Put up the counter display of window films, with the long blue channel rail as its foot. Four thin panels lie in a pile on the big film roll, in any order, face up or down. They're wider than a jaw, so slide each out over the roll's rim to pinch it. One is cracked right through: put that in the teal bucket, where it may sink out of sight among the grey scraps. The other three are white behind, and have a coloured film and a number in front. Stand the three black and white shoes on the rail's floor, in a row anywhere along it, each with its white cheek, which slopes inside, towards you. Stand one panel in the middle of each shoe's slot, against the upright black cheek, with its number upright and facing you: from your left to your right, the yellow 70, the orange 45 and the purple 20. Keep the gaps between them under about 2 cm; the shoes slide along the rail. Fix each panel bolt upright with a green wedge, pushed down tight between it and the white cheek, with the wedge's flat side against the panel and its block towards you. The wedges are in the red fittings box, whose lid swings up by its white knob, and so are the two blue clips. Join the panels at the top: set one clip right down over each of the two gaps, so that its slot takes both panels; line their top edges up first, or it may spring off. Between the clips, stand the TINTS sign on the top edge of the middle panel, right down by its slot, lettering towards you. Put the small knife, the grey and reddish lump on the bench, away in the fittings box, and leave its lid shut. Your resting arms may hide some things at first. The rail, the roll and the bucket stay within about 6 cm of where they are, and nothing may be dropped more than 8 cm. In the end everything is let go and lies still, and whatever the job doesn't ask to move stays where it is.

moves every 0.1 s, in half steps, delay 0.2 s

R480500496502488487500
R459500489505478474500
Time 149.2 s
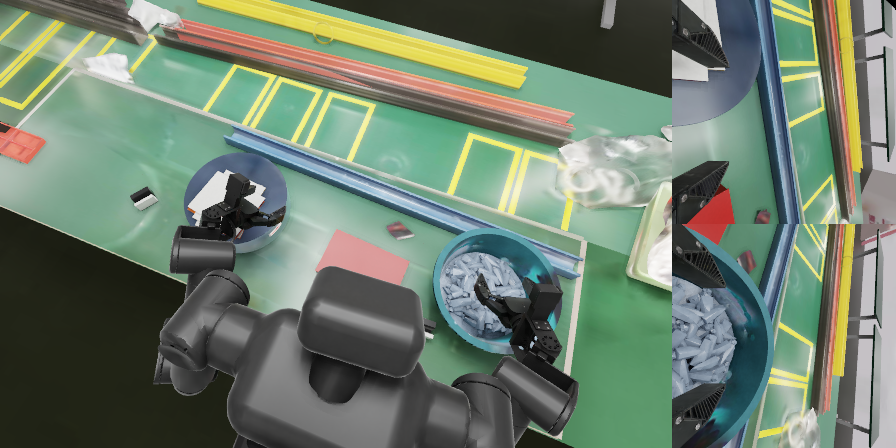C568 R611717305506556583600501492108e563705187 L460723362548560564581498441108e423709248

R439510476505472469494
R431510472505468467494e486410387
R425514464507468473490e495398393
R417512460508466477493
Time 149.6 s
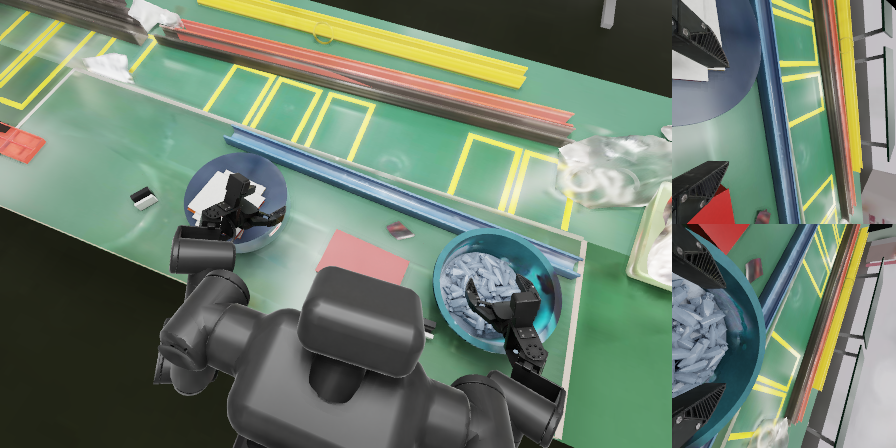C568 R602714303502549587597478510105e559696174 L460723362548560564581498441108e423709248

R408510450512468497490
R402504443514470513493e489410443
R410500437507480538490e504412451
R409502433497482559493
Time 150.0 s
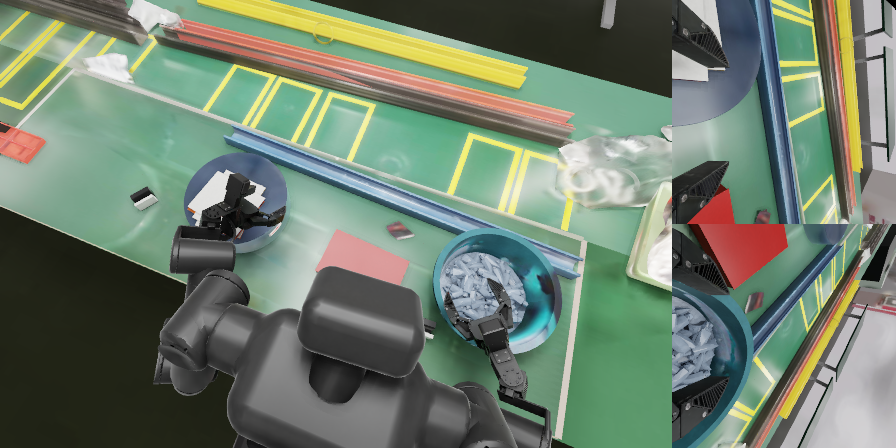C568 R583712295483538591591470529094e556679159 L460723362548560564581498441108e423709248

R427498444490490565492
R443500454484498565495e518442478
R449502461477502563495e531438478
R449510461472502560500
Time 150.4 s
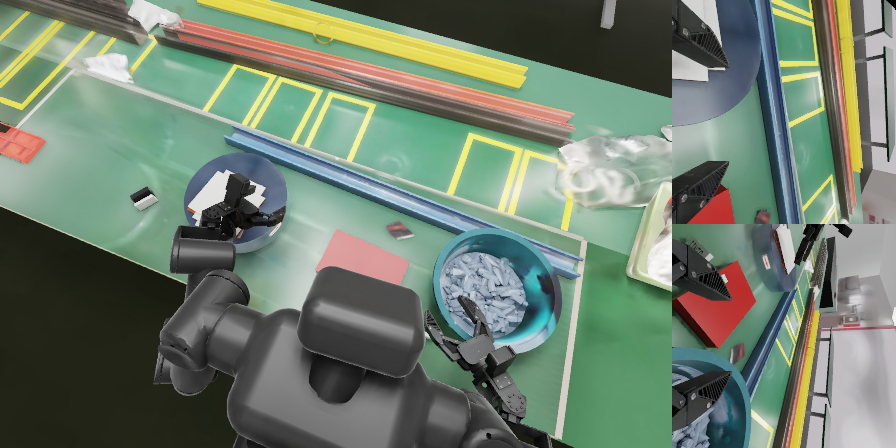C568 R567711285461527588592515536085e556666153 L460723362548560564581498441108e423709248

R454512466469508559500
R459516468465510558500
R467526472461514553500e529464493
R472536475460518547500e532472497
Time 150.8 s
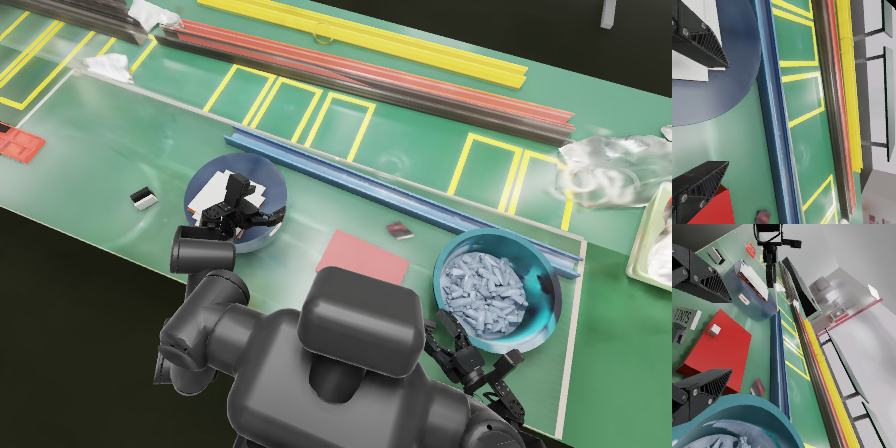C568 R557713278453526584575562523082e560658150 L460723362548560564581498441108e423709248

R481558478454522541500
R495574485449524532500
R508578493451520512500
R516578499456518498500
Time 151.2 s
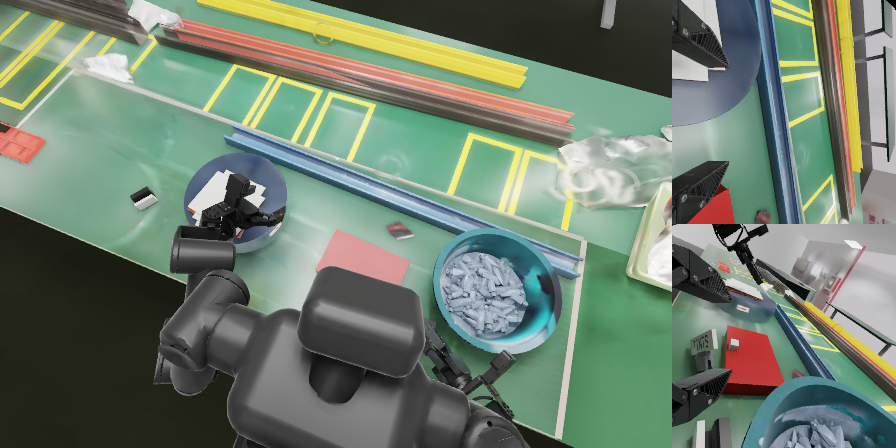C568 R554725274458541581554583486082e565656150 L460723362548560564581498441108e423709248

R520566503460512485500
R520560503463506473500
R518546503468496462500e524558526
R515538502470490457500e531564535
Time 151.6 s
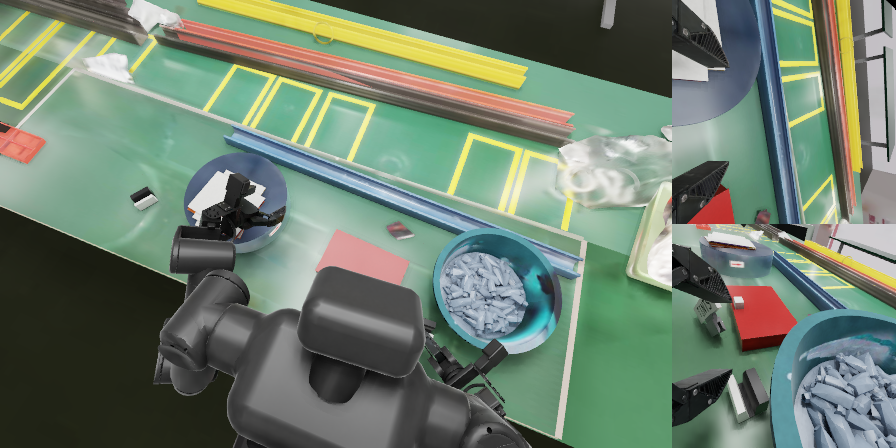C568 R560741272473570566559567454082e571664154 L460723362548560564581498441108e423709248

R517528501475482449500
R514522498477472444500
R508514500483468449500
R504508501487468456500
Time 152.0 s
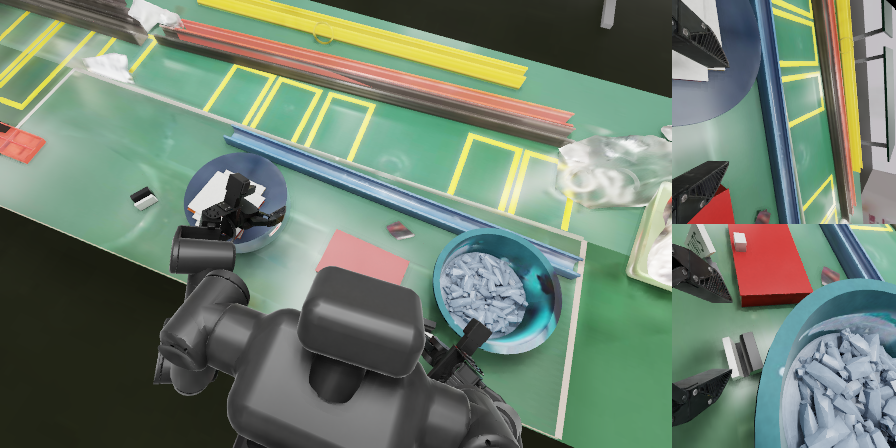C568 R565749270497588547583528451082e578675161 L460723362548560564581498441108e423709248

R502506499490476467500
R501502502494482479500
R499502502497490490500
hold
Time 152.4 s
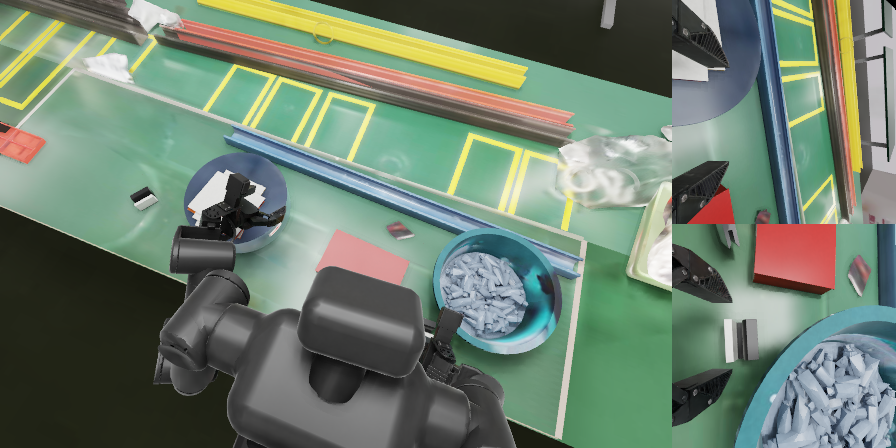C568 R566751269513591540594502466082e585682168 L460723362548560564581498441108e423709248

hold
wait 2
R507518508
R510534520
R511542524
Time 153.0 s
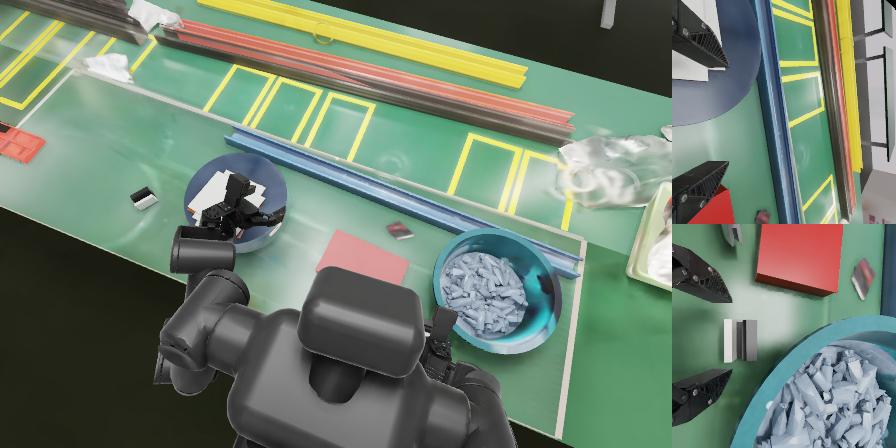C568 R567752270513591540595501467082e586684171 L460723362548560564581498441108e423709248

R507544523
R505538517
R503530516
R501514510500500500460
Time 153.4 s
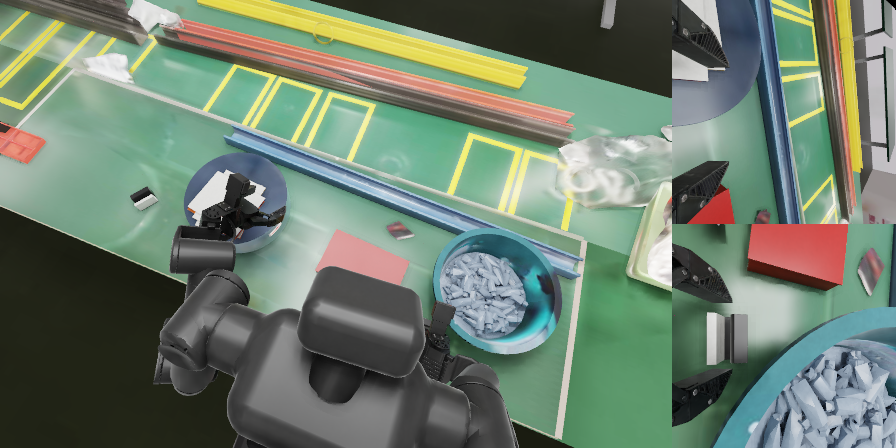C568 R569761274513591540595500468082e586688174 L460723362548560564581498441108e423709248

R499502504500500500460
R501500502500500500460
R498500501500500500460
R496470501501502502460
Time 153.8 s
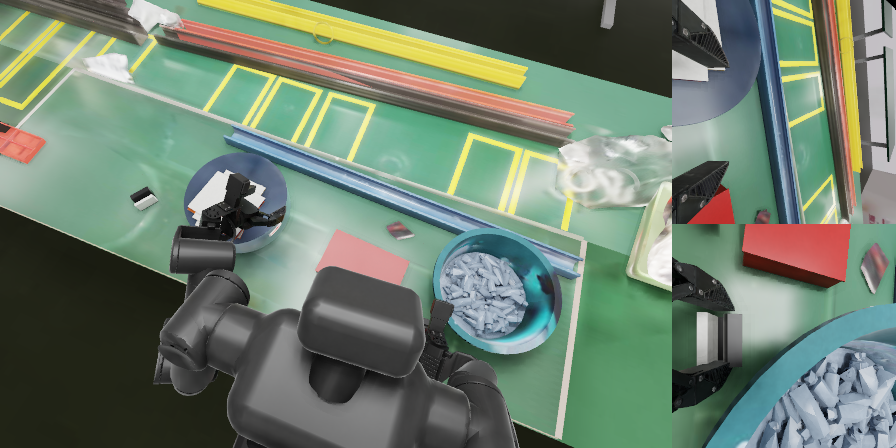C568 R569763275513591540595500468064e586689175 L460723362548560564581498441108e423709248

R496440501501502504460
R477432521505514524490
R458438533505526544490
R446438549506528557490
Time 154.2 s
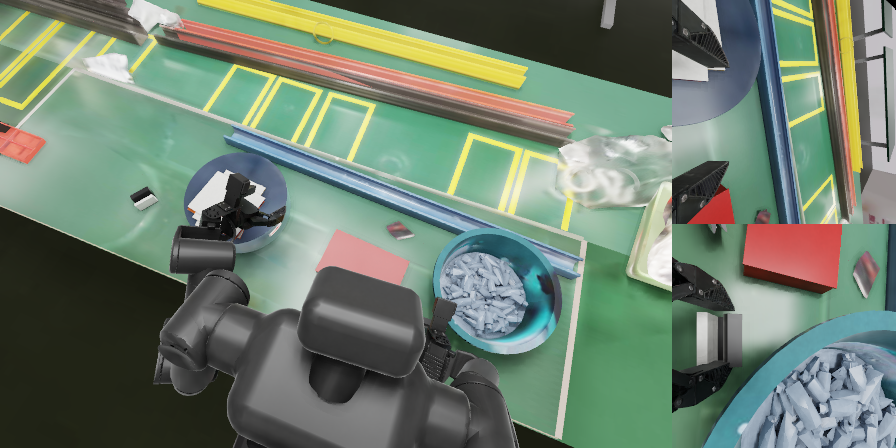C568 R565754275507592539593508465064e585690176 L460723362548560564581498441108e423709248

R442440557507526558490
R440440572504516557490
R435438582504506557490
R448442601504494549490
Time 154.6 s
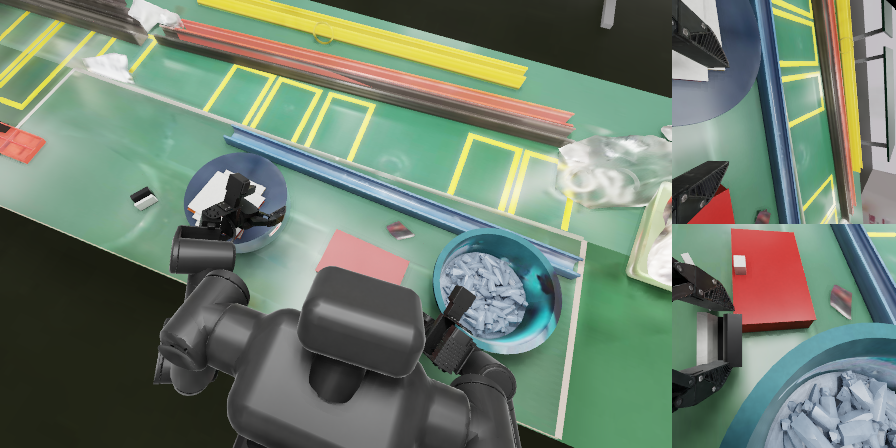C568 R551742286474587542574546451064e585695183 L460723362548560564581498441108e423709248

R460448612504486543490
R485460625498488534490
R497472630492492529490e560502655
R511486636485500521490e545492652
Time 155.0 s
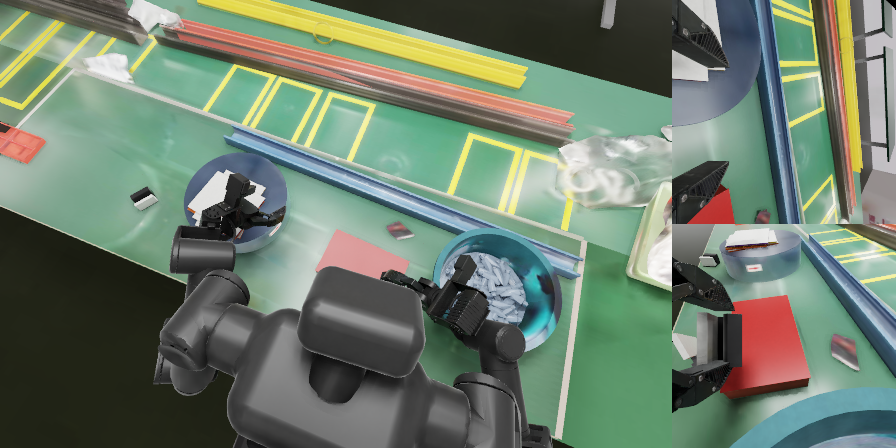C568 R541732306443573539557569455064e593701205 L460723362548560564581498441108e423709248

R519496634479508514490
R518502632478514504490
R516506633479518498490
R518510630484520482490e494468621
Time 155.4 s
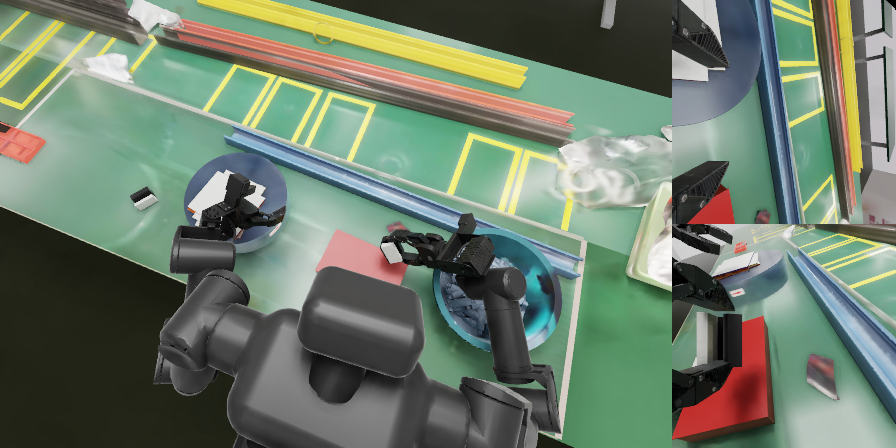C568 R545733332438572531547566442064e598700233 L460723362548560564581498441108e423709248

R521516627488520468490e491458617
R524516616502510451490
R522518608510502441490
R517516587515494437490
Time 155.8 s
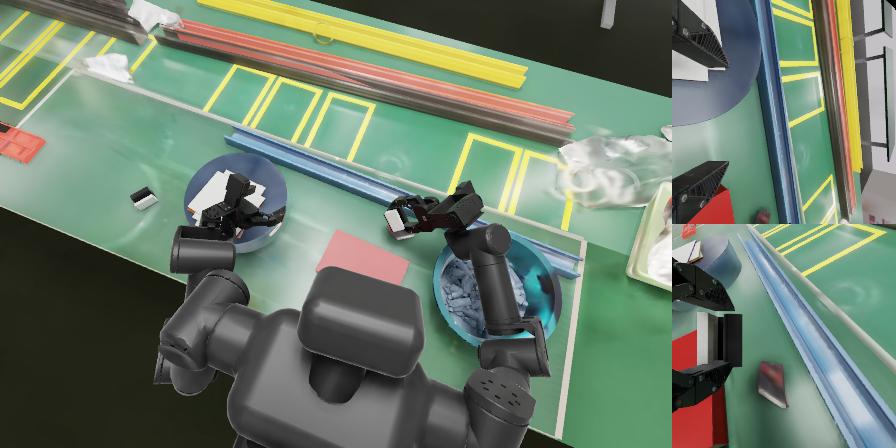C568 R551738357461586533552550431064e595695255 L460723362548560564581498441108e423709248

R514514569517486439490
R513518550518480440490e492468544
R512518542518476440490e494472535
R513518531517474445490
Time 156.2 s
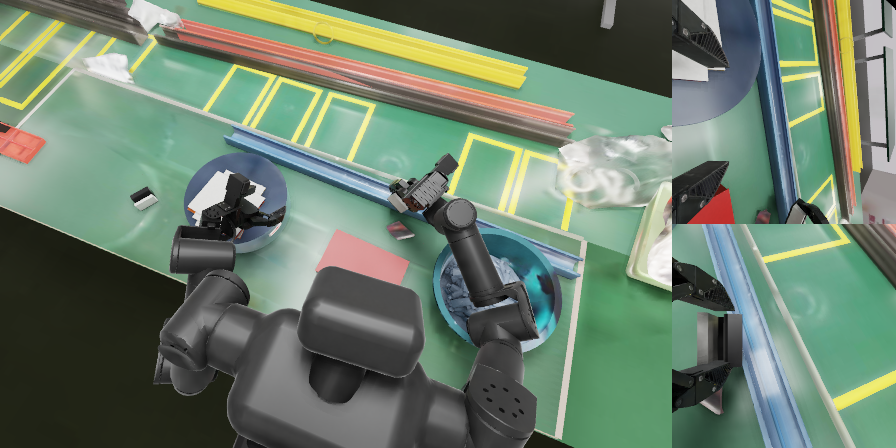C568 R556742372499591542575529441064e590689268 L460723362548560564581498441108e423709248

R507518523512474450490
R500516515508480464490
R497510511507486475490
R500504506505492488490
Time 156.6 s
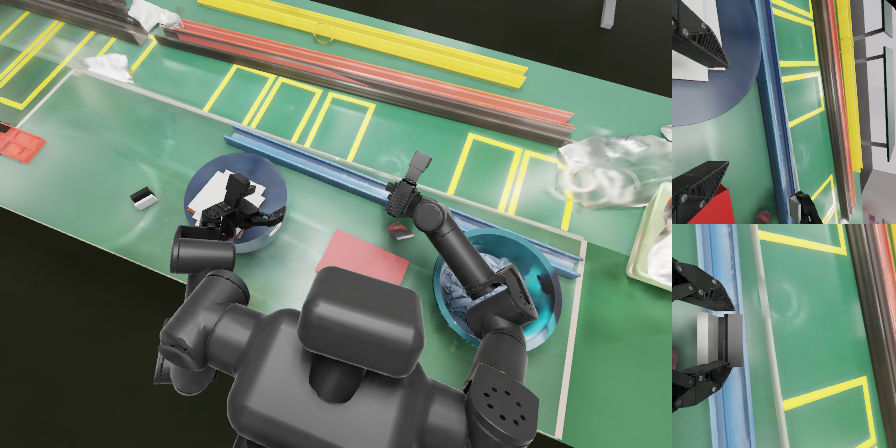C568 R559746377522582553590504456064e589686273 L460723362548560564581498441108e423709248

R494500502
R497496503
R499496502
hold
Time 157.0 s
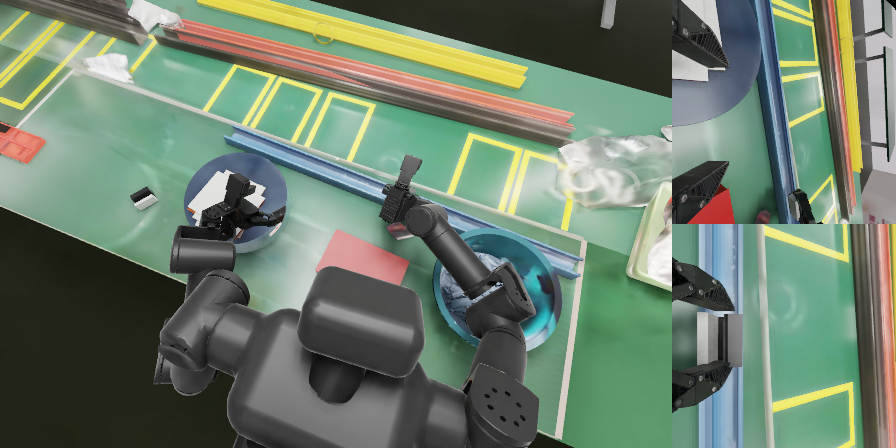C568 R559747378524580555591500460064e588686273 L460723362548560564581498441108e423709248

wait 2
R499512504
R498526507
R496526499494500502490
R493520492491500505490
R496518499487500506490
R497524505480500510490
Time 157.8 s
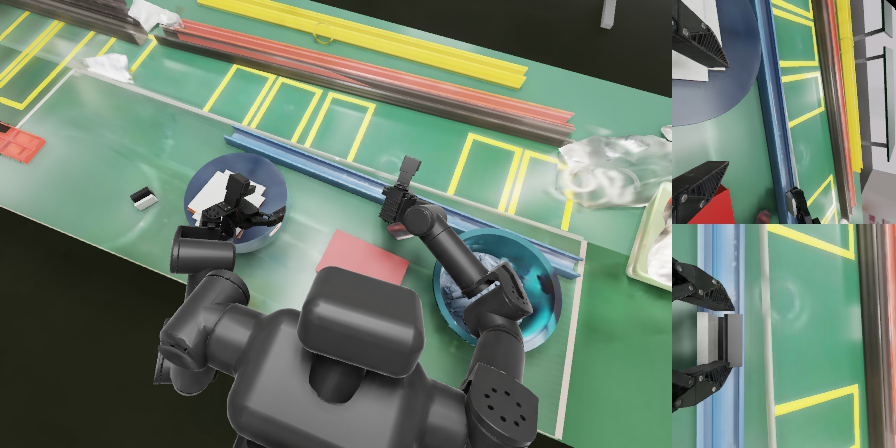C568 R559751378523582553592500460064e586685275 L460723362548560564581498441108e423709248

R498530507480500510490
R502532508482500510490
R502532506487502506490
R501528504494502502490
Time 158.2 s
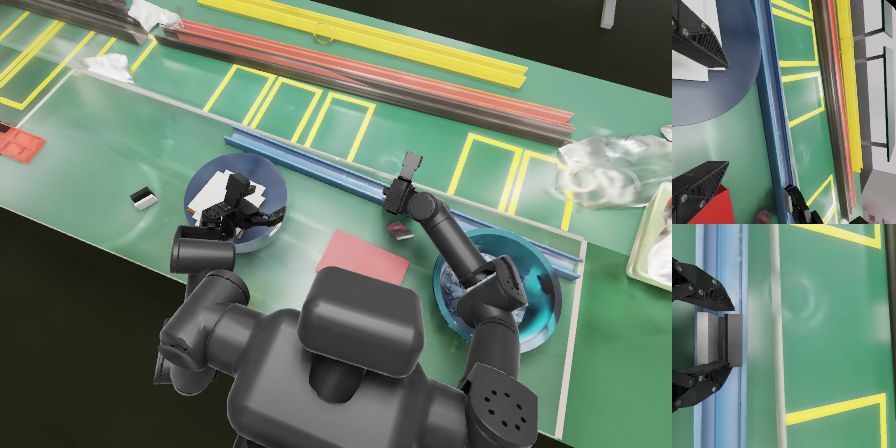C568 R559758378517590541592500460064e583683279 L460723362548560564581498441108e423709248

R496518501
R500506500
R499504498
R499504498
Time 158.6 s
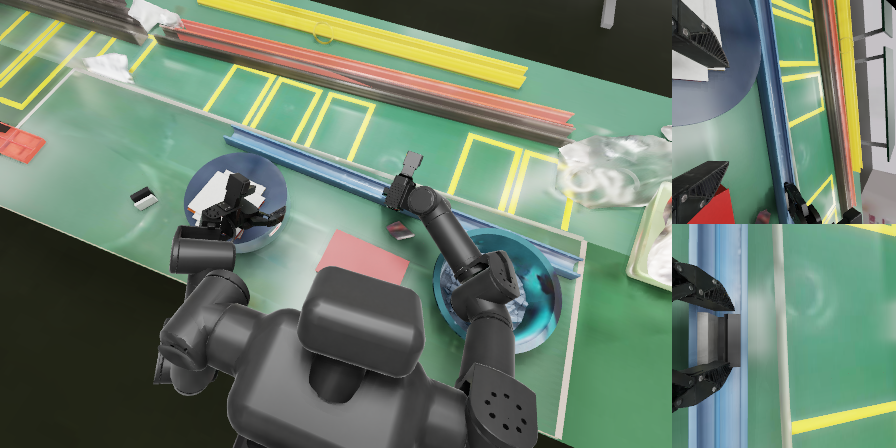C568 R559761379517591539592500460064e580681282 L460723362548560564581498441108e423709248

R498504499
R498504499
R499504498
R499504498
R499504498
R499504498
R499504498
R499504498
R499504498
R499504498500500500517
R499502498500500500517
R497502497500500500515
R499502498500500500507
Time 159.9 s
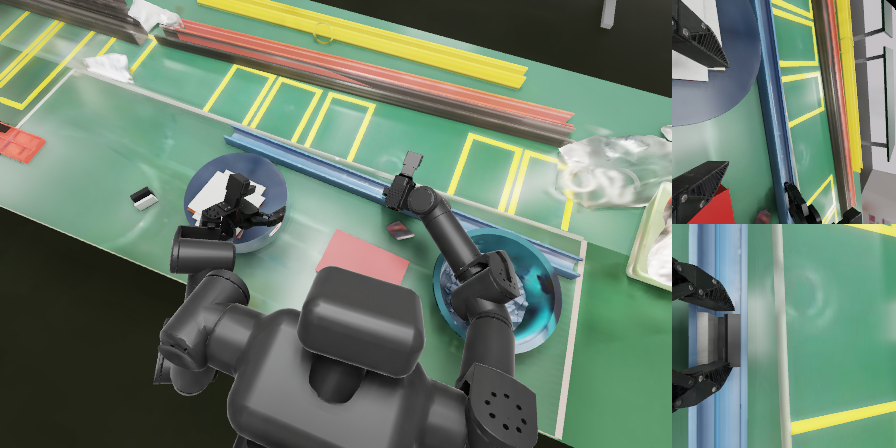C568 R559761379517591539592500460073e580681282 L460723362548560564581498441108e423709248

R497472488
R494440481
R483436478506480505500
R479446473511462509500
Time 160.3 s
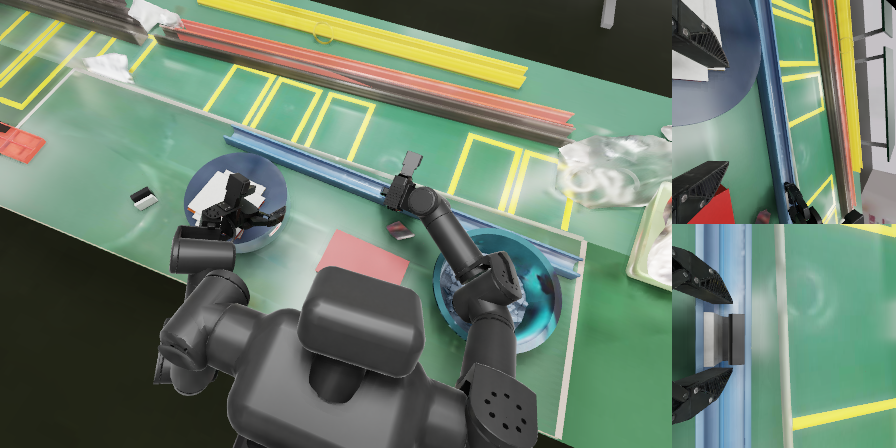C568 R559756377518591538592499460080e584681279 L460723362548560564581498441108e423709248

R482466460515448510490
R478478454519436509490
R477490442521432506485
R475492436522434504490
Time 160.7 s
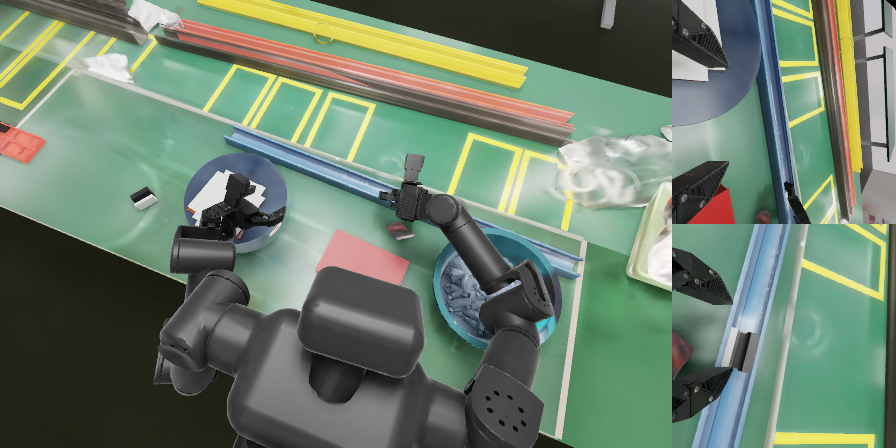C568 R553747371494586551600509497073e598680270 L460723362548560564581498441108e423709248

R473494431521434500487
R470496426520432498491
R470494427524432495488
R471492429524434491492e538482445
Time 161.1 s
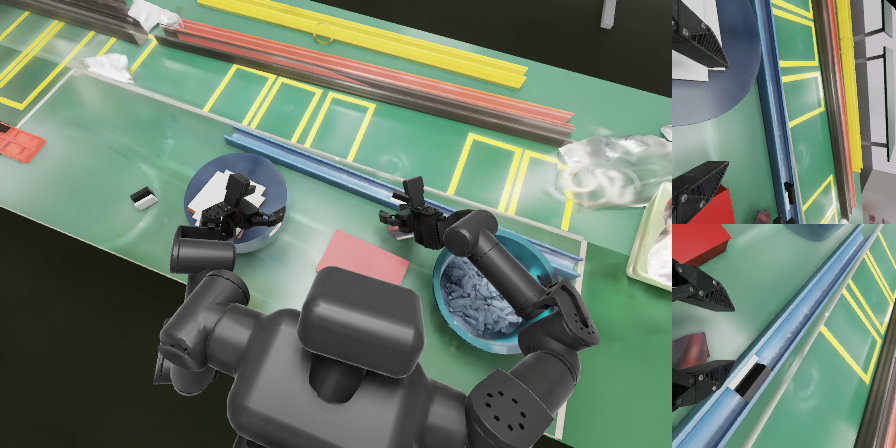C568 R546745358465576554588507547059e612675258 L460723362548560564581498441108e423709248

R471496429523434485492e529484456
R468496432522436483500
R470498434521438479500
R472496440522438475500
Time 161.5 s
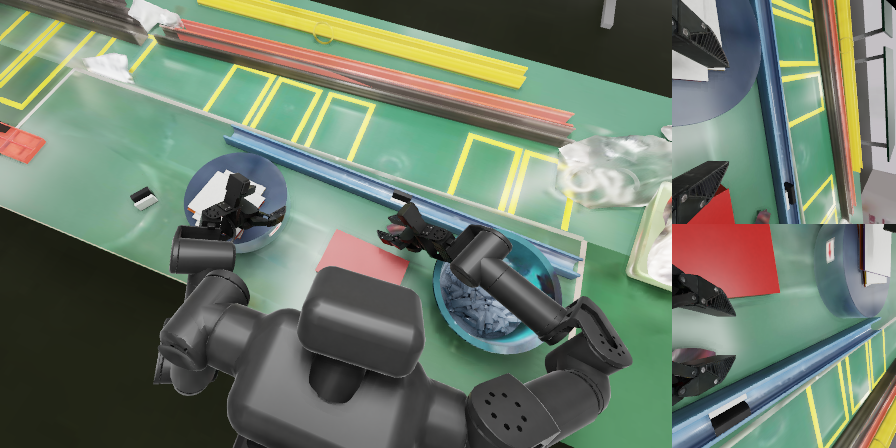C568 R540744344447572545555488583049e619670249 L460723362548560564581498441108e423709248

R471496444523438470500
R471494446522440468500
R470494446521440467500e502486508
R470496448521440467500e500490513
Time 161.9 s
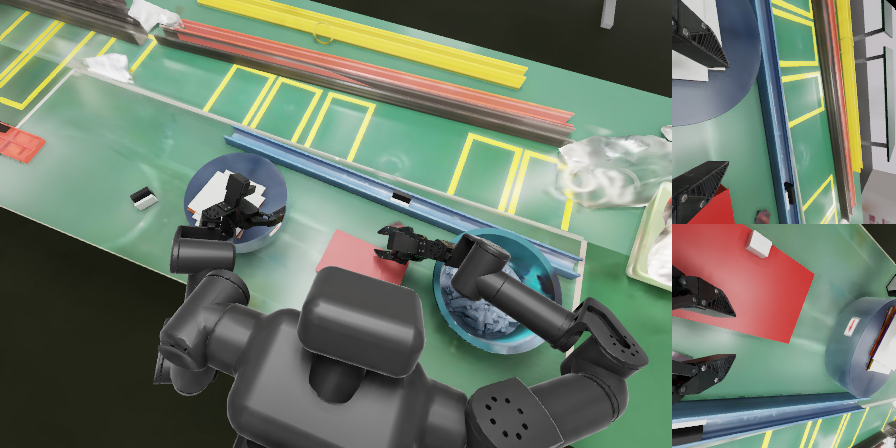C568 R534743333445577532508466594048e622666248 L460723362548560564581498441108e423709248

R464496448521442465500
R462496449520444461500
R457496446517444458500
R459498445516446454500
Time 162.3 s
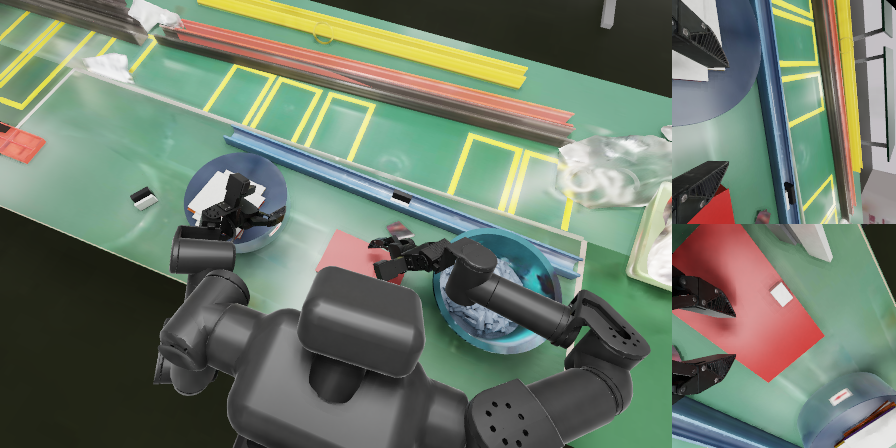C568 R529743322457587524459458581048e620662254 L460723362548560564581498441108e423709248

R456496442514450450500
R455498438513452446500e434496595
R452502437509462447500e406508605
R454508436509474447500
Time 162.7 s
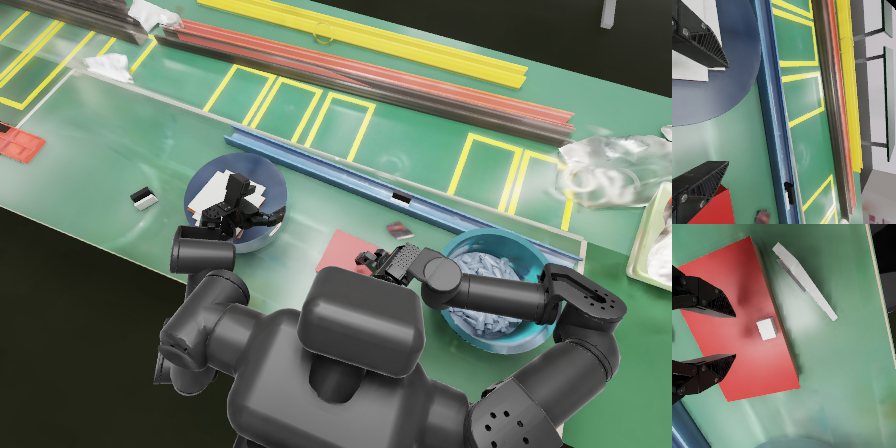C568 R523743311485596523420475555048e610660269 L460723362548560564581498441108e423709248

R462508451506482458500
R470510463504488470500
R488506487504496484500
R492504494
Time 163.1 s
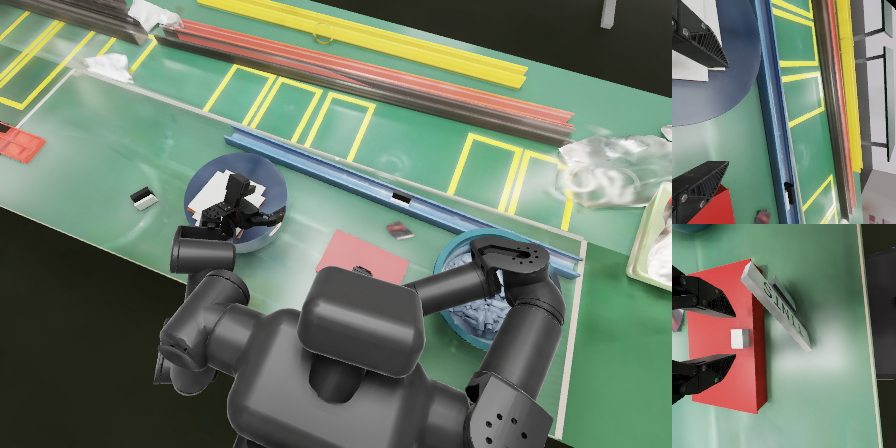C568 R517745302513595527410500545048e593661285 L460723362548560564581498441108e423709248

hold
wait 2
R505512509
R509526516
R513538515
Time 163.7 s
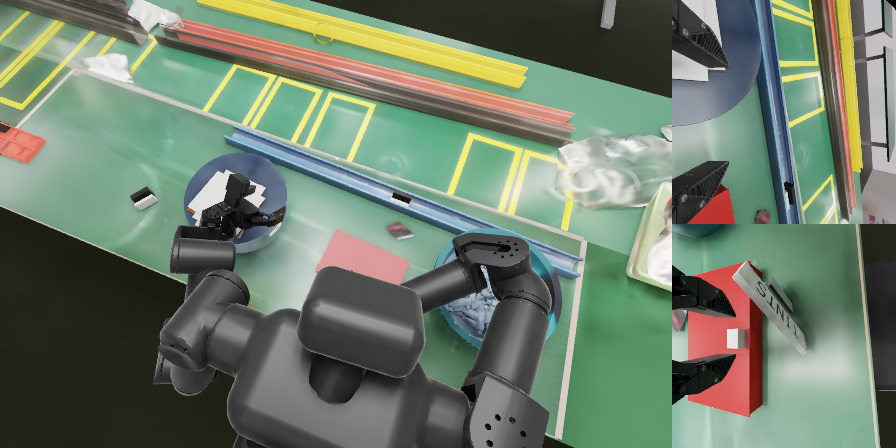C568 R516746302514595528410500543048e588661288 L460723362548560564581498441108e423709248

R511540509
R508536506
R506532505
R504518501498500501477e507520488
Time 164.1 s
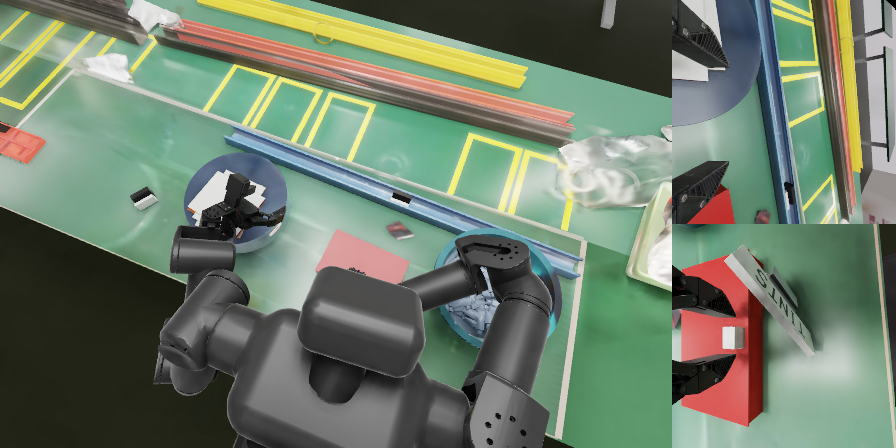C568 R517753305514595528410500543048e589663287 L460723362548560564581498441108e423709248

R501506496498500501477e509516489
R499500498501502502483
R498500499501500502494
R501478502487500506500
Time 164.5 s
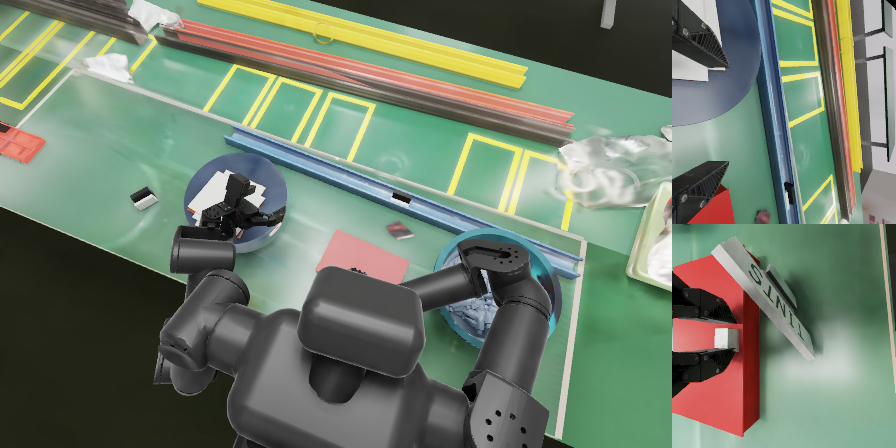C568 R518755305514595528410501543030e591665285 L460723362548560564581498441108e423709248

R502458506476500511500
R503442518473502514500
R505440524475502516506
R507438531475502516500
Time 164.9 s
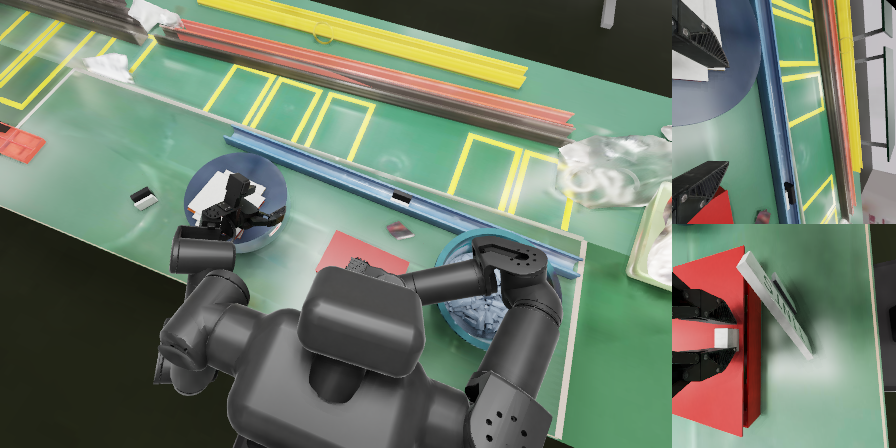C568 R519749305508599513410502543030e596661283 L460723362548560564581498441108e423709248

R510442535475502516500
R512444540475502516500
R514448542475502516500
R516450547479502513500
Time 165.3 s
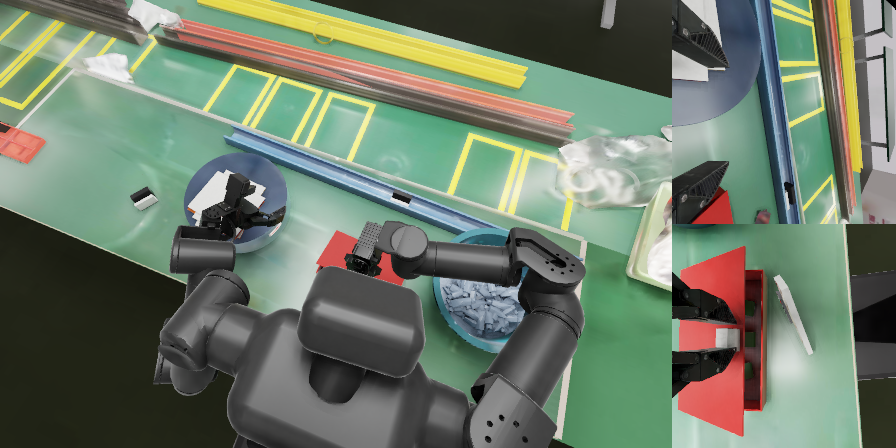C568 R520739309498600492409501542030e601656281 L460723362548560564581498441108e423709248

R517454549481504512500
R520460553488502508500e490494509
R520466553
R520472553
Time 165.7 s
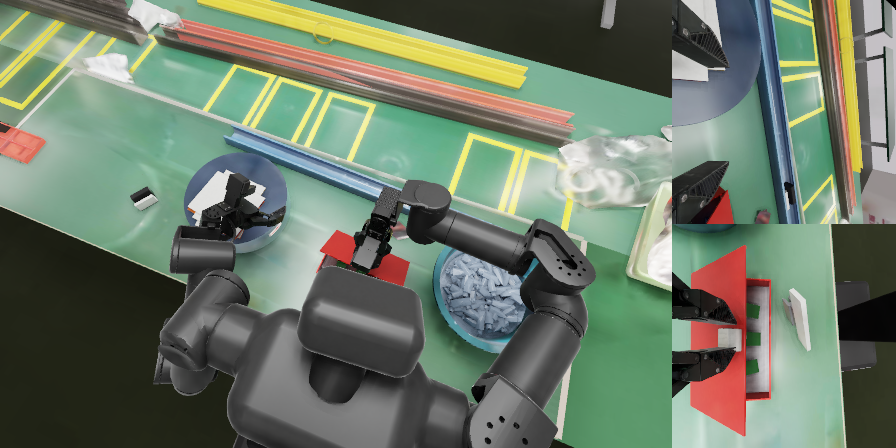C568 R524730316490597477410501543030e601653282 L460723362548560564581498441108e423709248

R520474554
R523480556
R523484556
R523492556
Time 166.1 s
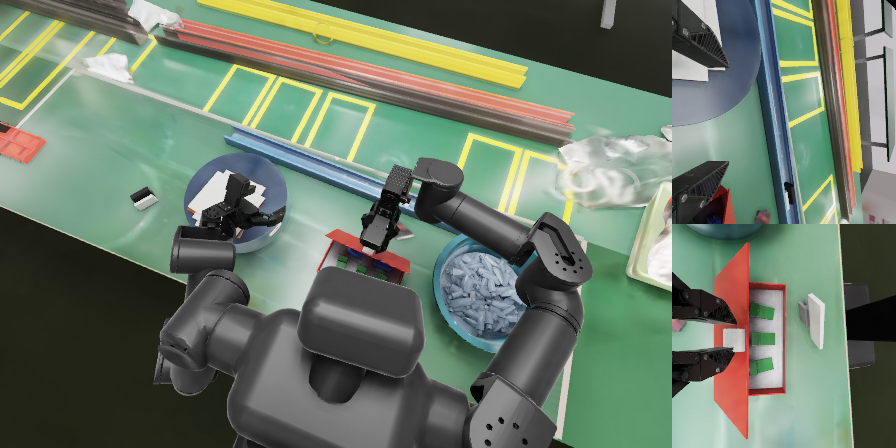C568 R529725326489597477409500542030e598652284 L460723362548560564581498441108e423709248

R523496556e471486521
R521500550e471486521
R521502544
R511504524
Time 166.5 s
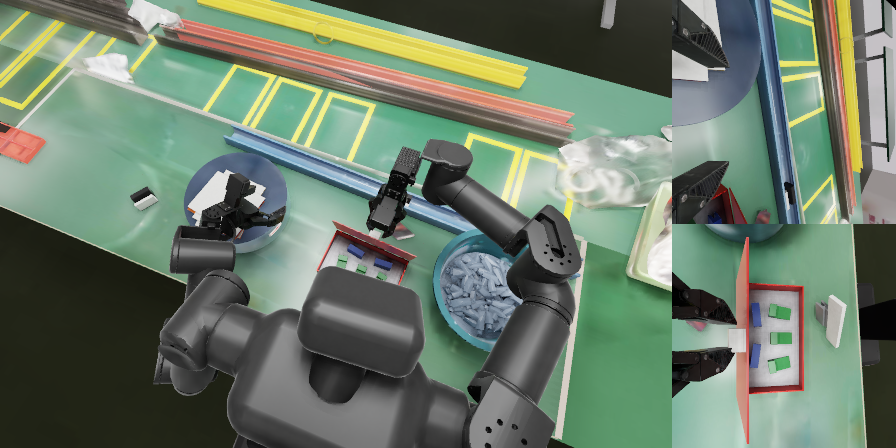C568 R533724337489597477410500543030e594650287 L460723362548560564581498441108e423709248

R502502508
hold
hold
hold
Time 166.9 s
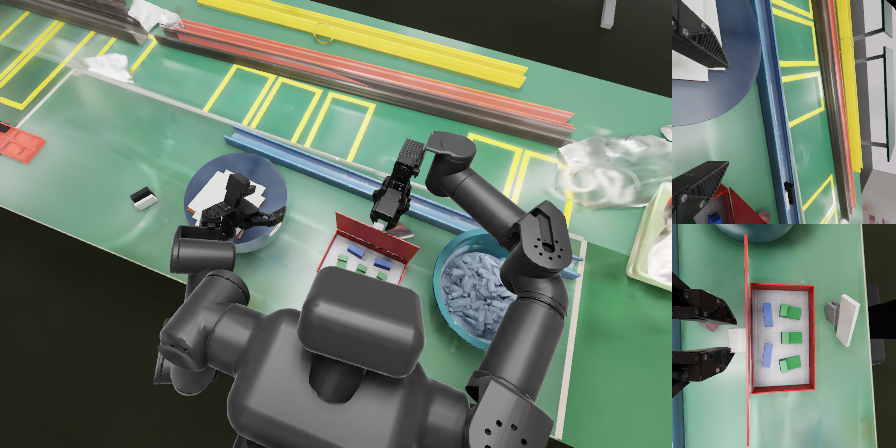C568 R535724340489597478410500543030e591650289 L460723362548560564581498441108e423709248

R499502498498500501517
R499500498498500501517
R498500499498500501513
R498500499500500500505
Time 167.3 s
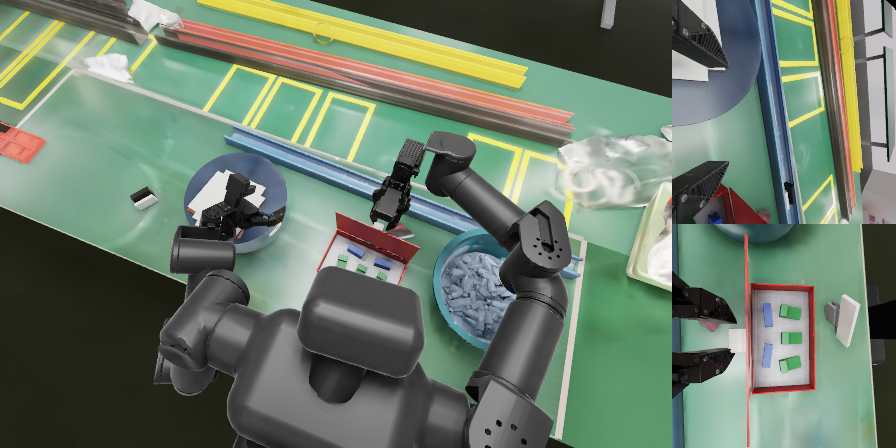C568 R535725340489597477410500543041e591650289 L460723362548560564581498441108e423709248

R499468504501498502500
R503438510502494501500
R486428496514470506500
R469438472524448512500e521452492
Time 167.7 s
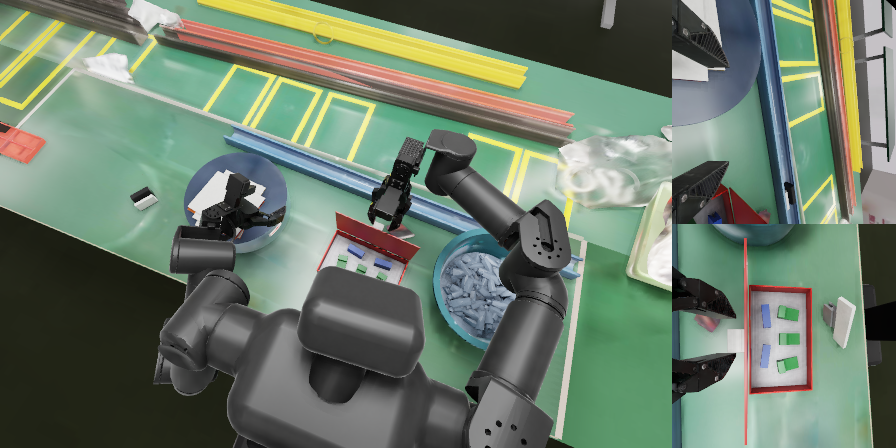C568 R535719340490597476409501541046e592647289 L460723362548560564581498441108e423709248

R457458452529438512500e524460489
R459472445529438508500
R445502439529440508500
R438522439534442509500
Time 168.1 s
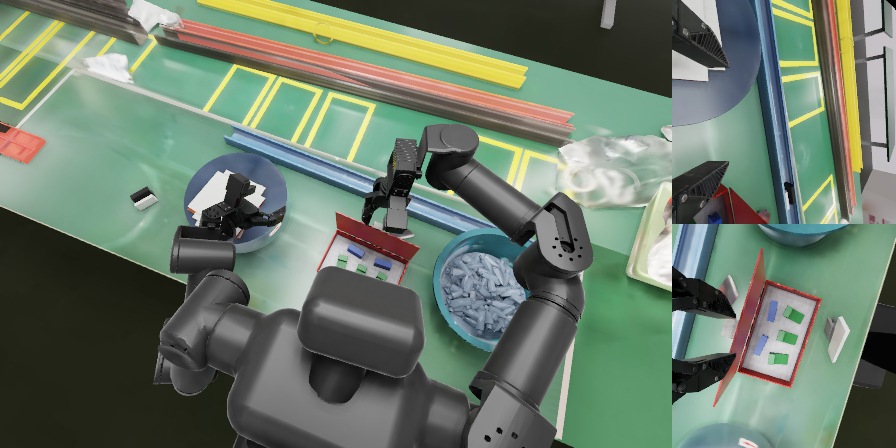C568 R527711332489599491401489500046e595642288 L460723362548560564581498441108e423709248

R440562447535456506500
R446592460537470504500
R451610467533500499500e507612473
R454614472530522495500e494626466
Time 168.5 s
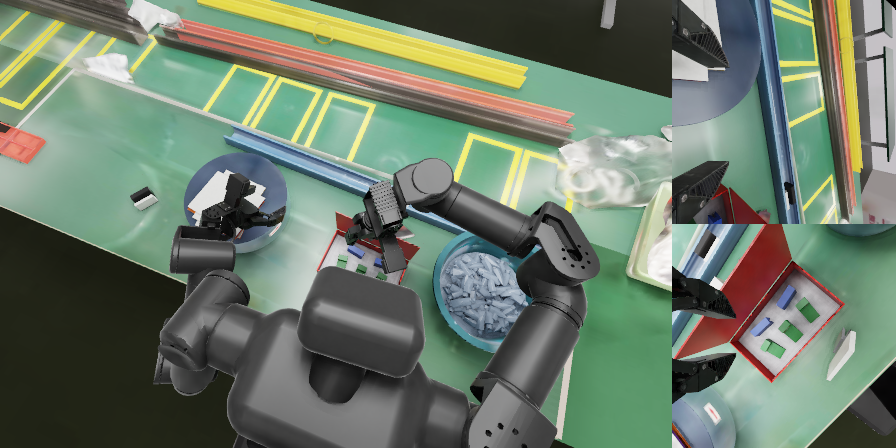C568 R516723325487598516406493466046e597651285 L460723362548560564581498441108e423709248

R460608470520542498500
R466600468515554500500
R473582472511556501500
R477568471507552502500
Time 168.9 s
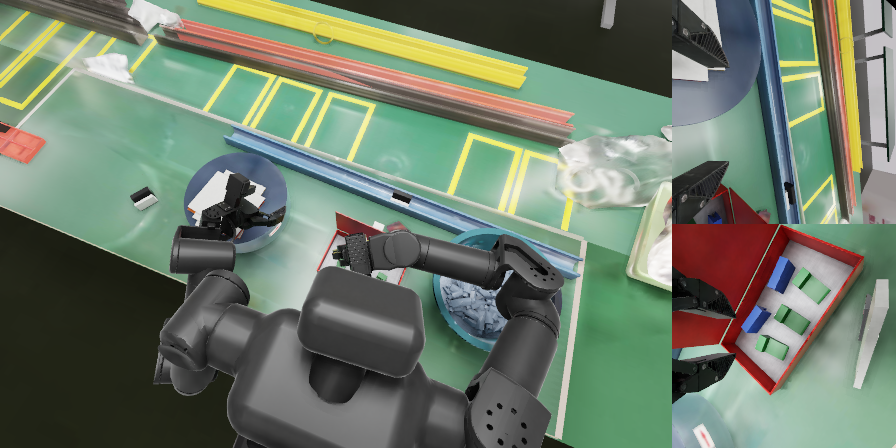C568 R511743324500592538400502495046e594672279 L460723362548560564581498441108e423709248

R486546481505538503500
R489536484501526502500
R496518493501514502500
R496506495
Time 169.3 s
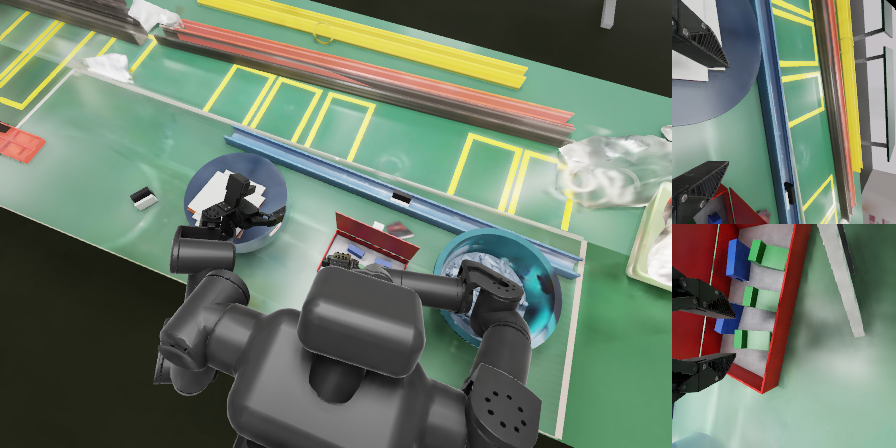C568 R508753321511590541403501525046e587686274 L460723362548560564581498441108e423709248

Re500492506
Re500492508
hold
hold
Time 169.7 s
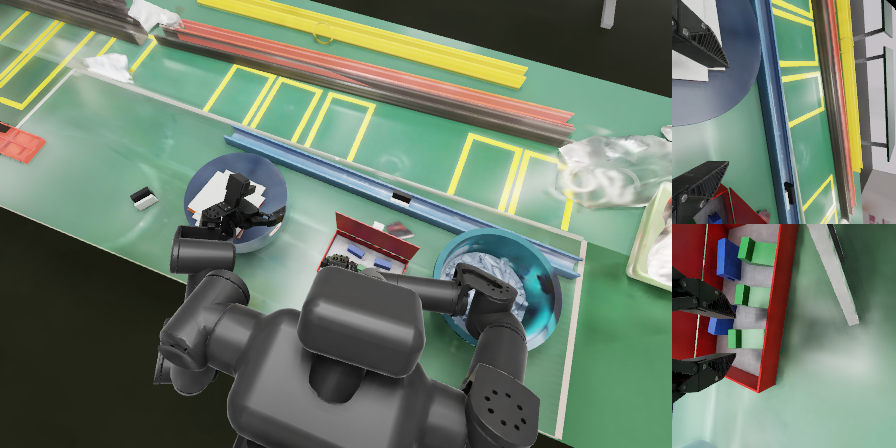C568 R508754321511590541403500526046e586687273 L460723362548560564581498441108e423709248

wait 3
R503524510
R506548521
R508554521
R505546517
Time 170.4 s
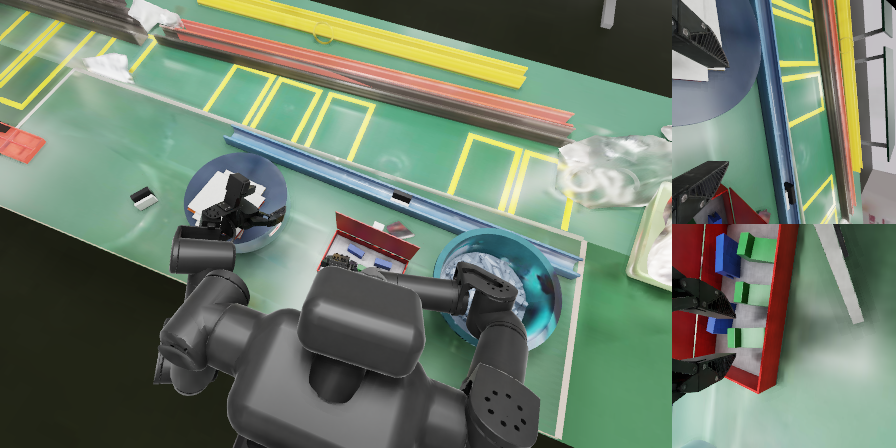C568 R508758323510591541404499526046e586687274 L460723362548560564581498441108e423709248

R502526508499500498460
R501508502499500498460
R498500499500500500464
R500500500500500500472
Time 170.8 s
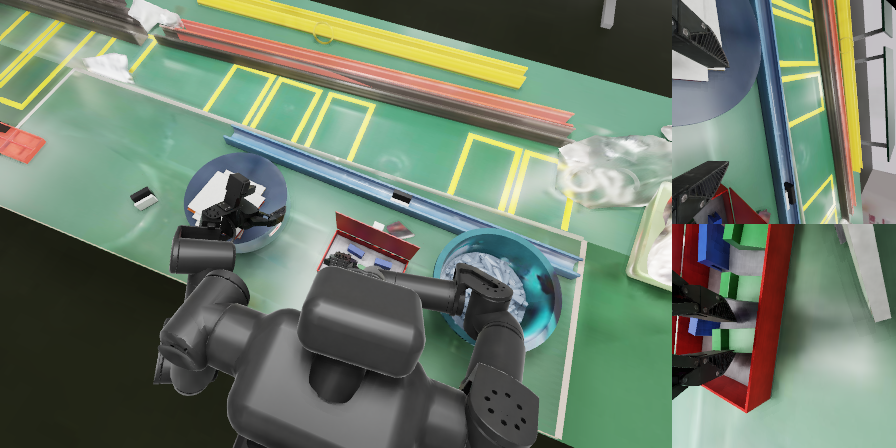C568 R509764325511591541404500527029e585688273 L460723362548560564581498441108e423709248

R500470500500500500472
R500438500500500500472
R494428500491486505490
R489436497481474508490
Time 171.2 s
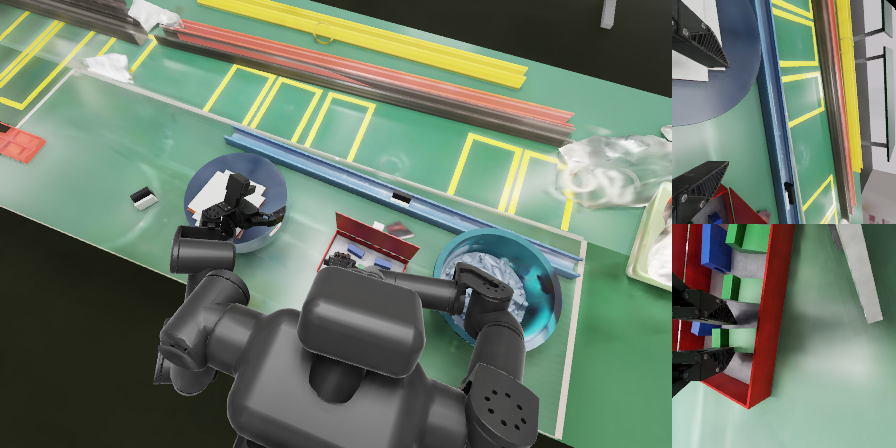C568 R509759324511591540404500527029e586686275 L460723362548560564581498441108e423709248

R486444494477460513490
R478454482472448519490
R482464476480442516490
R479472473490440515490
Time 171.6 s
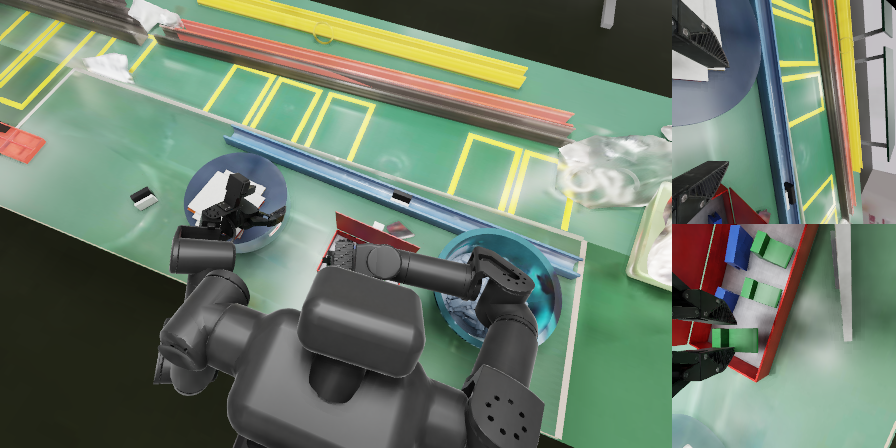C568 R504749318492597521400492497030e590676279 L460723362548560564581498441108e423709248

R475484466498436515490
R473492464506434515490
R470504461515434514490
R467510460519436515490
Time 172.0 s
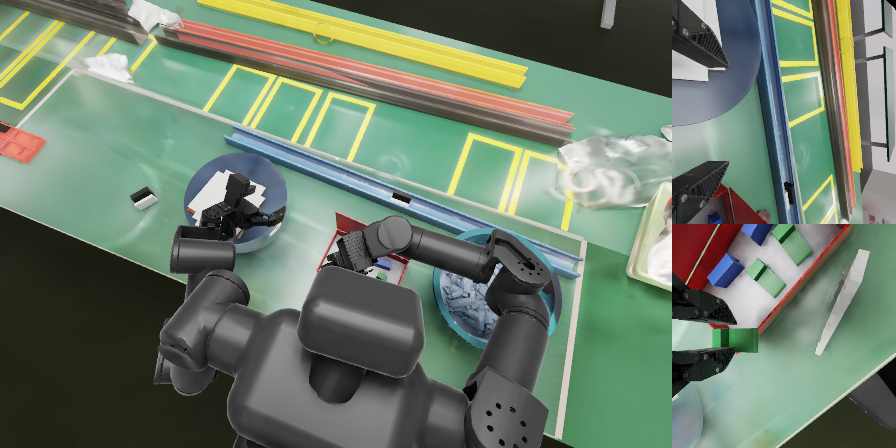C568 R498745311472596510414480452030e592669283 L460723362548560564581498441108e423709248

R461516453522436512490
R456522450524438512490
R463536432524438505490
R475550416525438499490
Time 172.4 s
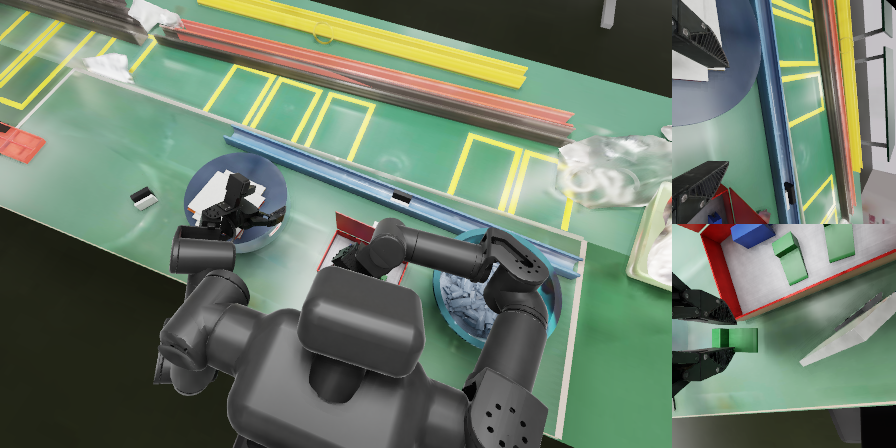C568 R490748303458590510448485416030e590669284 L460723362548560564581498441108e423709248

R487556422519452494490e482528495
R501556439512466492490e483530492
R500552465505484494490
R499546484
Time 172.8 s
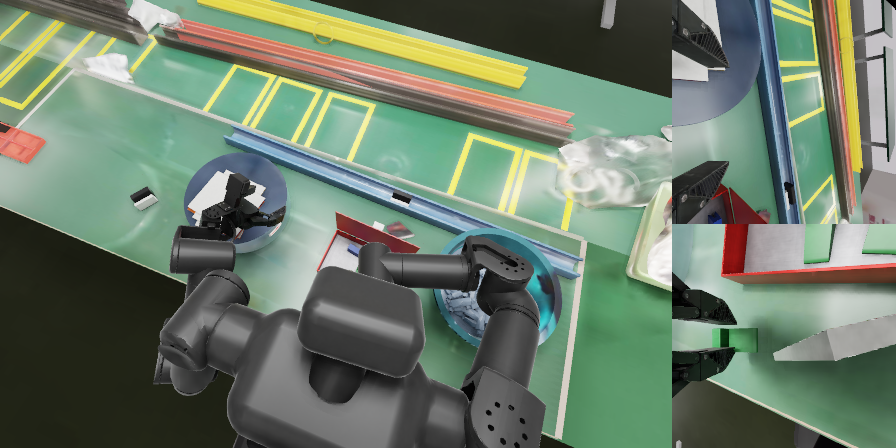C568 R488759290458590509480500402030e587673283 L460723362548560564581498441108e423709248

R499526496
R499508498
hold
hold
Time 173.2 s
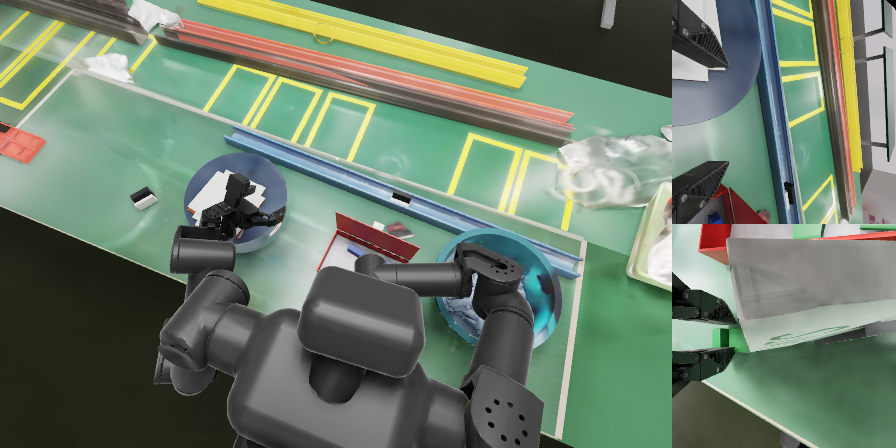C568 R488765288459591508481500402030e586676282 L460723362548560564581498441108e423709248

R498500501501500502514
R498500501501500502514
R502500499500500500512
R502500499500500500505
R512474499
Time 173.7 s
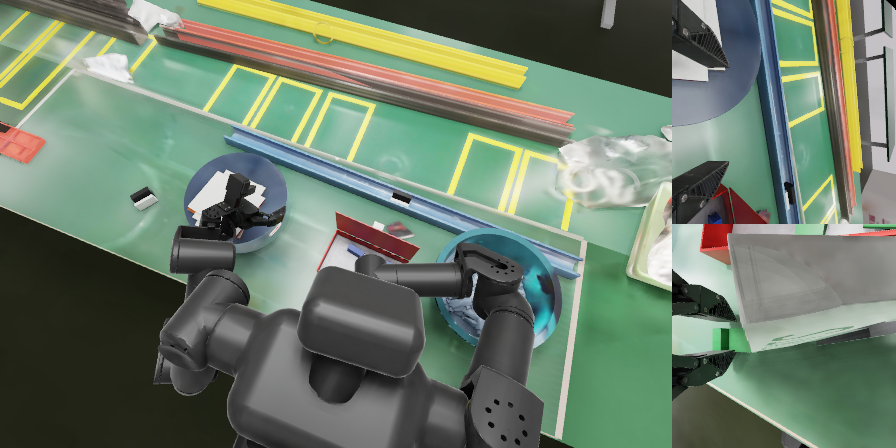C568 R487765288458590508481500402041e587675282 L460723362548560564581498441108e423709248

R522446496
R521436508494514502500
R515442516486526502500
R515454529478544502500
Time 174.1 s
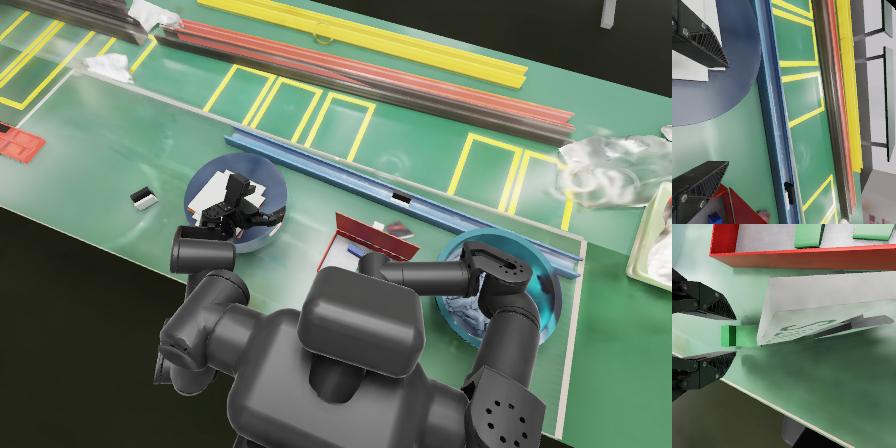C568 R490756286458591506478497402041e589674281 L460723362548560564581498441108e423709248

R515464535473556502500e516520477
R523476543472562498500e517516478
R528482544471562494500
R541490546474560489500
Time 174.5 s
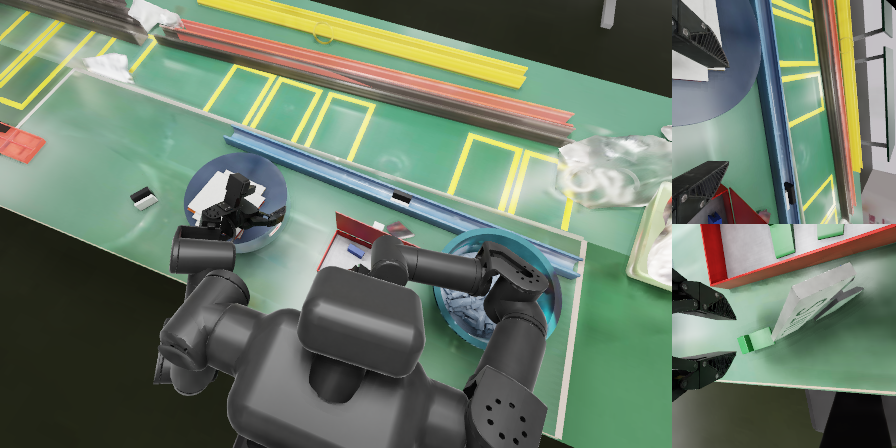C568 R494748291460592504445480419041e593674279 L460723362548560564581498441108e423709248

R550494548475560485500
R556500548478562482500
R558506548481560478500
R559512543481560478500
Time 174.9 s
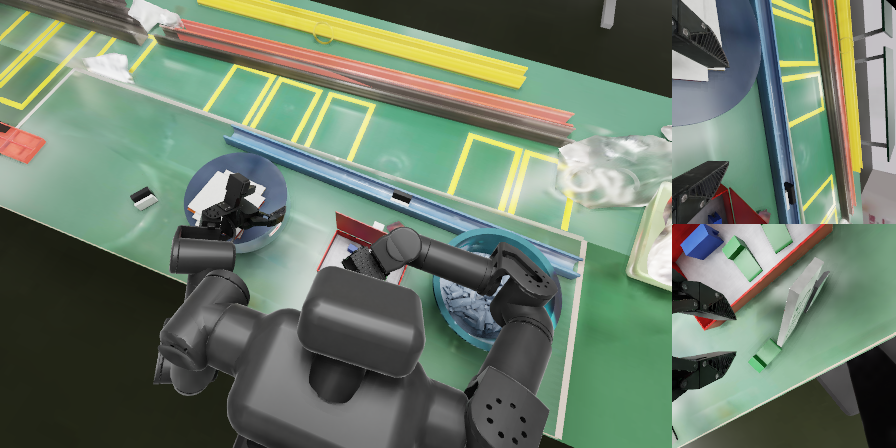C568 R502746301471596502414475456041e596674277 L460723362548560564581498441108e423709248

R559512543484562480500
R558516541488562481500e510524476
R556518542490562480500e504528478
R543522533493558483500
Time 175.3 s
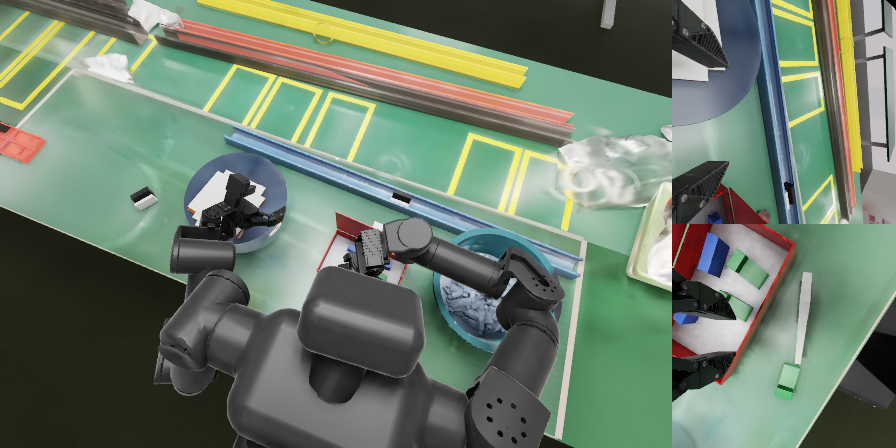C568 R515749310487599501401487501041e599675274 L460723362548560564581498441108e423709248

R538524530497554484500
R528520517499538488500
R515514510498526492500
R506506505499512496500e499496504
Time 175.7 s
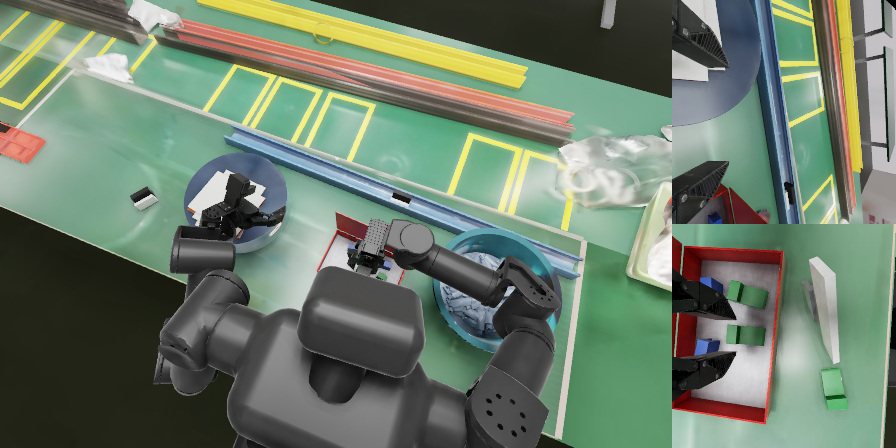C568 R523753316499600500407499538041e598679272 L460723362548560564581498441108e423709248

Re502490506
hold
hold
hold
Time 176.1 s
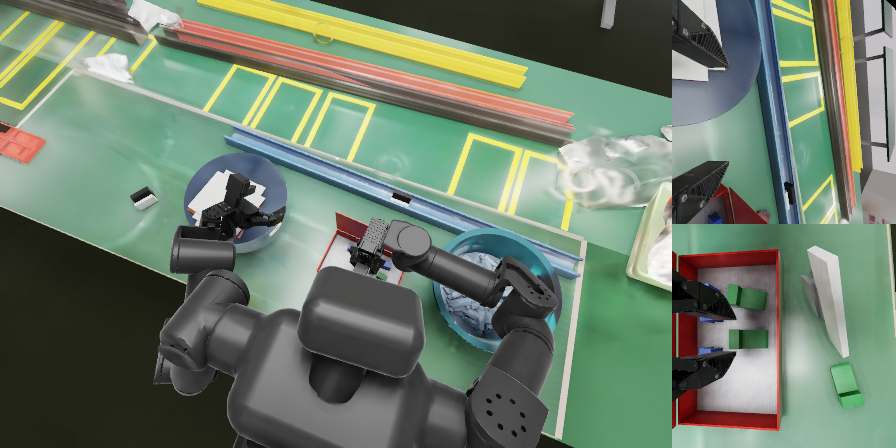C568 R524754317501600500410501543041e598679272 L460723362548560564581498441108e423709248

hold
R500526500
R500552500
R501562496
R501554496
R501530496500500500460
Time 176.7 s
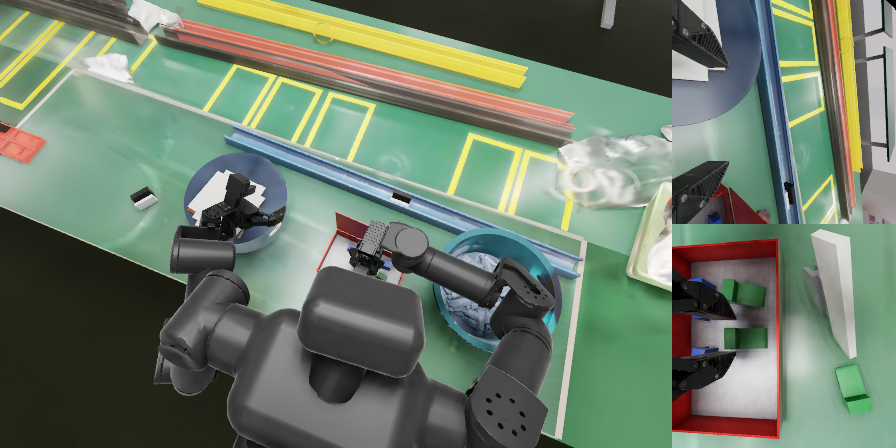C568 R524761317500600500410500543041e597681271 L460723362548560564581498441108e423709248

R501510496500500500460
R499502498500500500469
R502502499500500500471
R502470499500500500471
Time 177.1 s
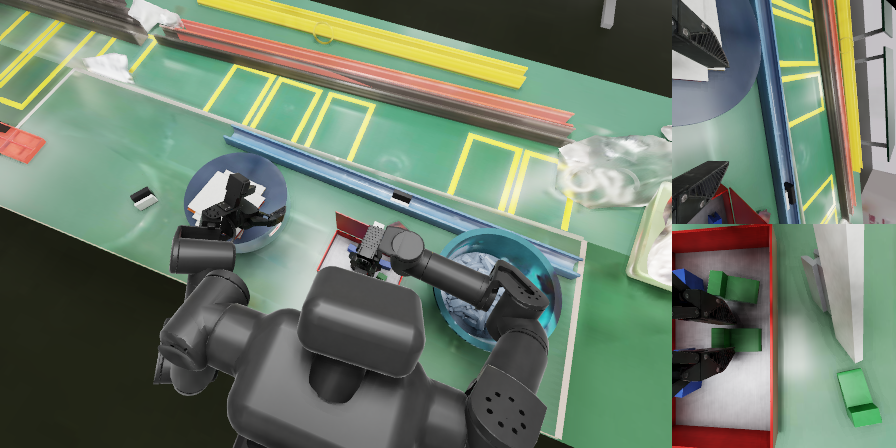C568 R523765317500600500410500543030e596682271 L460723362548560564581498441108e423709248

R502438499499500498471
R515426502513478496490
R528430496527456492490
R547448482529444485490
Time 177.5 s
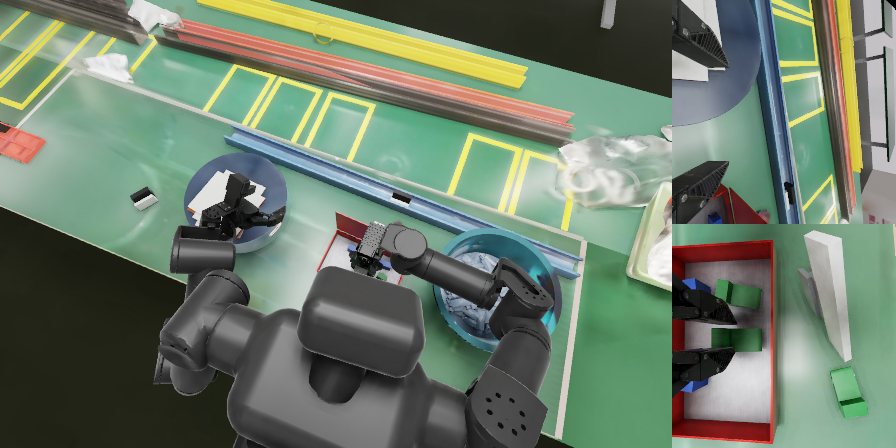C568 R524756316501600503407500537030e599678271 L460723362548560564581498441108e423709248

R552462472528438481490e552440487
R563470460520436477490e551438483
R574472453515434475490
R577480442507434475490
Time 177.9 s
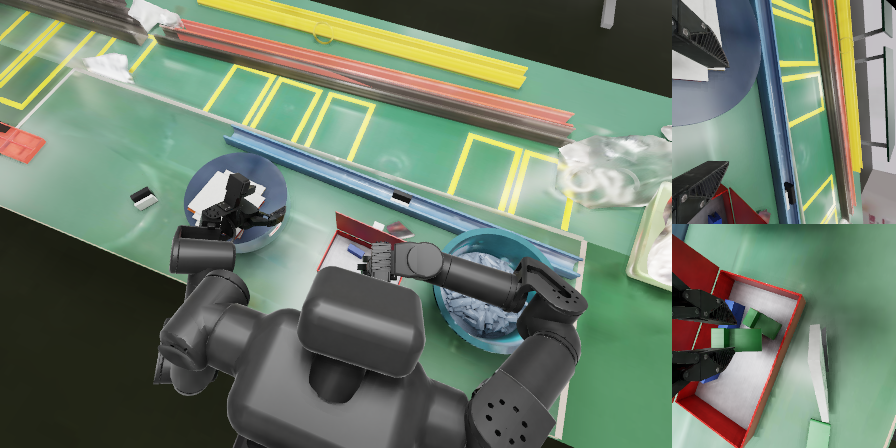C568 R534747310507597523401509494030e609668268 L460723362548560564581498441108e423709248

R582488430501434475490
R567504416490434482490
R553518403480436487490
R520534392472438496490
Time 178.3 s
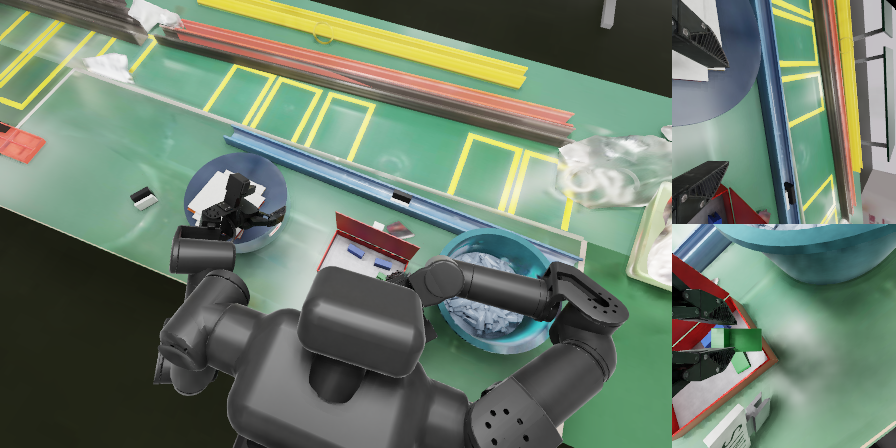C568 R548745295508596528418522447030e616660264 L460723362548560564581498441108e423709248

R493546385467438501490
R475548386469436501490e471544521
R468546391473434502490e458552533
R469546417484444501490
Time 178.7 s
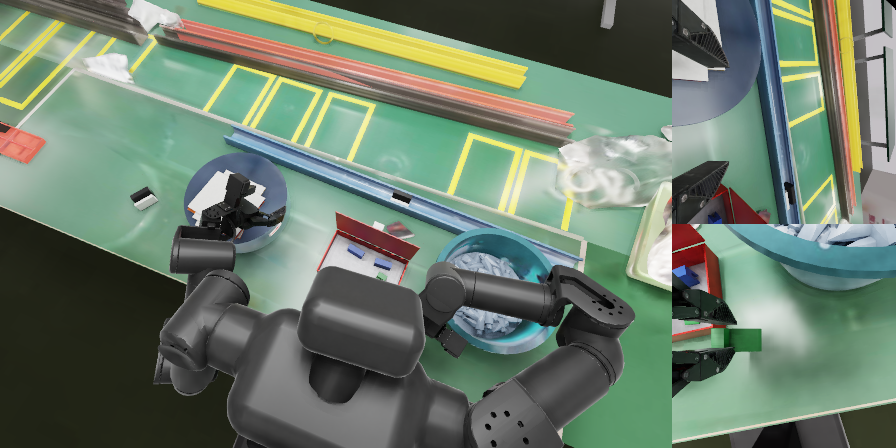C568 R549754273502600509451508413030e615661264 L460723362548560564581498441108e423709248

R479544444491454498490
R487544469496474499490
R494544487498492501490e487502514
R500526494e496488514
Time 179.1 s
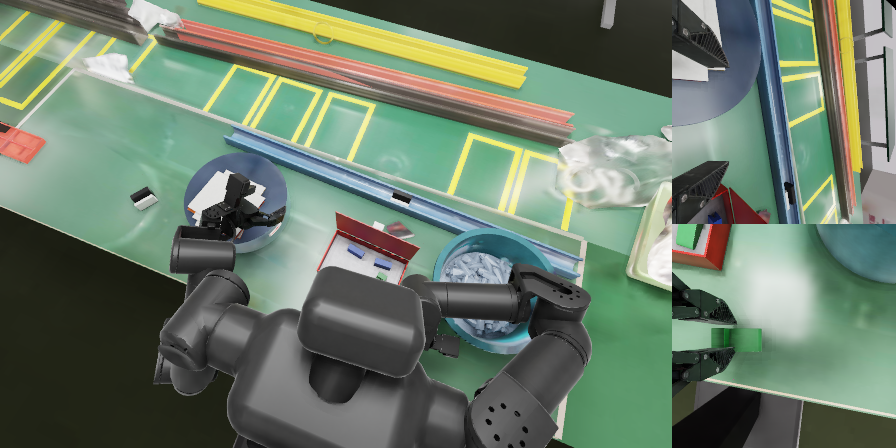C568 R545763261500600501482501402030e609668269 L460723362548560564581498441108e423709248

R507506502
R503502503
hold
hold
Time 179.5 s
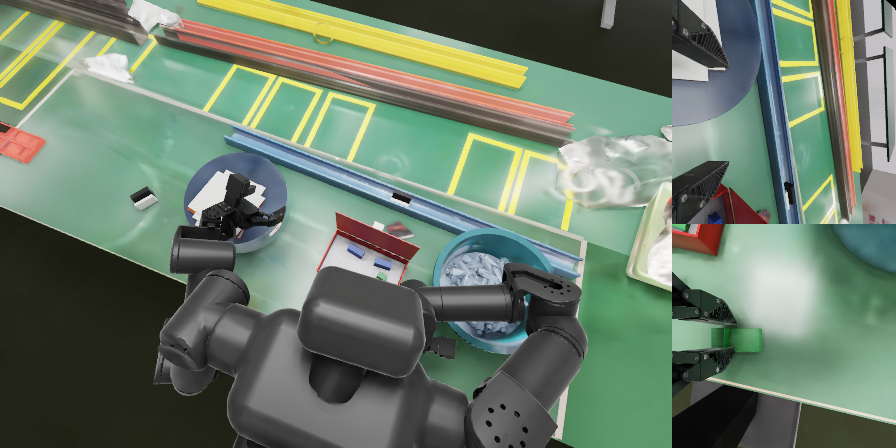C568 R545766260500600500482500402030e607668270 L460723362548560564581498441108e423709248

R501500502500500500514
R501500502500500500514
R501500502502500499512e497484511
R501500504502500499505e497484511
R503468503
R500438500
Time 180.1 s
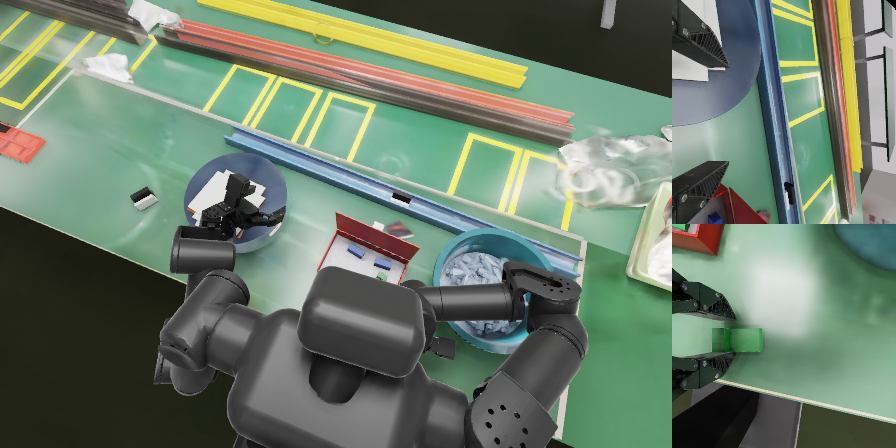C568 R545766260500600501481501402042e608666271 L460723362548560564581498441108e423709248

R496432522500522506500
R494438537499546511500e543440475
R491448553501562512500e552448456
R489454562504566513500
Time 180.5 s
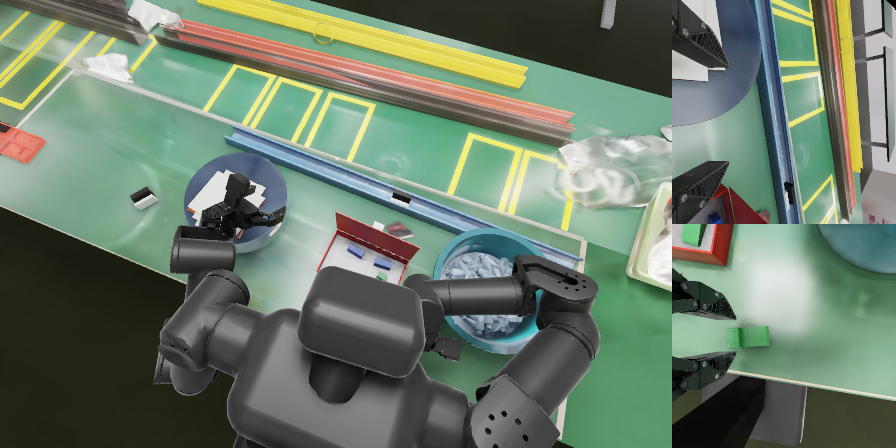C568 R543754261496600498466496406042e612659269 L460723362548560564581498441108e423709248

R488454572507568517500
R488452579511568516500
R487456583514568511500
R489460583513568509500
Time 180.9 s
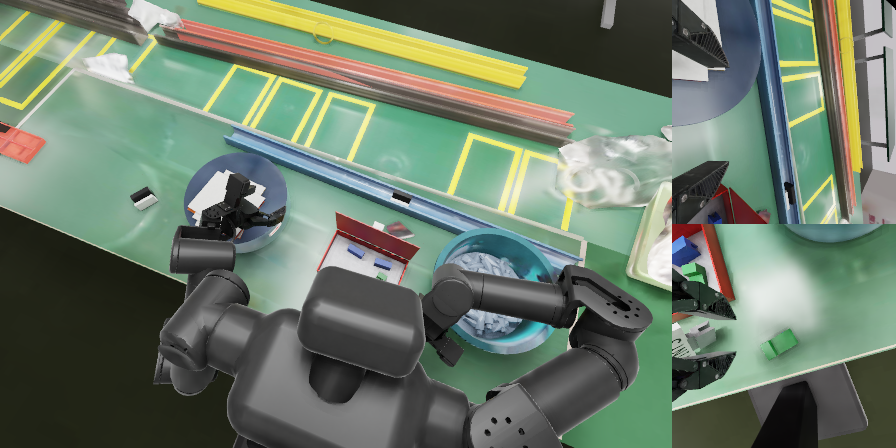C568 R540744274485599506426493433042e620653259 L460723362548560564581498441108e423709248

R492482579508568506500
R496502578503568503500
R499524573496566501500e484550509
R500536569491566498500e475560520
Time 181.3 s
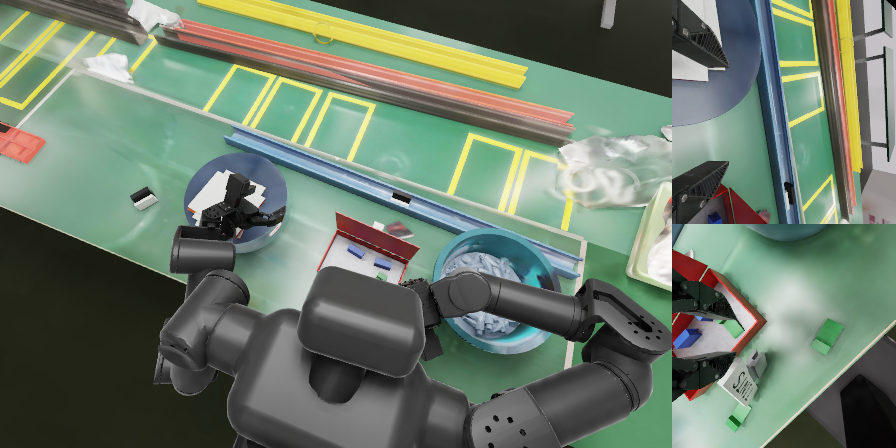C568 R538740292488597520403493477042e622655255 L460723362548560564581498441108e423709248

R498544557483566499500
R498546551479564500500
R500542544479560500500
R501538533479554500500
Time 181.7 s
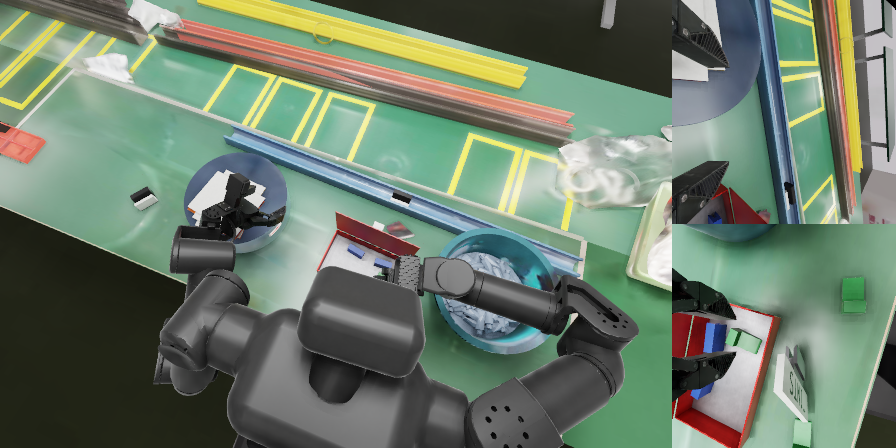C568 R539748305498599513403495526042e617664259 L460723362548560564581498441108e423709248

R500528521484538501500
R500520515487526500500
R500510506494514500500
R499502502
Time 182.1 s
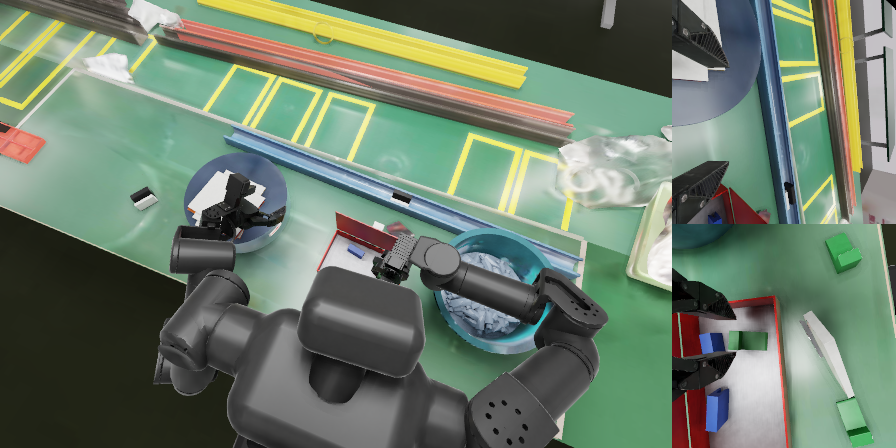C568 R540754310501600501416500554042e613669263 L460723362548560564581498441108e423709248

hold
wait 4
R498526501
R498552501
R499560496
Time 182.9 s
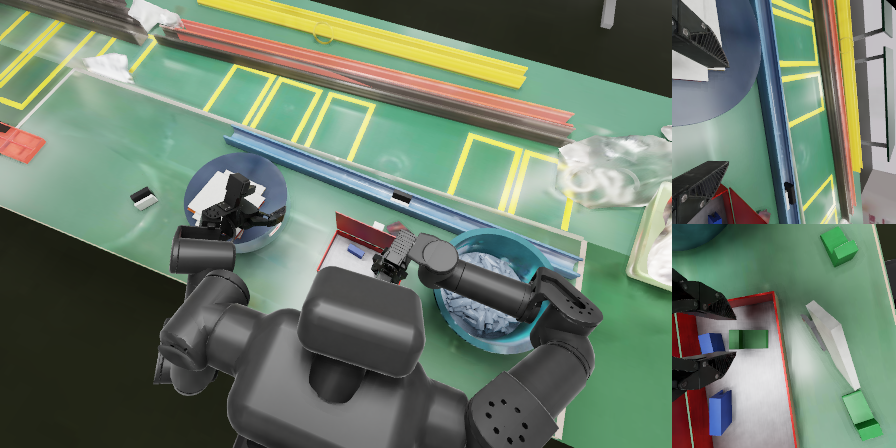C568 R539755311500600501417500556042e611671264 L460723362548560564581498441108e423709248

R499554496
R499530498498498501460
R499512496498498501460
R500502500500498500469
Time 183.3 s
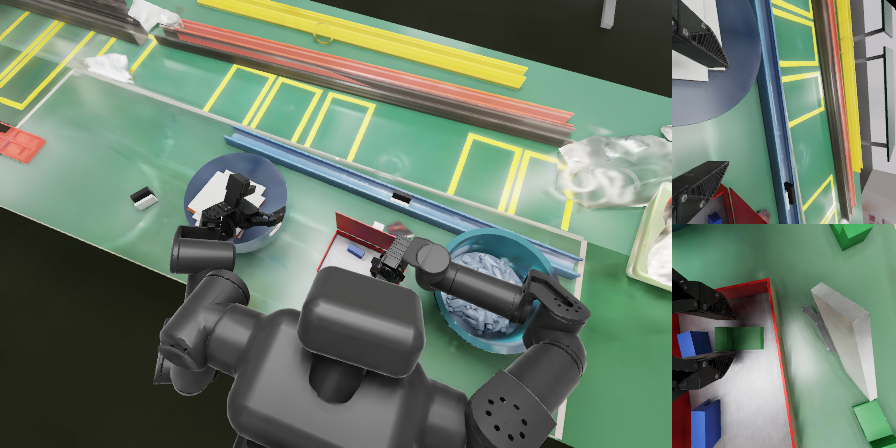C568 R539765311500600500417500555032e609674264 L460723362548560564581498441108e423709248

R500502500500500500471
R500470500500500500471
R500440500500500500471
R506422500512478492490
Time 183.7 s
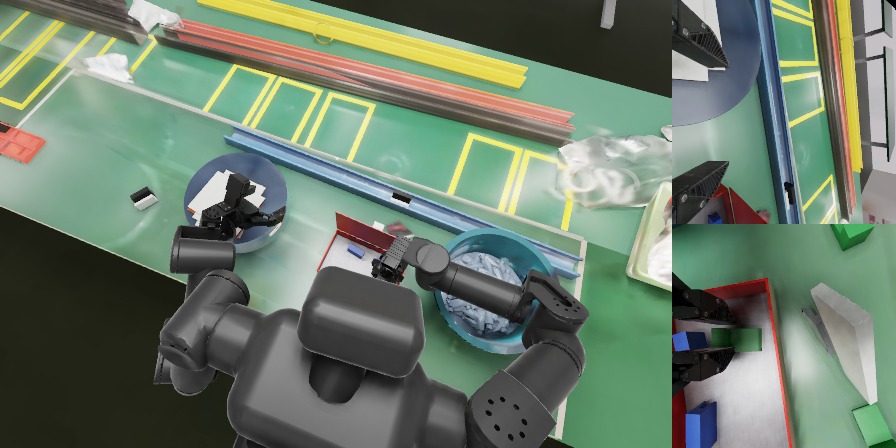C568 R539764309500600499417501555030e610673264 L460723362548560564581498441108e423709248

R513424494521456486490
R518440478522442483490
R527454471523438479490e527466484
R534468461518436478490e525468480
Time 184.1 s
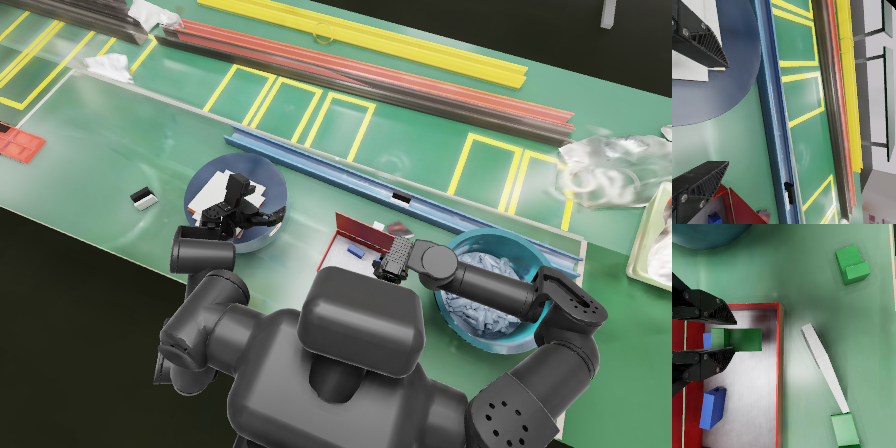C568 R541749308507599511405503531030e614666263 L460723362548560564581498441108e423709248

R534478454513436481490
R540490444508434483490
R541500436501434483490
R538512424492434488490
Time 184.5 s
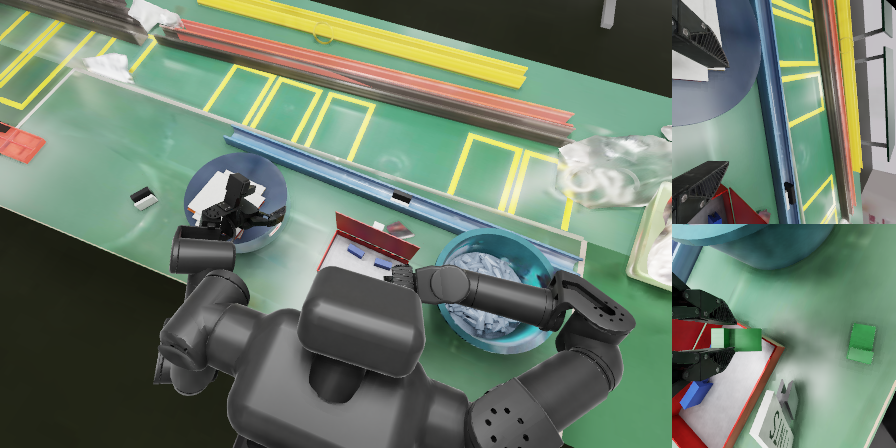C568 R548744298511596526402515485030e619659259 L460723362548560564581498441108e423709248

R533522413485434492490
R532530403476436495490
R527534392470438496490
R530534397470440498490e501516489
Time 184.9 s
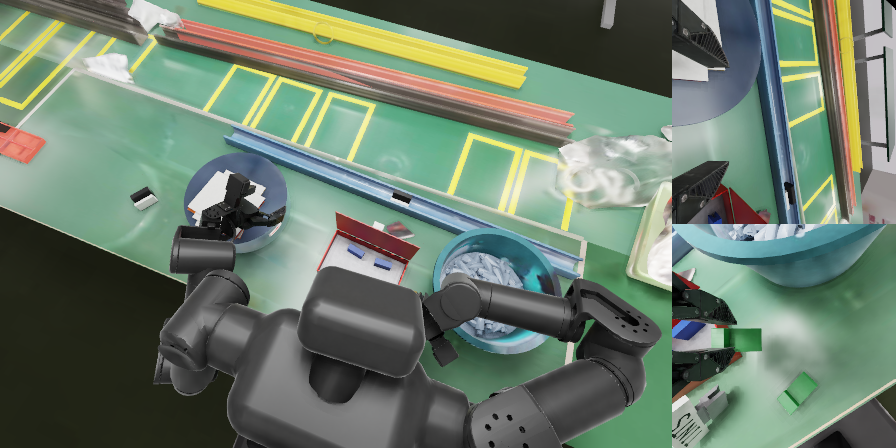C568 R554749280504598519423515439030e622655254 L460723362548560564581498441108e423709248

R531534395469438501490e500522487
R525532415479440500490
R522528435491440498490
R512532450496454501490
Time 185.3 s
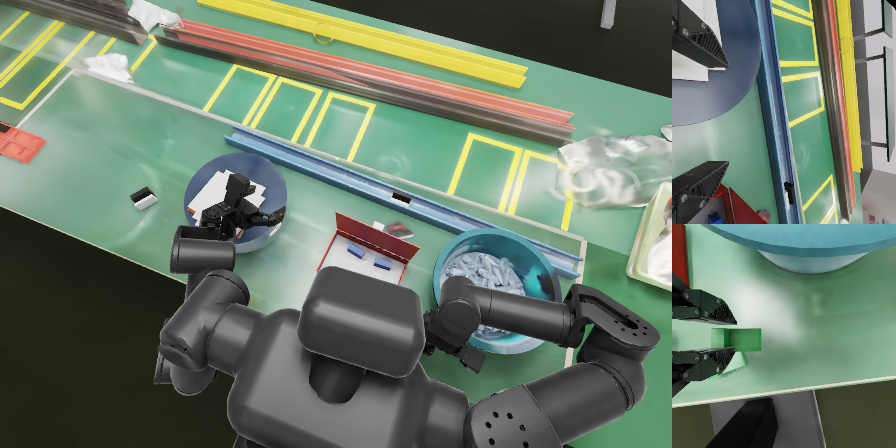C568 R560756261500600502458502409030e623657253 L460723362548560564581498441108e423709248

R506534463498468501490
R503538476498484501490e494490521
R502540485e490488530
R510524499
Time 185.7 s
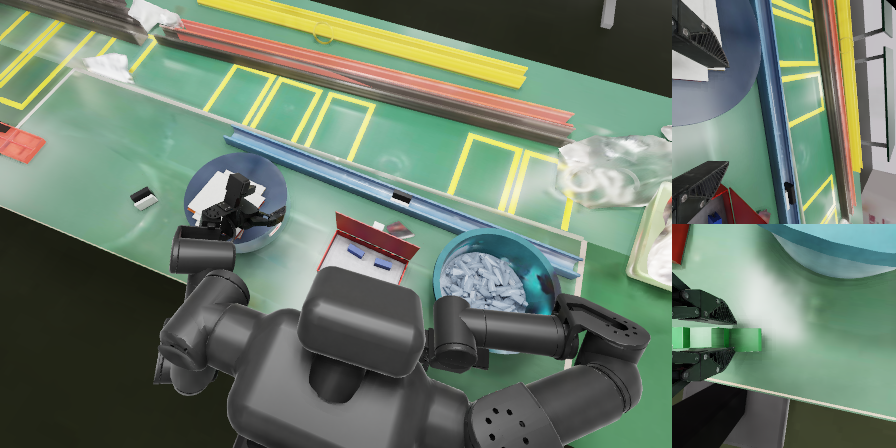C568 R560763253498600501481500402030e622660252 L460723362548560564581498441108e423709248

R508508498
hold
hold
R502500499499500498514
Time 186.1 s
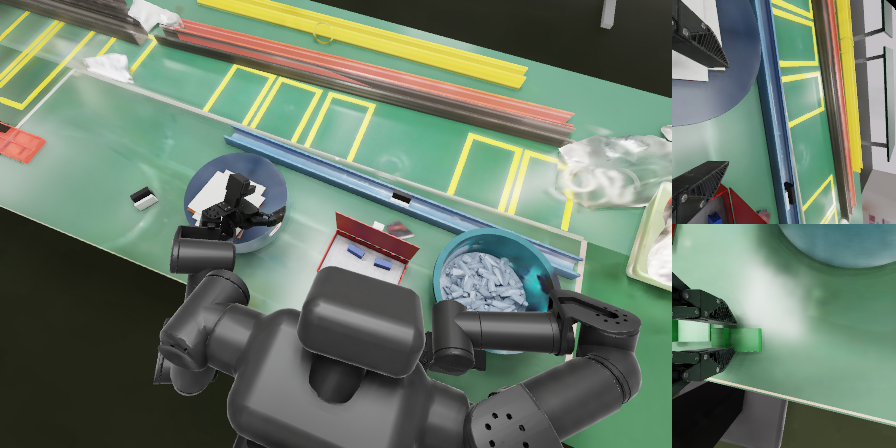C568 R562766253499600500482500402030e622658254 L460723362548560564581498441108e423709248

R502500499499500498514
R501500502500500500511
R501500502500500500505e498492509
R501470502e501474510
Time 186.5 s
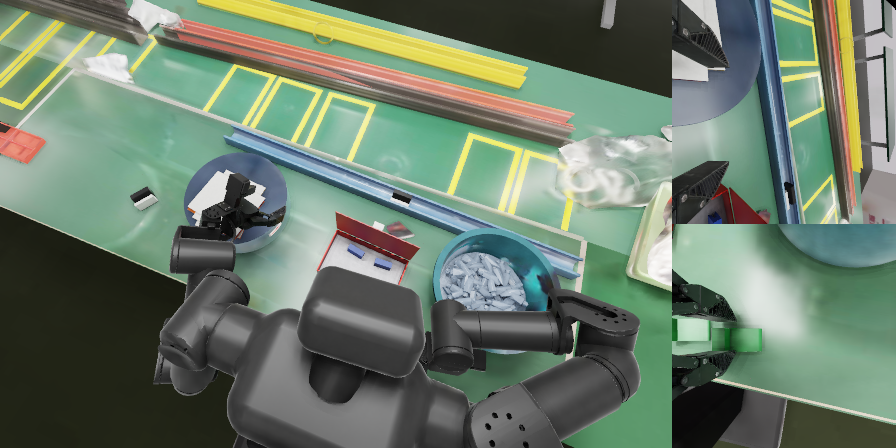C568 R562766253500600500482500402041e622658255 L460723362548560564581498441108e423709248

R502438501
R494430521500518500500
R483436534499536502500
R475444551499552504507e505456503
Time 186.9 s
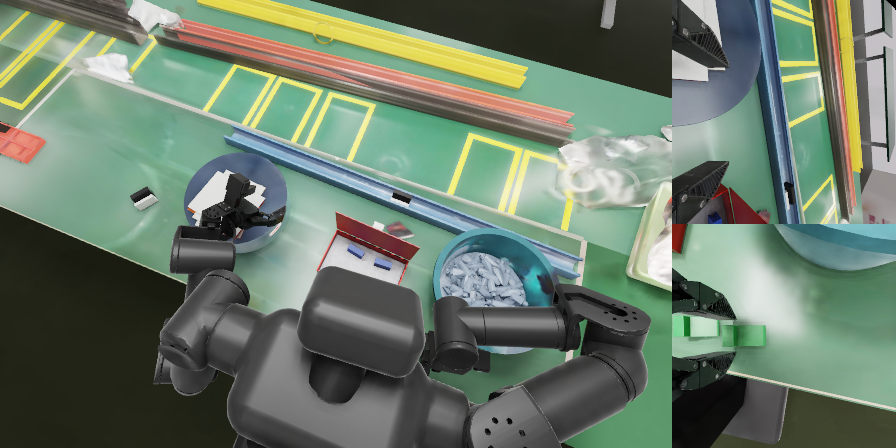C568 R561756252500600497477497403041e622653256 L460723362548560564581498441108e423709248

R473448556499562502507e505456503
R476446568498568501509
R475442570496570501506
R479440577498572499508
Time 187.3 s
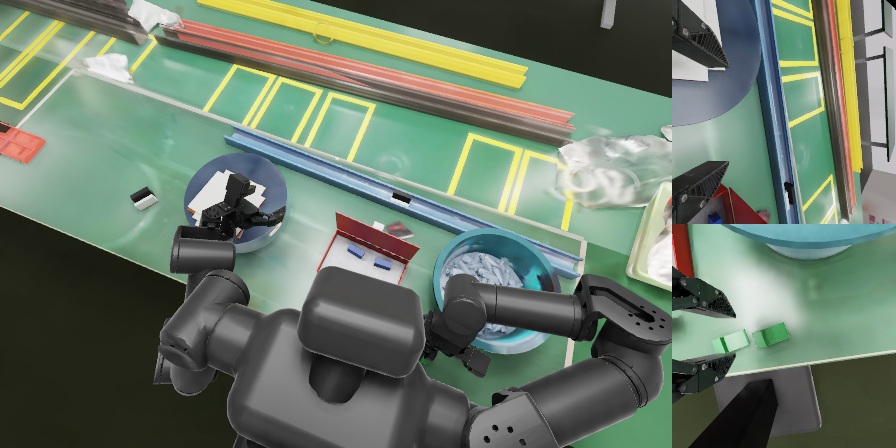C568 R554745260495600494439492421049e623645256 L460723362548560564581498441108e423709248

R482442580497570497506
R491444582495570497508
R498446584495570497506e505484488
R505450586493570498508e506492486
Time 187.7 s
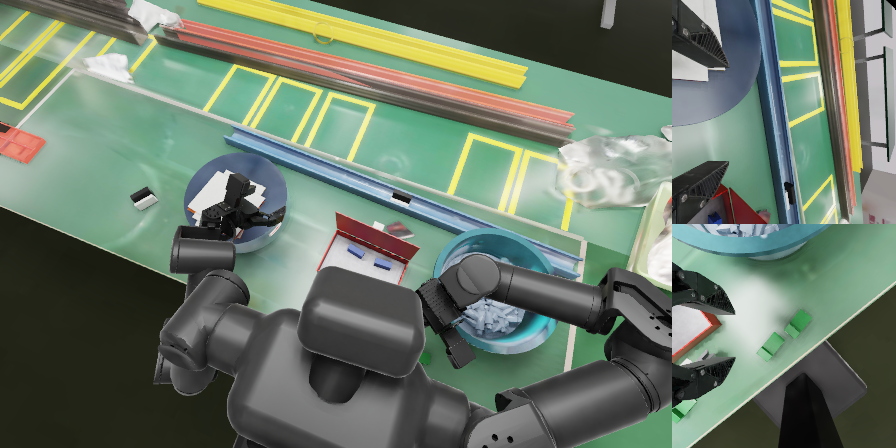C568 R549732274492599492407490463057e624639255 L460723362548560564581498441108e423709248

R507454586492570500506
R512456588492570500507
R516456589492570500505
R520460590490570501500
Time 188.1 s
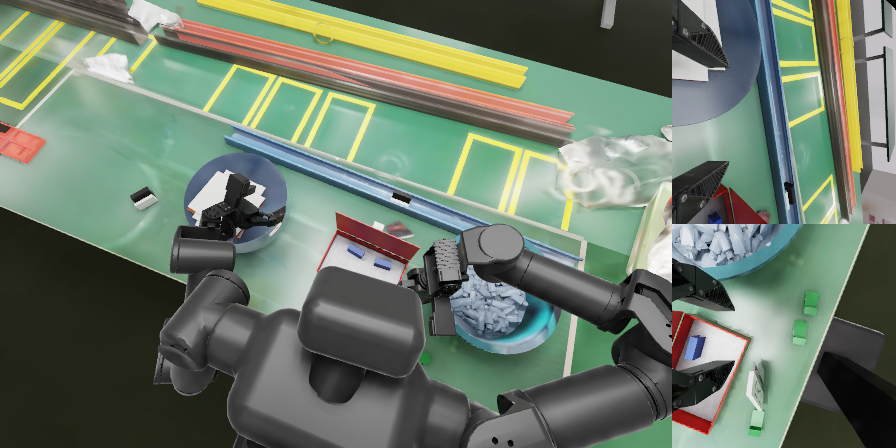C568 R550723291488599490402490515065e624636253 L460723362548560564581498441108e423709248

R522462589488570501500
R522468589486568502500e497508509
R522472589487568504500e494514516
R519482586487568506500
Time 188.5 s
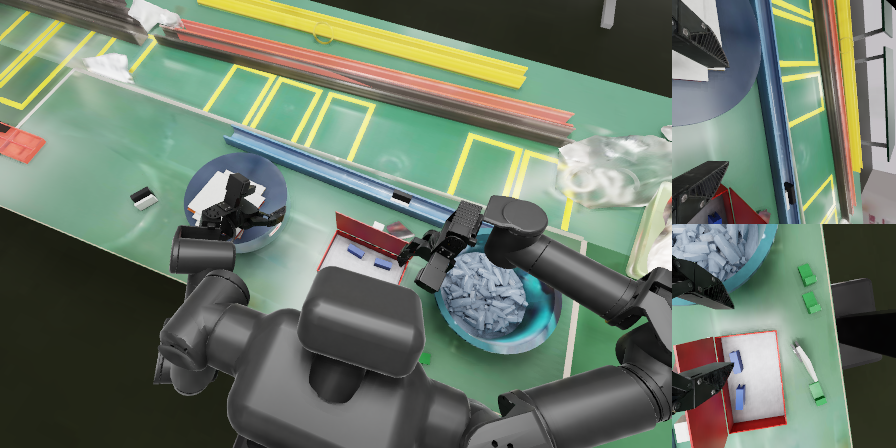C568 R555715309482598488422493562068e624634254 L460723362548560564581498441108e423709248

R519486586487568504500
R519496584485568505500
R519504584485568505500
R515522579487568504500
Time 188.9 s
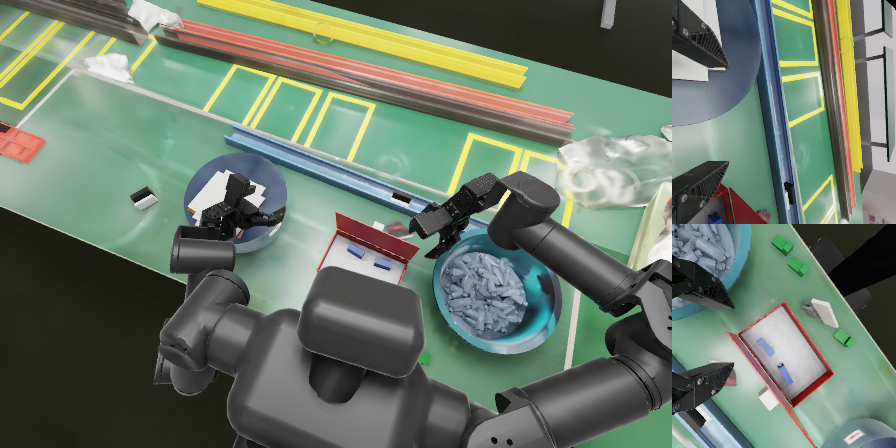C568 R559712327472595489463500593068e622636259 L460723362548560564581498441108e423709248

R509534574488568503500e476536540
R504566562489568499500e473554541
R493590552489568499500
R482614532491562492500
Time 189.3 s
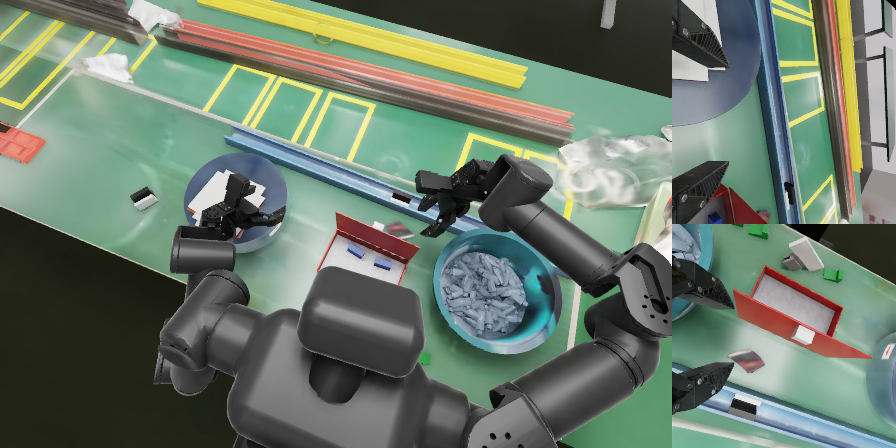C568 R562720343468595498515507599068e616642267 L460723362548560564581498441108e423709248

R480626523496556487500
R471622507498542486500
R473612500499536484500
R476584497500524487500e450580515
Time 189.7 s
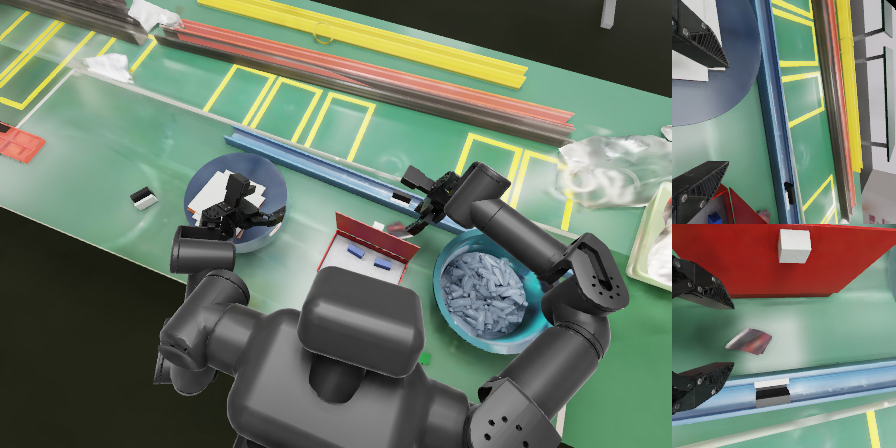C568 R561744349478597508554505584068e608655275 L460723362548560564581498441108e423709248

R476560495498514492500e461560507
R489530499499508496500
R491508498
hold
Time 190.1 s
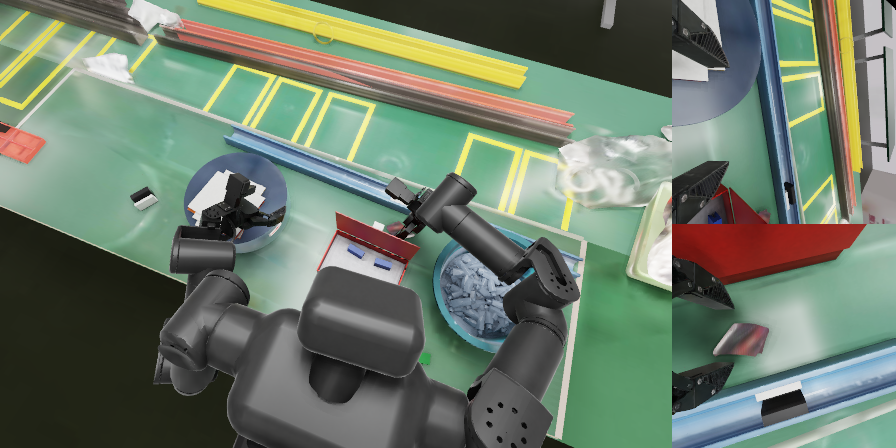C568 R557757349487599510564501577068e600667278 L460723362548560564581498441108e423709248

hold
hold
R500518506
R501536512502498499500
R496548507
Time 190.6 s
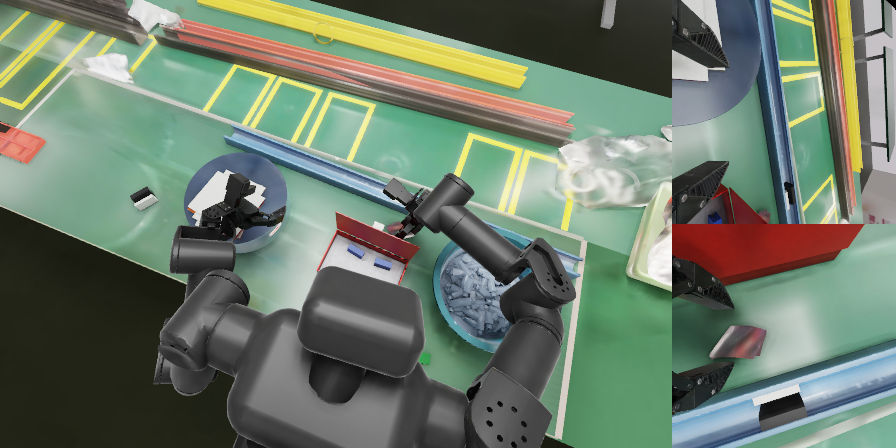C568 R558757350487599511565500576068e599669278 L460723362548560564581498441108e423709248

R492548502
R492540502
R494534502
R496518499498500501460
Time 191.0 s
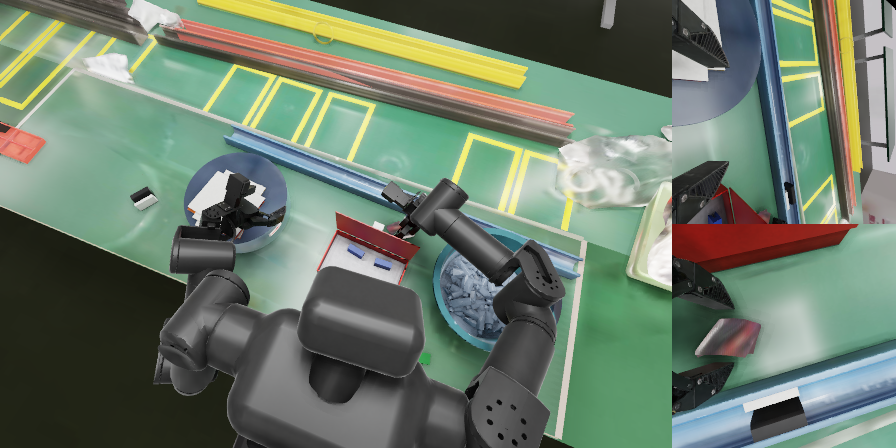C568 R557766351487598511564500577068e596671278 L460723362548560564581498441108e423709248

R497508497498500501460
R498500501500498500460
R499504498500498500460
R499472498500500500460
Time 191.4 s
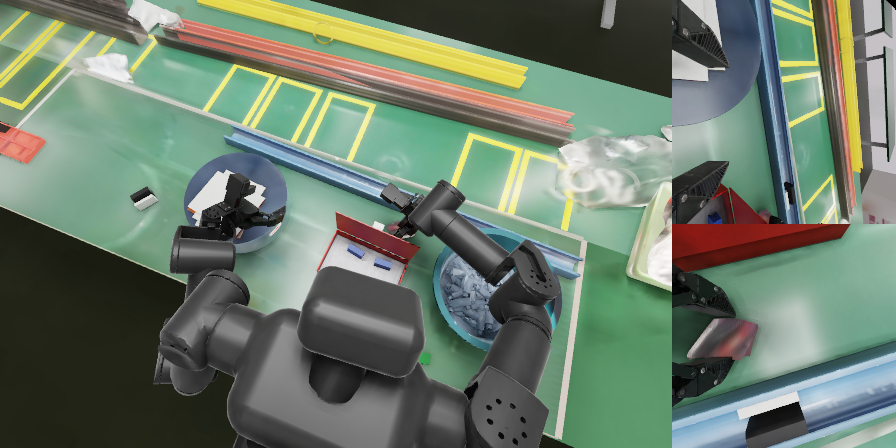C568 R557767352487598511564500577052e596672279 L460723362548560564581498441108e423709248

R499440498500500500460
R497396505503490516490
R495374506501480531490
R509364502506470534490
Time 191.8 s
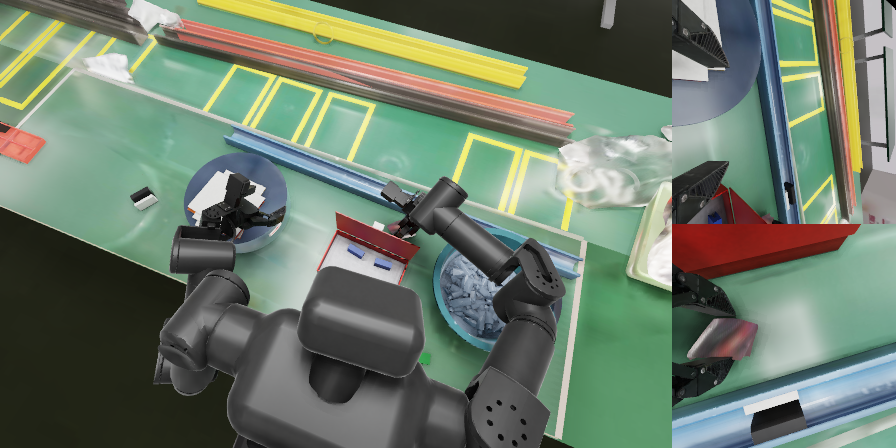C568 R554757350481598509561505579052e600667277 L460723362548560564581498441108e423709248

R507362494508462533490
R501366481510452526490
R494368473515446523490
R479390456519438515490
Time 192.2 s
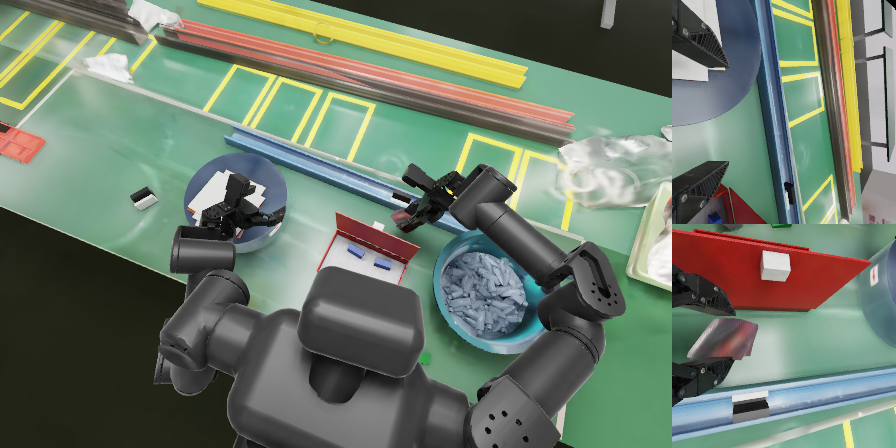C568 R554729348456590503534514593052e613654270 L460723362548560564581498441108e423709248

R473410445521434508490e524484468
R459434433520432504490e516498477
R457450431522432504490
R455472426521432502490
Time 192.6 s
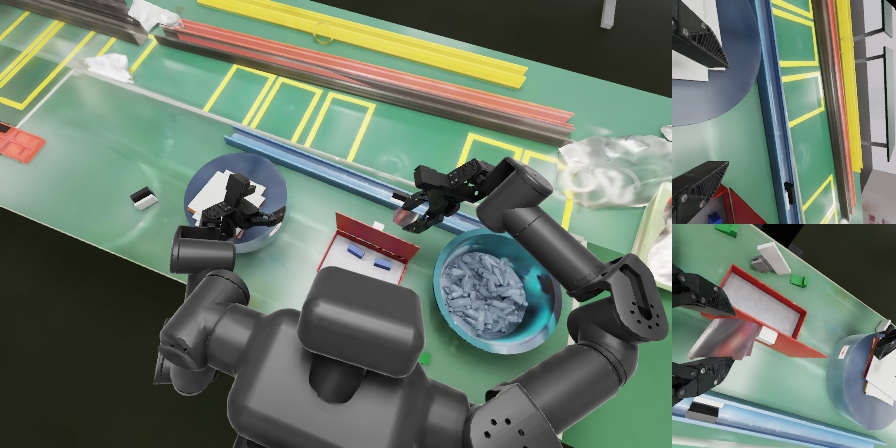C568 R547710336450586492486502599052e619648264 L460723362548560564581498441108e423709248

R456486428521432502490
R456508428521432502490
R456528430521432500490
R460560435520430496490e477546521
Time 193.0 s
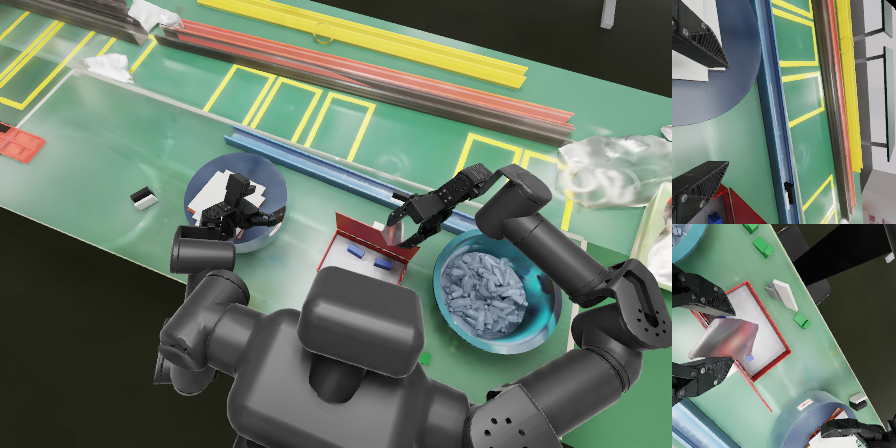C568 R538706322455588482441486579052e619650263 L460723362548560564581498441108e423709248

R464584442519430494490e467554531
R470612457516436491490
R478628469516440485490
R484636480513444480490
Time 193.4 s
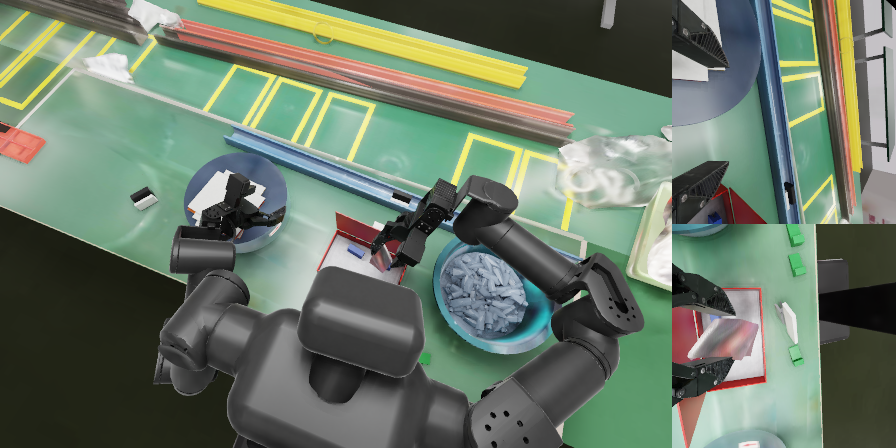C568 R532722311471593478410480538052e613658268 L460723362548560564581498441108e423709248

R487636485512448476490
R491622490510460476490
R493608492508468479490e435550528
R496584495502482487490e453544512
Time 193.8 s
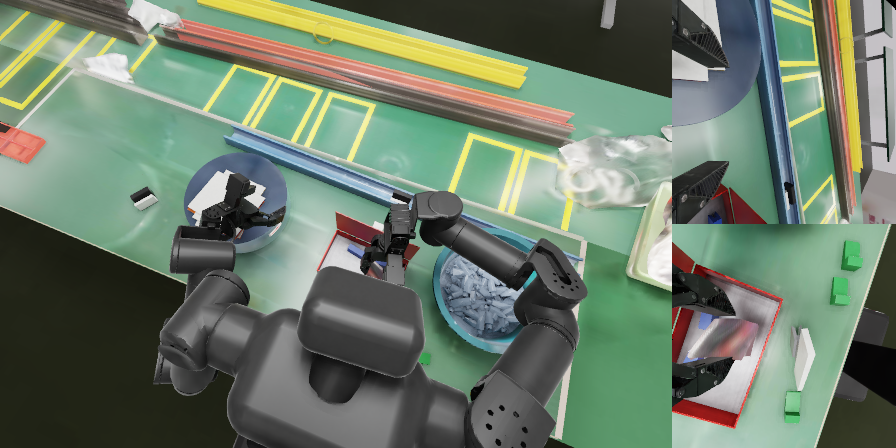C568 R530749309494598482400494502052e601667277 L460723362548560564581498441108e423709248

R493566492499494496490
R499552496
R498546494
R499528496
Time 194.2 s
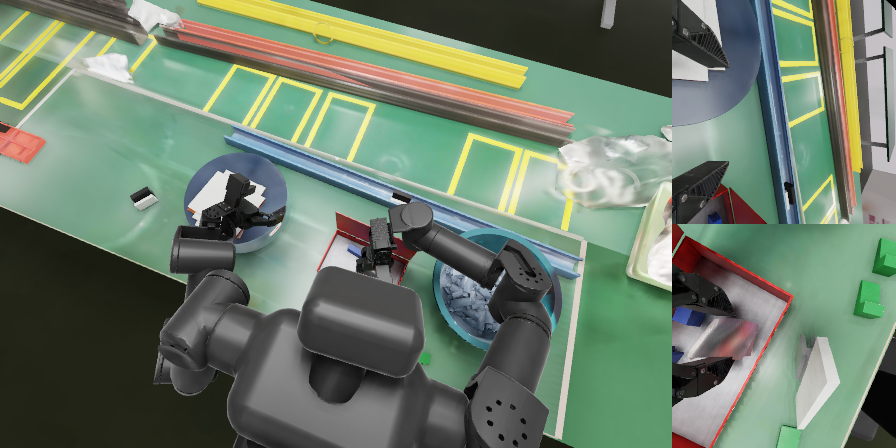C568 R530763309501599484400500494052e594673279 L460723362548560564581498441108e423709248

R499510496
hold
hold
hold
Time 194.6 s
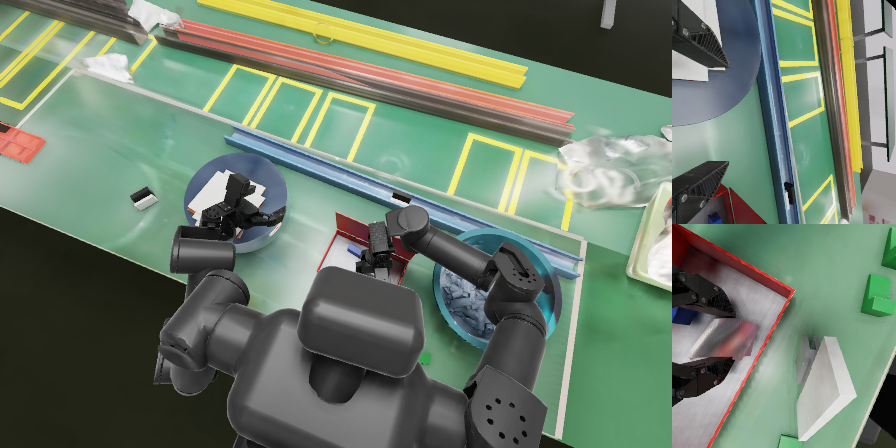C568 R530767309501599483400500494052e592675279 L460723362548560564581498441108e423709248

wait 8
R499502498498498501514
R499500498498498501510
R499500498500500500508 L490502495512506513500
L478504490524512524500
R502470506 L470514476528514531493
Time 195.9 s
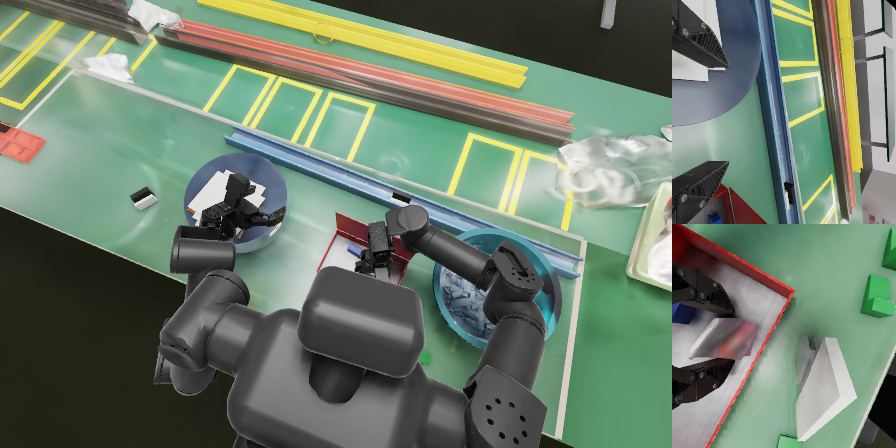C568 R530767309501599483400500493061e592675279 L459722363547559566580504440108e421706244

R503438512 L462518471529516533493e447426405
R520404513505500503500 L458520464527516529490e442414411
R540388507508498506500 L451520462527514529493
R565386502511500507500 L440520451521510515489
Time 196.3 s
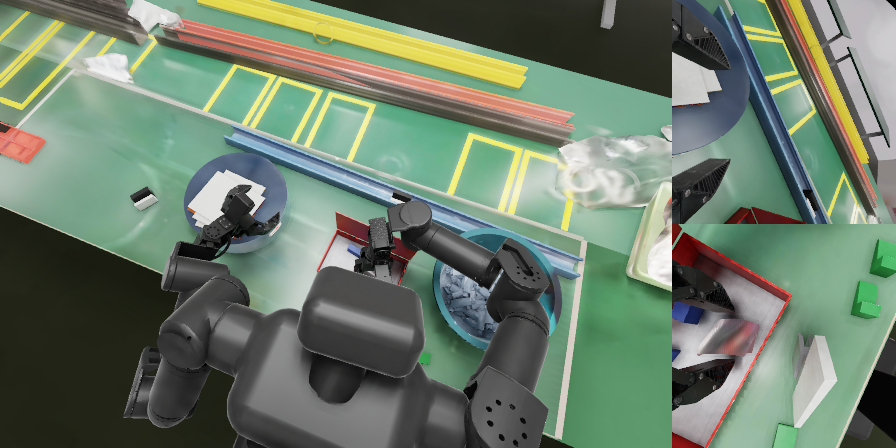C568 R530756309500598483400499493061e597670278 L453722359543551575568536436101e415696228

R578390496512502507500 L427518444516508499492e477420438
R595400497512506505500 L406516444498496478488e472424454
R602404501512508505500 L401520440478488461491
R611416509511510503500 L406516451469478457492
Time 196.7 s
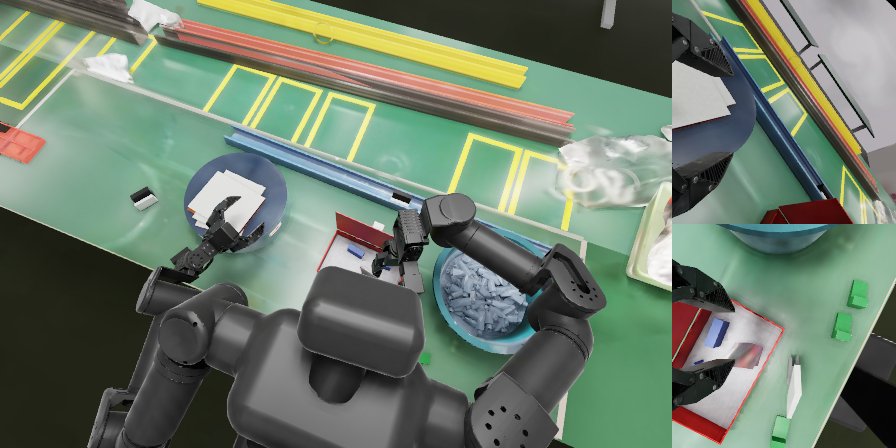C568 R545734307495599489400494494061e612660269 L441724349548541577567541437090e410682216

R617426514513514500500 L415516460460472457500e477448484
R623438516512518497500 L425516464457468461500e464438490
R627444515510520497500 L429524463453466468500
R631452513511522495500 L433524464453462474500
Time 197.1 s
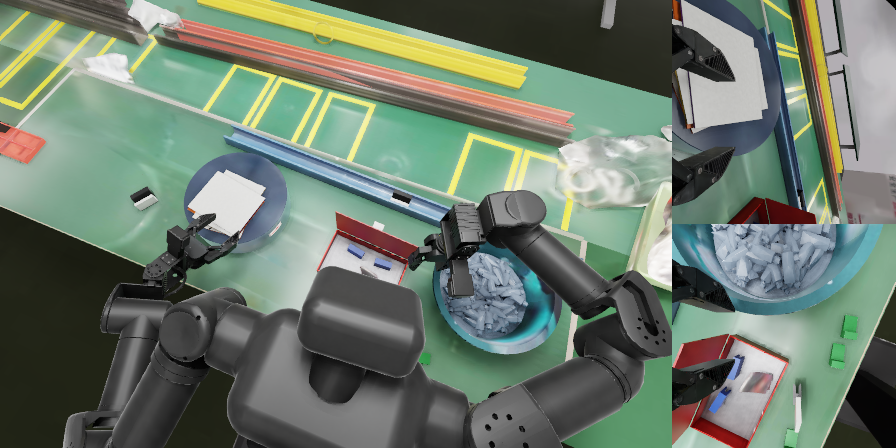C568 R568720309493600497400493502061e623650254 L424727341547546575585499447083e407673211

R633454513511526495500 L434522467454458480500
R633458511510526493500 L431526464455454490500e476464503
R634460510510528491500 L431530464456454498500e474470510
R633460506511530488500 L434534461461458507500
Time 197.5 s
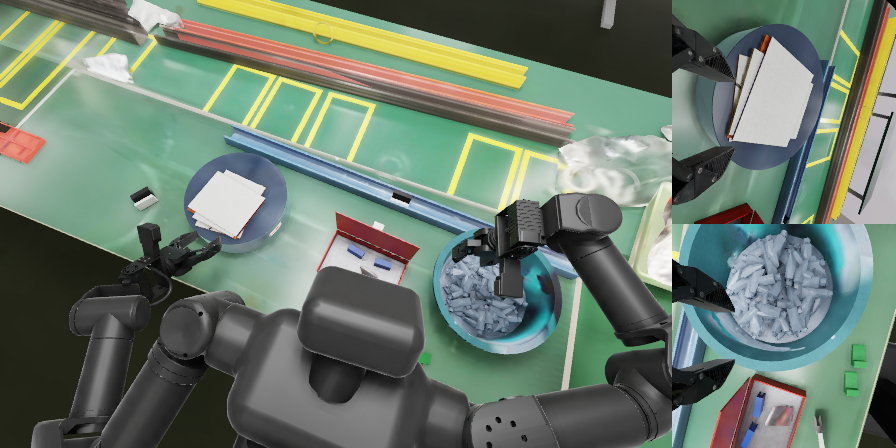C568 R594711311497600504402496518061e628644242 L410733333532564570594471483083e404666211

R634460502511530488500 L438530468468460512500
R634458496511532488500 L446528474474460512500
R633456492511534488500 L452528479479462514500
R631452484513536488500 L457532481481462514500e494514514
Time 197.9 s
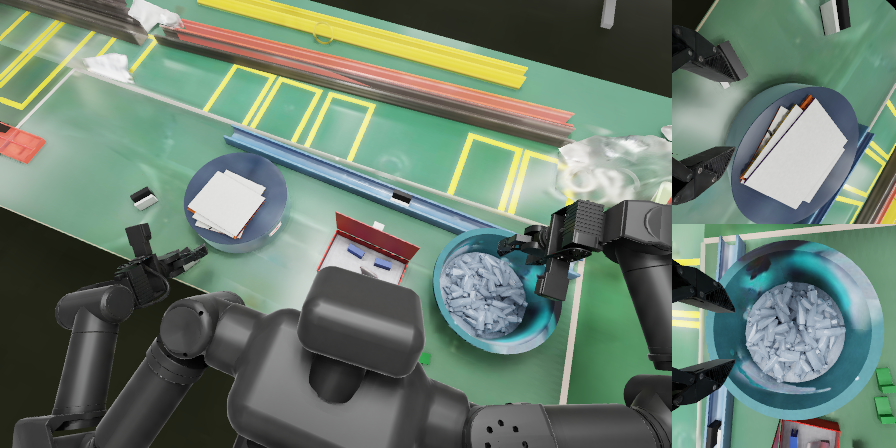C568 R621704311506599511408501539061e630641233 L397740325507582556595478521083e401666214

R630450480515538487500 L464534484481460512500e489516520
R628448475516542489500 L467536489480458510500
R625448471516544489500 L474536495484456509500
R616450470516542489500 L484528503489466505500
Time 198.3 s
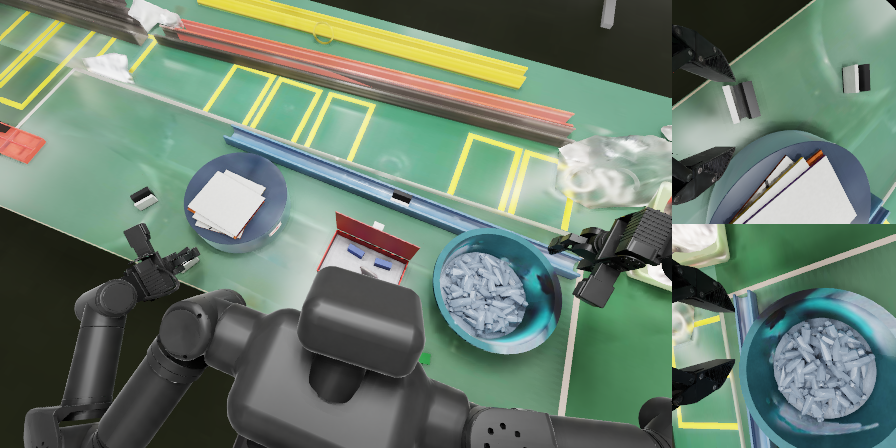C568 R647695307518597517422504562061e631638224 L387747321482589542586493551083e400670217

R604452471516538491500 L495522504492476502500
R577464477513528494500 L497510505496488501500
R553474482509520495500 L503504503e491492505
R527486492505510496500 Le490486501
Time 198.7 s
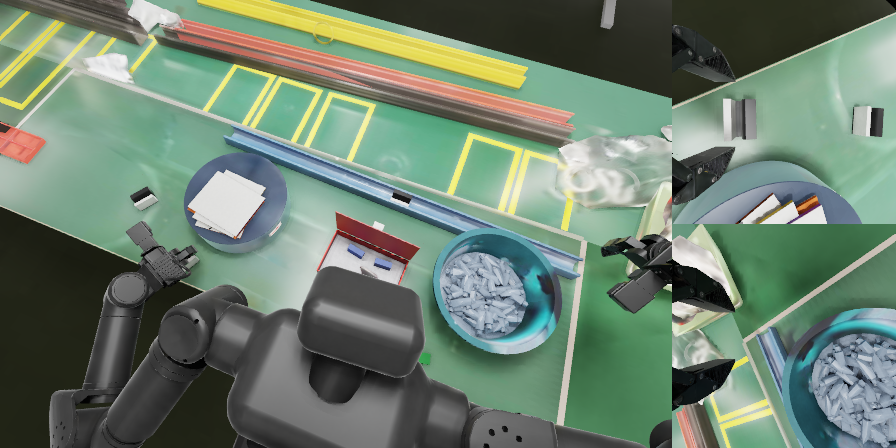C568 R668687302529594520441502580061e630637218 L385751321472591532575500566083e400676221

R510492497
R502496499
R502496499
R502496499
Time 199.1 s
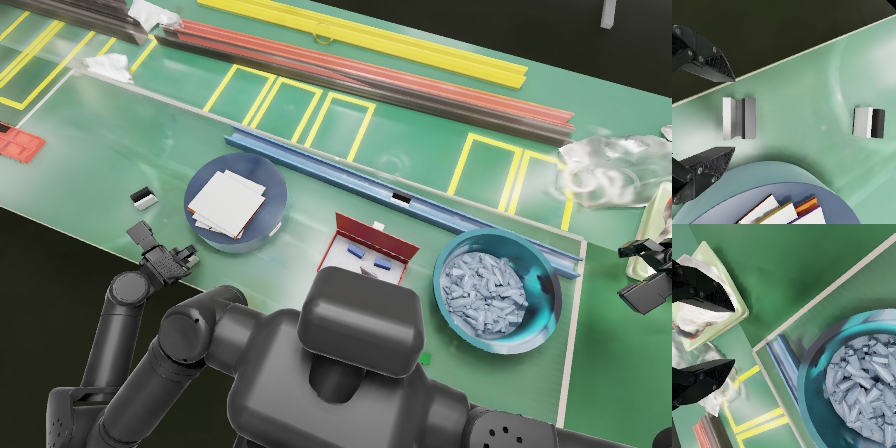C568 R671685301531593520444501583061e630636216 L384751321472591531575500567083e399676222

R502496499
R502496499
R502496499
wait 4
L499518511
L498534521500498500500
L492544523
L490546522
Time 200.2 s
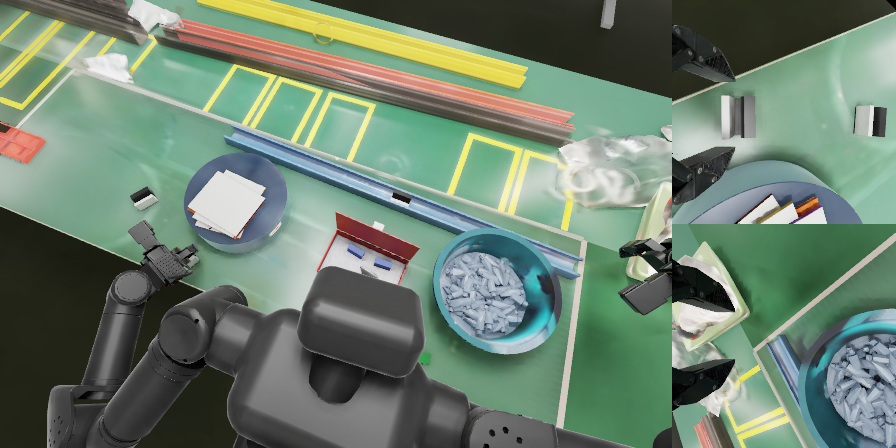C568 R671685301531593520444501583061e630636216 L384754323472591531574500567083e399677223

L487540514
L491532511
L493516506500500500460
L497504503500500500460
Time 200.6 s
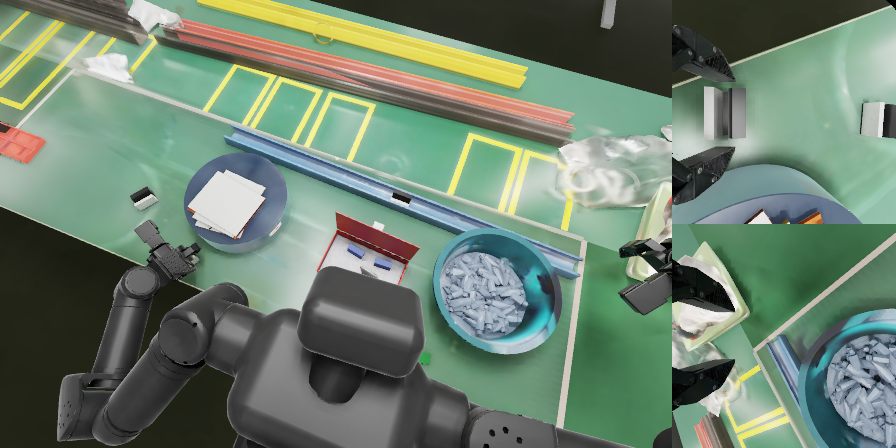C568 R671685300531593520444501583061e630636216 L382762326472591531574500567083e399680227

L498500501501500502460
L498502501501498502460
L498468501500500500460
L500436500500502500460
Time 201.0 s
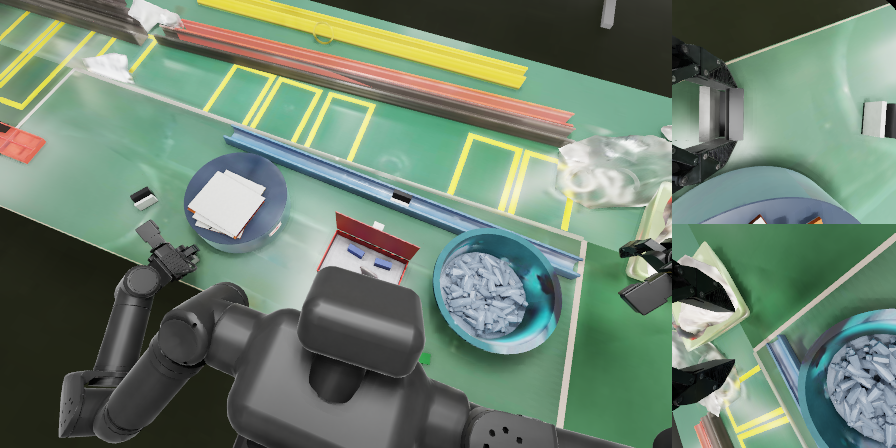C568 R671685300531593520444501583061e630636216 L382763327471590532574500567064e398680227

L499396502506512505490
L504378501510520505490
L521374515515526508490
L535380527519528509490
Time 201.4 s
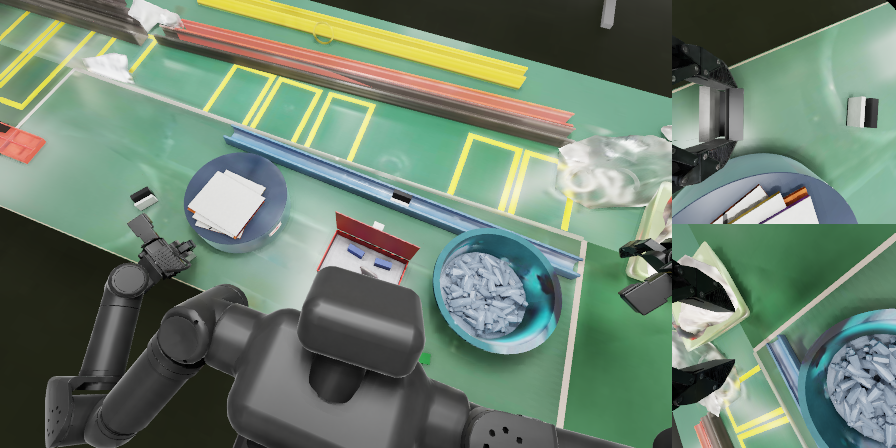C568 R671685300531593520444501583061e630636216 L385745327475590537579498561064e396675225

L561404551524530505490
L574426566526528505490
L590452580529526500490
L599466588530526497490
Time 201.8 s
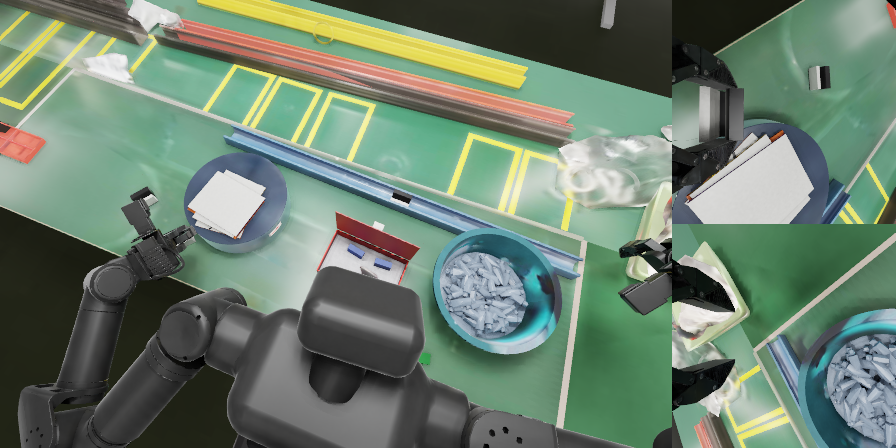C568 R671685300531593520444501583061e630636216 L396725336481581555590493543064e395671223

L605480588528524496490
L605486588526522495490
L607492587523520493490
L609494587521520494490
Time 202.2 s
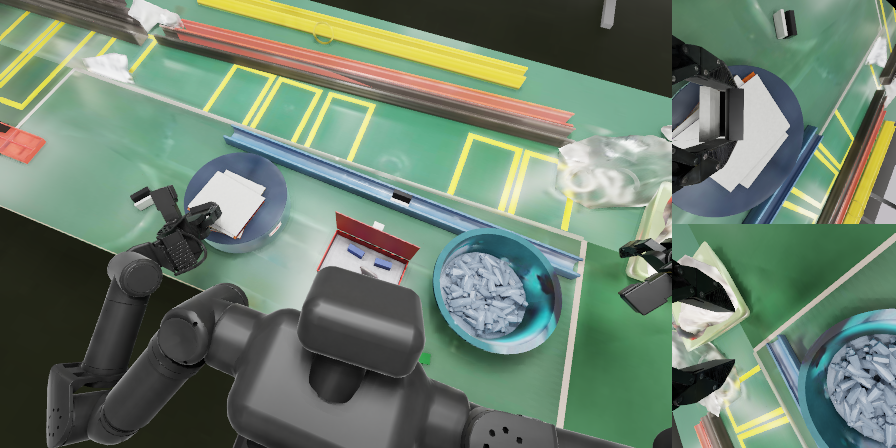C568 R671685300531593520444501583061e630636216 L416721354493569572596485524064e396680231

L608498585520520496490
L607500585518520499490
L608504585513520500490
L609504587511522503490e520544609
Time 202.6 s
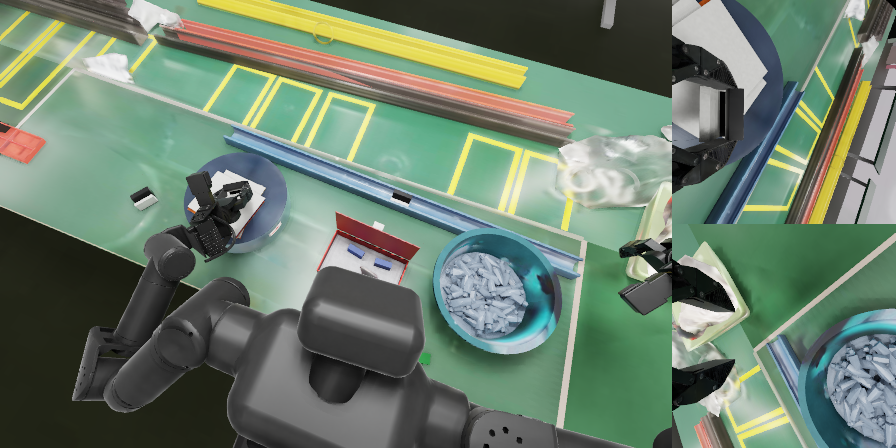C568 R671685300531593520444501583061e630636216 L437720371505558582598481508064e397690247

L607506587508524506490e524536616
L607510585505524509490
L603520586500526513490
L602530585494528514490
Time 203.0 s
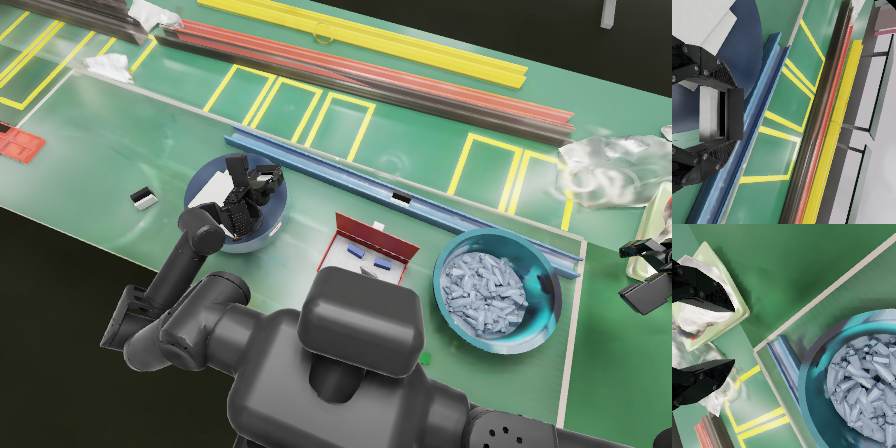C568 R671685300531593520444501583061e630636216 L459723388516554583598485491064e401696269

L593544581487528519490
L588556578481528520490
L570564569477524519490e582486624
L559566558472520519490e589480611
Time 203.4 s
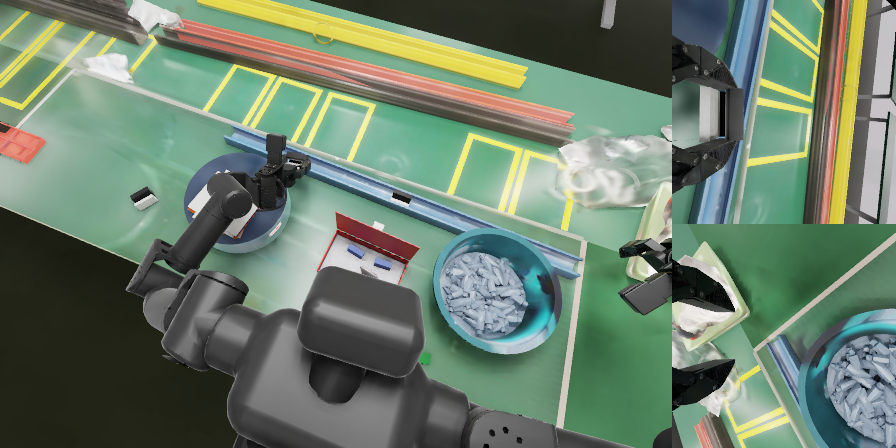C568 R671685300531593521444501583061e630636216 L478735402525565571596495471064e410695295

L544552541475514514490
L528532531483510511490
L512512519493504506490
L505500509
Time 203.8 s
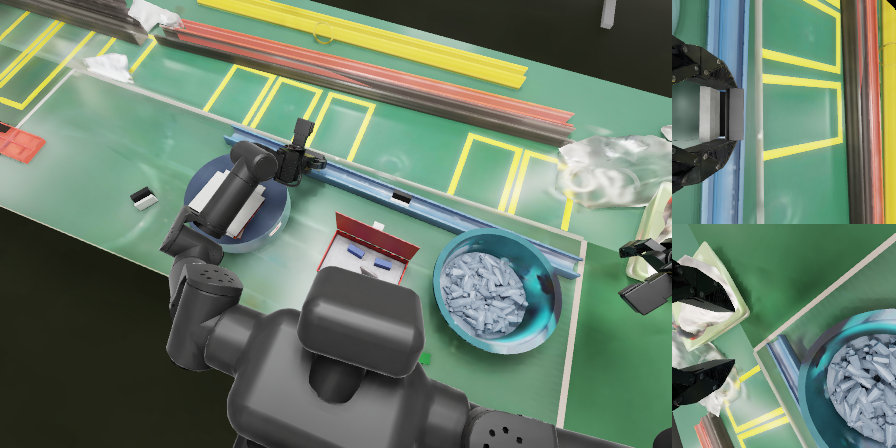C568 R671685300531593521444501583061e630636216 L487747410525579556592500460064e423692312

L499498504
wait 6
L502512499
L504526499
L502530491494500502490
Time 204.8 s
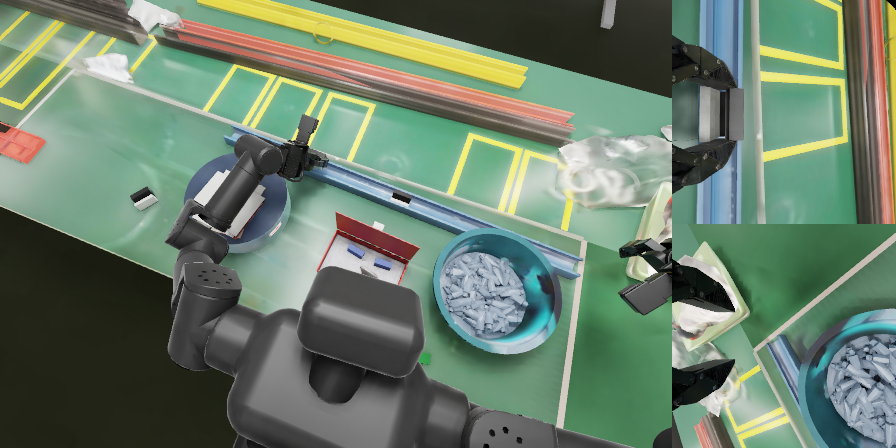C568 R671685300531593521444501583061e630636216 L487747412524579556592500460064e425691315

L497526488490500503490
L499520496485500506490
L501524502480500510490
L506530505479502508490
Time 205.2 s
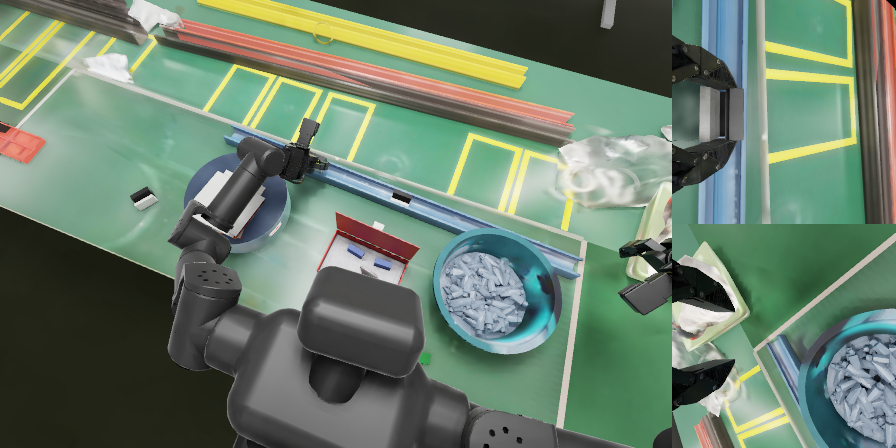C568 R671685300531593521444501583061e630636216 L487753411522583551592500460064e428690317

L504534507479502508490
L499534504487500506490
L501530502495500504490
L499520498
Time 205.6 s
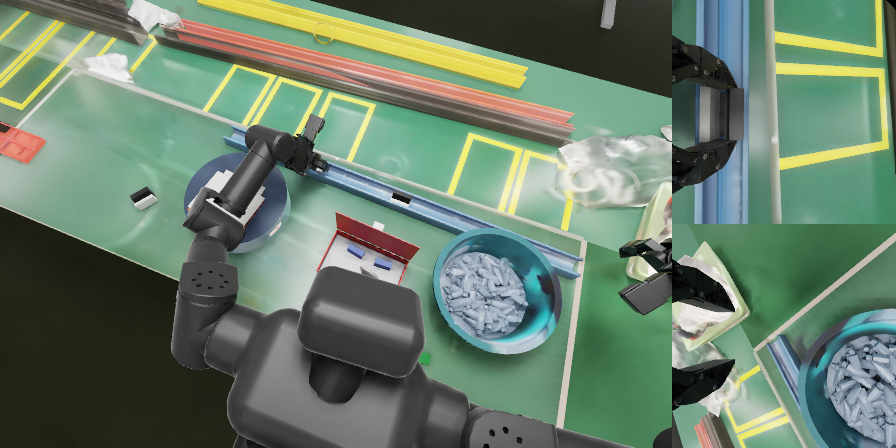C568 R671685300531593521444501583061e630636216 L488760411518590539592500460064e436686323

L501506498
L501504498
L499504498
L499504498
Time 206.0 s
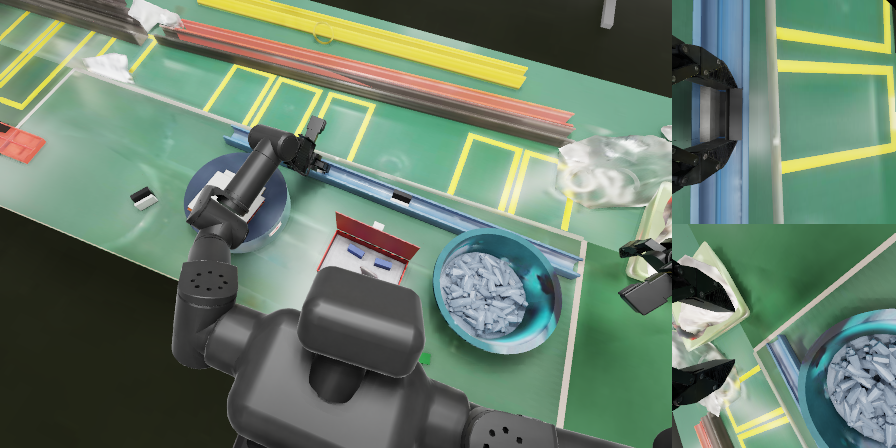C568 R671685300531593521444501583061e630636216 L488762412517590539592500460064e437685324

L499504496
L499504496
L499502496
L499502496
L501504496
L499504496
L499504496
L499504496
L499502496500500500517
L499502496500500500517
L499502496498500501515
L498500499498500501507
L495470491
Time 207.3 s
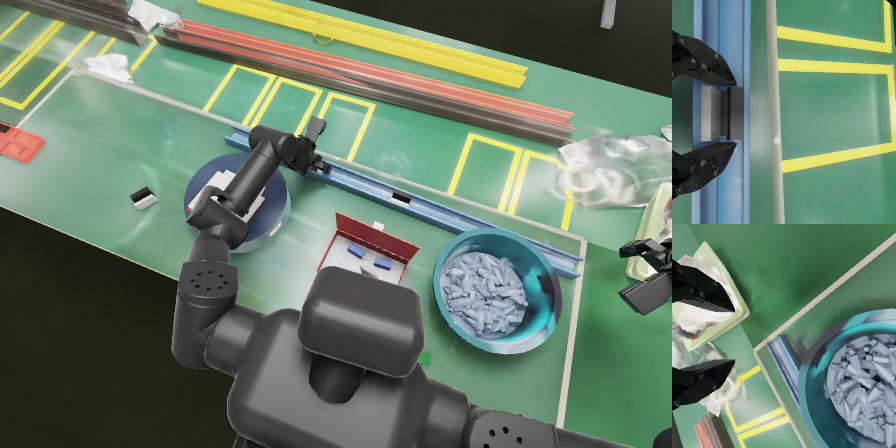C568 R671685300531593521444501583061e630636216 L488762411517590539591500460078e437685324

L492442481
L469414486507500488500
L447406484510500478500
L411412487514498475500
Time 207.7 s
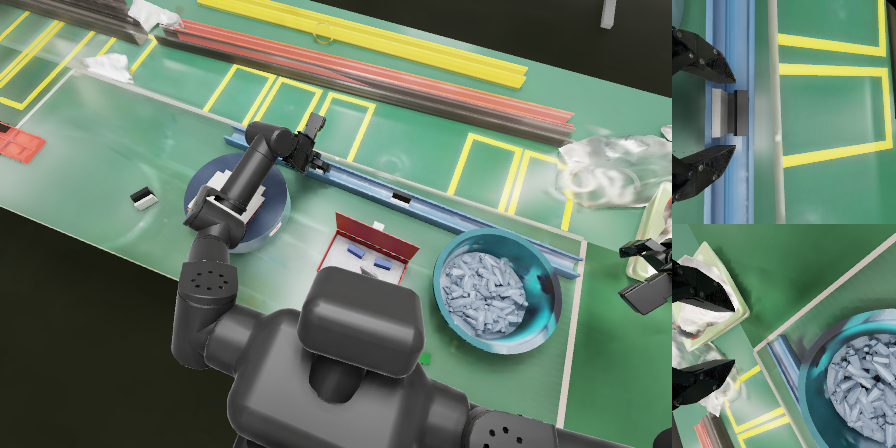C568 R671685300531593521444501583061e630636216 L487751408521589539591496459079e430685321

L399420488517500472500e355468432
L379436486514498477500e357454425
L373450479509496483500
L372468477504494486500
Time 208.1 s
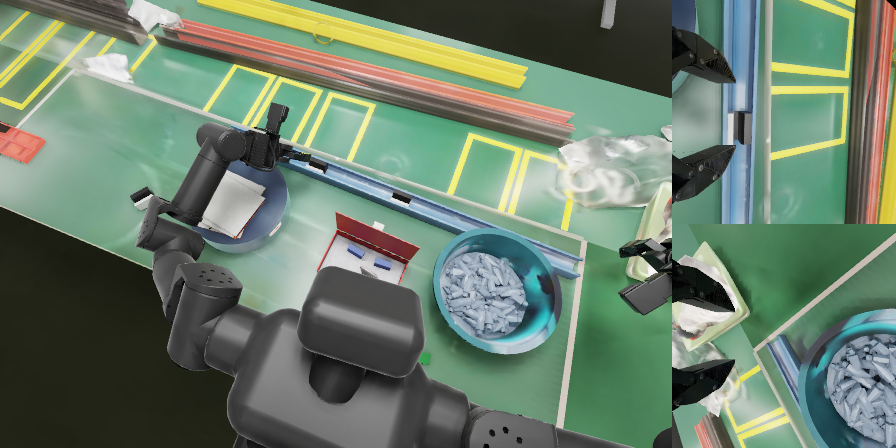C568 R671685300531593521444501583061e630636216 L468733407538579549589483459080e407681310

L366480477500494487500
L364494471497494490500
L360502470494492495500
L361510468491488498500
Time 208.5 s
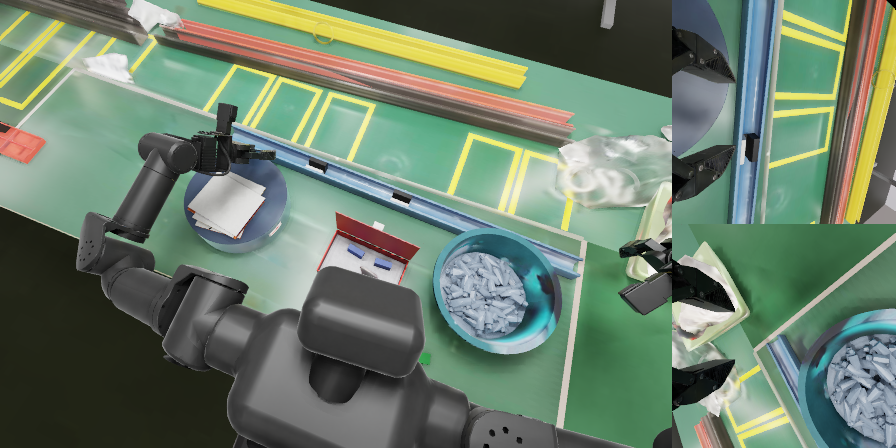C568 R671685300531593521444501583061e630636216 L443726403545573552588473461080e390671296

L363510467490486501500e479492458
L365512465488484503500
L369510466490480501500
L368514464490474503500
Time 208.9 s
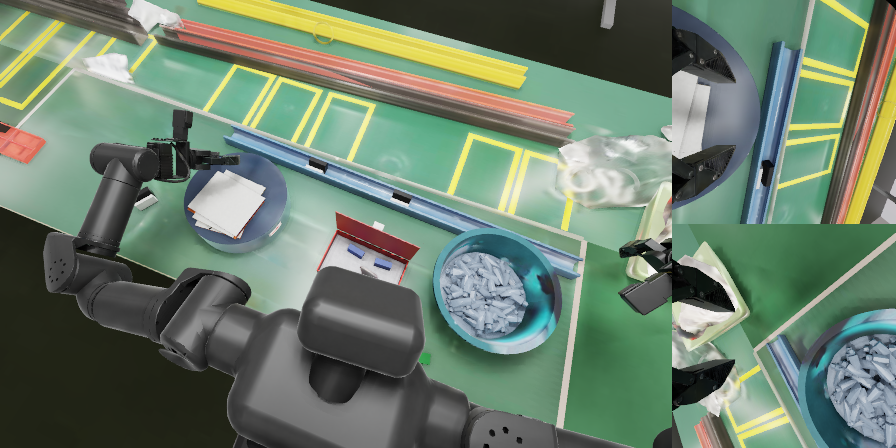C568 R671685300531593521444501583061e630636216 L416728396541576551591471470080e384667287

L368520462488470503500
L370522463489466505500
L371524465489464505500
L375532464492460507500
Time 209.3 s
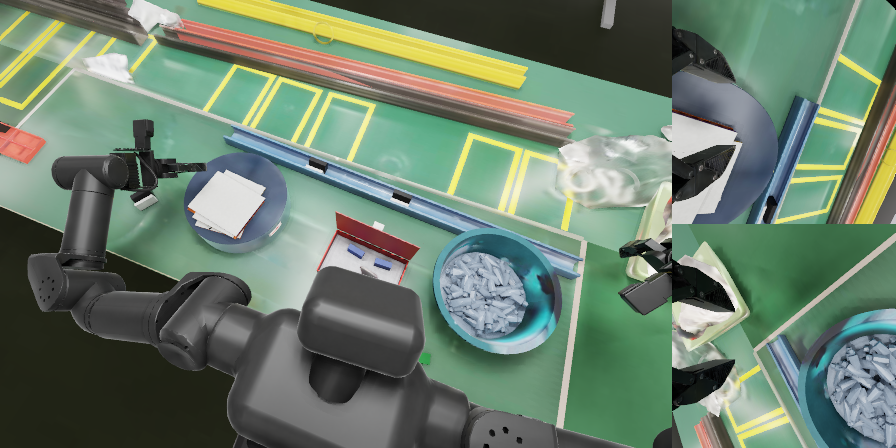C568 R671685300531593521444501583061e630636216 L389731390528580553596472491080e383668281

L375538464493456511500
L382546462492454515500
L388548466491452517500
L406554471491452517500
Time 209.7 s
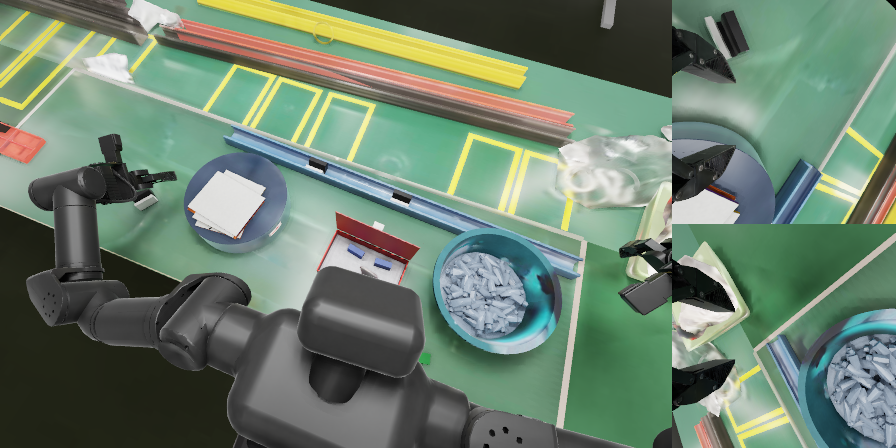C568 R671685300531593521444501583061e630636216 L362739382503585552596482523080e384673278

L420556476491454519500
L447544484494464514500
L466532491497474509500
L485516500499488504500
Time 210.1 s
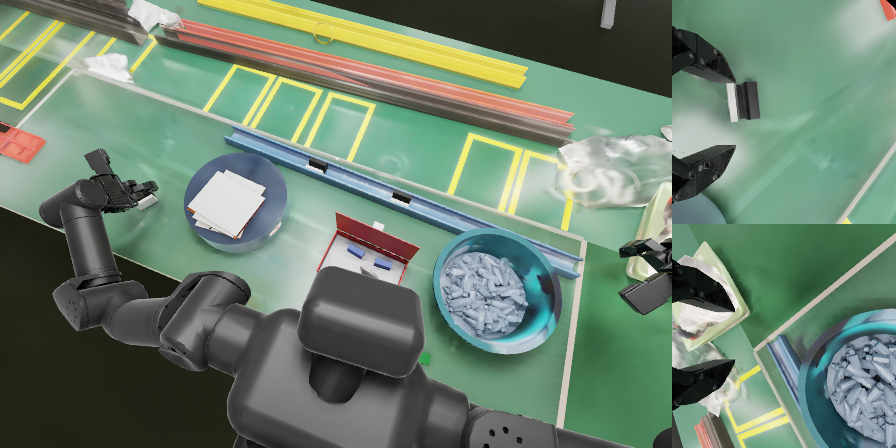C568 R671685300531593521444501583061e630636216 L344750376475587543585498553080e389681279

L500508500
hold
hold
hold
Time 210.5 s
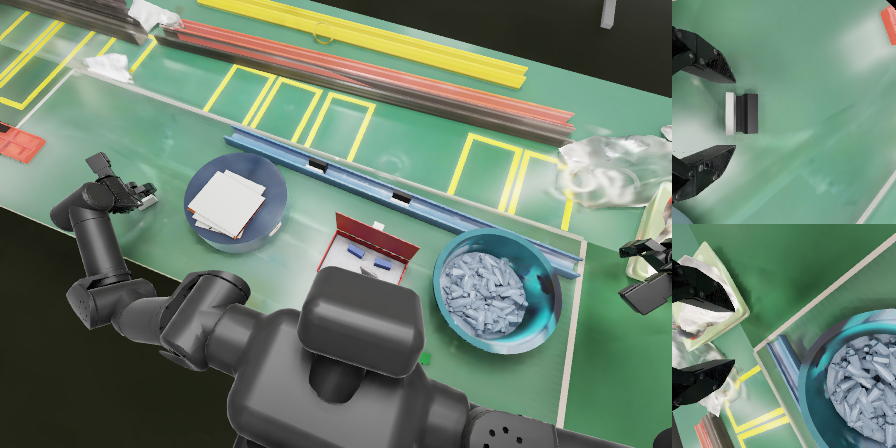C568 R671685300531593521444501583061e630636216 L342751376471586541582500558080e391683281

L493518511
L485534521500498500500
L483542522
L485542521
L488536516
L489530514
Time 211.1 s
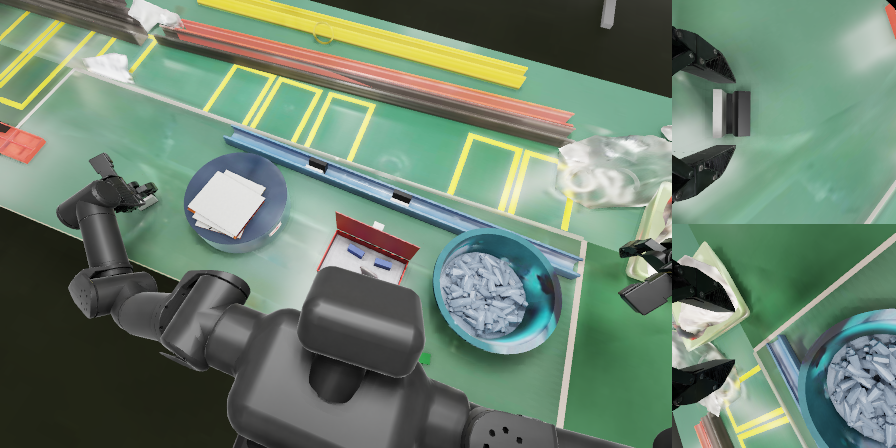C568 R671685300531593521444501583061e630636216 L339759380471586541581499558080e391682286

L494516508498500501460
L499502502498500501460
L500496500500500500460
L498498501500500500460
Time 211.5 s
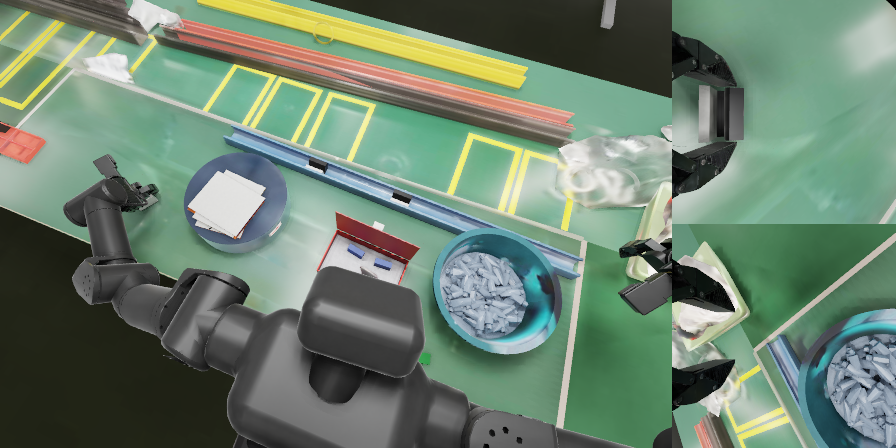C568 R671685300531593521444501583061e630636216 L338763382471587541581500558064e392681290

L501466502500500500460
L503434503502500499460
L530406524509506502490
L558402535513510502490
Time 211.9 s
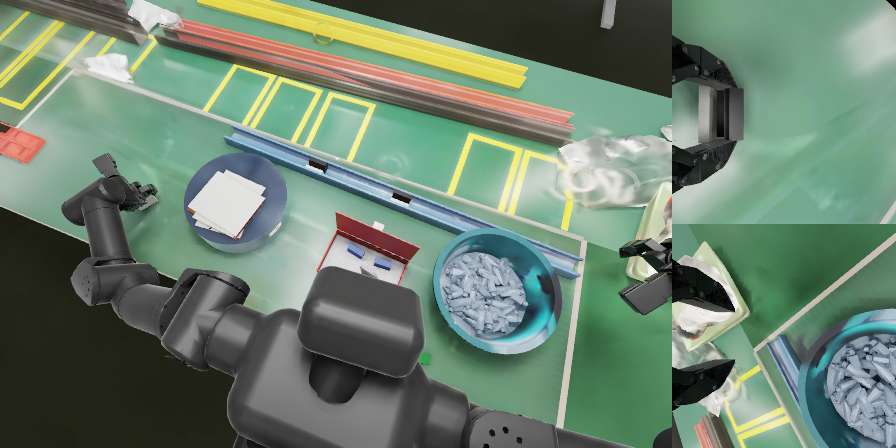C568 R671685300531593521444501583061e630636216 L339757382471587540581499559064e392681288

L585410542516512499490
L594416543517514501490
L602424543518514499490
L609428543518514499490
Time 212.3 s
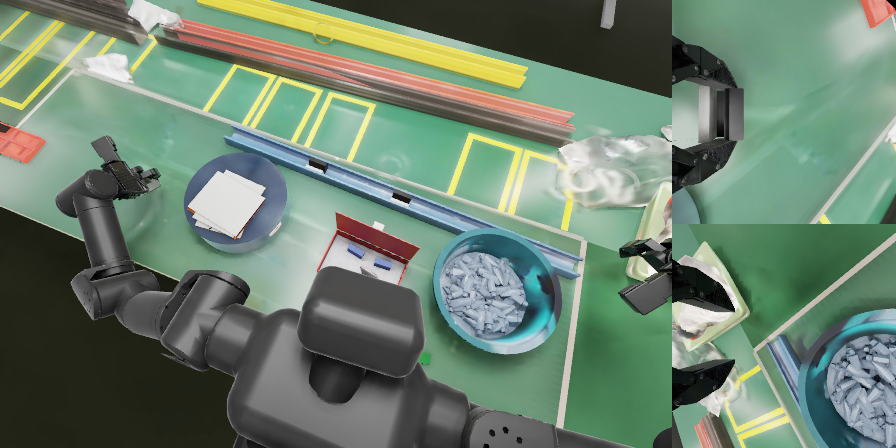C568 R671685300531593521444501583061e630636216 L354740389474582550585495552064e393685285

L613438537516514499490
L619444536514516498490
L626456530510516497490
L627462527508516498490
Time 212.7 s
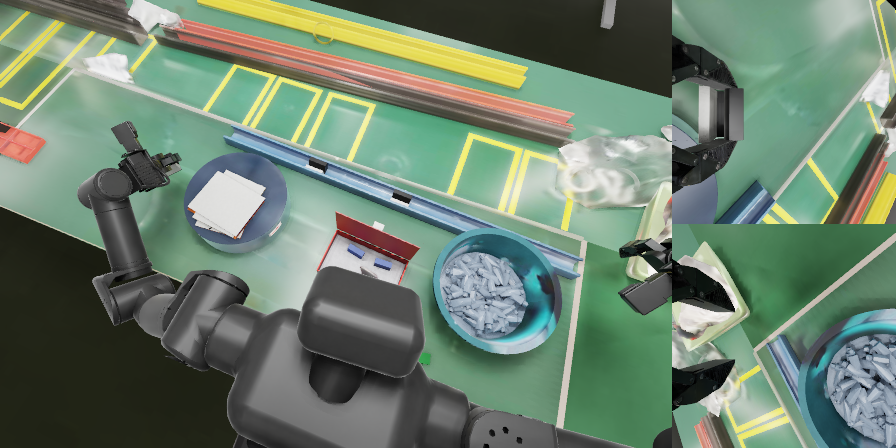C568 R671685300531593521444501583061e630636216 L377728396480577561590489543064e399691285

L634472523506518498490e515510508
L633478519504518499490e509504508
L631492511500520500490
L634496510499522498490
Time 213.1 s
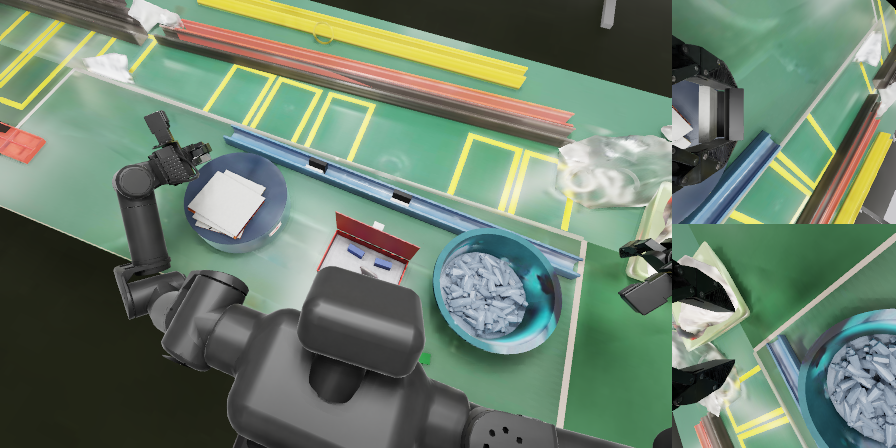C568 R671685300531593521444501583061e630636216 L403722400488575565594487532064e405695288

L636494510500524500490
L636496508500526500490
L635500504500526500490e516500527
L634504502501526502490e516498527
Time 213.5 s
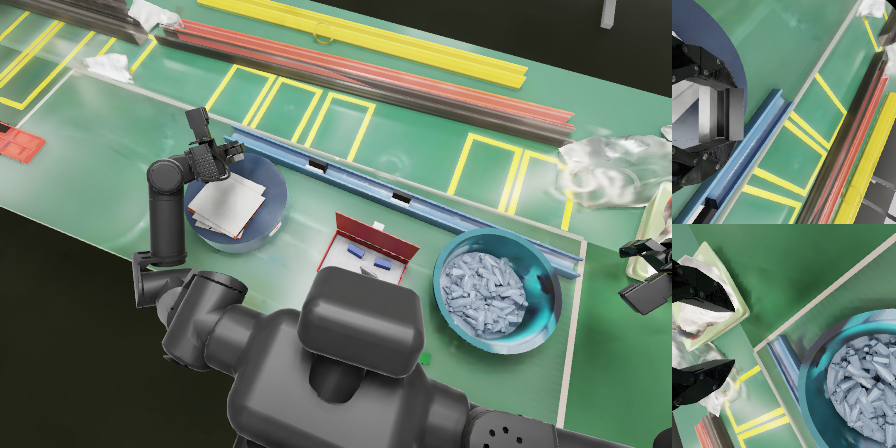C568 R671685300531593521444501583061e630636216 L430722402499575566598486517064e409697292

L635508498499526504490
L634510496499526504490
L636512495501526502490
L634516494501526504490
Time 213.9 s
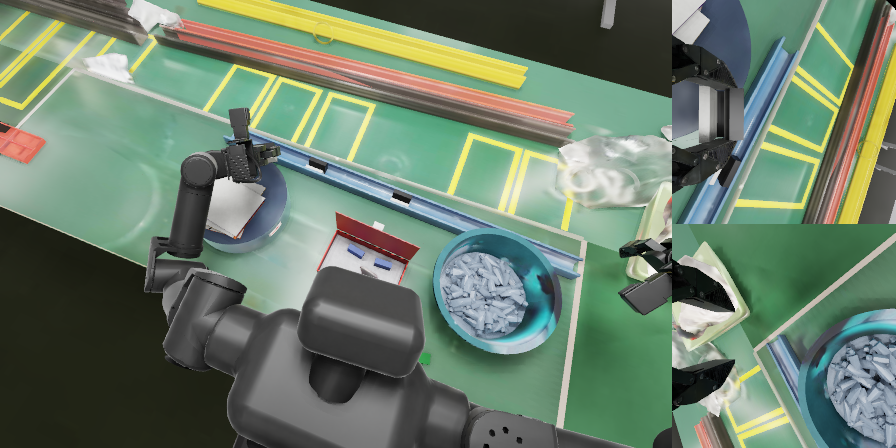C568 R671685300531593521444501583061e630636216 L456724402509576564599488499064e415698298

L633522490501526504490
L633526490501524504490
L632532488501522504490
L630534487502522506490
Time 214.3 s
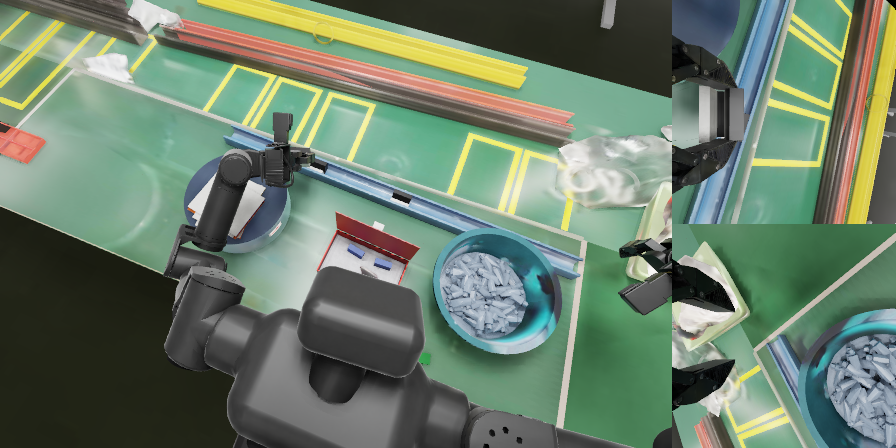C568 R671685300531593521444501583061e630636216 L483729400518576563598491482064e426700303

L626540488502522506490
L626544488504520505490
L609550489504516505490
L598554486504516505490
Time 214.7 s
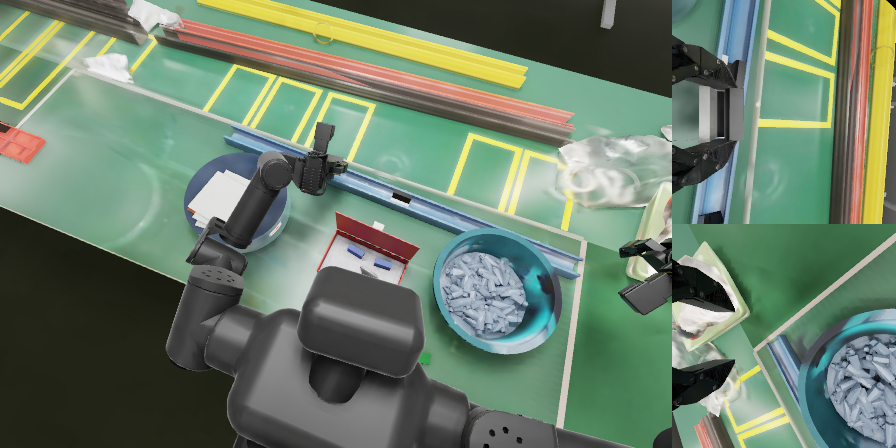C568 R671685300531593521444501583061e630636216 L508737398524575561595496468064e437701307

L566544491504512505490
L548532492503508503490
L521514500
L508504498
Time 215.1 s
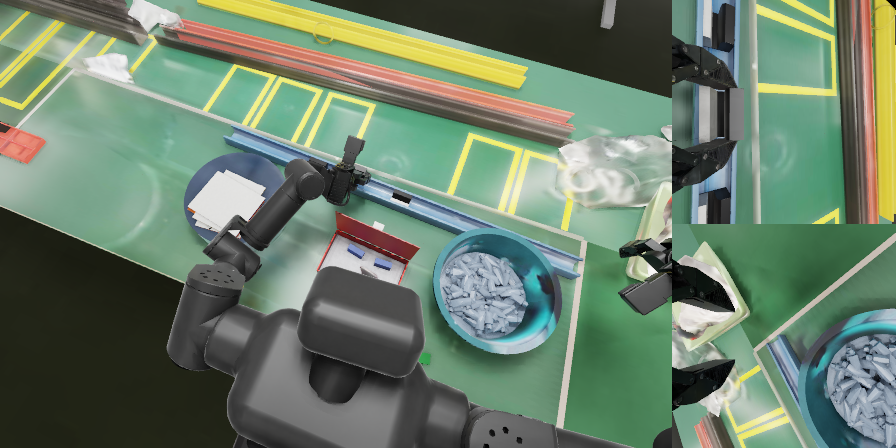C568 R671685300531593521444501583061e630636216 L523746396527574561592500460064e444701308

hold
hold
L498512501
L495526497
L493530492497500503490
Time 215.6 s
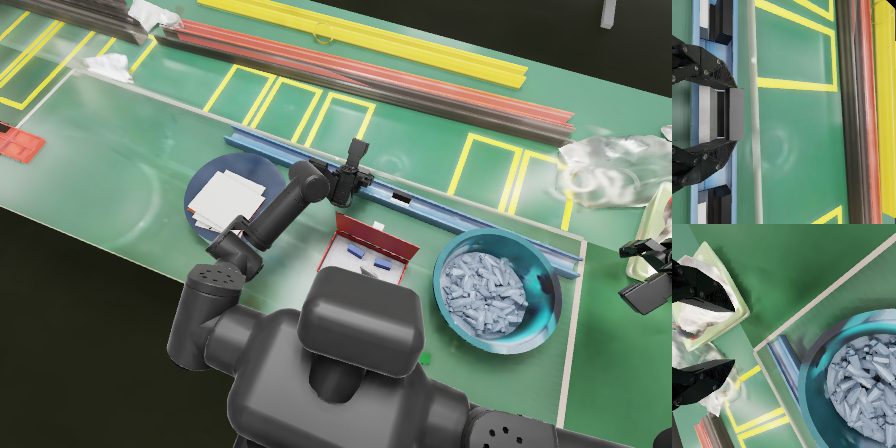C568 R671685300531593521444501583061e630636216 L524747396527574562592500460064e445702308

L493526490493500504490
L497522497485500506490
L501524504479500508490
L502530506479500508490
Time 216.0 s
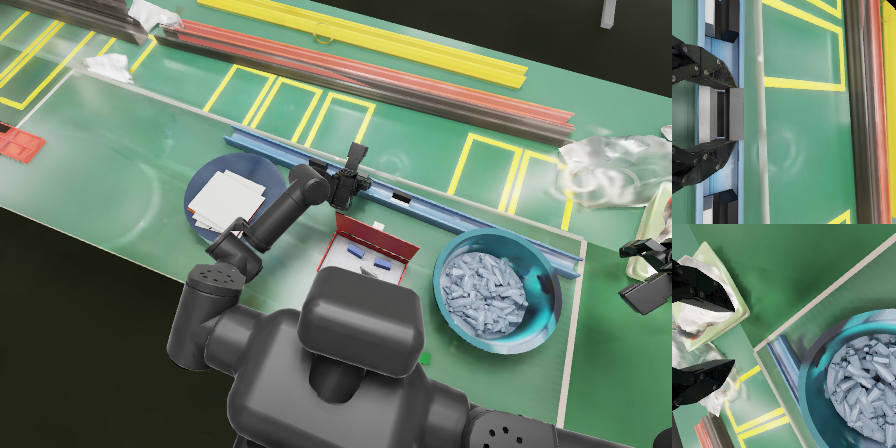C568 R671685300531593521444501583061e630636216 L523753395525578557592500460064e446701309

L502536508480500510490
L502534506487500506490
L502530501e503486516
L498520501e494492508
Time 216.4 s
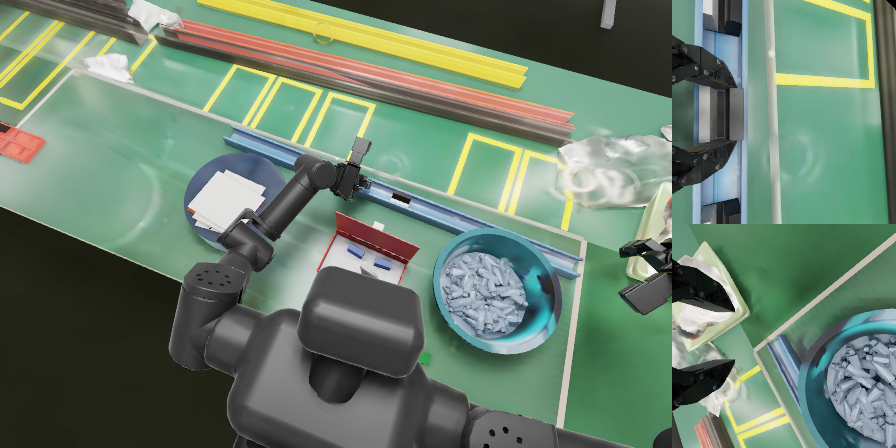C568 R671685300531593521444501583061e630636216 L524760396521586546591500460064e452697314

L496508501
hold
hold
hold
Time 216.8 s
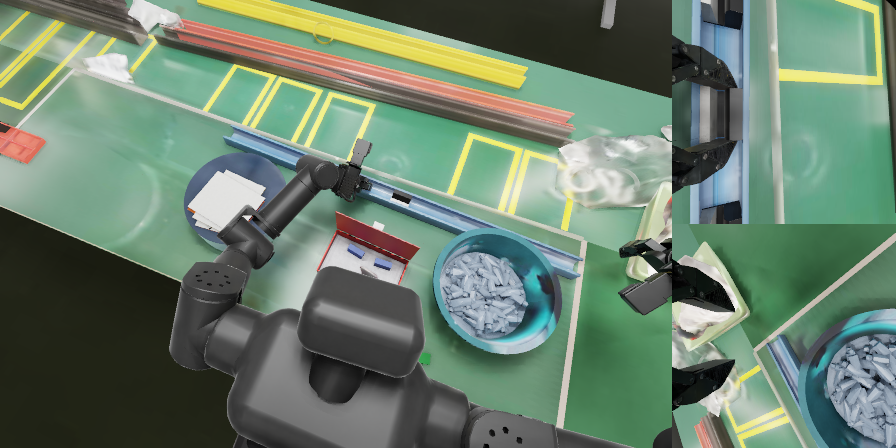C568 R671685300531593521444501583061e630636216 L524762396521586546592500460064e452696316

L498500501498500501517
L498500501498500501517
L498500499501500502515
L499500498500500500507
L498472486
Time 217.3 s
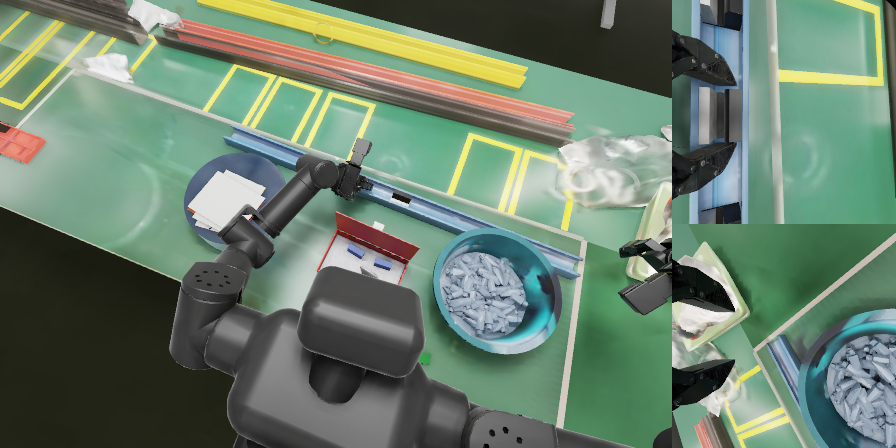C568 R671685300531593521444501583061e630636216 L523762396520586546592500460078e452696316

L493444475
L483432478499502482492
L473438481496504464492
L452452487494506452480e383508466
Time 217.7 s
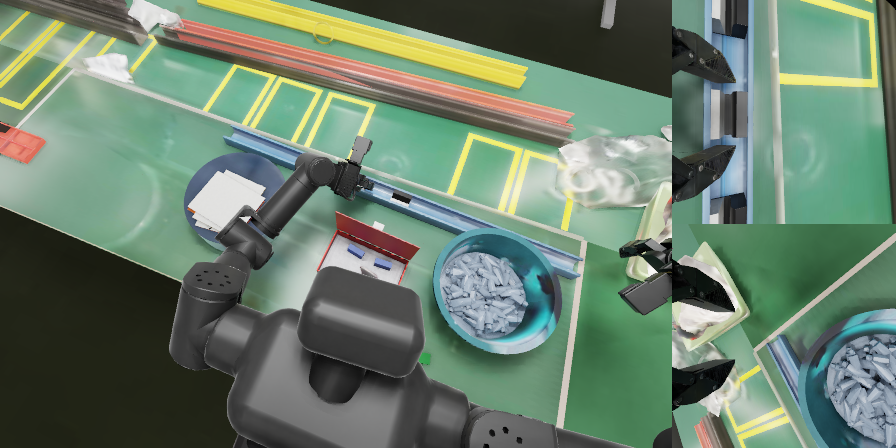C568 R671685300531593521444501583061e630636216 L523752392526586545591494459079e446697314

L450458486496508443483
L436464488499508448476
L435470484501510454483
L435472484507514460477
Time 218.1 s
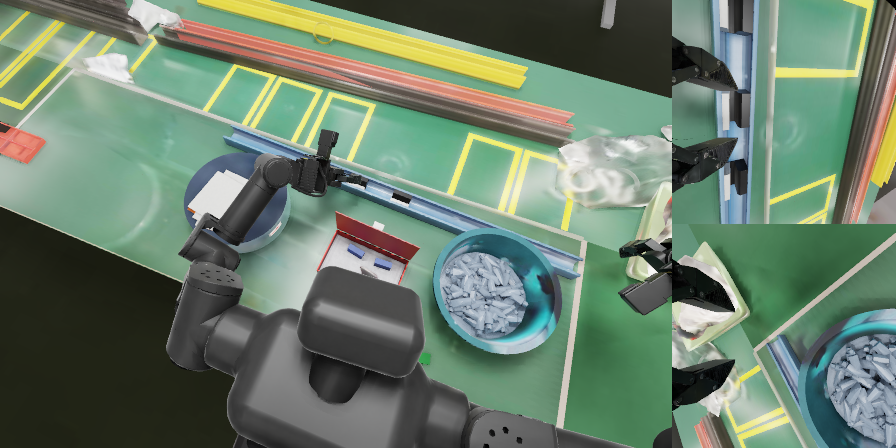C568 R671685300531593521444501583061e630636216 L515742390560570540579459454056e426697306

L433474484511516466483
L432476481519520472476
L428476482524524474483
L424478477532530482478
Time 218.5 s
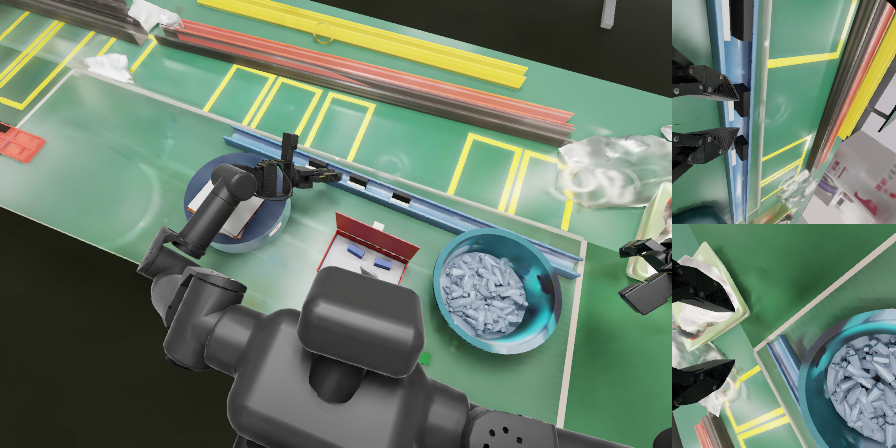C568 R671685300531593521444501583061e630636216 L503734387582545536557444440030e408693297

L418478478540532488485
L418480476549534496483e471482473
L419484480553534503490e484492482
L424484483555534509500
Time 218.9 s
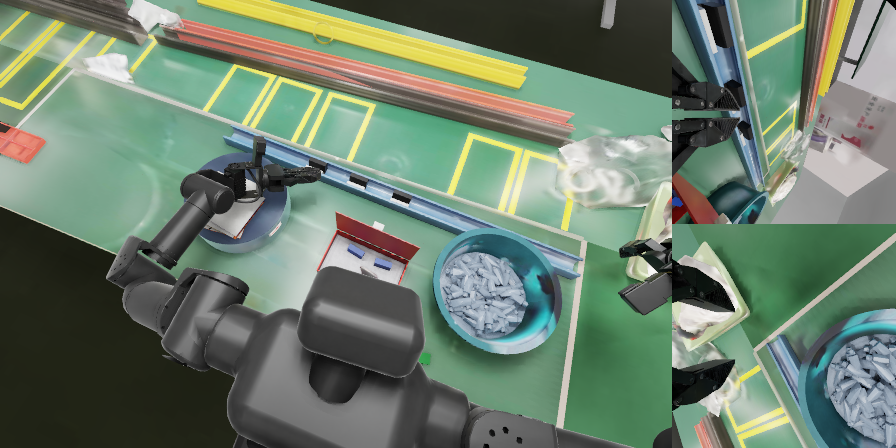C568 R671685300531593521444501583061e630636216 L488727383593527524533463413004e398687291

L427484486556532515500
L430486489556530521500
L435488490555530525500
L438490495554528528500
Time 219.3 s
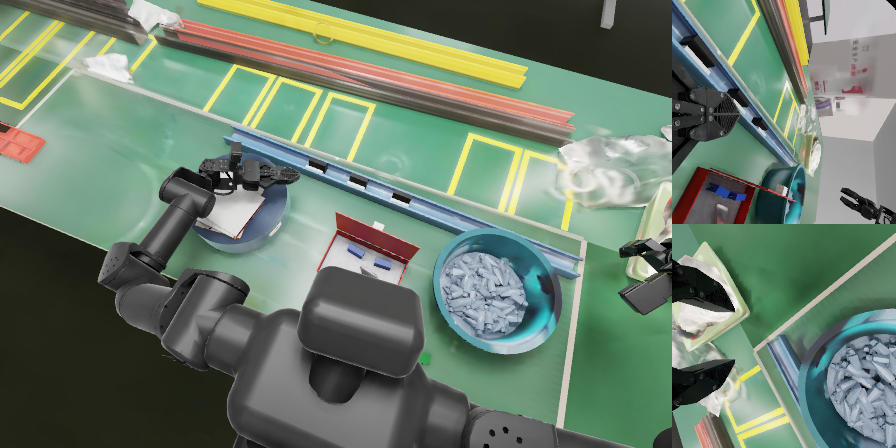C568 R671685300531593521444501583061e630636216 L474723378595529511510505401000e395685290

L439488499555528530500
L440490501552528535500
L439492505551526539500
L440496507548526544500
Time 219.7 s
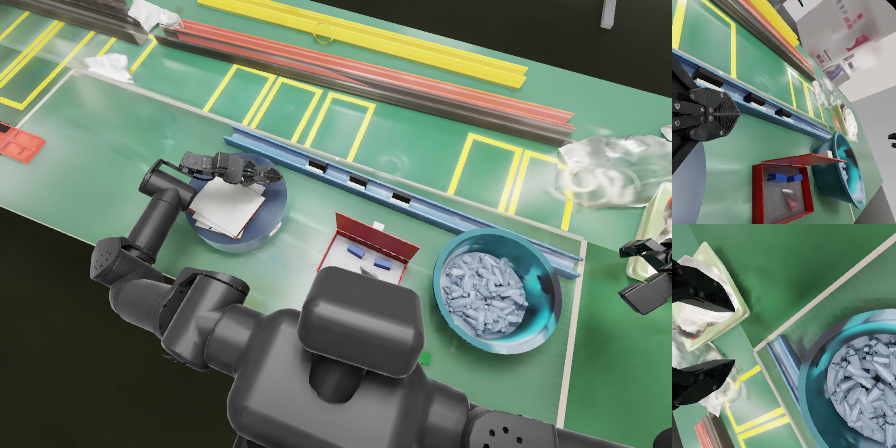C568 R671685300531593521444501583061e630636216 L461722377588548505482542411000e393680293

L438498510543524548500e483464507
L436500515537520554500e477458500
L436502517532516557500
L432506518518498559500
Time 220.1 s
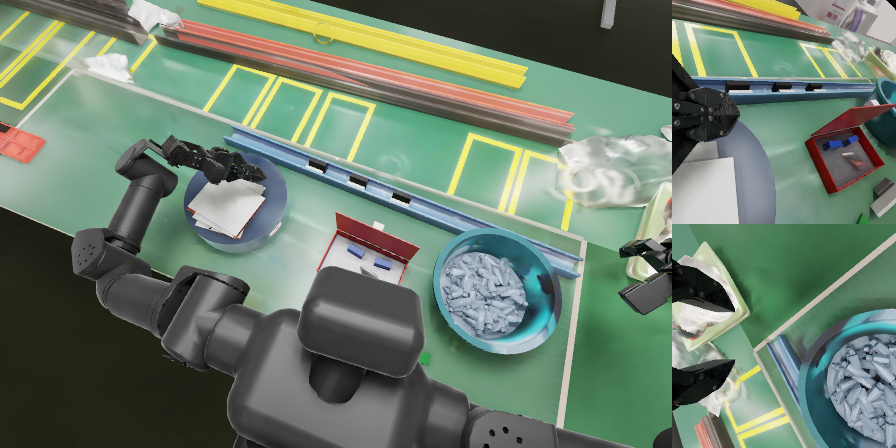C568 R671685300531593521444501583061e630636216 L448723379566574510450554433000e389672294

L430514517505482561500
L442516507496468549500
L459514502492458536500
L476514497494466523500
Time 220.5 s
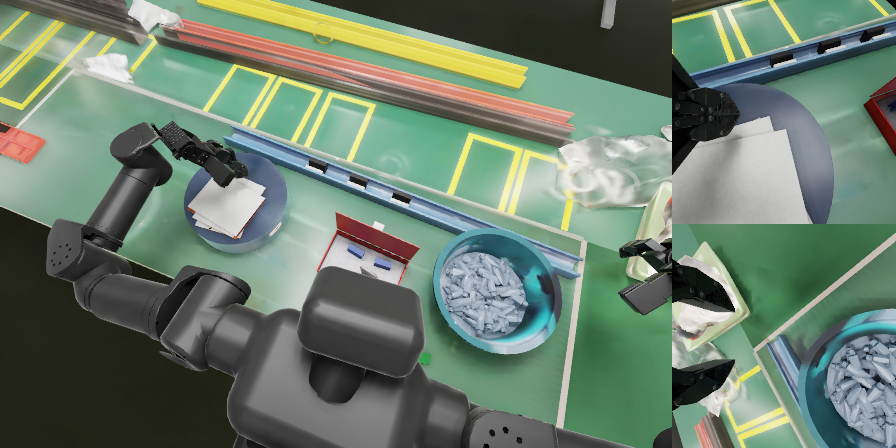C568 R671685300531593521444501583061e630636216 L432726383528594520438533429000e385665292

L488510495496478514500
L494506495497488505500
hold
hold
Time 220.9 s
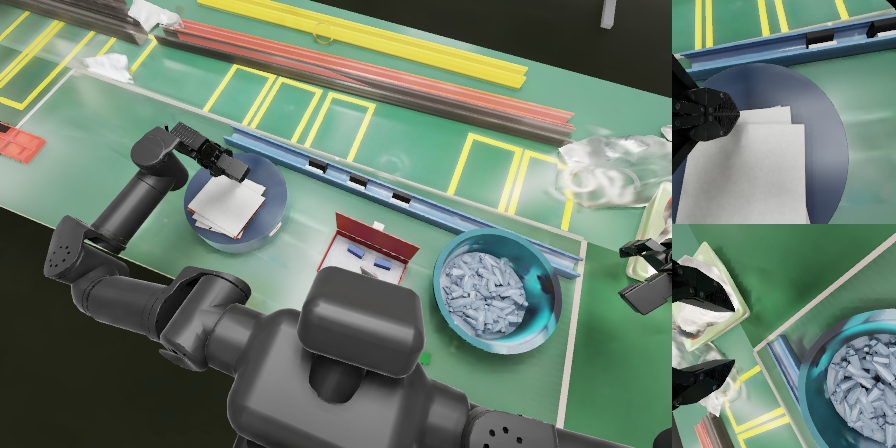C568 R671685300531593521444501583061e630636216 L428728383513597521449524417000e384665291

hold
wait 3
L503524497
L505548496
L504552493
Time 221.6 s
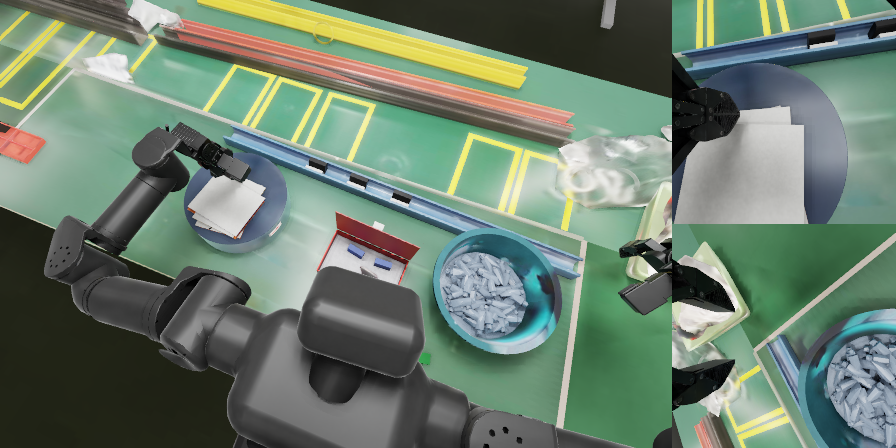C568 R671685300531593521444501583061e630636216 L428729383513597521450525417000e385665291

L501542496
L500530500
L500522500
L499510502
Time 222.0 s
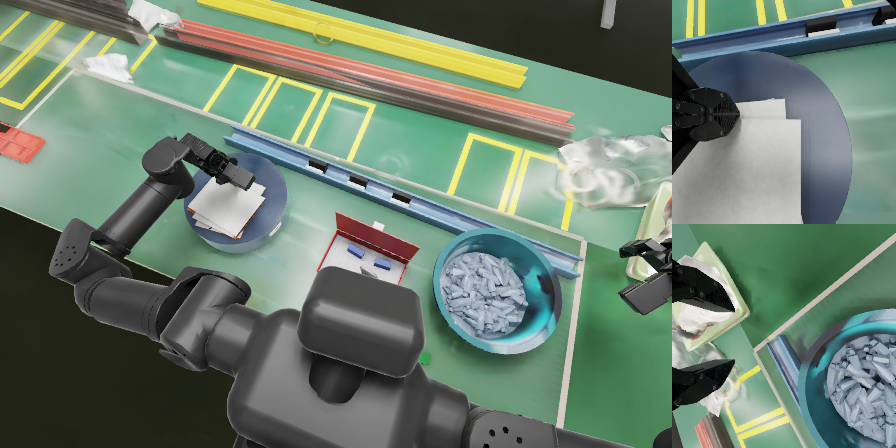C568 R671685300531593521444501583061e630636216 L429738382513597521450524417000e385667291

L499506502
L498504501
L499504498
L499504498
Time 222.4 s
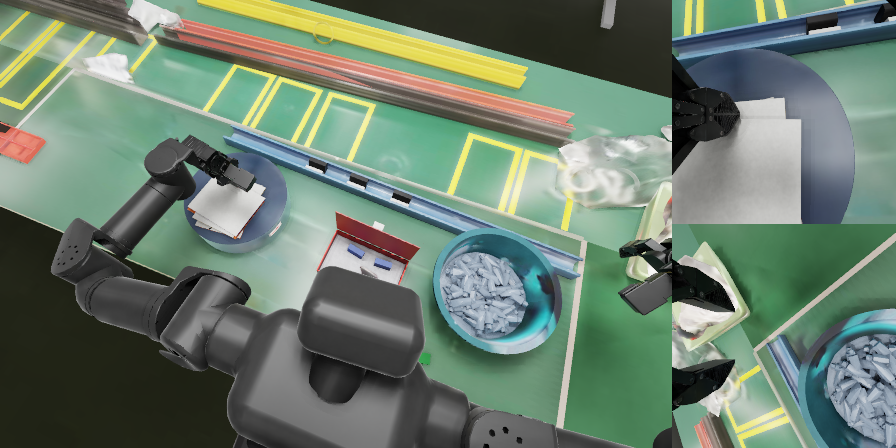C568 R671685300531593521444501583061e630636216 L429739382513597521450525417000e385667291

L499504498
L499504498
L499504498
L498504499
L499504498
L499504498
L499504498
L499504498
L504498507
L509490516
L509498516
L507506517
L499506504
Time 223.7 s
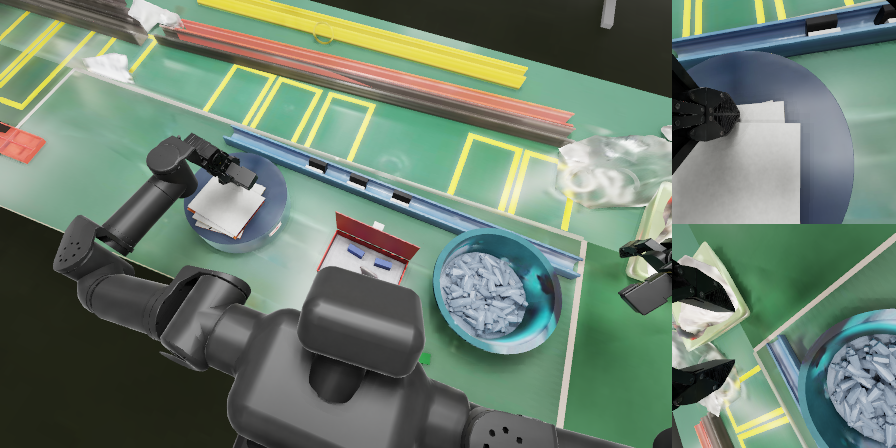C568 R671685300531593521444501583061e630636216 L430739384513597520450524417000e386667293

L494500493
L490498486
L489498483
L490498480
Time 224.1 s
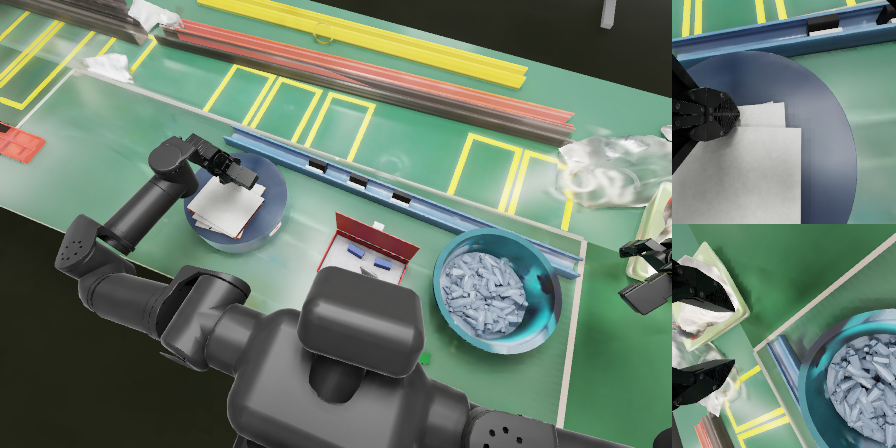C568 R671685300531593521444501583061e630636216 L429740383513597521450524417000e386667292

L489500478
L486500475
L483500472
L483500470
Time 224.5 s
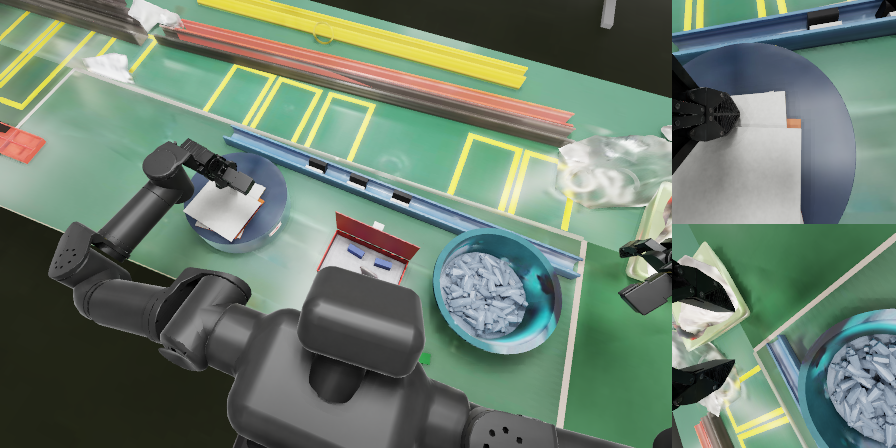C568 R671685300531593521444501583061e630636216 L427740379513597521450525417000e384668287

L480500468
L480500468
L482500468
L483500470
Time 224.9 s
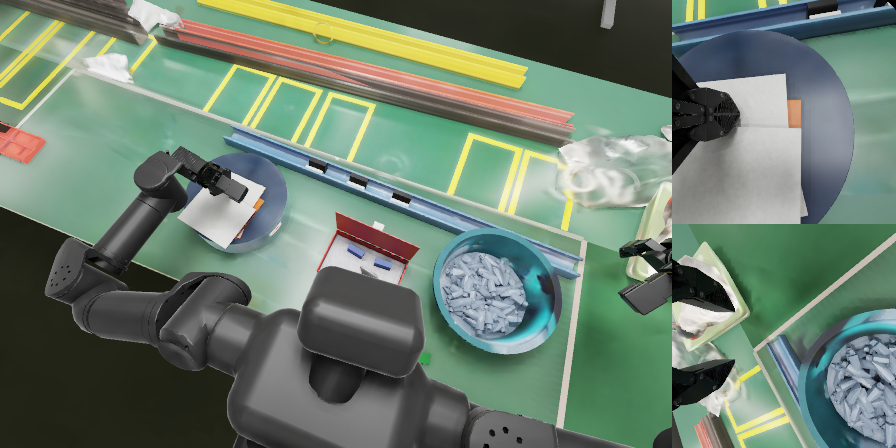C568 R671685300531593521444501583061e630636216 L423740373513597521450525417000e383671280

L483500472
L492478488501496496514
L503458503502490491505
L514460519510472476505
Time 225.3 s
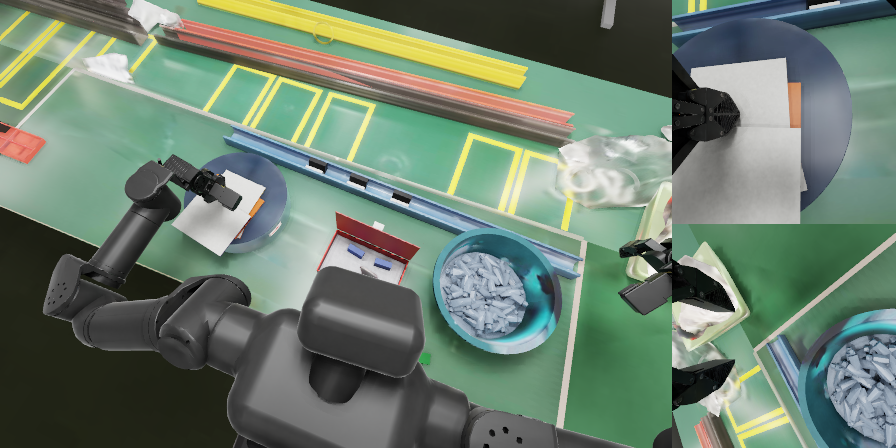C568 R671685300531593521444501583061e630636216 L421739368514597521451525416001e384674274

L518472524516456462500
L518480518517450458500
L518478520519448457500
L520478517524448460506
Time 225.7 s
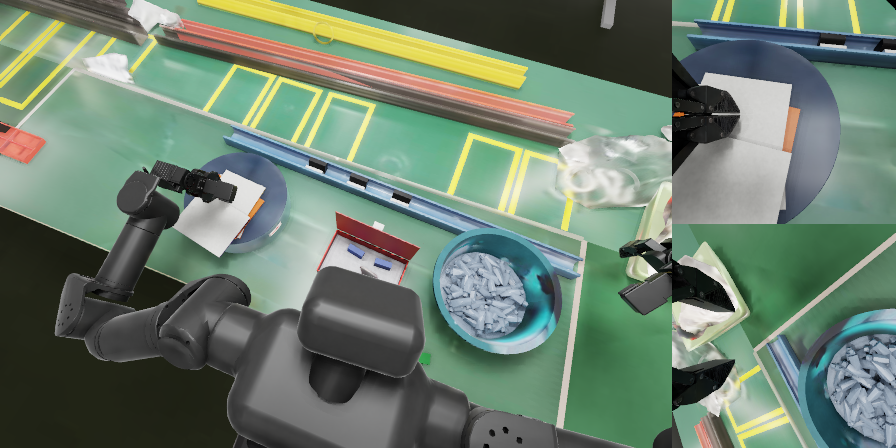C568 R671685300531593521444501583061e630636216 L423734371527590534483539410004e389683265

L517476516525448464506
L517474509528446469509
L517474508532444476506
L519478494533446486509e586538424
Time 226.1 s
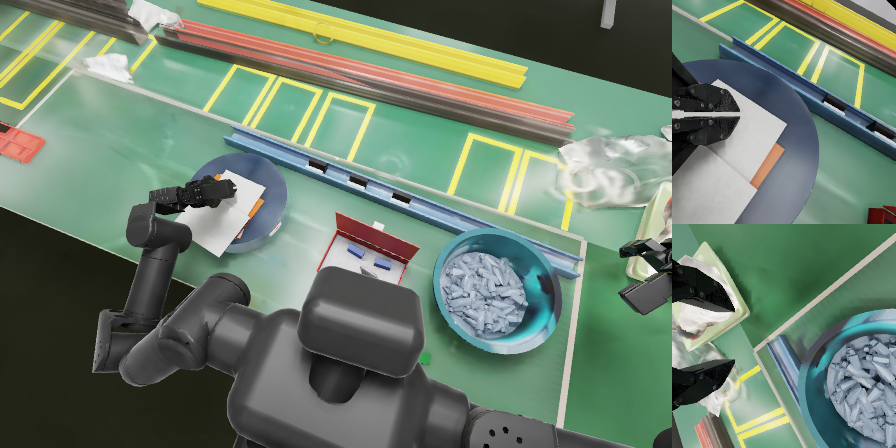C568 R671685300531593521444501583061e630636216 L425730375529574561530554421009e402696251

L517478489536446496507e579524429
L516482468534450511510
L519486457534452517507
L522488439532456524507e565494437
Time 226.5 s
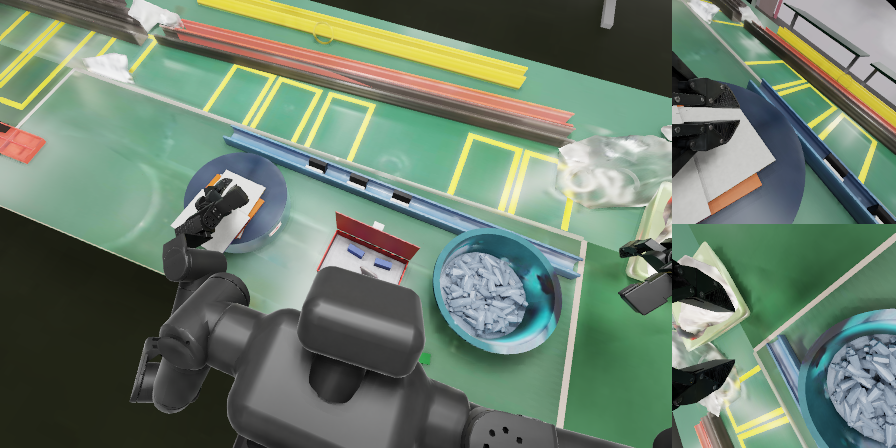C568 R671685300531593521444501583061e630636216 L425726373498553585556571457019e420702236

L522494425530458531500e551486447
L527506400519474536500
L530524383509484537500
L519534373500498544500e466432433
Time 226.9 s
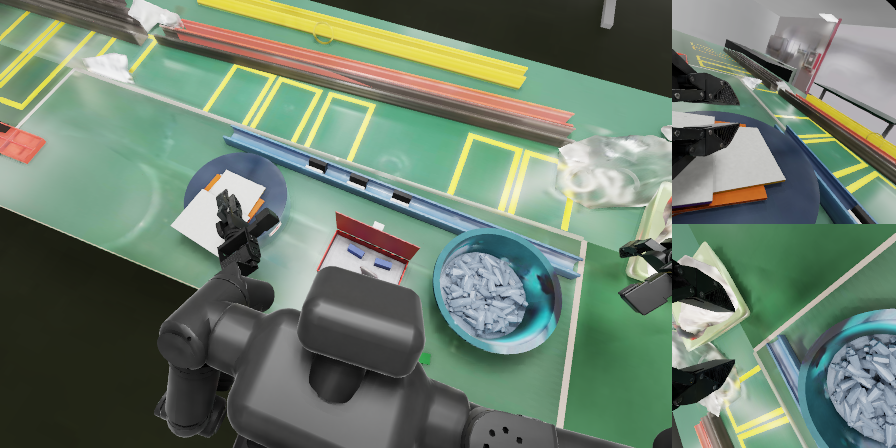C568 R671685300531593521444501583061e630636216 L426721358462526589544590493025e430699223

L521538375492514550500e437422443
L509548376488522558500
L500558379488522558500
L479564402489518555500e445460497
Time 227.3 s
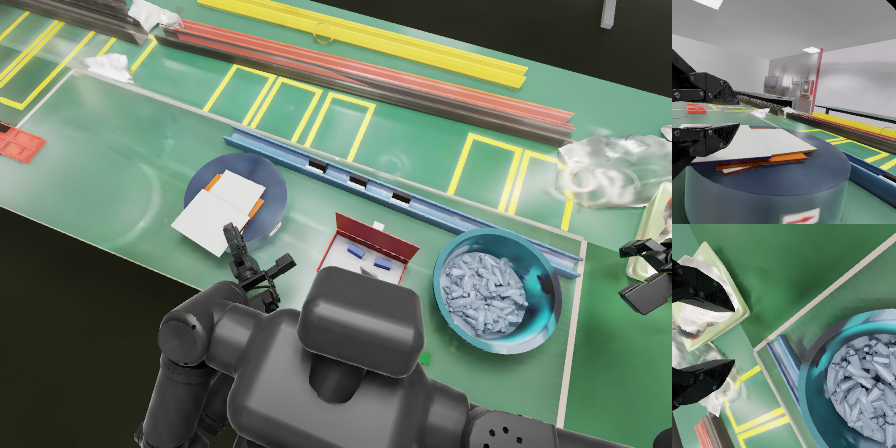C568 R671685300531593521444501583061e630636216 L429726333459510591508599492026e426688211

L463568425491516553500e446488520
L465550460495512541500
L468540476496506530500
L481518493500502515500e481510520
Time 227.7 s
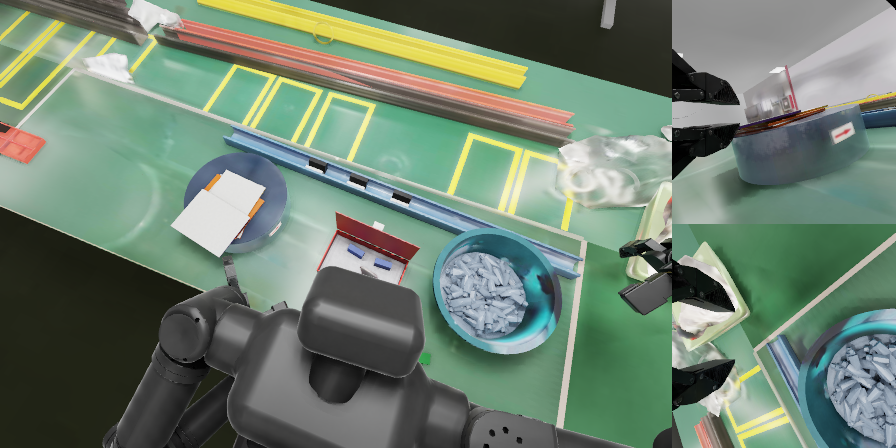C568 R671685300531593521444501583061e630636216 L424738316467502595471595488026e418681210

L492504502e480506518
L502498508
L501498504
L499498504
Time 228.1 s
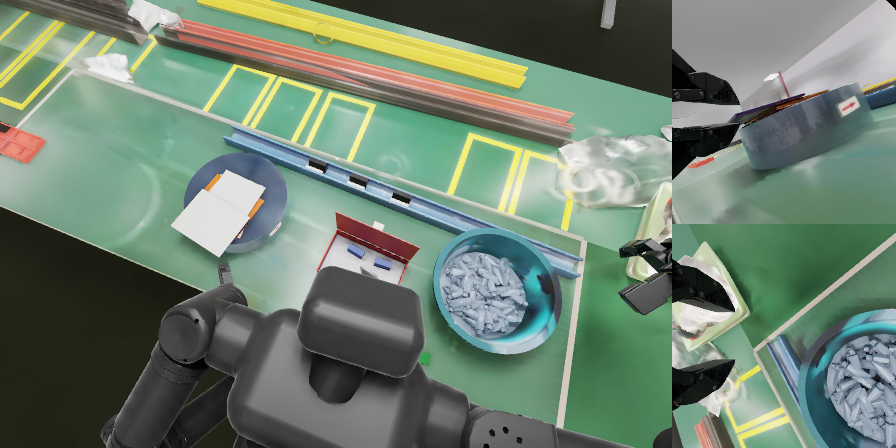C568 R671685300531593521444501583061e630636216 L421740315468500595465593488026e416682212

L499498504
L499498504
L499498504
L499498504
L499498504
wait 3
L496500507504506484500
L492500515509510466500
L486496517514512456500
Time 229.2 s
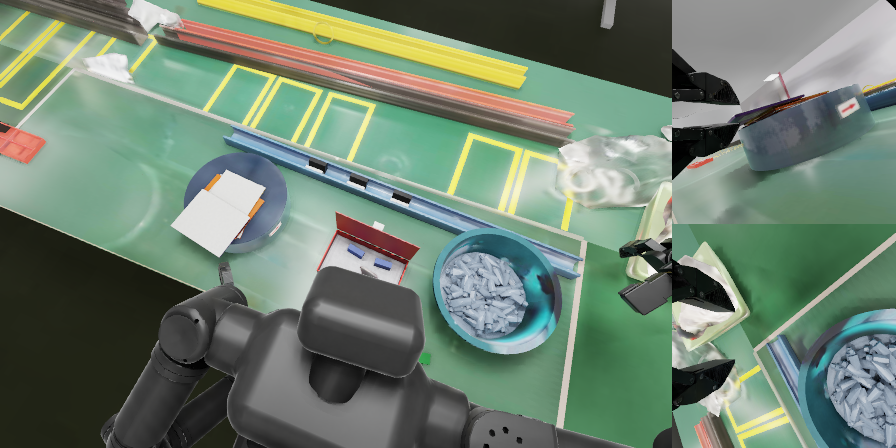C568 R671685300531593521444501583061e630636216 L422741316470501595470595490026e413680212

L485496519515512452500e447464518
L482494537508508471500e454486528
L484494553503504491500
L488496551
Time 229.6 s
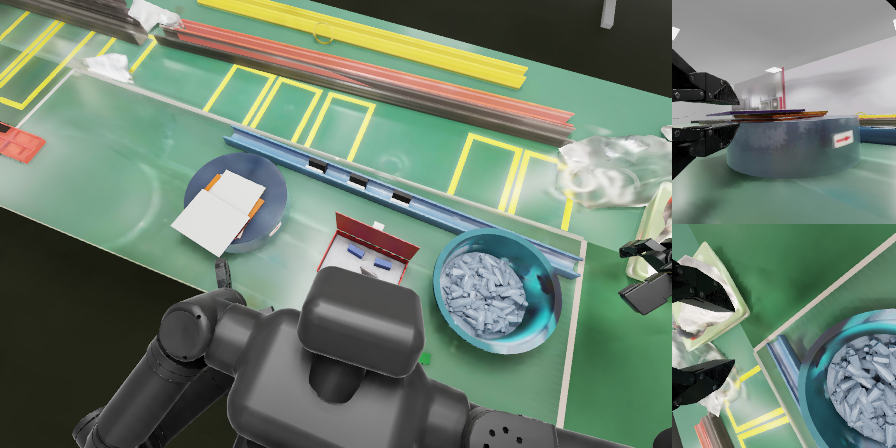C568 R671685300531593521444501583061e630636216 L419740321477501597499600499026e407677215

L491498547
L495500524500502500474
L496500507500500500474
L498502499500500500483
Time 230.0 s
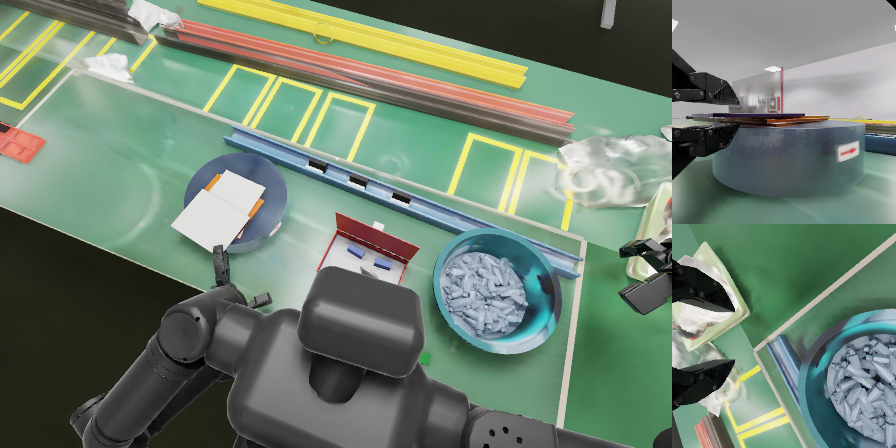C568 R671685300531593521444501583061e630636216 L417740330478500598500600500017e404678219

hold
L514472492500504500500
L528442483500510500500
L570434504501526498496
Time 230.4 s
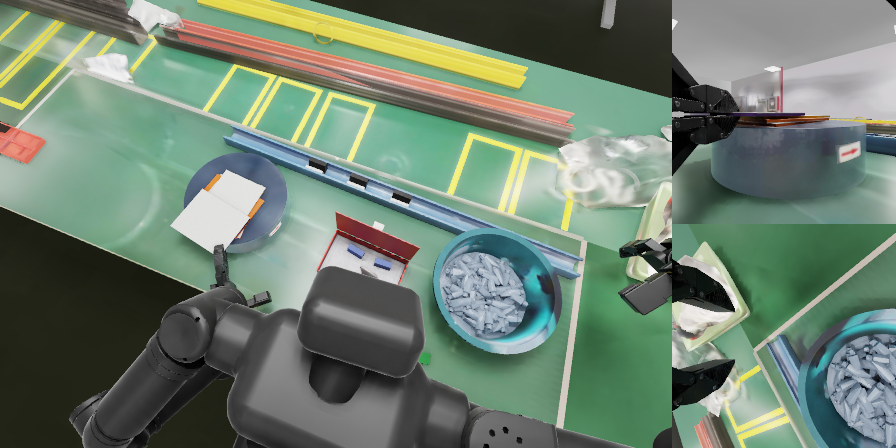C568 R671685300531593521444501583061e630636216 L418738330478500598500600500005e402677220

L603444530501540496496
L620452548499542490496
L622460552496540487496
L625464555494538485496
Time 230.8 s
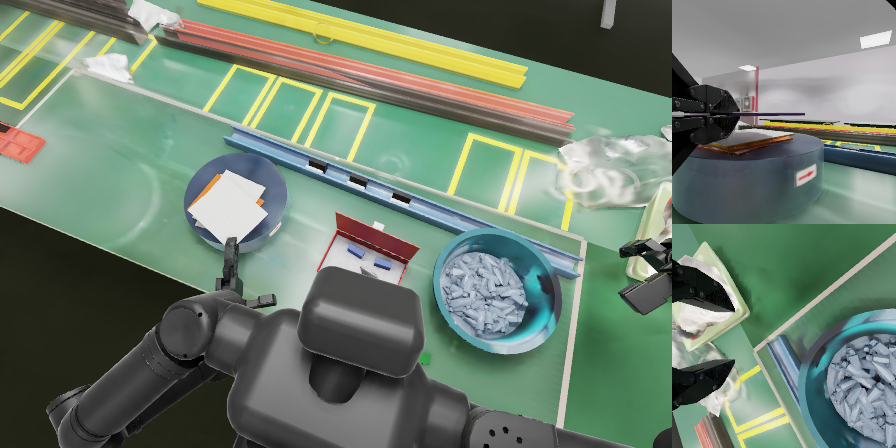C568 R671685300531593521444501583061e630636216 L436727334502502600504600498005e395671225

L624464559494538485496
L624466559492536486496
L623466562488536489496
L624466561484534488496
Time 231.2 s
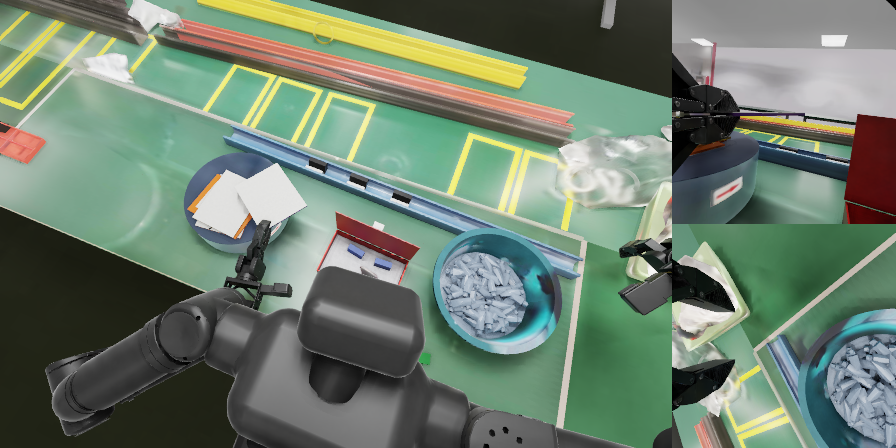C568 R671685300531593521444501583061e630636216 L461723346529509595512598487005e389674239

L624464561482534489496
L624462559476534490496
L624462561472534491496
L626458559466536491496
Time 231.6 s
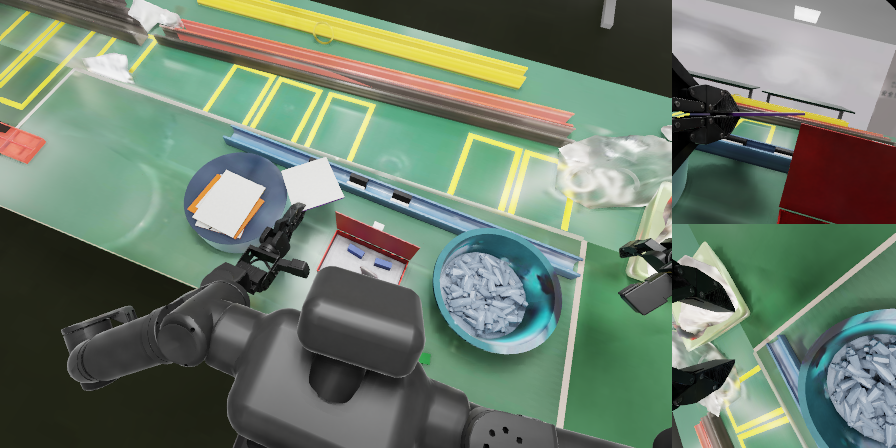C568 R671685300531593521444501583061e630636216 L486720357552523582513593465005e388681258

L624456559462538492496
L617452557459538495496
L611450553458538498496
L606450548454538499496
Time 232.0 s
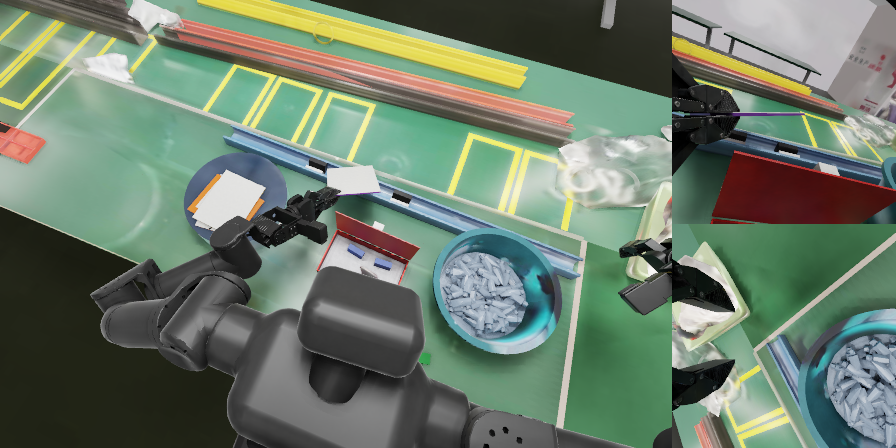C568 R671685300531593521444501583061e630636216 L511717365572545553502575434005e397689282

L601454545451538502496
L594460541448536509496
L589464538446532514496
L577476536448524522496
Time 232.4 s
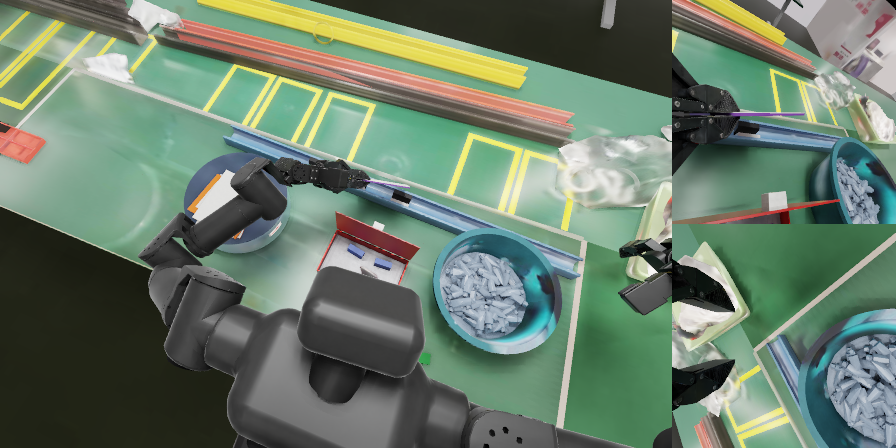C568 R671685300531593521444501583061e630636216 L531712370579561509477542412005e418690308

L568486532453518524496
L549494525464510521496
L533498519476504518496
L514500511488502510496
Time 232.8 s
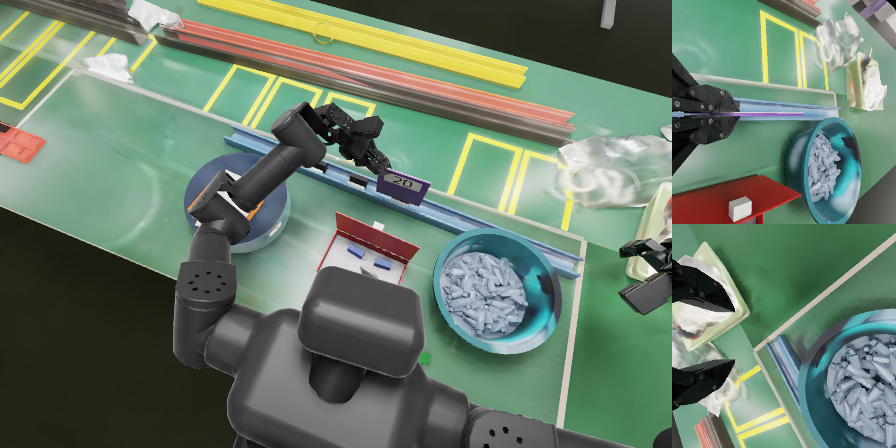C568 R671685300531593521444501583061e630636216 L544710375568569475460506408005e442681327

L506498505
hold
hold
hold
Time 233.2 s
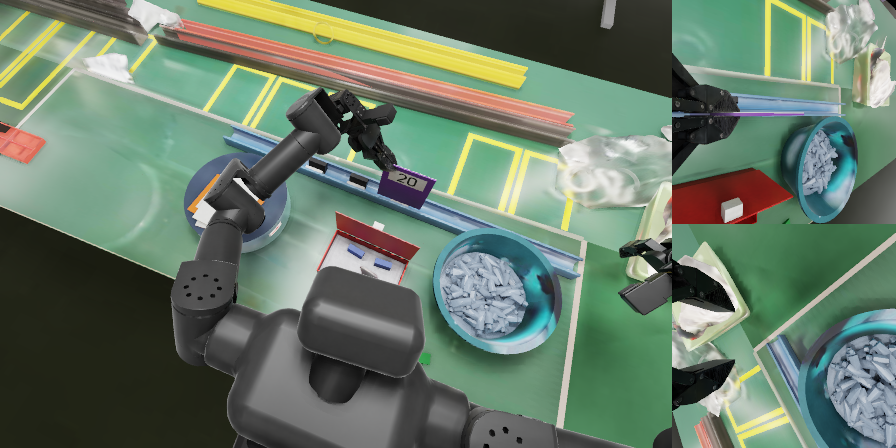C568 R671685300531593521444501583061e630636216 L546710377564571471460499408005e450676331

L513510515
L524518531
L520528525
L511534516496500501496
L505540509
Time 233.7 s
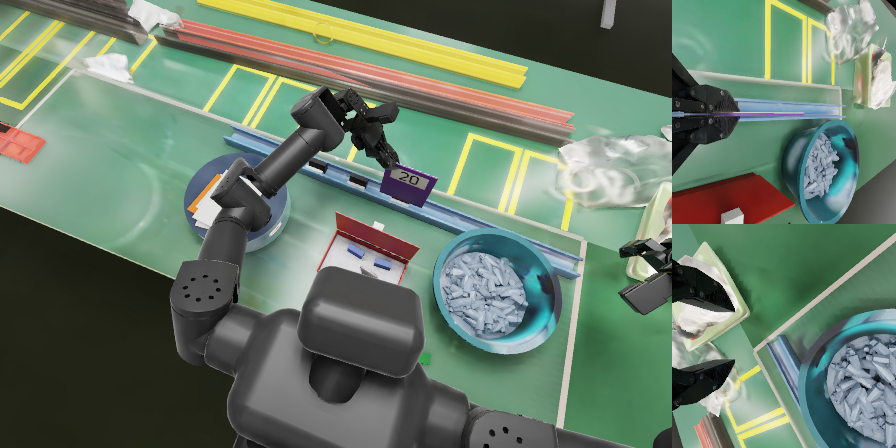C568 R671685300531593521444501583061e630636216 L549713380565571471459499409005e454675332

L504538507497500503496
L501536504
L500532500
L499520498
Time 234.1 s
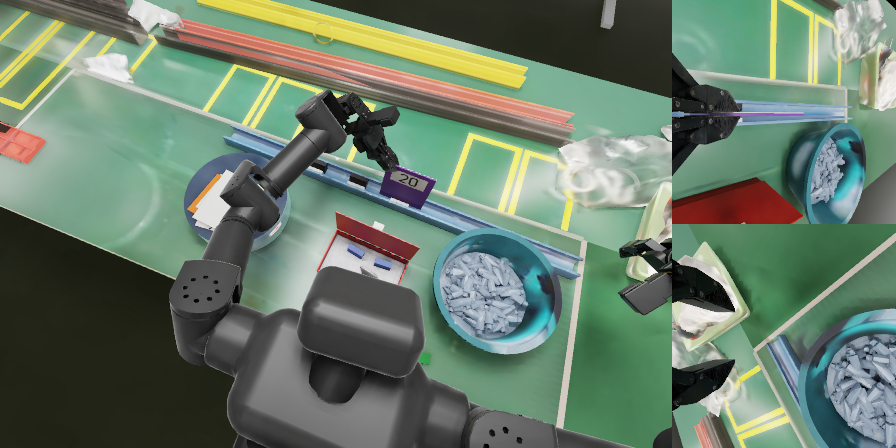C568 R671685300531593521444501583061e630636216 L549721382563571469459497409005e458675331

L501510498e497496503
L501504498e497492505
L498504501
hold
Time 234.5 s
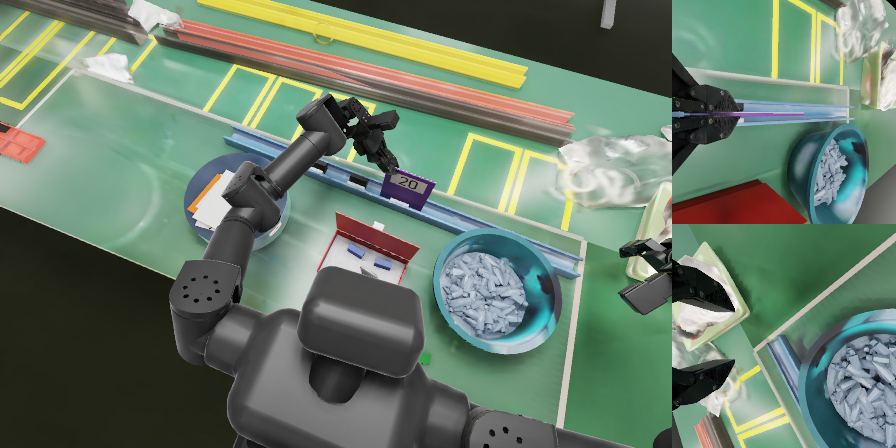C568 R671685300531593521444501583061e630636216 L550723382564571469459496409005e459675331

hold
hold
L498502501498500501514
L498502501498500501514
L498500501500500500511
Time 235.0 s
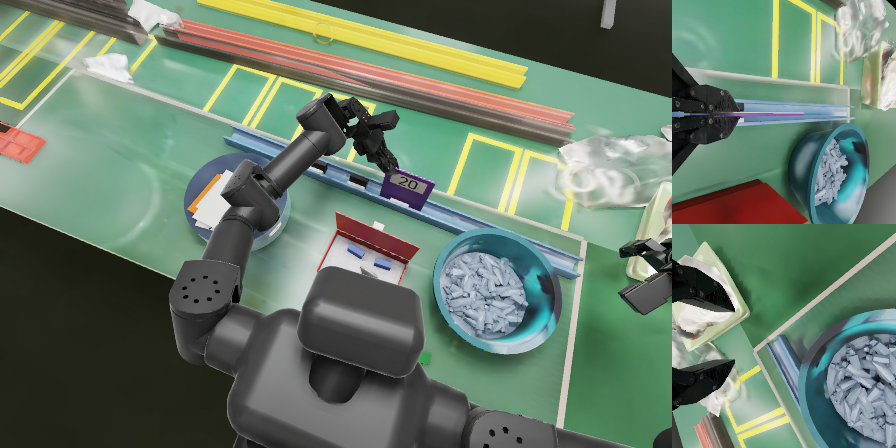C568 R671685300531593521444501583061e630636216 L549723382563571469459496409006e458674332

L502498499500500500505
L503488512506500498500
L504478526509500495500
L474456531507500489510
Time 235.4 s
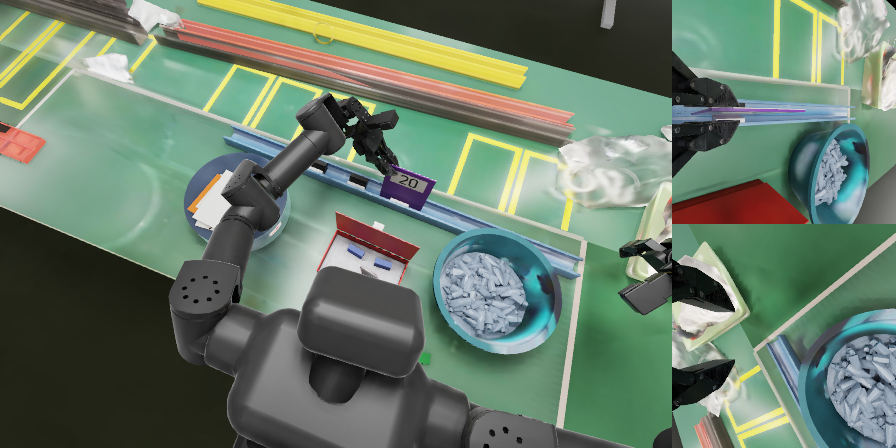C568 R671685300531593521444501583061e630636216 L549723383564571470459497409017e457674332

L440442528504500486510
L402450521511502466500
L386468509520506446495
L365496502530506454484
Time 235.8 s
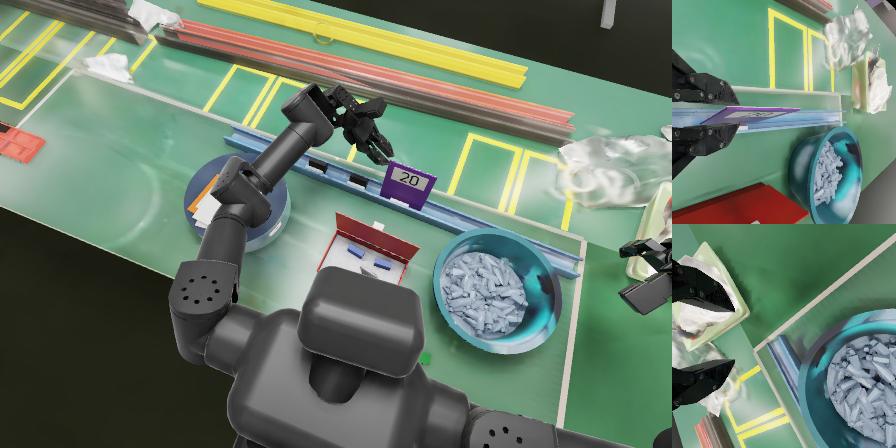C568 R671685300531593521444501583061e630636216 L540711388573562473458510410026e447675331

L365504496539504463486
L368506491550506479487
L366512492556508492492
L369512493561510507490
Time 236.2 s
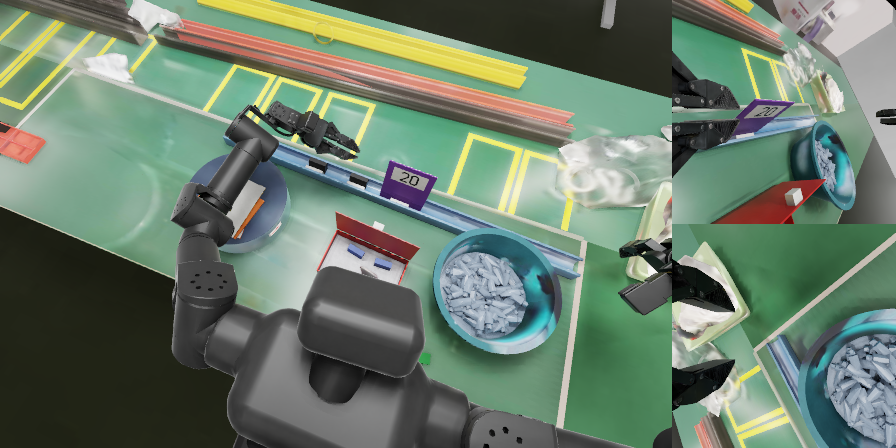C568 R671685300531593521444501583061e630636216 L513710388587547484461547421010e425681322

L366520500562508519495
L368520504556508534500
L371524507550506544500
L373524515540498551500e429462458
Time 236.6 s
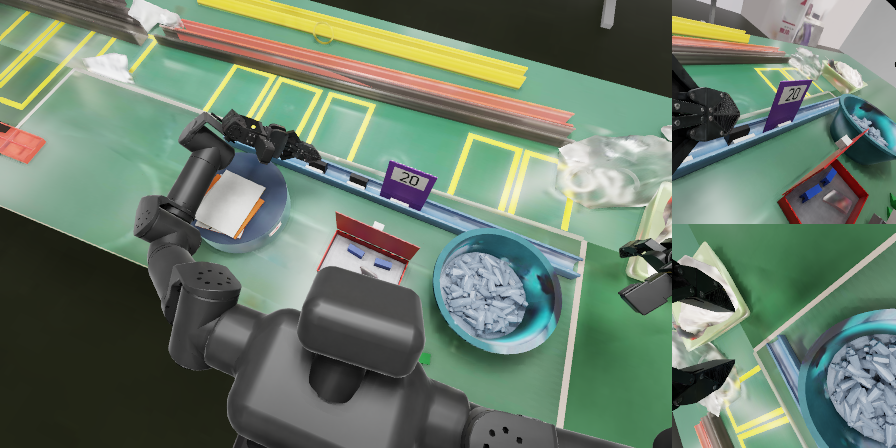C568 R671685300531593521444501583061e630636216 L486714388579561502448569450000e409678314

L371528515529490556500e436462454
L377528515511476553500
L381530512498462551500
L394536502487450539500
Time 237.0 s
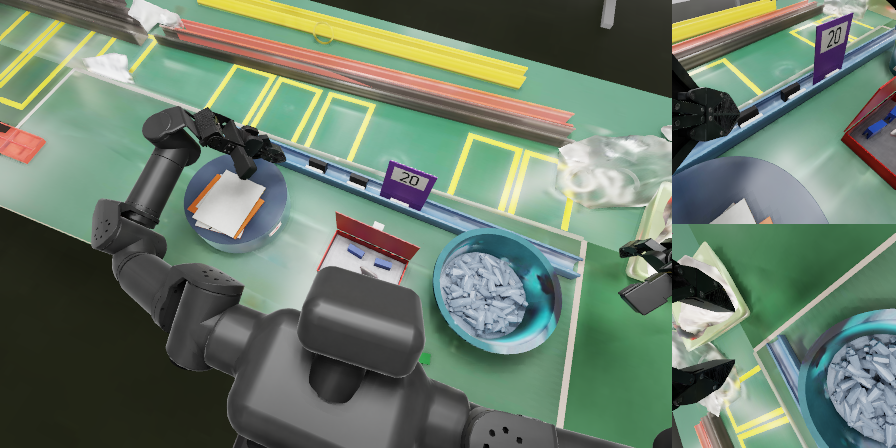C568 R671685300531593521444501583061e630636216 L459719393550584522427554458000e396670307

L411534495481444528500
L430534489480446518500
L447528489483448511500
L463522488487460506500
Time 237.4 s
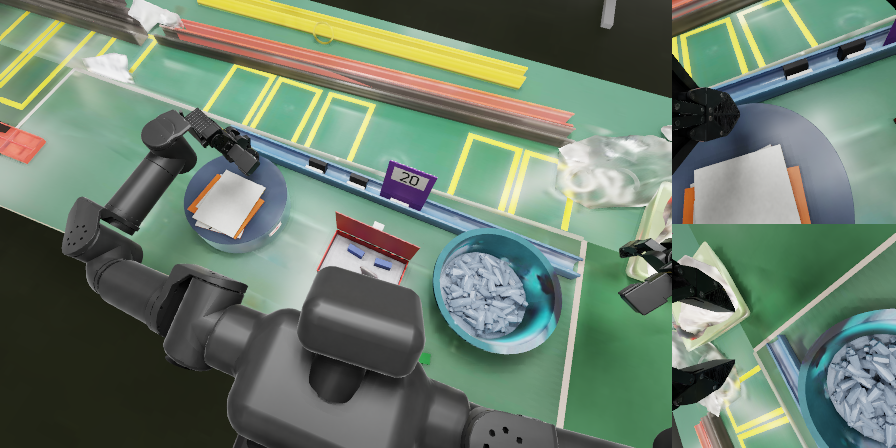C568 R671685300531593521444501583061e630636216 L439726394519595525440531426000e390665301

L479516492492472502500
L490510495496486501500
L501504496
hold
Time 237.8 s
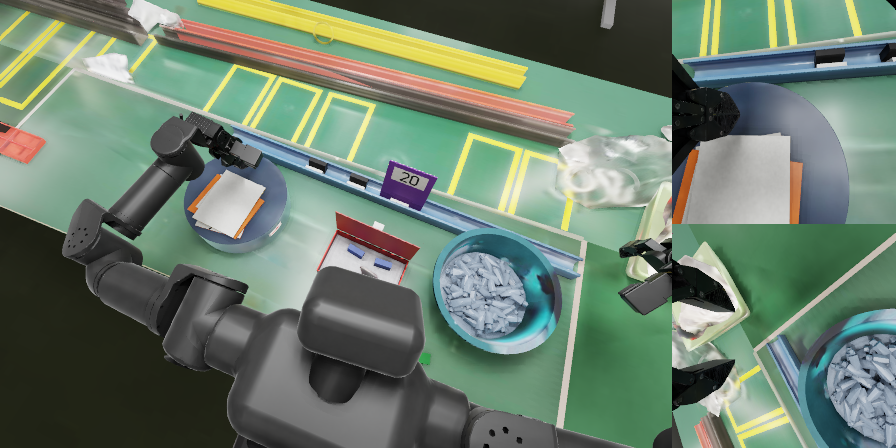C568 R671685300531593521444501583061e630636216 L433729392511597522457524413000e389666300

hold
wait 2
L501522498
L501544498
L498550494
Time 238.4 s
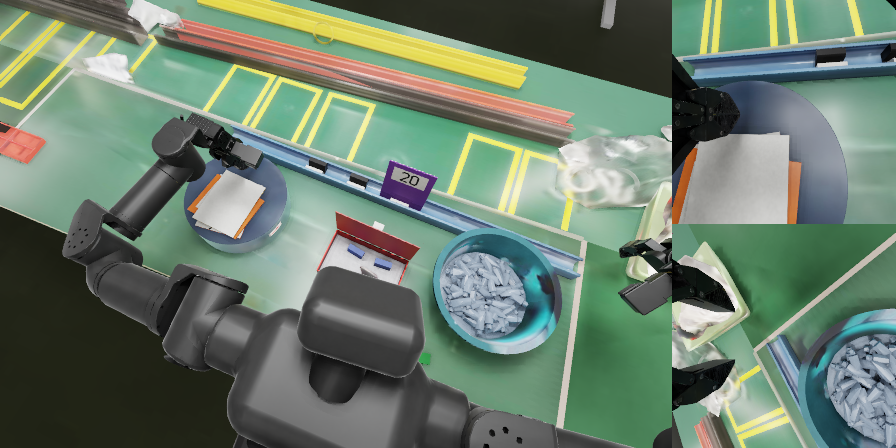C568 R671685300531593521444501583061e630636216 L433730392511597523457525413000e389667300

L498542494
L497532497
L498530494
L495518491
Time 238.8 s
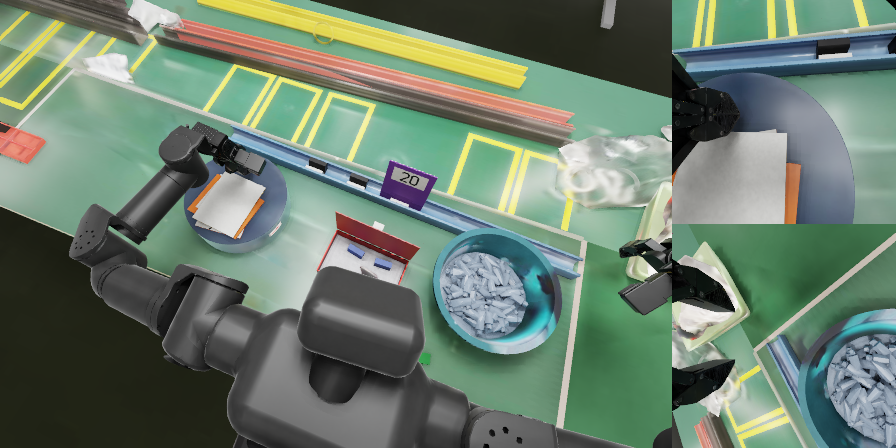C568 R671685300531593521444501583061e630636216 L433738392511597522457525413000e390669299

L493508483
L490500482
L488500481
L487502477
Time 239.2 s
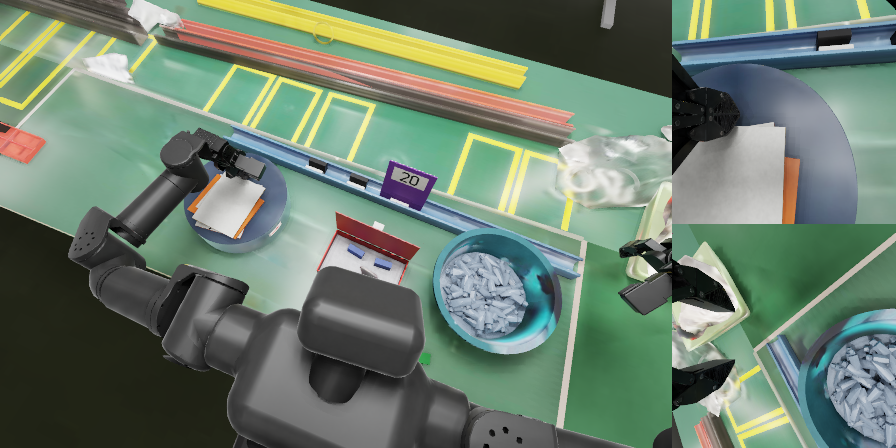C568 R671685300531593521444501583061e630636216 L432740389511597522457525413000e389668297

L486504475
L486504475
L488504472
L488504472
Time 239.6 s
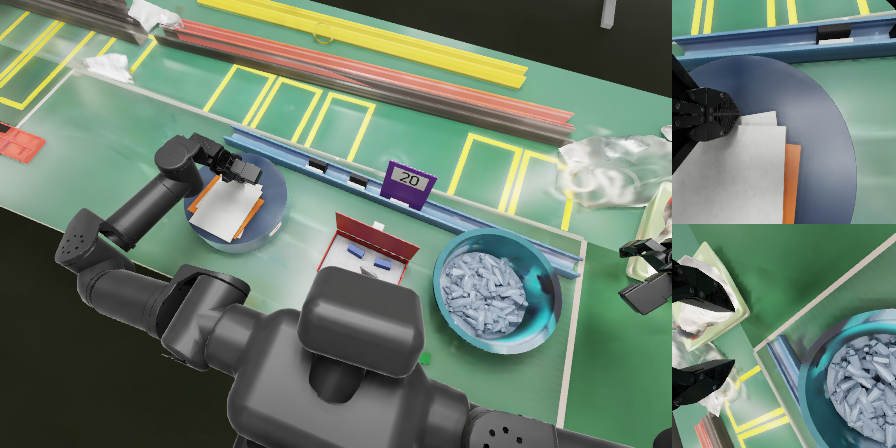C568 R671685300531593521444501583061e630636216 L430740385511597522457525413000e386665294

L486506473
L485506471
L486506467
L485506465
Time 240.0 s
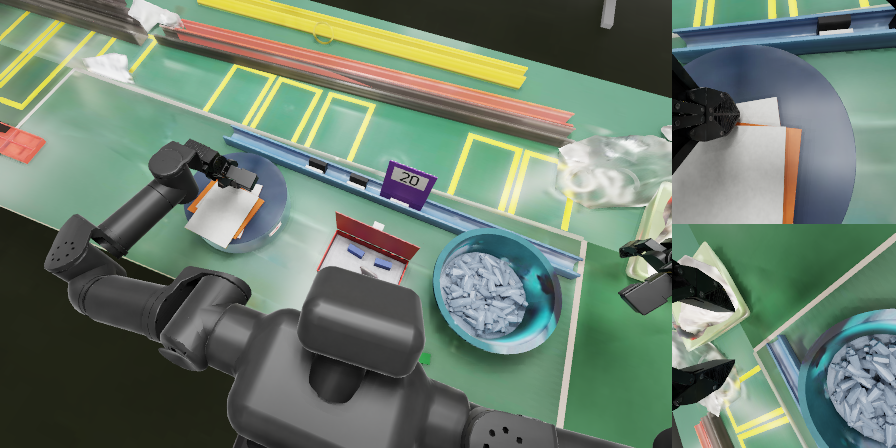C568 R671685300531593521444501583061e630636216 L427741381511597522458525413000e384665289

L483504465
L490478480504504501514
L496452495513508500506
L485446490538518501508
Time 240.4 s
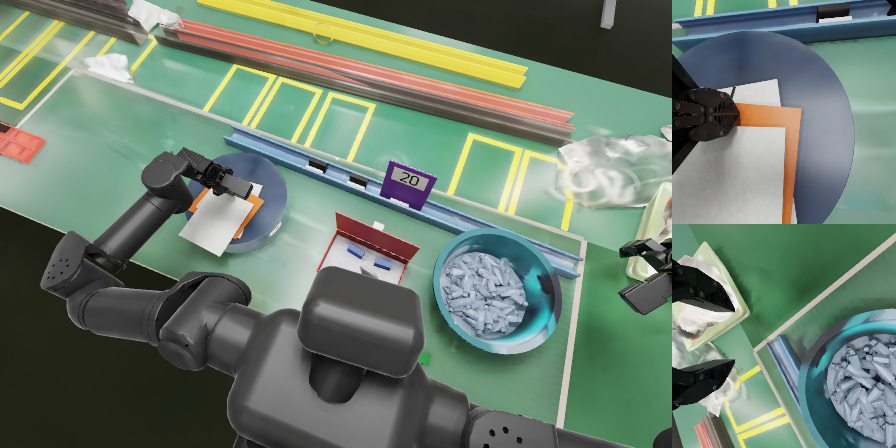C568 R671685300531593521444501583061e630636216 L425740375511597523456525414001e383669279

L471454473559524501500
L456470444558524499512
L447474434554524499510
L444486429545520497512
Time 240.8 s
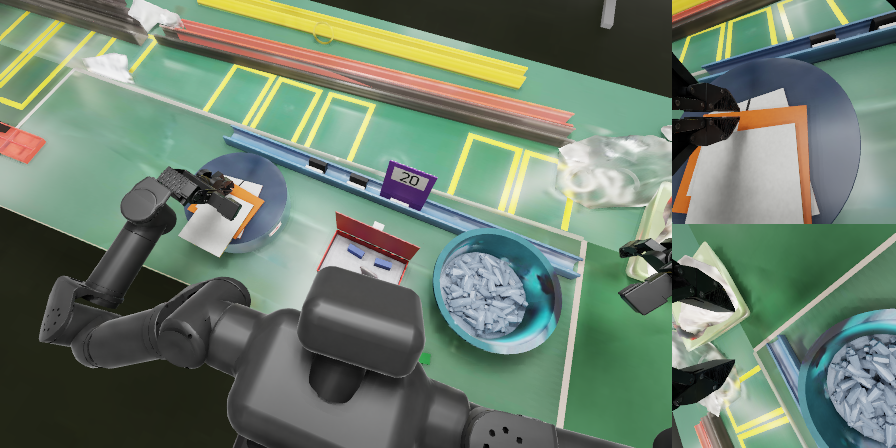C568 R671685300531593521444501583061e630636216 L421729371517582554444553437011e385675257

L444494425538518495508
L446498424530516489508e533476407
L446498422525514486505e525472428
L445500418521512486500
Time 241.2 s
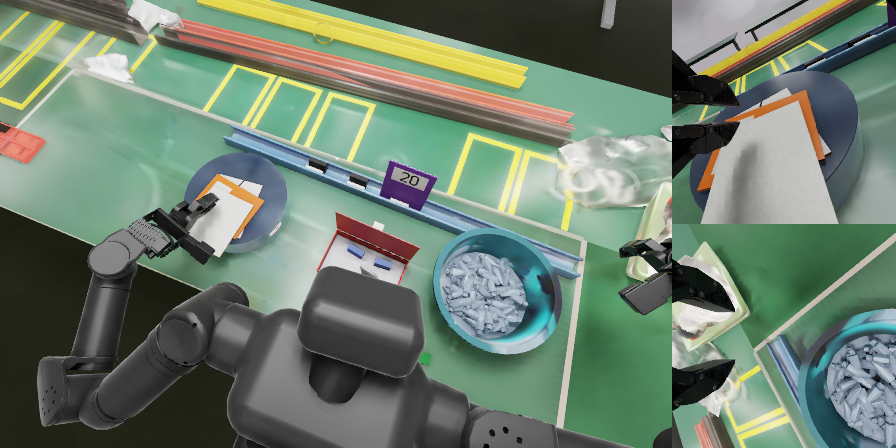C568 R671685300531593521444501583061e630636216 L412726358532560573440573467023e393676232

L447502418518510482500
L448504417517510478500
L450506417516508477500
L453520420517506474500
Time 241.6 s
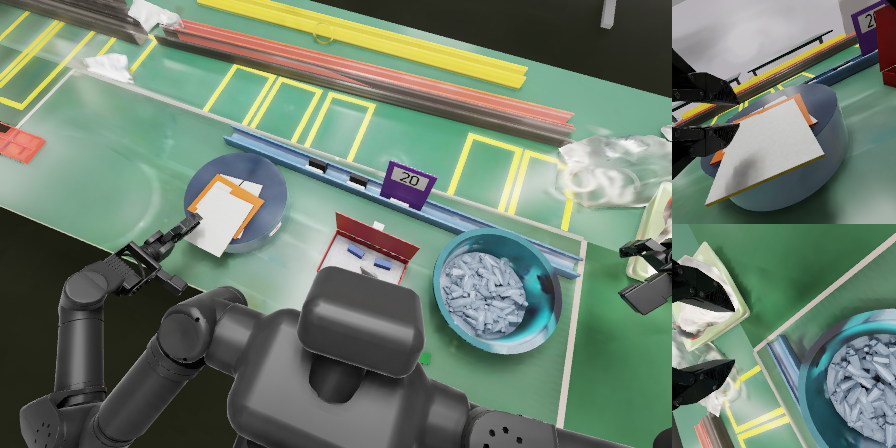C568 R671685300531593521444501583061e630636216 L403724341547542578448584486026e397672222

L460532422519504472500e498496501
L477562438521502471500e499522517
L490584451526504474500
L506574479525504480500
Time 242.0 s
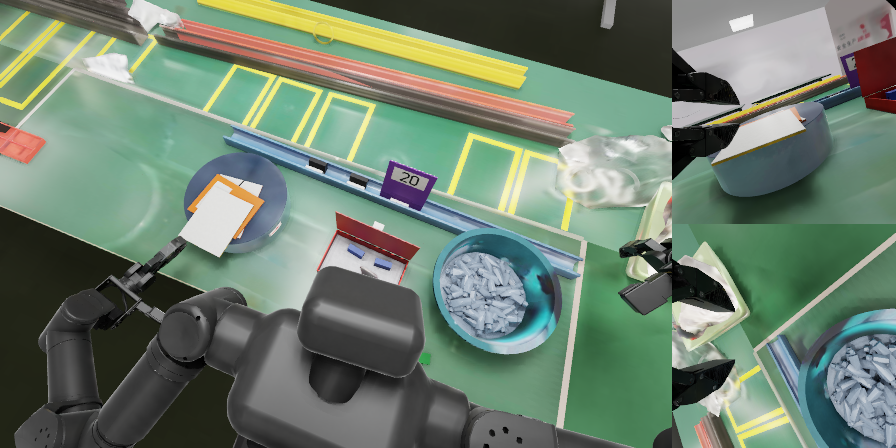C568 R671685300531593521444501583061e630636216 L395730326557519580465594503026e398674222

L513558500521502487500
L509528508512502492500
L504512505
hold
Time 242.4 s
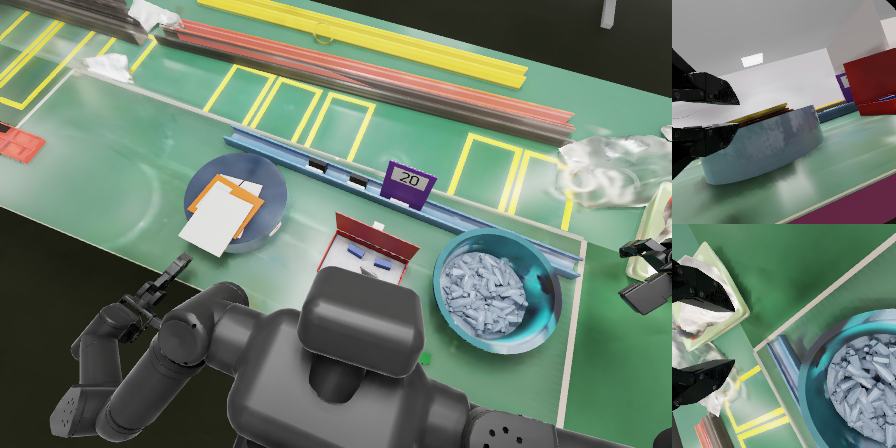C568 R671685300531593521444501583061e630636216 L397741323560501580475595518026e399682229

hold
hold
L513502496500480500500
L525502493500462500500
L536498481501450498500
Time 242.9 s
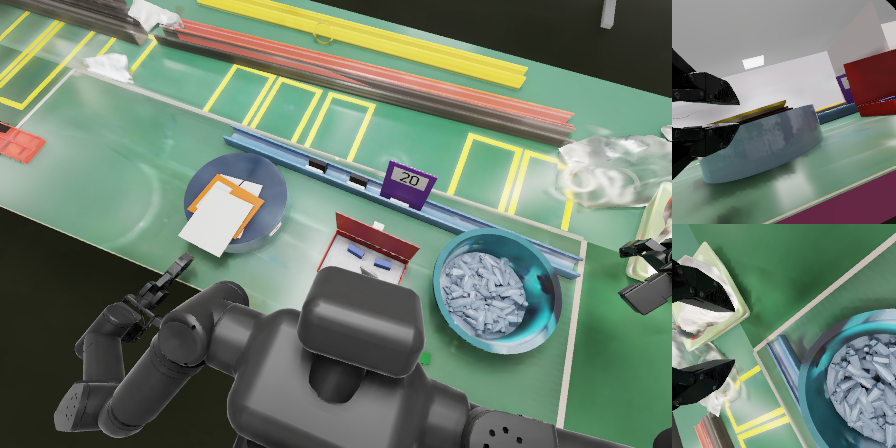C568 R671685300531593521444501583061e630636216 L397741324555501583474595516026e404684225

L537492485502444499500e612480398
L540492482502442499500e556434413
L549500475499444498500
L559510472497444497500
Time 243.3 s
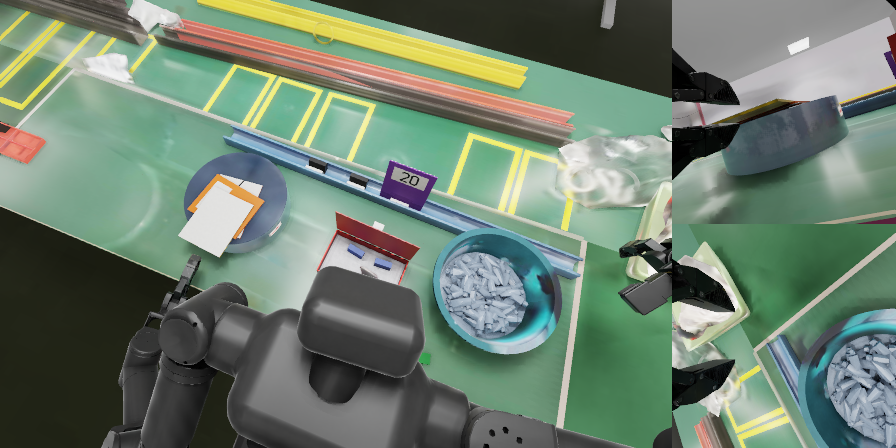C568 R671685300531593521444501583061e630636216 L402740322518499598468595507026e421682209

L558506477496442495500e518484482
L557502489498444494500e520520504
L558502498501444496500
L557500508503446495500
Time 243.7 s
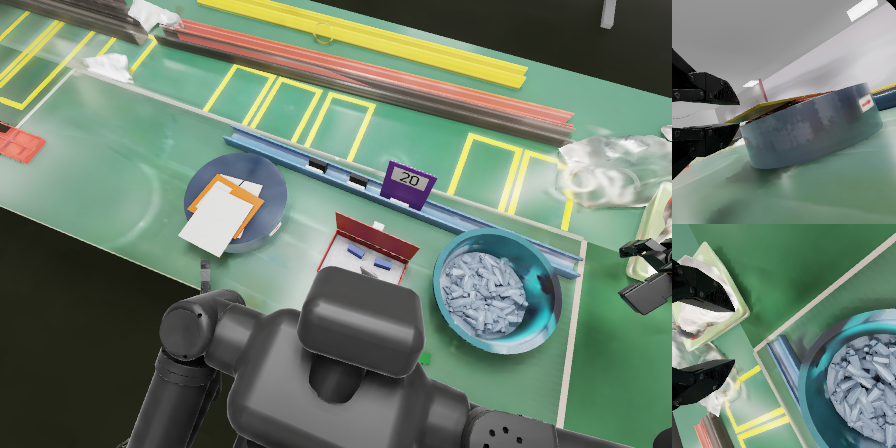C568 R671685300531593521444501583061e630636216 L410741317474500597468594491026e426679205

L553502511503448495500e543602569
L545500512503460495500e536590571
L540502515503472495500
L519502509501486498500
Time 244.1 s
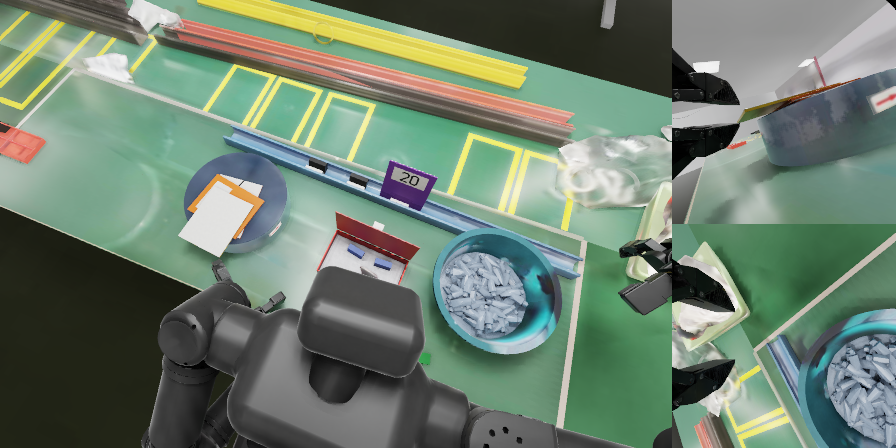C568 R671685300531593521444501583061e630636216 L418741318441500581474595481026e433692212

L511500507
hold
hold
hold
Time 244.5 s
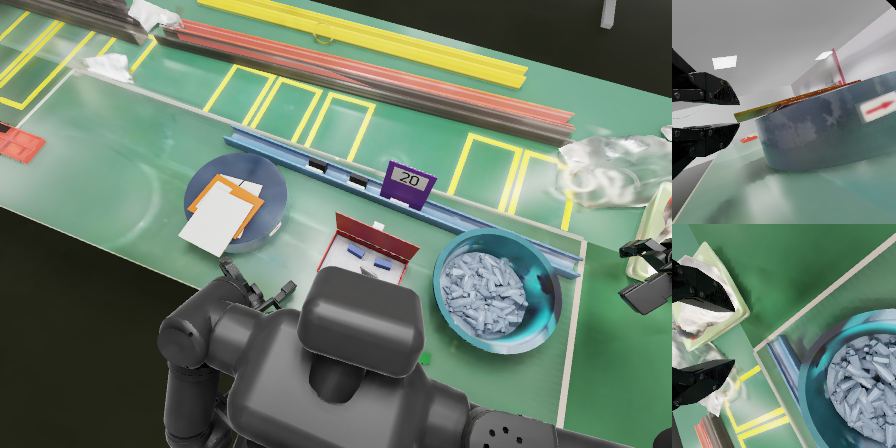C568 R671685300531593521444501583061e630636216 L420741319436500577476595480026e437698217

L495502506509500489500
L491502511520500477500
L480496516526498469500
L477494519528498467500
L468492526519498480500
L462494534508500493500
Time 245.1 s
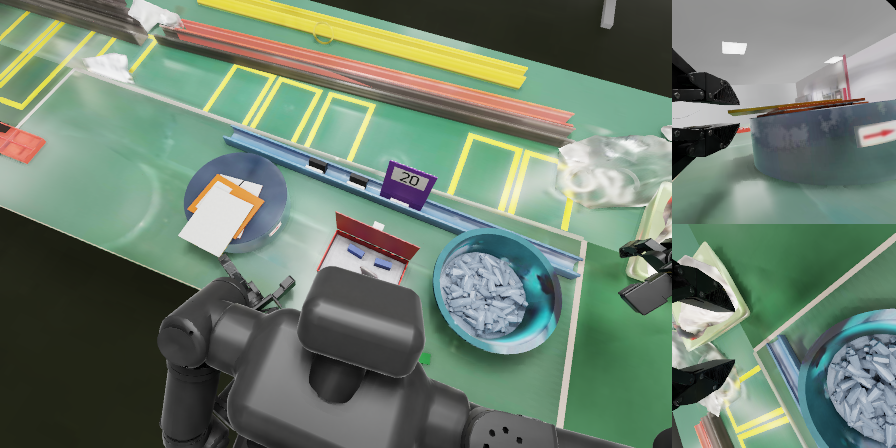C568 R671685300531593521444501583061e630636216 L418742322436501577497600497026e434697217

L468498534e451512538
L474496531e448514543
L490492522502500499474
L500496506500500500474
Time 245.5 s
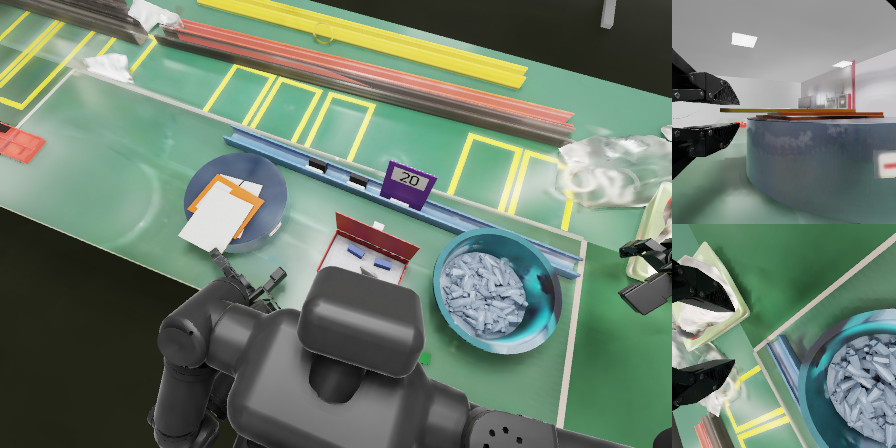C568 R671685300531593521444501583061e630636216 L412742328436500577500600500026e429697220

L502500501500500500483
Le490500507
L510474493505502496500e480490497
L521448486508504493500
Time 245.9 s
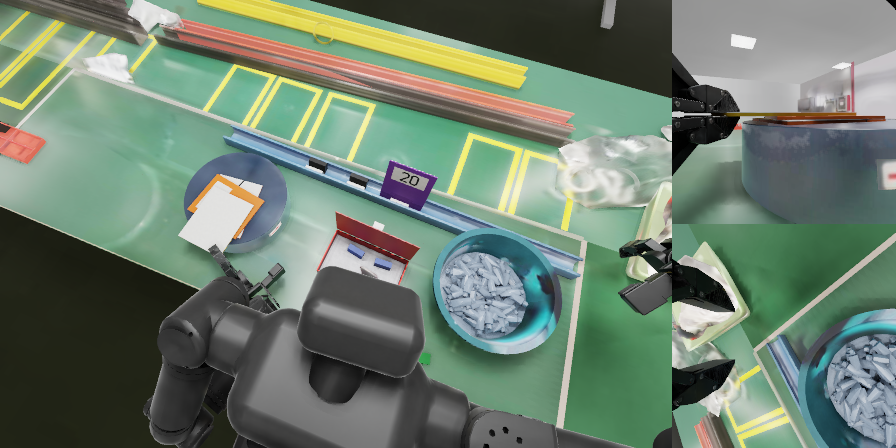C568 R671685300531593521444501583061e630636216 L411741329436499577499600501005e426697221

L527440494527512479496
L529446508546518464496
L522454512547516455496e464464484
L521458515545514449496e453474503
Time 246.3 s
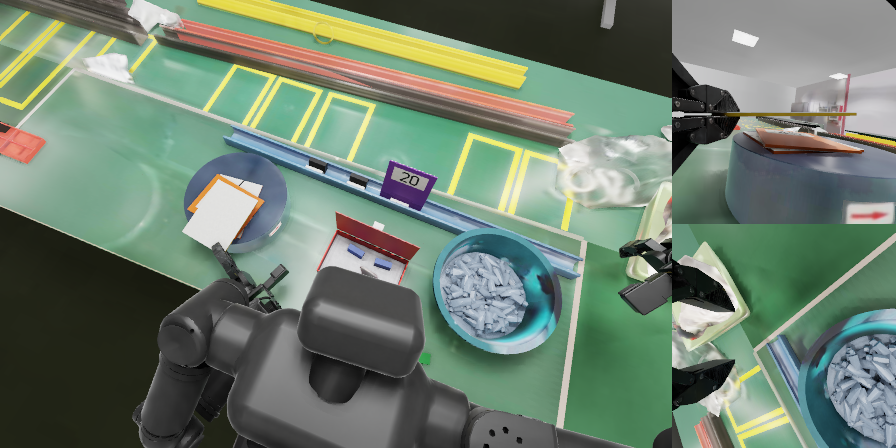C568 R671685300531593521444501583061e630636216 L418732329442494581517597519005e422693219

L525460522542514446496
L525466520539514443496
L524470518537514441496e467488514
L522476518532514440496e466492520
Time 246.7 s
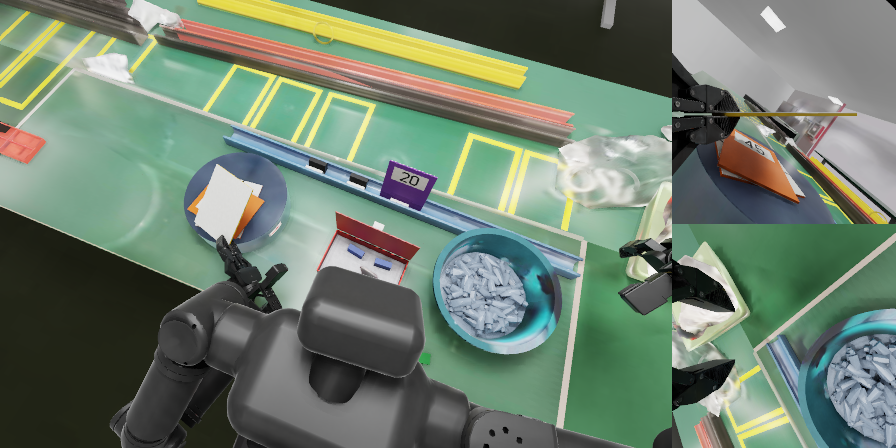C568 R671685300531593521444501583061e630636216 L424725333448492585556572541005e416688218

L523480520530514439496
L522482518527514438496
L522484518527514436496
L522484518524512434496
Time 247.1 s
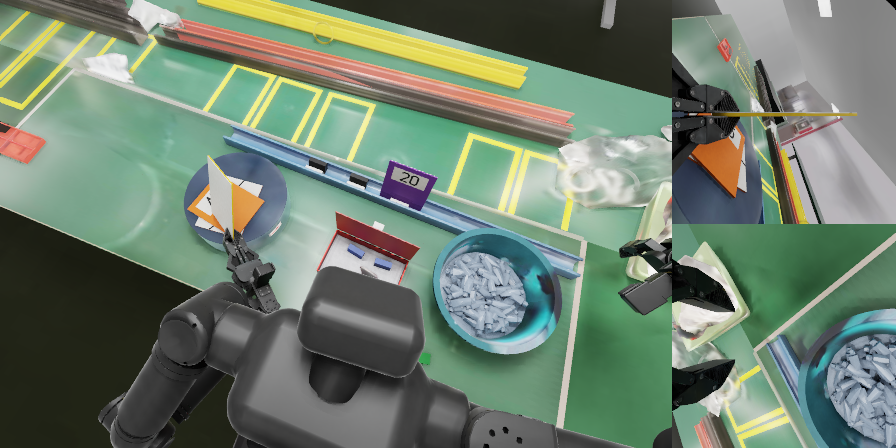C568 R671685300531593521444501583061e630636216 L429721337454496588584529546005e411687220

L523490516522512433496e485508525
L523492514522512433496e485510527
L525498514520512434496
L524500512518512432496
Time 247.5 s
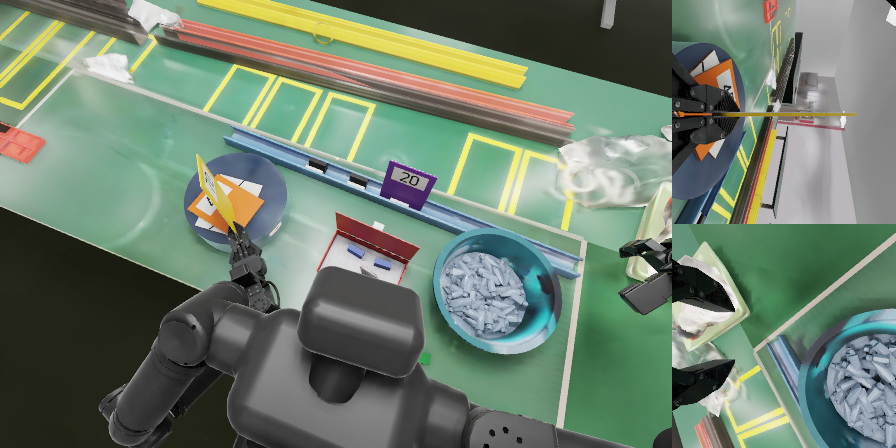C568 R671685300531593521444501583061e630636216 L434719340461502592589477538005e409689224

L524502512519510432496
L524504510519508432496
L527510507519504432496
L528512504519502432496e513528530
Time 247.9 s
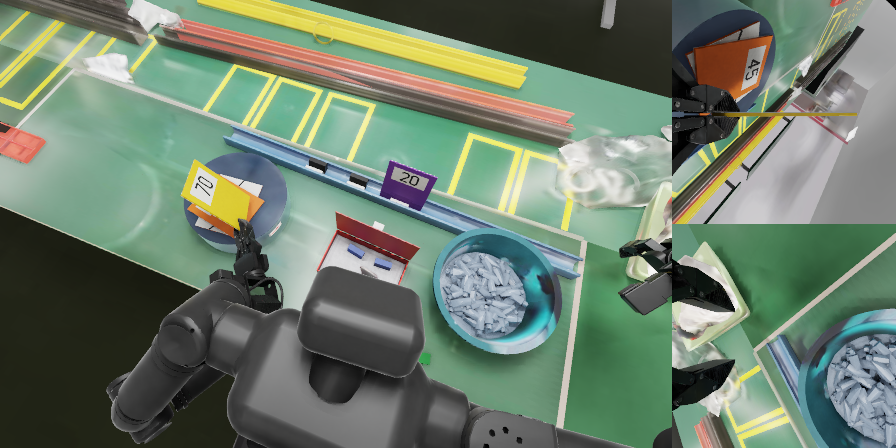C568 R671685300531593521444501583061e630636216 L438721342470507595568431527005e409693229

L527514500521500437496e524530524
L524514495523496443496
L522518491521490452496
L522518489522490460496e543524496
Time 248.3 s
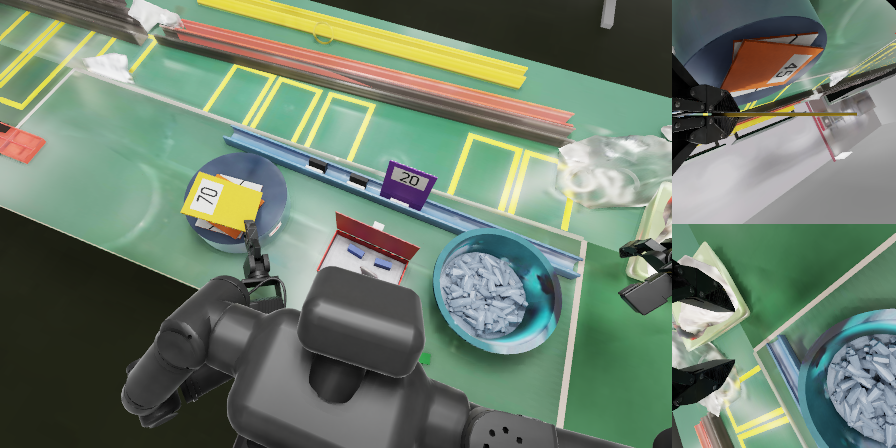C568 R671685300531593521444501583061e630636216 L442725342472506596529405514005e412698234

L517526478519486465496e562512450
L504536465518482470496
L496540466509482483496
L491536469504486493496
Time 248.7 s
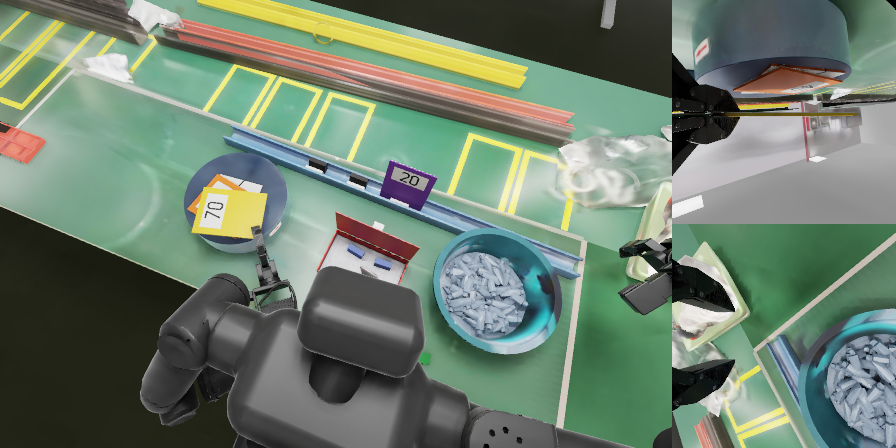C568 R671685300531593521444501583061e630636216 L446731338465500594503400502005e421702232

L495522483501492498496
L494508493
L496498499
L496496499
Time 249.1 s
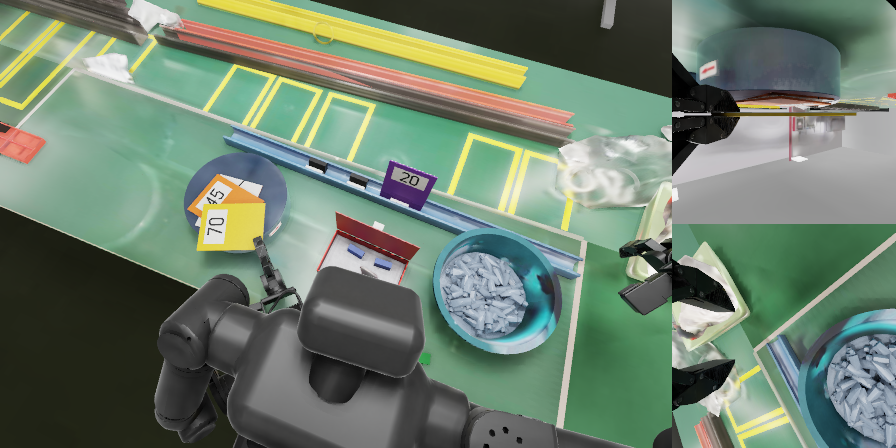C568 R671685300531593521444501583061e630636216 L446736334460501591499400500005e429702226

L496496501
L496496501
L496496499
L496496499
L496496501
L498496501
L498496499
L498496501
L498498501
L499510502502494499496
L500522506502488499496
L500522508500488500496
L498518509501492502496
L497508503502496501520e503510516
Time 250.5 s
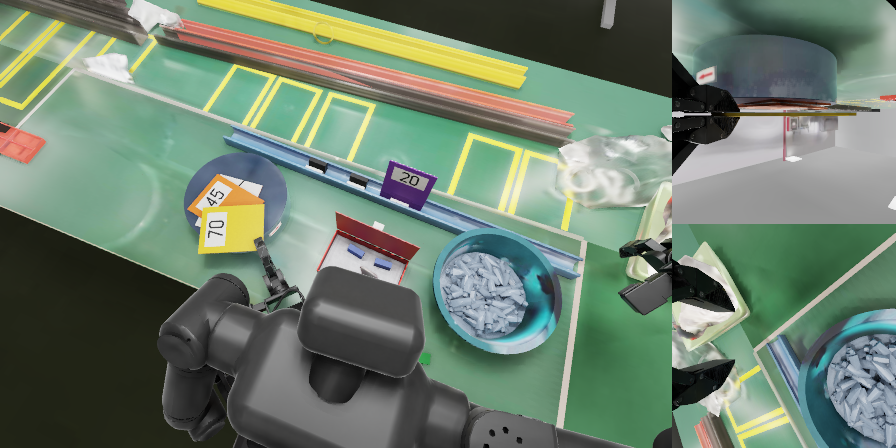C568 R671685300531593521444501583061e630636216 L446740335455501589499400500005e433704227

L498500501502498499520e490506515
L501496502500500500516
L501498502500500500506
L514500475
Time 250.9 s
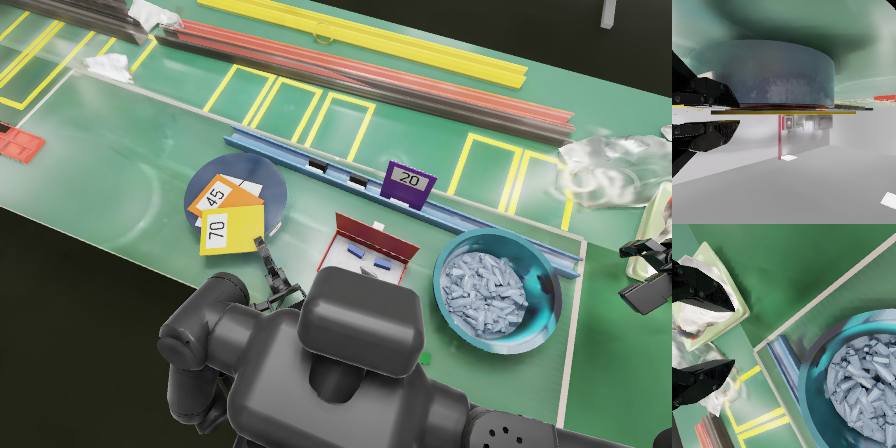C568 R671685300531593521444501583061e630636216 L445741336453500588500400500022e435705229

L525500449
L510508435498520499500
L485506436498540501500
L455504438497552503500
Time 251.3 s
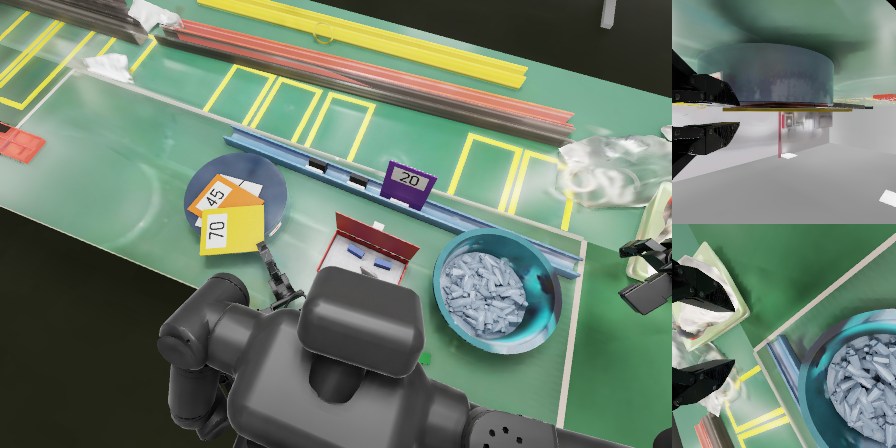C568 R671685300531593521444501583061e630636216 L449740329458499591499400498023e429700226

L444504446496558501500e328376505
L434500455497560503500
L434500459497560505500
L423500473499560504500
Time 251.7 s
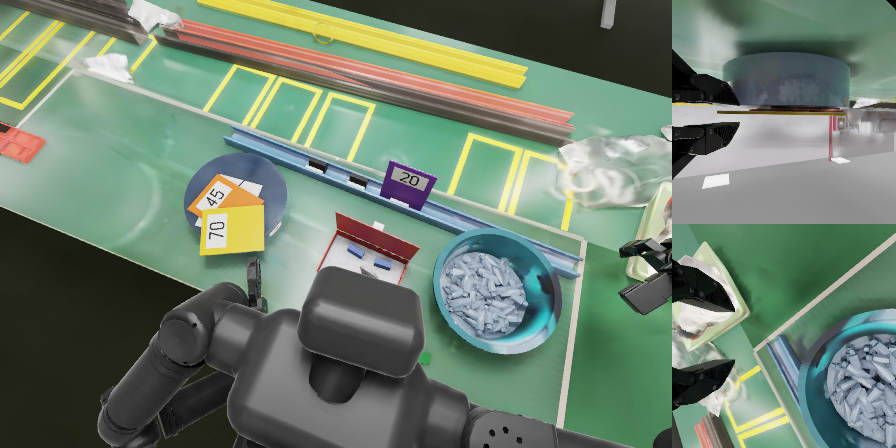C568 R671685300531593521444501583061e630636216 L440741318498499600498400499023e401679226

L411504482499562504500
L405504490499562504500
L403506491497560505500e461446607
L405506503498560507500e479474598
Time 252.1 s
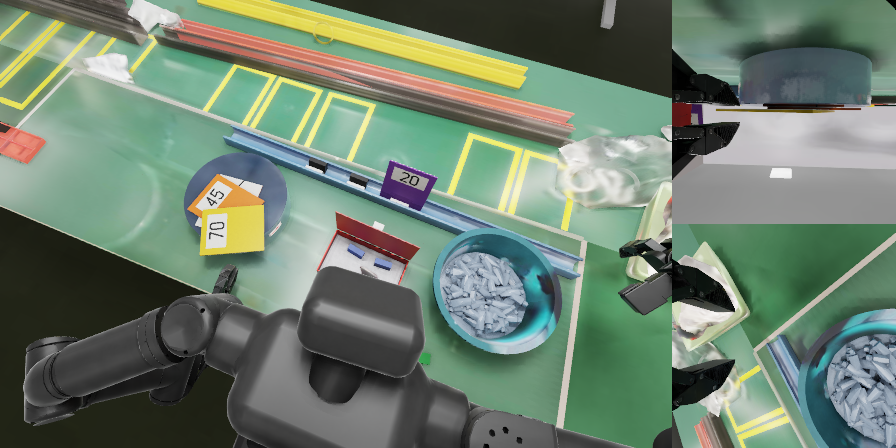C568 R671685300531593521444501583061e630636216 L425740314541498591497400499023e381660246

L404506514500558506500
L418504541501552504500
L430504560501546504500
L449502559503534503500
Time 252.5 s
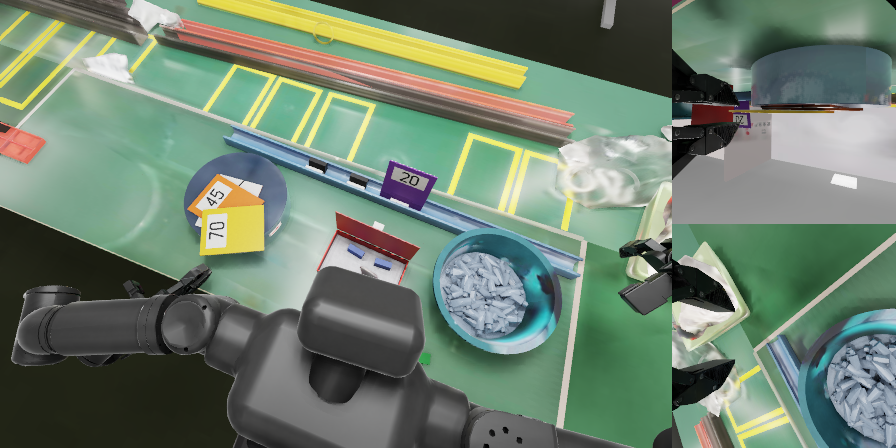C568 R671685300531593521444501583061e630636216 L407741315575499566498400501023e378658265

L461502553503522503500
L482500530502510501500
L494498516
hold
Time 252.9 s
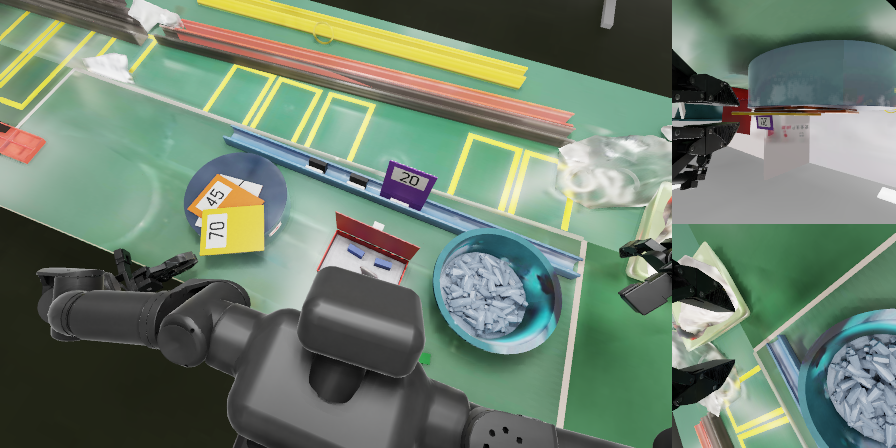C568 R671685300531593521444501583061e630636216 L399741324587500550500400500023e380666274

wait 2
L522504510
L544506522
L549500525
L542496523
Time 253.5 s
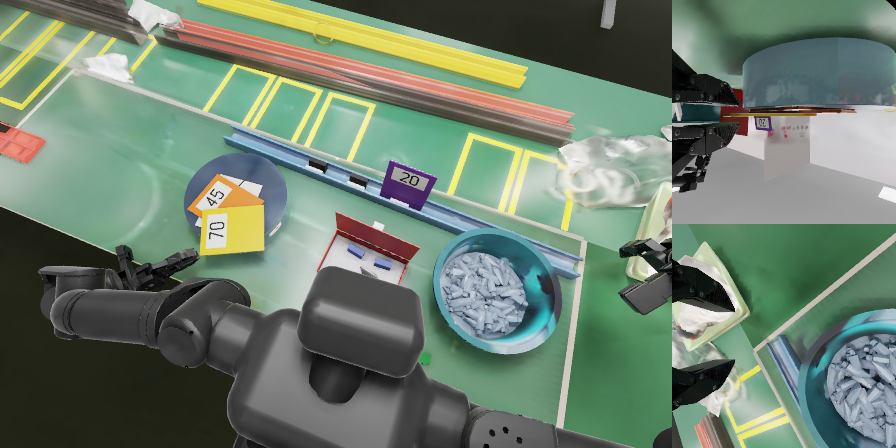C568 R671685300531593521444501583061e630636216 L403742326586501551500400500023e380666275

L522498512499502498477
L507498502500502500477e500504492
L500500500500500500485
hold
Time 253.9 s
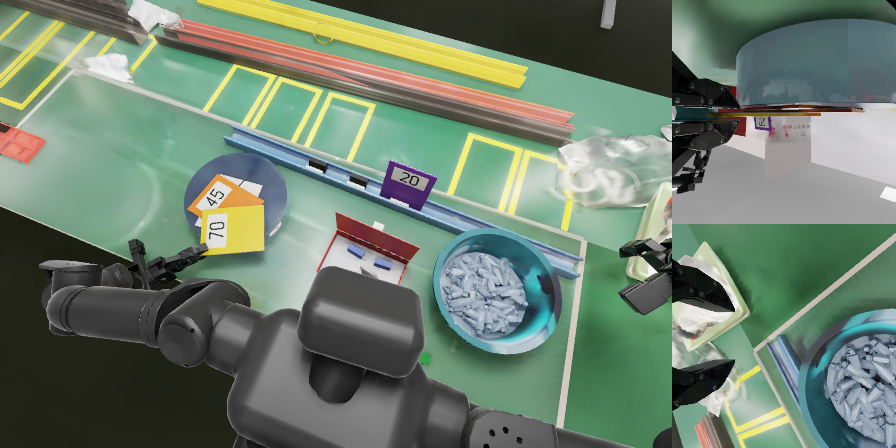C568 R671685300531593521444501583061e630636216 L409741329587500549500400500005e380664276

L488470501508500500500
L477442500517502501500
L487432527539510505496
L498438549558514506496
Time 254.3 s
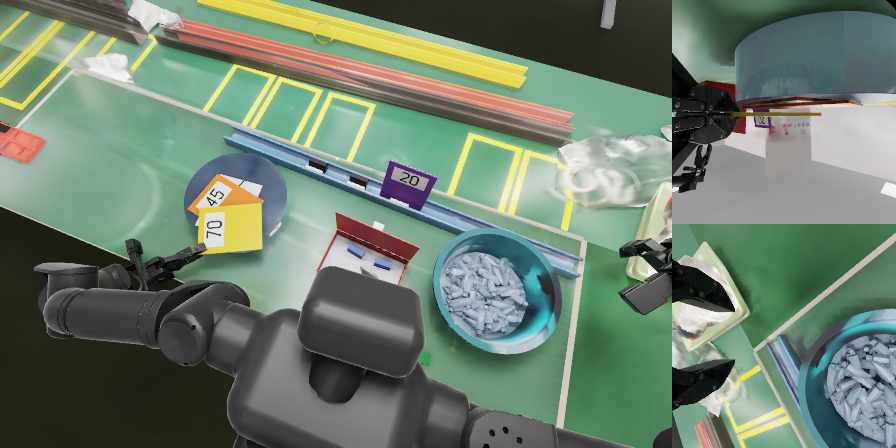C568 R671685300531593521444501583061e630636216 L406736329587497550500400494005e380663275

L512438590564516510496e513538509
L526444615561516515496e519540528
L540446630548514513496
L554454626533516513496
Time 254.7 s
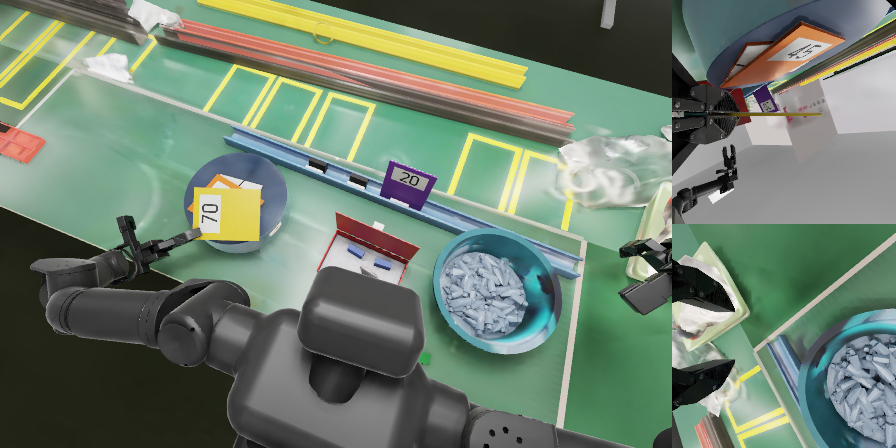C568 R671685300531593521444501583061e630636216 L409725343593489534505411456005e381665279

L568464618520516511496
L576466615513514509496
L587468610506516513496
L590466607503518516496
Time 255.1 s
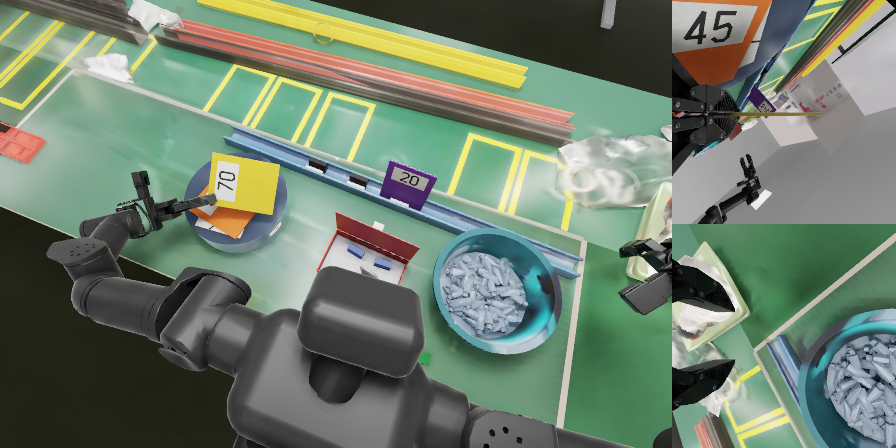C568 R671685300531593521444501583061e630636216 L421721365598494521507418443005e387670292

L595460601507522523496
L600460598512524532496
L597452588524530539496
L594452579530536543496
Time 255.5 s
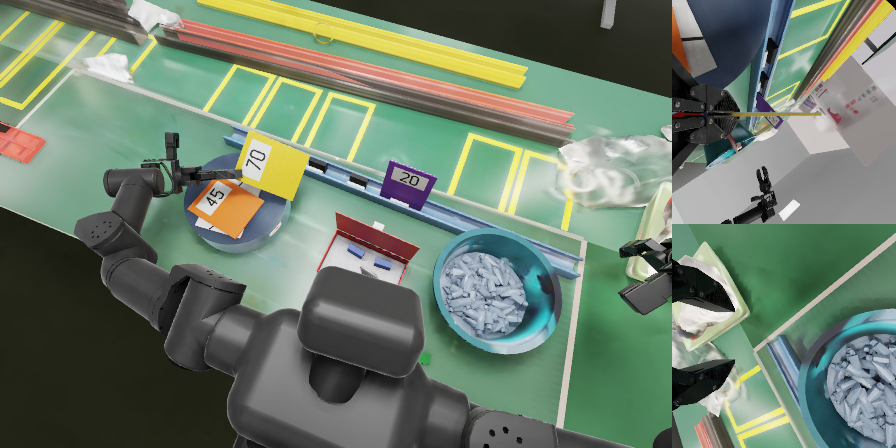C568 R671685300531593521444501583061e630636216 L440718384599515505515421440005e397670308

L586456564535538542496
L577456555541540540496
L562466542544542537496
L560470534546544534496
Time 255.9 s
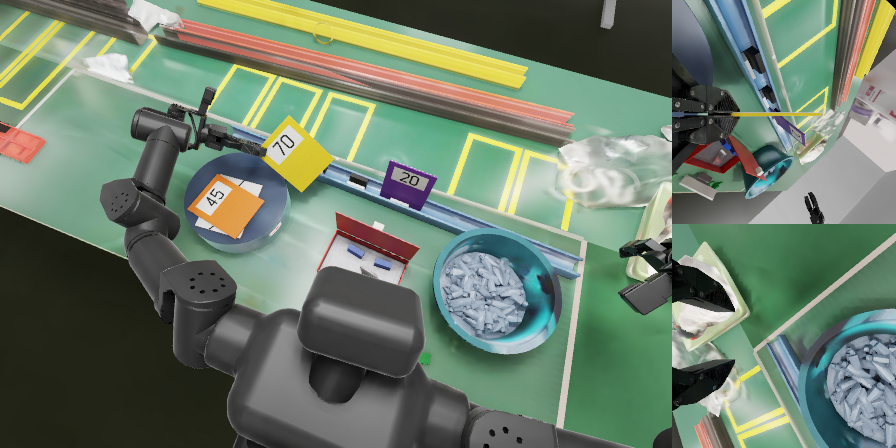C568 R671685300531593521444501583061e630636216 L455713396587548487519444420005e408664321

L550478527545544531496
L544482522544546529496
L539488520544548529496
L536490516543550527496
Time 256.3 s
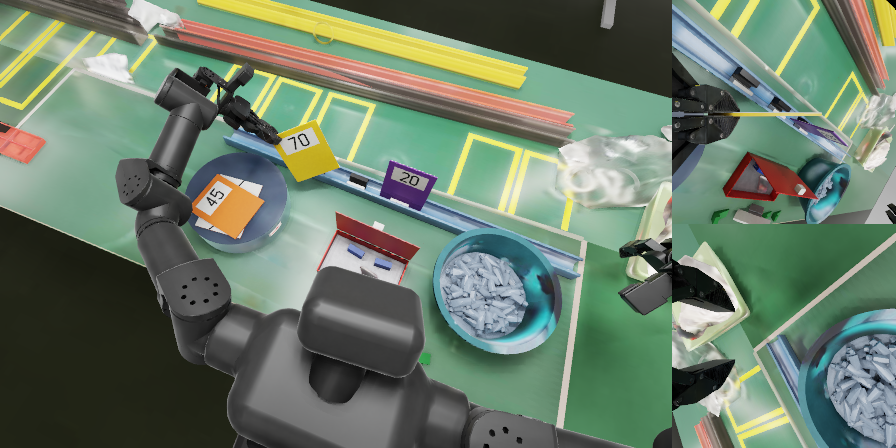C568 R671685300531593521444501583061e630636216 L464710402567572482500475403005e415660328

L529496514540546522496
L525500514535542521496
L517500509525532515496
L516496506519524509496
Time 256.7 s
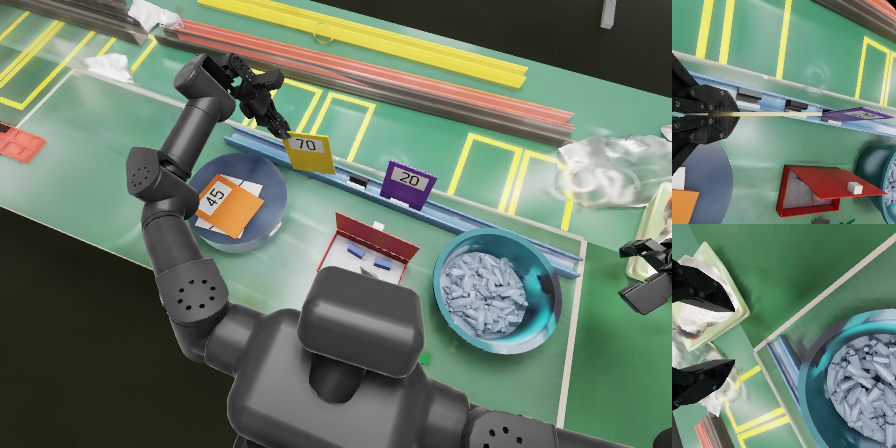C568 R671685300531593521444501583061e630636216 L469711405546588486469500405005e418657330

L507496504509512503496e496486501
L503496503e496486501
L495496506
L499496502
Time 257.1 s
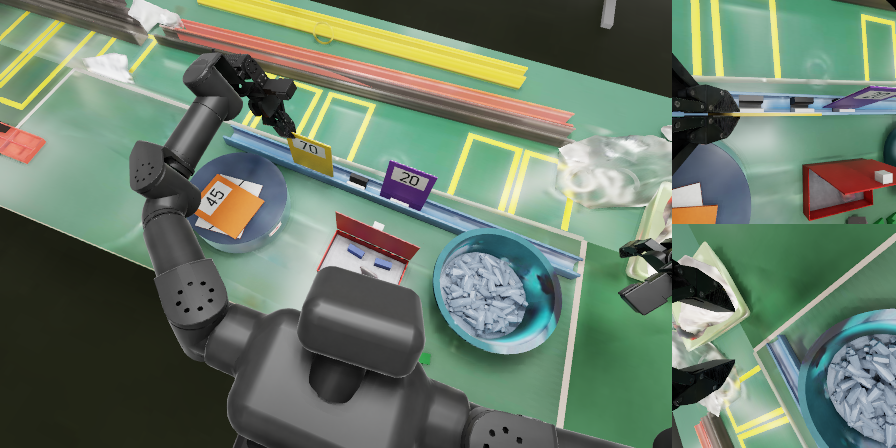C568 R671685300531593521444501583061e630636216 L472711406541590487459506409005e419656331

L501494502
L501496502
L502496501
L502496501
L502496501
L501496502
L501496502
L501496502
L501496502
L509508516506498498496
L517520528510496497496
L511532517
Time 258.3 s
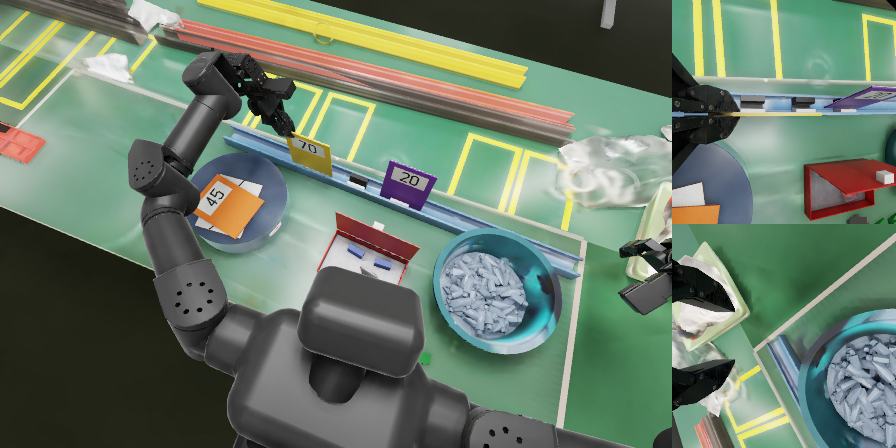C568 R671685300531593521444501583061e630636216 L472711407542590490460508409005e420656332

L503540503
L498544501
L500542500
L499538498
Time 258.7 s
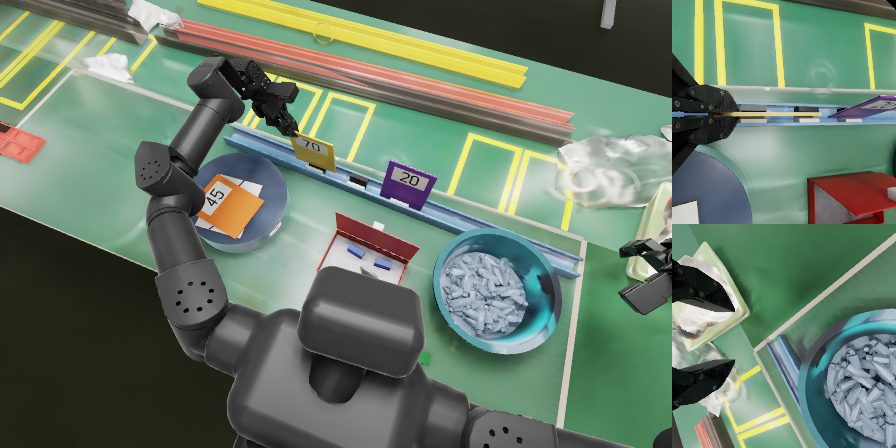C568 R671685300531593521444501583061e630636216 L473717410543590493461511409005e422658332

L501536496
L501524496
L499510496
hold
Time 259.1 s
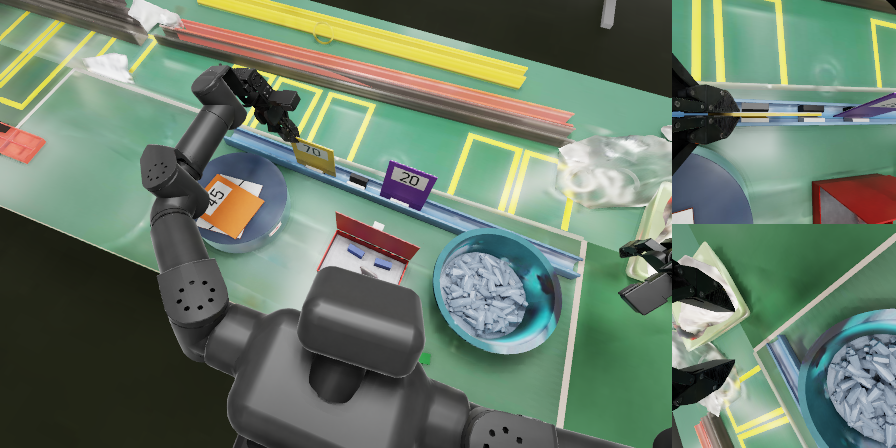C568 R671685300531593521444501583061e630636216 L473723409542590492461511409005e423660332

hold
L500502500500502500514
L500502500500502500514
L500500500500500500511
L500500500500500500505
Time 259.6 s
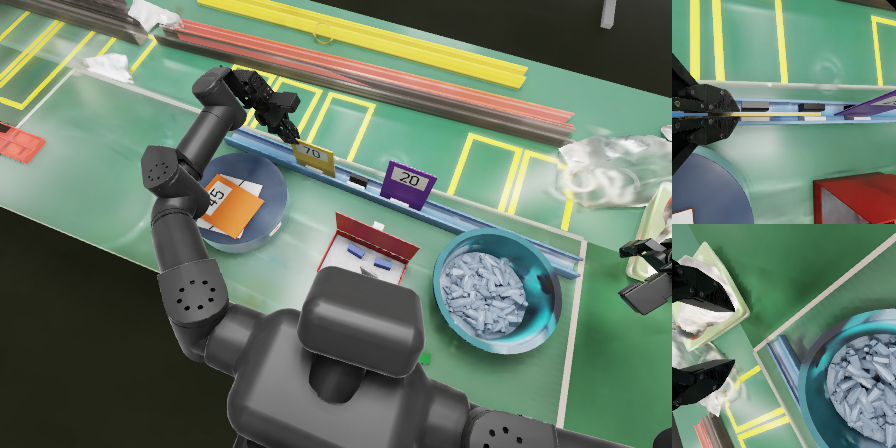C568 R671685300531593521444501583061e630636216 L473724409542590492460511409013e423660332

L506498515506500498500
L513494531512500497500
L518490539513500494500
L515488537513500494500
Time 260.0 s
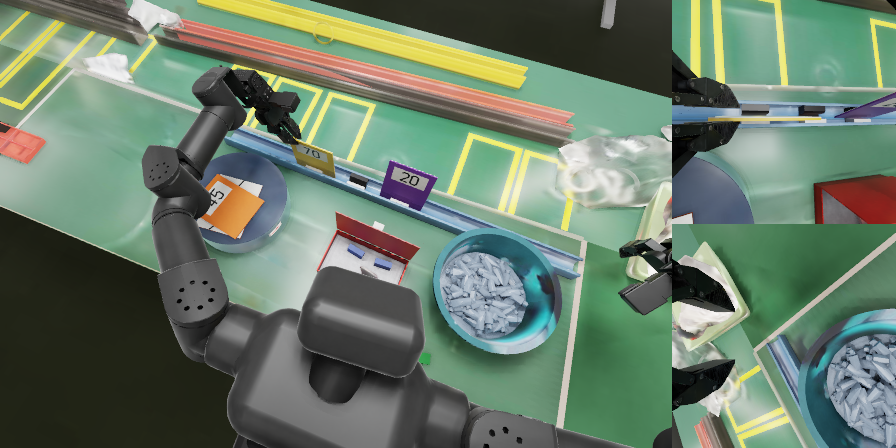C568 R671685300531593521444501583061e630636216 L474723412544590496460515409018e425660333

L492464523508498498510
L473442508502496499510
L469448507496482507506
L478470509492468515500
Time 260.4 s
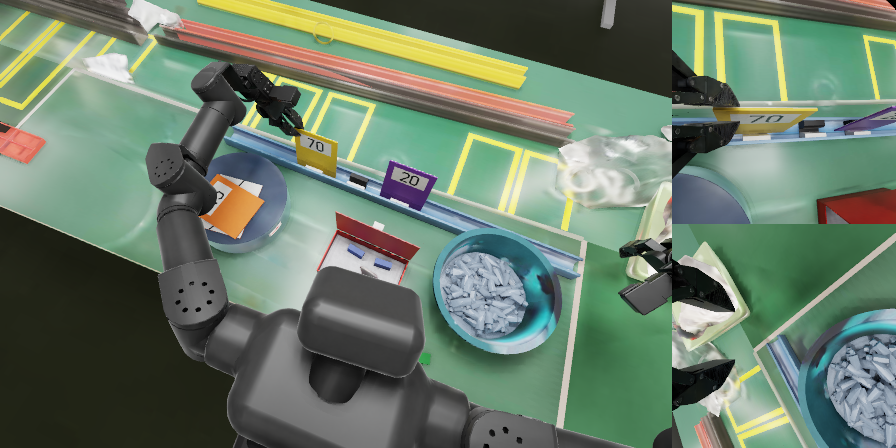C568 R671685300531593521444501583061e630636216 L474716417546589501462521410025e426658333

L485484505490460515500
L483490505487454514500
L482494503488448510491
L485496500490444503491
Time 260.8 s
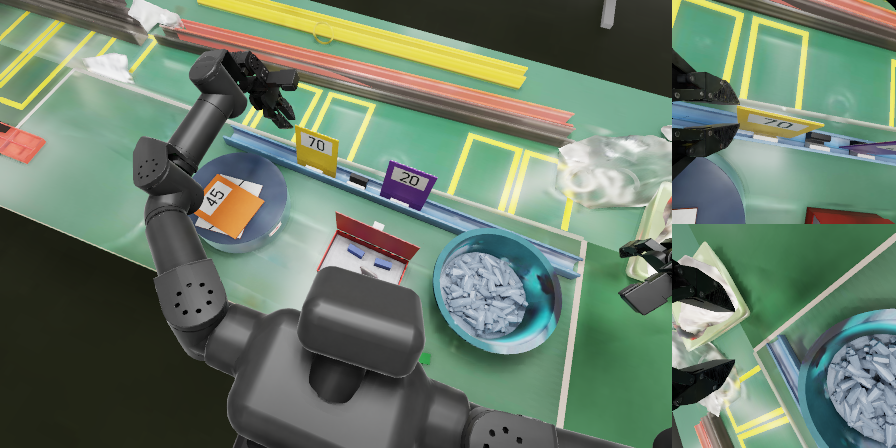C568 R671685300531593521444501583061e630636216 L468712419535593506489510401026e421655332

L480500496492440494488
L477504492492438488492
L471508488491440478491
L468510482491444469494e468544470
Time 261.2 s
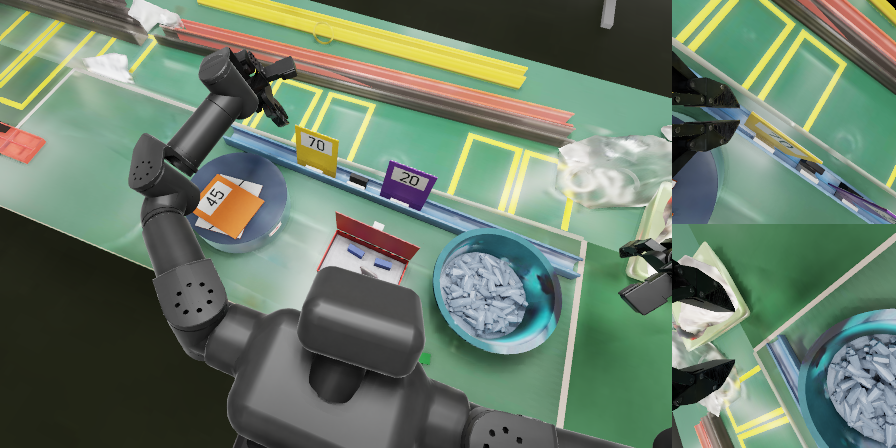C568 R671685300531593521444501583061e630636216 L464712419534593515534503406014e418657330

L453512476493458461489e448554453
L454516472497470453492
L434520467506490458500
L430522460516510464500
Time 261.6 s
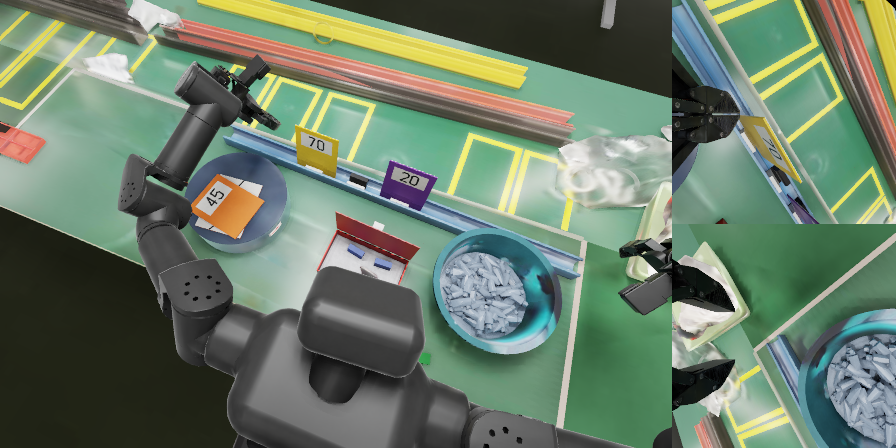C568 R671685300531593521444501583061e630636216 L457713415553581525560485421000e408664321

L425528458522524483500
L431532456526532496500
L437530456530538510500
L438534458533542521500
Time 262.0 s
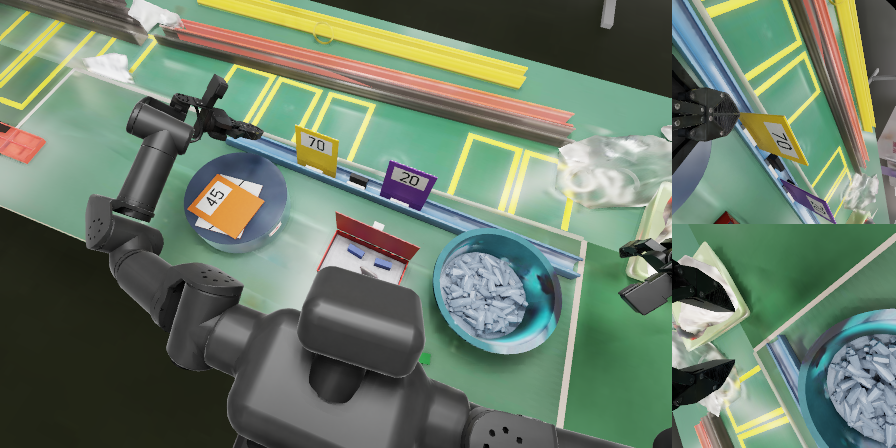C568 R671685300531593521444501583061e630636216 L445714408570566527543491410000e395667307

L442532459532544532500
L443534461530542537500
L446532464526542545500
L447534468523540550500
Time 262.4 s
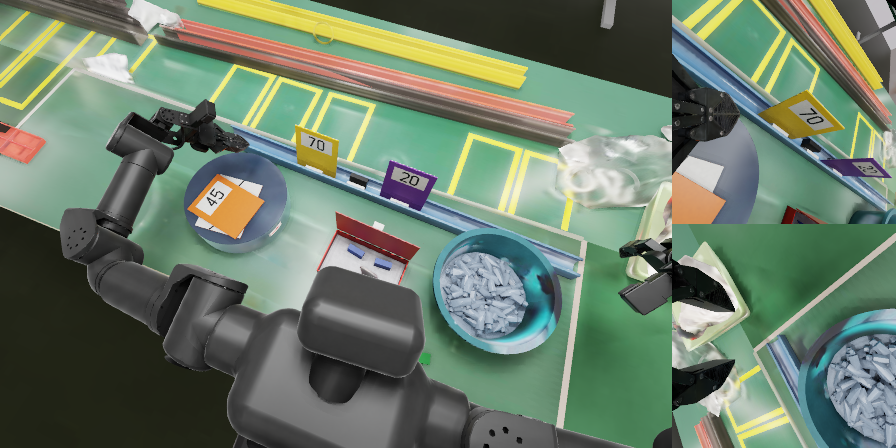C568 R671685300531593521444501583061e630636216 L434719401564574523511521403000e389663301

L454532472518538553500
L455536469513538557500e489462497
L464532475510534553500e493470498
L469528480508528548500
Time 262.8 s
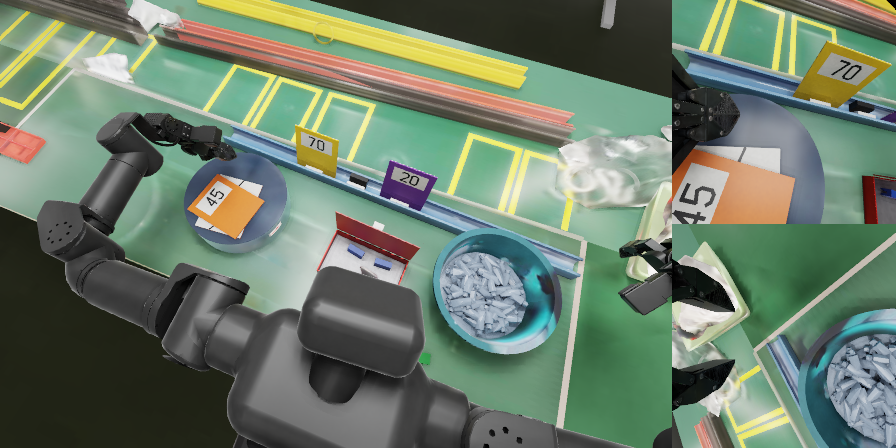C568 R671685300531593521444501583061e630636216 L423726395537591521473532409000e385655299

L479522485506522536500
L485518486502514527500
L493512492500506513500
L501504498
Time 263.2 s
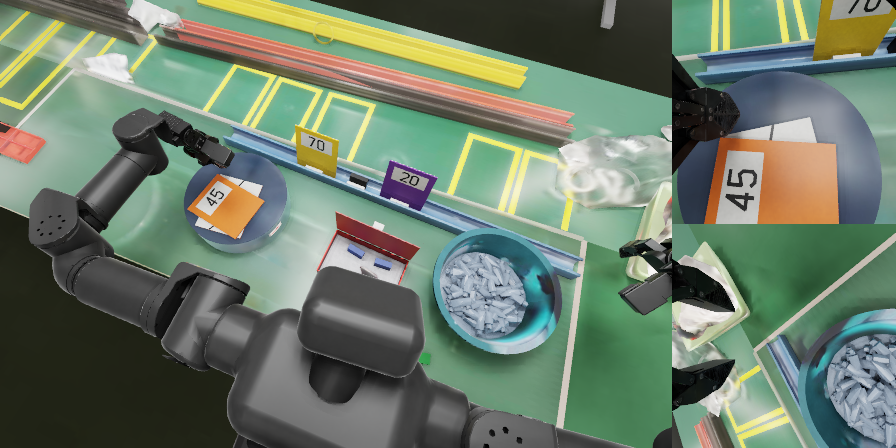C568 R671685300531593521444501583061e630636216 L418730393514597521451525417000e385650299

hold
L498504499
L498502499
L498502499
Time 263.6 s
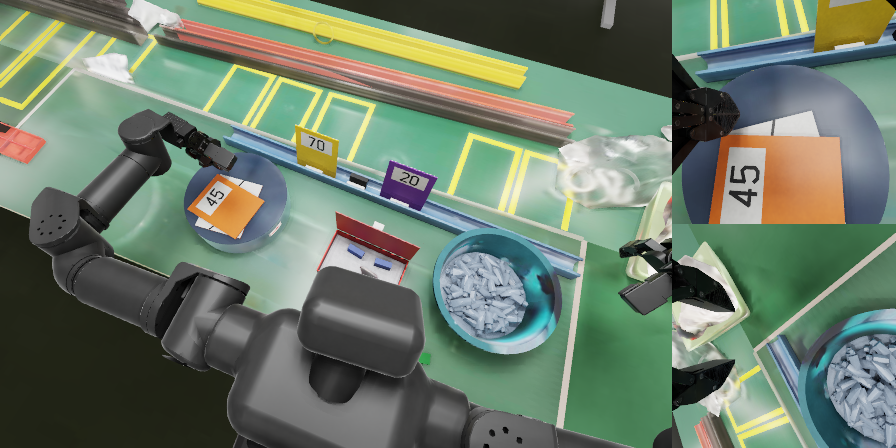C568 R671685300531593521444501583061e630636216 L418730392513597521450524417000e385651299

L498502499
hold
L498502499
L499502498
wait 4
Le502526493
Le505556488
L504502499e511570486
Le516572489
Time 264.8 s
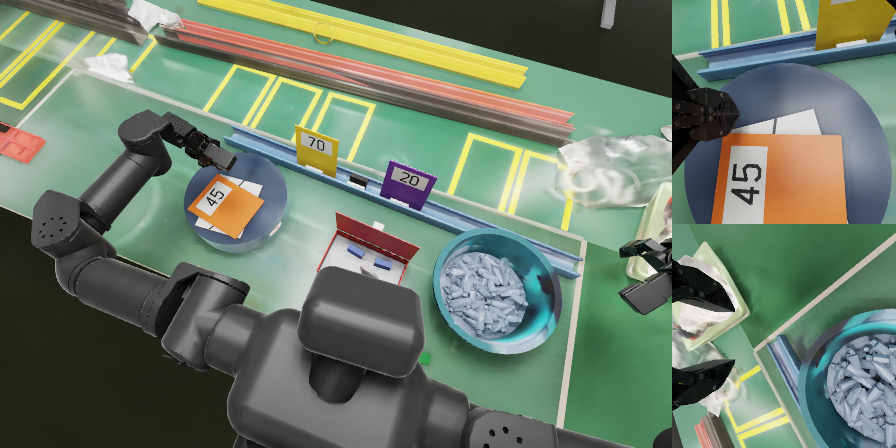C568 R671685300531593521444501583061e630636216 L417730392512597520449524417000e385655298

L501498504e515550494
L504496507
L499496504
hold
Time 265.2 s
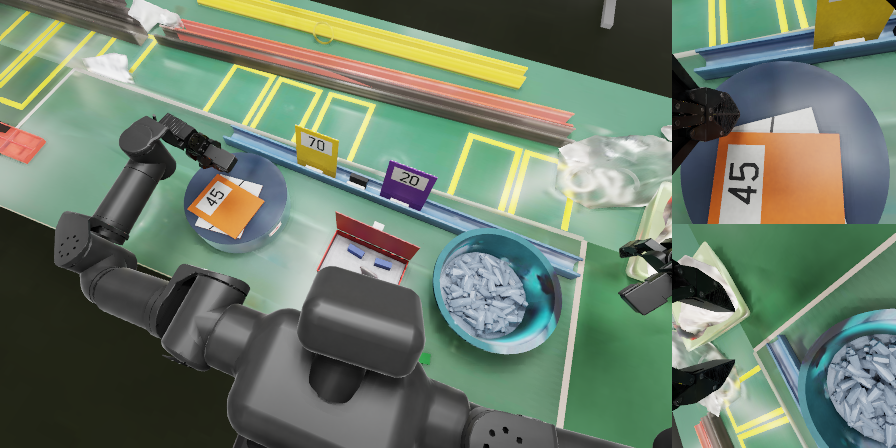C568 R671685300531593521444501583061e630636216 L418731392513597520450524417000e387665297

hold
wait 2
L501524498
L503546497
L503550495
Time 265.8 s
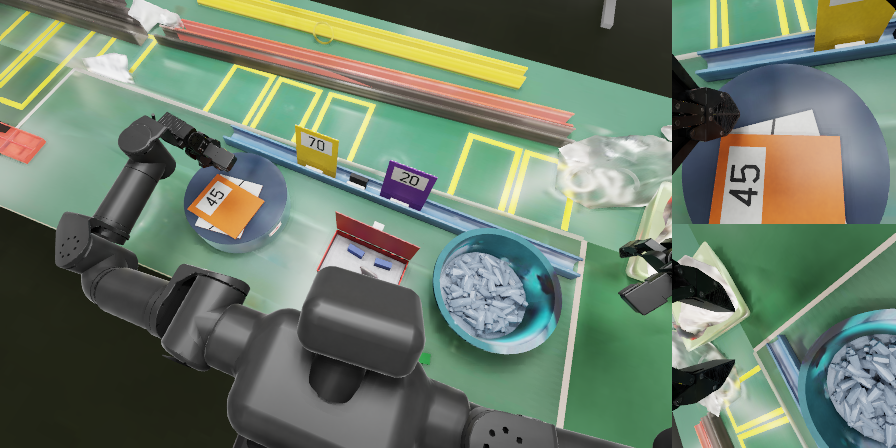C568 R671685300531593521444501583061e630636216 L417731392513597521450525417000e388666297

L501538498
L500530500
L501526498
L496514495501498502500
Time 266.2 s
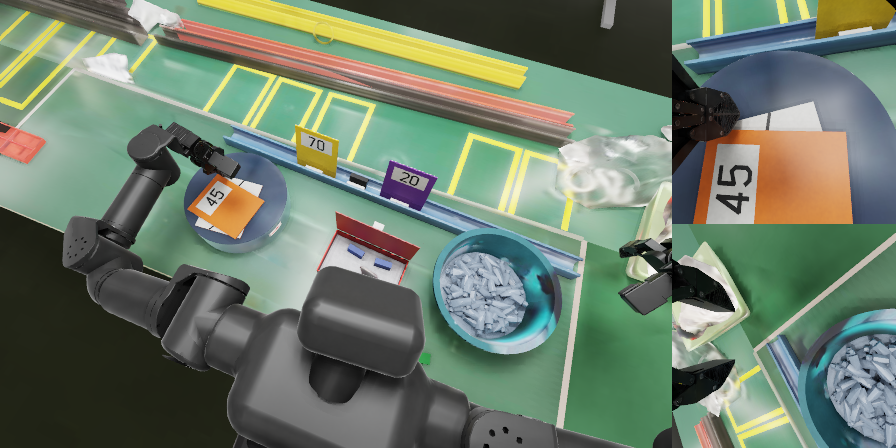C568 R671685300531593521444501583061e630636216 L418740391513597521450524417000e388669296

L491504490501496502500
L488500487500492500500
L483502484500490500500
L482502480500486500500
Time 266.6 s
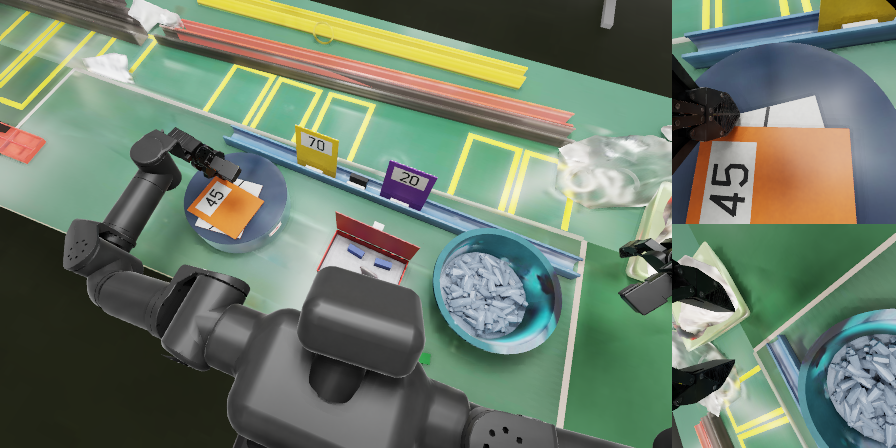C568 R671685300531593521444501583061e630636216 L416742390512597521452524415000e388670294

L480504481500484500500
L477504478500480500500
L472504475498478501500
L471502473498476499500
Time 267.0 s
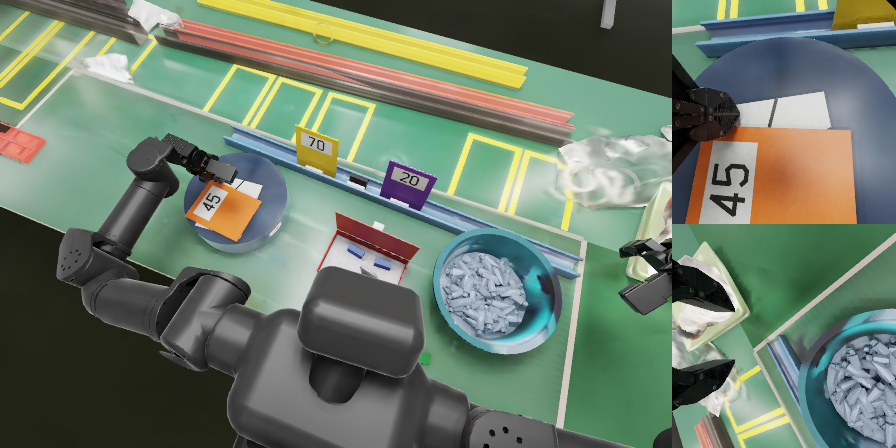C568 R671685300531593521444501583061e630636216 L411742387509597523463525410000e386671289

L472502475500476500500
L471502473500476500500
L473502472500476500500
L472502475500476500500
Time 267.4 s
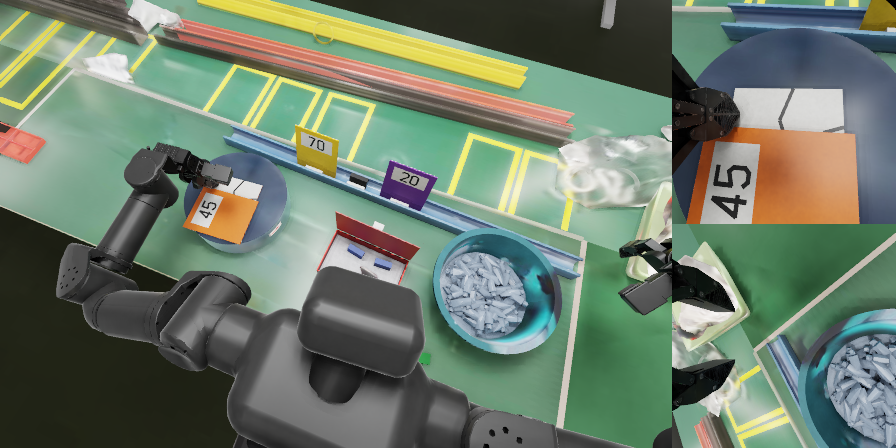C568 R671685300531593521444501583061e630636216 L405742382505597524479524405000e386675282

L472500475499478498500
L471500473499476498500
L471502473500476500500
L474500474500476500500
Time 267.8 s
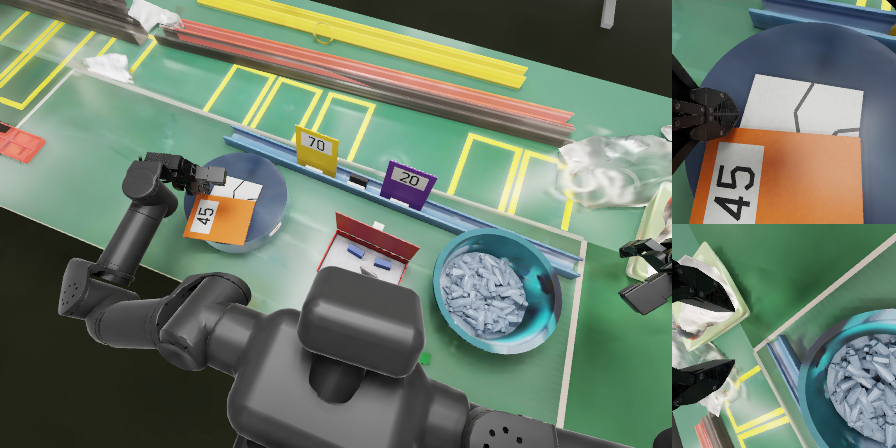C568 R671685300531593521444501583061e630636216 L398743377501597524496524403000e386678276

L472500475500476500500
L472500477500478500500
L475500478500480500500
L486478489499492498514
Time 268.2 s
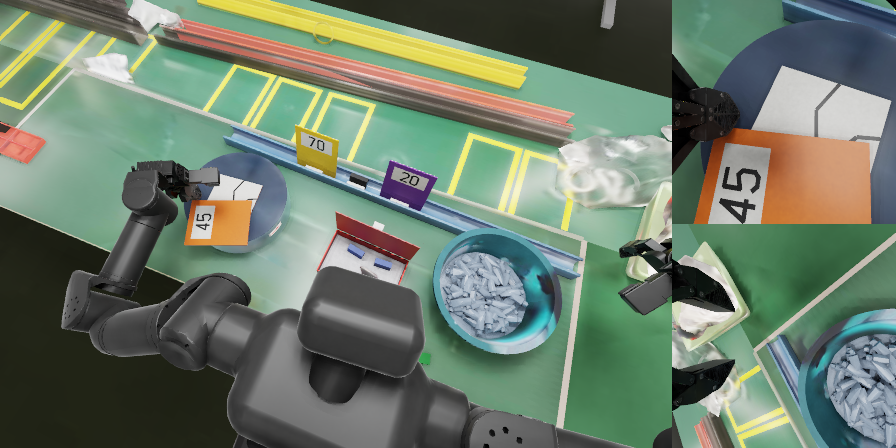C568 R671685300531593521444501583061e630636216 L392743372496597524513524404000e387680271

L498456501498506494506
L498456499499526488506
L492470486497540482500
L481480470498540478507
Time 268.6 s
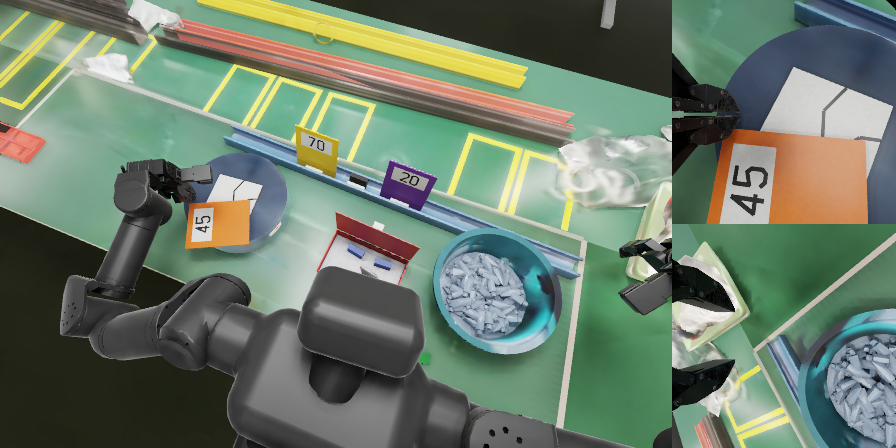C568 R671685300531593521444501583061e630636216 L392737370503597523509522403005e386679269

L480478466500538473507
L478480452503526460514
L475482445504514449510e491482497
L472492441499492442512e493488492
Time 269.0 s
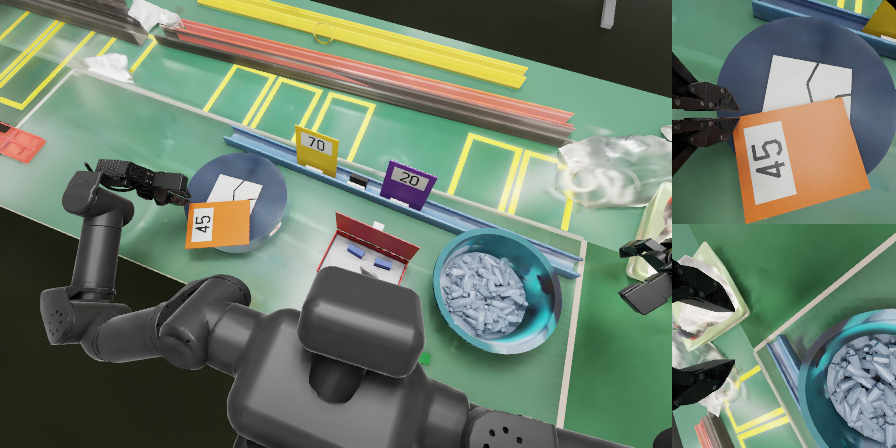C568 R671685300531593521444501583061e630636216 L390732362530594518486523404013e384676268

L467500445491474442508
L471506452485462444506
L476506461484458446500
L480506468481458449500e500502479
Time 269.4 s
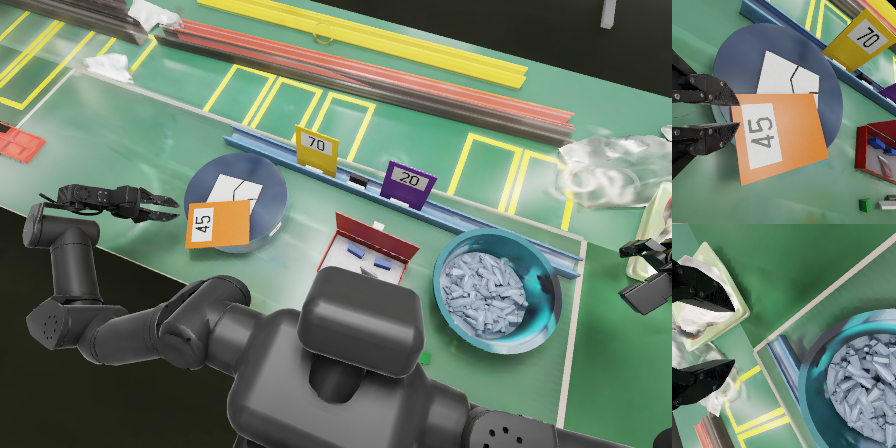C568 R671685300531593521444501583061e630636216 L385731351564573522509521403025e384676266

L479506473477456450500e497494476
L477516465468460455500
L480516468469460453500
L484514473469460453500
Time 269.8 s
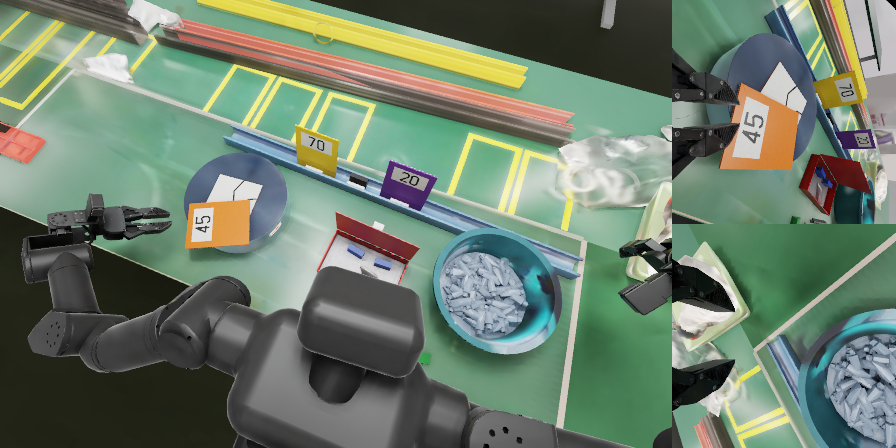C568 R671685300531593521444501583061e630636216 L381731345579551535543495410026e385678262

L484516473467462451500
L486514475466464449500e499496490
L489516476466466449500e498494492
L493526471463470453500
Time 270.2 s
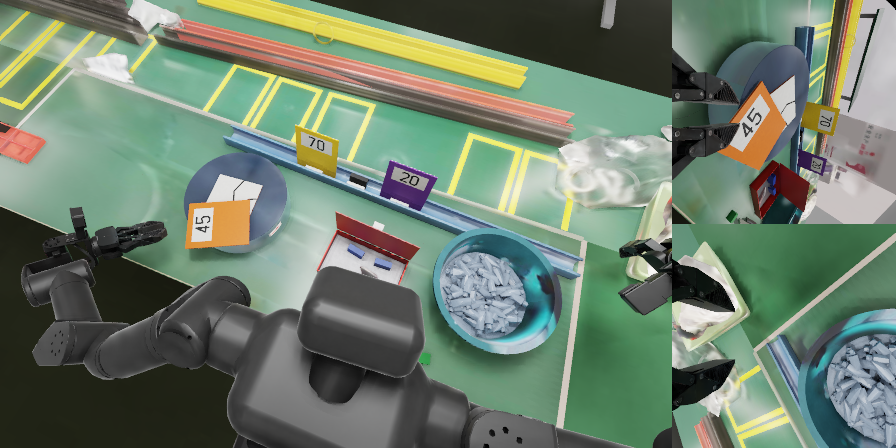C568 R671685300531593521444501583061e630636216 L378733340582530549557458430026e386679258

L497524476464470450500
L501522477464472448500
L505522482463474446500
L508522485463474446500
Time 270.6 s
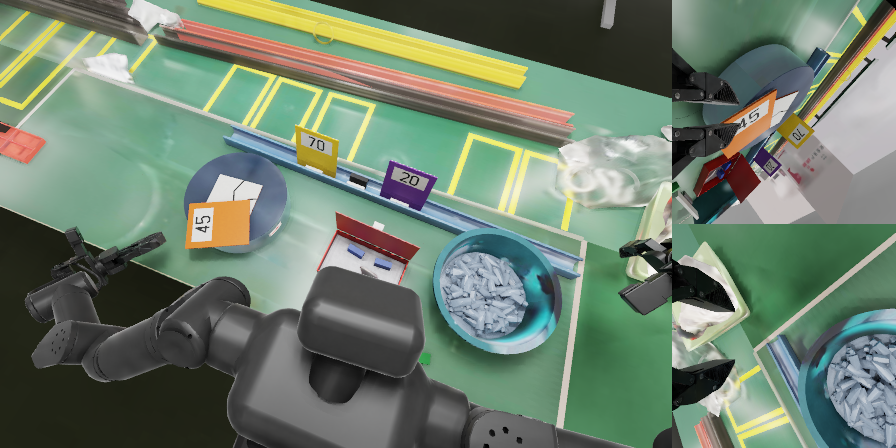C568 R671685300531593521444501583061e630636216 L377738335578515560547423458026e387680258

L511522486463474446500
L511516488469478451500
L512512490472482454500
L509508495477486465500
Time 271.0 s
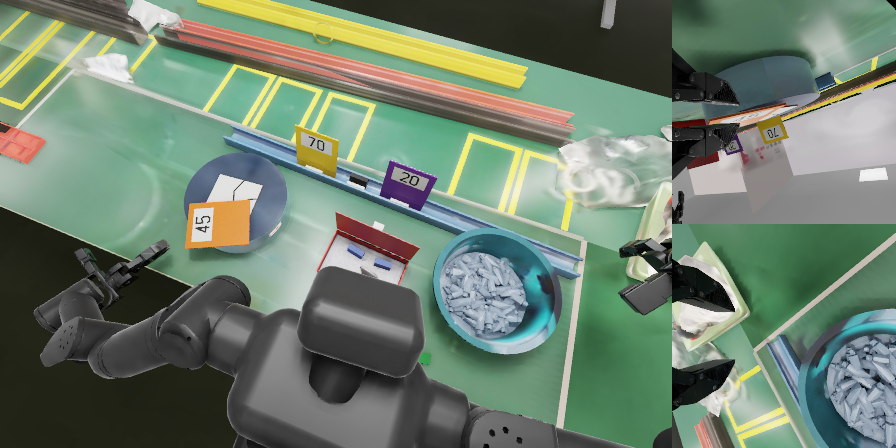C568 R671685300531593521444501583061e630636216 L379741331570504572518402487026e388682260

L506506498484490475500
L504504499493496490500
hold
hold
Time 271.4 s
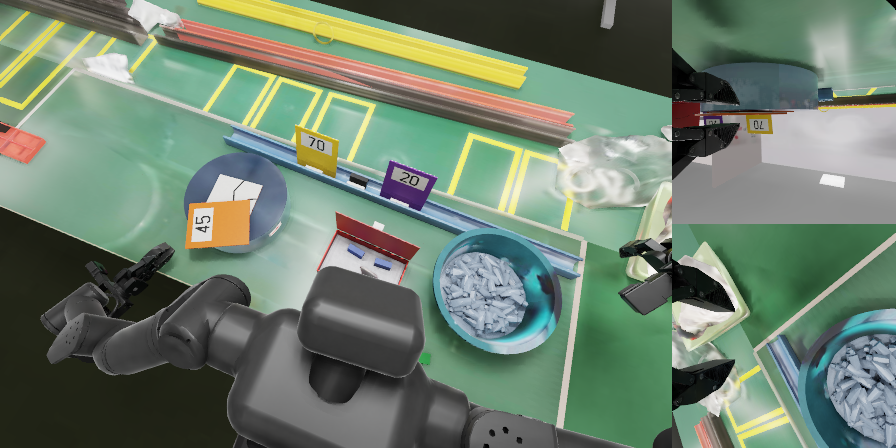C568 R671685300531593521444501583061e630636216 L380743330565500576500400500026e389684261

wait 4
L521498506499506498500
L541498513499514498500
L551498518502514499500
L552500522500512500500
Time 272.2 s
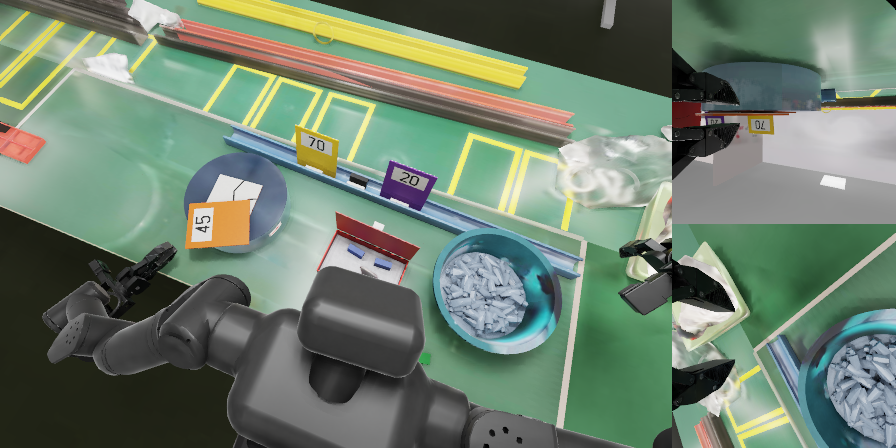C568 R671685300531593521444501583061e630636216 L384742332568500573500400500026e389684260

L545498526500506500500
L536498531
L529498527
L526496526
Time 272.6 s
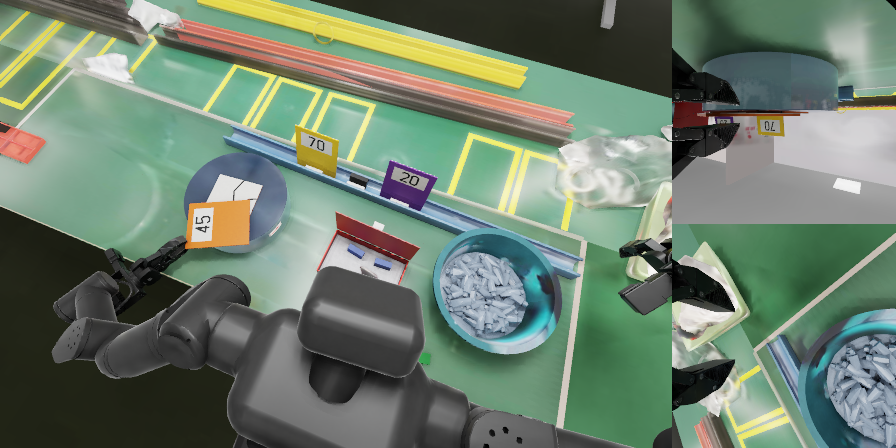C568 R671685300531593521444501583061e630636216 L393743337572501570501400501026e390685259

L515496514502500499474
L504496505501500498474
L500500500501500498483e495494506
L500500500
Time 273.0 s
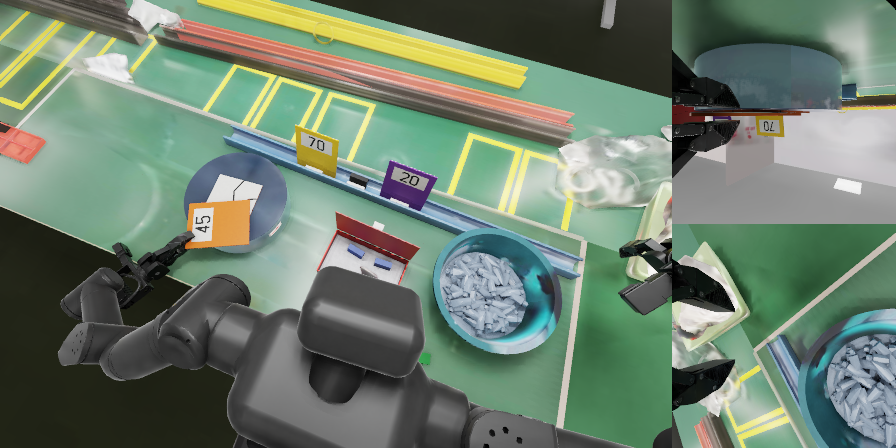C568 R671685300531593521444501583061e630636216 L396743340572500570500400501005e391686258

L496470495501506502500
L493438492501510502500
L530422518503528503496
L571426544504544507496
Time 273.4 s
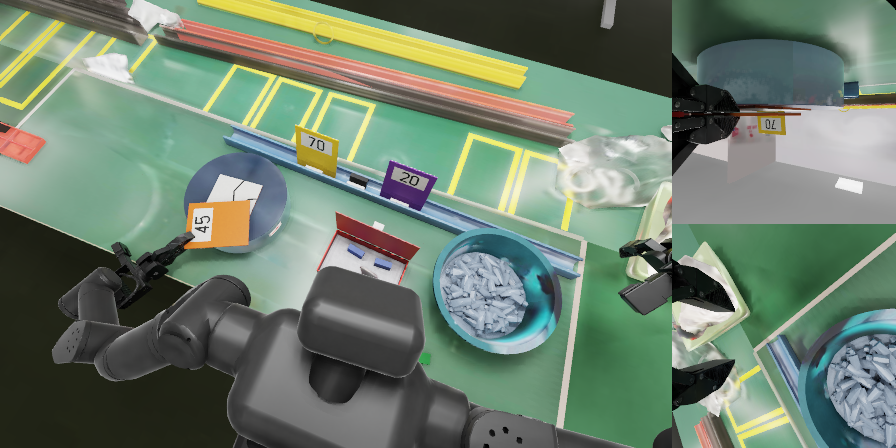C568 R671685300531593521444501583061e630636216 L396737339574500567500400500005e389683260

L596438563511548507496
L603456567512544507496
L609466566515540508496
L610466568518538511496
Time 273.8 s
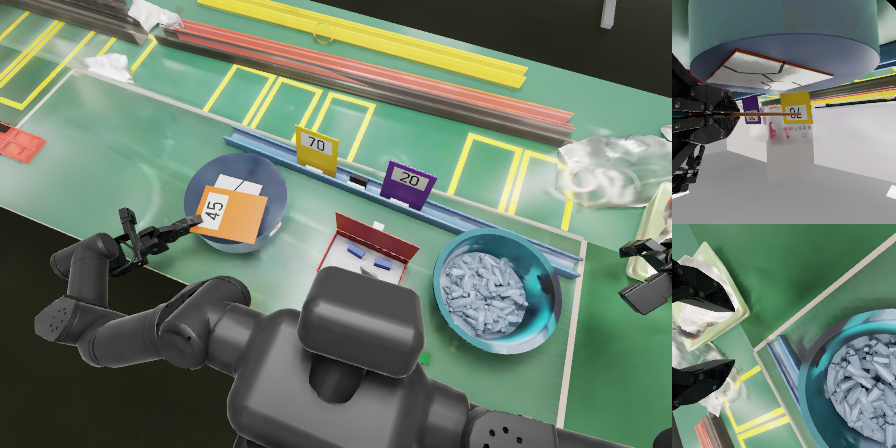C568 R671685300531593521444501583061e630636216 L412726349591503542505400495005e385677269

L612468567519536513496
L612466567521536515496
L613466565523536516496
L615466564527534519496
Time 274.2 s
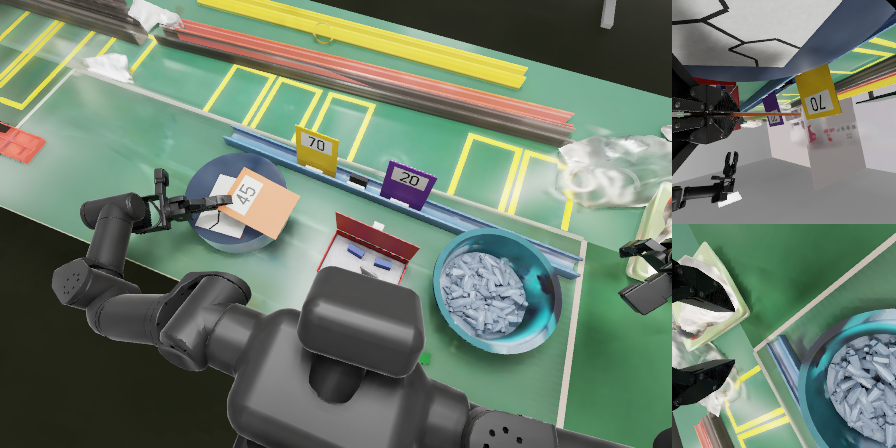C568 R671685300531593521444501583061e630636216 L434721362598509518512402482005e388676286

L616462562529534521496
L618458559530536523496
L619458557532538524496
L622458552535538525496
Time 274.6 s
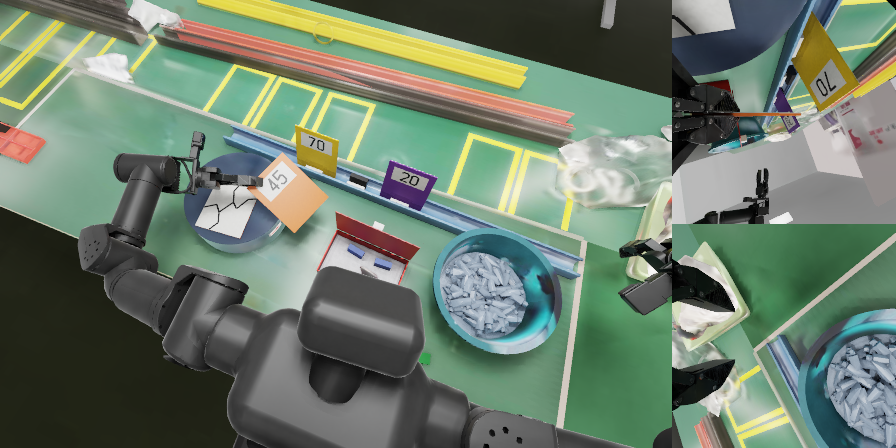C568 R671685300531593521444501583061e630636216 L457717373597525496522411461005e396674303

L624456545538542524496
L626458538541546525496
L617464530546548522496
L607466525549550517496
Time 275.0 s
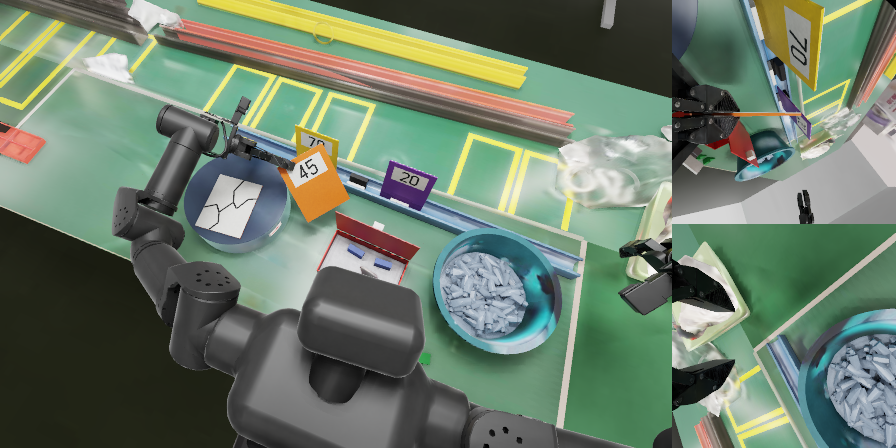C568 R671685300531593521444501583061e630636216 L480712383585548479523429433005e409671319

L591478519548550513496
L584482515548550509496
L572492516549548504496
L565496514548548500496
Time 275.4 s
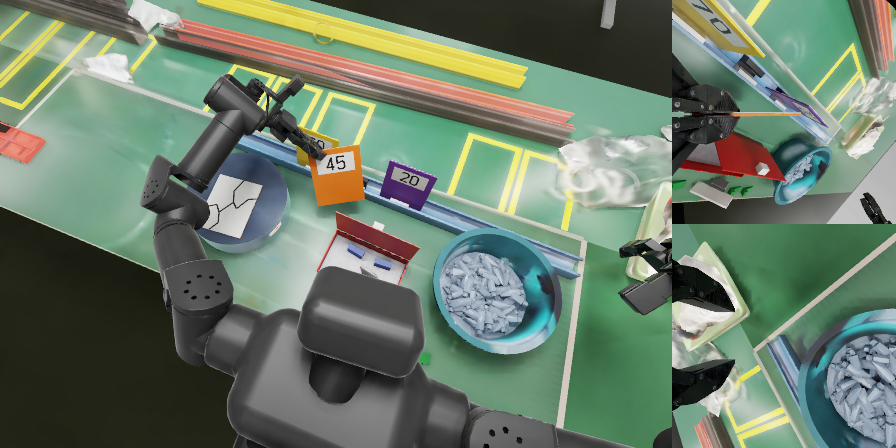C568 R671685300531593521444501583061e630636216 L499708387570565471500459409005e422667329

L552504514544544500496
L543506512541540498496e525488514
L530506510529530498496e515486510
L519504509521520500496
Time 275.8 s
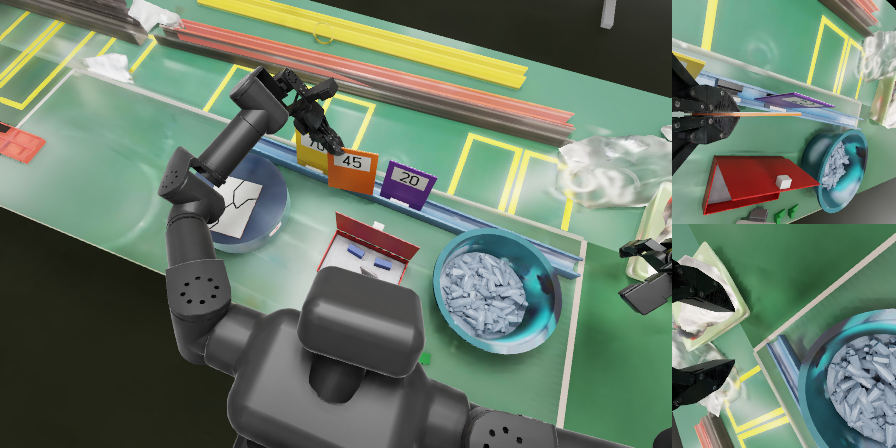C568 R671685300531593521444501583061e630636216 L511709390561574473468491406005e429666332

L510500505511510501496
L503498503
L499498502
hold
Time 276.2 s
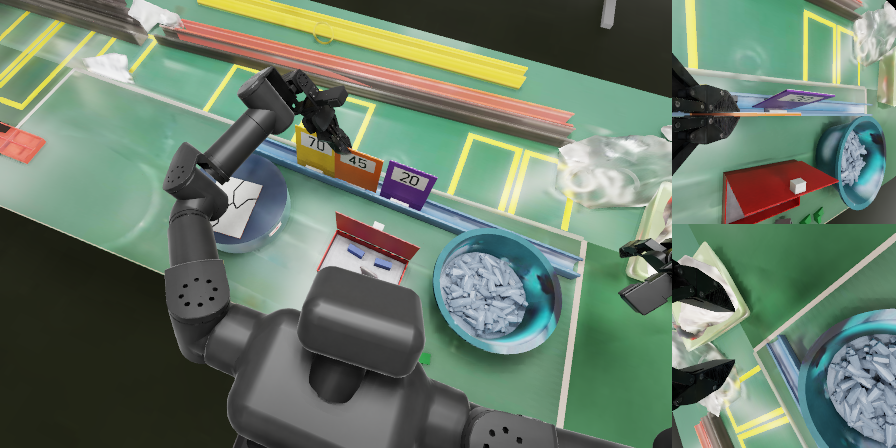C568 R671685300531593521444501583061e630636216 L514710390559577474460499408005e432664333

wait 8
L510510518
L518520534
L516532527
L509536516496498501496
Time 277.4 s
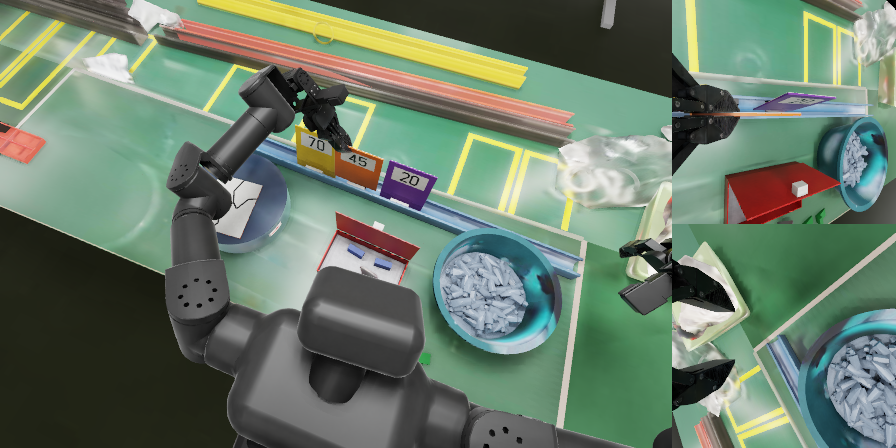C568 R671685300531593521444501583061e630636216 L515711394558577474459500409005e435664334

L503542512494498502496
L504542507
L501538502
L499534498498500501496
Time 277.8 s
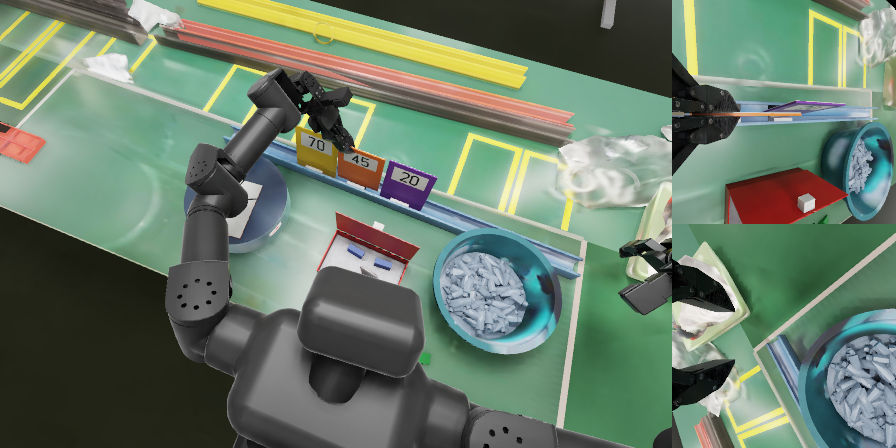C568 R671685300531593521444501583061e630636216 L516719396558577472459498409005e443665336

L499524496
L499512498
hold
hold
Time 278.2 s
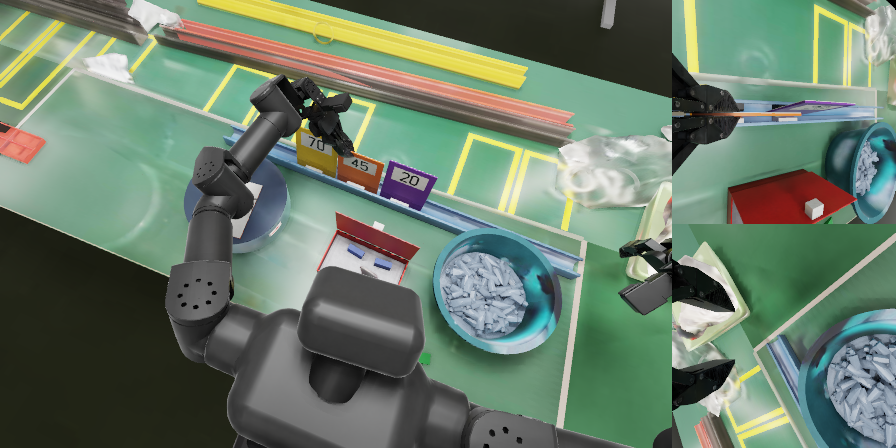C568 R671685300531593521444501583061e630636216 L516723396558577472459497409005e445666335

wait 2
L501502498498500501514
L500500500498500501514
L500500500500500500511
L498500501500498500505
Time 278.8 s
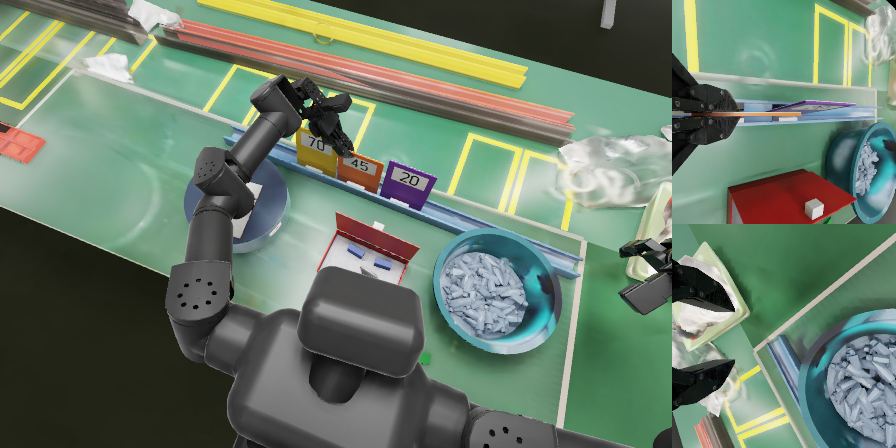C568 R671685300531593521444501583061e630636216 L516723396558576471459496409013e446666335

L502490514506498498500
L505482526509500495500
L480456531506498492511
L452438529502494491511
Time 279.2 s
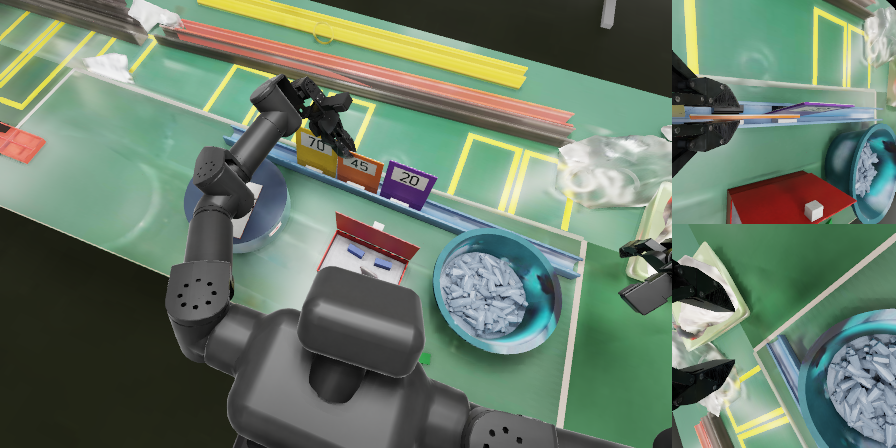C568 R671685300531593521444501583061e630636216 L517722398559576474459500409018e444665335

L426440530510484470496
L418450526517476451492
L384492511528480467483
L377512499539486484487
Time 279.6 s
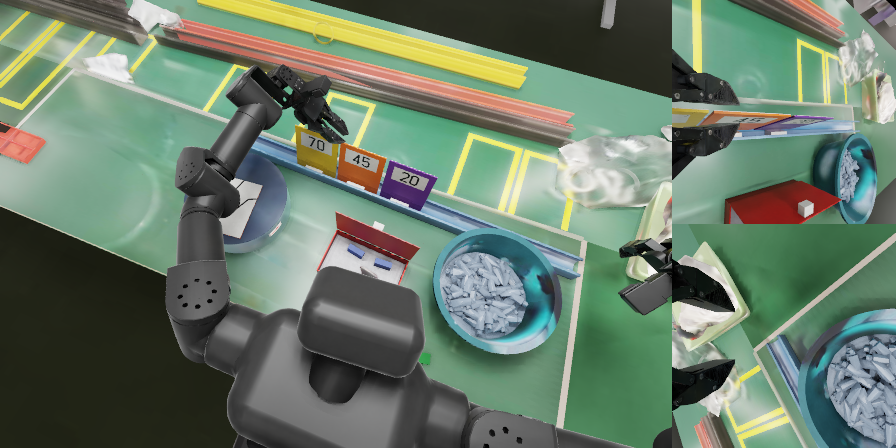C568 R671685300531593521444501583061e630636216 L505709405576563486470515406020e431665332

L376528489538494510485
L377546484532498530492
L384544482524498539500
L382546481516496545500
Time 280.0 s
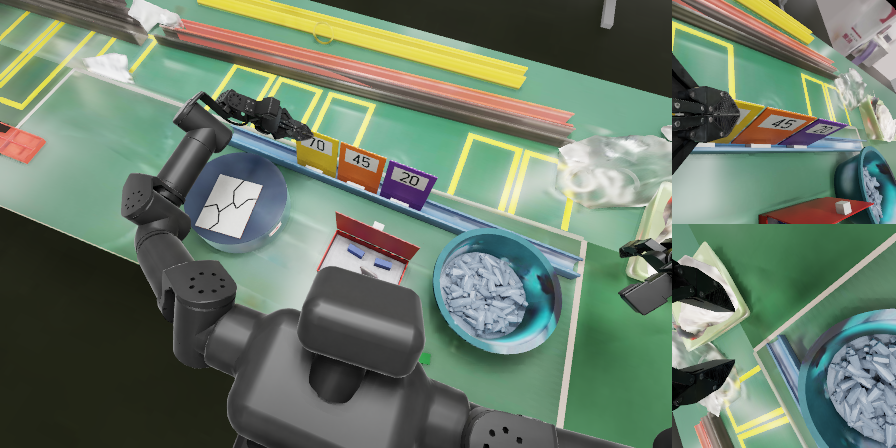C568 R671685300531593521444501583061e630636216 L480713405575566508475540412000e407667319

L382544476506492548500
L382542476500486548500
L383542472497480547500
L385542465495476545500
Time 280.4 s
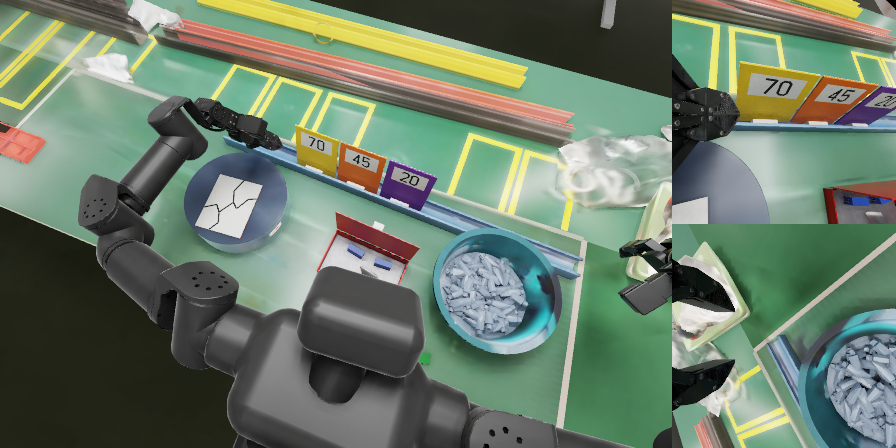C568 R671685300531593521444501583061e630636216 L455721402547586518468536412000e394658311

L399540463497480540500
L411536462501484537500
L437530469502490529500
L459524475502494520500
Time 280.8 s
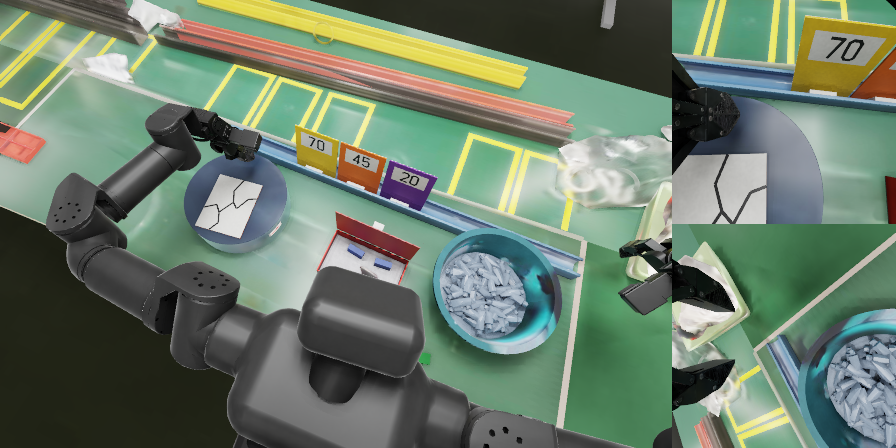C568 R671685300531593521444501583061e630636216 L433729396517596522473526407000e388651305

L479516485501498510500
L494508493
hold
hold
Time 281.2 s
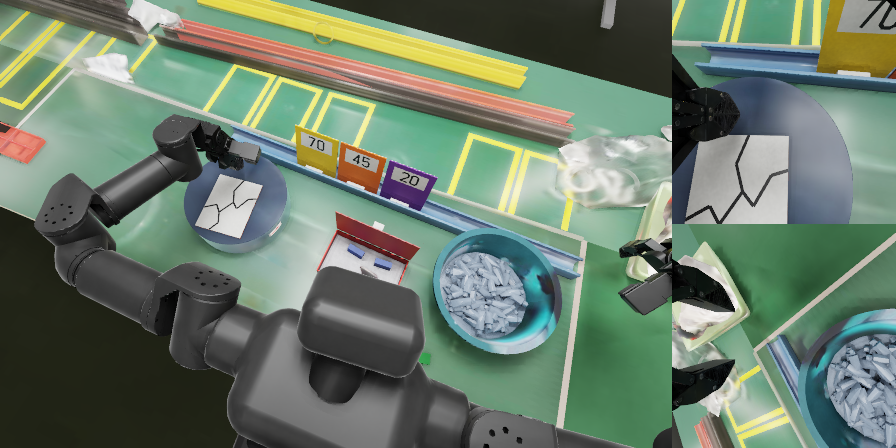C568 R671685300531593521444501583061e630636216 L428731393508597523472525407000e386649303

L497524497
L497546497
L498552492
L498544494499498502500
L496534495
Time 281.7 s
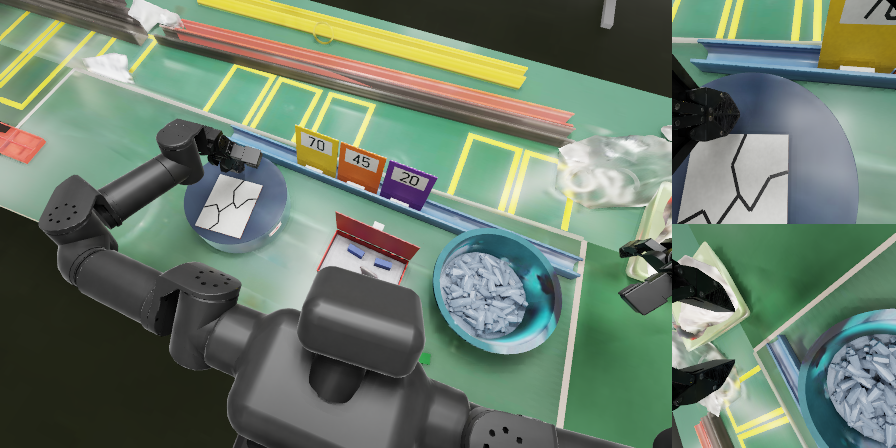C568 R671685300531593521444501583061e630636216 L428738393508597524472525407000e387651303

L498528494
L493516492
L494508485
L492502479
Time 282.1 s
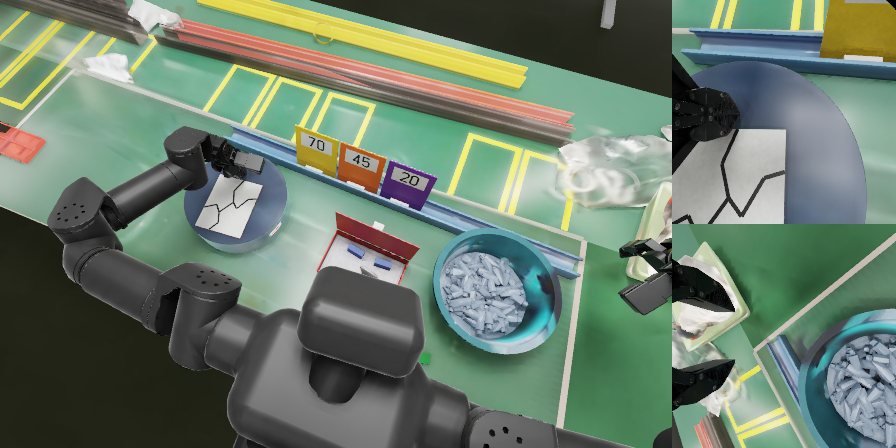C568 R671685300531593521444501583061e630636216 L428743392507597523473524407000e387652303

L491502478
L490506474
L490508472
L488506466
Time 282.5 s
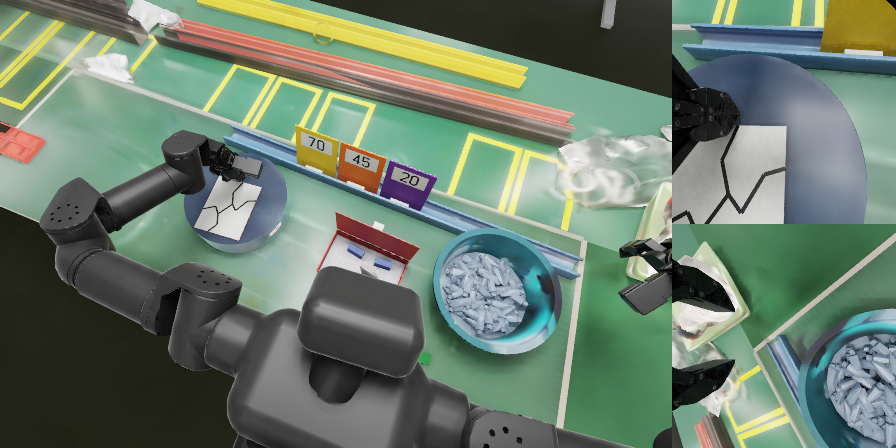C568 R671685300531593521444501583061e630636216 L427743388507597524473525407000e386649301

L487504464
L487504462
L488504460
L488504460
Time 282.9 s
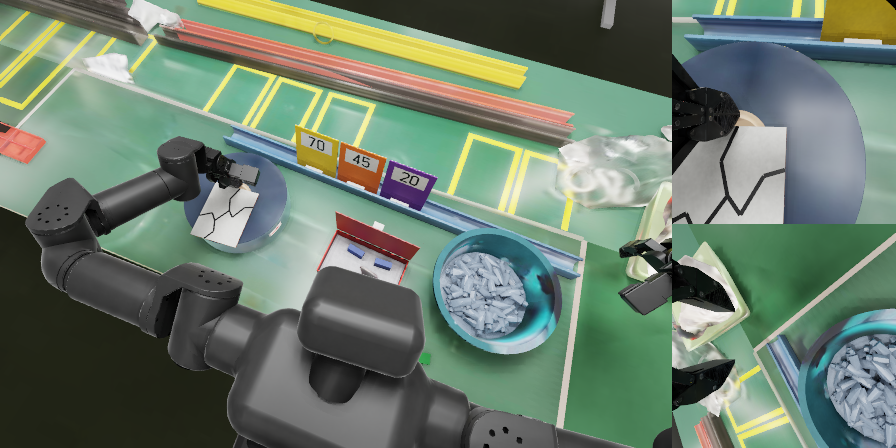C568 R671685300531593521444501583061e630636216 L425743382507597524473525407000e384644299

L487504462
L487504464
L487504464
L503482480502508506514
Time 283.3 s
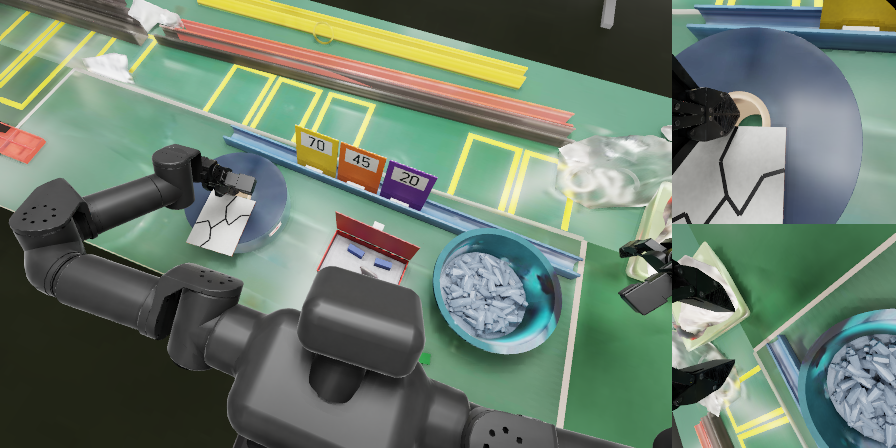C568 R671685300531593521444501583061e630636216 L423743376507597524473525407000e382638296

L516458499505514511506
L548458513514532521506
L568468519524548531500
L598482507529546527505
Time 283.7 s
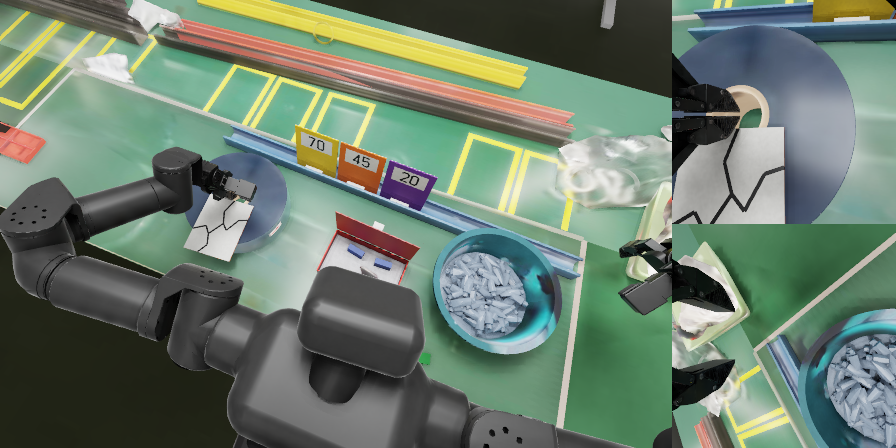C568 R671685300531593521444501583061e630636216 L425737375500596529459526413005e382637295

L606486504532540522505
L622490497535528506509
L628492496539514493507
L626502482537498468510
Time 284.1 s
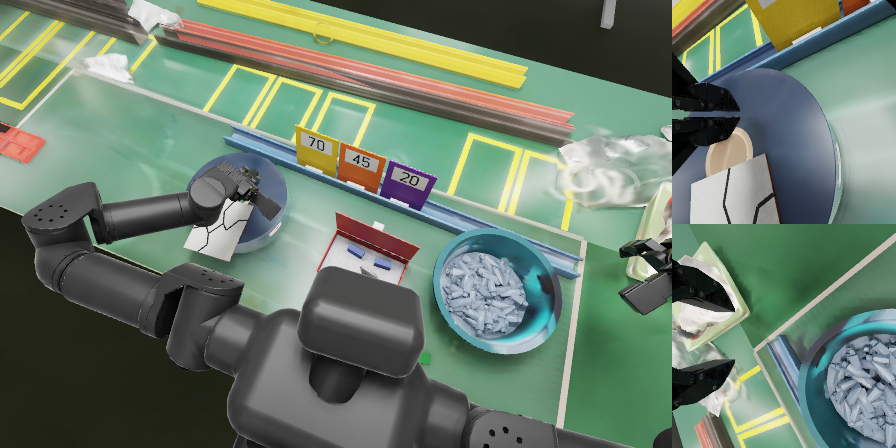C568 R671685300531593521444501583061e630636216 L446732379496584553432537437011e385649299

L620508475533486451508
L587518464529478443509e532620468
L569530450524476439506e531620441
L530538439520474446505
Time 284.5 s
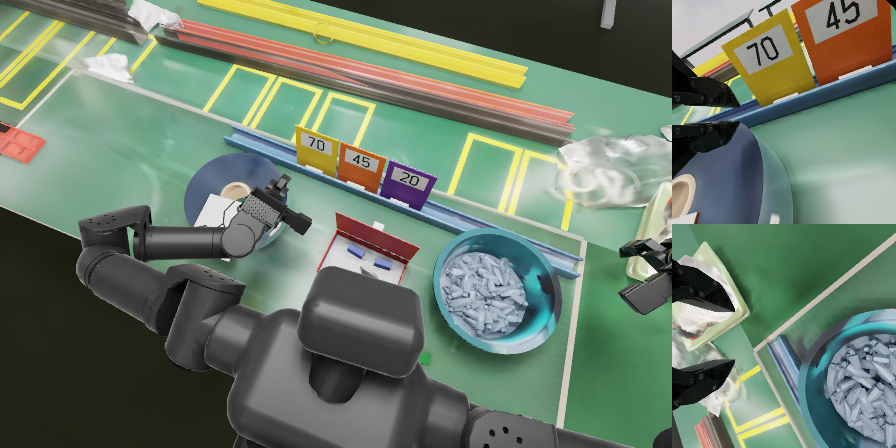C568 R671685300531593521444501583061e630636216 L470730377515563576453572449021e390669297

L514540433517474453500
L492540423515474460500
L477536415512474463500
L455534403512474469500e504524336
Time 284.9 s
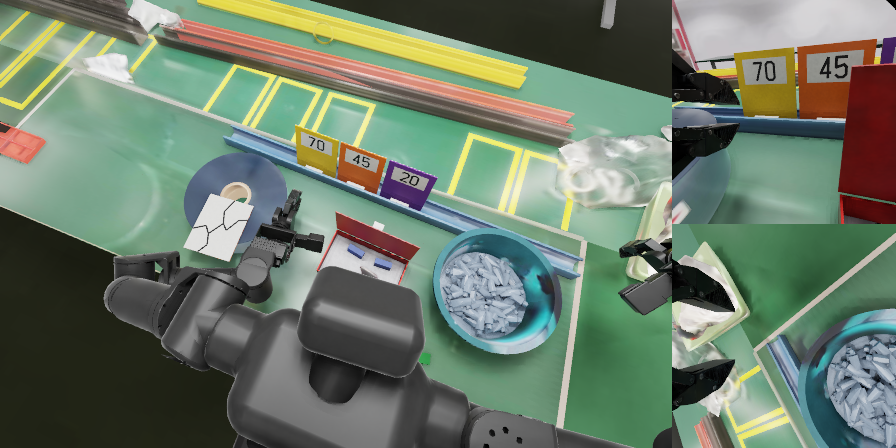C568 R671685300531593521444501583061e630636216 L475735366520542589492591459026e395687279

L440530395514474475500e503498328
L417534387512474484500
L408530385511478488500
L401524392513486496500
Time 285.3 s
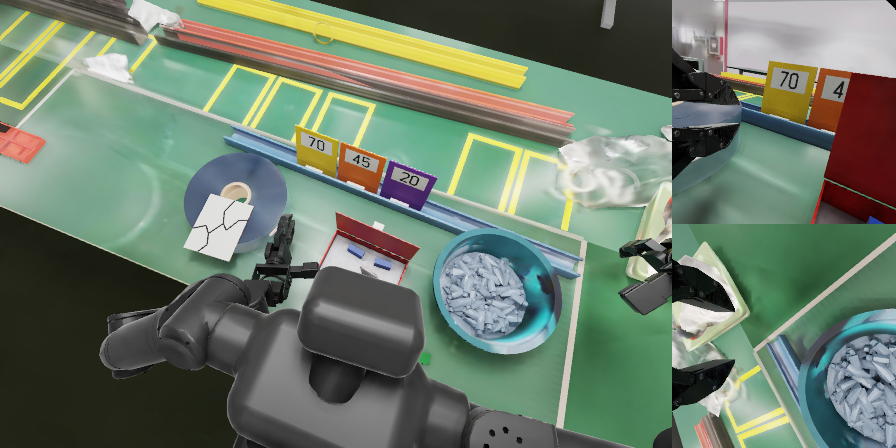C568 R671685300531593521444501583061e630636216 L465739346511526596518594472026e395688251

L395522398513490502500
L387520408515494508500
L385516415515498514500
L374516435514504519500
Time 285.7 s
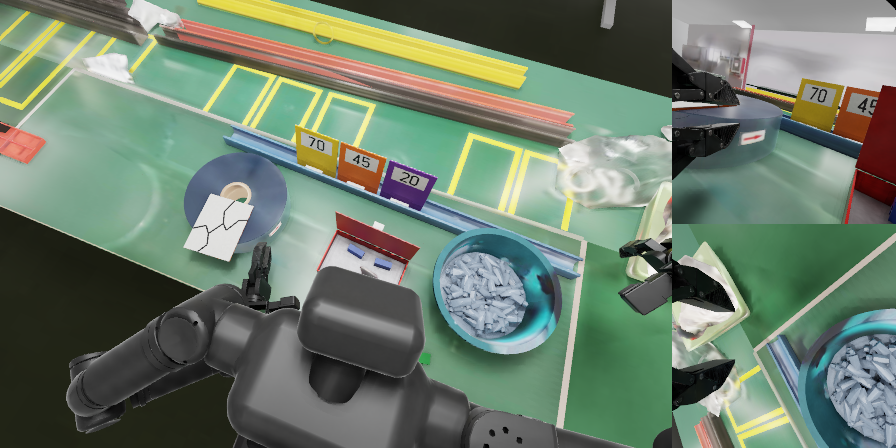C568 R671685300531593521444501583061e630636216 L445741326504513599522597486026e391675234

L369516453513506521500
L375512485511508524500e480462510
L385510505511510522500e484476515
L412504513509510516500
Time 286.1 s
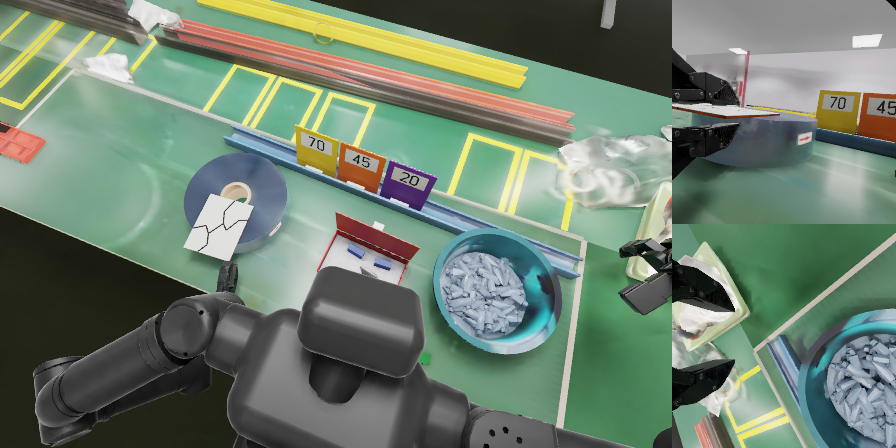C568 R671685300531593521444501583061e630636216 L421744317506504600509599495026e386665233

L437504514506508513500
L471500509502504506500
L490502503e503500495
L500500500e503502491
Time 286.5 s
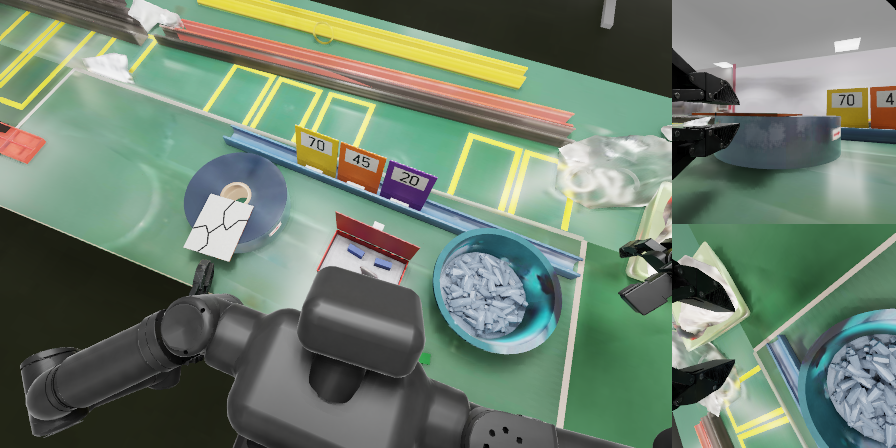C568 R671685300531593521444501583061e630636216 L408744320511500599500600500026e384662236

hold
hold
hold
hold
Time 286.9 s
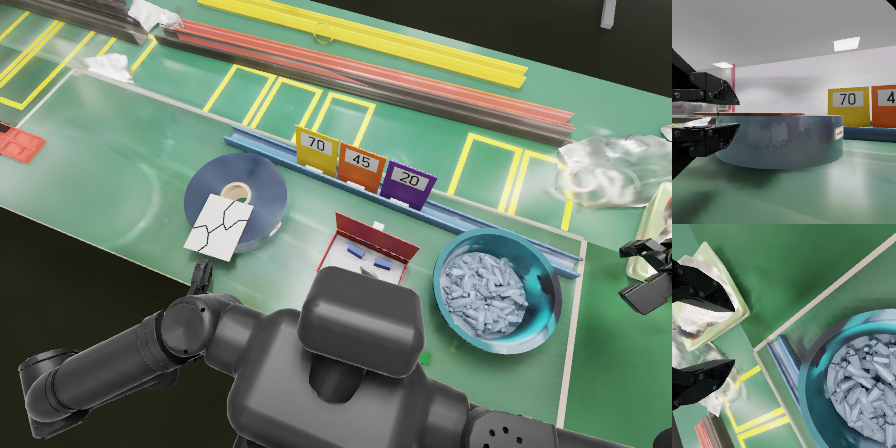C568 R671685300531593521444501583061e630636216 L408744320512500599501600500026e384662236

L499500525501502502500
L498500549501504502500
L501496558
L503496551
L502496529502500499474
L501496512502500499474
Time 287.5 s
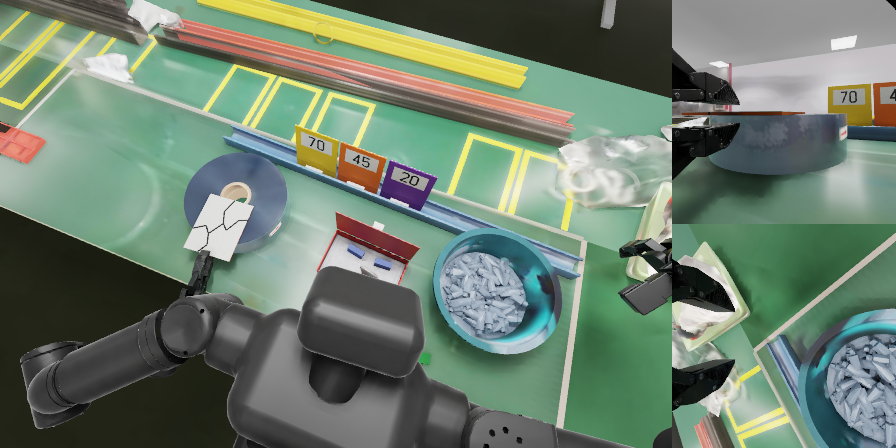C568 R671685300531593521444501583061e630636216 L408744328513501599500600499026e383663239

L501500502502500499483
hold
L511470488502502499500
L520440475504504499500
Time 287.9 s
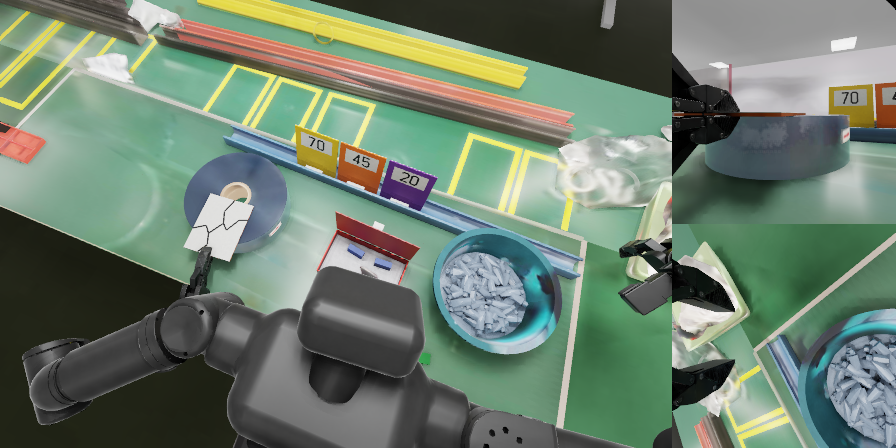C568 R671685300531593521444501583061e630636216 L408744330513500599500600500005e383663239

L566430476512516497496e500468479
L606434483517524495496e504494484
L621444493517526489496
L627452498514528485496
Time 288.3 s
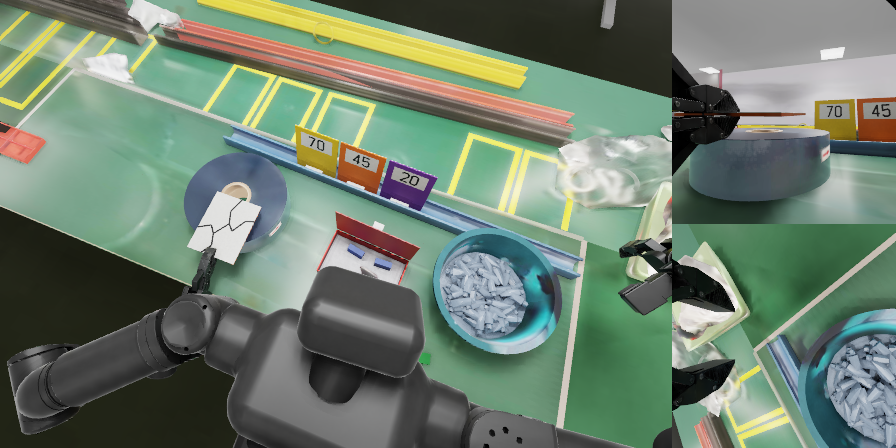C568 R671685300531593521444501583061e630636216 L421732326524493597502600507005e382659238

L630454501512530484496
L632456501509530483496
L632458503507532481496
L632456503504534480496
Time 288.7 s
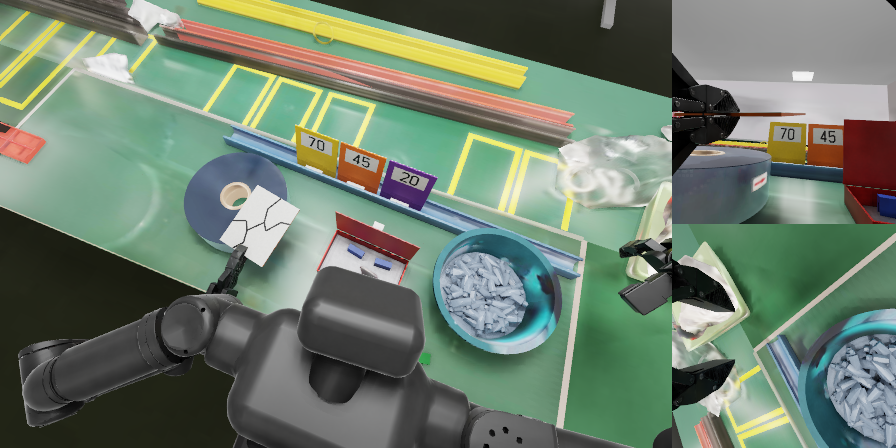C568 R671685300531593521444501583061e630636216 L447723325542482589514598513005e383663241

L634456500503536480496e507538529
L633456498501536481496e510542528
L631454499499536482496
L632452496499538484496
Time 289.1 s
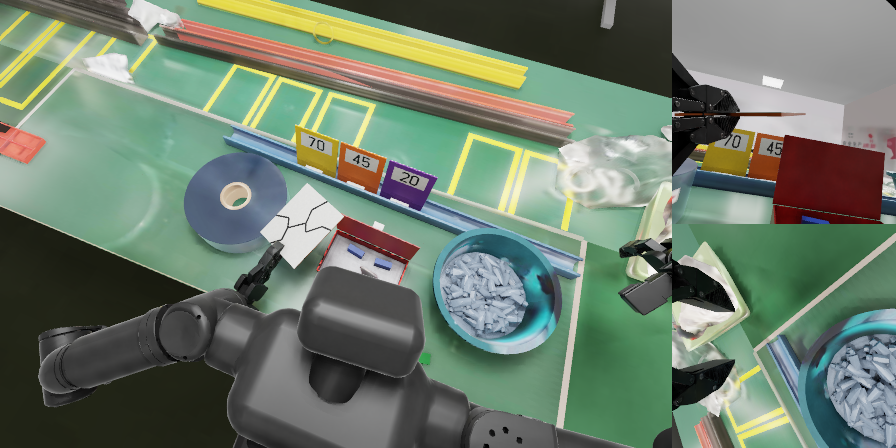C568 R671685300531593521444501583061e630636216 L474717324560476576529595507005e383670248

L632454494496540487496
L632456494493542490496
L631454492493542496496
L631454492493544498496
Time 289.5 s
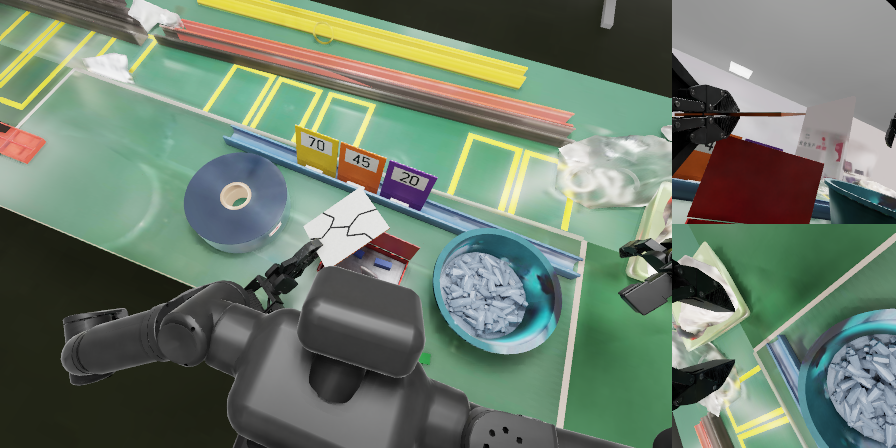C568 R671685300531593521444501583061e630636216 L501710322578475557537593491005e386679257

L633456490490544503496
L631460492490544509496
L632460488490544515496
L632464488491544519496
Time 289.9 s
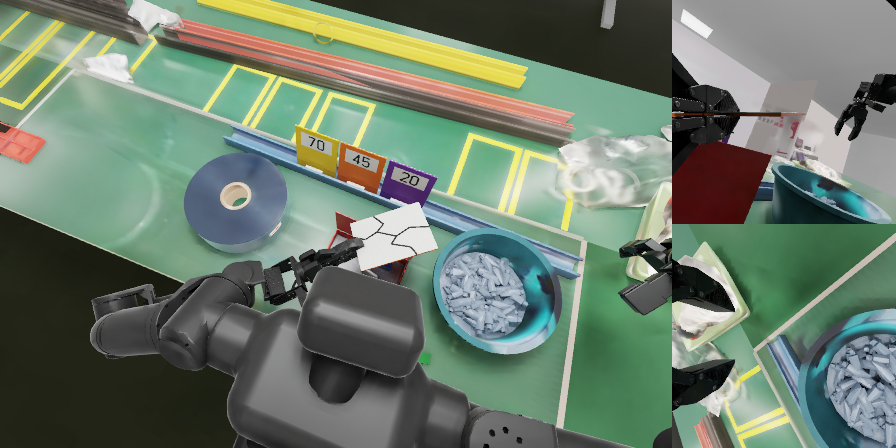C568 R671685300531593521444501583061e630636216 L529705319594484531525592471005e394689270

L629470485495544524496
L627478485499542532496
L625484484509538539496
L626490482519538544496
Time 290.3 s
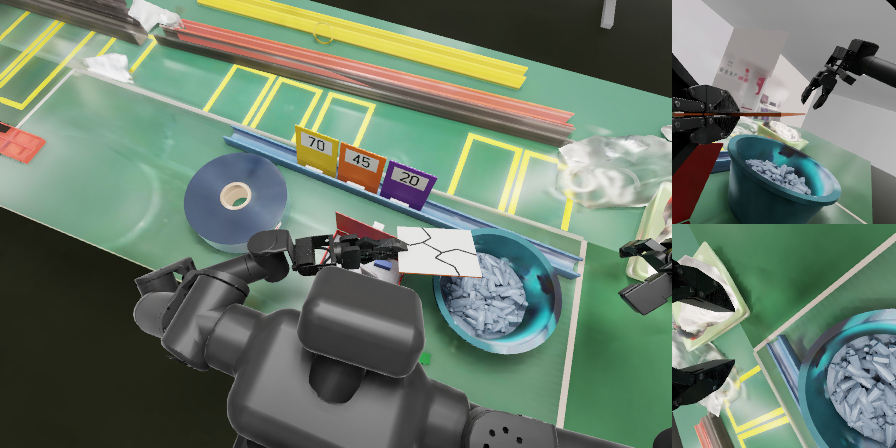C568 R671685300531593521444501583061e630636216 L555703315600508500493592461005e412699287

L615496481532534545496
L606504483542530544496
L589514482550526542496
L578518483555526538496e631450568
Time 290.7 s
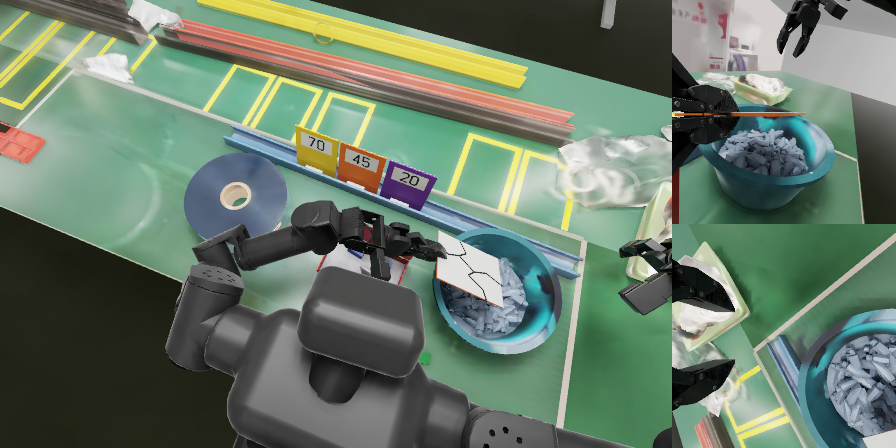C568 R671685300531593521444501583061e630636216 L577707310588544482453587486005e439701306

L571538479548522530496
L567558480540516522496
L549574481522508512496
L539570484507504504496
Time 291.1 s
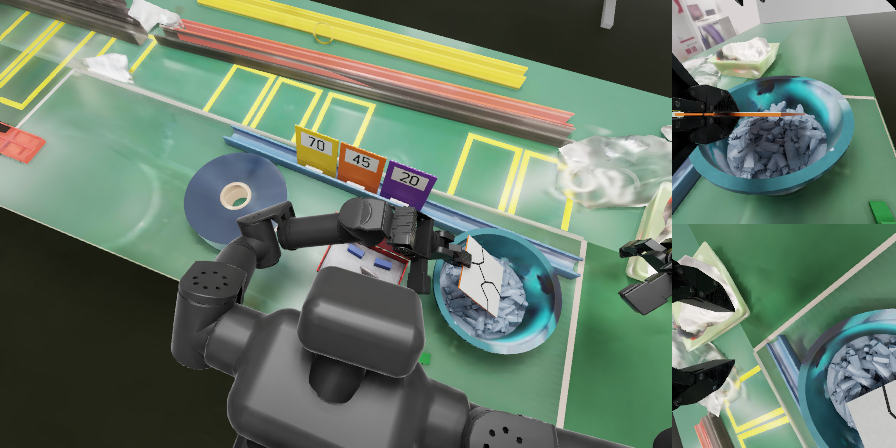C568 R671685300531593521444501583061e630636216 L592715306572568490435572522005e461695316

L533574486e524494497
L533576484e524494497
L526564490
L521550494
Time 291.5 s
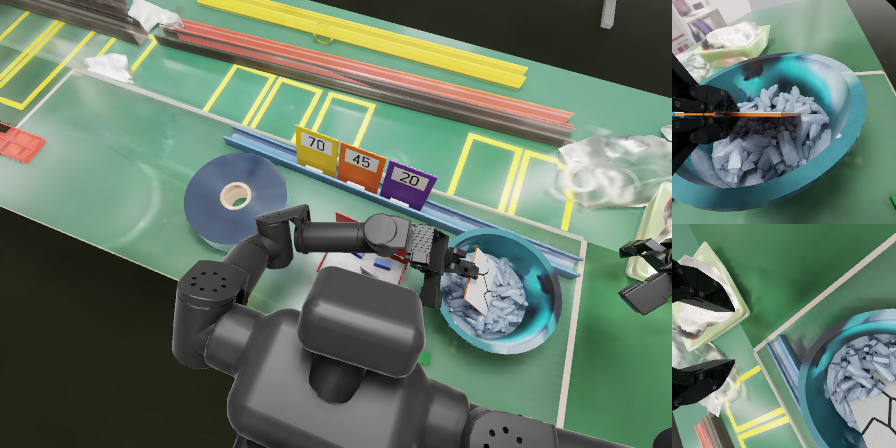C568 R671685300531593521444501583061e630636216 L600730303571570490434571526005e469694315

L513524496
L504508499
hold
hold
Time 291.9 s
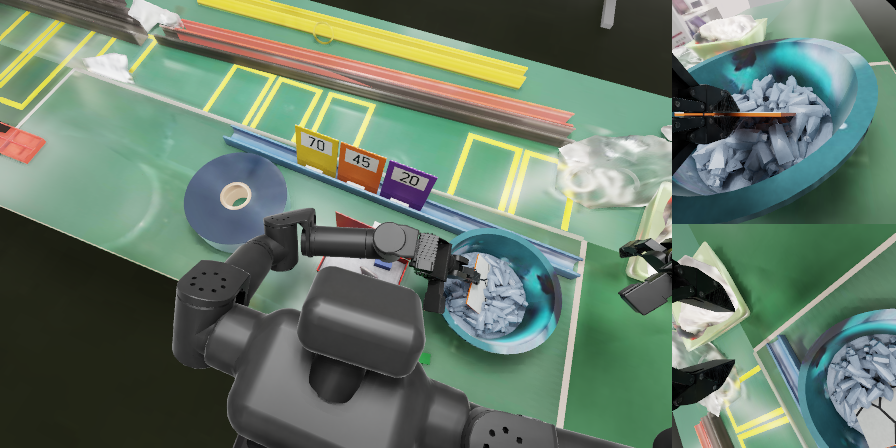C568 R671685300531593521444501583061e630636216 L603736302571570491434571526005e472694314

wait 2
L500502500500500500536
L498502501500500500536
L500500500500500500529
L500498500500500500511
L480472502
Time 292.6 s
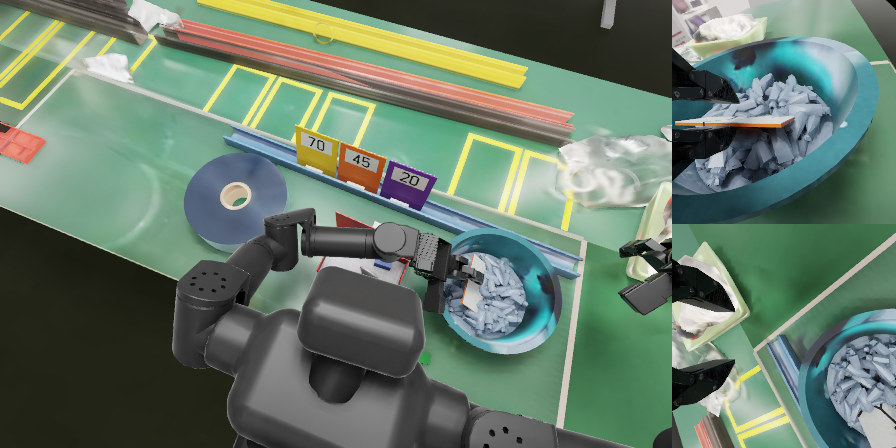C568 R671685300531593521444501583061e630636216 L602736302571570491434571526037e471694314

L459448504
L452430506486496494500e445494525
L451428502474492489500e434500517
L454440505456484486500
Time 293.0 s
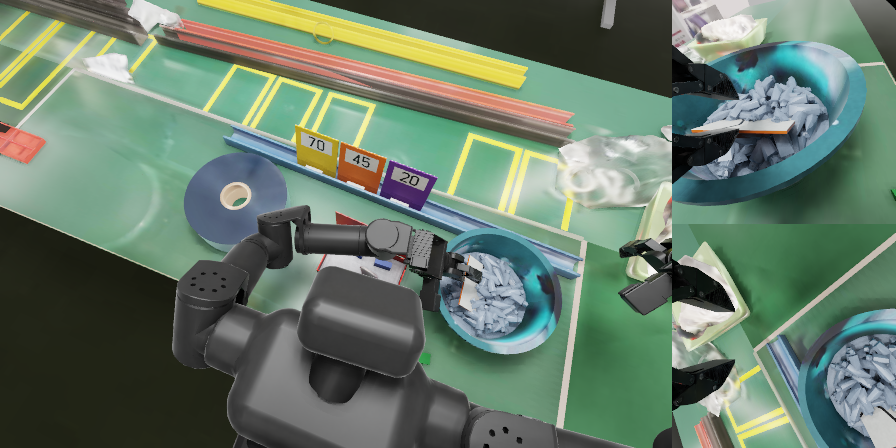C568 R671685300531593521444501583061e630636216 L596728302571569488434572522039e465694315

L460452497439480483500
L454470499432478482500
L449478498433478484500
L445488497434476488505
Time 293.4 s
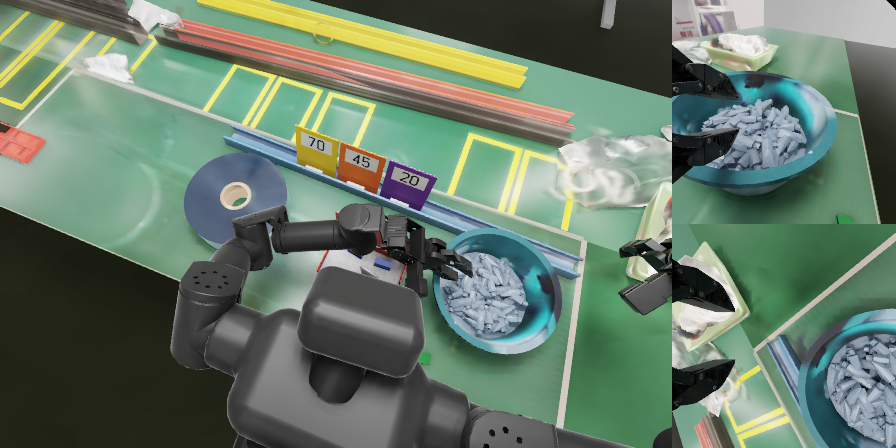C568 R671685300531593521444501583061e630636216 L587718302581552473443580483039e451698312

L443492496433476491505
L440500495431476493505
L439506497432474495500
L436512496433474499500
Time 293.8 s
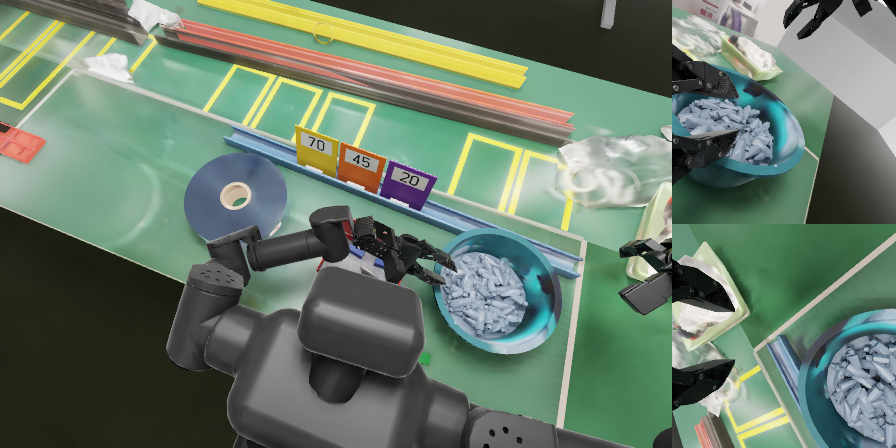C568 R671685300531593521444501583061e630636216 L576715301589530466455564438044e436704301

L436516496432474501500
L436518496432474503500
L436520496433474505500
L438522495434474509500
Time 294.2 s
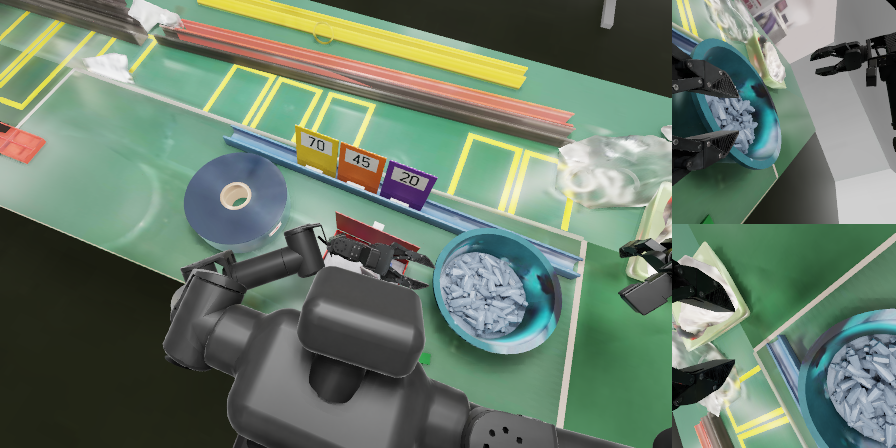C568 R671685300531593521444501583061e630636216 L563718300595514473470524408045e422707286

L438524495434476509500e450488421
L439524497434474511505e454484422
L437526500433472514505
L436524496436474515500
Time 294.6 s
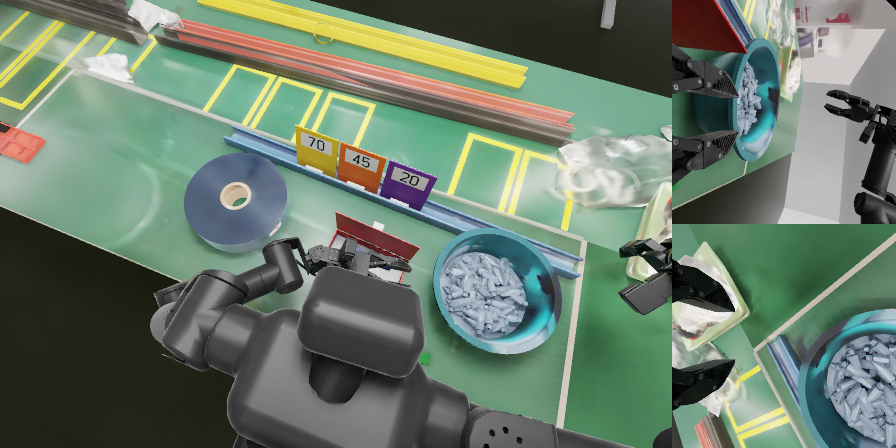C568 R671685300531593521444501583061e630636216 L551722300598510485488475404046e412704272

L434528496436474517500
L432528497439472518500
L430530498439470520500
L430532496439470520500
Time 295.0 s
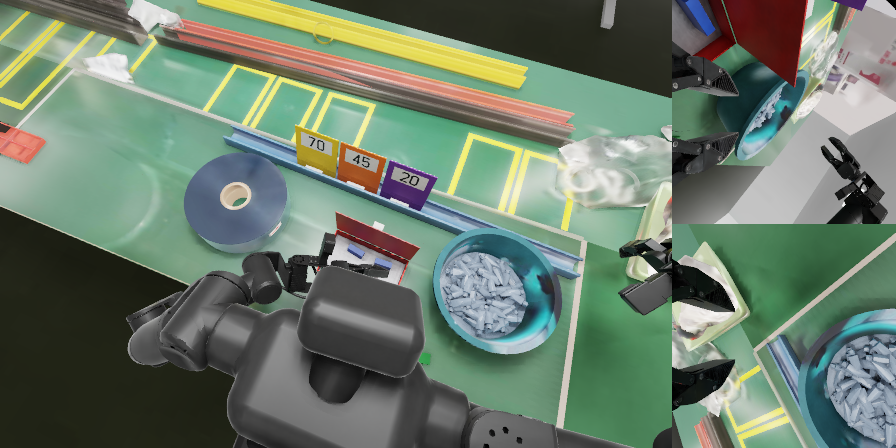C568 R671685300531593521444501583061e630636216 L538728300598518499511433427049e403698259

L427532494442470521500
L424532495442468523500
L423530494443468525500
L424530491442466523500
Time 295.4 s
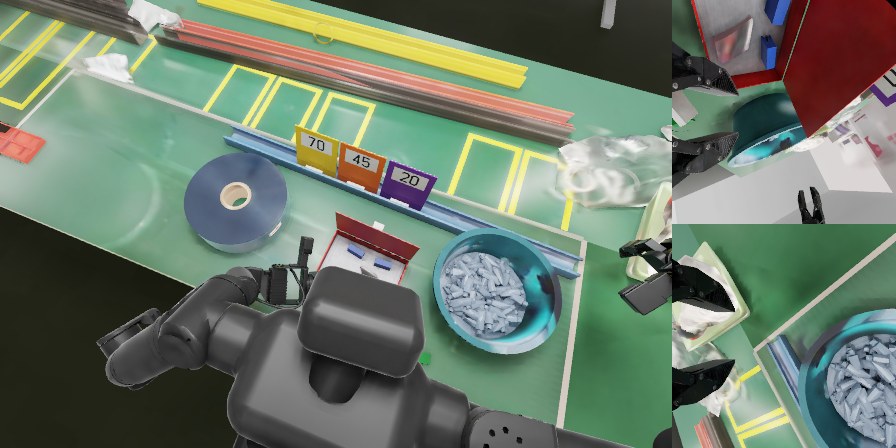C568 R671685300531593521444501583061e630636216 L524734299593535510536412468049e397691249

L426528490442466521500
L426528490441466519500
L428526490443466519500
L433526486441466518500
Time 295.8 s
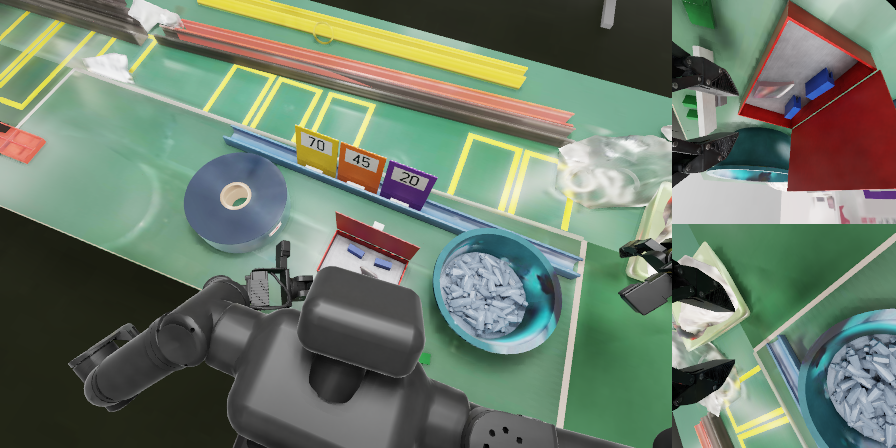C568 R671685300531593521444501583061e630636216 L508741298583555512552417518049e393683241

L439524485439466514500
L443524483439466512500
L447524482440466509500
L453524483442464507500
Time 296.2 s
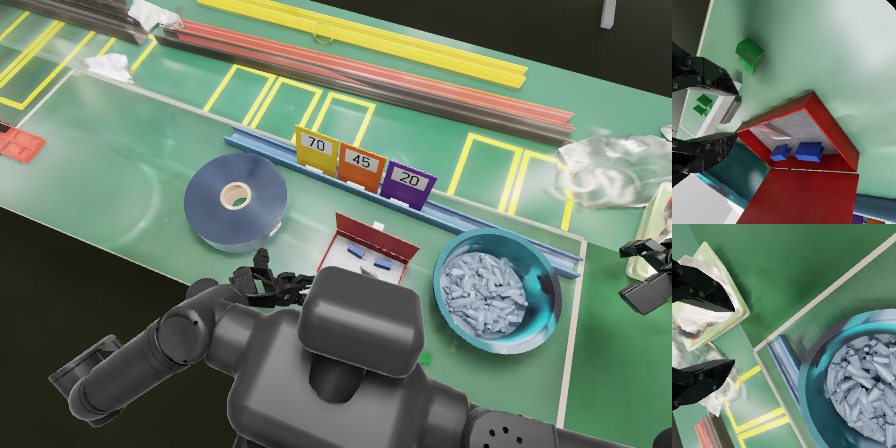C568 R671685300531593521444501583061e630636216 L495746295574567504549442565049e392677236

L455526482439464505500
L464526484442466502500e507504489
L469526488449468503500
L479518492463478501500
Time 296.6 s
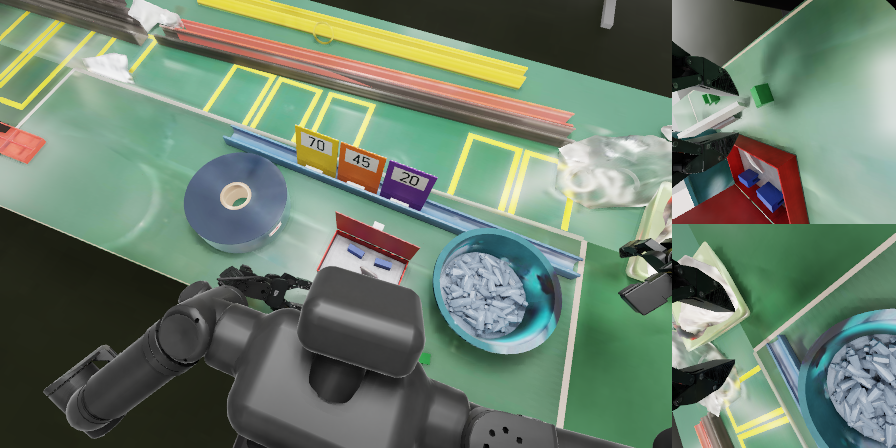C568 R671685300531593521444501583061e630636216 L486752291572569492530480593049e393676232

L486512496475484499500
L492506500488492501500e527518478
Le523516481
L504496507
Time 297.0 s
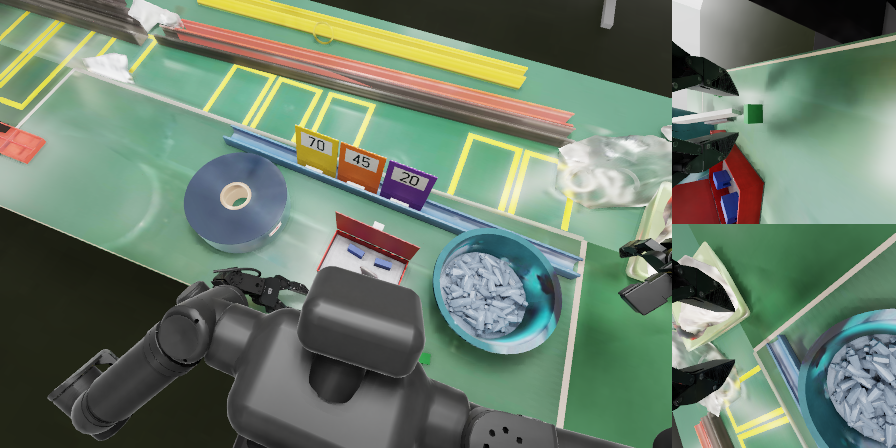C568 R671685300531593521444501583061e630636216 L483755288572568486519501598049e395678230

L502496506
L501496504
L503496503
L502496501
L502496501
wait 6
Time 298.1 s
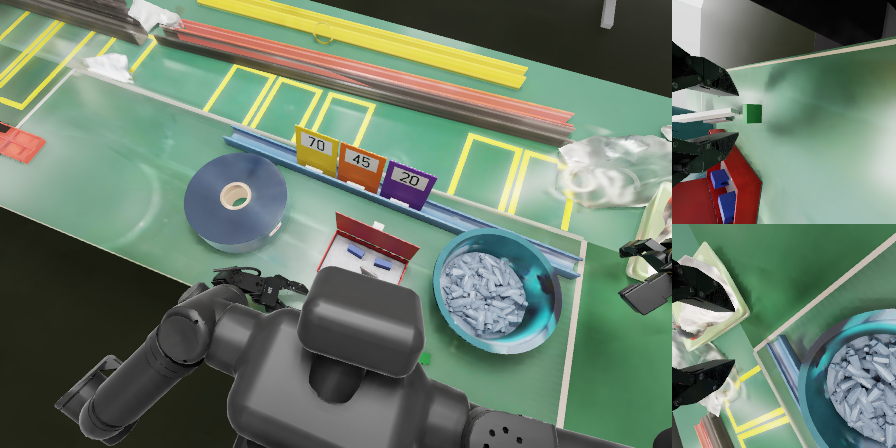C568 R671685300531593521444501583061e630636216 L483754289573567487518500598049e398680228

L508514500
L518530497
L524538495e529532493
L524538495e535534490
L520530498
L516526497
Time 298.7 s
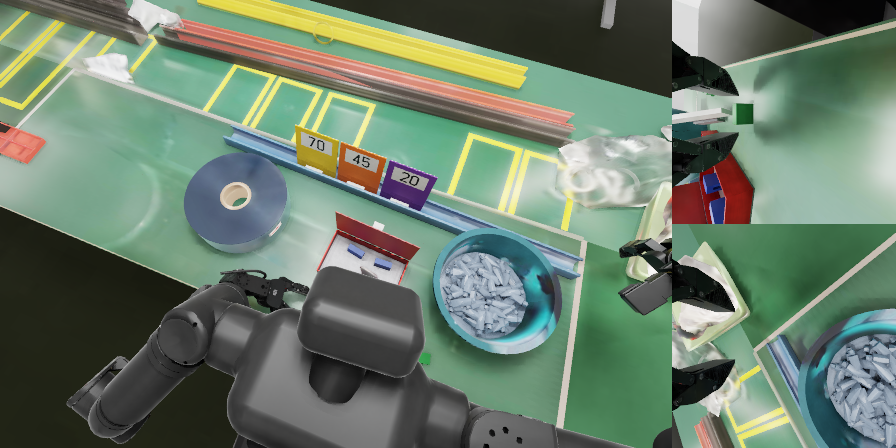C568 R671685300531593521444501583061e630636216 L487761288572568487518500598049e400684229

L508514500499500498460
L502504499499500498460
L500502500500498500461e514506490
L498502501500498500472e514506490
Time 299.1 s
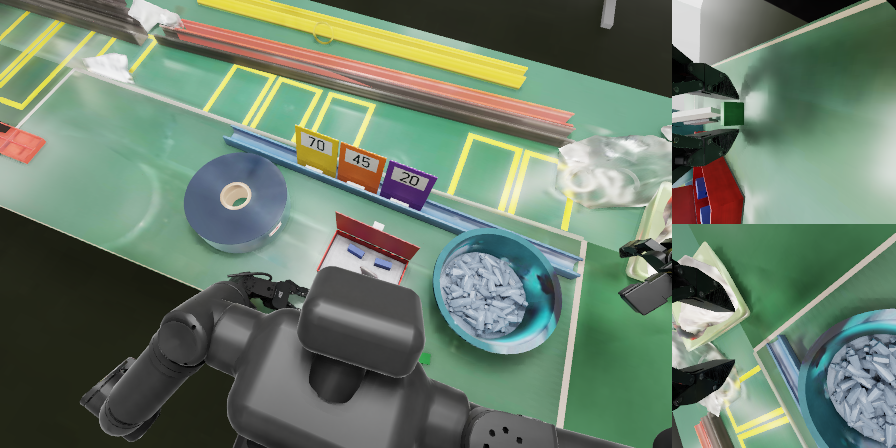C568 R671685300531593521444501583061e630636216 L489764288573567486518500598029e403686228

L501470502502500499472
L499440504502504499472
L503434524524520495490
L502444548546534493490
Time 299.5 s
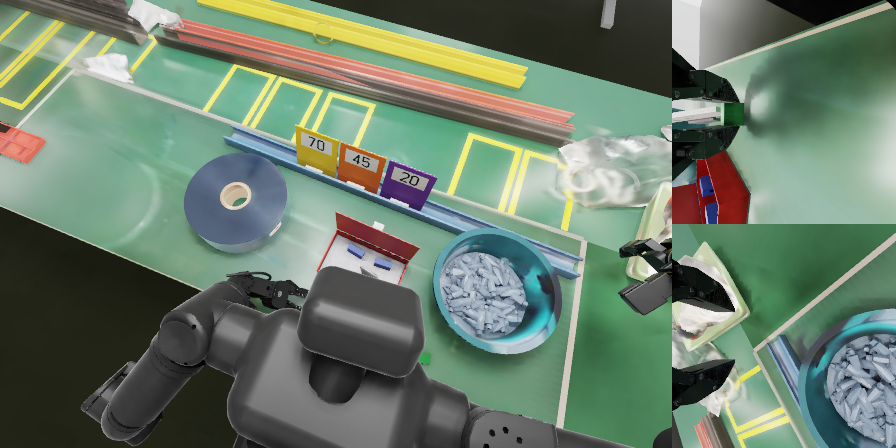C568 R671685300531593521444501583061e630636216 L489758288573567486519499598029e403686228

L500456565557538494490e471506550
L500462577558538493490e474512562
L498468590559536495490
L496470599562534496490
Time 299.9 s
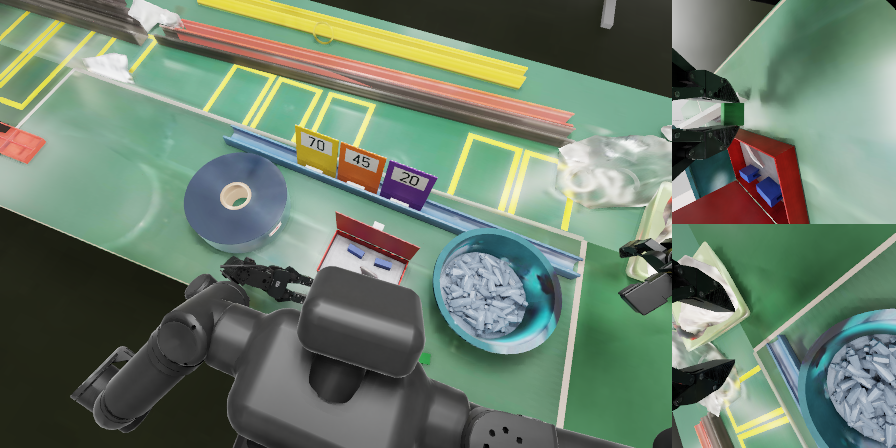C568 R671685300531593521444501583061e630636216 L490748300574567492542463583029e398686236

L496472606562534498490
L492474609561532503490
L492478615562530507490e484500592
L493482617564528510490e489498589
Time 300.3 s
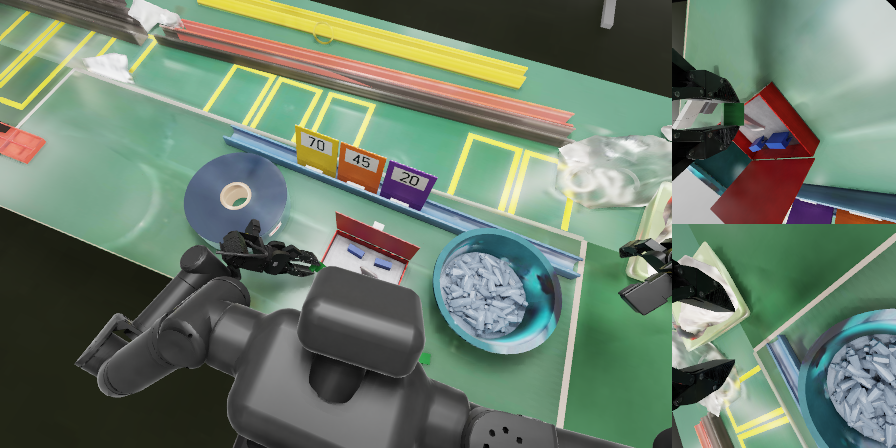C568 R671685300531593521444501583061e630636216 L489742320574567503559433546029e394688252

L491484619563526517490
L495484623562524519490
L494484629559522524490
L495486633559520529490e505488586
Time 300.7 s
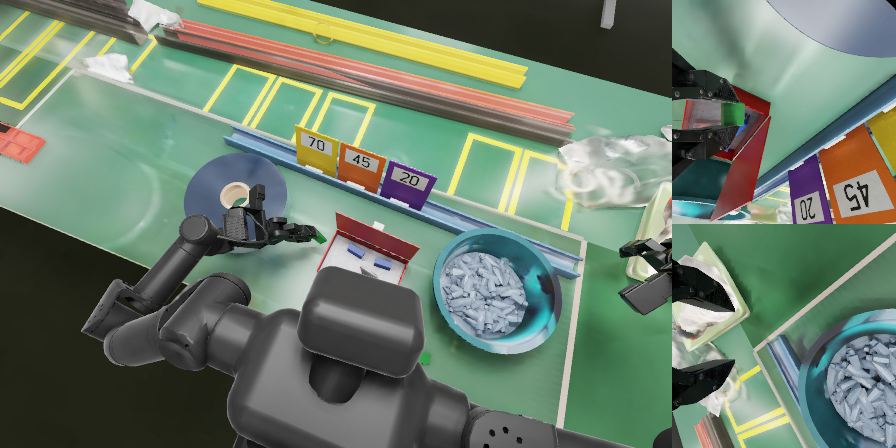C568 R671685300531593521444501583061e630636216 L487740344568570521571430500029e393689269

L496484635553516530490e507482588
L495488631547512532490
L495490633542508536490
L497492630538506537490
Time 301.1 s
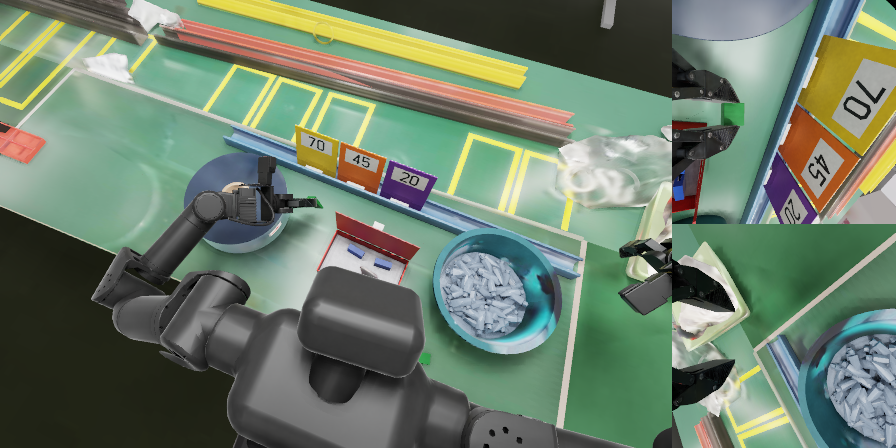C568 R671685300531593521444501583061e630636216 L485738372555572542583455468029e396688286

L498498621532502537490
L501506608523500537490
L504512576515500531490
L504510555509498522490
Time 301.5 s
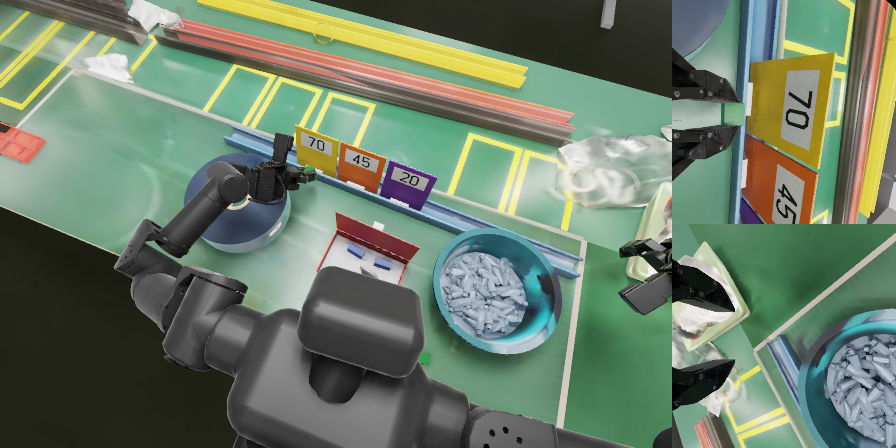C568 R671685300531593521444501583061e630636216 L483740396535573558591489459029e404688300

L504508526503500512490
L503500510
hold
L496502501
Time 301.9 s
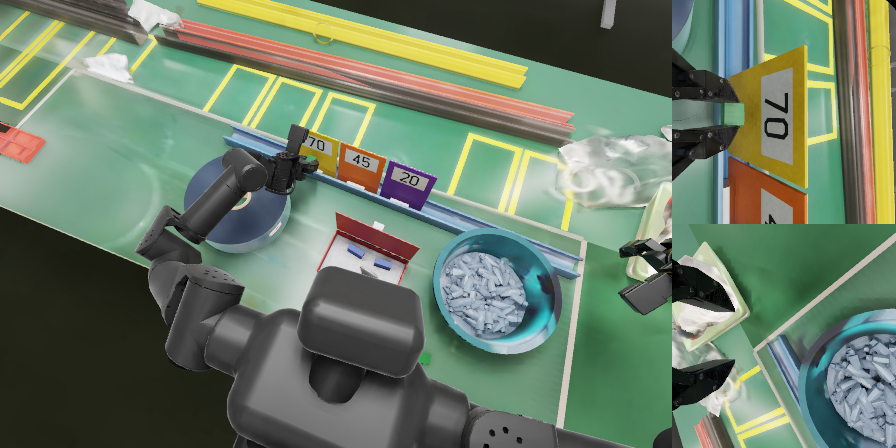C568 R671685300531593521444501583061e630636216 L484741403528574561591500459029e411688307

L496502499
hold
hold
hold
hold
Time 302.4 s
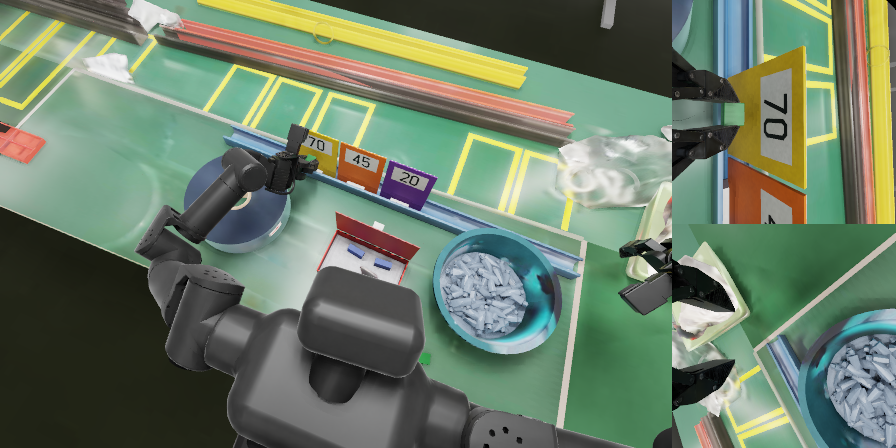C568 R671685300531593521444501583061e630636216 L483741403527574561591500459029e411689307

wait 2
L506518507
L511536516
L512540511
L506534507
L503532503
L502534501
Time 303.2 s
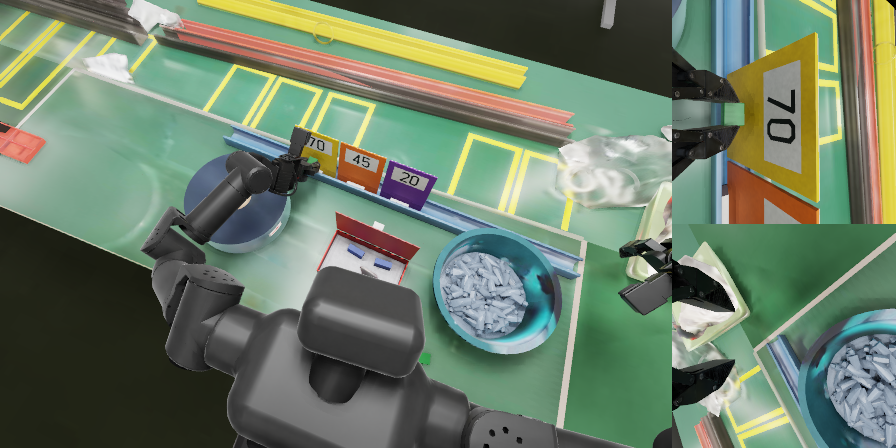C568 R671685300531593521444501583061e630636216 L484748405528574561591500459029e413690307

L501530496
L500524492
L498524486
L497526484
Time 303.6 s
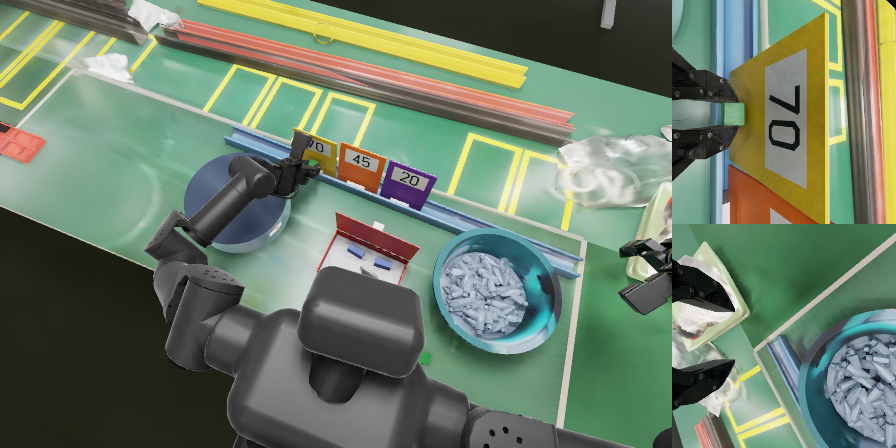C568 R671685300531593521444501583061e630636216 L485752406528573562591500459029e414691306

L500522485
L500520485
L500510494
L502500501
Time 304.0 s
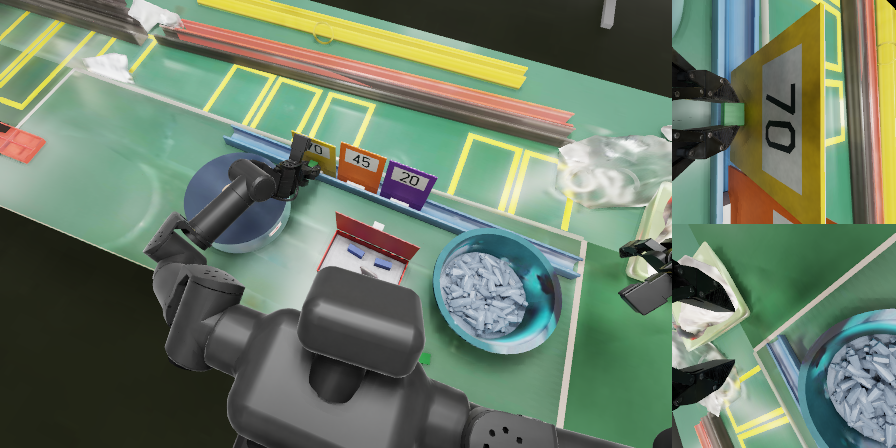C568 R671685300531593521444501583061e630636216 L484753406528572563592500460030e413691306

hold
hold
hold
hold
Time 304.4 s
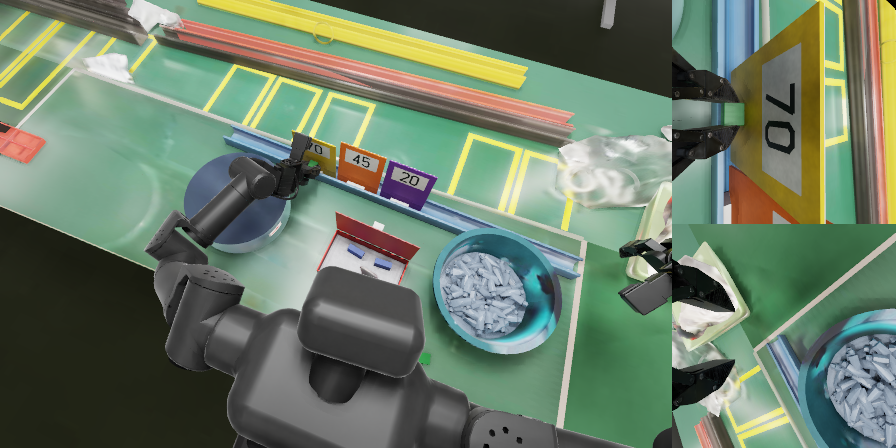C568 R671685300531593521444501583061e630636216 L484753406528574562591500459030e414691307

L501500498498498501518
L501500498498498501518
L502500499500500500515
L499498504502500499506
L491474484
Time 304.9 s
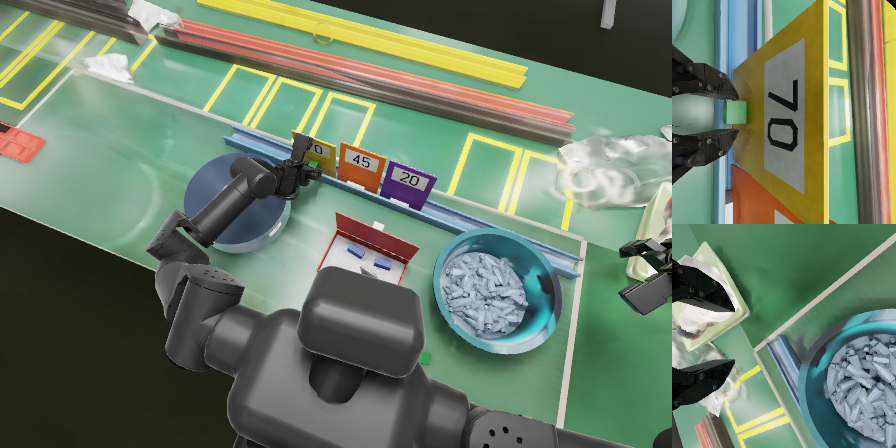C568 R671685300531593521444501583061e630636216 L485753405527575561592500460045e414691306

L481450464
L485448450517514516500
L495460441532528532500
L513478425539538539500
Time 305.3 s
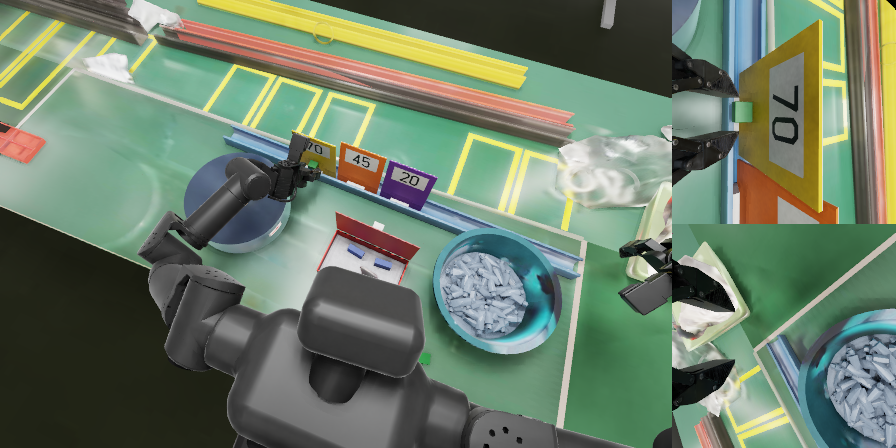C568 R671685300531593521444501583061e630636216 L482746400525573564590506457045e408689303

L519486422540540538500
L523492410542542538500
L527494402542542536500
L532498390541542532500
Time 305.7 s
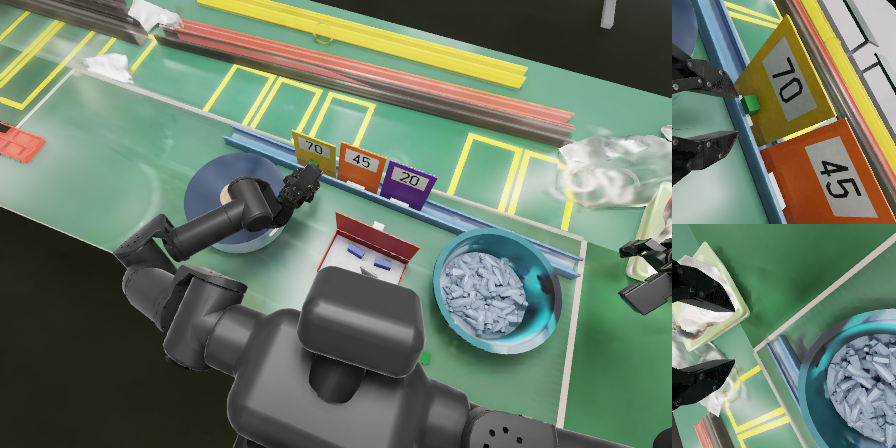C568 R671685300531593521444501583061e630636216 L484741386525557578569546444045e399683298

L533496386542542529500
L535500379539544526500
L536498381536544523500
L538496382535542521500
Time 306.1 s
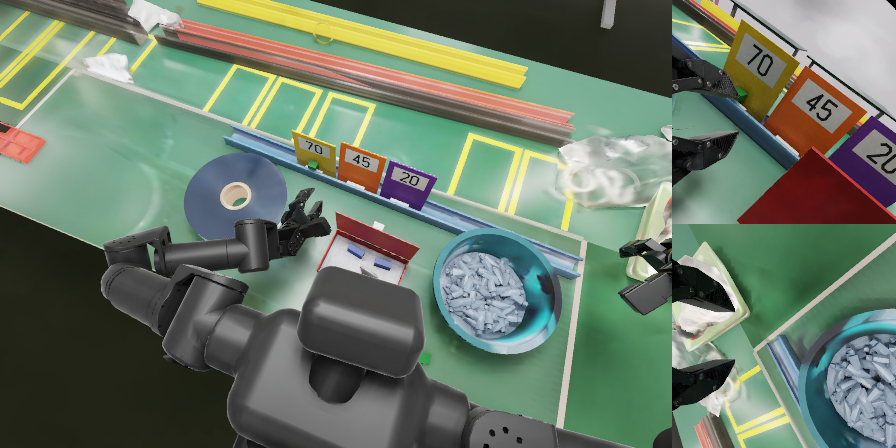C568 R671685300531593521444501583061e630636216 L490738366539537584538577449045e393679294

L541496384535542519500
L545496384534546517505
L546494388533546519505
L549492392535546519500
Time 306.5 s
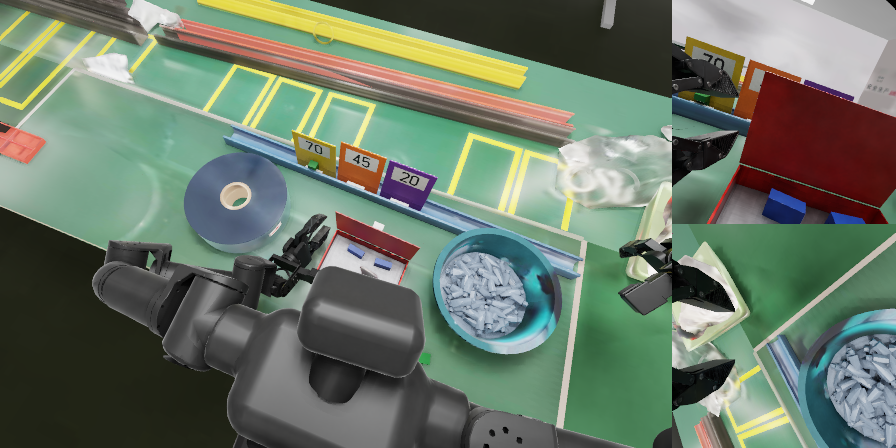C568 R671685300531593521444501583061e630636216 L499735343561520576512593466046e391677292

L550490395535546519500
L552490393537548520500
L552488395539550520500
L550490395540550522500
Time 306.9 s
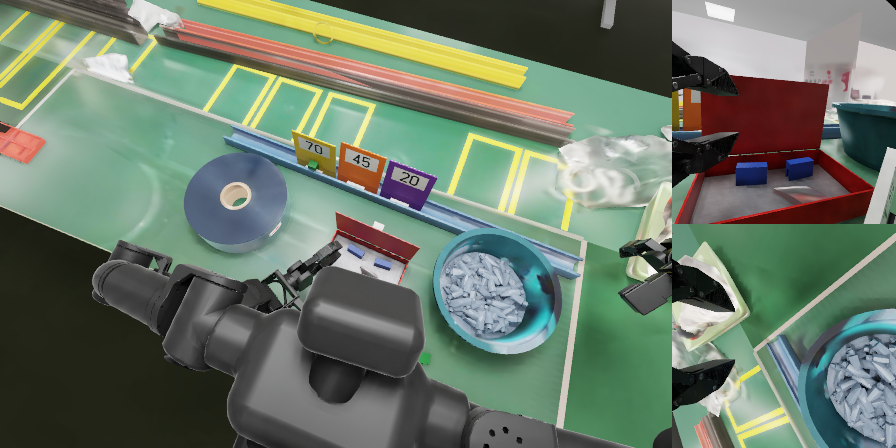C568 R671685300531593521444501583061e630636216 L510732321582512556490599493050e391677291

L548490400544548522500e498498499
L543492406546546520500e500498500
L540496409547544519500
L537498414550544521500
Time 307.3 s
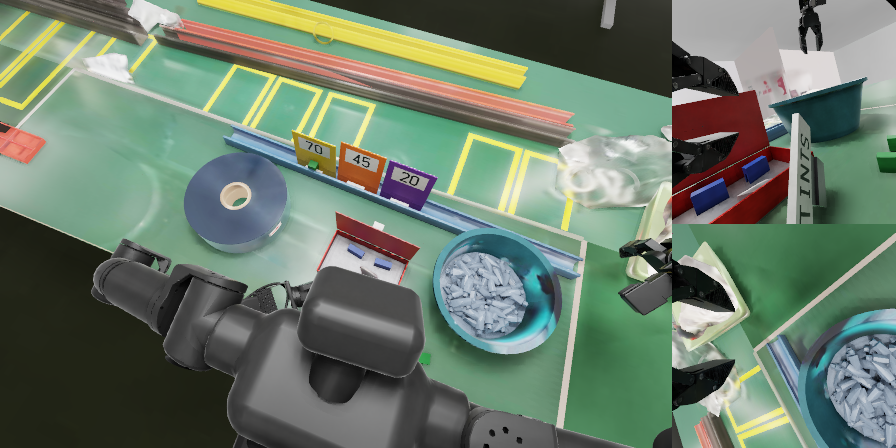C568 R671685300531593521444501583061e630636216 L521730299595513527479593530050e391677292

L536500418551544518500
L536502423553542516500
L534508425553540516500
L533520430553540518500
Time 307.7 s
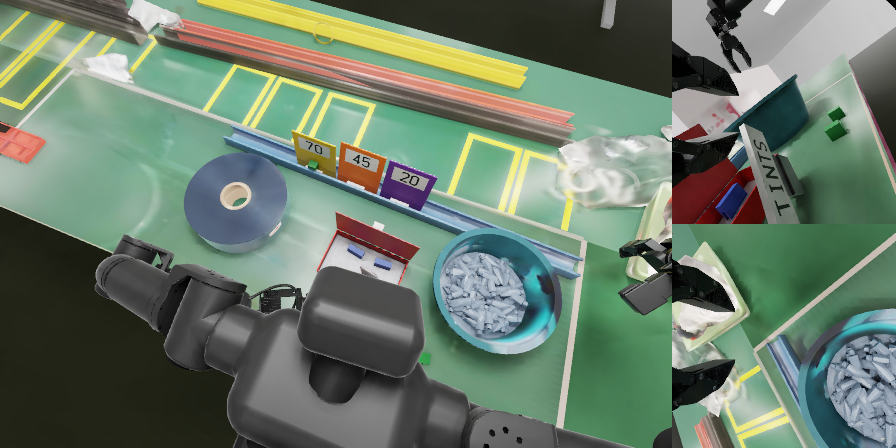C568 R671685300531593521444501583061e630636216 L528731281598522502483571569050e393678295

L533530434555540517500
L532544447554538520500
L530558454554536521500
L530562468552532520500
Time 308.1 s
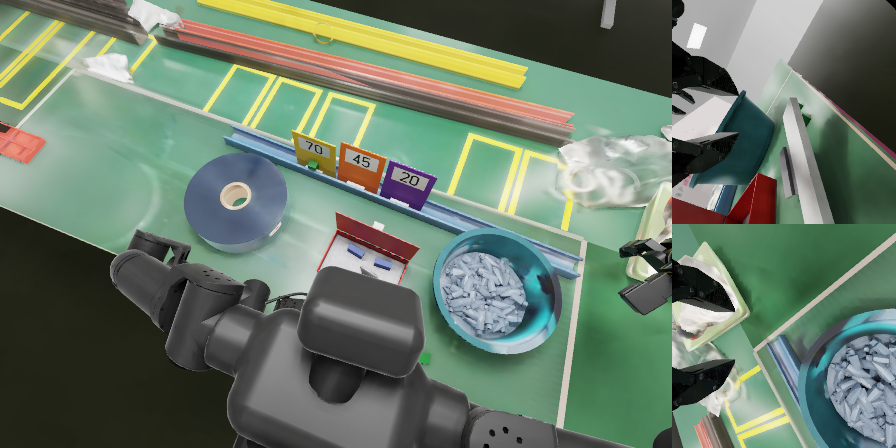C568 R671685300531593521444501583061e630636216 L534740266591539486498537593050e400683300

L527564479547528519500
L520548490536522515500e555538511
L515536495526514511500e540528503
L508518500512506505500
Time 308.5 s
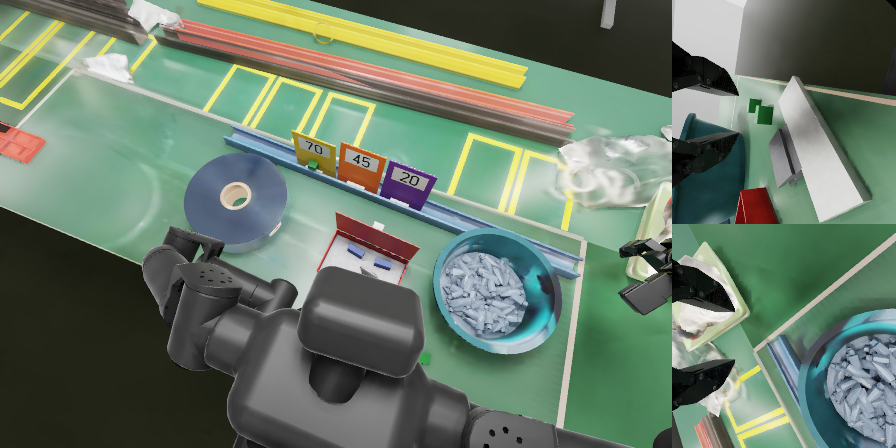C568 R671685300531593521444501583061e630636216 L539753261581556484516505599050e411691304

L504504499
L499502504
L499500504
L499500504
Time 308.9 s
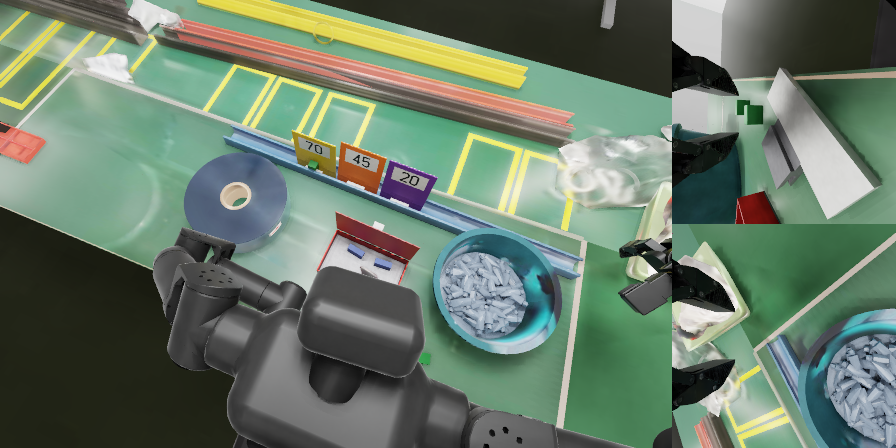C568 R671685300531593521444501583061e630636216 L540755260579559485518501598050e416694304

L499500504
L499500504
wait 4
L514520498
L528542496
L531548491
L524544491
L512524492500500500460
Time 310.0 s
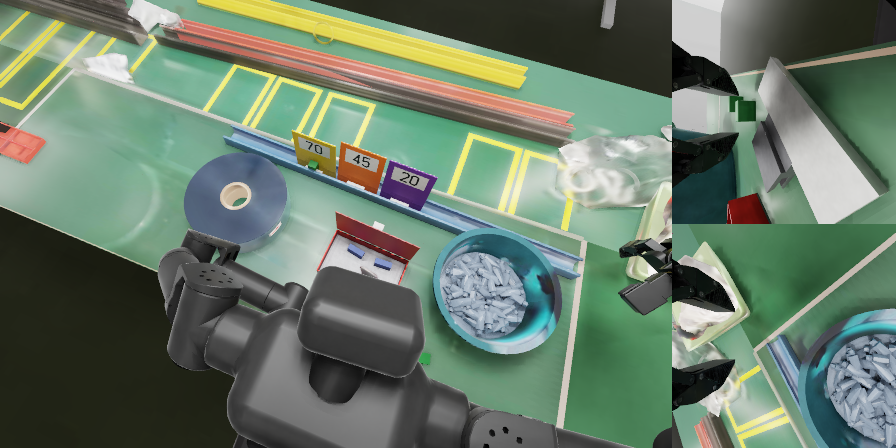C568 R671685300531593521444501583061e630636216 L544761261580559485518500598050e419696304

L503508495500500500460
L499500496500500500460
L499500496500498500471
L499468498498498501471
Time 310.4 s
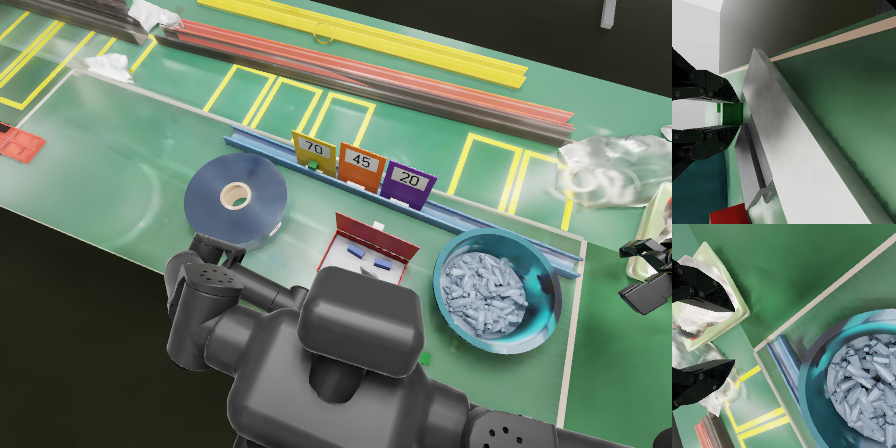C568 R671685300531593521444501583061e630636216 L545764260580559485518500598030e421698303

L501436496494500500471
L503406516471492494490
L498396536449484490490
L494402558441478490490
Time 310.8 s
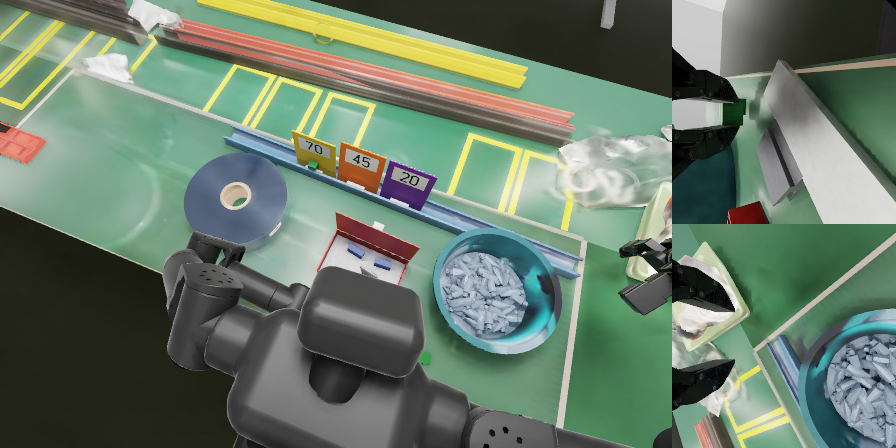C568 R671685300531593521444501583061e630636216 L545753259580557481516511598030e418695304

L493412562437478492490
L491424569438476495490
L491434576439474497490
L492440578439474497490
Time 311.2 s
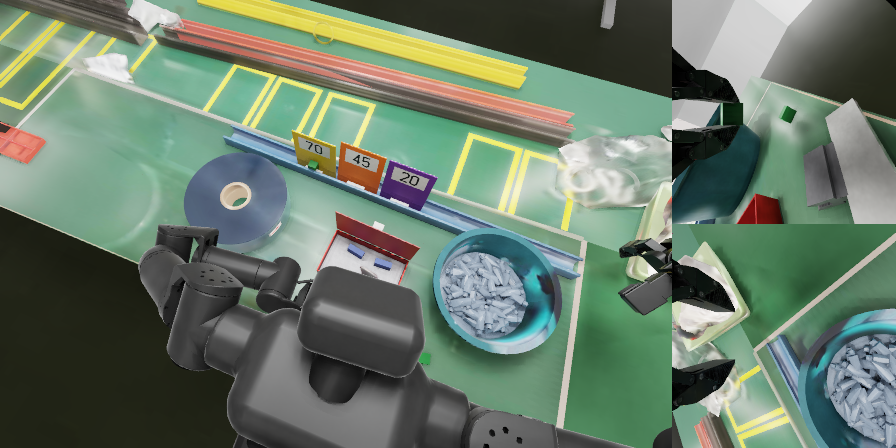C568 R671685300531593521444501583061e630636216 L543734270587540470504554584030e407687305

L490446578439474499490
L490452578439474499490
L490454578437474500490
L490458578437474500490
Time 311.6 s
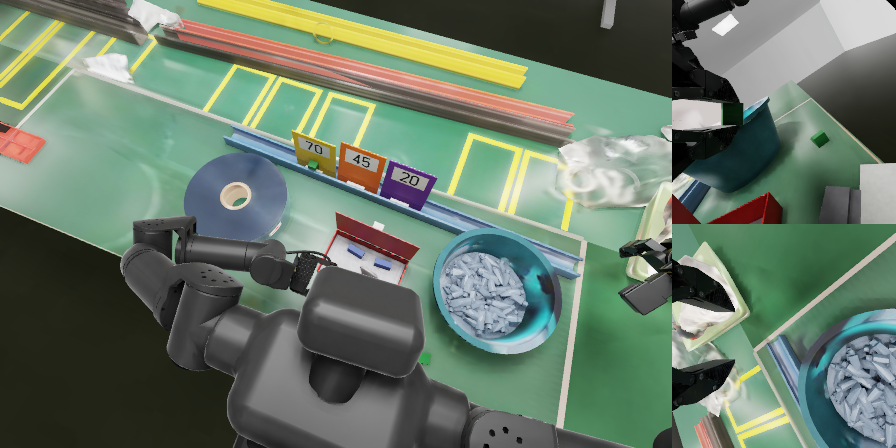C568 R671685300531593521444501583061e630636216 L541721285593525471492587549030e401680306

L490458578439474499490
L490464578439474499490
L490466578439474497490
L489470576439474497490
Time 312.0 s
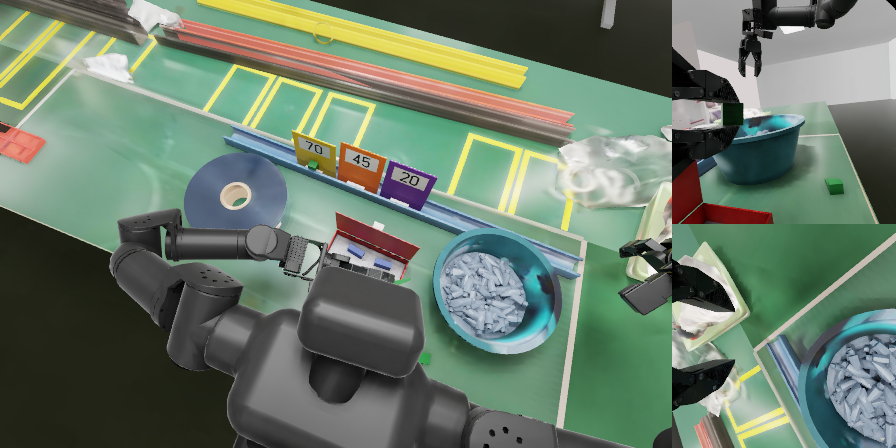C568 R671685300531593521444501583061e630636216 L540711301597512481488599502030e398676305

L489474574438474495490
L489480574438474495490e492504486
L489484574436474496490e491506484
L489490576436472496490
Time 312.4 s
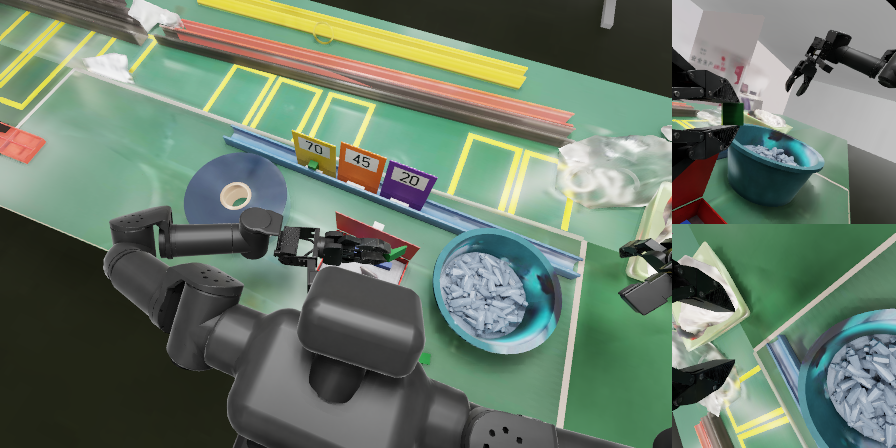C568 R671685300531593521444501583061e630636216 L538705317600503497496589455030e396674304

L489496576439472497490
L489504574439470497490
L487506570441470497490
L487514569441470497490
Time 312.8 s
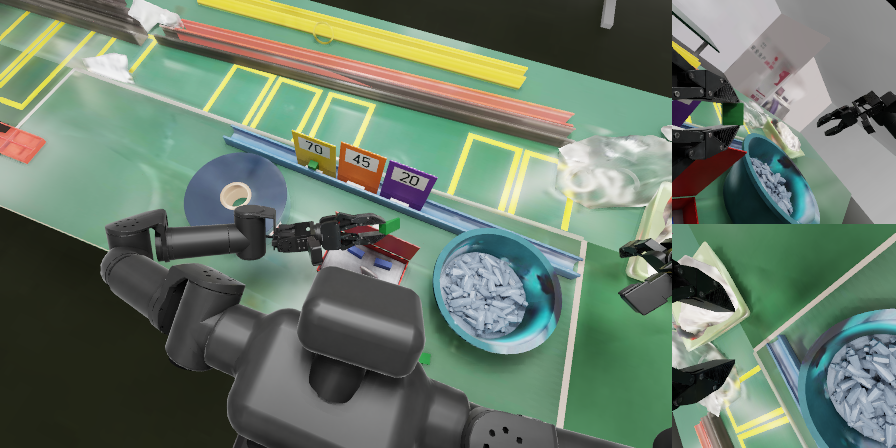C568 R671685300531593521444501583061e630636216 L535703334598503517512559420030e395674302

L487520570441468499490
L487526570442466501490
L487526570442466502490
L486532573447462505490
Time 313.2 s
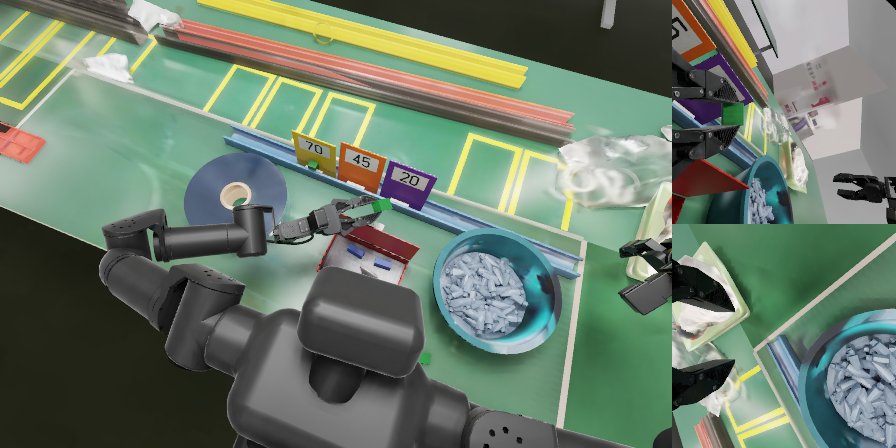C568 R671685300531593521444501583061e630636216 L532708350591515538535519408030e395674303

L485534577450460508490e525522514
L485544575450460515490
L480548581454456520490
L479556583462456528490
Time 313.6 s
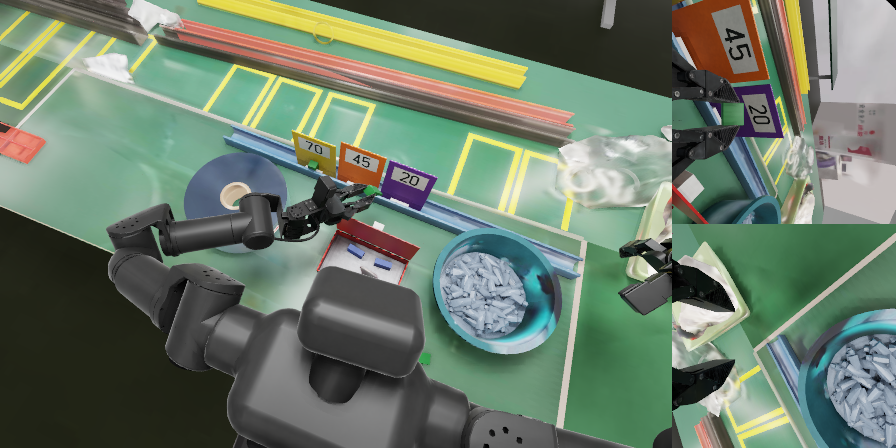C568 R671685300531593521444501583061e630636216 L528718365575540552561488422030e401678306

L478564582466458533490
L481566570471464538490
L485564561476468538490
L492550542484478530490
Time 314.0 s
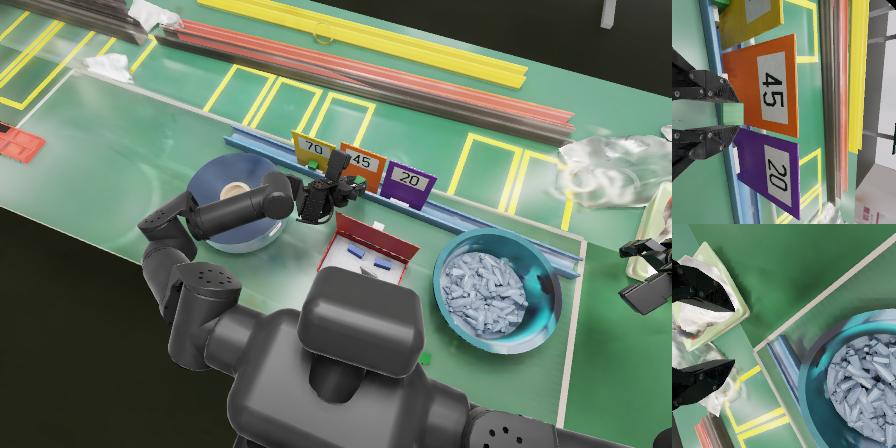C568 R671685300531593521444501583061e630636216 L521733381543570557585489449030e415683315

L496536528490486522490
L498518513493494511490
L503504503
hold
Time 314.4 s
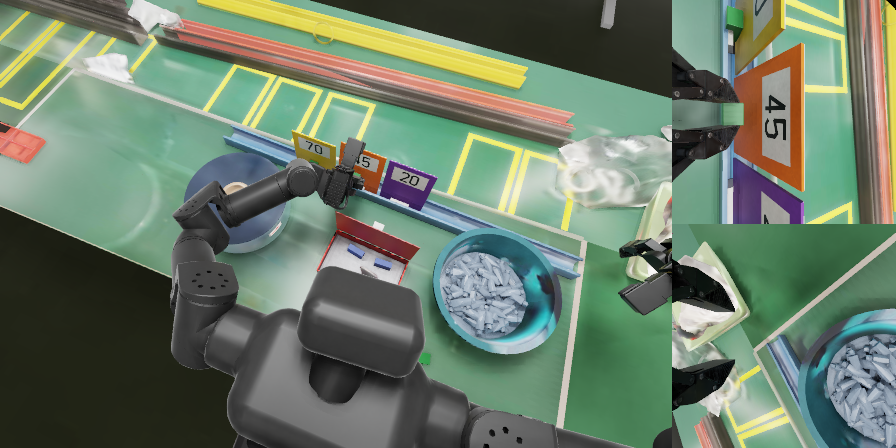C568 R671685300531593521444501583061e630636216 L519741387524581554592500460030e428685321

hold
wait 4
L508518506
L514536513
L509542508
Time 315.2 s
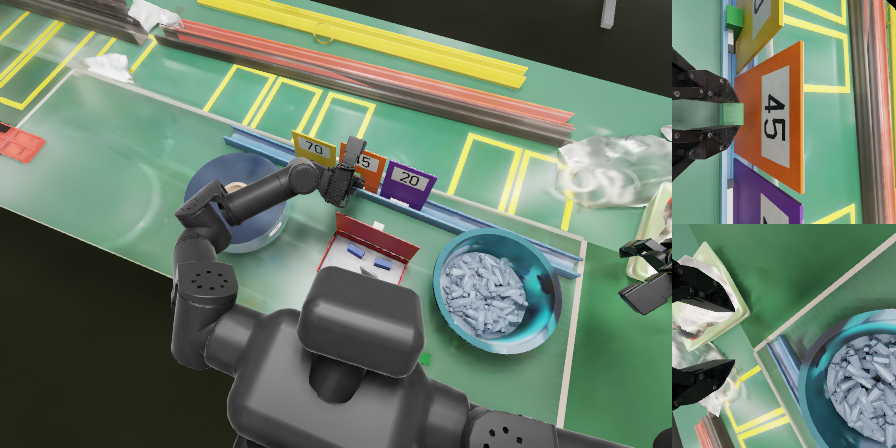C568 R671685300531593521444501583061e630636216 L520742388524581554591499459030e430685321

L503538503
L500538500
L501540498
L496534495
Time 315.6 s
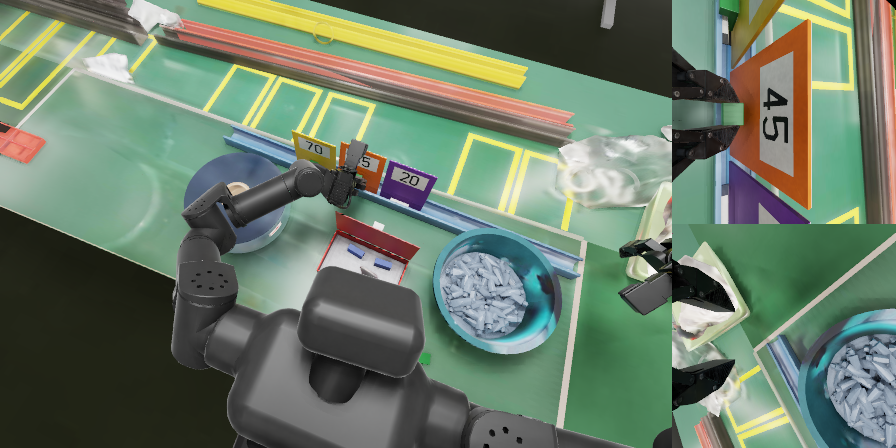C568 R671685300531593521444501583061e630636216 L522749389524581554591499459030e432687321

L493528492
L492524488
L491526484
L491524484
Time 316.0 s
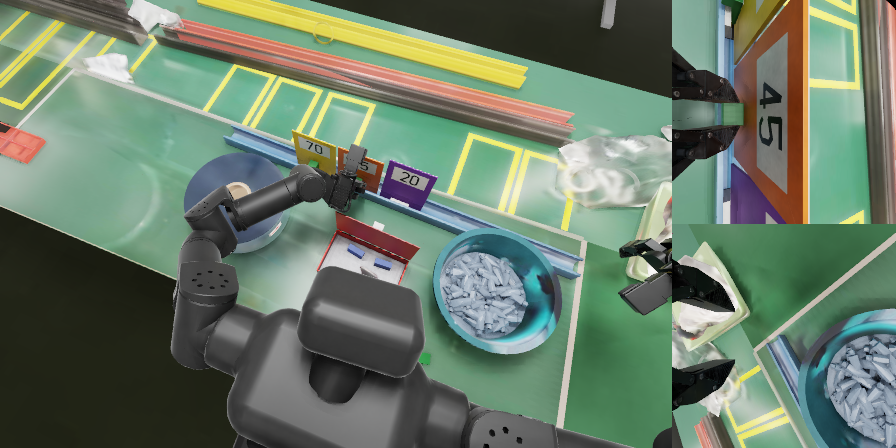C568 R671685300531593521444501583061e630636216 L522752389525580555592499460029e432688320

L492524486
L496516493
L500506500
L499508498
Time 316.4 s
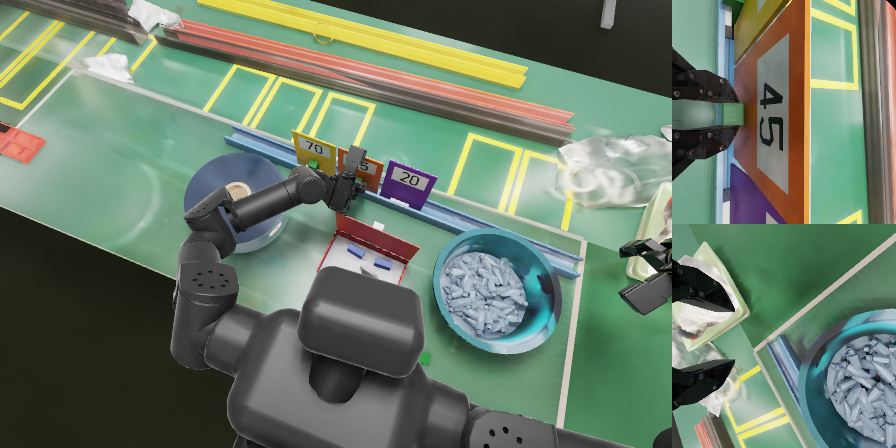C568 R671685300531593521444501583061e630636216 L522752390525580555592499460030e432688320

L497508497
L497508497
L497510497
L497510497
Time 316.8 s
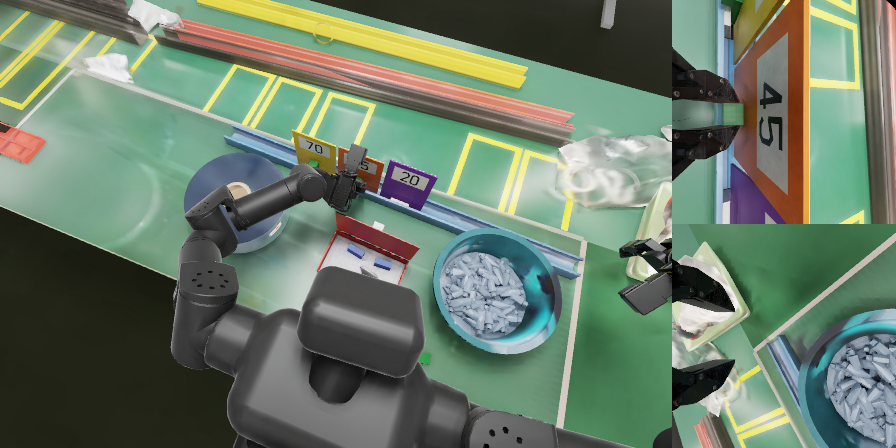C568 R671685300531593521444501583061e630636216 L522752390525580554591499460029e433688320

L497508497
L496508495
L496510495
L497508497
L497508497
L496508495
L496508495
L497508497
L496508495501500502518
L496508495501498502518
L498508494499500502515
L501504496500500500506
L495476483
L488450466
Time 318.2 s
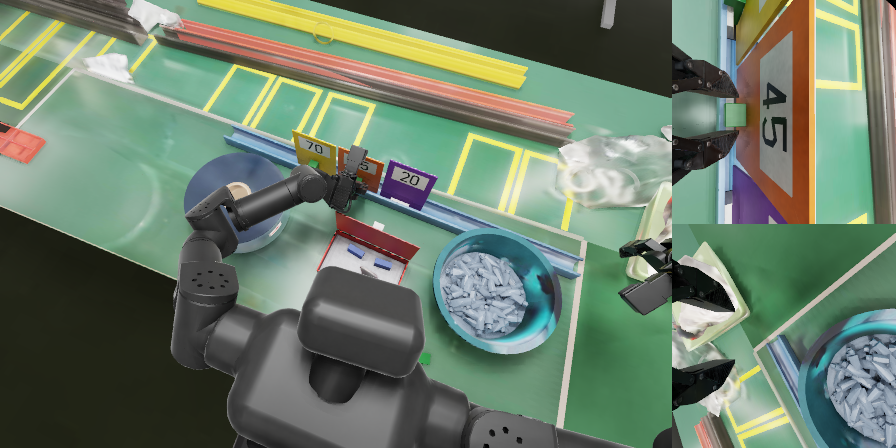C568 R671685300531593521444501583061e630636216 L521753389524581554592500460045e431688320

L503420455503524491500
L519404451506546484500
L526398448514556483500
L535398444522560481500
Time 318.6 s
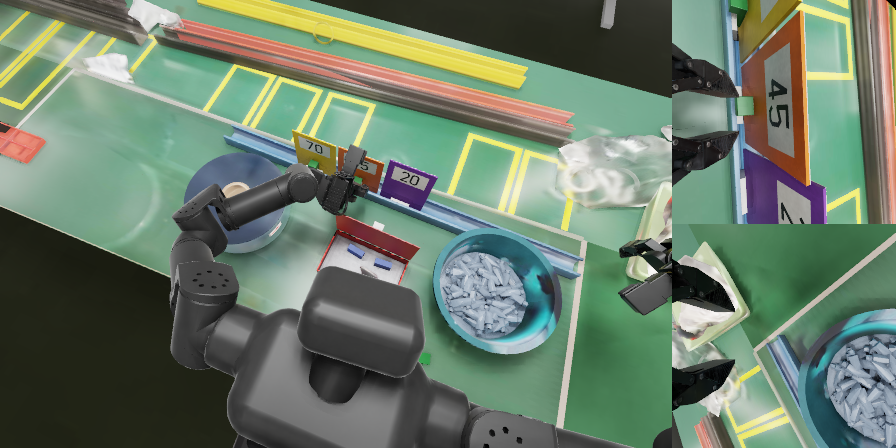C568 R671685300531593521444501583061e630636216 L523739380537578550584495446045e424684320

L538406430526562482500
L536412425530560483500
L538422416533560484500
L537432408535558485500
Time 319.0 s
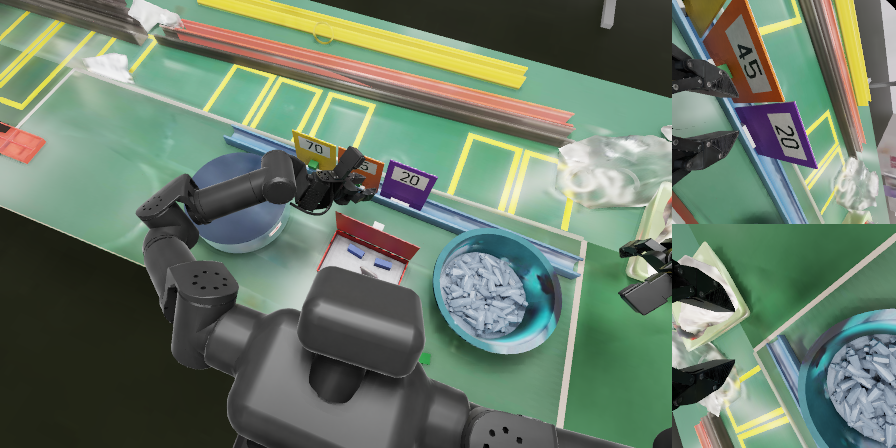C568 R671685300531593521444501583061e630636216 L531719367568563539551499414045e411675318

L534448402538556489500
L530460397539556491500
L526478398539552493505
L524490403542548494505
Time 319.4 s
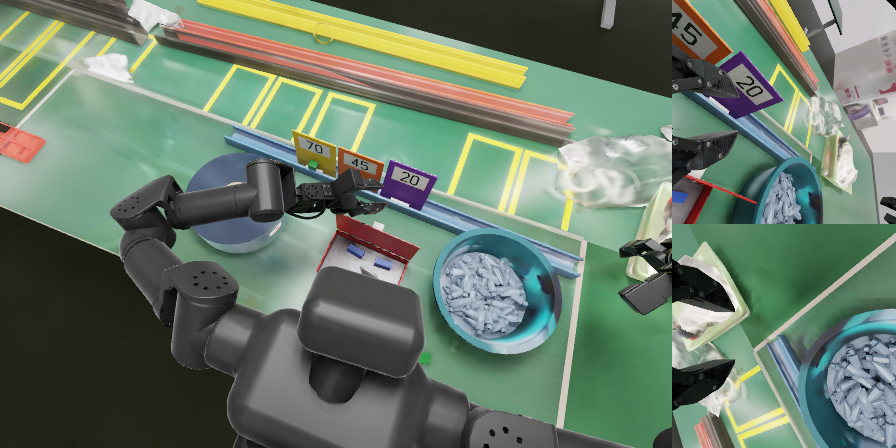C568 R671685300531593521444501583061e630636216 L539706349586546522512523403045e403669315

L520506406543546498500
L518514411546542499500
L515524418548540498500e501520489
L514530419549540498500e505524490
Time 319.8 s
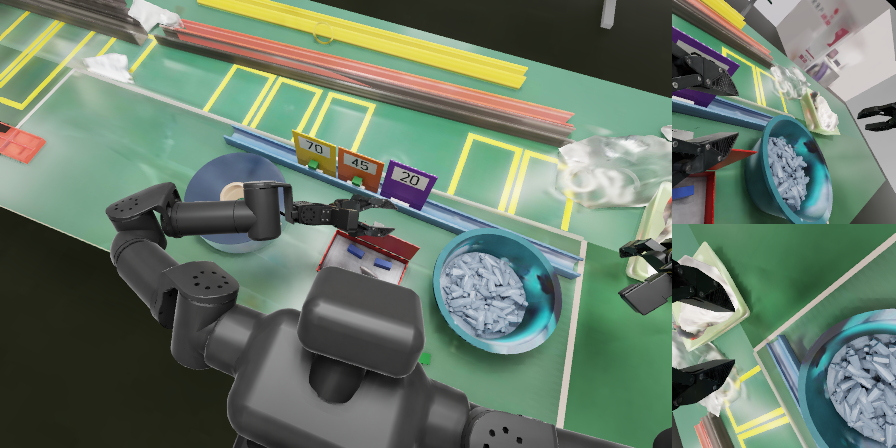C568 R671685300531593521444501583061e630636216 L544704332592539507483555418049e401670313

L513540423550536500500
L513544425552536499500
L513544425552536499500
L512546428554536501500
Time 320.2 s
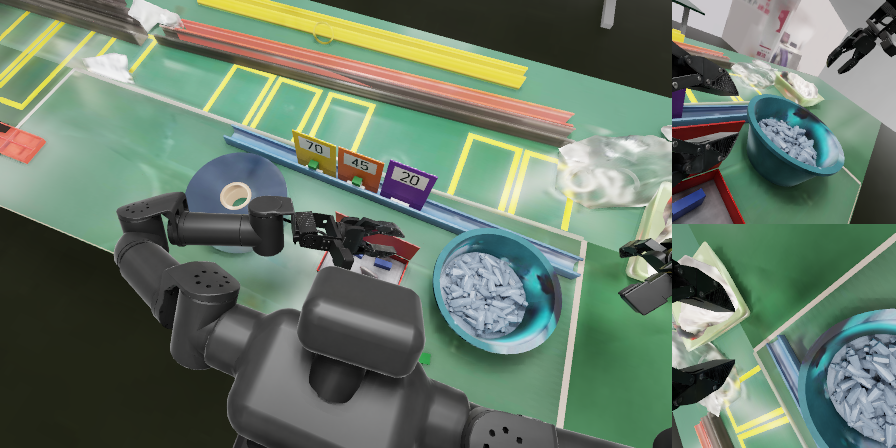C568 R671685300531593521444501583061e630636216 L547711317593537496465582454049e403673312

L511548426556536500500
L511548426556536498500
L510550422556538500500
L510552420556538500500
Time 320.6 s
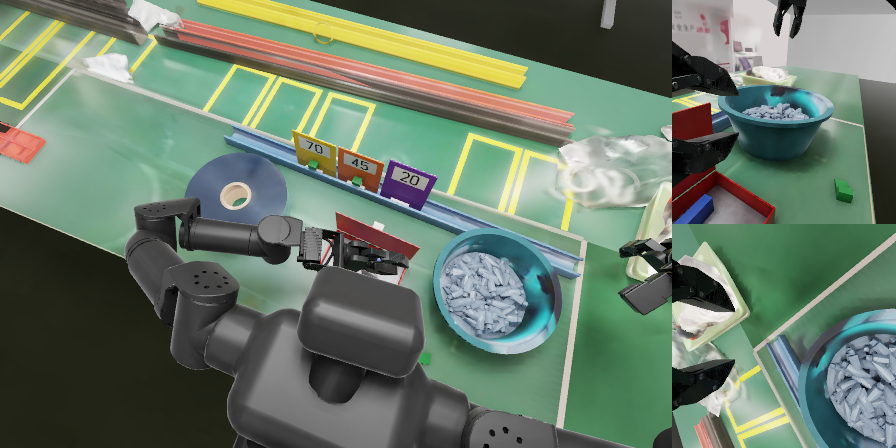C568 R671685300531593521444501583061e630636216 L549720303591540489460592502049e407677313

L509552416554538501500e531532499
L508554414555538503500e535536498
L507554412554538501500
L507554412554540501500
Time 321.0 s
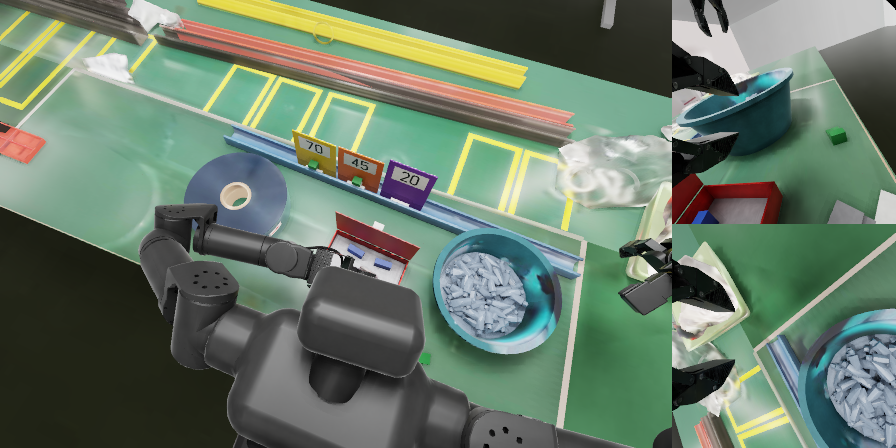C568 R671685300531593521444501583061e630636216 L551730288587547483467580551049e414683314

L507556412556540500500
L509554416558538498500
L509556416556538498500
L509556418556538498500
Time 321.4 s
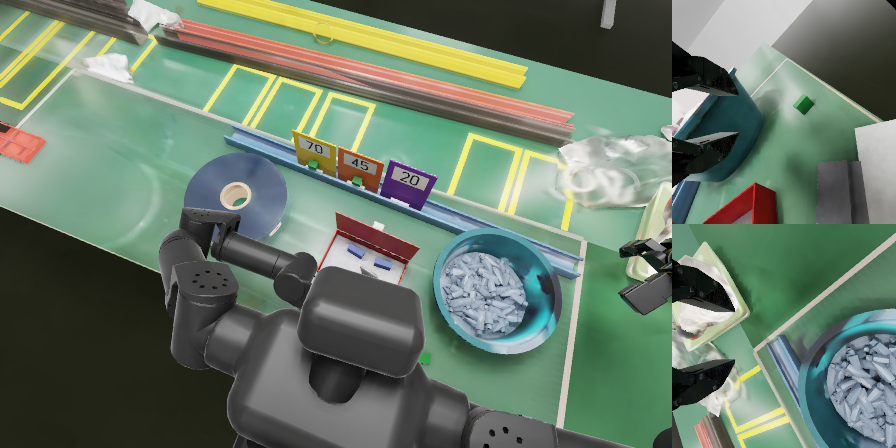C568 R671685300531593521444501583061e630636216 L554741271582554482487549586049e424689315

L509552431553534497500
L507550439549532496500e560528491
L505540455537524497500e545522489
L502528466525516499500
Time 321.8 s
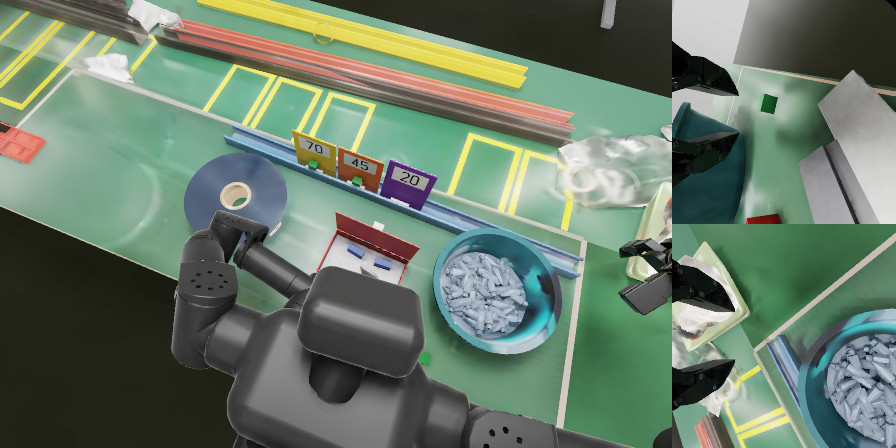C568 R671685300531593521444501583061e630636216 L556752259580558485511511599049e436694315

L500514479512508499500
L497506490
L498502499
hold
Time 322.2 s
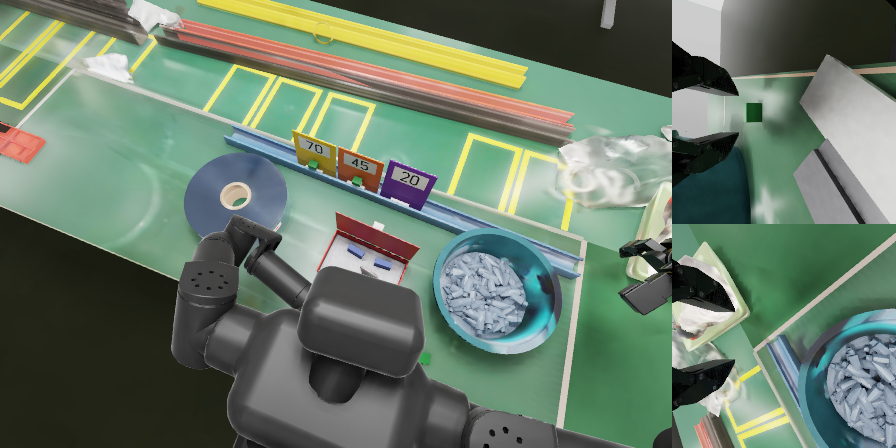C568 R671685300531593521444501583061e630636216 L557755254580559486518500598050e441697314

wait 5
L513522494
L524544489
L526548488
L522542491
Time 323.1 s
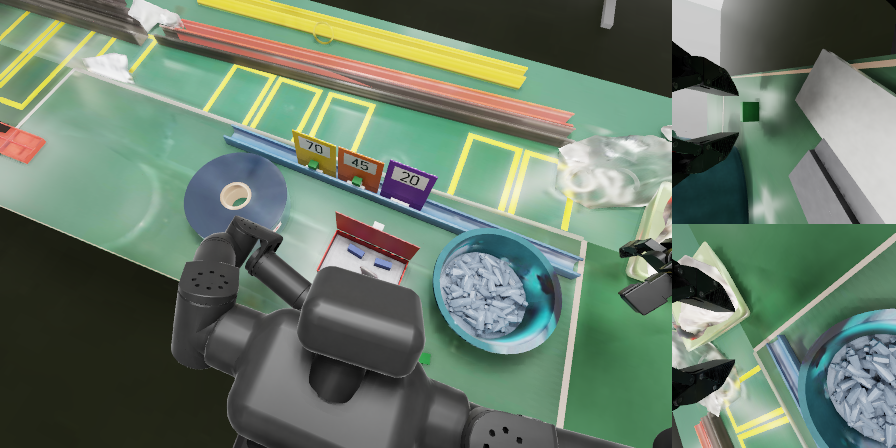C568 R671685300531593521444501583061e630636216 L559759254580559486518499598050e443698313

L513522496498500501460
L503506495498500501460
L501500498500500500460
L501500498500500500472
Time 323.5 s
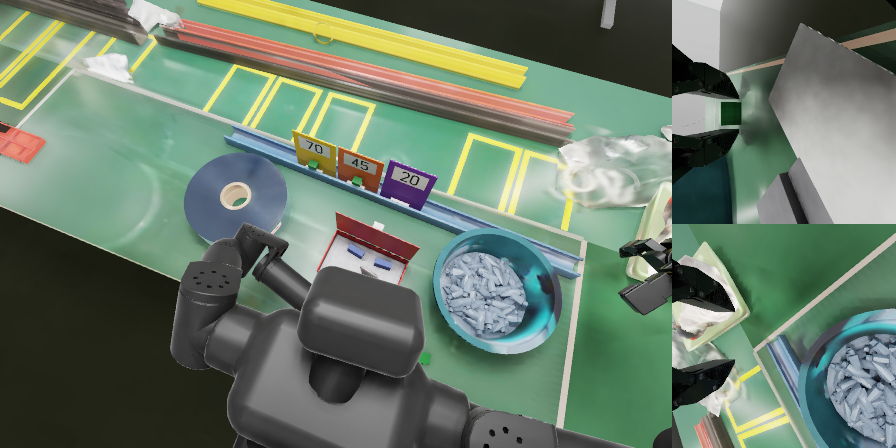C568 R671685300531593521444501583061e630636216 L562764253580559486518500598029e446700310

L499468498498500501472
L500438500496500501472
L496416516469498501490
L488418531445494504490
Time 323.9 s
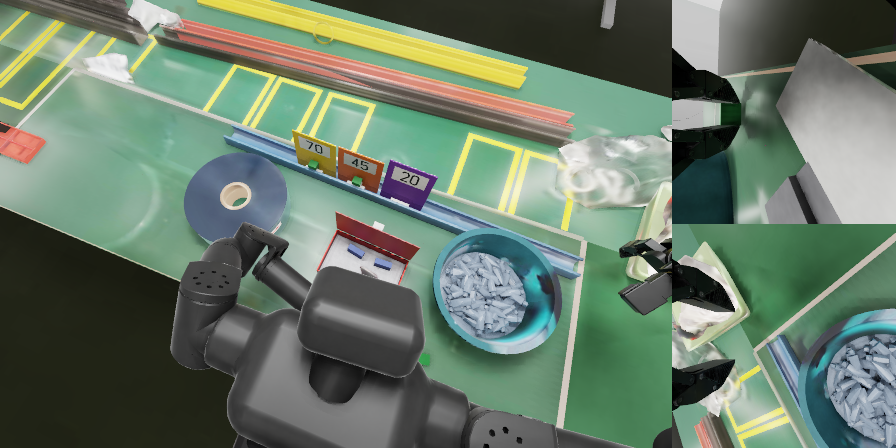C568 R671685300531593521444501583061e630636216 L561759252579560485518502598029e443698312

L484424551437488506490
L484424551435486507490
L482426558435484507490
L482428560435484507490
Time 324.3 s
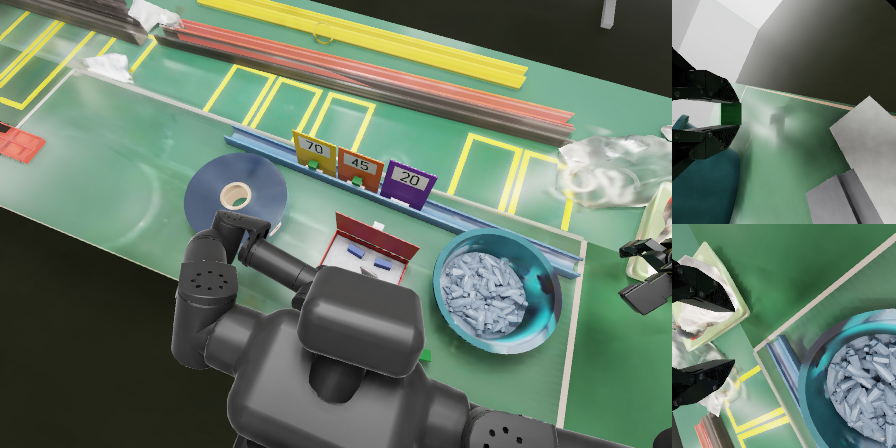C568 R671685300531593521444501583061e630636216 L557744257577552463511547588029e433692317

L483436563438482510490
L484438567439480512490
L486442567439478512490
L488448566439476512490e466490489
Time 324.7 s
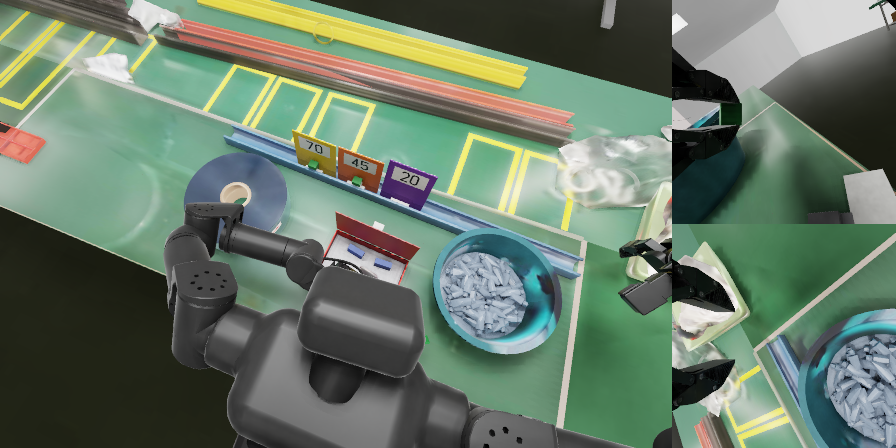C568 R671685300531593521444501583061e630636216 L553729268579535450497584555029e423686318

L492452565439476514490e471494488
L494452564437476512490
L498456565437476512490
L500460565437474514490
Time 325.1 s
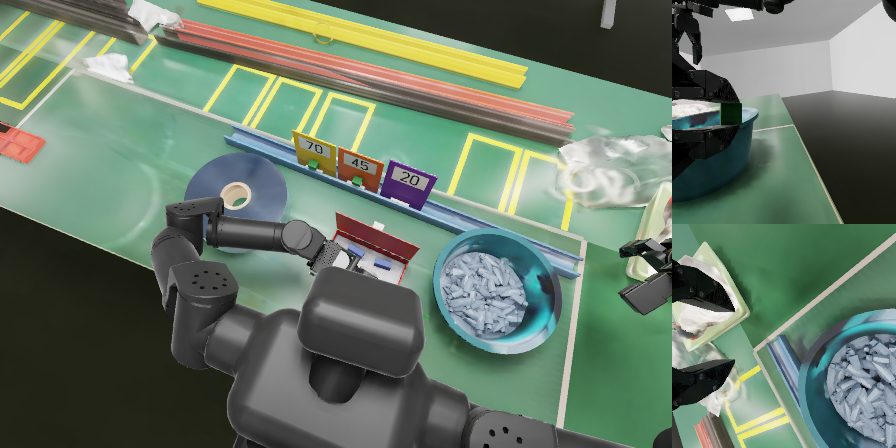C568 R671685300531593521444501583061e630636216 L551717281585519452483598509030e416683317

L502462564437476512490
L502462564436476510490
L505466565437476512490
L507468565437476512490e482508480
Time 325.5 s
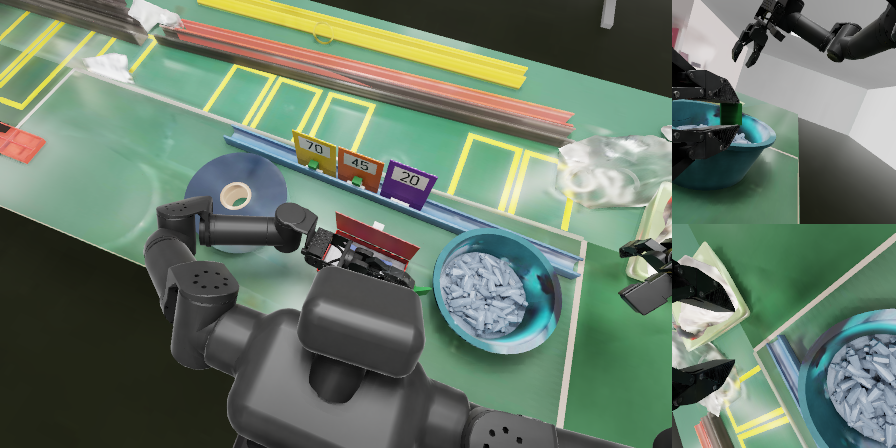C568 R671685300531593521444501583061e630636216 L551708294592506461477588459029e413682315

L509468564438476508490e485510477
L510468562437474506490
L510476564436476509490
L510478562436476509490
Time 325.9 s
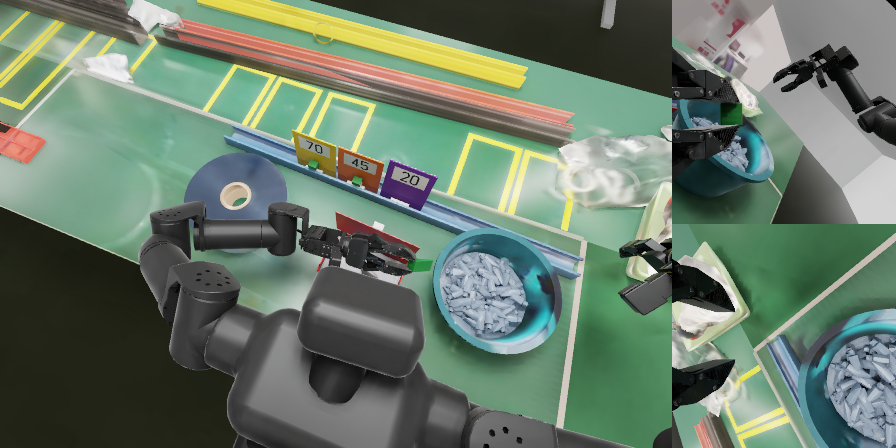C568 R671685300531593521444501583061e630636216 L553701309598499479483557420029e410683312

L513486565438474510490
L513492565440474509490
L514506569441472513490
L514516569442470517490
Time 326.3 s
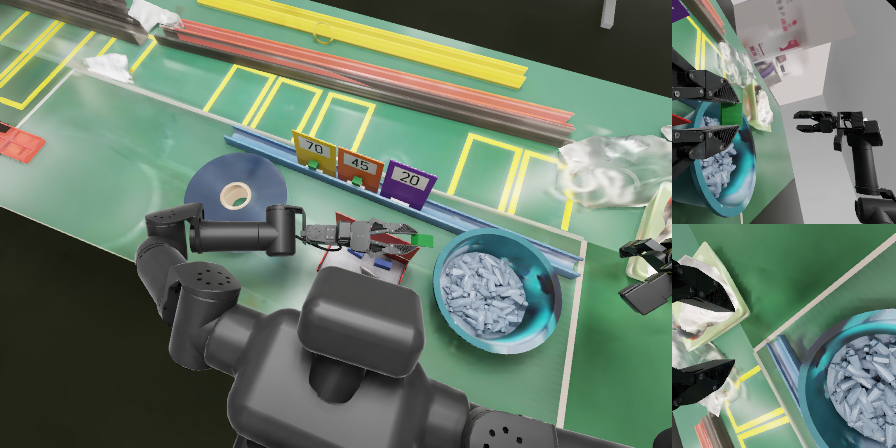C568 R671685300531593521444501583061e630636216 L556699323600501499499513401029e409682312

L514524569446466522490e516510506
L513532573452464527490e528514510
L511544574457462530490
L511552578462460534490
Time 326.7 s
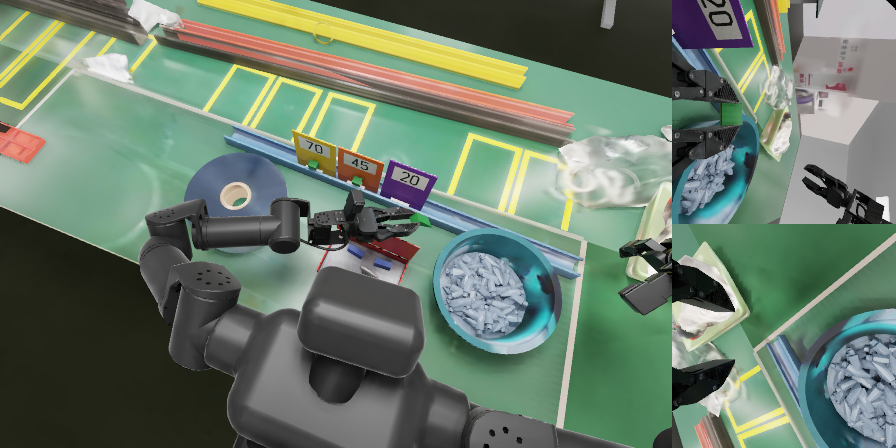C568 R671685300531593521444501583061e630636216 L558707339595523520526474407029e413683314

L507558579470458540490
L507560579477458542490
L506564576484460544490
L503568572489458549490
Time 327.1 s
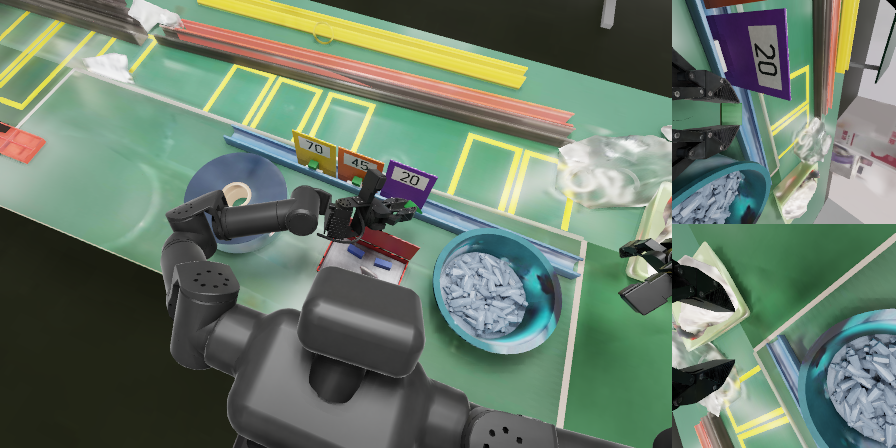C568 R671685300531593521444501583061e630636216 L557722355573556539562467429029e428686319

L501564560493462548490
L502560549497466545490
L501546537499474534490
L504532522500482523490
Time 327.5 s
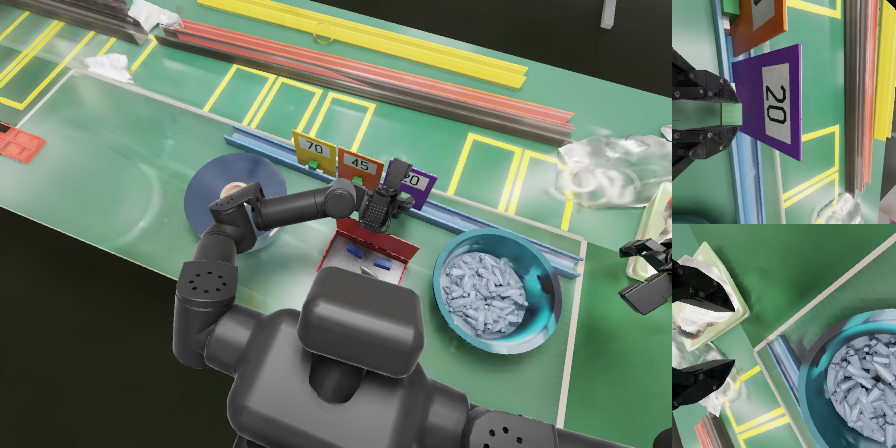C568 R671685300531593521444501583061e630636216 L556736368536578551588491453029e448687323

L501516510501490512490
L505502503
hold
hold
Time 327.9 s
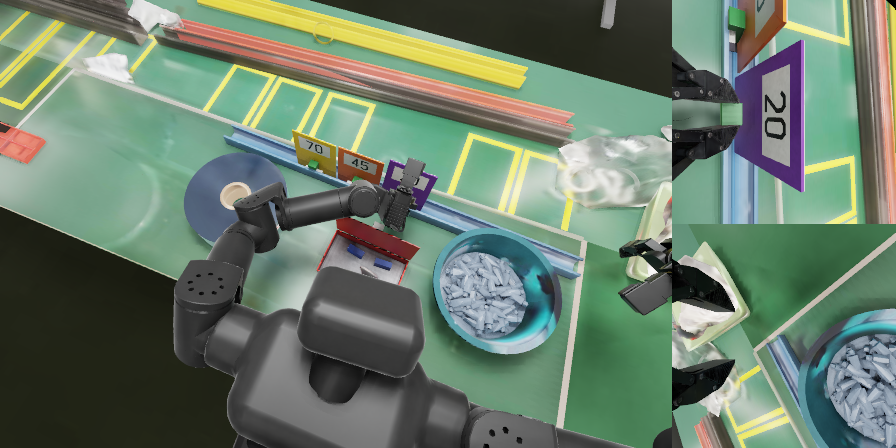C568 R671685300531593521444501583061e630636216 L556741371523581554592500460029e459687323

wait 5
L505516509
L507532517499502498490
L503538512
L500536506
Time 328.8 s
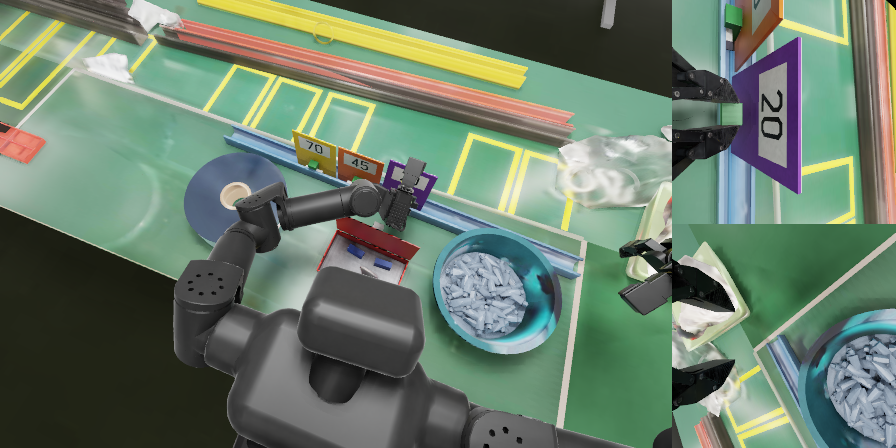C568 R671685300531593521444501583061e630636216 L558743373525580554591500459029e460687323

L502538499
L499540496
L494532495
L492524494e496500501
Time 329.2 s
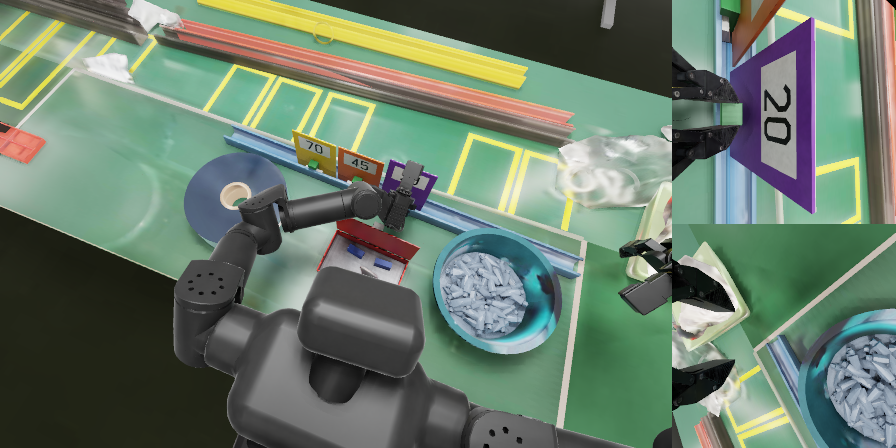C568 R671685300531593521444501583061e630636216 L558750374525580554591499459029e460688323

L490524488e492498502
L488524487
L490522488
L490520488
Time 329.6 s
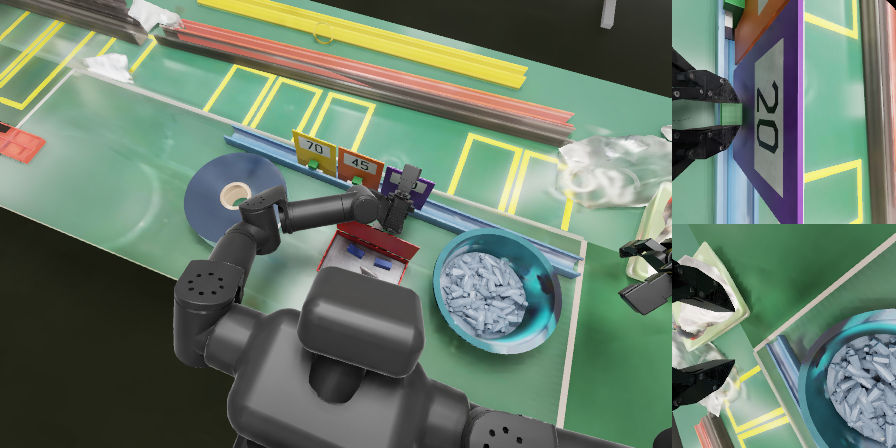C568 R671685300531593521444501583061e630636216 L558752374525579555592499460029e460688323

L496512495
L502504499
L500504500
L498506499
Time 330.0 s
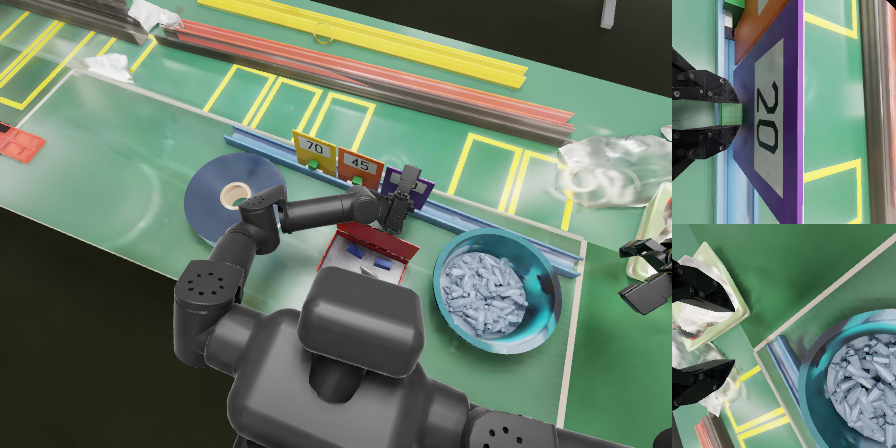C568 R671685300531593521444501583061e630636216 L558752374525580555591499460029e460688323

L497506497
L497506497
L497506497
L497506497
L497506497
L498506499
L498504499
L499504498
L499504498
L498504499
L497504497
L497504497498500501518
L497504497498500501518
L499504496499500502515
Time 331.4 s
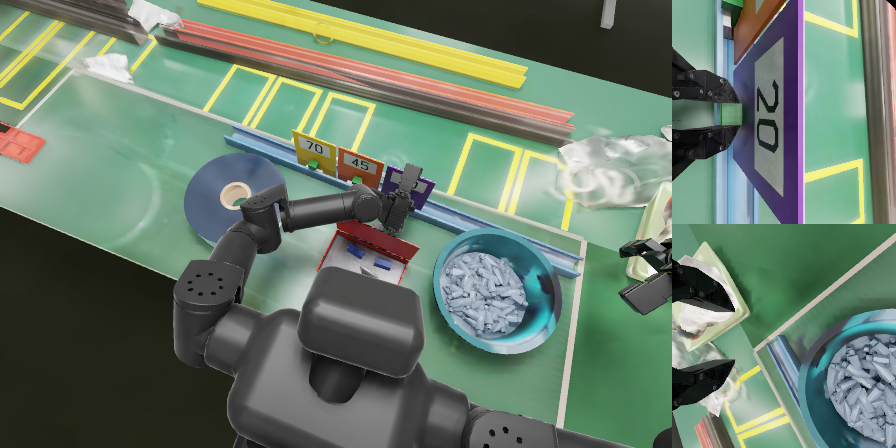C568 R671685300531593521444501583061e630636216 L558752374525580554591499459030e461687323

L500500500500500500506
L495470485
L489444470
L492410459505506488506
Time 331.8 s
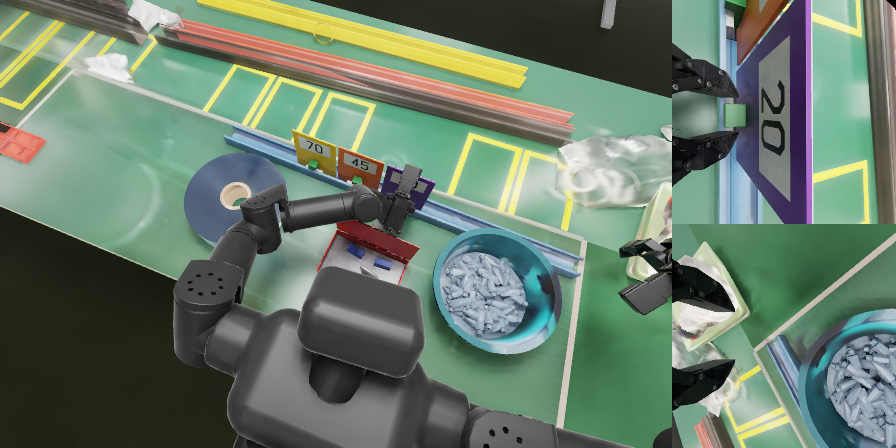C568 R671685300531593521444501583061e630636216 L556751372523581553591500460045e458687323

L490390453510512476506
L484382446524514470512
L479384437536516466509
L479404421541516469512
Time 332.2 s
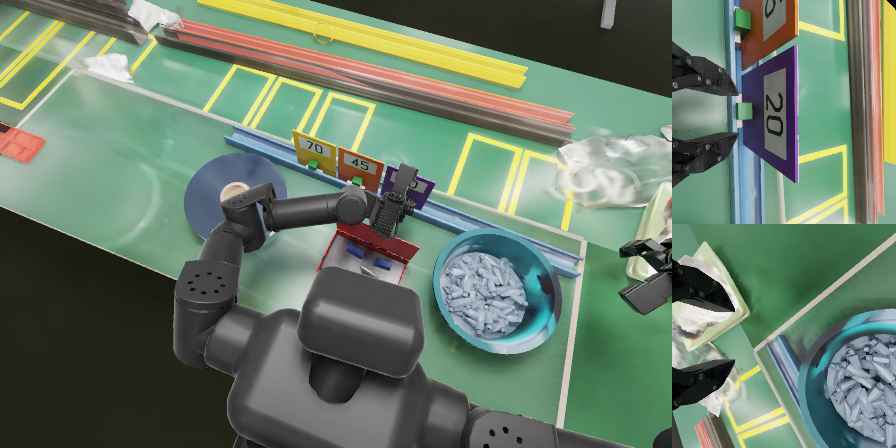C568 R671685300531593521444501583061e630636216 L554730364537571559588493454052e446688322

L476420419546512472508
L476442413541508477510
L474458414536502481506
L474470414535498485505
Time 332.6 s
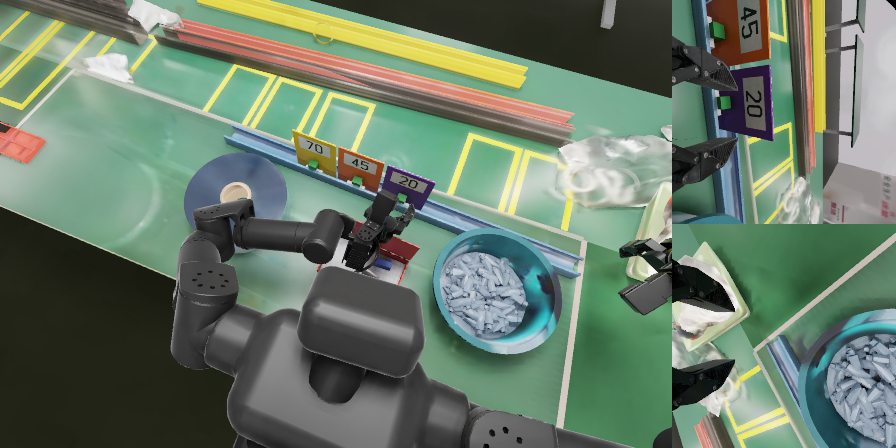C568 R671685300531593521444501583061e630636216 L549712350554539575583493444064e431692315

L473484410535498490500e480546433
L472514400527494500500e490556417
L472546390517490509500
L483584407496490516500
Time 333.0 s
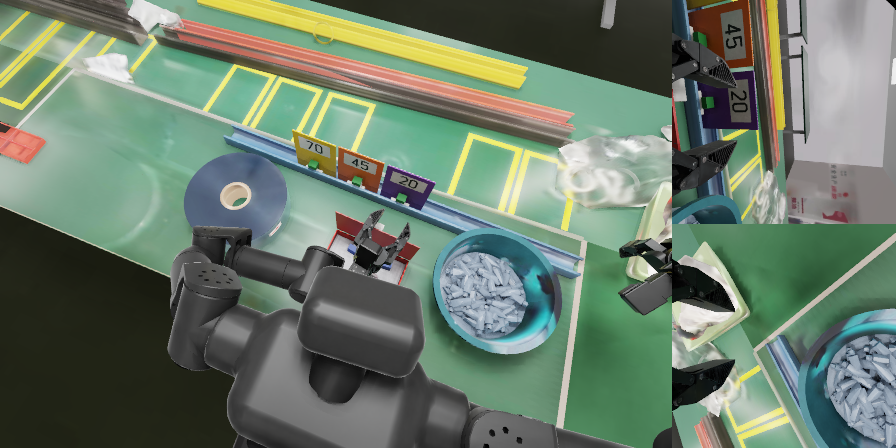C568 R671685300531593521444501583061e630636216 L542707334552514584585503447069e427700304

L492616429476490524500e513548402
L495624454463486521500e513546388
L492630465451480517500
L492618479451478510500
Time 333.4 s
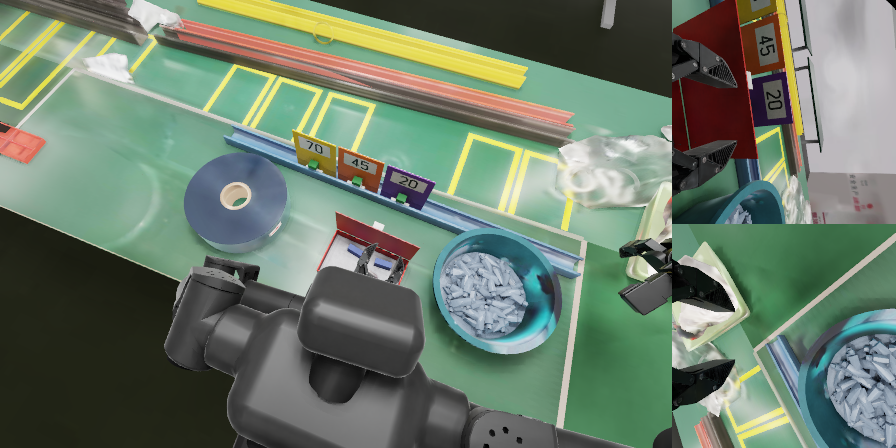C568 R671685300531593521444501583061e630636216 L540728318543531585587510452069e430709287

L494602487454476507500e534522409
L494574495464478504500e530518412
L493554496471482500500
L497524503485490500500
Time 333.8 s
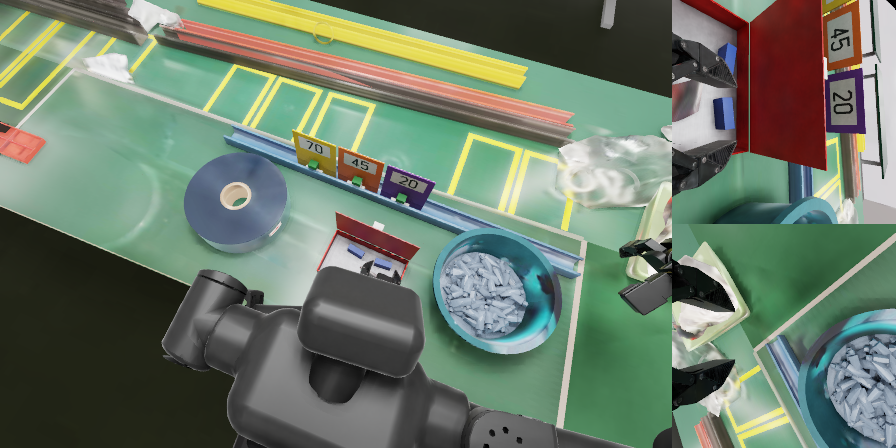C568 R671685300531593521444501583061e630636216 L539750314528560575593502463069e435714272

L499504504
hold
hold
hold
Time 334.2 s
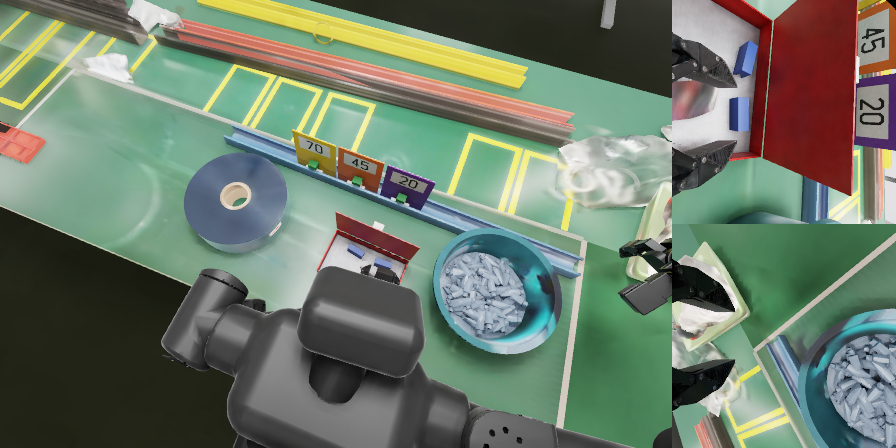C568 R671685300531593521444501583061e630636216 L539753314525565572594500467069e438715267

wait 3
L507516517
L514532533
L512532540
L511526536e513502496
L506514521502498499460e509502489
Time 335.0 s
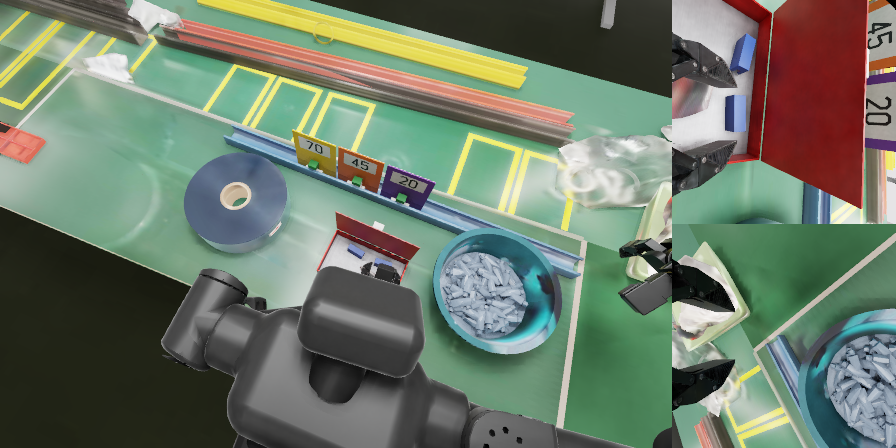C568 R671685300531593521444501583061e630636216 L541758319525565572594500467069e439715268

L497506505500498500460
L500500500500500500460
L500500500500500500460
L497470488500500500460
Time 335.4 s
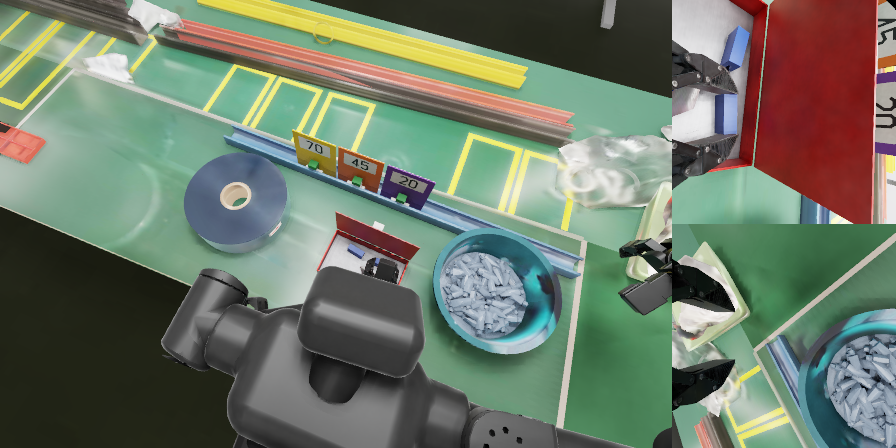C568 R671685300531593521444501583061e630636216 L542760322525564573595500468053e441715267

L491442478500502500460
L496428478494516495490
L497432482486530496490e465494510
L493428498487544498490e462490532
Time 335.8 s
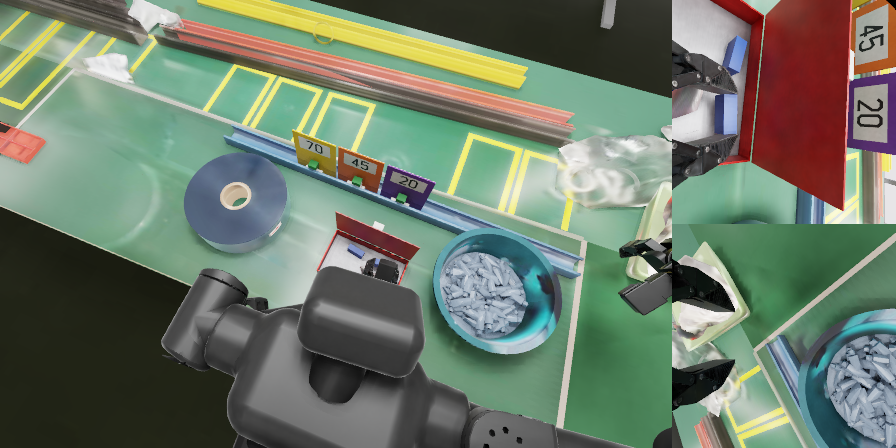C568 R671685300531593521444501583061e630636216 L541751317528567569593499463053e438715269

L492428502487554498490
L487424512494554500490
L486420517498552501490
L484418515501550502490
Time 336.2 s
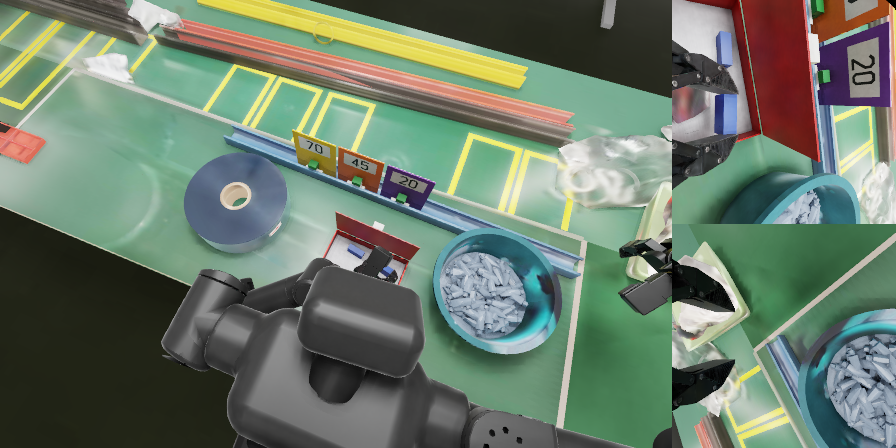C568 R671685300531593521444501583061e630636216 L539739314550574545573492432053e432711280

L481416520501546504490
L482414522500540506490
L481414528498534509490
L483412547492524515490e492366648
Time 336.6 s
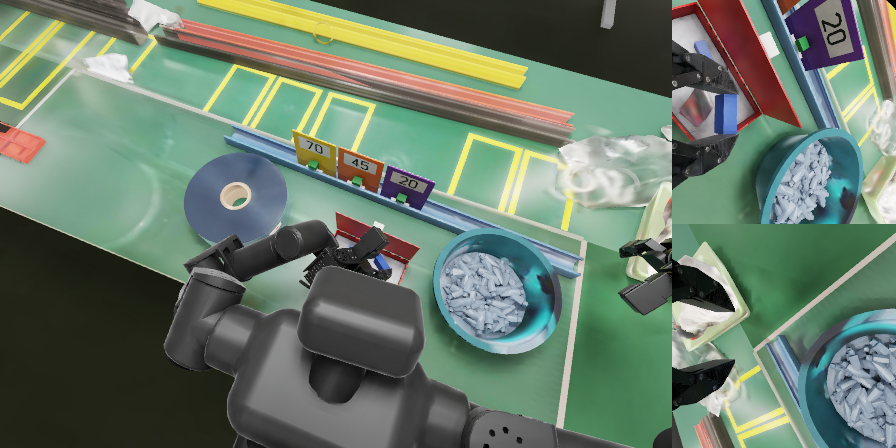C568 R671685300531593521444501583061e630636216 L536723313561577521544489411053e429700303

L483410563487514519490e494340643
L489422605483488522490
L499436625478466523490
L507462638482446518490e512398549
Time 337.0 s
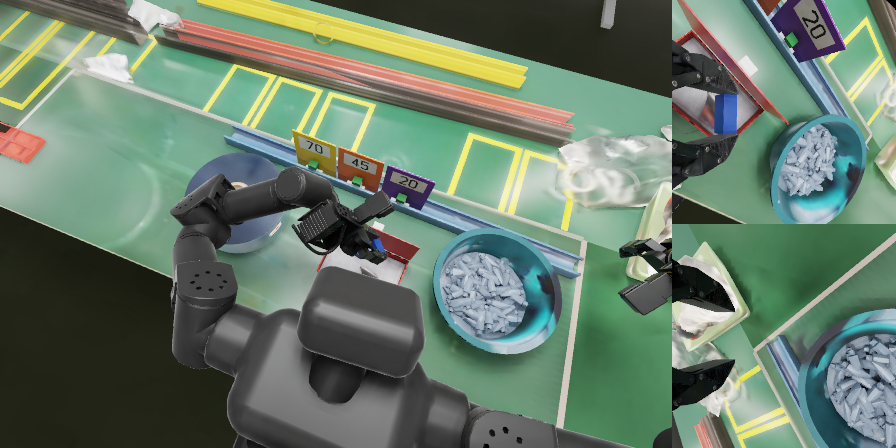C568 R671685300531593521444501583061e630636216 L533706323552585504537482409053e430678326

L517476641489436512490e508418533
L515492642502434506490
L522500637512436499490
L524510624527450494490e512492505
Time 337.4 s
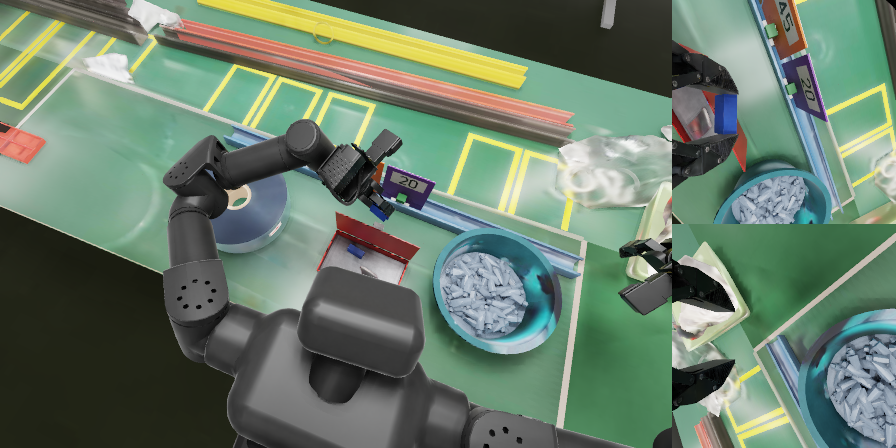C568 R671685300531593521444501583061e630636216 L535700352540590517574479436053e433663334

L523516620540458494490e511496503
L515518602549474498490
L517522578551486497490
L512526549539494499490
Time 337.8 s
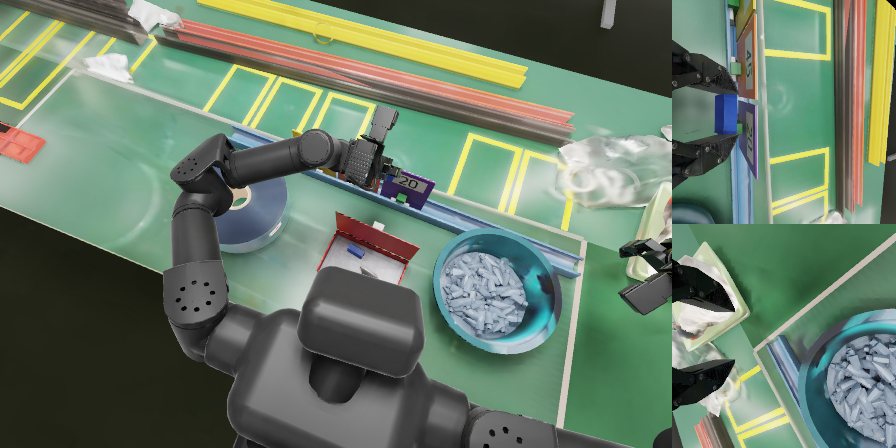C568 R671685300531593521444501583061e630636216 L540702378533578553590490458053e436663335

L508524527527496500490
L503512512513498500490
L503508497
hold
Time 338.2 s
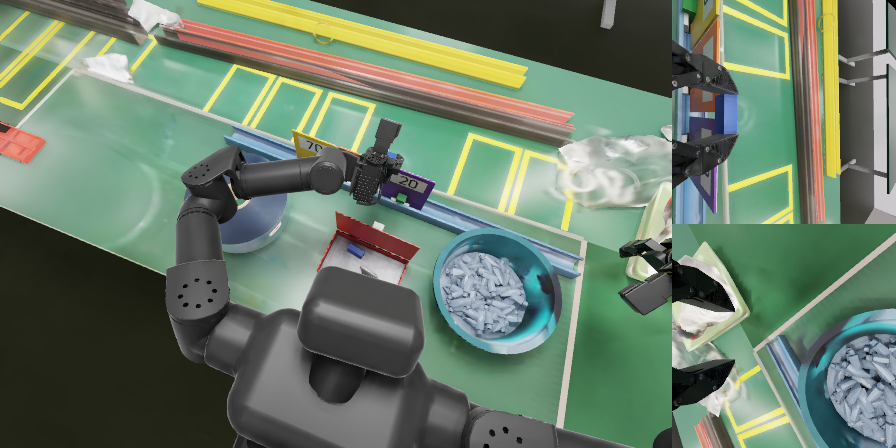C568 R671685300531593521444501583061e630636216 L541706386531564570592499460053e437668334

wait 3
L502512501
L505528503
L501536502
L498532501
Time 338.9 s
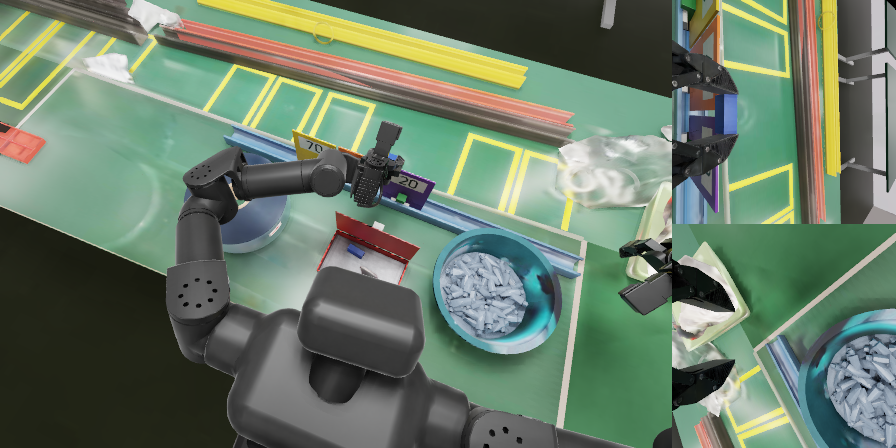C568 R671685300531593521444501583061e630636216 L542708386532564570591499460053e437669333

L498526501
L498526501
L498526499
L495524497
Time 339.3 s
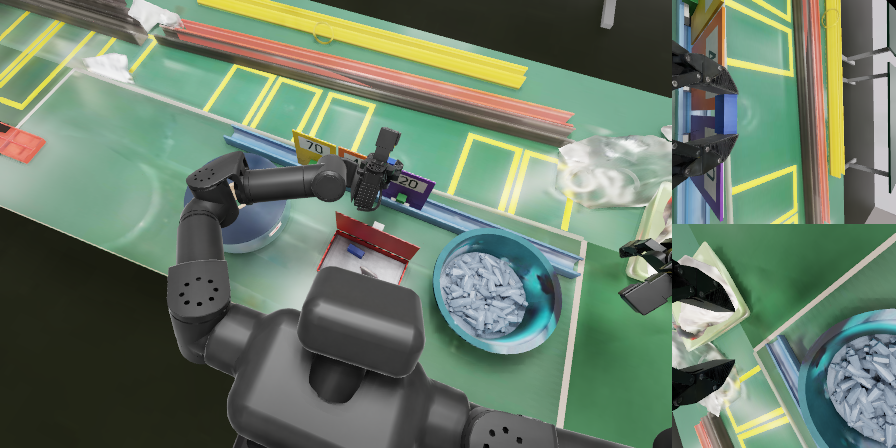C568 R671685300531593521444501583061e630636216 L542713386532564570591499460053e438671332

L497514497
L498508499
L497508497
L495508497
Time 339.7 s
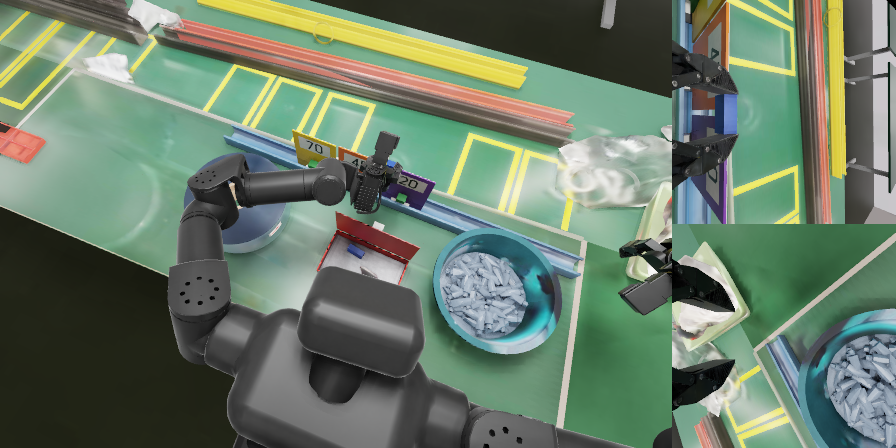C568 R671685300531593521444501583061e630636216 L542715386532564570591499460053e437672332

L495508497
L496508499
L496508499
L496508499
L496508499
L496508499
L496508499
L498508499
L498506499
L498506499
L497506497501500502515
L497506497501500502515
L497506497499500502513
L501492502500500500506
L497460490
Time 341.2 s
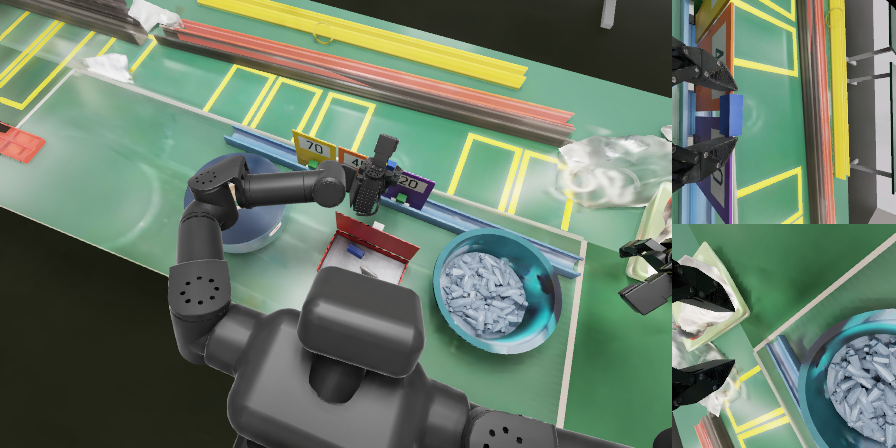C568 R671685300531593521444501583061e630636216 L541718385531565570591500459066e437672332

L491430476
L481424437484502480500
L467436403463500465500
L453460389462504471500
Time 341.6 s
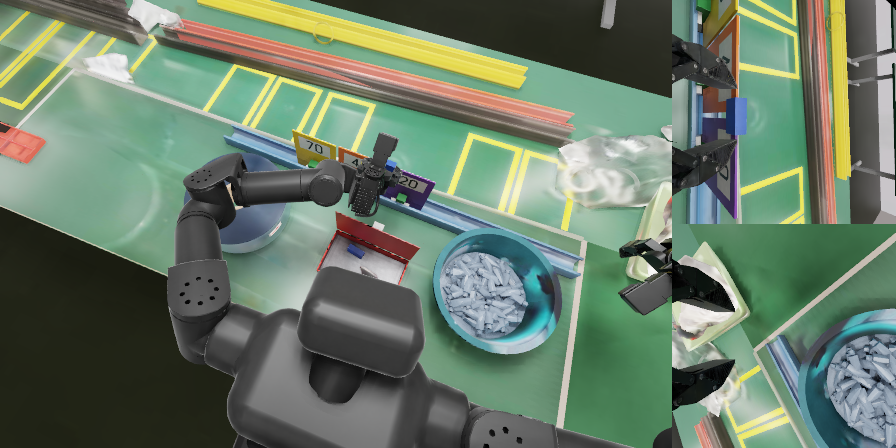C568 R671685300531593521444501583061e630636216 L539710377534568565591493460067e431670330

L452474381468510478500
L448492380476518490500
L446498380485522498500
L449518384495526506500
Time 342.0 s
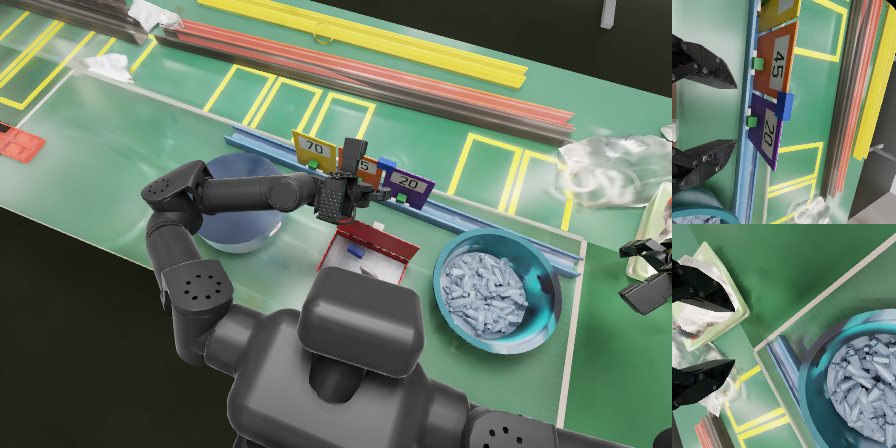C568 R671685300531593521444501583061e630636216 L528706353548576543586470459067e414668324

L452536387501530510500
L463576409508528512500
L474602435514524513500
L484622453517514514500
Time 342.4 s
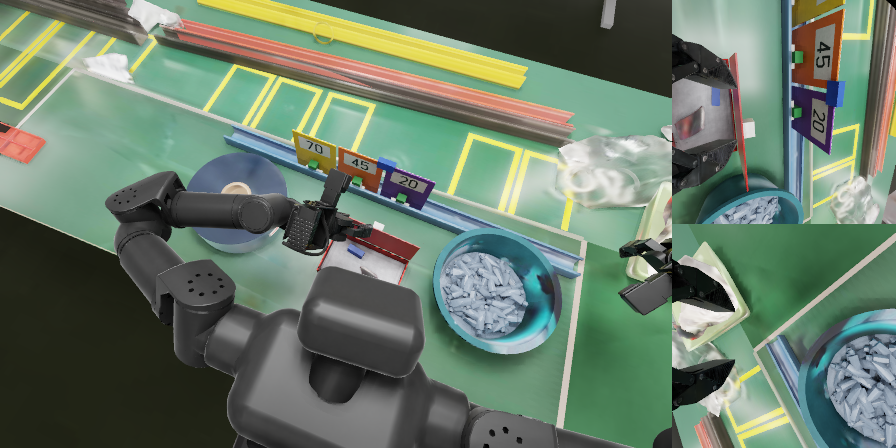C568 R671685300531593521444501583061e630636216 L518714332550579535578475443067e403667317

L491626471520504513500
L499624482520494511500
L501616489519486509500
L504588493514486506500
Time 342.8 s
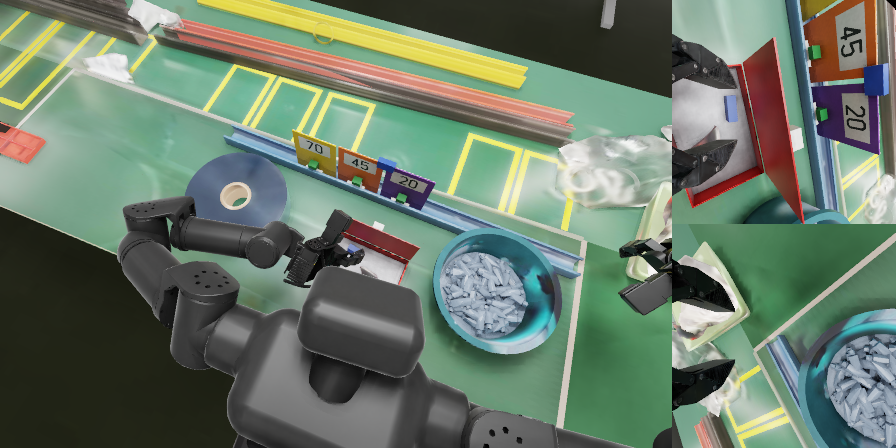C568 R671685300531593521444501583061e630636216 L516739328544577546578493438067e404677311

L505562496509488503500
L506526505504492501500
L504506501e505514488
L504494507e500508492
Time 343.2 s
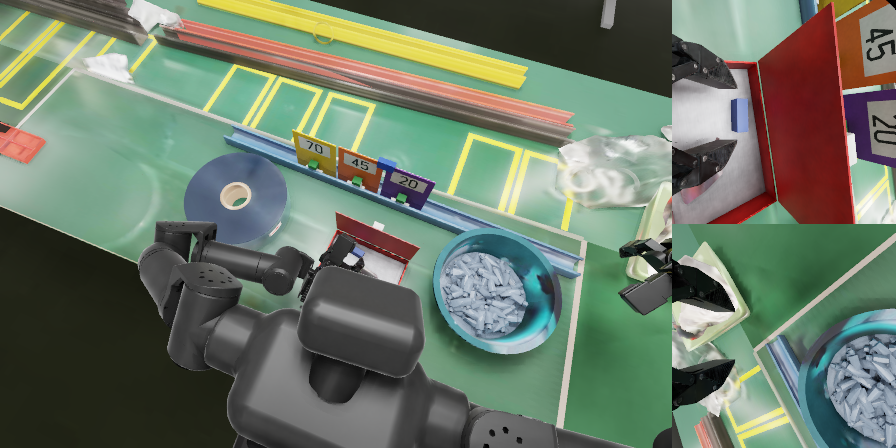C568 R671685300531593521444501583061e630636216 L516753326537575555583500444067e409688306

L504492507
L506492507
L506492507
L506492507
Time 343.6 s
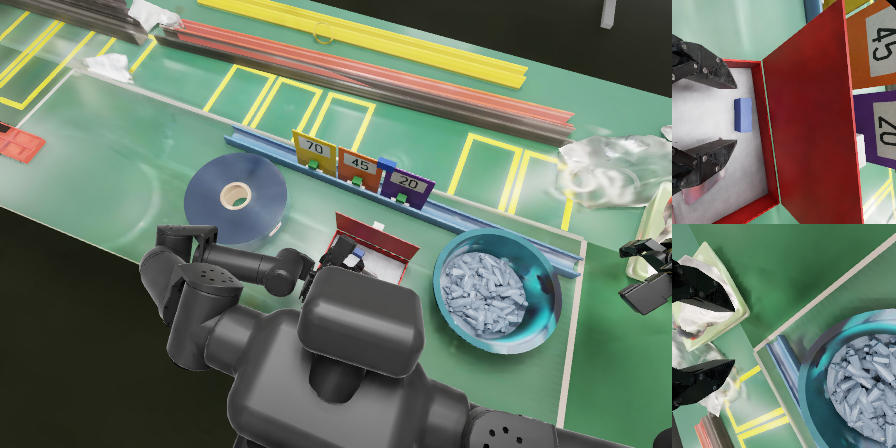C568 R671685300531593521444501583061e630636216 L516753326537575555583500444067e410689305

L506492507
L506492507
L504494505
L501496504
L501498502
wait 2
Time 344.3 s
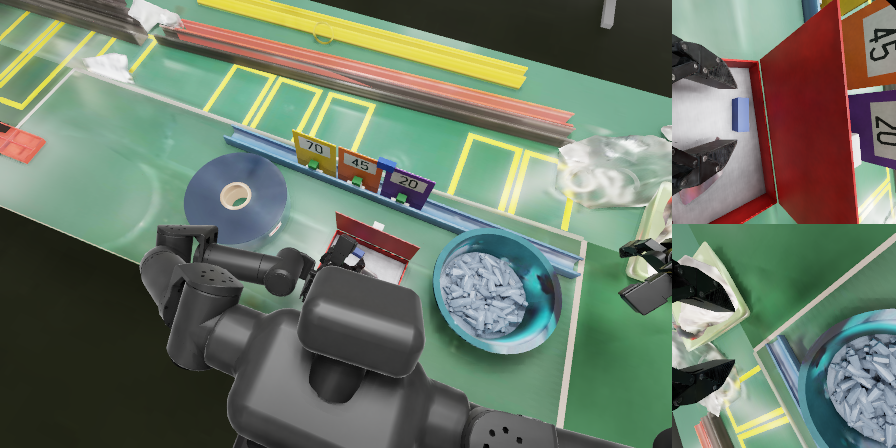C568 R671685300531593521444501583061e630636216 L516753327537574555583500444067e411690305

hold
L510516514
L521532527502498499500
L522534531
L518532526
L509516516500500500460
L502504508500500500460
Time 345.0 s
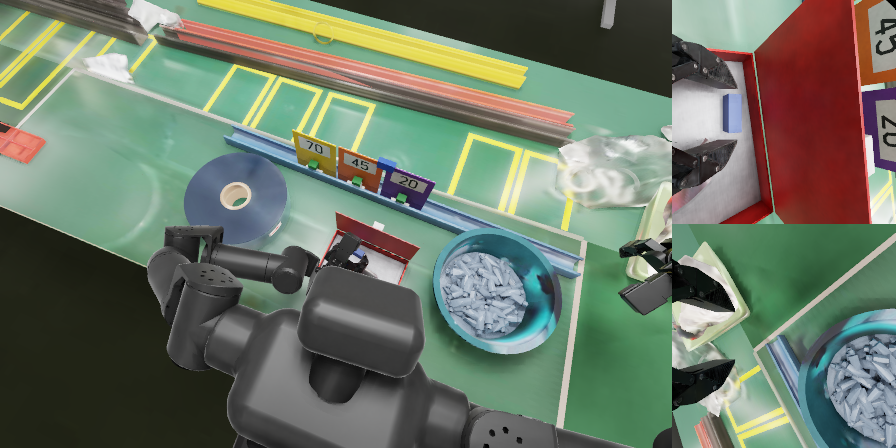C568 R671685300531593521444501583061e630636216 L520759331537574556583500445067e413691306

L501498502500500500460
L500500500500500500460
L494468493500500500460
L489438484500500500460
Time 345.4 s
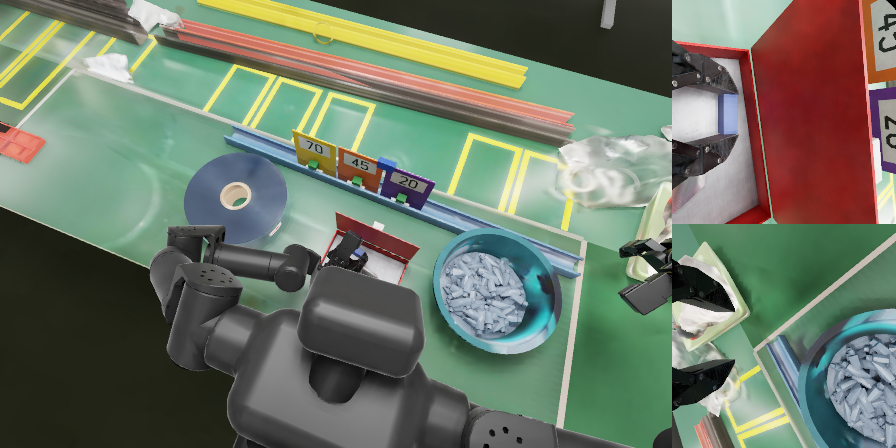C568 R671685300531593521444501583061e630636216 L521760332537574556583500445053e413691306

L458420494505512511490
L424422506511524522490
L401430538518528532490e436414517
L391442555523530541490e443414511
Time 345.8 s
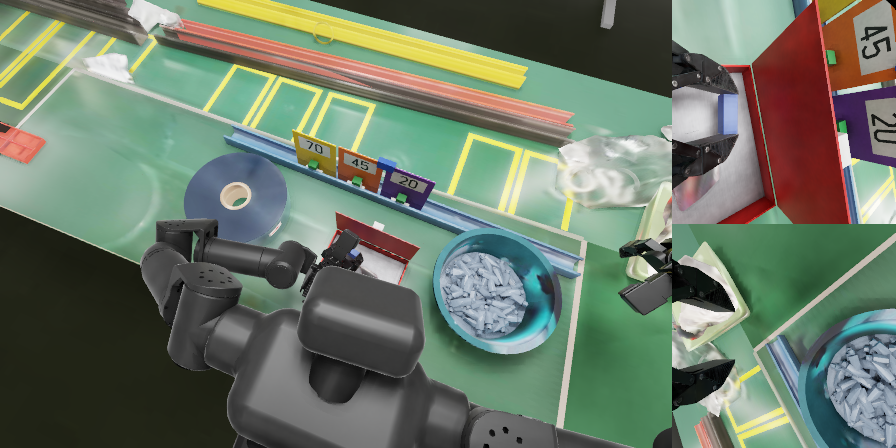C568 R671685300531593521444501583061e630636216 L511747330535576555578509438053e408683309

L405442582529526541490
L424440602530524539490
L452434614526516530490
L468430624523508522490
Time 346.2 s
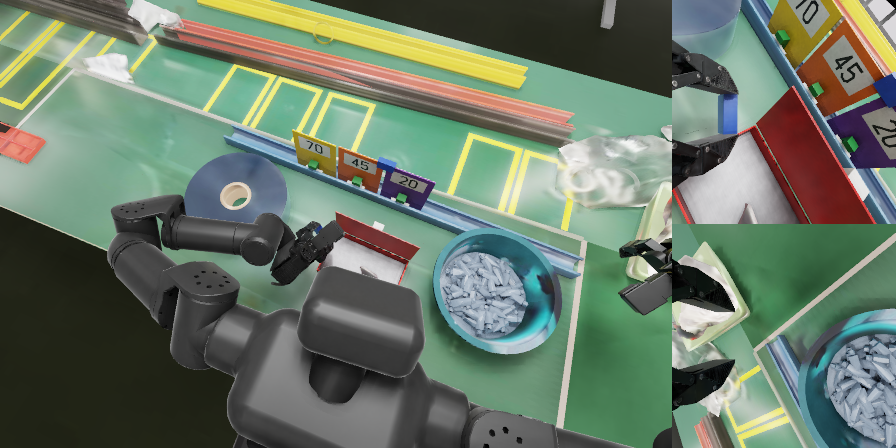C568 R671685300531593521444501583061e630636216 L491737344524575562556541428053e399668312

L494424627519498507490
L513424623512490497490
L531424618503482482490
L545422616497474470490
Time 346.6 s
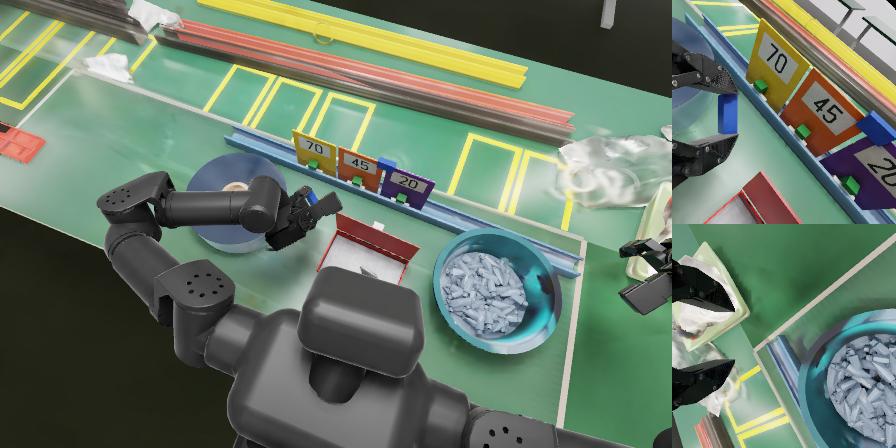C568 R671685300531593521444501583061e630636216 L488723368518569570552554433053e402662318

L552426612488466458490
L556430606481464451490
L549448594478464452490
L542468579474464455490e544520520
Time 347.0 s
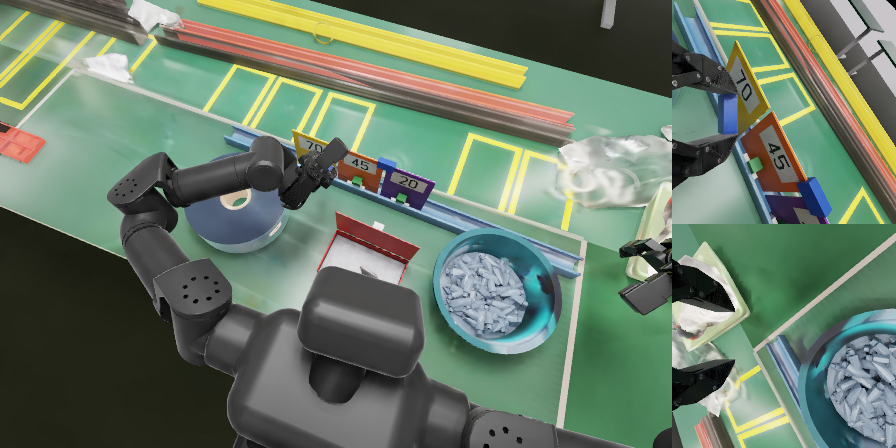C568 R671685300531593521444501583061e630636216 L499709390522570568577530444053e409661324

L527488555480472466490e533522513
L517502535483480478490
L508508514490492488490
L504502505
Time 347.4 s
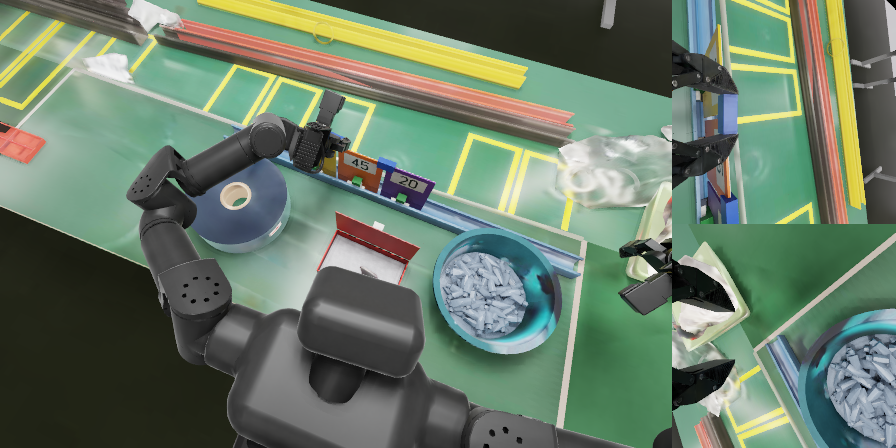C568 R671685300531593521444501583061e630636216 L505706402527574562591502458053e415663327

hold
hold
hold
hold
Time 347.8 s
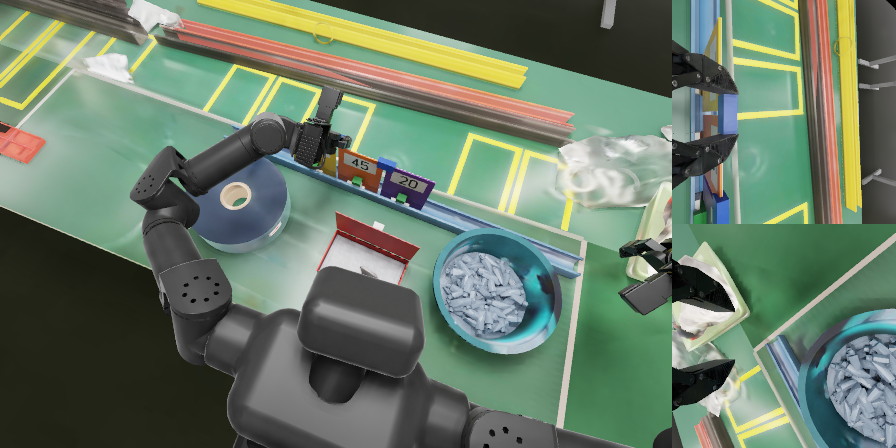C568 R671685300531593521444501583061e630636216 L506706402528574561591500459053e416664327

L498514501
L496530499500498500490
L497536497
L501532496
L501526498
L501526498
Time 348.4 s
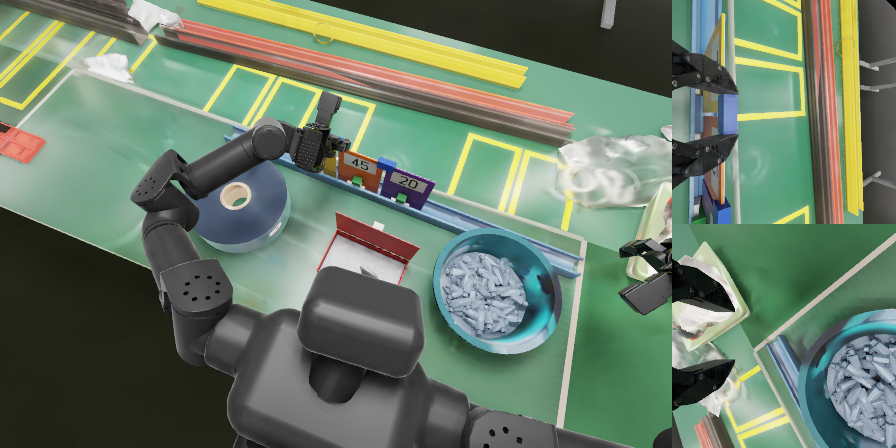C568 R671685300531593521444501583061e630636216 L505711403527574562592500460053e416666326

L501526496
L498526494
L498516494
L499508496
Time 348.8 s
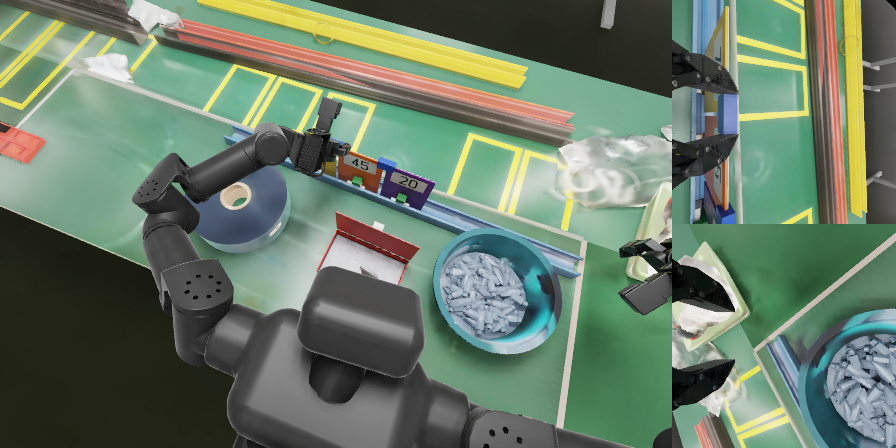C568 R671685300531593521444501583061e630636216 L505716402528573562592499460053e416667326

L499508496
L499506496
L499506496
L499508496
L499508496
L499508496
L499508496
L499508496
L499506496
L499506496
L499506496
L499506496499500502515
L499504496499500502515
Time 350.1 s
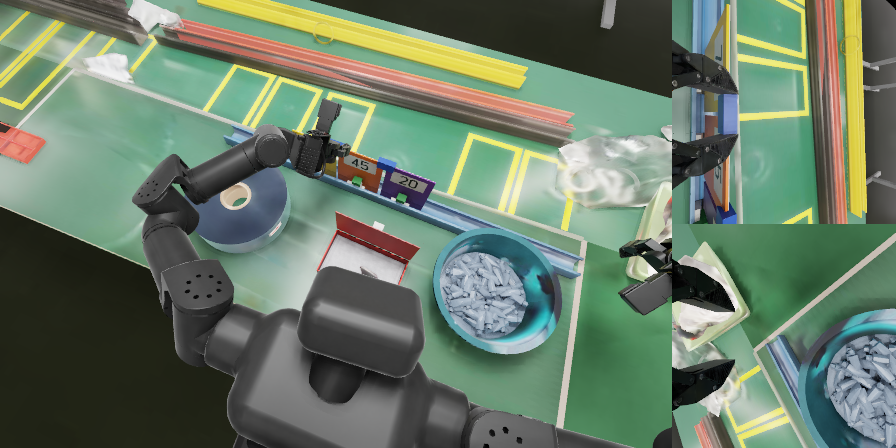C568 R671685300531593521444501583061e630636216 L505716402528573562592499460053e415668325

L499504496498500501512
L501494504499500498505
L496464493
L491434484
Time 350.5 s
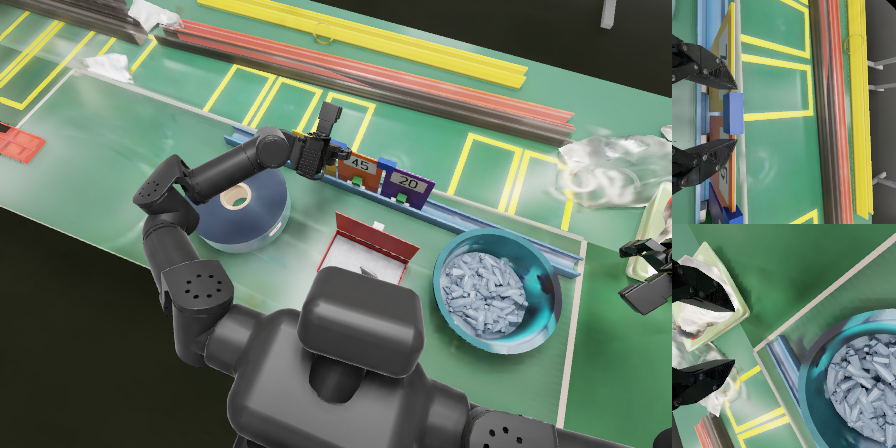C568 R671685300531593521444501583061e630636216 L505718401527575561591500460066e415667325

L503430482511520501500
L513448481515542502500
L518468478514552504495
L522474477514556504495
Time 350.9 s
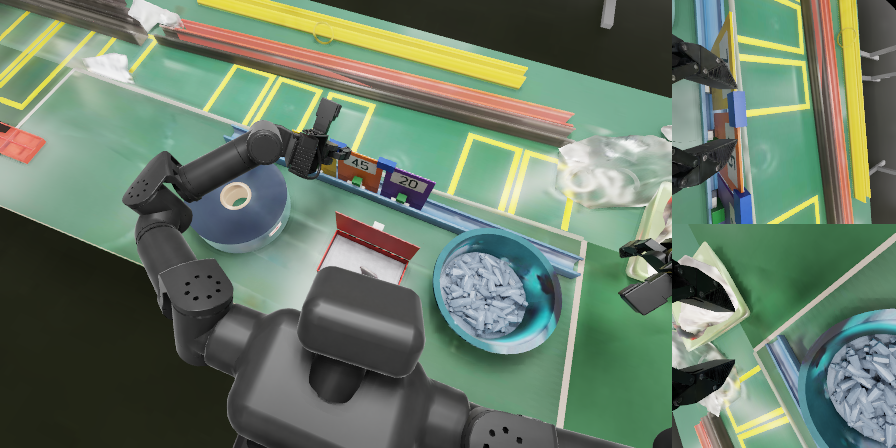C568 R671685300531593521444501583061e630636216 L506709395536573558584502446066e411663324

L528480473512554505492
L525486472508550506494
L530490468506550505493
L530490468506550505495
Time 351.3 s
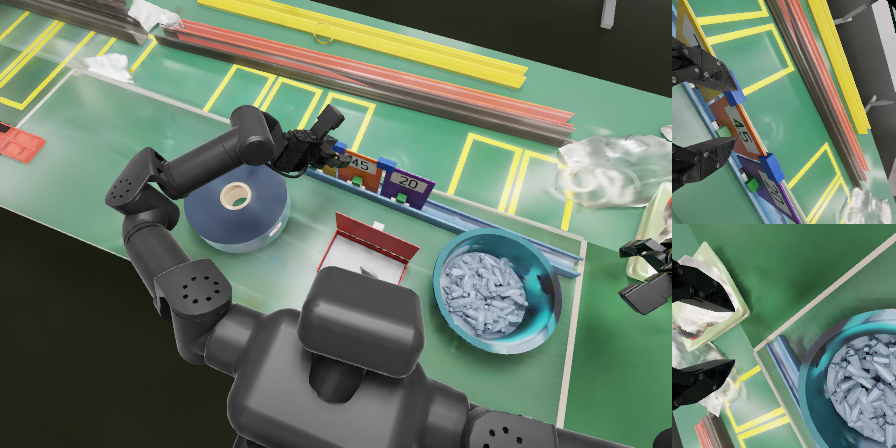C568 R671685300531593521444501583061e630636216 L511708389554572544556509417059e408659324

L533494463506552505493
L535494463505552503495
L536496458506556507495
L537498456509562508500
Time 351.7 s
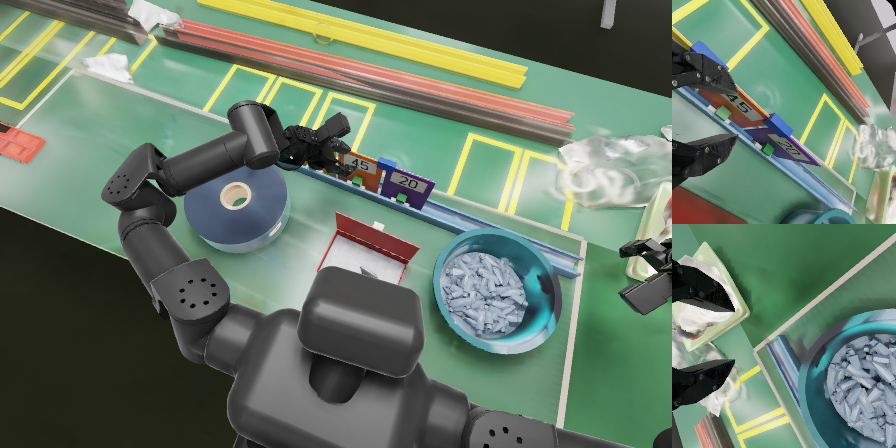C568 R671685300531593521444501583061e630636216 L518708380565573522520512403052e408656325

L539498455513566509500
L533500455516568512500
L531498455517568514500e540504524
L532498459519568513500e549508525
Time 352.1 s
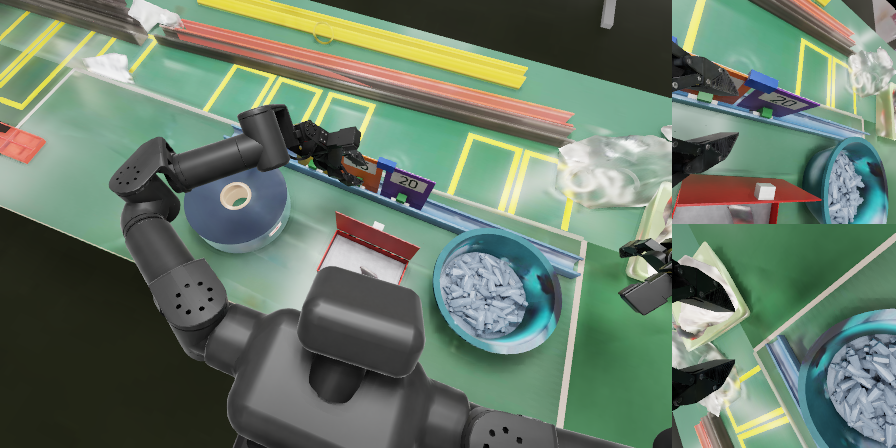C568 R671685300531593521444501583061e630636216 L524710369563578495470518406049e413655328

L532500459518566511500
L526500461520566513500
L525498464520568513500
L525498464520568513500
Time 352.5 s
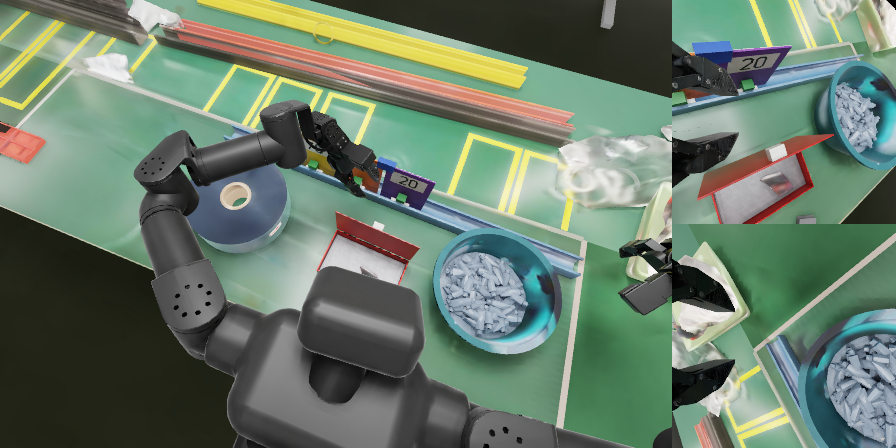C568 R671685300531593521444501583061e630636216 L529711359547585478427523435049e423655333

L523500464519566513500
L521500465517568514500
L517500466515568516500e592496515
L516502468515566516500e597492511
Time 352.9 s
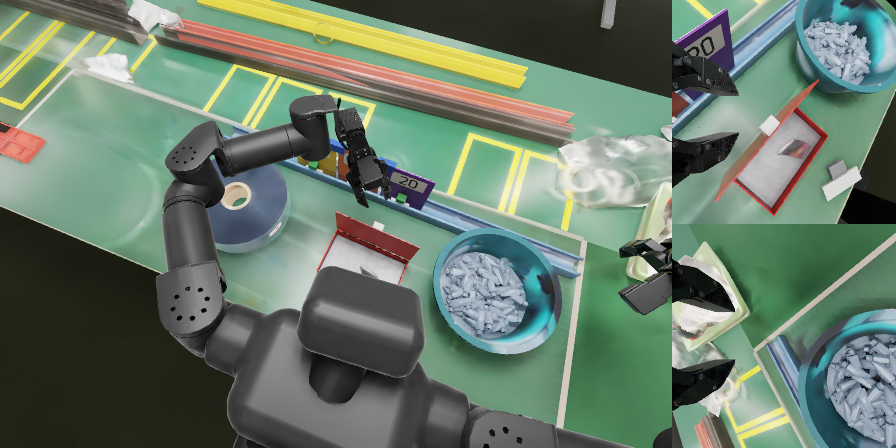C568 R671685300531593521444501583061e630636216 L533713350524592470403519483049e439654337

L516504470513562517500
L510504476512558519500
L508502485508544514500
L508500491505530509500e553468497
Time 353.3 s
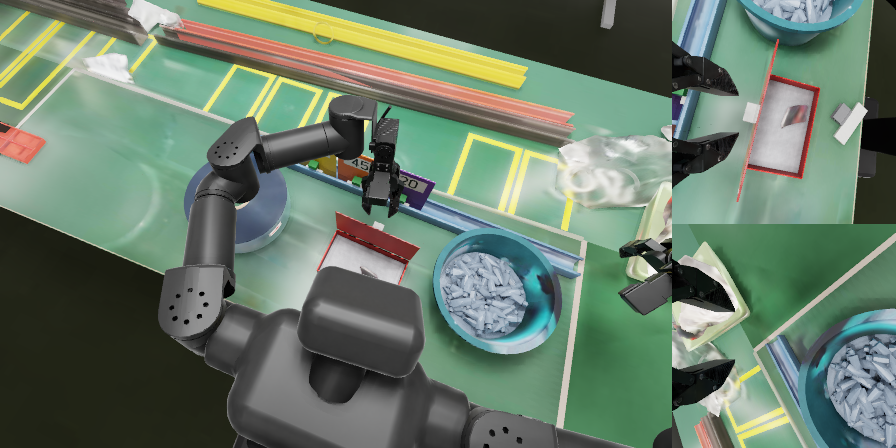C568 R671685300531593521444501583061e630636216 L534715342496596473405505530049e456652339

L506498498504514505500e527468500
L502494508505502503500
L502492506
L504492505
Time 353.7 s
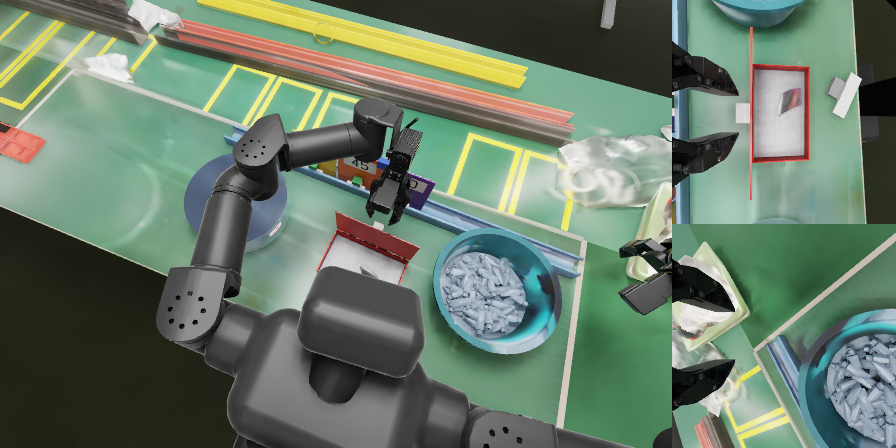C568 R671685300531593521444501583061e630636216 L535716341488596476409499542049e465649338

L503492503
L503494503
L503494503
L503494503
L503494503
L503492503
L503494503
L502496501
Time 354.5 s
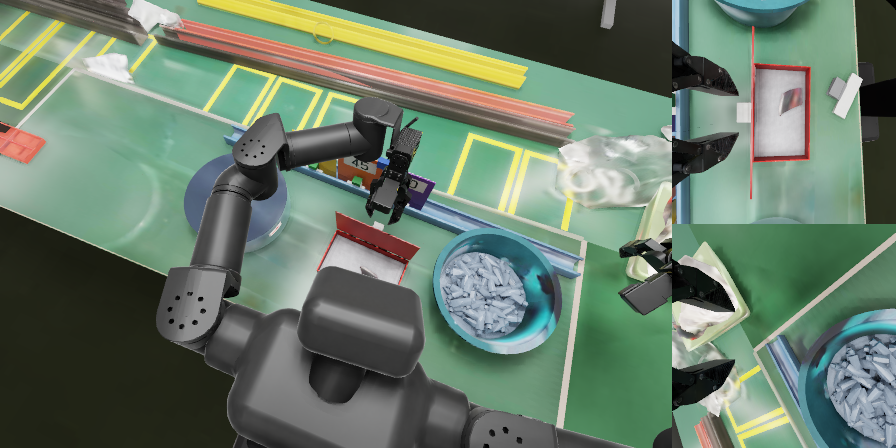C568 R671685300531593521444501583061e630636216 L535716341488596476409499542049e465649338

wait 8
L500524494
L499546488500502500500
L493554483
L493550483e498500501
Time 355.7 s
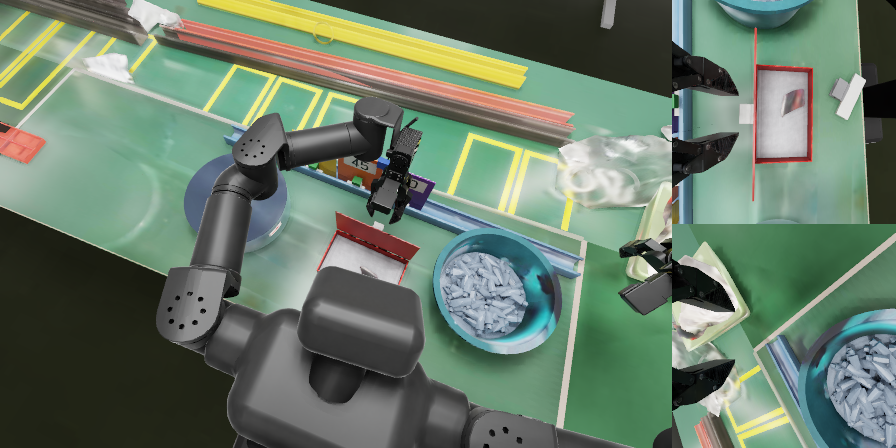C568 R671685300531593521444501583061e630636216 L535719341489597477409500542049e465649338

L495528489500500500476e499486502
L492508500502502501476
L497500503500500500482
L498502501500500500494
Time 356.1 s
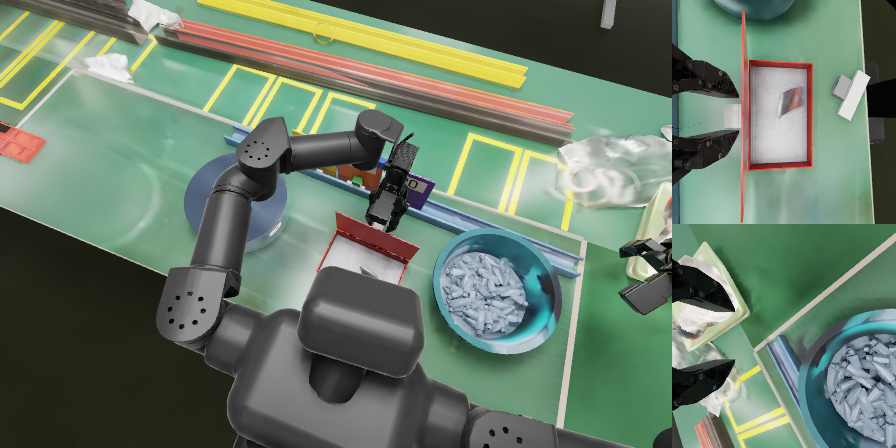C568 R671685300531593521444501583061e630636216 L535725339489597477409500542032e464650338

L487502477
L478504454
L470510440
L469514436498502501506
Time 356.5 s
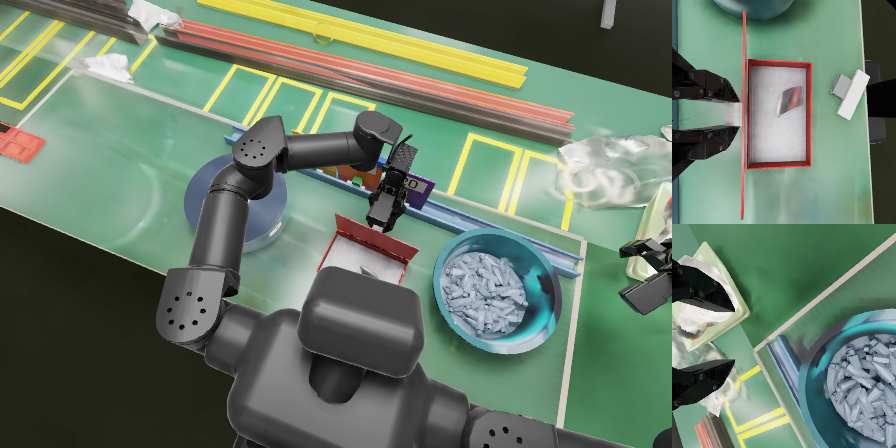C568 R671685300531593521444501583061e630636216 L533725335490597477409500542030e461649339

L469522436e463496503
L469528438e467500501
L471534444506500498500
L471540446511500495500
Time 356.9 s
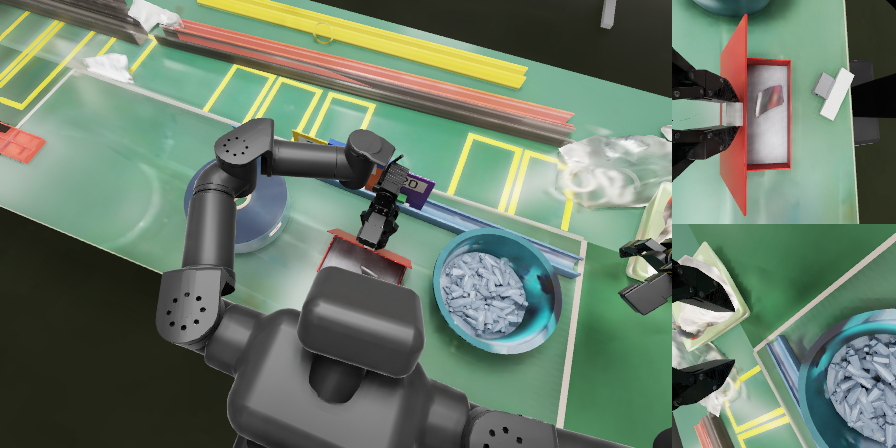C568 R671685300531593521444501583061e630636216 L527728323490597477409500542030e453649339

L472548448521502492500
L473552452528500488500
L477556457531500485500
L477560459533502484500
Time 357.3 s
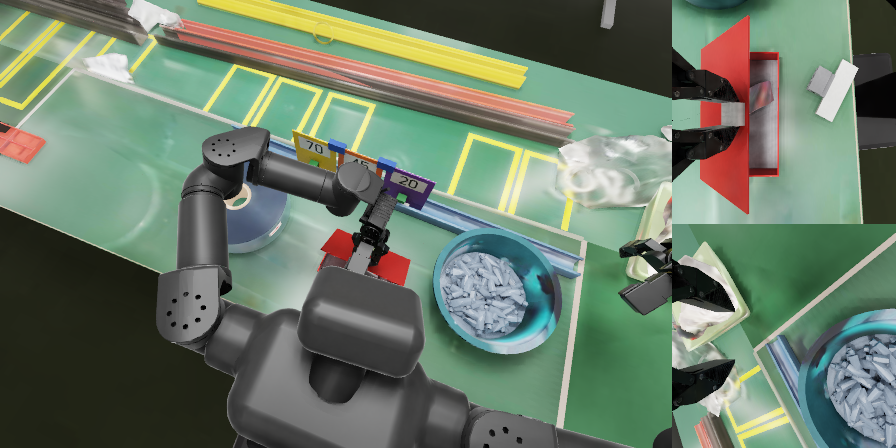C568 R671685300531593521444501583061e630636216 L524737315497600493409500542030e446652339

L479566464533502486500e485564484
L480568466531500487500e494574479
L483562470522498489500
L486556473517500493500
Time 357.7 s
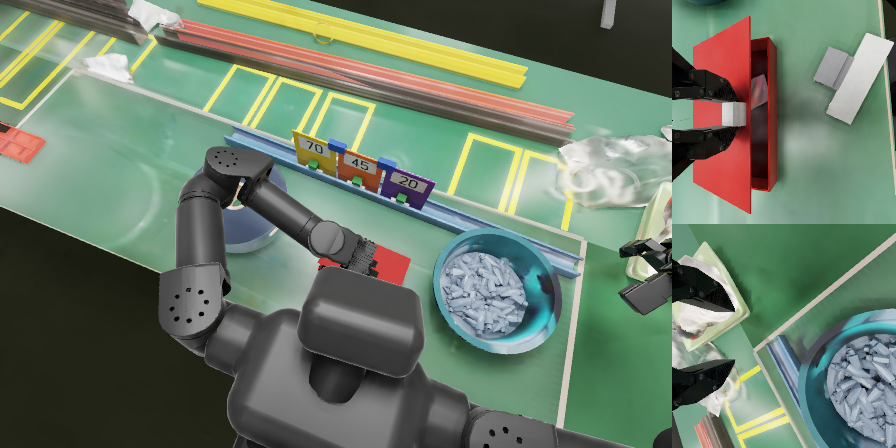C568 R671685300531593521444501583061e630636216 L522748311510597521409500542030e443660337

L488534481508502498500
L489518484
L494506493
L494504493
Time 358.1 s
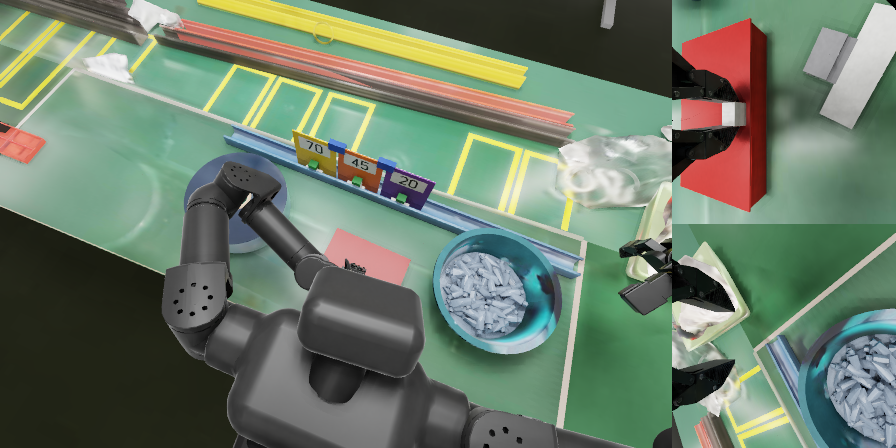C568 R671685300531593521444501583061e630636216 L521755308514595529409500542030e443668335

L494504493
L494504493
L494504493
L494504493
L496504495
L496502495
L497502497
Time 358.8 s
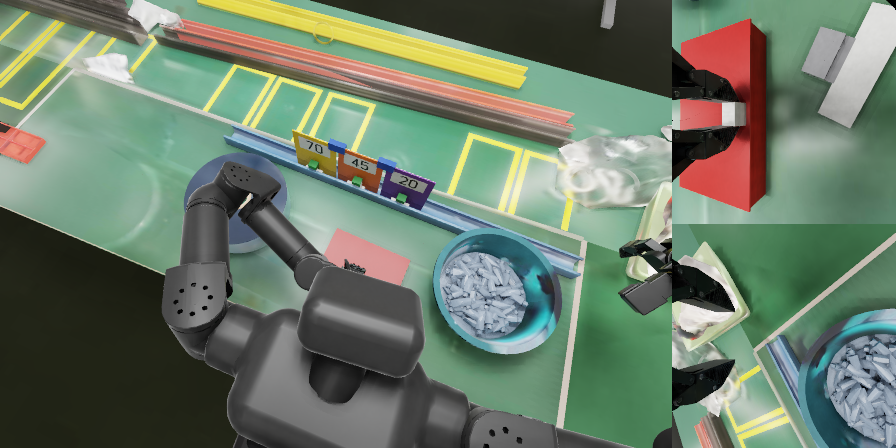C568 R671685300531593521444501583061e630636216 L520755308514595529409500543030e443668334

hold
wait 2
L499500498500500500517
L499500498500500500517
L501498502500500500513
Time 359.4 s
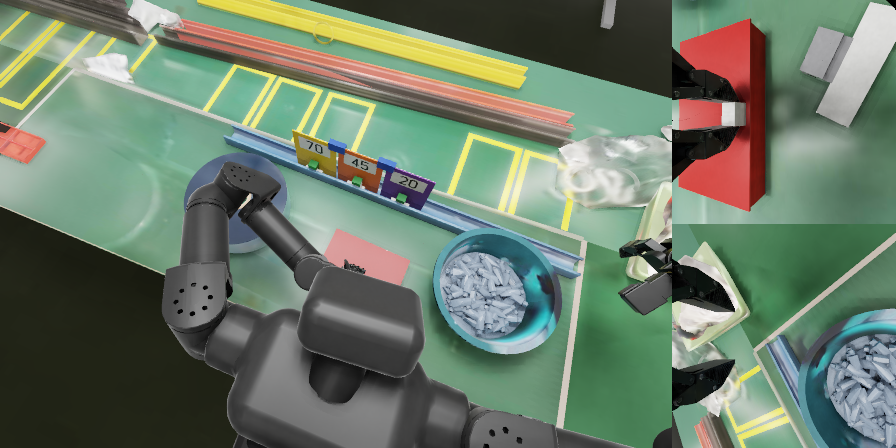C568 R671685300531593521444501583061e630636216 L520755307514595528410500543033e443668334

L501498504500498500505
L501472498
L499448488502502499500
L510454449494524502517
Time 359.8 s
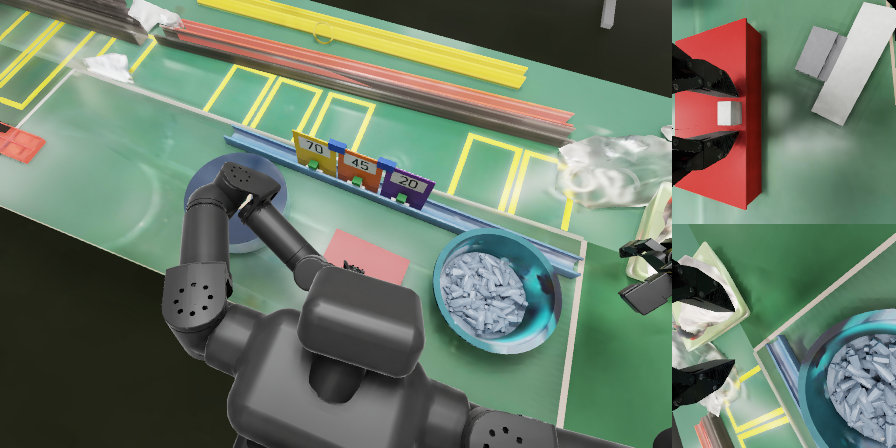C568 R671685300531593521444501583061e630636216 L518754306512596527409499542046e444667335

L519472415490542507517
L526498405490546507523
L528520404490542507515
L520538421492532507513
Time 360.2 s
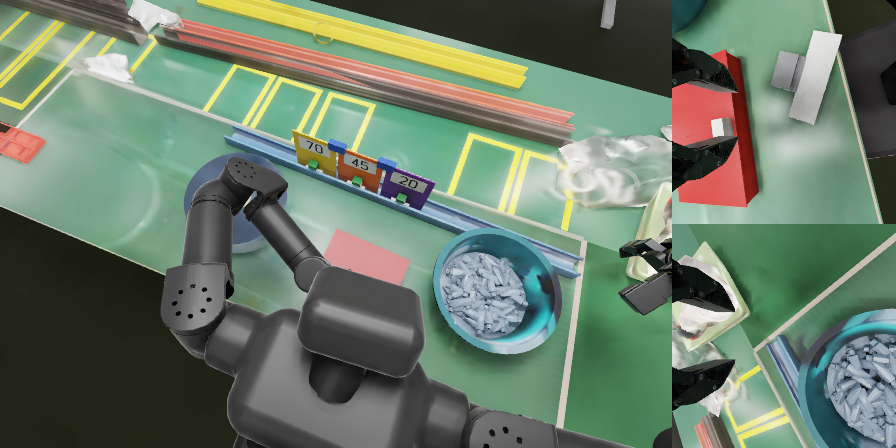C568 R671685300531593521444501583061e630636216 L520749290513598517423499563064e450667335

L518544432495524504507e543544477
L511536453497516503505e525544478
L508526464497510503500
L511510488
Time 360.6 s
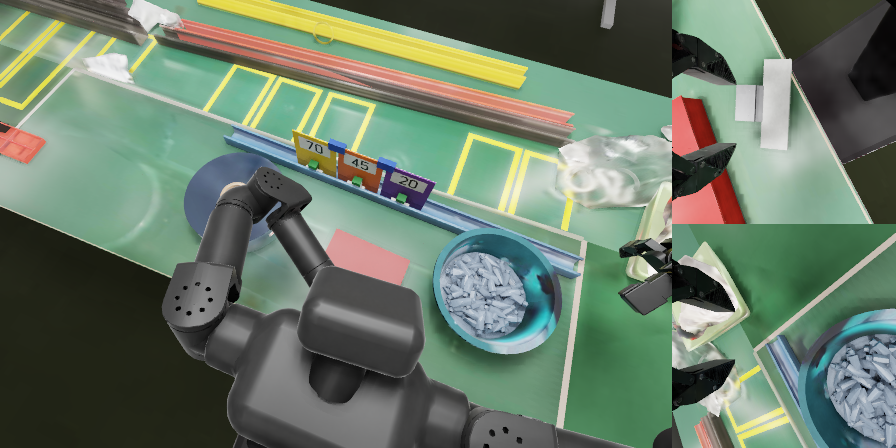C568 R671685300531593521444501583061e630636216 L522757275511599510436500577076e460671333

L508502500
L507500504
L507500504
L506498505
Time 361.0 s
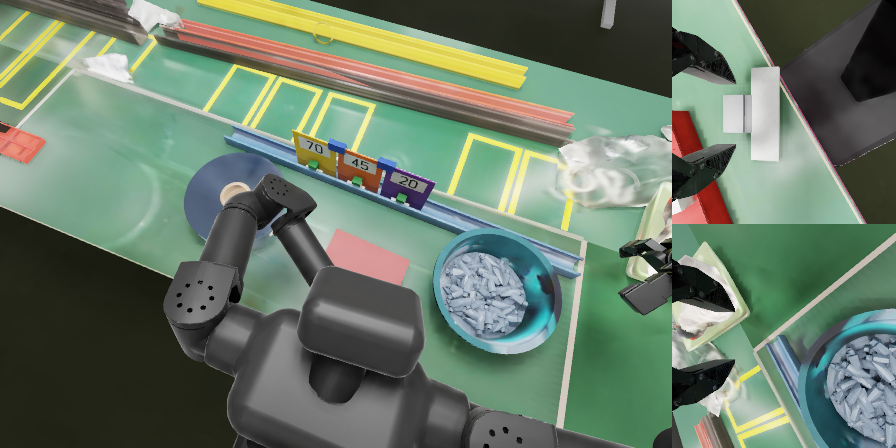C568 R671685300531593521444501583061e630636216 L524758273511599509438500578077e462674331

L506498505
L506498505
L506498505
L506498505
L506500505
L505500503
L503500503
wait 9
L502518501504500493500
L503538503510500485500
L491548497511500488500
L490546495508500491500e474546476
L492526494503500495460e473536481
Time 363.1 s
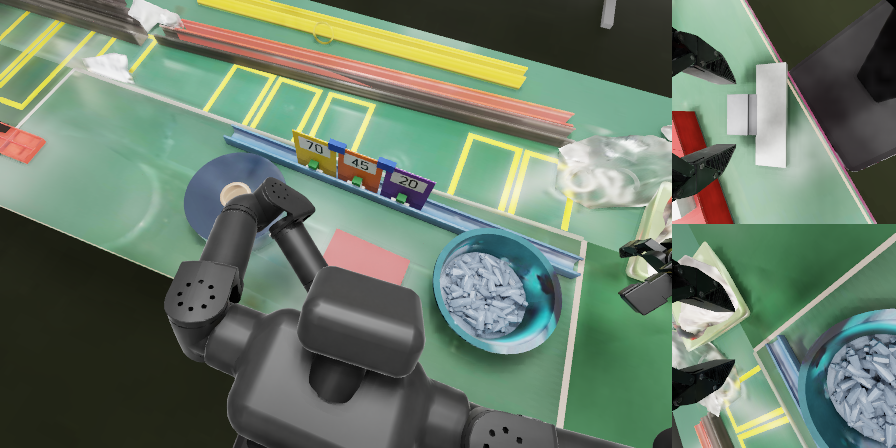C568 R671685300531593521444501583061e630636216 L525763275520597516438500578077e461677330

L489512493500498500460
L497500497500500500460
L497500497499500502460
L502474499493498511460
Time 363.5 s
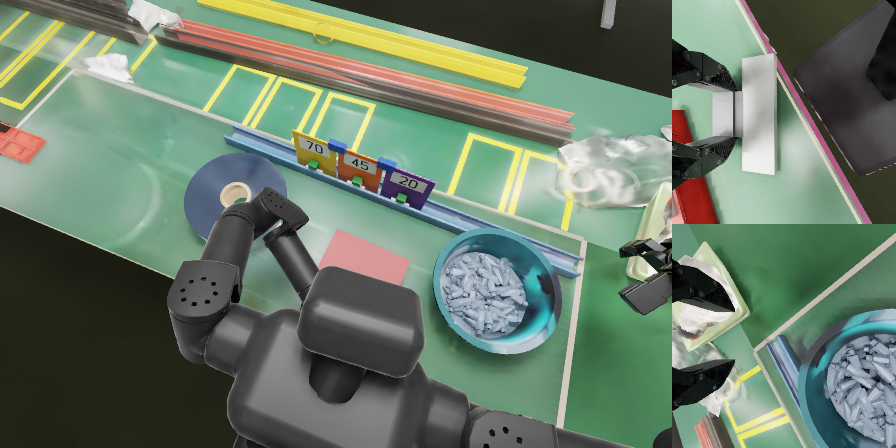C568 R671685300531593521444501583061e630636216 L525767274523596518438500578056e458681328

L510448505486498517460
L529446512479478513490
L533460513472458512490e488510495
L532476509470446513490e481530485
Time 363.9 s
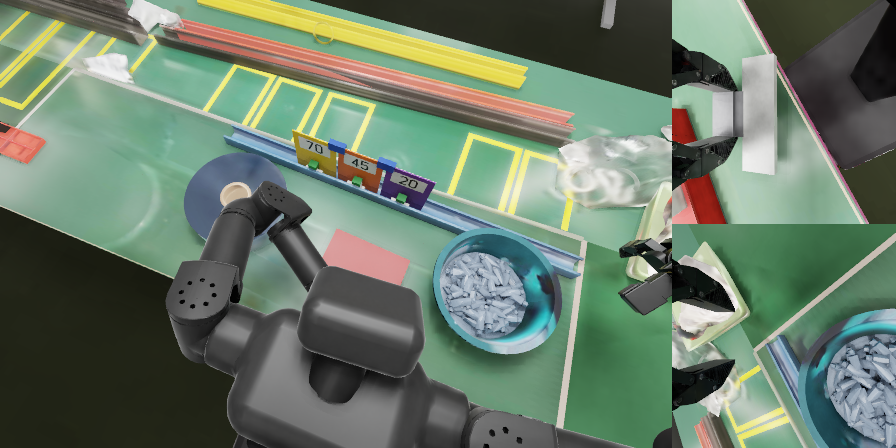C568 R671685300531593521444501583061e630636216 L526760275512599509433502574056e459679329

L532482501469442513490
L526484496465442515490
L522486498463444515490
L518480499459446516490
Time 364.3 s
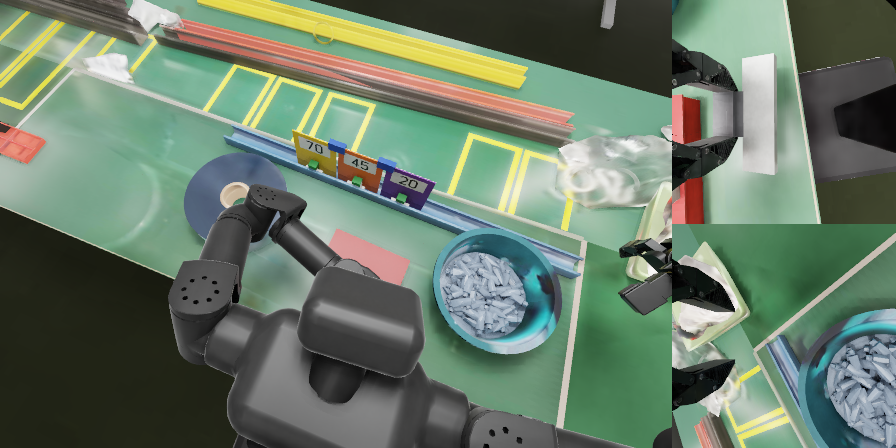C568 R671685300531593521444501583061e630636216 L532755275502599488409506540056e456683327

L518472499455448516490
L519464507454450514490
L519462513453450512490
L520462525454448507490
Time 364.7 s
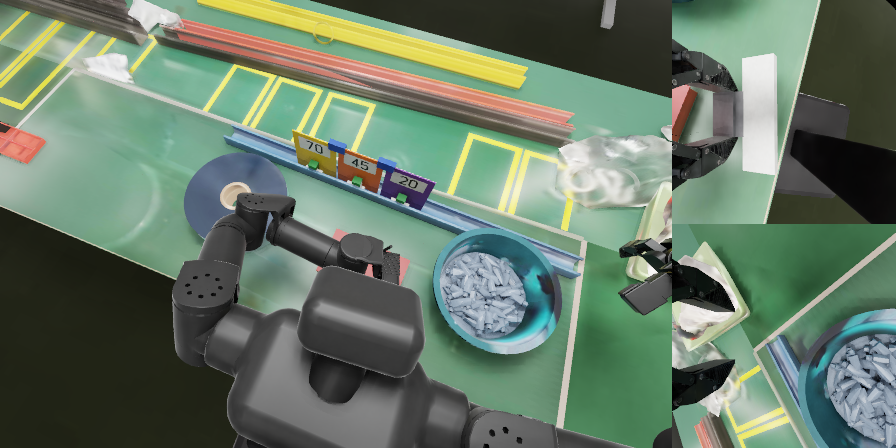C568 R671685300531593521444501583061e630636216 L535750275500590457400501502056e451687324

L519464536454448507490
L516470556455448503490
L517478570456446498490
L515488592455448490490
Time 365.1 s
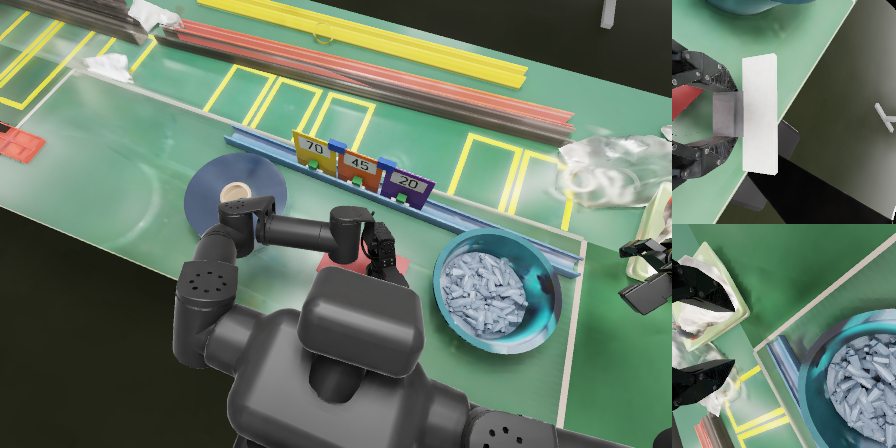C568 R671685300531593521444501583061e630636216 L539742282517572433406492467056e443691320

L517494606455450482490
L510508620462450471490
L509516622470452461490
L501528602478456461490e501544446
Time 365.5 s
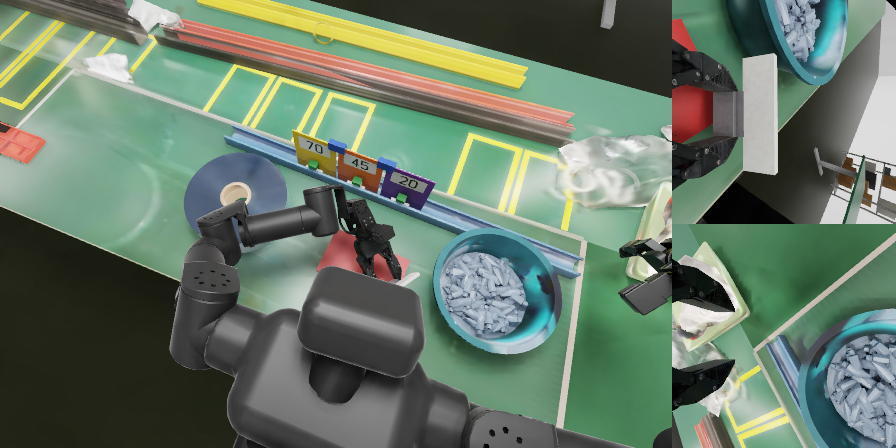C568 R671685300531593521444501583061e630636216 L544739303551545427421490439056e435696313

L501534581483460463490e516544447
L500540544489474478490
L497546520495486491490
L501534504498494494490
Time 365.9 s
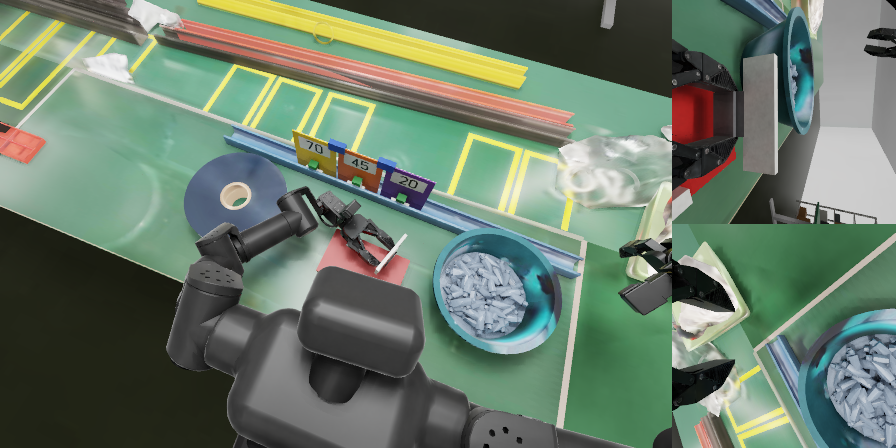C568 R671685300531593521444501583061e630636216 L544745321577521440439499421056e436702306

L500532500
L499518498
L501504498
L502498499
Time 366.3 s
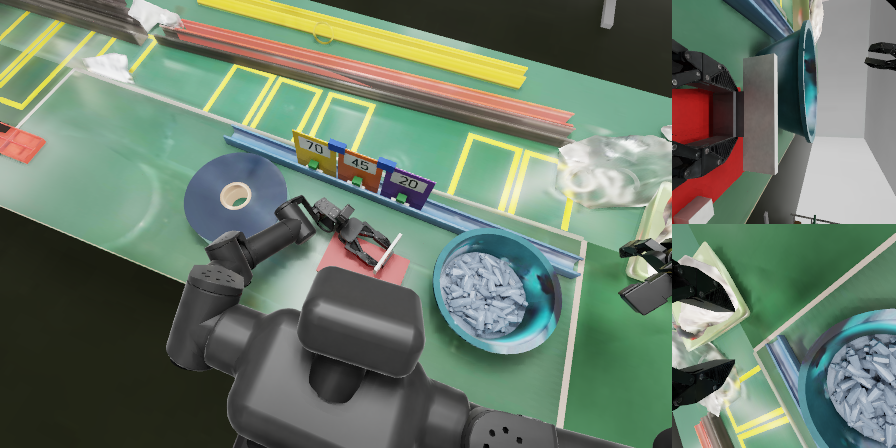C568 R671685300531593521444501583061e630636216 L544752321579519442441500419056e440704304

hold
hold
L501496498
L501496498
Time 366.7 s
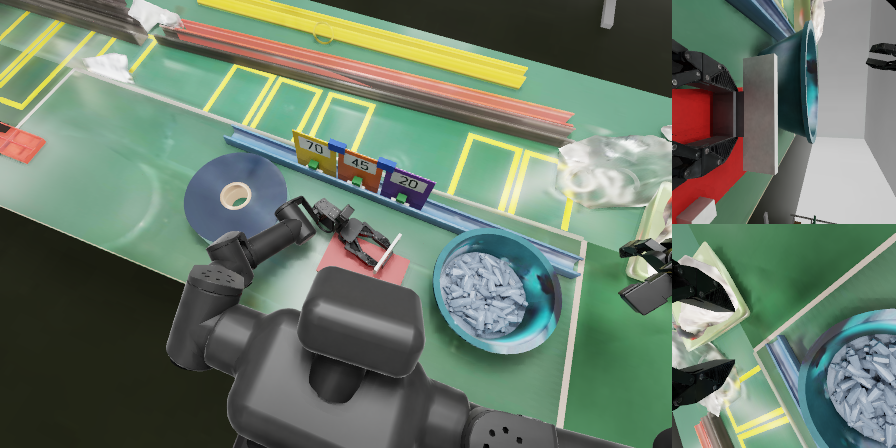C568 R671685300531593521444501583061e630636216 L544751321579519442441500419056e440704304

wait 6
L500504500501500504490
L500506500504500505490
L499508498506500507490
L500508500506500507490
L499504498
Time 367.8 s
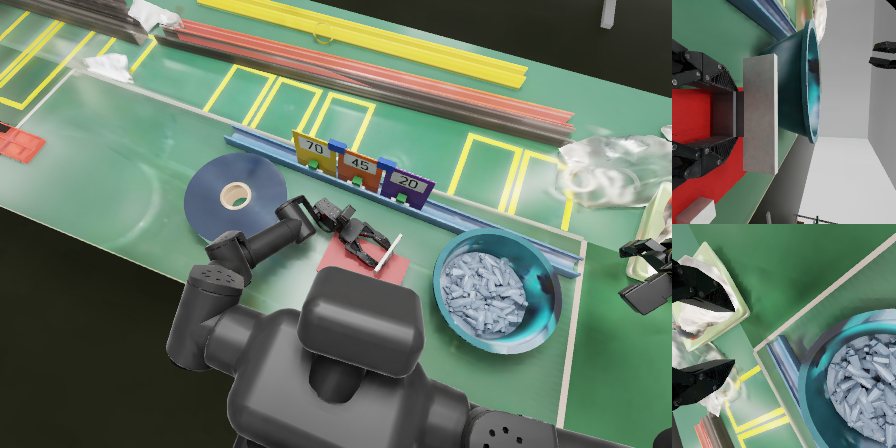C568 R671685300531593521444501583061e630636216 L544752321579523443441500419056e439704304

hold
L498500501500500500519
L498502501500500500519
L498502501500500500517
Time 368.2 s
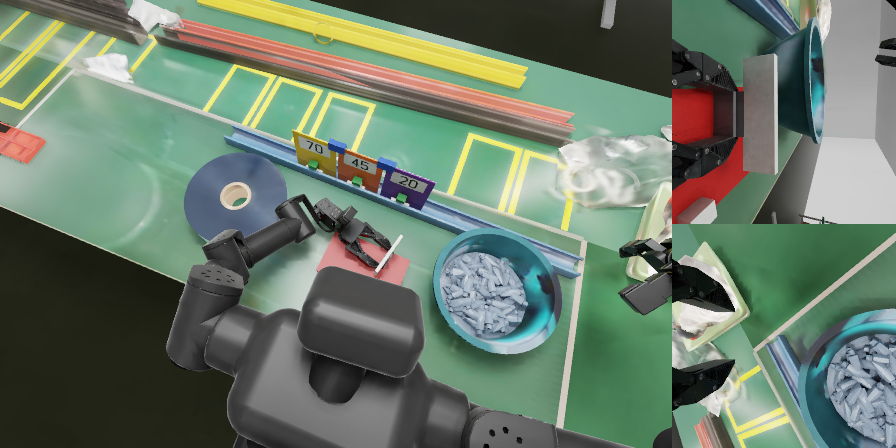C568 R671685300531593521444501583061e630636216 L544752321578524443441500419056e438703304

L498502501500500500507
hold
hold
L480492516
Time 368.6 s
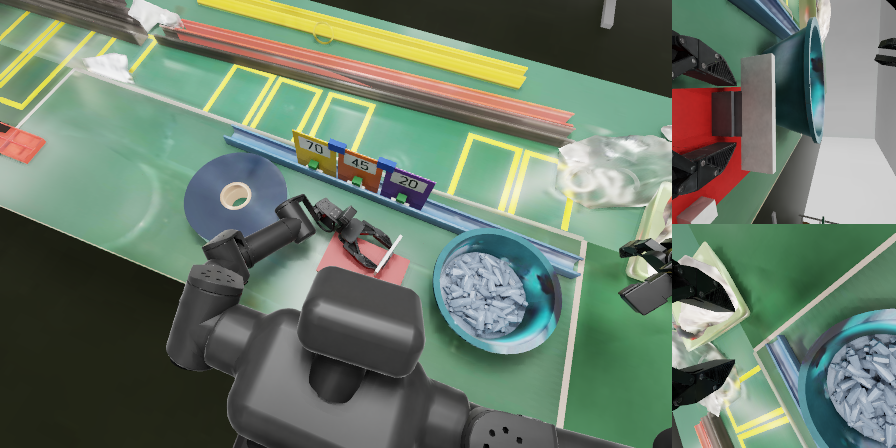C568 R671685300531593521444501583061e630636216 L544752321578524443441501419073e437703304

L459482531
L453474539505504509494
L460468535507510517494
L473454529515518529480
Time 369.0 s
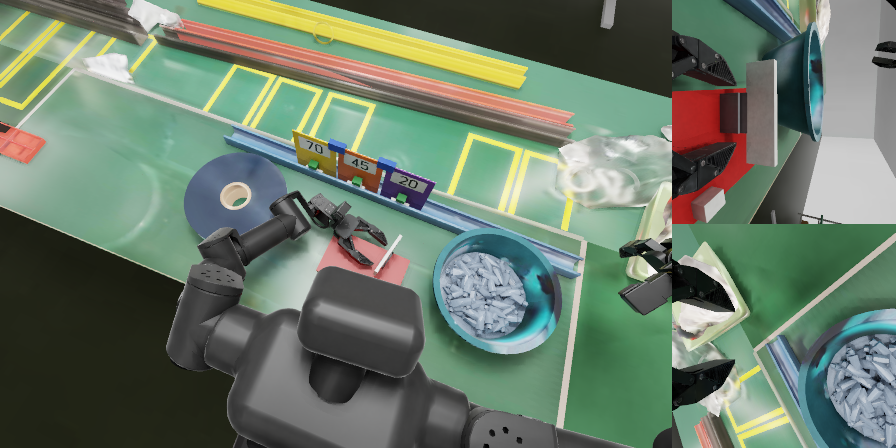C568 R671685300531593521444501583061e630636216 L537750325577526442440499420073e434700307

L480448523523524541482
L491436517538526537473
L496438514546526530481
L499446504550526521480
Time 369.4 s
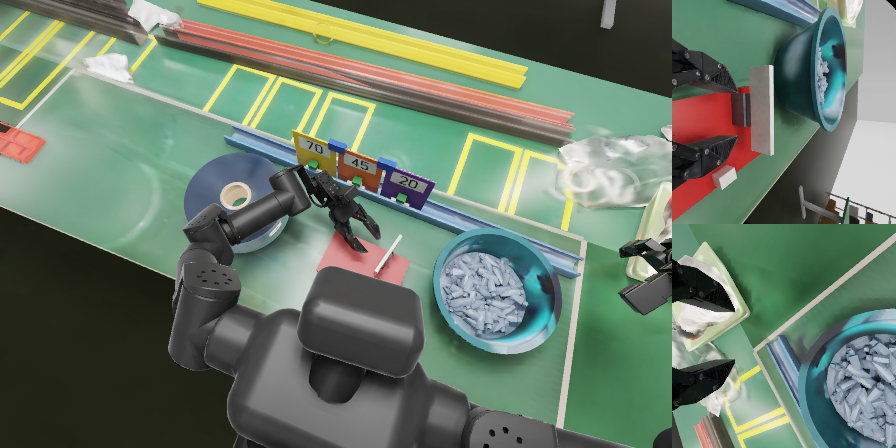C568 R671685300531593521444501583061e630636216 L532741331558554438430494429050e429691316

L502454499553528516487
L503464491551532512491
L509466487550534508500
L510474485549534504500
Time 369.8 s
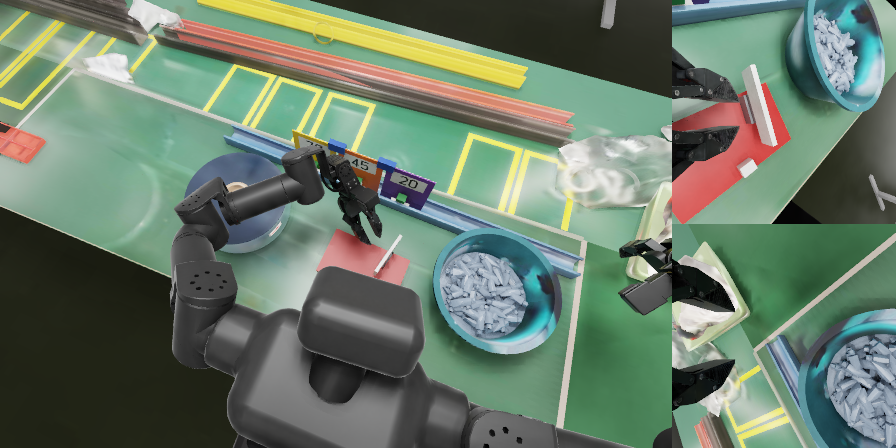C568 R671685300531593521444501583061e630636216 L532732331538580454417507445030e429682324

L513478481549536502500
L514486475547540503500
L515488475546542501500
L514492475544544502500
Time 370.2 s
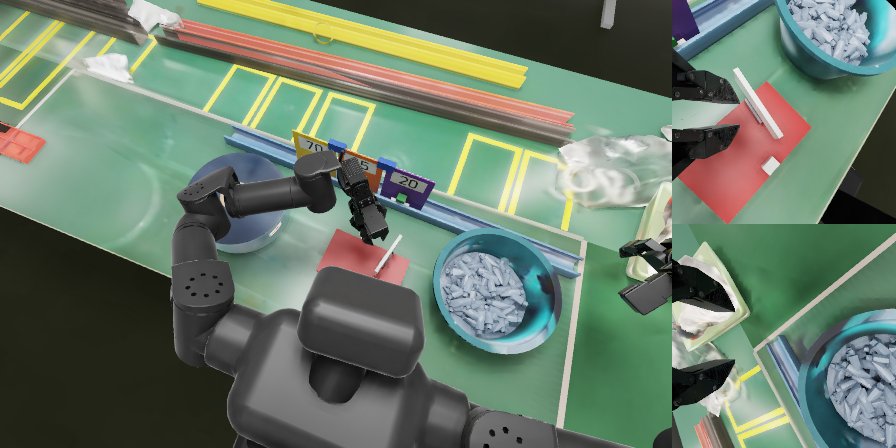C568 R671685300531593521444501583061e630636216 L534728328526594477406520472029e432677328

L513496473542544502500
L513498473542544502500
L511500474543546504500
L512500476541546505500e531470520
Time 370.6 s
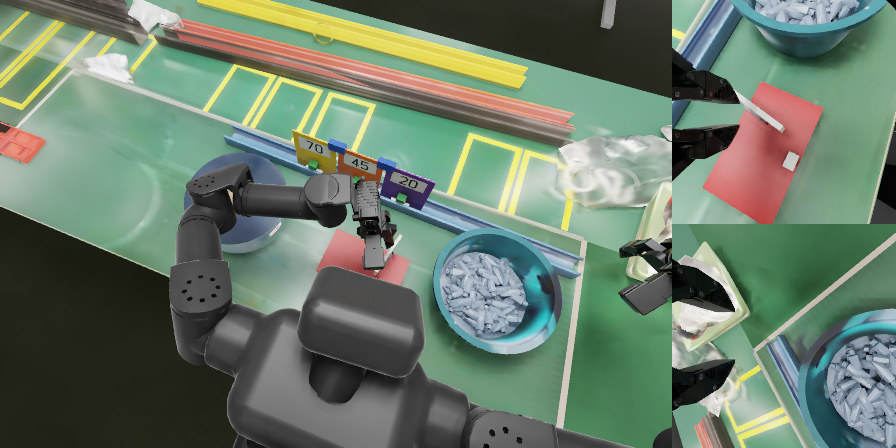C568 R671685300531593521444501583061e630636216 L536727324522598501403521509029e437673331

L510502476541544505500e531466520
L508504483541542505500
L507506481537542506500
L504504486528530504500
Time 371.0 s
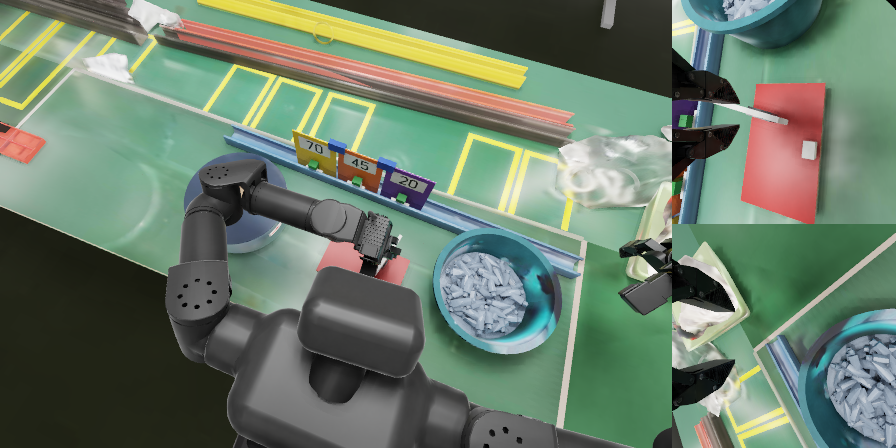C568 R671685300531593521444501583061e630636216 L539727320523594524411510544029e443669334

L503504491520520503500
L503502495509512502500e511484507
Le506486507
hold
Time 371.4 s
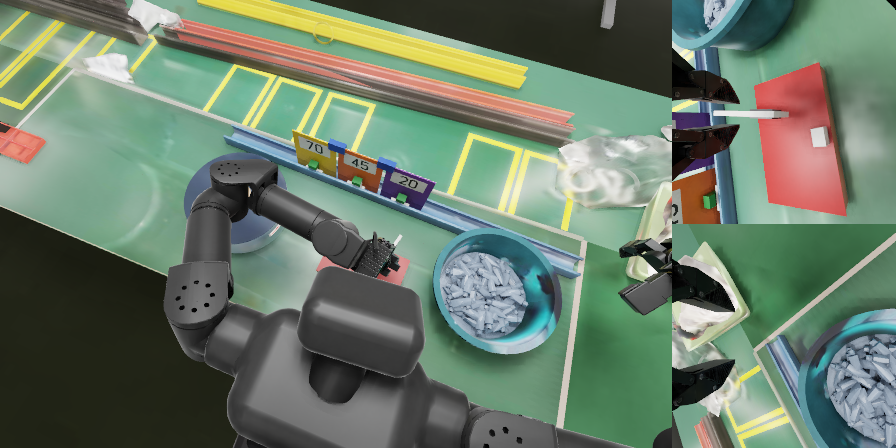C568 R671685300531593521444501583061e630636216 L539728318525591533419501559029e446667335

hold
hold
L506520505
L510540512
L509552516
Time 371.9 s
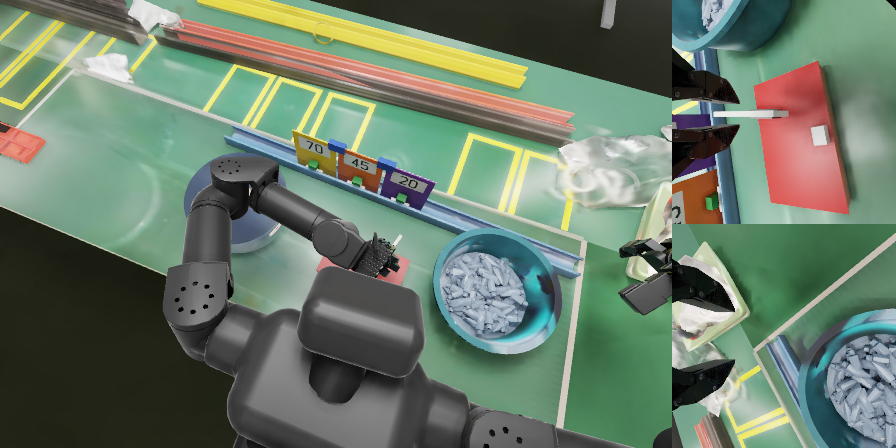C568 R671685300531593521444501583061e630636216 L540729319526590534420501560029e447667335

L509552516
L508544514
L506538513
L502522506501498502472
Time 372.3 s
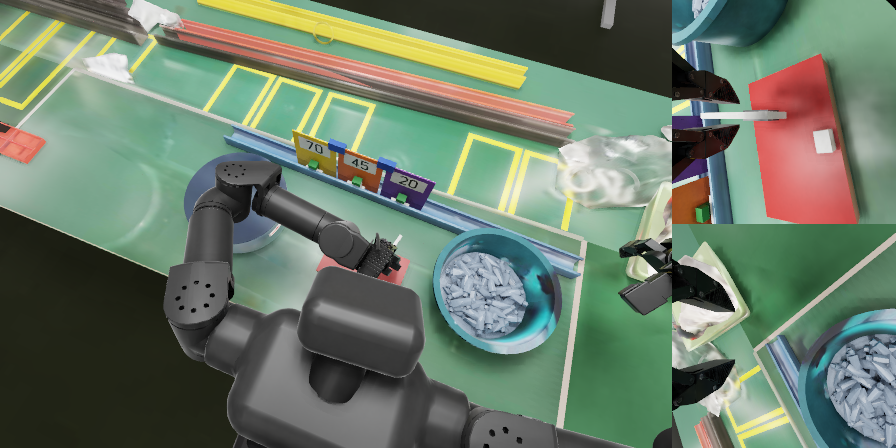C568 R671685300531593521444501583061e630636216 L542738322526591534420501559029e448669334

L498508501501498502472
L500502500500500500481
L500502500500500500492
L499470504499502498492
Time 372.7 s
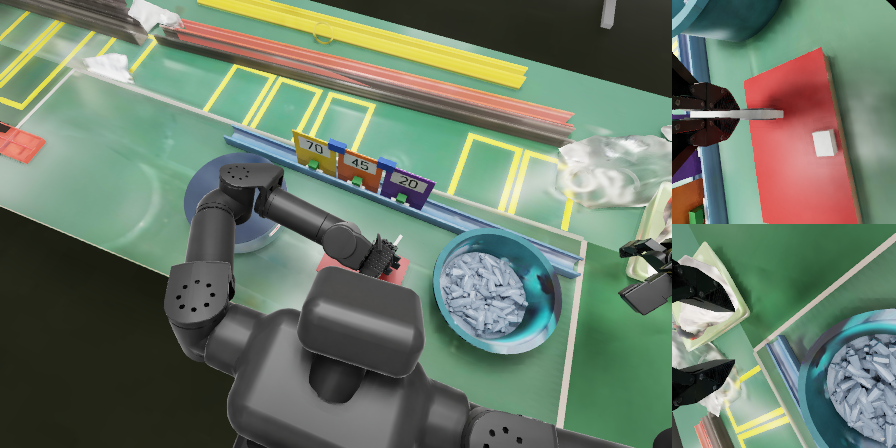C568 R671685300531593521444501583061e630636216 L543740323525591534419500559009e448669334

L498438507498504499492
L496418535492522486492
L491420555485540477492
L476426580491538476492
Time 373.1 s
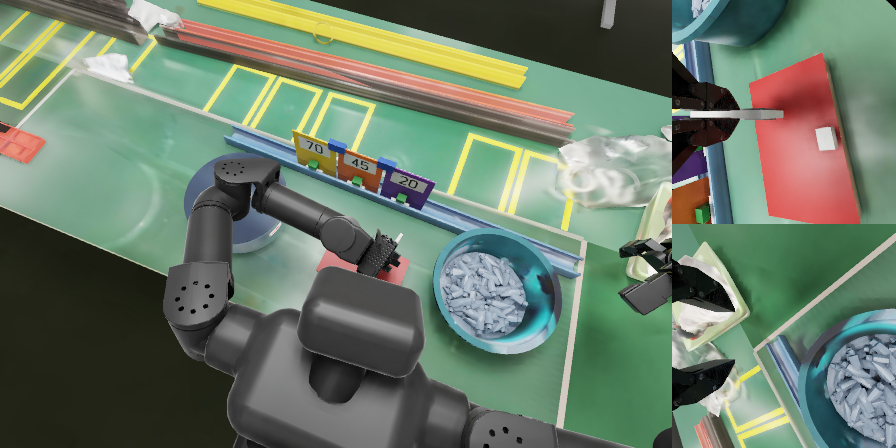C568 R671685300531593521444501583061e630636216 L543732322532591526426507566009e443664335

L477432584496536474492
L472444581501532477492
L472448581504530478492
L474452574504528480492
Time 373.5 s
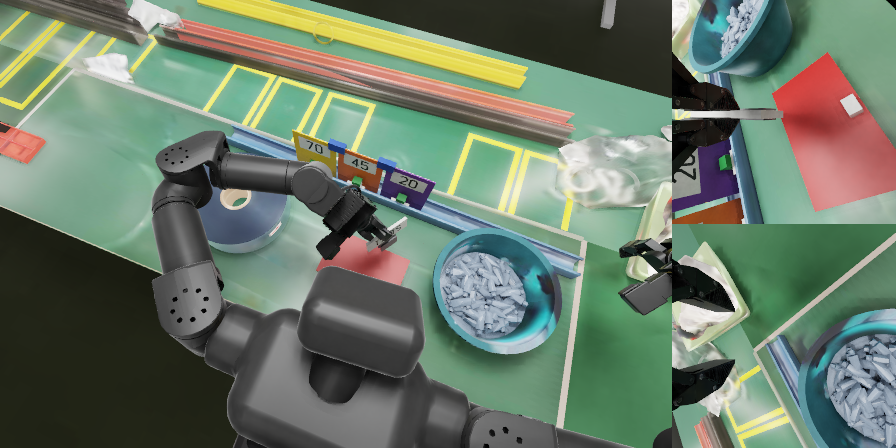C568 R671685300531593521444501583061e630636216 L538719336553584508451523584009e426652335

L474454574508526483492
L475456570508526485492
L475458570511524486492
L475460572511526488492e486494494
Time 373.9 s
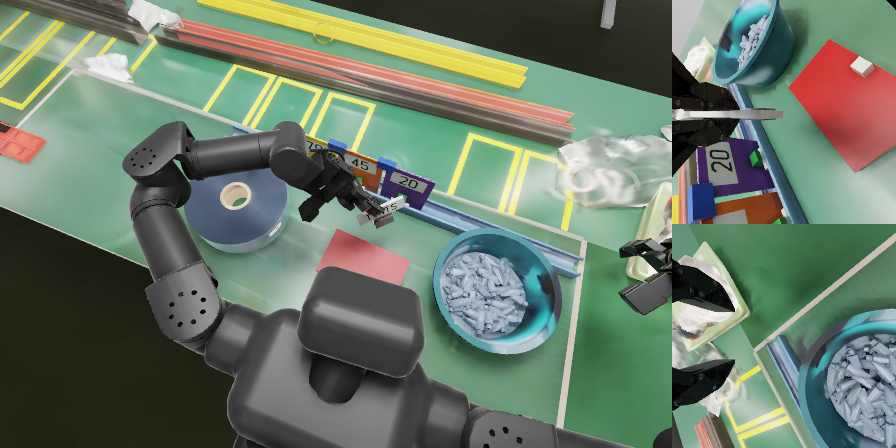C568 R671685300531593521444501583061e630636216 L534710349565576497475525594009e418647332

L475460572512528490492e493494498
L477460576515528494492
L475460578518532497492
L477460584521538506492
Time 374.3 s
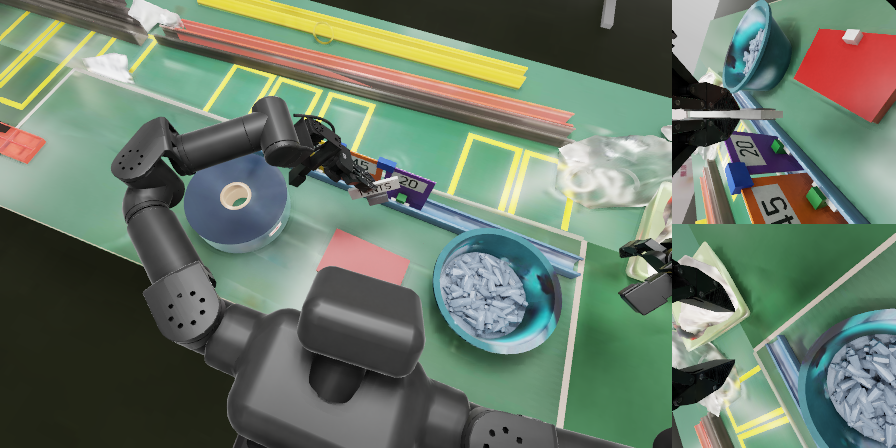C568 R671685300531593521444501583061e630636216 L528702362568572489498517598009e417644332

L477462590525540514492
L481470591526538524492
L480482589525536534492
L492494563517526530492
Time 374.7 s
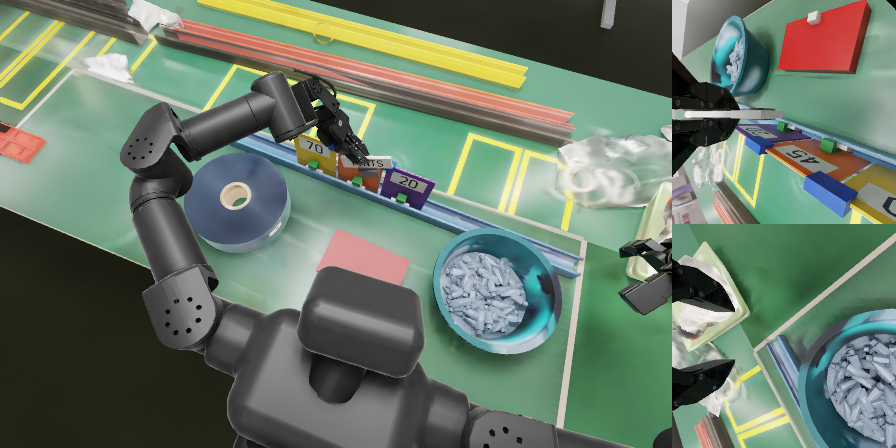C568 R671685300531593521444501583061e630636216 L523695379556581482527503596009e426638335

L497500545511514524492
L496502522506506513492
L498498509
L497498505
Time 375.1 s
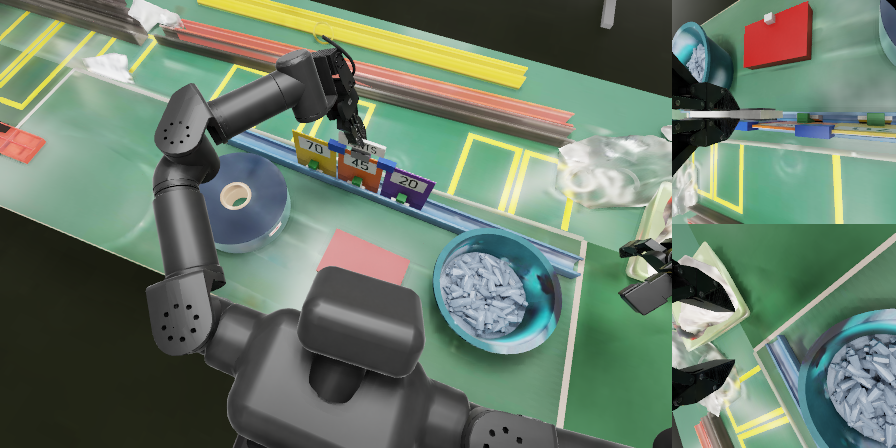C568 R671685300531593521444501583061e630636216 L522695388538591483540500592009e438633339

L497500505
L499500504
hold
hold
hold
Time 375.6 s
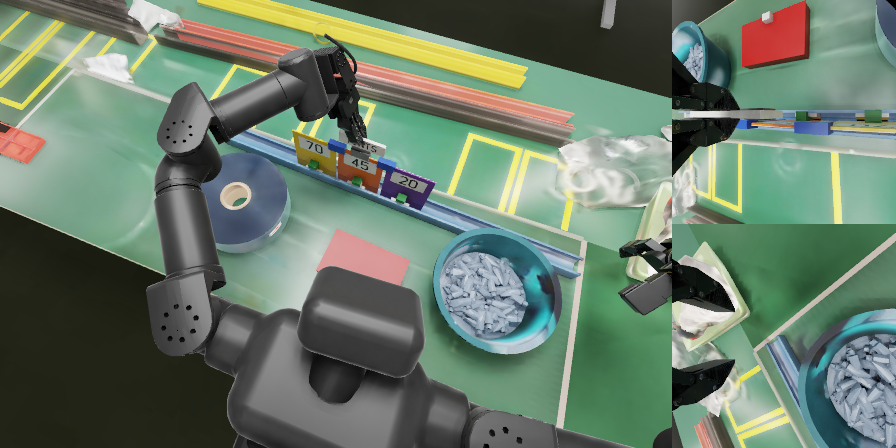C568 R671685300531593521444501583061e630636216 L522695389539591483540500592009e440634339

L503514518
L509530531
L507540525
L503538516
L500532506
L501528502
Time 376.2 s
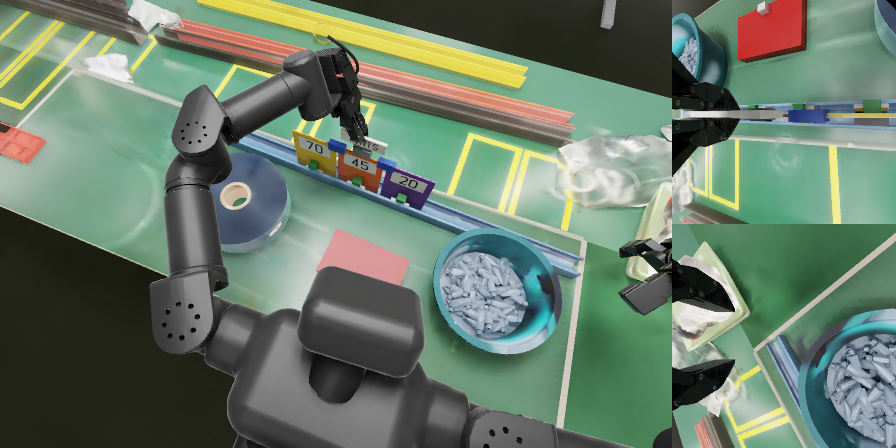C568 R671685300531593521444501583061e630636216 L524700393539591483540500592009e444636340

L500526500
L500528500
L497526497e498498501
L496524495e496496499
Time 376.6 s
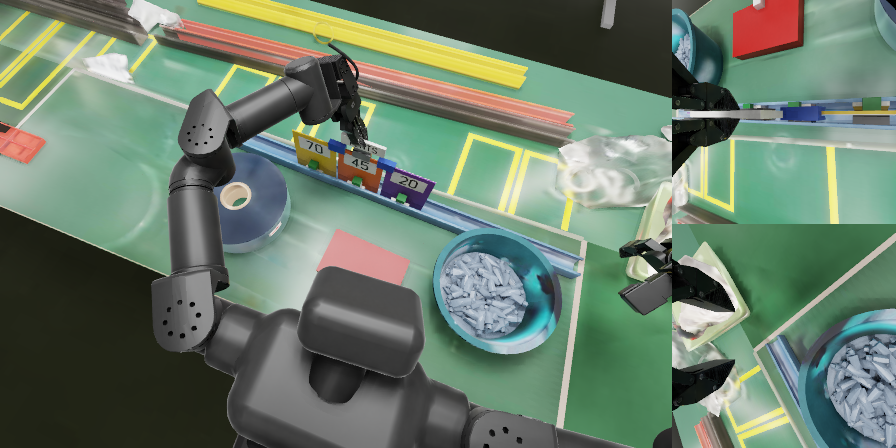C568 R671685300531593521444501583061e630636216 L524705394539591483540500592009e445638340

L493514498
L495512497
L495512497
L495512497
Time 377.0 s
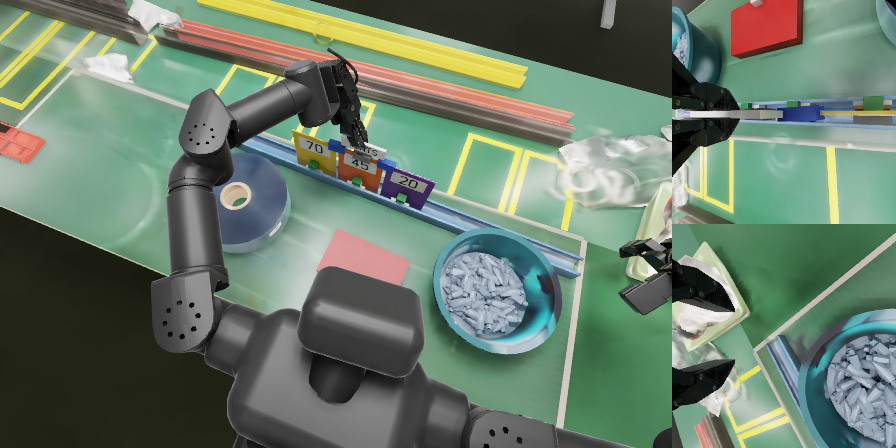C568 R671685300531593521444501583061e630636216 L524707394539590484540499592009e444638340

L495512497
L495512497
L495512497
L495512497
L495512497
L495512497
L495512497
L495512497
L495512497
L495512497499500502522
L493512498499500502522
L495508497498500501518
L498502499500500500507
L487474506
L476442511
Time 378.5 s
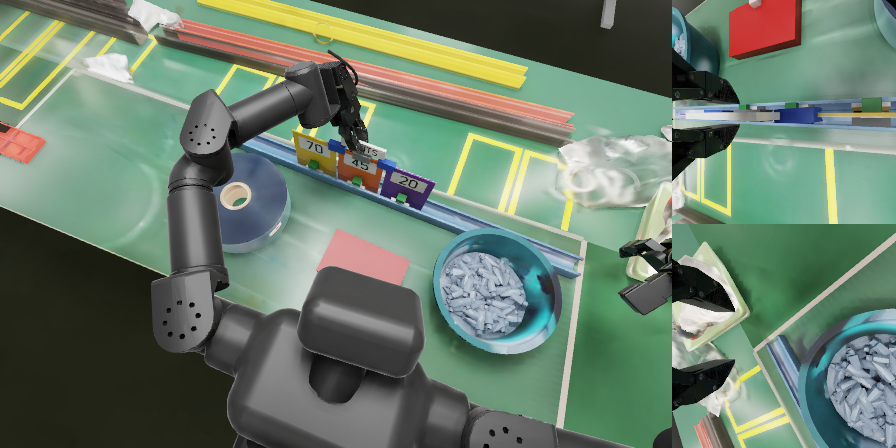C568 R671685300531593521444501583061e630636216 L523708393539591483540500591029e444637340

L458424506
L442424494
L448444486
L462460484
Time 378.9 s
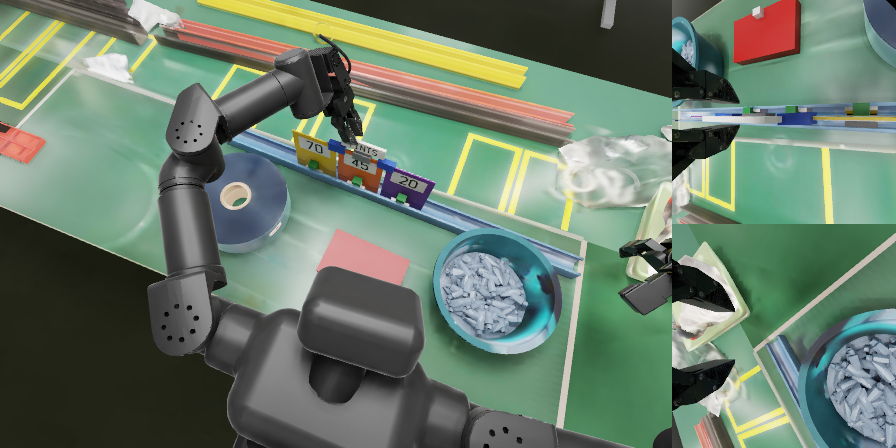C568 R671685300531593521444501583061e630636216 L515696393538591483540500592029e439633339

L480480489e477478492
L493494496e493484496
hold
hold
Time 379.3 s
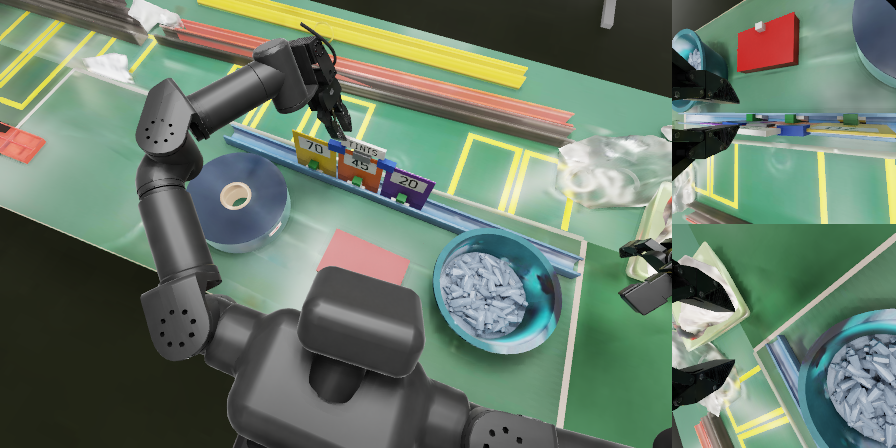C568 R671685300531593521444501583061e630636216 L510691391539591483540500592029e432629337

hold
hold
hold
hold
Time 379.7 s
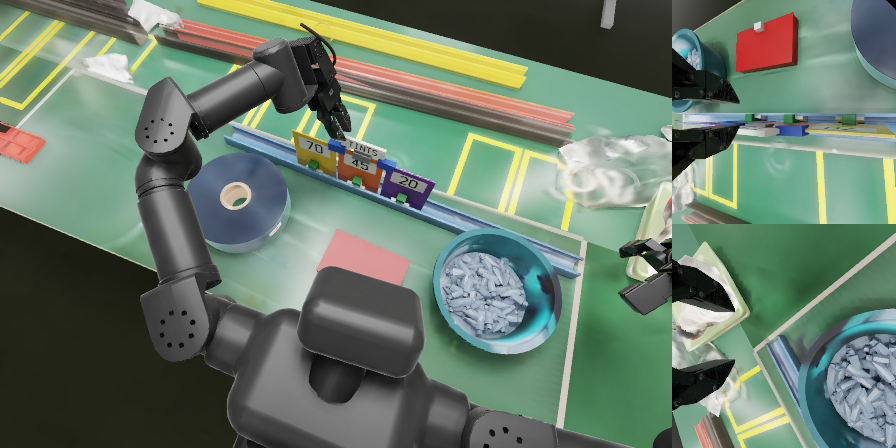C568 R671685300531593521444501583061e630636216 L510691391538591483540500592029e432628337

hold
hold
hold
hold
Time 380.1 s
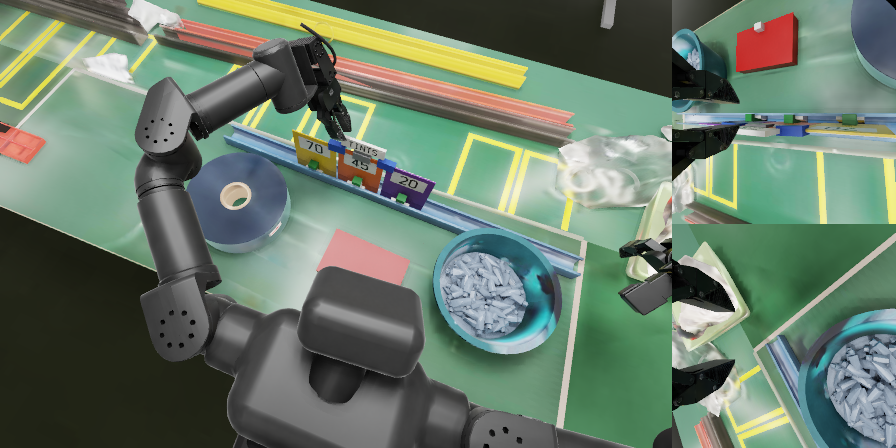C568 R671685300531593521444501583061e630636216 L510691391539591483540500592029e432628337

hold
hold
hold
hold
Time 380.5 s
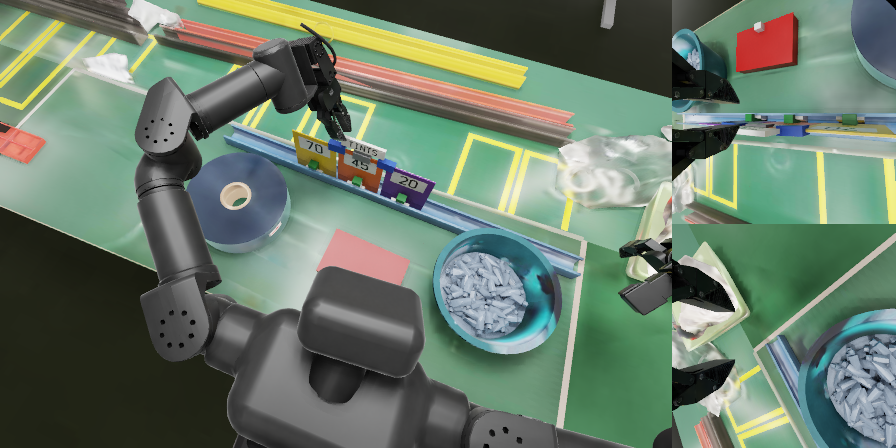C568 R671685300531593521444501583061e630636216 L510691391539591483540500592029e432628337

hold
hold
hold
hold
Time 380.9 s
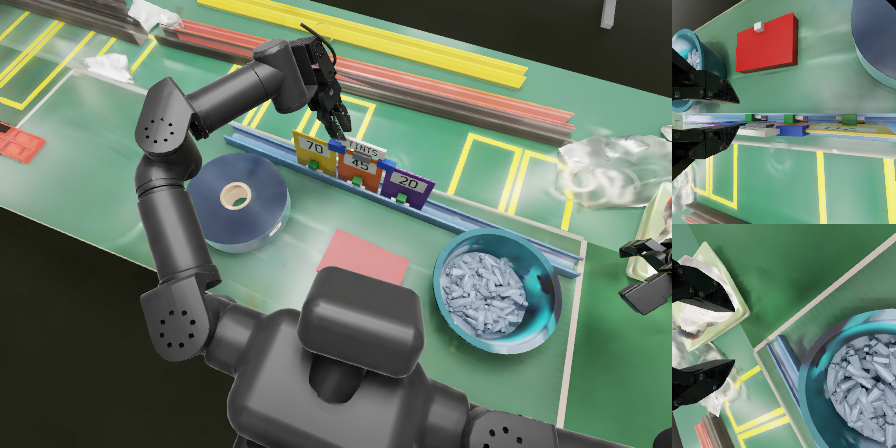C568 R671685300531593521444501583061e630636216 L510691391539591483540500592029e432628337

done
